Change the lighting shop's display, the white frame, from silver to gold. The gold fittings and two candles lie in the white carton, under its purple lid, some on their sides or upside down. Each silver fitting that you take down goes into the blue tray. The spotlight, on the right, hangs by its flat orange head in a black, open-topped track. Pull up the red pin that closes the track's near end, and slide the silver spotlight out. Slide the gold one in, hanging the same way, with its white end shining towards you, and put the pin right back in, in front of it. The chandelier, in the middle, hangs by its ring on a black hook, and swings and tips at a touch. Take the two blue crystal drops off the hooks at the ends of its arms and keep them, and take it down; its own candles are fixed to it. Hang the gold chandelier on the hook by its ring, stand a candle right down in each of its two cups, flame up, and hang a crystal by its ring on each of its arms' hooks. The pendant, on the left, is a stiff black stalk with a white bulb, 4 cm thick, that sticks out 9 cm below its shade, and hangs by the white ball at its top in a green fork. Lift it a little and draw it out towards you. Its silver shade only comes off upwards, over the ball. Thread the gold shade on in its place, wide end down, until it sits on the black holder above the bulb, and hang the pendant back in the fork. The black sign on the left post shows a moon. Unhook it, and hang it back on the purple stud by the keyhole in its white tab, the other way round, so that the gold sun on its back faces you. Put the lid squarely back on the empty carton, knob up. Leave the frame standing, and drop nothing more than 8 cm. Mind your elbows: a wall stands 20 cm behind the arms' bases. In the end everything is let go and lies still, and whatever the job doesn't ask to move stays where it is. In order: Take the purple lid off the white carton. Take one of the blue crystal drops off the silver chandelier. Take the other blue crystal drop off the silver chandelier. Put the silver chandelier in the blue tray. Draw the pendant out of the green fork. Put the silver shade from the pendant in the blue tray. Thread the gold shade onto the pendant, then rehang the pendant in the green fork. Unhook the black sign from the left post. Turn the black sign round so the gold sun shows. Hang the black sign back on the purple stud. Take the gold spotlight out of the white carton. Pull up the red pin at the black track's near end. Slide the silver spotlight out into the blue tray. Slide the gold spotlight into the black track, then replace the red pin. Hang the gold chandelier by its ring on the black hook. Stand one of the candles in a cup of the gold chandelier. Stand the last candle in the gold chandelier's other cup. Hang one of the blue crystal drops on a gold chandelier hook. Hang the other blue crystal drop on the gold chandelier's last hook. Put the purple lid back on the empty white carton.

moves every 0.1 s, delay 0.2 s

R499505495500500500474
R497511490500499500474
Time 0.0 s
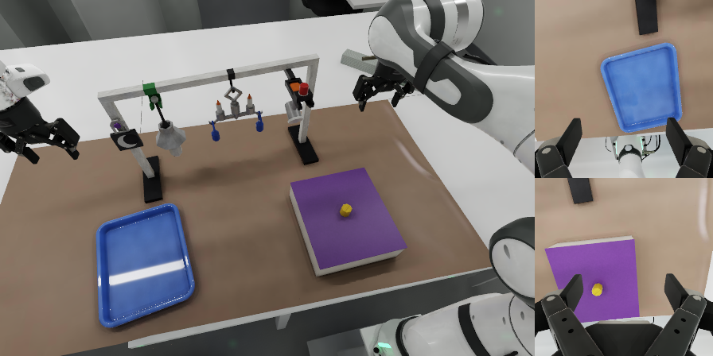C556 R574635396504600502599496514088e598585280 L379632348504600494599497511088e400588238

R494521481500499500475
R491529473500498501491
R490534466
R490536461
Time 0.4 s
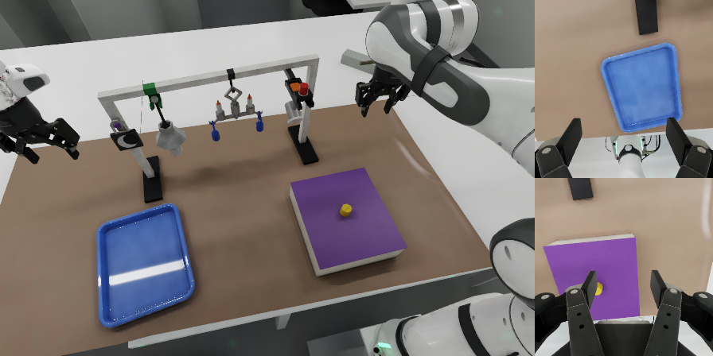C556 R573639394504600500599496515062e599585279 L379632348504600494599497511088e400588238

R490535459502499502500
R491535458502499502500
R491535458502499502500
R490536459502499502500
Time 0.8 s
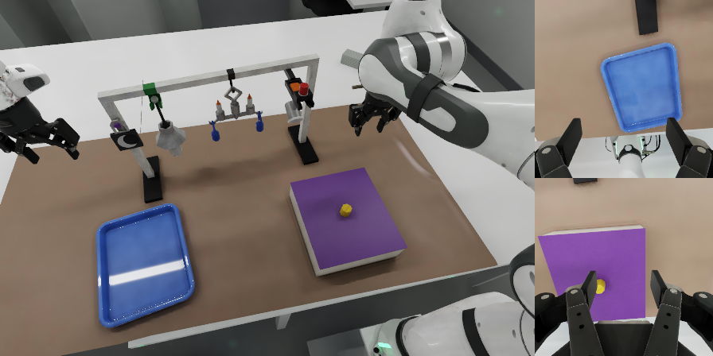C556 R570649386504600499598496518062e601584271 L379632348504600494599497511088e400588238

R492528467502499502500
R491528468502499502500
R491528468502500502500
R489532465502500503500
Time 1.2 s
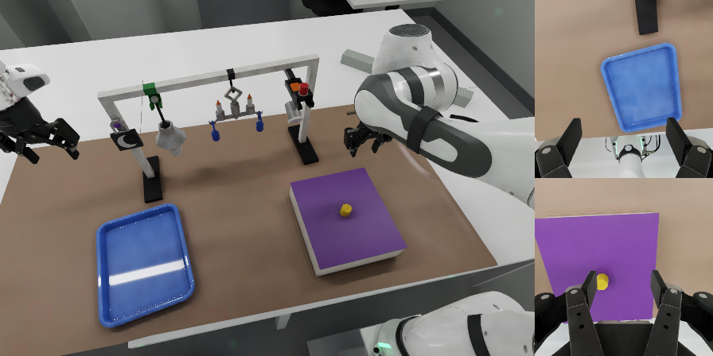C556 R568660376504600499598497520062e603584263 L379632348504600494599497511088e400588238

R490526470502500503500
R490527468502500503500
R489527467502500503500
R488529467502500503500
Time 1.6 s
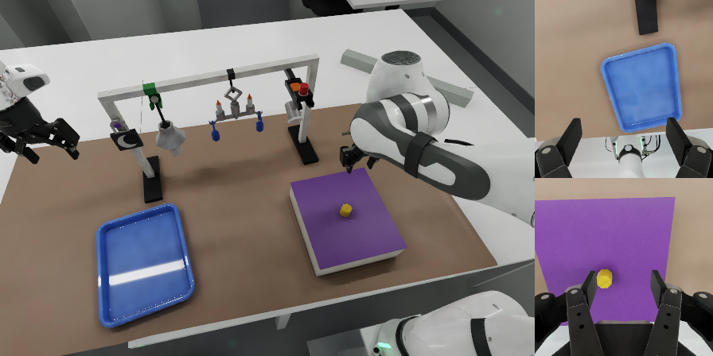C556 R566669368504600498598497522062e605584258 L379632348504600494599497511088e400588238

R490522472502500503500
R491519475502500503500
R492516478502501504500
R492514480502501504500
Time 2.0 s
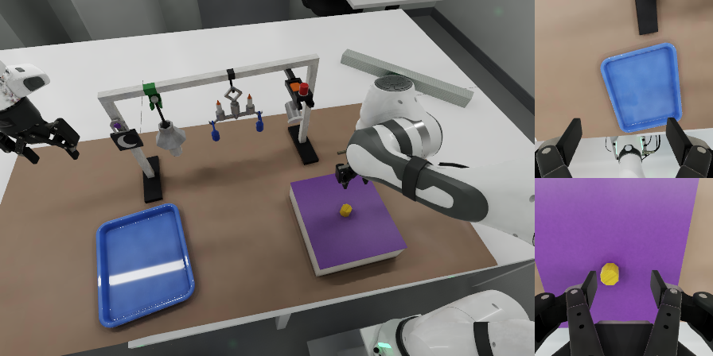C556 R563677361504600498597497524062e606585254 L379632348504600494599497511088e400588238

R493512482502501503500
R493510484502501503500
R493507486502501503500
R493506488502501503500
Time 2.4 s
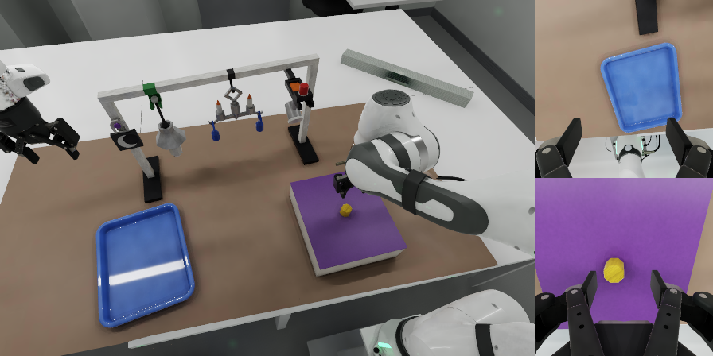C556 R562682356503600498597498524062e607585252 L379632348504600494599497511088e400588238

R494506489502501503500
R494505489502501503500
R494505489502501503500
R494503490502502503500
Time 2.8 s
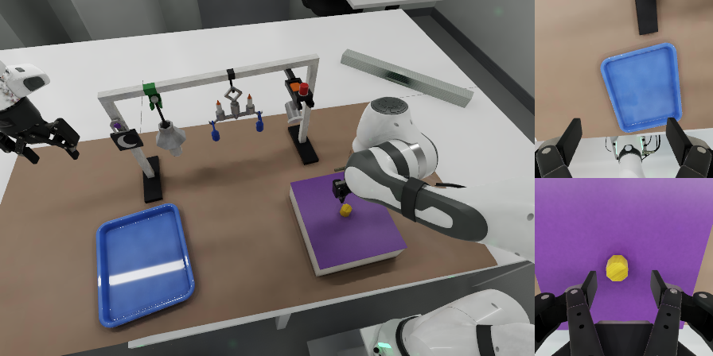C556 R562684354503600498597498525062e608585250 L379632348504600494599497511088e400588238

R495501492502502503500
R495499494502502503500
R495498495502501502500
R495498496502501502500
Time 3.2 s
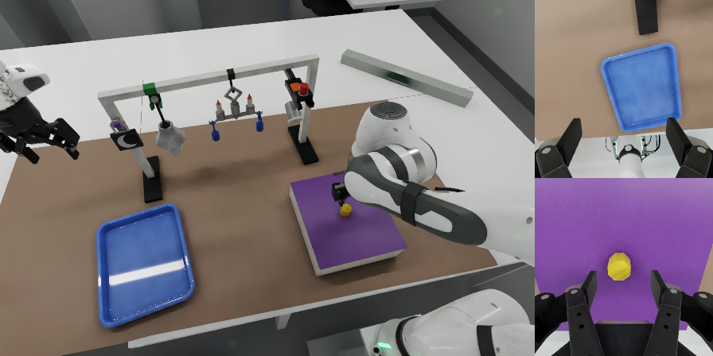C556 R561686353503600498597498525062e608585250 L379632348504600494599497511088e400588238

R495498496502501502500
R497498496502501502500
R499498496
R500499498
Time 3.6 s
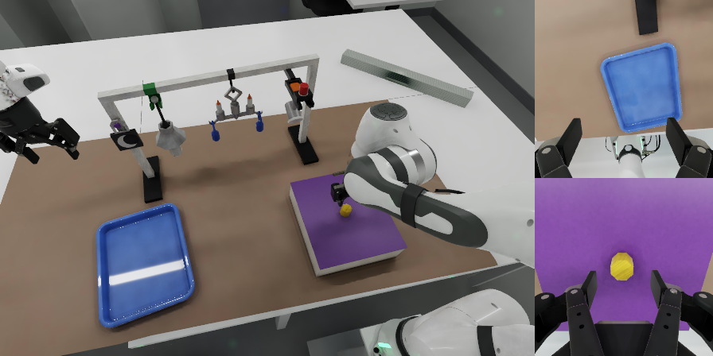C556 R560686352502600498597499525062e608585249 L379632348504600494599497511088e400588238

hold
hold
hold
hold
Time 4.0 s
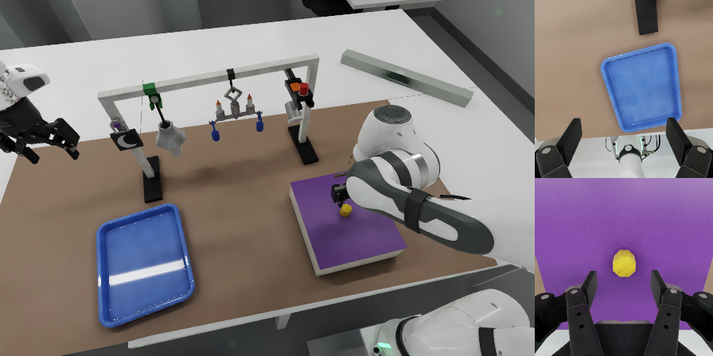C556 R560685351500600500597500524062e609586247 L379632348504600494599497511088e400588238

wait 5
R500505501
R500510501
R500515500
R500518500
R500519499
R500518500
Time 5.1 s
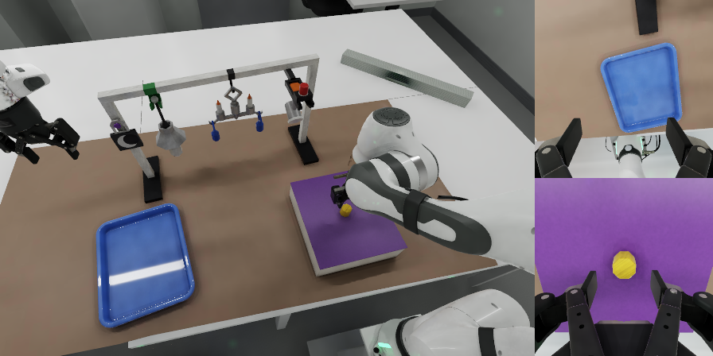C556 R560687351500600500597500524062e609586247 L379632348504600494599497511088e400588238

R500513500
R500512500
R500511501
R500511501
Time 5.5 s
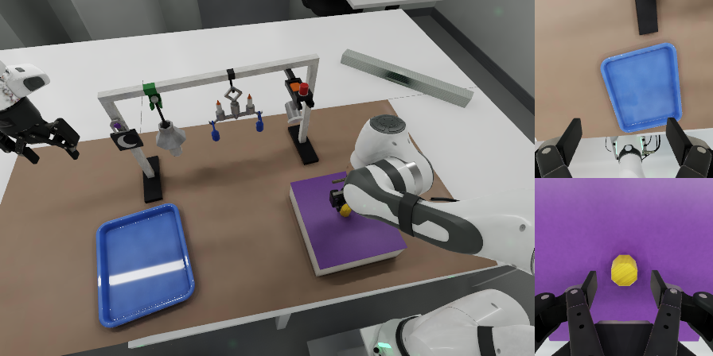C556 R560692351501600500597500524062e608585249 L379632348504600494599497511088e400588238

R500509500
R500509500
R500510500
R499511501
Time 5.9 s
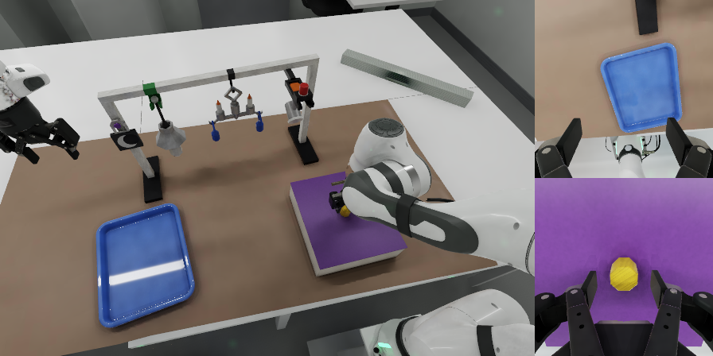C556 R560694351500600500597500524062e608585250 L379632348504600494599497511088e400588238

R499509501
R499506501
R500504500
R500502500
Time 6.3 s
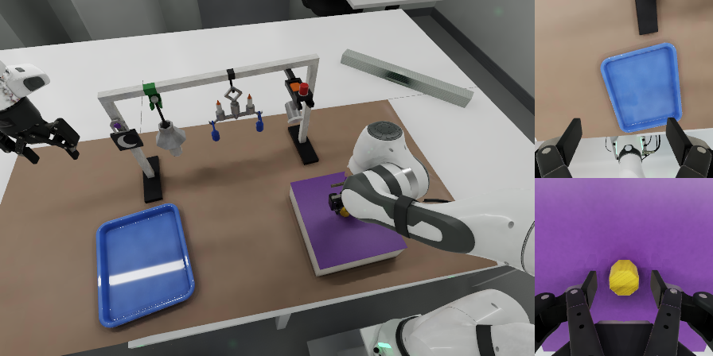C556 R560696351500600500597500524062e607585251 L379632348504600494599497511088e400588238

hold
hold
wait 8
R500500500500500500460
R500500500500500500460
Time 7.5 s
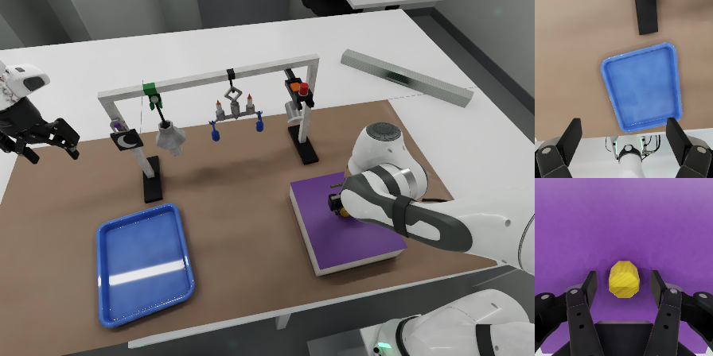C556 R560697351501600500597499524062e607585251 L379632348504600494599497511088e400588238

R500500500500500500460
R500500500500500500460
R500500500500500500469
R500500500500500500469
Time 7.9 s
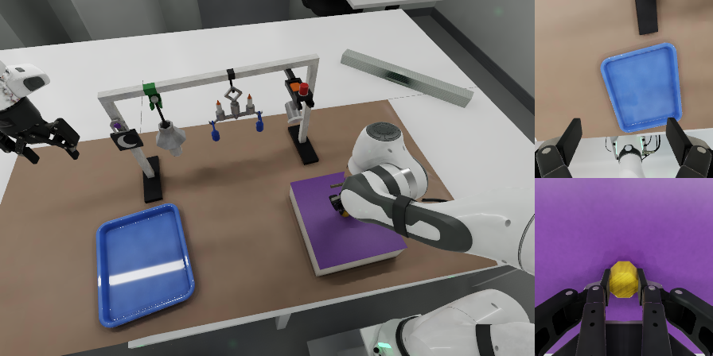C556 R560697351501600500597499524031e607585251 L379632348504600494599497511088e400588238

R500500500500500500469
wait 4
R500493500
R500486500
R500475501
R501464501
R509456505497494499490
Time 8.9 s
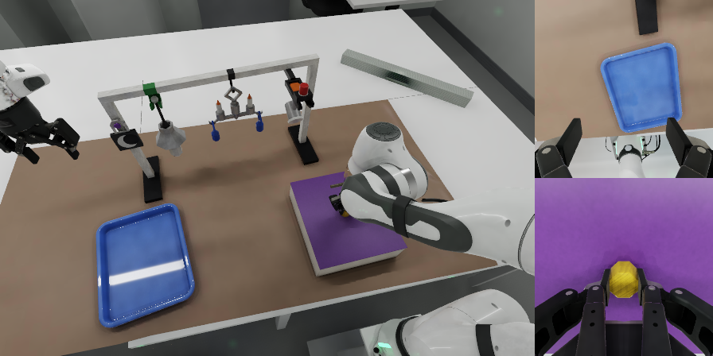C556 R560697351501600500597499524031e607585251 L379632348504600494599497511088e400588238

R518453509495489499490
R529455515493483498490
R537458520491479497490
R532469518493483497490
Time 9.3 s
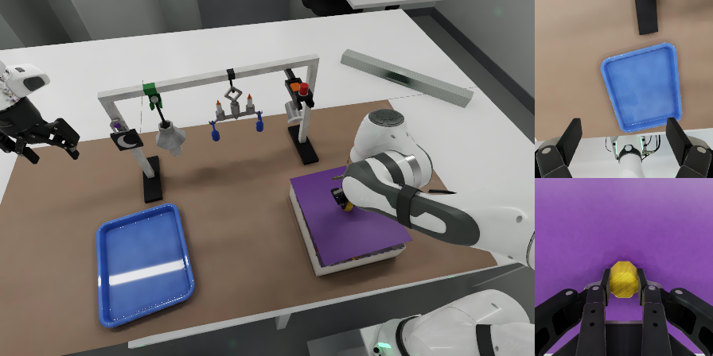C556 R561689353501600497596500529031e608585251 L379632348504600494599497511088e400588238

R535475521495485495490
R538478522496486494490
R544477523496485493490
R549478523500490493490
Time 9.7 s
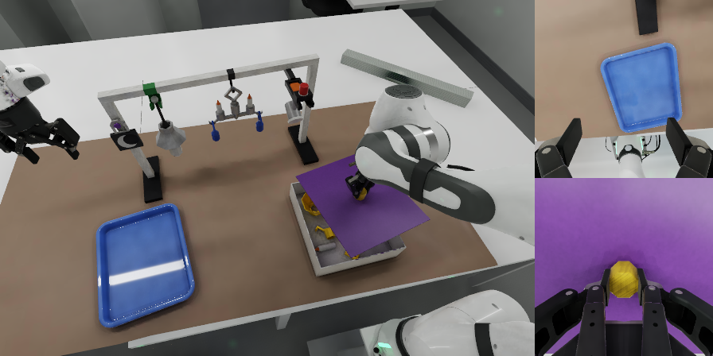C556 R569681357502600492590502544031e608585253 L379632348504600494599497511088e400588238

R553479523504494494490
R555481521507498494490
R543484515506499495490
R542486514510502495490
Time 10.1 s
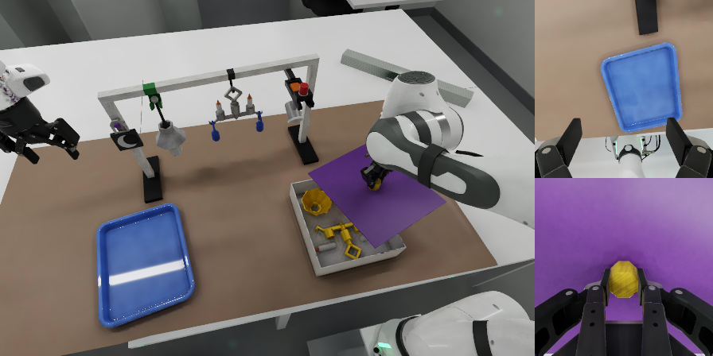C556 R581678364506600493586498551031e608584256 L379632348504600494599497511088e400588238

R544487514514504496490
R545488513516506496490
R548489513515507498490
R547489515514508499490
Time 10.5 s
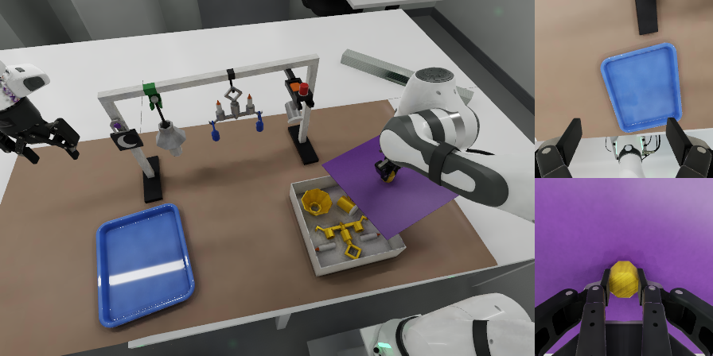C556 R592677371509600500587492548032e608585255 L379632348504600494599497511088e400588238

R547489519513508500490
R536490515509506500490
R531491520505504502490
R527491528501501504490
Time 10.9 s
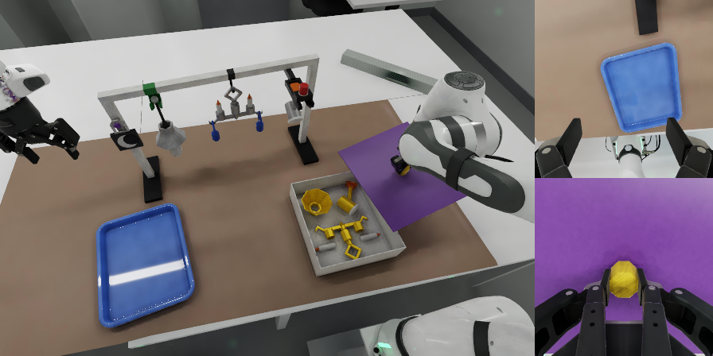C556 R604676377508599512591488539032e610585252 L379632348504600494599497511088e400588238

R527491538498500506490
R521492536498499505490
R520499540494498506490
R517506541491498508490
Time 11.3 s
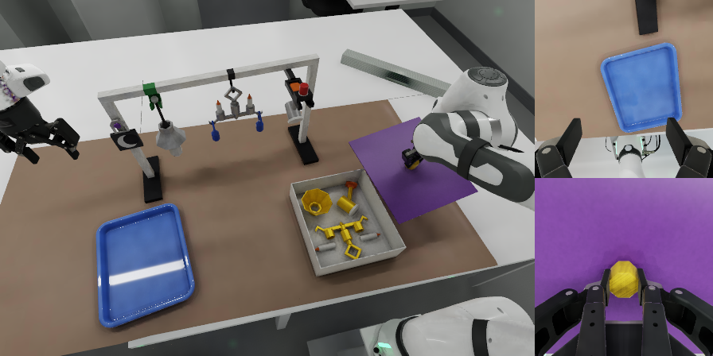C556 R612675382503599514593492535032e610585256 L379632348504600494599497511088e400588238

R518509542488497510490
R522519530489499506490
R523527518491501502490
R521533505493503499490
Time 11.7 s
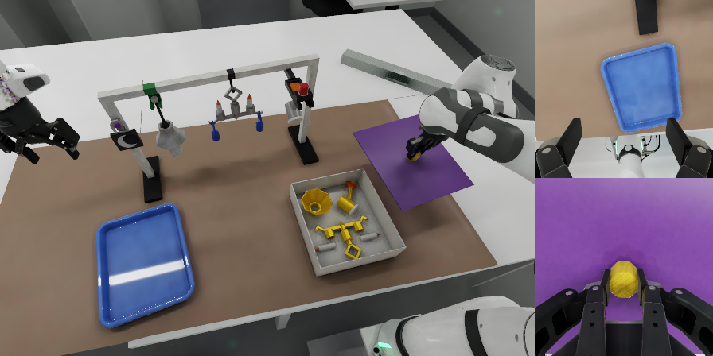C556 R617679392493599508593503536032e608584270 L379632348504600494599497511088e400588238

R514522499495502500490
R513520494498502499490
R514522489500503498490
R516528483501504497490
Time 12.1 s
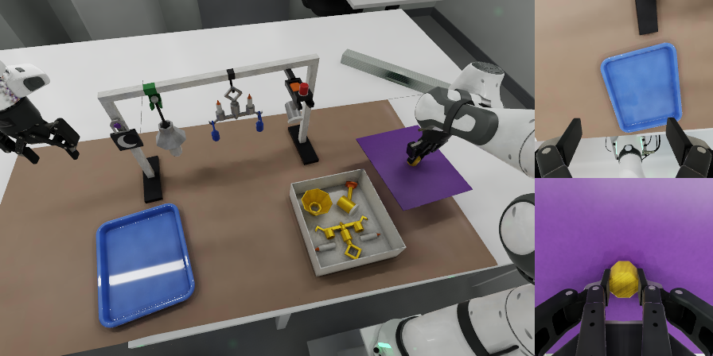C556 R623690394494600499595506532032e606586282 L379632348504600494599497511088e400588238

R514522484501503497490
R515524483500504496490
R515522484500504495490
R515522485500504494490
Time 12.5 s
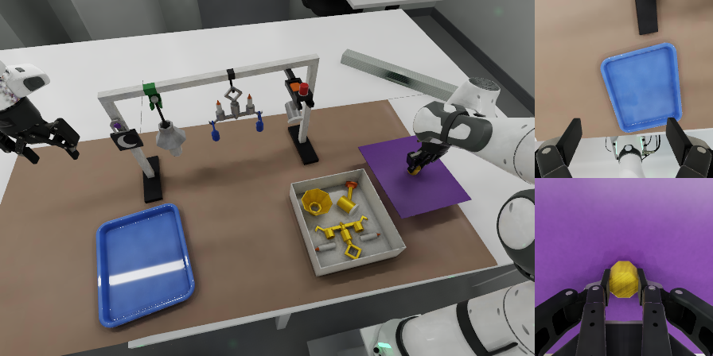C556 R626699391495600500596505529032e606586283 L379632348504600494599497511088e400588238

R513515489500502495490
R511513492500501495490
R510511495500501496490
R510510496500501496490
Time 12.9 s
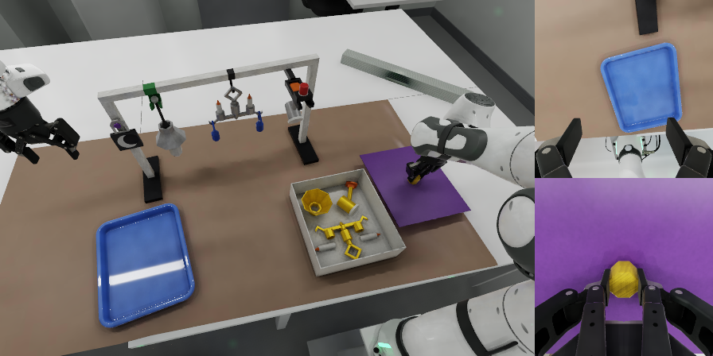C556 R628707387497600500597503525032e606586284 L379632348504600494599497511088e400588238

R510509497500500496490
R509505498500500496490
R508503499500500497490
R507503500
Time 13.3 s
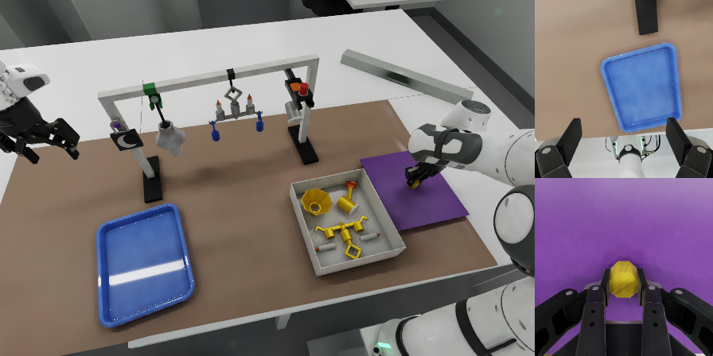C556 R629712386498600500597502523032e606587285 L379632348504600494599497511088e400588238

R507503500
R506505500
R506504501
R505501501
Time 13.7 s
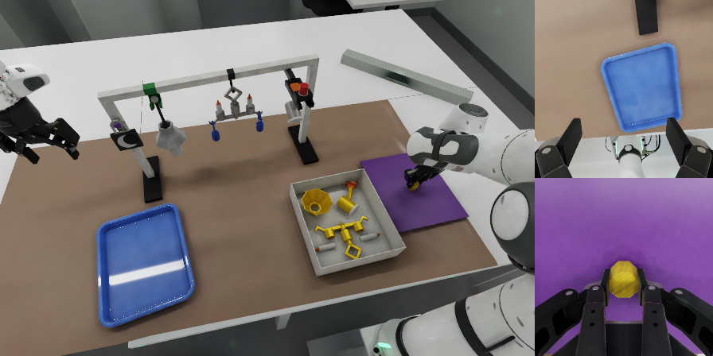C556 R630714385499600499597501523032e606587287 L379632348504600494599497511088e400588238

R504501500
R504500499
R504500499
R504500499
R504500499
R504500499
R504500499
R503500499
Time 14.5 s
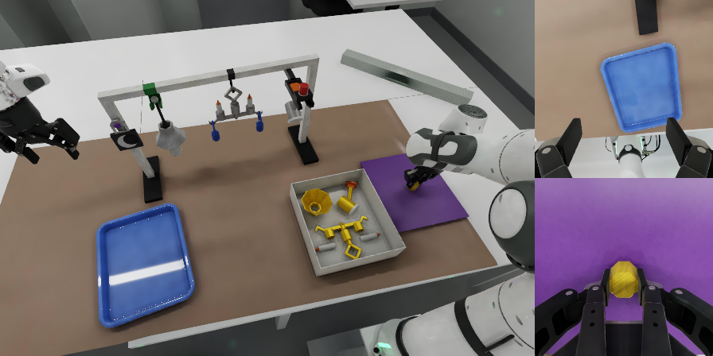C556 R630715386499600500597501523032e606587287 L379632348504600494599497511088e400588238

hold
hold
hold
hold
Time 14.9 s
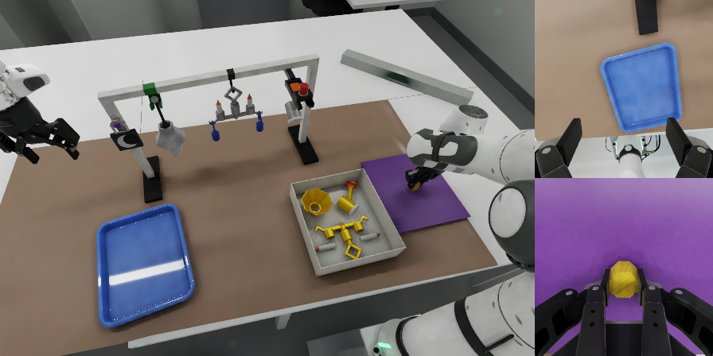C556 R631715386500600500597500523032e606587287 L379632348504600494599497511088e400588238

R499499500500499499531
R499499500500499499531
R499499500500499500531
R499499500500500500523
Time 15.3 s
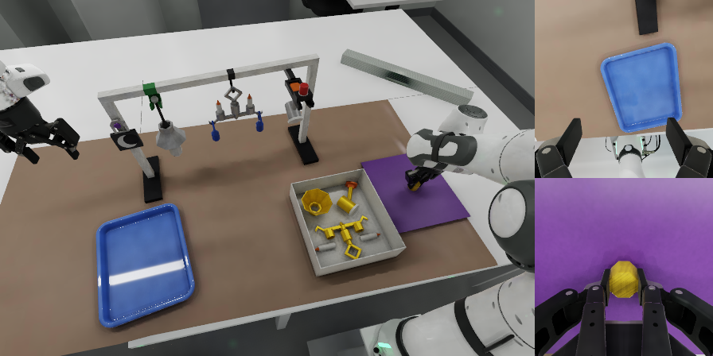C556 R631715386500600500597500524035e606587287 L379632348504600494599497511088e400588238

R499499500500501501510
hold
hold
hold
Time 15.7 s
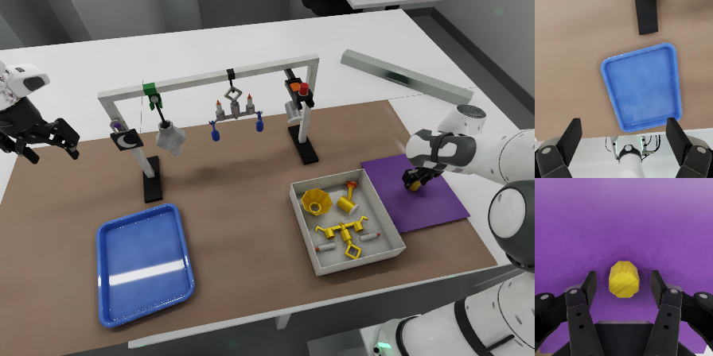C556 R631715386501600500597499524062e606587287 L379632348504600494599497511088e400588238

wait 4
R500494500 L507502499501500502468
R500489500 L514504498501499505468
R499483500 L527508495502499509469
R499478498 L536511492503498514485
R499481497 L530509490503498512500
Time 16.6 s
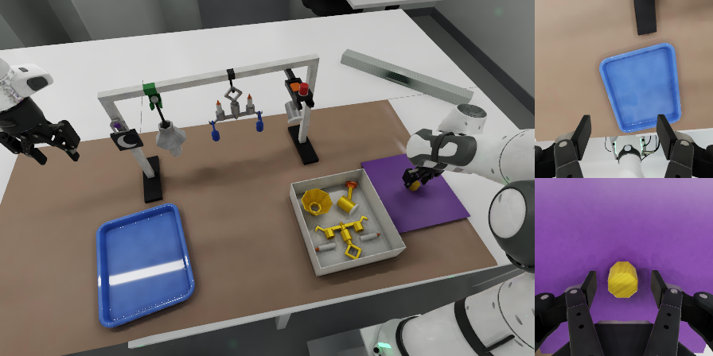C556 R631714386501600500597499524062e606587287 L381632349503600494599498511064e401587238

R499480496 L532509486504498513500
R500479496 L531509484505498514500
R501477496 L534511484506497516500
R502478496 L539512483506497518500
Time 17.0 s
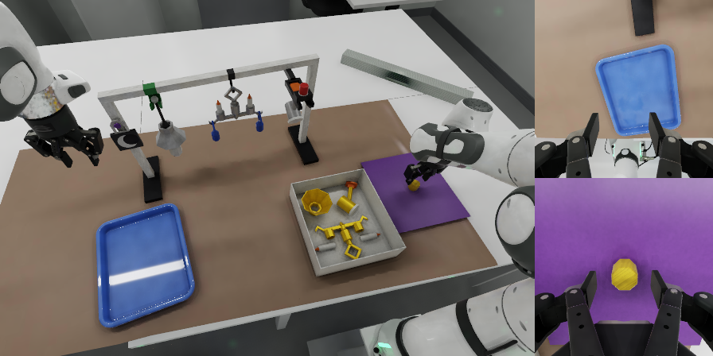C556 R630709387499600501597500523062e606587284 L392635349492600495599508512056e404587234

R503480495 L541513483506498518500
R503483495 L541513484506498518500
R503487495 L529510487505498514500
R503491495498499498500 L527509489505498514500
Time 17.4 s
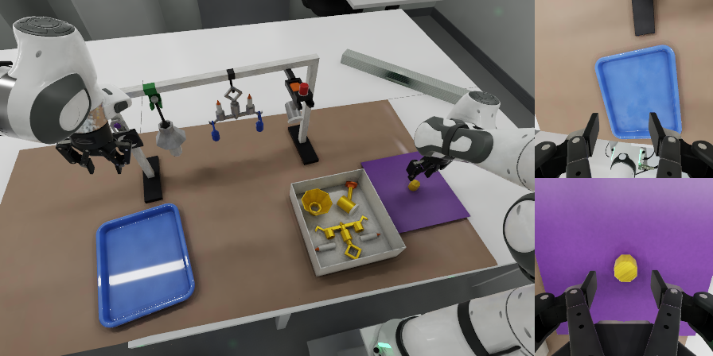C556 R630704387499600501597501523062e607586281 L405639346477597498596523514056e407586229

R503494495498499498500 L528509490506498515500
R503496495498499498500 L533510490506498517500
R503497496498499498500 L528508491505498514500
R503497496499499498500 L530509493506498513500
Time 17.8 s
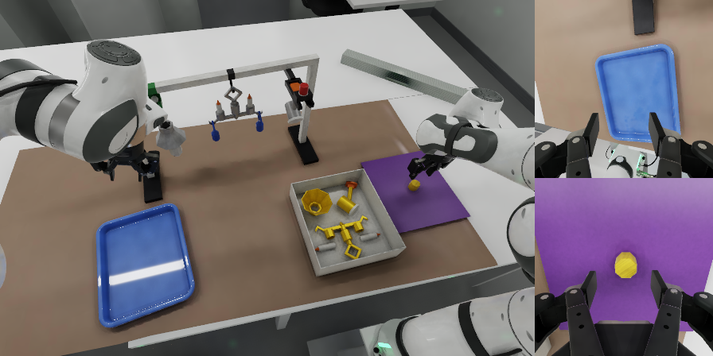C556 R630702387498600501597501523062e607586280 L416642343464593500592535517056e410587228

R502497497 L531510496506498514500
R501497498 L535512498507498515500
R500498498 L529511499505498512500
L532512503507498511500
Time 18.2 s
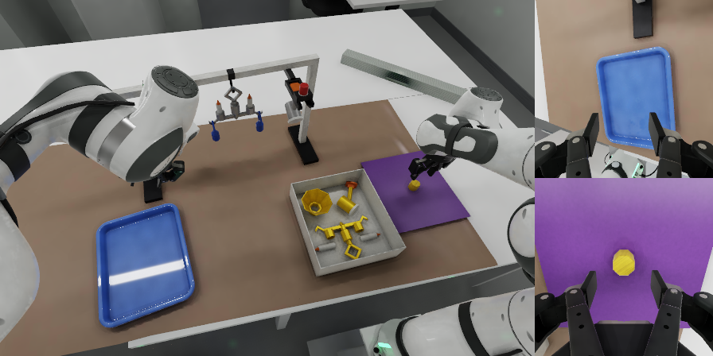C556 R631701386500600500597500524062e608586280 L427645341453588506587545520056e412587228

L532512508509499511500
R499502499 L537511510511499512500
R499502499 L532509509509499510500
R499502499 L534509513511500508500
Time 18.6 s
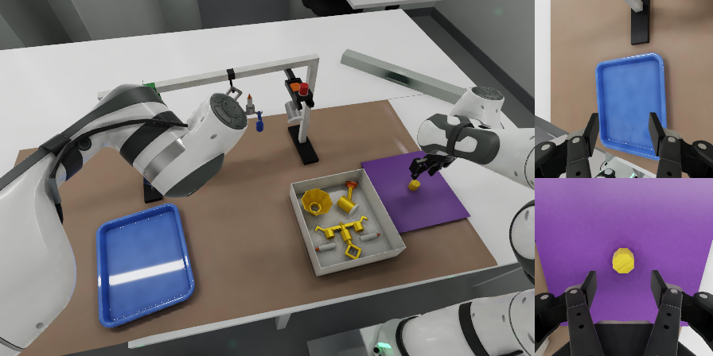C556 R631700386500600500597500524062e608585279 L438649342444582512581553525056e414587232

R499502499 L534508519513500507500
L535508522515501507500
L538510527518502505500
L540511532520503503500
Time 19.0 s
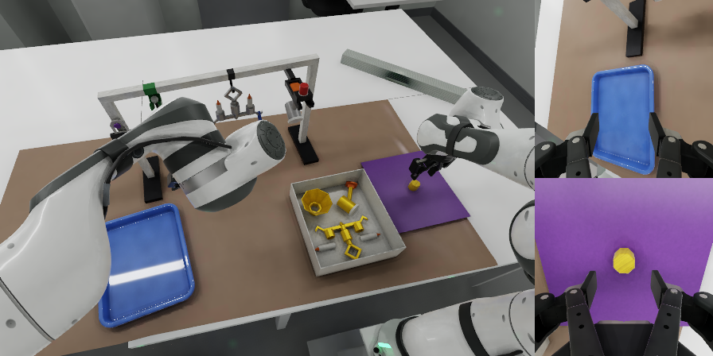C556 R631701386500600500597500524062e608585279 L448652344437575522577556530056e416588237

L533510529518504501500
L532510533518505500500
L531509536520505499500
L527508533518505499500
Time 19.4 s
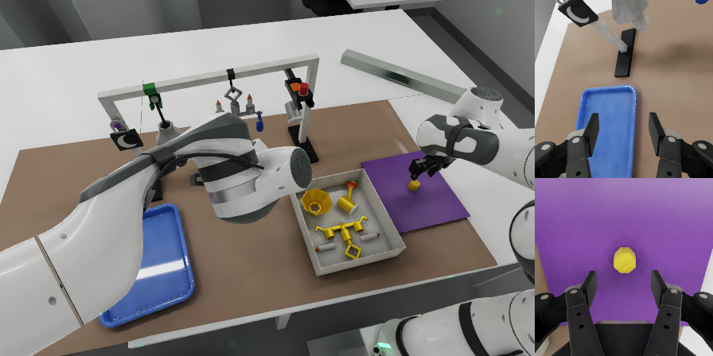C556 R631701385500600500597500524062e608585279 L458656352435567537576553538056e418590244

L528511534517505498500
L528513536517506498500
L528513538518506497500
L529514540517507497500
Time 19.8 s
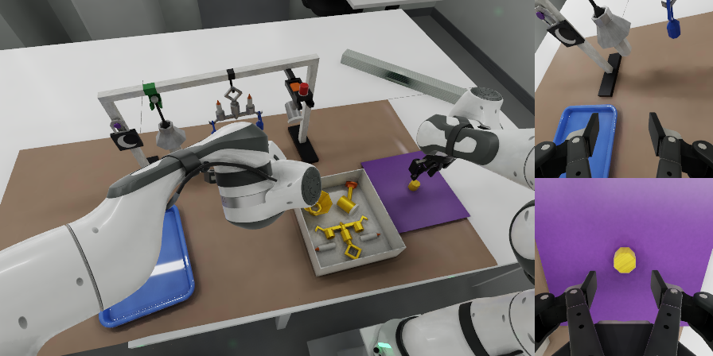C556 R631701385500600500597500524062e608585279 L465658361438559552579545543056e420592249

L529515542516507496500
L529515544516507495500
L523511536512505496500
L522512538511505496500
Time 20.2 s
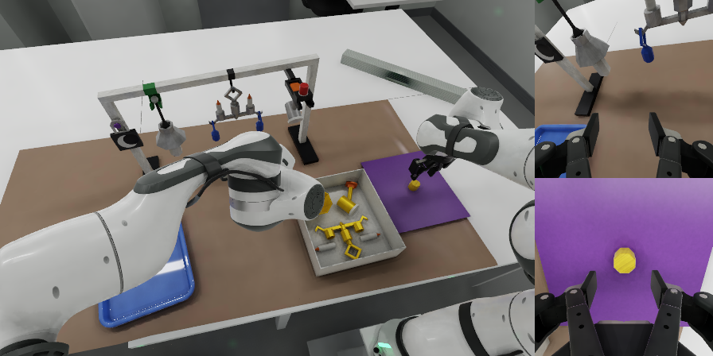C556 R631701385500600500597500524062e608585279 L473662372444551565583535544056e421595255

L523511541511506495500
L526512545512507494500
L522511538509505495500
L521513539508505495500
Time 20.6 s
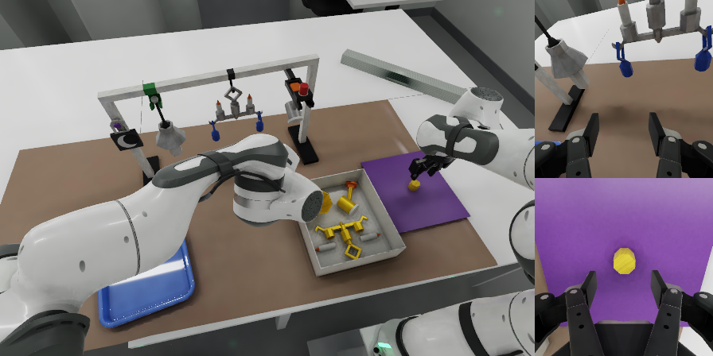C556 R631701386500600500597500524062e608585279 L478666382450545574586527543056e423599262

L523513542509506495500
L525514547510507494500
L520512539508505495500
L521514540508505494500
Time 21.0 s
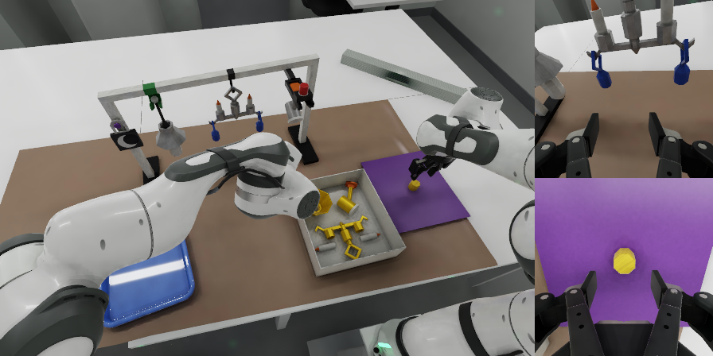C556 R631701386500600500597500524062e608585279 L483670392456541580590519540056e424603269

L522513542508506494500
L524512544509507494500
L519510536507506495500
L518509533507505496500
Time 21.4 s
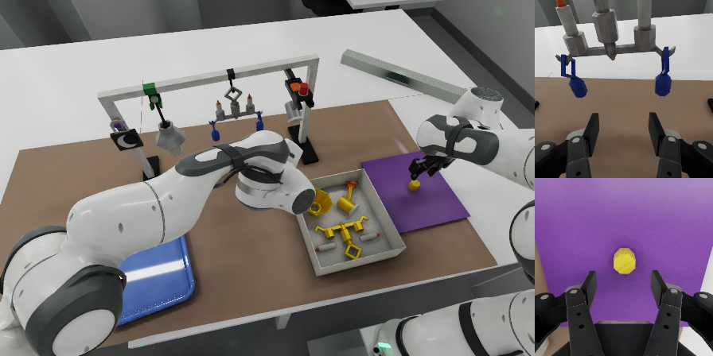C556 R631701386500600500597500524062e608585279 L487674402462538585593512536056e426609275

L517507529506504496500
L517504527506504496500
L515504524506504497500
L513503522505504497500
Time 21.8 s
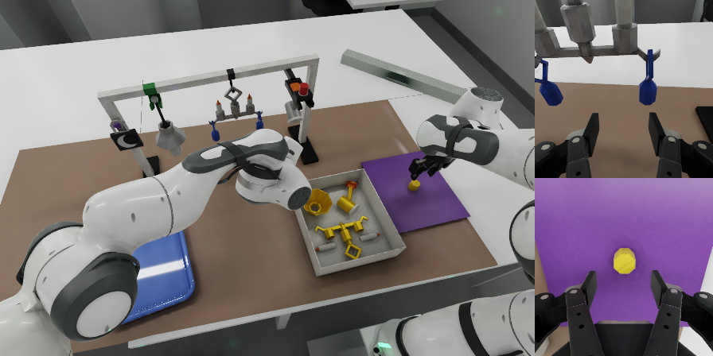C556 R631701386500600500597500524062e608585279 L490678411467535588594507532056e427614280

L512503519505503498500
L511502517505503498500
L511501516505503498500
L511501515504503498500
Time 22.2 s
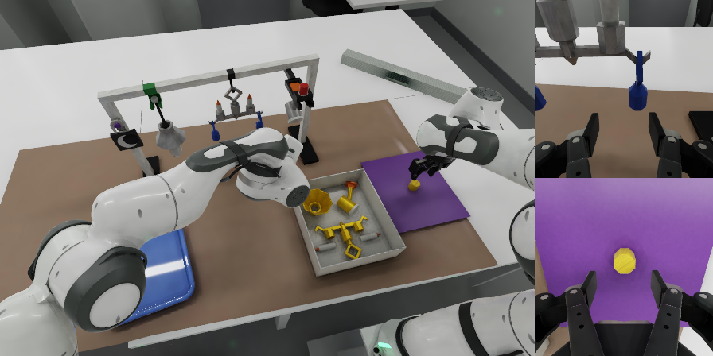C556 R631701386500600500597500524062e608585279 L492680415470534589595504530056e428617283

L510501515504503498500
L509500513504502499500
L508499510503502499500
L508499508503501499500
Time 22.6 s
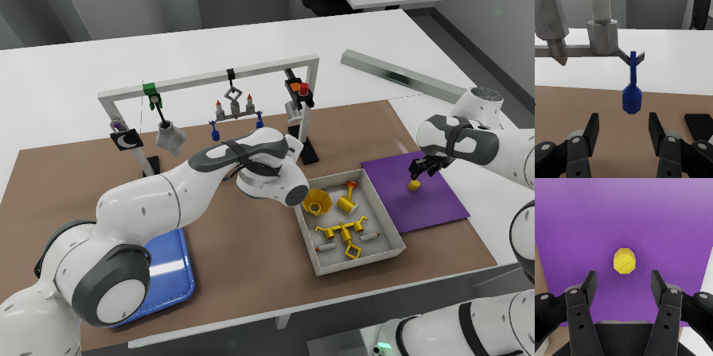C556 R631701386500600500597500524062e608585279 L493680418472532590596502529056e429619284

L507498507503502499500
L506497506503502500500
L506497506503501500500
L505498505
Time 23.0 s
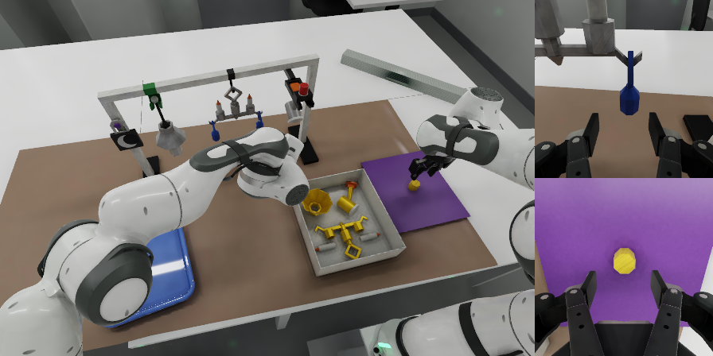C556 R631701386500600500597500524062e608585279 L494681419472532591596501529056e429620285

L504500504
L502500503
hold
hold
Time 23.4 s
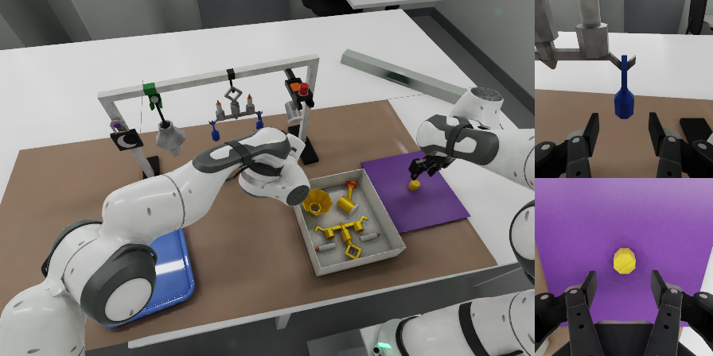C556 R631701386500600500597500524062e608585279 L495680420473530592596500528056e430621285

hold
hold
hold
hold
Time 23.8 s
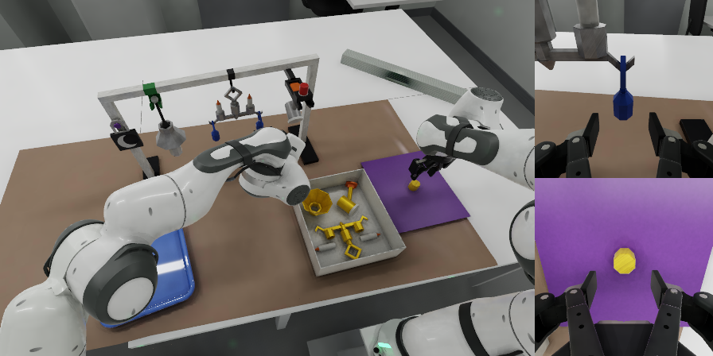C556 R631701386500600500597500524062e608585279 L495680420473530592596500528056e430622285

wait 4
L498502502
L497503507
L496505511
L495506515
L496507518
L496508519
L498507516
L498506515
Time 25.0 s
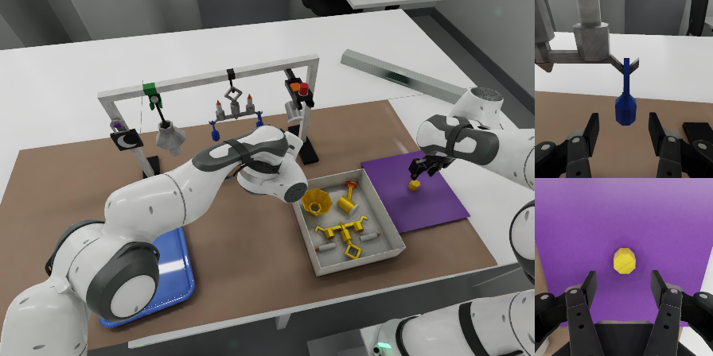C556 R631701386500600500597500524062e608585279 L493681423473529592596500528056e430623286

L499505514
L499504514
L499503511
L499504511
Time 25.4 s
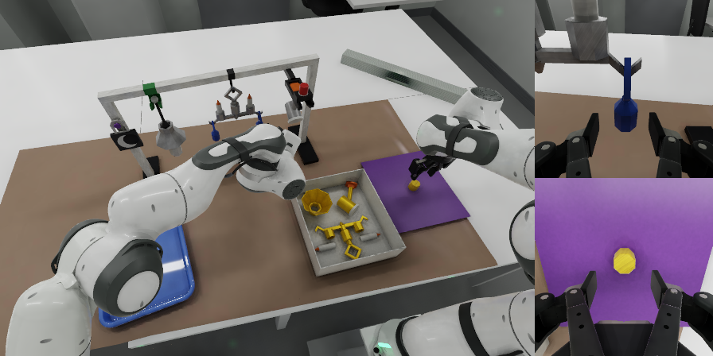C556 R631701386500600500597500524062e608585279 L493682426473529592596499529056e431626288

L498504512
L498504512
L498504511
L499503508
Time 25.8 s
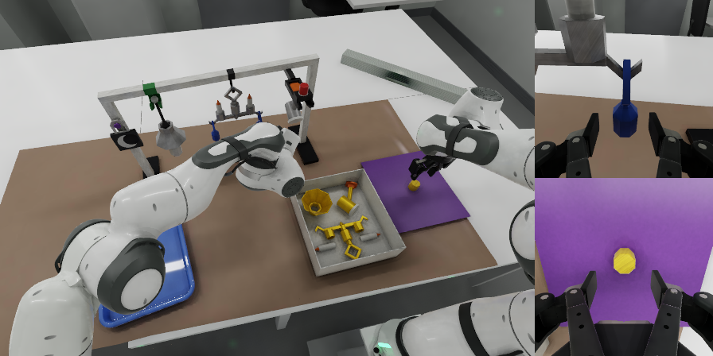C556 R631701386500600500597500524062e608585279 L492683428473529592596499529056e431627289

L500502506
L500502505
L500501504
L500501504
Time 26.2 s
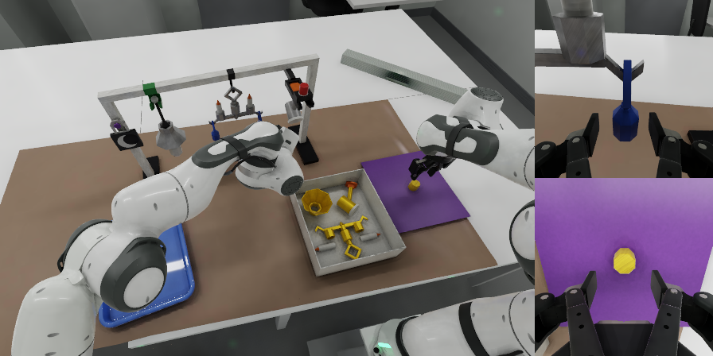C556 R631701386500600500597500524062e608585279 L492684430473530592596499529056e431629290

L500502504
L500502503
L500502502
hold
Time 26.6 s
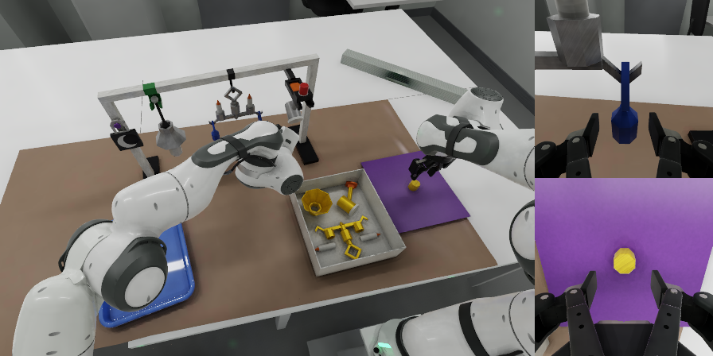C556 R631701386500600500597500524062e608585279 L492684431473530592596500528056e431629290

hold
hold
L501499499
hold
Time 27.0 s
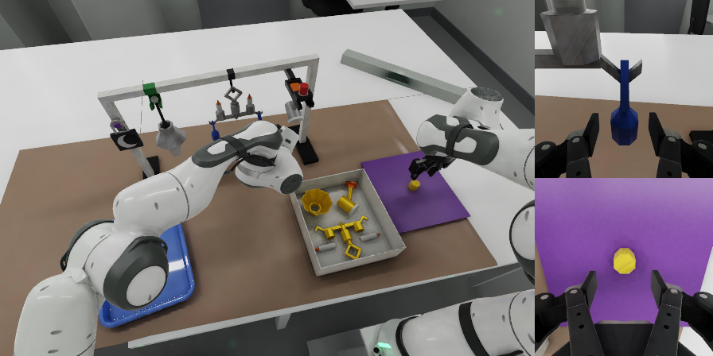C556 R631701386500600500597500524062e608585279 L492684431473530592596501528056e431630290

hold
L499500499499499500460
L499500499499499500460
L499500499499499500460
L499500499499499500461
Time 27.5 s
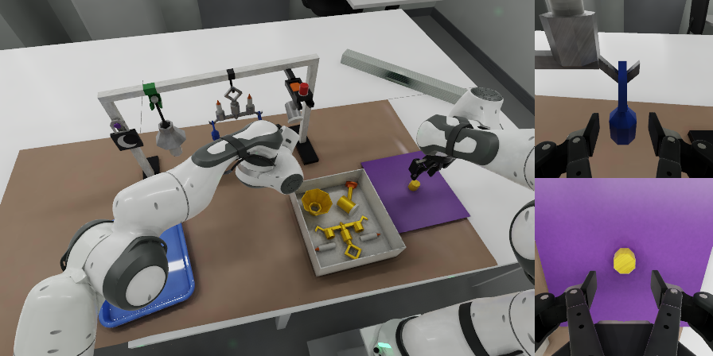C556 R631701386500600500597500524062e608585279 L492684431473530592596500528047e431630290

L499501499500499500474
L499501499500499499474
L499501499500499499474
hold
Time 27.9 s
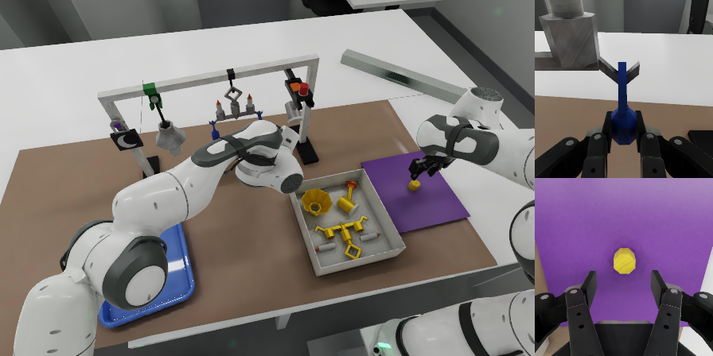C556 R631701386500600500597500524062e608585279 L492684431473530592596501528026e431630290

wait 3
L501497500
L503494500
L505490501
L506487501
L507485501500500501490
L508485501
L509486501
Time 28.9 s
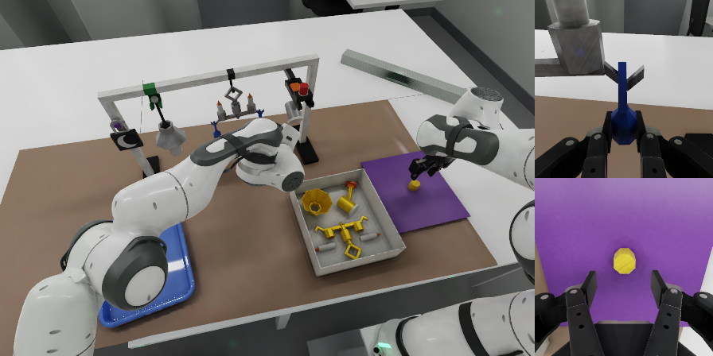C556 R631701386500600500597500524062e608585279 L493681431473530592596499528026e431630290

L510487501
L512488502
L513489503
L514492504
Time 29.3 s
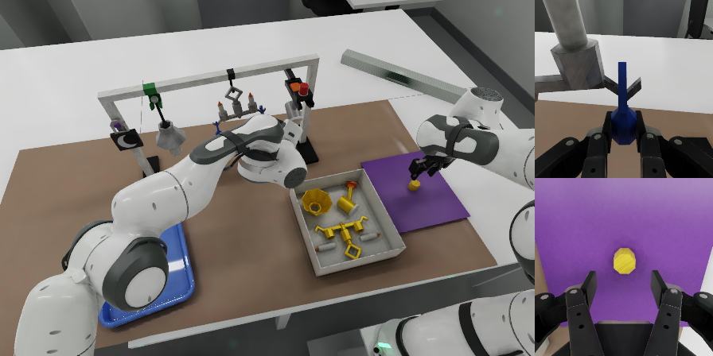C556 R631701386500600500597500524062e608585279 L494678432474530592596499528026e432630290

L515494504
L515496504
L512498504
L512498504
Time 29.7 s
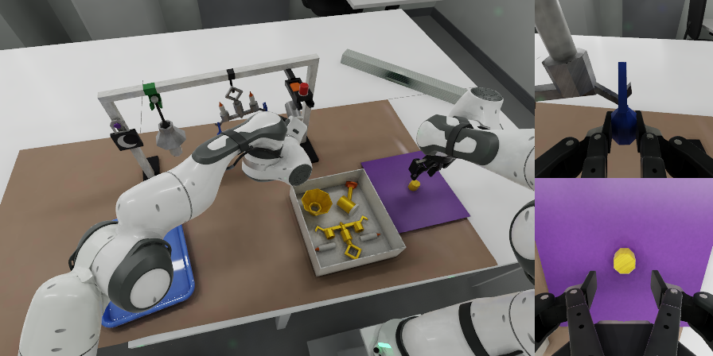C556 R631701386500600500597500524062e608585279 L498675432474530592596499528026e434632290

L511498504
L512497503
L512497503
L509497502
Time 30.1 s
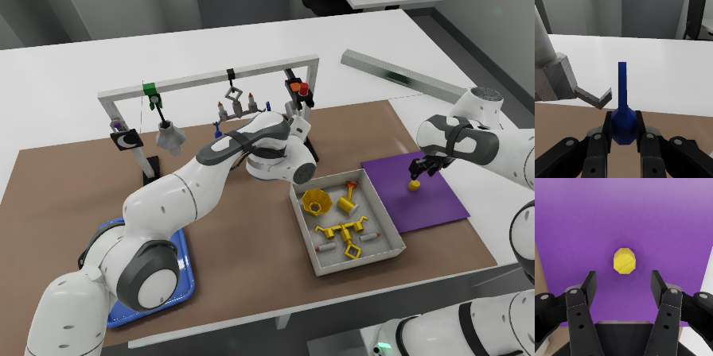C556 R631701386500600500597500524062e608585279 L500675433473530592596499528026e436635291

L507497501
L505498501
L504497500
L504497500
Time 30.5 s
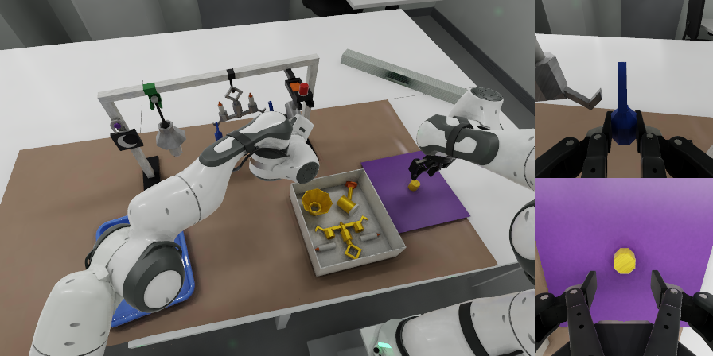C556 R631701386500600500597500524062e608585279 L502675434473530592596499528026e437637291

L503497499
L502498499
hold
hold
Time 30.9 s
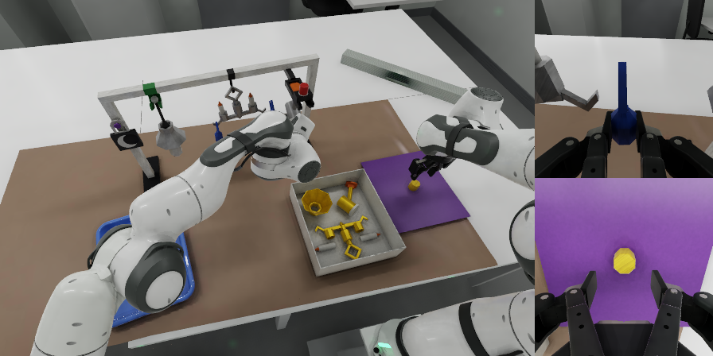C556 R631701386500600500597500524062e608585279 L503675434473530591596500528026e438638291

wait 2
L501503496502500500490
L504506491
L509512480505501499490
L512517471507500499490
L508522463509501500490
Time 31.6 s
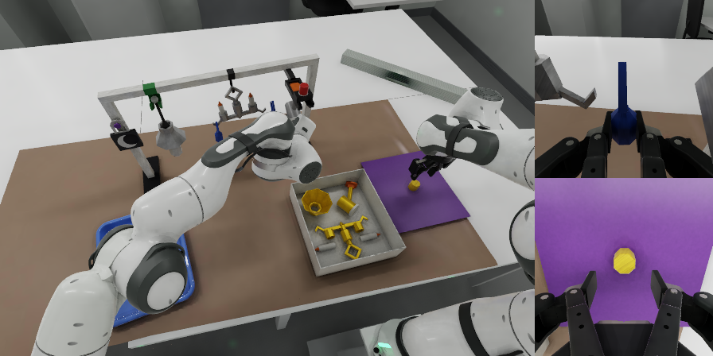C556 R631701386500600500597500524062e608585279 L504675433473530591596501528026e439638291

L503522458510502501490
L497515461509503501490
L482515466507504502490
L471515470505506503490
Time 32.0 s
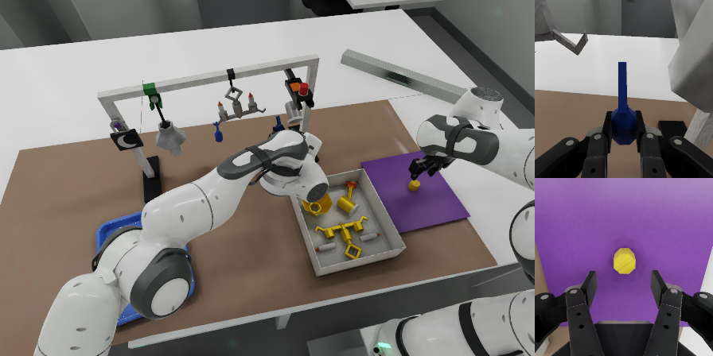C556 R631701386500600500597500524062e608585279 L509685425473526593596498529026e441636289

L463518472504507504490
L457521476501507504490
L455524480499507503490
L455524483498507503490
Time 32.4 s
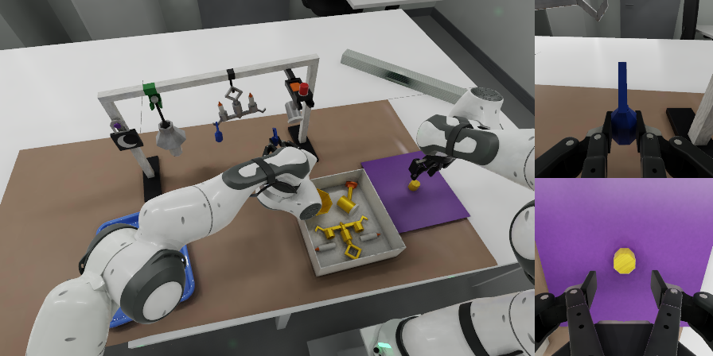C556 R631701386500600500597500524062e608585279 L504692419474522594596501527026e439631287

L457524493497506501490
L459524500497504499490
L463522506496503498490
L469520512497501496490
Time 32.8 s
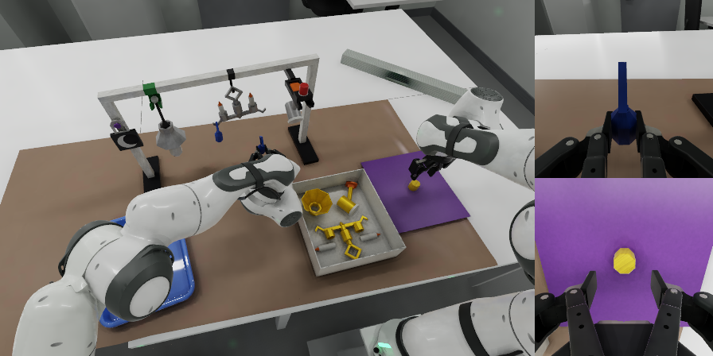C556 R631701386500600500597500524062e608585279 L492701418474524594597505526026e434626287

L475518515497501495490
L482519516497500495490
L490516512498501495490
L495518510498501495490
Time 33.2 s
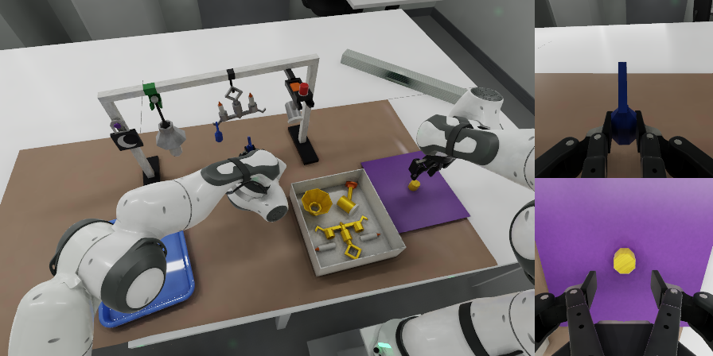C556 R631701386500600500597500524062e608585279 L481706422472527592596505527026e430627289

L498519507498501496490
L498519506498501496490
L498519505498501496490
L498515504499501496490
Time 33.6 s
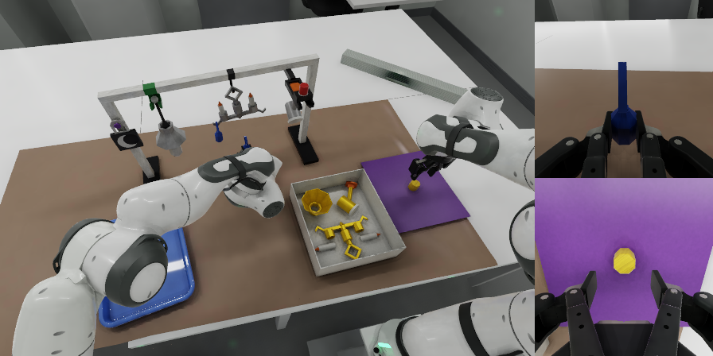C556 R631701386500600500597500524062e608585279 L479709425471529591596504529026e429630291

L499514502499502497490
L500513501499502497490
L501514500499502497490
L501514500499502497490
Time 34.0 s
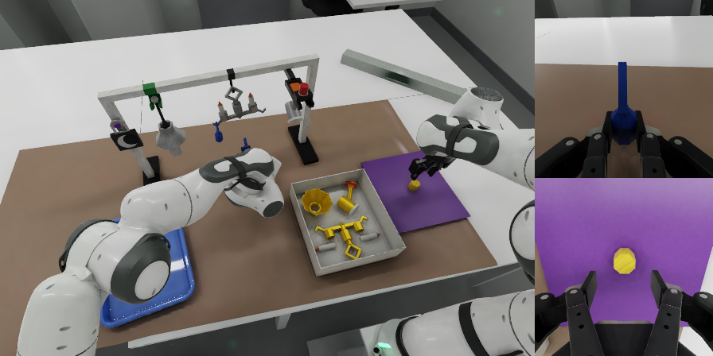C556 R631701386500600500597500524062e608585279 L478712427471530591595504530026e429633292

L502512500500502497490
L502509500500502497490
L502507500500502497490
L502505500500503497490
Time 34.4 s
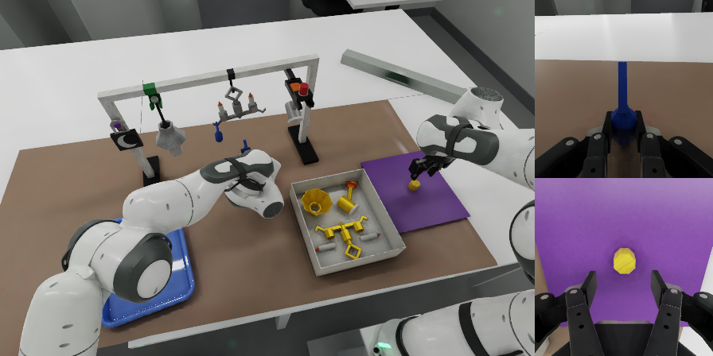C556 R631701386500600500597500524062e608585279 L478715427470530591595504530026e430634293

L502504499500503497490
L502504499500503497490
L501503499501502497490
hold
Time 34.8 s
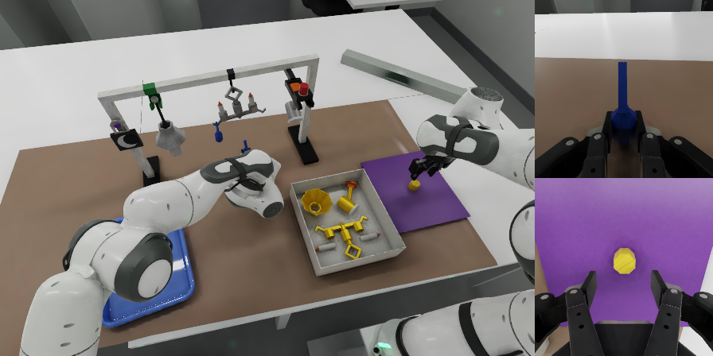C556 R631701386500600500597500524062e608585279 L478716427471531591595503530026e430634293

hold
L499501498
L499501498
L499501498
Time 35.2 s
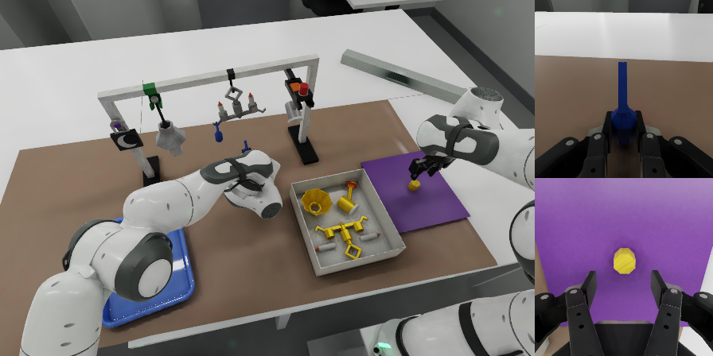C556 R631701386500600500597500524062e608585279 L478716427473531591596501528026e429634293

L499501497
L499501497
L499501497
L499501497
L499501497499500500530
L499501497499500500530
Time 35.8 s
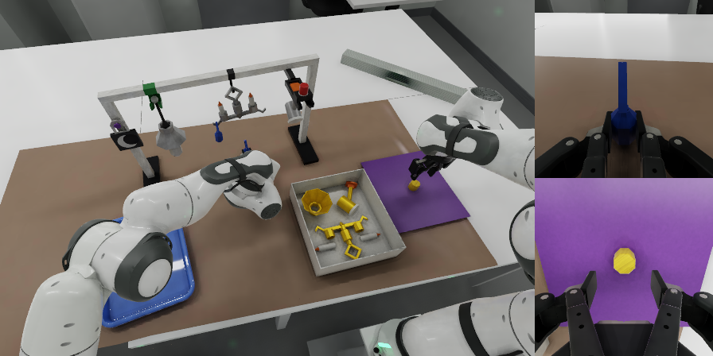C556 R631701386500600500597500524062e608585279 L478716427473530591596501528026e429634293

L499501497499500500530
L499499499499500500522
L500494501500500500509
L501492502
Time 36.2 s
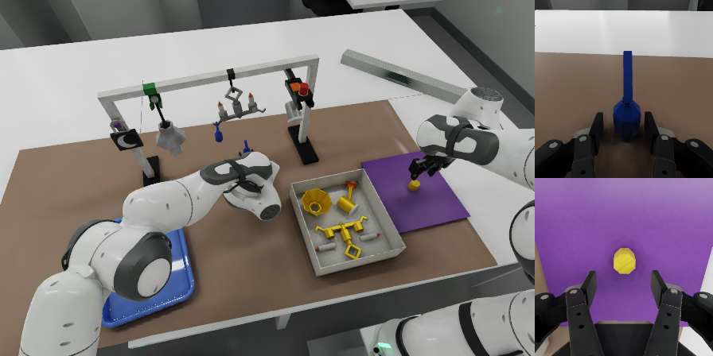C556 R631701386500600500597500524062e608585279 L478718426473532591596501528052e429634293

L501493502
L501496501
hold
hold
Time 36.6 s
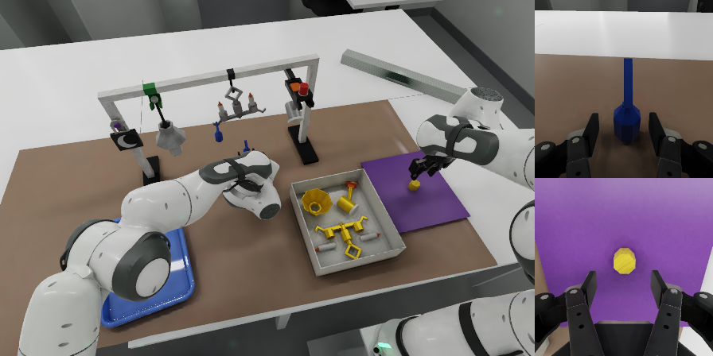C556 R631701386500600500597500524062e608585279 L478717427474531591596500528056e429634293

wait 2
L502500495
L503498489
L505495483
L506491477
L506486468
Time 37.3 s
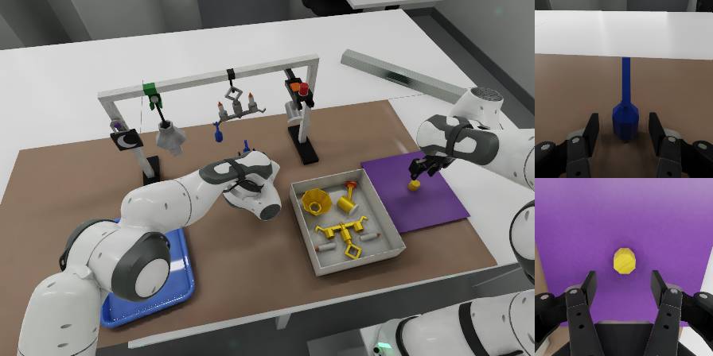C556 R631701386500600500597500524062e608585279 L479717426474532591596501527056e429633293

L505482461500499501500
L497477455496500501500
L490473452493502502500
L484472454491503502500
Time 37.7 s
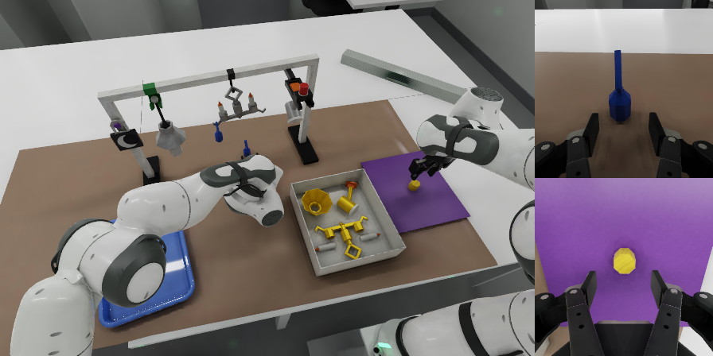C556 R631701386500600500597500524062e608585279 L482715418476533591597502525056e428627290

L472461458490503502500
L461452463491503502500
L454444481498500501500
L451441497505497499500
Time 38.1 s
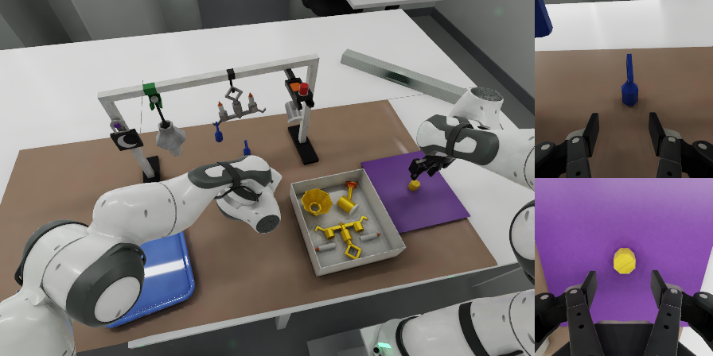C556 R631701386500600500597500524062e608585279 L480707407479540589598505521056e424615282

L456448507509494499500
L464457512510494498500
L475469513510495497500
L481475513509496498500
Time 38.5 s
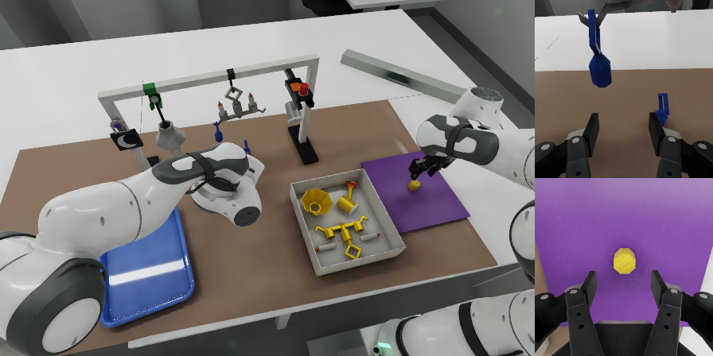C556 R631701386500600500597500524062e608585279 L466690406477538590597505523056e417604272

L489483509507497499500
L494487506506498499500
L498489505505499499500
L499490505505499500500
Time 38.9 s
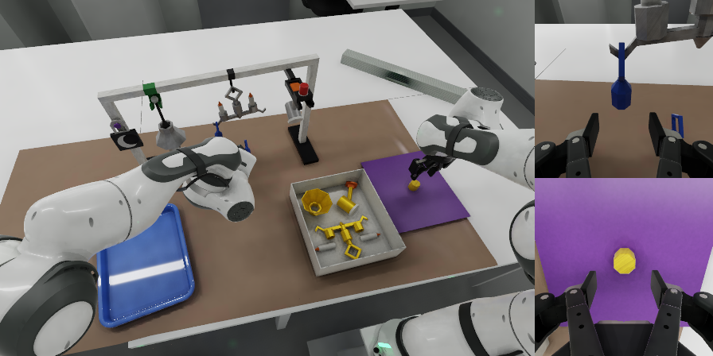C556 R631701386500600500597500524062e608585279 L460685408474534590596502527056e416602270

L499491504505499500500
L499491504505499500500
L500492503504499500500
L501495502
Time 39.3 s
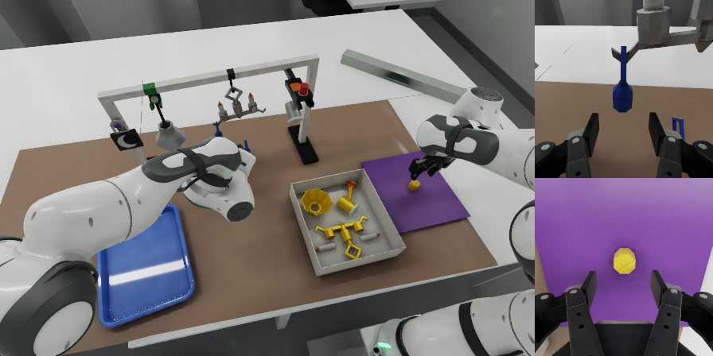C556 R631701386500600500597500524062e608585279 L460684408474532591596501527056e416602270

L502497501
L502498501
hold
hold
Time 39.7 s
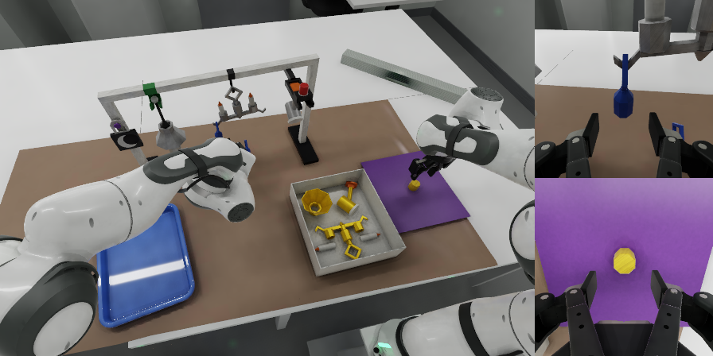C556 R631701386500600500597500524062e608585279 L460682409473530592596501528056e416602270

hold
hold
hold
hold
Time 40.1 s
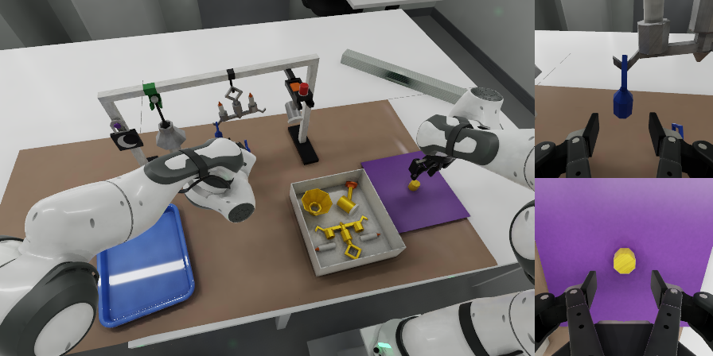C556 R631701386500600500597500524062e608585279 L460682409473530592596501528056e416602270

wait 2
L499503504
L497504508499500501500
L496506513
L496508516498499501500
L498510519
L499513521
L501514518497500501500
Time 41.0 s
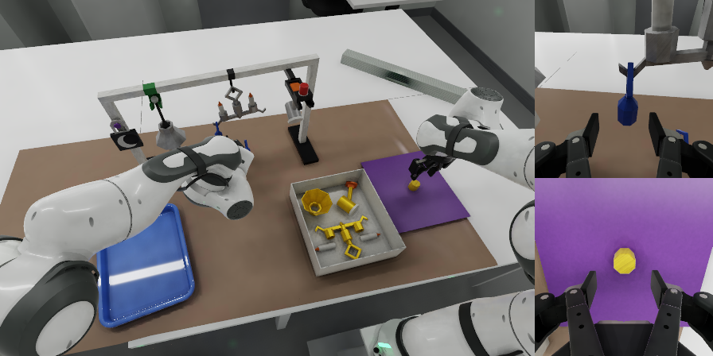C556 R631701386500600500597500524062e608585279 L457681411472529592596500529056e416602271

L501514517497501501500
L501514516497501501500
L501513516497501501500
L501511514498502501500
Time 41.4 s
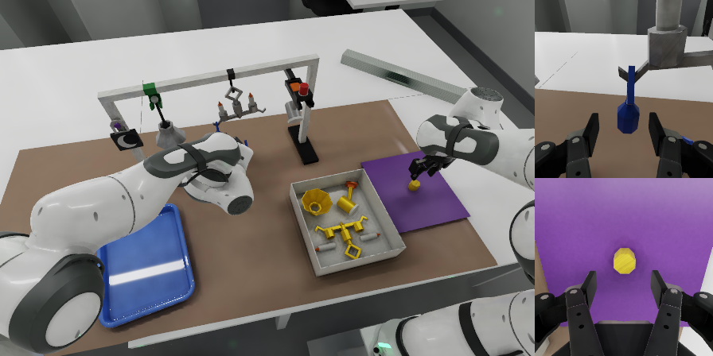C556 R631701386500600500597500524062e608585279 L456682414471529591595500530056e416604273

L502511514498502501500
L501512514497502501500
L501512515497502501500
L501512513497502501500
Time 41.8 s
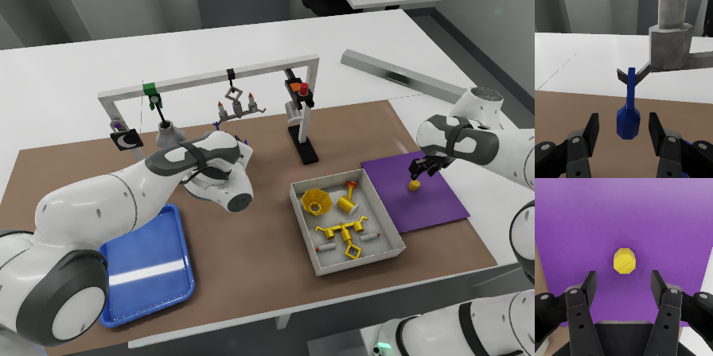C556 R631701386500600500597500524062e608585279 L456683417470528591595501531056e417606275

L502511511497502501500
L503511508497502501500
L503510507497502501500
L503509507497502501500
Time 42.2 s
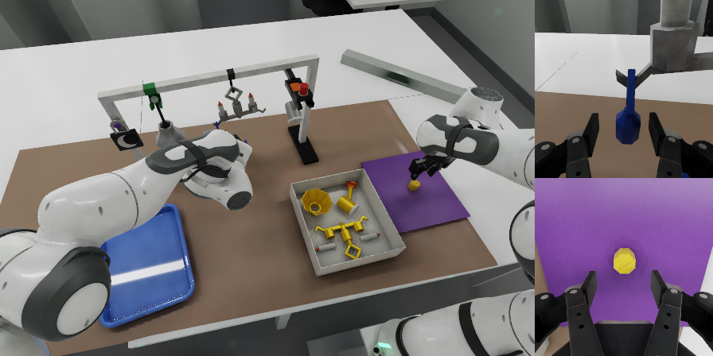C556 R631701386500600500597500524062e608585279 L455683418470528591595501531056e417607276

L503509507497502501500
L502508506
L500507505
L499504503
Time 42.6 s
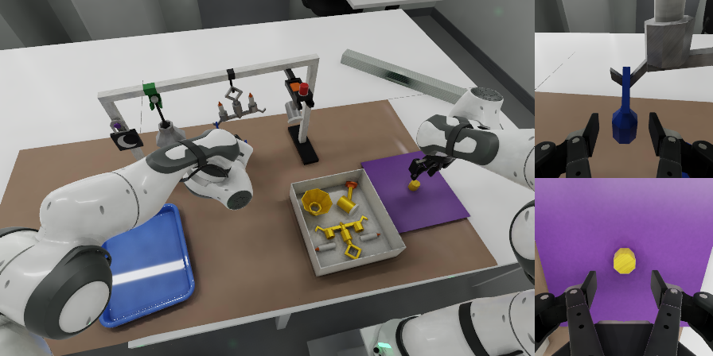C556 R631701386500600500597500524062e608585279 L456684419471529591596502529056e417607277

hold
hold
L501498498
L501498497
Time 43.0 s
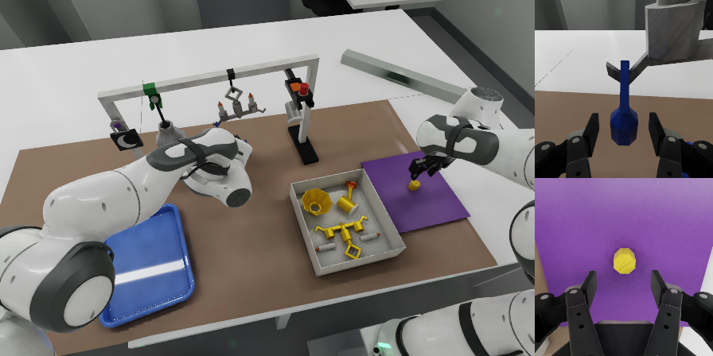C556 R631701386500600500597500524062e608585279 L456686421472531591596503529056e416609278

L500499498
L499499498
L498499498
L498499498
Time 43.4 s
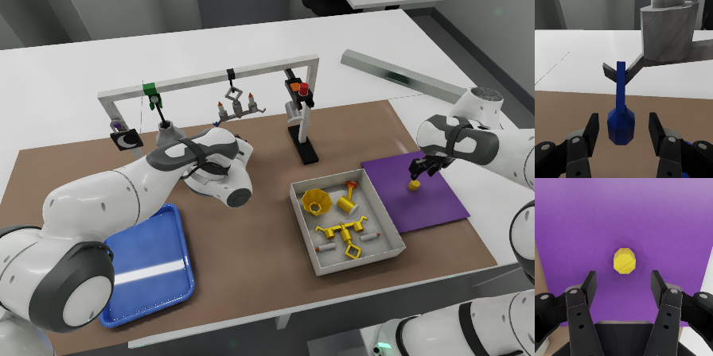C556 R631701386500600500597500524062e608585279 L456686421472531591596503529056e416609278

L498499498
L499499498
L499499498
L499499498500499500460
L499499498500499500460
L499499498500499500460
L499499498500499500460
L499499498500499500474
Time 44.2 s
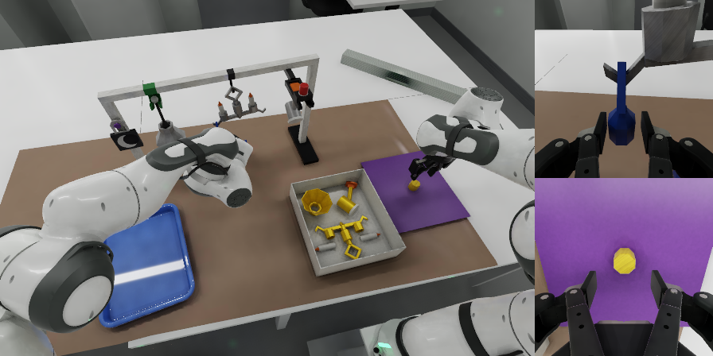C556 R631701386500600500597500524062e608585279 L456686421472531591596503529033e416609278

L499499498500499500474
L499499498500499500474
L499499498
L499500498
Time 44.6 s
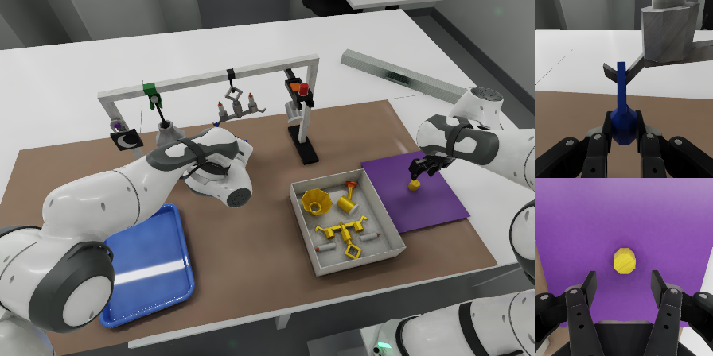C556 R631701386500600500597500524062e608585279 L456686421472531591596503529026e416609278

L499500498
L499500498
L497496498
L496493498
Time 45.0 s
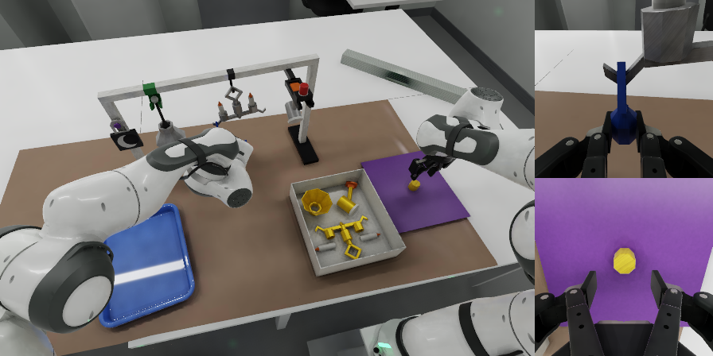C556 R631701386500600500597500524062e608585279 L456686420472531591596503529026e416609278

L494489498
L493488499
L491487499
L491488499499502500490
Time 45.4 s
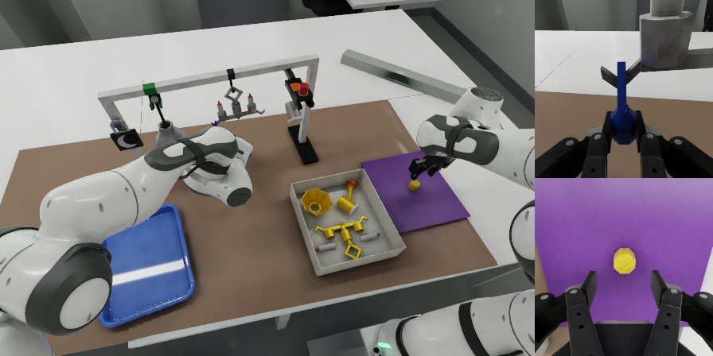C556 R631701386500600500597500524062e608585279 L456684420471530591595502530026e416608277

L491490498
L491492497
L491493497
L491493497
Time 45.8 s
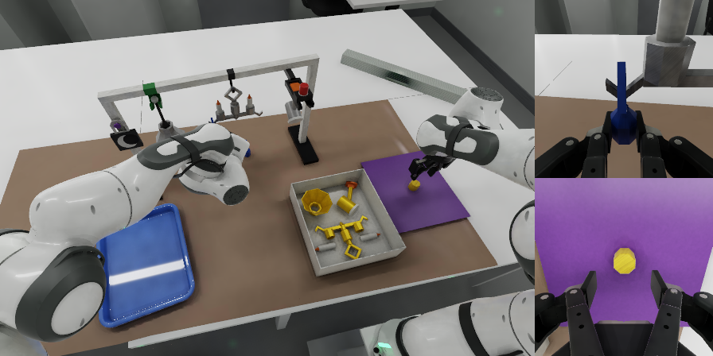C556 R631701386500600500597500524062e608585279 L453680420470530591595503530026e415606275

L489496497
L489498496
L489500496
L492501497
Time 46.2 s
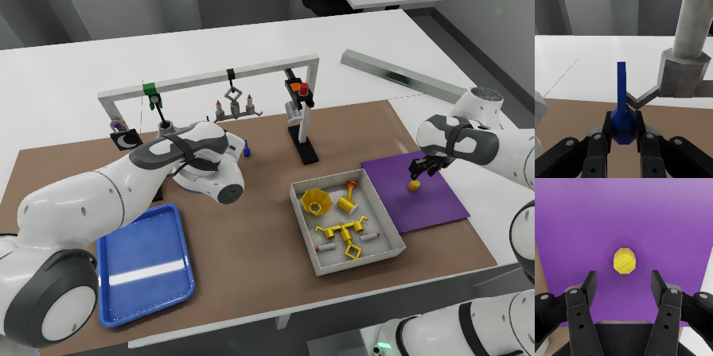C556 R631701386500600500597500524062e608585279 L450678419470530591595503530026e414604273

L493501498
L493500499
L492500499
L492500499
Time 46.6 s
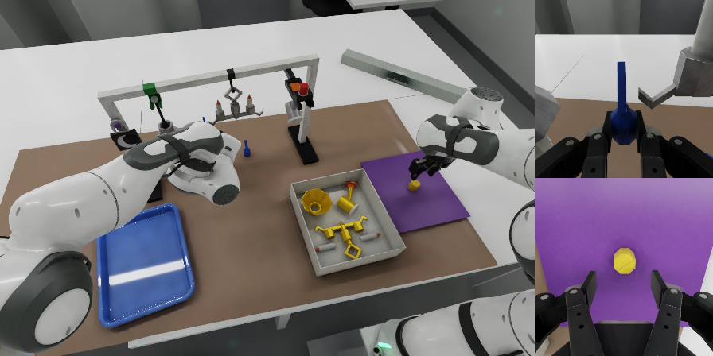C556 R631701386500600500597500524062e608585279 L447678417470531590595504530026e413603272

L495499500
L498499501501503499490
L500499501501503498490
L501499502501503498490
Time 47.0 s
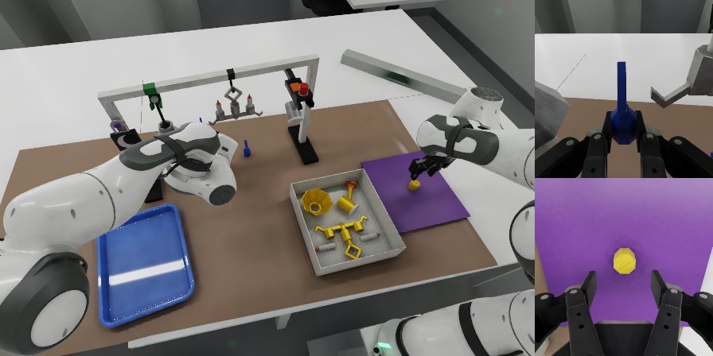C556 R631701386500600500597500524062e608585279 L445678417470531590595504531026e412602271

L501499502501503498490
L501499502
L501499502
hold
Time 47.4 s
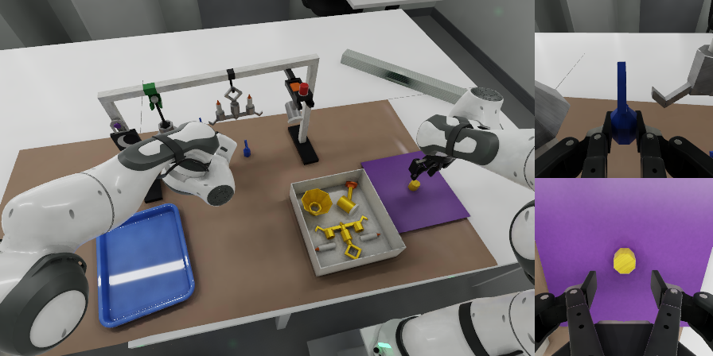C556 R631701386500600500597500524062e608585279 L445678417471531590595503530026e412602271

hold
hold
hold
hold
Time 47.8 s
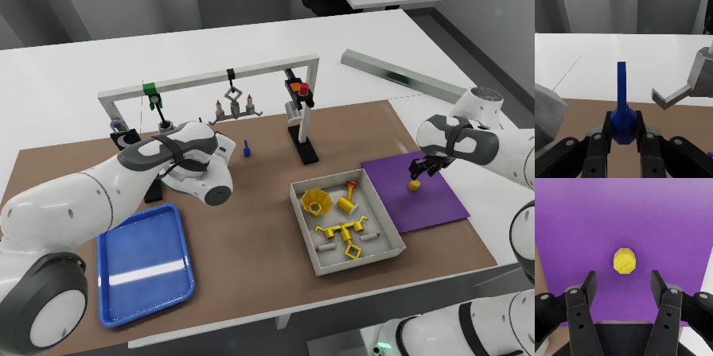C556 R631701386500600500597500524062e608585279 L445678417472531591596502528026e412602271

L502499493498499500490
L503497486497498499490
L505495472494497497490
L506493459491495495490
L508497450490495495490
L508501446489495496490
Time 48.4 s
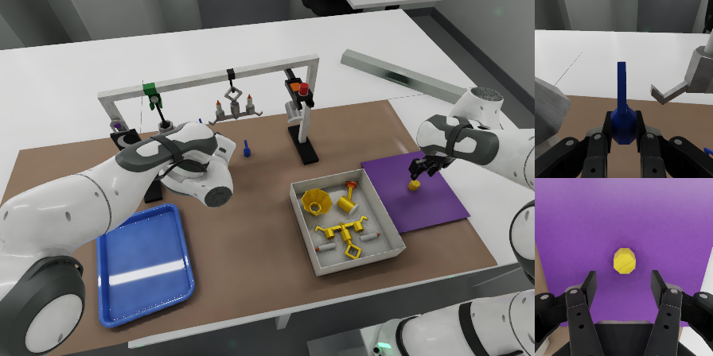C556 R631701385500600500597500524062e608585279 L446678414472534590596500529026e412600268

L506506451490496497490
L503521470494497499490
L502534489497499501490
L501546504500500502490
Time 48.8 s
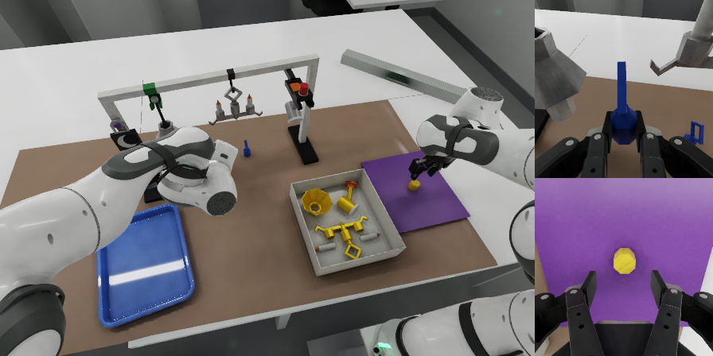C556 R631701385500600500597500524062e608585279 L448677401472542586595497532026e412595260

L502540510
L502542519503500502490
L504543526504500503490
L505544532506501503490
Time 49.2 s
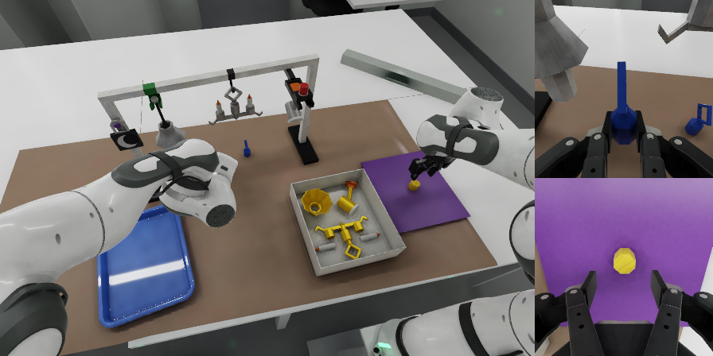C556 R631701385500600500597500524062e608585279 L448686398473542587595498531026e412596262

L507536530505500503490
L507539532505500502490
L508537533505500503490
L507535532505501503490
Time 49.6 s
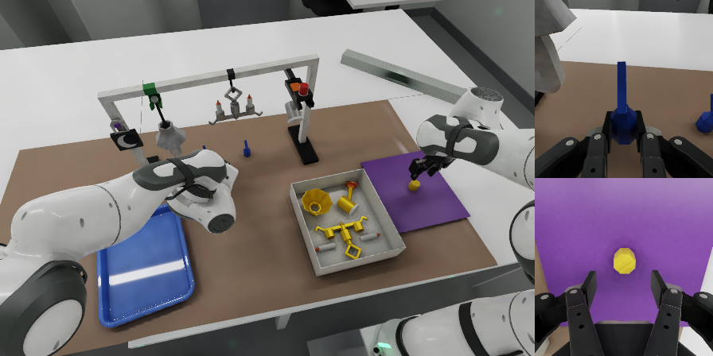C556 R631701385500600500597500524062e608585279 L447697402473538589596499529026e413601270

L507528527504500502490
L506526523504499501490
L506522520504499501490
L506520518503499501490
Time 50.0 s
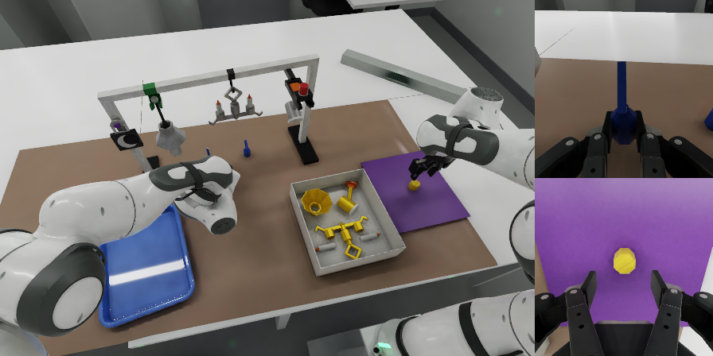C556 R631701385500600500597500524062e608585279 L447706408475534590596500527026e414607277

L506520517503499501490
L505516515503499501490
L505515514503499501490
L505514512
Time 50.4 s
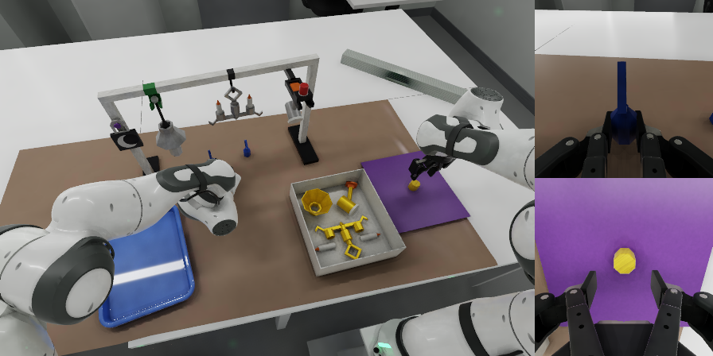C556 R631701385500600500597500524062e608585279 L448711410475533591596500526026e414610280

L505515512
L504515511
L504514511
L504512511
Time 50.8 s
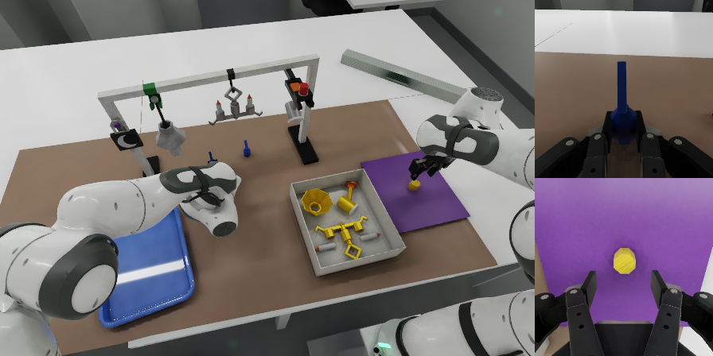C556 R631701385500600500597500524062e608585279 L448713410475532591597500526026e415612282

L504509511
L505507511
L504506511
L504506511
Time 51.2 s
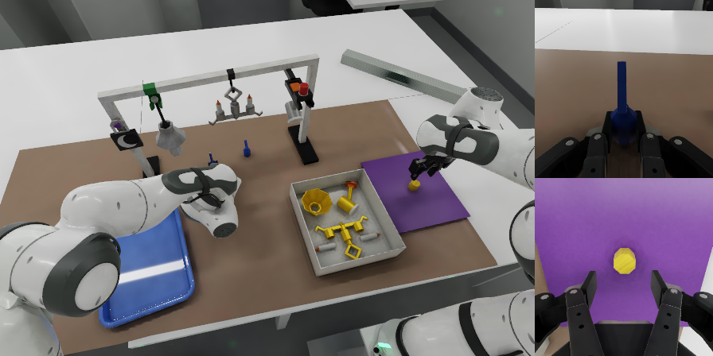C556 R631701385500600500597500524062e608585279 L448715410475533591597500526026e415613283

L504507510
L503506507
L501504504
hold
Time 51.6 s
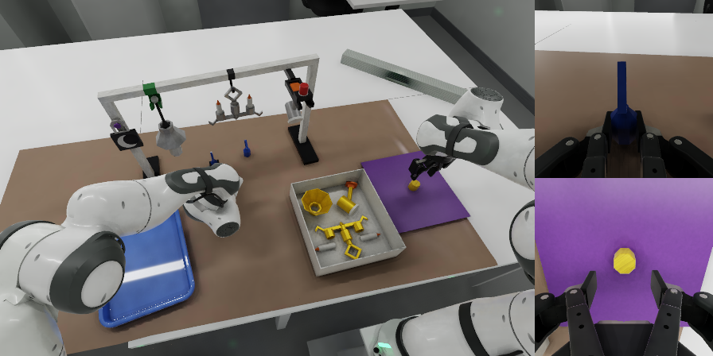C556 R631701385500600500597500524062e608585279 L449716412474531592596500527026e416615284

hold
L499501498
L499501497
L499501497
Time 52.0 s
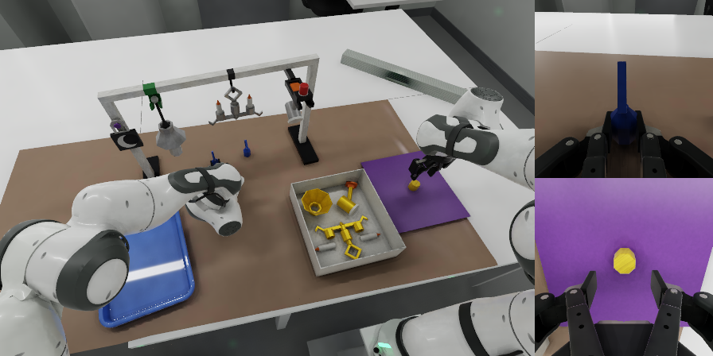C556 R631701385500600500597500524062e608585279 L449716414474530592596500528026e416616285

L499501497
L499501497
L499501497
L499501497
L499501497
L499501497498500501530
L499501497498500501530
L499501497499500500530
L498499499499499500522
L498496500500499500509
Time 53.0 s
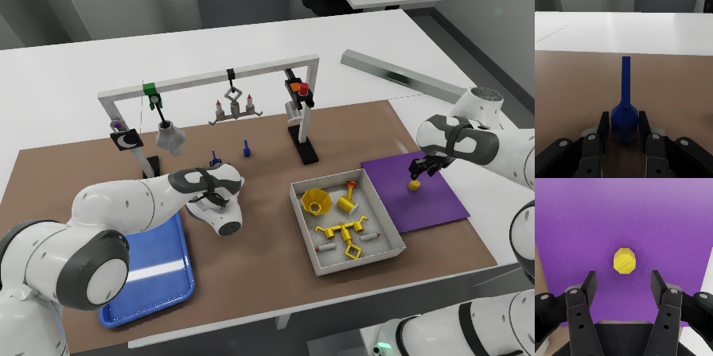C556 R631701385500600500597500524062e608585279 L449717413474531592596501527041e416616285

L499495501
L499495501
L499495501
L499495501
L500496501
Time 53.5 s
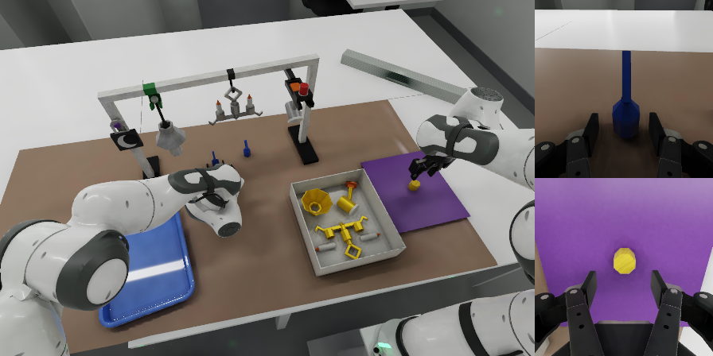C556 R631701385500600500597500524062e608585279 L449718413474531591596501527056e416616285

L500497501
hold
L502499495
L504498489
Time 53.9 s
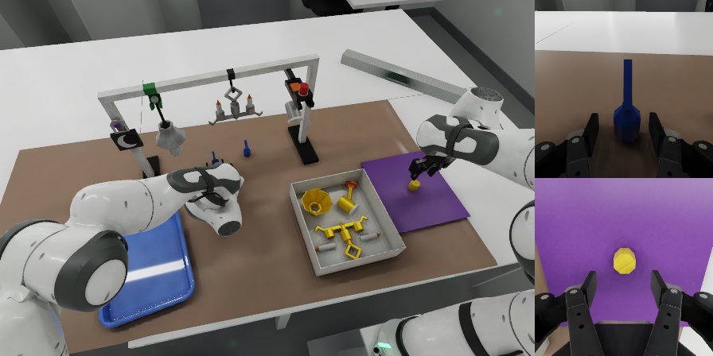C556 R631701385500600500597500524062e608585279 L449716413474531591596501528056e416616285

L506495482
L507493475
L509487466501500501485
L510482459501500501485
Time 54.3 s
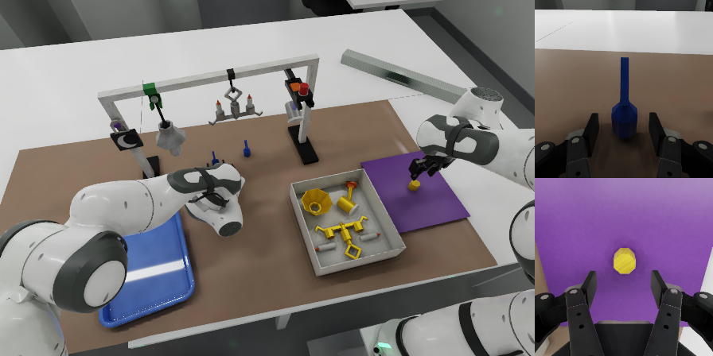C556 R631701385500600500597500524062e608585279 L450716411474532591596500527056e416615284

L517469455501500504485
L524458453501501507500
L530443459501502508500
L534434466500503508500
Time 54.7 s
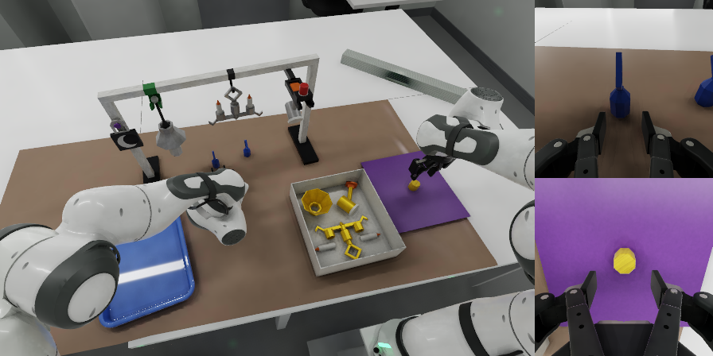C556 R631701386500600500597500524062e608585279 L454712402474533591596502527041e417609278

L532429485499502506500
L530429501497502503500
L527432518497502500500
L526435531498501498500
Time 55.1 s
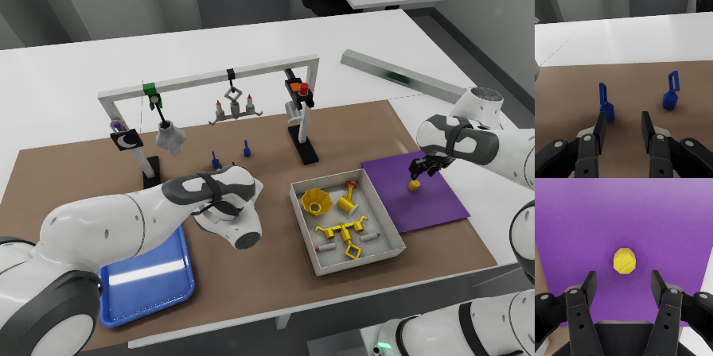C556 R631701386500600500597500524062e608585279 L465694394474533591596509525041e418601268

L523438539504500497500
L520442541508499497500
L517452538511498497500
L515461535512497498500
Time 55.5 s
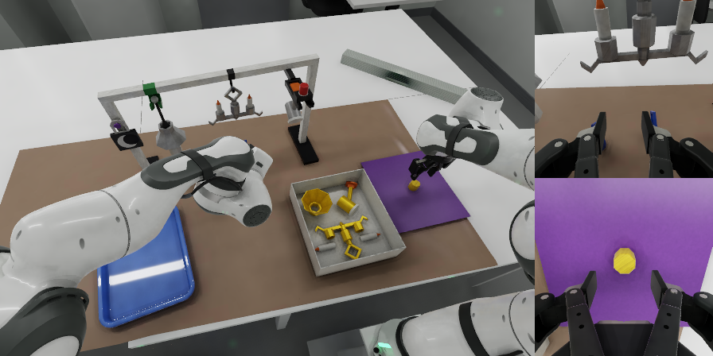C556 R631701386500600500597500524062e608585279 L472671401475533591597508524041e418598263

L513473530512497499500
L512480527511498500500
L511491521508499500500
L508497516506499500500
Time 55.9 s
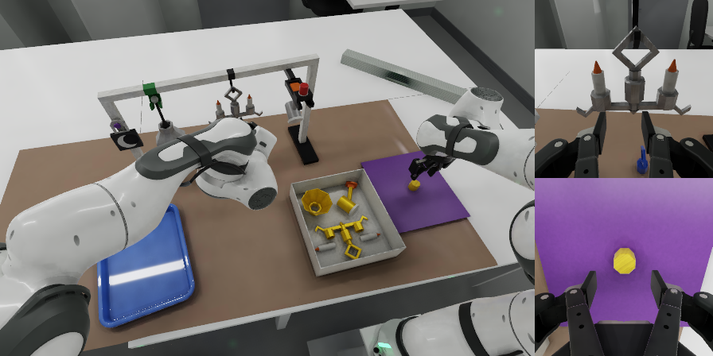C556 R631701386500600500597500524062e608585279 L474656408473525593596503527041e419599265

L507501513505499500500
L506502510505500500500
L506502509505500500500
L506502509505500500500
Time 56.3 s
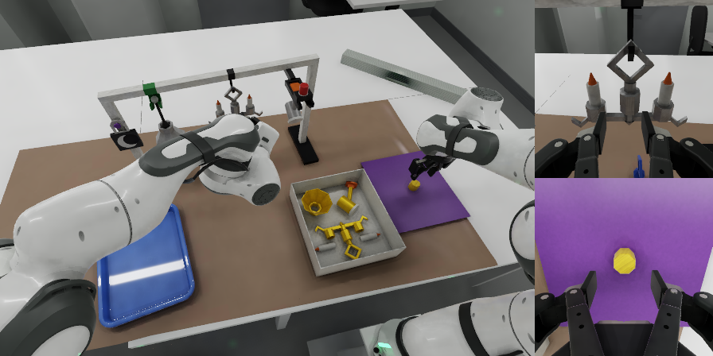C556 R631701386500600500597500524062e608585279 L475654411473523593596502528041e420600267

L505503508504499500500
L504503506
L502502504
L500499502
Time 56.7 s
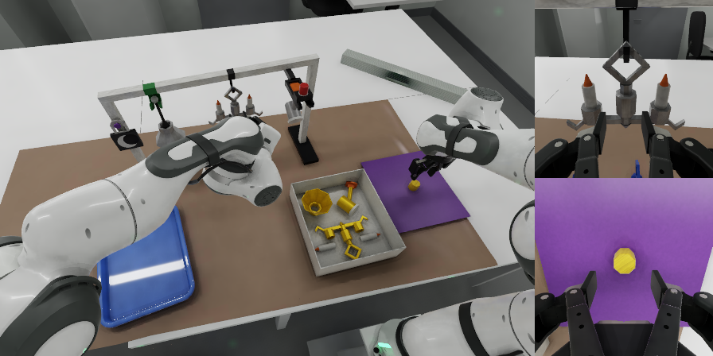C556 R631701386500600500597500524062e608585279 L476655412472519594596501528041e420602268

L498497500
L498497499
L498498498
L499499498
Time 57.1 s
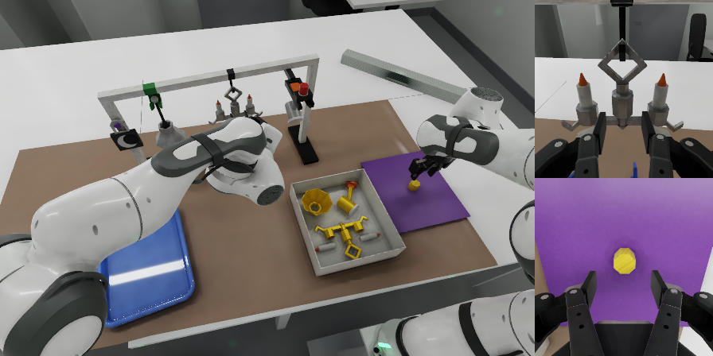C556 R631701386500600500597500524062e608585279 L476655414472518594596501528041e421603270

L499499497
L499499497
L499499497
L499500497
L499500497
L497500502
L496501506
L495502511
L495503515
L496503518
L497505521
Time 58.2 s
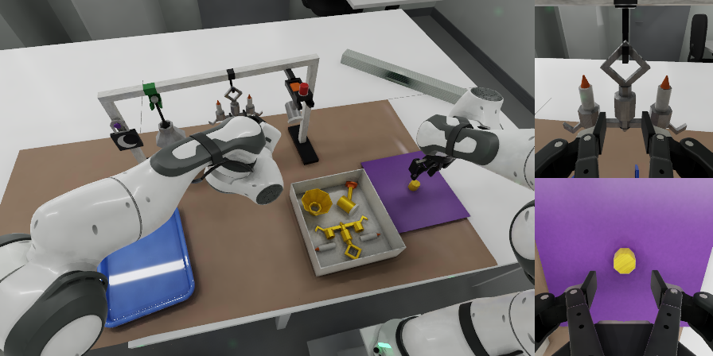C556 R631701386500600500597500524062e608585279 L475655414471518594596501529041e421603270

L500507519
L501509520
L502509520
L502509521
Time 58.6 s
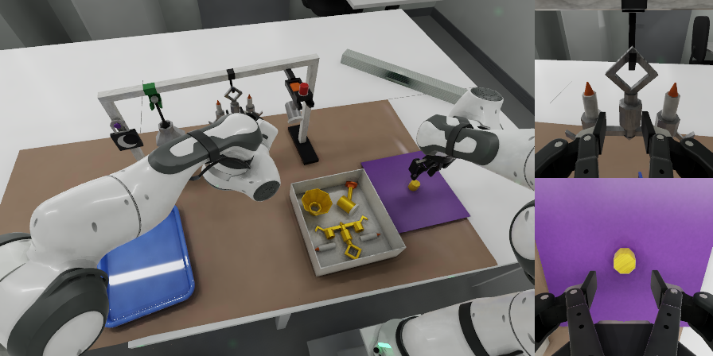C556 R631701386500600500597500524062e608585279 L473654417471517594595501530041e421603271

L502508519
L502508519
L502507519
L502507519497502500500
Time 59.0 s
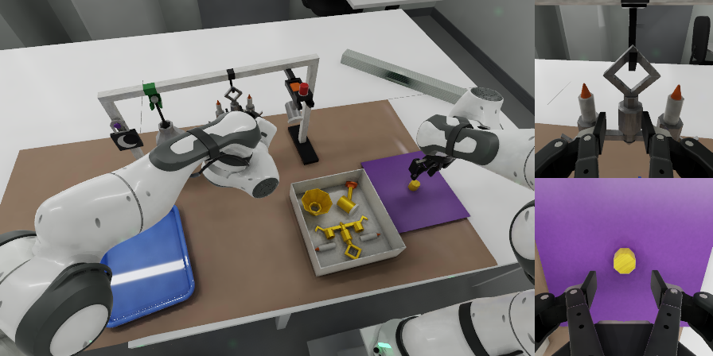C556 R631701386500600500597500524062e608585279 L472655419471517594595500530041e421605272

L502507517497502500500
L502507515
L502507512
L503507510
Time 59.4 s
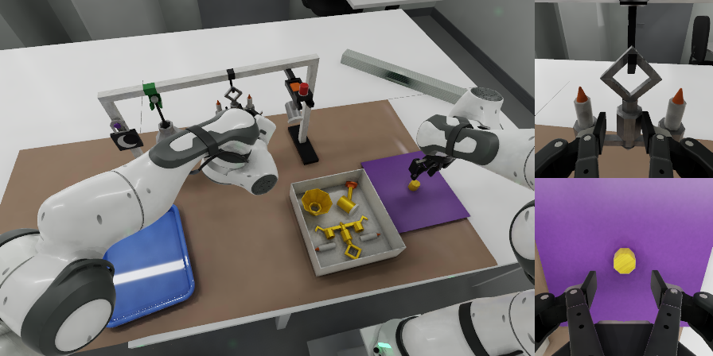C556 R631701386500600500597500524062e608585279 L472655421471518594596500529041e421606274

L503507510
L503506509
L502505507
L501503504
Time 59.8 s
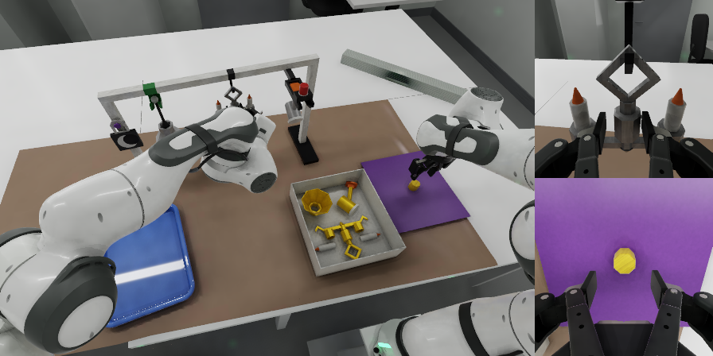C556 R631701386500600500597500524062e608585279 L472656423472518594596501528041e421607275

hold
L501499498
L501499497
L500499497
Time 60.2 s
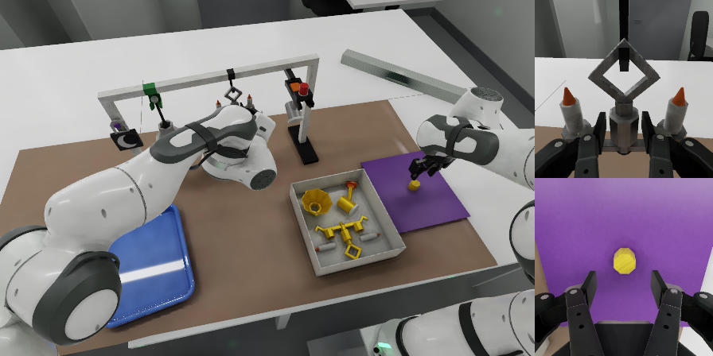C556 R631701386500600500597500524062e608585279 L473657425472519594596501528041e421608277

L499499497
L498499498
L497500498
L498500498
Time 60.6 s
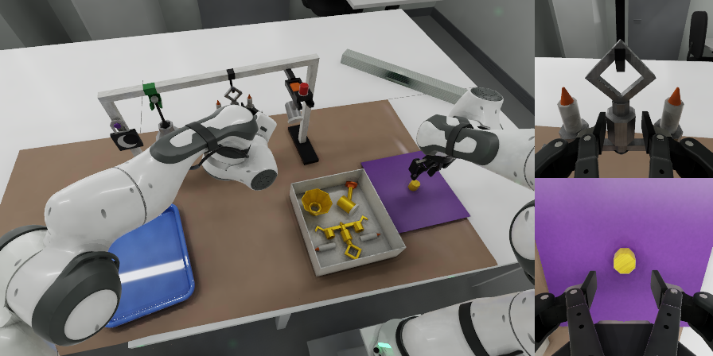C556 R631701386500600500597500524062e608585279 L473657425473519594596501528041e421608277

L498500498
L499500497
L499500497
L499499497500499501460
L499499497500499501460
L498499498500499501460
L499499498501499500471
L499499498501499500471
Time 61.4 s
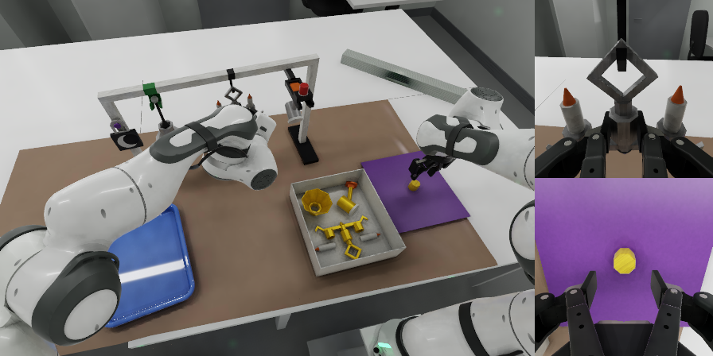C556 R631701386500600500597500524062e608585279 L473657425472520594596501528029e421608277

L499499498501499500471
L499499498
L499499498
L499499498
L499499499
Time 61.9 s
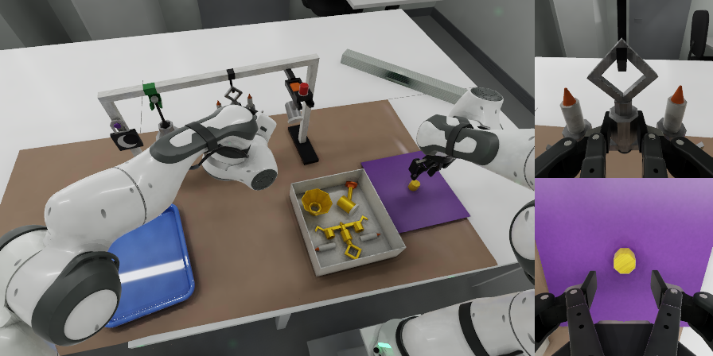C556 R631701386500600500597500524062e608585279 L473657425472520594596501528029e421608277

L499495499
L500491500
L500486501500501499490
L500482501
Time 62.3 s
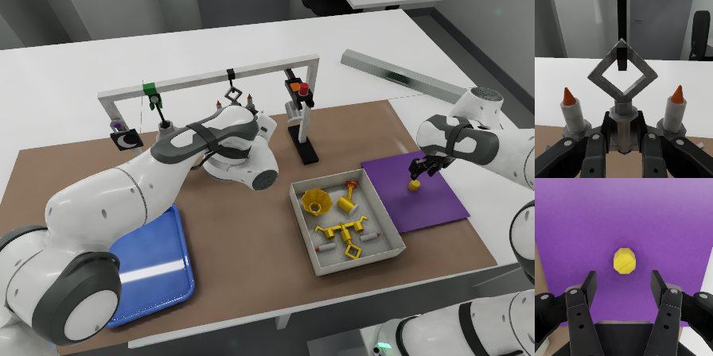C556 R631701386500600500597500524062e608585279 L473657424471519594596502529029e421608276

L501483502
L501487502
L502490500
L504492497
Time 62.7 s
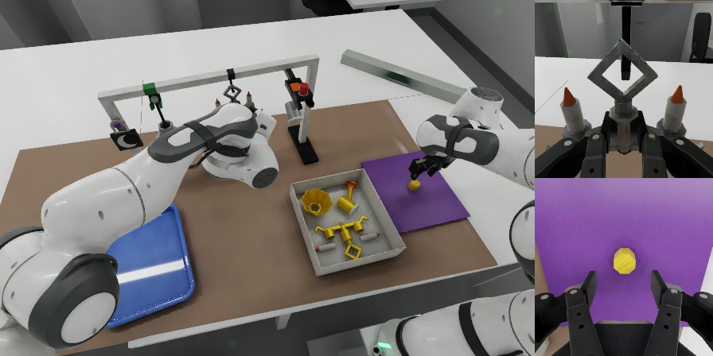C556 R631701386500600500597500524062e608585279 L473655424471519594596500530029e421607276

L505491493
L506490490
L507490486
L507490484
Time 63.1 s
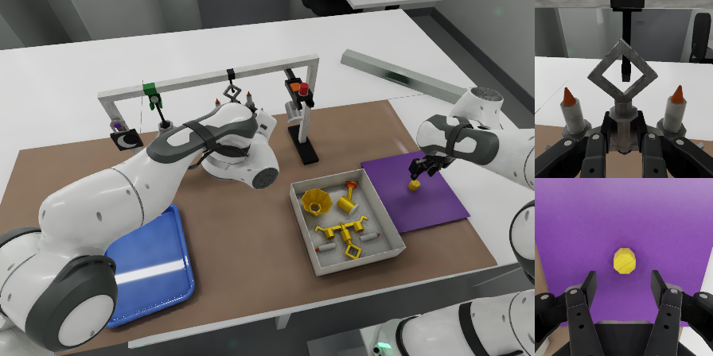C556 R631701386500600500597500524062e608585279 L473654423471520594596500529029e421607275

L505491487
L504492487
L504492488
L504493489
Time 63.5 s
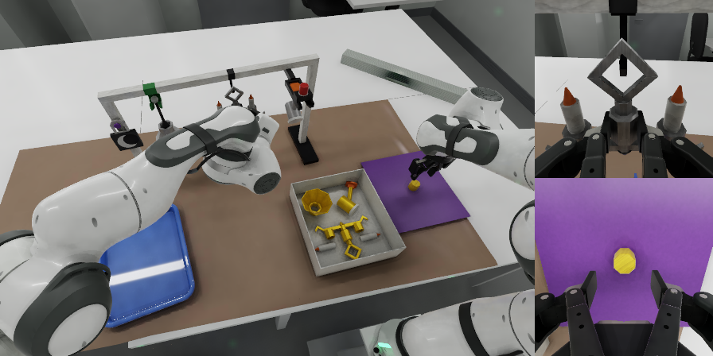C556 R631701386500600500597500524062e608585279 L475653419472520594596501528029e421604272

L504493491
L504492492
L504492492
L505492491
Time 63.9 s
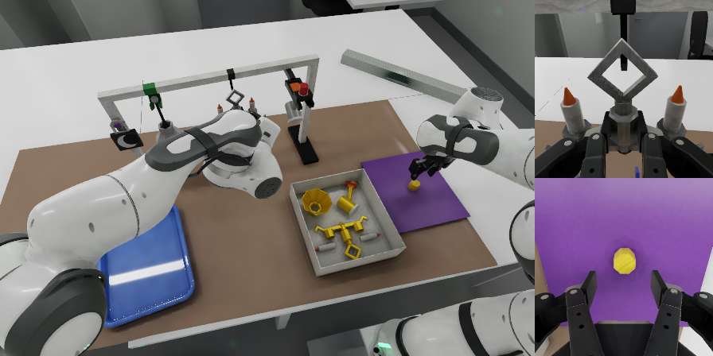C556 R631701386500600500597500524062e608585279 L475654416472520594596502528029e421603270

L505492492
L504492495
L503492498
L502492500
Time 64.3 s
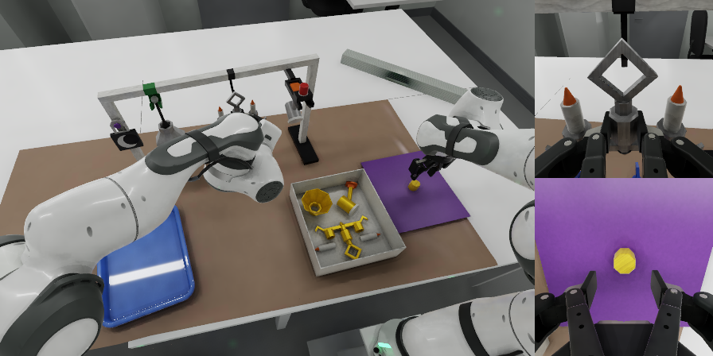C556 R631701386500600500597500524062e608585279 L476654413472520594596502528029e421602269

L502492501
L502493501
L502494501
L502497501
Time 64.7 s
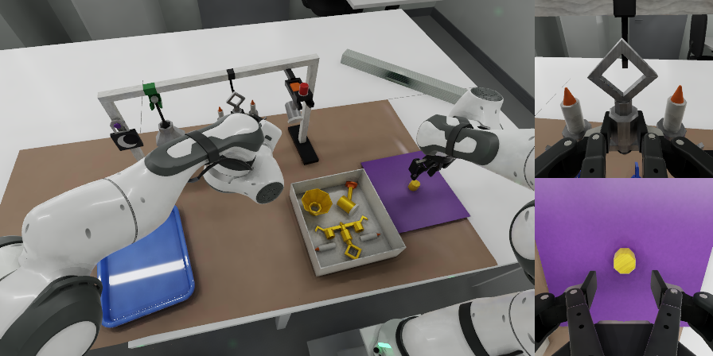C556 R631701386500600500597500524062e608585279 L476653413472520594596501528029e421601268

L502499501
L502501502
L502501502
L502501502
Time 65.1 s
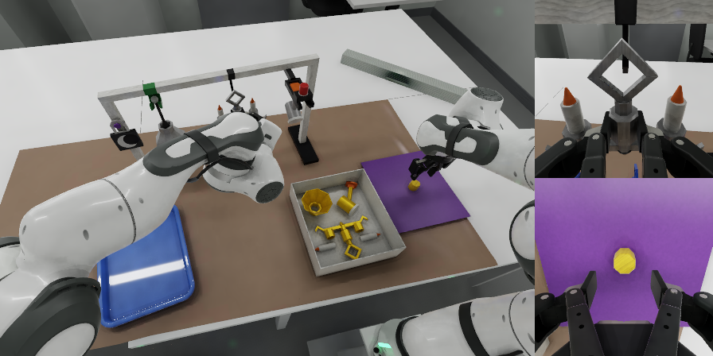C556 R631701386500600500597500524062e608585279 L476651412472519594596501528029e420601267

L502501502
L502501502
L502501502
L502501502
L501501502
L501501502
L501501502
L498501498498500502490
L495502494496501503490
L490503487492501506490
L484503479488501508490
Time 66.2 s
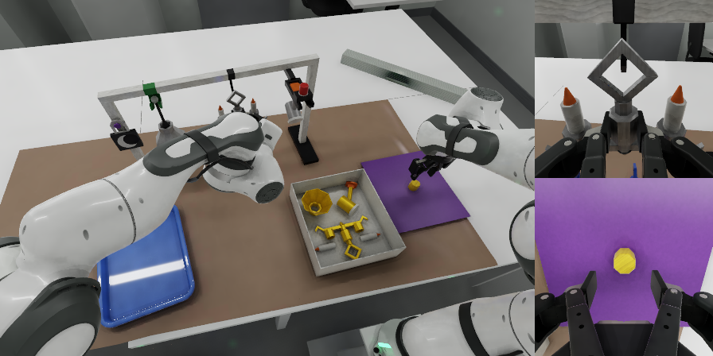C556 R631701386500600500597500524062e608585279 L477652412473520594596501528029e420601267

L475502469484502512490
L469501460482502514490
L464501453480503516490
L462502448479503517490
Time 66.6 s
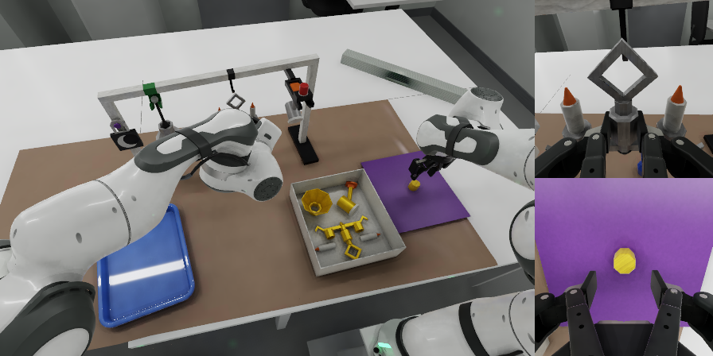C556 R631701386500600500597500524062e608585279 L475654409472529592596510526029e419599265

L470502458485502513490
L470503457485502514490
L470506455483502515490
L475507463486502512490
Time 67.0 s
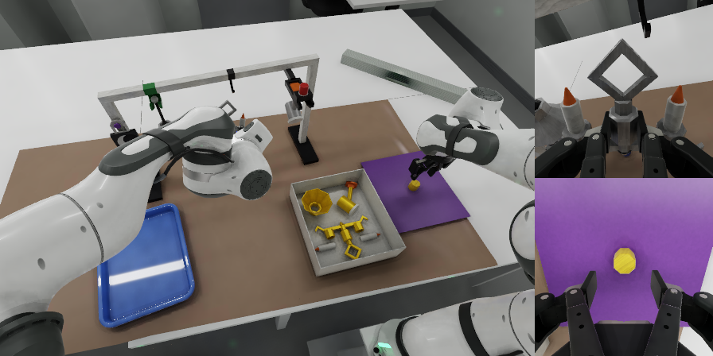C556 R631701386500600500597500524062e608585279 L467653399470542586594526520029e416594255

L472505461485502513490
L469505458483502514490
L473504464486502512490
L469503461485502513490
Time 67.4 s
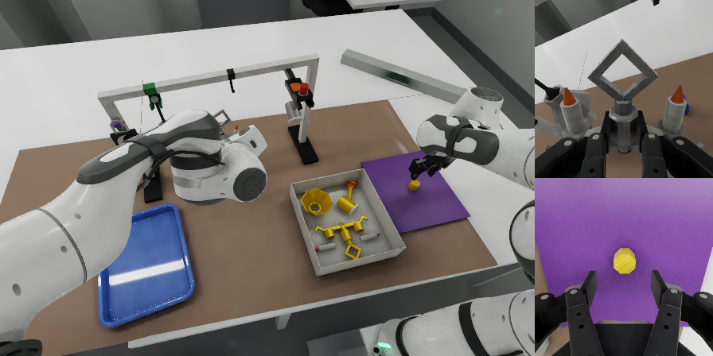C556 R631701386500600500597500524062e608585279 L462655390467551579591539513029e414591248

L466503456483501515490
L470503463486501513490
L468503460485501514490
L465506457483502514490
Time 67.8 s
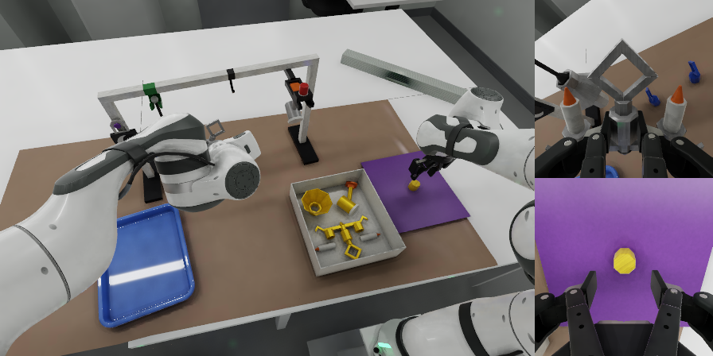C556 R631701386500600500597500524062e608585279 L457657382464560571587549503029e413589242

L469506463485501512490
L466507461484502512490
L463508458482504513490
L466508463484503511490
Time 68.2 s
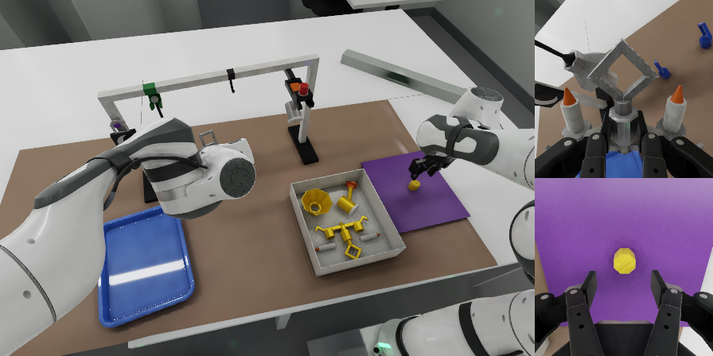C556 R631701386500600500597500524062e608585279 L451658373459566563582557494029e412588236

L463510461484504511490
L461512458483505510490
L465512461484505509490
L463514460483506508490
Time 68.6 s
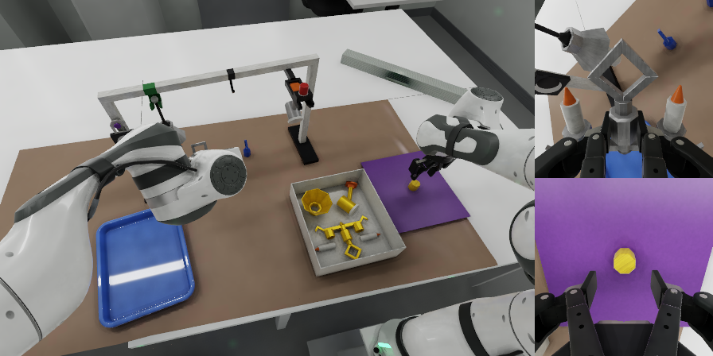C556 R631701386500600500597500524062e608585279 L444661366456571554576562481029e411587231

L461516459482508508490
L464516461483507507490
L463519460483508505490
L463522460483509504490
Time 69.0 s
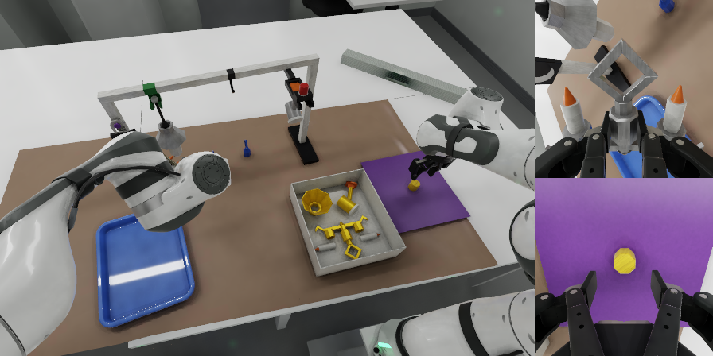C556 R631701386500600500597500524062e608585279 L435665358455577546570562466029e410586226

L466521462484509503490
L465524464484510501490
L466526466484512498490
L469526469485512497490
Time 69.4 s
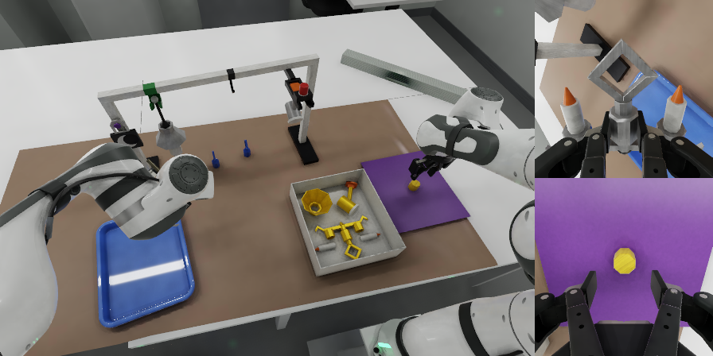C556 R631701386500600500597500524062e608585279 L426671350455582536565558451029e408586221

L468528469485512496490
L468529469485513495490
L472528471486512495490
L471529471486512495490
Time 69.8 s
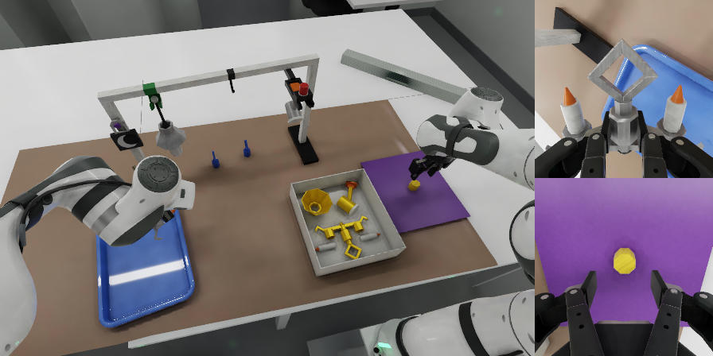C556 R631701386500600500597500524062e608585279 L416679345461588527561547436029e405586218

L471530471486513494490
L475528472487512494490
L474529472486512493490
L474529471485513493490
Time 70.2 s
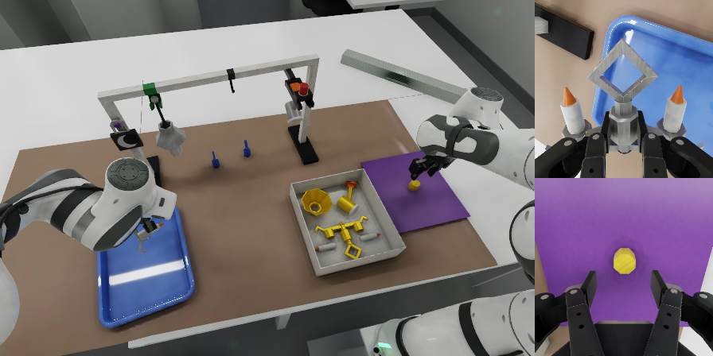C556 R631701386500600500597500524062e608585279 L406688340468593518555534424029e402586218

L477528473486512494490
L476530474486512494490
L476533475485512493490
L480530479486511494490
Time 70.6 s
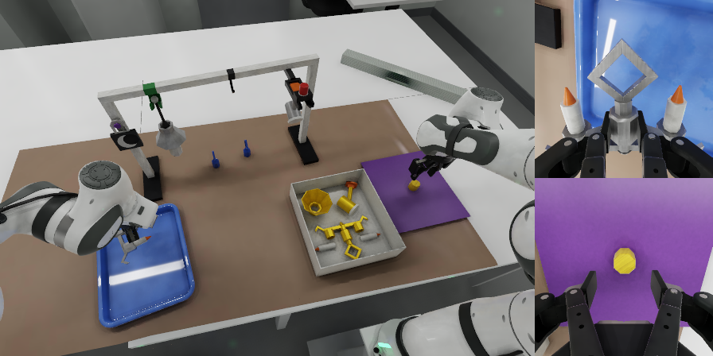C556 R631701386500600500597500524062e608585279 L397696334474596508548520414029e400586218

L482533482487510494490
L486532485488509495490
L490531486490507496490
L495529490493505497490
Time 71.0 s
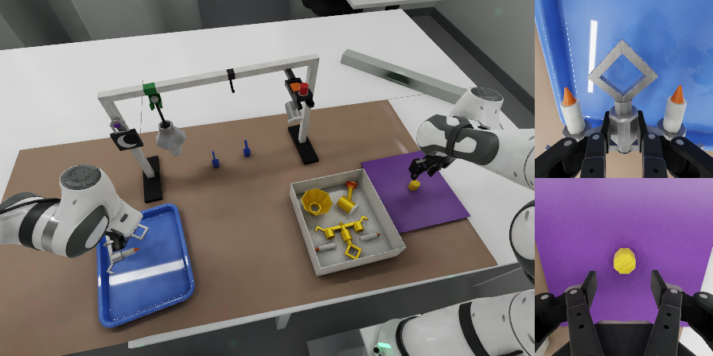C556 R631701386500600500597500524062e608585279 L389703329480598499540508408029e398586221

L499527493495504498490
L501524494496503498490
L502521493497502498490
L502518494497502498490
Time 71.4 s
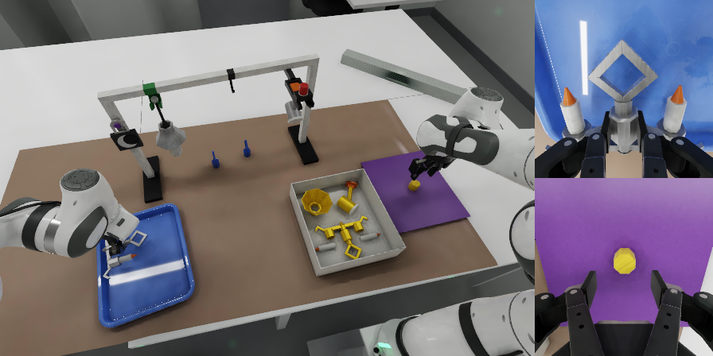C556 R631701386500600500597500524062e608585279 L387709327481598495536502407029e398586226

L502517494498501498490
L502516494498501498490
L502517493498501498490
L502516493498501498490
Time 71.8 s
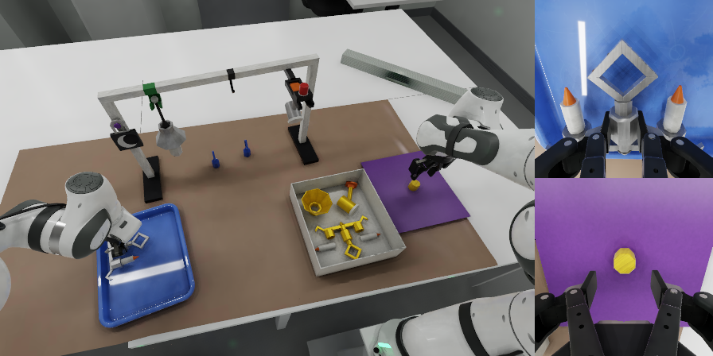C556 R631701386500600500597500524062e608585279 L387713327482598494535501406029e398586228

L501513493498501498490
L501510494
L501508494
L502507494
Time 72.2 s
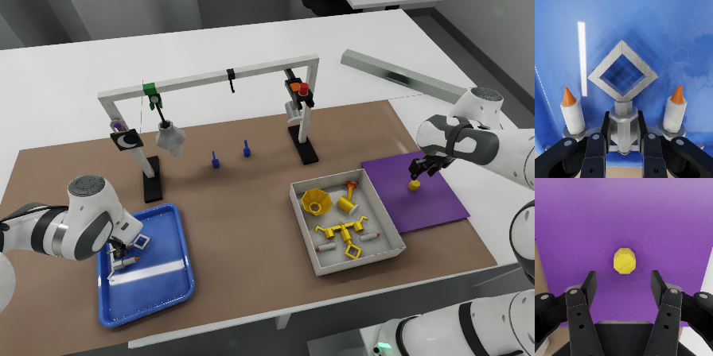C556 R631701386500600500597500524062e608585279 L387715327482598494535501406029e398587230

L502507494
L501506494
L501505496
L500502498
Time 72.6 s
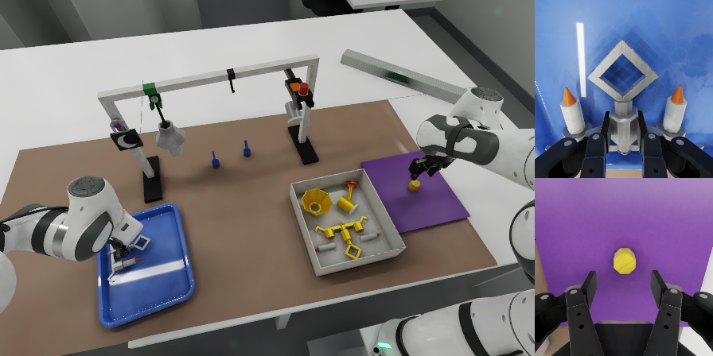C556 R631701386500600500597500524062e608585279 L387716326483598493535500406029e399587230

hold
hold
hold
L500499500500500500514
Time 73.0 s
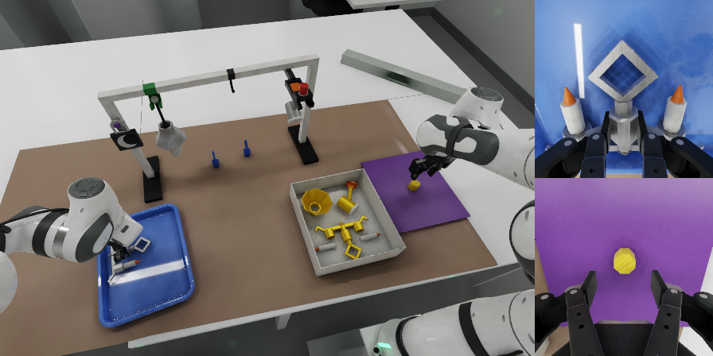C556 R631701386500600500597500524062e608585279 L387718325483598493534499406029e399587231

L500499500500500500512
L500499500500500500512
L500499500500500500507
hold
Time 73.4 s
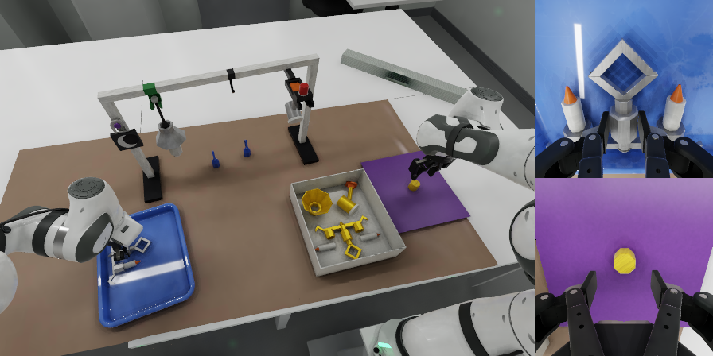C556 R631701386500600500597500524062e608585279 L387718325483598493534499406038e399587231

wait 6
R494497498500502501500 L501495500
R487495496500504502500 L502489500
R473490492501508505500 L503484500
R460485488502512508500 L504479499
R463485488502510508500 L504481497
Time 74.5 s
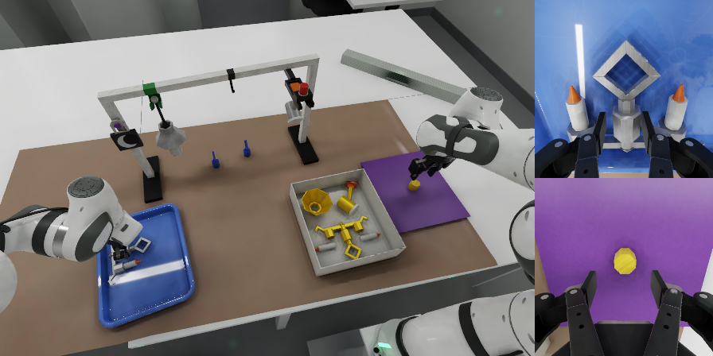C556 R630701385500600500597500523062e608585279 L387717326484598493534499406041e398587230

R459483484503511509500 L506479496
R457482480503512510500 L507478495
R451481478503514511500 L507477495
R461485480503511509500 L507481495
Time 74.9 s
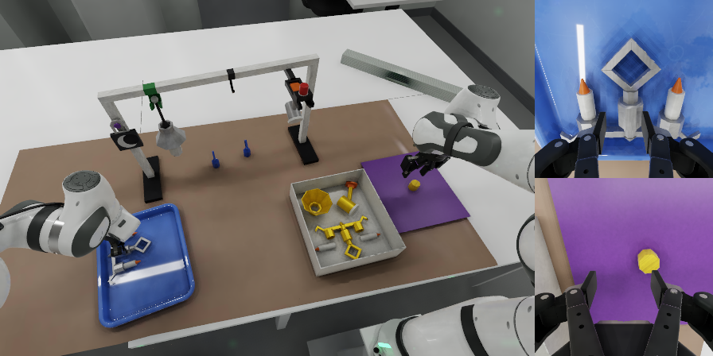C556 R621697385494600501599505513062e608585275 L387712327484598494534500406041e398586228

R459485479503511509500 L506483495
R457485479503512510500 L506485495
R451484478503514511500 L506485495
R458486481503512510500 L505487495
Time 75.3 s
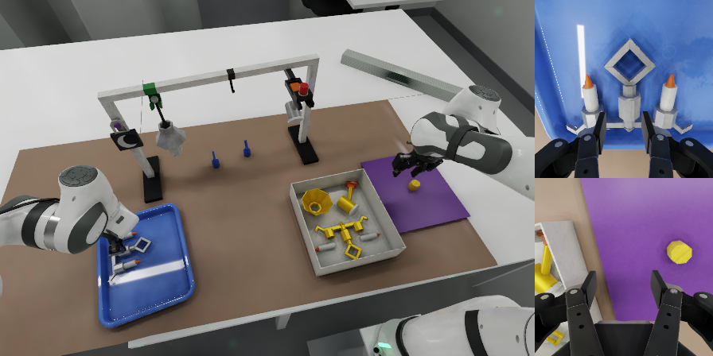C556 R610693381487599504599513503062e609584268 L388707327484598494534500406041e398586225

R458486481503512510500 L505490495
R456486482503513511500 L504493494
R452485483503514512500 L504495494
R460488486503512510500 L504496494
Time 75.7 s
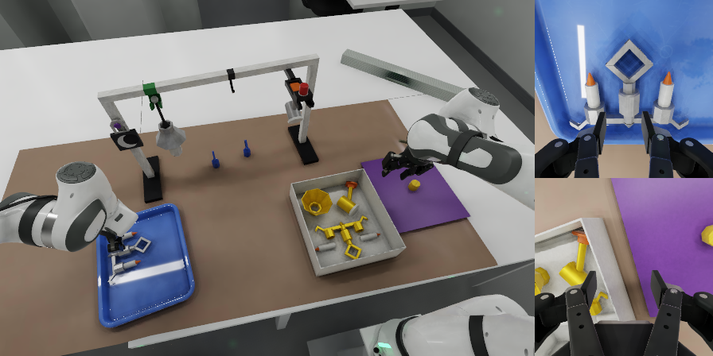C556 R599689378479598507597521493062e610584261 L388705328484598494534500406041e398586224

R459489487503512510500 L503496495
R456489487502512511500 L502497497
R451489487502513513500 L501498498
R460491489502511511500
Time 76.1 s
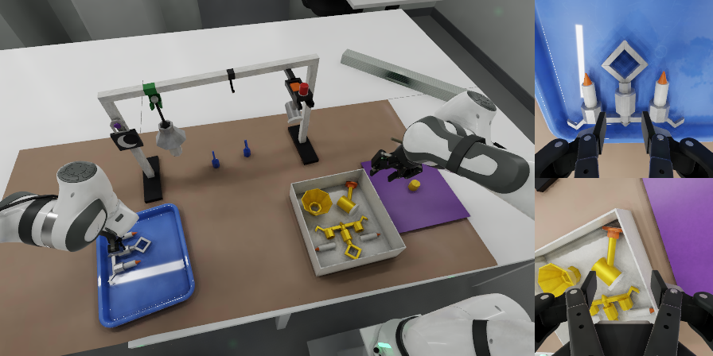C556 R587686375471595510594531483062e611585256 L389704327484598493534499406041e398586223

R460492489501511511500
R458492490500511513500
R452491491500511514500
R461493492500510511500
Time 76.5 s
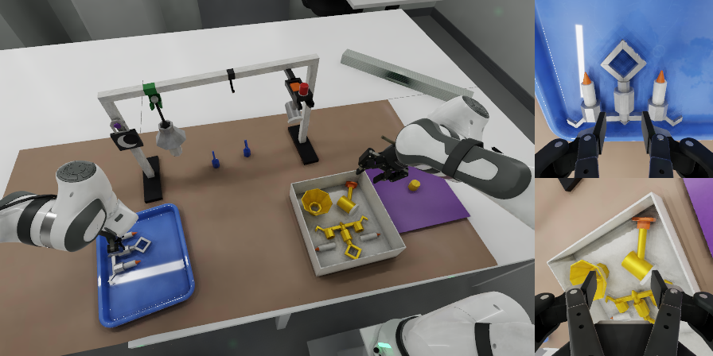C556 R574683373461591512588540474062e612585253 L389703326484598493534499406041e398586223

R461494492499510512500
R459494493498510513500
R454494494497511515500
R463496495498509511500
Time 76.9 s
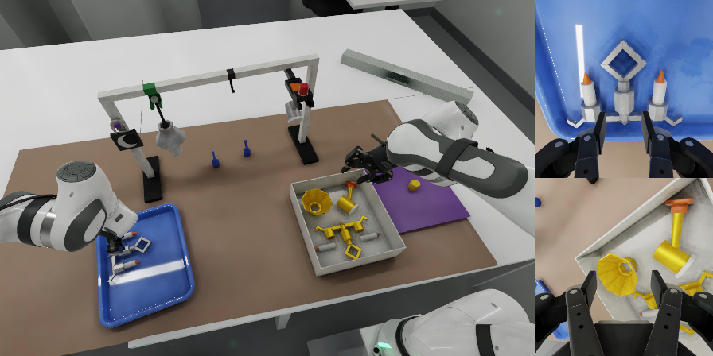C556 R561682372452586513580550467062e613585253 L389703326484598493534499406041e398586223

R462498497497510510500
R460499500495511511500
R455499502493512512500
R464502503494510508500
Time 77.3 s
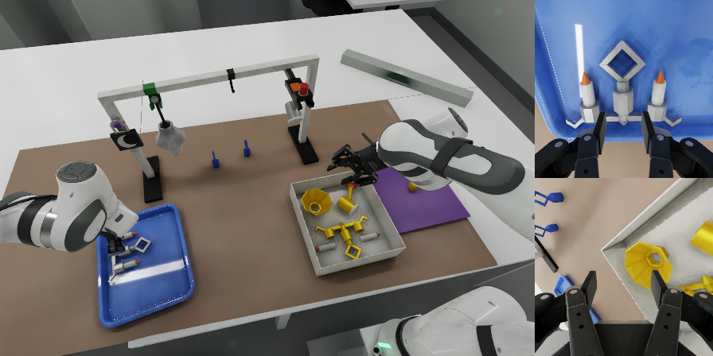C556 R549679371442580514571559460062e614585254 L389704326484598492534498406041e398586223

R463503506493511507500
R460501510492512508500
R454499512491513509500
R465501511493511507500
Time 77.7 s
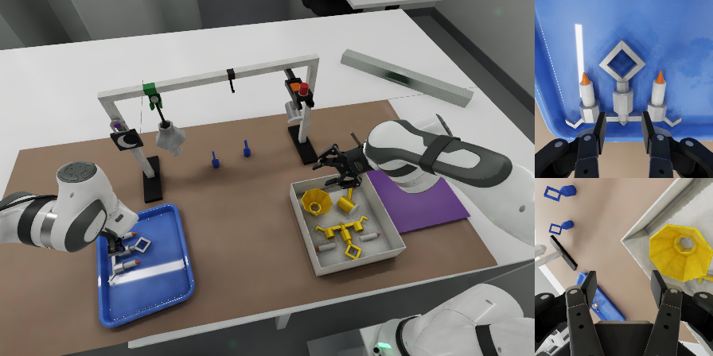C556 R537678370435574514561562451062e612585258 L389704326484598492534498406041e398586223

R464501512492511506500
R461501513490512506500
R456499514489514507500
R452499516488515507500
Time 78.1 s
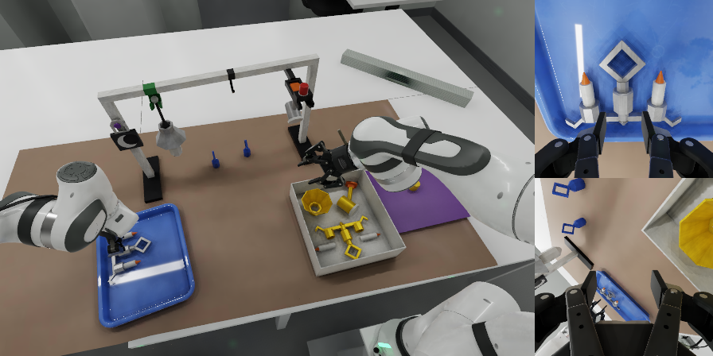C556 R525678372430570514551563441062e609584263 L389704326484598492534498406041e398586223

R450501517487515507500
R452502517487514507500
R453502519487514507500
R453503520487515507500
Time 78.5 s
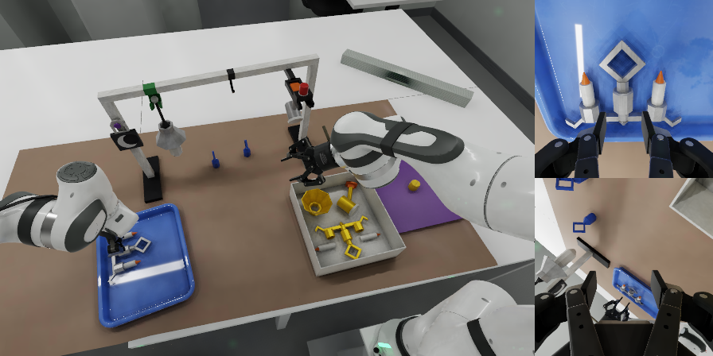C556 R511676374426565514538558428062e603584269 L389704326484598492534498406041e398586223

R453503520487515507500
R452503520487514507500
R451504521487514507500
R451505522487514507500
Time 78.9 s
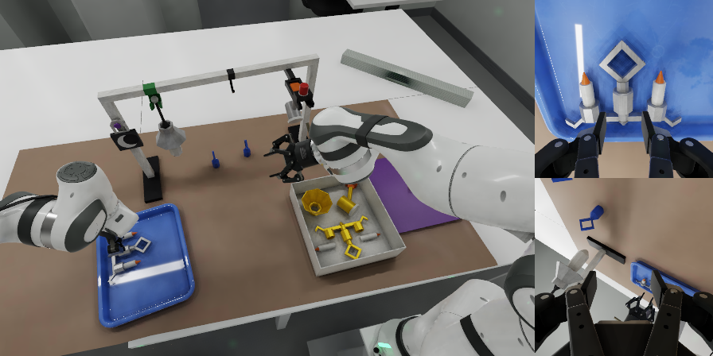C556 R497676378422561514525551417062e595585276 L389704326484598492534498406041e398586223

R463505519490511505500
R463506519490511505500
R462506520490511506500
R457505521489512507500
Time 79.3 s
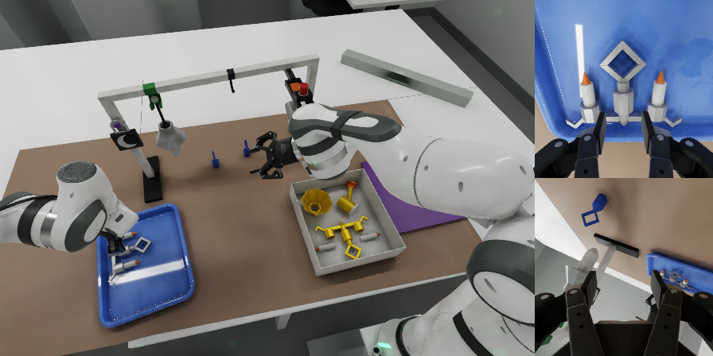C556 R484676381419557514514541410062e587587282 L389704326484598493534499406041e398586223

R464506518491510506500
R462508520492510506500
R460508521491511506500
R456508523490511507500
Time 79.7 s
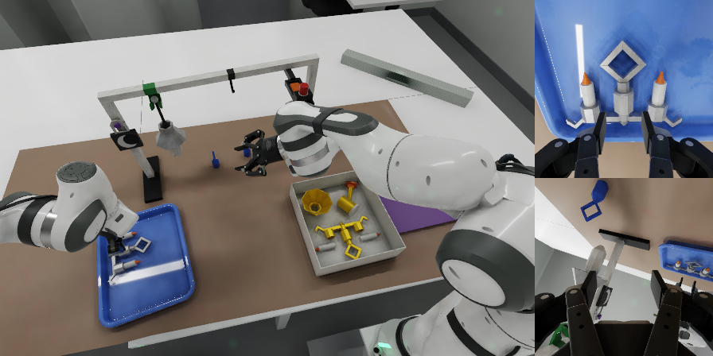C556 R472677385416553515504533406062e580591288 L389704326484598493534499406041e398586223

R463508520492510506500
R462510521492509506500
R461511523492510507500
R457510525491510508500
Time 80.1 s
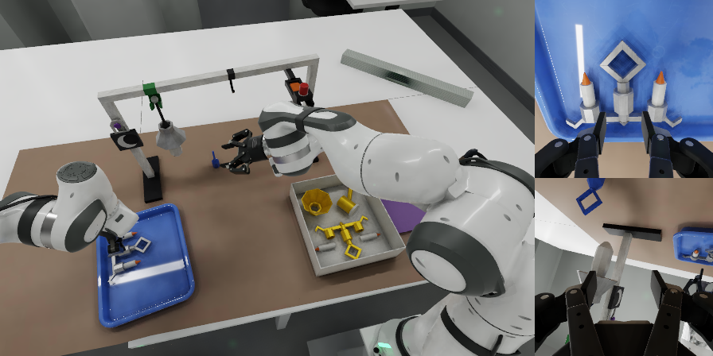C556 R461679389414548516496525403062e573595293 L389704326484598493534499406041e398586223

R464509522493509506500
R463511522492509506500
R461511523492509507500
R459510523492510507500
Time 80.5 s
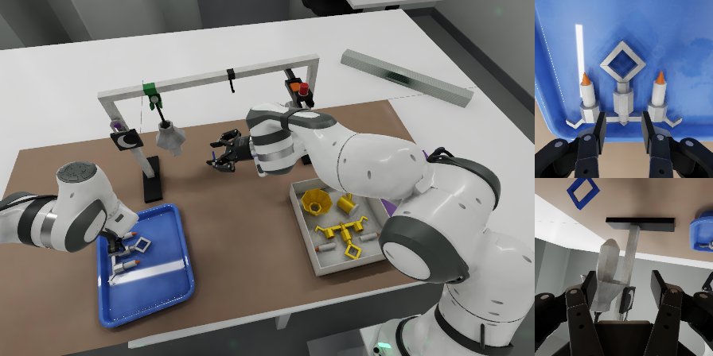C556 R450681393411543518489518402062e566601299 L389704326484598493534499406041e398586223

R467508520493508506500
R470508519494508505500
R474506517494507505500
R477505516494507504500
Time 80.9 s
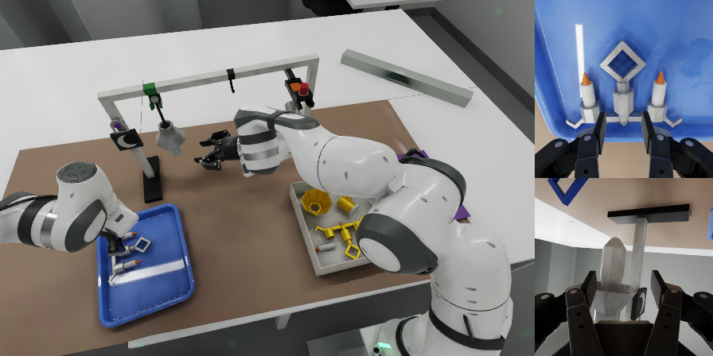C556 R439683397410538520483510402062e560608303 L389704326484598493534499406041e398586223

R480504514495507504500
R483504513496507503500
R485504511496506502500
R487503510496505502500
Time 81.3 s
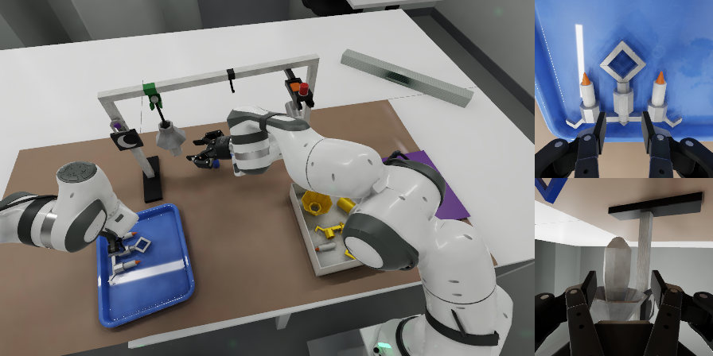C556 R433685400409535521479505402062e556613306 L389704326484598493534499406041e398586223

R489503509496505502500
R490503509497505502500
R490503509497505502500
R492502507497505501500
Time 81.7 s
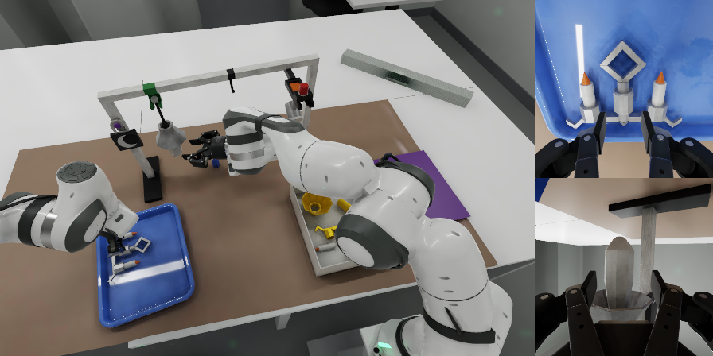C556 R429685402408533522478503403062e553617308 L389704326484598493534499406041e398586223

R495502506497505500500
R497501505498504500500
R498501504498504500500
R499501503498504500500
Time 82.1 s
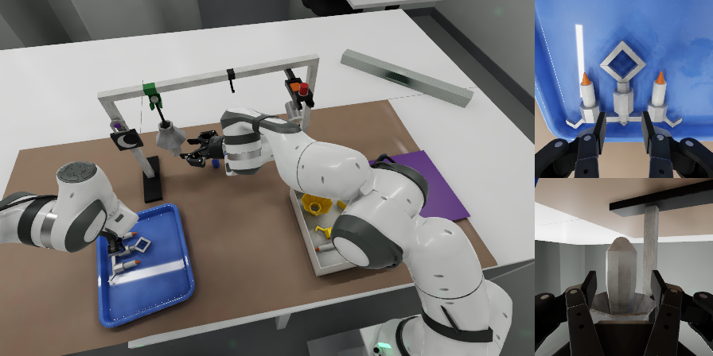C556 R427686403408532523476501403062e552619309 L389704326484598493534499406041e398586223

R500501503498504500500
R499501502499503500500
hold
hold
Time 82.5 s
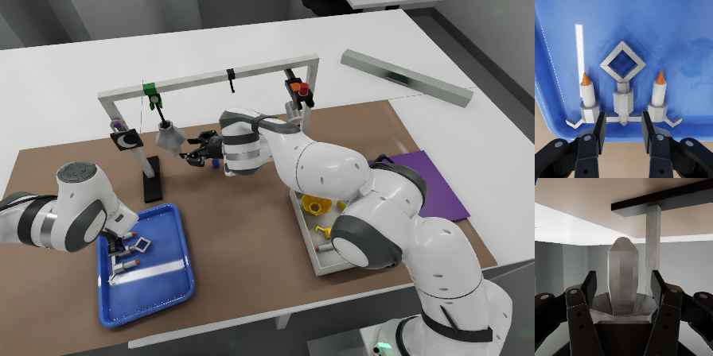C556 R427686404409533525474500403062e552619309 L389704326484598493534499406041e398586223

hold
hold
hold
hold
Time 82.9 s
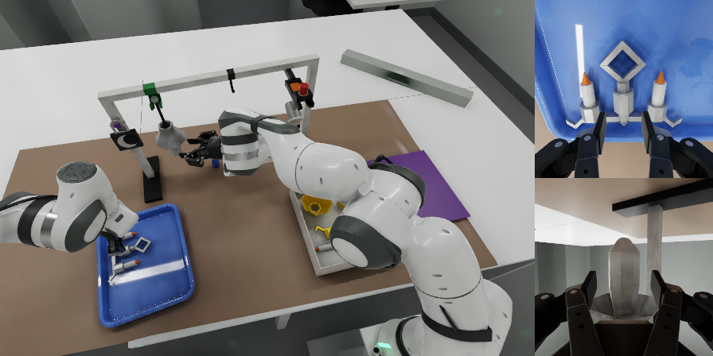C556 R427686404409533526473500404062e551620309 L389704326484598493534499406041e398586223

R497501501
R493502503
R488504504
R485506505500501500500
R483507505
R483508505
R487505504
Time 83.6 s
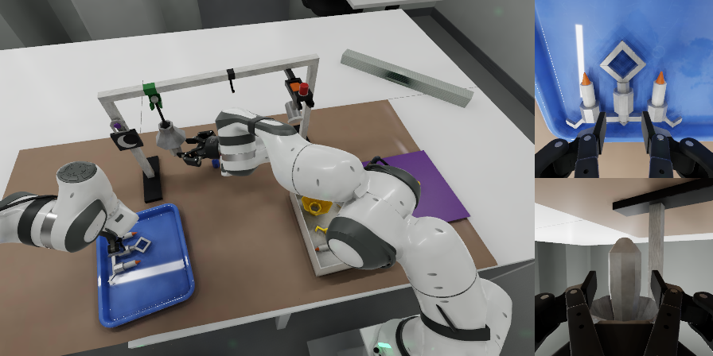C556 R424687405409532526472500404062e550622309 L389704326484598493534499406041e398586223

R489505505
R490504505
R490503505
R492503503
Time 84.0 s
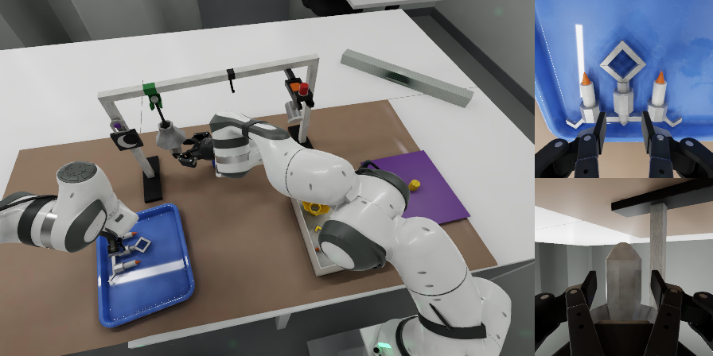C556 R420689406409532527471499404062e547626310 L389704326484598493534499406041e398586223

R492503502
R492504502
R491504503
R493504502
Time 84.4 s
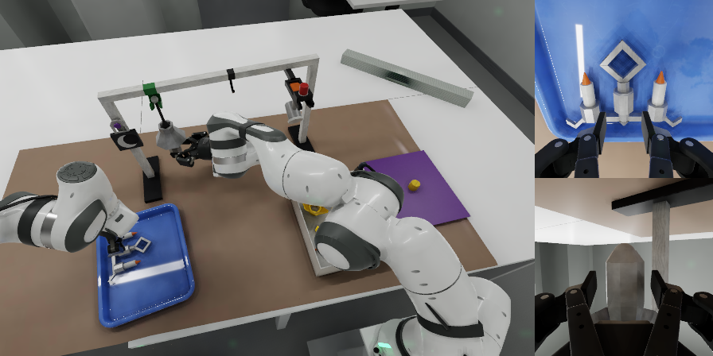C556 R418689407409531528471499404062e546629311 L389704326484598493534499406041e398586223

R495503502
R497502501
hold
hold
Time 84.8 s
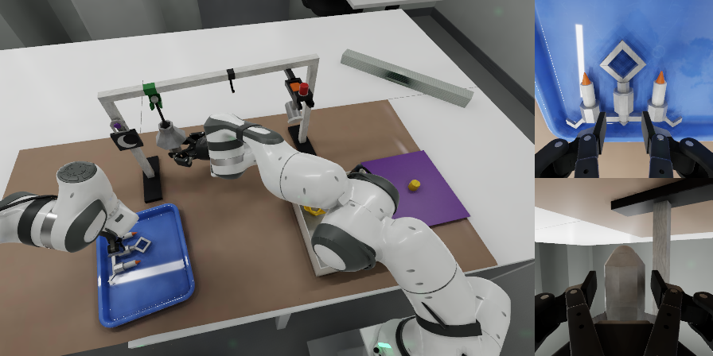C556 R416690407409531527471499404062e545631311 L389704326484598493534499406041e398586223

hold
hold
hold
hold
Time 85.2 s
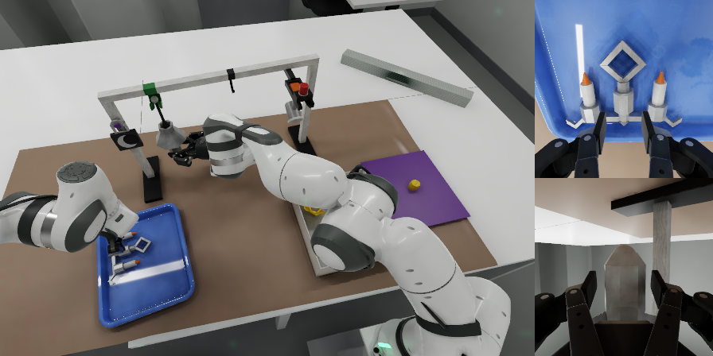C556 R416690407409532527471499404062e545632311 L389704326483598493534499406041e398586223

hold
hold
hold
hold
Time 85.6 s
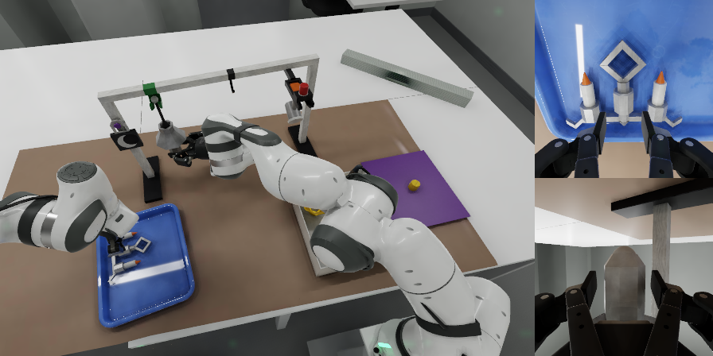C556 R416690407409533527472500404062e544632311 L389704326483598493534499406041e398586223

hold
R500500500500500500460
R500500500500500500460
R500500500500500500460
R500500500500500500460
R500500500500500500460
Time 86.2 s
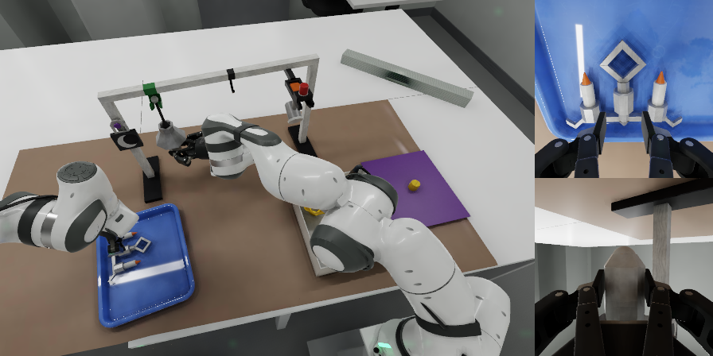C556 R416690407409533527472500404044e544632311 L389704326483598493534499406041e398586223

R500500500500500500460
R500500500500500500460
hold
hold
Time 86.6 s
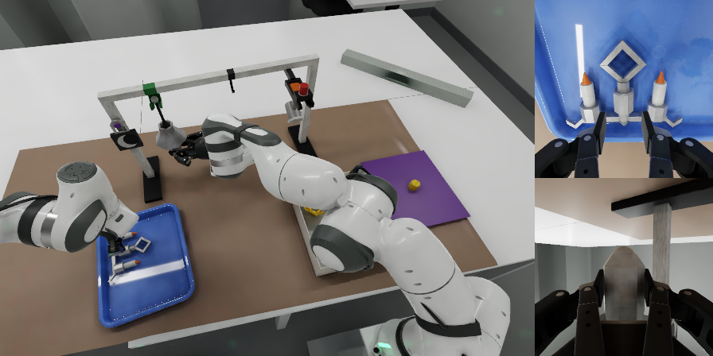C556 R416690407409533527472500404043e544632311 L389704326483598493534499406041e398586223

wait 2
R500497500
R500494500499501501490
R500491500
R501487500499501503490
R501488500499501503490
R501488500
R501488500
R501488500
R502488496
R504488492
R505490487 L503496502500501498524
R507492483 L507493504500502496524
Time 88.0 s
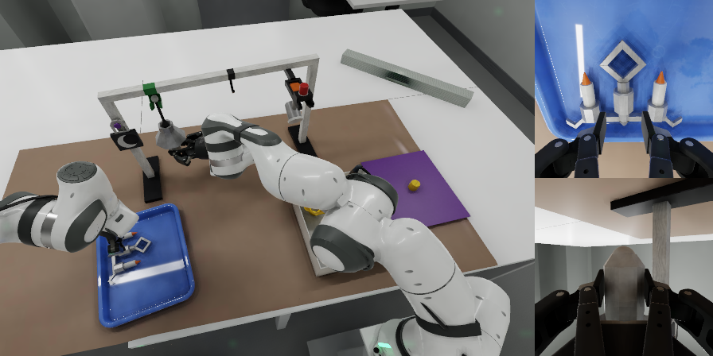C556 R416689407409532527471499404043e544632311 L389704326483598493534499406041e398586223

R510494479 L515486509500504492523
R511494477 L523480512500506487510
R513495473 L532473515499509482500
R514495470 L538468515498510479500
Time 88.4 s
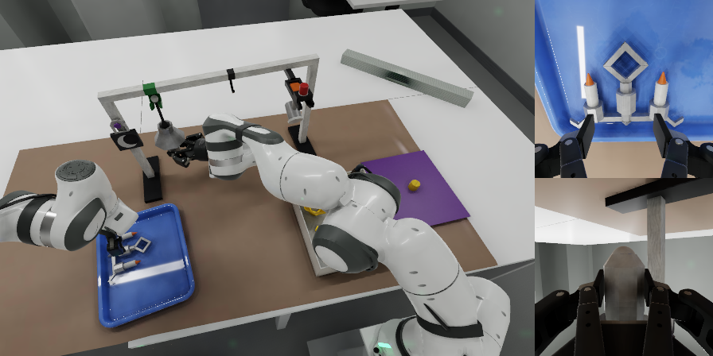C556 R416688404409531527471497404043e545629310 L390702328485599494533499406065e398586223

R513495474 L533472510498509482500
R515495471 L534471511498509481500
R517494469 L538470511498510479500
R516495471 L535473510497510481500
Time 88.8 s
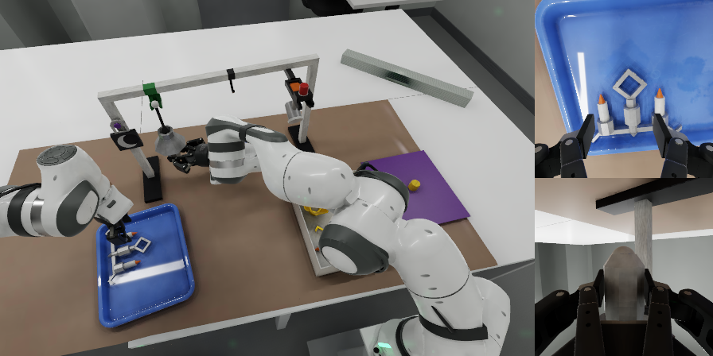C556 R417688398409530527471497404043e547624308 L397695333500600496526496403064e397586223

R524494466501497499490 L537471513498511480500
R531492463502496499490 L539469515498511479500
R531491465502495500490 L537473514498510481500
R536489462502494501490 L536473514498510481500
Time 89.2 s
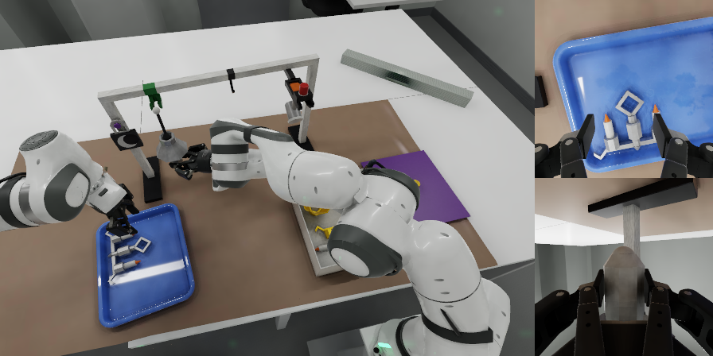C556 R421689392409532527471498404043e550618305 L405688336517599495517492402064e396587224

R539488459501493502490 L536472514498511481500
R542488457501492502490 L537471514498511480500
R545488455501492502490 L538469515499512480500
R546487454502492502490 L538468516499512479500
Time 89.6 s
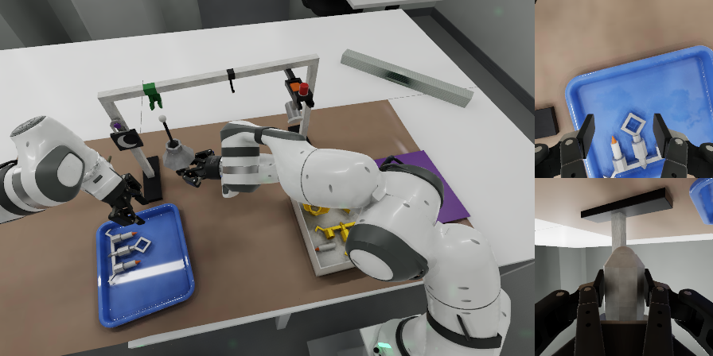C556 R428688384408533523475498403043e556610301 L413681341531595493509490401064e396587229

R546487453502492502490 L539468516500512479500
R546487452502491502490 L540466517500512478500
R546488451502491502490 L541465518500512478500
R542489455502492502490 L538466516500512479500
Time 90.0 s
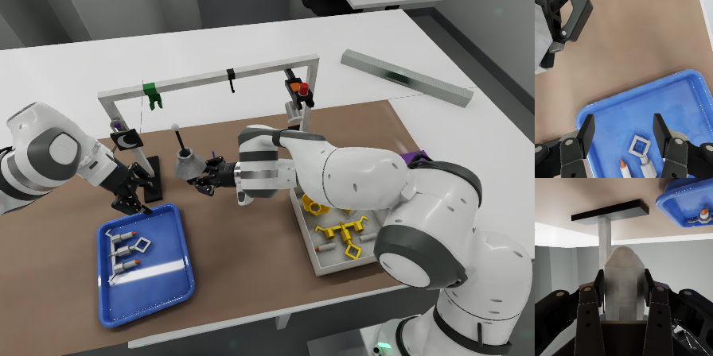C556 R439687374407533518480498402043e564601296 L421674345546588490499489401064e398587235

R539489458502492501490 L539464518500512479500
R537489460502492501490 L541462519501513477500
R530490466503493501490 L536466517501512480500
R526491471502493502490 L535466517502512480500
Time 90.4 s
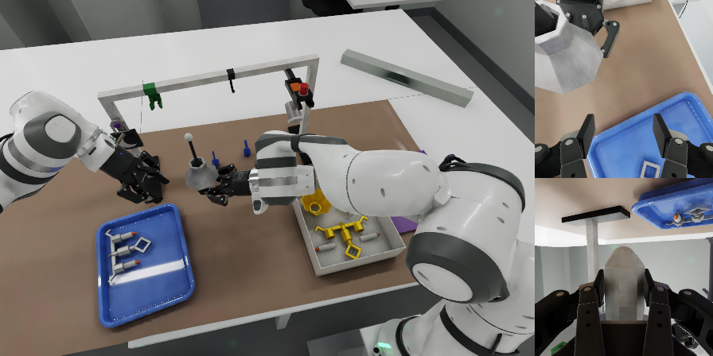C556 R449685364406532513485498401043e572595291 L430666349560578485489489401064e400588242

R522492475502494502490 L533467516502511480500
R519492479502495502490 L532467514502510481500
R515493483502496502490 L523473510502508485500
R512493486502496502490 L520475509502508486500
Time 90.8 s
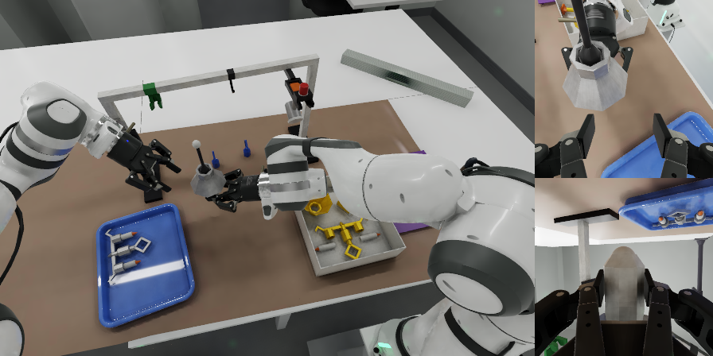C556 R454685359406532510489498401043e576591287 L439659354570568480480492402064e402591250

R509493488502496502490 L519475507502507486500
R508493490502496502490 L518475506502507486500
R507493491502497502490 L517476506502507488500
R507493491502497502490 L516478505502506489500
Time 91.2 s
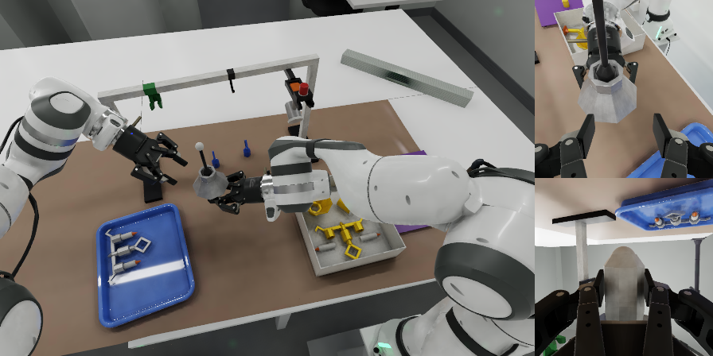C556 R456685357406532509490498401043e578591286 L443655357575562477475494403064e404593255

R507493492502498501490 L515479505503506489500
R506495494 L515479504503506489500
R503496496 L515479503503506489500
R501498498 L515479503502506489500
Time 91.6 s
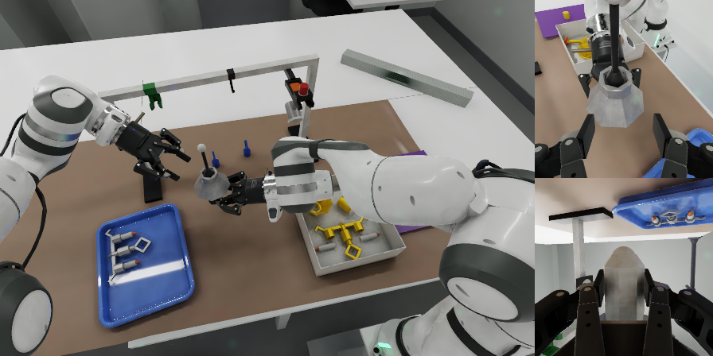C556 R457683355405531507492499400043e579590285 L446653358577558475473495404064e404594258

L513481502502505490500
R498502501 L511483501502505492500
R498502502 L509485500503504492500
R498502502 L509484499503504493500
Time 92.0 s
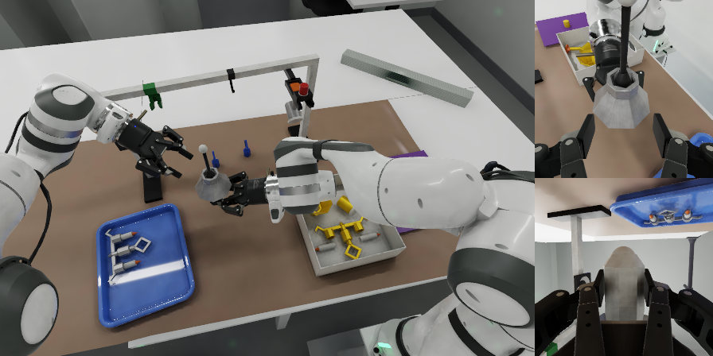C556 R458682354405531507492500400043e580589283 L447652359579555473471496404064e405595260

R498502502 L509484498503504493500
R498502502 L509484498503504493500
R498502502 L507487499502503494500
R498502502 L504492500501502496500
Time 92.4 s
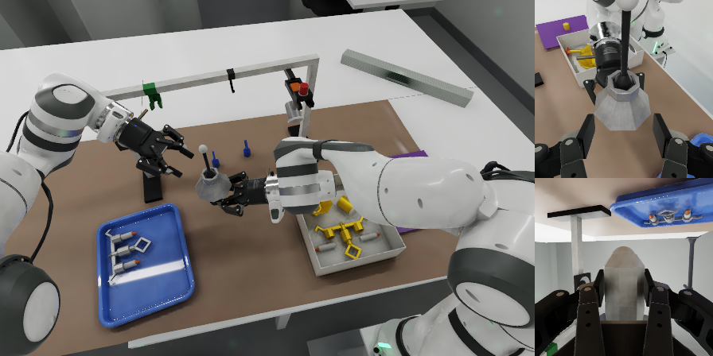C556 R458682354405531507492500400043e580589283 L448650359580554473469497405064e405595261

R498502502 L502497500
R498502502
R498502502
R498501502
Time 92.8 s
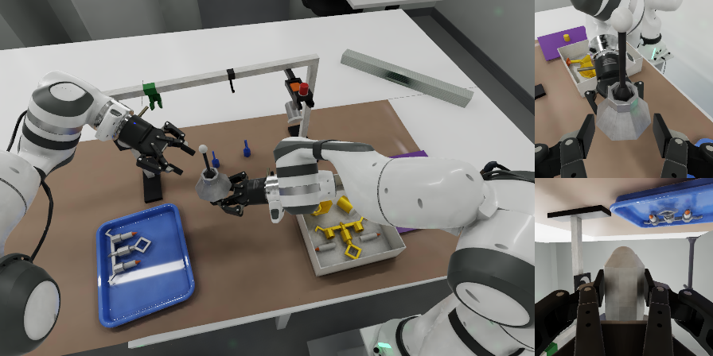C556 R458682354405531507492500400043e580589283 L449647359581551472467500406064e405595261

R498500502
R498500502
hold
hold
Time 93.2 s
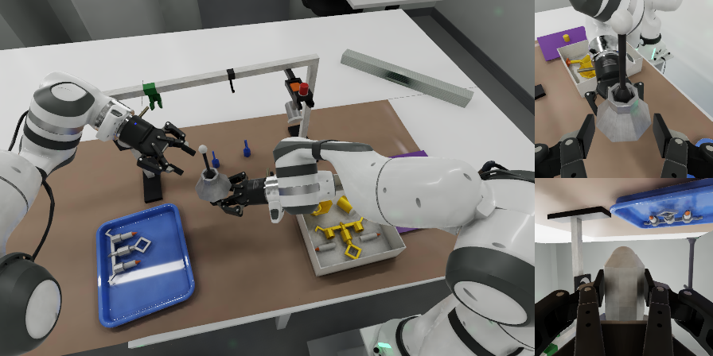C556 R458683354405531507492499400043e580589284 L450648359581551472467500406064e405596262

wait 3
L505502498
L509505497
L515509495
L519512494
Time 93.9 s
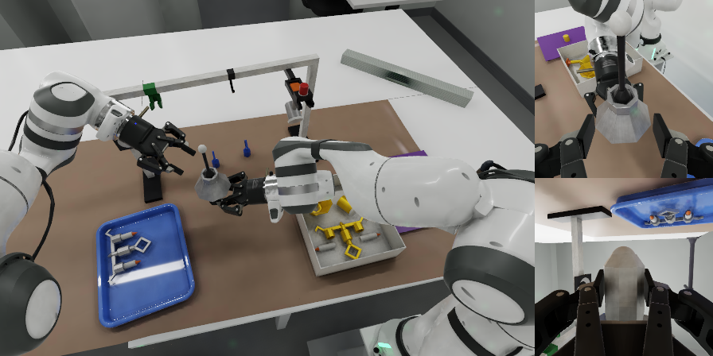C556 R458683355405531507492499400043e580590284 L450648359581551471467500406064e405596262

L522515493
L522516493
L517512494501498501500
L515510494501497501500
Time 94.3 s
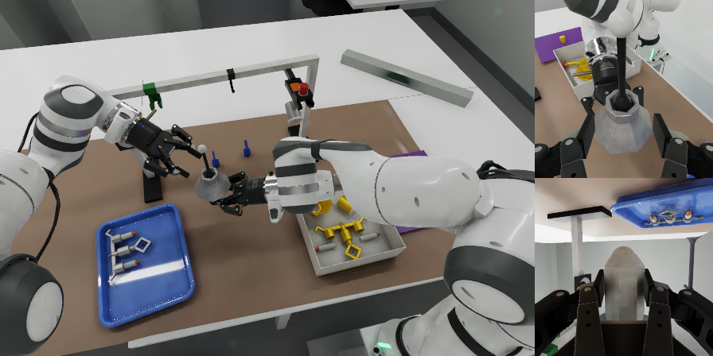C556 R458683355405531507492499400043e580590284 L454650358581550470465499406064e406596262

L513508493501497501500
L513507493501497501500
L511505492501497501500
L511504492501497501500
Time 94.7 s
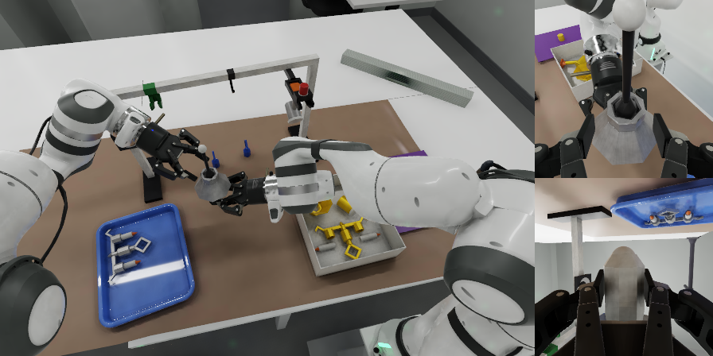C556 R458683355405531507492500400043e580590284 L458653358580551469465499406064e407596262

L511504491501497501500
L511504491501497501500
L511504490501497501500
L509502491501497501500
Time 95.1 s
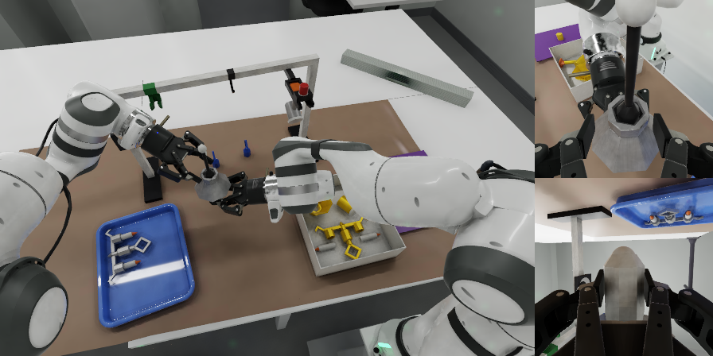C556 R458683355405531507492500400043e580590284 L460655357580551469465498406064e407596261

L506501492501497500500
L504500492501497500500
L503499493501497500500
L503499493501497500500
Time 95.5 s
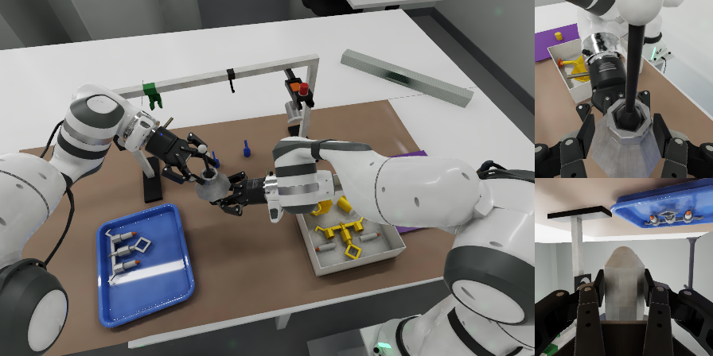C556 R458683355405531507492500400043e580590284 L462656357580551469465498406064e408595261

L503499494501497500500
L503499493
L502500493
L501501495
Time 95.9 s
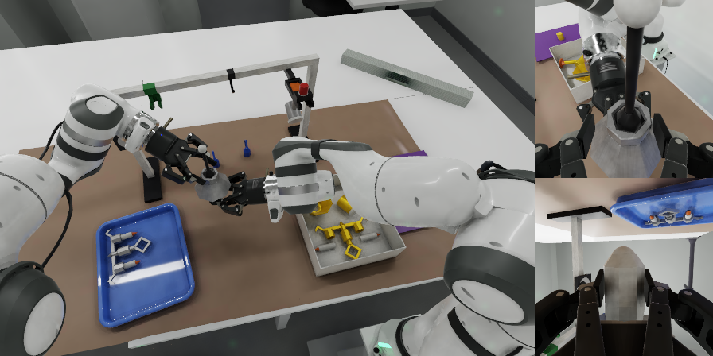C556 R458683355405531507492500400043e580590284 L463656356580552470466499406064e408595260

L500502498
L499502501
L499502503
L500501503
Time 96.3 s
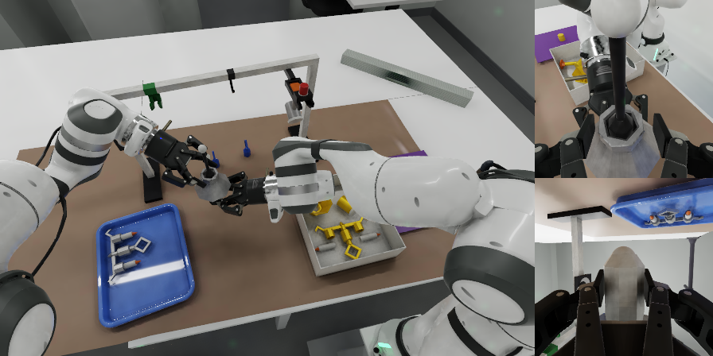C556 R458683355405531507492500400043e580590284 L463655354581551472467500406064e407593257

L500501503
L500501503
L500501503
L500501503
L500501503
L500501503
L500501503500500501460
L500501503500500501460
L500501503500500501460
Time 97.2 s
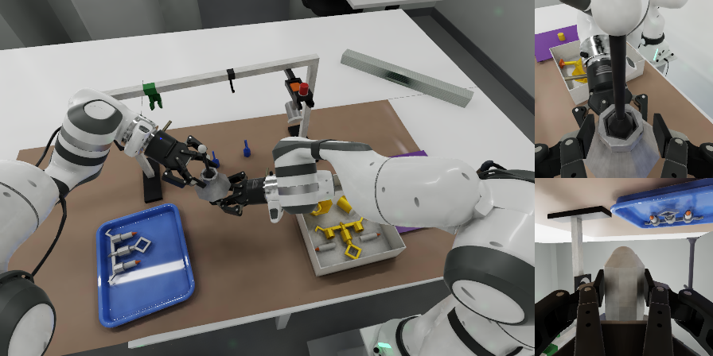C556 R458683355405531507492500400043e580590284 L463655354581551472468499405064e407593257

L500501502500501501460
L500501500500501500460
L499501499500501500460
L498501499500501500460
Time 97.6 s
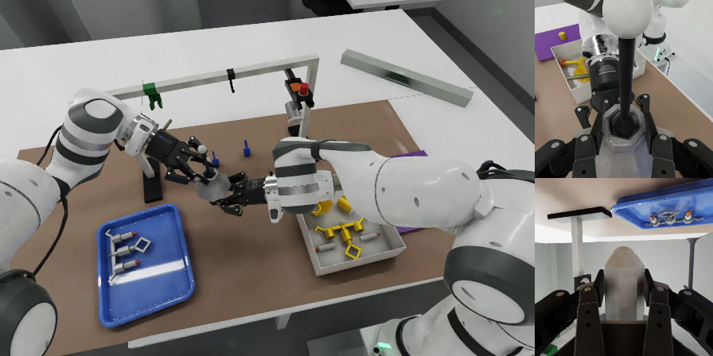C556 R458683355405531507492500400043e580590284 L463655355581552472468499405045e407594257

L498501498
L498501498
L498501498
L498501498
L498494499
L499487499
L499478499
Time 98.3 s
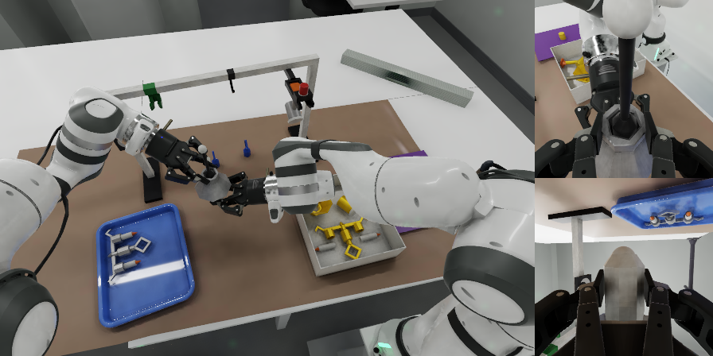C556 R458683355405531507492500400043e580590284 L463655355581552472468499405045e407594258

L500470499
L500465499
L499463499
L498462499
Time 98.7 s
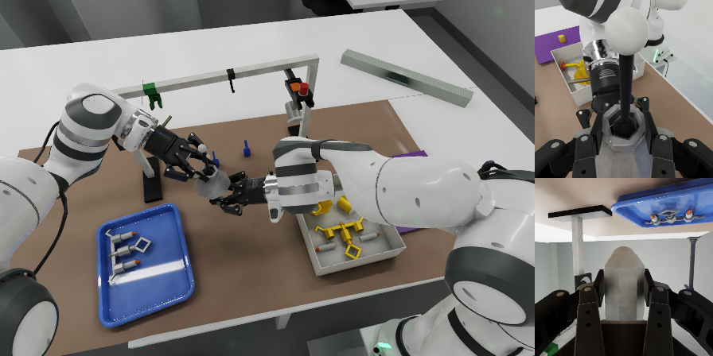C556 R458682355405531508492500400043e580590284 L464652355581552471467499406045e407594258

R501502499 L498461498
R501502499 L498461496
R501502499 L498461495
R501502499 L498460495
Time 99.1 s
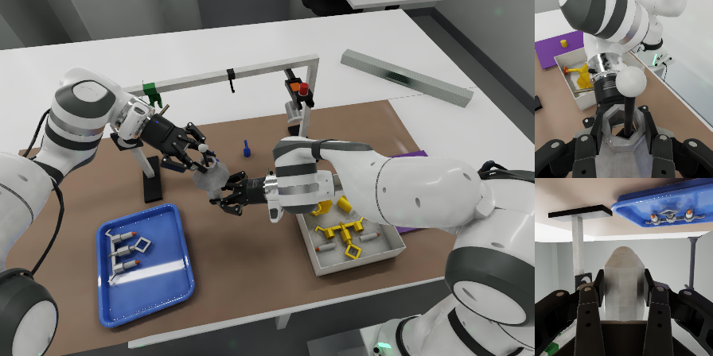C556 R458682355405531508492500400043e580590284 L464643356580552471466499406045e407594258

L499459494
L499458494
L500458494
L500458494
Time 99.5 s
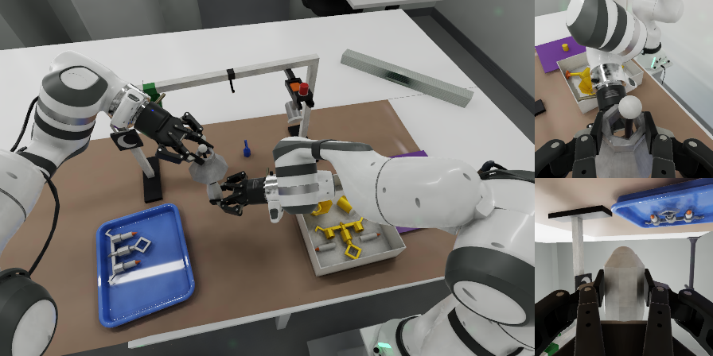C556 R458683355405531508492499400043e580590284 L464635357580553471466499406045e407594258

L500457494
L501456495500498498490
L501456496500498497490
L502456496500498497490
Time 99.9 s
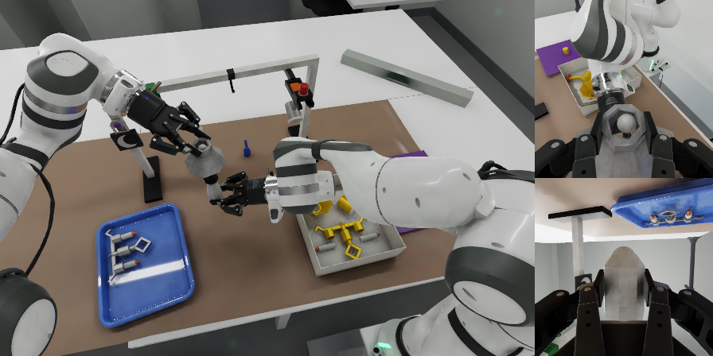C556 R458683355405531508492499400043e580590284 L463627356579554470466499406045e406594258

L502456496499498497490
L502457496499499497490
L502457497499499497490
L502460499500499497490
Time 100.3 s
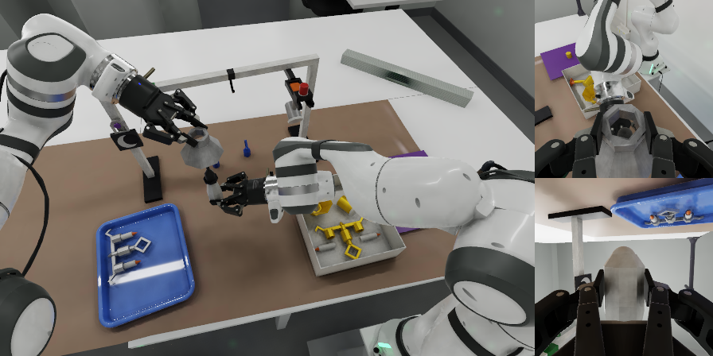C556 R458683355405531507492499400043e580590284 L463617356579554471467499406045e406594258

L503463501500499497490
L503473502499499497490
L503481502499499497490
L503487502499499497490
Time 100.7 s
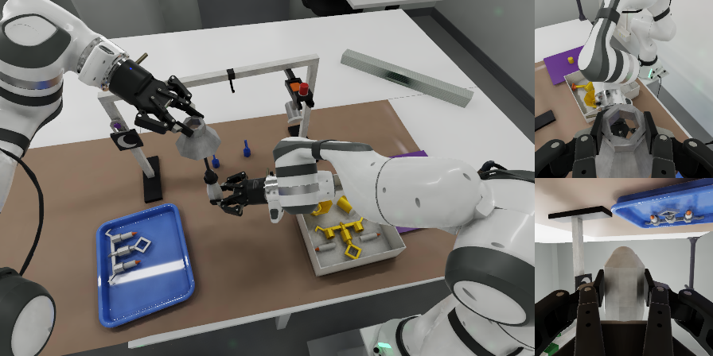C556 R458683355405531508492499400043e580590284 L463608355579554472467499406045e406594258

L503489501499500497490
L502488500499500497490
L502488500499499497490
L501490500
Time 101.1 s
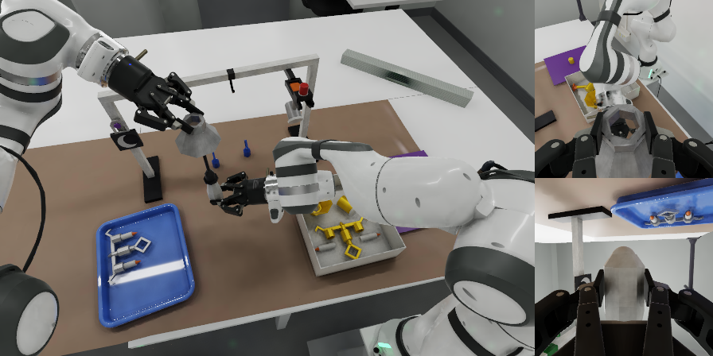C556 R458683355405531507492500400043e580590284 L463607355579554471467499406045e406594259

L500493499
L501496499
L501498499
hold
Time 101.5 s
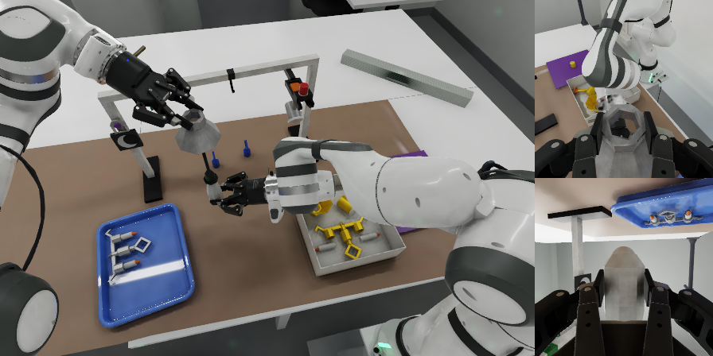C556 R458683355405531507492500400043e580590284 L464605356581552472468499405045e405595260

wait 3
L494499496500498499490
L488498493500496499490
L476496486499492498490
L467495479498488497490
L459497472498485495490
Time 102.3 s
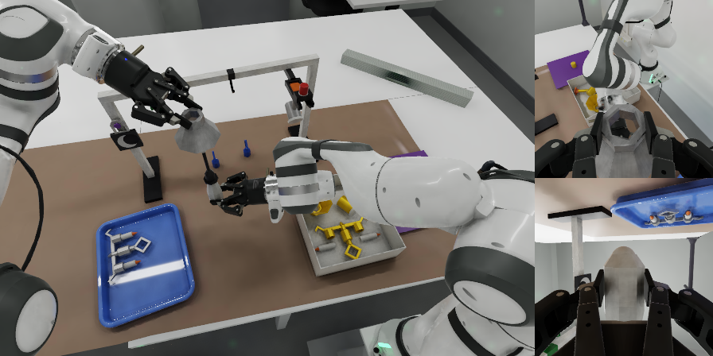C556 R458683355405531507492500400043e580590284 L462604356581552472469499405045e405594258

L456500467499484494490
L459504465499485494490
L464516461500490493490
L469527460502495491490
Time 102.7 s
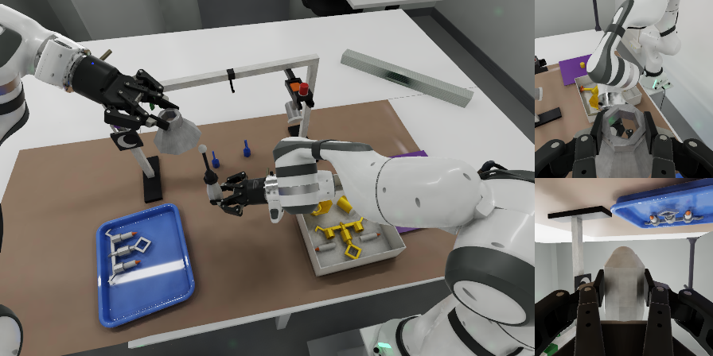C556 R458683355405531507492500400043e580590284 L451601351586547481480497402045e401590248

L472535460504498490490
L481532470505499492490
L486534471505500492490
L489535470506501491490
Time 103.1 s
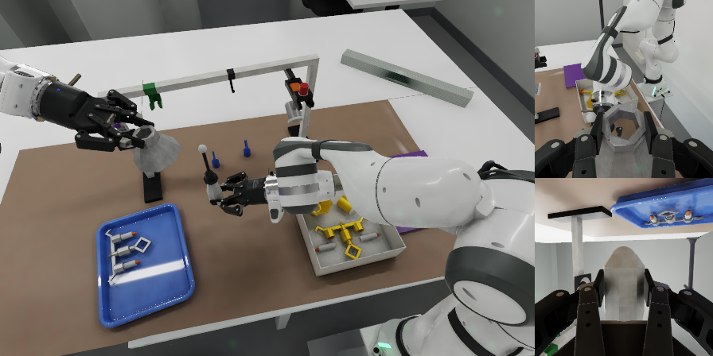C556 R458683355405531507492500400043e580590284 L441605342591539486485498401045e397587235

L489539468507502489490
L491531473506501491490
L491532472505498492490
L492533470504495494490
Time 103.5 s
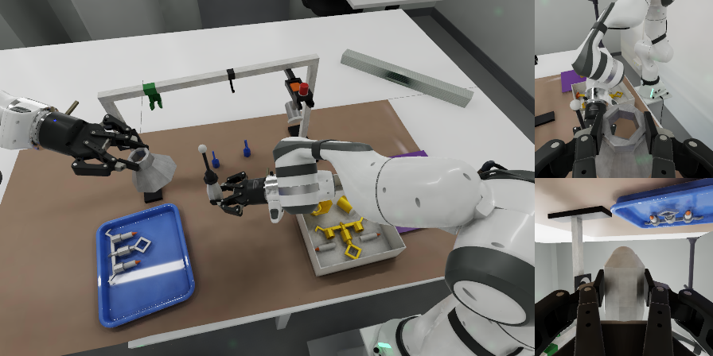C556 R458683355405531507492500400043e580590284 L437614336594532485483502401045e395587229

L491537468504493495490
L493530473504494496490
L493534472503491499490
L493539472502489502490
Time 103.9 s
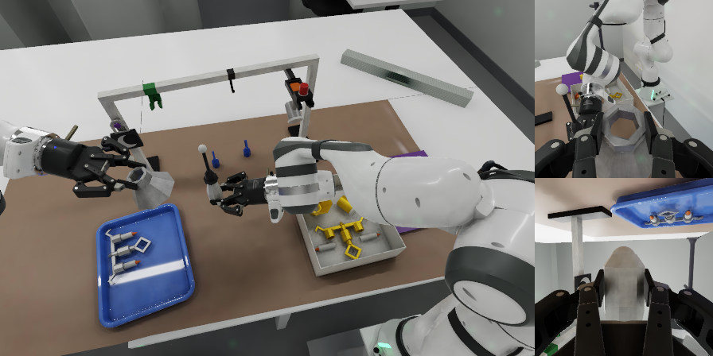C556 R458683355405531507492500400043e580590284 L434623331596526488486504401045e394587224

L492546471502486504490
L495538472502490504490
L496540470502491505490
L495544471502491507490
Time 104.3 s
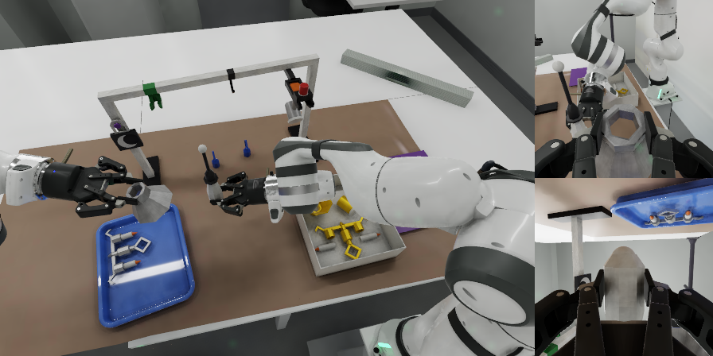C556 R458683355405531507492500400043e580590284 L431632327597525498497502400045e393587216

L494551473502490508490
L496542476502492507490
L496543475502493507490
L495545475502493508490
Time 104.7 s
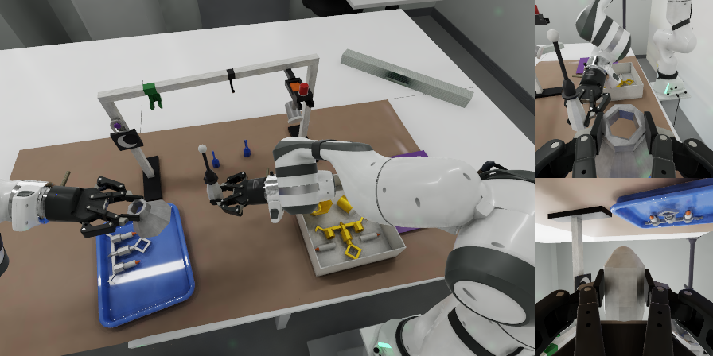C556 R458683355405531507492500400043e580590284 L429643323596528507508500400045e394588207

L494551475502493510490
L496541477502495508490
L496541477502496508490
L495544477502496509490
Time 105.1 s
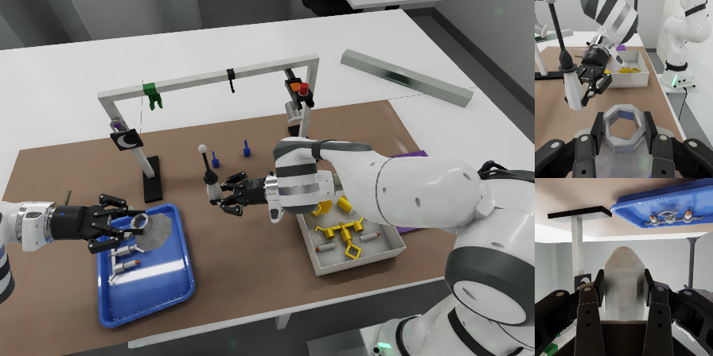C556 R458683355405531507492500400043e580590284 L427654320594532515516498401045e395590202

L494550477502495510490
L496540479503496508490
L496541478503497508490
L496543478503497509490
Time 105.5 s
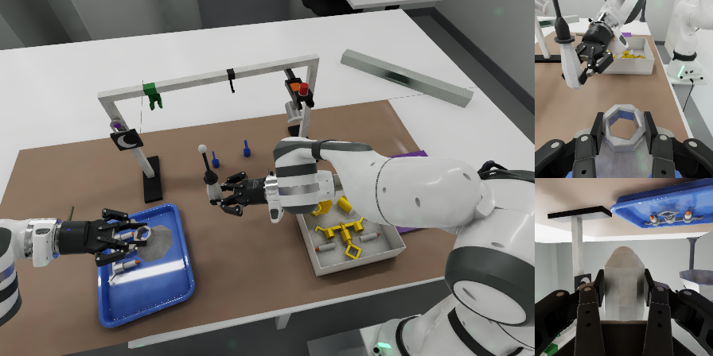C556 R458683355405531507492500400043e580590284 L426666317591536520522497403045e396590200

L494548478502496510490
L496539480503497509490
L496539479503497509490
L496541479503497509490
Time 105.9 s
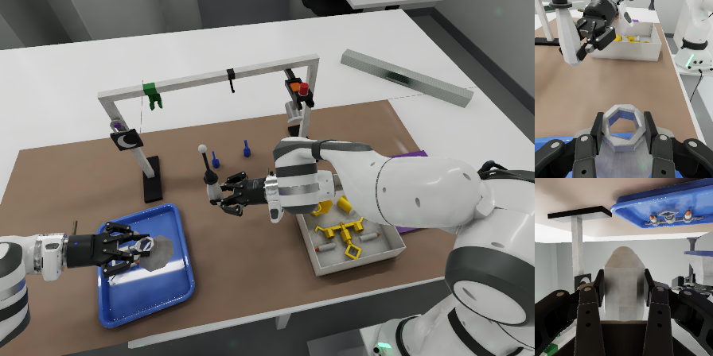C556 R458683355405531507492500400043e580590284 L424677314588541524528496404045e397590199

L496542480502497509490
L497543480502498508490
L498539483503498506490
L499534486503499505490
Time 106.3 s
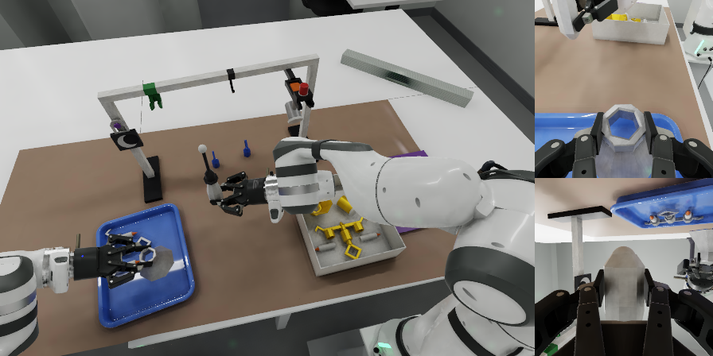C556 R458683355405531507492500400043e580590284 L422689311584546528533496406045e398590199

L499530490503500504490
L500527493503501503490e501496515
L499525495503501503490e501495518
L499524495503501503490
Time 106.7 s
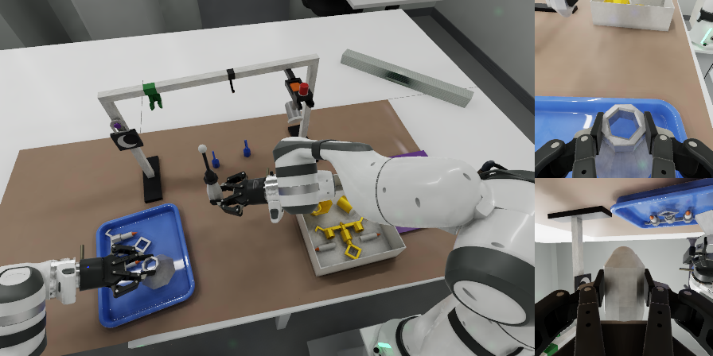C556 R458683355405531507492500400043e580590284 L421696308582549530536497407045e398590200

L500523495502502503490
L500521494502502503490
L501520495502502503490
L501519495503502503490
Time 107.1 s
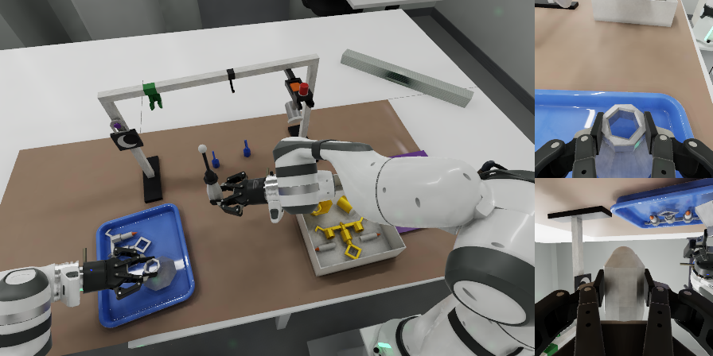C556 R458683355405531507492500400043e580590284 L421701308582549531537497407045e398589204

L501517495503502503490
L502514495503503503490
L502512495502503503490
L502509495502503502490
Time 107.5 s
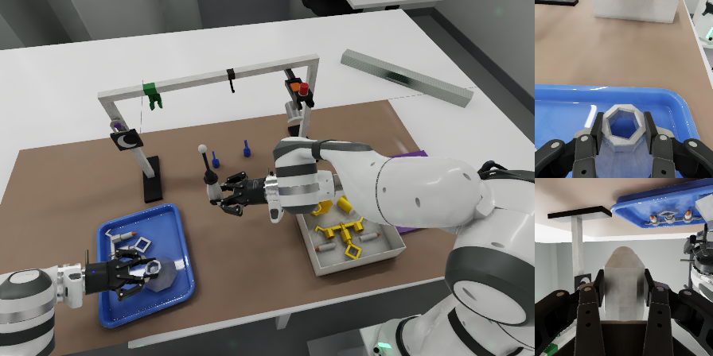C556 R458683355405531507492500400043e580590284 L421704308581549531537497407045e398588207

L502508496503502502490
L502508496503502502490
L502507496502502502490
L502506496
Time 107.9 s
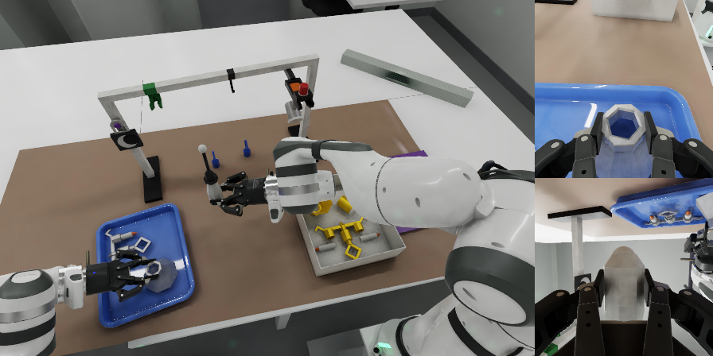C556 R458683355405531507492500400043e580590284 L421705308581549531536498407045e398588208

L502503498
L502501499
hold
hold
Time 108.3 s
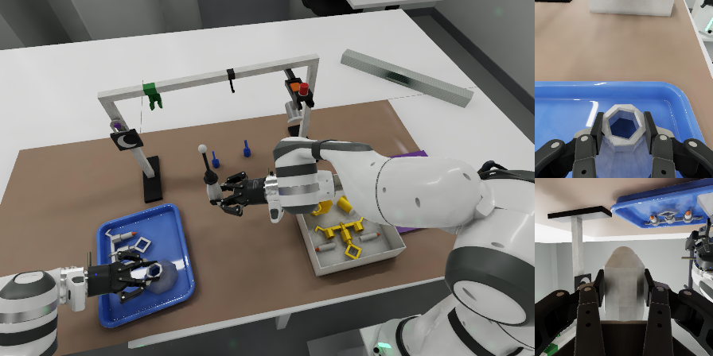C556 R458683355405531507492500400043e580590284 L421706307581550530535500406045e397588209

hold
hold
hold
hold
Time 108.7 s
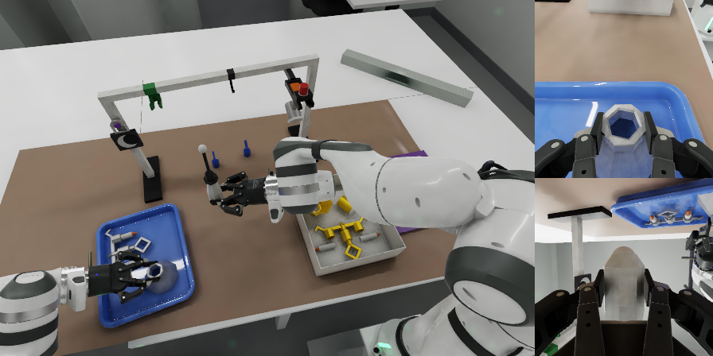C556 R458683355405531507492500400043e580590284 L421706307581550530535500406045e397588209

hold
L500499500500500500519
L500499500500500500519
L500499500500500500519
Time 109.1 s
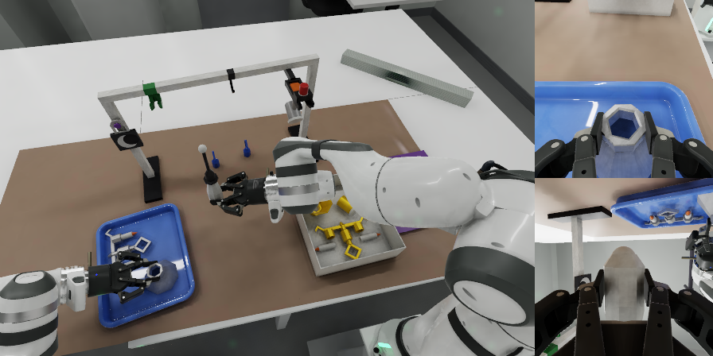C556 R458683355405531507492500400043e580590284 L421706307581550530535500406045e397588209

L500499500500500500514
hold
hold
hold
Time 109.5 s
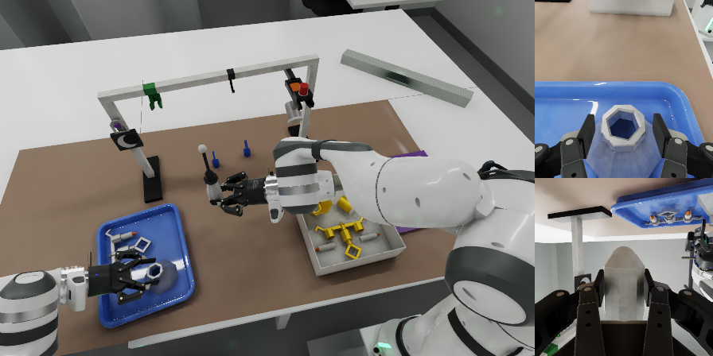C556 R458683355405531507492500400043e580590284 L421706307581550530535500406064e397588209

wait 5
R506500503 L496497498
R512501506501499501490 L492494497
R524502511502499501490 L487491495
R535504515503499502490 L483488492
R543504517504499502490 L479485490
R547502517506499502490 L478483488
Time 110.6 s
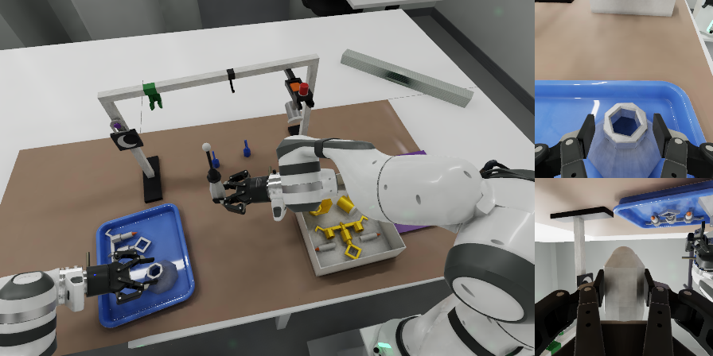C556 R461683357405530507493500400043e581590285 L420706307581550531536500407064e397588208

R546500514506499502490 L479483488
R533497506505499502490 L485487490
R528494503505499502490 L489489491
R524494501505499501490 L492492491
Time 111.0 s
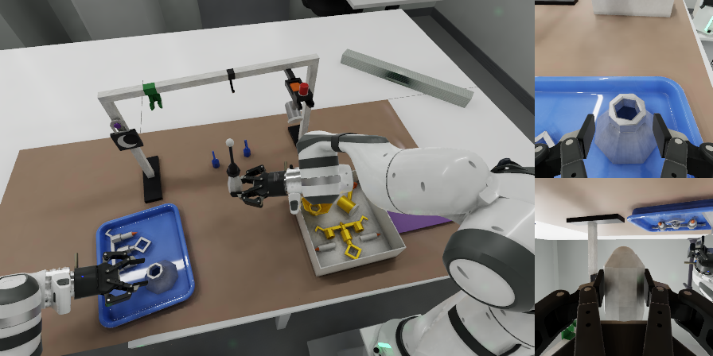C556 R473686364404528507493502400043e583589287 L414703306581550532536501407064e398589205

R524494501505499501490 L492493491
R523494501504499501490 L492493492
R521494501504499501490 L492493492
R518494500504500501490 L493494492e510501496
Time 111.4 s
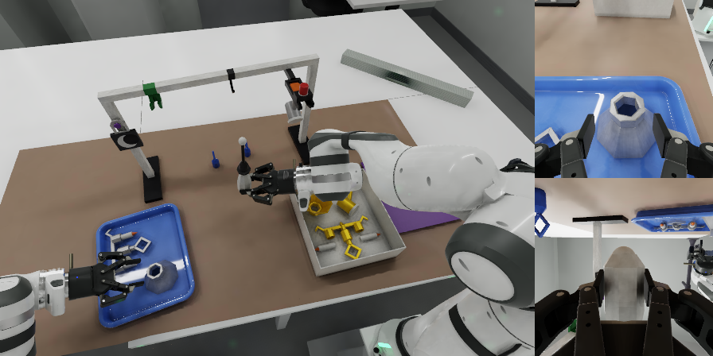C556 R479687367404527507494503400043e585589287 L413701305581550532536502407064e398589203

R515493499504500500490 L493494492e510501496
R514493498504500500490 L494495492
R514493498504499500490 L494496492
R514493498504499501490 L495496492498502501500
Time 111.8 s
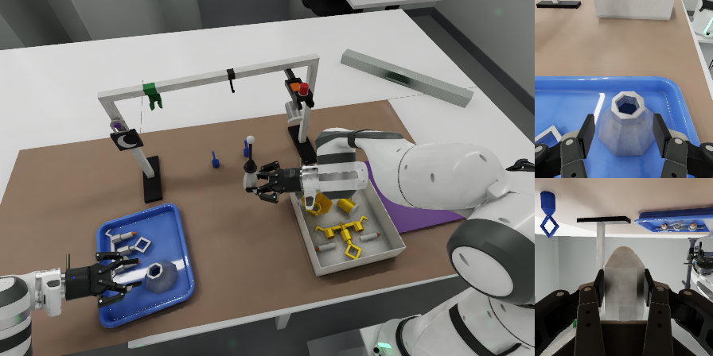C556 R483687368404526507494504400043e586589288 L411700305581549532536501407064e399589203

R512493498504499501490 L496496492498502501500
R510494497503500501490 L497497492498502501500
R507494496503500500490 L497497492498502501500
R505494495503500500490 L497497492498502502500
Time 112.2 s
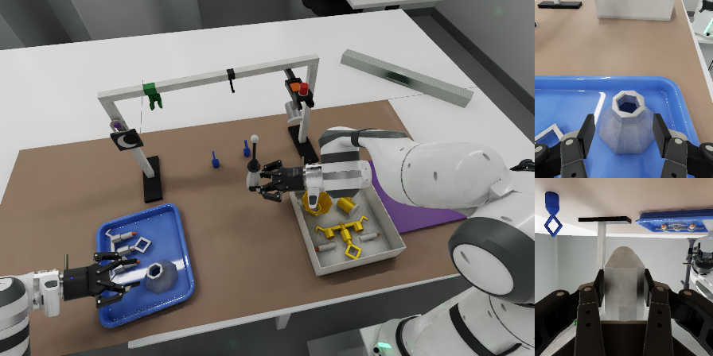C556 R485687369404526507494505400043e587589288 L411700305581549533537501407064e399589203

R505493495503500500490 L497497492498502502500
R505493495503500500490 L498497494
R505494496 L499497497
R504495497 L500498499
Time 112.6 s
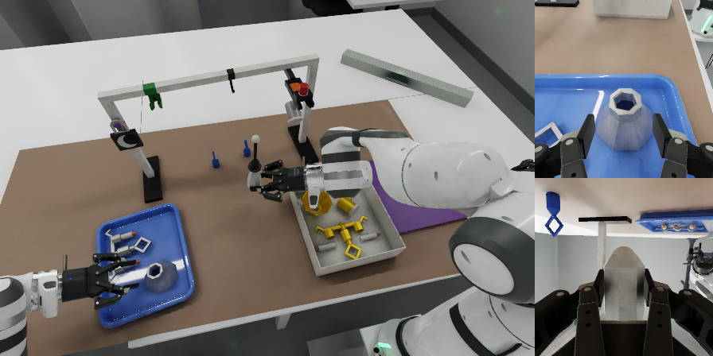C556 R486687369404526507494505400043e587589287 L410700304581550531535501406064e400589202

R503498498
hold
R500502501
R499503502
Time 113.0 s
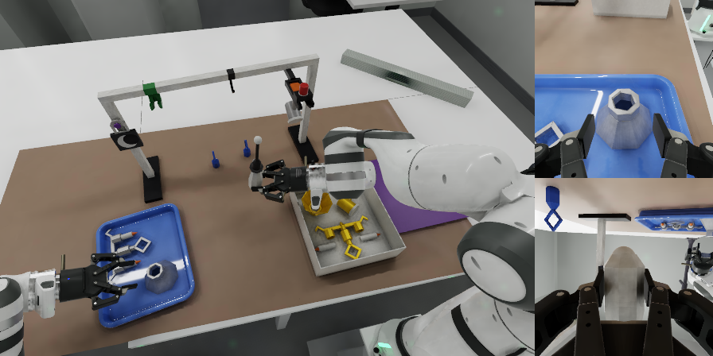C556 R487685368403525507494507400043e588588285 L410699303581551531535500406064e401589201

R499502502
R499502502
R499502502
R499502502
R499502502
R499502502
R512502509 L501499501498500500462
R526503515501500500490 L502497503497500500462
R538503520 L503495504495500500463
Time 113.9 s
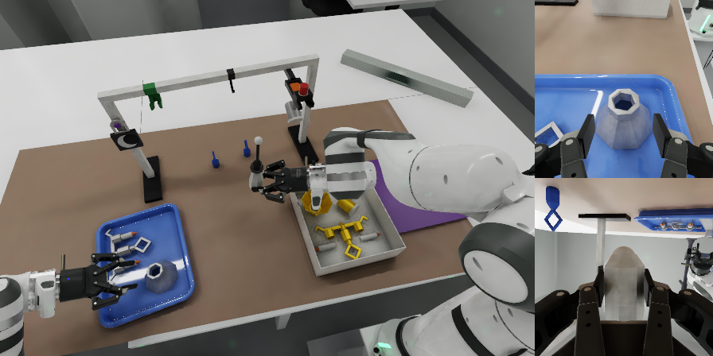C556 R488685368404525507494507400043e589588285 L410699303581551531535500406064e401589201

R531501515 L502495504496500500479
R532499514 L502490507495499501494
R532499512 L503487510493499501500
R536499514498498502490 L505483512491499501500
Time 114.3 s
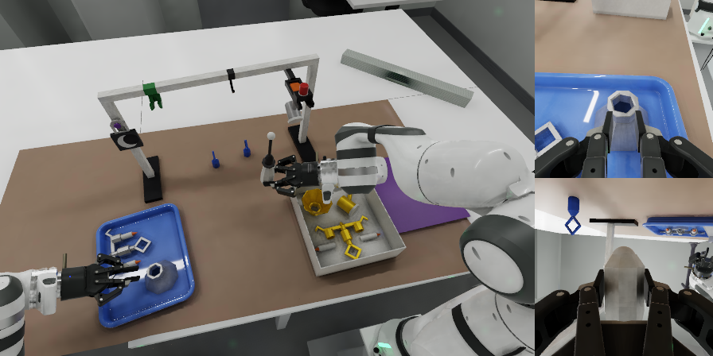C556 R497686374404527509493509401043e591588286 L411699303581552529536496407026e402589201

R528499511497498502490 L504485510493499501500
R530498512496499502490 L505482512492499501500
R531498514496499501490 L507479513489498501500
R535497517496499501490 L509476515487498502500
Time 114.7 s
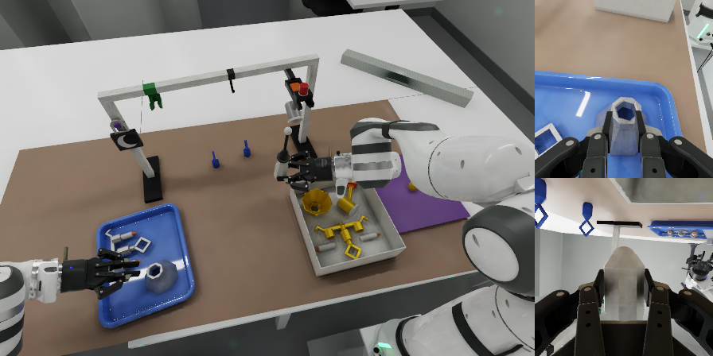C556 R508685379404527509493510401043e593588287 L412696306580554526538488408026e403589202

R527496514496499501490 L508480513490499502500
R528496516496499501490 L508478514489499502500
R529496517495499500490 L509477514488498501500
R534496520494498500490 L509475516485498501500
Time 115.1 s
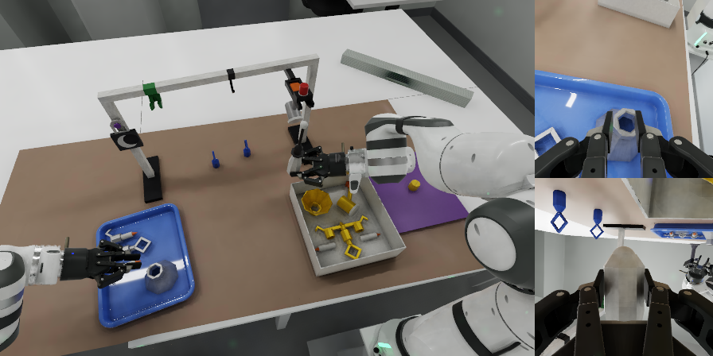C556 R518685383404527510492509401043e595588288 L413690309579558521540477411026e404589202

R526496517495499501490 L508480514489499501500
R528497519495499501490 L509480516488499502500
R530498519495499500490 L511481517485499502500
R532498519495498500490 L513481519484499503500
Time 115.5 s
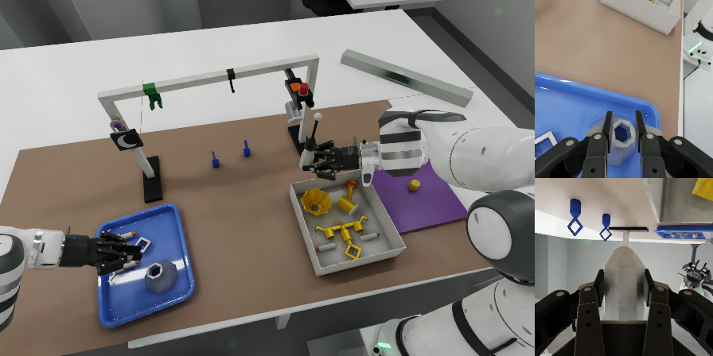C556 R529684388405529510492507401043e597588290 L416683313578561515543466416026e405589202

R536496521495499500490 L520480523480501505500
R537496522494499500490 L526480527477503506500
R530497519494499500490 L535485528476506509500
R523498515495498501490 L540491530477508510500
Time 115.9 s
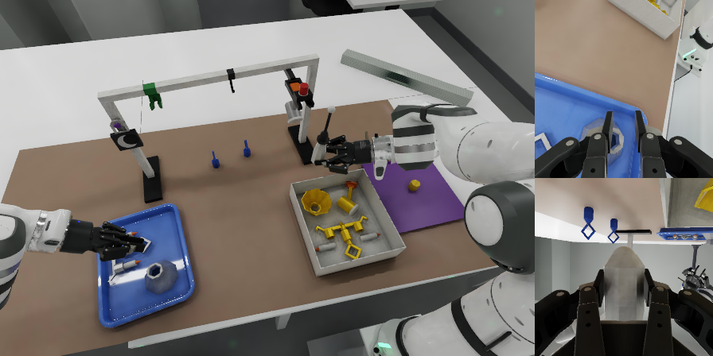C556 R539683393405531510491504400043e599589292 L420676315575566507547455424026e405589204

R513499510496498501490 L533498526483508508500
R505501506496498501490 L535505522485510508500
R500501503497498501490 L537509518486512509500
R498500501497498501490 L534509515488511508500
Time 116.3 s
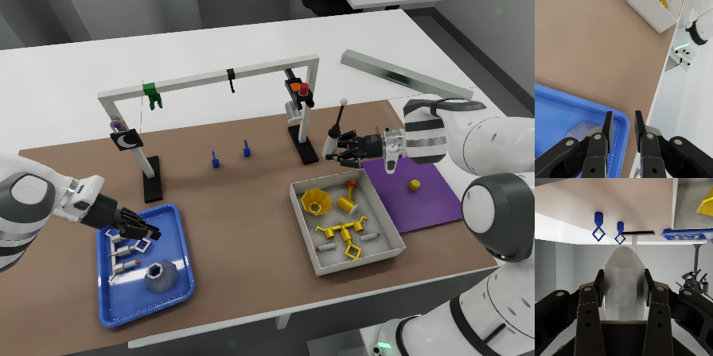C556 R547682397406531510491502400043e600590295 L430671321567573490549445432026e405587214

R498499500497498501490 L540510515489513509500
R498498500497498501490 L543513514490515510500
R498498500497498501490 L540513512491514509500
R498498501498498501490 L543515512493515509500
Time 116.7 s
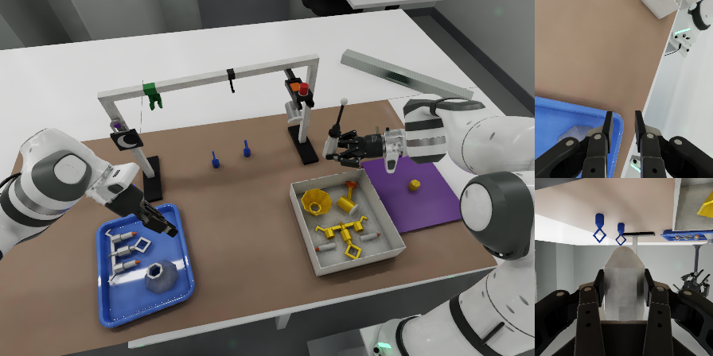C556 R547683398406532509491502400043e600590296 L440673322557578475548443433026e405586224

L545517512493515509500
L546517511494515509500
L549516511495514509500
L552514511497513509500
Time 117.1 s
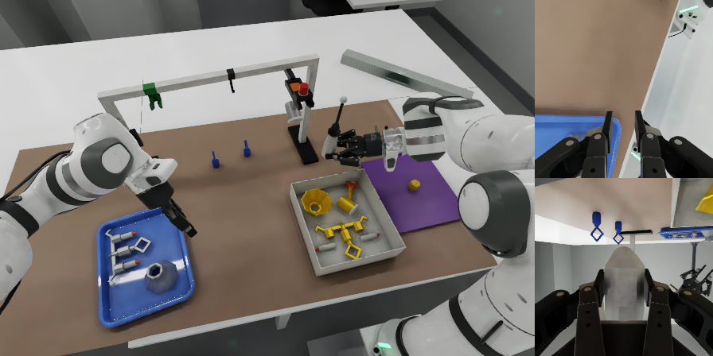C556 R547682398405531507493500400043e600591297 L452676323544582464546445430026e406587233

L553513511498513509500
L542511510499510506500
L543510511501509505500
L545509511503507505500
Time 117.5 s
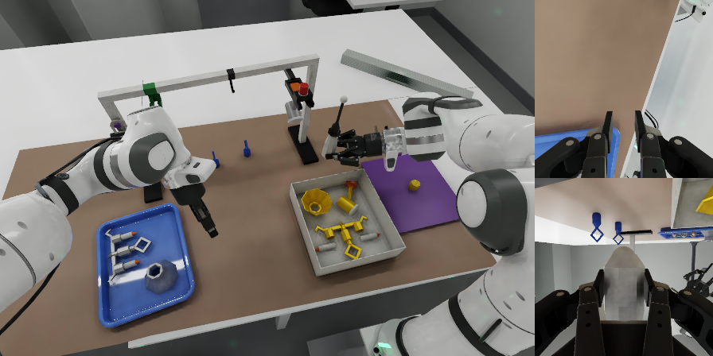C556 R547683398405531507493499400043e599591298 L465678324529586458544449426026e409588241

L551508512505507506500
L545508511505506505500
L548507512507505504500
L550506513509504503500
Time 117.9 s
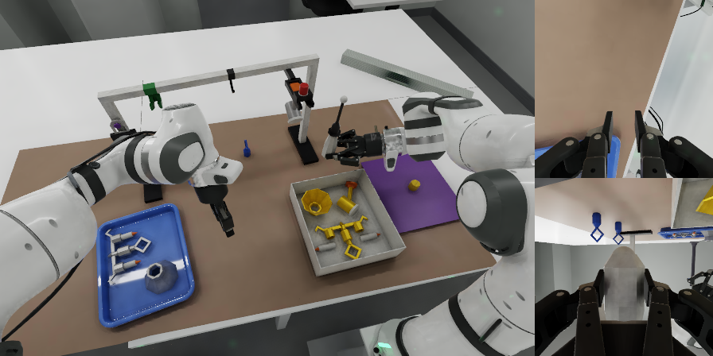C556 R547683398405531507493499400043e599591298 L475678325520589460543455421026e412590246

L554505514512503503500
L546505511509503502500
L548503510511502501500
L550501511513501501500
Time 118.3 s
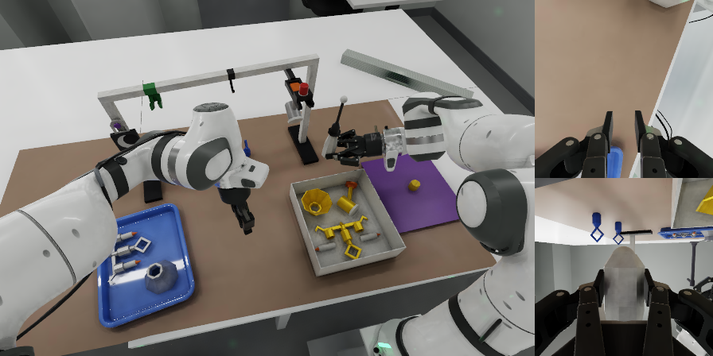C556 R547683398405531507493499400043e599591298 L487677327513594469543466416026e415590247

L551500512515500500500
L555498510517499500500
L556497509518499500500
L548498508516499499500
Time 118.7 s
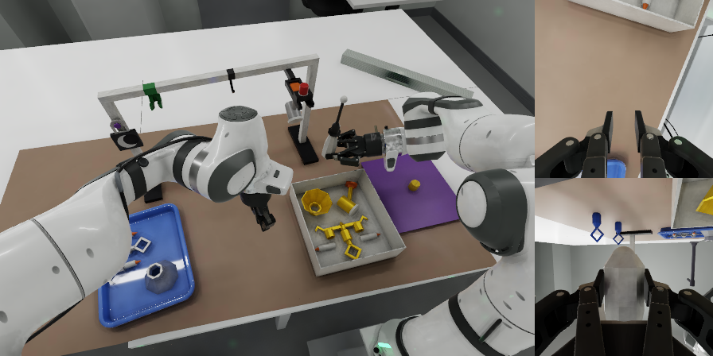C556 R547683398405531507493499400043e599591297 L498675329511598484544481412026e417591246

L549498508517500499500
L550498510518500499500
L543501508515500499500
L548504508517501498500
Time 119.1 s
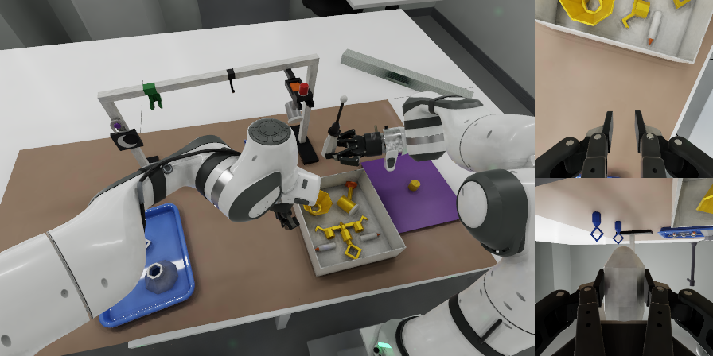C556 R547682398405531507493500400043e599591297 L511671331509599504547499412026e419591244

L552508510519502497500
L544512509514502497500
L545520508515504497500
L545525512517506497500
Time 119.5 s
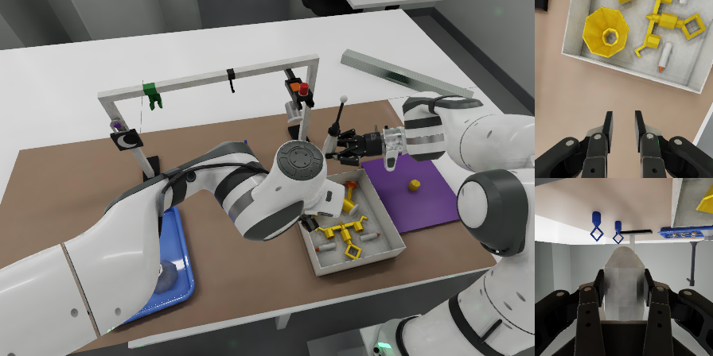C556 R547682398405531507493500400043e599591297 L521668334509596525548518414026e421591244

L544536516519509496500
L541546515519511495500
L531544511513510496500
L522549511510511496500
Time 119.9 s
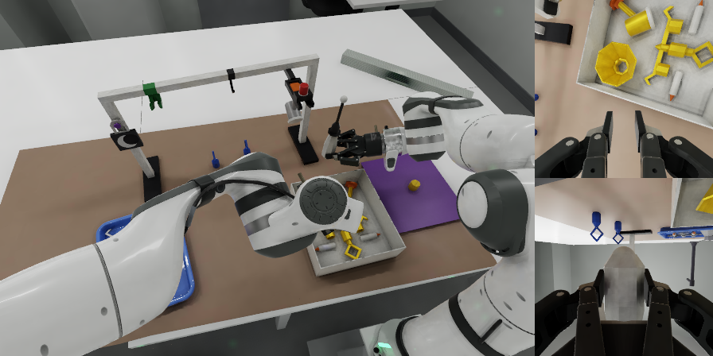C556 R547682398405531507493500400043e599591297 L532671338512589545545535418026e424592246

L516548511508512496500
L514547511508513496500
L512540505504510497500
L512537502503509497500
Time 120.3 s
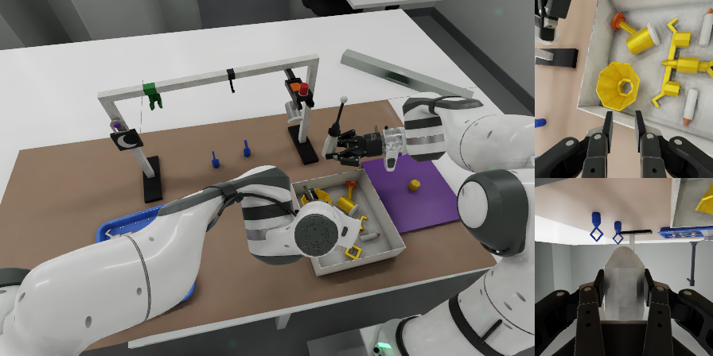C556 R547682398405531507493500400043e600591297 L537681344520581556539546420026e427595251

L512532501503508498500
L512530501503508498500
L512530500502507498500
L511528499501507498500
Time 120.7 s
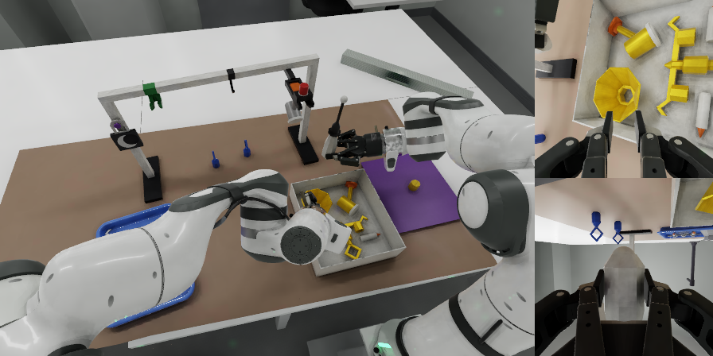C556 R547682398405531507493500400043e600591297 L537688347526576559534550420026e428597254

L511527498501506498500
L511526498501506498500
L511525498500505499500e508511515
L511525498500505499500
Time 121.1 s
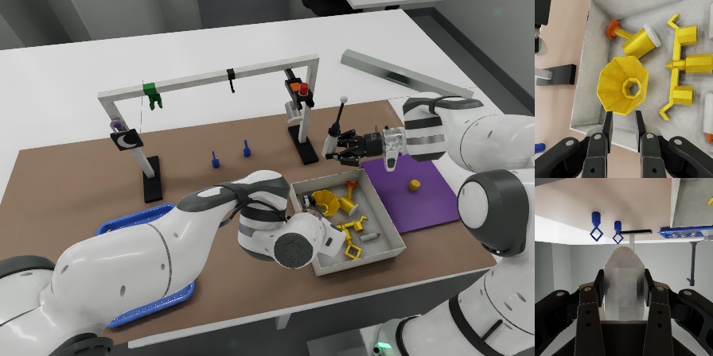C556 R547682398405531507493500400043e600591297 L538692348530574561531553421026e430598256

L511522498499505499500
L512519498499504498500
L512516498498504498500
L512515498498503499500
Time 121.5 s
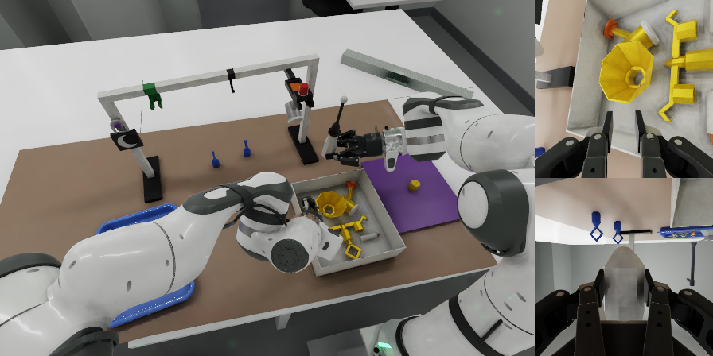C556 R547682398405531507493500400043e600591297 L538695348531572562529555422026e430599258

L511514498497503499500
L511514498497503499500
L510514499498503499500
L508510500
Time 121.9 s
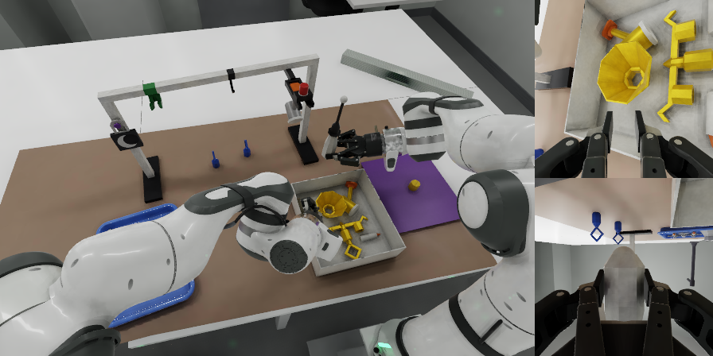C556 R547682398405531507493500400043e600591297 L538696348532572562529555421026e431599258

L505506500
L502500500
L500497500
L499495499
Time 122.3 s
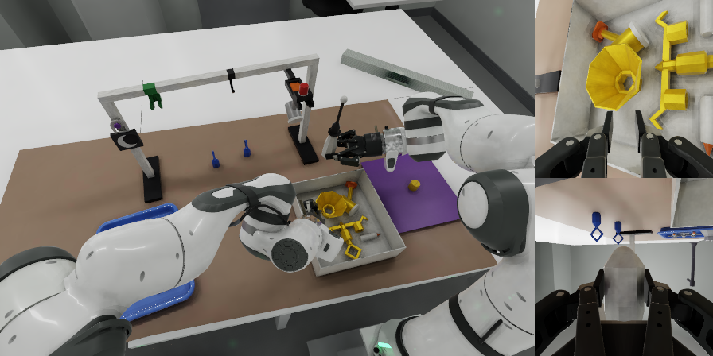C556 R547682398405531507493500400043e600591297 L541700348534573560528553420026e432601261

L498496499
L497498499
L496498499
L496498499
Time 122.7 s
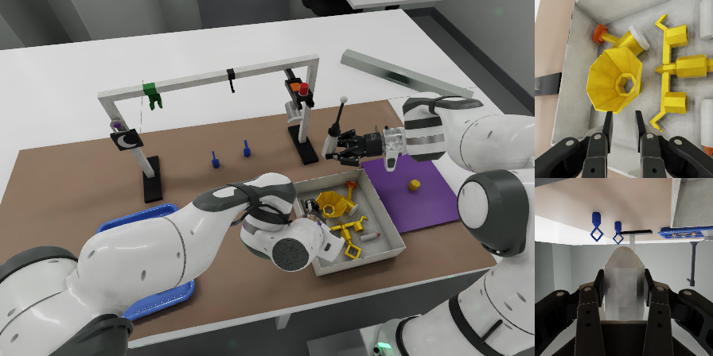C556 R547682398405531507493500400043e600591297 L541699348534572560527553420026e432602261

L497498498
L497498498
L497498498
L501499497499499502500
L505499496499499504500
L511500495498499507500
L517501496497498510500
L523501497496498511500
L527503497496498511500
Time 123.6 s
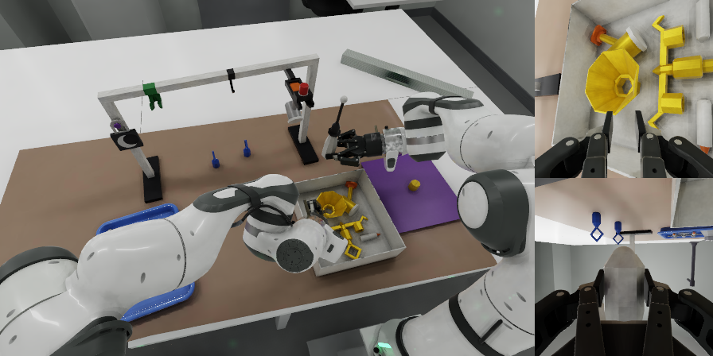C556 R547682398405531507493500400043e600591297 L543698347532574560526554420026e433601261

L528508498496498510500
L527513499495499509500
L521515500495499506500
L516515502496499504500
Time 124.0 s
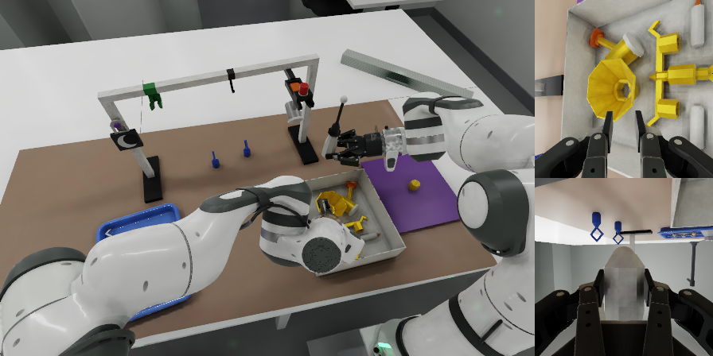C556 R547682398405531507493500400043e600591297 L547695345524577560522556420026e435602260

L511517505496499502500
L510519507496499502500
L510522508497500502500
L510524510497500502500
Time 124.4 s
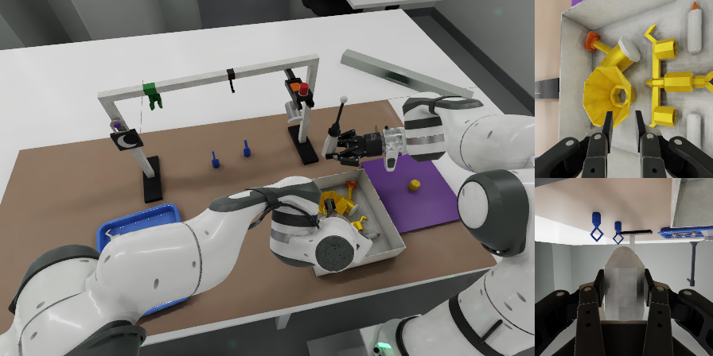C556 R547682398405531507493500400043e600591297 L550696346521578559521555419026e437605262

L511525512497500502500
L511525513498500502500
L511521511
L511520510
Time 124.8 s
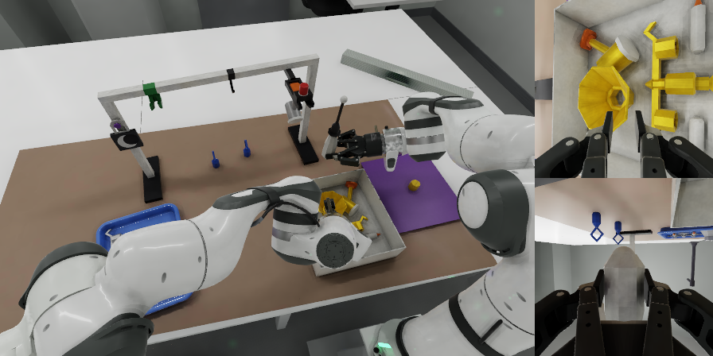C556 R547682398405531507493500400043e600591297 L551700347521579558521554419026e439607264

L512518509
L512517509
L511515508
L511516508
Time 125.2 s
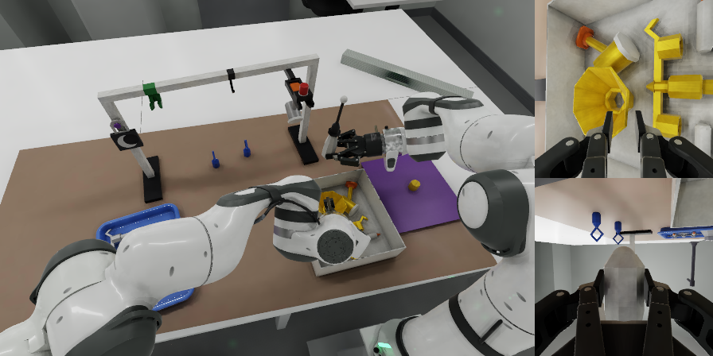C556 R547682398405531507493500400043e600591297 L551703349520580557521553418026e440609266

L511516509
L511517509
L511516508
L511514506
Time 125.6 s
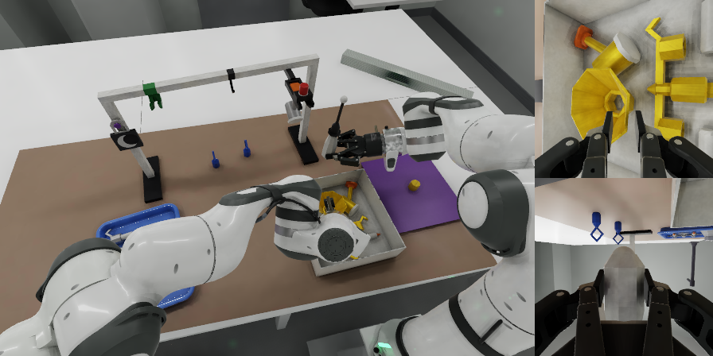C556 R547682398405531507493500400043e600591297 L552705351520580557521553418026e441610267

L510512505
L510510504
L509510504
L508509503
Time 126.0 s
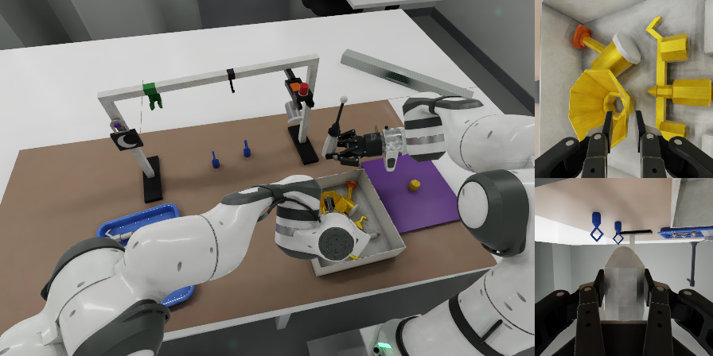C556 R547682398405531507493500400043e600591297 L552706352520580557521553418026e442612268

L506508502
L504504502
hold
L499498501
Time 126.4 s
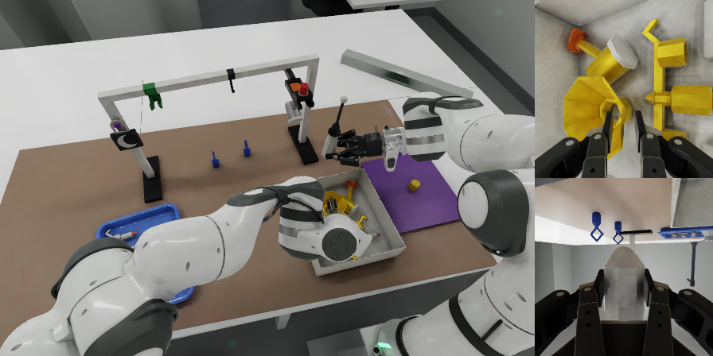C556 R547682398405531507493500400043e600591297 L554709352520580557520554418026e444614269

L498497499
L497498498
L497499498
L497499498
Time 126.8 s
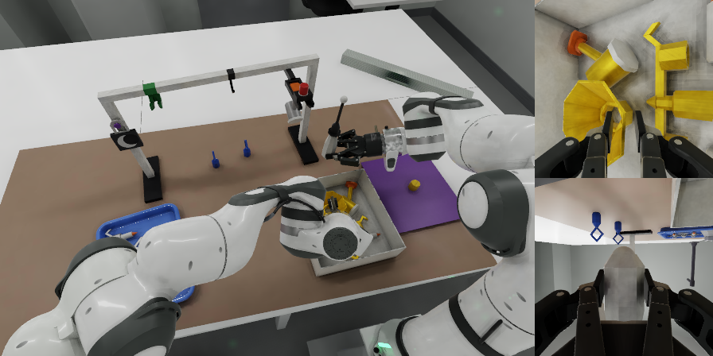C556 R547682398405531507493500400043e600591297 L555709353520580557520554418026e444614269

L497499498
L497499498
L497499498
L497499498
L497499498499499500474
L497499498499499500474
L497499498499499500475
L497499498499499500490
L497499498
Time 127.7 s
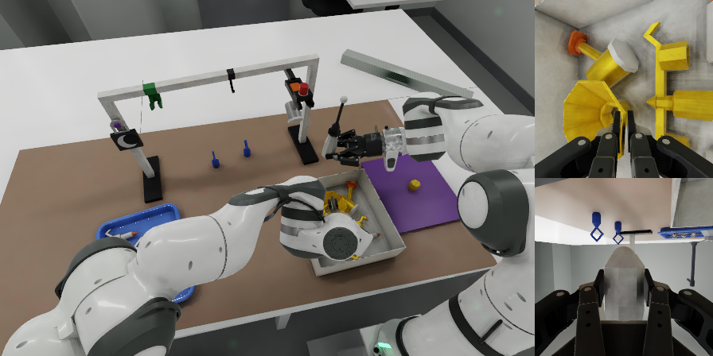C556 R547682398405531507493500400043e600591297 L555709353520580557520554418007e444614269

L497499498
L498499499
L498499499
hold
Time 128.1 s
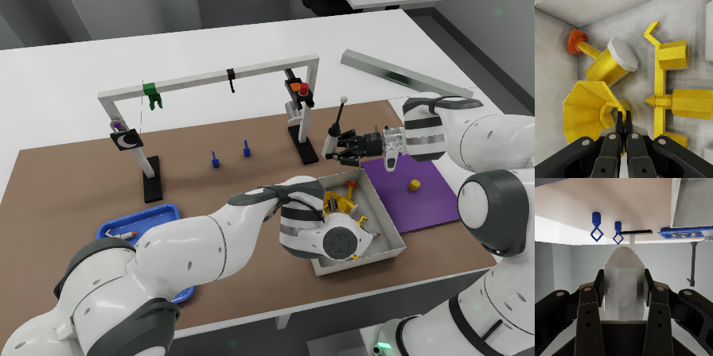C556 R547682398405531507493500400043e600591297 L555709353520580557520553418004e444614269

hold
hold
L501492500
L501485500
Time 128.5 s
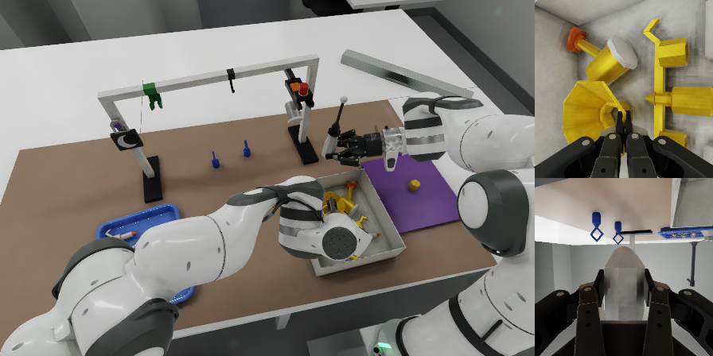C556 R547682398405531507493500400043e600591297 L554709352520580557520553418004e444614269

L501473501
L501463501
L501456502
L501454502
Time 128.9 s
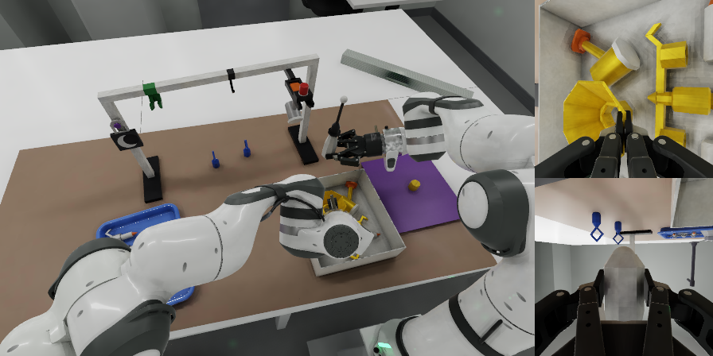C556 R547682398405531507493500400043e600591297 L554705352519580556521552417004e443612268

L501464503
L502470503
L503476504
L503480504
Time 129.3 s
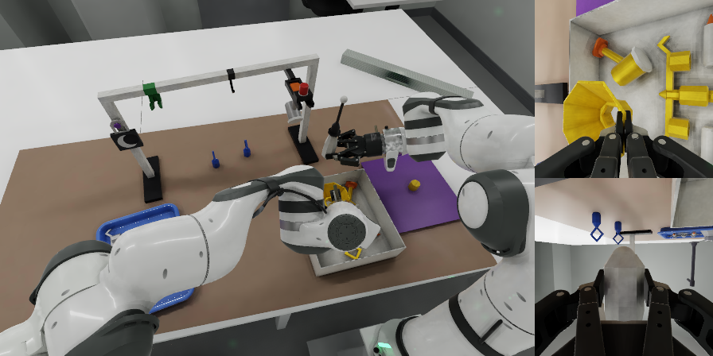C556 R547682398405531507493500400043e600591297 L554692352519580557521553418004e440608265

L504481505
L504483505
L505484506
L505486506
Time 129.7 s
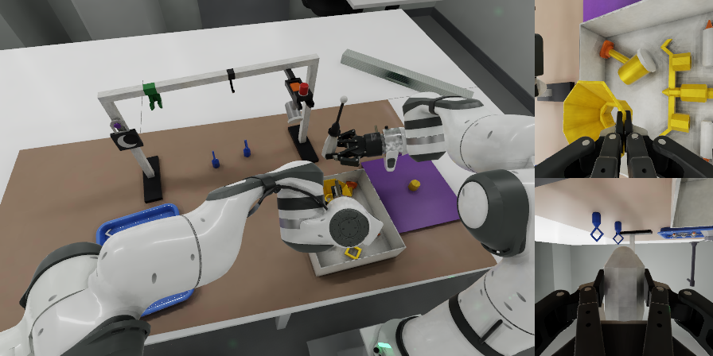C556 R547682398405531507493500400043e600591297 L553686351519580556521553418004e438606264

L505486506
L505487506
L505487506
L505490506
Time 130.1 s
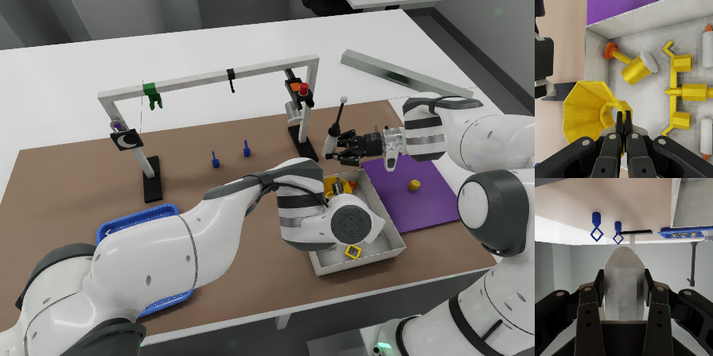C556 R547682398405531507493500400043e600591297 L553683351519580556521553418004e438605263

L505492506
L505495506
L505496506
L505497506
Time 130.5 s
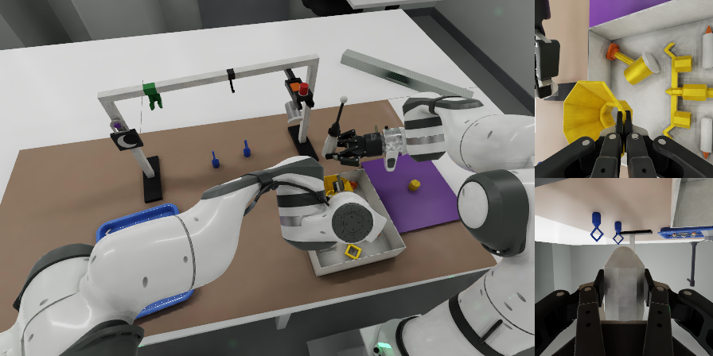C556 R547682398405531507493500400043e600591297 L553681351519580556520553418004e437605262

L504499505
L504501503
L504503502
L504504501
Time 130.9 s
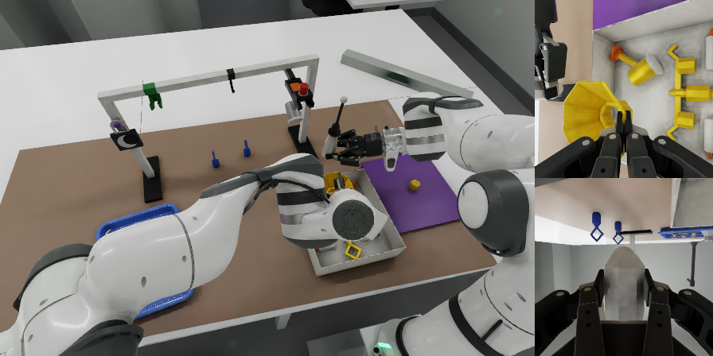C556 R547682398405531507493500400043e600591297 L553679352519580557520554418004e438605263

L504504501
L503503501
L502501500
hold
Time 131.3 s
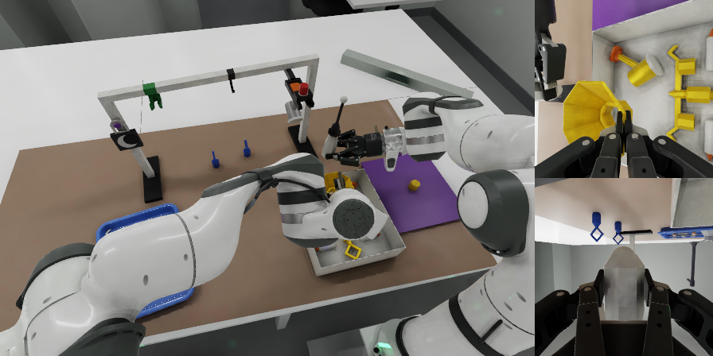C556 R547682398405531507493500400043e600591297 L554680353519580557520553418004e438605263

hold
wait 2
L498495496498500499496
L497491493496499498496
L495482487492498495496
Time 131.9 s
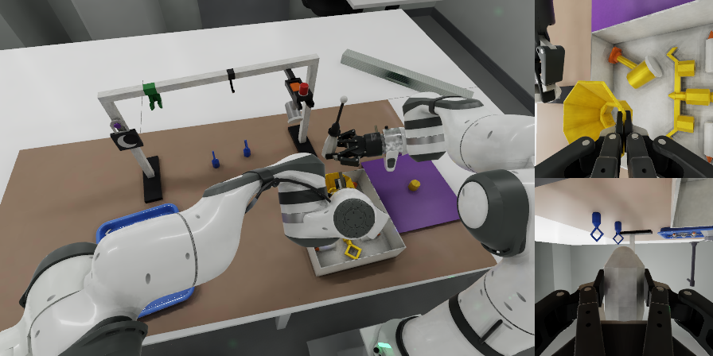C556 R547682398405531507493500400043e600591297 L555680353520580556520553418004e438606264

L492474482490497494496
L487465476487495492496
L484459472485494492496
L483465475488495494496
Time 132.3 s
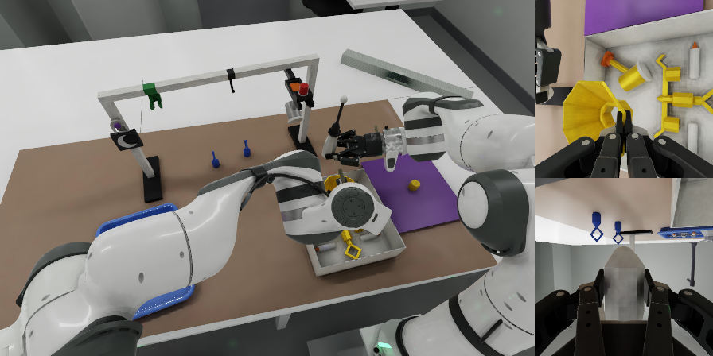C556 R547682398405531507493500400043e600591297 L556677349524584549525543413004e437605263

L482466474488495494496
L481467471486495493496
L482473473487495494496
L480471472487494494496
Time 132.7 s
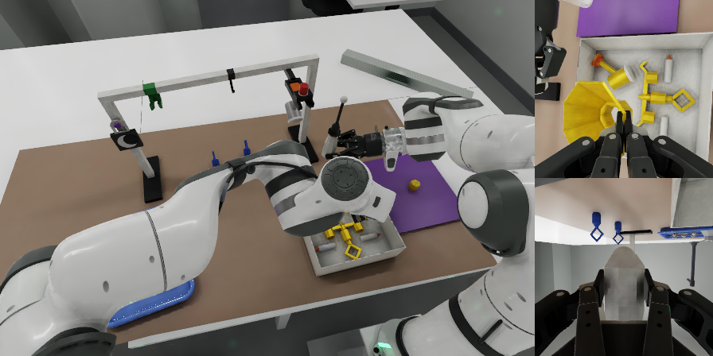C556 R547682398405531507493500400043e600591297 L555665342530588536532526409004e432601260

L479469470486493493496
L480473473487494494496
L478470473487494494496
L477468473485493493496
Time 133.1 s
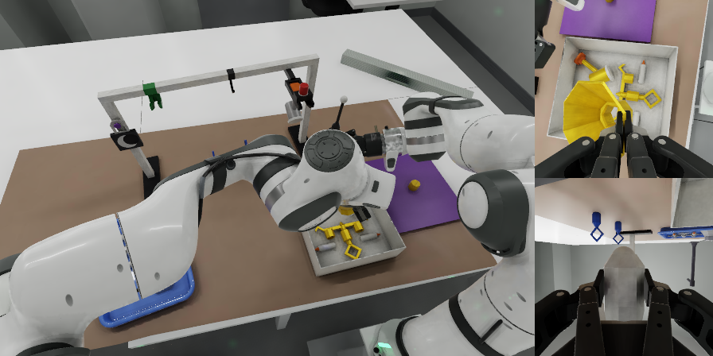C556 R547682398405531507493500400043e600591297 L554656335538590522537507407004e428597256

L479475478488494494496
L478474481487494493496
L477472481485493491496
L476470482482492489496
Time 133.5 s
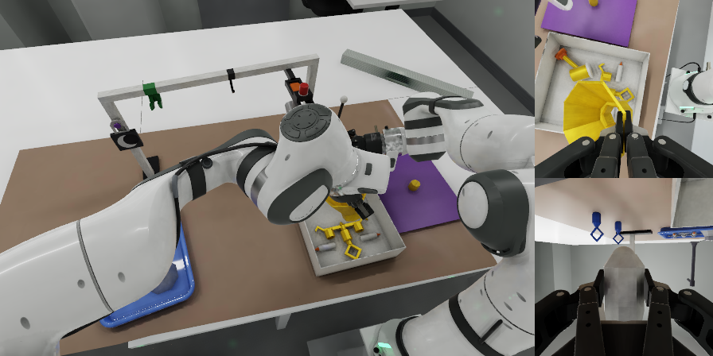C556 R547682398405531507493500400043e600591297 L552645327546588509540489409004e424594252

L474468485481492488496
L472469490482492487496
L472471493482492487496
L472475498482491487496
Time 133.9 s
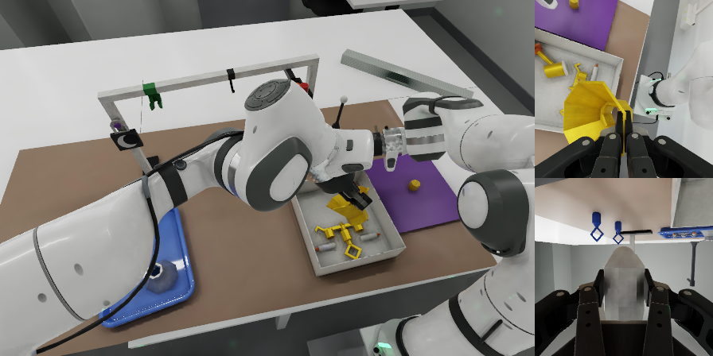C556 R547682398405531507493500400043e600591297 L549634322559581494540464416004e421592247

L472477501481491486496
R495498497501500502490 L472479504481491486496
R489495494501500503490 L471480506481491486496
R479491487503500505490 L471481508482491485496
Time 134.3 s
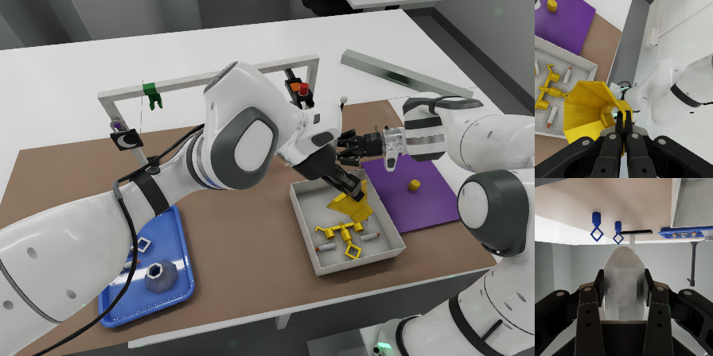C556 R547682398405531507493500400043e599591297 L545623321573566481535441427004e418590244

R470486481504501506490 L471481510482491485496
R464481476505501508490 L472484510483492486496
R462479473505501508490 L474487510484492488496
R466479474505501507490 L477491509486493490496
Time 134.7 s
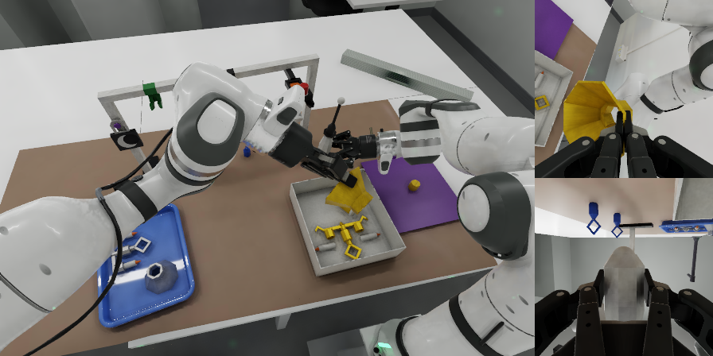C556 R540681396404525508492502400043e599590296 L540614324584547474525422442004e415589243

R467479474505502507490 L478492509487493490496
R467479475506502508490 L478493509487494490496
R465479474506502508490 L478493510487494490496
R475485480505501505490 L481498507490494494496
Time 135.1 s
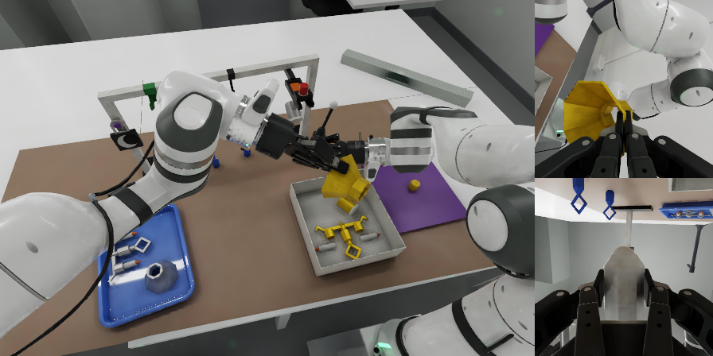C556 R529675389402516510491506401043e598588290 L536608327591530471515412455004e414589243

R474485480504501505490 L481497508490494494496
R472482480505502506490 L481495508489494492496
R467479478506502508490 L480493510487494490496
R475484481504501505490 L481499508490495493496
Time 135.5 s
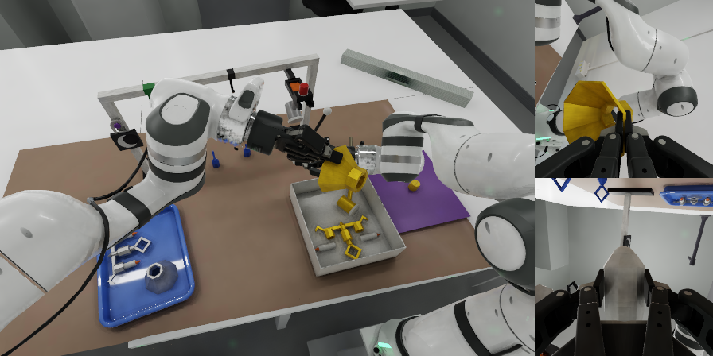C556 R519671383401508512489510401043e598587285 L534605330594517471506407464004e413589244

R474484480504501505490 L481499508489495493496
R472481480505501506490 L481497509488495492496
R467478478506502508490 L480494511487495490496
R474483481504501506490 L483499508489495494496
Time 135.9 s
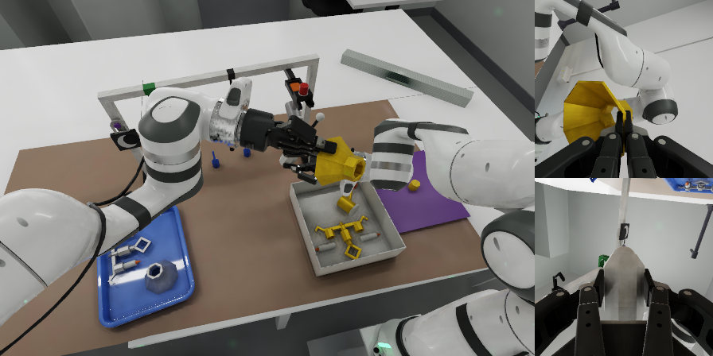C556 R510667378401500514487513402043e597586282 L531601333596504473497404472004e412589244

R473483480504500506490 L482498510488495493496
R472481480505501507490 L482496511487495491496
R470479480506501507490 L481494512486495490496
R467478477506500508490 L478492515483495487496
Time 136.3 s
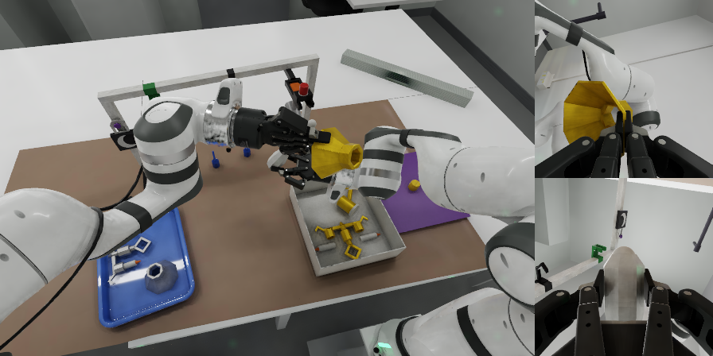C556 R501663372401493515484516403043e596586280 L528597336597492476487403481004e412589244

R468477477506500508490 L477491517482495486496
R477480483504500507490 L480496513484496489496
R482482486504500506490 L480498514484496490496
R486483488503500506490 L480497514484497490496
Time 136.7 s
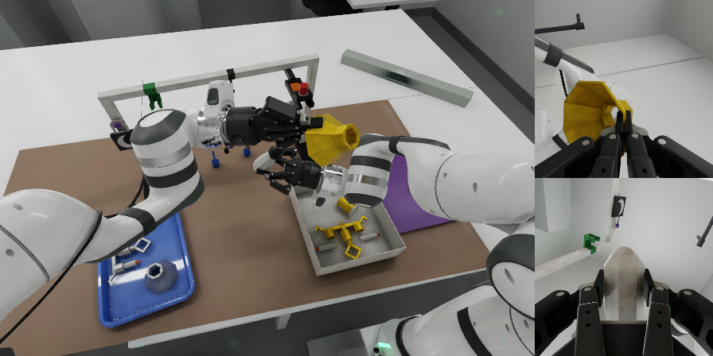C556 R491659367402486516481520404043e595585278 L524591340595475481473404492004e411589244

R491485491503499505490 L483499512486497492496
R495487492502499504490 L482505511487498494496
R498489495502499503490 L482510510488499495496
R500490496502499503490 L482512510489499496496
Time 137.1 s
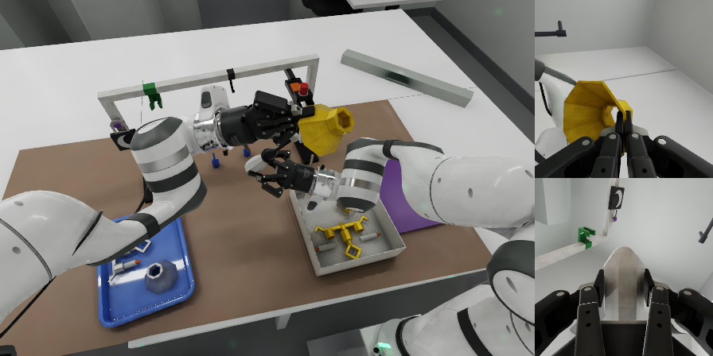C556 R487657364403482517480521404043e594585278 L520588343592462487462408499004e411589245

R500490496502499502490 L485512508490499498496
R500490496 L487514507492500499496
R500492497 L489515506493500500496
R500494497 L489516506493501500496
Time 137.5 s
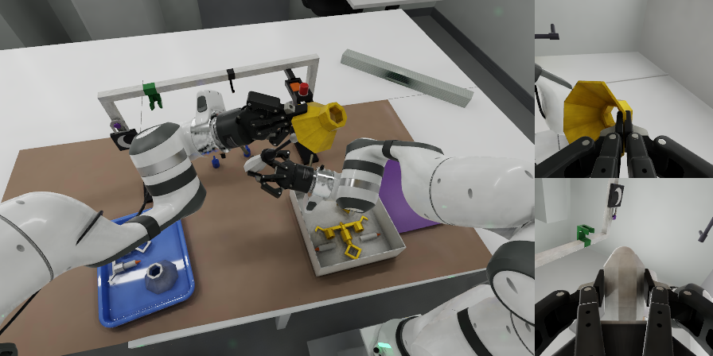C556 R486656364403481516480522405043e594585278 L518589345590458490458409503004e411589245

R500497498 L488517507494500500496
L489517506494500500496
L490515505494500501496
L492512504495500501496
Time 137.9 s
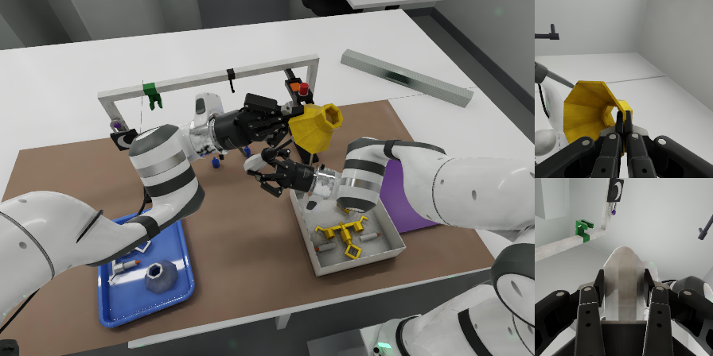C556 R486654363403480516480523405043e594585277 L516590346590457490457410504004e410589245

L493511503495500501496
L493510502495500501496
L494510502495500501496
L494509502496501501496
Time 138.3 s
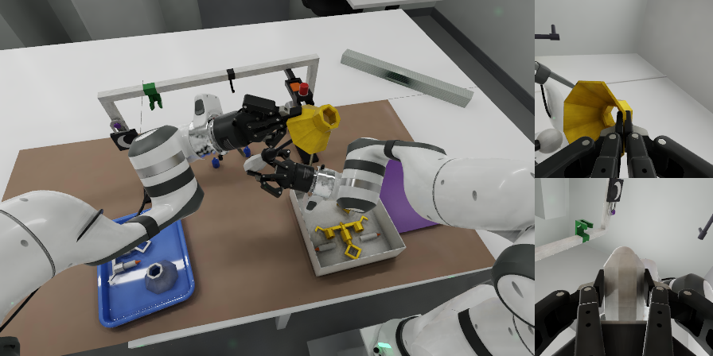C556 R486654363403480516480523405043e594585277 L516592347590457491457410505004e410590246

L496505500497501500496
L498502500
hold
hold
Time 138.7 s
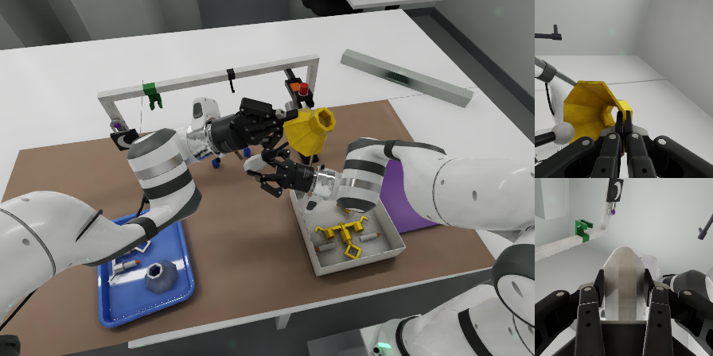C556 R486654363403480516480523405043e594585277 L514594347590457492458410508004e410590246

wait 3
L498502501
L496506502
L493511503
L491515505
L490519506
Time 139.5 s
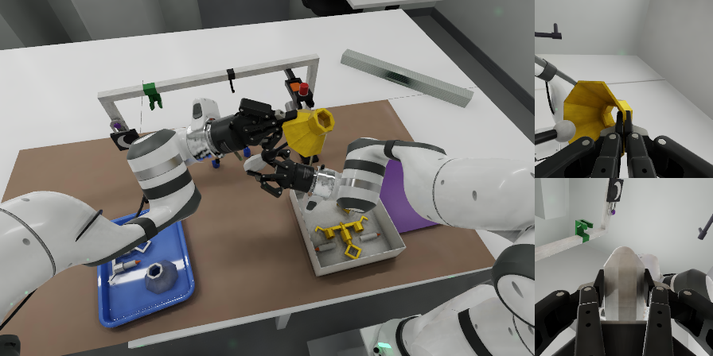C556 R486654363403480516480523405043e594585277 L514594348590457492458410509004e410590246

L490521507
L491523507
L491525507
L491526506503501502496
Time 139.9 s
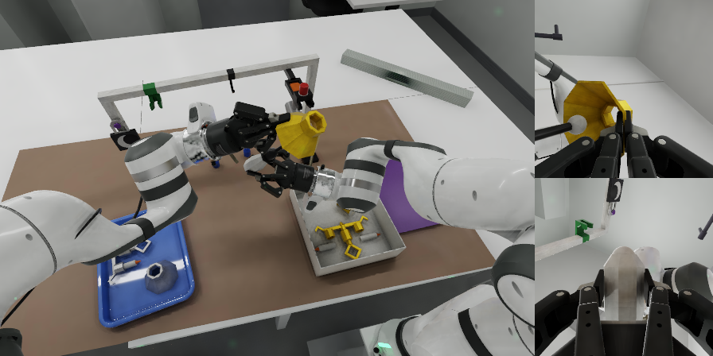C556 R486654363403480516480523405043e594585277 L510598349589456493457411511004e409590247

L491527505503501502496
L491527505503501502496
L491527504504501502496
L491527504504501502496
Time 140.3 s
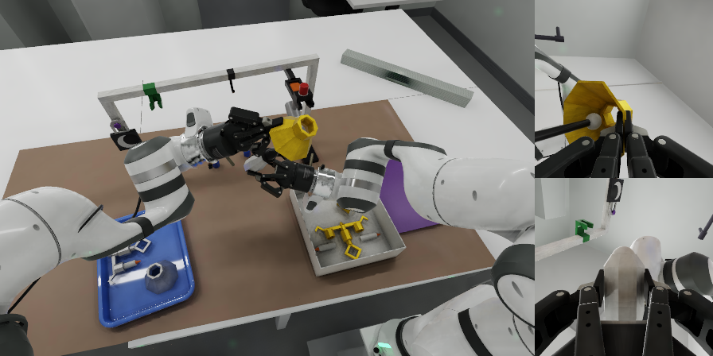C556 R486654363403480516480523405043e594585277 L507603352589455494456411512004e409591250

L491526504504501502496
L491526504504501502496
L490528506503500503496
L489529507503501502496
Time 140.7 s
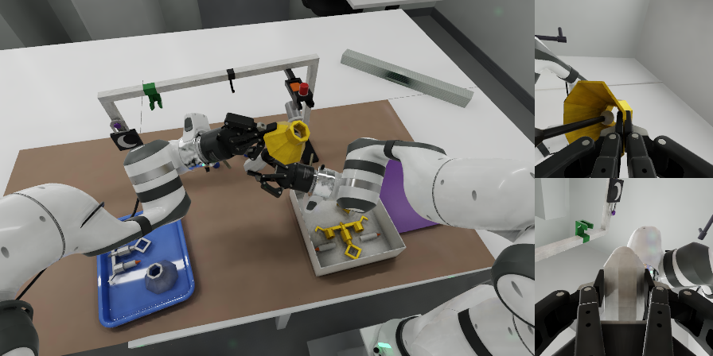C556 R486654363403480516480523405043e594585277 L505609353589455493456411511004e408592253

L489529506504501502496
L489529506504501502496
L489529506504501502496
L490529505504501502496
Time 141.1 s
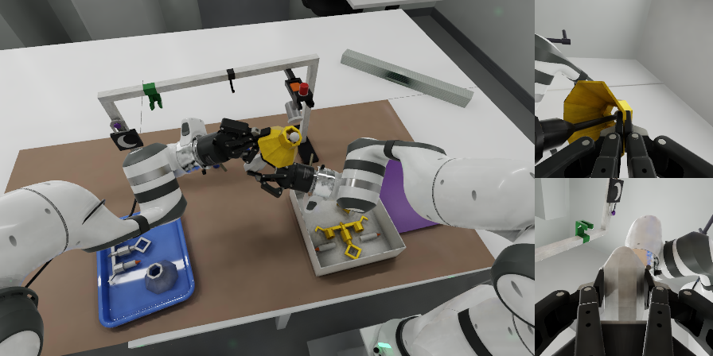C556 R486654363403480516480522405043e594585277 L501615356589456494456411511004e407593257

L490528505504502502496
L490528505504502502496
L490527505504502501496
L494521504504502501496
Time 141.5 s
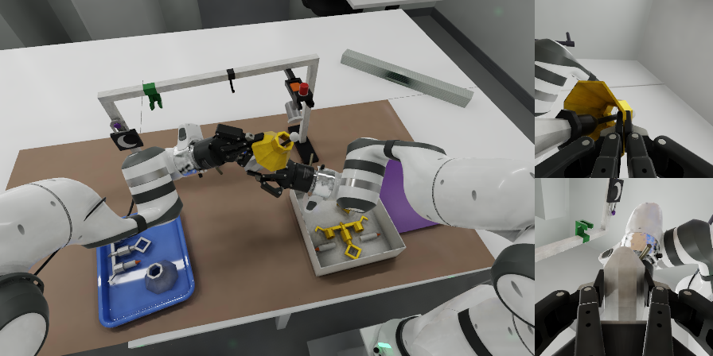C556 R486654363403480516480523405043e594585277 L497622358590456494457411511004e405595260

L495520504504502501496
L496518503504502502496
L496517503504502502496
L497514503504502502496
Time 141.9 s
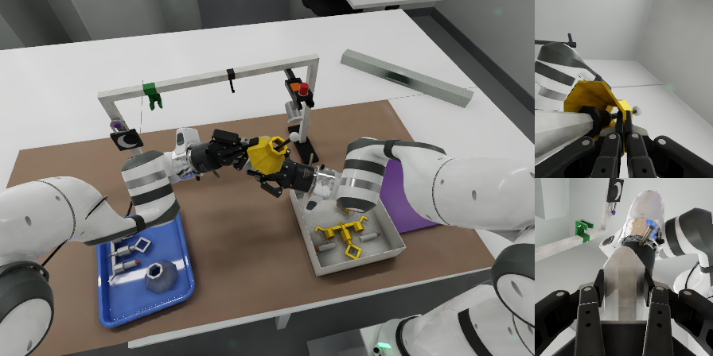C556 R486654363403480516480523405043e594585277 L494627360589455495456411511004e404597264

L497513502504502502496
L498513502504502502496
L497514503504502502496
L496515504504502501496
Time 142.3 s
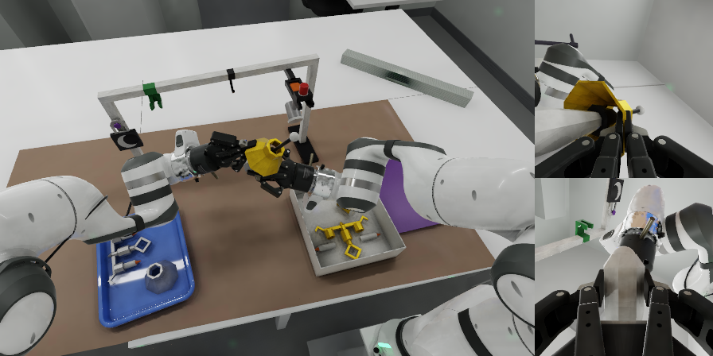C556 R486654363403480516480523405043e594585277 L493630360590456495457411512004e404597265

L496514504504502501496
L497511503504502501496
L499509502505502501496
L500507501505502502496
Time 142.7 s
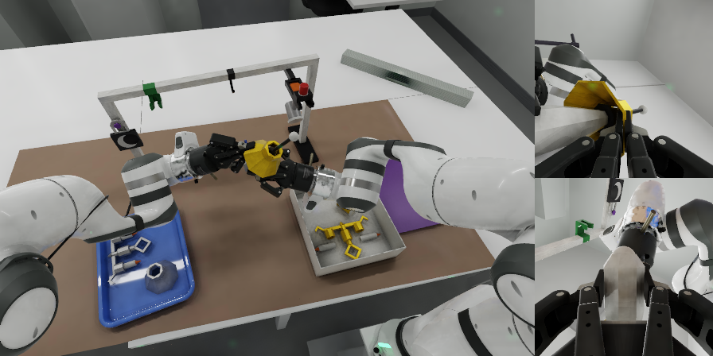C556 R486654363403480516480523405043e594585277 L492632361589456495456411512004e403598266

L500506501505501502496
L500505501504501502496
L500505501503501501496
L501504501
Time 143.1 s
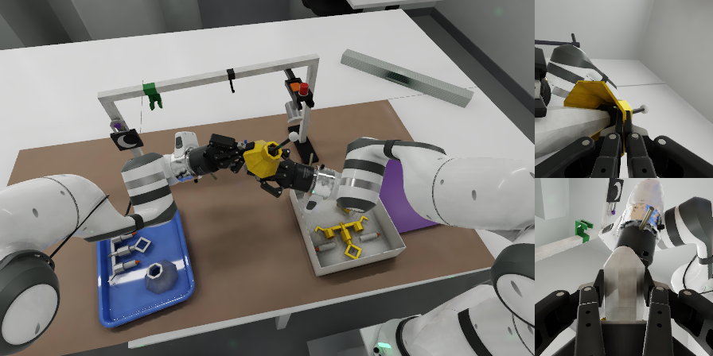C556 R486654363403480515480523405043e594585277 L492633361590456494457410511004e403599267

L502503500
L502502499
L502501499
L502500499
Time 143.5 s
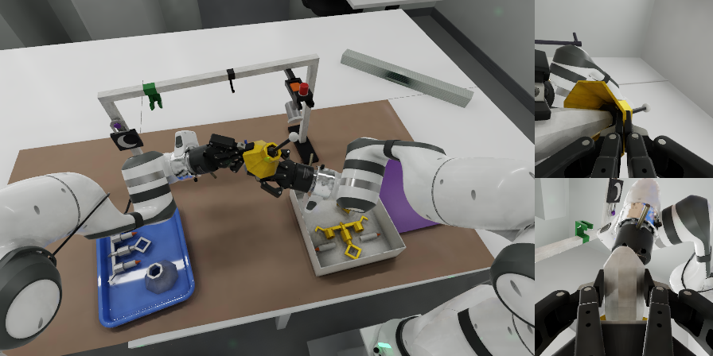C556 R486654363403480515480523405043e594585277 L492634362590457492457410509004e403600269

L502500499
L502499499
L502499499
L502499499
L501500499
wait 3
L500500500500500501514
L500500500500500501510
L500500500500500501510
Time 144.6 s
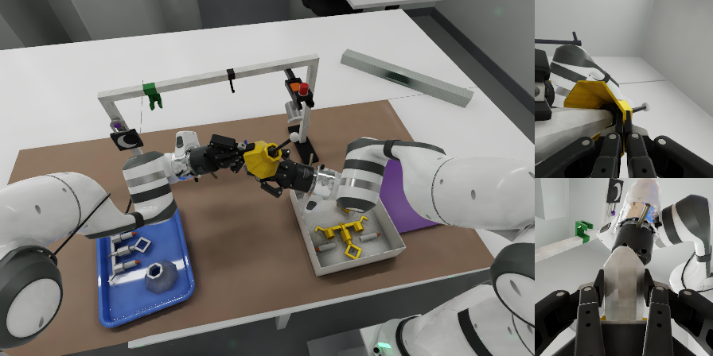C556 R486654363403480515480523405043e594585277 L492634361590457492457410509004e403600269

hold
hold
hold
hold
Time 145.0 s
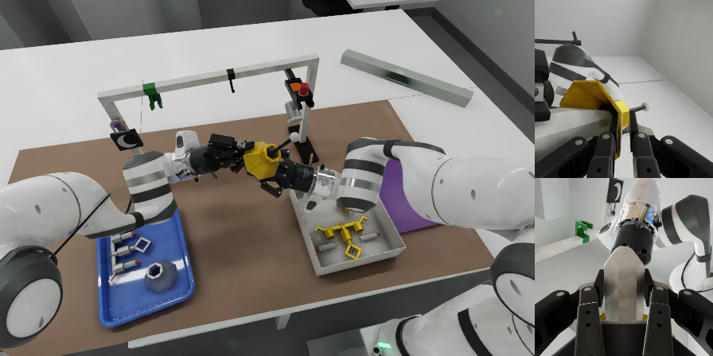C556 R486654363403480515480523405043e594585277 L492634361590457491458410509014e403600269

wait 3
L494503501
L489505501
L481508501
L476510502
L468513501
L462516500
L455516497499499502500
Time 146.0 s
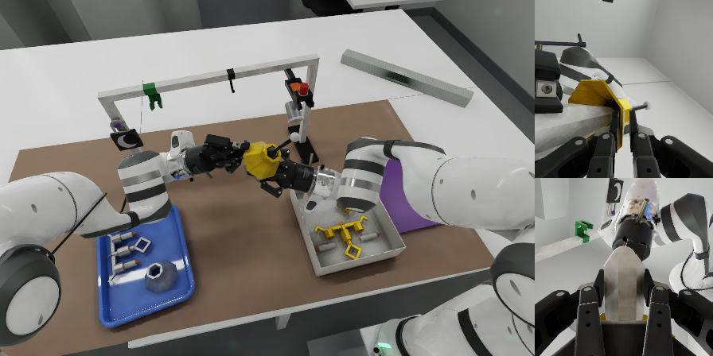C556 R486654363403480515480523405043e594585277 L488636363591460492460409508014e401600269

L451515495500498506500
L462510494500498506500
R494502502499500499490 L464502488500497511500
R488506505498501498490 L466498483500495516500
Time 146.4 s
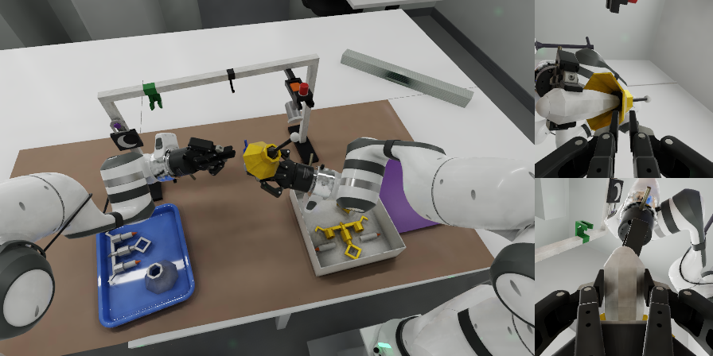C556 R486654363403480515480523405043e594585277 L476641364593465494465407507014e398600268

R475513510496502496490 L462496481500493522500
R464520515493503493490 L459496481500491525500
R468519516494503494490 L470495482500493519500
R464522519493503494490 L475497483499493516500
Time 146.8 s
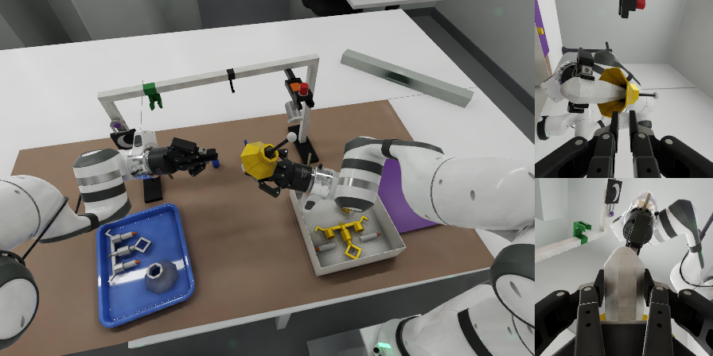C556 R484654363403482515481523404043e593585278 L465643363598481497481402504014e397596262

R462525523493504494490 L478501484499494514500
R458528526492506493490 L477505486499494515500
R453529526491506492490 L474504486499494515500
R450530526491505492490 L473502487499494516500
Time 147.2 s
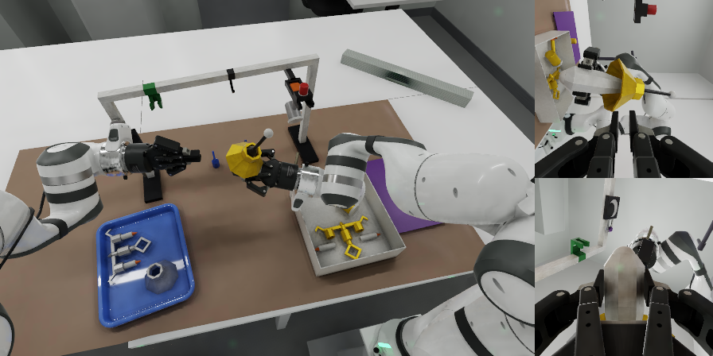C556 R475659366402489517481520404043e589587281 L456641360600500503500400501014e399590249

R450530526491505492490 L473501486499494516500
R461525523492505494490 L481500487499495512500
R462526523492505494490 L482500486499495511500
R461527523492506493490 L481502486499495512500
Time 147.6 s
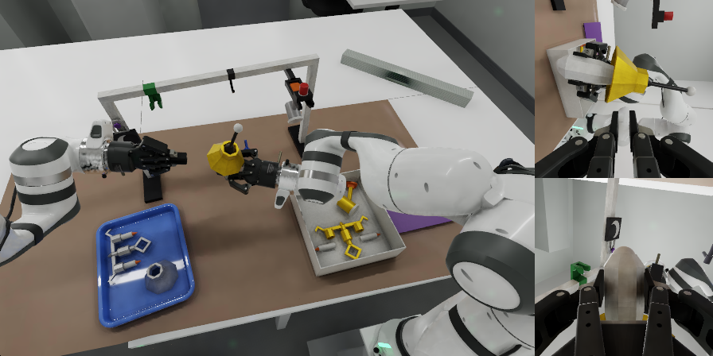C556 R462665370402498520480515403043e582590287 L447642359598518509518402501014e400588242

R457529525492506492490 L477504486499494514500
R463525521493505494490 L481503487499495511500
R460526521493505494490 L481502486499495511500
R460528522492506493490 L481503486499495512500
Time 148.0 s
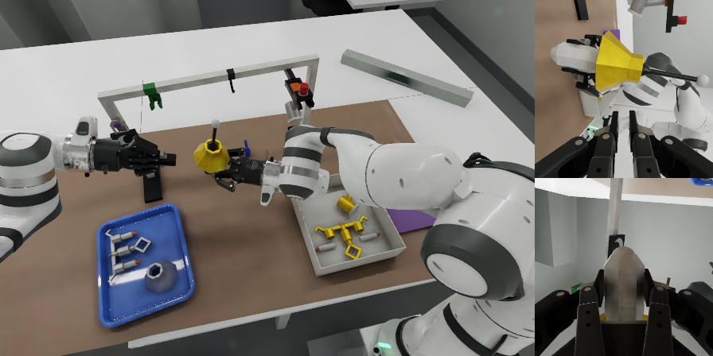C556 R452670375403506522479511403043e576593292 L441642357594531513531405501014e402587235

R456530524492506492490 L478503486499494513500
R462526520493505494490 L483502487499495510500
R460527520493505494490 L481502486499495511500
R460530521493505493490 L479504485499495513500
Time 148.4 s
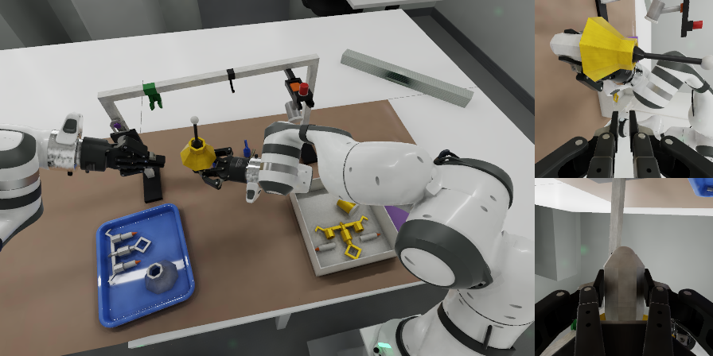C556 R442675379404514524477507403043e569598296 L434641356588543518544410501014e403586230

R457532522492505491490 L476505485499494515500
R465526517494504493490 L484503487499495510500
R464526520494503493490 L479503485499494513500
R463527524495503493490 L473505484499493517500
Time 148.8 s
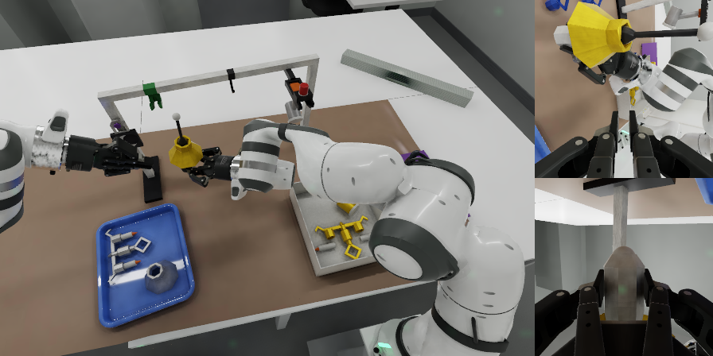C556 R432680383406521526474503404043e562605300 L427641354580556523557418503014e405586225

R471523522496503494490 L478506485499494514500
R475520525497503496490 L475504484500493516500
R480518527498502497490 L472506483500493519500
R485515528498502497490 L466507482500492522500
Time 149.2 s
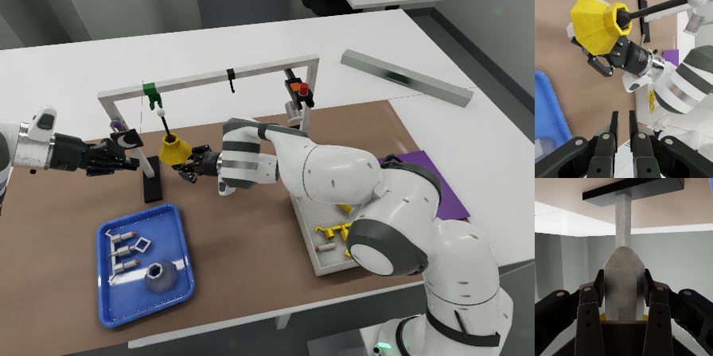C556 R424684388407527527472500404043e555612304 L418641353569567527569428505014e408586219

R487513529498502498490 L463506481500491524500
R491512522499503499490 L462506481500491525500
R494512516 L462507481500490525500
R497512509 L462508481501490525500e530509476
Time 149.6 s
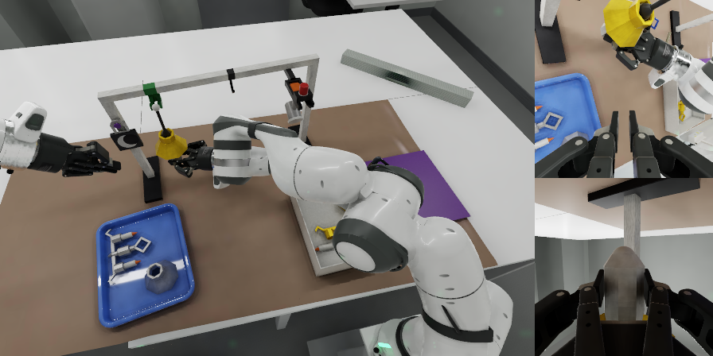C556 R420685394408528526472500404043e551618307 L406640350548581533584446510014e411587214

R498511506 L462509481501491524500e531510478
R498511504 L474510483500493517500
R499510504 L476510483499493516500
R498510503 L477511484499494515500
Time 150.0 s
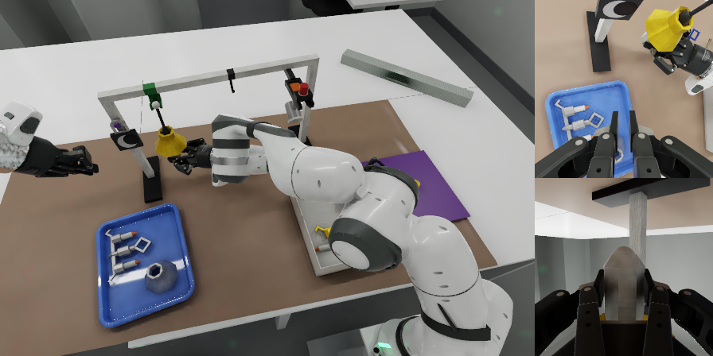C556 R419685396408528527471500404043e550621308 L394639347523589538594469517014e417589208

R497507501 L477511486499494514500
R498504500 L485511487499495510500
L487511487499495508500
L489511488499496508500
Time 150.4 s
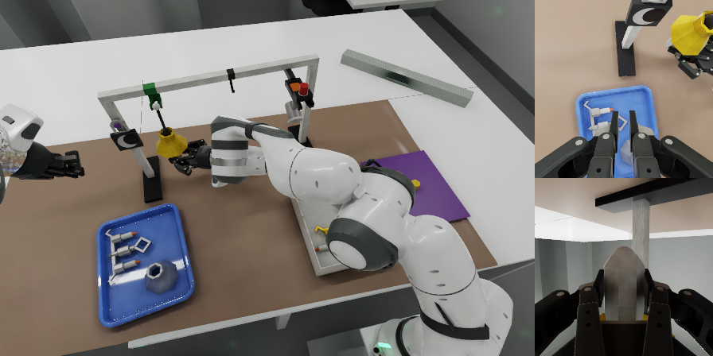C556 R419688397409529528470499405043e549622309 L386639345507591540596484521014e422590206

R501498500 L489510488499496508500
L490510488498496507500
L492510488498496505500
L492510489498496505500
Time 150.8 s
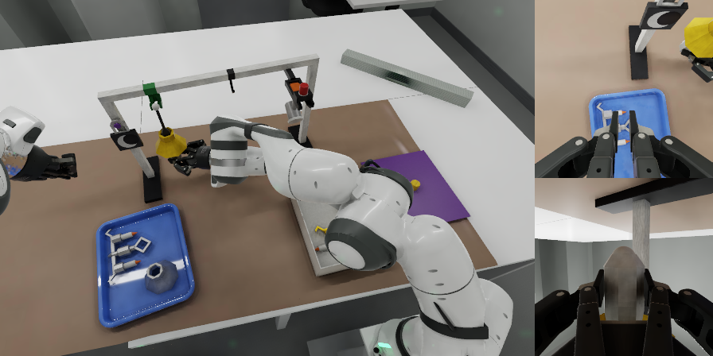C556 R418688397409529529470499405043e549623309 L382639345498591541597492523014e424591205

L491511489499496505500
L491511489499496506500
L494511489499497504500
L498511489498497502500
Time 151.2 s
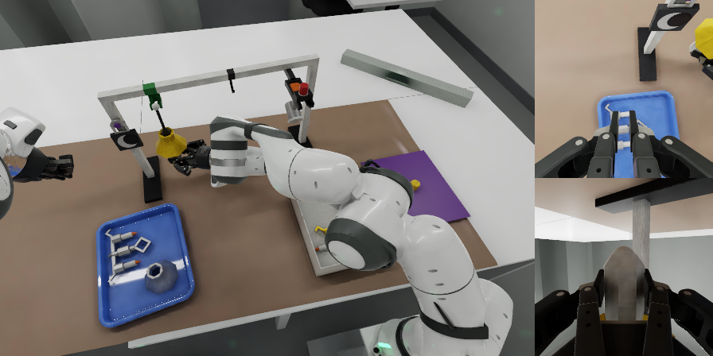C556 R418688397409529529470499405043e549623309 L380639344492591541597497525014e426592204

L500510490498497501500
L500510491498498501500
L500510491
L500510491
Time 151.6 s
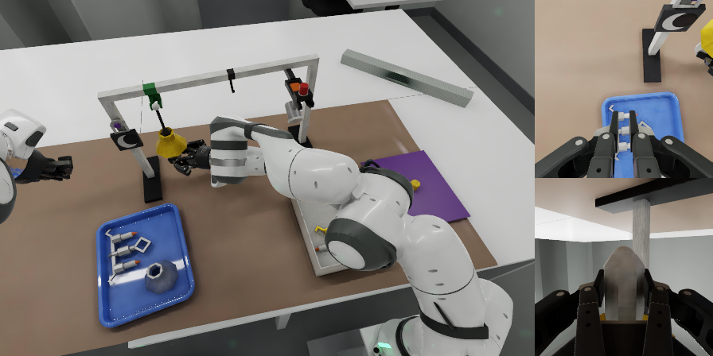C556 R418688397409529529470499405043e549623309 L379639344490591541597499526014e427592204

L500509492
L500506494
L500503496
hold
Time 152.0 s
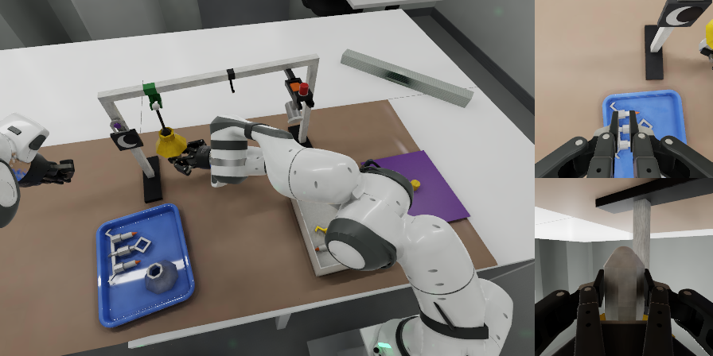C556 R418688397409529529470499405043e549623309 L379641342489591540596500527014e428593203

hold
hold
hold
hold
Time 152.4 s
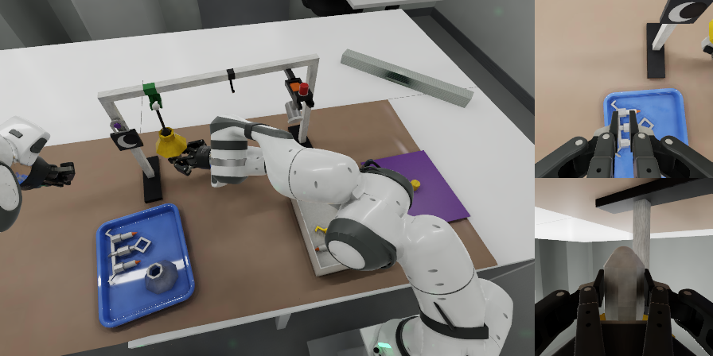C556 R418688397409529529470499405043e549623309 L379642341488591539596500527014e428593203

hold
hold
hold
hold
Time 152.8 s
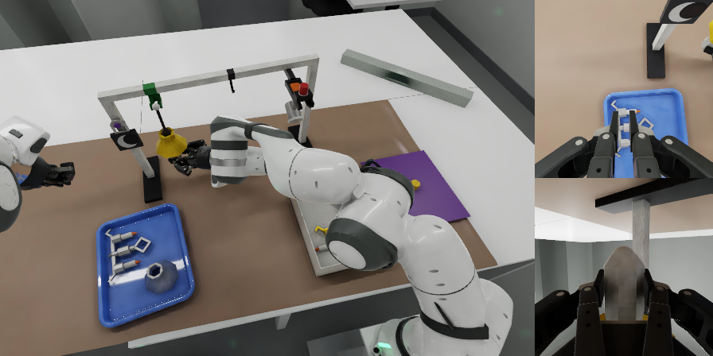C556 R419688397409529529470499405043e549622309 L379642341488591539596500527014e428593203

hold
R499500503500499499490
R498499506
R497499509499499498490
R495499511
R493499514
R492500516
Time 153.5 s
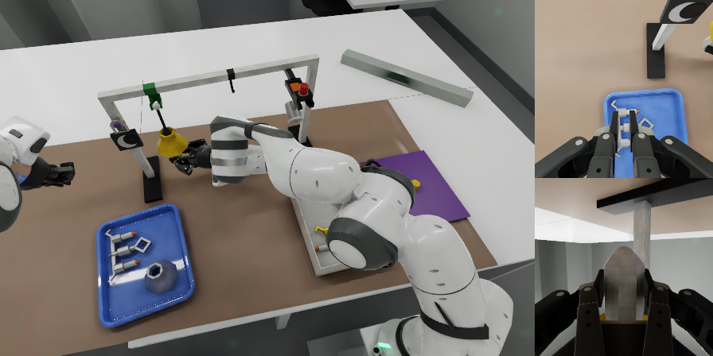C556 R419688398409530528471500404043e550622309 L379642341488591539596500527014e428593203

R491502518
R490505519
R489506520
R488507521
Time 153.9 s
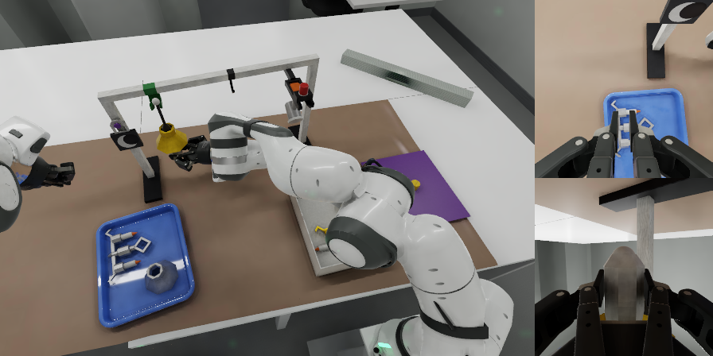C556 R419686400409531527471499404043e549623310 L379642341488591539596500527014e428593203

R488506521
R489506521
R491505518
R492505515
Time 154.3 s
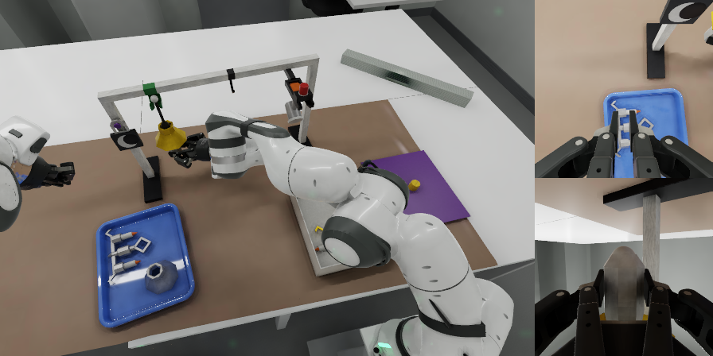C556 R418686403409531527472499404043e548626311 L379642341488591540596500527014e428593203

R493505511
R493504509
R494504508
R494504508
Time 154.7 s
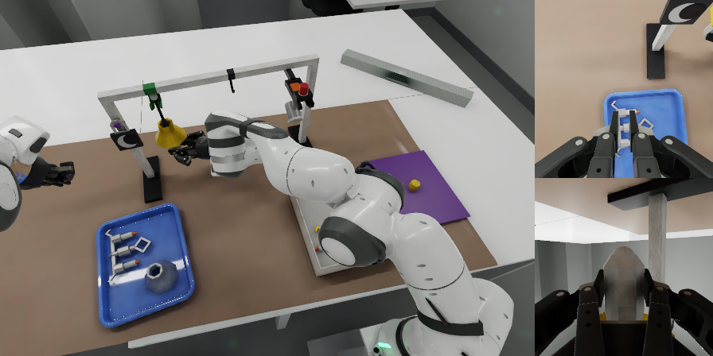C556 R417686405409530527471499404043e548628312 L379642341488591540596500527014e428593203

R494504506
R494505504
R495505501
R497503500
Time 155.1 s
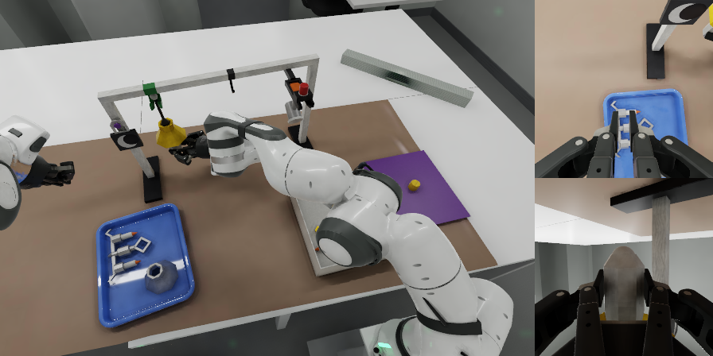C556 R417688407409531527471498404043e547630313 L379642341489591539596500527014e428593203

R499504500
R500505500
R501505500
R502505499
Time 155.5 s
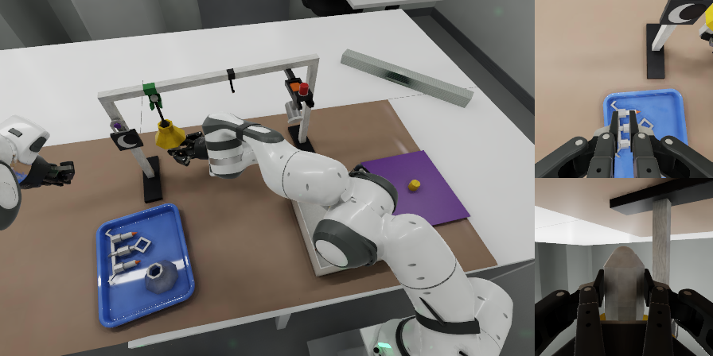C556 R415689407409531527471499404043e546633313 L379642341489591539596500527014e428593203

R502504499
R502504499
R502504499
R502504499
R502504499
R503504499
R503503500
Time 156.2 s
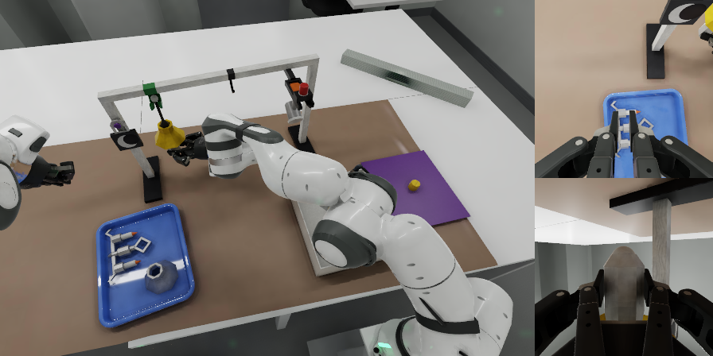C556 R415690407409531527471499404043e545633313 L379642341489591539596500527014e428593203

R503502500
R503502500
R502502500
R502502499
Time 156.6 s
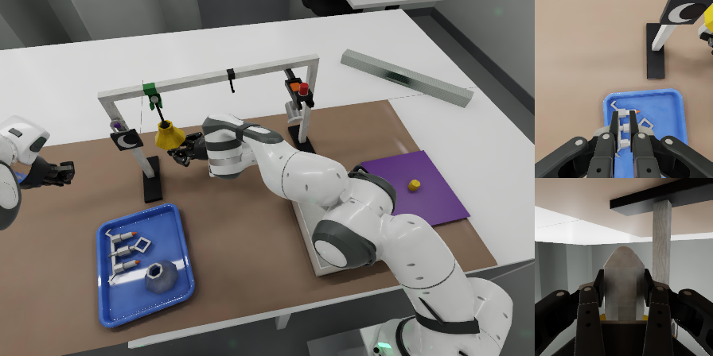C556 R415690407409531527471499404043e545633313 L379642341489591539596500527014e428593203

R502502499
R502502499
R502502499
R502502499
R502502499
R502502499499500499524
R502502499499500499524
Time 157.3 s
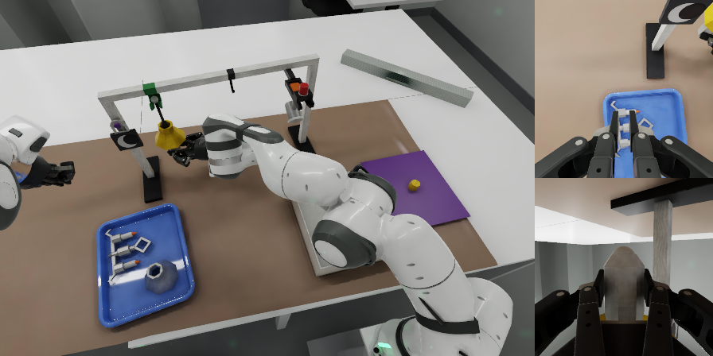C556 R415690407409531528471499404043e545633313 L379642341489591539596500527014e428593203

R502502499499500499524
R501500499500500500517
R497493499
R496489499
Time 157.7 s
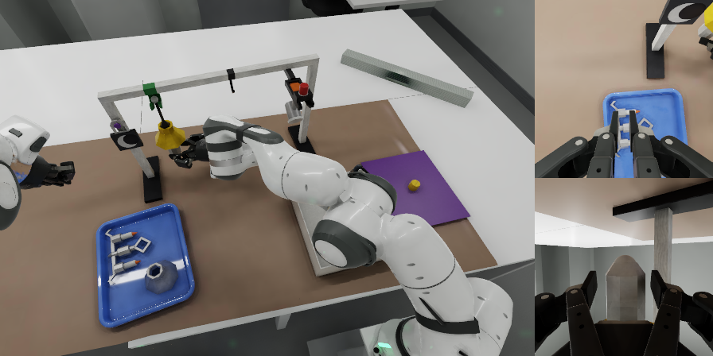C556 R416693407410533528470499405064e545633313 L379642341489591539596500527014e428593203

R496490499
R497492500
R498496500
R498499501
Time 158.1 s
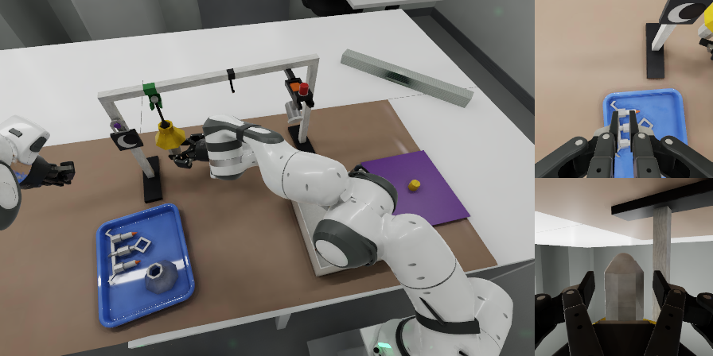C556 R416691407410532528470499405066e546632313 L379642341489591539596500527014e428593203

hold
hold
R504499499 L502501506501500500540
R508497497 L504503512502500500540
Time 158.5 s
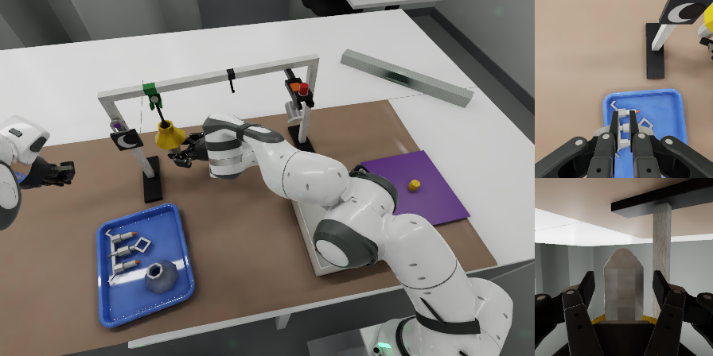C556 R416690407409532528470499405066e546632313 L379642341489591539596500527014e428593203

R514495495 L508507524504500501540
R519494493 L511510536506499502540
R522493490 L513514548507499502540
R523492489 L514518554508498501536
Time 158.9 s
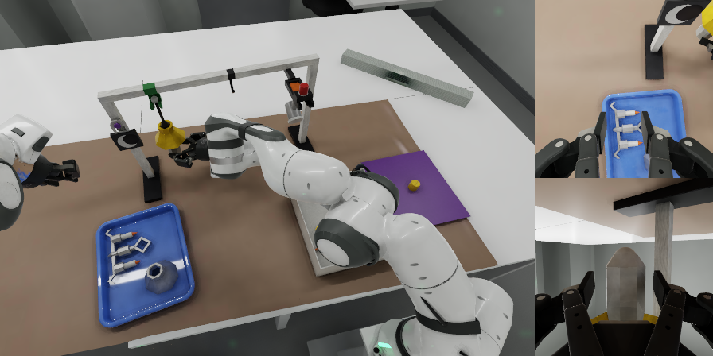C556 R417690407409531529469500405066e547631313 L380642343488591541596501526046e428593204

R522493488 L511518551507498501523
R523494487 L509517552507498501510
R525494486 L507515552508497502500
R527494485 L507514554508497502500
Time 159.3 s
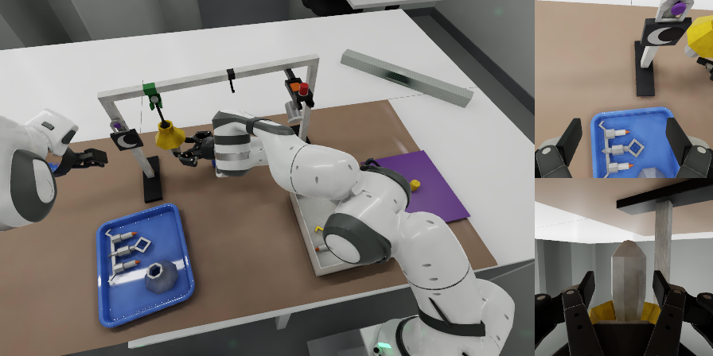C556 R422688406410530530469500405066e550625312 L385646355487587547597500525088e426591210

R522495487 L503510542506497502500
R521495488 L504510543506498502500
R519496489 L503509544506498503500
R518497490 L504509545507498503500
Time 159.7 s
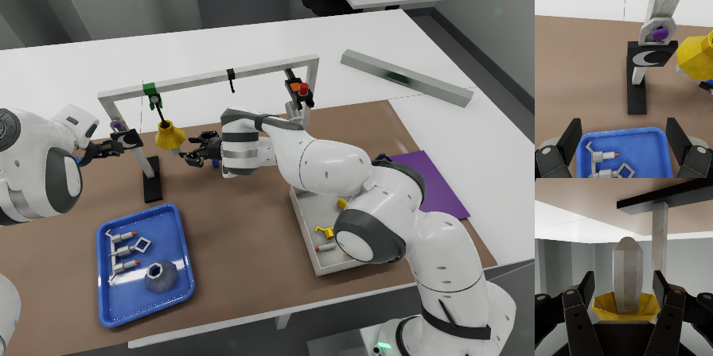C556 R428686405410531530469500405066e554619311 L389650367486584552597500526088e423589217

R514498491 L504508537505498502500
R511499493 L503508534505499501500
R507499494 L502506531505499501500
R506500495 L502505529505499501500
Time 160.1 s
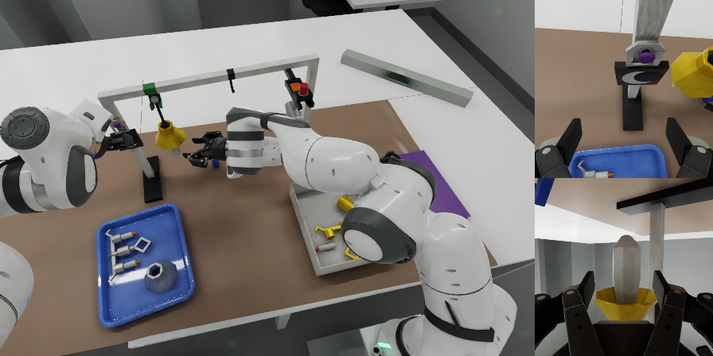C556 R431685403410531529469500405066e556616310 L391652376484581556596501526088e421588224

R505500496 L502505527505499500500
R505500496 L502504524504499500500
R505500497 L501503522504499500500
R504499498 L501502521504499500500
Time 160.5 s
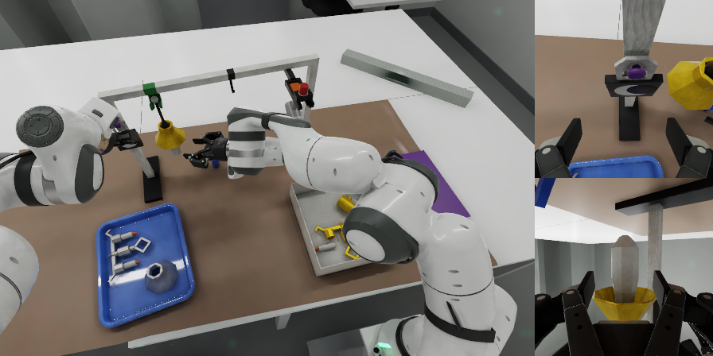C556 R432685402409531529470500405066e557615309 L393654382483580558596501526088e418588229

R502499499 L501502520504499500500
L502503520504499500500
L501503518504499500500
L501502516503499499500
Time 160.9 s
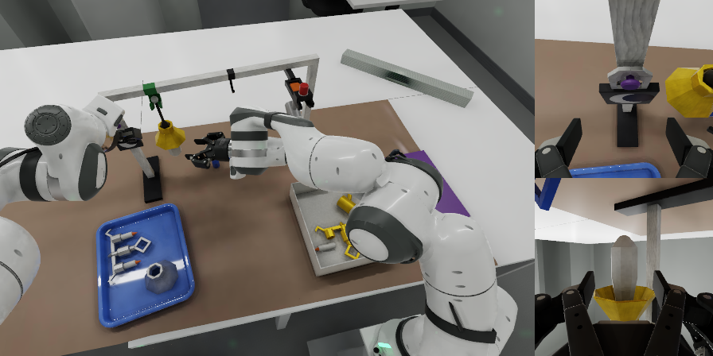C556 R433685402409531528470500405066e558614309 L393654385482579559596502527088e417588232

L500501513503499499500
L499500511
L499500510
L500500510
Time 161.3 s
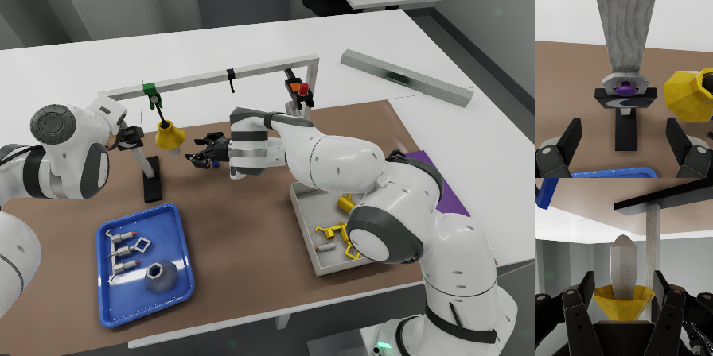C556 R433684402409531528470499405066e558614309 L394655386482578559596501527088e416588233

L500501508
L500501506
L500500504
L500500501
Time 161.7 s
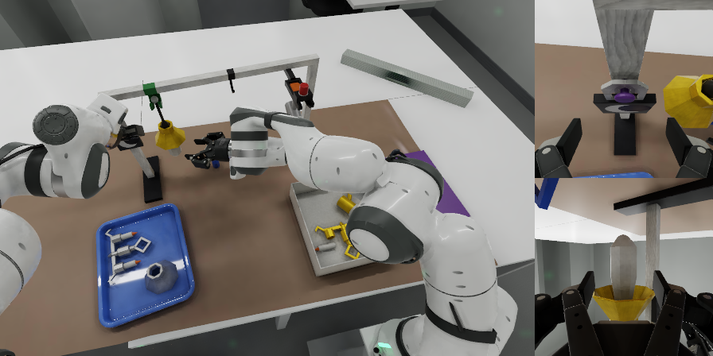C556 R433684402409531528470499405066e558614309 L393655388482577561596501528088e415588235

hold
hold
hold
hold
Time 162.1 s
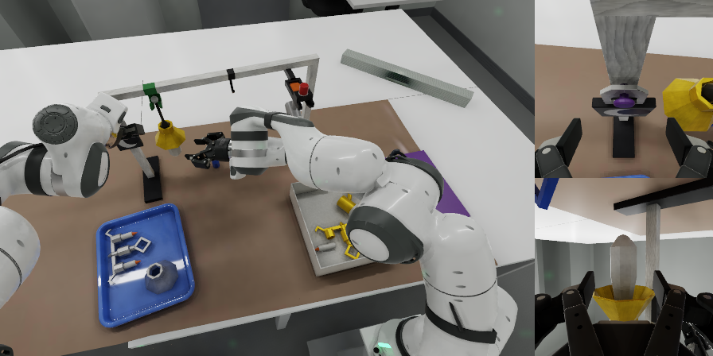C556 R433685402409531528470499405066e558614309 L393655389482577561596500528088e414588236

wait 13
L499503501
L498506504
L497510507
L496514510
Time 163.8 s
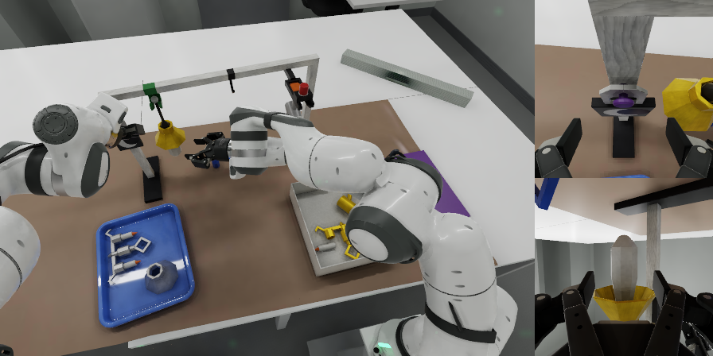C556 R433685402409531528470499405066e557614309 L393655389482577561596500528088e414588236

L496517514
L496518517
L497515516500502497500
L498513517500502496500
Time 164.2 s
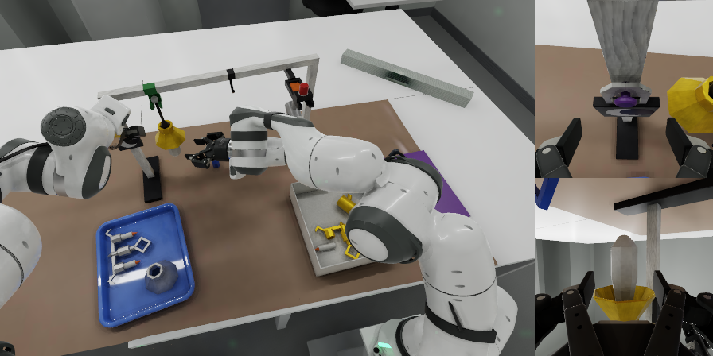C556 R433685402409531528470499405066e557614309 L393657390479577561596503529088e414588237

L498511517500502496500
L499509518501501496500
L500506517501501496500
L500506517501502496500
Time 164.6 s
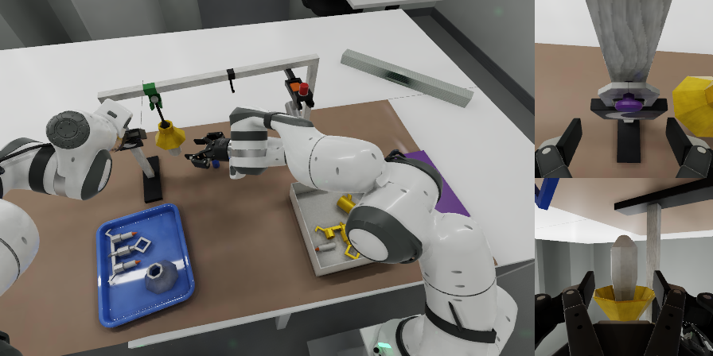C556 R433685402409531528470499405066e557614309 L391661391479577560596504529088e411588239

L499506517501502496500
L499507518501502496500
L499506516501501496500
L500504515501501496500
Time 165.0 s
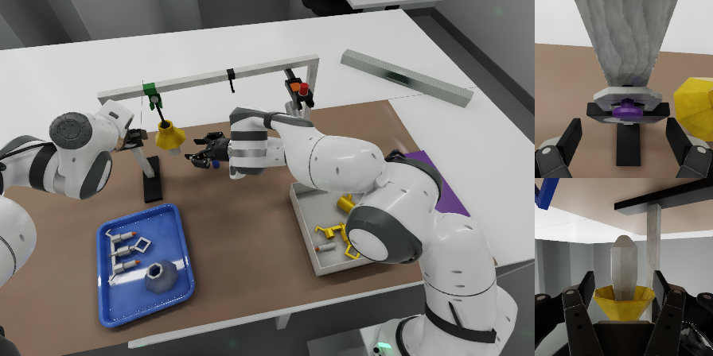C556 R433685402409531528470499405066e557614309 L391663392479577560596503528088e408588241

L500502514501501496500
L500500513501501496500
L500499512501501497500
L500500511501501497500
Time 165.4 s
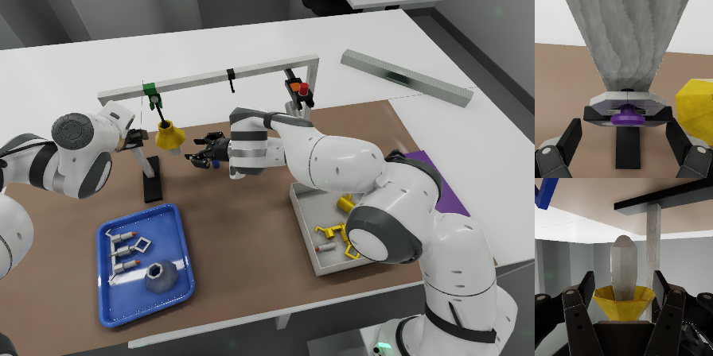C556 R432685402409531528470499405066e557614309 L391664393480577560596503529088e406588242

L500501510500501497500
L500502508500501497500
L500502505
L501501502
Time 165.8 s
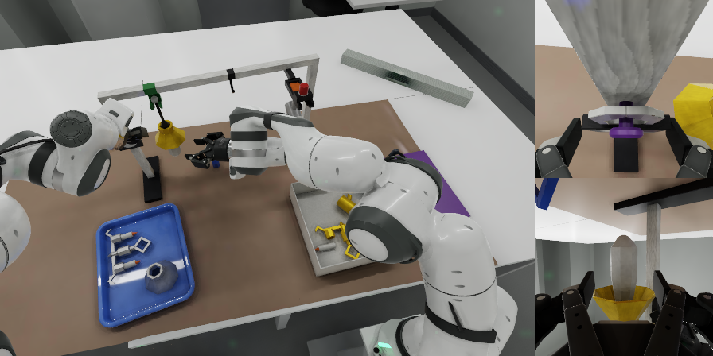C556 R433685402409531528470499405066e557614309 L391664396481577561596501528088e404589244

hold
L501498498
L500498497
L499498497
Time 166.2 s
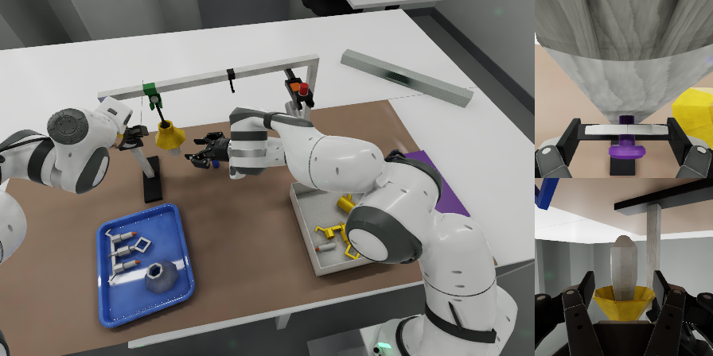C556 R433685402409531528470500405066e557614309 L391665397483577561596499528088e401589245

L499499497
L498499497
L498499497
L498499497
L499499497
L499499497500500501460
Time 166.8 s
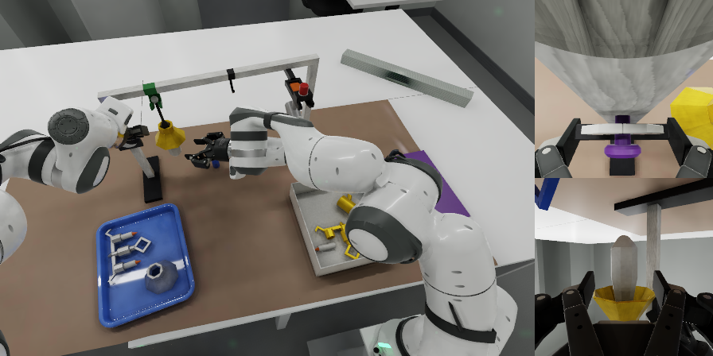C556 R433685402409531528470500405066e557614309 L391664397484577561596499527088e401589245

L498499497500500501460
L499499497500499501460
L499500497500499500460
L499501497500499500460
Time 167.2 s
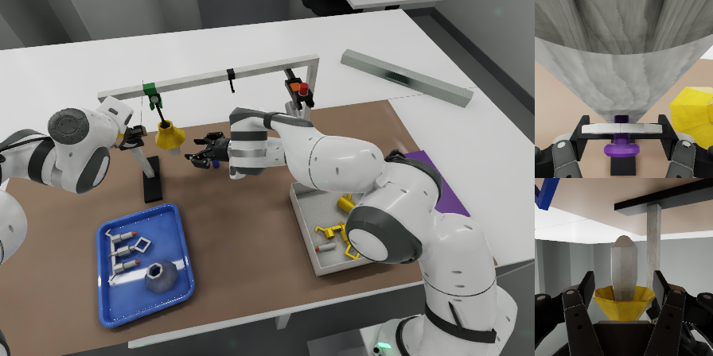C556 R433685402409531528470500405066e557614309 L391664397483577561596500527073e402589245

L499501497499499500460
L499501498
hold
hold
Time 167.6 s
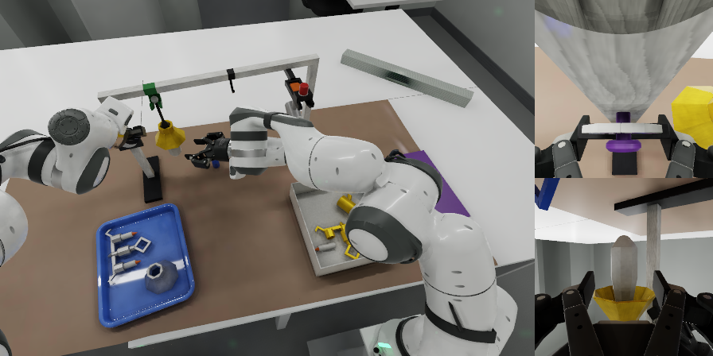C556 R433685402409531528470500405066e557614309 L391664397482577561596501527073e402589245

hold
L500498500
L500494501
L501490502500500499490
L500486503
L500487503
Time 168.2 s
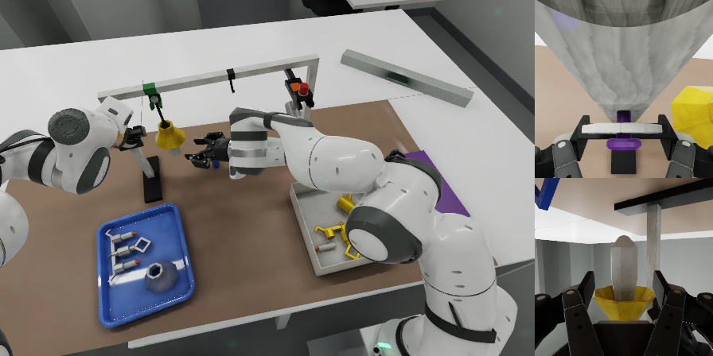C556 R433685402409531528470500405066e557614309 L391664396483577561596500528073e403589244

L500489503
L502492504
L504494504
L504496504
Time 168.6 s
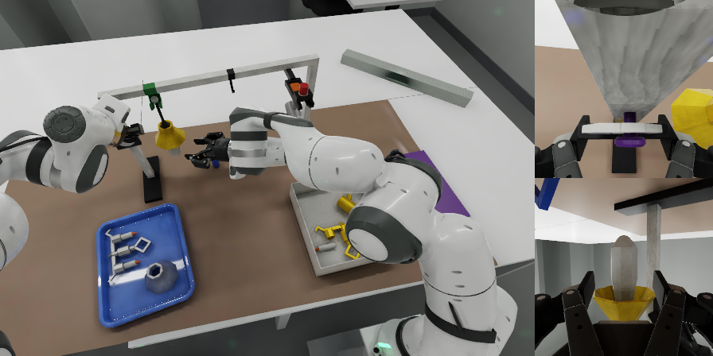C556 R433685402409531528470500405066e557614309 L390662396482577561596499529073e404589244

L504496505
L504496504
L503497504
L503500501
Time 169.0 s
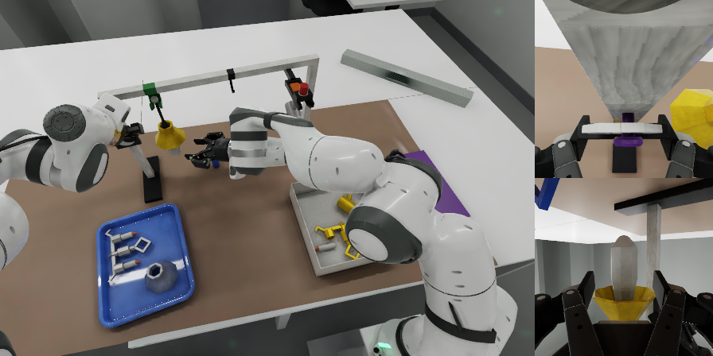C556 R433685402409531528470500405066e557614309 L391661396482577561596500528073e404589243

L502501498
L502502495
L501502493
L501502491
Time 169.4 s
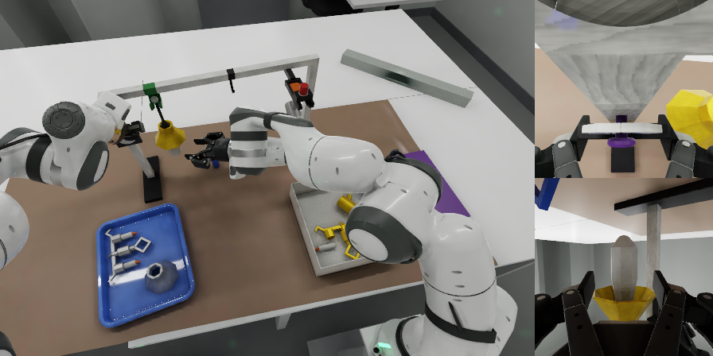C556 R433685402409531528470499405066e557614309 L392660397483577561596499527073e405589243

L500502489
L499503489
L498503490
L498503492
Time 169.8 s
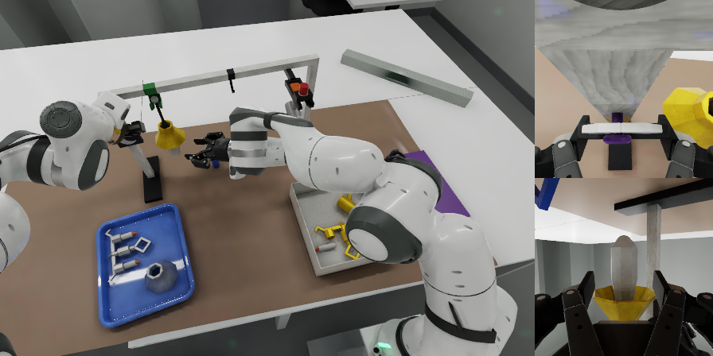C556 R433685402409531528470499405066e557614309 L393660396485578561596498526073e405589243

L497503493
L497503494
L498503495
L499501497
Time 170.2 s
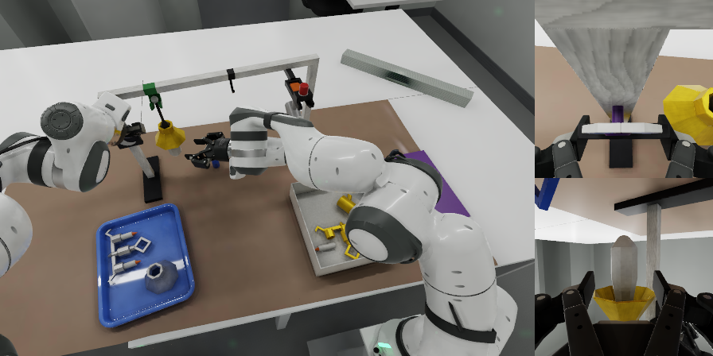C556 R433685402409531528470499405066e557614309 L393660395484578561596499527073e407588242

hold
hold
hold
hold
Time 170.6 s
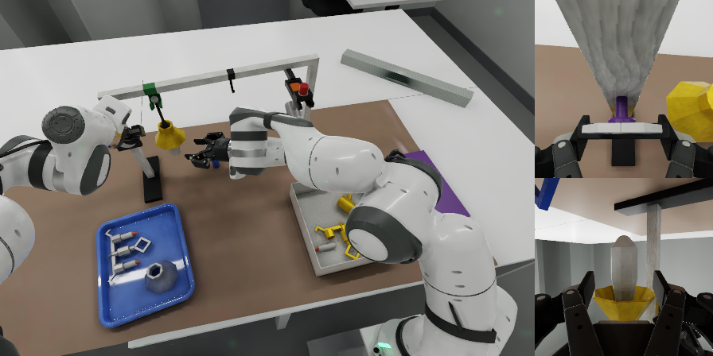C556 R433685402409531528470499405066e557614309 L392660394483577561596500527073e408588241

hold
hold
R504498493498500501476 L502500495
R508496487496500502476 L503500489
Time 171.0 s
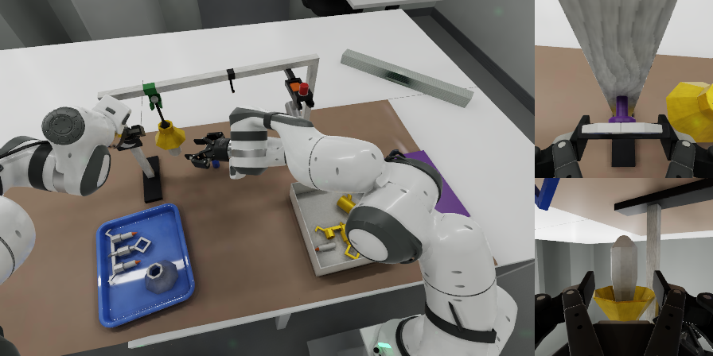C556 R433685402409531528470500405066e558614309 L392660394483577561596500527073e408588241

R516493475493500503477 L506500481
R523490463490499505493 L508500475499501500490
R521490466491499505500 L507499478
R525487462491499507500 L511500476499500499490
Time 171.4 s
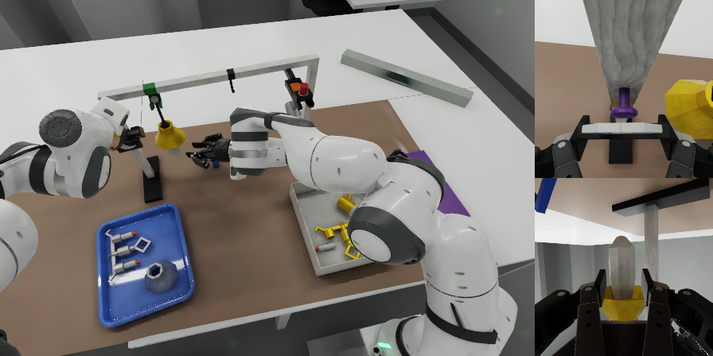C556 R434684400409532528470496405042e559612308 L393661391485578561596497528073e410588239

R528487460490500508500 L514503475499499497490
R531487455488500509500 L518506473498499495490
R526489464491500508500 L515506479498500497490
R527487462490500508500 L518507475498499495490
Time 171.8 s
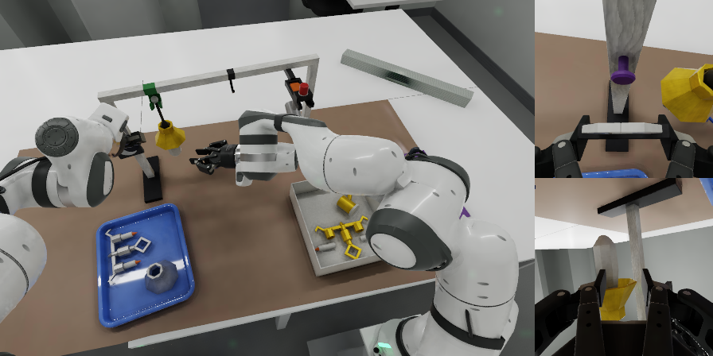C556 R439682391408531525470487405042e564605303 L396660385486578561595493530073e416588233

R528485461489500509500 L522508471497498492490
R530485456488501509500 L527510465496498490490
R527486463490501508500 L523509468496499492490
R529485462489501509500 L525510465495499492490
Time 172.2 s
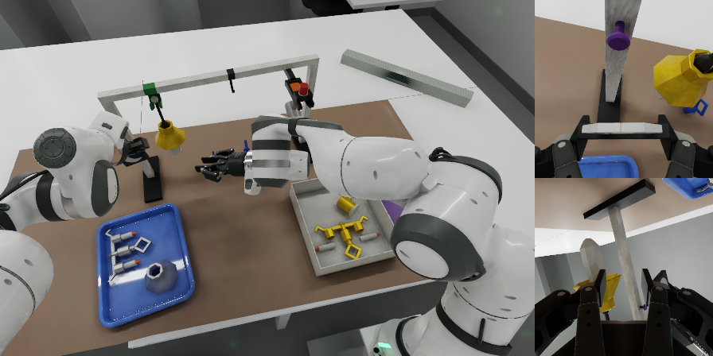C556 R445680381407529521471475407042e570599298 L401662379490579561593486533073e419588227

R531483461488501510500 L528511462495498491490
R533483458486501510500 L532512459495498489490
R529485465489501509500 L527511465495499491490
R531484465488501510500 L530510464494498490490
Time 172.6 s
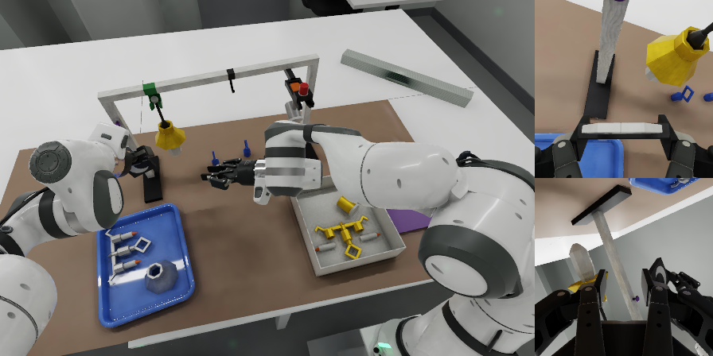C556 R452677371405526518473463411042e576593291 L407663371496580560590476537073e422589220

R533482464486502511500 L533510463492497488490
R535483463485502511500 L537509463491496486490
R539481463483502512500 L542508463489494485490
R541480464481502513500 L545506464488493484490
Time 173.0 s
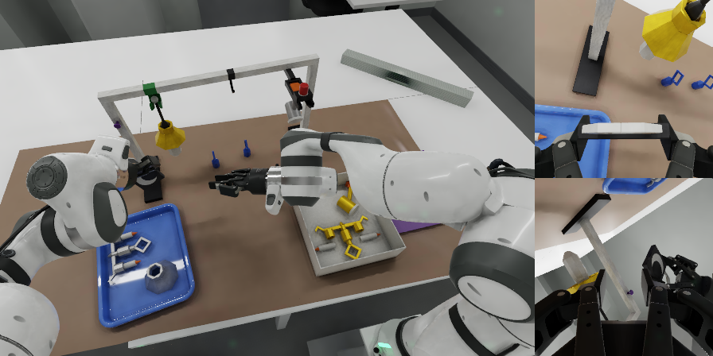C556 R459674361404523515476450417042e583589283 L415665362503582557585467542073e424590211

R536481471484502512500 L539505470489495487490
R538481475482502512500 L542503473487494486490
R539481478480502513500 L545503475484493485490
R531484484485502511500 L536502481487495488490
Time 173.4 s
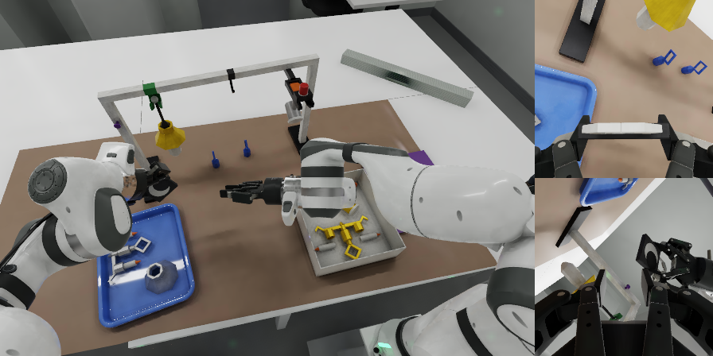C556 R468671352402517511480434428042e589586275 L425666354512585551575459551073e426592205

R532485487484501512500 L540498487486495488490
R533485490482500513500 L544496489483495487490
R535484495478499514500 L551495491480494485490
R536485500477499515500 L554493495478493484490
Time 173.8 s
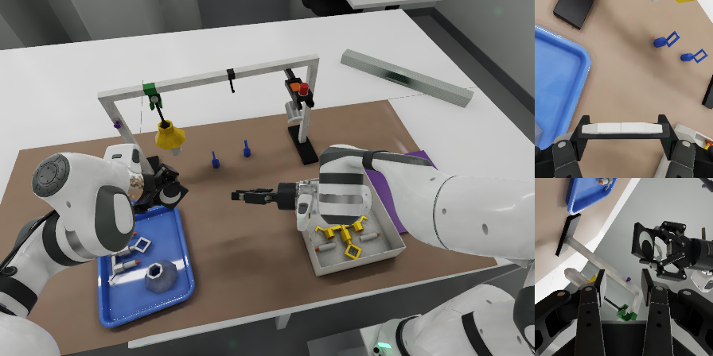C556 R476668348401511510486420442042e594584269 L434666348519588543565456562073e426592203

R534486508476499515500 L554495501477493483490
R531487513476499515500 L553497506476493482490
R528489519477498515500 L551499510475493482490
R525491524477498515500 L550499513475492482490
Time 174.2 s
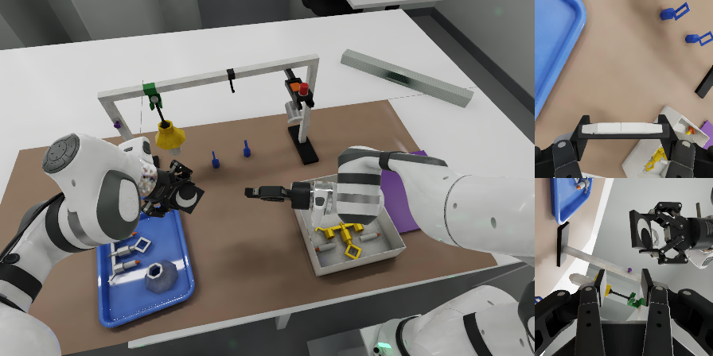C556 R485665349400501508497407464042e597584269 L447663344528591530552459575073e425591206

R520495525480498514500 L549499516475492482490
R517498525482499513500 L548499518475492482490
R511499522486499510500 L547500521475491482490
R508498519489499508500 L546500524476490482490
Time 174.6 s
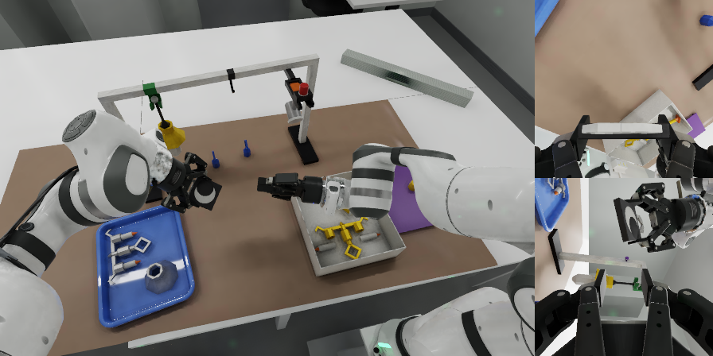C556 R493663354401490507509401487042e597584273 L459662346540590517537468587073e421589217

R505497514494499506500 L535500520481494486490
R503496510498499505500 L531501520483495487490
R503496508500500504500 L527501519484495488490
R502496507500500504500 L526500518485495489490
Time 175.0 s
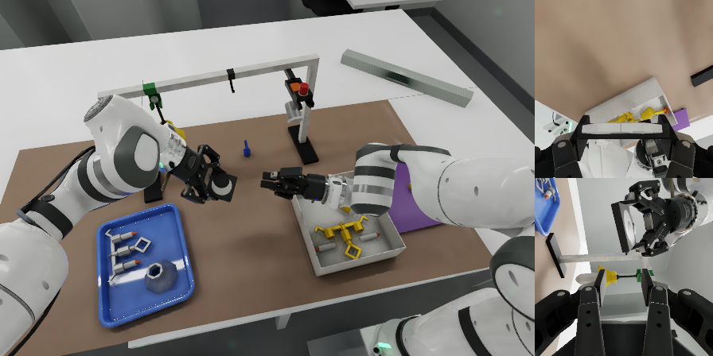C556 R495663358401486508514401499042e595585278 L470663351551586507522479595073e416587230

R503496506501500503500 L521500514488497491490
R503496506501500503500 L519500514489498492490
R502497506 L517500513490498493490
R501499504 L517500512490499493490
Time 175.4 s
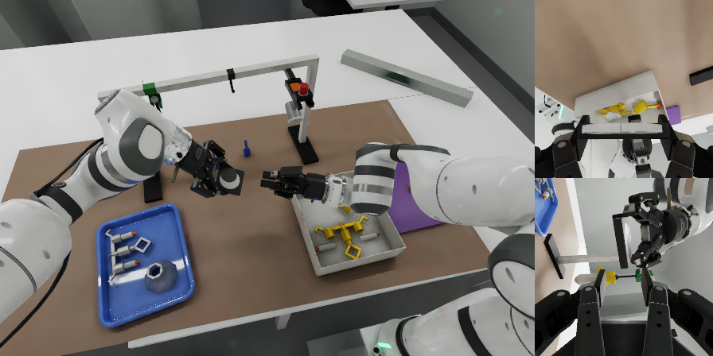C556 R495663358402485508515401499042e595585278 L474663355557582502514487598073e411588238

L516500512491499493490
L515500510492500494490
L514501510492500494490
L515501510492500495490
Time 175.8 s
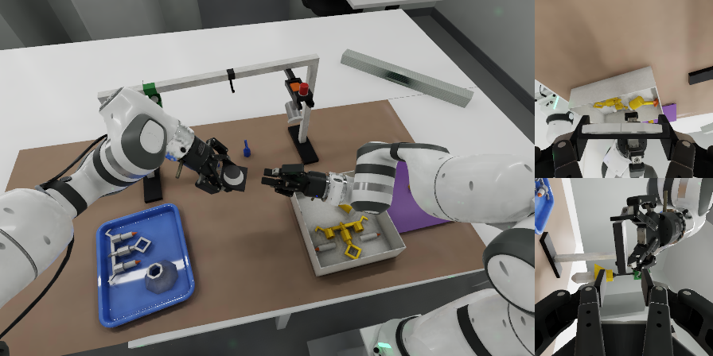C556 R496662360402483508517402500042e595586280 L477663358560580500510492599073e409589243

L515501510492500495490
L513501508494500496490
L511501507495501496490
L510501505496502497490
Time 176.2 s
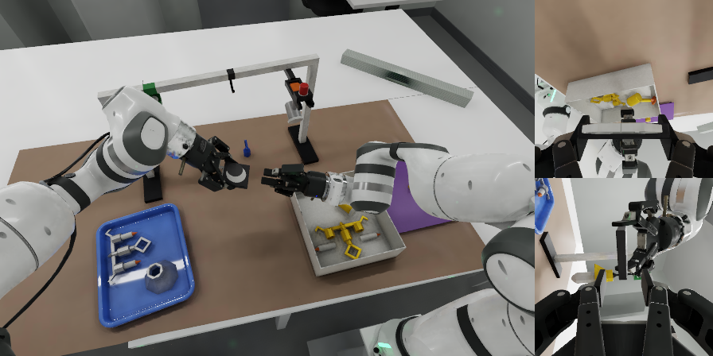C556 R496662360402483508517402499042e595586280 L478663359563578499507496600073e408589246

L509501505496502497490
L509501504496502497490
L509501504496502497490
L508501504497502498490
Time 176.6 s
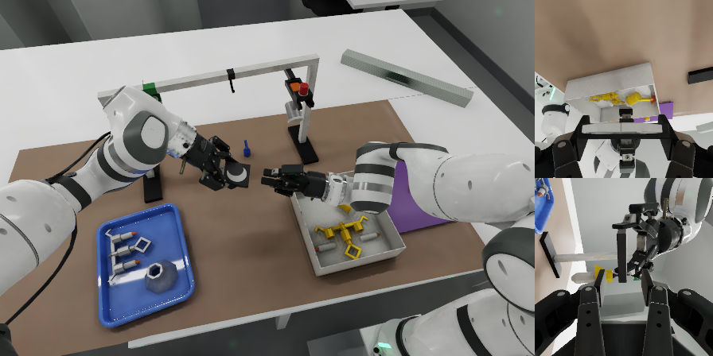C556 R495662360402483508517402499042e595586280 L479663360563577499506497600073e407590247

L505503503497502499490
L501504501498502500490
L499503500
L498502499
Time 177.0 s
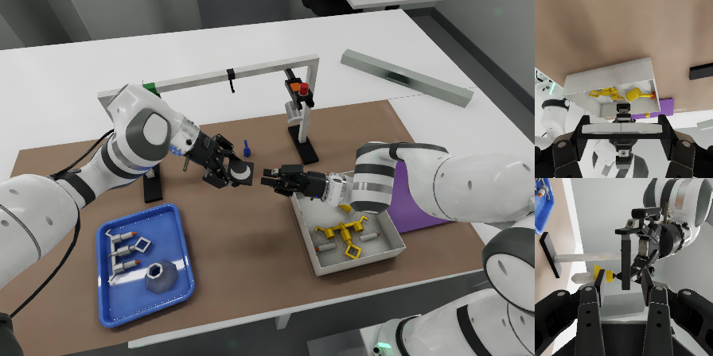C556 R495662359402483508517402499042e595586280 L481663361565576496507498600073e406591250

L498500498
L499499497
L499499497
L498499498
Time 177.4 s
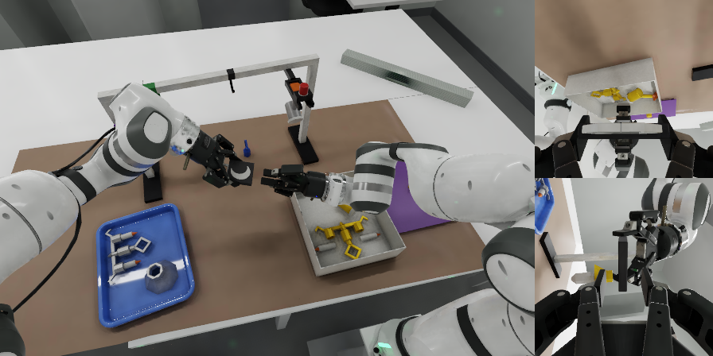C556 R495662359402483508517402499042e595586280 L481664361565576495509500600073e405591252

L498500498
L497500498
L498499498
R497499500 L498500498
R492498501 L498500498
R487497502 L498500498
R483496503 L498501498
R480496506 L498502498
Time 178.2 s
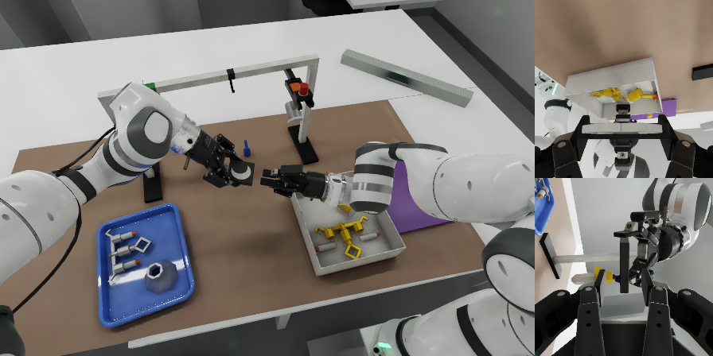C556 R495662359402483507517402499042e594586280 L482663361565576495509499600073e405591252

R479496508 L497503498
R483497508 L498502499
R483498509 L498501500
R484499509498502501500
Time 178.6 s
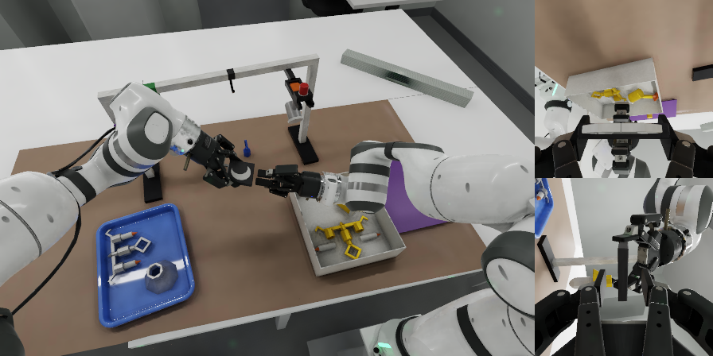C556 R491661358402483506517401498042e594586280 L481663361564576495509499600073e406591251

R483500510498502501500
R485501509498502501500
R484502510498502501500
R484503511498502501500
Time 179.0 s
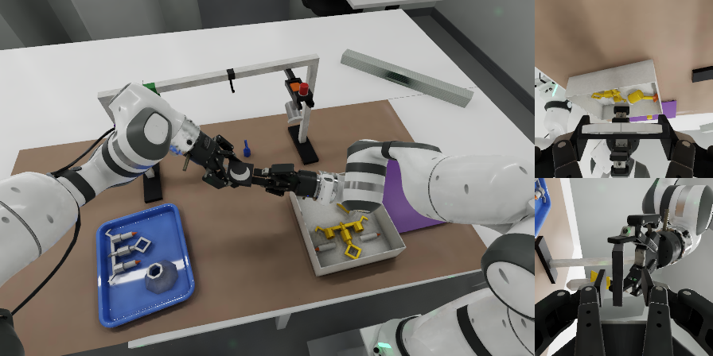C556 R489660358402483506517402497042e593586279 L481664361564576495508499600073e406591251

R483503511498502501500
R484504511498502501500
R487505511498502500500
R489506511498502500500
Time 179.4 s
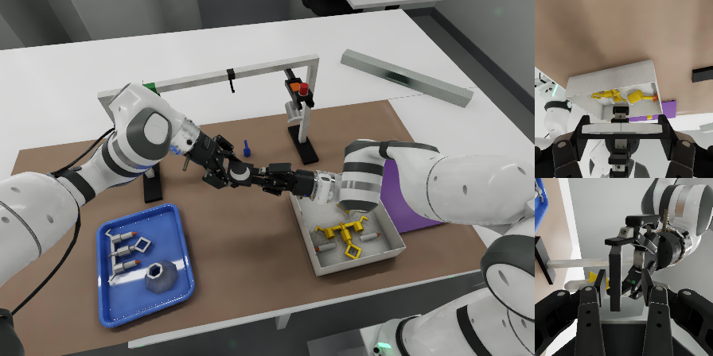C556 R487659358402482506518402497042e593586279 L481664361564576495508499600073e406591251

R490506510498502500500
R491505510498502501500
R491505510498502501500
R491505508
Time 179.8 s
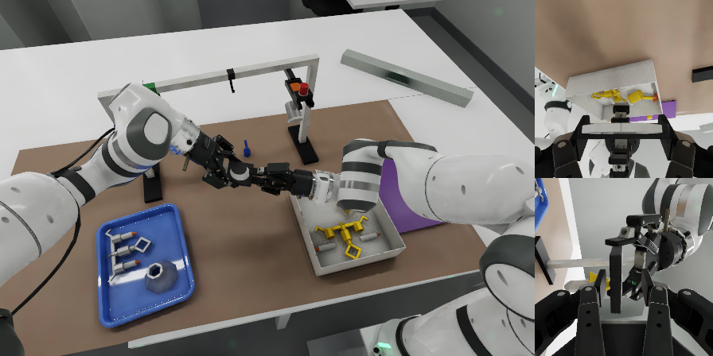C556 R486659358402483506517402497042e592586280 L481664361564576495508499600073e406591251

R494504506
R497503504
R500500502
R502499501
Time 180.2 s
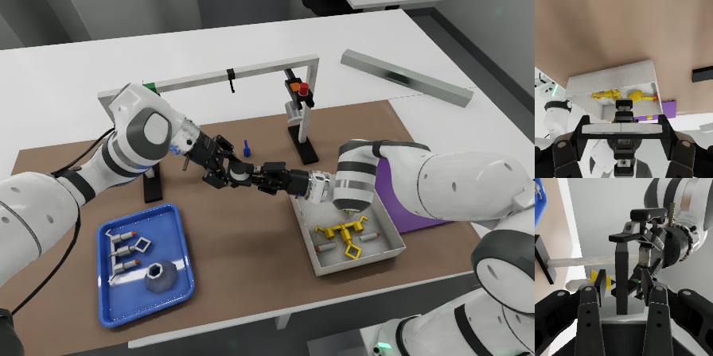C556 R483660360402482508518402499042e591587282 L481664361564576495508499600073e406591251

R503497500
R503498499
R503498499
R502498498
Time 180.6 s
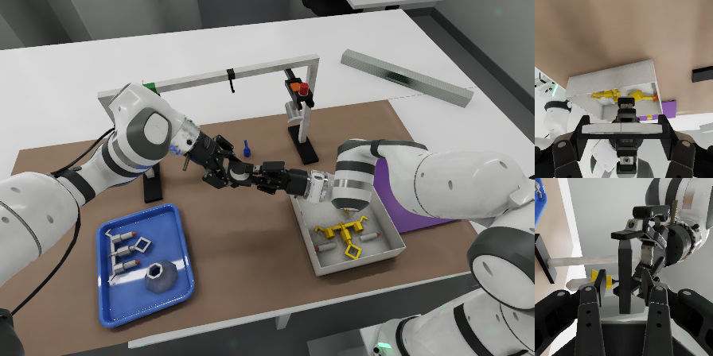C556 R483661361402482508518402499042e590587283 L481664361564576495508499600073e406591251

R501498497
R501498497
R501498497
R502498497
R502498498
R502498498500500500460
R502499498500500500460
R502499498499500500460
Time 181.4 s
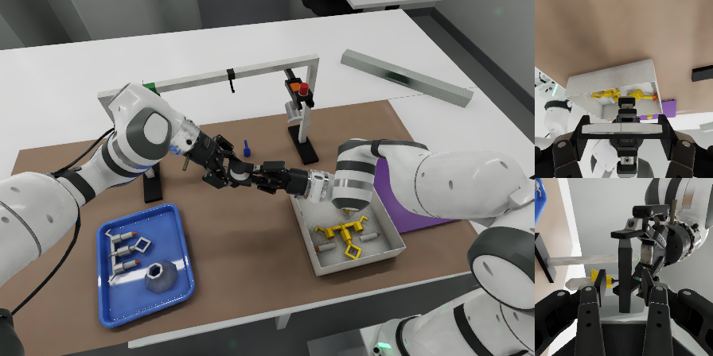C556 R483661361402482508518402499042e590587283 L481663361565576495508499600073e406591251

R501500498499500500475
R501500498499500500487
R500500498499500500488
R500500498499500500488
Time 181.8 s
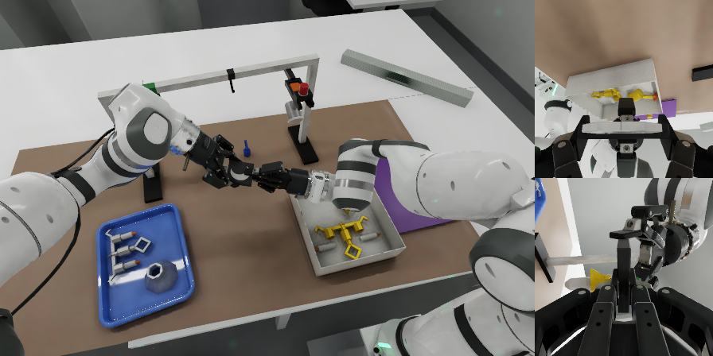C556 R483660361402482508518402498013e591587282 L481663361565576495508499600073e406591251

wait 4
L499500501500500500515
L499500501500500500515
L499500501500500500515
L499500501500500500511
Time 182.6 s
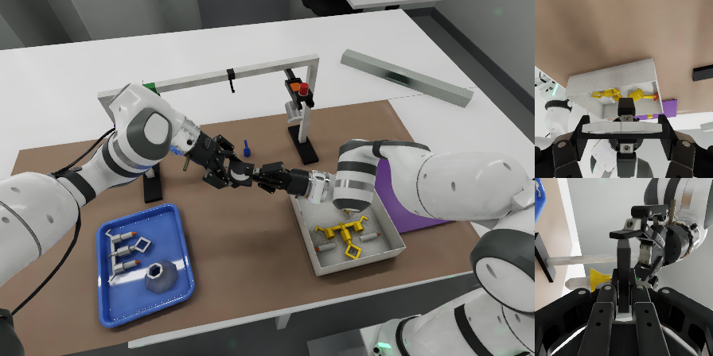C556 R484660361402482509518402499013e591587282 L481663360565576495509499600075e406591251

R500499503
R500499505 L502500499
R500499504 L502500499
R500500504 L502500499
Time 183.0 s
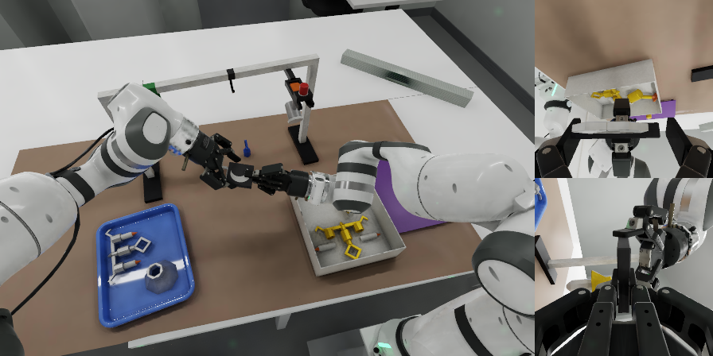C556 R483660360402482508518402500013e591587282 L481663361565576495508499600088e405591251

R500500504 L502500499
R500500504 L502500499
R500500504 L502500499
R500500504 L499496500
R499501503 L495493500
R499501502 L489485501
R499502501 L484481500
R499502500 L484482499
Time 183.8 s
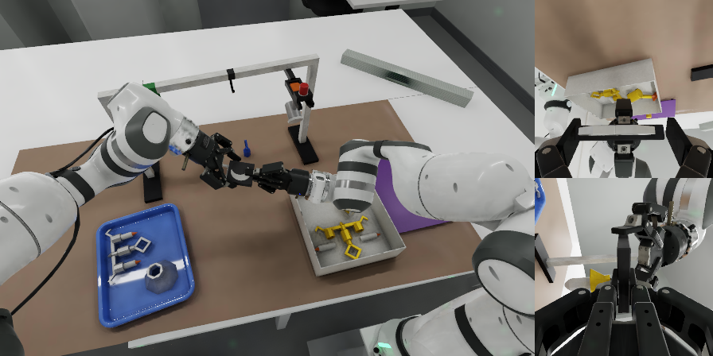C556 R484660361402482509518402499013e591586282 L481663361565576496508499600088e405591251

R499502500507501499490 L484483499
R499502500512501498490 L486485498
R499502500516502498490 L487487498
R499503499516502498490 L488489498
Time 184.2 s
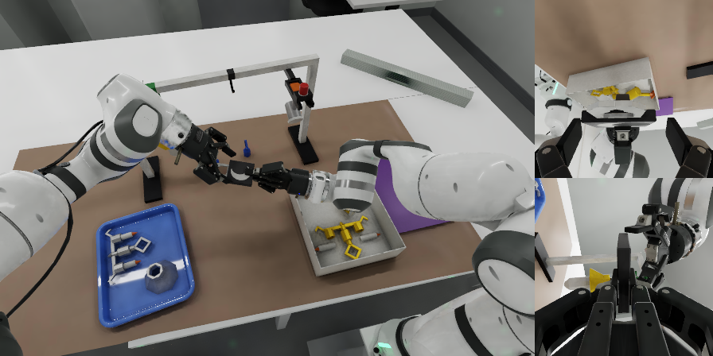C556 R484660361402482509518402497013e591586282 L477658362564576496508498600088e406590249

R499503499514502499490 L489491498
R499503499523503498490 L490491498
R499503499532505497490 L490491498
R499503499540506496490 L489491498
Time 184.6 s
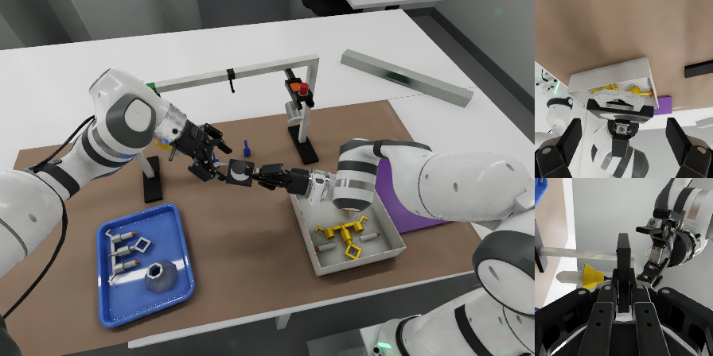C556 R484659361402482509516403482013e591586282 L475655362564576496508498600088e406590249

R499503499535505497490 L490492497
R499503499545507496490 L492494497
R499503499556509495490 L494496497
R499503499567511494490 L495497497
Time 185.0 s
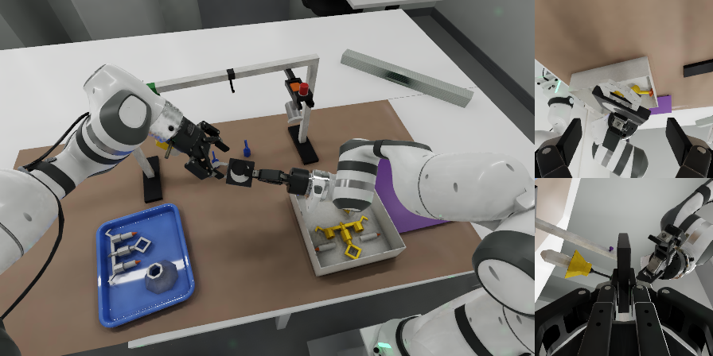C556 R484660361402482509511415449013e591587282 L473653362564576496508498600088e405590248

R499503499572512494490 L495498497
R499503499574512494490 L495498497
R499502498574512494490 L496498498
R499502498575511494490 L497498499
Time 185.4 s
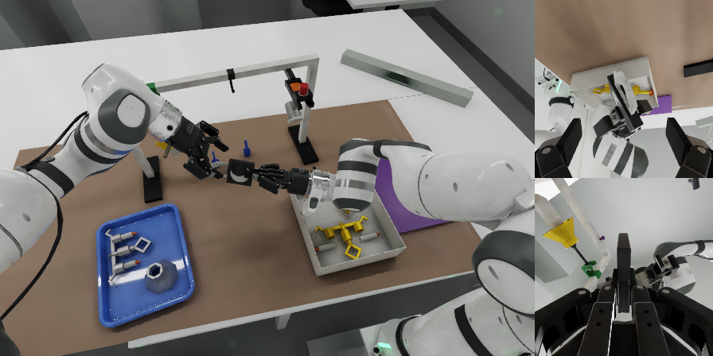C556 R484660361402483509498464407013e591587282 L473653362564576496508498600088e405590248

R499501498575511494490
R499501498576511494490
R499501498576511494490
R499501498576511494490
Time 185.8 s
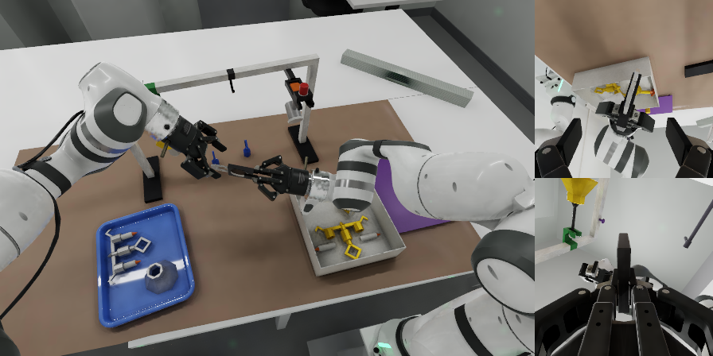C556 R483661361402483510484539409013e591587282 L472652362565576495509499600088e405590248

R500501497576510493490
R500501497565508494490
R500502497553506495490
R500502497534503497490
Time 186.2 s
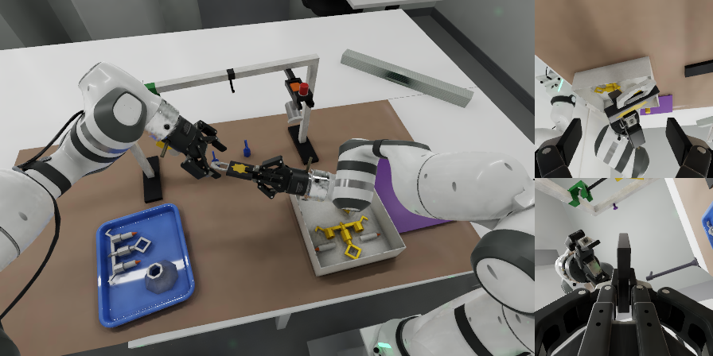C556 R483661362402483510481591464013e591587282 L472652362565576495509499600088e405590248

R500502497519501499490
R500502497510499500490
R500503497506498500490
R500503497504498500490
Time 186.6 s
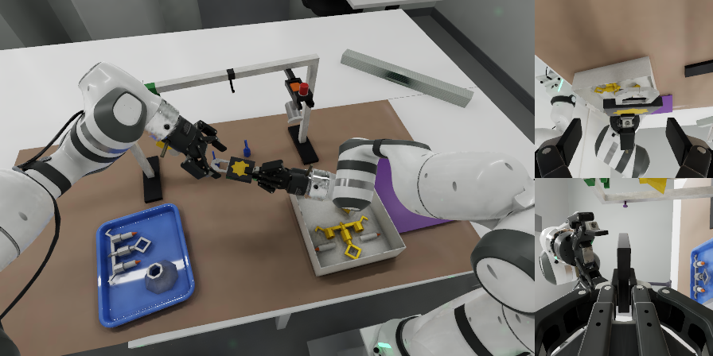C556 R483660362402483510483598497013e591587282 L472652362565576495509499600088e405590248

R500503496503498500490
R500502497502498500490
R499501498
hold
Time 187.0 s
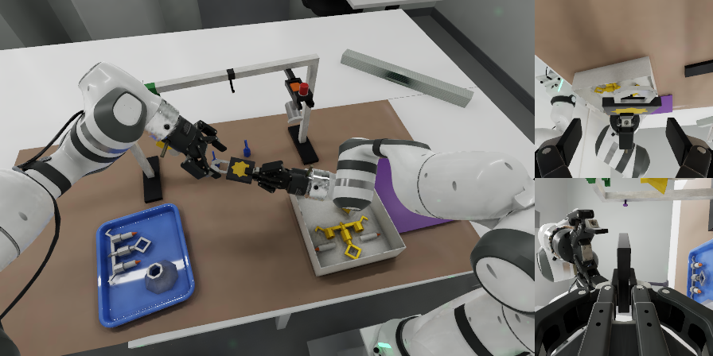C556 R483661361402484509483599500013e591587282 L472652362565576495509499600088e405590248

hold
hold
hold
hold
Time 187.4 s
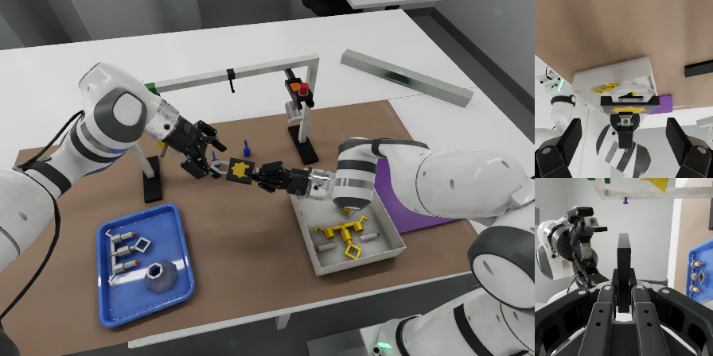C556 R483661361402483508483599501013e591587283 L472652362565576495509499600088e405590248

hold
L504504500
L508508501
L512513501
L515517502499501500500
L517520504
L518521507
L514518509
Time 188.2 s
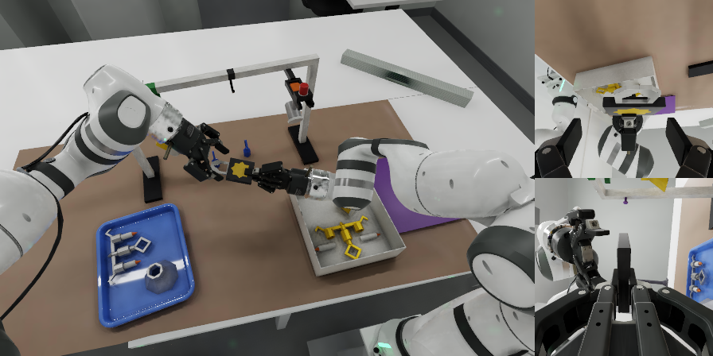C556 R483661361402483508483599501013e591587283 L474654360564576494510500600088e406590248

L513518510
L512517510
L512516510
L511515509
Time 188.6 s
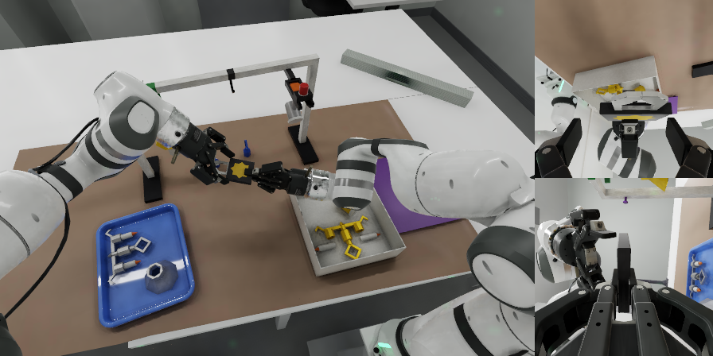C556 R483661361402483508483599501013e591587283 L477657360565576493510500599088e406590249

L510515509
L510516509499500500500
L511518509
L511518508
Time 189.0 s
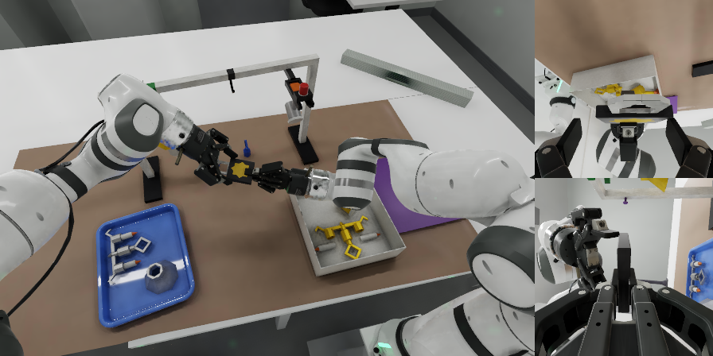C556 R483661361402483508483599501013e591587283 L479658360565576494510500599088e405591250

L510517508
R500498499 L508516507
L506514507
L505511508
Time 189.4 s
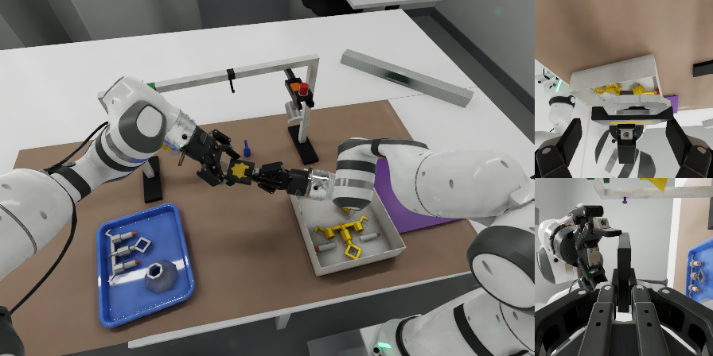C556 R483662361402483507483599501013e591587283 L480660361566575493510500599088e405591251

L504510508
L504508507
L503505506
L502501504
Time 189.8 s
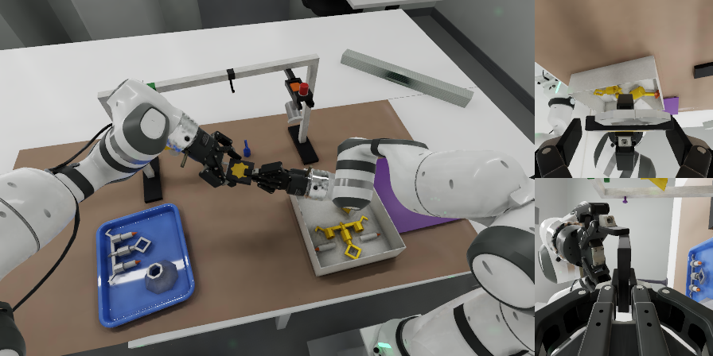C556 R483661361402483507483599501013e591587283 L481662361566575493511500599088e405592253

L501497503
L500496502
L500496501
L500498500
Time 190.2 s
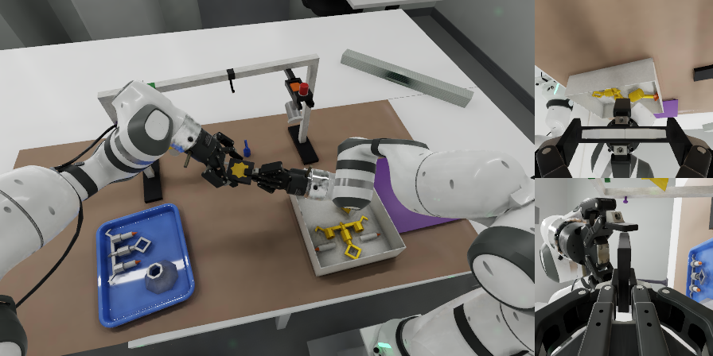C556 R483661361402483507483599501013e591587283 L482664363565576493510501599088e404592255

hold
hold
L499501498
L499501498
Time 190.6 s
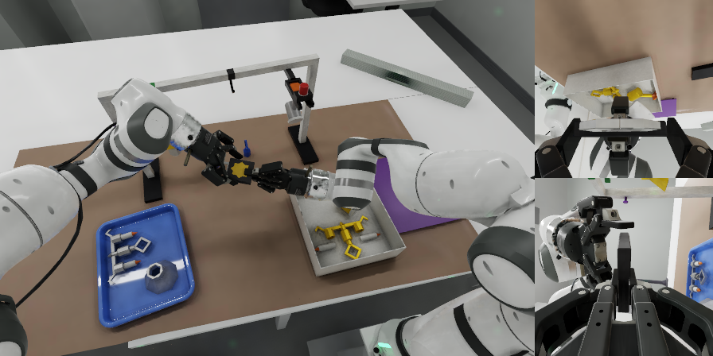C556 R483661361402483508483599501013e591587283 L482663363565576493510500600088e404592255

L499501498
L499500498
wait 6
L499500500500500500460
L499500500500500500460
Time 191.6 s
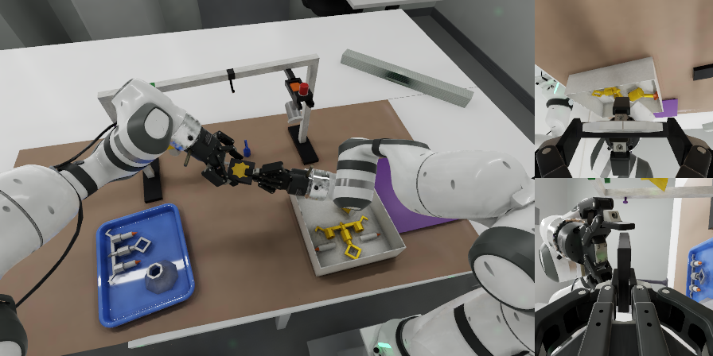C556 R483661361402483508483599501013e591587283 L482663363565575493510501599088e404592255

L499500500501500500460
L499500501501500500460
L499500501501500500460
L499500501501500500460
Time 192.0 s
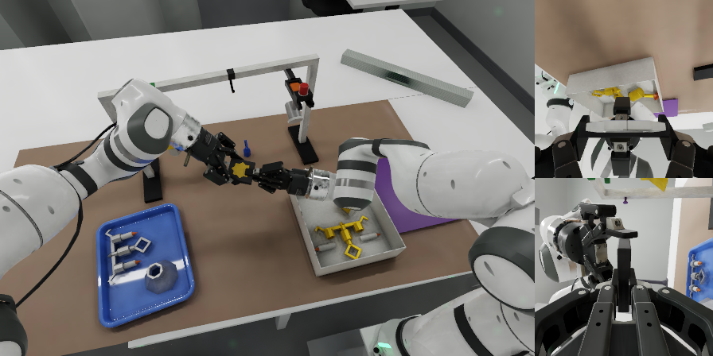C556 R484661361402483508483599501013e591587283 L482663362565575492510501599073e404592255

hold
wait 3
R499500500500500501530
R499500500500500501530
R499500500500500501530
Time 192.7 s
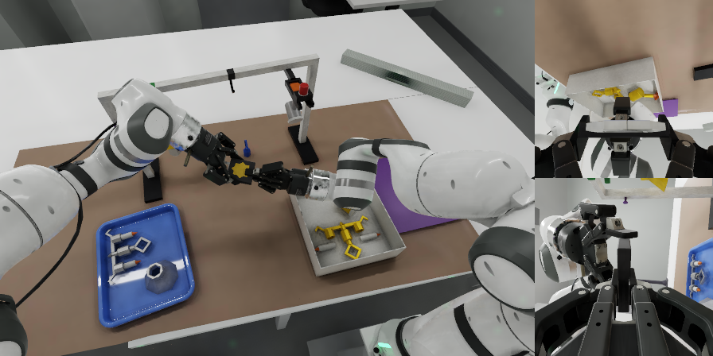C556 R484661361402483508483599501013e591587283 L482663362565575492510501599073e404592255

R500501501500500500519
R500502502500501500506
R500502502
R500502502
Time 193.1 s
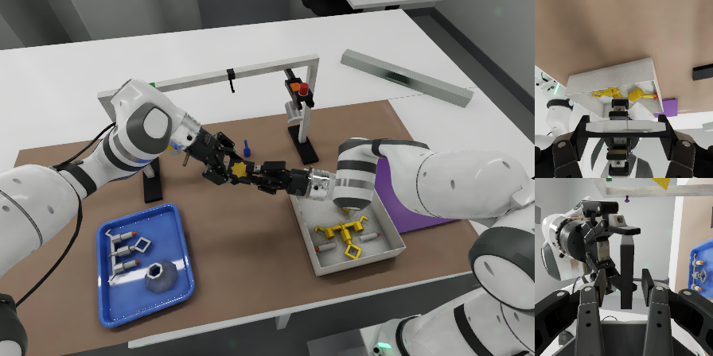C556 R483661360402482507482598501043e591587283 L481663363565576493510500599073e404592255

R500503501 L502499499
R500503501 L502499499
R500502501 L502499498
R499502501 L502499498
R499502501 L501500499
R504503500 L501500499
R509504500
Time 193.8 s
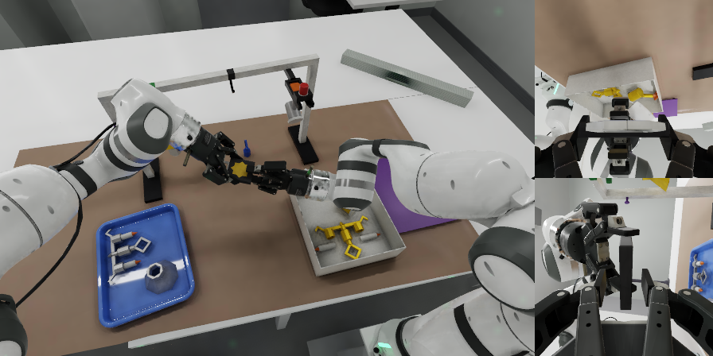C556 R484661361402482508482598500042e591587283 L482663363565576493511500599073e404592255

R519505499
R526505497
R532504495
R536504492502498499500
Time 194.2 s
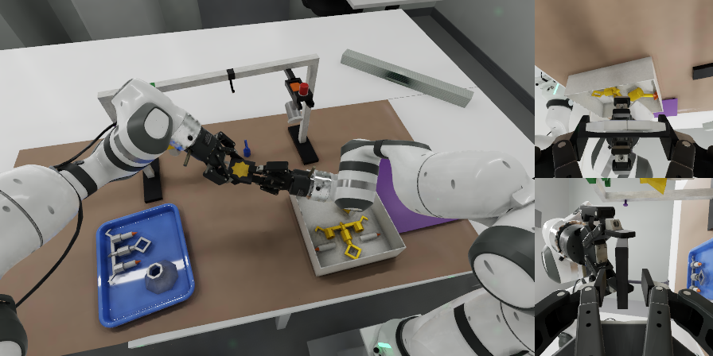C556 R486662362402482510482598500042e591587283 L482663363565576493511500599073e404592255

R532502490502497499500
R528499489502497499500
R518496489502497499500 L495500500501501502490
R511495489502497499500 L491500501502503503490
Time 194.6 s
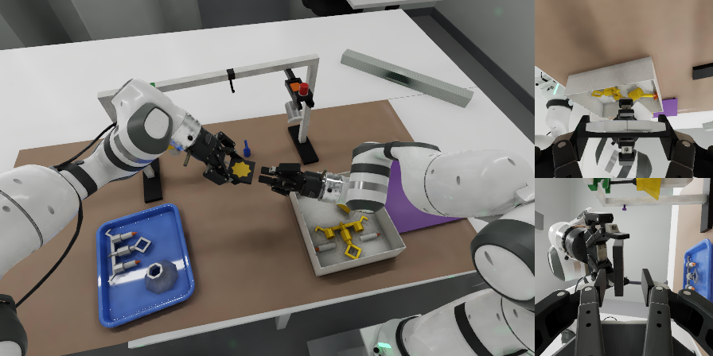C556 R494665363402482511482598500042e593587283 L482663363565576493511500599073e404592255

R506495489502497499500 L483500503505505506490
R505495490502496499500 L475500504507508509490
R504496490502496499500 L465499507510511513490
R504496491502497499500 L458498508511513515490
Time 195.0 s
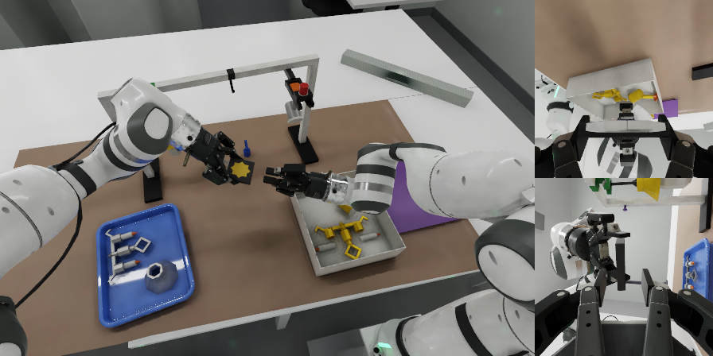C556 R497665362402482511482598500042e594586282 L480663363563577494512498599073e404592254

R504496493 L453496509512515516490
R503496495 L450495509512516517490
R502498496 L448495509513517518490
R500499498 L448495508513517518490
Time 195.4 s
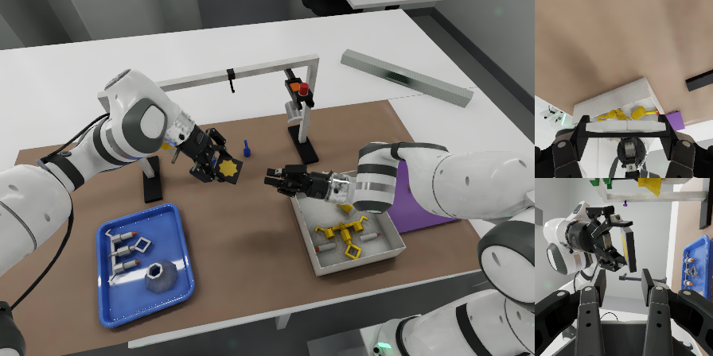C556 R498664361402483508483598501042e595586282 L470664366551586498524488596073e405591252

L448495508513518518490
R498501500 L448496507512517519490
R498501501 L447498507512517519490
R499501501 L447499507513516519490
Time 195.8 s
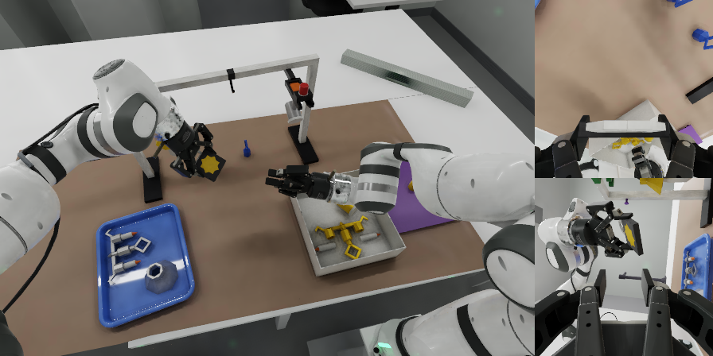C556 R498663360402483508483598502042e595586280 L457663369536593505541480589073e405590249

R499501502 L447500507514516519490
R499501502 L446501508514516520490
R499501502 L446501507514516521490
R499501502 L446501507514516521490
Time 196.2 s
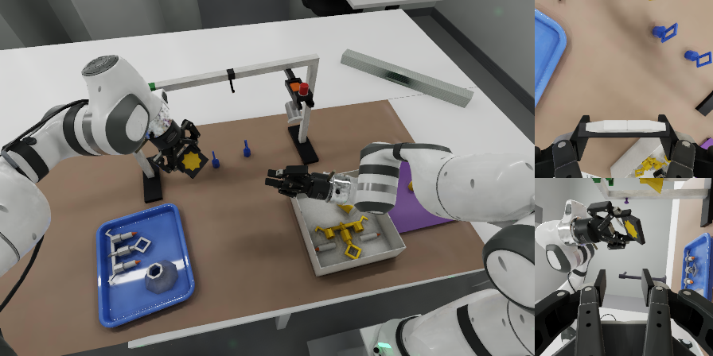C556 R498663359402483508483598502042e595586280 L443661372521597513558477578073e407589245

R499501502 L446500507515516520490
R499501502 L446500507515516520490
R499501502 L445500506514516520490
R499501502 L446500505514516521490
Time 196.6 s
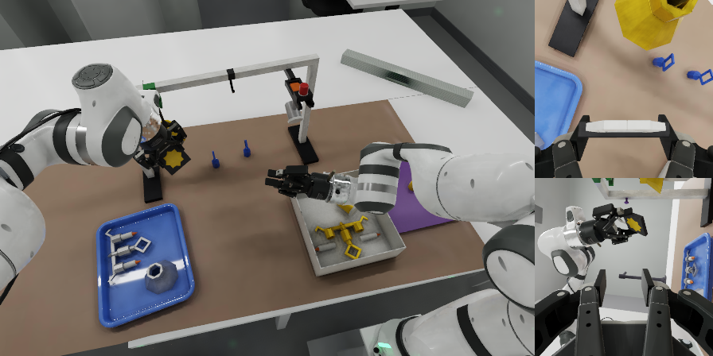C556 R498663359402483508483598502042e595586280 L430661375507596526573477565073e409588240

R499501502 L447499506514516521490
R499501502 L448499506514516521490
R499501502 L450499505513515521490
R499501502 L451499505513515520490
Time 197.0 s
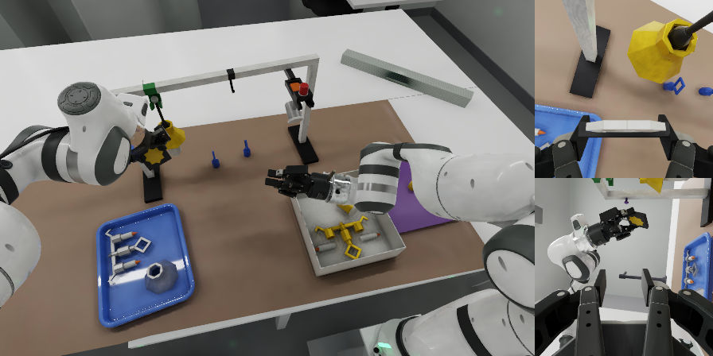C556 R498663359402483508483598501042e595586280 L415661378495591541585482549073e411587234

R499501502 L455499507511514519490
R499501502 L461499508509512516490
R499501502 L472500506506509512490
R499501502 L480500510503506509490
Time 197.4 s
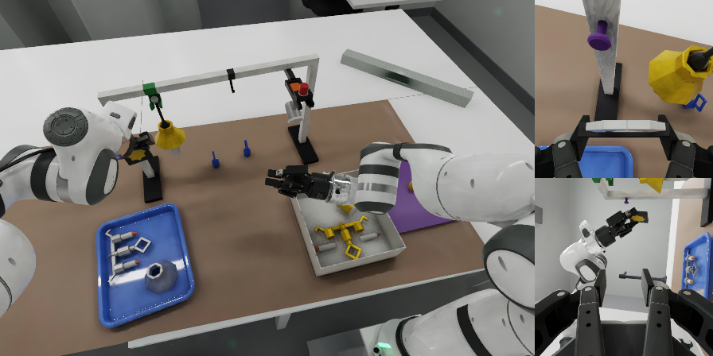C556 R498663359402483508483598501042e595586280 L402660381487582555593492535073e413587230

R499501502 L486500512502505507490
R499501502 L489500514501504506490
L491501516501504504490
L493503517500503503490
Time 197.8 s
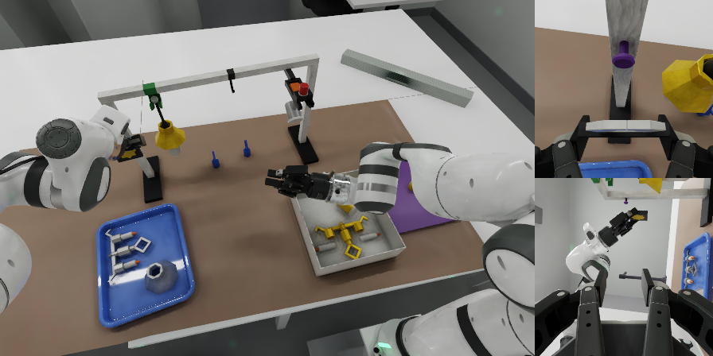C556 R498664359402483508483599501042e595586281 L396659382483578560595497530073e412587230

L495505520499503502490
L496506522499503502490
L497505524
L498505524
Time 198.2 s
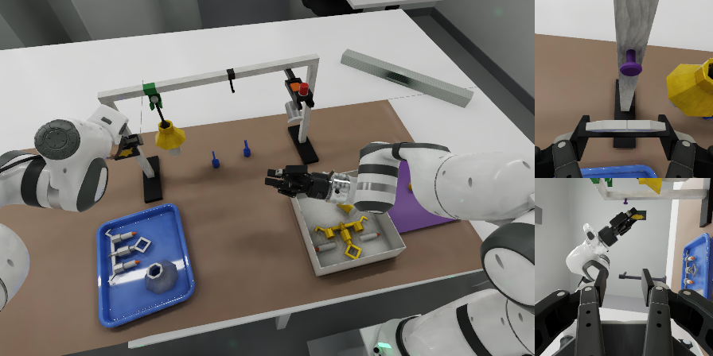C556 R498664360402483508483599501042e595586281 L394659383482577561596499530073e412587231

L499504521
L499504519
L500503516
L500503515
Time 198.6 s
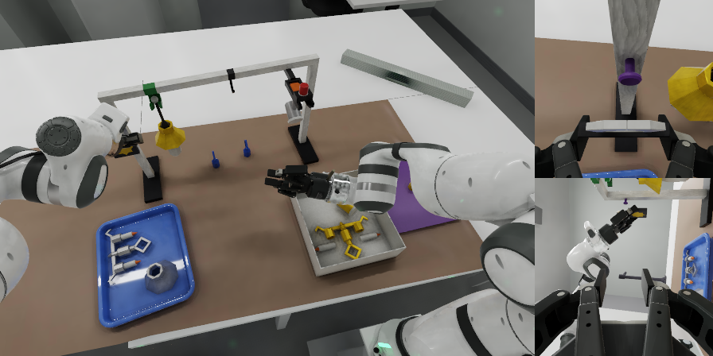C556 R498664360402483508483599501042e595586281 L393659385482577561596500528073e411587233

L500503514
L500504514
L500504513
L499505510
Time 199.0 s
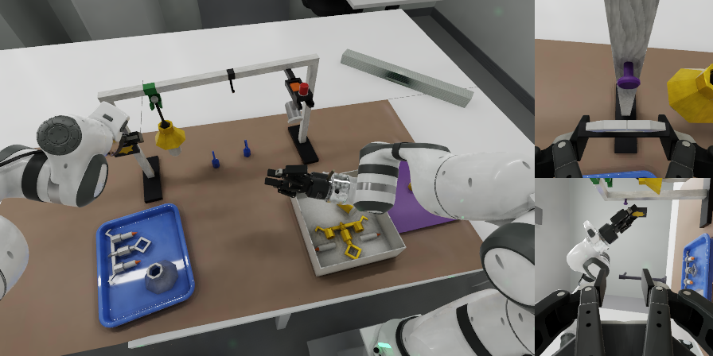C556 R498664360402483508483599501042e595586281 L393659386482577561596501528073e410587234

L499503506
L500502502
hold
L501498497
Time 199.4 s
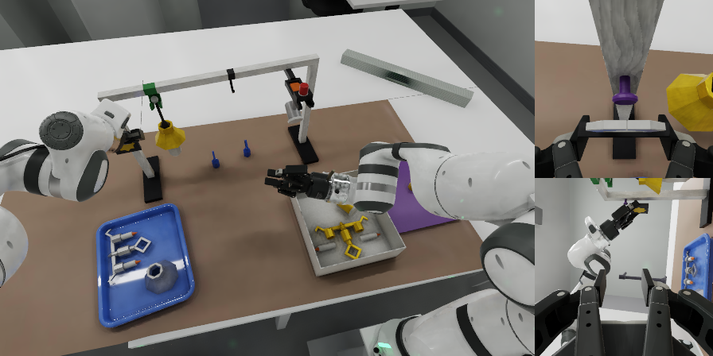C556 R498664360402483508483599501042e595586281 L393660390483578561596500527073e408587237

L500498496
L499498496
L499499495
L499499495
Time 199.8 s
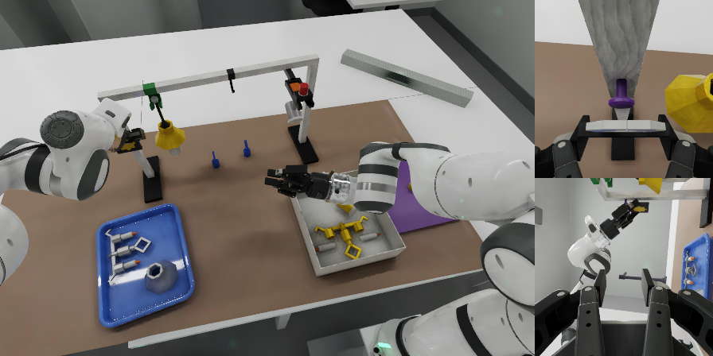C556 R498664360402483508483599501042e595586281 L393660390483578561596500527073e407588238

L499499495
L499499495
L499499495
L498499498501499501490
L498499501
L497500504503499501490
L497501507503500500490
L498501510503500500490
L499501513503501499490
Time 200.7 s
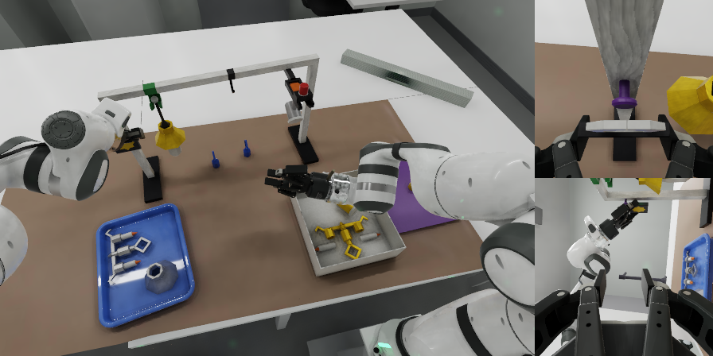C556 R498664360402483508483599501042e595586281 L393660390481577561596501528073e407588238

L499502516503501499490
L500502519502502498490
L500502521502502498490
L501503524502502497490
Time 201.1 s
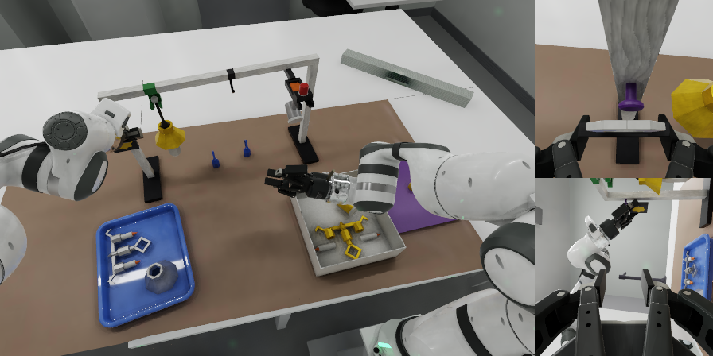C556 R498664360402483508483599501042e595586281 L391659391479576562595502530073e407588238

L502504522501502497490
L502505520501502497490
L503505517501503497490
L503505515501502497490
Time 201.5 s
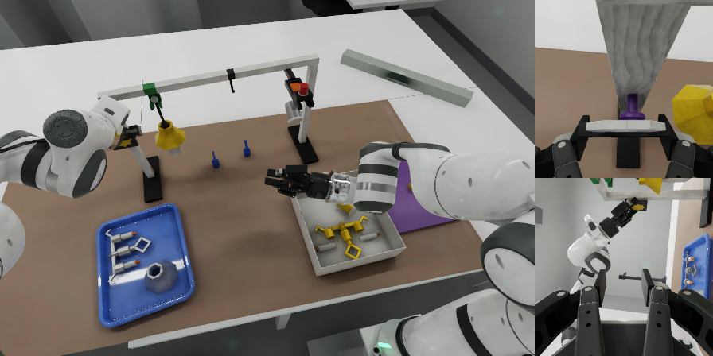C556 R498664360402483508483599501042e595586281 L391659393479575562595502530073e406588239

L503505514501502498490
L503504514501502498490
L503507512501502498490
L502509509
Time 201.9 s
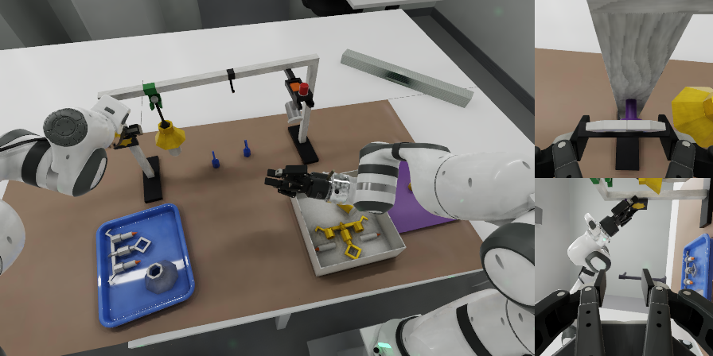C556 R498664360402483508483599501042e595586281 L391659394479575562596502529073e405588241

L501511505
L501510502
L502507500
L502507499
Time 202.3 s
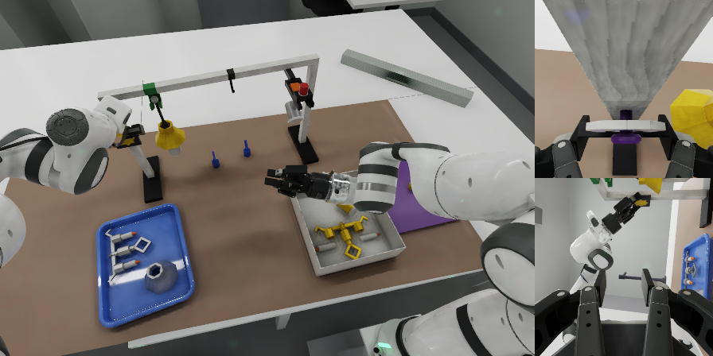C556 R498664360402483508483599501042e595586281 L391662396481576563596500528073e403589243

L502507498
L501506497
L501505497
L501505497
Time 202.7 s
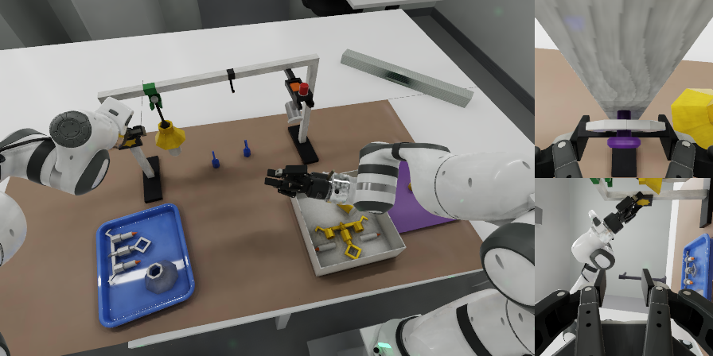C556 R498664360402483508483599501042e595586281 L391663397481576563596500528073e402589244

L501505497
L501505497
L501504497
L501503497
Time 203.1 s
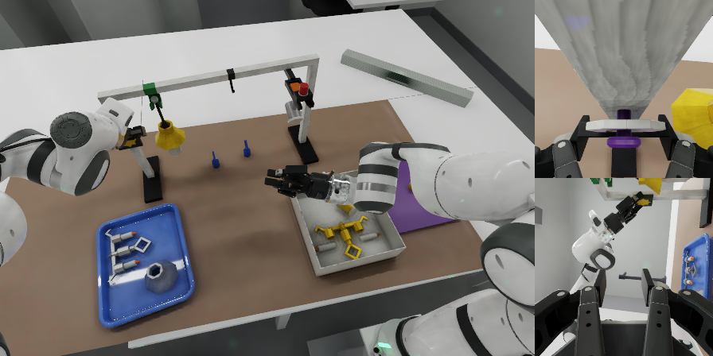C556 R498664360402483508483599501042e595586281 L391664397481575563596500528073e402589244

L501503497
L501503497
L501503497
L501503497
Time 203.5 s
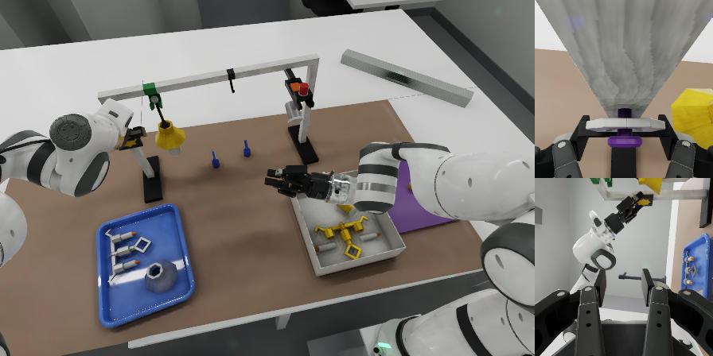C556 R498664360402483508483599501042e595586281 L391664397482575564596500528073e402589244

L501503497
L501503497
L501503497
L501503497
L501503497499500500515
L501503497499500500515
L501503497499500500515
L501502497499500500511
L499496500
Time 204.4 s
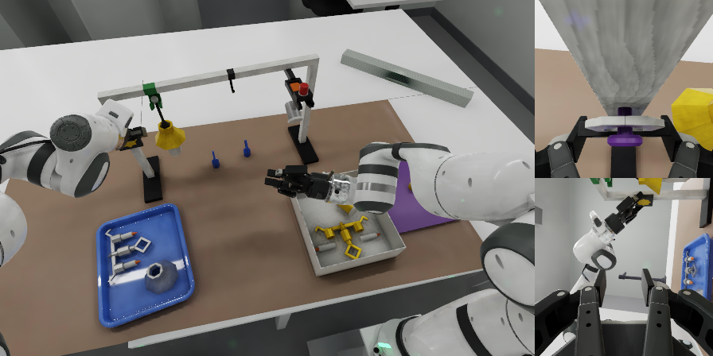C556 R498664360402483508483599501042e595586281 L391665396482575563596500528082e402589244

L498493502
L498492502
L498492502
L498493502
L498495501
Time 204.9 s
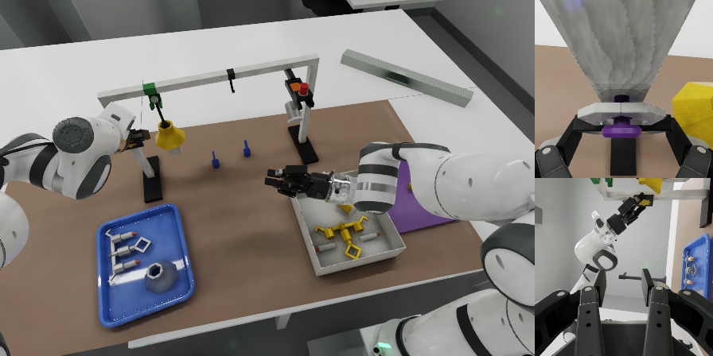C556 R498664360402483508483599501042e595586281 L392666396482576563596500528088e402589244

L498498499
R505502500499499498494 L500497494
R509504501498499495494 L502496489
R518507501497498491494 L504493483
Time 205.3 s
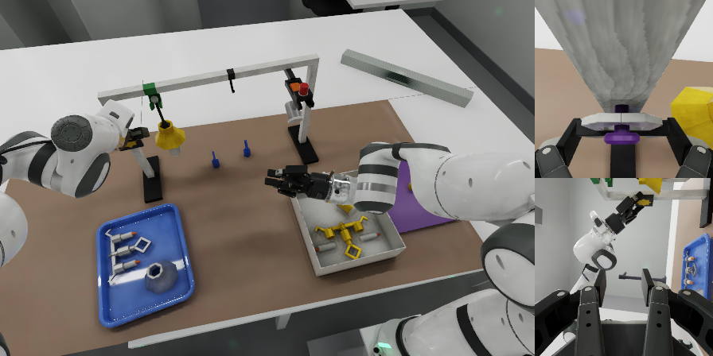C556 R498664360402483508483599501042e595586281 L392664396482575563596499528088e402589244

R525509501495497487500 L505491477
R536511501493496482500 L508490468
R543513501491495479500 L509489462
R547514501490495476500 L509489462
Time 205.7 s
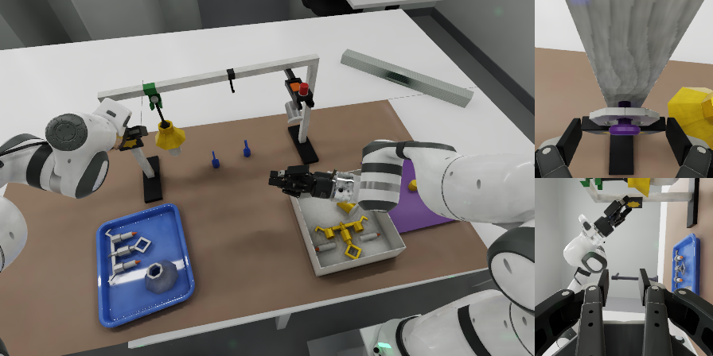C556 R502667361401492508492600499036e597585278 L392662395483575564596498528088e404588241

R549515501490496475500 L507491463
R536511500492497482500 L504496472
R535512501492497482500 L502501480
R538516501491496480500 L501505487
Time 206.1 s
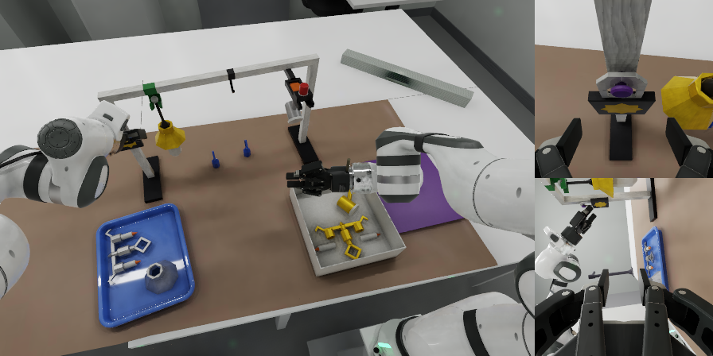C556 R514671362401515505515598491036e601584270 L395657387483574564596498528088e410587234

R531515502493496483500 L502507491
R534514505493497482500 L502507492
R537516506492497479500 L502505493
R543520507491497475500 L502502495
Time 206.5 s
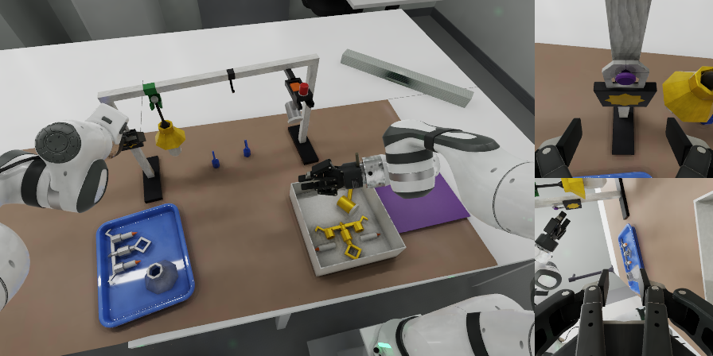C556 R524675362405533501532594486036e603584265 L395657385482575564596499528088e412587231

R546519510491498473500 L501499497
R546520511493499472500 L500498498
R545521511494500472500
R542522511495501471500
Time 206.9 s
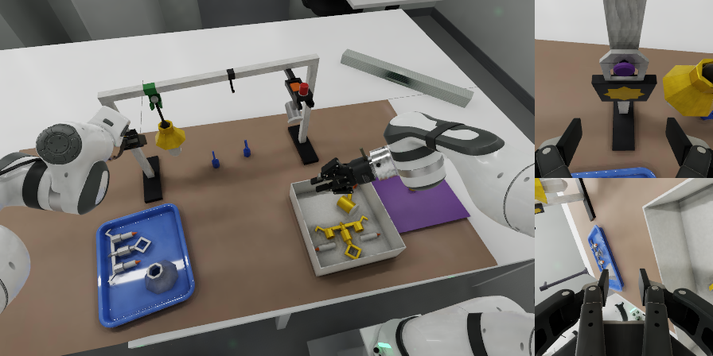C556 R536681363416554496554582481036e604584264 L395658383482576563596500528088e412587230

R541523511495501471500
R539524512496502471500
R538524513498503471500
R536525515499503471500
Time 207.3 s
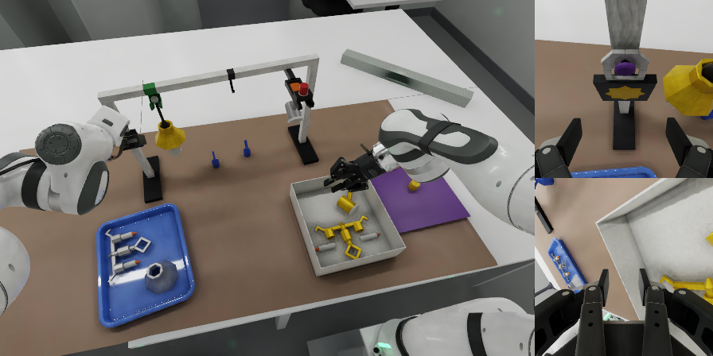C556 R548687366434575495574563478036e603584263 L395658383482576563596500528088e412587229

R534526516500503471500
R533526517501504471500
R532527518502504471500
R524523514501503479500
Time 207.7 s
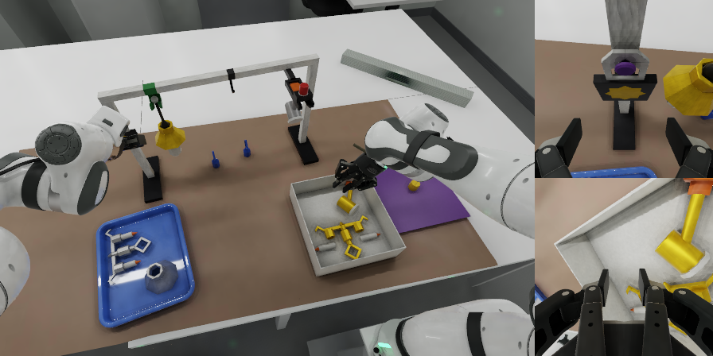C556 R557693369458591498588540476036e602584263 L395658383482576563596500528088e412587229

R522523513500503481500
R523523512500503482500
R524523513500503482500
R518519511500502487500
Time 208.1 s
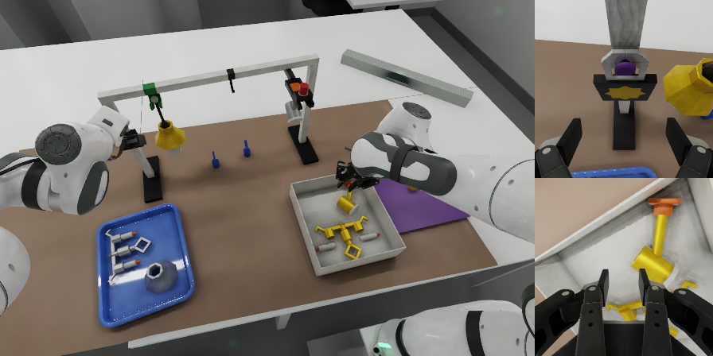C556 R563697372478598503594522474036e600584264 L395658383482576563596500528088e412587229

R516518510499502489500
R516516510499502489500
R517516510500502489500
R515515510500502489500
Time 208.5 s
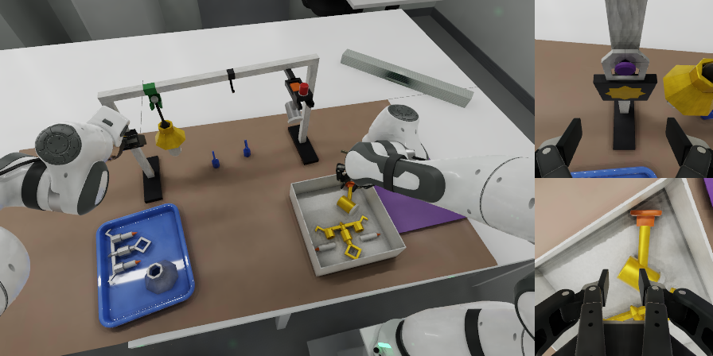C556 R566700373490599505595511473036e598584266 L395658383482576563596500528088e412587229

R513513509499502491500
R513514509499502491500
R514514510500502491500
R513513510500502492500
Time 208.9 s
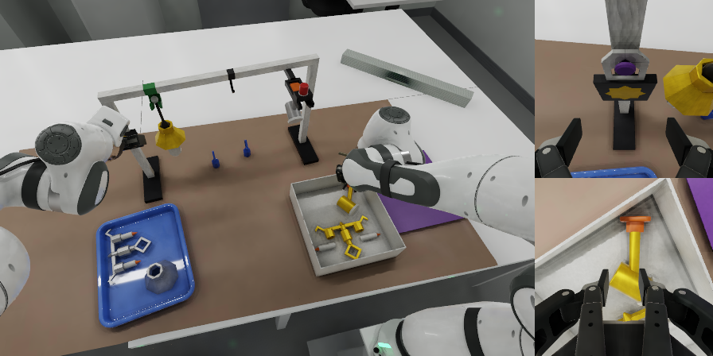C556 R569702374497600506596504471036e598584267 L395658383482576563596500528088e412587229

R510512509499501494500
R509510508499501496500
R508509508499501496500
R508508508499501496500
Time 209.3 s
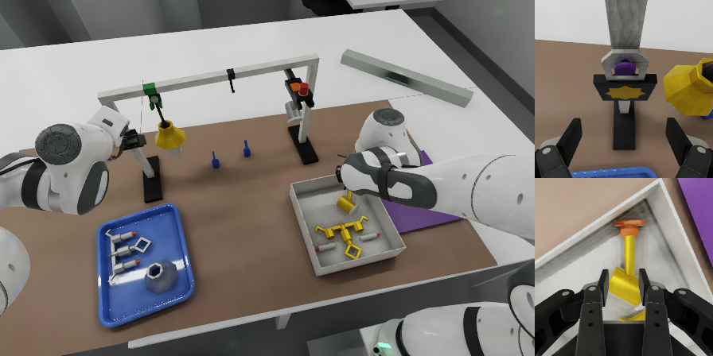C556 R570703375502600507596501470036e597584268 L395658383482576563596500528088e412587229

R508508508499501496500
R506508507499500497500
R503505507
R501503505
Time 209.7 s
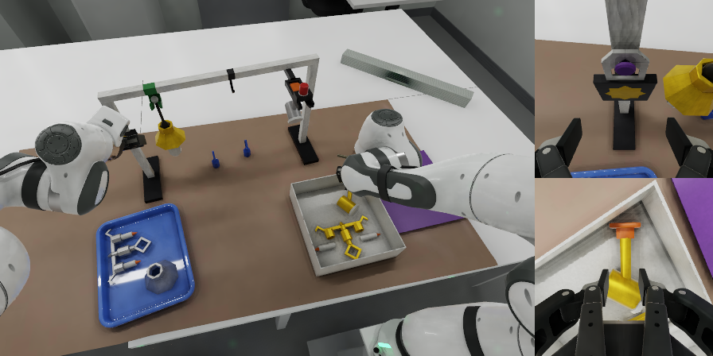C556 R571704375504600507595498470036e597584269 L395658383482576563596500528088e412587229

R500500503
hold
R500498499
R500498498
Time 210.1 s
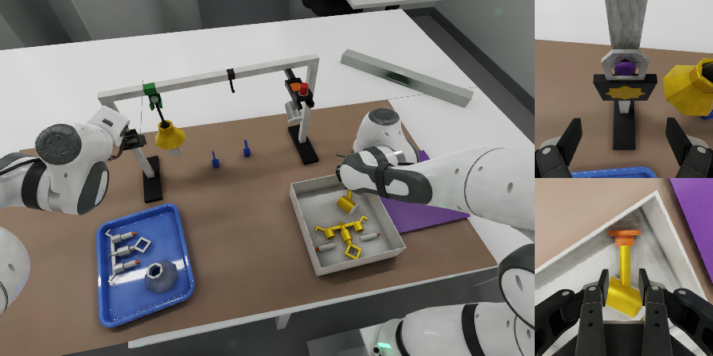C556 R572706377505600506595497470036e597584272 L395658383482576563596500528088e412587229

R501498497
R501498497
R501498497
R501498497
R501498497
R501498497
R501503498
R502507498
R502512498
R502517499
R501520501
R501523503
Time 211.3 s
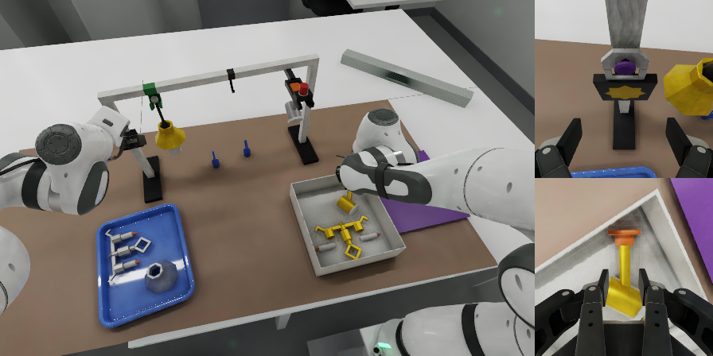C556 R572707376505600506595496470036e597584272 L395658383482576563596500528088e412587230

R500520504
R500520505
R499518505
R499518505
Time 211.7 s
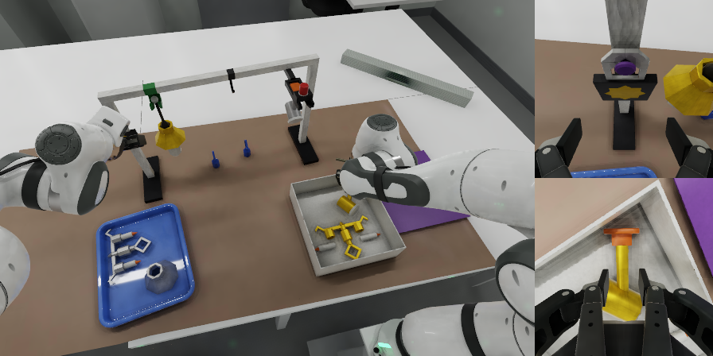C556 R573710376506600506595496470036e597585274 L395658383482576563596500528088e412587230

R499515504
R499516504
R500516504
R500517504
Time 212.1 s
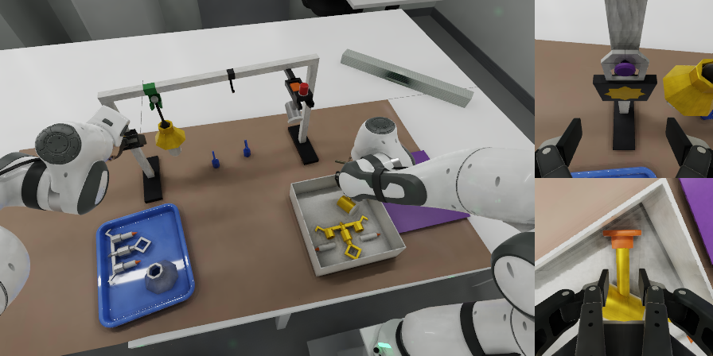C556 R573713376506600506595496470036e597585276 L395658383482576563596500528088e412587230

R500515504
R500513504
R499510504
R499509504
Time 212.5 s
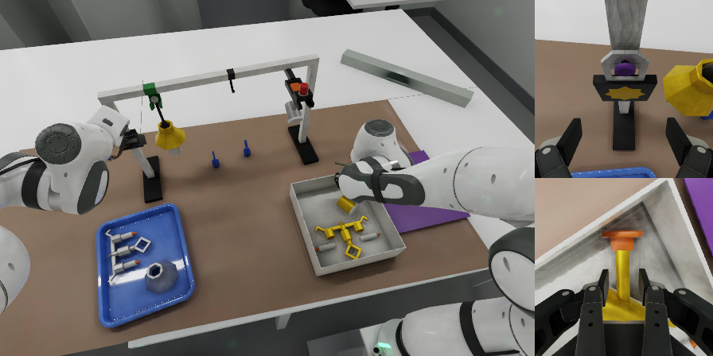C556 R573715376506600506595496470036e597585277 L395658383482576563596500528088e412587230

R499508504
R499508504
R500508503
R500506502
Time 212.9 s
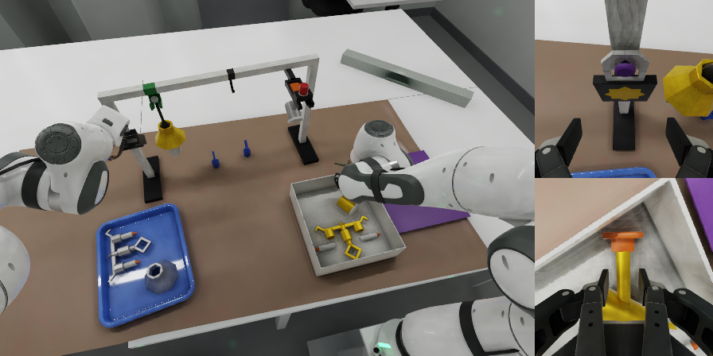C556 R573716377506600506595496470036e597585278 L395658383482576563596500528088e412587230

R501503502
hold
R501498501
R500497501
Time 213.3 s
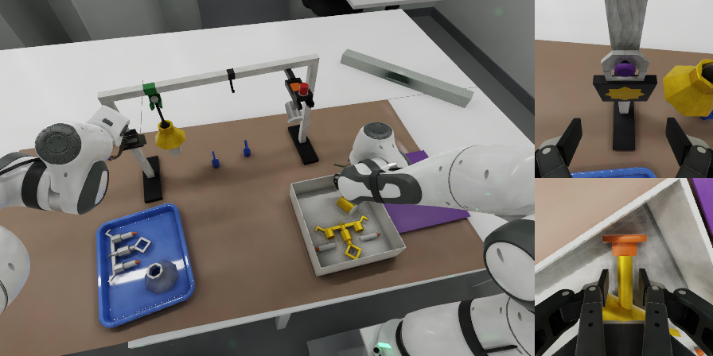C556 R572718377505600506595497470036e596586280 L395658383482576563596500528088e412587230

R500497501
R500497501
R500497501
R500498500
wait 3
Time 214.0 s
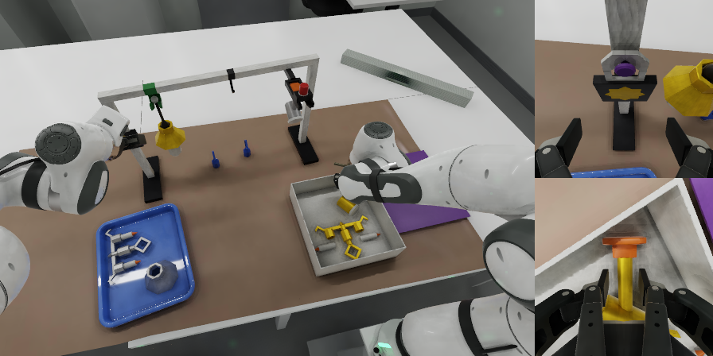C556 R573718378505600506595497470036e596586280 L395658383482576563596500528088e412587230

R500499499499500500464
R500499499499500500464
R500499499499500500465
R500499498499500500481
R500499498499500500484
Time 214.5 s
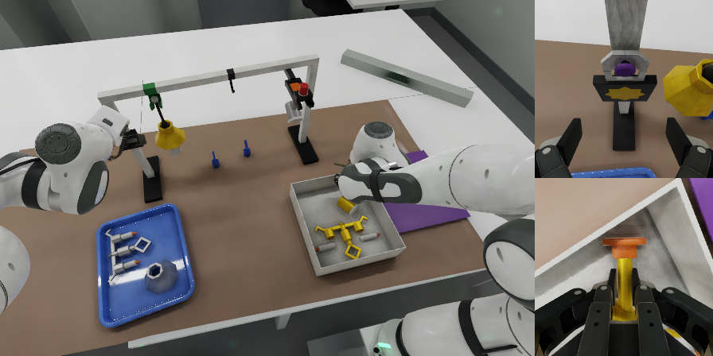C556 R573717378505600506595497470018e596586280 L395658383482576563596500528088e412587230

R500499498499500500484
R499499498499500500484
hold
hold
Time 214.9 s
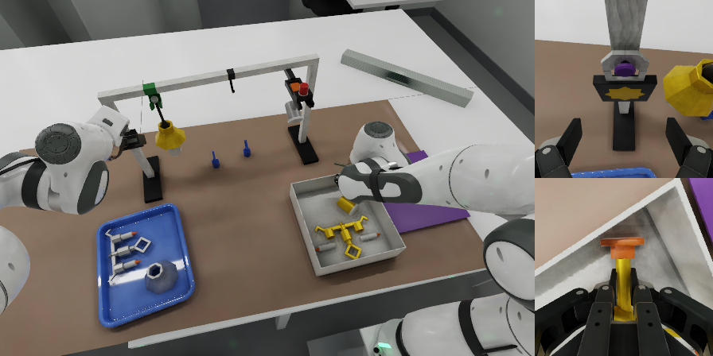C556 R573717377505600506595497470016e596586280 L395658383482576563596500528088e412587230

hold
hold
R500492500
R500485499
R499474494
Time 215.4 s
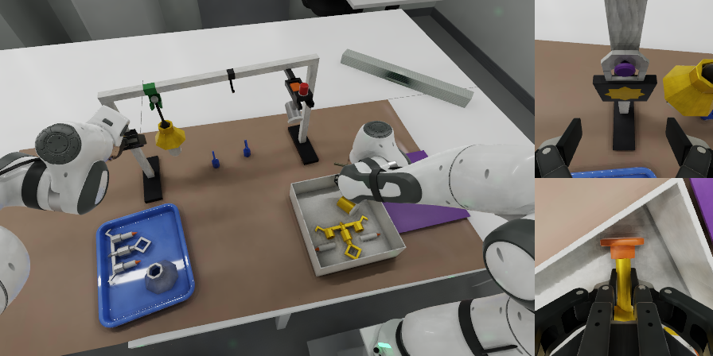C556 R573717377505600505595496470016e596586280 L395658383482576563596500528088e412587230

R498465489
R497458484
R496454481
R497448484
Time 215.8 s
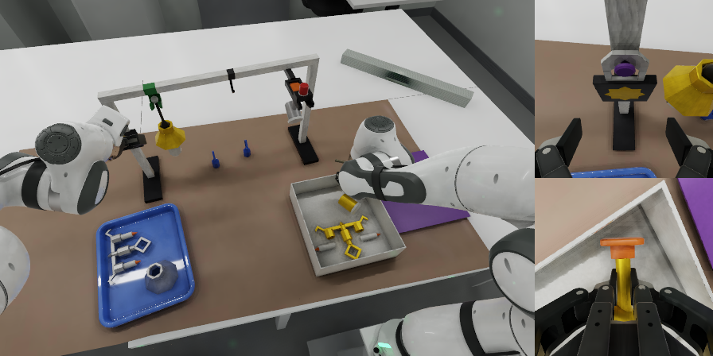C556 R573711376507600505595495470016e597585275 L395658383482576563596500528088e412587230

R497444488
R482445491501503505490
R467447493501506507490
R456458494500508508490
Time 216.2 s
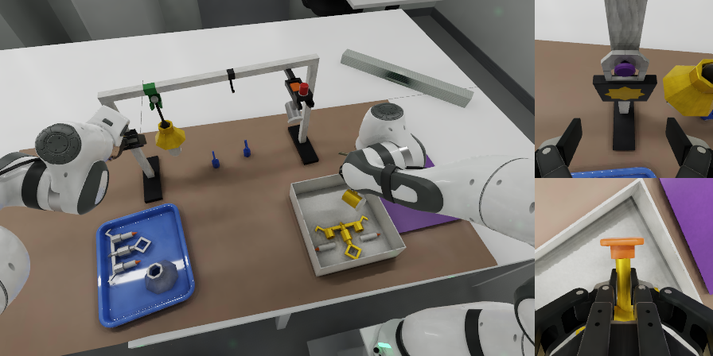C556 R572696372507600505595495469016e598584263 L395658383482576563596500528088e412587230

R452469494500509508490
R451477494499509508490
R464486496499507506490
R464489496498507505490
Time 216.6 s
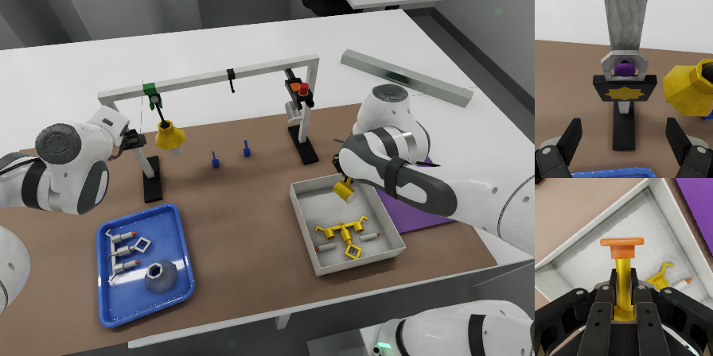C556 R561683370501600505593501463016e599584257 L395658383482576563596500528088e412587230

R460491496496508504490
R453491494495509505490
R460494497496507504490
R458499498494505503490
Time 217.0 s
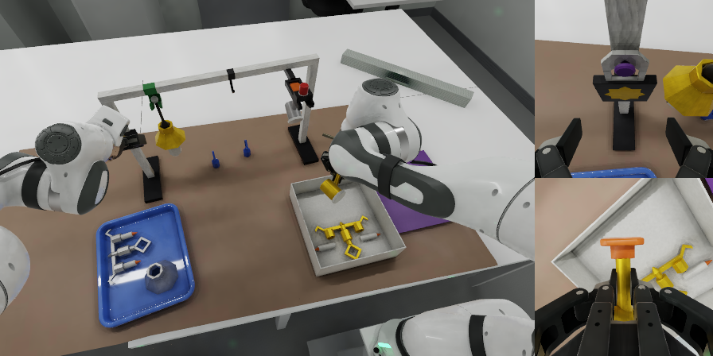C556 R551678367497600504590504457016e598584257 L395658383482576563596500528088e412587230

R456504498491505502490
R449506497489505502490
R457507500491504502490
R456511500490504501490
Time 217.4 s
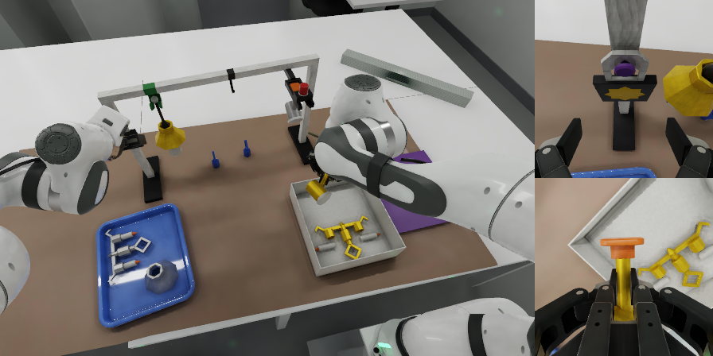C556 R540676363496600499588503452016e597584260 L395658383482576563596500528088e412587230

R455514498489504500490
R450517496488505499490
R457514498491504500490
R457519499493504500490
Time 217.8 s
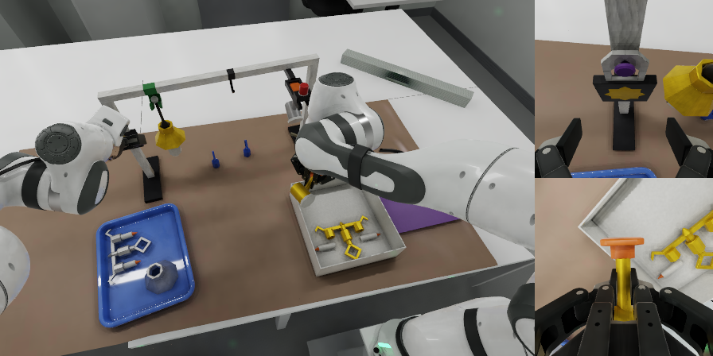C556 R529678361498600491586498450016e594584268 L395658383482576563596500528088e412587230

R458523499495505499490
R456526497496506498490
R464522500498505499490
R465526503501505498490
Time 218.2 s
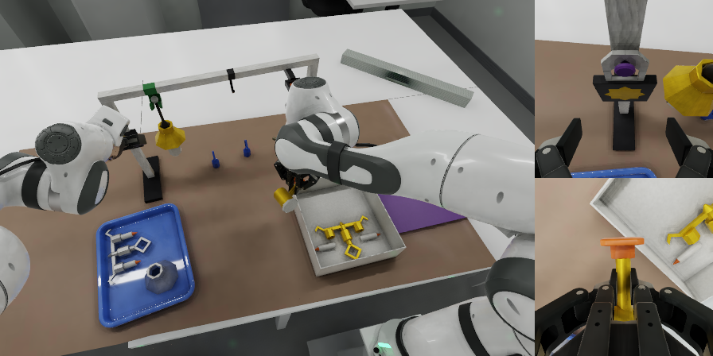C556 R518682358498599484584493447016e590586276 L395658383482576563596500528088e412587230

R465530505504505498490
R461535505506506497490
R467530504506505498490
R466532504507506499490
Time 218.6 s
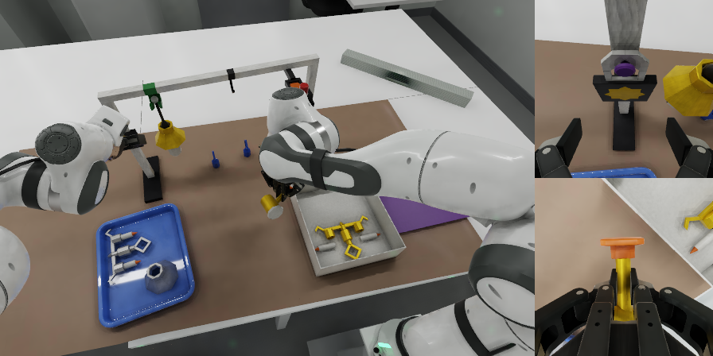C556 R509689356501599484581490443016e587587282 L395658383482576563596500528088e412587230

R466534505508506499490
R463538504510507498490
R470532503507505499490
R469534501507505499490
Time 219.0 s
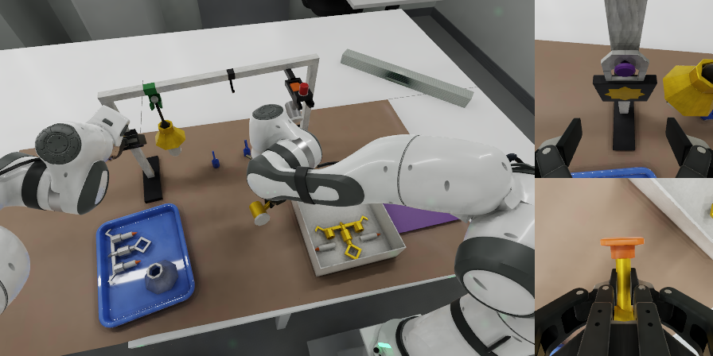C556 R501696355503599491578491438016e583589286 L395658383482576563596500528088e412587230

R471533503507505500490
R471532504508505500490
R475525504506504501490
R479524505504503501490
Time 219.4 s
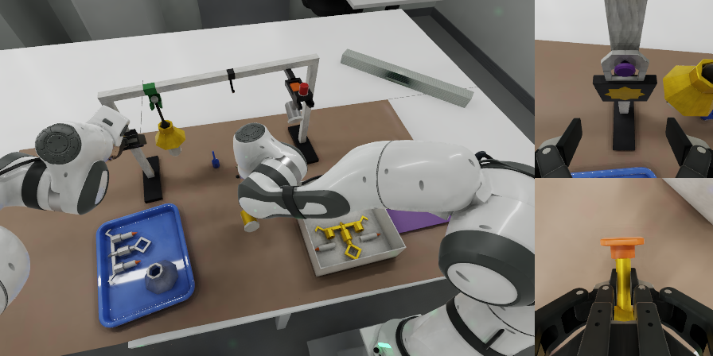C556 R494705353506600497574493433016e579592290 L395658383482576563596500528088e412587230

R483522507503502501490
R486521508503502501490
R486521507503502502490
R487518507502501502490
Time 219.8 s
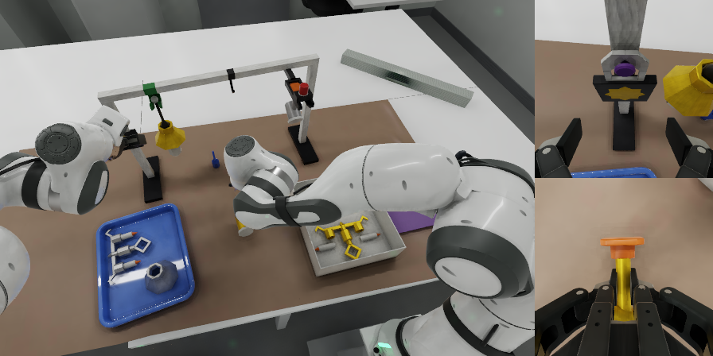C556 R490710352508600501572495431016e576594292 L395658383482576563596500528088e412587230

R489516506
R490516506
R491516507
R491517506
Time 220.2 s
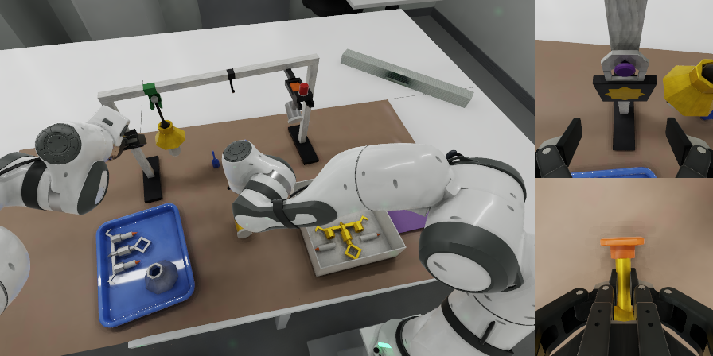C556 R489714352508600501572495430016e575595294 L395658383482576563596500528088e412587230

R491516506
R491514505
R492511505
R492509505502501502490
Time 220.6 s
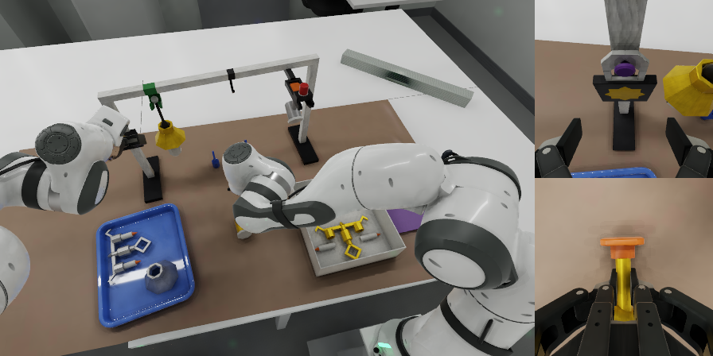C556 R489716353508600501572495430016e574596295 L395658383482576563596500528088e412587230

R492508505502501502490
R492508505502500502490
R493507504
R495506503
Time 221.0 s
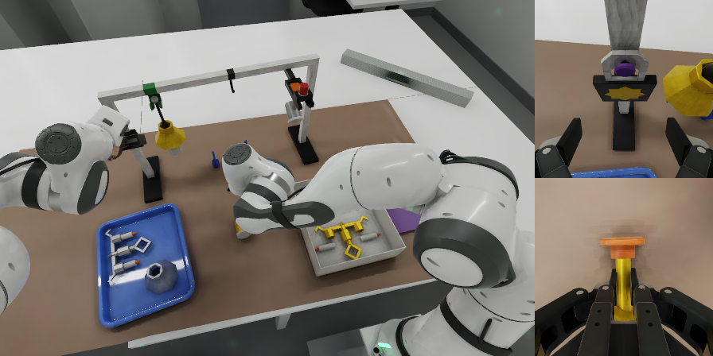C556 R488717353508600502571496430016e573596296 L395658383482576563596500528088e412587230

R497503502
R498500501
hold
hold
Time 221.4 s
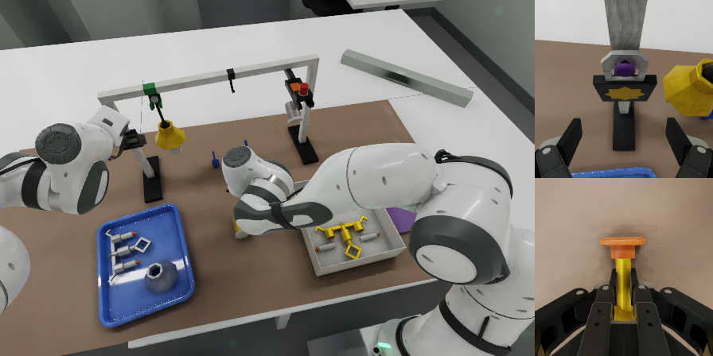C556 R487719354507600503572497430016e573597297 L395658383482576563596500528088e412587230

hold
hold
R500500500500500500520
R500500500500500500520
R500500500500500500520
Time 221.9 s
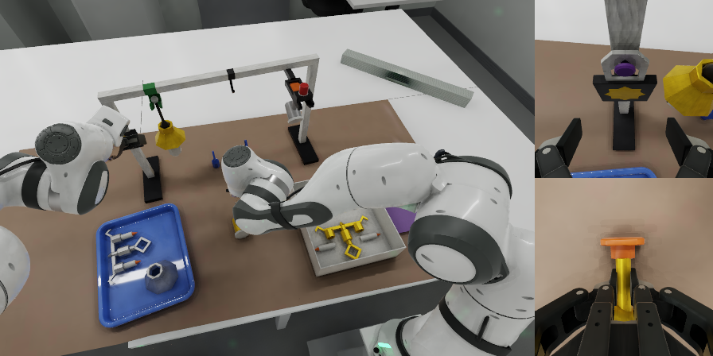C556 R487719354507600503572497430016e573597297 L395658383482576563596500528088e412587230

R501500499500500500511
hold
R502501499
R502501499
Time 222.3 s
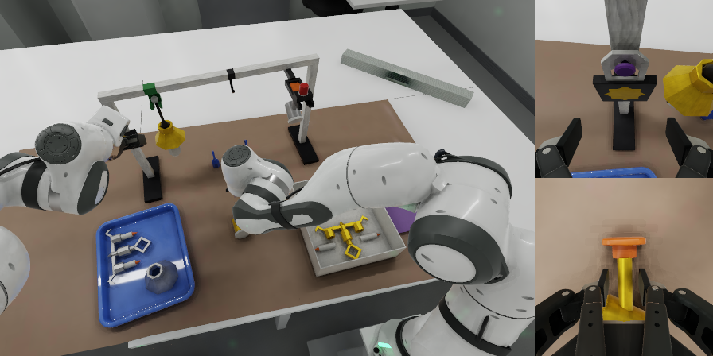C556 R487718354506600503572497430036e573597297 L395658383482576563596500528088e412587230

R502501499
R501501499
R502501499
R502501499
R501495499
R500489499
R500481499
R499474498
R501462497
R502452495
R510441491496503498514
R517433486493504496514
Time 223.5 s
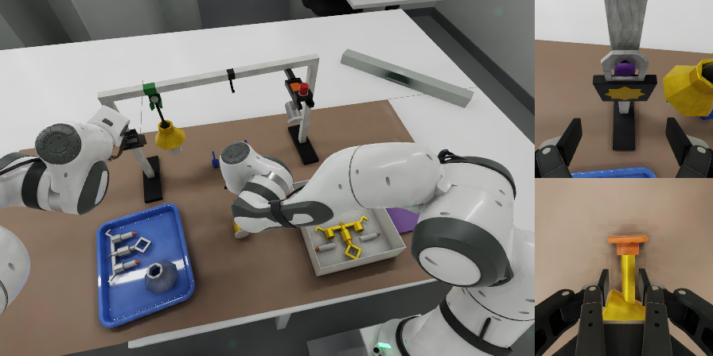C556 R486714355506600505572499430036e574596295 L395658383482576563596500528088e412587230

R525426483491505495514
R529422482490506495500
R532421481489506495500
R532422480489506495500
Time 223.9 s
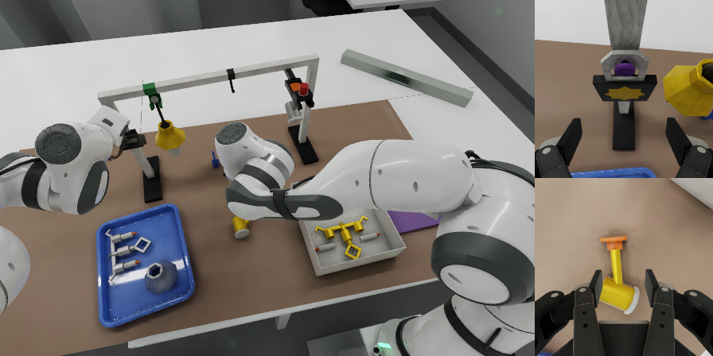C556 R490696353512599501567493426050e577592289 L395658383482576563596500528088e412587230

R531423481488506496500
R530423481487506496500
R529423484486506498500
R528422487485506500500
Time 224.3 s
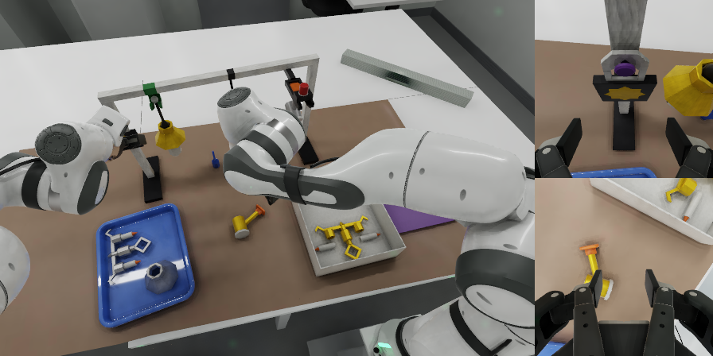C556 R500675350519598493560482422050e582589284 L395658383482576563596500528088e412587230

R525427498484505507500
R521432507482505512500
R524440522485505519500
R527446534488506522500
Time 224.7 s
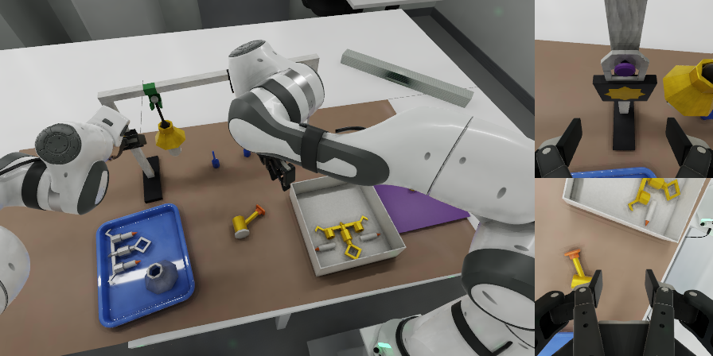C556 R509654349520596480552473419050e584588283 L395658383482576563596500528088e412587230

R532451540493507523500
R535452540497507523500
R537452537500507521500
R538451535502508520500
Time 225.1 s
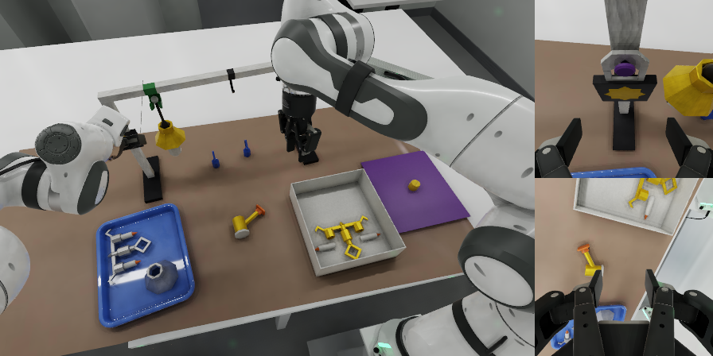C556 R519639362499596472549476416050e588588286 L395658383482576563596500528088e412587230

R533454529503507519500
R527459525503506518500
R523463523503504517500
R513472515502502514500
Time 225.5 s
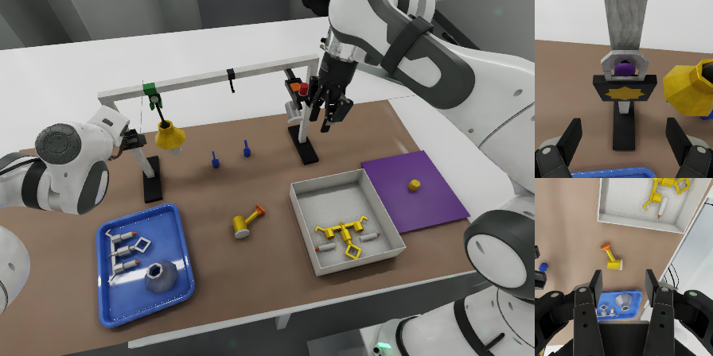C556 R533628375481595476542485410050e593588287 L395658383482576563596500528088e412587230

R510473518501502516500
R508472523501503519500
R507473526501503519500
R505475532500503523500
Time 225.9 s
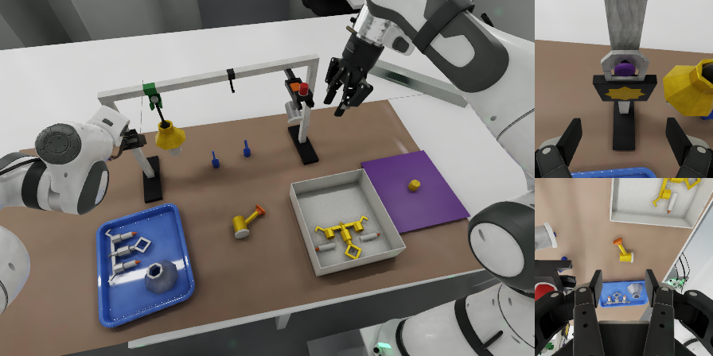C556 R540622382468593479536491407050e595588288 L395658383482576563596500528088e412587230

R499478535499503526500
R489484535497502528500
R483489534496501529500
R483491524498499522500
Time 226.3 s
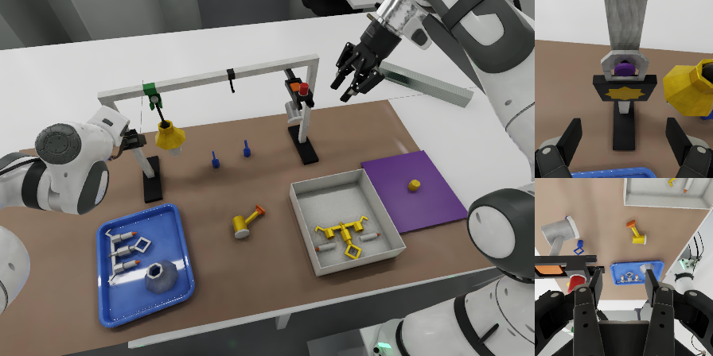C556 R543617391450584481530496405050e598589291 L395658383482576563596500528088e412587230

R481492520498498520500
R480490515499498519500
R480488513499498519500
R485488510501498515500
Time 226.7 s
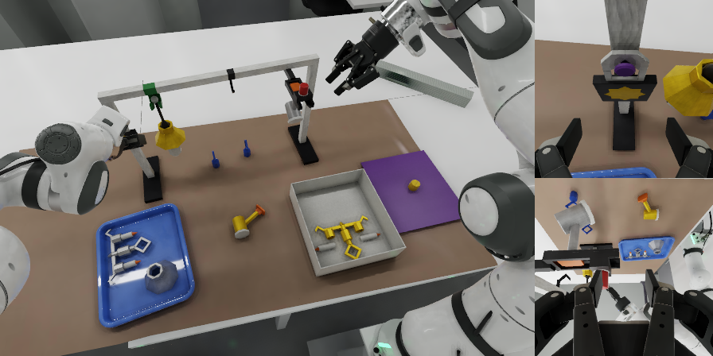C556 R539619398434571478528496404050e599591298 L395658383482576563596500528088e412587230

R488489509501498514500
R488488507501498514500
R488488507501498514500
R488489507501498514500
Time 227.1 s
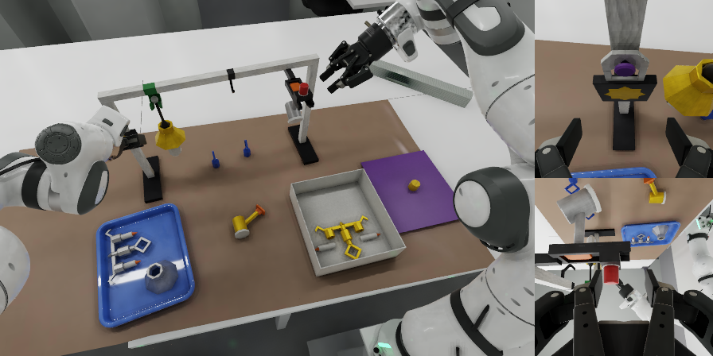C556 R536619401426563476528495404050e600593301 L395658383482576563596500528088e412587230

R488489507501499513500
R488490507501499514500
R490489505502499512500
R492489503503498510500
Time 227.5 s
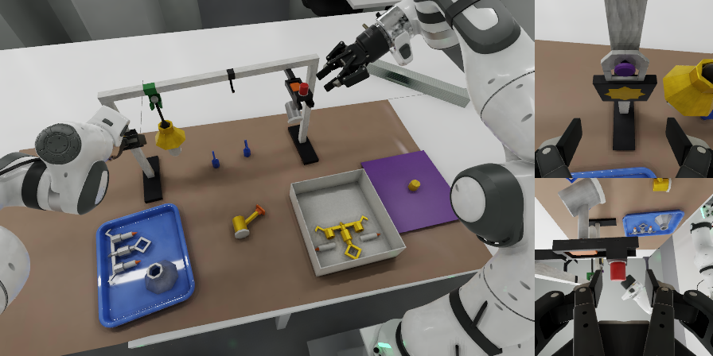C556 R534619403422557475528495404050e600594304 L395658383482576563596500528088e412587230

R494488501503498508500
R494486499503498507500
R494485499503498507500
R495485499503498507500
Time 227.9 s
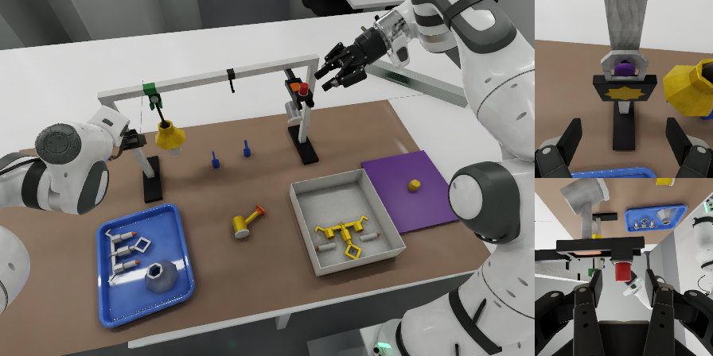C556 R533620405420554474528495404050e600595305 L395658383482576563596500528088e412587230

R496488499503499505500
R498492499502499503500
R499495498
R500497498
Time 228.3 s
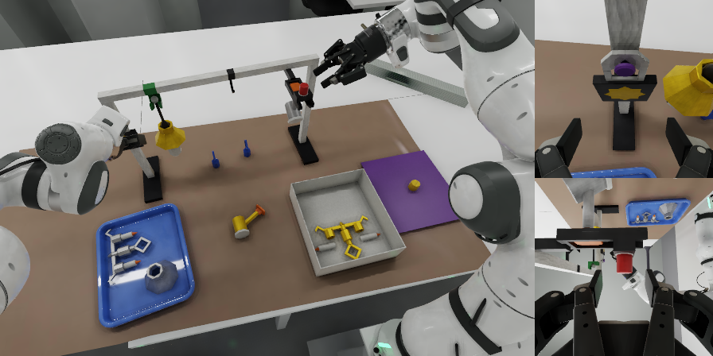C556 R532618405417550474529499404050e600595305 L395658383482576563596500528088e412587230

R500498498
R501499498
hold
hold
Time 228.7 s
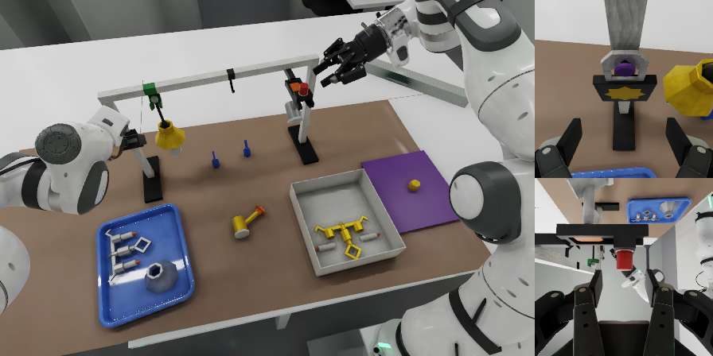C556 R531617405417549475529500404050e600595305 L395658383482576563596500528088e412587230

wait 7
R496503498
R493505497
R489507496
R485509495
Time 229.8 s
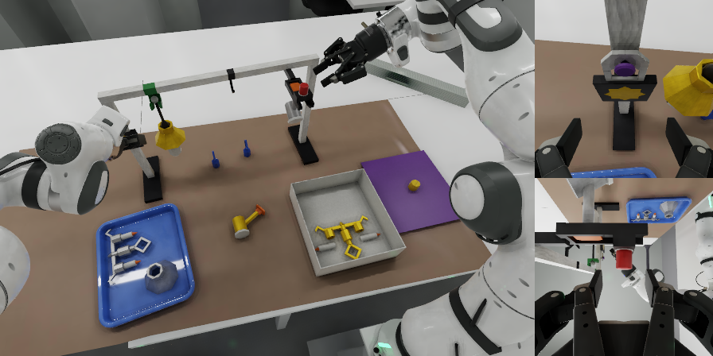C556 R531617405417549474529500404050e600595304 L395658383482576563596500528088e412587230

R483509496
R482509497
R487507499
R488507499
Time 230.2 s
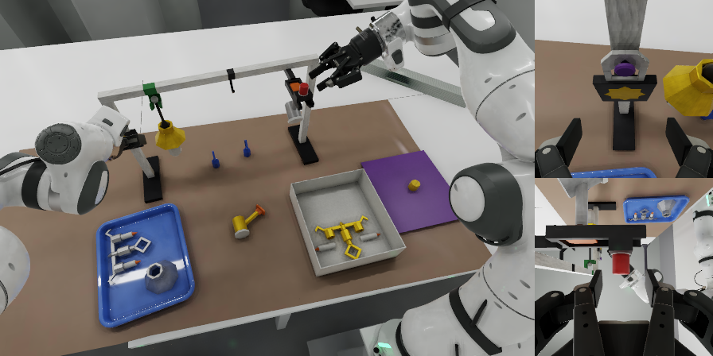C556 R528619403417549473530498405050e600594304 L395658383482576563596500528088e412587230

R490506500
R489506500
R491505501
R491505501
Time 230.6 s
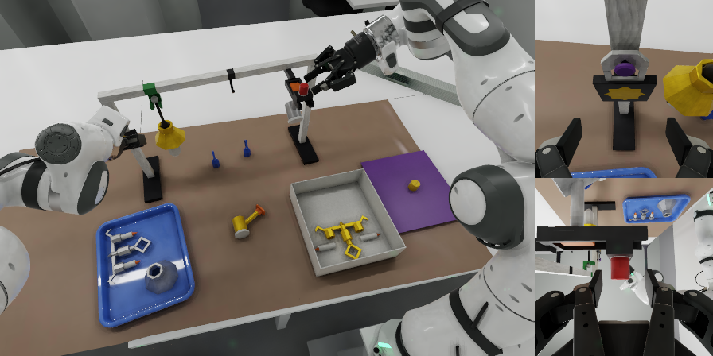C556 R525620402417549472530498405050e599594303 L395658383482576563596500528088e412587230

R490505501
R489506501
R491505501
R493504502
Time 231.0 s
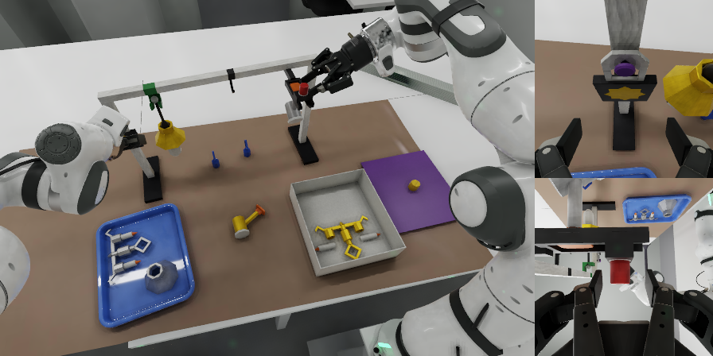C556 R524622401417549473530498405050e598594302 L395658383482576563596500528088e412587230

R496502502
R497501503
R497501503
R497501503
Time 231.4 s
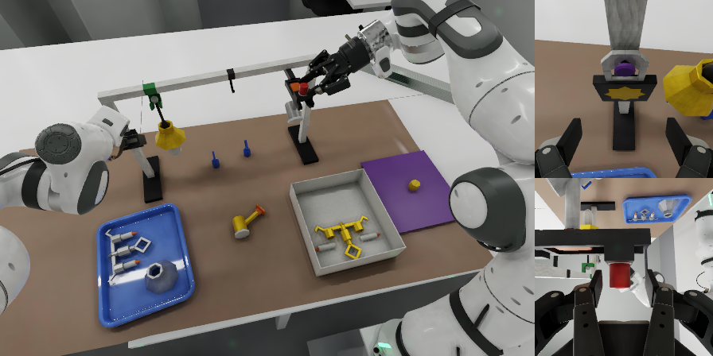C556 R522622401417549472530498405050e598593302 L395658383482576563596500528088e412587230

R497501502
R498501501
hold
hold
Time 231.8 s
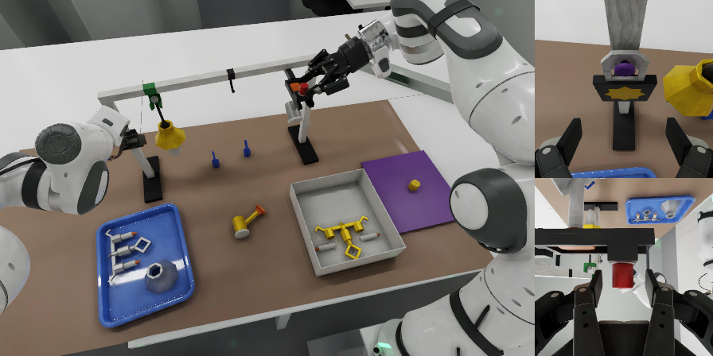C556 R522623401417549474529499404050e598593302 L395658383482576563596500528088e412587230

hold
hold
R501500500500500500460
R501500500500500500460
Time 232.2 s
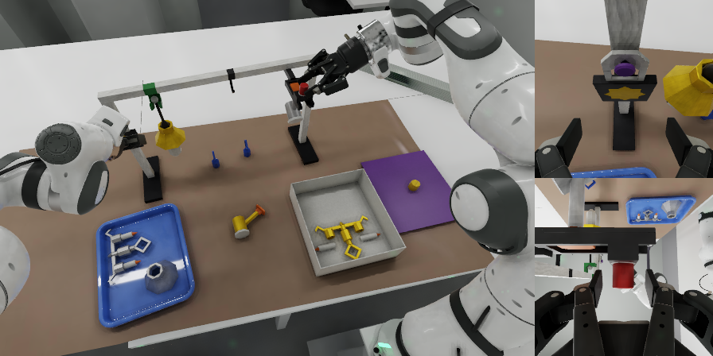C556 R521623401417549475529500404050e598593301 L395658383482576563596500528088e412587230

R500500500500500500460
R500500500500500500467
R500500500500500500478
R500500500500500500478
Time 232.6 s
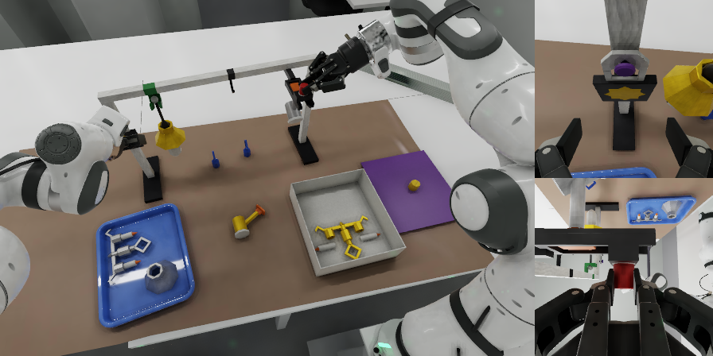C556 R522623402417550475529500404023e598593301 L395658383482576563596500528088e412587230

R500500500500500500478
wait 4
R500495500 L506502497500500497460
R500491500 L511504494499499495460
R500485500 L522508489499499490460
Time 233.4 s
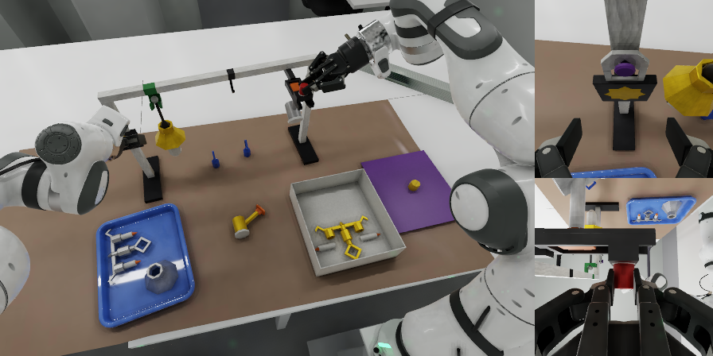C556 R522623402417550475529500404023e598593301 L395658383482576563596500528087e412587230

R500481500 L532511484498498485465
R499478500 L540513479497498482481
R499478501 L542513475497498481490
R500480500 L536510476497499483500
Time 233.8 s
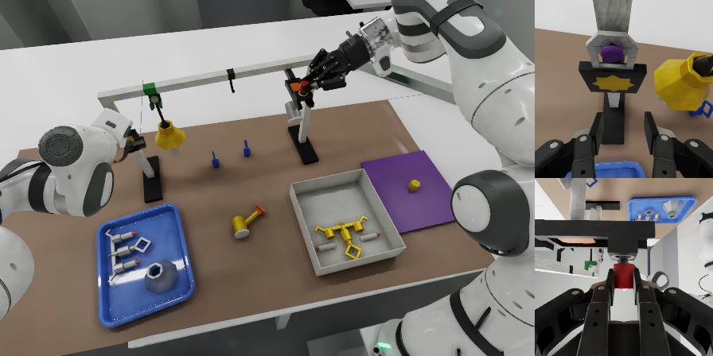C556 R522620401417550476529501404023e598593300 L401661382488578562595491530042e412587229

R500478500497499500490 L536510474497499483500
R500475500497499500490 L538510473496499482500
R500474500497499500490 L538510474496499482500
R500475501497499500490 L540511472496500482500
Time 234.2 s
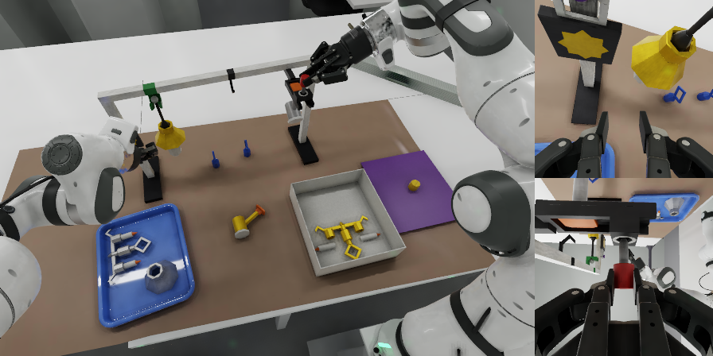C556 R522615401417550477528502404023e598592300 L412665377500580560591474533036e412587226

R500477501496499500490 L542512471496500481500
R500481502496499500490 L540511472496500482500
R500487502496499500490 L542510472496500481500
R500492503497498500490 L543509473496500480500
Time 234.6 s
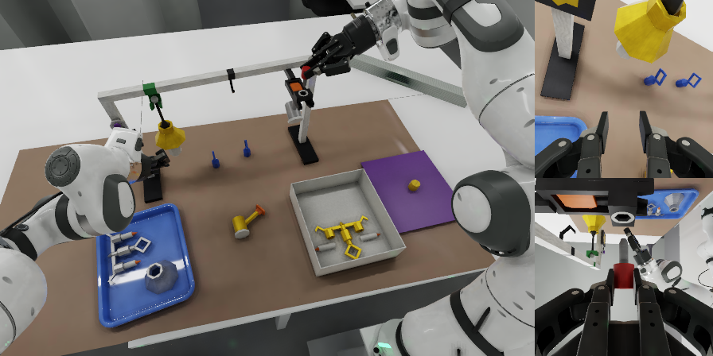C556 R522609401417551477528502404023e598592300 L423669371513580558584459537036e411587223

R500495504496498501490 L542508474496500481500
R500497504496498501490 L544506474496500482500
R500497504496498501490 L546505474496500481500
R500497504497499501490 L546503474496500481500
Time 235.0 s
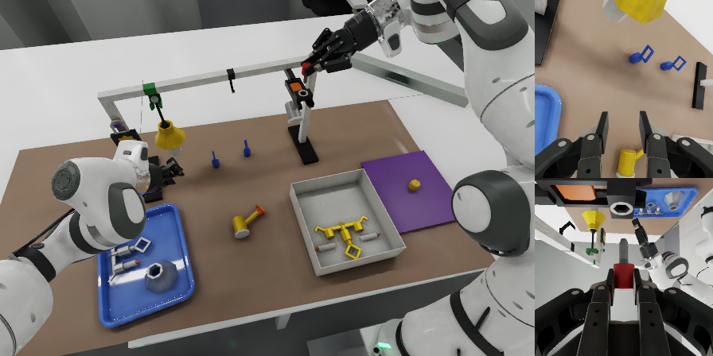C556 R522607400417551477528502404023e598593300 L435673365527579555574446541036e410587221

R499495504 L547501474495500481500
R499494504 L548499474494500482500
R500493502 L549497474493501481500
R501495500 L551494473492501481500
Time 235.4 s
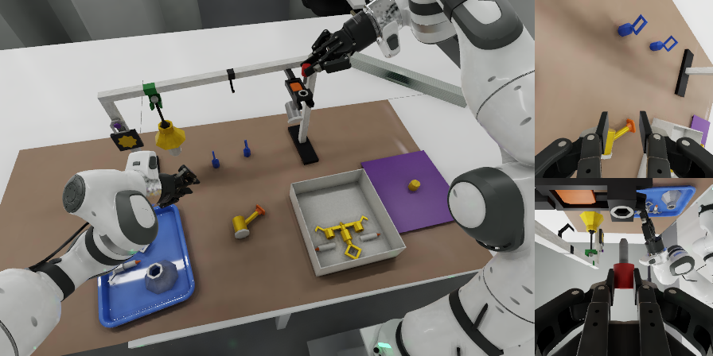C556 R522608401417550475529500404023e598594303 L447676359538576553562437546036e409586220

R501497499 L553492473492501481500
R501499499 L554489474491500481500
L543489479493500485500
L544486480492501485500
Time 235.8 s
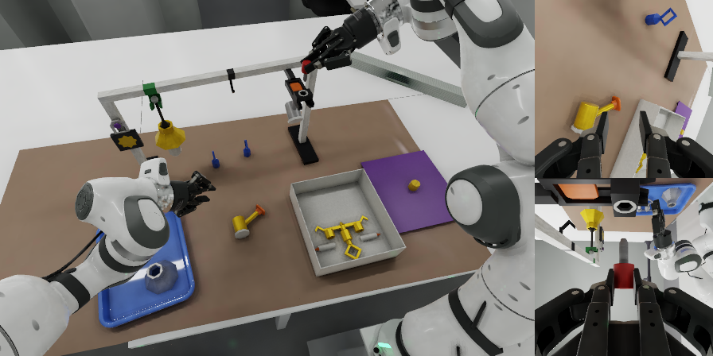C556 R522606402417550475529500404023e598594304 L460677354549573548551431552036e409586219

R499500498 L547483480491501484500
R499500498 L553481479490501482500
R499500498 L547481483492501485500
R500500498 L548480483492501485500
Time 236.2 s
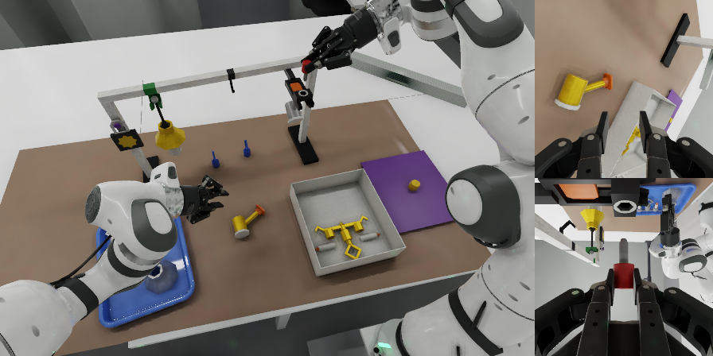C556 R522606402417550475529500404023e598594304 L470676349557570543542430558036e408587219

R500501498 L550479483491501485500
L555478481489501483500
L548480485491501486500
L549479487490501485500
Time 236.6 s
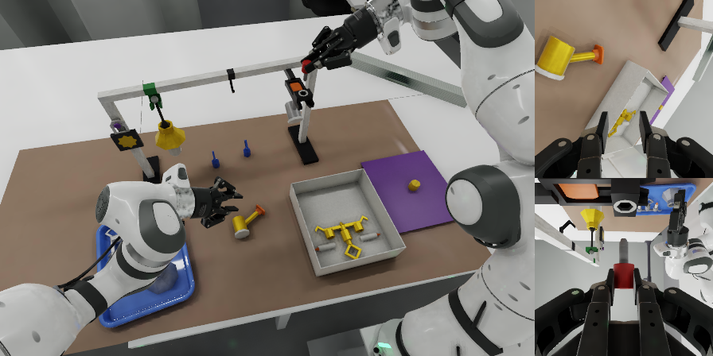C556 R522606402417550475529500404023e598594304 L481673344564567538534431564036e409587218

L552479490488501483500
L554479491487501482500
L557478499486501479500
L560478506484501477500
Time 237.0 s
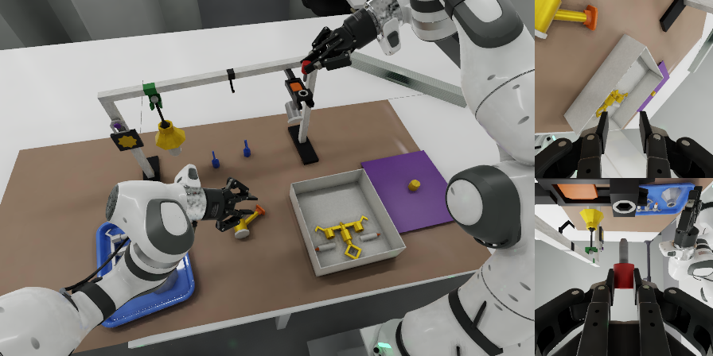C556 R522607402417549475529500404023e598594304 L492668340571563533526434571036e409587218

L549483509487501481500
L546482521486500480500
L544480529485499478500
R499500502 L539477539484499475500
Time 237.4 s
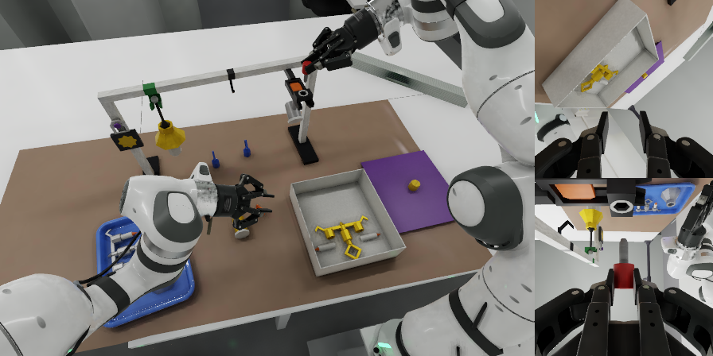C556 R522606401417549475529499404023e598594303 L503663340580554526515440579036e410587223

R499500502 L533477548485499475500
R499500502 L525480547488499478500
R499500502 L519481550489499479500
R499500502 L515481552490498480500
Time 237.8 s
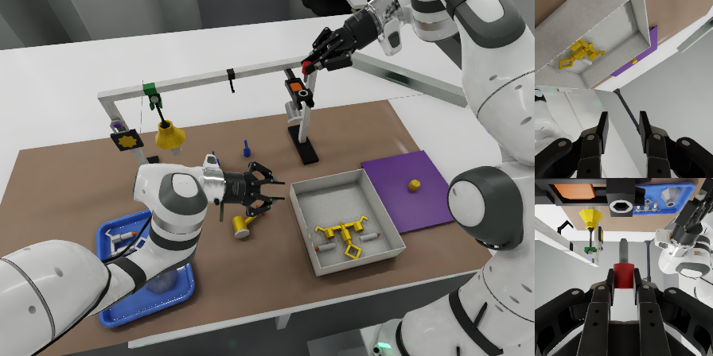C556 R522606401417549475529499404023e598594303 L511659348588542522503450587036e412587234

L513479554490498479500
L512481544493498483500
L511482545493499483500
L510481547492498482500
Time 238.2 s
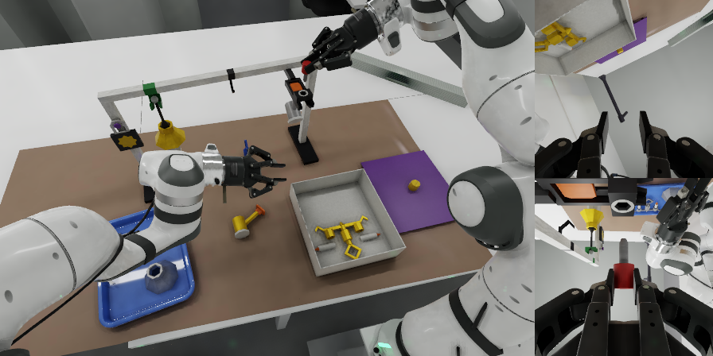C556 R522606401417549475529500404023e598594303 L511656360593532521494459591036e413590246

L509479552492498480500
L509481546494498483500
L508482548494499482500
L508481550493498481500
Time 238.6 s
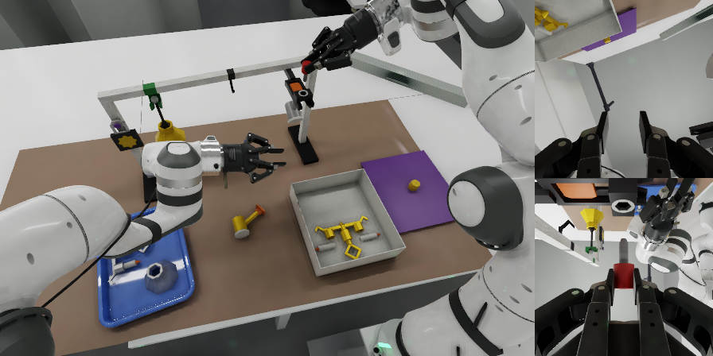C556 R522606401417549475529500404023e598594303 L511654371595522521487467594036e413593255

L507479555492498480500
L507482547494498483500
L506482549494498482500
L506481551493498481500
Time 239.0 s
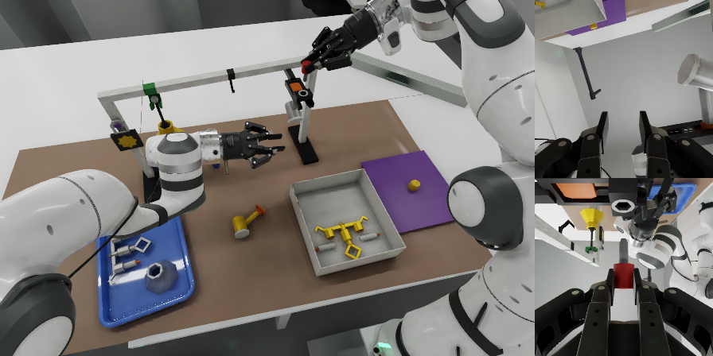C556 R522606401417549475529500404023e598594303 L510651383597513523481477595036e413598265

L505480552493498481500
L505483544495498483500
L505484541496498484500
L505484536497499485500
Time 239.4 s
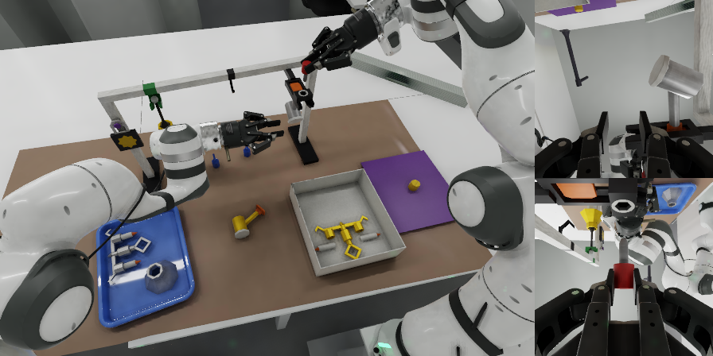C556 R522606401417549475529500404023e598594303 L510649395597503525476486596036e413604273

L505483533497499486500
L505483530497499487500e507522522
L504484526498499488500e507520519
L505486522499499489500
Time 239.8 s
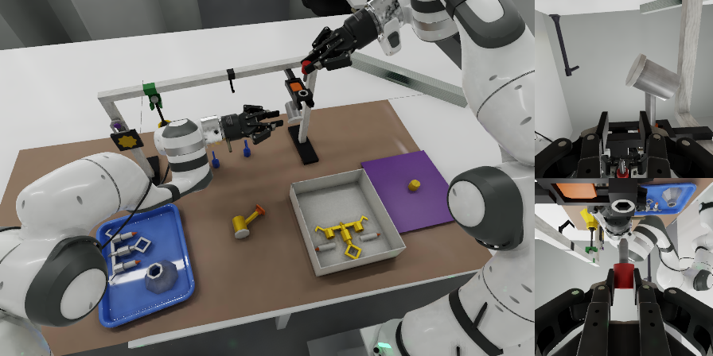C556 R522606401417549475529500404023e598594303 L510647403596497527473493596036e413609279

L506488520499500490500
L507489518499500491500
L507489518500500491500
L507489518500499491500
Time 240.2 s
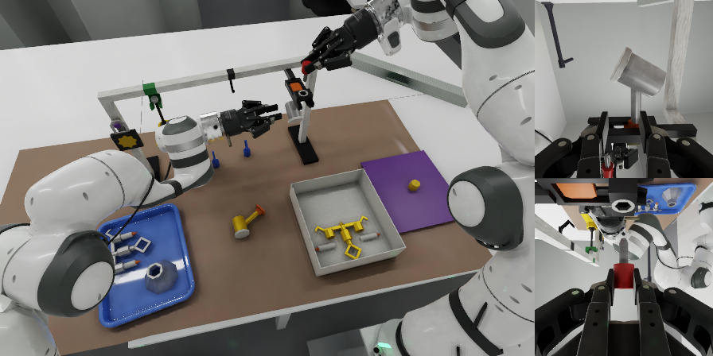C556 R522606401417549475529500404023e598594303 L509646408596493528472497596036e413612282

L507490515500500492500
L507491512501500493500
L507491509501500493500
L507492507501500494500
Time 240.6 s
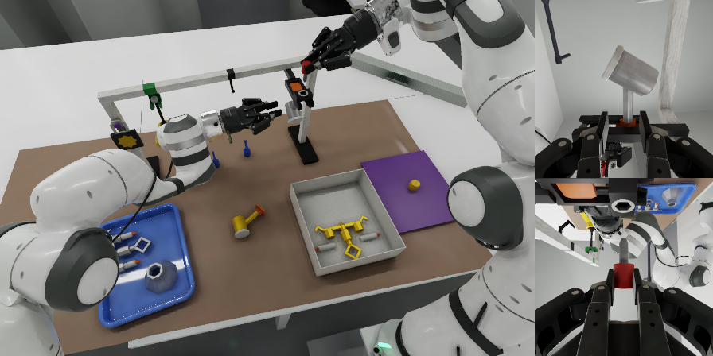C556 R522606401417549475529500404023e598594303 L509645410595491529471499596036e413614284

L507492507501500494500
L507491507501500494500
L506494506501500495500
L504497505501500497500
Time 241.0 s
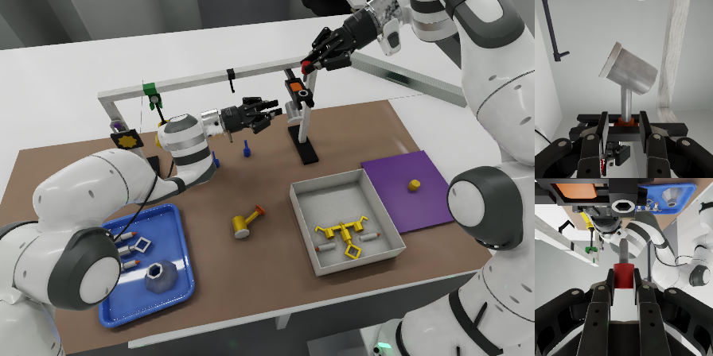C556 R521606401417549475529500404023e598594303 L509644411595489529471500596036e414615285

L502499503
L499499502
L498499500
L498499499
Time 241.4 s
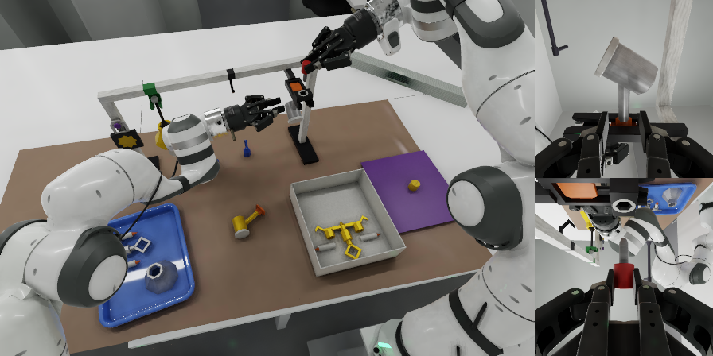C556 R521606402417549475529500404023e598594303 L511643413595486529471501596036e415617286

L499499498
L499500498
L499500498
L499500498
L499500498
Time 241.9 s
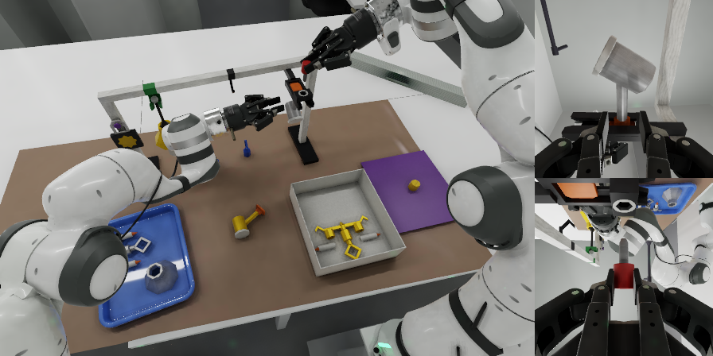C556 R521606402417549475529500404023e598594303 L510643413595485529471500596036e415617286

L499500498
L499500498
L504499499
L508498501
L513497502
L516497504
L519497507
L519498510
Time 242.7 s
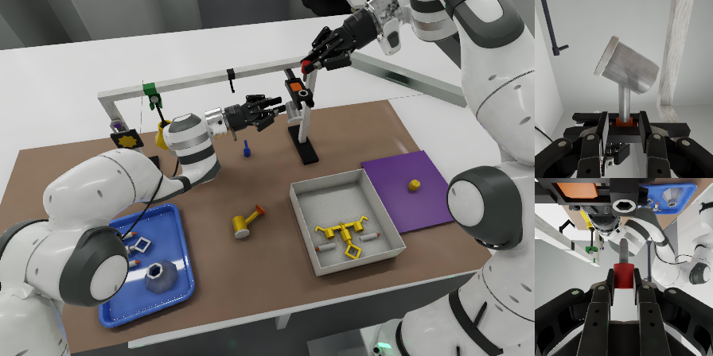C556 R521606402417549475529500404023e598594303 L512643412595485528472500596036e416617286

L515500511
L514502513
L512502513
L512502513
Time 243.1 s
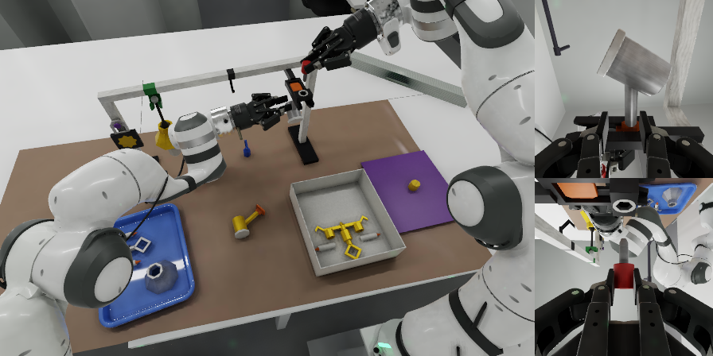C556 R521606402417549475529500404023e598594303 L516641412595485527472498596036e417618286

L510502512
L511502512
L511501512
L512501512497499500500
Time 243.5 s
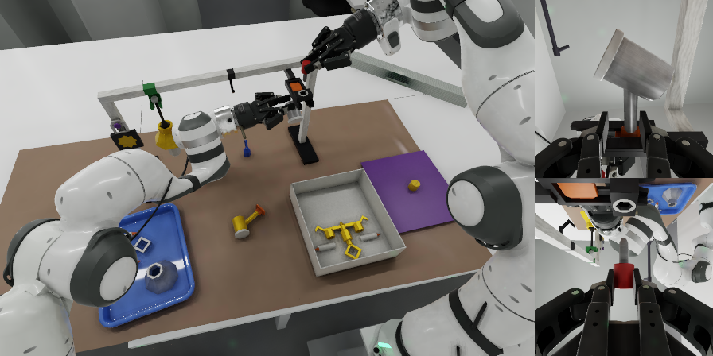C556 R521606402417549475529500404023e598594303 L518641413595485527472498596036e419619287

L510502512
L508503511
L506503510
L504503509
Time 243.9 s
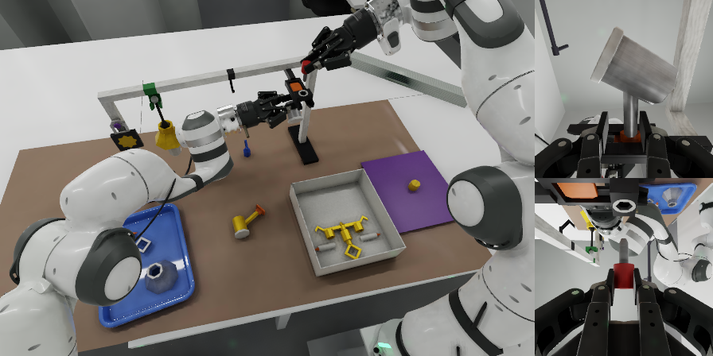C556 R521606402417549475529500404023e598594303 L521641413595484527472498596036e420620288

L503503509
L503503507
L503503505
L502502502
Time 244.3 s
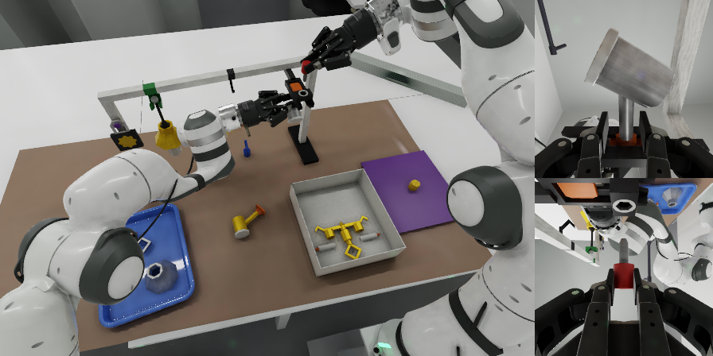C556 R521606402417549475529500404023e598594303 L521641415595485529471500596036e420622289

L501502500
hold
hold
hold
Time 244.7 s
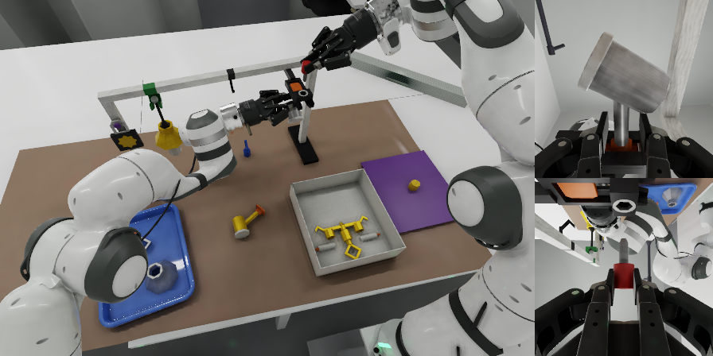C556 R521606402417549475529500404023e598594303 L522641416595485529471500596036e421623290

hold
hold
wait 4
L499499499500500500464
L499499499500500500464
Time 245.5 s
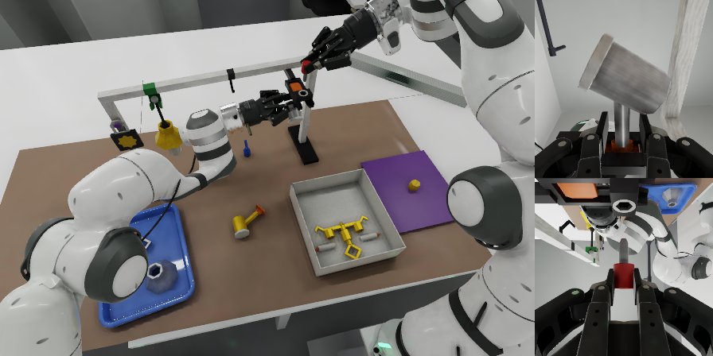C556 R521606402417549475529500404023e598594303 L522642416595485529471500596036e421623290

L499500499500500500465
L499500499500500500481
L499500499500500500485
L499500499500500500485
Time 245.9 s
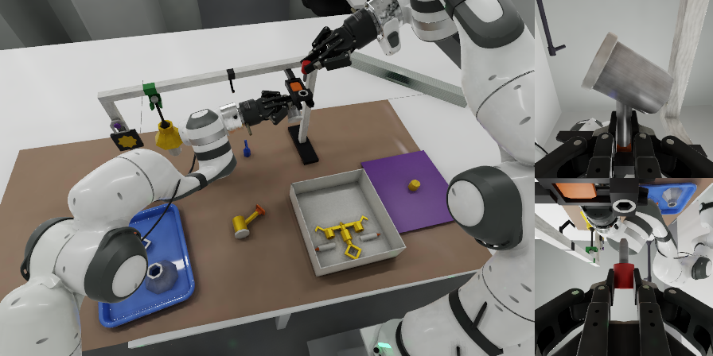C556 R521606402417549475529500404023e598594303 L522641416595485529471500596016e421623290

L499500499500500500485
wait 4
L501500495
L502500492
L503501489
L504501486
L504501485
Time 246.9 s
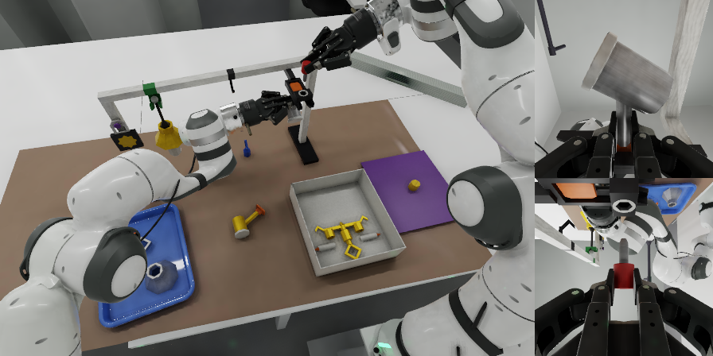C556 R521606402417549475529500404023e598594303 L522641416595485529471501596016e421623289

L504501484
L505501482
L505501479
L506501477
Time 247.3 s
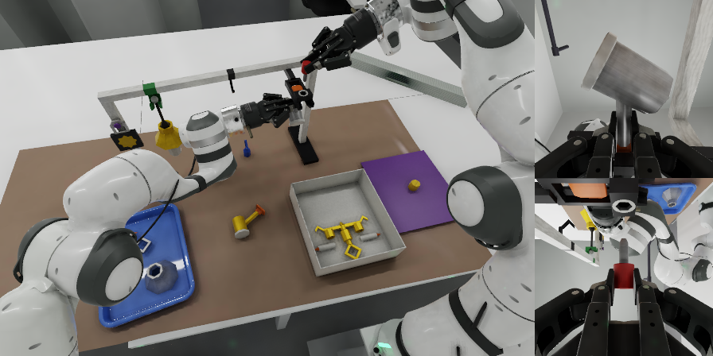C556 R521606401417549475529500404023e598594303 L523641412595486528472501596016e420620288

L506501475
L506501474
L507501473
L506501473
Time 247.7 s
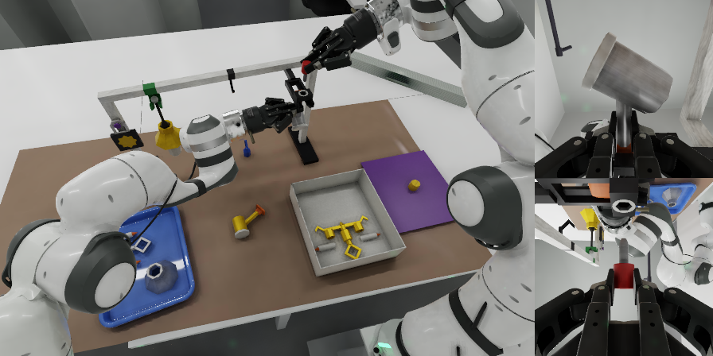C556 R521606401417549475529500404023e598594303 L525641407595486527473501596016e420616285

L506501474
L506501474
L505501474
L505501475
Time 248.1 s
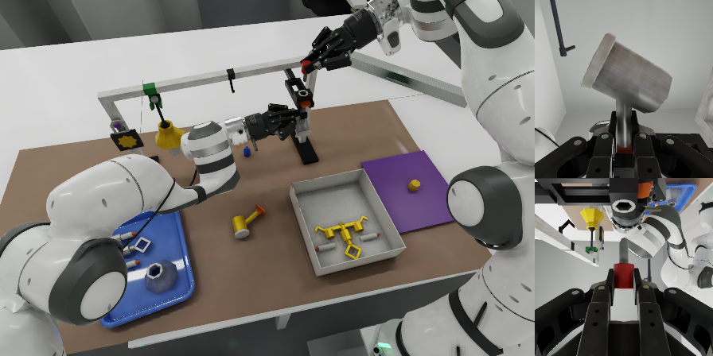C556 R521606401417549475529500404023e598594303 L527641400595486527473501596016e419612281

L505501475
L503501482
L502501484
L501501487501497499490
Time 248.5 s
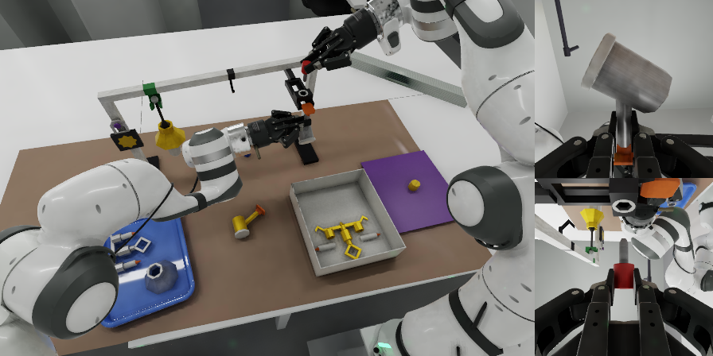C556 R521606401417549475529500404023e598594303 L529641393595486527473501596016e419608277

L501497489501497499490
L500492492502497498490
L500489494502497498490
L500488494502496497490
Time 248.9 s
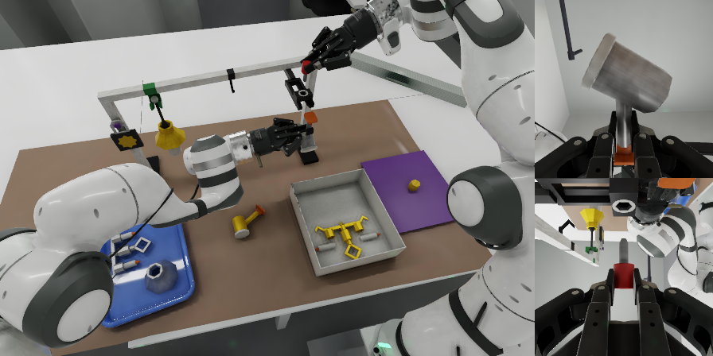C556 R521606401417549475529500404023e598594303 L531645388596488526474501597016e419606275

L500488494501496497490
L500489493501496497490
L499489496501497498490
L499488499502497498490
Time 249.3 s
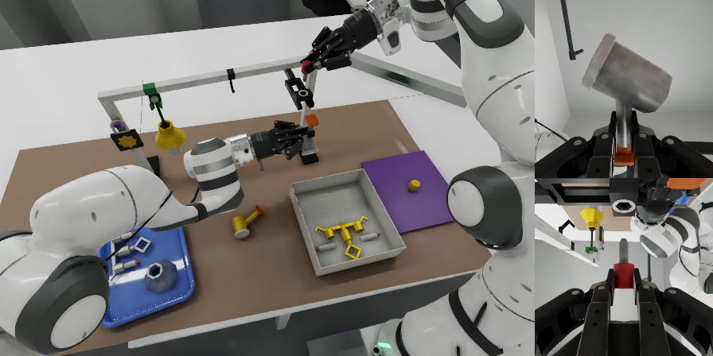C556 R521606401417549475529500404023e598594303 L531644386596488526474501596016e419605273

L498488502502497497490
L498488504502497497490
L498489504502497497490
L498489504502497497490
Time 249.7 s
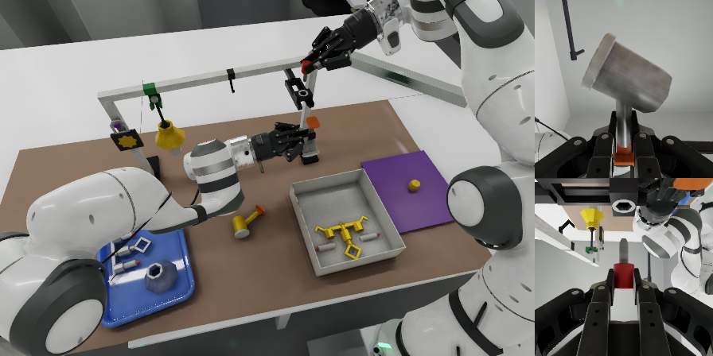C556 R521606401417549475529500404023e598594303 L532644384596488526474501596016e418604272

L499490503501497498490
L499493502
L500496500
hold
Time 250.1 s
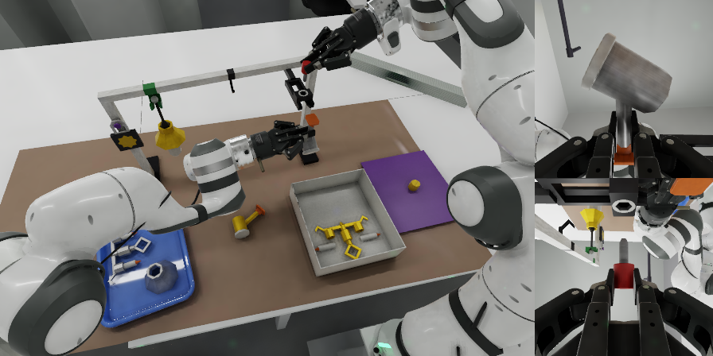C556 R521606401417549475529500404023e598594303 L531642385595486528471500596016e418604272

hold
L501502500
hold
hold
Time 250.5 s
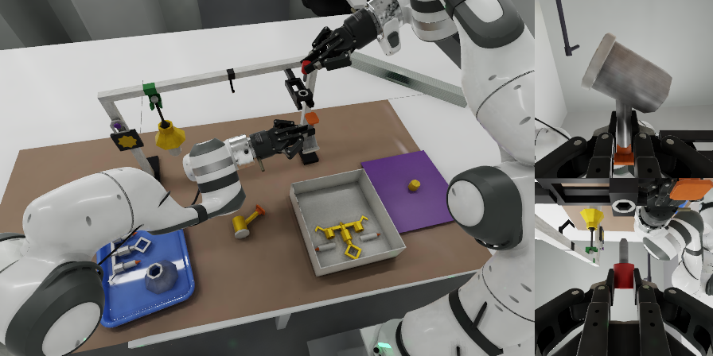C556 R521606401417549475529500404023e598594303 L531641385595485529471500596016e418603271

hold
hold
hold
hold
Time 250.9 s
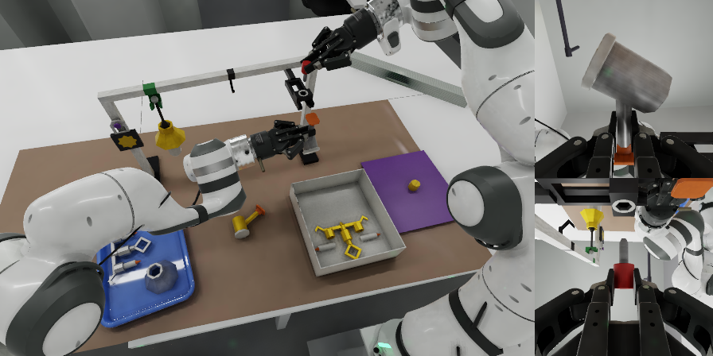C556 R521606401417549475529500404023e598594303 L531642385595486529471500596016e418603271

hold
L495499497501501502490
L490499493501502504490
L481500485502503509490
L473502477503505513490
L465502469503506517490
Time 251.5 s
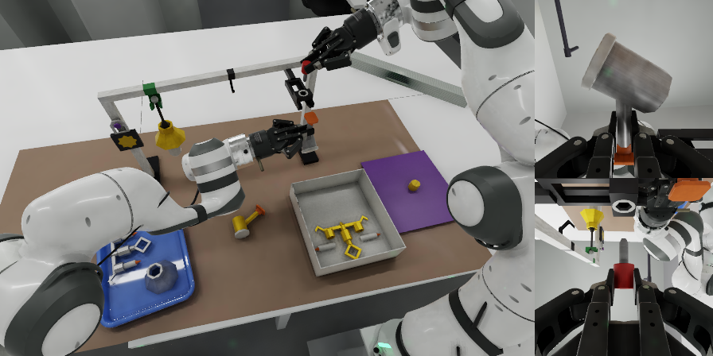C556 R522606401417550475529500404023e598594303 L530641385595486529470499595016e418602270

L459502465503507519490
L461503467502506518490
L460504465502507518490
L460507464502507519490
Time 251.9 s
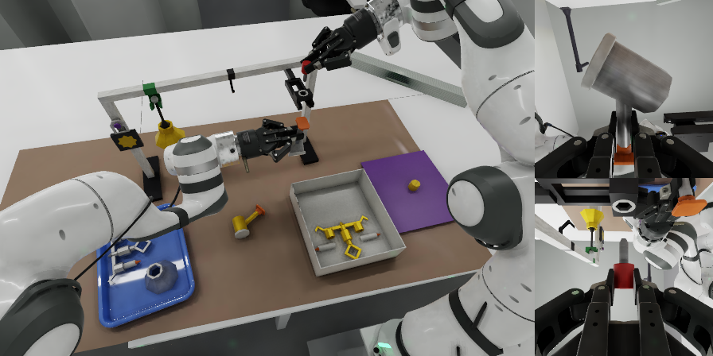C556 R522606401417550475529500404023e598594303 L521640379597499525475490596016e415597262

L462508465502507518490
L461509464503508518490
L460510462504510518490
L464511465504510516490
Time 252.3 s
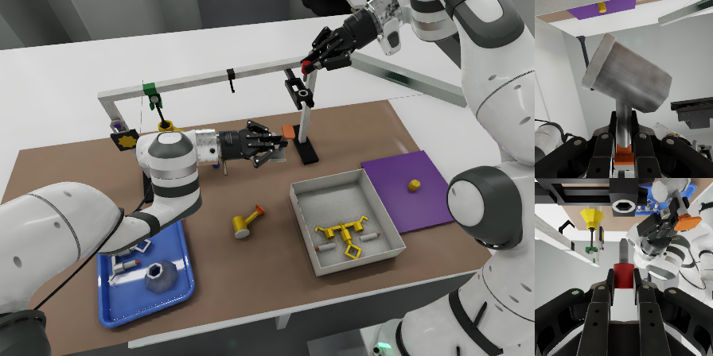C556 R522606401417550475529500404023e598594303 L511640372596515522481481596016e412592252

L463513464506512516490
L462516463508514516490
L470515469506512513490
L470517471509514512490
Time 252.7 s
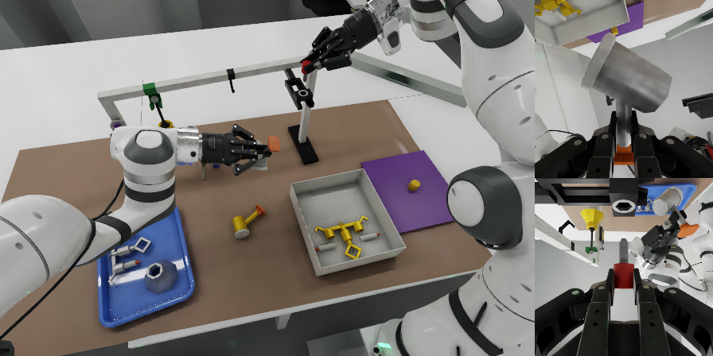C556 R522606401417550475529500404023e598594303 L500641363595528516492472596016e409589243

L470521471512516512490
L465526469514519514490
L460529469514520516490
L456530470511519518490
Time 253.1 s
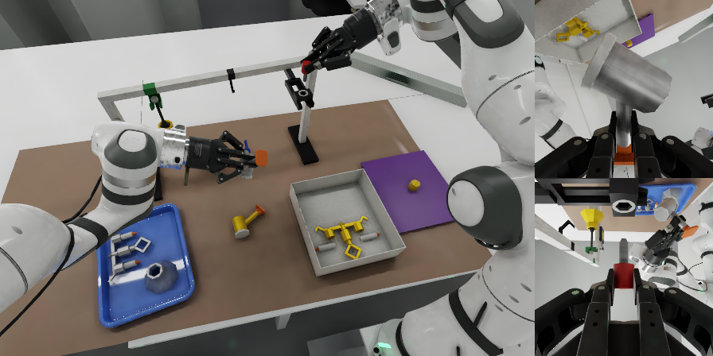C556 R522606401417550475529500404023e598594303 L492644357592537509507462592016e408588238

L455529471508517519490
L461525474506513517490
L460524476504511518490
L458526476502510519490
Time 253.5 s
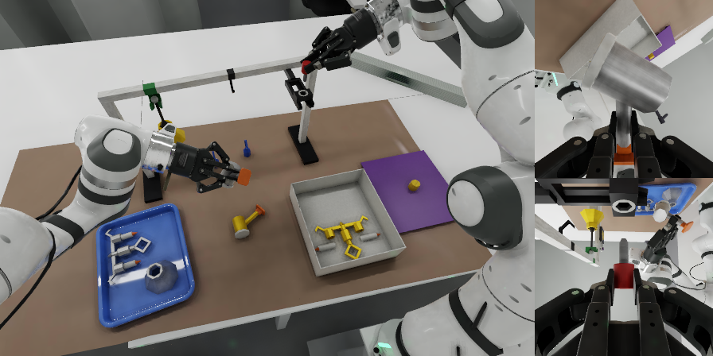C556 R522606401417550475529500404023e598594303 L481651350586551500527454584016e406587236

L458525477501509519490
L455525478499507520490
L452526478498506521490
L455525479497505521490
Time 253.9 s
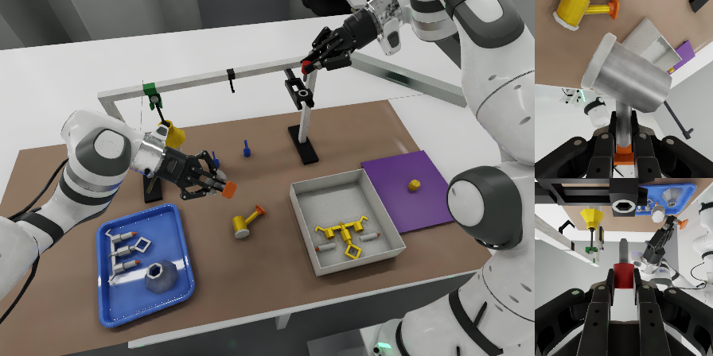C556 R522606401417550475529500404022e598594303 L471657346577564496541456580016e406587232

L454526480497504521490
L453527481497504522490
L455527482497503521490
L454529483497503521490
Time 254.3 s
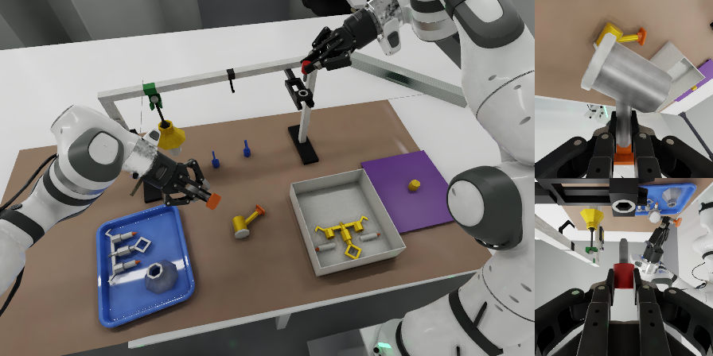C556 R522606401417550475529500404022e598594303 L459663342564577493552463577016e406586230

L454532484498504521490
L453534485498504522490
L454536488500505521490
L456538492501505521490
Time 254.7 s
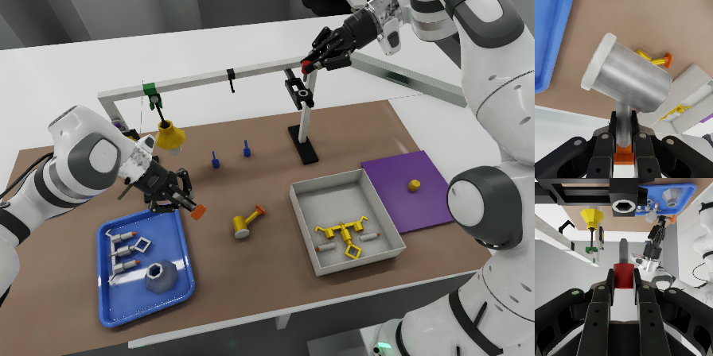C556 R522606401417550475529500404022e598594303 L448670339550586491560474575016e406586228

L456540494502506521490
L466531495502505517490
L467533497502506515490
L466536500503507515490
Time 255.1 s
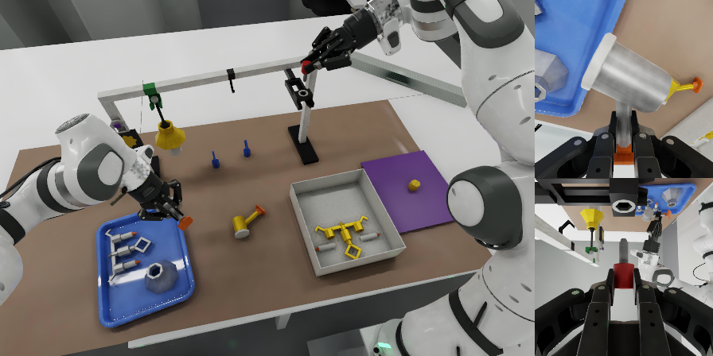C556 R522606401417550475529500404022e598594303 L437680337534593490567483572016e406586228

L462541501504509516490
L468535501502508514490
L469537502502509514490
L468539505502510514490
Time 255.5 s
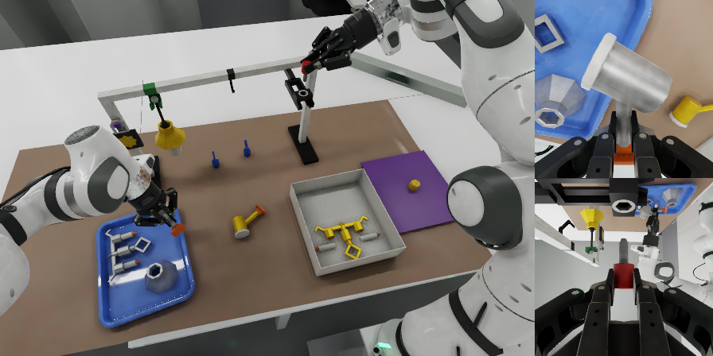C556 R522606401417550475529500404022e598594303 L430689336523597492571488569016e406586228

L466543507503510515490
L468545507502510513490
L473544506501509512490
L477538506500508510490
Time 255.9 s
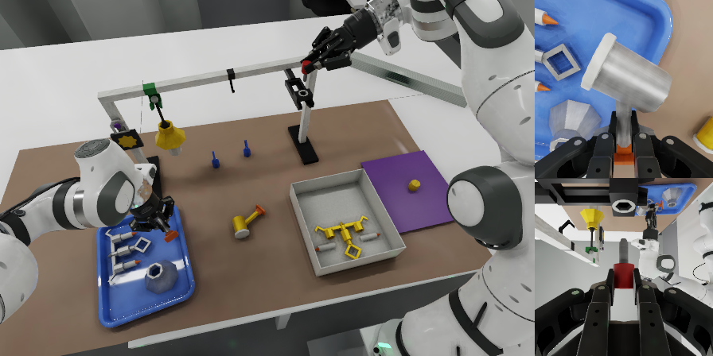C556 R522606401417550475529500404022e598594303 L422698336512599495576494564016e406586229

L483533506500506508490
L487528505500505506490
L490525505499505505490
L491521504499504505490
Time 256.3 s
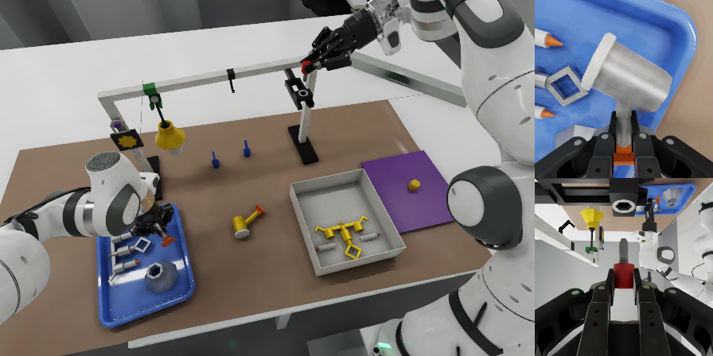C556 R522606401417550475529500404022e598594303 L418708337506600496579498561016e406587233

L491519504499504505490
L492518505499504505490
L492518504499504504490
L492519504499503504490
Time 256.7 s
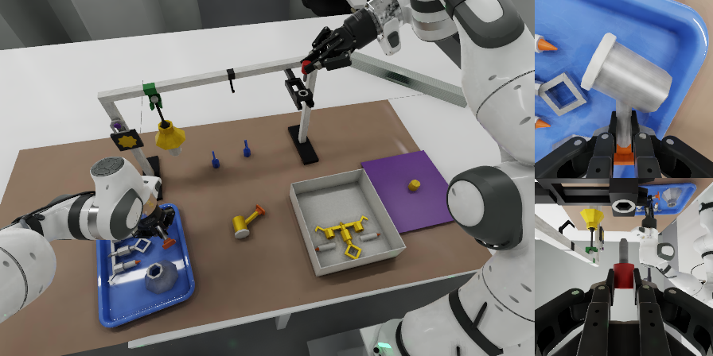C556 R522606401417550475529500404022e598594303 L417712337505600496580498560016e406587236

L492517504499503504490
L492515504499503504490
L493512504499503504490
L493509504499503504490
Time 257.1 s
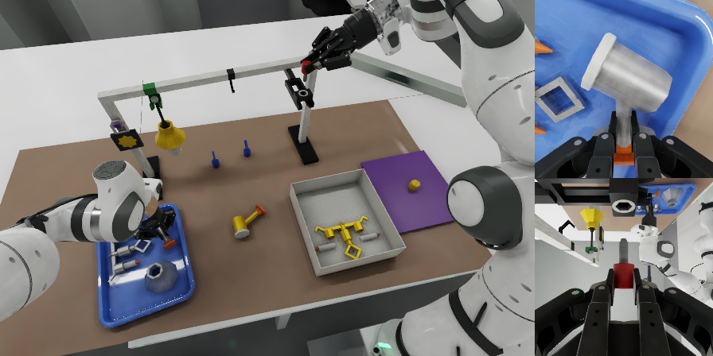C556 R522606401417550475529500404022e598594303 L417714337505600496580498560016e406587237

L493508504499503504490
L493508504499503504490
L495508504499503504490
L497506504
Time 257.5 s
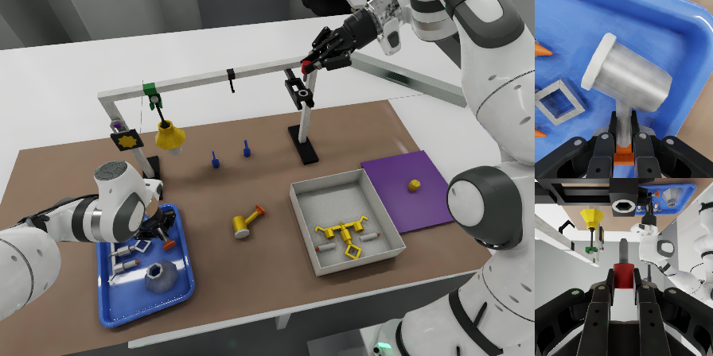C556 R522606401417550475529500404022e598594303 L416715337504600496581499559016e406588238

L499503504
L501500504
L500499502
hold
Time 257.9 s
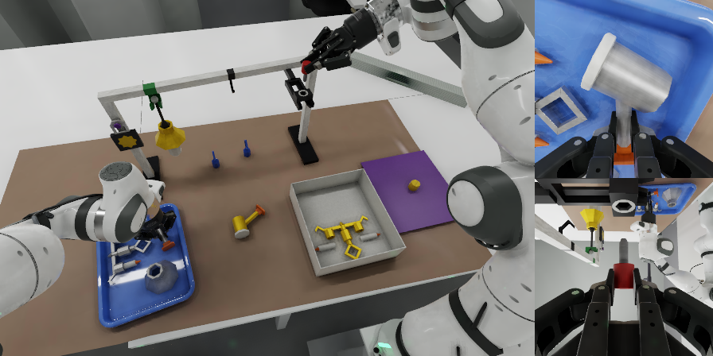C556 R522606401417550475529500404022e598594303 L415717337501600495582502557016e406588240

hold
hold
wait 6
L500499499499500500521
L500499499499500500521
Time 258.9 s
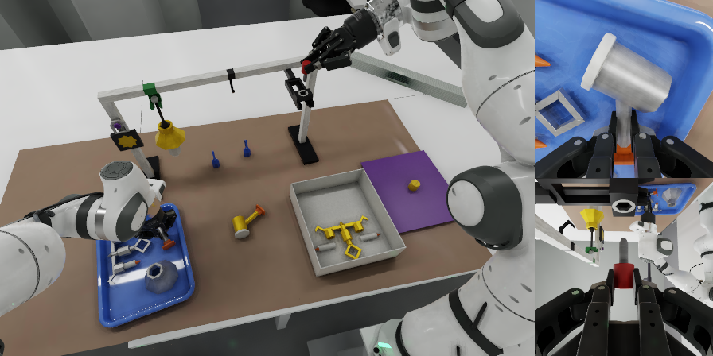C556 R522606401417550475529500404022e598594303 L415717338501600496582502558016e405588241

L500499499500500500521
L500499499500500500512
hold
hold
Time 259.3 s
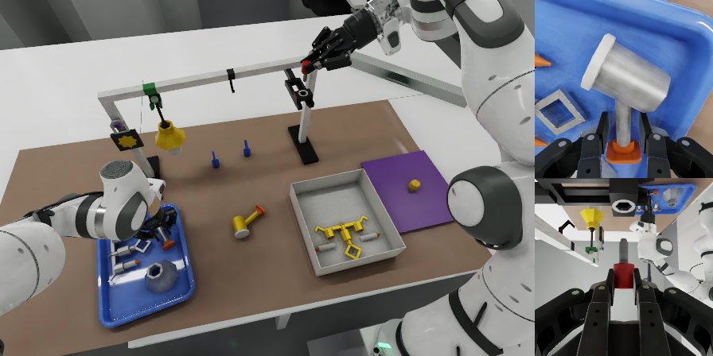C556 R522606401417550475529500404022e598594303 L415717338501600495582502558036e405588241

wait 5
L500494499
L500488500
L500481500
L500474501
L502463501501501499500
L504456500
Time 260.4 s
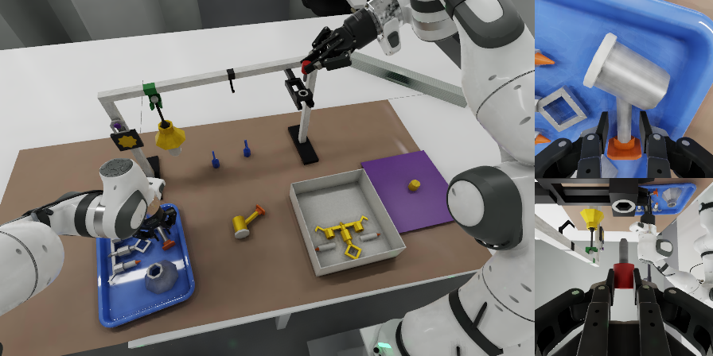C556 R522606401417550475529500404022e598594303 L415715338501600494582503557036e406588240

L517452494502508496500
L531451488502515493500
L546452482503522490500
L554453479503525488500
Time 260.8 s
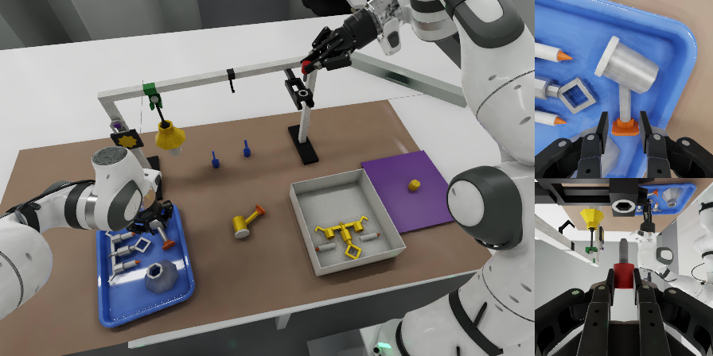C556 R522606401417550475529500404022e598594303 L416704338500600495583503555036e406587234

L557457481503527488500
L557461484503527489500
L556468491503527490500
L555474497503527492500
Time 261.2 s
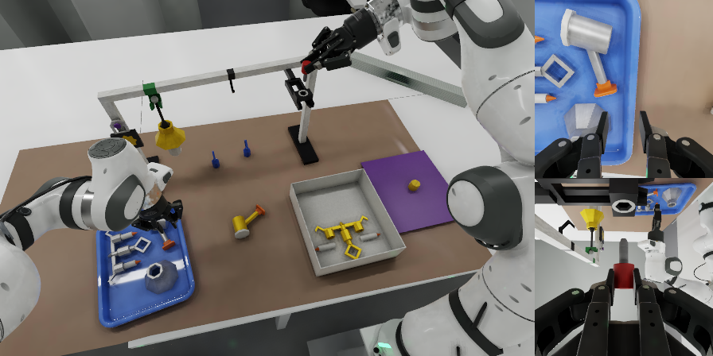C556 R522606401417550475529500404022e598594303 L429691333507600496594495534036e408586224

L543483500502521493500
L543488505502521494500
L546492509502523494500
L540495510501519495500
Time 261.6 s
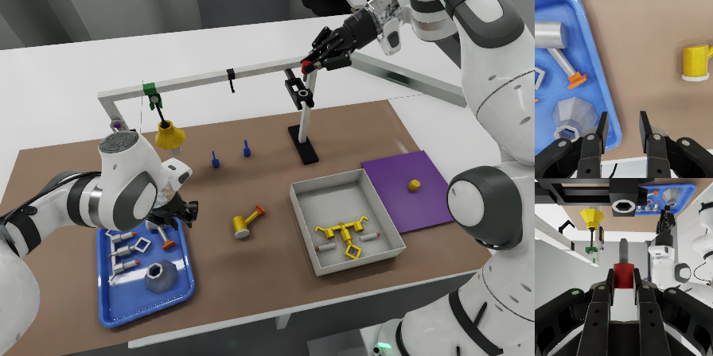C556 R522606401417550475529500404022e598594303 L442683331509600497599491511036e408586221

L545500515501520495500
L548504519501523496500
L541506518501519496500
L543512523502520497500
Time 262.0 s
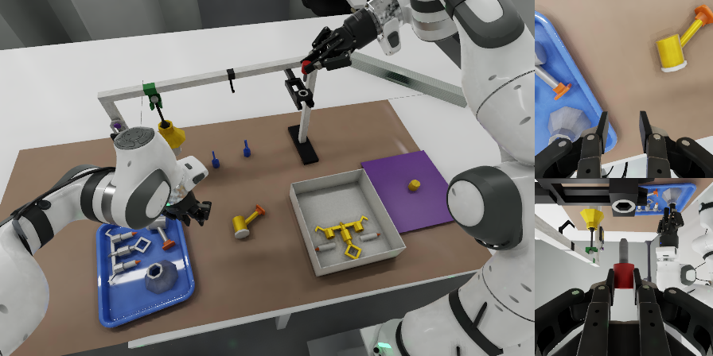C556 R522606401417550475529500404022e598594303 L451681333510599498599490492036e408586223

L544516526503522498500
L538516525503519499500
L539521527503520500500
L540526529504521500500
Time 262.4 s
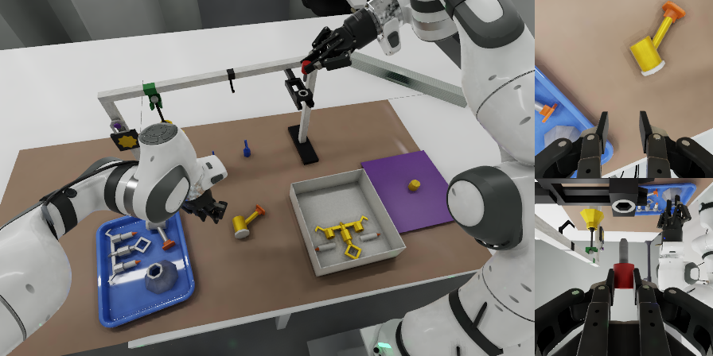C556 R522606401417550475529500404022e598594303 L461683336510599498596489473036e410587230

L538527529504520500500
L539532529503520500500
L538534529503519500500
L537534528503519499500
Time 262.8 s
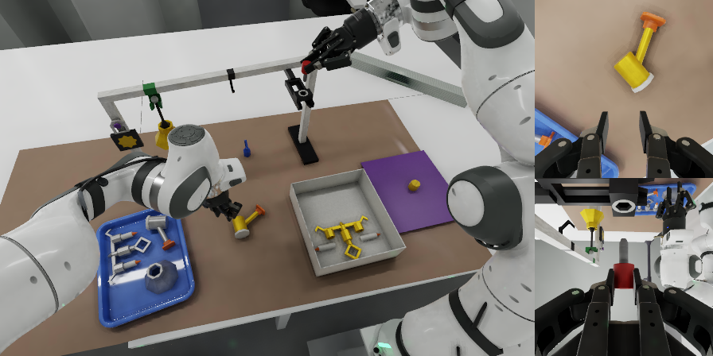C556 R522606401417550475529500404022e598594303 L469688342507600499590493457036e412588239

L531527523502514499500
L528524521502513499500
L525520519502511499500
L524518518503511498500
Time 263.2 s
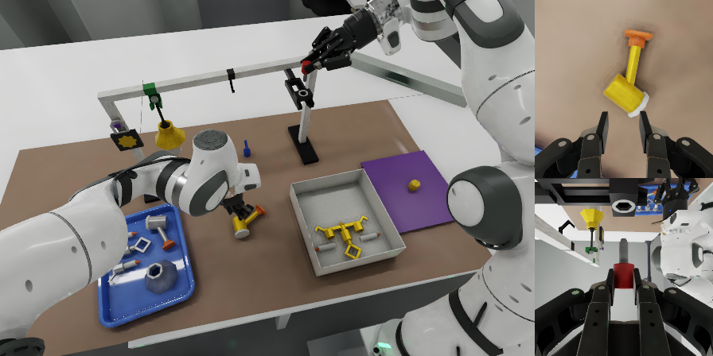C556 R522606401417550475529500404022e598594303 L476697347505600500583496444036e414591249

L522517516503510498500
L520515514502509498500
L519514513502508498500
L518512512502507498500
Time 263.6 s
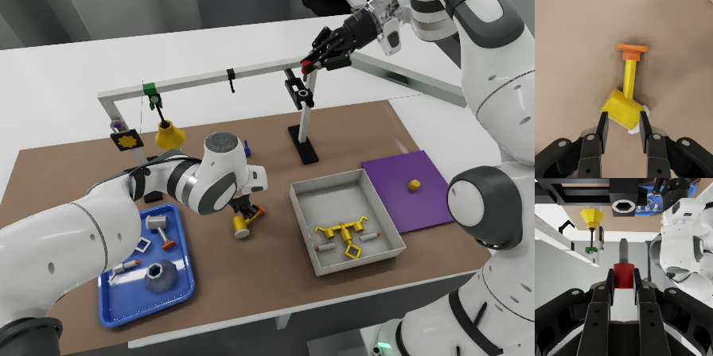C556 R522606401417550475529500404022e598594303 L480701350504600501578497438036e416593254

L518512512502507498500
L518512512501507498500
L517512511501507498500
L516510510501506498500
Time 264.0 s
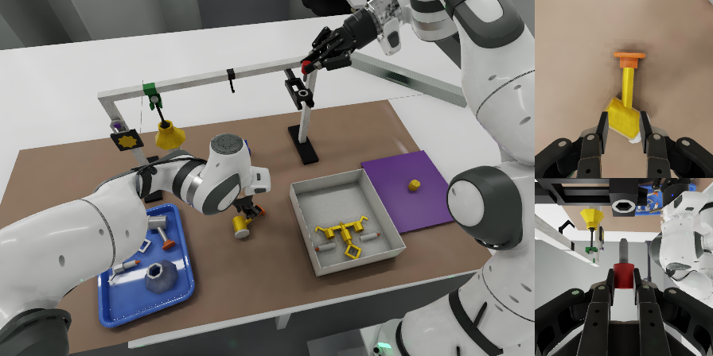C556 R522606401417550475529500404022e598594303 L482703351504600502575498434036e417595257

L514509509501504498500
L513507508501504497500
L512506508501503497500
L512505507501503497500
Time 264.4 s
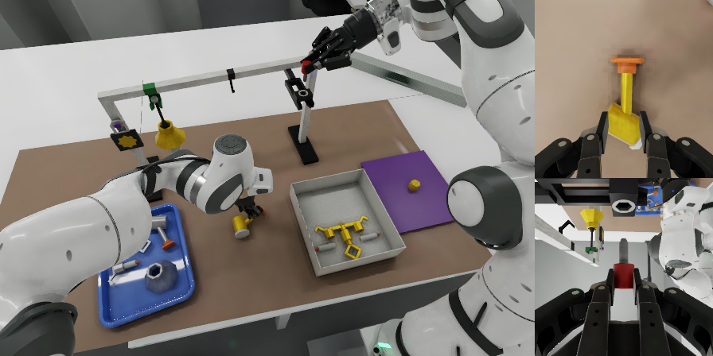C556 R522606401417550475529500404022e598594303 L483704352503600502574499432036e417595259

L511505507501503497500
L510505506501503498500
L508505504
L505503502
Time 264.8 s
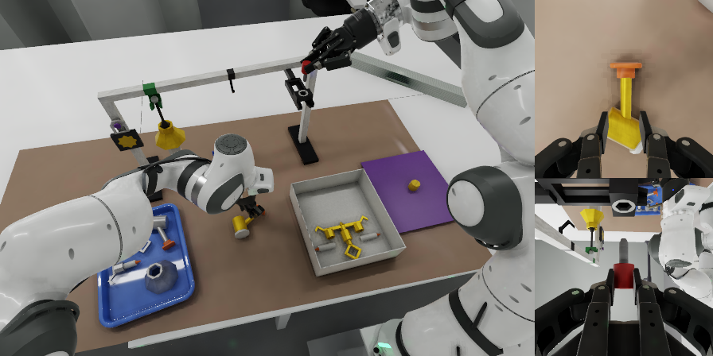C556 R522606401417550475529500404022e598594303 L484705353504600503573499431036e418596260

L502500501
hold
L498498499
L498498499
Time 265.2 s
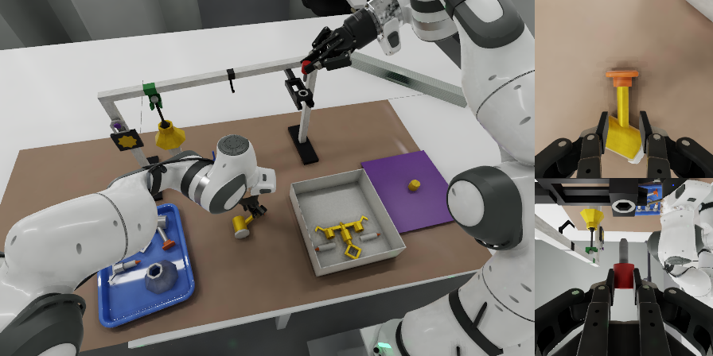C556 R522606401417550475529500404022e598594303 L486706354506600502571498430036e418597261

L498499498
L498499498
L498499498
L498499498
L498499498
L498499498
L498503498
L498508498
L499513499
L499517499
L501520501
L502522502
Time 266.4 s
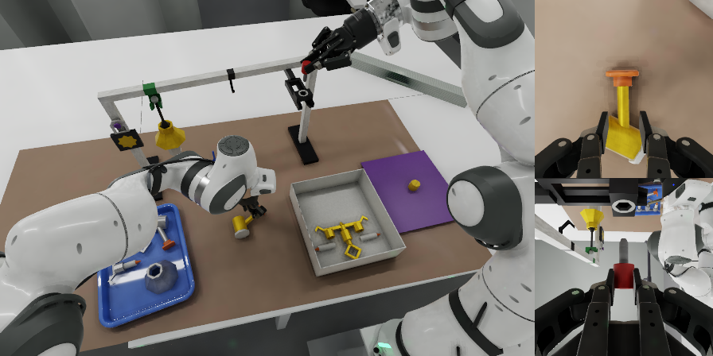C556 R522606401417550475529500404022e598594303 L486707354505600502571498430036e418597262

L502519503
L502518503
L502516503
L502516503
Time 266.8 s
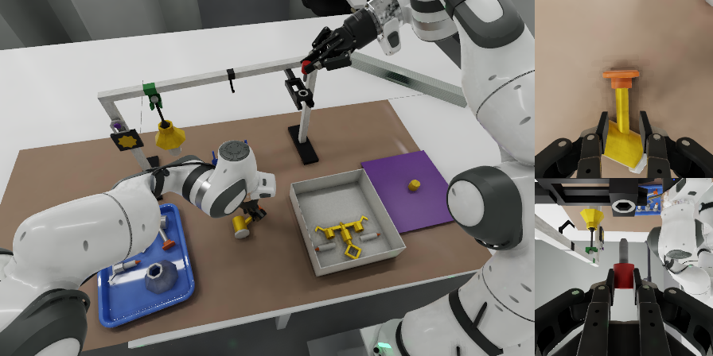C556 R522606401417550475529500404022e598594303 L486711354505600502571498429036e418598263

L501513503
L501514503
L501514503
L501515503
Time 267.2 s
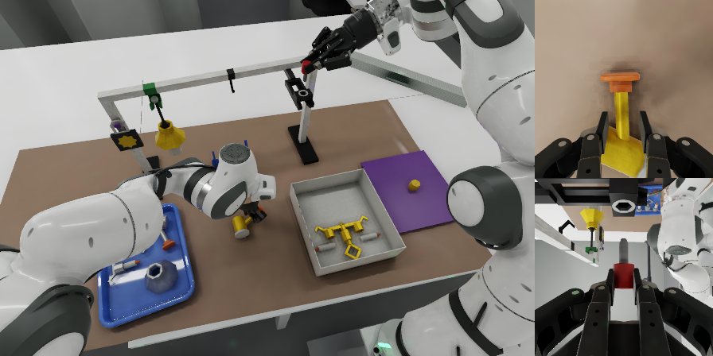C556 R522606401417550475529500404022e598594303 L486714354505600502570498429036e419599264

L501513503
L502511503
L501509503
L501507503
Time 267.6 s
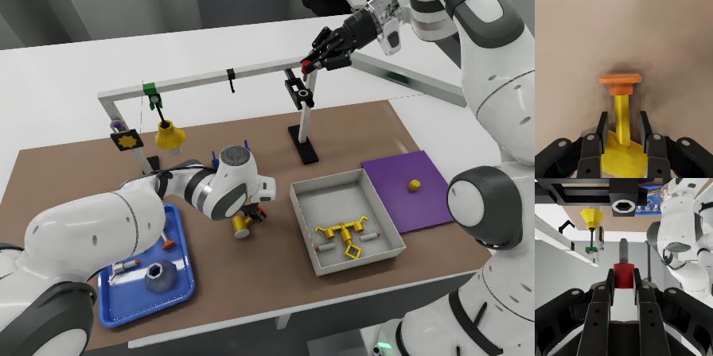C556 R522606401417550475529500404022e598594303 L486716354505600502570498429036e419599265

L501507503500497500500
L501506503500497500500
L501506502
L502504502
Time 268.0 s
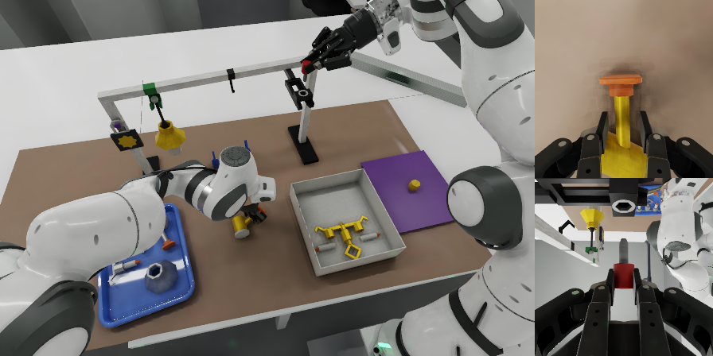C556 R522606401417550475529500404022e598594303 L486717354505600502571498429036e419600265

L501502502
hold
L501499502
L501498501
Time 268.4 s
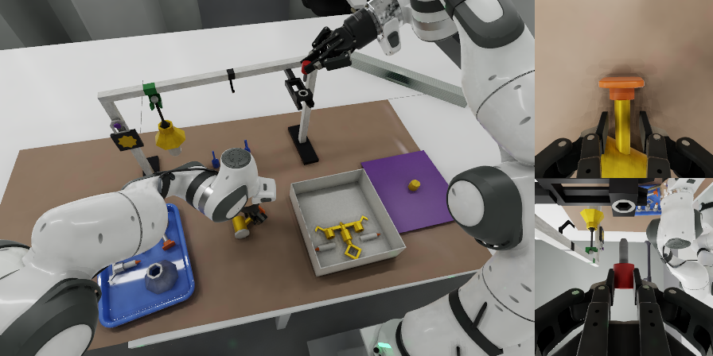C556 R522606401417550475529500404022e598594303 L486718354505600502572498430036e420600266

L501498501
hold
hold
hold
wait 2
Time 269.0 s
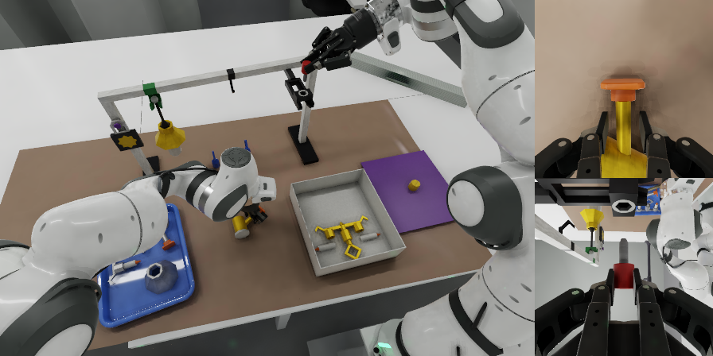C556 R522606401417550475529500404022e598594303 L486718355506600503572498430036e420600266

L500500499500500500464
L500500499500500500464
L500500499500500500464
L499500499500500500480
L499500499500500500485
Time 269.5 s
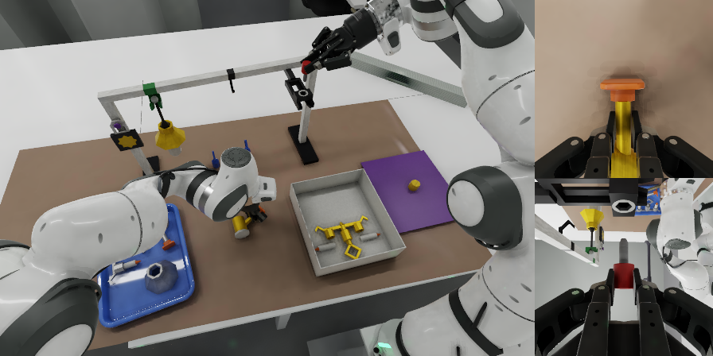C556 R522606401417550475529500404022e598594303 L487718355506600503572498430018e420600266

L499500499500500500485
L499500499500500500485
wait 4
L499493499
L499486499
L501471498501501499490
L502457497501501497490
L506441490504503491490
L510430482506505485490
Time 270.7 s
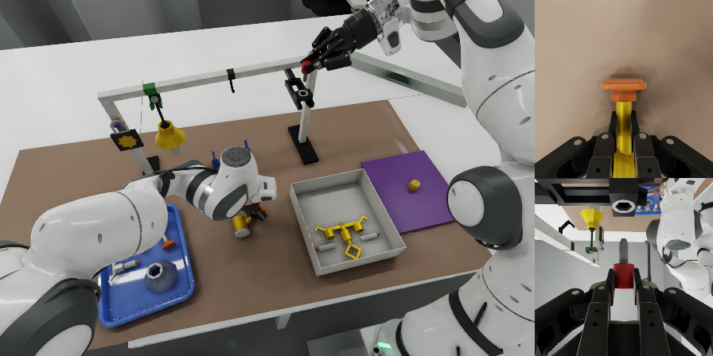C556 R522606401417550475529500404022e598594303 L487716355506600503572498430016e419599265

L511425475508507480490
L509426471510508477490
L508430471512508476490
L507434473514508476490
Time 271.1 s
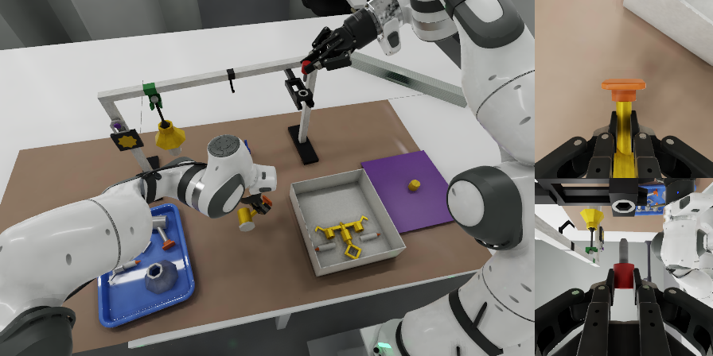C556 R522606401417550475529500404022e598594303 L493699353521598507568491427016e417594256

L508438479515508477490
L510441485515507477490
L513444492515507477490
L517445498515507477490
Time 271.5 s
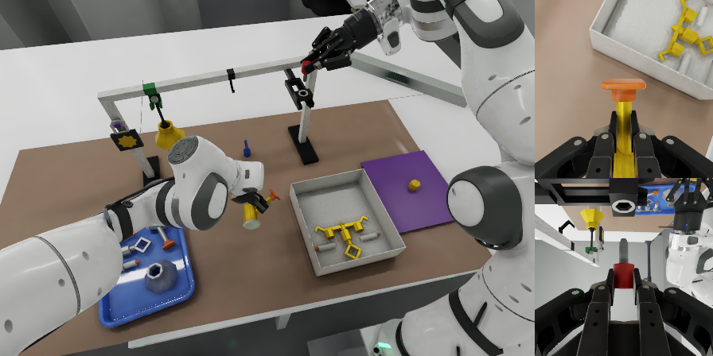C556 R522606401417550475529500404022e598594303 L499680347546588514558483420016e414588240

L519448505515507477490
L521449510515507476490
L524451515515507476490
L526450520515507476490
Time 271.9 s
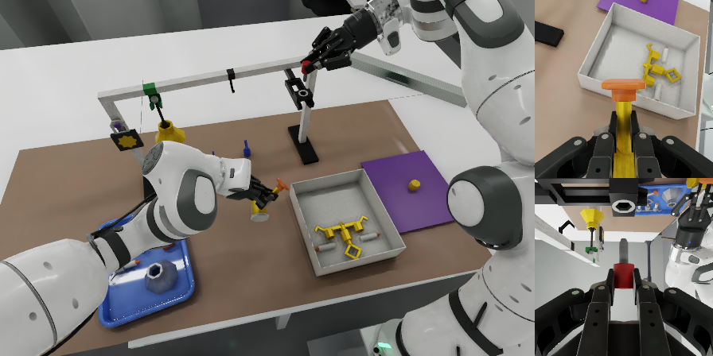C556 R522606401417550475529500404022e598594303 L505665347566572520547481414016e412587232

L529452525515507475490
L532455529515508474490
L534462535516507474490
L535466539516505474490
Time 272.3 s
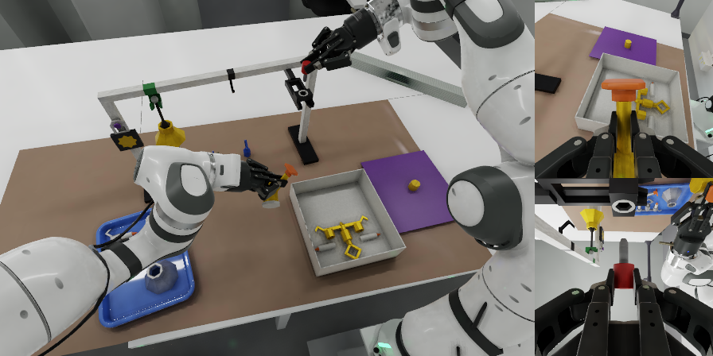C556 R522606401417550475529500404022e598594303 L511653351582551524537483409016e412587234

L535473544516503474490
L535476547516502474490
L534481550516500474490
L532484553516498474490
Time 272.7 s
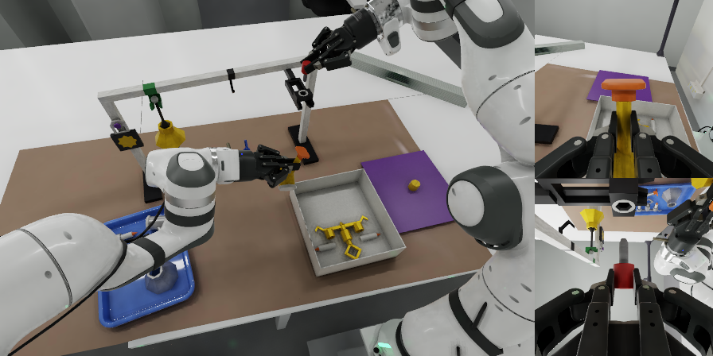C556 R522606401417550475529500404022e598594303 L520646359593527524528489405016e414590243

L522487542513498481490
L518488541511497483490
L513485539510497485490
L510482535509497486490
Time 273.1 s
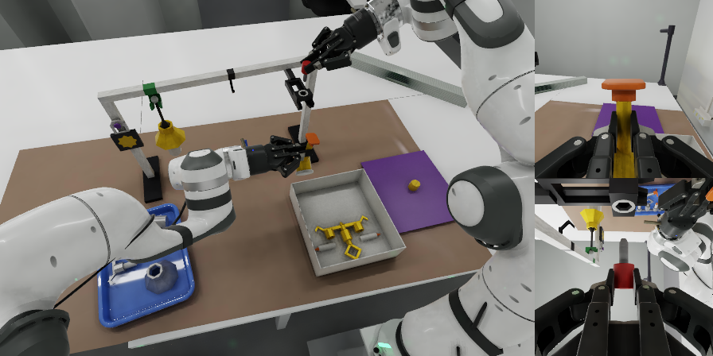C556 R522606401417550475529500404022e598594303 L529645370597504525526495403016e417595257

L505484533507497489490
L501485532506497491490
L498485529505497493490
L497485526505497494490
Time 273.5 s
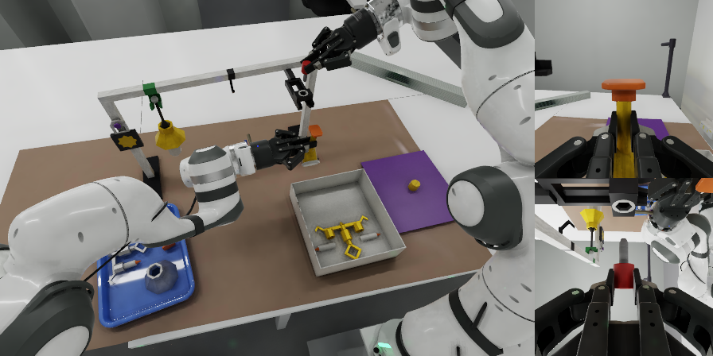C556 R522606401417550475529500404022e598594303 L532645377596494526526498403016e419599265

L497486523504497494490
L497486520504498495490
L496487519504498495490
L496488519504498496490
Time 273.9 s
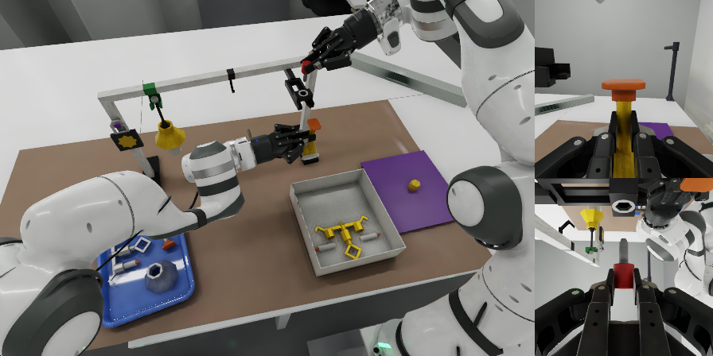C556 R522606401417550475529500404022e598594303 L531644382596492526526498404016e420602269

L495488518503498496490
L496489515503499496490
L497489511503499496490
L498489509503499497490
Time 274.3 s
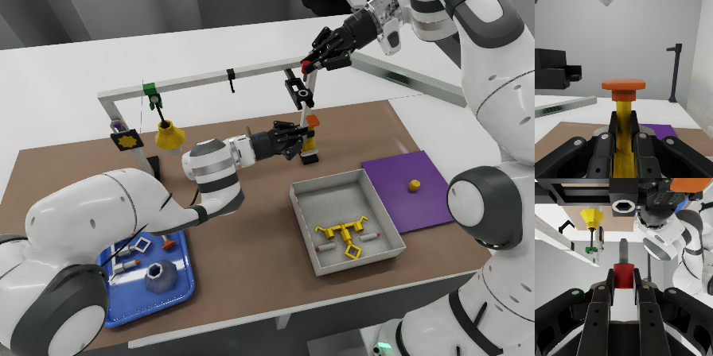C556 R522606401417550475529500404022e598594303 L531644385596491527527499404016e420603270

L498489508503499497490
L498488508503499497490
L498489508503499497490
L498490507502499497490
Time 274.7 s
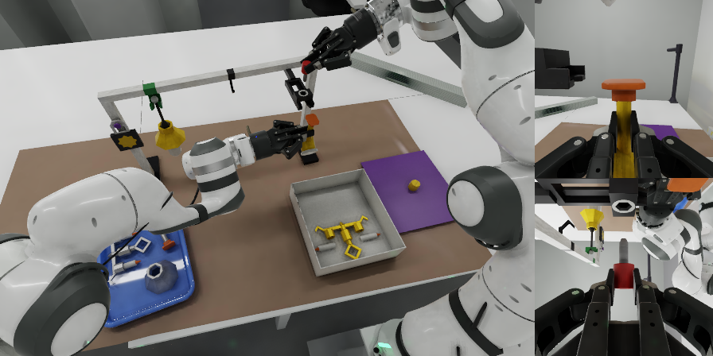C556 R522606401417550475529500404022e598594303 L531644386596490527527499404016e420604271

L498494506502499498490
L498497504
L499499502
hold
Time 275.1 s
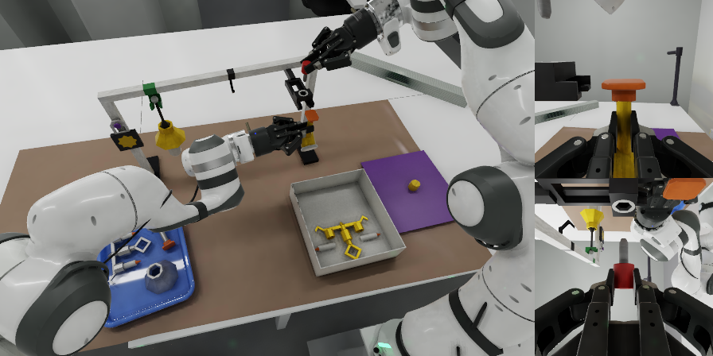C556 R522606401417550475529500404022e598594303 L530641387596488527527500404016e420604272

hold
hold
hold
hold
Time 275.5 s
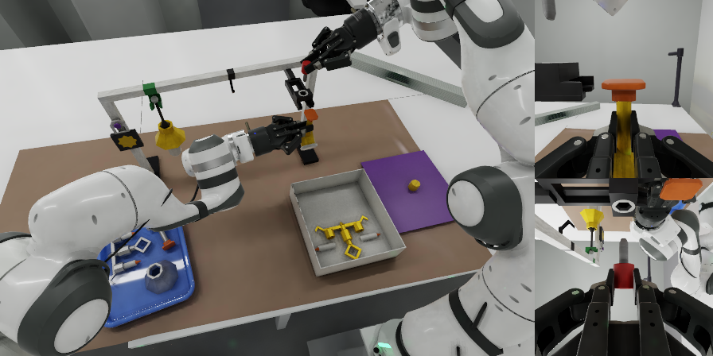C556 R522606401417550475529500404022e598594303 L530641388595487528528501404016e420604272

hold
L501500498
L501500498
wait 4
L498500502
L497500505
L496500508
L495499511
L495499514
L495500516
L496502516
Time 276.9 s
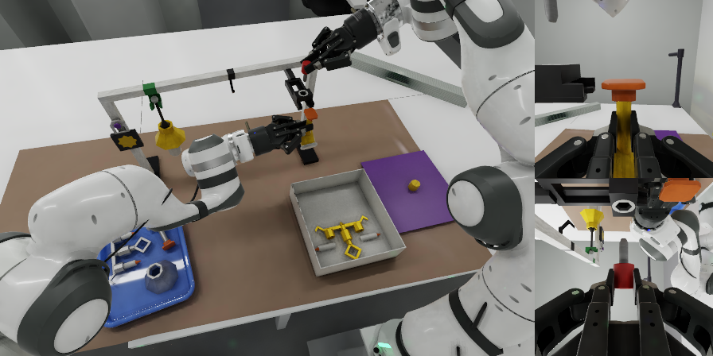C556 R522606401417550475529500404022e598594303 L530641389595487528528501404016e420604272

L497503516
L497503516
L497503516
L498503512
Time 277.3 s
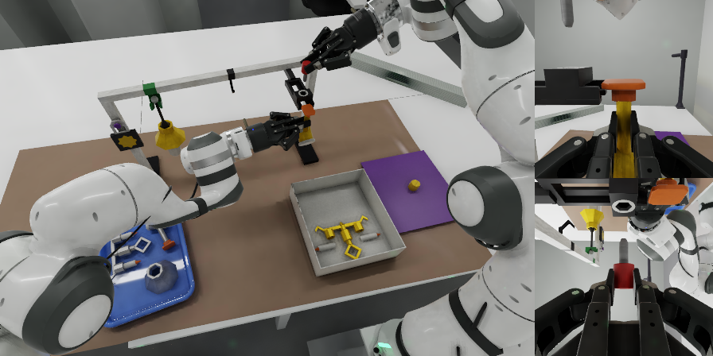C556 R522606401417550475529500404022e598594303 L528640392595486529530501405016e420605273

L499503509498502501490
L500504505498503502490
L500503504498503502490
L500505504498503502490
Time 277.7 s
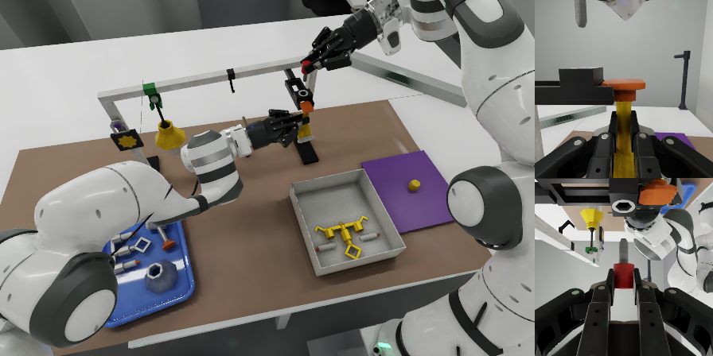C556 R522606401417550475529500404022e598594303 L528640394594485530530501405016e420607275

L500506504498503502490
L500507504
L500508503
L500507502
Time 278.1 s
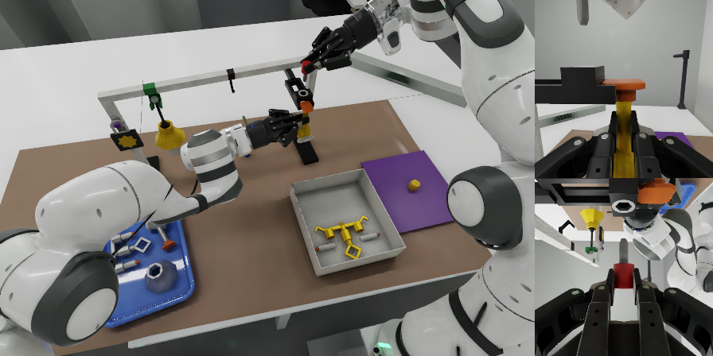C556 R522606401417550475529500404022e598594303 L528640395595486529530501405016e420607275

L500505502
L499503505
L498503508
L497503511
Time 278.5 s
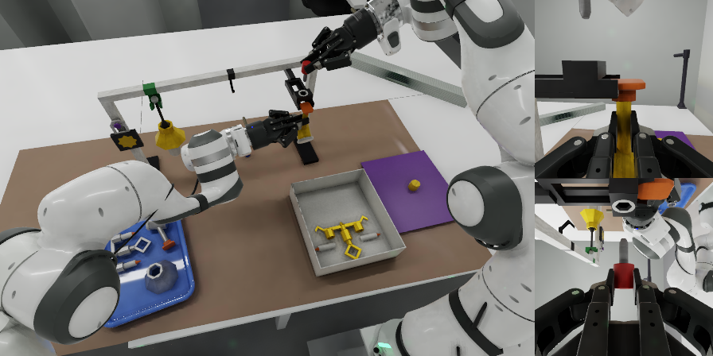C556 R522606401417550475529500404022e598594303 L528642395595486529530500405016e420608276

L497503512
L496502514
L496502515
L496502517
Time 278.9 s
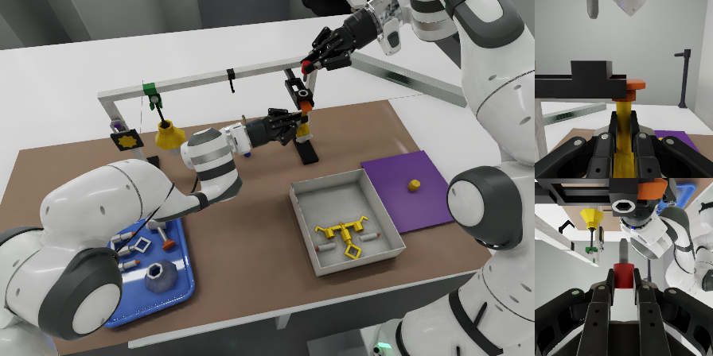C556 R522606401417550475529500404022e598594303 L527642397595486529530500404016e420609277

L495502518
L495502519
L495502520
L495502520
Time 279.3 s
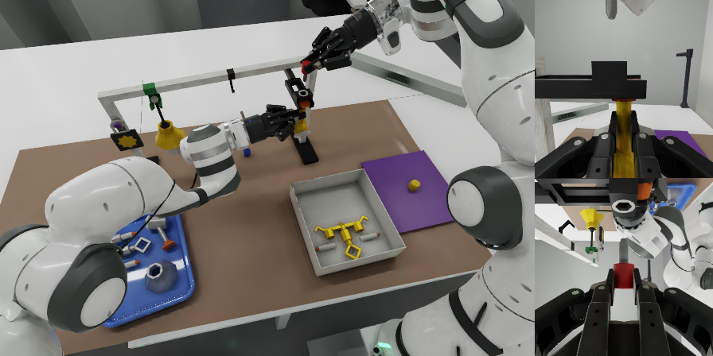C556 R522606401417550475529500404022e598594303 L526641401595487529530500405016e420611279

L495502520
L497502515
L497502514
L498502512
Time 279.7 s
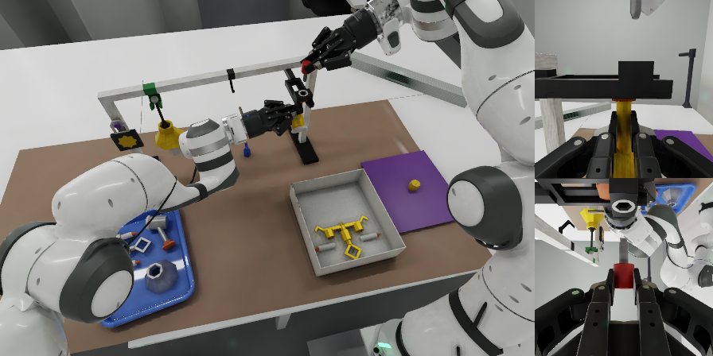C556 R522606401417550475529500404022e598594303 L524642406595487529530500405016e421614282

L498502512
L498502509
L498502509
L498502509
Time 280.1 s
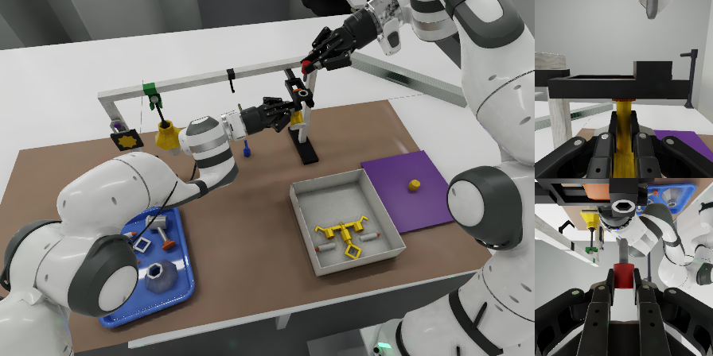C556 R522606401417550475529500404022e598594303 L523642410595486530530500405016e421616284

L498502510
L498502509
L499502506
L500502504
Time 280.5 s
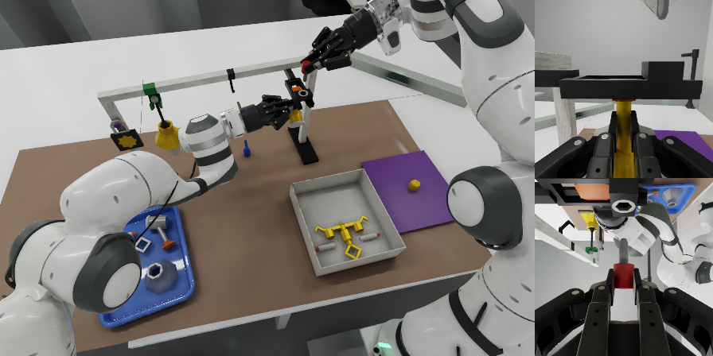C556 R522606401417550475529500404022e598594303 L522641412595486530530500405016e421618285

L501502502
L501502501
L501502501
L500502501
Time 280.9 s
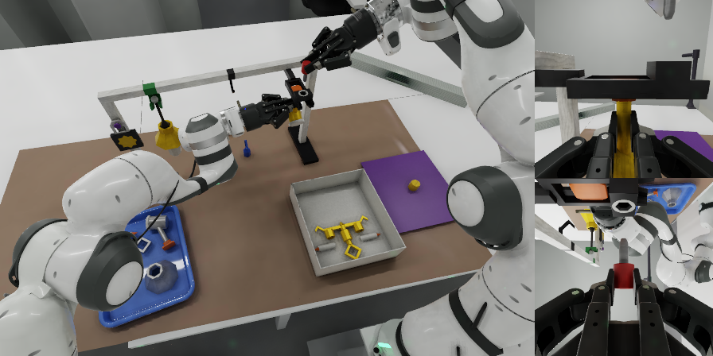C556 R522606401417550475529500404022e598594303 L522642413595486529530500404016e421619286

L500502501
hold
hold
hold
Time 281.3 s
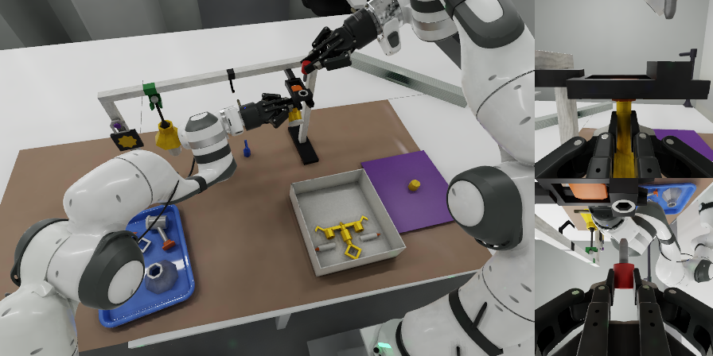C556 R522606401417550475529500404022e598594303 L522642413595487528528500404016e421619287

hold
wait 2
L500502500500499500525
L500502500500499500525
L500502500500499500525
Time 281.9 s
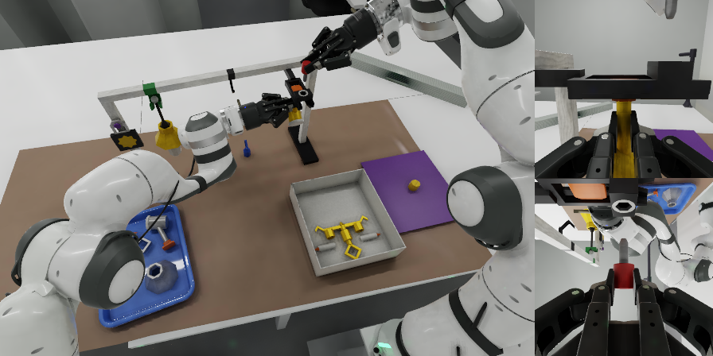C556 R522606401417550475529500404022e598594303 L522642413595487528528500404016e421620287

L500501500500499500516
hold
hold
hold
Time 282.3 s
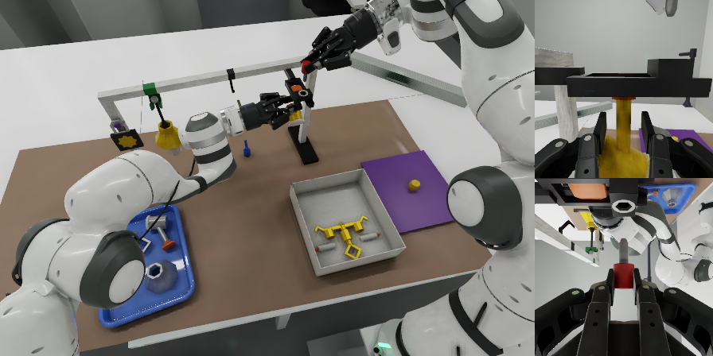C556 R522606401417550475529500404022e598594303 L522642413595487527528500404040e422620287

hold
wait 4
R500503500 L495500498
R500507500499499501490 L489500497
R500513500 L483501494
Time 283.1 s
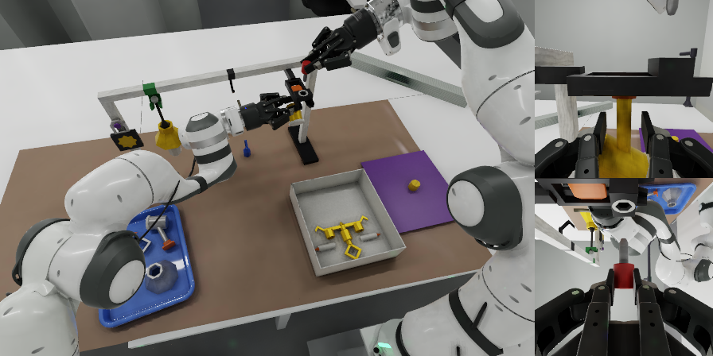C556 R522606401417550475529500404022e598594303 L522642413595487528528500404040e422620287

R500517500 L478501492
R500518501 L470500487
R500517500 L464499483
R500510500 L460498472
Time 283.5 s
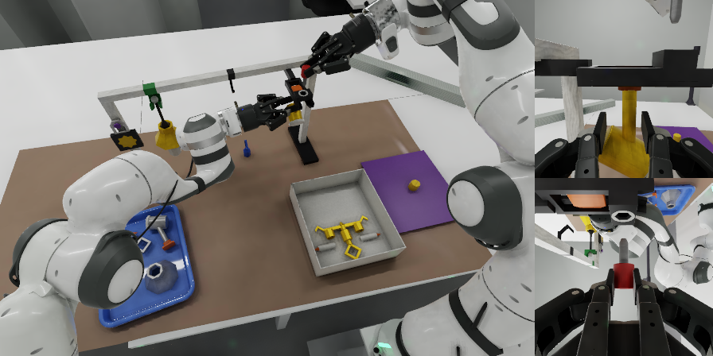C556 R522610402417549474529499404022e598594303 L519644414595488529530500405040e420619286

R500505499 L459497462
L467496461
L470495455
L473494453
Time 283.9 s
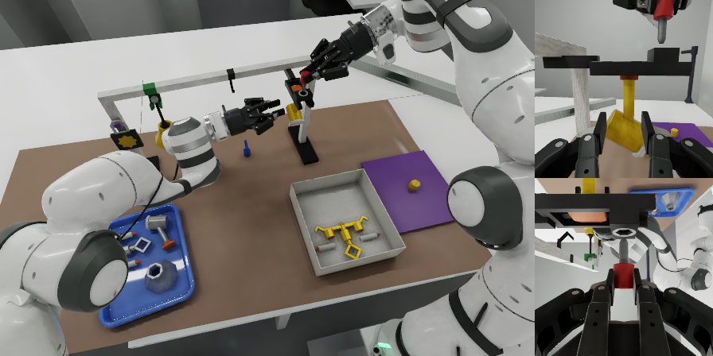C556 R522614402417549474529499404022e598594303 L509645410595488530530500405040e416613283

L475495453
L480495462
L482495466
L485495469
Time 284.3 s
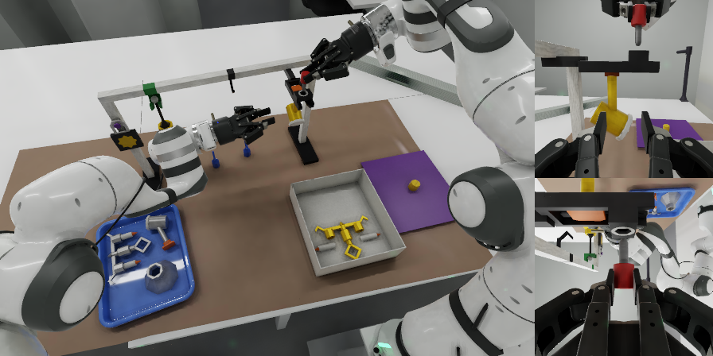C556 R522614401417549474529499404022e598594303 L503645401595488530530500405040e412606276

L486495471
L487495474
L489494477
L490493479
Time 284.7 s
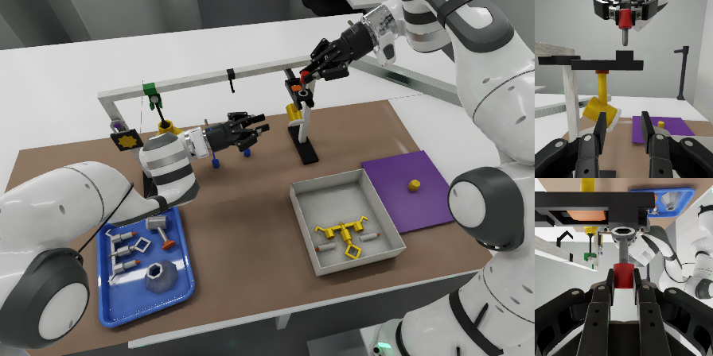C556 R522614401417549474529499404022e598594303 L499645395595489530530500405040e411602271

L491493480
L492493480
L492494480
L493494482
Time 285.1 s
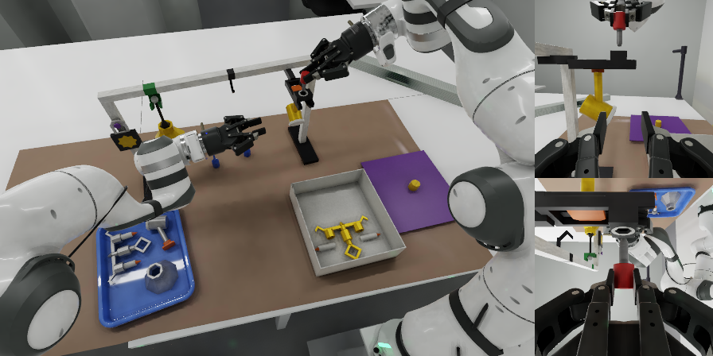C556 R522614401417549474529499404022e598594303 L497645392595489530530500405040e410600268

L495493485
L496493487
L497493489
L497493490
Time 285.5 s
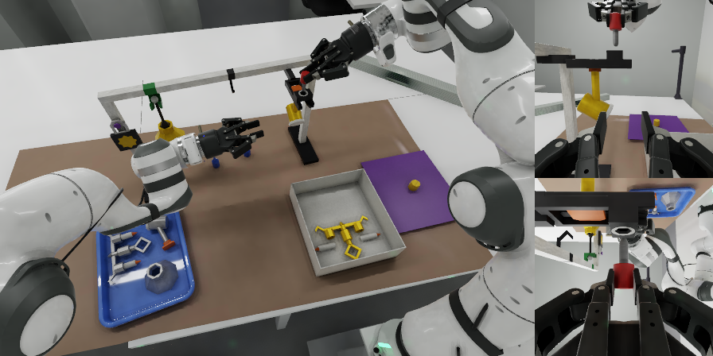C556 R522614401417549474529499404022e598594303 L495645390595489530530500405040e409598266

L497493490
L498495491
L499496494
L500498496
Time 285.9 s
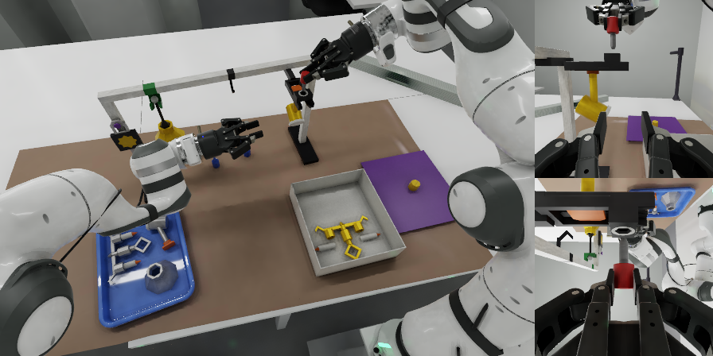C556 R522614401417549474529499404022e598594303 L495644388595488529529500404040e409598265

L501499498
hold
hold
L501501502
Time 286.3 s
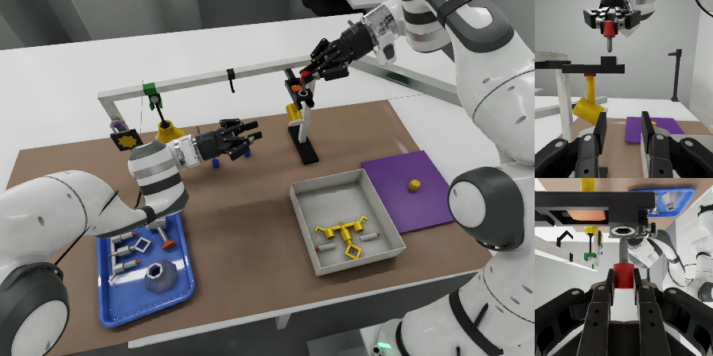C556 R522614401417549474529499404022e598594303 L494644387595487528529500404040e409597264

L501501502
L501501502
L501501502
L500501502
L500501502
L500501502
R500501500 L501501502
R500502500 L501501502
R500505500 L501501502
R499507500 L501501502
R499510500 L501501502
R499511500 L501501502
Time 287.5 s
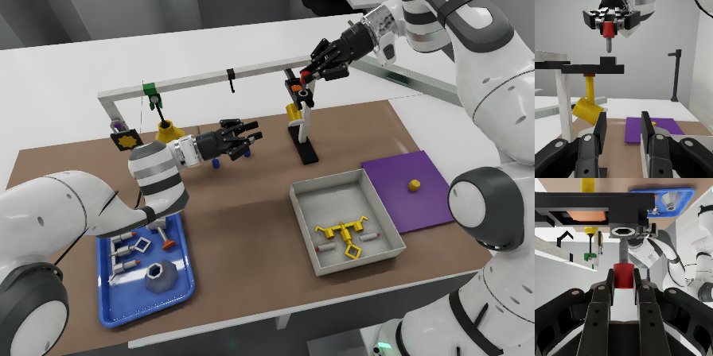C556 R522614402417549474529499404022e598594303 L494643386595487528529500404040e409597264

R499512500 L501501502
R499513499 L501501502
R499513499 L501501502
R499513499 L501501502
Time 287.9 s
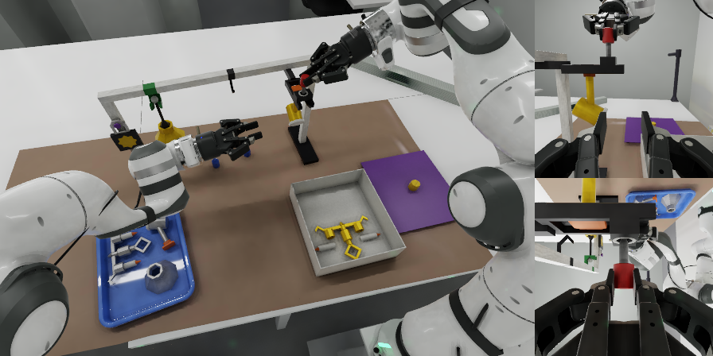C556 R522617402416548474529499404022e598594303 L494643386595487528529500404040e409597264

R499511498 L501501502
R499511498
R499511498
R499510498
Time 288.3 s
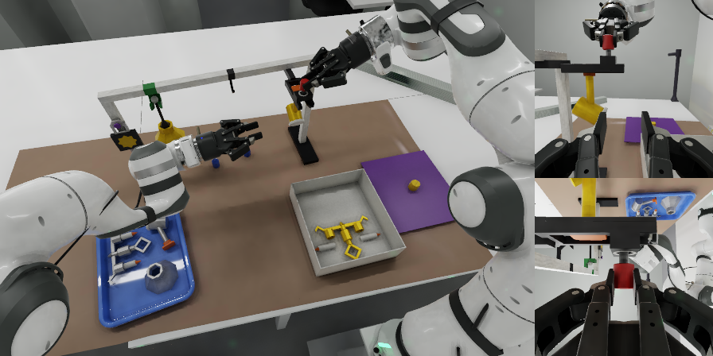C556 R522620402416548474530499405022e598594303 L495644387595487528528500404040e409597264

R499507498
R499505498
R499502498
R499502498
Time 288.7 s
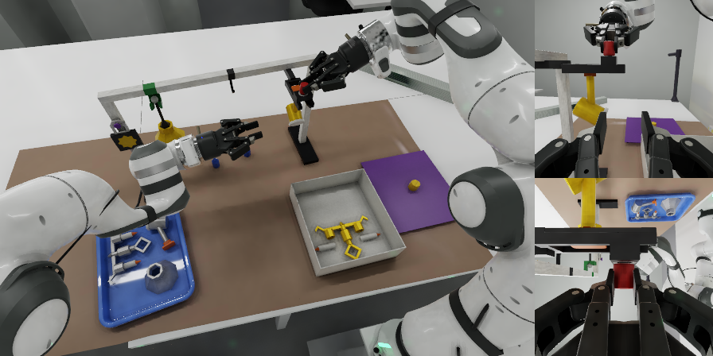C556 R522622402416548473530499405022e598594302 L495644387595487528528500404040e409597265

R499501498
R498501498
R499501498
R499501499
hold
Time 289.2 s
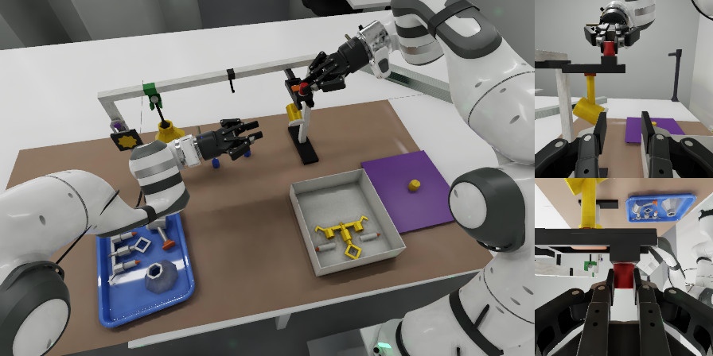C556 R522623402416548474529499404022e598593302 L495644387595487528529500404040e409597265

hold
hold
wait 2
R501501500500500499528
R501501500500500499528
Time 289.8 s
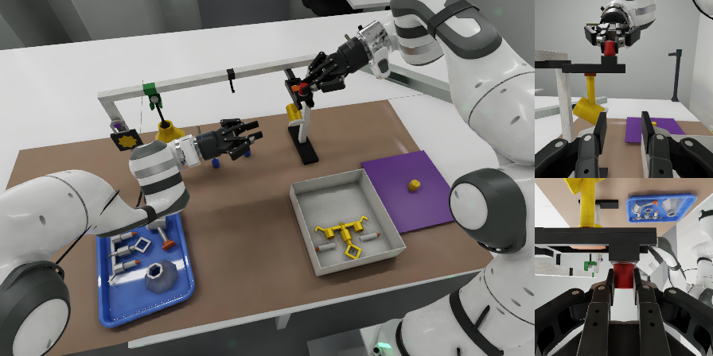C556 R521623402416548474529500404022e598593302 L495644387595487528529500404040e409597265

R501501500500500499528
R501501500500500499519
R501501500500500499506
hold
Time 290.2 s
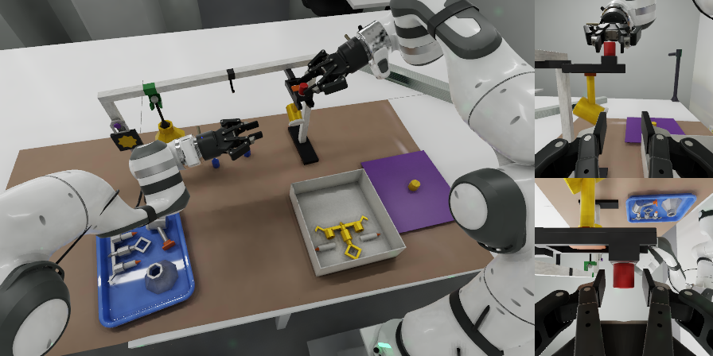C556 R521623402416548474529500404047e598593302 L495644387595487528529500404040e409597265

hold
hold
hold
hold
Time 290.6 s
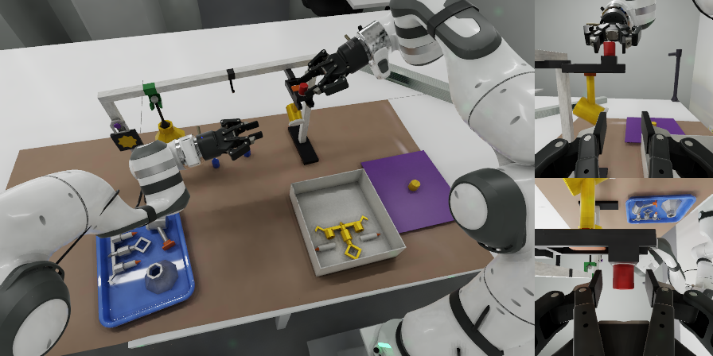C556 R522623402417549474529499404050e598593302 L495644387595487528529500404040e409597265

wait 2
R505497502 L495499496
R510494503 L490499492
R516490505 L481499485
R520487505 L471499478
R526483503500498499491 L462498468
R530480501500497498491 L455496459
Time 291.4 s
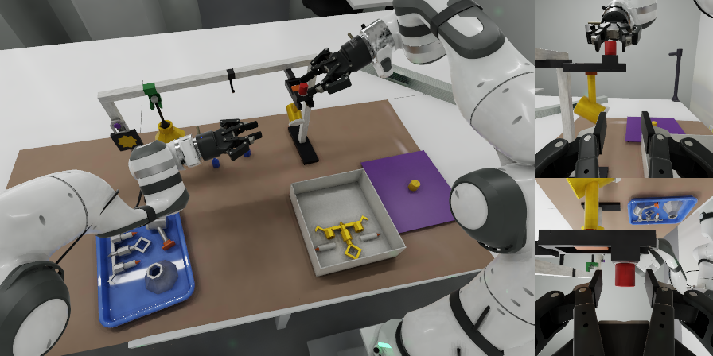C556 R524622403416549476528500404050e598593301 L494644387595487529529500404040e408597264

R526482500500497498491 L460496459
R521483491502494495500 L460497456
R515486483504492493500 L460498453501503502500
R511486477505490491500 L460498453501503502500
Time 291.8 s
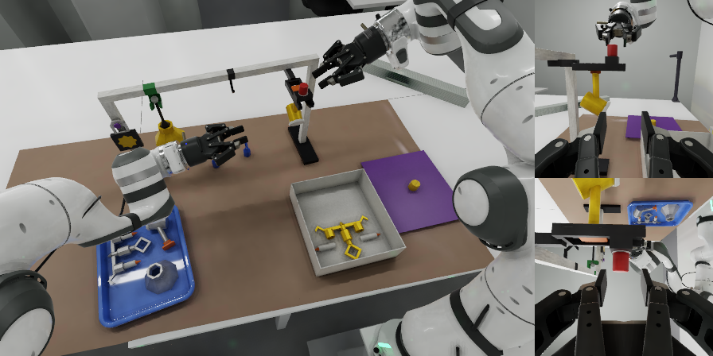C556 R532617403418552476529502404041e600593301 L483644382594486531531499405040e406594259

R511489471508488490500 L458498452501503502500
R511493466511486488500 L457498451501503501500
R509496469510488490500 L464498455500503501500
R510506467512487490500 L466499456
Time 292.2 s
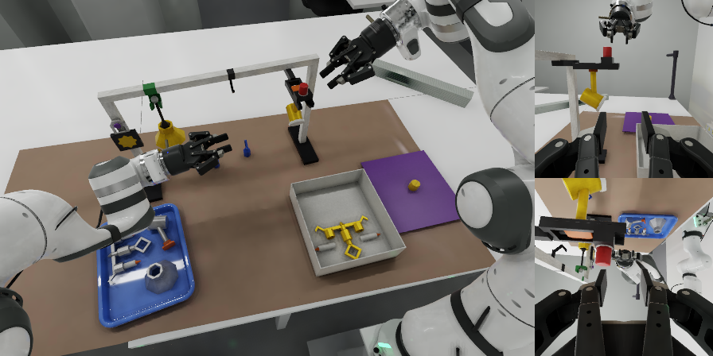C556 R536614397425561474537505407041e600592299 L473644374594487530531500405040e404591251

R512517464513486489500 L468499457
R514531462514485489500 L473498461500503501500
R514538462515485489500 L477498464
R510534470513488492500 L484498469
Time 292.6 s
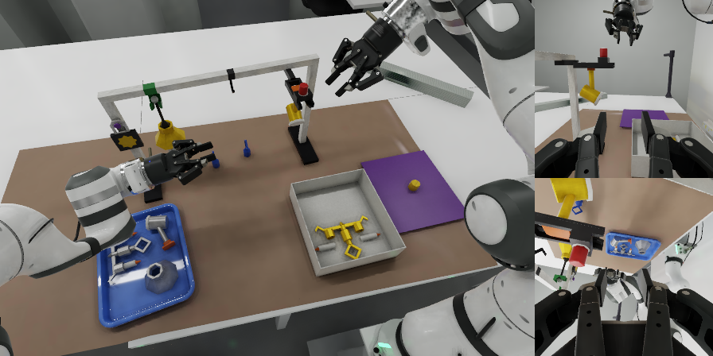C556 R540615389437573474549512414041e599589292 L463644367594487530531500405040e402589245

R509536470512489492500 L490498474500503500500
R510538470513488492500 L494498478500503500500
R509536474511489493500 L495499480500503500500
R510537471511488492500 L495498481500503501500
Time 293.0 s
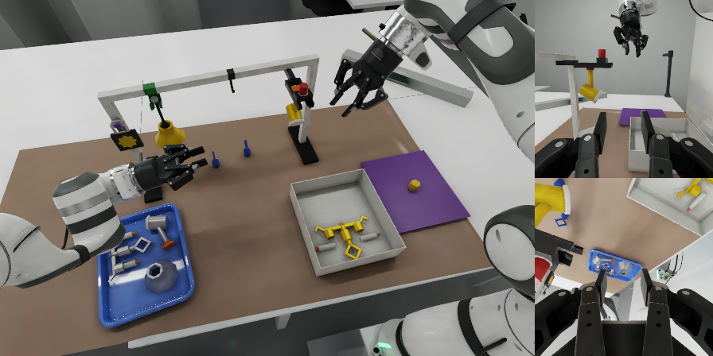C556 R544625381449583478561517423041e599586281 L459644364594487531531500405040e402588242

R511538470511487491500 L495498481500503501500
R510533473510488492500 L495498484
R510534470510486490500 L497498488
R511534468509484489500 L499499493
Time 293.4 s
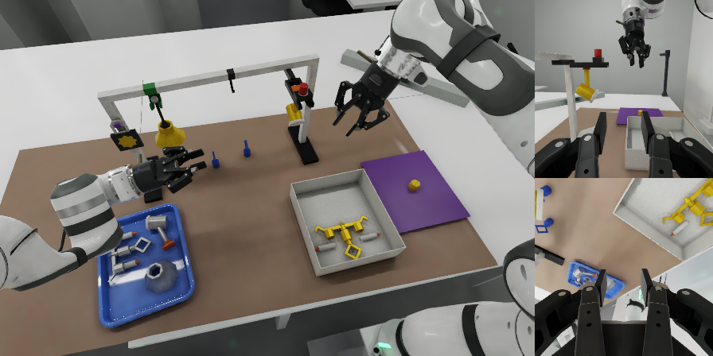C556 R547635374459589481572519433041e599584271 L459644361595487529529500404040e402588241

R509528473507487491500 L501499498
R508530473507486491500 L501500501
R510533473507485491500 L501500503
R509531476506486492500 L501501503
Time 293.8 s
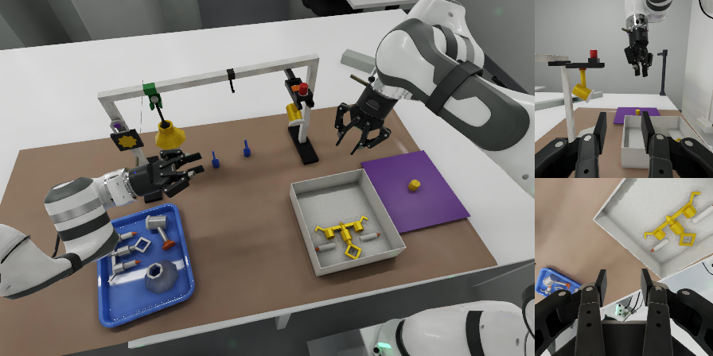C556 R550644367471594484582516446041e600584262 L458643358595488528528501404040e402587238

R509534475506485493500 L501501503
R510537474506484493500 L501501503
R510537475506484494500 L501501503
R510540475506483494500 L501501503
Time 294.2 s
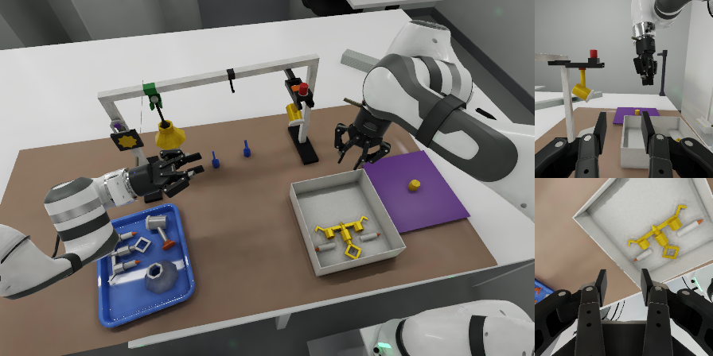C556 R553653360482597486591511459041e600584255 L458643358595488528528500404040e402587238

R511541475506483495500 L501501503
R511541475506483496500 L501501503
R511543475506482496500 L501501503
R511543476506482496500 L501501503
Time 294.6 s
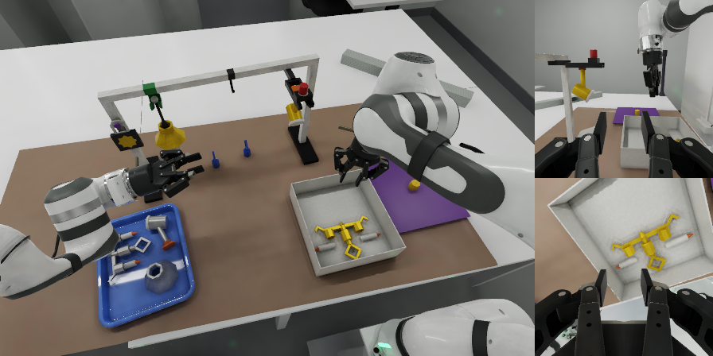C556 R556665354489599488597508476041e602585249 L458643358595488528528500404040e402587238

R511544476506482497500 L501501503
R508531482504487498500 L501501503
R509531482504487498500 L501502503
R509531483505487498500 L501502502
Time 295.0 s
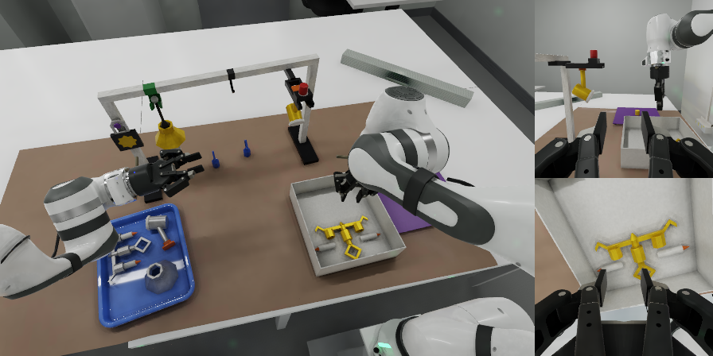C556 R559678348494599492600505494041e603586243 L458643358595488528528500404040e402587238

R509533483505486497500 L501502502
R507526485504489498500
R506523486504490498500
R505519489503491498500
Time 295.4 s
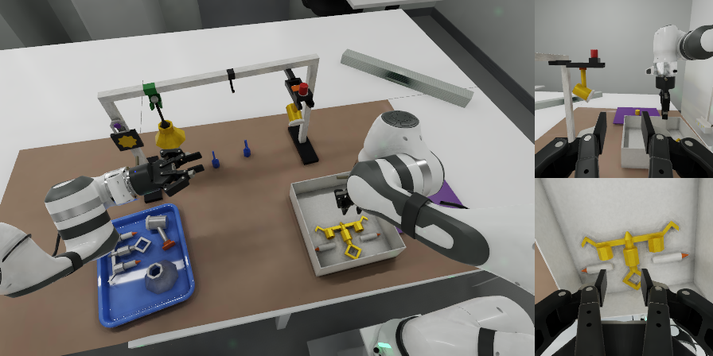C556 R561687344497600495600503507041e605587240 L458643359595488528528500404040e402588238

R505517490503492498500
R505515492503493499500
R504512493503494499500
R504509494502495499500
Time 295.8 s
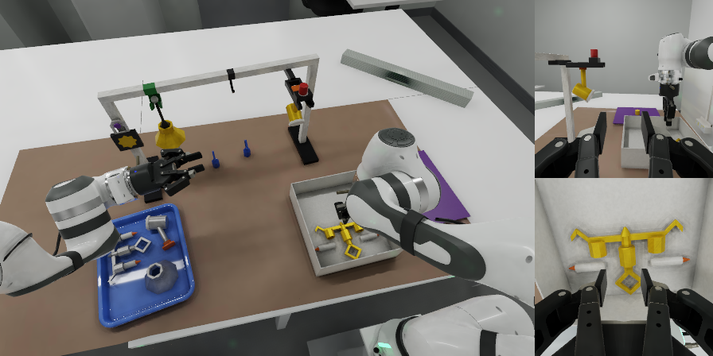C556 R562694340499600497599502516041e606588238 L458644359595488528528500404040e402588239

R503508494502496499500
R503507495502496499500
R503507496502496499500
R503506496502496499500
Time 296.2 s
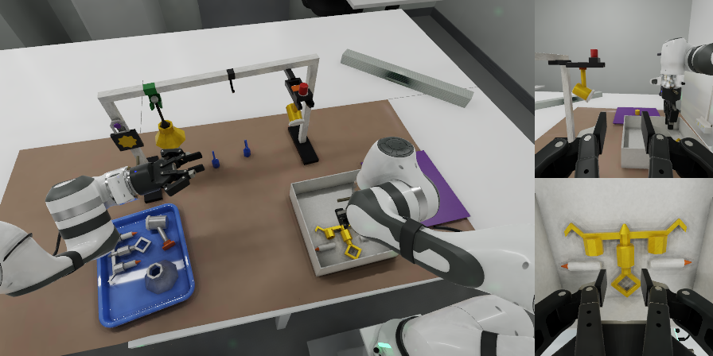C556 R563698339499600498598501520041e607588237 L458644359595488528528500404040e402588239

R502503497502497499500
R501501498
R501499499
R501498499
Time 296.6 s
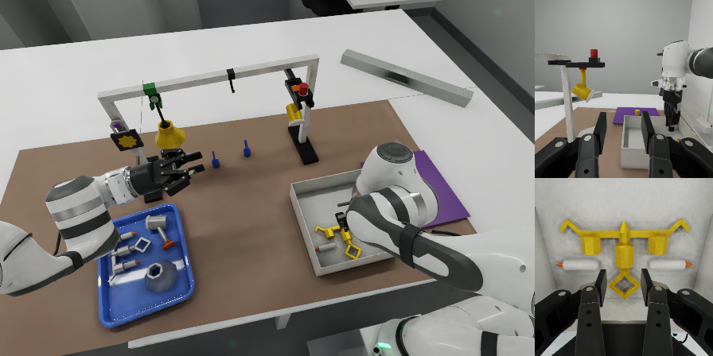C556 R564700338500600498597500523041e607589237 L459644359595488528528500404040e402588239

R501498499
R501498499
R501498499
hold
R502499500
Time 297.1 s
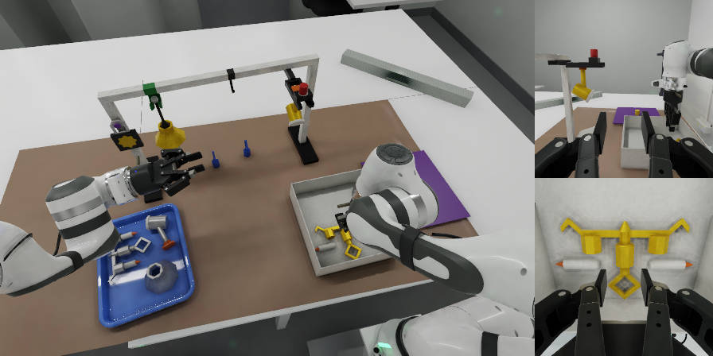C556 R563700337500600499597500524041e607589236 L459644359595488528528500404040e402588239

R502500501
R502501501
R502501501
hold
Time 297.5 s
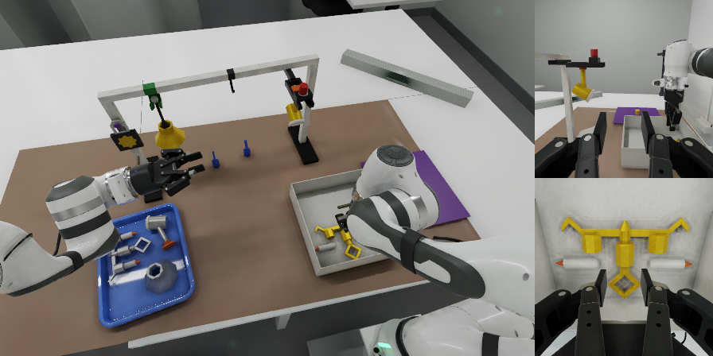C556 R564699337500600500597500525041e607589235 L459644359595488528528500404040e402588239

hold
hold
hold
hold
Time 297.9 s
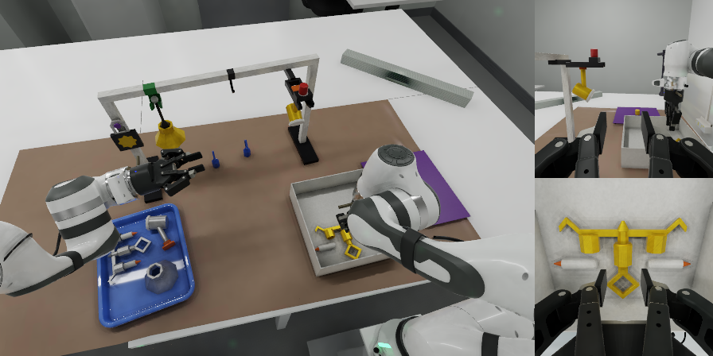C556 R564699337501600500597499524041e607589235 L459644359595488528528500404040e402588239

R499506500
R499513500
R499519501
R498523501
R497519501
R497513502
R496512502
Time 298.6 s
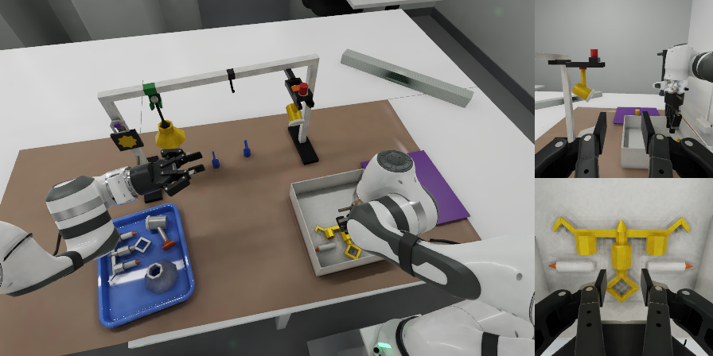C556 R565703337501600501597499525041e607589235 L459644359595488528528500404040e402588239

R496513503
R496517502
R496520502
R496522502
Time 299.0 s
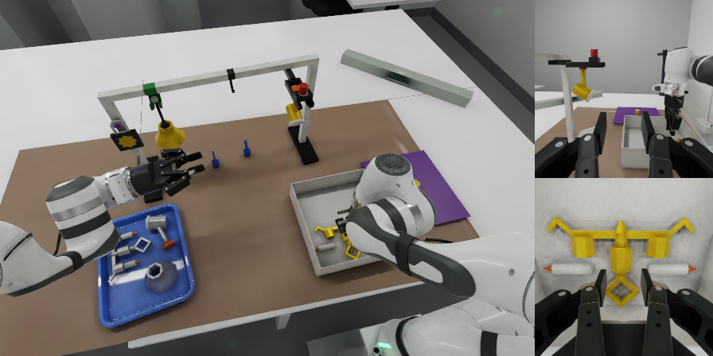C556 R565706337501600501597499525041e606588237 L459644359595488528528500404040e402588239

R496522502
R495517502
R495516501
R495514501
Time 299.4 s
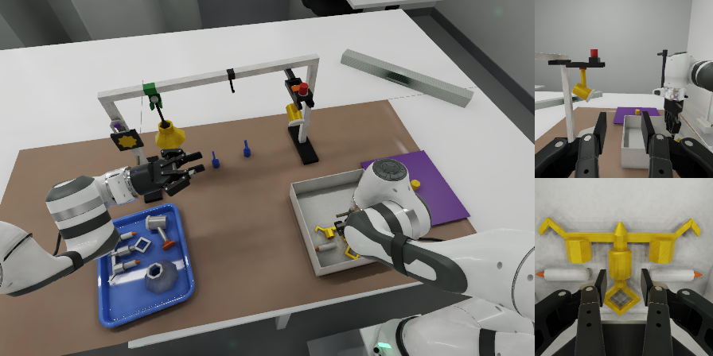C556 R565711337501600501597499525041e605587240 L459644359595488528528500404040e402588239

R496514501
R496512501
R496513501
R495513502
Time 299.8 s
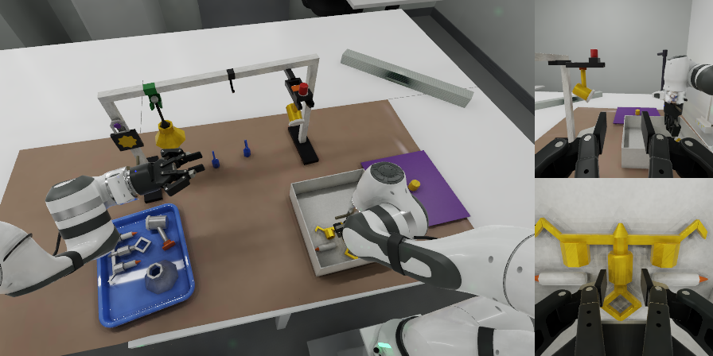C556 R565713337501600501597499525041e604587243 L459643359595488528528500404040e402588239

R495514502
R495512501
R496510501
R496507501
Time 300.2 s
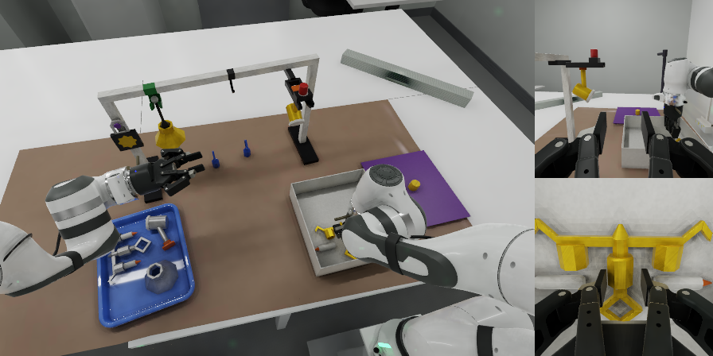C556 R565716337501600501597499525041e604586245 L459643359595488528528500404040e402588239

R496506501
R496505501
R496505501
R496505501
R496503501
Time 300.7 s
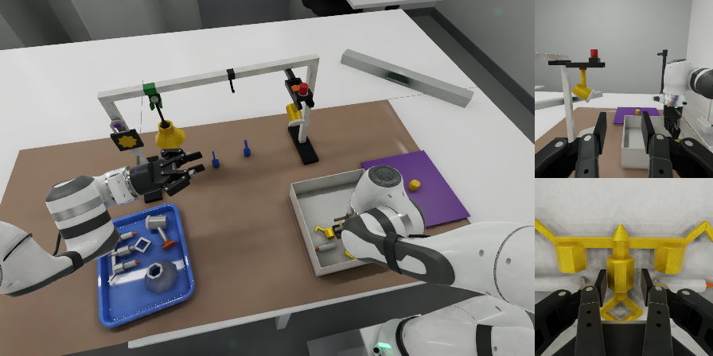C556 R565717337501600501597499525041e603586246 L459643359595488528528500404040e402588239

R496502501
R496499501
R496498501
R497497501
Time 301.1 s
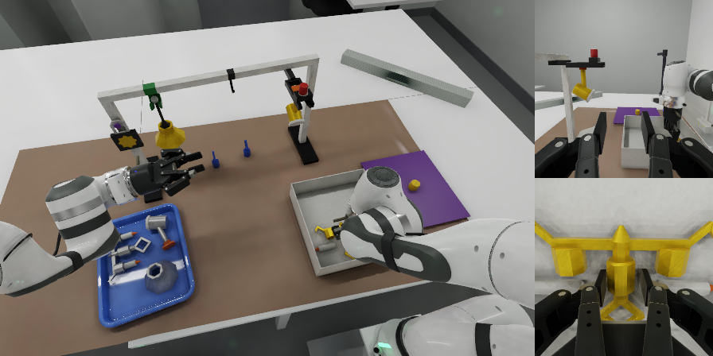C556 R565718337501600500597499525041e603585248 L459644359595488528528500404040e402588239

R498498500
hold
hold
hold
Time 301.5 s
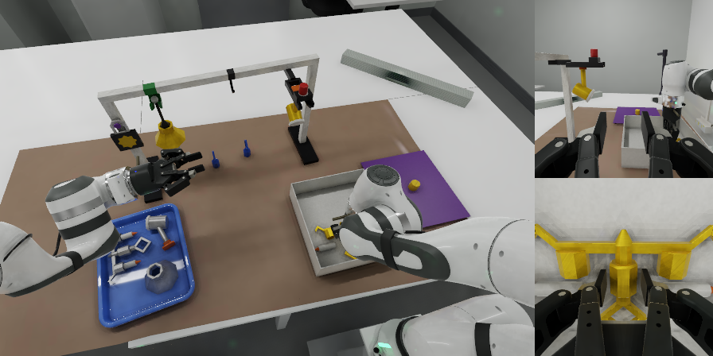C556 R564718338500600500597500524041e602585248 L458644359595488528528500404040e402588239

hold
hold
hold
hold
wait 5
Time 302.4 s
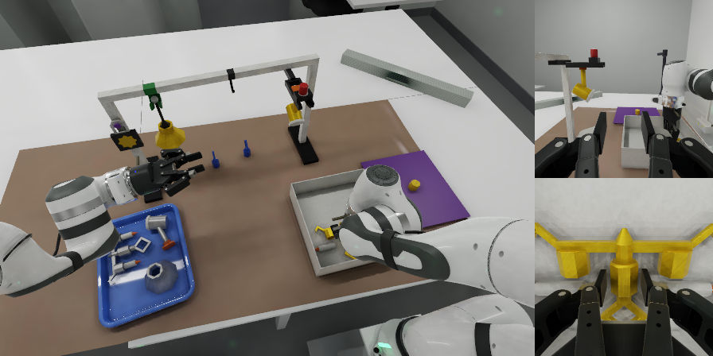C556 R564718338501600500597499524041e602585248 L458644359595488528528500404040e402588239

hold
R501499500500500500460
R501499500500500500460
R501499500500500500460
R501499500500500500471
R501499500500500500471
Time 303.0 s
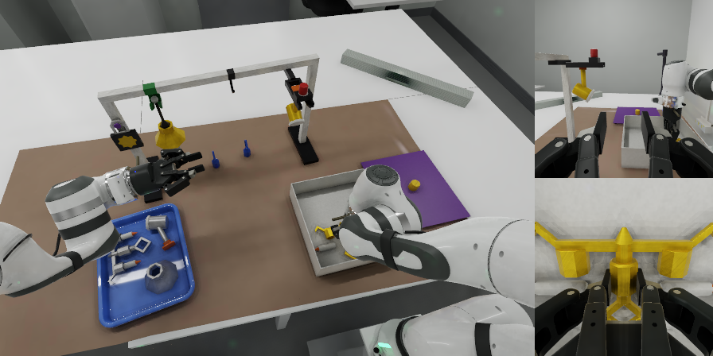C556 R564718337501600500597499524029e602585248 L458644359595488528528500404040e402588239

R501499500500500500471
R501499500
R501500501
R501500501
hold
R501492501
R500485501
R499473506
R499462510
R499453513
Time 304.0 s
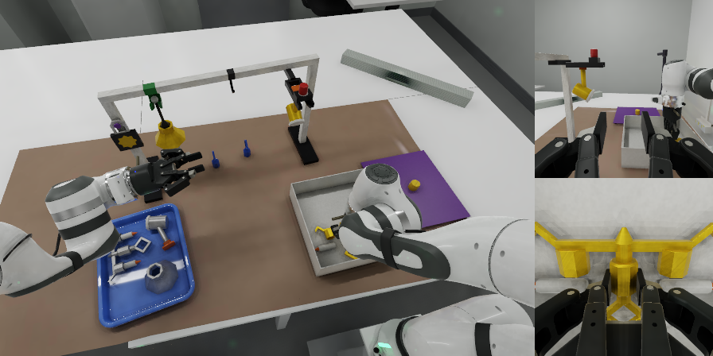C556 R564717337501600498597500524029e603585248 L458644359595488528528500404040e402588239

R500448514
R502447510
R504447507
R506455505503499499490
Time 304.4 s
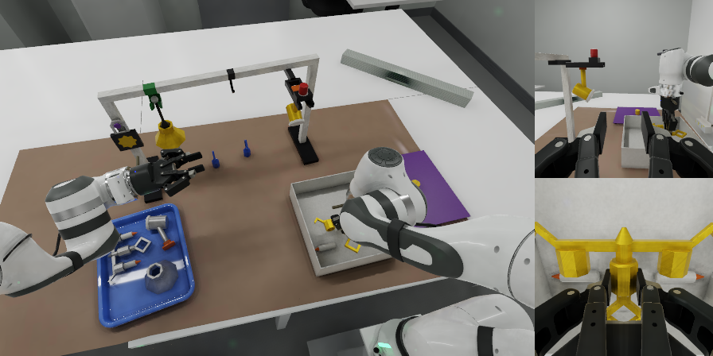C556 R562705340500600497597501524029e605587243 L458644359595488528528500404040e402588239

R508462504503499499490
R507475505503497497490
R505484506503495495490
R501488509503491492490
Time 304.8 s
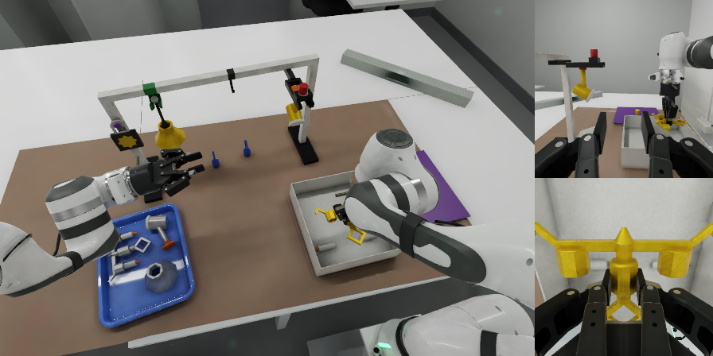C556 R561692340499600498597502523029e607588238 L458644359595488528528500404040e402588239

R497489510503487490490
R490486513503482486490
R486485517502479484490
R482485520501477483490
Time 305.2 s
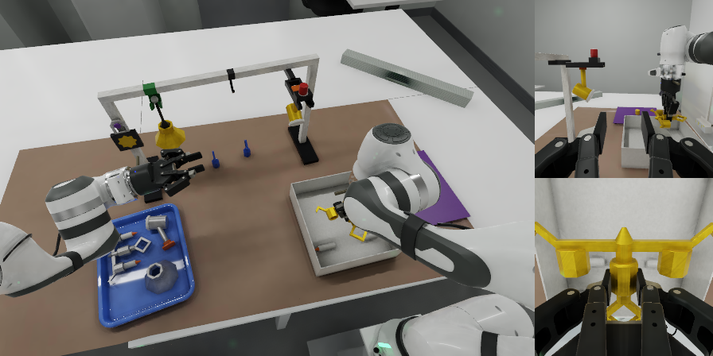C556 R560688341504600500595496530029e606588237 L458644359595488528528500404040e402588239

R480485522501477483490
R482487522500479484490
R484489521500481486490
R488491519500484488490
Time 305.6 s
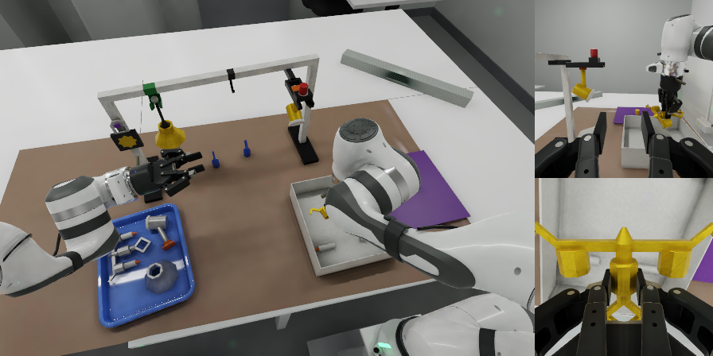C556 R556683344518598504586482548029e604587241 L458644359595488528528500404040e402588239

R491493517501486490490
R495496513501490493490
R498498510501493495490
R500499508501495496490
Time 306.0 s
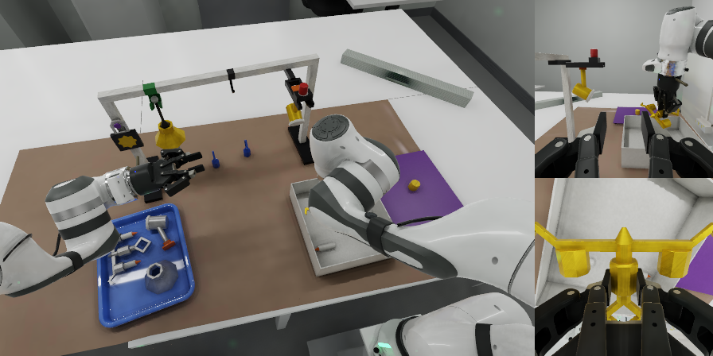C556 R551680347527596507577474559029e601586247 L458644359595488528528500404040e402588239

R501499508501496497490
R501499508501497497490
R500499507500497498490
R499500505
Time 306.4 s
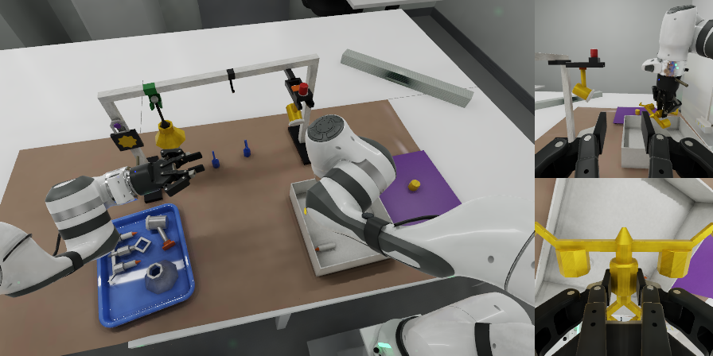C556 R551680348529595509574472561029e600585248 L458644359595488528528500404040e402588239

R499501503
hold
hold
hold
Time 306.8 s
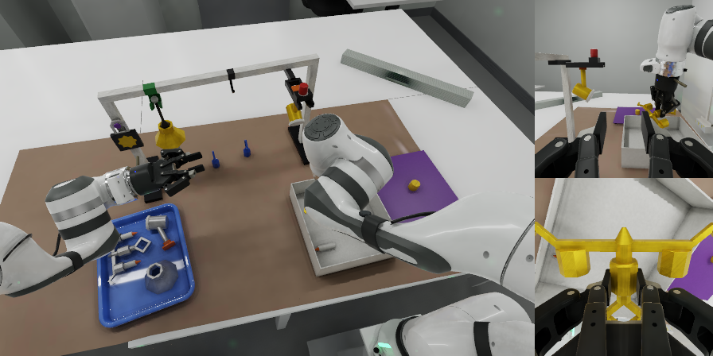C556 R551680350530595509573471563029e600585250 L458644359595488528528500404040e402588239

R501499499
R501499499
R501499499
R501499499
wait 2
R499497501501499498490
R497495502501496497490
R493492505501492494490
R490491507501489492490
R485489510501486489490
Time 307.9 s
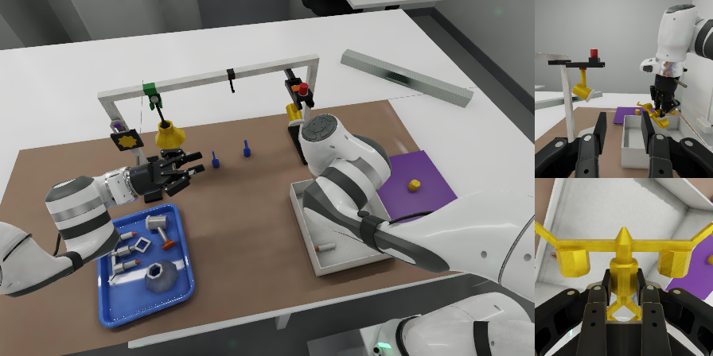C556 R551679350532594510570469564029e599585250 L458644359595488528528500404040e402588239

R480488513500483487490
R476488516500480486490
R473489518499479485490
R472489520500479484490
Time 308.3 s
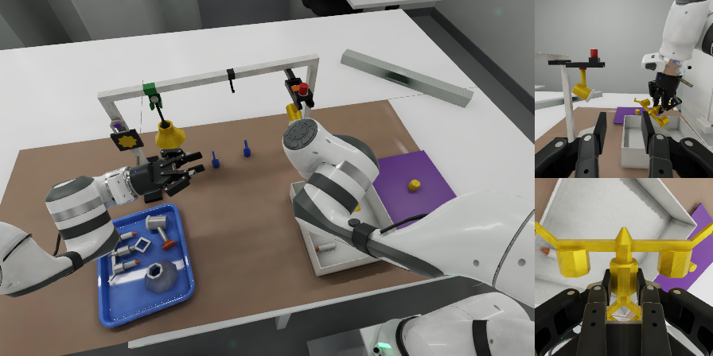C556 R548674352540590519556460572029e597585252 L458644359595488528528500404040e402588239

R472490520500479484490
R471490520500478484490
R471491520501478484490
R472491520501478483490
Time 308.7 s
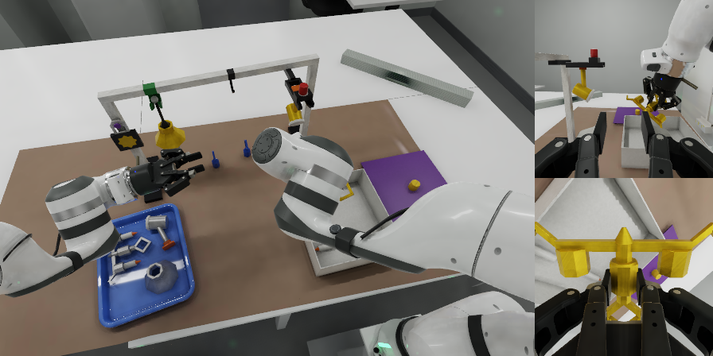C556 R541669357549581531531450581029e594584258 L458644359595488528528500404040e402588239

R472491520502479483490
R471492521502479483490
R470493521503479483490
R469495522503479483490
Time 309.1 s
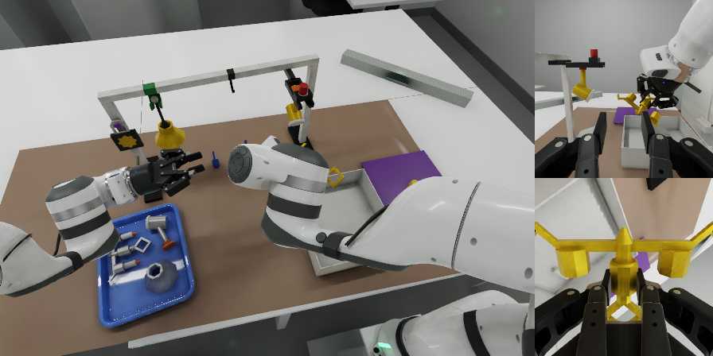C556 R534664363554571545503444583029e590585264 L458644359595488528528500404040e402588239

R469495521503479483490
R469496522503479483490
R469496522504479483490
R469497522504479483490
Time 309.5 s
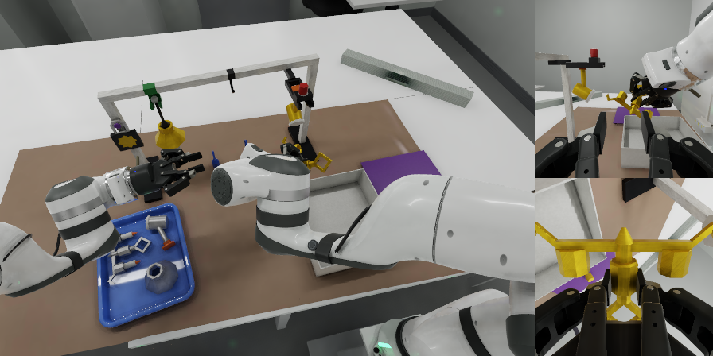C556 R526661369554558561476442577029e587585269 L458644359595488528528500404040e402588239

R468498522505478483490
R467500522505478483490
R465501523505477484490
R465503523505477484490
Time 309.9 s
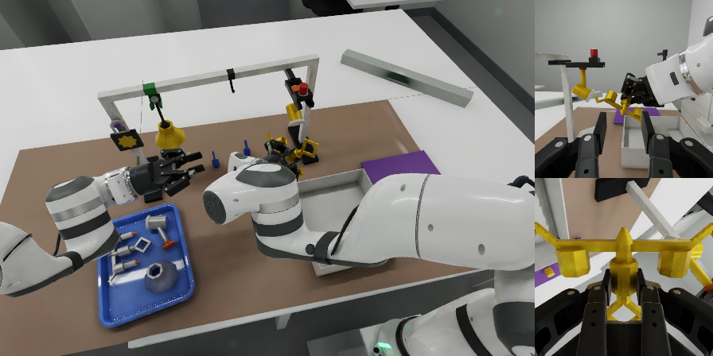C556 R518657376549544575450443566029e584586273 L458644359595488528528500404040e402588239

R466505523505477483490
R467506522505477483490
R467507521505477483490
R468507522505477483490
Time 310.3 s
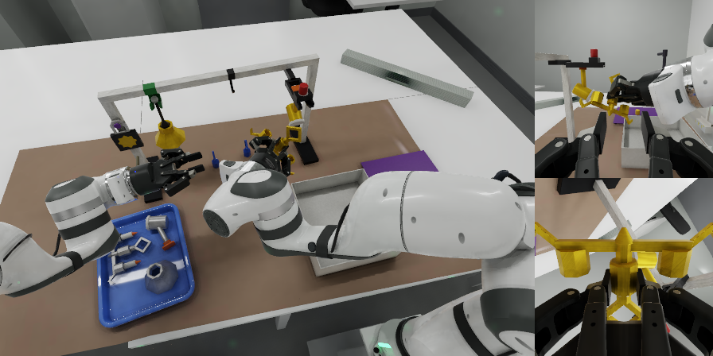C556 R508654384538530588429449548029e582587276 L458644359595488528528500404040e402588239

R469507522505477483490
R470507523504477483490
R470508523504477483490
R471508522504477482490
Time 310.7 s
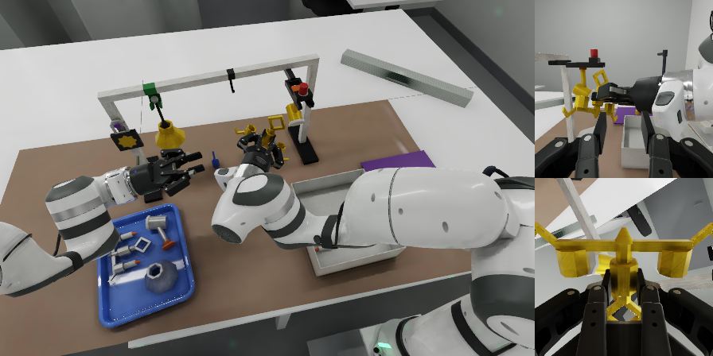C556 R499652391522516596413459526029e581588279 L458643359595488528528500404040e402588239

R471508522505478482490
R471509521505478482490
R470510521504478482490
R469510523504478482490
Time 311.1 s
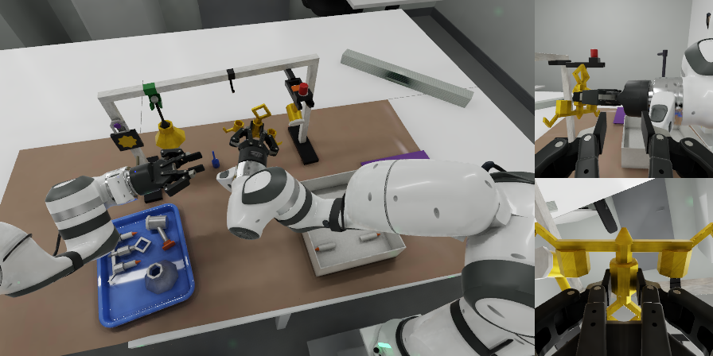C556 R490649398502505600404474503029e581589282 L458643359595488528528500404040e402588239

R470509524503479483490
R477510519501485488490
R480512519499490491490
R482513518499492493490
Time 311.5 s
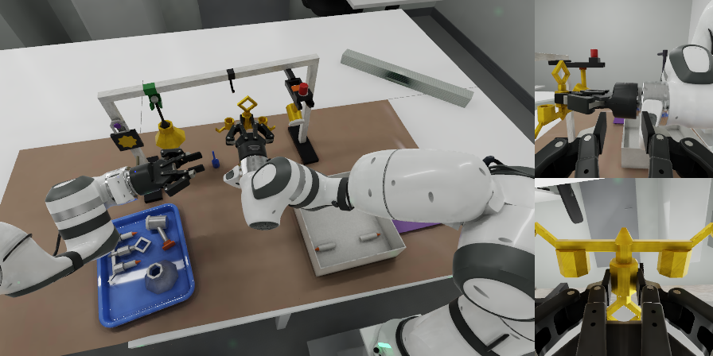C556 R482648404482498598402491482029e581590286 L458643359595488528528500404040e402588239

R481513517498493494490
R484514517498493495490
R487515515497495495490
R489515513497496496490
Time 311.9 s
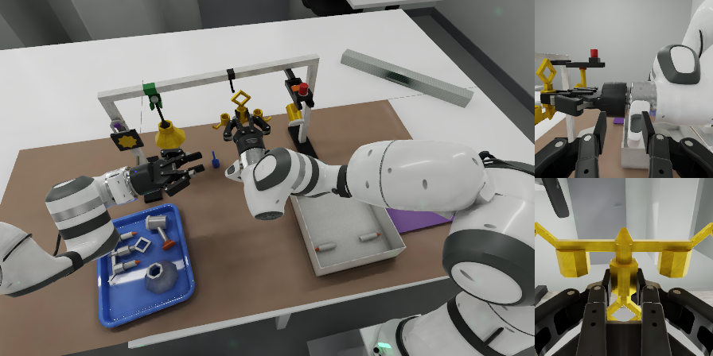C556 R478647409475497597403497475029e580591290 L458643359595488528528500404040e402588239

R490515511496496497490
R490515510496496497490
R491515510496497498490
R492514511497497498490
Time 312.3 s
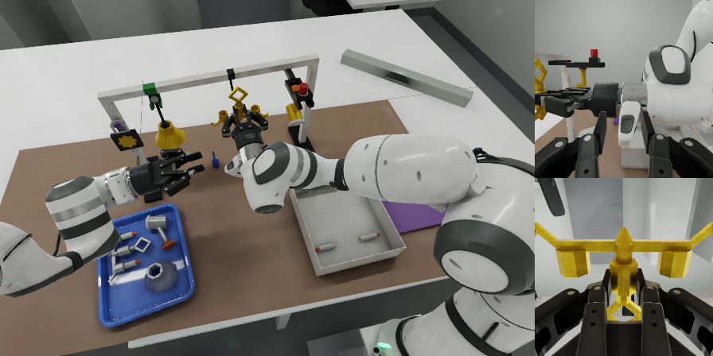C556 R477647413473497596404499473029e579593293 L458643359595488528528500404040e402588239

R492515508497497498490
R493515505496497498490
R494515502496497498490
R494515501496497498490
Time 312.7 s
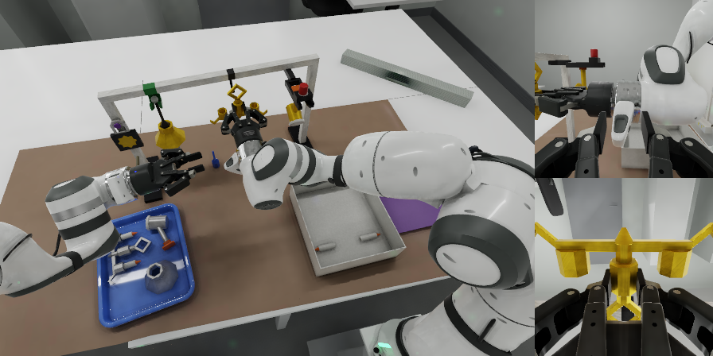C556 R476647415473496596404499473029e579594295 L458643359595488528528500404040e402588239

R495514500496497498490
R495514500496497497490
R496512501497498498490
R498508501
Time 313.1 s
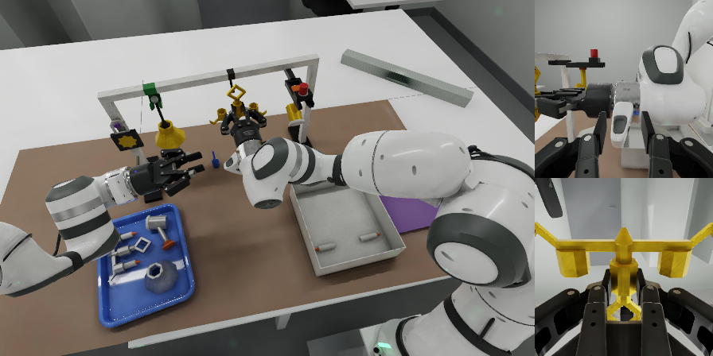C556 R475648415472498596404499472029e579594295 L458643359595488528528500404040e402588239

R498505501
R499502500
hold
R500498499
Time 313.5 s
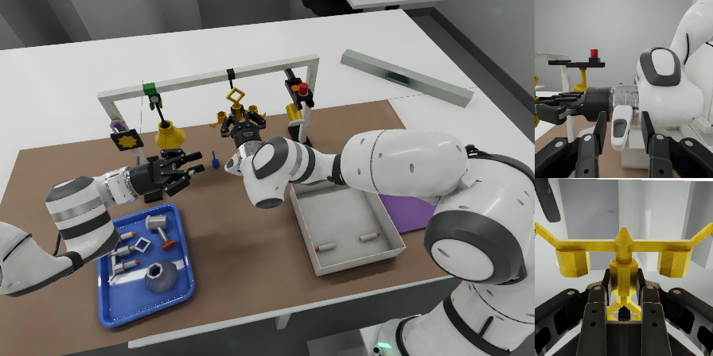C556 R475651416471501596404500471029e578594296 L458643359595488528528500404040e402588239

R500498499
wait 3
R499498502
R498498505499500499490
R497498508
R497499511
R497501514
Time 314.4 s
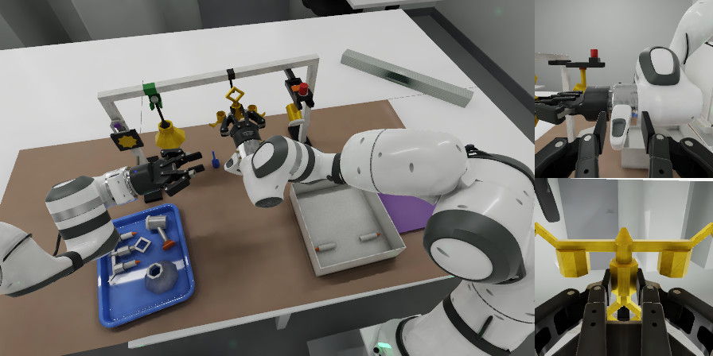C556 R474650416470501595405500470029e578595297 L458643359595488528528500404040e402588239

R496504515
R495506515
R494507515
R494507514
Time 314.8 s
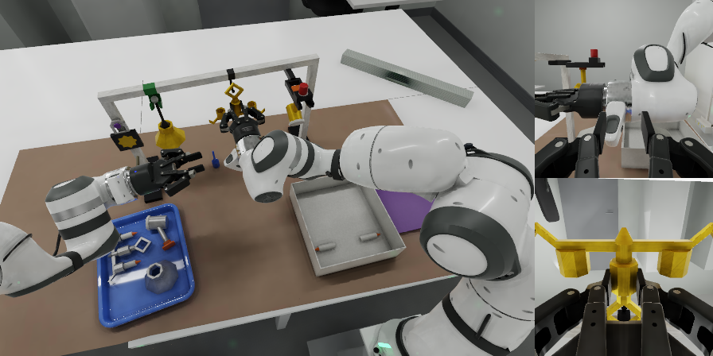C556 R474650419470501596404501470029e578595298 L458643359595488528528500404040e402588239

R494507514
R495505510
R496504507
R498502504
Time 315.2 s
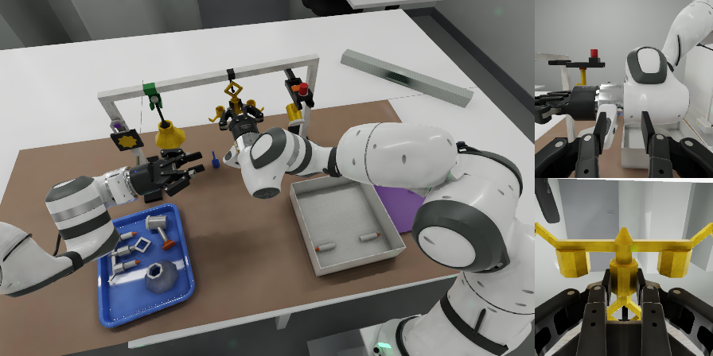C556 R473651423471502596404501471029e577597301 L458643359595488528528500404040e402588239

R498501503
R499504502
R499506501
R499509501
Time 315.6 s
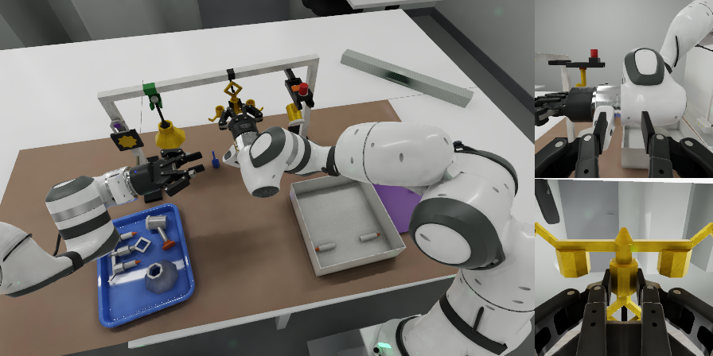C556 R472652424471502596404501471029e576598302 L458643359595488528528500404040e402588239

R499511501
R499509501
R499509501
R499509500
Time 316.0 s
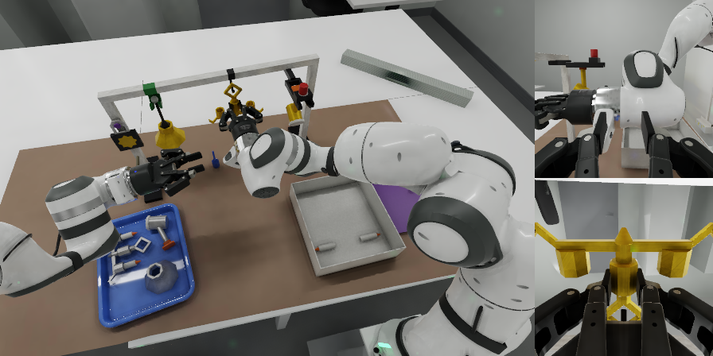C556 R472654424470502595405501470029e576599303 L458643359595488528528500404040e402588239

R500506500
R500504500
hold
hold
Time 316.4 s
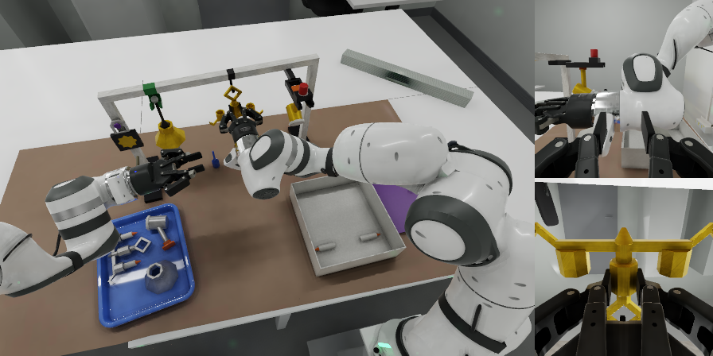C556 R472656424470503595405502470029e576599304 L458643359595488528528500404040e402588239

R500502500
R500502500
hold
hold
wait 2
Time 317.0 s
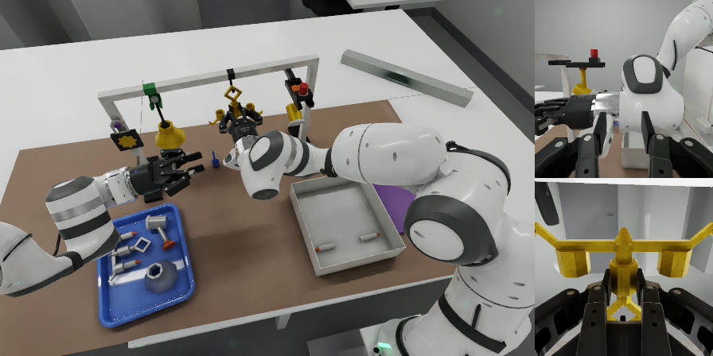C556 R472656424470502596404501470029e576599304 L458643359595488528528500404040e402588239

hold
hold
hold
R501501499500500500514
R501501499500500500512
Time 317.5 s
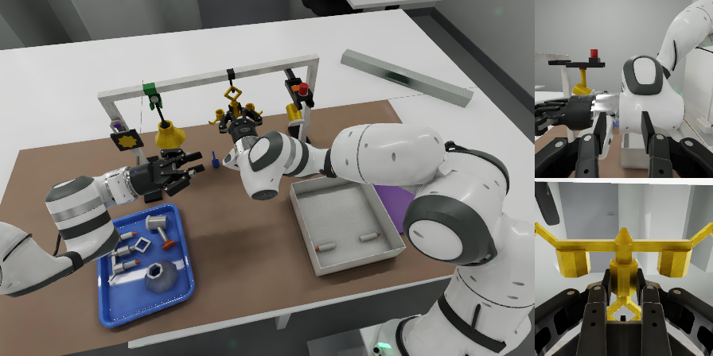C556 R472656424471501596404500471029e575600304 L458643359595488528528500404040e402588239

R501501499500500500512
R501501499500500500507
hold
hold
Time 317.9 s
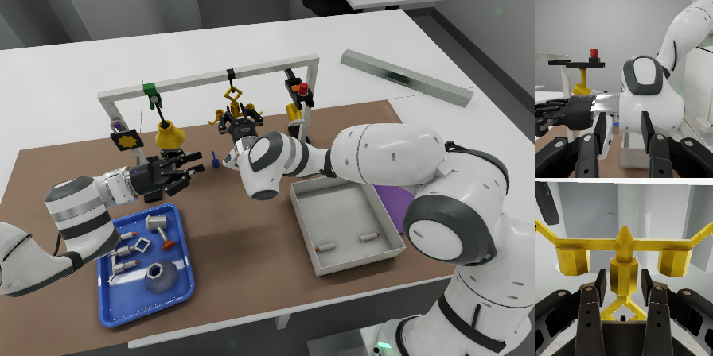C556 R472656424471501596404500471041e575600304 L458643359595488528528500404040e402588239

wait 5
R502499494
R504499488
R506498481
R508496475
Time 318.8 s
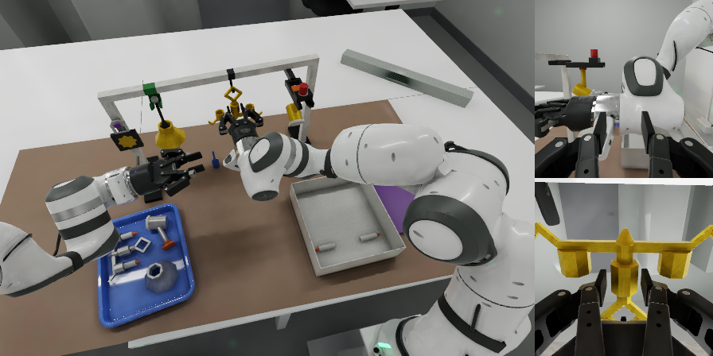C556 R472657424471501596404500471041e575599304 L458643359595488528528500404040e402588239

R513494465
R518493457
R528494454501503501500 L502501498499501501494
R537495454501506503500 L503502496498502502494
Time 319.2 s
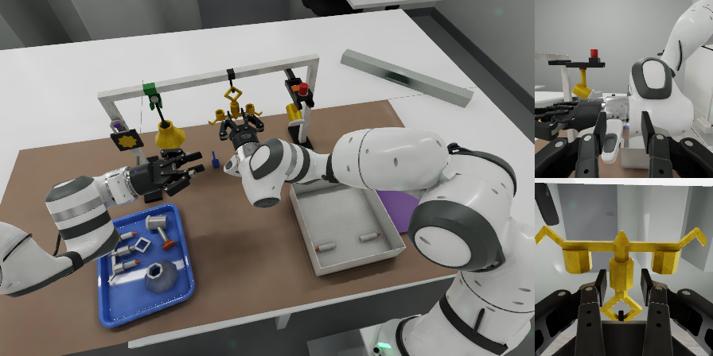C556 R473658418470501595405500470041e576597300 L458643359595488528528500404040e402588239

R542496457500508503500 L505503495497502503494
R544498459500508504500 L508504492496504505500
R545497460500508504500 L510506489495505507500
R546497460500508505500 L512507487494505509500
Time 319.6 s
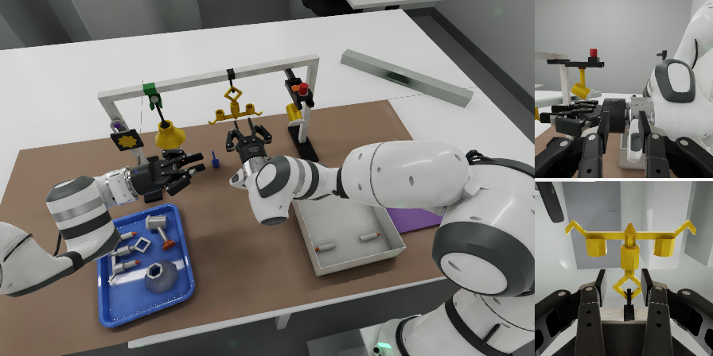C556 R480657407473499596404498473041e579592291 L459644358595488528527498404034e402588238

R538497467500507504500 L509506490496504509500
R539496469500508504500 L511506489495505511500
R542496470500509504500 L514508486493506513500
R546496469500509504500 L516509485492507515500
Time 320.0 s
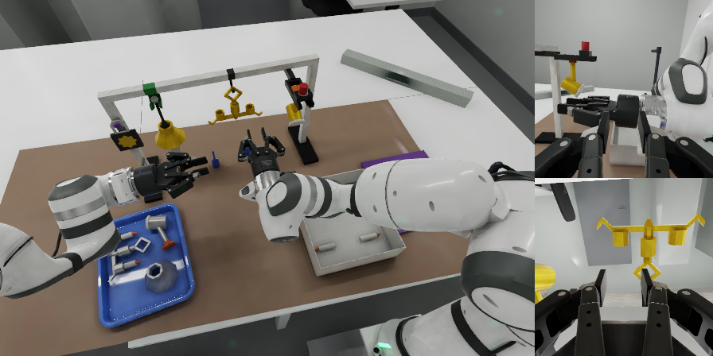C556 R490657398478496597403494478041e583588282 L462644356597492524523494403034e402587237

R539496473500508503500 L513507488493505513500
R542494476500508503500 L514507488493506513500
R546493479500510503500 L514509487493506514500
R551493480500511503500 L516511486492507515500
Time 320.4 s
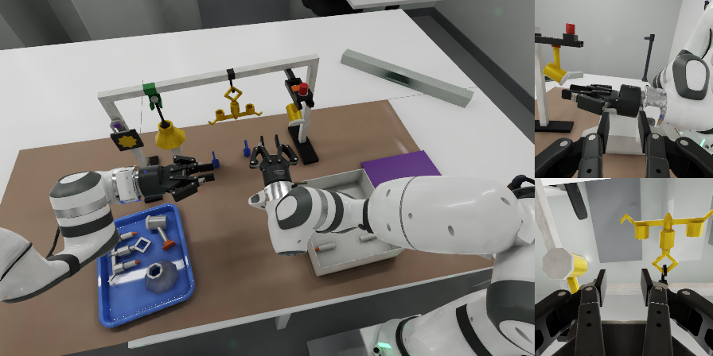C556 R501657391485495599402491484041e587586274 L466646352598502518518488402034e403587234

R543493483500509503500 L513509490494506513500
R544492487500509502500 L513508489493506513500
R548491491499510502500 L514509488492507514500
R554491495499512502500 L515510486491507515500
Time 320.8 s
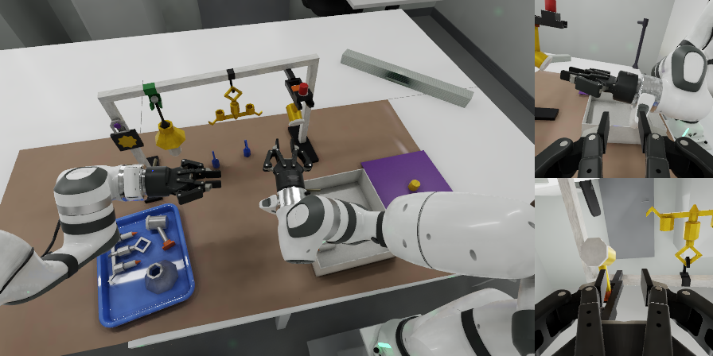C556 R512656387492494599401488492041e590585266 L471648347599512510513481403034e404587232

R546492496499510502500 L512508490494506513500
R546491499499510502500 L513508490494505514500
R548490501498511502500 L513510489494506515500
R553490504498512502500 L515511487493507516500
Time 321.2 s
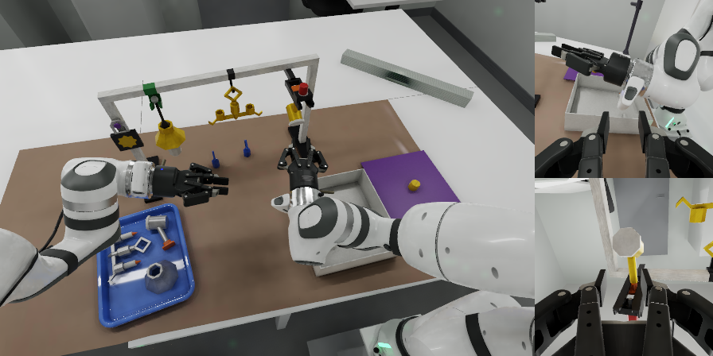C556 R524654387500493600401487500041e594584261 L476650343598521502508473404034e405587232

R544492503497510501500 L512508490495505513500
R544492504496509501500 L513509491494505513500
R545492505495510500500 L514510489494505514500
R549492507495510500500 L516512487493506516500
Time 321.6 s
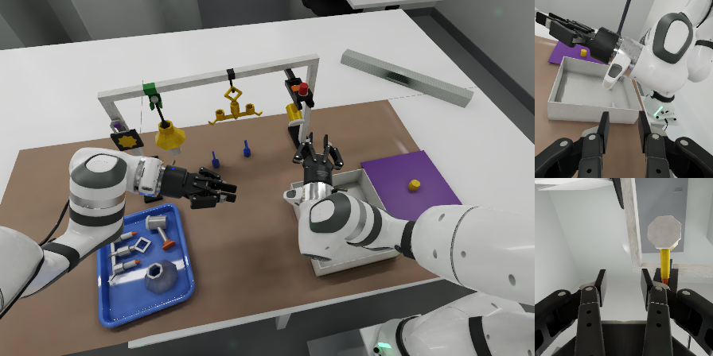C556 R537652389510492599402485508041e596584257 L480652338595531493504466406034e406587231

R540493504495509500500 L513510492495504514500
R540493505494508500500 L515511492495504514500
R541493506493508500500 L516513491495503515500
R547492508492509500500 L519514488494504517500
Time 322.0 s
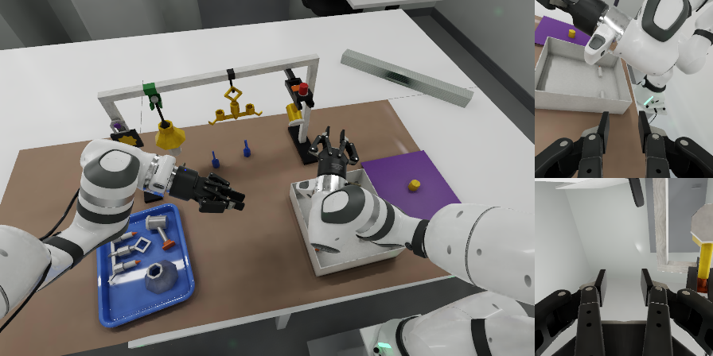C556 R549650393518493598403484517041e598584254 L486654333591540485503459409034e407587231

R539493505493508500500 L516512492496503515500
R539493506492507500500 L518513493499500515500
R539493507491506500500 L520515494501497515500
R544493510489507501500 L522517492502495517500
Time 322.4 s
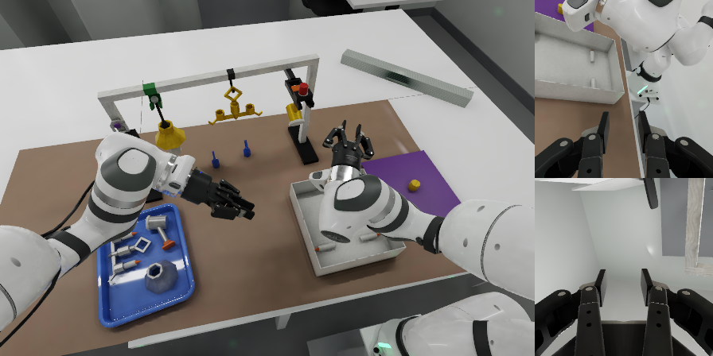C556 R561648397525496597404485524041e600585252 L491657328585549479505453412034e408587231

R536492508491505501500 L517513492502496514500
R534491512490505501500 L521513495504496513500
R533492516490505500500 L524516498505496512500
R537493521488505500500 L530520501505495512500
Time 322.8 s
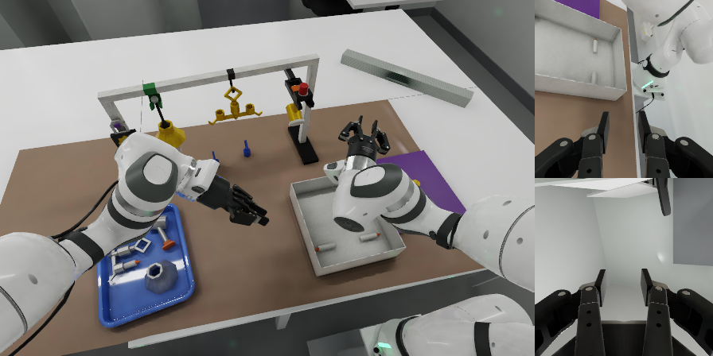C556 R573647400531502595406486531041e602585250 L500660326579558481514452413034e410587230

R530494518490504501500 L525518501504496510500
R527498524491504500500 L528518505502499508500
R524502530493505499500 L531520511500502506500
R524506538493506498500 L537522516499503505500
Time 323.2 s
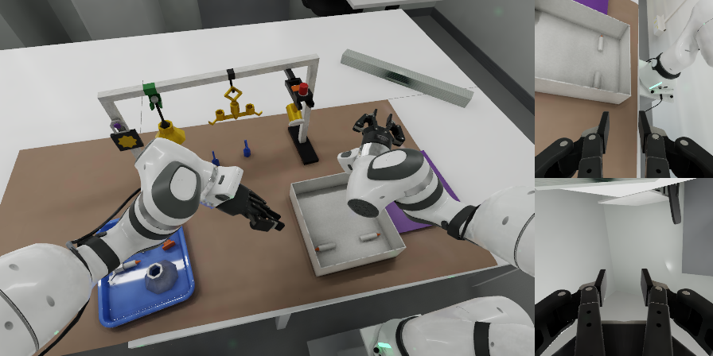C556 R584645405536508593408489536041e603585250 L509663324575565486522456413034e412587229

R518509535493505499500 L534518519499503504500
R515512542494505498500 L539518522498505503500
R514514546496505497500 L542517524497506502500
R515514550498506495500 L547517525497507501500
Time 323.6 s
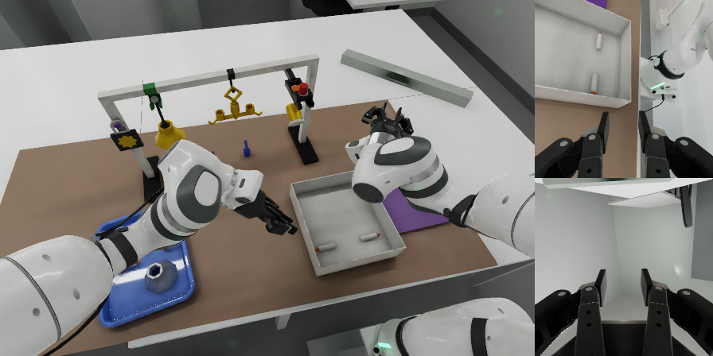C556 R592645411541510591410491542041e602584256 L517668324572567484522455413034e414588235

R512512544498505495500 L540514524497505501500
R511513545499505495500 L542518524498506502500
R510513547500505495500 L543520523498506503500
R512512550501506495500 L547521523498507504500
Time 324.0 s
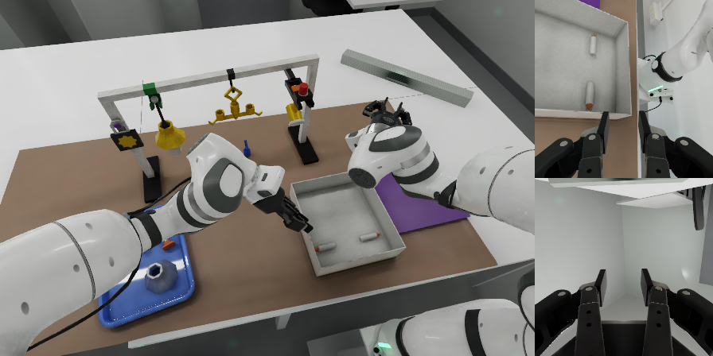C556 R596649422547510588412495547041e600584268 L527672327570567476518452414034e417591248

R509510542501505496500 L539517521499506503500
R508511542501504496500 L537523520501507506500
R508511541501504496500 L534530519503508510500
R508510538502504497500 L531530517503507512500
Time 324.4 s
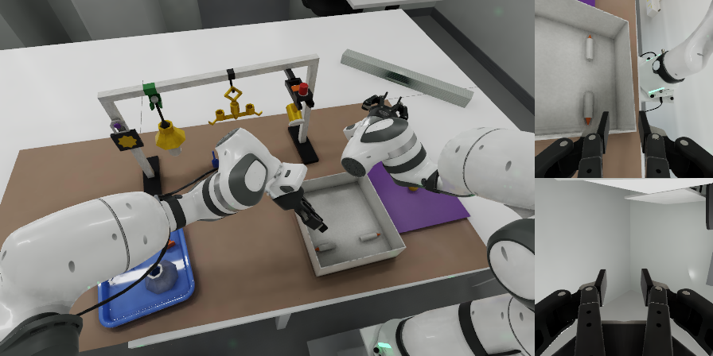C556 R600652432552506585415498552041e597586281 L538677329566569470515450415034e421597260

R508510536502504498500 L524534513506507515500
R507510535501504498500 L515537509508507519500
R505507527 L503538506511507521500
R503504520 L496536504512506522500
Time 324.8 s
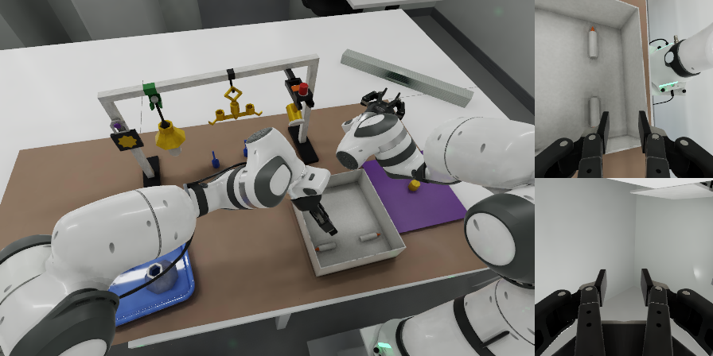C556 R602655440556502583417500556041e596589291 L545686330554578469515455412034e428603267

R501502513 L495524506510504516500
R501500509 L493521506509503515500
R501499506 L492520507509503514500
R500501504 L491521507509503514500
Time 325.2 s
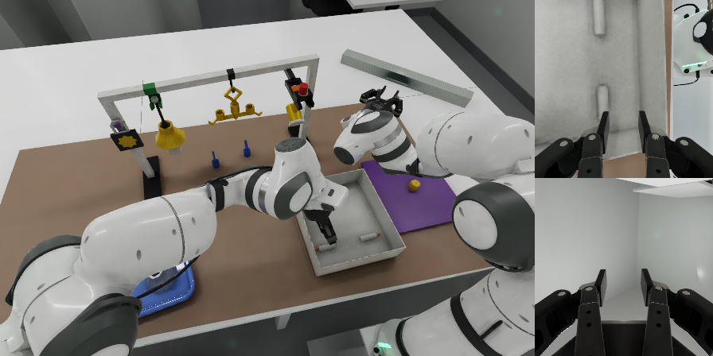C556 R603656445557501582418500557041e595591296 L545696328536590475518467407034e434606267

R499502502 L495516508507502510500
R498503501 L496515507506502509500
R498502500 L496514508506502508500
R498501500 L495514509506502508500
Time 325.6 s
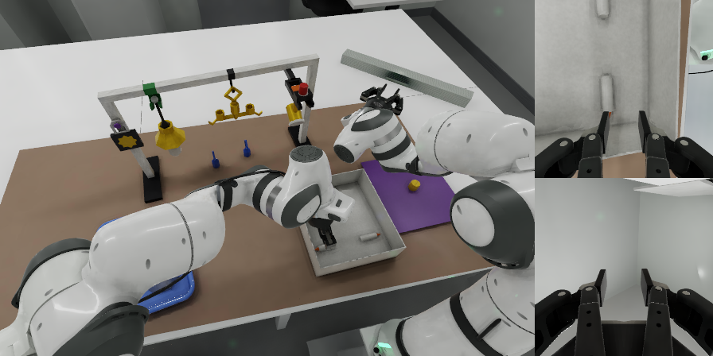C556 R604656446558501582418500558041e595591297 L543700326525595480519475405034e437606266

L495514508505502508500
L496512508504502507500
L496512508504502507500
L497512508505501507500
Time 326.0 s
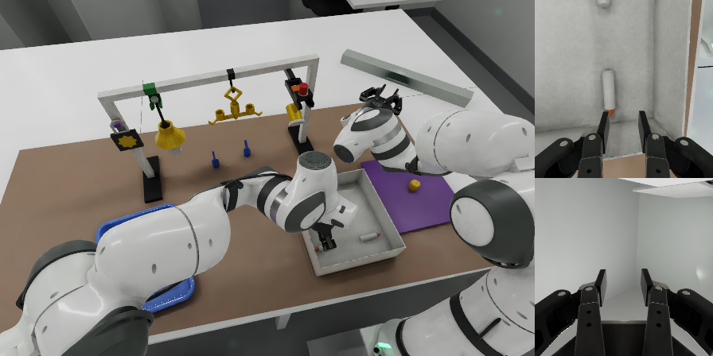C556 R603656446557501582418501557041e595591297 L542703326519597484519480404034e438607265

L498511509505501507500
L499508509504501505500
L499506510503501504500
L499505511502501503500
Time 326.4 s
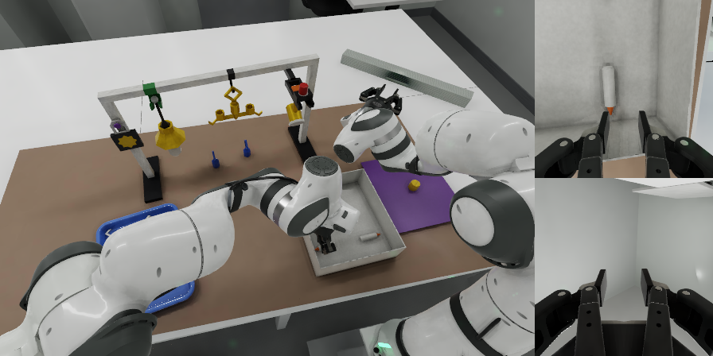C556 R603656446557501582418501557041e595591297 L541705325514598486520483403034e439607265

L499505512502501502500
L500504512502501502500
L501504510
L502503507
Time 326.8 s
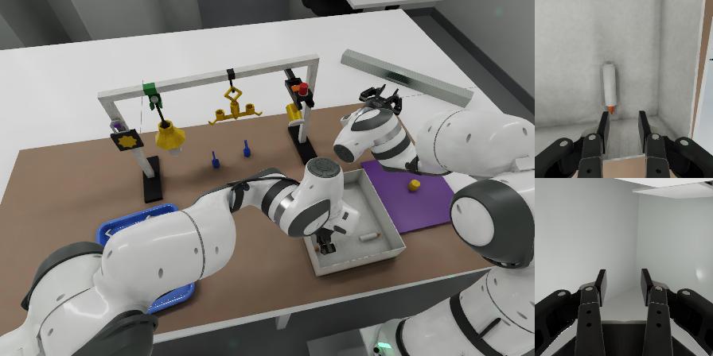C556 R603656446557501582418501557041e595591297 L541706326512598487519485403034e440608265

L502502503
hold
hold
L500498498
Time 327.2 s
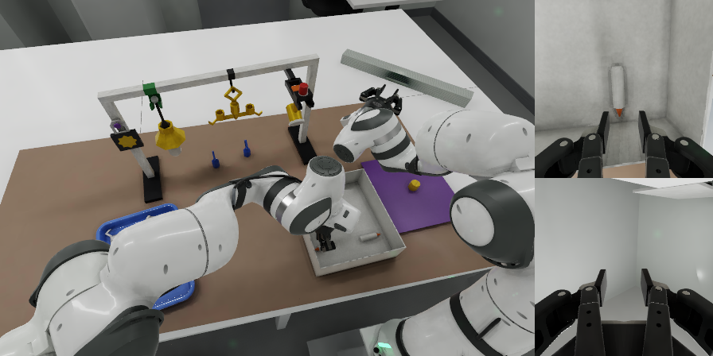C556 R603656446558502582418501558041e595591297 L541707328511599488519486403034e441609266

L500498498
L499498498
L499499499
L499499499
L498499499
L498499499
L498499499
L498499499
L498499499
L498499499
L498499499
L499499499502500499500
L499499499503500498500
L499499499506500497500
L499500500509500495500
L499500500510500494500
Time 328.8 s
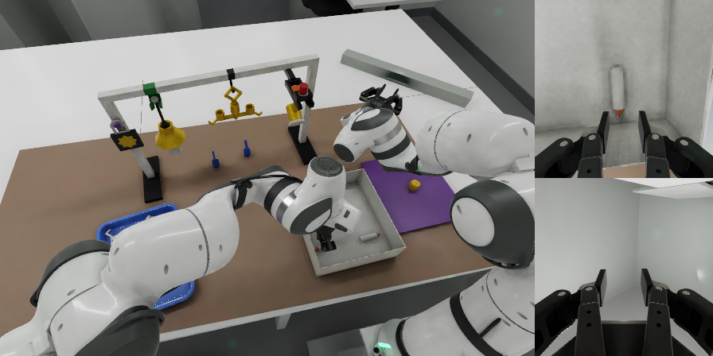C556 R603656446558502582418501558041e595591297 L541707328512599489519487403034e441609266

L498500499510499494500
L497500498509499495500
L497500498508499495500
L497500499506500497500
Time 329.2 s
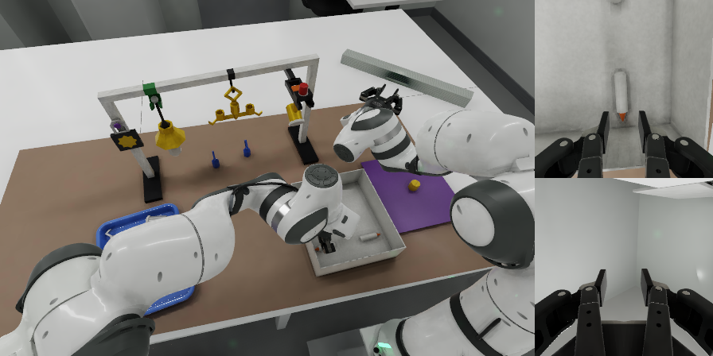C556 R603656446558502582418501558041e595591297 L542707328516599497518494402034e439606263

L498500499504500498500
L500504500503500499500
L502508502
L504513502
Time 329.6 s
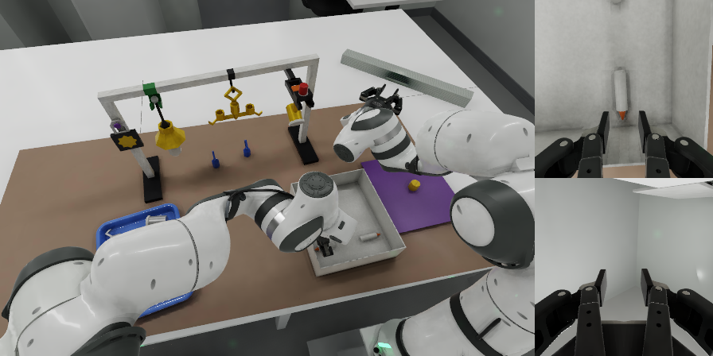C556 R603656446558502582418501558041e595591297 L541707328518598501518498402034e437604261

L505517502
L507520503
L508522504
L509519505
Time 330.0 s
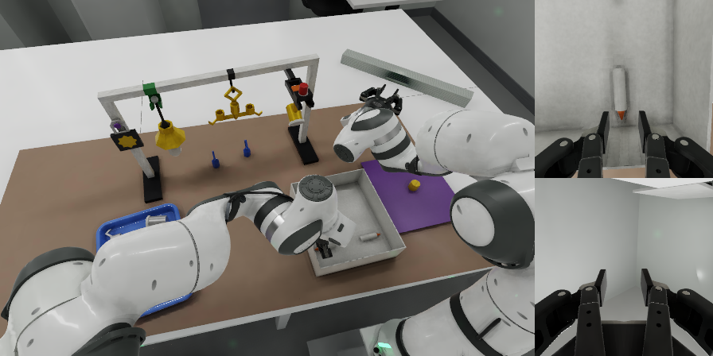C556 R603656446558502582418501558041e595591297 L541709327518598501518498402034e437604261

L509518506
L509517507
L509517507
L509514507
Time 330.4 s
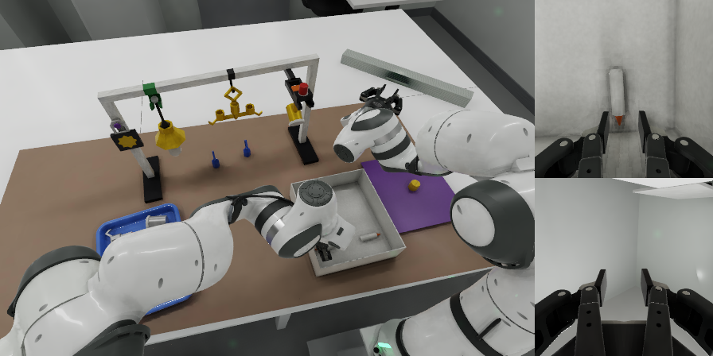C556 R603656446558502582418501558041e595591297 L541712327518598501518498402034e438605262

L509515507
L509515507
L509516508
L509514508
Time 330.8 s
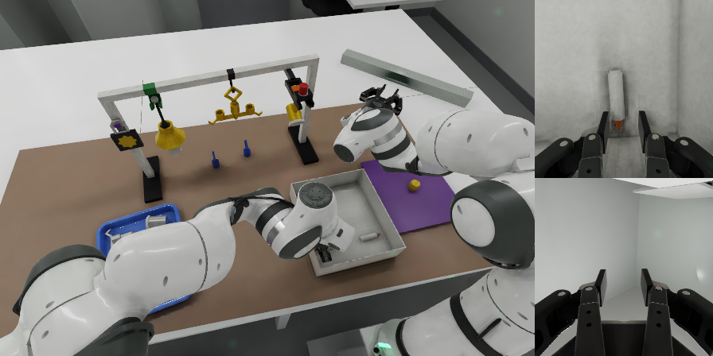C556 R603656446558502582418501558041e595591297 L541715327518598501518498402034e439606263

L508512508
L508509507
L508507507
L508507507
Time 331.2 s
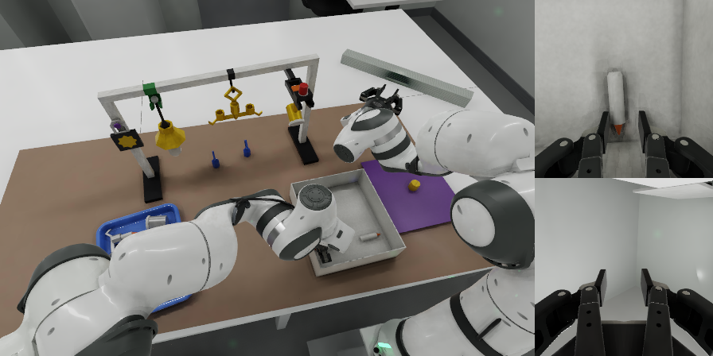C556 R603656446558502582418501558041e595591297 L542717327518598501518498402034e439606263

L508507507
L507507506
L506505505
L504502504
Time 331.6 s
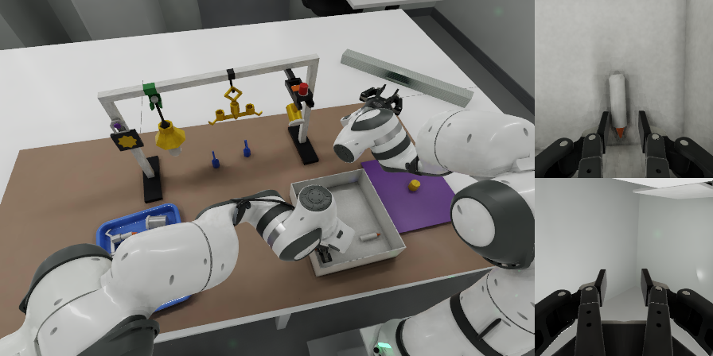C556 R603656446558502582418501558041e595591297 L542717327519598502518499402034e440607263

L503500503
L501498502
L500498500
hold
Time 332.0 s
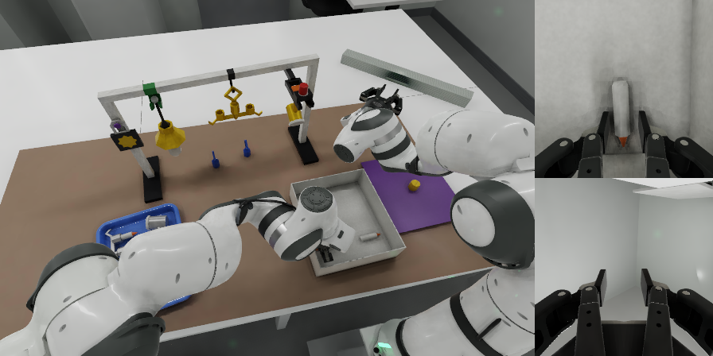C556 R603656446558502582418501558041e595591297 L544719328519598503518499402034e441608264

L498499499
L498500499
L498500499
L498500499
L498500499
L498500499
L498500499
L498500499500500500466
L498500499500500500466
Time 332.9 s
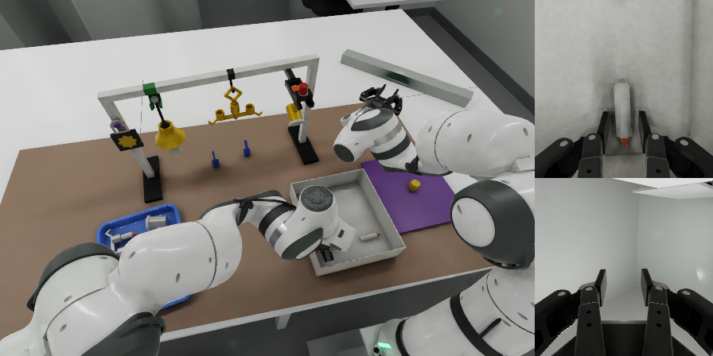C556 R603656446558502582418501557041e595591297 L544718329520598503518500402034e441608264

L498500499500500500466
L498500499500500500482
L498500499500500500485
L498500499500500500485
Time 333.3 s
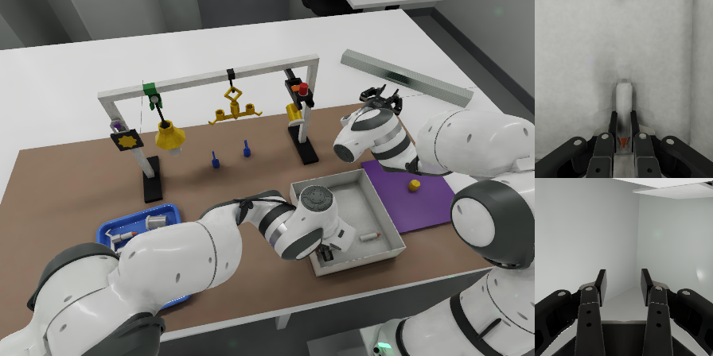C556 R603656446558502582418501558041e595591297 L544718329520598503518500402016e441608264

L498500499500500500485
L498500499
L498500499
L498500499
L498500499
L499492499
L499485499
L502472500
L505460500
L507449501
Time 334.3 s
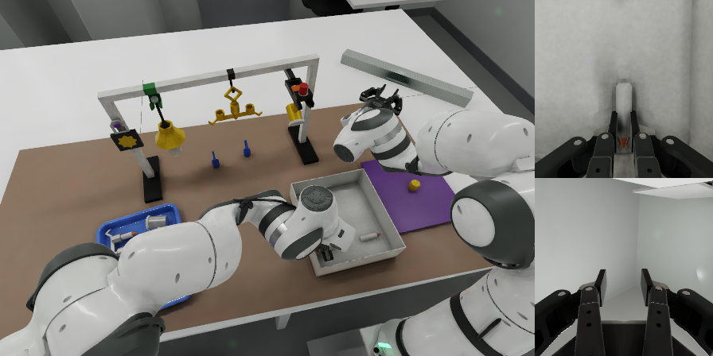C556 R603656446558502582418501558041e595591297 L544718329520598503518500402016e441608264

L511443501
L509438501
L506436502499501501490
L494444511503506505490
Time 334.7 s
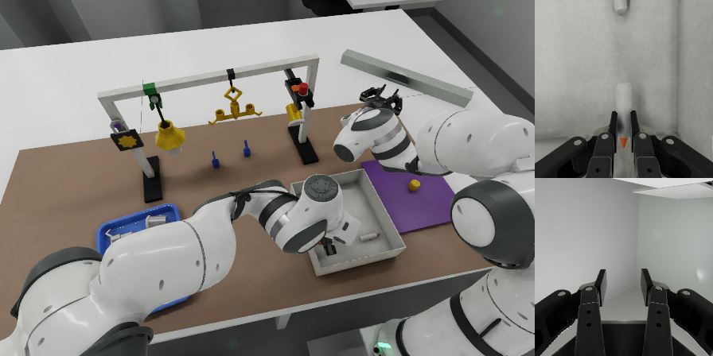C556 R603656446558502582418501558041e595591297 L544705330519598505518501402016e439605261

L483452521507511510490
L476463529510515513490
L472472533511517514490
L480481527508514511490
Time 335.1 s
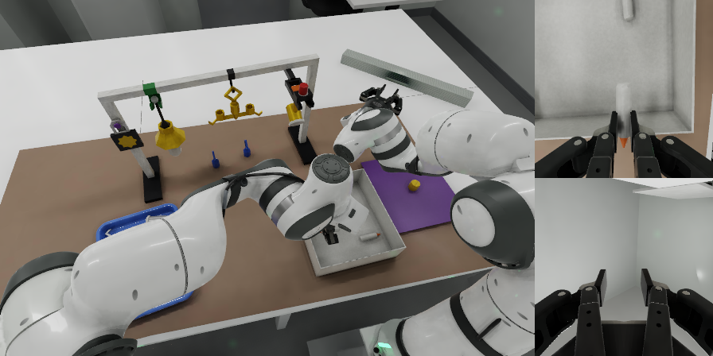C556 R603656446558502582418501557041e595591297 L540690333512599508513507401016e436602258

L480482526509514511490
L479481527510515512490
L483482521508513510490
L481479522508514511490
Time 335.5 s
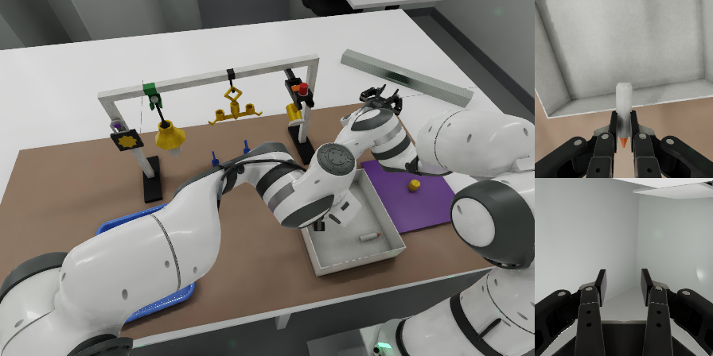C556 R603656446558502582418501557041e595591297 L532685342501598518499518402016e436601258

L478477525509515513490
L482480521508513511490
L480478523509513512490
L478478525510515513490
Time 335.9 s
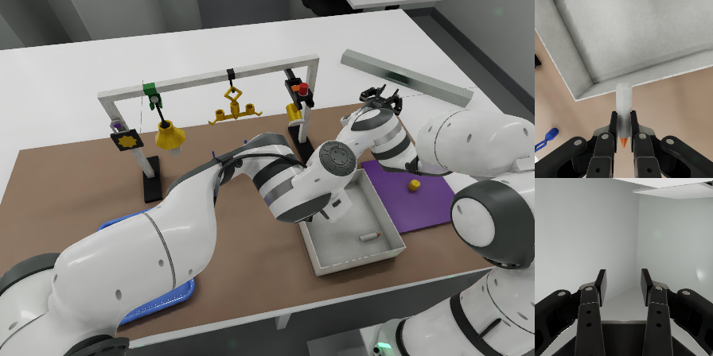C556 R603656446558502582418501557041e595591297 L524681349492596527484526405016e435601258

L482481520508513511490
L479480520508513512490
L475480522509514513490
L478483517508512511490
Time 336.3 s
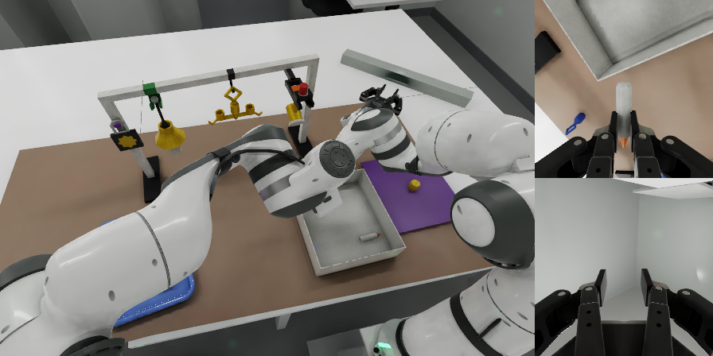C556 R603656446558502582418501557041e595591297 L518676357485591538470533410016e434600257

L476482518508514512490
L475480521509515513490
L481483518508514510490
L479483520509515511490
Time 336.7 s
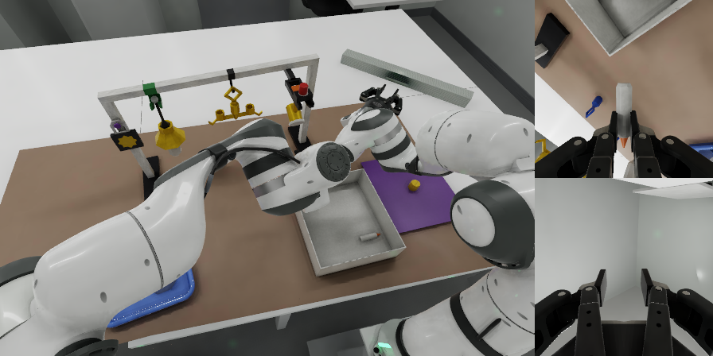C556 R603656446558502582418501557041e595591297 L510671364478585548456535417016e432599256

L476482523510516512490
L480485518508514510490
L478483520508514510490
L476481523509516512490
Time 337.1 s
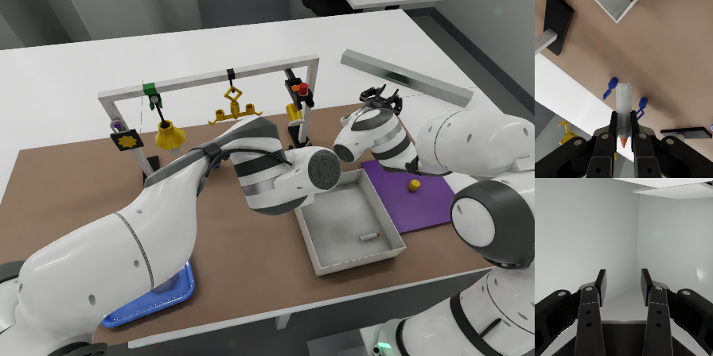C556 R603656446558502582418501558041e595591297 L502667371474577559442537427015e430597254

L480483519508514510490
L478483521508514511490
L476482523509515512490
L481484519508514510490
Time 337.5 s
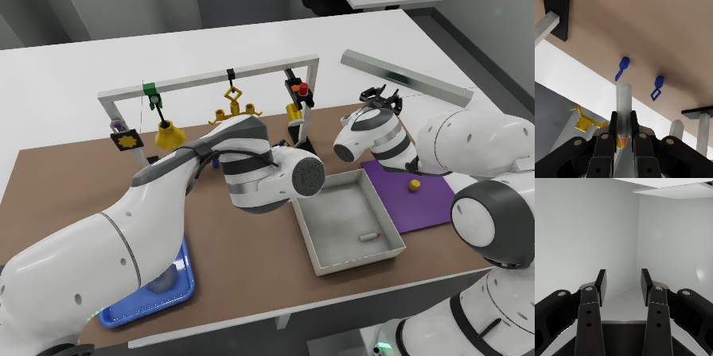C556 R603656446558502582418501558041e595591297 L495662379473568568430535438015e427595253

L479483520508515511490
L476481522509516513490
L481483517507513511490
L478482519508514511490
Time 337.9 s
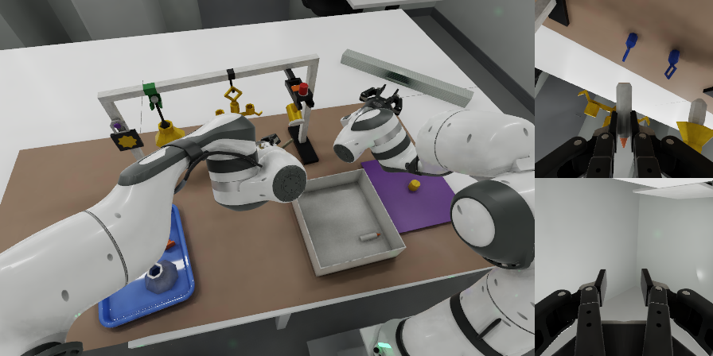C556 R603656446558502582418501558041e595591297 L488658386475558578419532450015e423594252

L477480522509515512490
L481483518508513510490
L478482520508513511490
L477480522509514513490
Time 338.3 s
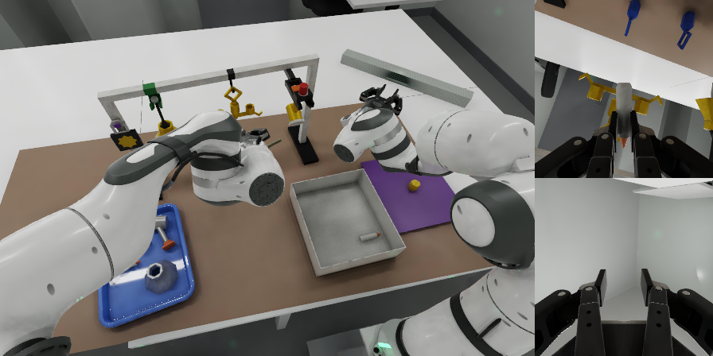C556 R603656446558502582418501558041e595591297 L480654393479547586411526463015e420593251

L483482518508512511490
L480481520508513511490
L478480522509514511490
L483482518508512509490
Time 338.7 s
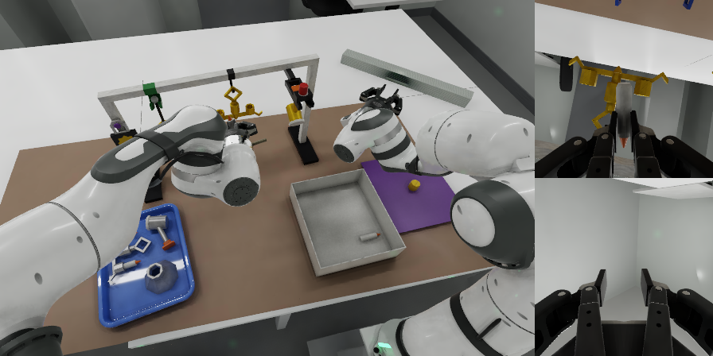C556 R603656446558502582418501558041e595591297 L473650400484537592404516477015e417592251

L482482520508511508490
L483480522509511509490
L487480526508511508490
L488482529507509506490
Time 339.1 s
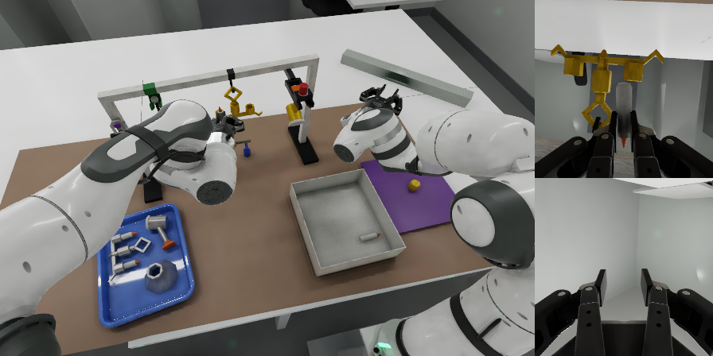C556 R603656446558502582418501558041e595591297 L465647405491528596401506489015e415592252

L495486525504506504490
L501492526503504502490
L506497528502503501490
L509499525501503500490
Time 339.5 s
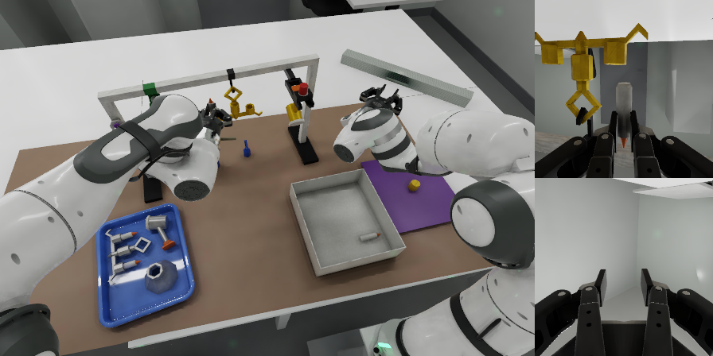C556 R603656446558502582418501558041e595591297 L458642410496521598400499496015e413592253

L509501526
L509502525
L508501524
L508500521
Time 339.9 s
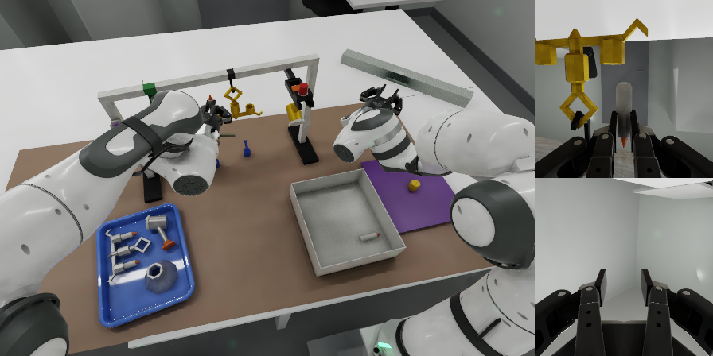C556 R603656446558502582418501558041e595591297 L458643413497521598400498497015e414594256

L510502518
L511503516
L512504515
L512504515
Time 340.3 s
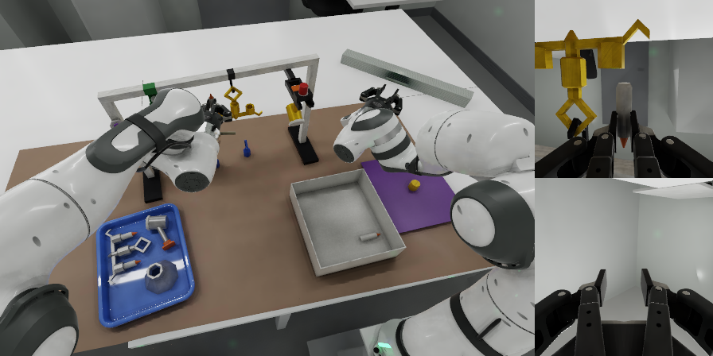C556 R603656446558502582418501558041e595591297 L458644416497521598400498497015e415595259

L512502514
L511500513
L511497512
L510496511
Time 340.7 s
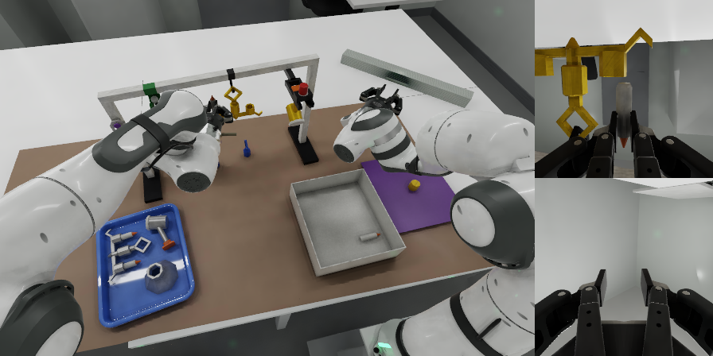C556 R603656446558502582418501558041e595591297 L459647417497522598400498497015e416596260

L510496511
L510496511
L510497510
L508498508
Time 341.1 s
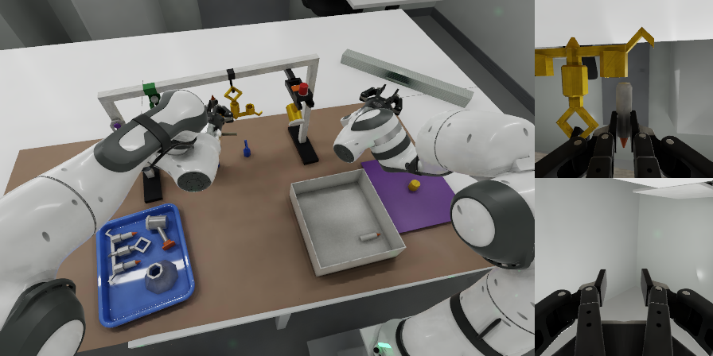C556 R603656446558502582418501558041e595591297 L459646418497521598400498498015e416596261

L505499505
L502499501
L499499499
L498499498
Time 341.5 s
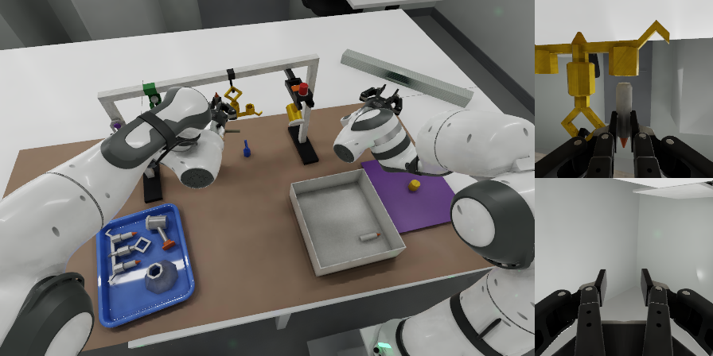C556 R603656446558502582418501558041e595591297 L461646420499520598400499499015e417598263

L498499497
L498499497
L498499497
L498499497
L498499497
L498499497
L498499497
L499501498
L500502498
L501502498
L500502498
L500503498
L499505498
L499506498
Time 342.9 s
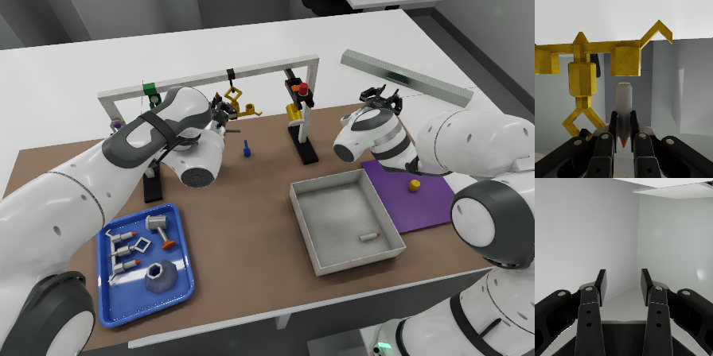C556 R603656446558502582418501558041e595591297 L462646421499520598400499499015e417598263

L499507499
L499506499
L499506500
L499507500
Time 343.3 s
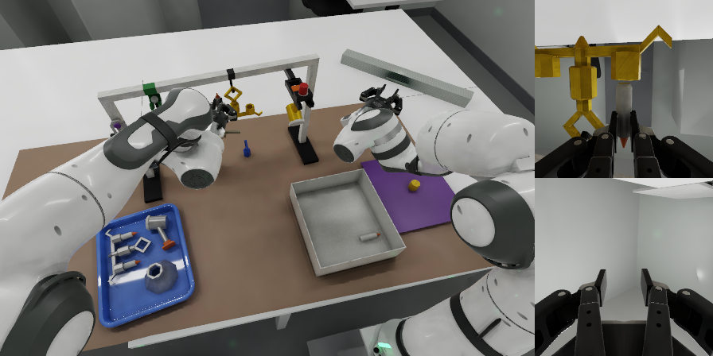C556 R603656446558502582418501558041e595591297 L462647420499521598400499500015e417598263

L499509500
L499510500
L499512501
L499510502
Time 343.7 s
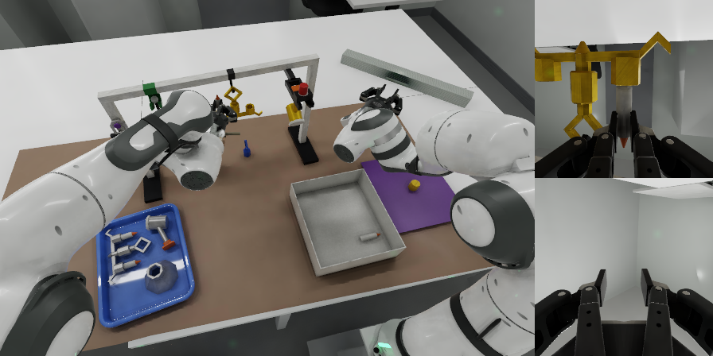C556 R603656446558502582418501558041e595591297 L462649420500521598400499500015e417598263

L499511503
L499512503
L499510504
L499508504
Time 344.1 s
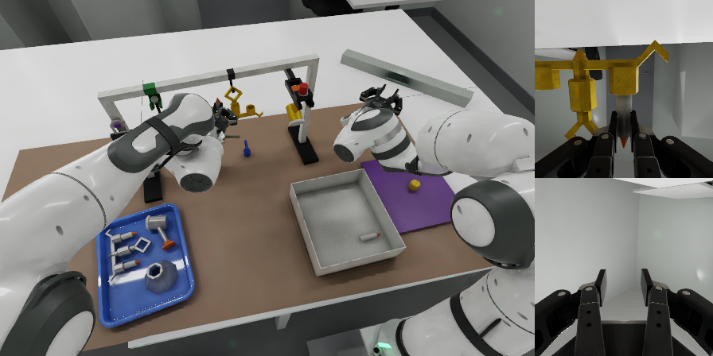C556 R603656446558502582418501558041e595591297 L462651419500522598400500501015e417598263

L500506505
L500505505
L500505505
L499505505
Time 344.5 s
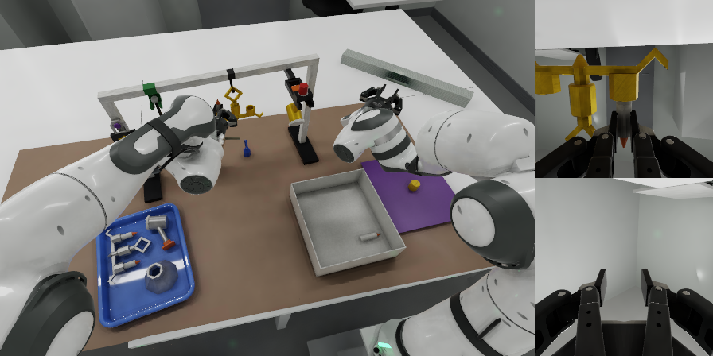C556 R603656446558502582418501558041e595591297 L462652419500522598400500501015e417598263

L500505505
L500504504
L501501503
L501498502
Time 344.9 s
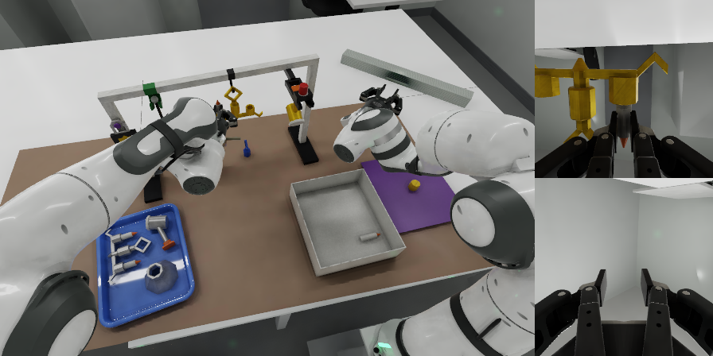C556 R603656446558502582418501558041e595591297 L461653420499521598400499499015e418598264

L501498501
L501498501
L501498501
L501498501
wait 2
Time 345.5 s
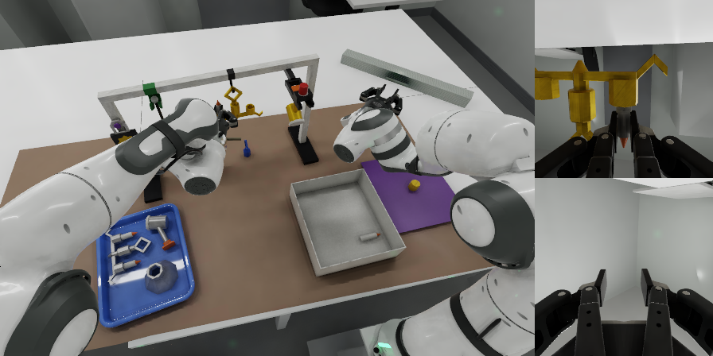C556 R603656446558502582418501558041e595591297 L461653420498520598400499499015e418599264

hold
hold
hold
L500501500500500500515
L500501500500500500515
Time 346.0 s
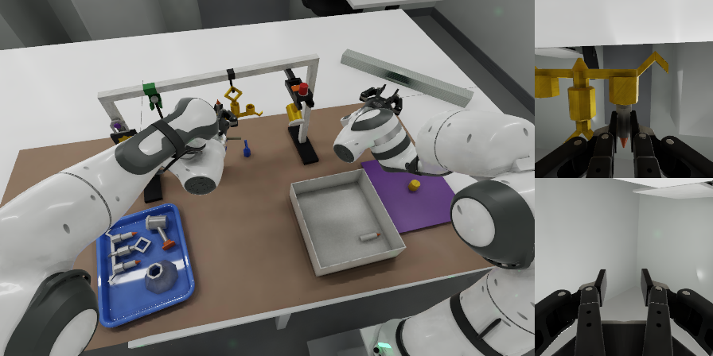C556 R603656446558502582418501558041e595591297 L462653420499520598400499499015e418599264

L500500500500500500515
L500500500500500500507
hold
hold
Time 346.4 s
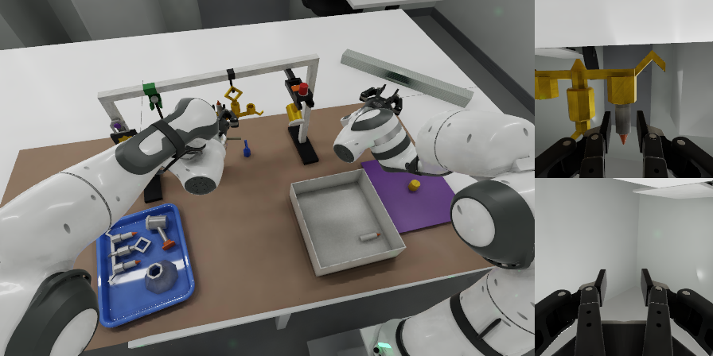C556 R603656446558502582418501558041e595591297 L462653420499520598400499499030e418599264

hold
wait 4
R499499494498500501493 L500499494
R498497489496501502493 L500498489
R496494477491502504493 L500496481
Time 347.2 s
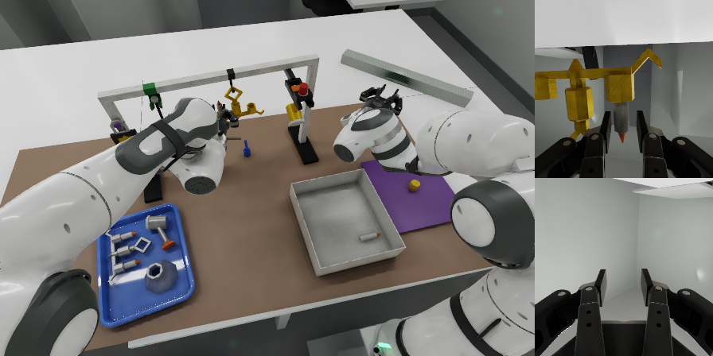C556 R603656446558502582418501558041e595591296 L461653420498520598400499499030e418599264

R493491466487502505500 L499495474
R490486455483502507500 L495492465
R489482448481502508500 L491489456
R490484452483501506500 L488488457
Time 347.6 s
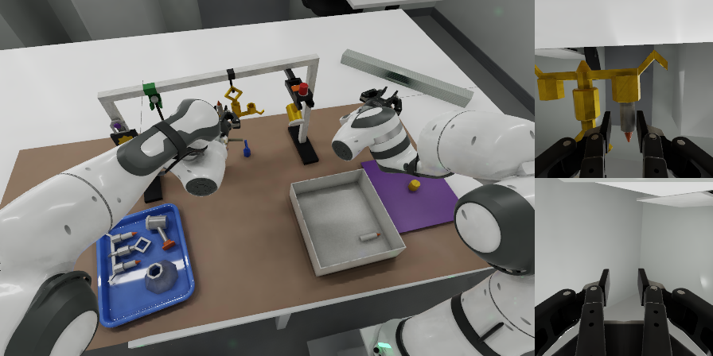C556 R603656442560509580420502560034e595590293 L463653419500521598400499500030e418598263

R492487453484502507500 L475488456501497500500
R493492453483503508500 L464490457501496500500
R494496457484504508500 L459493459501496500500
R494497460485504508500 L454494459501495500500
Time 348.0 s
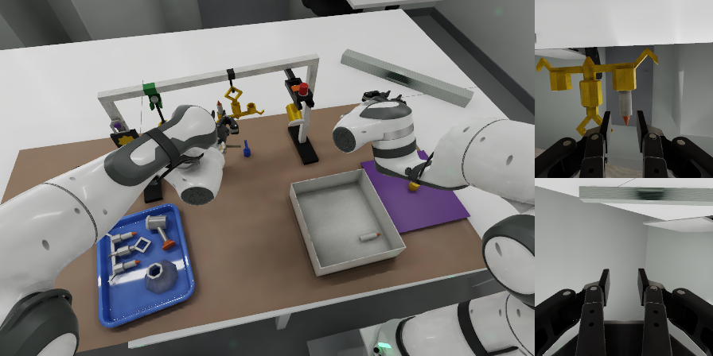C556 R601651430562526574423506563034e597586280 L462651411499521598400499500030e415594257

R496499463487505508500 L451494459501495500500
R499501463487507508500 L449494459501495500500
R499500471490506505500 L459494465501496500500
R500501473491507505500 L459494464501496500500
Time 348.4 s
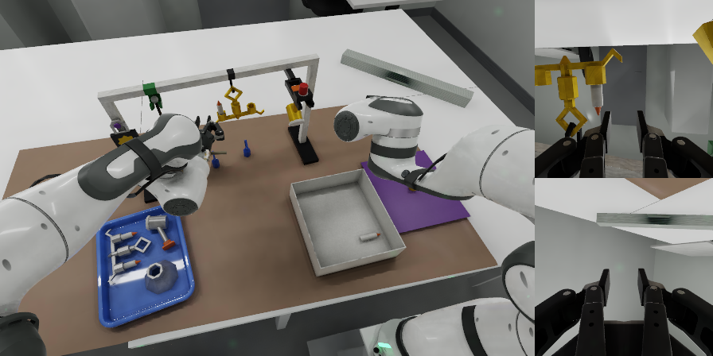C556 R600651420564541565426508567034e598584273 L451650404496521598400499496030e411591249

R501503473491508506500 L459494463502496500500
R503505471490510507500 L454494462502496500500
R501501478492507506500 L462495466502496500500
R501500480492507506500 L461494465501496500500
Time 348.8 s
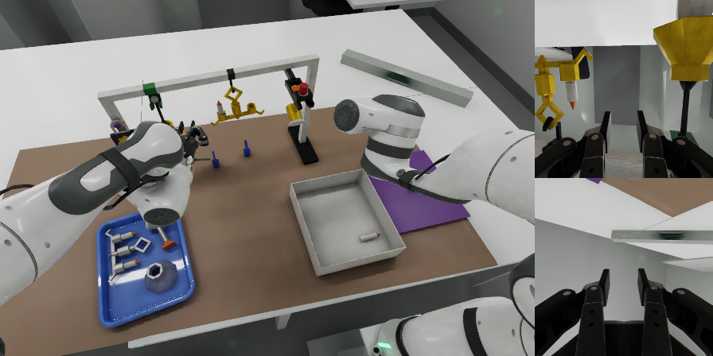C556 R601653412567550555433510573034e599584270 L440650398493521598400500493030e407588242

R502501480492509507500 L460493463502496500500
R503503479492511507500 L455493461502496500500
R501501484493508506500 L463494465502496500500
R499503484493508507500 L462494464501496500500
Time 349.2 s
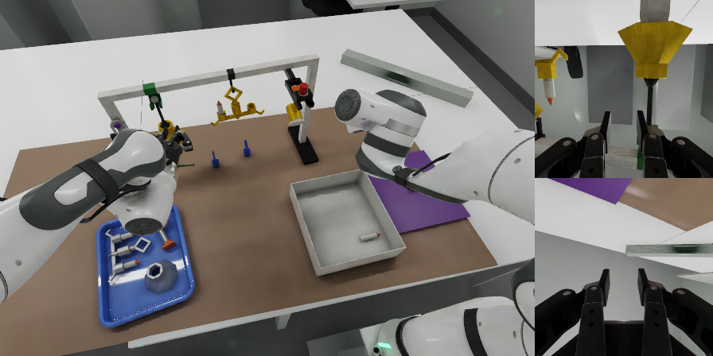C556 R603655406569558544440511579034e599584269 L429649392490520597401500490030e403587235

R499506482492509508500 L462494463501497500500
R499508480491511509500 L459495462501497500500
R496511474490513511500 L456495460501497500500
R493515469488514514500 L456495459501497500500
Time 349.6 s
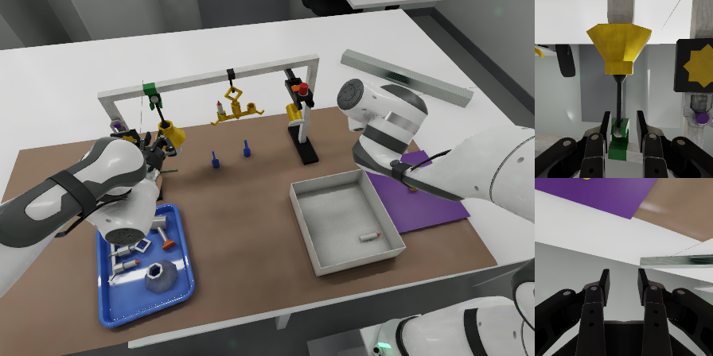C556 R605657400569565532448512585034e599584269 L419648386486520597401500486030e399586228

R487517466488513516500 L464495462
R482517464488512517500 L472496466501498500500
R483513471491509515500 L483497471
R479511470492506515500 L491498477
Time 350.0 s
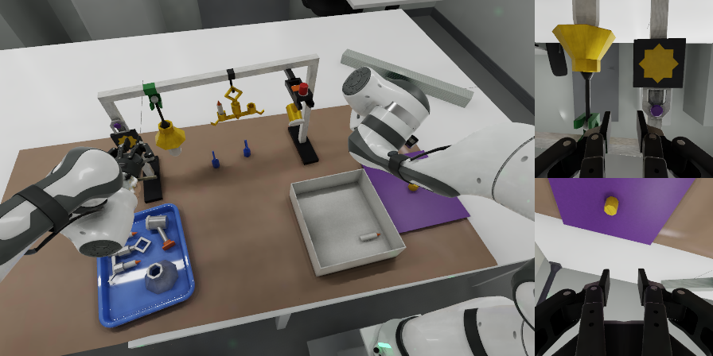C556 R603663390564576515461516591034e599584269 L406647380483519597402500483030e396587221

R475511467493505516500 L496498481
R472511463493504517500 L498498484
R472512459494503517500 L498498485
R473514457494502518500 L498498485
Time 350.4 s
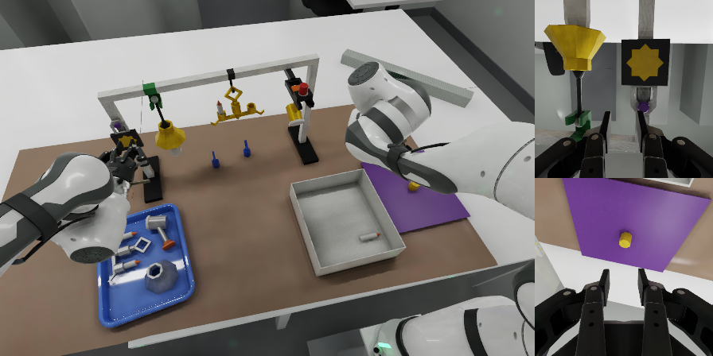C556 R597668381553585502467518593034e599584268 L403647377482519597402501482030e395587218

R473516455495502518500 L498498485
R480511466497500514500 L498498486
R483514467498500515500 L499497488
R483519467499500517500 L501497492
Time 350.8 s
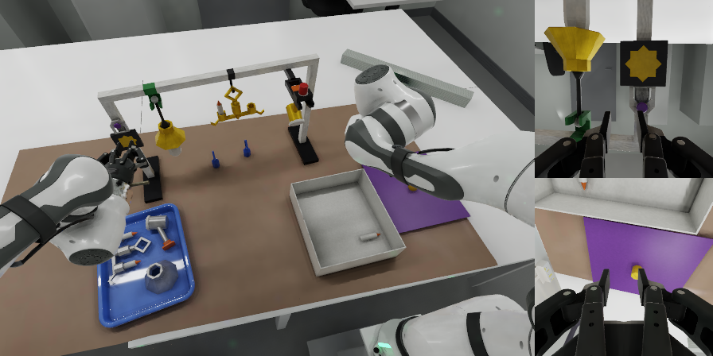C556 R590673370540591493470520593034e601584264 L403647376482519596402501482030e395587217

R482524465500501520500 L501498497
R487529465501501521500
R491532464503501522500 L500501503
R493534465504501522500 L500502504
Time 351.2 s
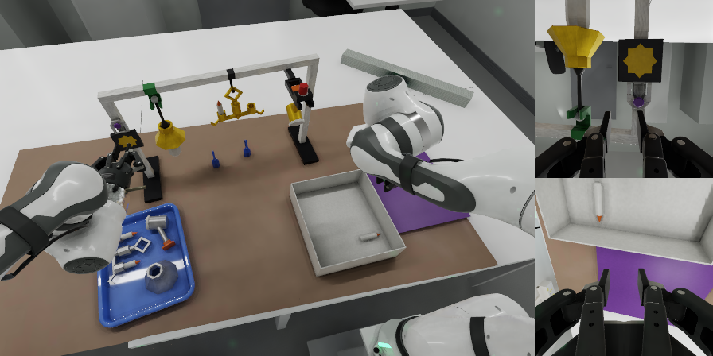C556 R585679360527596488470520593034e604584258 L403646373482518597402501482030e394587213

R497535467505501522500 L500502504
R500536469506501521500 L500502504
R501533473506501520500 L500502504
R499523480506501516500 L500502504
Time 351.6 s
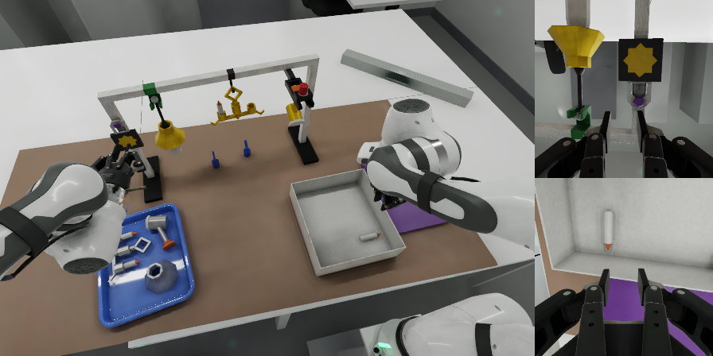C556 R585690351509599487470515594034e609585250 L403646373482518597402501482030e394587212

R498518484506501514500 L500502504
R497514488506500512500 L500502504
R497513491506500512500 L500502504
R497511492506500511500 L500501504
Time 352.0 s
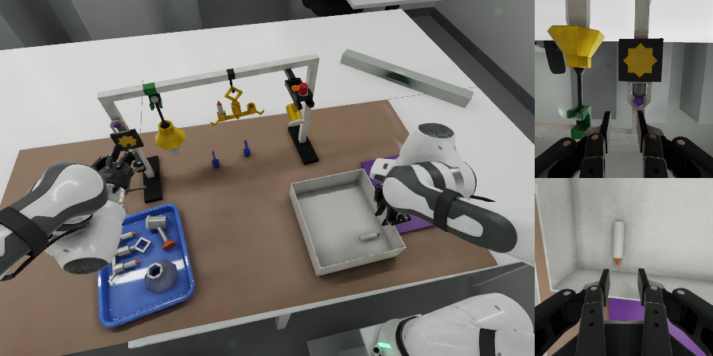C556 R587699344496599488471510595034e613587243 L403646373482518597402501482030e394587213

R497508494506500510500 L500500504
R497505496505500509500 L500499503
R496504497505500508500 L500499502
R497503498505500508500
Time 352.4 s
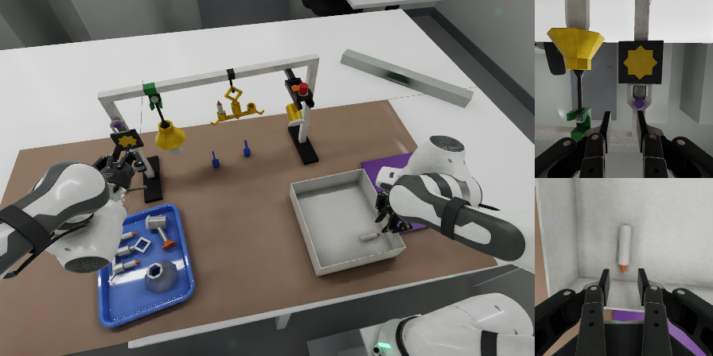C556 R588704341489599489471507595034e615588240 L403647373482519597402500482030e394587213

R497503499506501507500
R497503499506501507500
R496500500506500506500
R496498501505500505500
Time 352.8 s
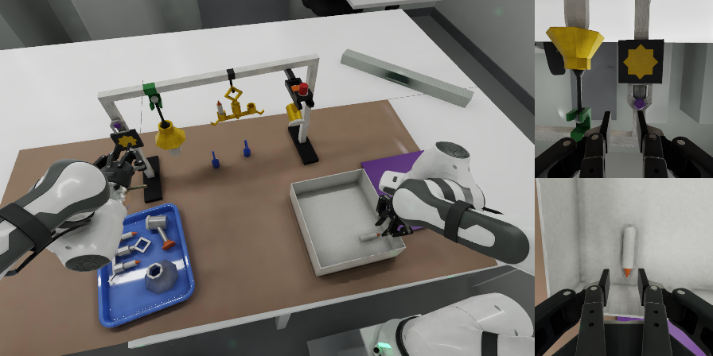C556 R588707339485598490472506596034e616589239 L403647374482519597402500482030e395587214

R496496503505500505500
R496495504505500505500
R497495504505500504500
R497495504505500504500
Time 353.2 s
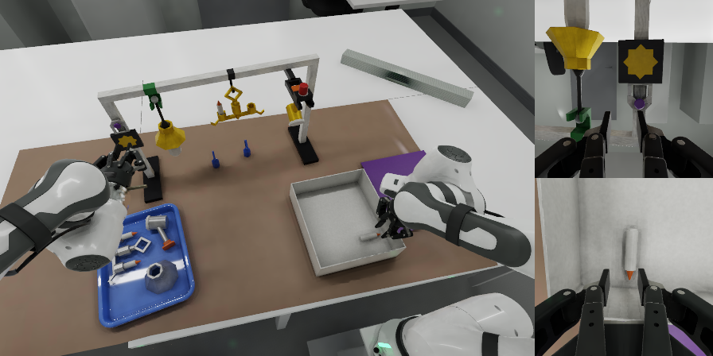C556 R588708338484598490472505596034e617589239 L403647374482519597402500482030e395587214

R498496503504500503500
R500497501503500502500
hold
hold
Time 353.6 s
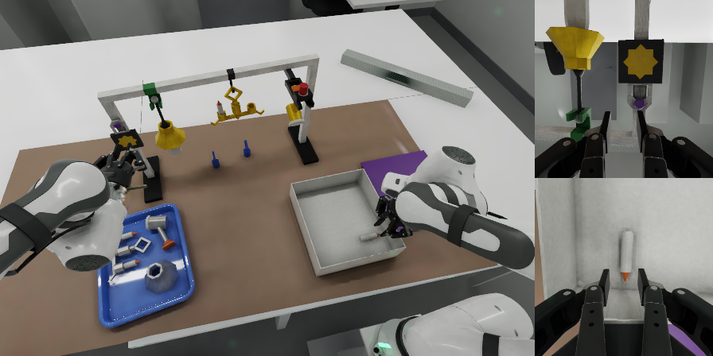C556 R587707339481598493472501596034e617590237 L403647374482519597402500482030e395587214

hold
hold
hold
hold
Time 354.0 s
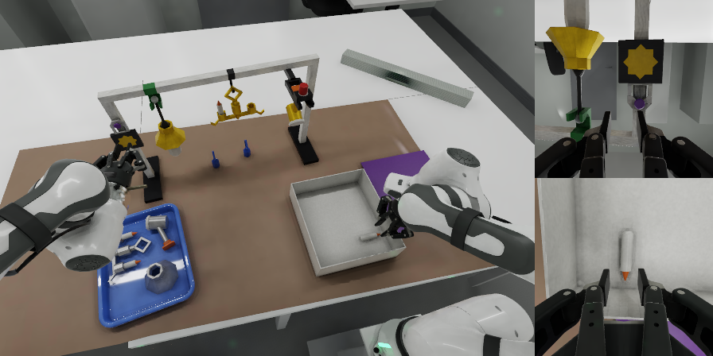C556 R587706339480598495472499596034e617591235 L403647374482519597402500482030e395587214

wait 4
R499505501
R498510501
R497515501
R496519500
R495520500
R495520500
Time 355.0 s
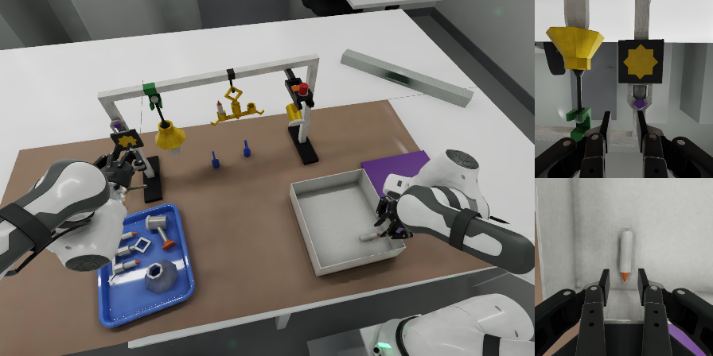C556 R587708339480598495472499596034e617590236 L403647374482519597402500482030e395587214

R495515500
R495513500
R495512500
R495512500
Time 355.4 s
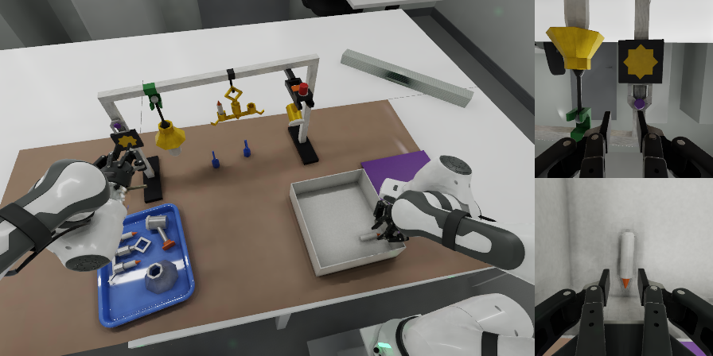C556 R586713339481598495472499596034e616589239 L403647374482519597402500482030e395587214

R496510500
R496510500
R496511501
R495512501
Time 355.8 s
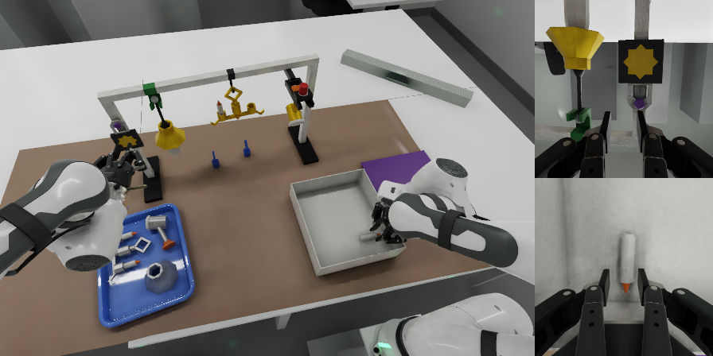C556 R586715338481598495472499596034e616588242 L403647374482519597402500482030e395587214

R496510500
R497508500
R498505501
R498503501
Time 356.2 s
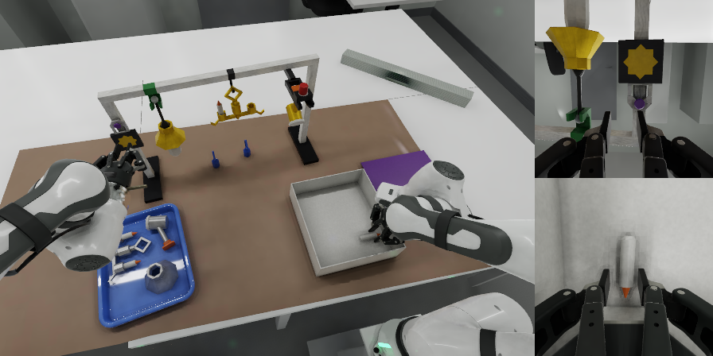C556 R585717338481598495472499596034e615588243 L403647374482519597402500482030e395587214

R497502501
R497502501
R498502501
R499502501
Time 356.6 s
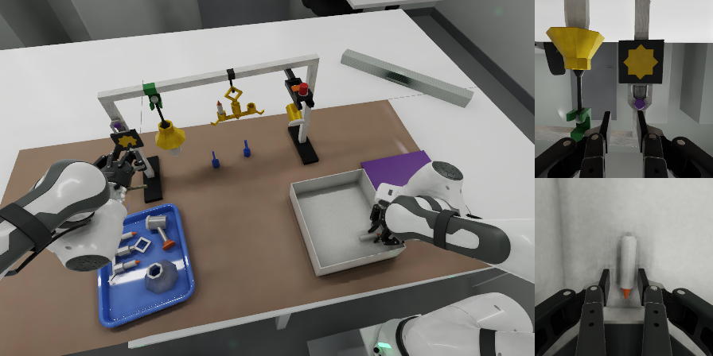C556 R585718338481598495472500596034e615587244 L403647374482519597402500482030e395587214

hold
hold
hold
R500499502
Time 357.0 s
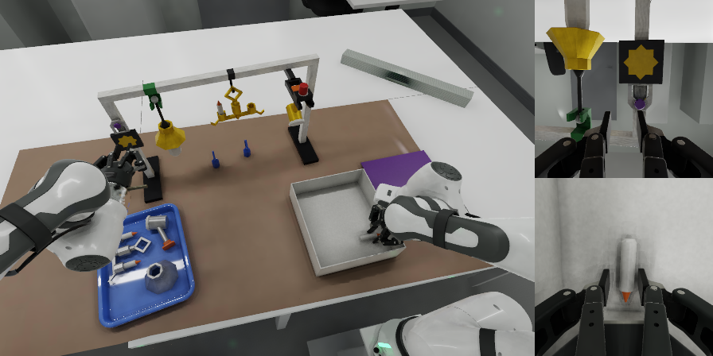C556 R585718338481598494472500596034e616587245 L403647374482519597402500482030e395587214

R500498502
hold
hold
hold
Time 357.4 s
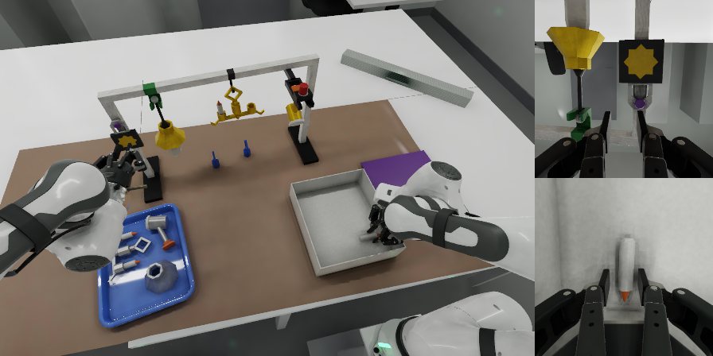C556 R585718339481598495472500596034e616587246 L403647374482518597402500482030e395587214

hold
hold
R500500499500500500466
R500500499500500500466
R500500499500500500467
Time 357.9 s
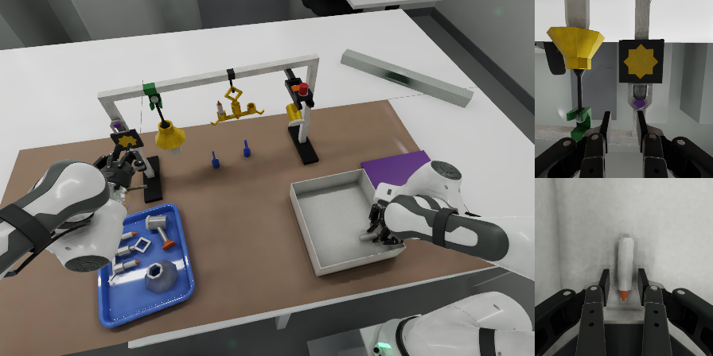C556 R585718339481598495472500596034e616587246 L403647374482518597402500482030e395587214

R500500499500500500483
R500500499500500500485
R500500499500500500485
R500500499500500500485
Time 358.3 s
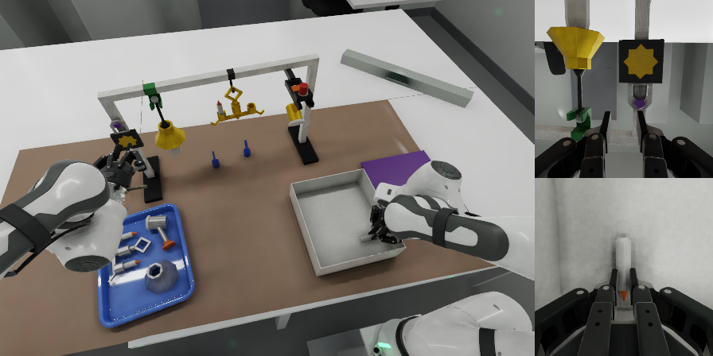C556 R585718339481598495472500596016e616587246 L403647374482518597402500482030e395587214

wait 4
R500493498
R499486498
R497473498
R494461498
R492450498
R493444498
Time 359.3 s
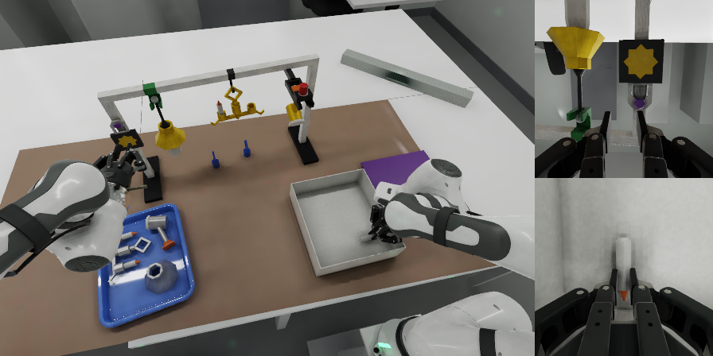C556 R584716338481598493471501596016e616588244 L403647374482518597402500482030e395587214

R495438498503501499490
R497434498503501498490
R489437501506497493490
R481441504509494487490
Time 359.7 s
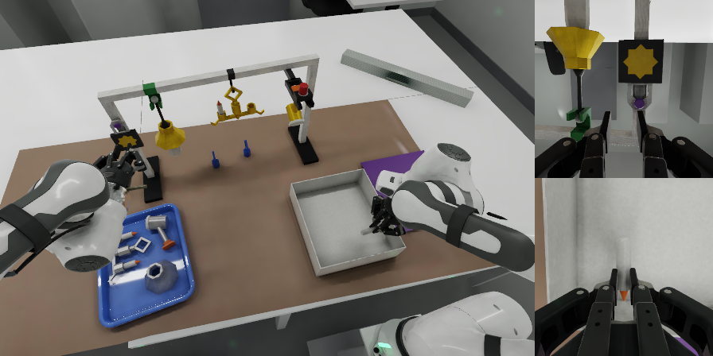C556 R581702339480598493469501595016e618591236 L403647374482518597402500482030e395587214

R472449507512490482490
R468455509513488478490
R468459510514488477490
R469459512514488477490
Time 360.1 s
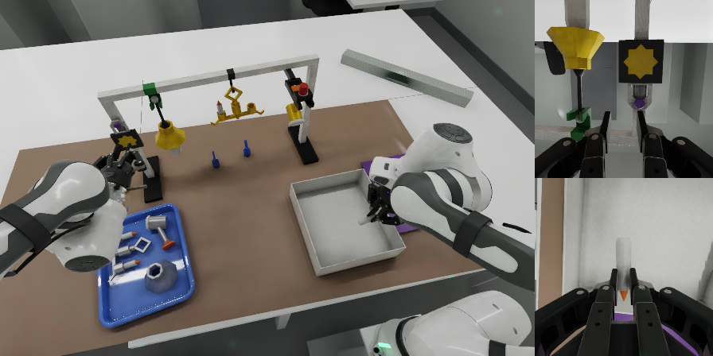C556 R573685340488599499461496592016e619593229 L403647374482519597402500482030e395587214

R469460516514488478490
R469461520514488478490
R467463525515488478490
R465464529515488479490
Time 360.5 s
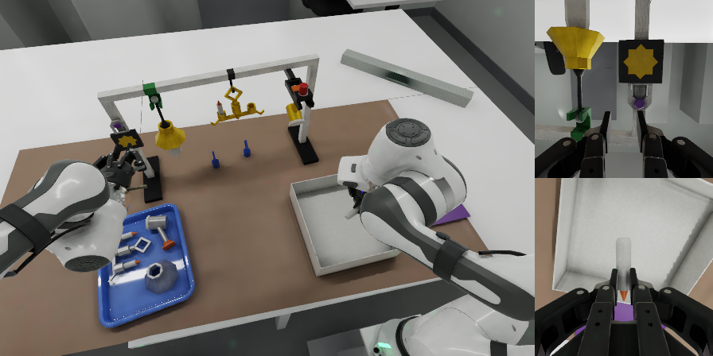C556 R561674341507599513446492584016e617593230 L403647374482519597402500482030e394587214

R465467532515489481490
R466469534515489483490
R474475531513492486490
R474477533513493488490
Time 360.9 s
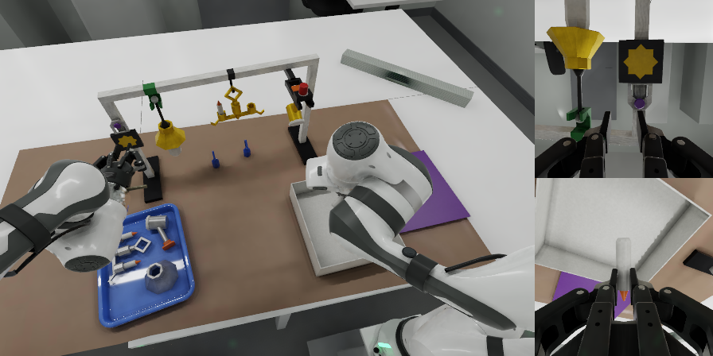C556 R549664347521593530432492573016e611590235 L403647374482519597402500482030e394587214

R474477536515492488490
R475478536515493490490
R472479539516492491490
R471479543516491492490
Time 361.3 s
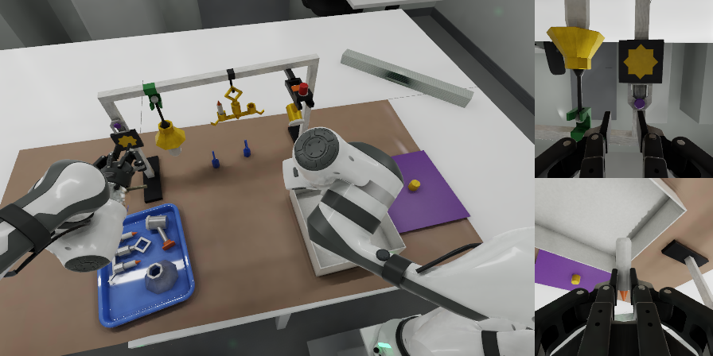C556 R541659354528587542423494564016e606587241 L403647374482519597402500482030e394587214

R472480544516491492490
R471482546516491493490
R469483548517491494490
R468483549517490495490
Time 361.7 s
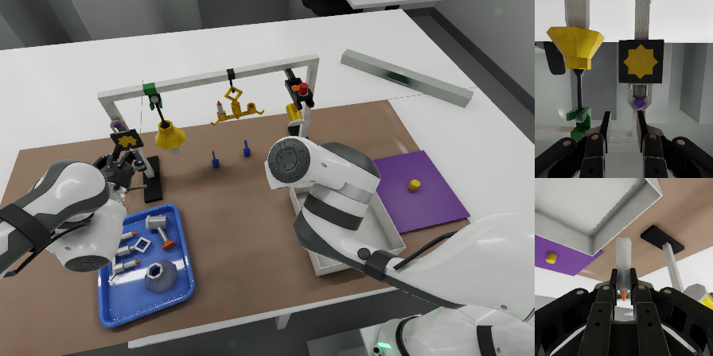C556 R533655363529578555416493554016e601586247 L403647374482519597402500482030e394587214

R468483550517490495490
R467483550517490495490
R467483549517489496490
R466484549517489496490
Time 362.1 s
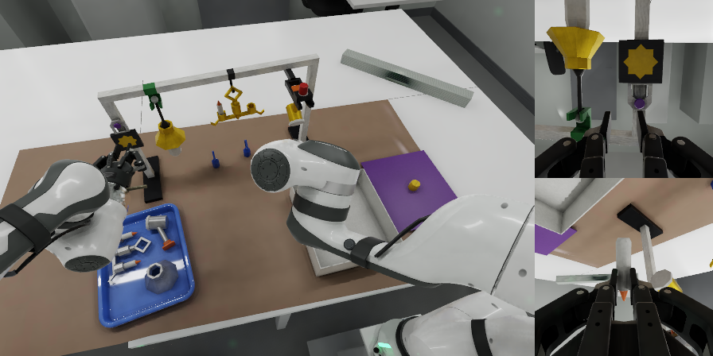C556 R524652374527568568410493544016e596585254 L403647374482519597402500482030e394587214

R465484548516489496490
R465484548516489496490
R464483548516488497490
R463483548516488497490
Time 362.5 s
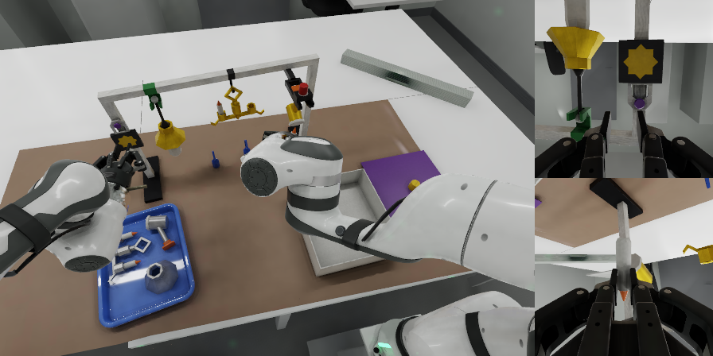C556 R516650386523556580406493532016e592585263 L403647374482519597402500482030e394587214

R463483547516488497490
R463483547516487497490
R462484547515487497490
R463484545515487497490
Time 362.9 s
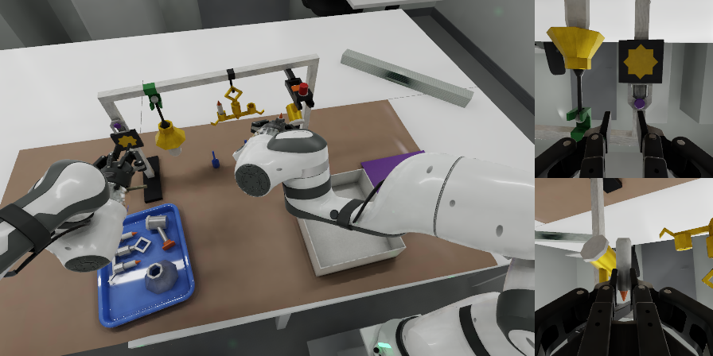C556 R507647399516543589402495520016e588586272 L403647374482519597402500482030e394587214

R464484545514487498490
R463484545514487498490
R471486536511490499490
R475488533509492500490
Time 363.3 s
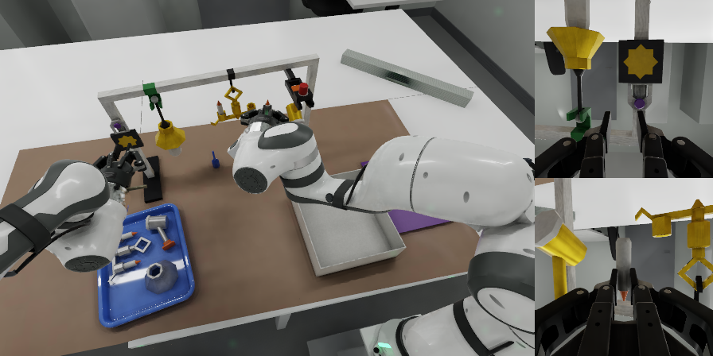C556 R498644410507530595400499508016e584588282 L403647374482519597402500482030e394587214

R478489531507493500490
R483489524506494501490
R485490523505496502490
R486491522504496502490
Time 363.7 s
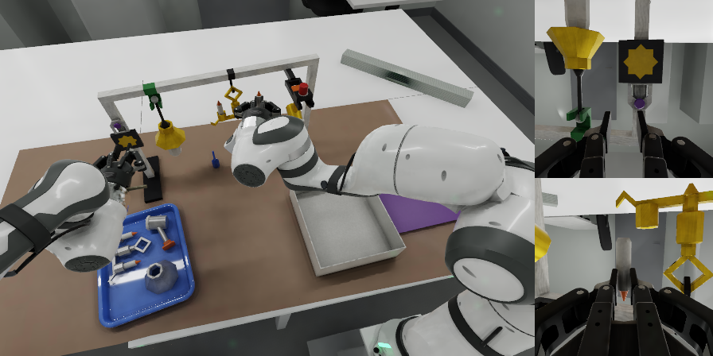C556 R492643418502524597400502502016e582591290 L403647374482519597402500482030e394587214

R488491517504497502490
R487493516504497501490
R487494515504497501490
R487495515504497501490
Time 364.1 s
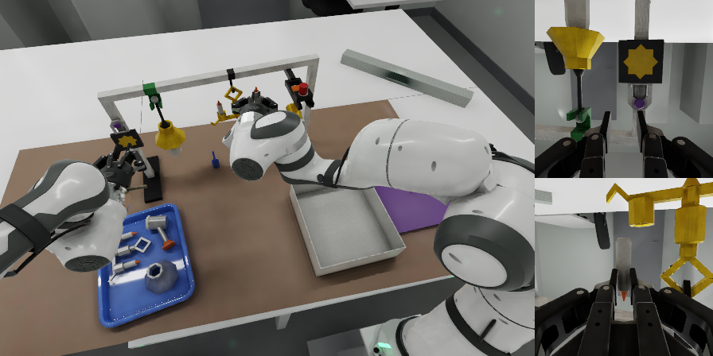C556 R490644423502524597400501501016e581593294 L403647374482519597402500482030e394587214

R489493513504497501490
R489495510504497501490
R489495507504497500490
R489497506504497500490
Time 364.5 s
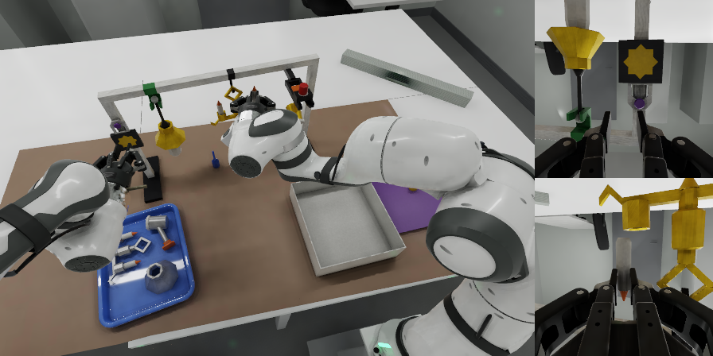C556 R488645425501524597400500501016e579594297 L403647374482519597402500482030e394587214

R489497505504497501490
R491494505504498501490
R492492505504498501490
R494490505505498501490
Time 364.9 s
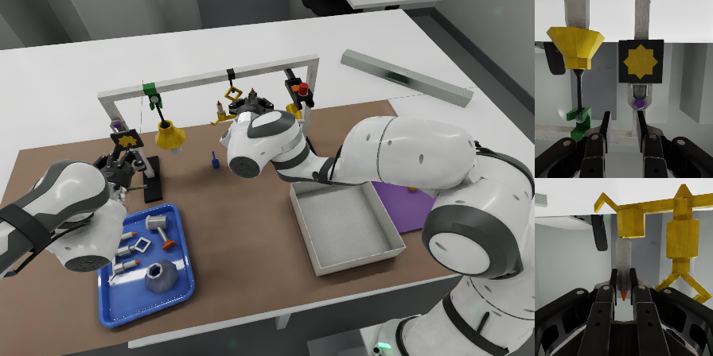C556 R487647426500524597400501500016e579595298 L403647374482519597402500482030e394587214

R495489505505498501490
R495489505505498501490
R495489505505498501490
R495491504503499501490
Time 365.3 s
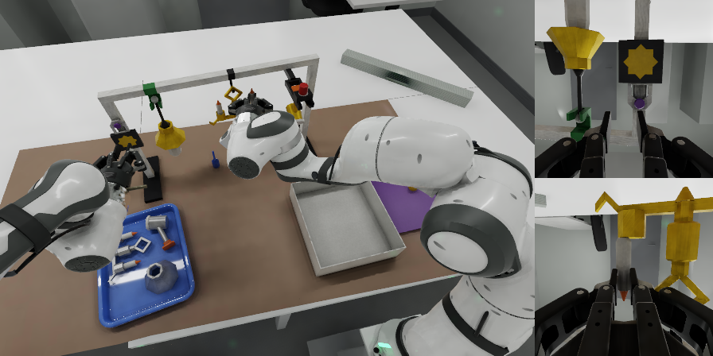C556 R486648426500524597400501500016e578596299 L403647374482519597402500482030e394587214

R496495503
R497497501
R499499501
hold
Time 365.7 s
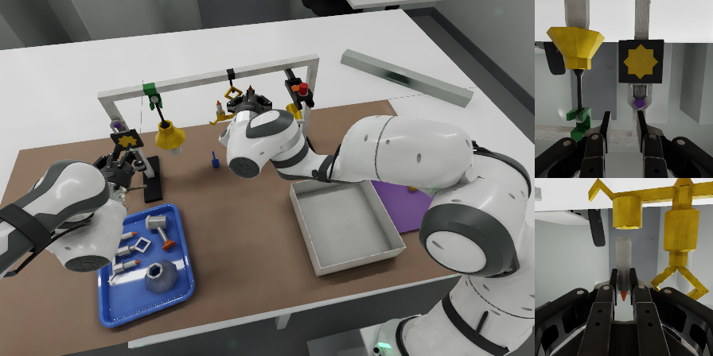C556 R485645427499521598400501499016e578596299 L403647374482519597402500482030e394587214

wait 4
R500502499
R499503499
R498504499
R498505498
R498504499
R499503499
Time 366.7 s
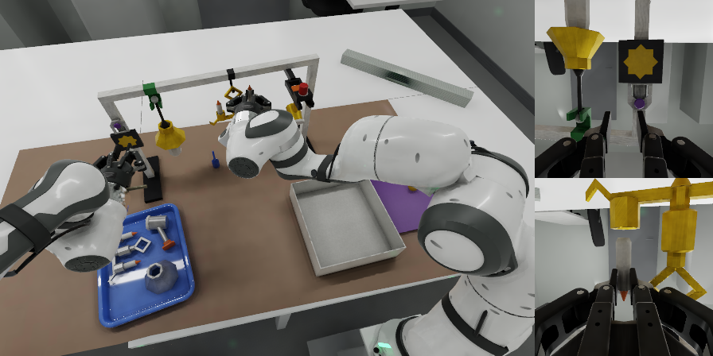C556 R485646427499521598400500498016e578596299 L403647374482519597402500482030e394587214

R500503499
R500503499
R501504500
R501504500
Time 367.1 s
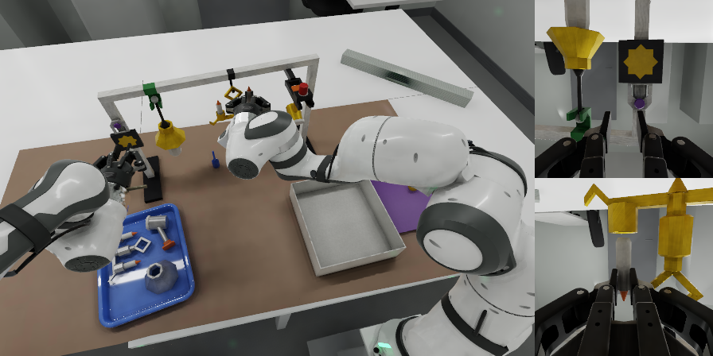C556 R484647427498521598400500498016e578596300 L403647374482519597402500482030e394587214

R501505499
R501505499
R502506499
R502507499
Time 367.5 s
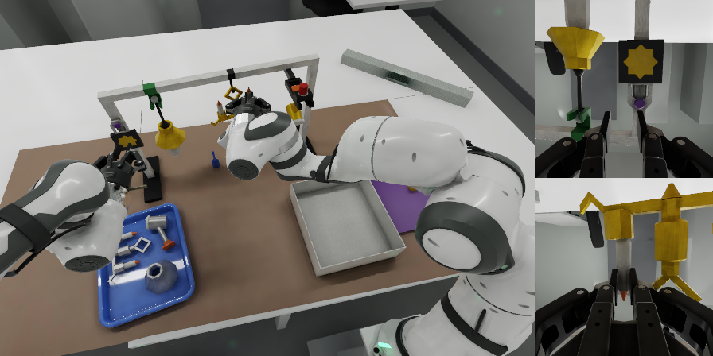C556 R484648427498521598400500498016e577597300 L403647374482519597402500482030e394587214

R502509499
R502510498
R502509498
R503509498
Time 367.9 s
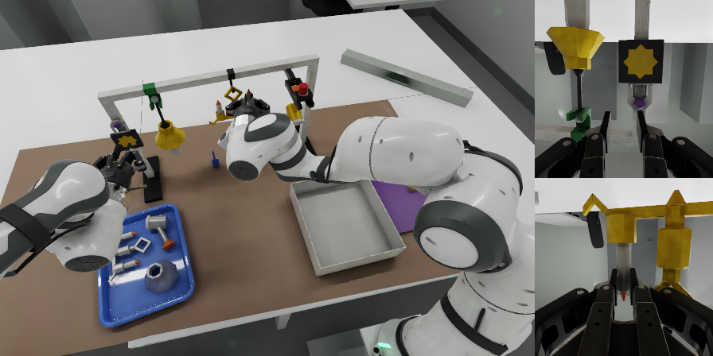C556 R484650427498521598400500498016e577597301 L403647374482519597402500482030e394587214

R503509497
R504507497
R504505497
R504503497
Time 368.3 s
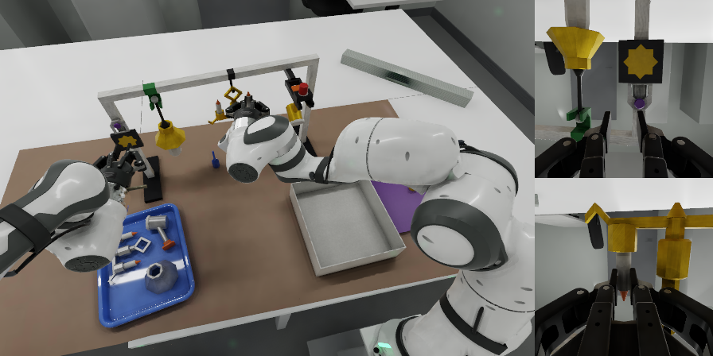C556 R484652428498521598400500498016e577598302 L403647374482519597402500482030e394587214

R504502496
R504501496
R504502496
R504501497
R503500497
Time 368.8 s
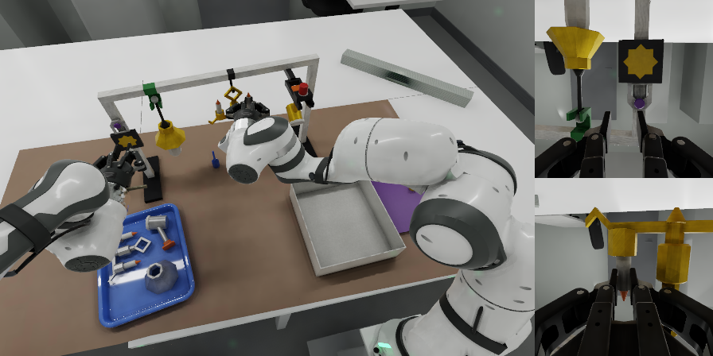C556 R484653428498521598400500498016e576598302 L403647374482518597402500482030e394587214

R503499498
R502498498
R502498498
R502498498
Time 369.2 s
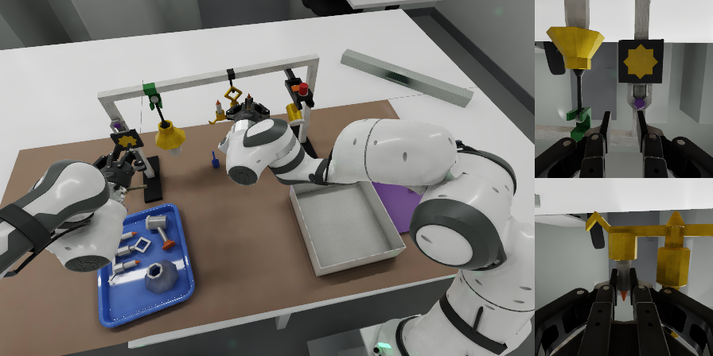C556 R484653427499521598400500499016e576598302 L403647374482518597402500482030e394587214

R502498498
R502498499
R501499499
hold
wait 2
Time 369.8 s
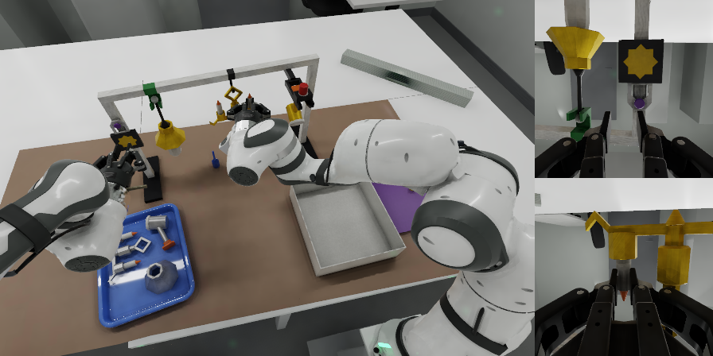C556 R485653427499521598400501499016e577598301 L403647374482518597402500482030e394587214

hold
R500500501500500501515
R500500501500500501515
R500500501500500501515
R500500500500500500507
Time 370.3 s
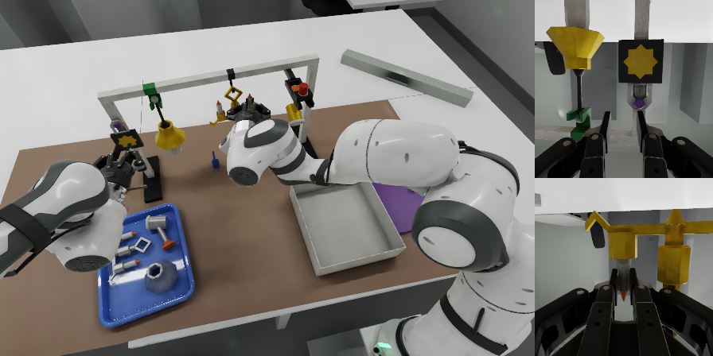C556 R485653427499521598400500499019e577597301 L403647374482518597402500482030e394587214

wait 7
R500499495
R500498489
R500496481
R500495475
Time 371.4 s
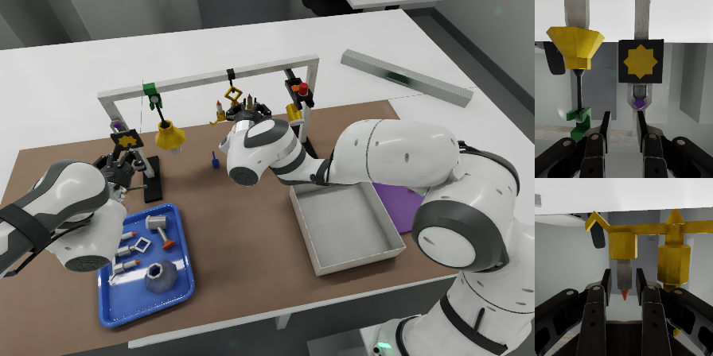C556 R485653427499521598400500499030e577597301 L403647374482518597402500482030e394587214

R502496466500500501526
R504498459500500501526
R508513460500498502525
R511527464501496502512
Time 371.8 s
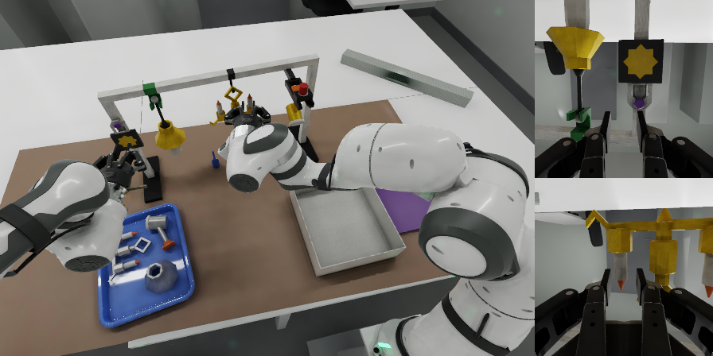C556 R484652421497519598400500497037e577595297 L403647374482518597402500482030e394587214

R513535471501495502500
R512541476502494502500
R511542480502493502500
R511542482503493502500
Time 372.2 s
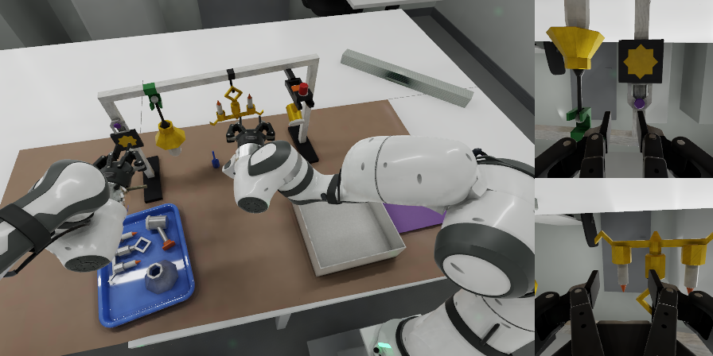C556 R485659410492518598400498492056e579592292 L403647374482518597402500482030e394587214

R510530486503495502500
R508531488502494502500
R505533489501493502500
R505539490501492501500
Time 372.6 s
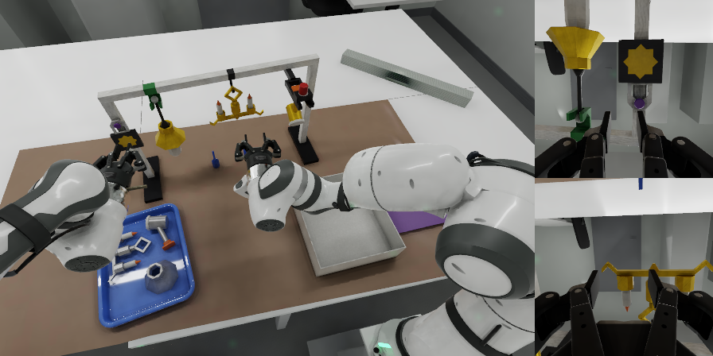C556 R488672405485516598401497485056e580592292 L403647374482518597402500482030e394587214

R504533493501495501500
R500538499498495500500
R494542505496494499500
R491548509495492499500
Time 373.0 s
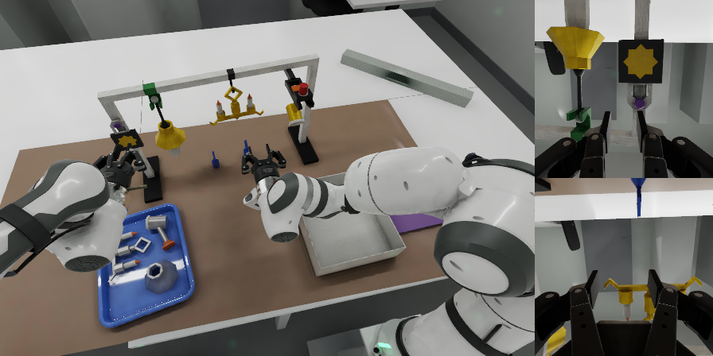C556 R491681401477515596403496478056e579593293 L403647374482518597402500482030e394587214

R492542510495494499500
R488542518491494498500
R483540525489494496500
R479537531487494496500
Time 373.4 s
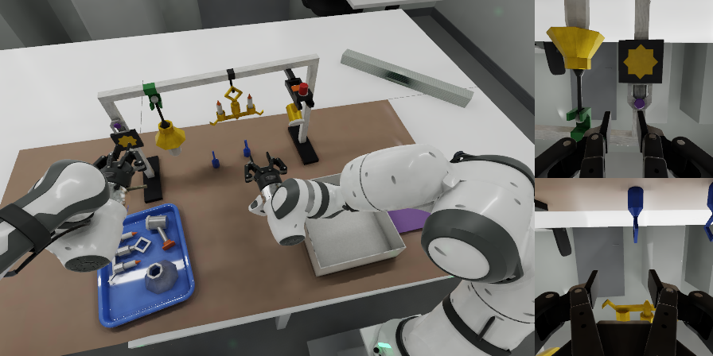C556 R491692401472518594404498472056e578595298 L403647374482519597402500482030e394587214

R481530529490495496500
R481528528491496495500
R481526524492496495500
R482524522492496496500
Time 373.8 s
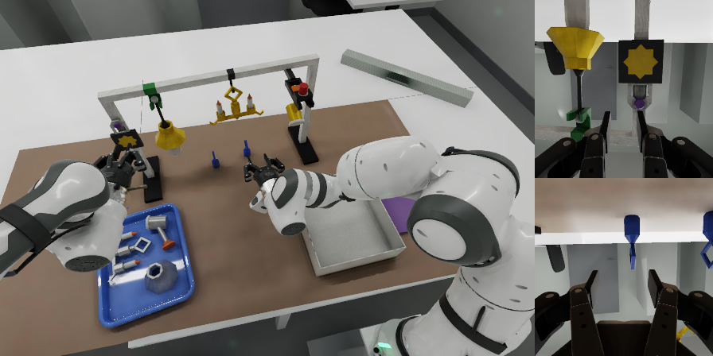C556 R488701407468528590406498467056e577599304 L403647374482519597402500482030e395587214

R484522521493496496500
R486519519494497497500
R487517517494497497500
R488516515495497497500
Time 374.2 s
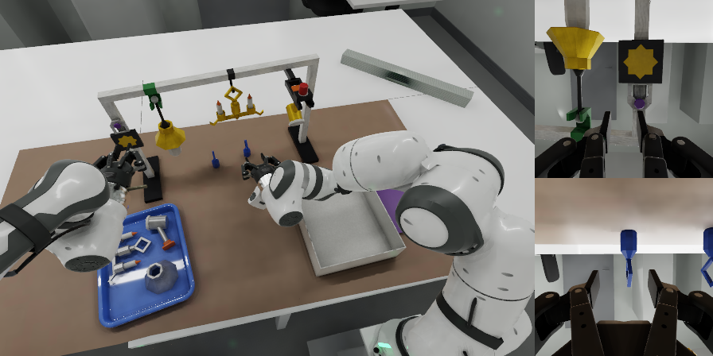C556 R486705411466535588406499465056e576603309 L403647374482519597402500482030e395587214

R488515514495498497500
R489514514495498497500
R489514514495498498500
R491512512496499498500
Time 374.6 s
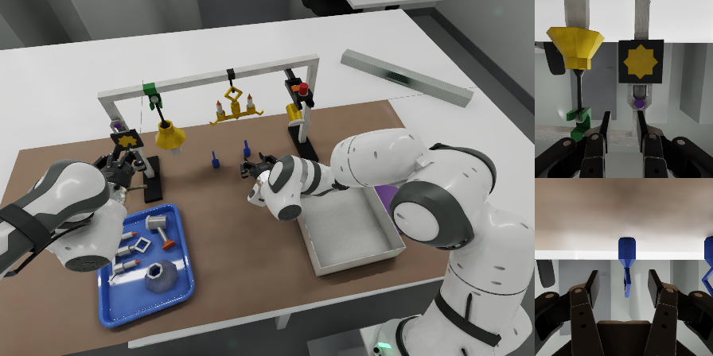C556 R484708413465538586407500463056e575605312 L403647374482519597402500482030e395587214

R493511510496500499500
R494510508497500499500
R494508507497500499500
R494508506
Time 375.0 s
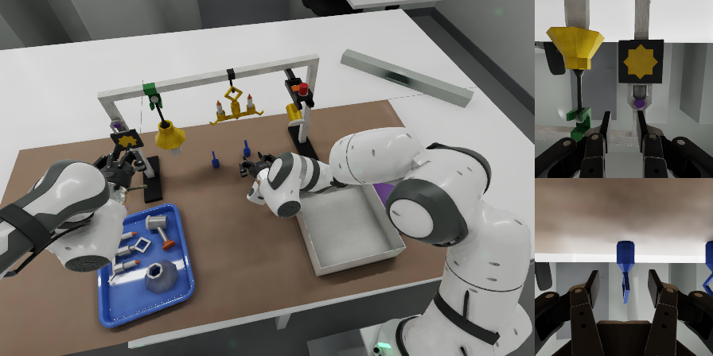C556 R483709415465540585408500462056e575606313 L403647374482519597402500482030e395587214

R494507506
R495507506
R497506505
R498504503
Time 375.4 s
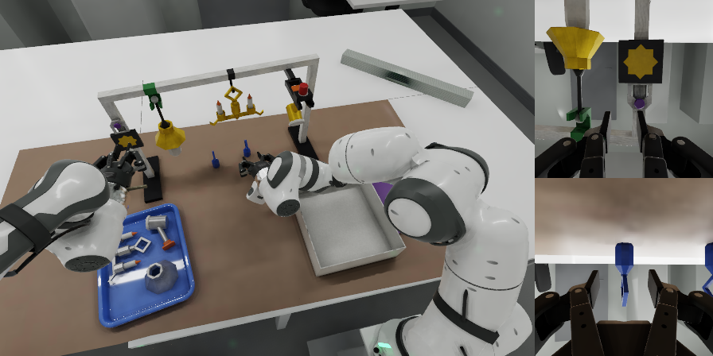C556 R482710415465541584408500461056e574607314 L403647374482519597402500482030e395587214

hold
R499499498
R499497497
R500497498
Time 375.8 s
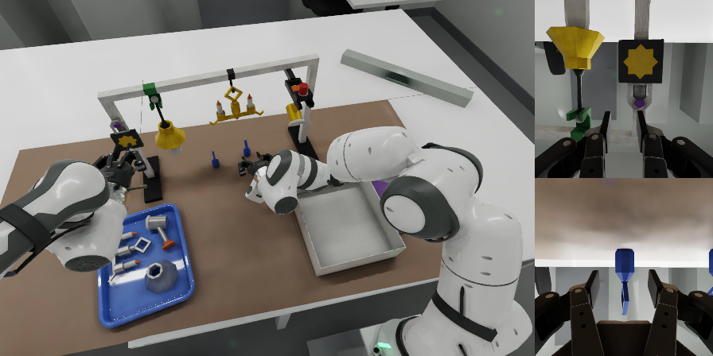C556 R482712417465542584408500462056e574609316 L403647374482518597402500482030e395587214

R501498498
R502498499
R502498499
R502498499
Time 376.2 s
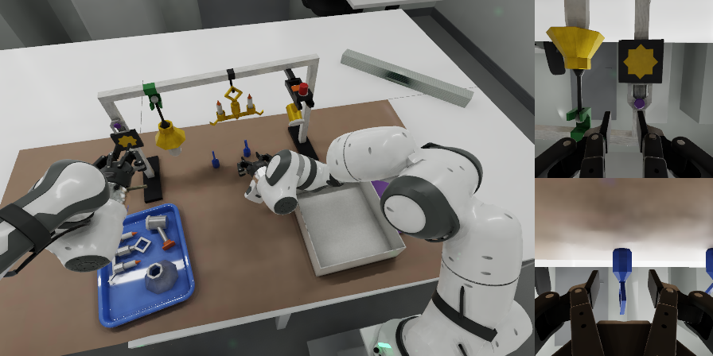C556 R481712417465542583408500461056e574609316 L403647374482518597402500482030e395587214

R502498499
R502498499
R500500502
R499502506
R497504510
R495506514
R493509517
R491513519
R492514516
R492514515
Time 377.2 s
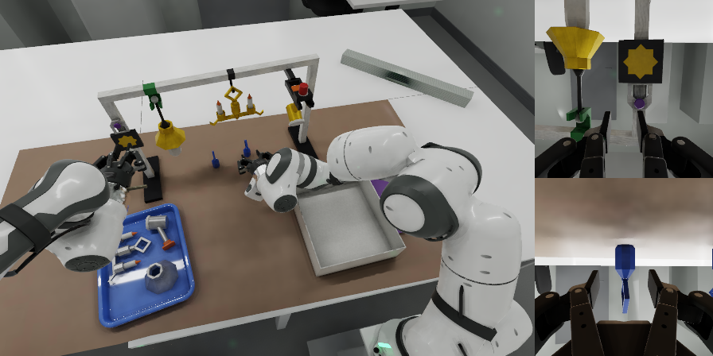C556 R481711419465542584408500462056e574610317 L403647374482518597402500482030e395587214

R492513514
R492512514
R493511512
R493511512
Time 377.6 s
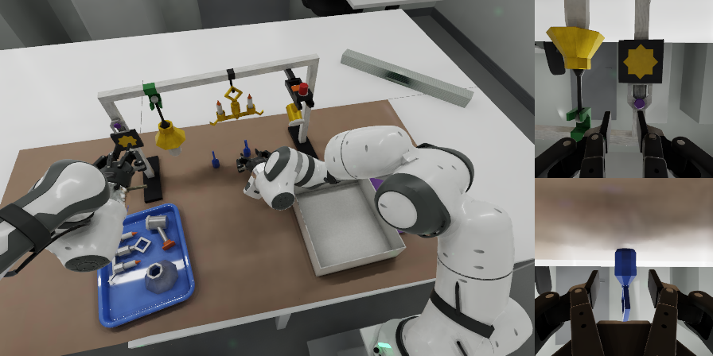C556 R480713422466542584407500462056e573613319 L403647374482518597402500482030e395587214

R493511512
R492512512
R493511510
R494510508
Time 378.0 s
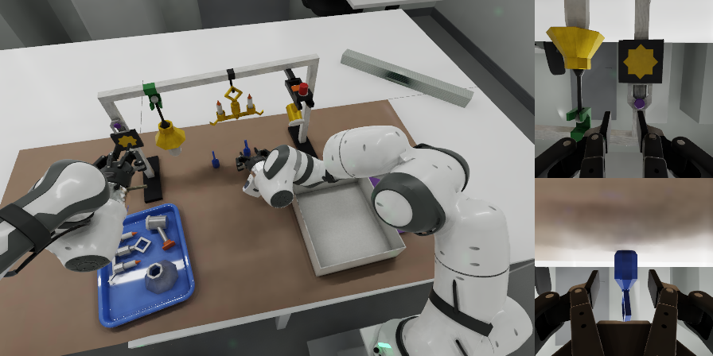C556 R479714424465542584407500462056e573615321 L403647374482518597402500482030e395587214

R495509506
R495508505
R496507504
R496505502
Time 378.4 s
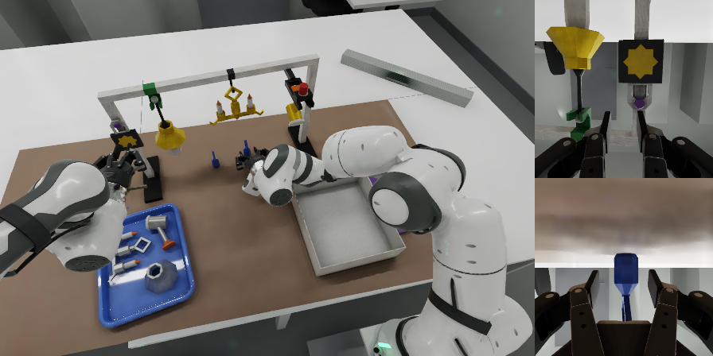C556 R479715426465542584407500462056e572616322 L403647374482518597402500482030e395587214

R496503500
R498500500
hold
R501498500
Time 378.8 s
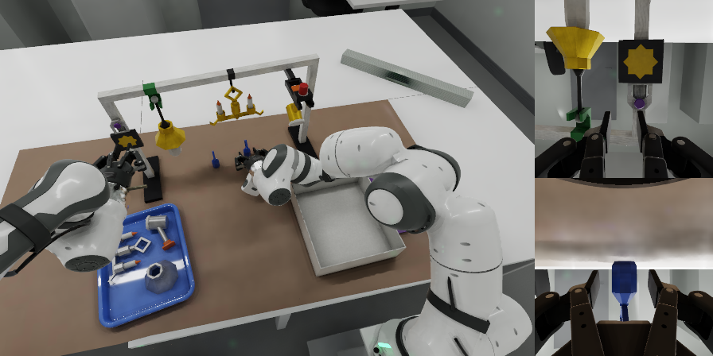C556 R477717426465542584408500462056e571618323 L403647374482518597402500482030e395587214

R502498499
R502499499
R501499499
R501499499
R501499499
R501499499
R501499499
R501499499500499500460
R501499499500499500460
R501498499500499500460
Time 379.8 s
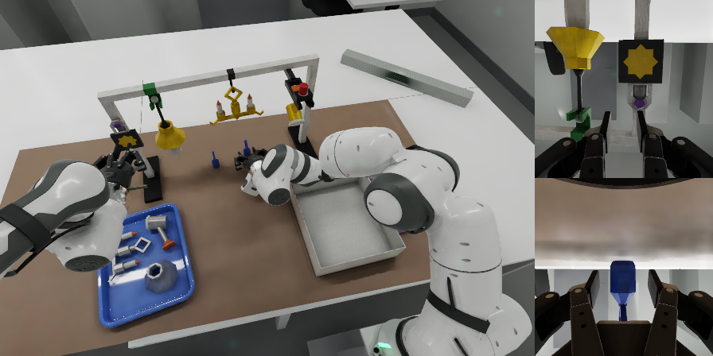C556 R477717427465542584408500462056e571618323 L403647374482518597402500482030e395587214

R502498500500500500461
R502498500501500500474
R501498500501500500474
R501498499501500500474
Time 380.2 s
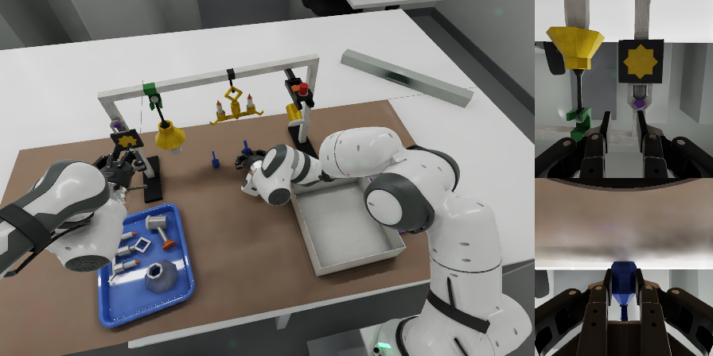C556 R477717427465543583408500461027e571618323 L403647374482518597402500482030e395587214

R501498499
R501498499
hold
hold
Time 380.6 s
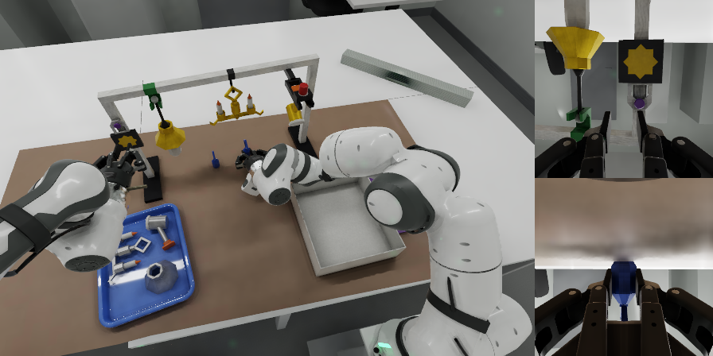C556 R477717427465542583408500461027e571618323 L403647374482518597402500482030e395587214

R501493499
R501487500
R503474500
R506465498500502501490
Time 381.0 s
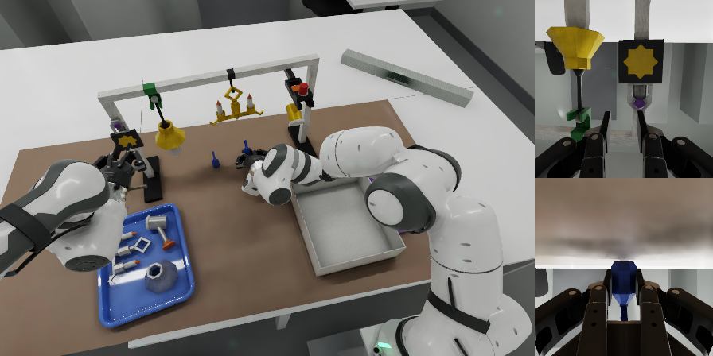C556 R477716426465542584408500461027e571617322 L403647374482518597402500482030e395587214

R519458494502508502490
R532455489503514503490
R546453485505520503490
R555451483507524503490
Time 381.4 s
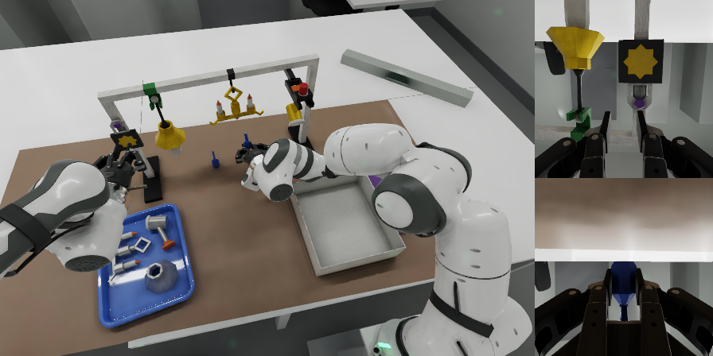C556 R479706427466539585407499463027e573612318 L403647374482518597402500482030e395587214

R555450489505524502490
R551449496502523501490
R536456511497517499490
R521465524492511497490
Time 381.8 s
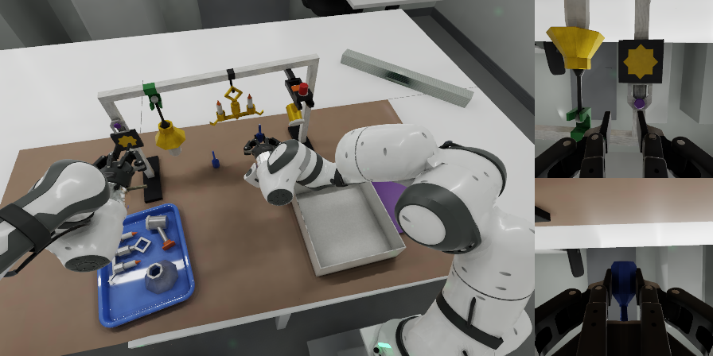C556 R493691425483533593401497484027e577602308 L403647374482518597402500482030e395587214

R509478527491506496490
R499488528490503497490
R494497522492501499490
R491503515494500500490
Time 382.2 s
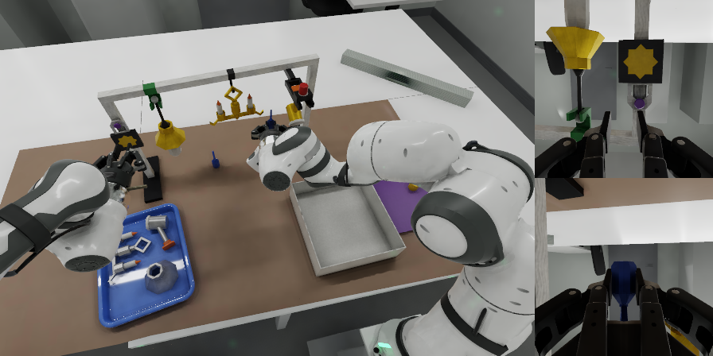C556 R502679429496537593400499496027e580597303 L403647374482518597402500482030e395587214

R490508511495499500490
R490510508496499500490
R491509508496499500490
R491508508496500501490
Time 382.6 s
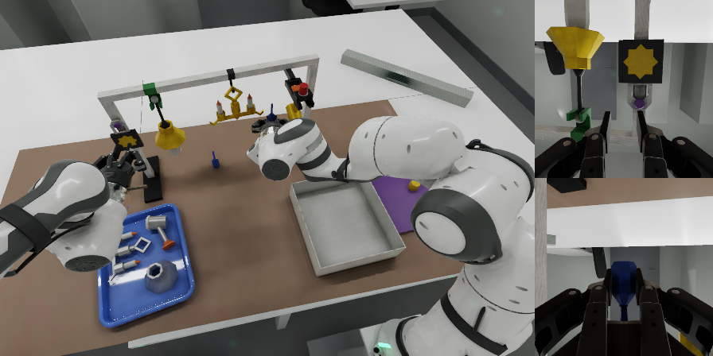C556 R502677431497539592400500497027e580598304 L403647374482518597402500482030e395587214

R492506508497500501490
R494504507
R496503504
hold
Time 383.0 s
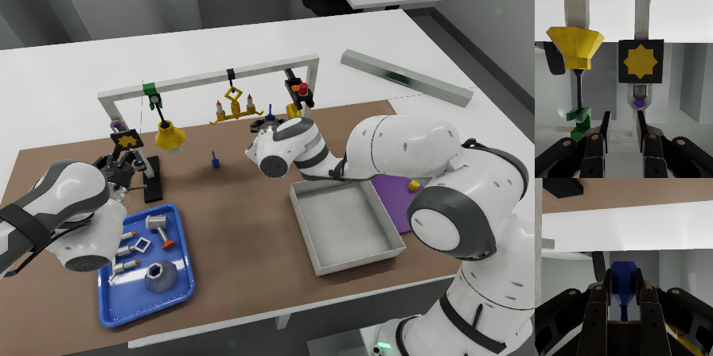C556 R500678433497542591400500497027e579599306 L403647374482518597402500482030e395587214

hold
R501498497
R501497497
R501497497
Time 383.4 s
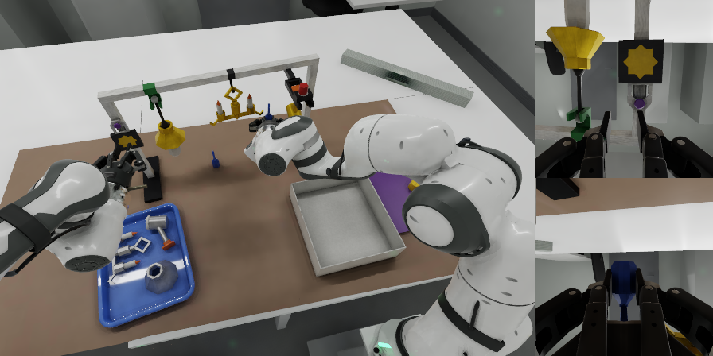C556 R499679434497542590400499497027e579600307 L403647374482518597402500482030e395587214

R501497497
R501497497
R501497497
R502498497
R502498498
R503499498
R503500498
R503501498
R503501498
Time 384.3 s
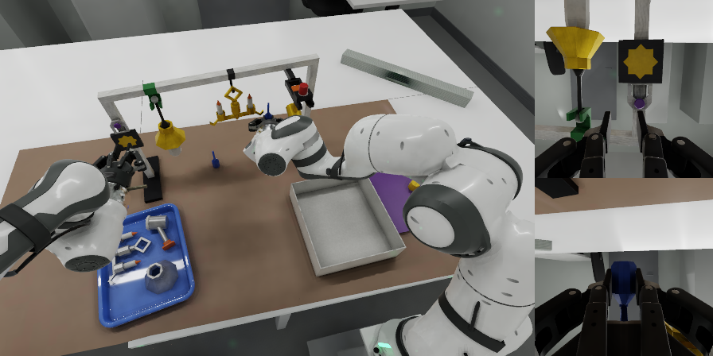C556 R499678434496542591400499496027e579600307 L403647374482518597402500482030e395587214

R502501499
hold
hold
hold
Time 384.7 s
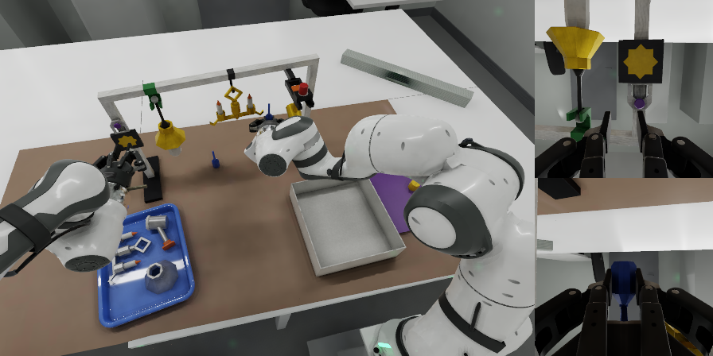C556 R500679433497542591400500497027e579600306 L403647374482518597402500482030e395587214

hold
R496500500
R493499499499500499490
R490499498
R487498498
R486498499
R485498501
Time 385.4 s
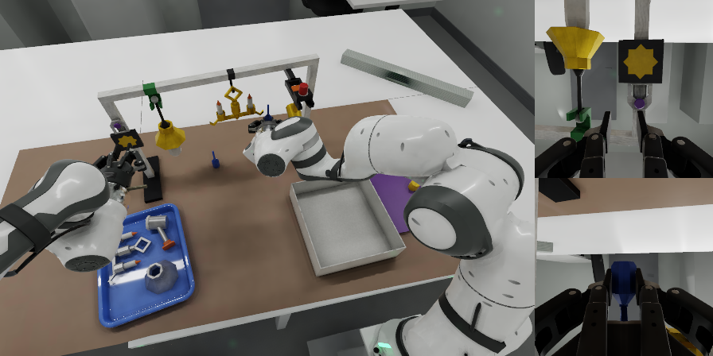C556 R499679432497544590400500496027e579600306 L403647374482518597402500482030e395587214

R485499502
R484500502
R484501503
R483502504
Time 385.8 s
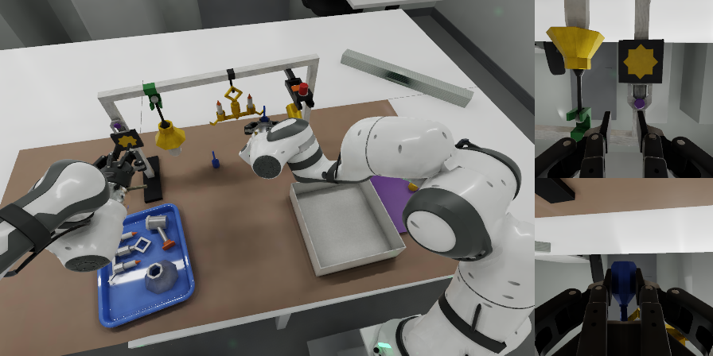C556 R496679430496544590400500496027e578600305 L403647374482518597402500482030e395587214

R486503506
R488503507
R490503508
R491502509
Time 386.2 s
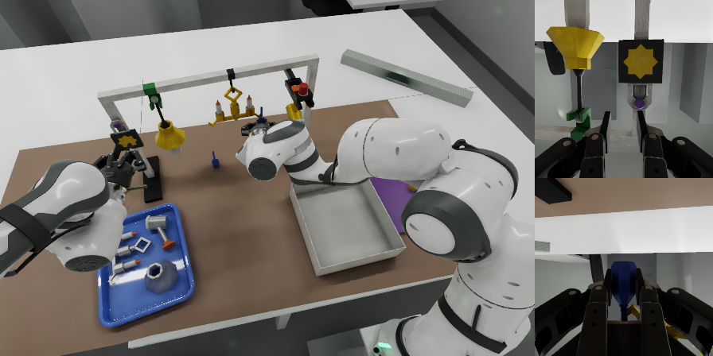C556 R493679429497544590400500496027e577600305 L403647374482518597402500482030e395587214

R491504509
R491507509
R492510508
R493511506
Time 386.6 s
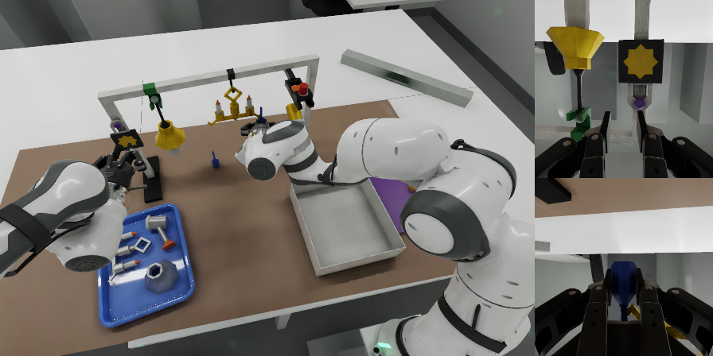C556 R493679429497544590400501496027e577600305 L403647374482518597402500482030e395587214

R495511506
R495510506
R493510506
R492510505
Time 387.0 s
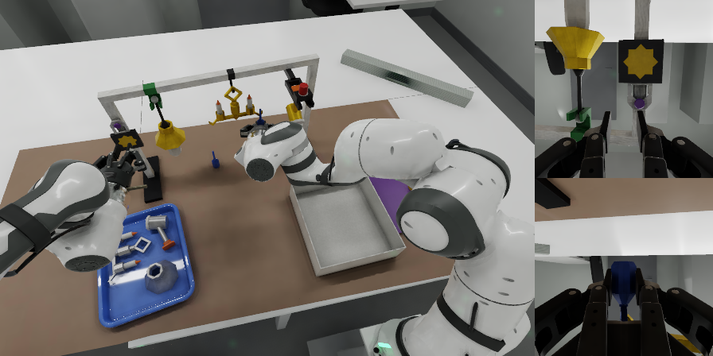C556 R493682429497545590400501497027e576601307 L403647374482518597402500482030e395587214

R489509505
R487508504
R487506505
R487506505
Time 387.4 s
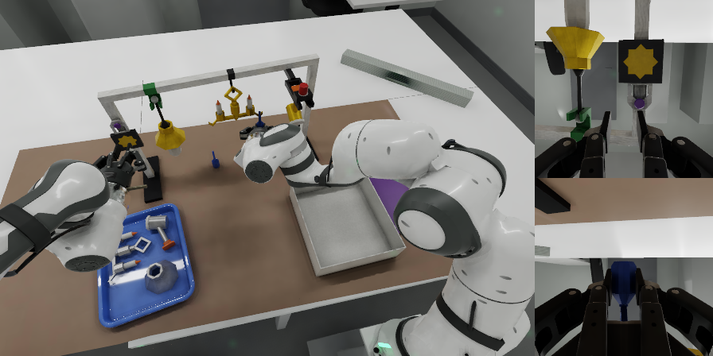C556 R492684429498545589400502497027e575602308 L403647374482518597402500482030e395587214

R487506505
R488505505
R490504505
R492503506
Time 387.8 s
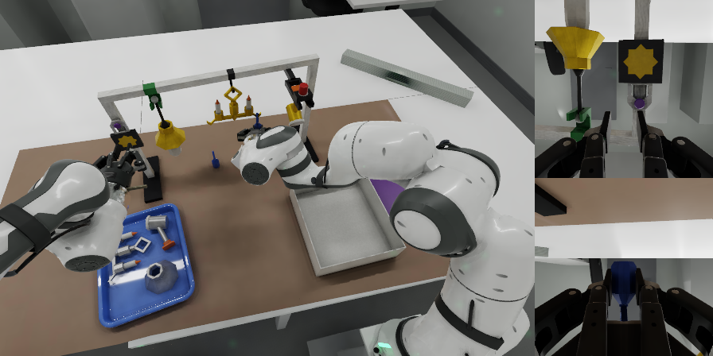C556 R490685428498545589400502497027e574603308 L403647374482518597402500482030e395587214

R494502506
R494502506
R494502506
R495502506
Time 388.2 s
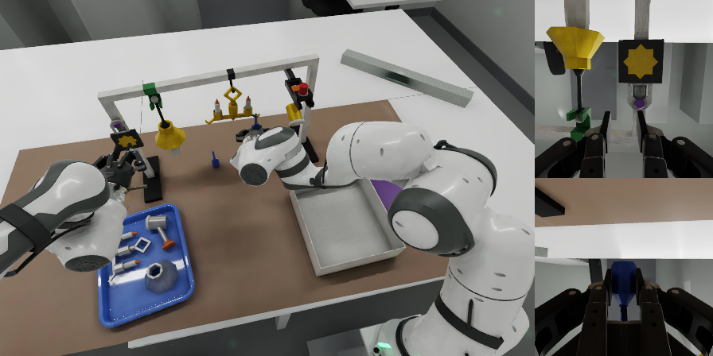C556 R489686428498545589400502497027e573604309 L403647374482518597402500482030e395587214

R496502504
R498501503
hold
hold
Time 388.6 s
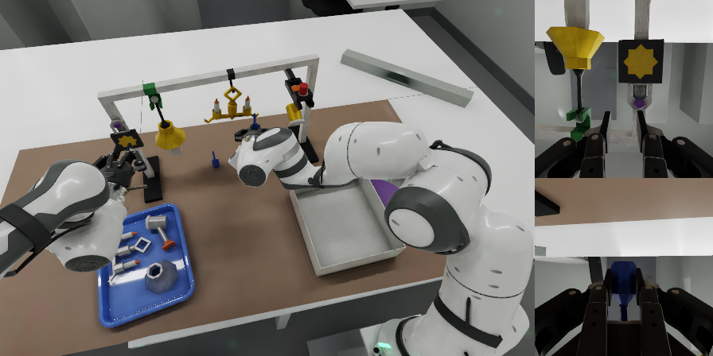C556 R487686430497543590400501497027e573605310 L403647374482518597402500482030e395587214

R502499499
R502499499
R502499499
hold
hold
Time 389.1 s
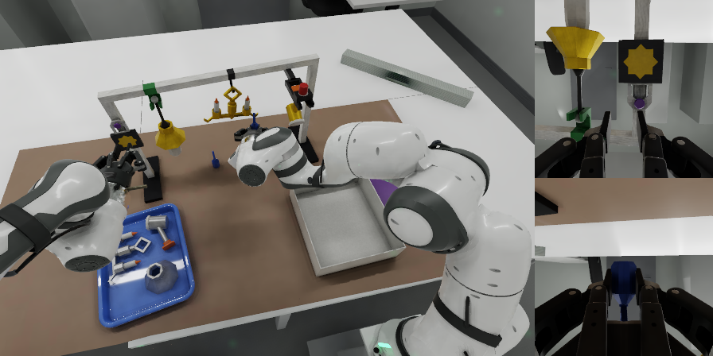C556 R487686430497543590400501497027e572605310 L403647374482518597402500482030e395587214

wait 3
R501500498500500500530
R501500498500500500530
R501500498500500500530
R501500498500500500521
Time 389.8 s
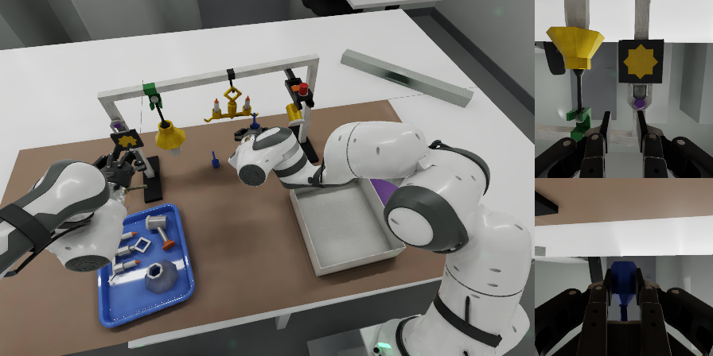C556 R487686430497543590400500497031e573605310 L403647374482518597402500482030e395587214

R501500498500500500508
hold
hold
hold
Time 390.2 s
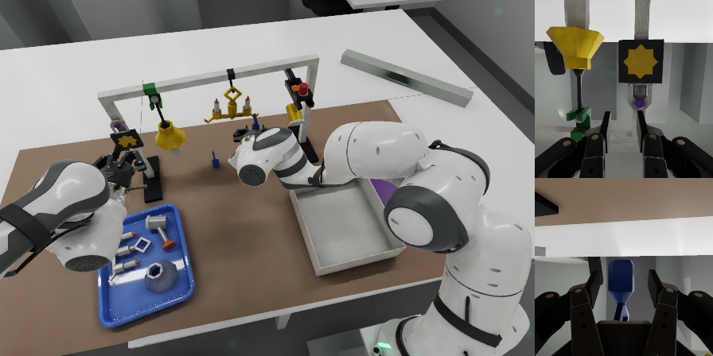C556 R487687430497543590400501497056e573605310 L403647374482518597402500482030e395587214

R501498499
hold
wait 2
R500498496
R500496491
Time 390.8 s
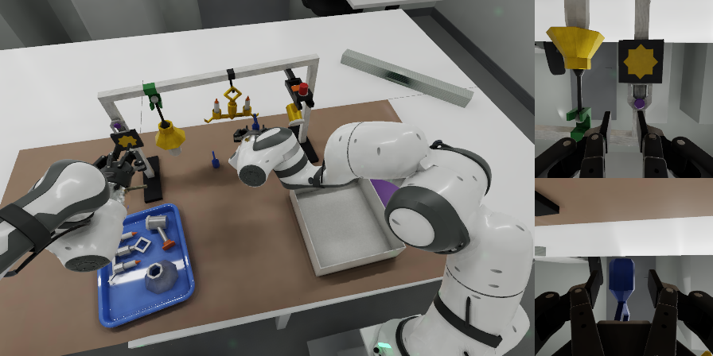C556 R487686430497543590400500497056e573605310 L403647374482518597402500482030e395587214

R500493485
R500490480
R500487472
R501485466499500499500
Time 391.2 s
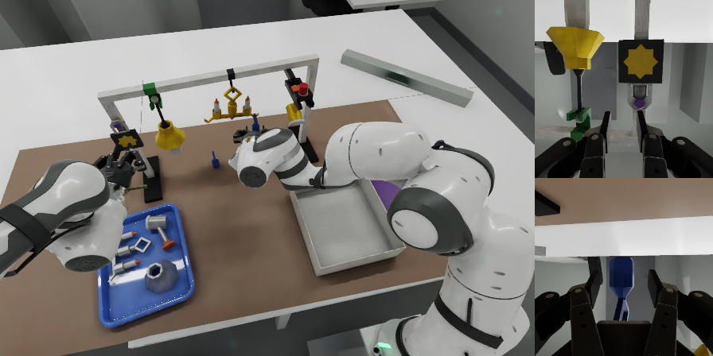C556 R487685428497543590400500496056e573603308 L403647374482518597402500482030e395587214

R493489460497497497500
R487494456495494496500
R485499461494493495500
R480504463492491494500
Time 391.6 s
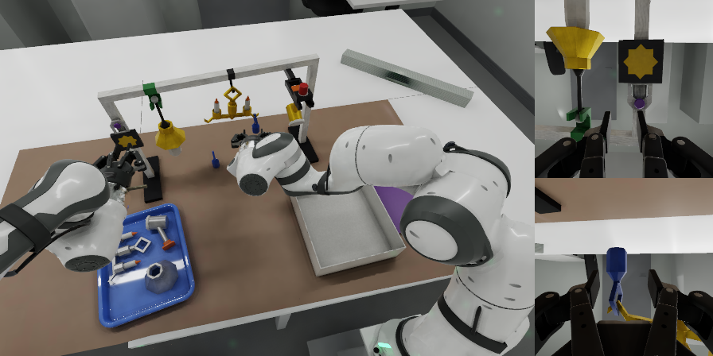C556 R485681419494543590400501493056e575599303 L403647374482518597402500482030e395587214

R476507464491489493500
R472508463490487493500
R468511464491487494500
R466514466492487495500
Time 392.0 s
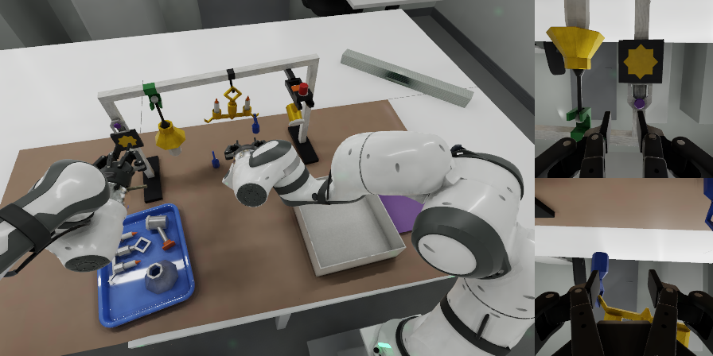C556 R480682407488548587402506483056e576596299 L403647374482518597402500482030e395587214

R465517468493488495500
R464525478495491497500
R463533488497494500500
R461540496498496502500
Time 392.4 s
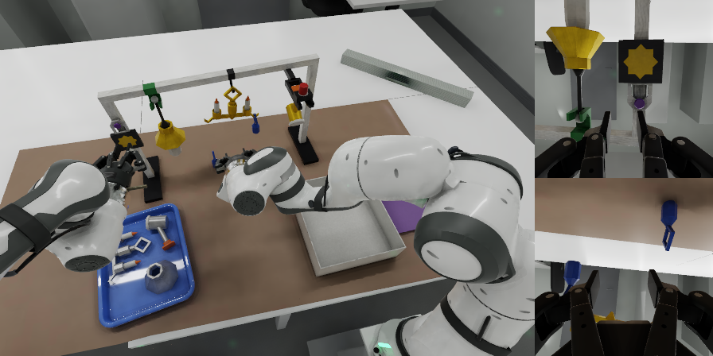C556 R471685397479553583405509470056e575596298 L403647374482518597402500482030e395587214

R461545509501499504500
R463545520504502506500
R466542525505504507500
R473532522504503505500
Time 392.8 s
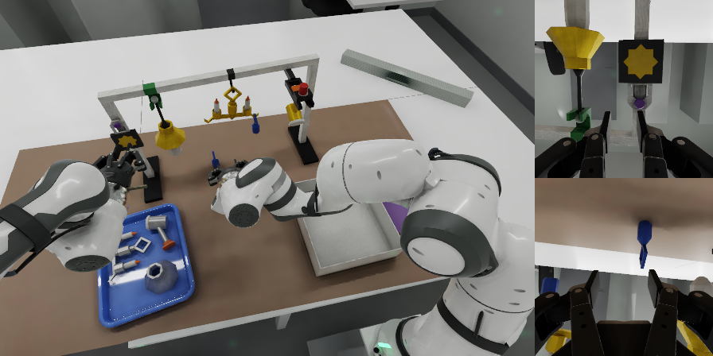C556 R463694392475553581406508466056e570600301 L403647374482518597402500482030e395587214

R476527520503503504500
R478521519503503504500
R480518517504503504500
R482517516503502504500
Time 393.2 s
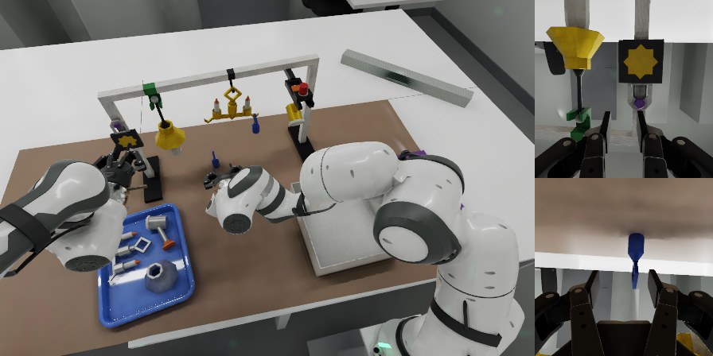C556 R458703396475548584405504469056e564607307 L403647374482518597402500482030e395587214

R483517514503502503500
R485516513502502502500
R486515513502502502500
R486514512502502502500
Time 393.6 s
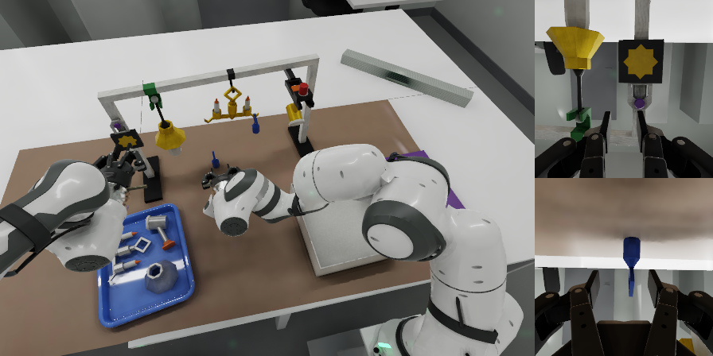C556 R456707399475545586404501471056e561611309 L403647374482518597402500482030e395587214

R486514512503502502500
R487513511503502501500
R488512509
R489510508
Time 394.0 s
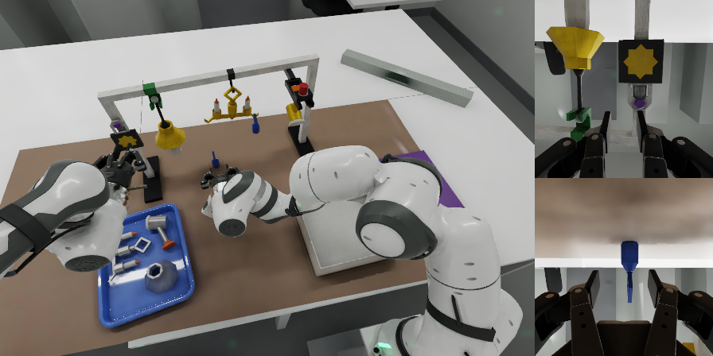C556 R454709400475543587404500472056e560613310 L403647374482518597402500482030e395587214

R491508508
R492506508
R492506507
R492506507
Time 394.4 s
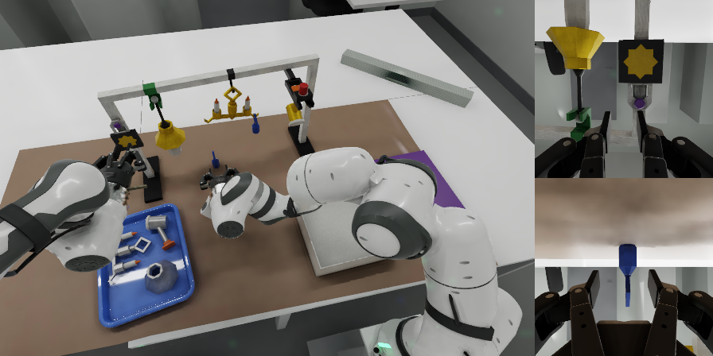C556 R453710401476543587404500473056e558615311 L403647374482518597402500482030e395587214

R493507506
R494506504
R496504503
R499500501
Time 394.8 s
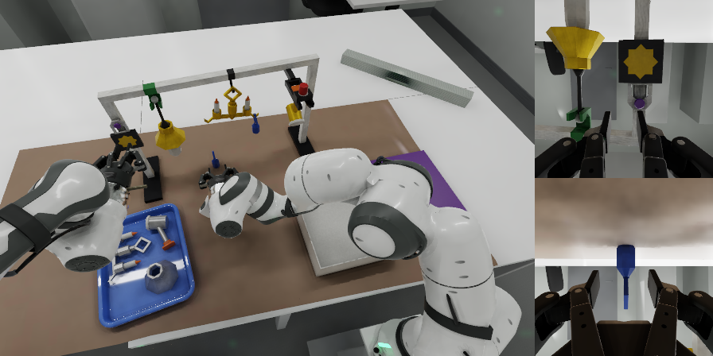C556 R452711402476542588404500474056e557616311 L403647374482518597402500482030e395587214

R501498500
R502497499
R502497499
R502498499
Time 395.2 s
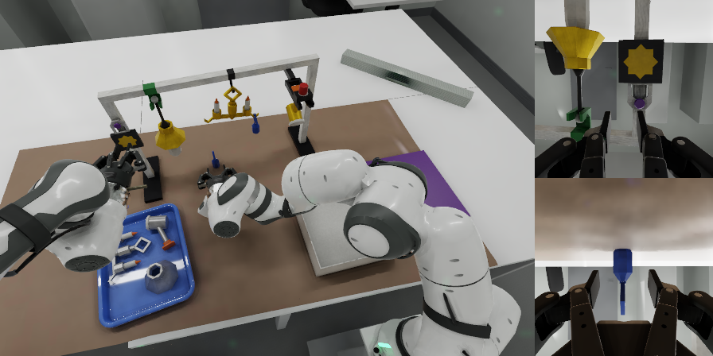C556 R451712403476542588403500474056e556618312 L403647374482518597402500482030e395587214

R502498499
R502498499
R502498499
R502498499
R502498499
R502498499
R502499498
R503500498
R503501498
R502501498
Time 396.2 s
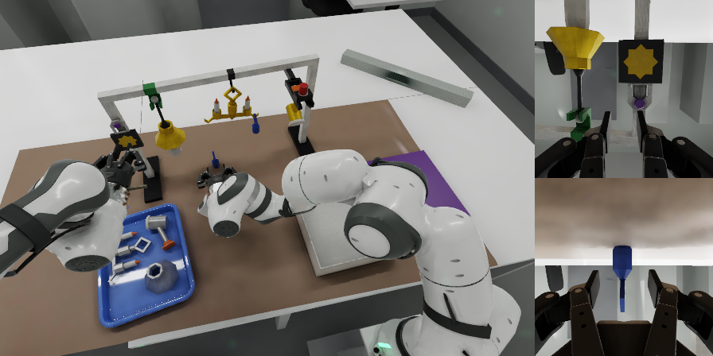C556 R451711403476541588404500474056e556618312 L403647374482518597402500482030e395587214

R502501499
hold
hold
hold
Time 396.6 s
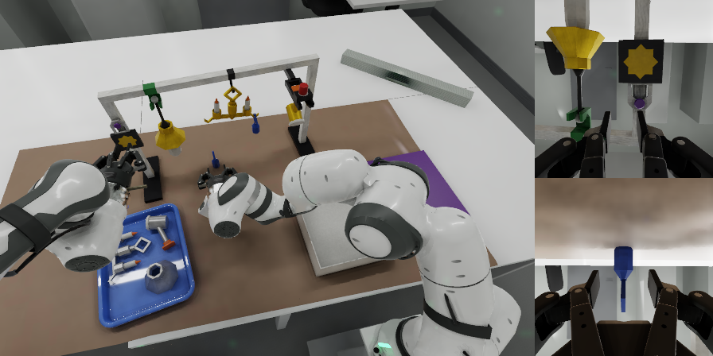C556 R451711402476542588404500473056e556617311 L403647374482518597402500482030e395587214

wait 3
R498502504
R497504508
R496506512
R494508515
R491510518
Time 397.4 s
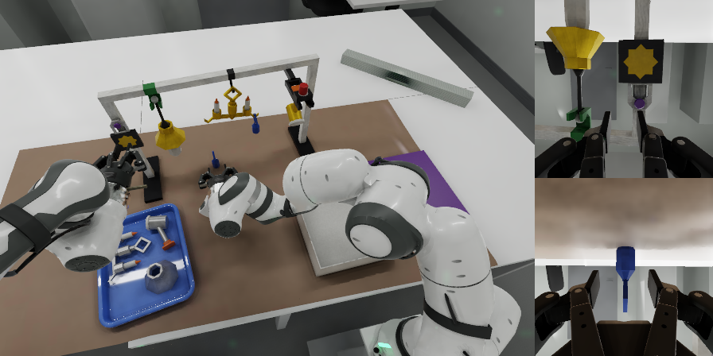C556 R452711403477542588403501474056e557617312 L403647374482518597402500482030e395587214

R488513519
R487513516
R487514516
R487513515
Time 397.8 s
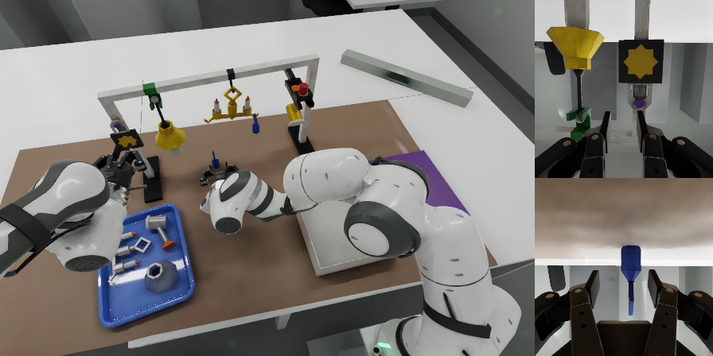C556 R453712406477541588403500475056e556618313 L403647374482519597402500482030e395587214

R487512515
R488510513
R488510513
R488510514
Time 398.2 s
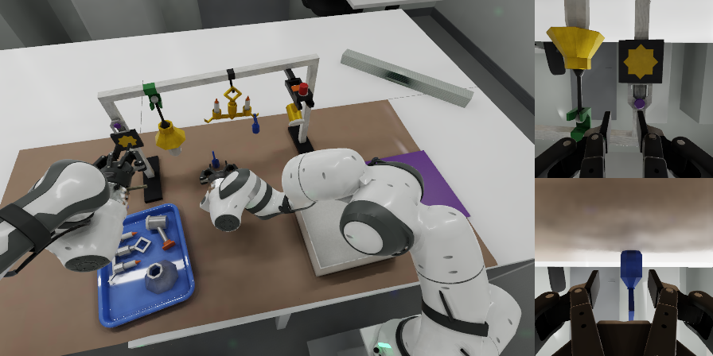C556 R452714409477542588403500475056e556621314 L403647374482519597402500482030e395587214

R488511514
R488510512
R489509510
R489508508
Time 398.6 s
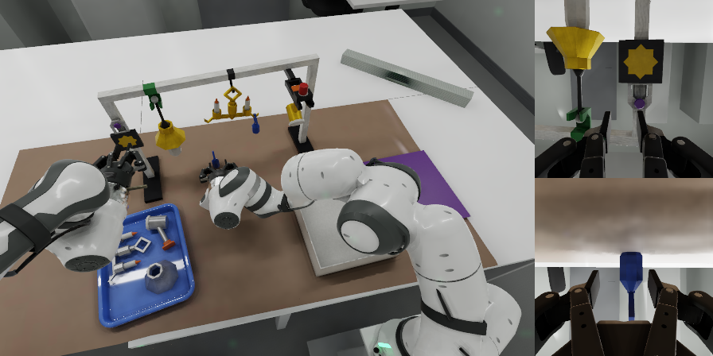C556 R451714411478542588403500475056e555623315 L403647374482519597402500482030e395587214

R490507507
R490507506
R492507506
R494505504
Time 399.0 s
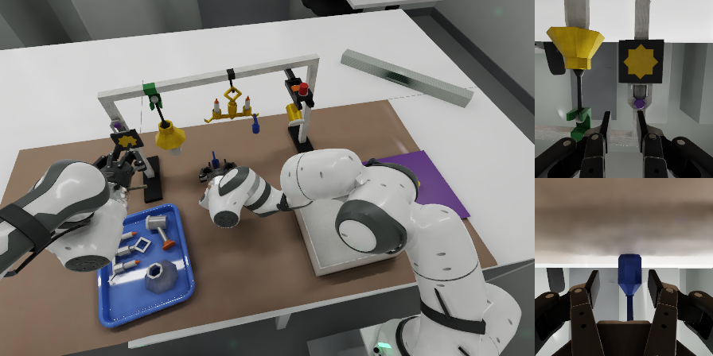C556 R450715412477542588403500475056e555624316 L403647374482519597402500482030e395587214

R496503502
R498500500
R499498499
R500497498
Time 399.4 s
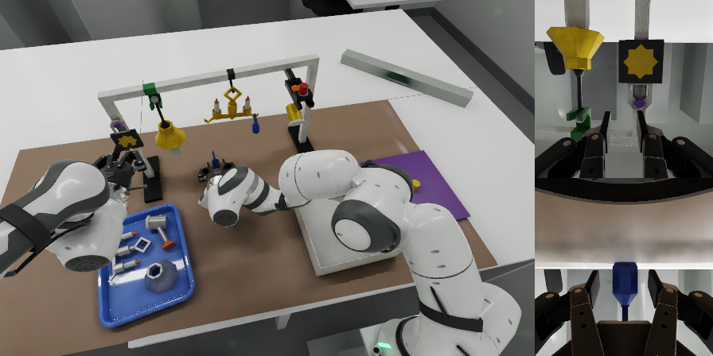C556 R449717413476542588404500474056e554627317 L403647374482519597402500482030e395587214

R500497498
R501498498
R501498498
R502498498
R502498499
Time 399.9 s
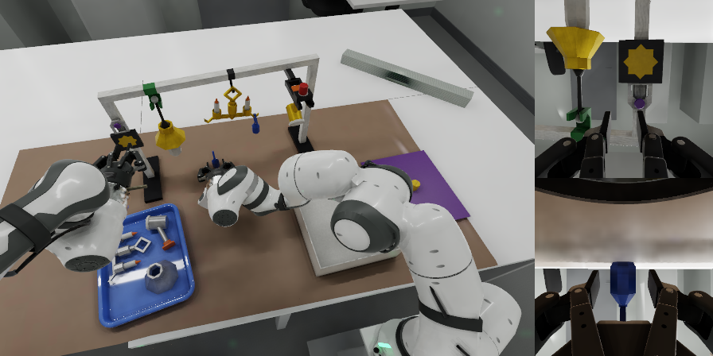C556 R448717413476542587404500473056e553627317 L403647374482519597402500482030e395587214

R502498499
R502498499
R502498499500501500460
R502498499500501500460
R502499499500501500460
R503500499499501500461
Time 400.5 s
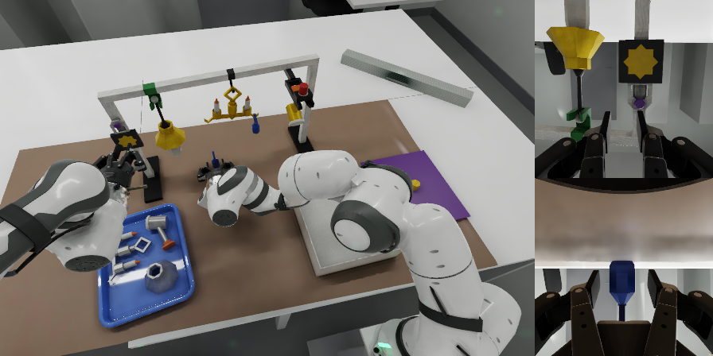C556 R448717413476542588404500473047e553627317 L403647374482519597402500482030e395587214

R503501499499501500474
R503501499499501500474
R503501499499501500474
R502501499
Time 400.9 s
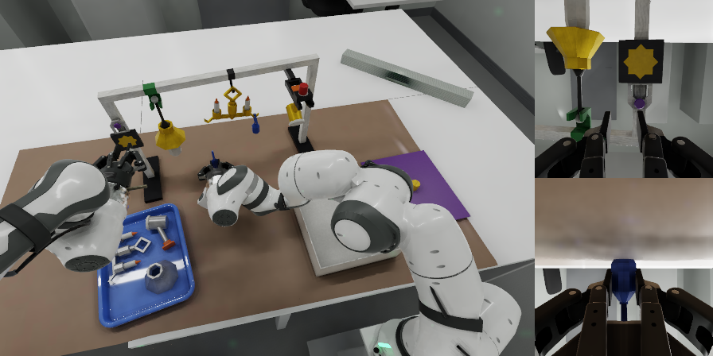C556 R448716413476542588404500473027e553627317 L403647374482519597402500482030e395587214

R502501500
R502501500
hold
R501494500
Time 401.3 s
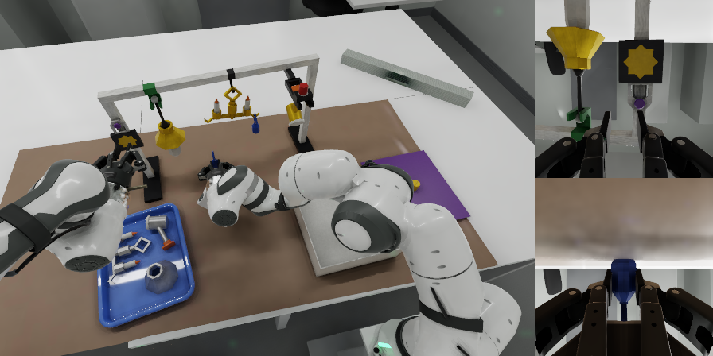C556 R448717413476542587404500474027e554626317 L403647374482519597402500482030e395587214

R501487500
R501475497500499498490
R500465494500498497490
R499461477499493493490
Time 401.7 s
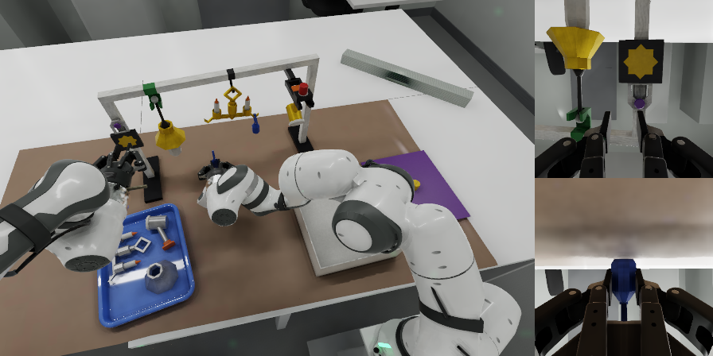C556 R449715413477543587403499475027e554625316 L403647374482519597402500482030e395587214

R497462461498489489490
R496462446497485486490
R496460439497483484490
R494453465498489490490
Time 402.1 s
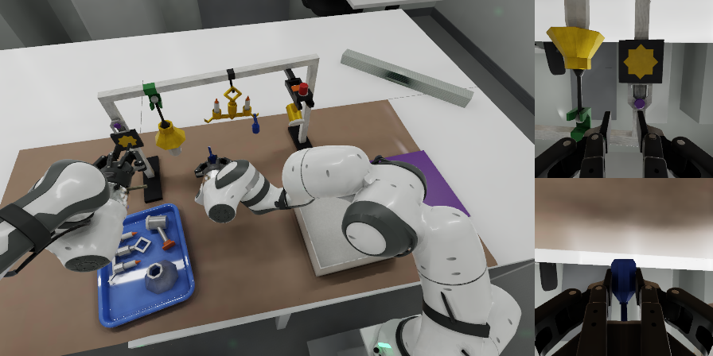C556 R448705407475545586405506469027e557618312 L403647374482519597402500482030e395587214

R492446493500495497490
R490449524501501505490
R487458544501505510490
R484469550501506512490
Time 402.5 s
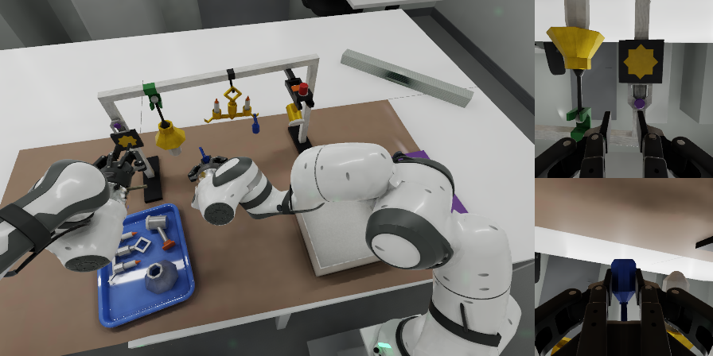C556 R447689397472548583409514462027e561608305 L403647374482519597402500482030e395587214

R482477551501506512490
R480486542500505511490
R480492535500504510490
R482497524499502507490
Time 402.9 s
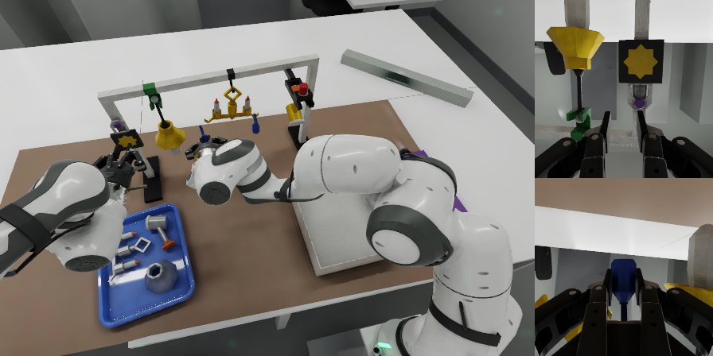C556 R446677409474544586405507468027e562609307 L403647374482519597402500482030e395587214

R485500516499501505490
R488502511500500504490
R489502508
R489502507
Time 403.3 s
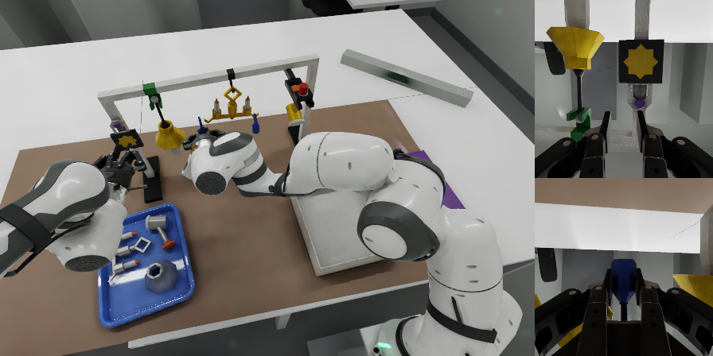C556 R444675414475543587404502471027e560612309 L403647374482519597402500482030e395587214

R489502507
R490502506
R491501504
R493500502
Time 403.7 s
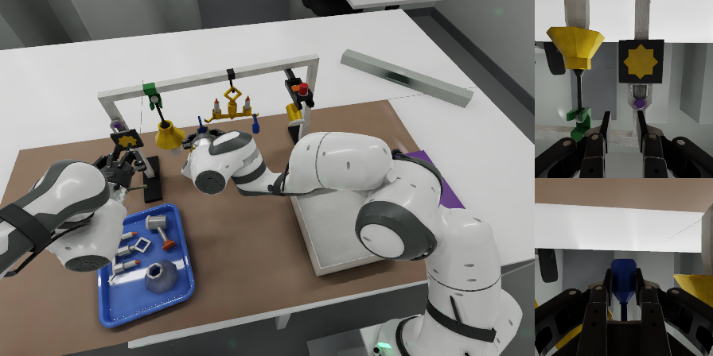C556 R444676415475542587404501472027e560613310 L403647374482519597402500482030e395587214

R496498501
R498497500
R500497499
R501498499
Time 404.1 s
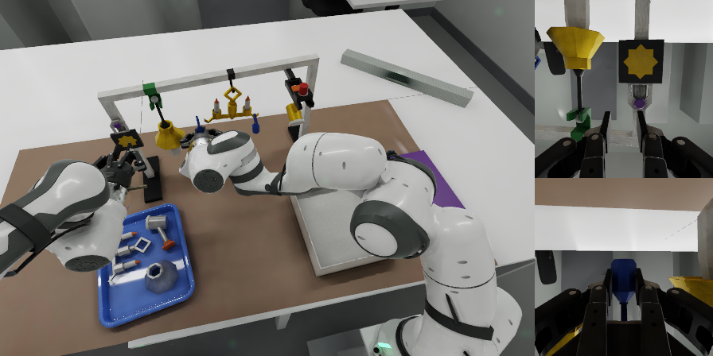C556 R441676416474542587404499471027e558615311 L403647374482519597402500482030e395587214

R502499499
R502499499
R502500498
R502500498
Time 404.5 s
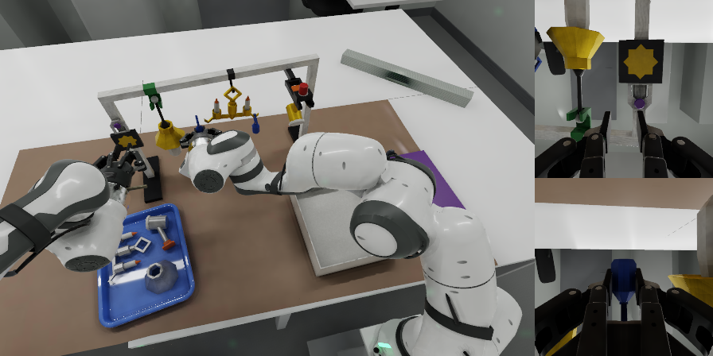C556 R441676417473542587404500471027e558615311 L403647374482519597402500482030e395587214

R502500498
R502500499
R502500499
R505500500499500499490
R509500501
R512501501
R515501502
R516501502
R517500502
R517500502
R517501502
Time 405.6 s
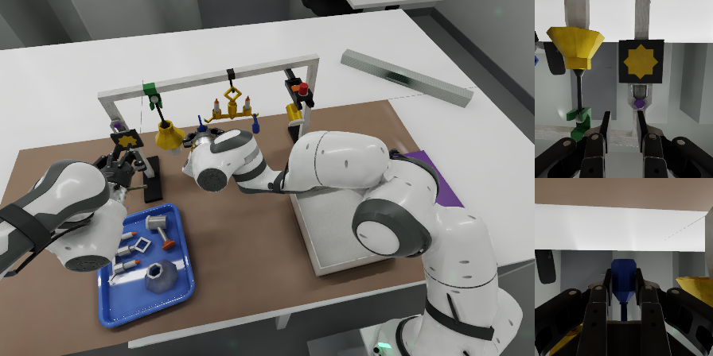C556 R444677417473542587404500471027e560615312 L403647374482519597402500482030e395587214

R517501502
R517501502
R514500501
R511498500
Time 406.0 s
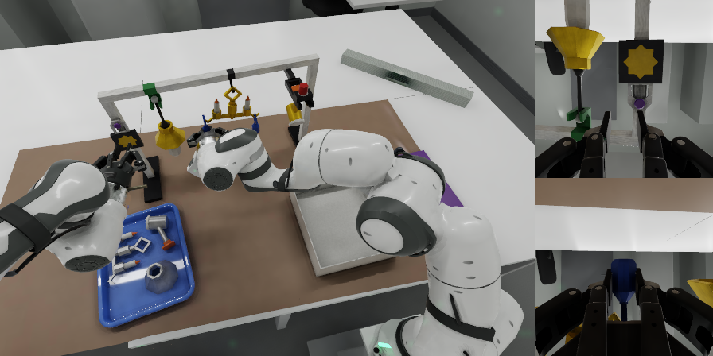C556 R447677418473542586404500470027e561613312 L403647374482519597402500482030e395587214

R508498500
R506497499
R505500500
R505503500
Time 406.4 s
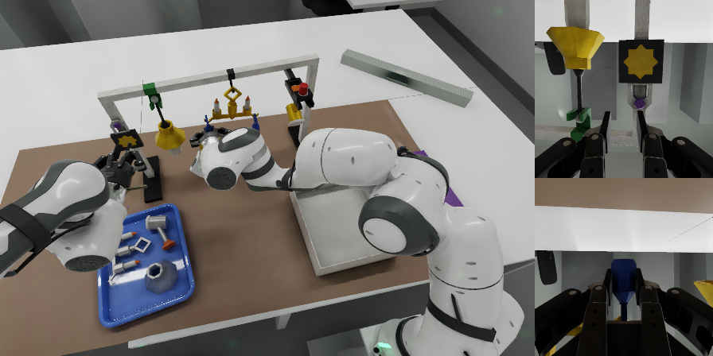C556 R448678419473543586404500470027e562612311 L403647374482519597402500482030e395587214

R504505500
R503507500
R501508500
R500508500
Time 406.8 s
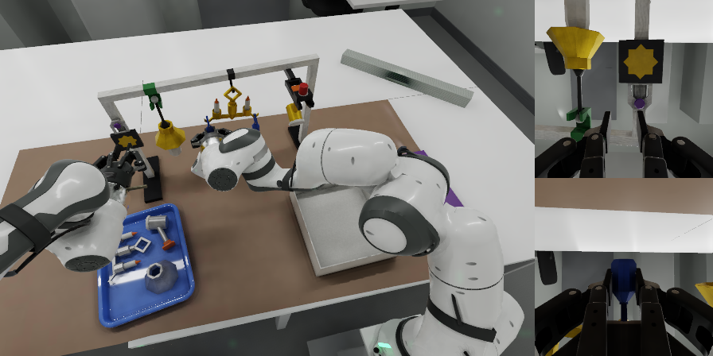C556 R449679419473543586404500470027e562612311 L403647374482519597402500482030e395587214

R501509500
R501510501
R503510502
R504509502
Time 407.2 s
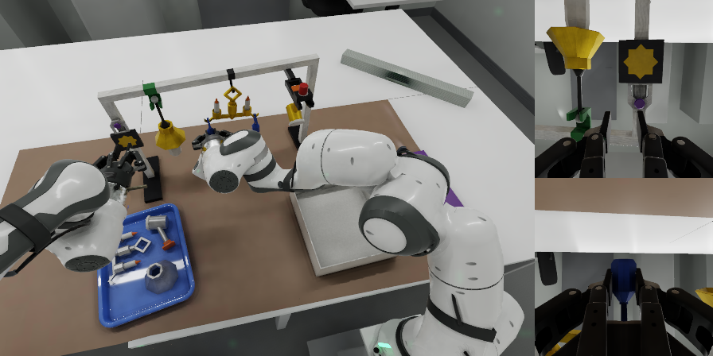C556 R450681418473543586404500470026e562612311 L403647374482519597402500482030e395587214

R504508502
R505507502
R506508502
R506507501
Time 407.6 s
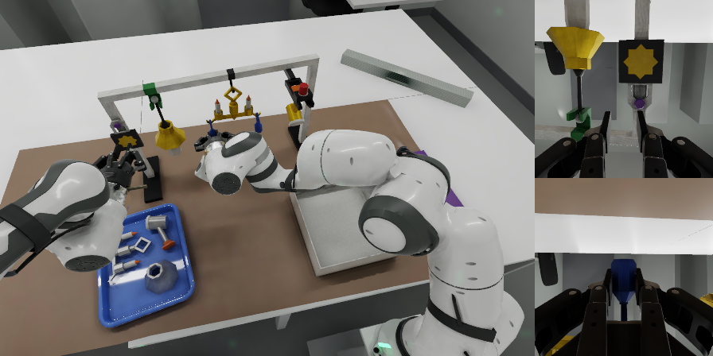C556 R451683418473542587404500471027e562612312 L403647374482519597402500482030e395587214

R504506500
R502504499
R501503498
R501503498
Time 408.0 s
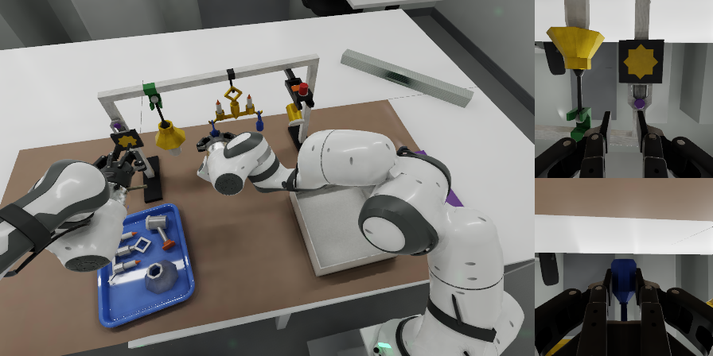C556 R452684419474542587404500471027e563612312 L403647374482519597402500482030e395587214

R501503498
R501503498
R500502498
R500502498
R499502498
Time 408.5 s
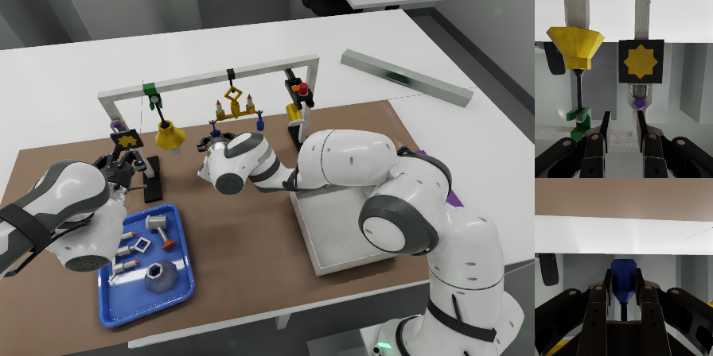C556 R453684419473542587404500471027e563612312 L403647374482519597402500482030e395587214

R499501499
R499501499
R499501499
R499501499
R499501499
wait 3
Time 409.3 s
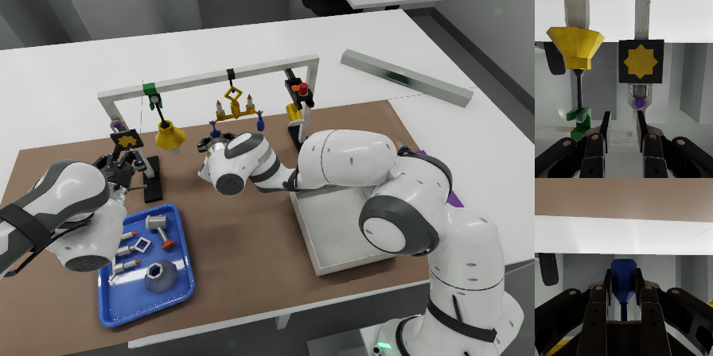C556 R453684419473542587404500471027e563612311 L403647374482519597402500482030e395587214

R499502499499500500530
R499502499499500500530
R499502500499500500530
R501499502499501500521
R502495506500501500508
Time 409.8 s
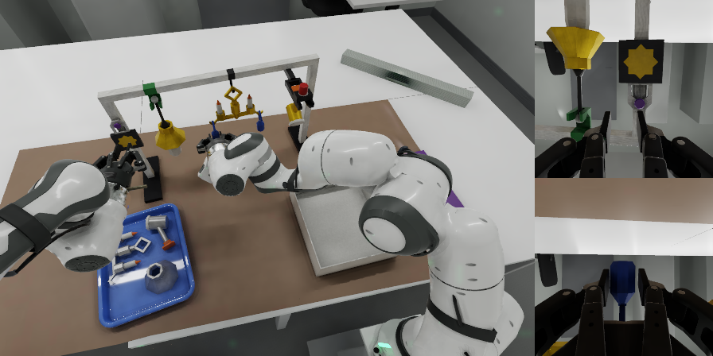C556 R452685418473543586405500470041e563612311 L403647374482519597402500482030e395587214

R502495507
R502495506
R501495505
R501496504
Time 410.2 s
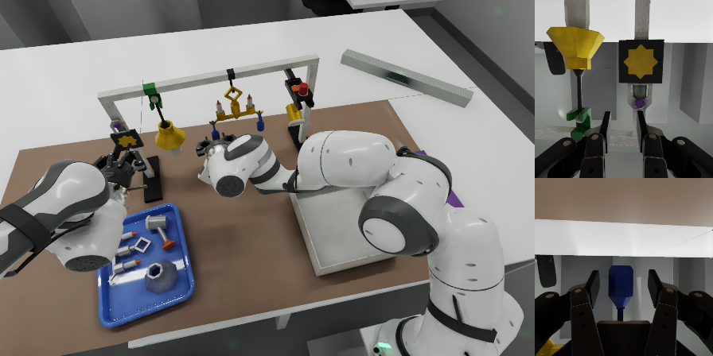C556 R452686418473543586405500470056e562612311 L403647374482519597402500482030e395587214

R500498502
hold
hold
R501499494
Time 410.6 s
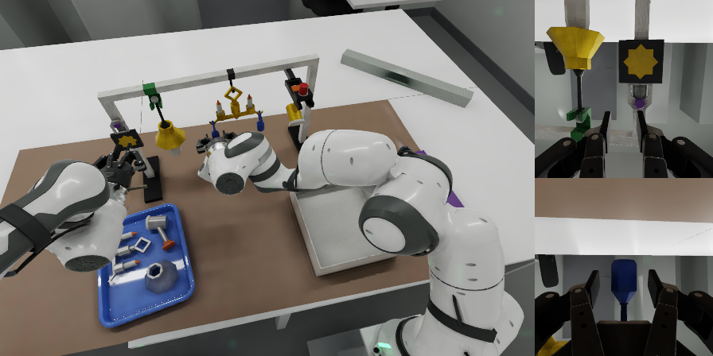C556 R453684419473543586404500471056e563612311 L403647374482519597402500482030e395587214

R502496489
R505493482
R507489476
R515485467500501500506
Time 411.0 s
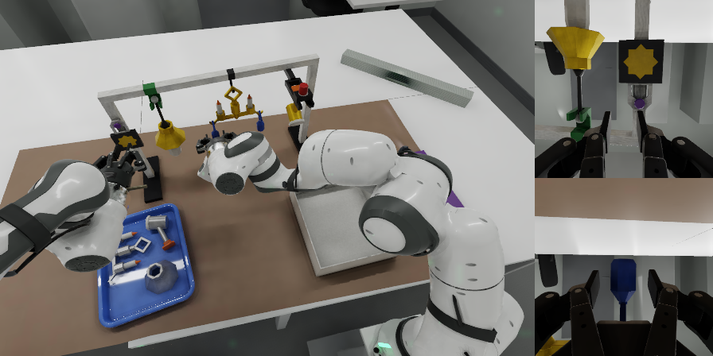C556 R452684418473543586405500470056e563612311 L403647374482519597402500482030e395587214

R521481460499502500506
R533481459497506499506
R544482461496509499500
R550483465496510498500
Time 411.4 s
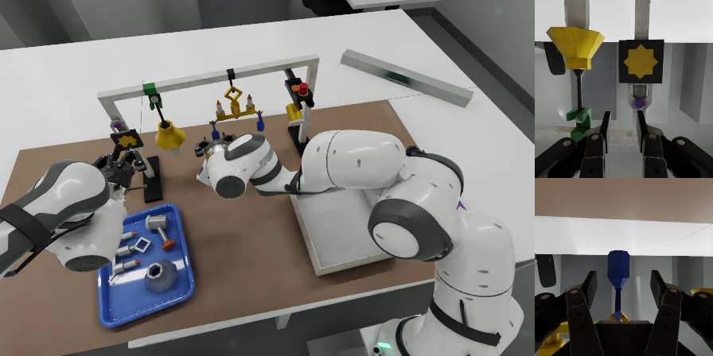C556 R453680412472544585405499470062e565607307 L403647374482519597402500482030e395587214

R554485467495510498500
R557487469494511498500
R558487471494511497500
R548490476496509497500
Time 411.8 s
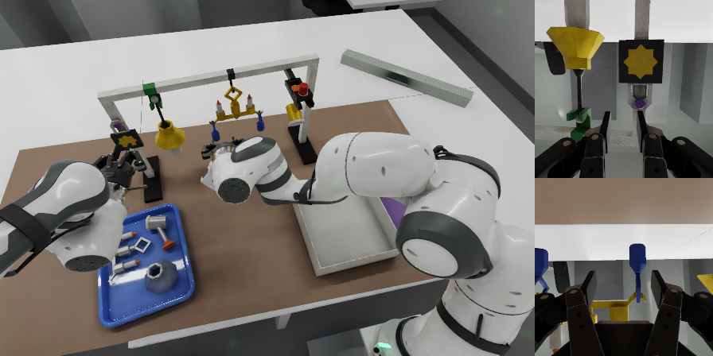C556 R464675403479550584403497478062e571598298 L403647374482519597402500482030e395587214

R547490476496509497500
R549491475495510498500
R552490473495511498500
R545490477496509498500
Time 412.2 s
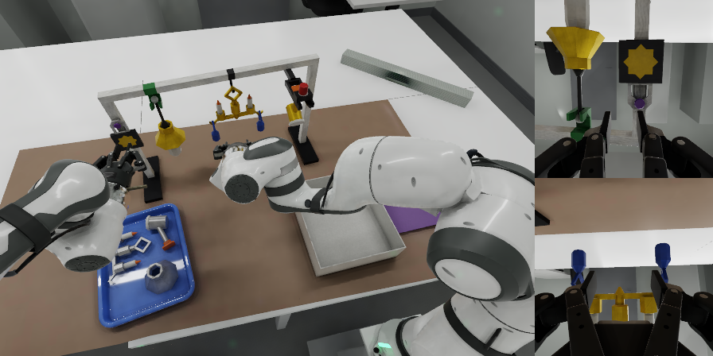C556 R476672398487555582401497486062e577592290 L403647374482519597402500482030e395587214

R548489477496509497500
R551490477495510497500
R555490476494512497500
R547491480496510497500
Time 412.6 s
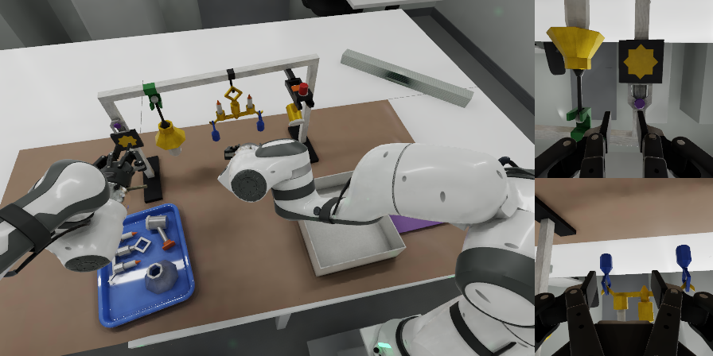C556 R486670392494561579400498495062e583588283 L403647374482519597402500482030e395587214

R549493481496511497500
R552496483495512496500
R558498484494513496500
R549497487495511497500
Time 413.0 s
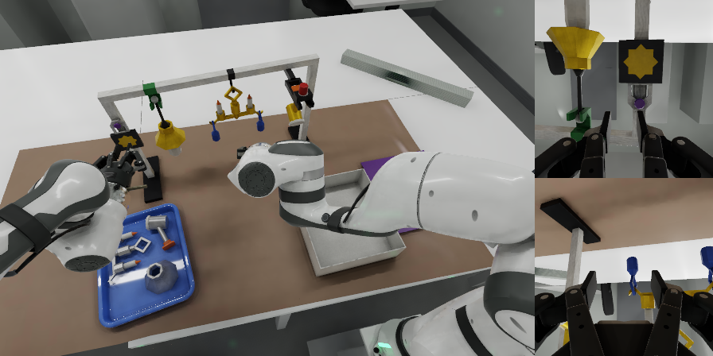C556 R498667388503566575400500505062e587586275 L403647374482519597402500482030e395587214

R550499491495511497500
R553502494494513496500
R558505496493515495500
R547504497494512496500
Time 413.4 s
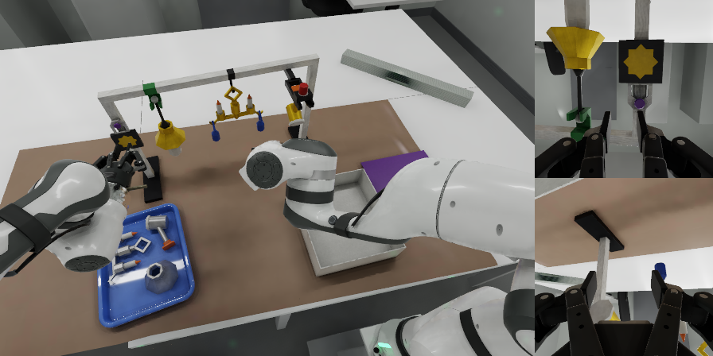C556 R510667386513571569401503515062e590585270 L403647374482519597402500482030e395587214

R545508500494512496500
R546511503494513495500
R551514507493515495500
R540512506494512496500
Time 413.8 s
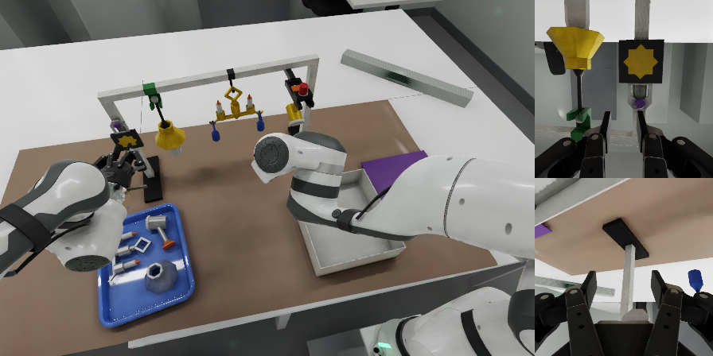C556 R522669386524575561404508527062e592585270 L403647374482519597402500482030e395587214

R540514507494512497500
R540516508494513497500
R545518509493514497500
R537515509494512497500
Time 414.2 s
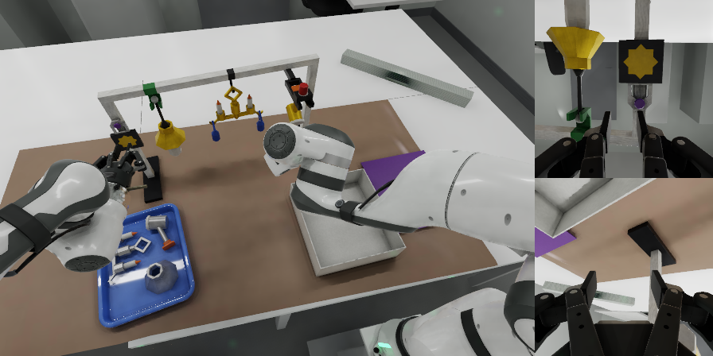C556 R535673388533578553408513537062e592585271 L403647374482519597402500482030e395587214

R538512506495512500500
R541510502496513502500
R547509498496514503500
R541507496497511502500
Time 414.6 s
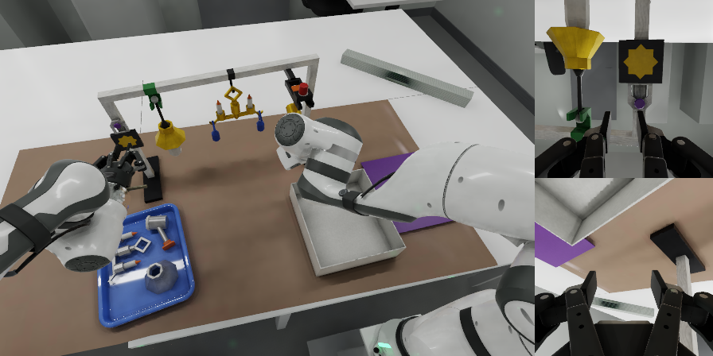C556 R546677390539581544413516546062e592585273 L403647374482519597402500482030e395587214

R543504488498511504500
R544501480500510507500
R548498475501511509500
R541496476502508508500
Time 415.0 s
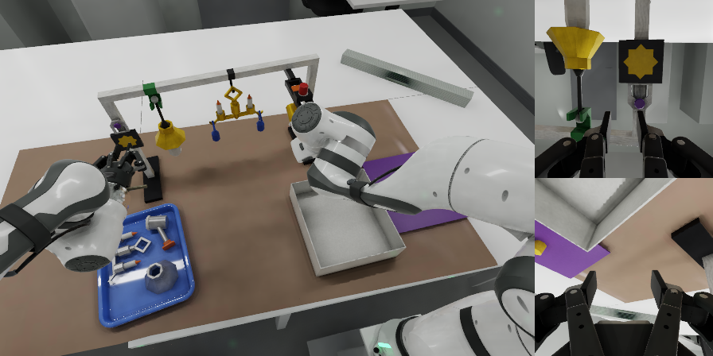C556 R557680391540584536418515556062e594585273 L403647374482519597402500482030e395587214

R543497475502508509500
R544500475502509511500
R548503475502510512500
R540503479502508510500
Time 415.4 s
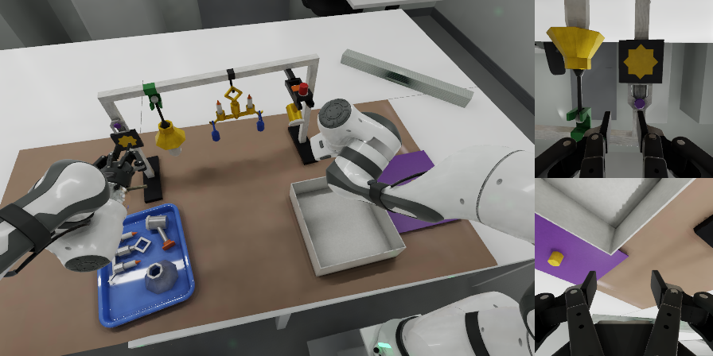C556 R568679387536587532423509563062e599584265 L403647374482519597402500482030e395587214

R541506481501509510500
R541509483500511511500
R546513485499513512500
R537511488499510509500
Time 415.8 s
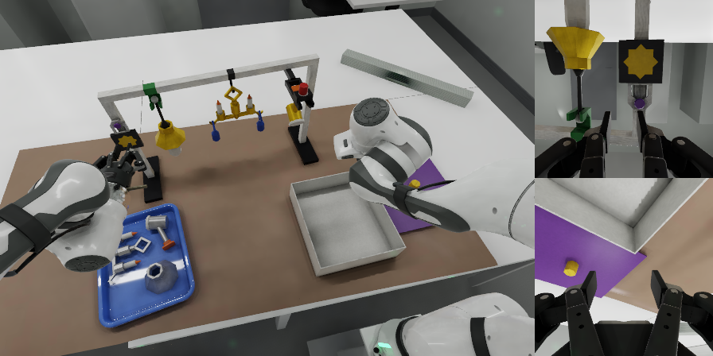C556 R580680383530591529429501570062e604584258 L403647374482519597402500482030e395587214

R537513491499510509500
R536515493498511509500
R541518494497513510500
R534515495497510507500
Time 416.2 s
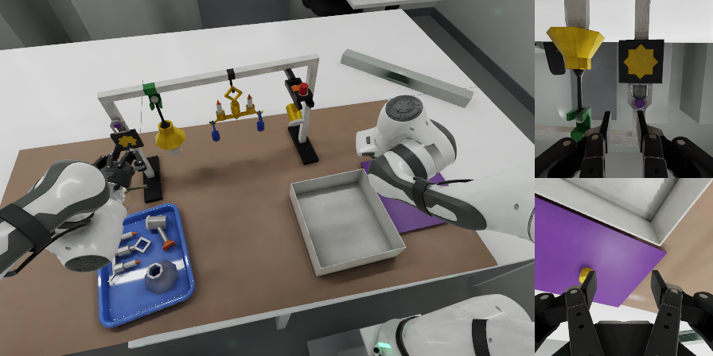C556 R592683381524594524437496577062e606584256 L403647374482519597402500482030e395587214

R534518499496510507500
R534522502495511508500
R538527505494513509500
R532523507495511506500
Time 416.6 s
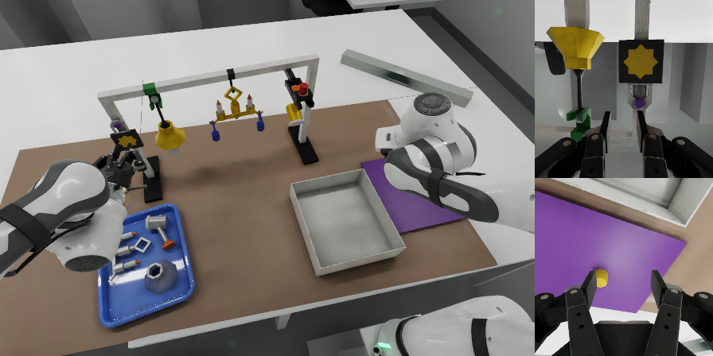C556 R603686380518597519446494584062e608584257 L403647374482519597402500482030e395587214

R534523510495512506500
R534524511494512506500
R537524511494512506500
R531520510495510504500
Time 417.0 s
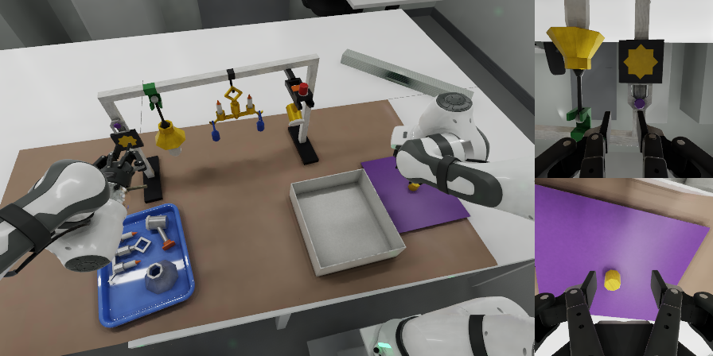C556 R612692381511599512456494590062e608584262 L403647374482519597402500482030e395587214

R528519509495509504500
R523517508495508503500
R521515506496507503500
R520514505496507503500
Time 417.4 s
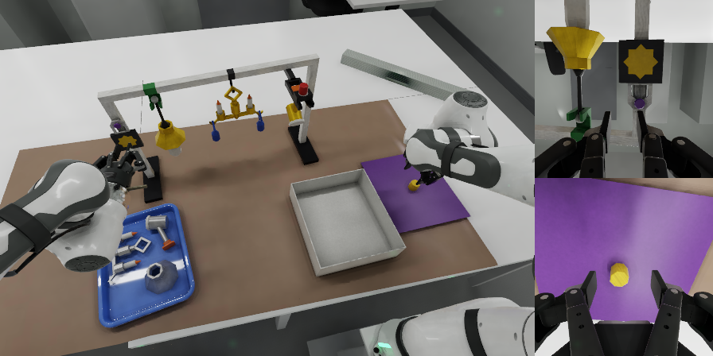C556 R621697384506600507465495594062e608584269 L403647374482519597402500482030e395587214

R517512503496506502500
R515510502496505502500
R513509501496504501500
R512509500496504501500
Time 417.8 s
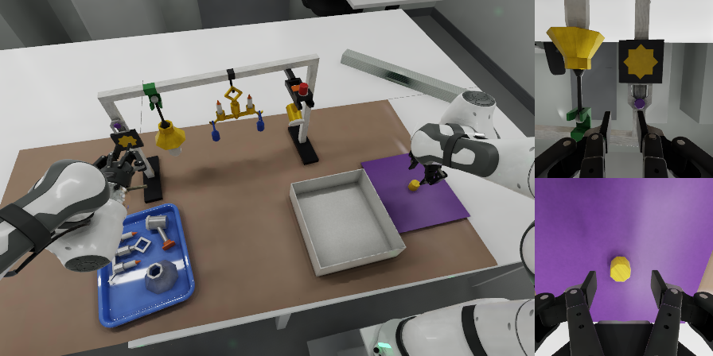C556 R626700385503600505471496596062e608585274 L403647374482519597402500482030e395587214

R511509500495504501500
R511509499495504502500
R509507498496503501500
R507506498496502500500
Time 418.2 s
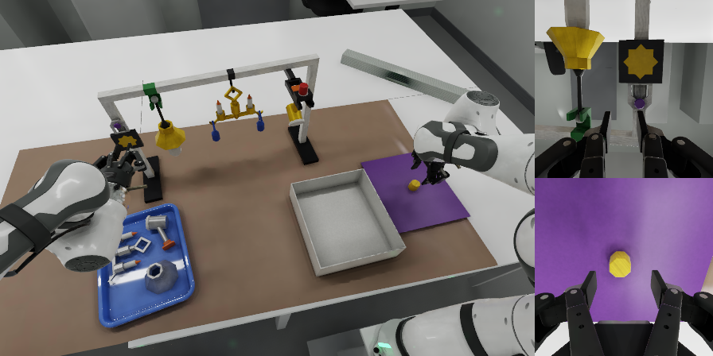C556 R629701386501600504474497596062e608585277 L403647374482519597402500482030e395587214

R504505497496502500500
R502504497497502500500
R502504496497502500500
R502504496497502500500
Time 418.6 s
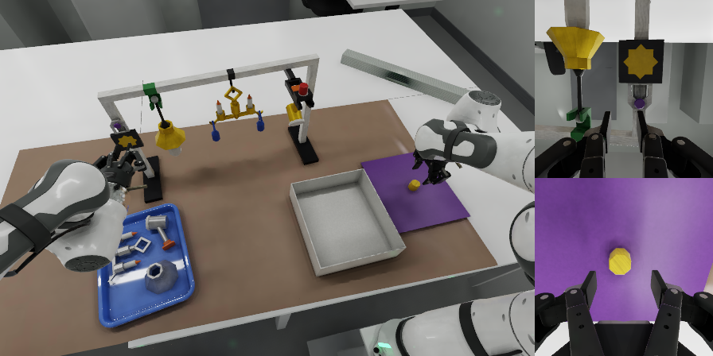C556 R630702387501600503475497597062e607585279 L403647374482519597402500482030e395587214

R502503497497502500500
R502502499
R502501500
hold
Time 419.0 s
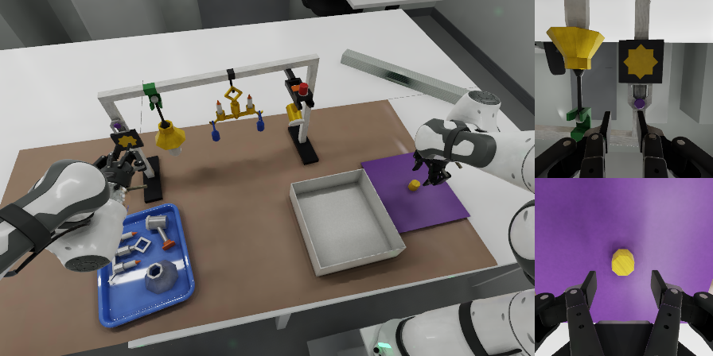C556 R630703386500600501475499597062e607585279 L403647374482519597402500482030e395587214

hold
hold
hold
hold
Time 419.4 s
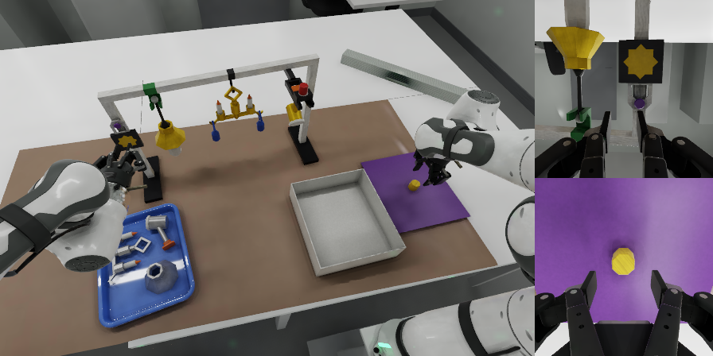C556 R631703386501600500476500597062e607586280 L403647374482519597402500482030e395587214

R499504499
R499508499
R499513499
R498518499
R499521500
R499522501
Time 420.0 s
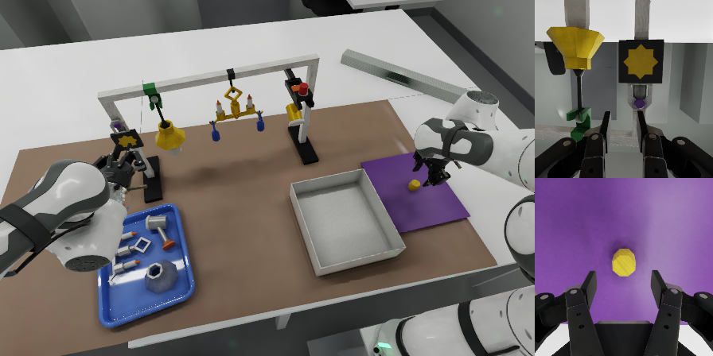C556 R631704386500600499477501597062e607586281 L403647374482519597402500482030e395587214

R499517501
R499515501
R499513501
R499513501503499500500
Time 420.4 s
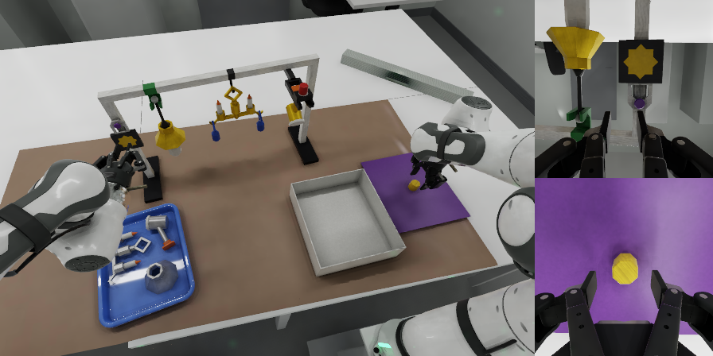C556 R631709385501600498478502597062e606587284 L403647374482519597402500482030e395587214

R499511501503499500500
R499511501503499500500
R499512501503499500500
R499513501503498500500
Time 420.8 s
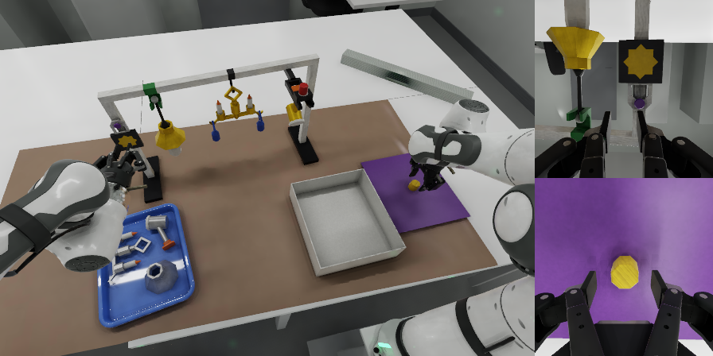C556 R631711386501600498478502598062e606587286 L403647374482519597402500482030e395587214

R499511501503498500500
R499508501502498500500
R499505501502498500500
R499504501503498500500
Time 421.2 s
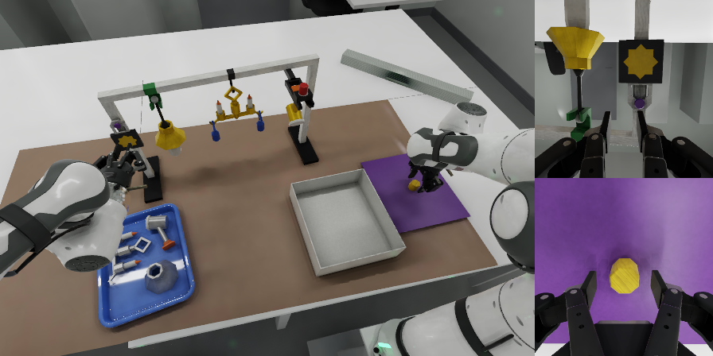C556 R631714385501600498479502598062e606587287 L403647374482519597402500482030e395587214

R499503502503498500500
R499503502503498500500
R498503500502498501500
R498502499
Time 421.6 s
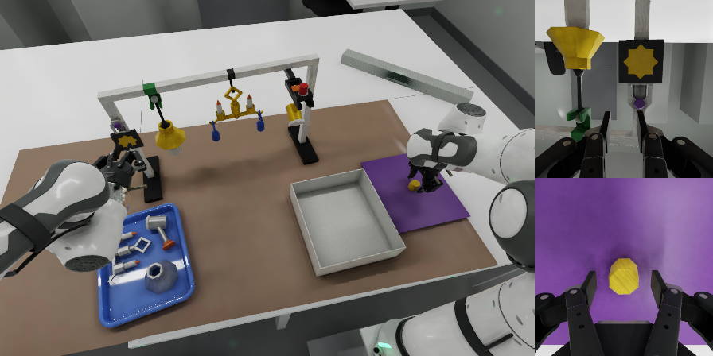C556 R631714386501600499479501598062e606587287 L403647374482519597402500482030e395587214

hold
hold
hold
hold
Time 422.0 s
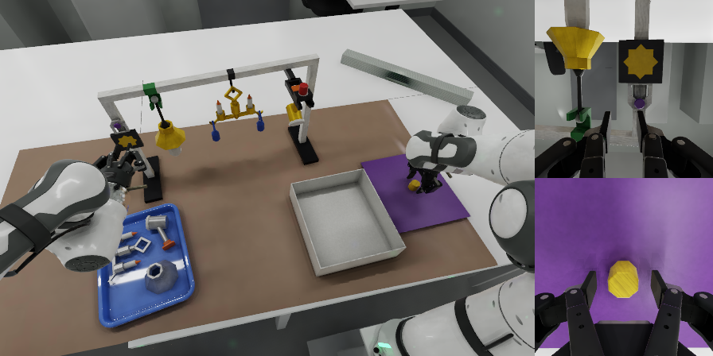C556 R630715386500600500477500597062e606587287 L403647374482519597402500482030e395587214

hold
R500499500500500500460
R500499500500500500460
R500499500500500500460
R500499500500500500460
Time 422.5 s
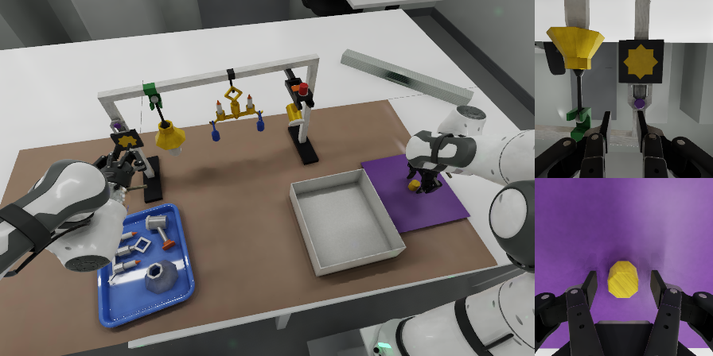C556 R630715386500600500477500597053e606587287 L403647374482519597402500482030e395587214

R500499500500500500469
R500499500500500500469
R500499500500500500469
hold
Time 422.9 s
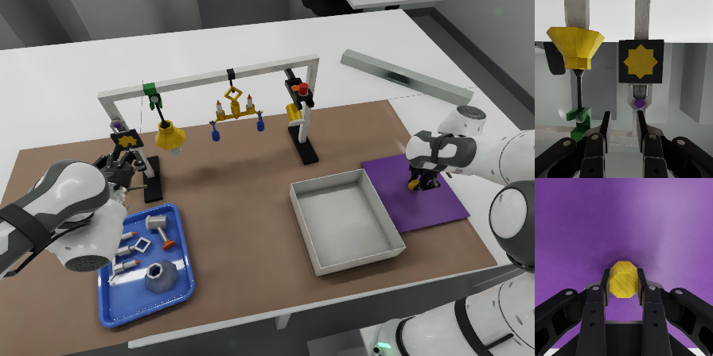C556 R630715386500600500477500597032e606587287 L403647374482519597402500482030e395587214

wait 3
R500492500
R500485500
R500471500
R500458499
R499443498
R499433497
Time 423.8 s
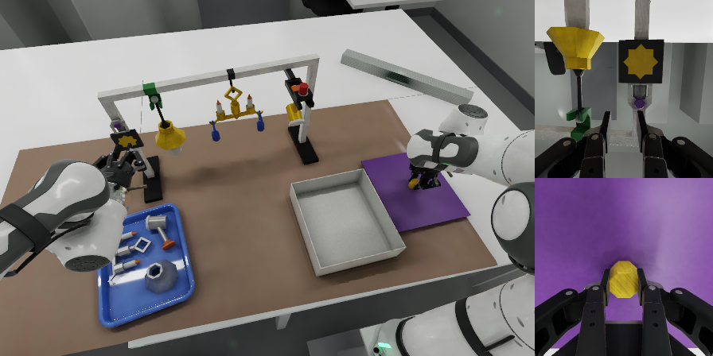C556 R630713386499600501477499597032e606587285 L403647374482519597402500482030e395587214

R485433492497501497490
R472436487494503497490
R462449484493503496490
R460460484493503495490
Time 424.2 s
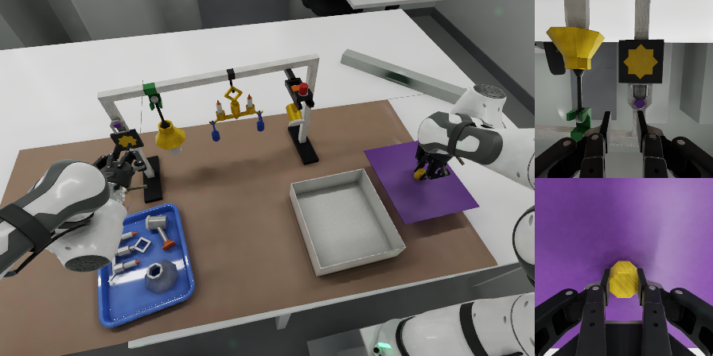C556 R627696385497600500476499597032e608585276 L403647374482519597402500482030e395587214

R462469485493503495490
R476479489495503495490
R477483488496503495490
R475484485496503495490
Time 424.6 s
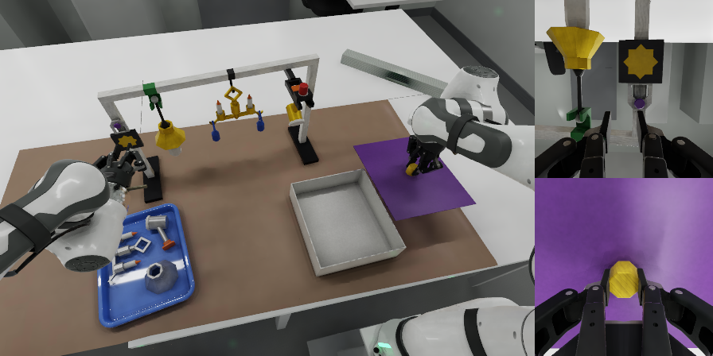C556 R614685381497600495478505597032e607584269 L403647374482519597402500482030e395587214

R468483481496503495490
R475485484497502495490
R473488482499502496490
R472492479500502496490
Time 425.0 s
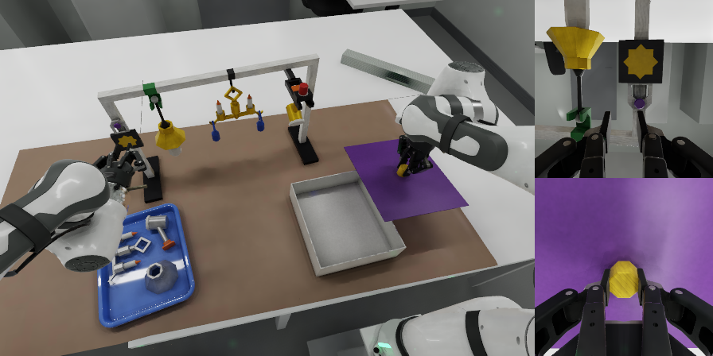C556 R604682378498600491479508597032e607584267 L403647374482519597402500482030e395587214

R467495474500502496490
R474496477500501497490
R472497475501501497490
R471499475502501498490
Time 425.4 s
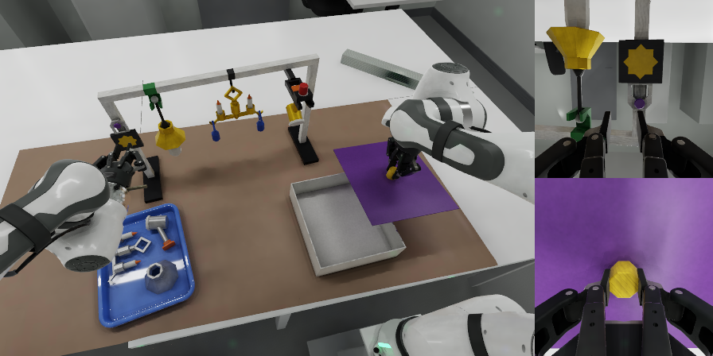C556 R594680373499600491479508597032e607584263 L403647374482519597402500482030e395587214

R466501473502501498490
R473500479503501498490
R471502479504501499490
R469504479505501499490
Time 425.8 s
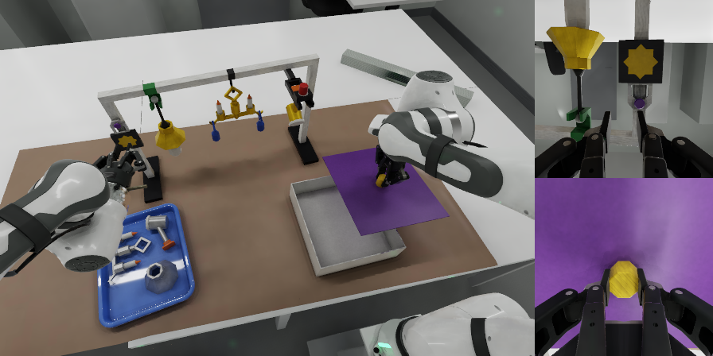C556 R585681367500600491477509597032e608584258 L403647374482519597402500482030e395587214

R464506476505501500490
R470504480504502500490
R468503479504502501490
R469503481504502501490
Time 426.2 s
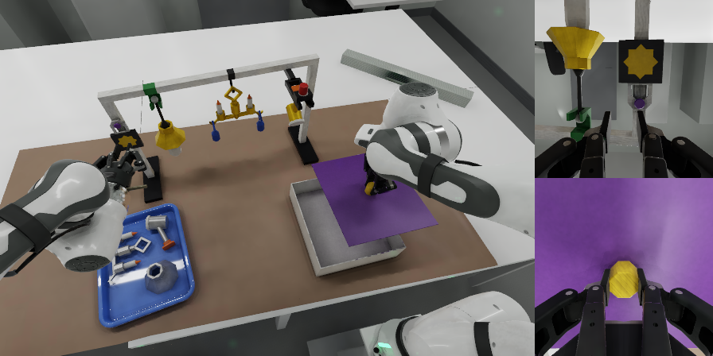C556 R576683361501600494476506597032e608585253 L403647374482519597402500482030e395587214

R469503481505502501490
R476502485504502501490
R480503487504502501490
R484504490503502501490
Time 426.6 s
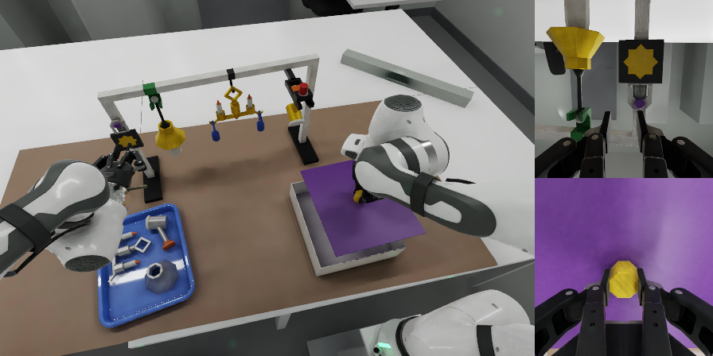C556 R567685355501600497475504597032e609585250 L403647374482519597402500482030e395587214

R485505491503502501490
R485505492502502501490
R487503493502502501490
R491503495502502501490
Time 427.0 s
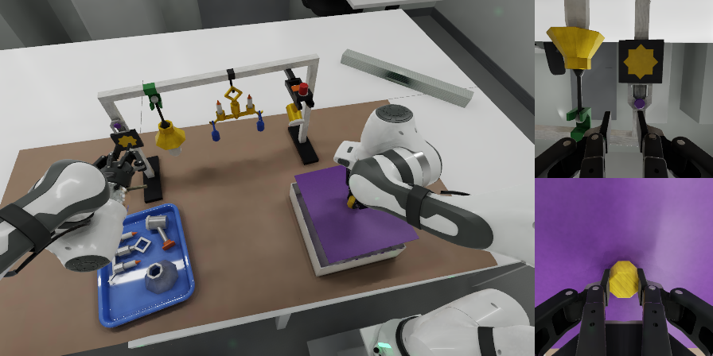C556 R563687352501600498474502597032e610586248 L403647374482519597402500482030e395587214

R494504498502502501490
R495505499502503501490
R496506499502503501490
R496505499501503501490
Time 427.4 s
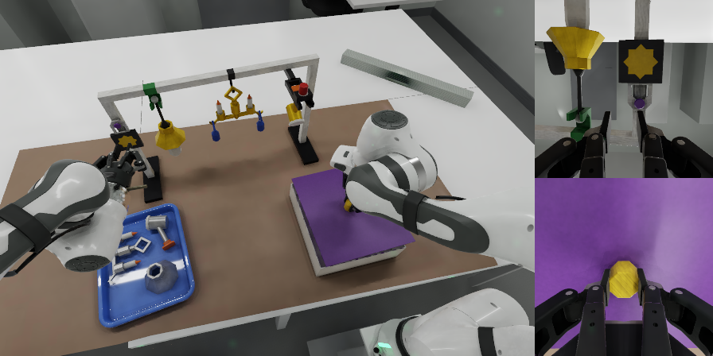C556 R561689351501600499474501596032e610586248 L403647374482519597402500482030e395587214

R496502499
R495500500
R495498501
R495498501
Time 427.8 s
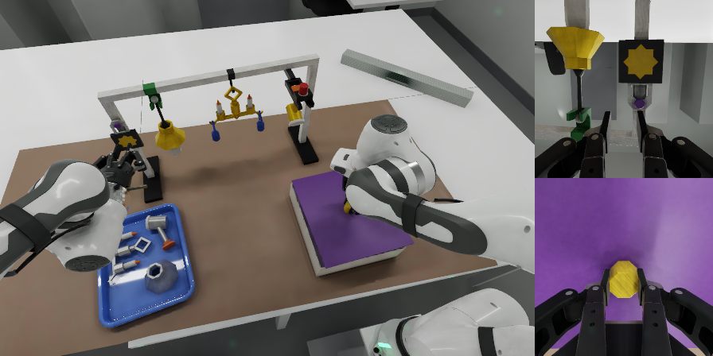C556 R561691351501600499474501597032e610586248 L403647374482519597402500482030e395587214

R495498501
R495498501
R496498500
R498498500
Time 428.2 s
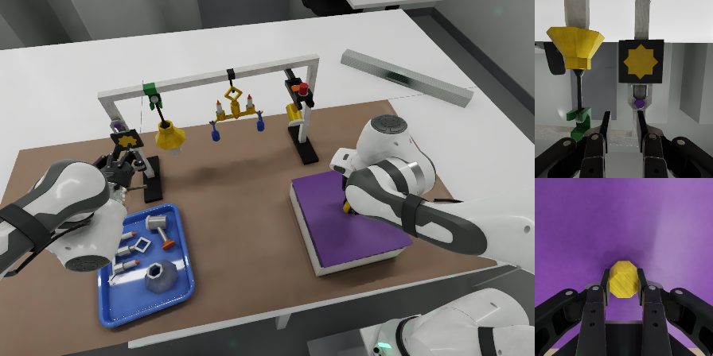C556 R561691351500600500475500597032e610586248 L403647374482519597402500482030e395587214

hold
hold
hold
hold
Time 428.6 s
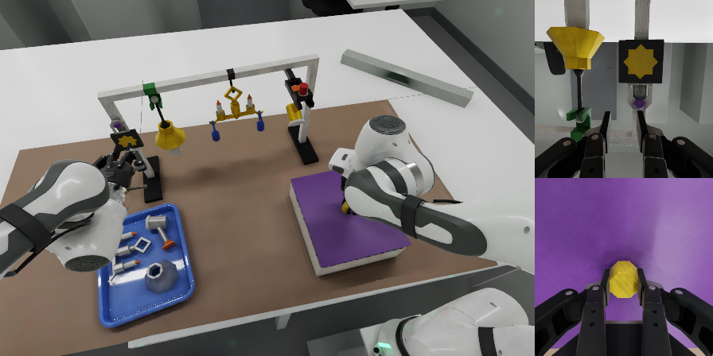C556 R560691351500600500476500597032e610586248 L403647374482519597402500482030e395587214

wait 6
R500503499
R500507499
R500510499
R500513500
R500515500
R500516501
R500516501
R500516501
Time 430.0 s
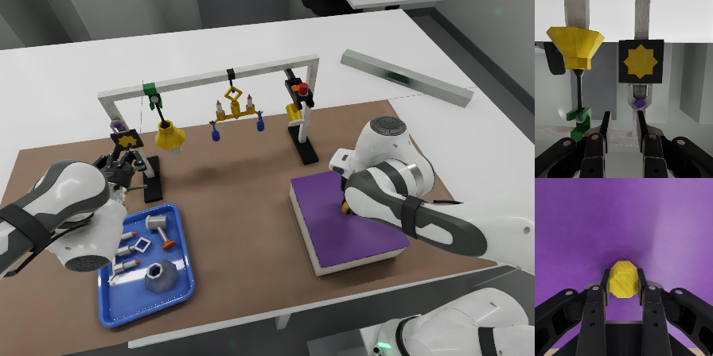C556 R560692350500600500476500597032e610586248 L403647374482519597402500482030e395587214

R500517502
R499517502
R499515503
R499513503
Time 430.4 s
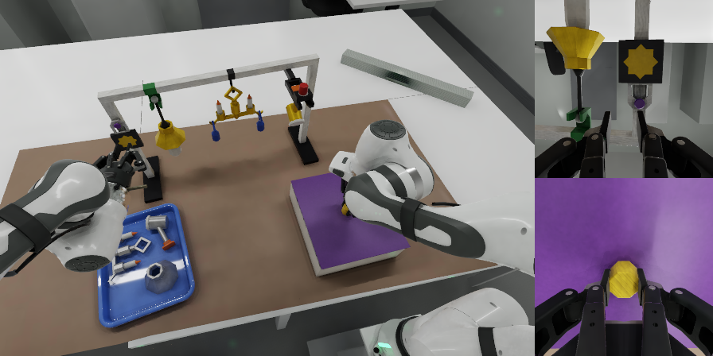C556 R560694350500600501476499597032e610586249 L403647374482519597402500482030e395587214

R499511503
R499510503
R499509502
R499508502
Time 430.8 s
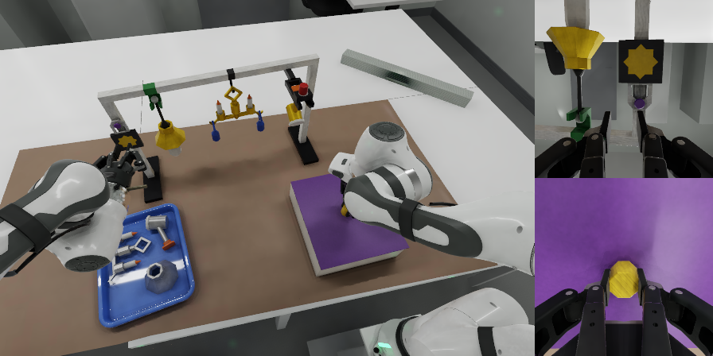C556 R560695350500600501476499597032e609585250 L403647374482519597402500482030e395587214

R500506501
R500503501
hold
hold
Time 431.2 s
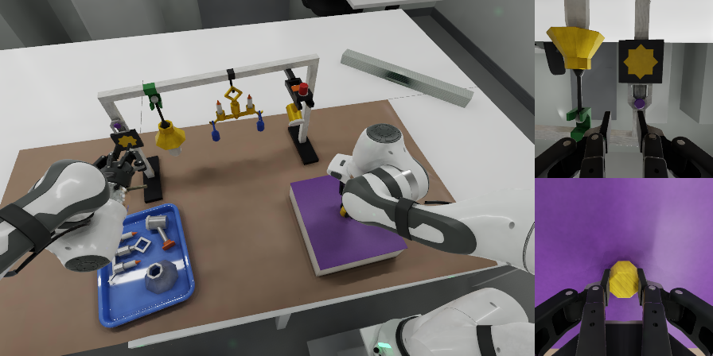C556 R560697351500600500476500597032e609585251 L403647374482519597402500482030e395587214

hold
R500500500500500499531
R500500500500499499531
R500500500500500499531
R501500500500500499523
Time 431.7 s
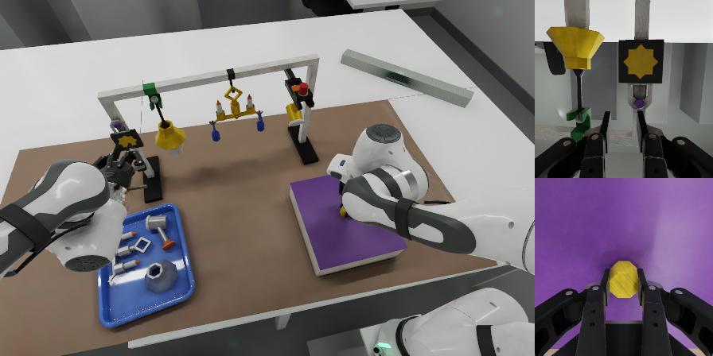C556 R560697351500600500476500597035e609585251 L403647374482519597402500482030e395587214

R501500500500500499510
hold
hold
hold
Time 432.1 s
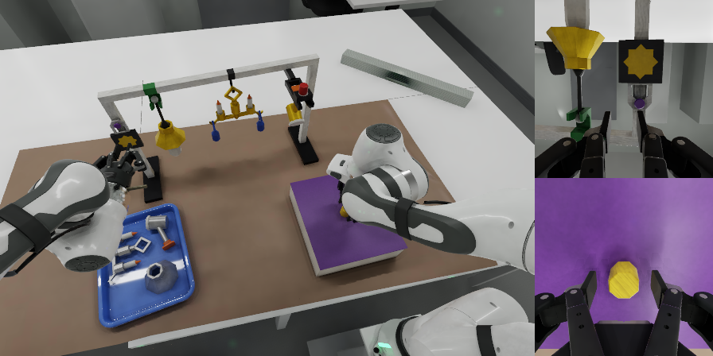C556 R560697351500600500476500597062e609585251 L403647374482519597402500482030e395587214

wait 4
R501495500
R501489500
R501483500
R502478499
R502470498
R503464496
R504457495
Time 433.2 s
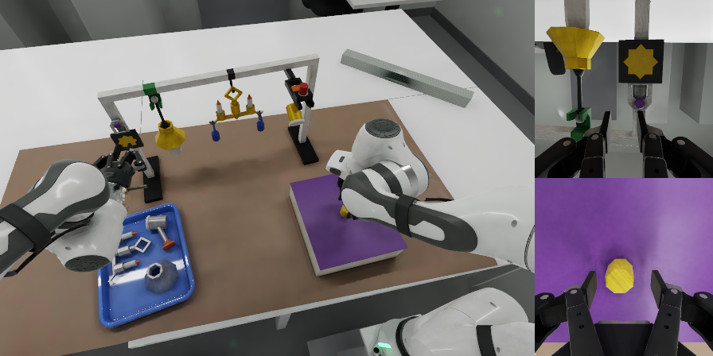C556 R559694352500600500476500597062e609585251 L403647374482519597402500482030e395587214

R504453494
R504452493
R504453493
R504460492
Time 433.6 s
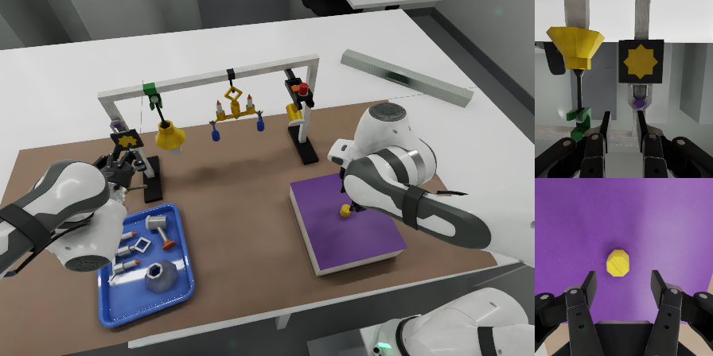C556 R559683353501600499476501597062e610586249 L403647374482519597402500482030e395587214

R504467493
R503479493
R503488493
R503493492
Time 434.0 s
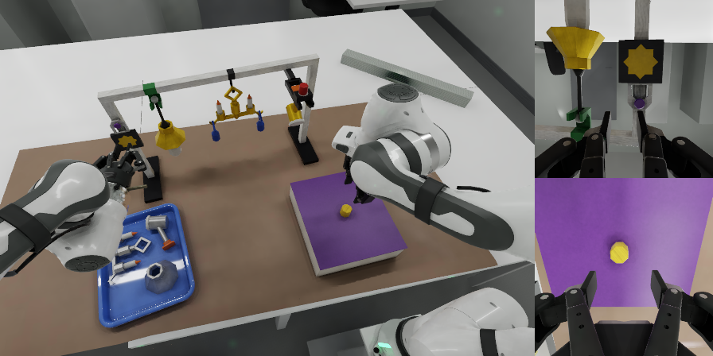C556 R559672353501600500476500597062e611586246 L403647374482519597402500482030e395587214

R504496492
R504496492
R503496493
R502496494
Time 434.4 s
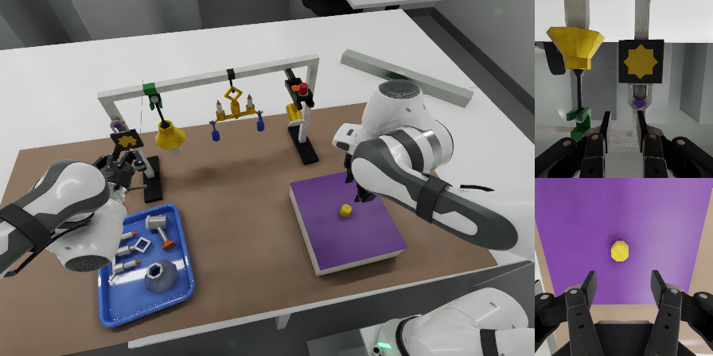C556 R559671352501600500476501597062e611586246 L403647374482519597402500482030e395587214

R502498496
R501501498
R501503499
R501504500
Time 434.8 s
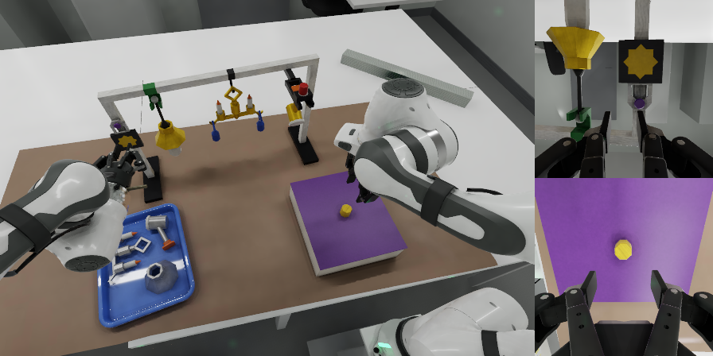C556 R560669351501600500476500597062e612587244 L403647374482519597402500482030e395587214

R500503501
hold
R499500502
R499500502
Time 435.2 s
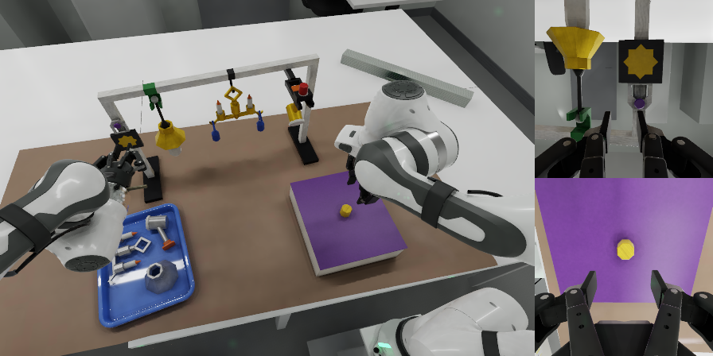C556 R560670350501600500476501597062e613587244 L403647374482519597402500482030e395587214

R499500502
R499500502
R499500502
R499500502
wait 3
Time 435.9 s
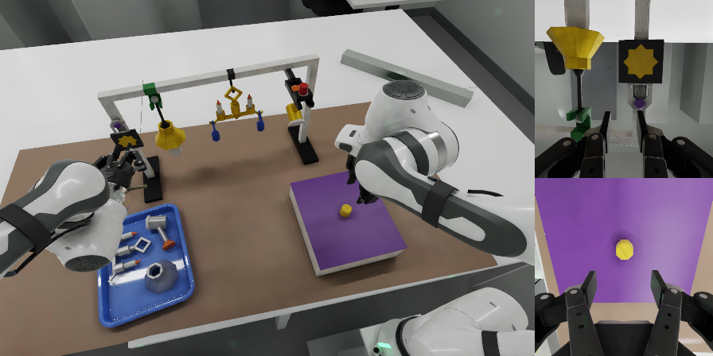C556 R560670351501600500476500597062e613587244 L403647374482519597402500482030e395587214

hold
hold
hold
hold
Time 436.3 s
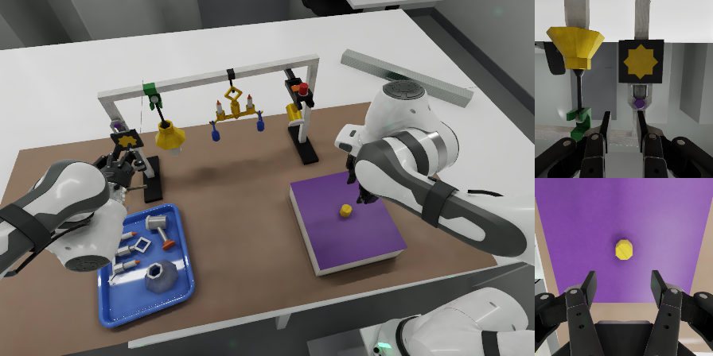C556 R560670351501600500476500597062e613587244 L403647374482519597402500482030e395587214

hold
hold
hold
hold
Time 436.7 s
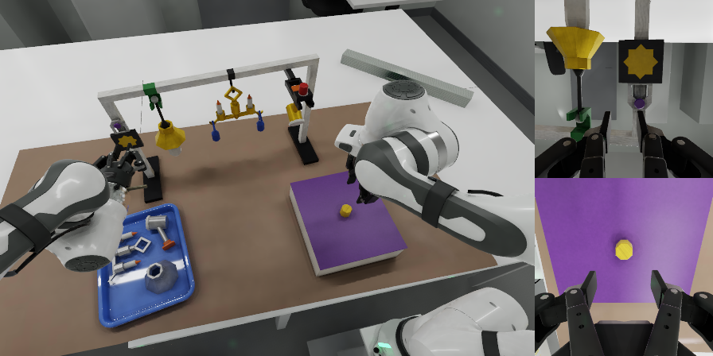C556 R560670351501600500476500597062e613587244 L403647374482519597402500482030e395587214

hold
hold
hold
hold
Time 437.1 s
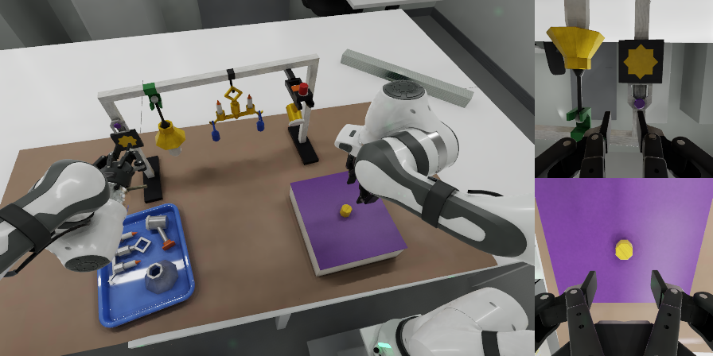C556 R560670351501600500476500597062e613587244 L403647374482519597402500482030e395587214

done
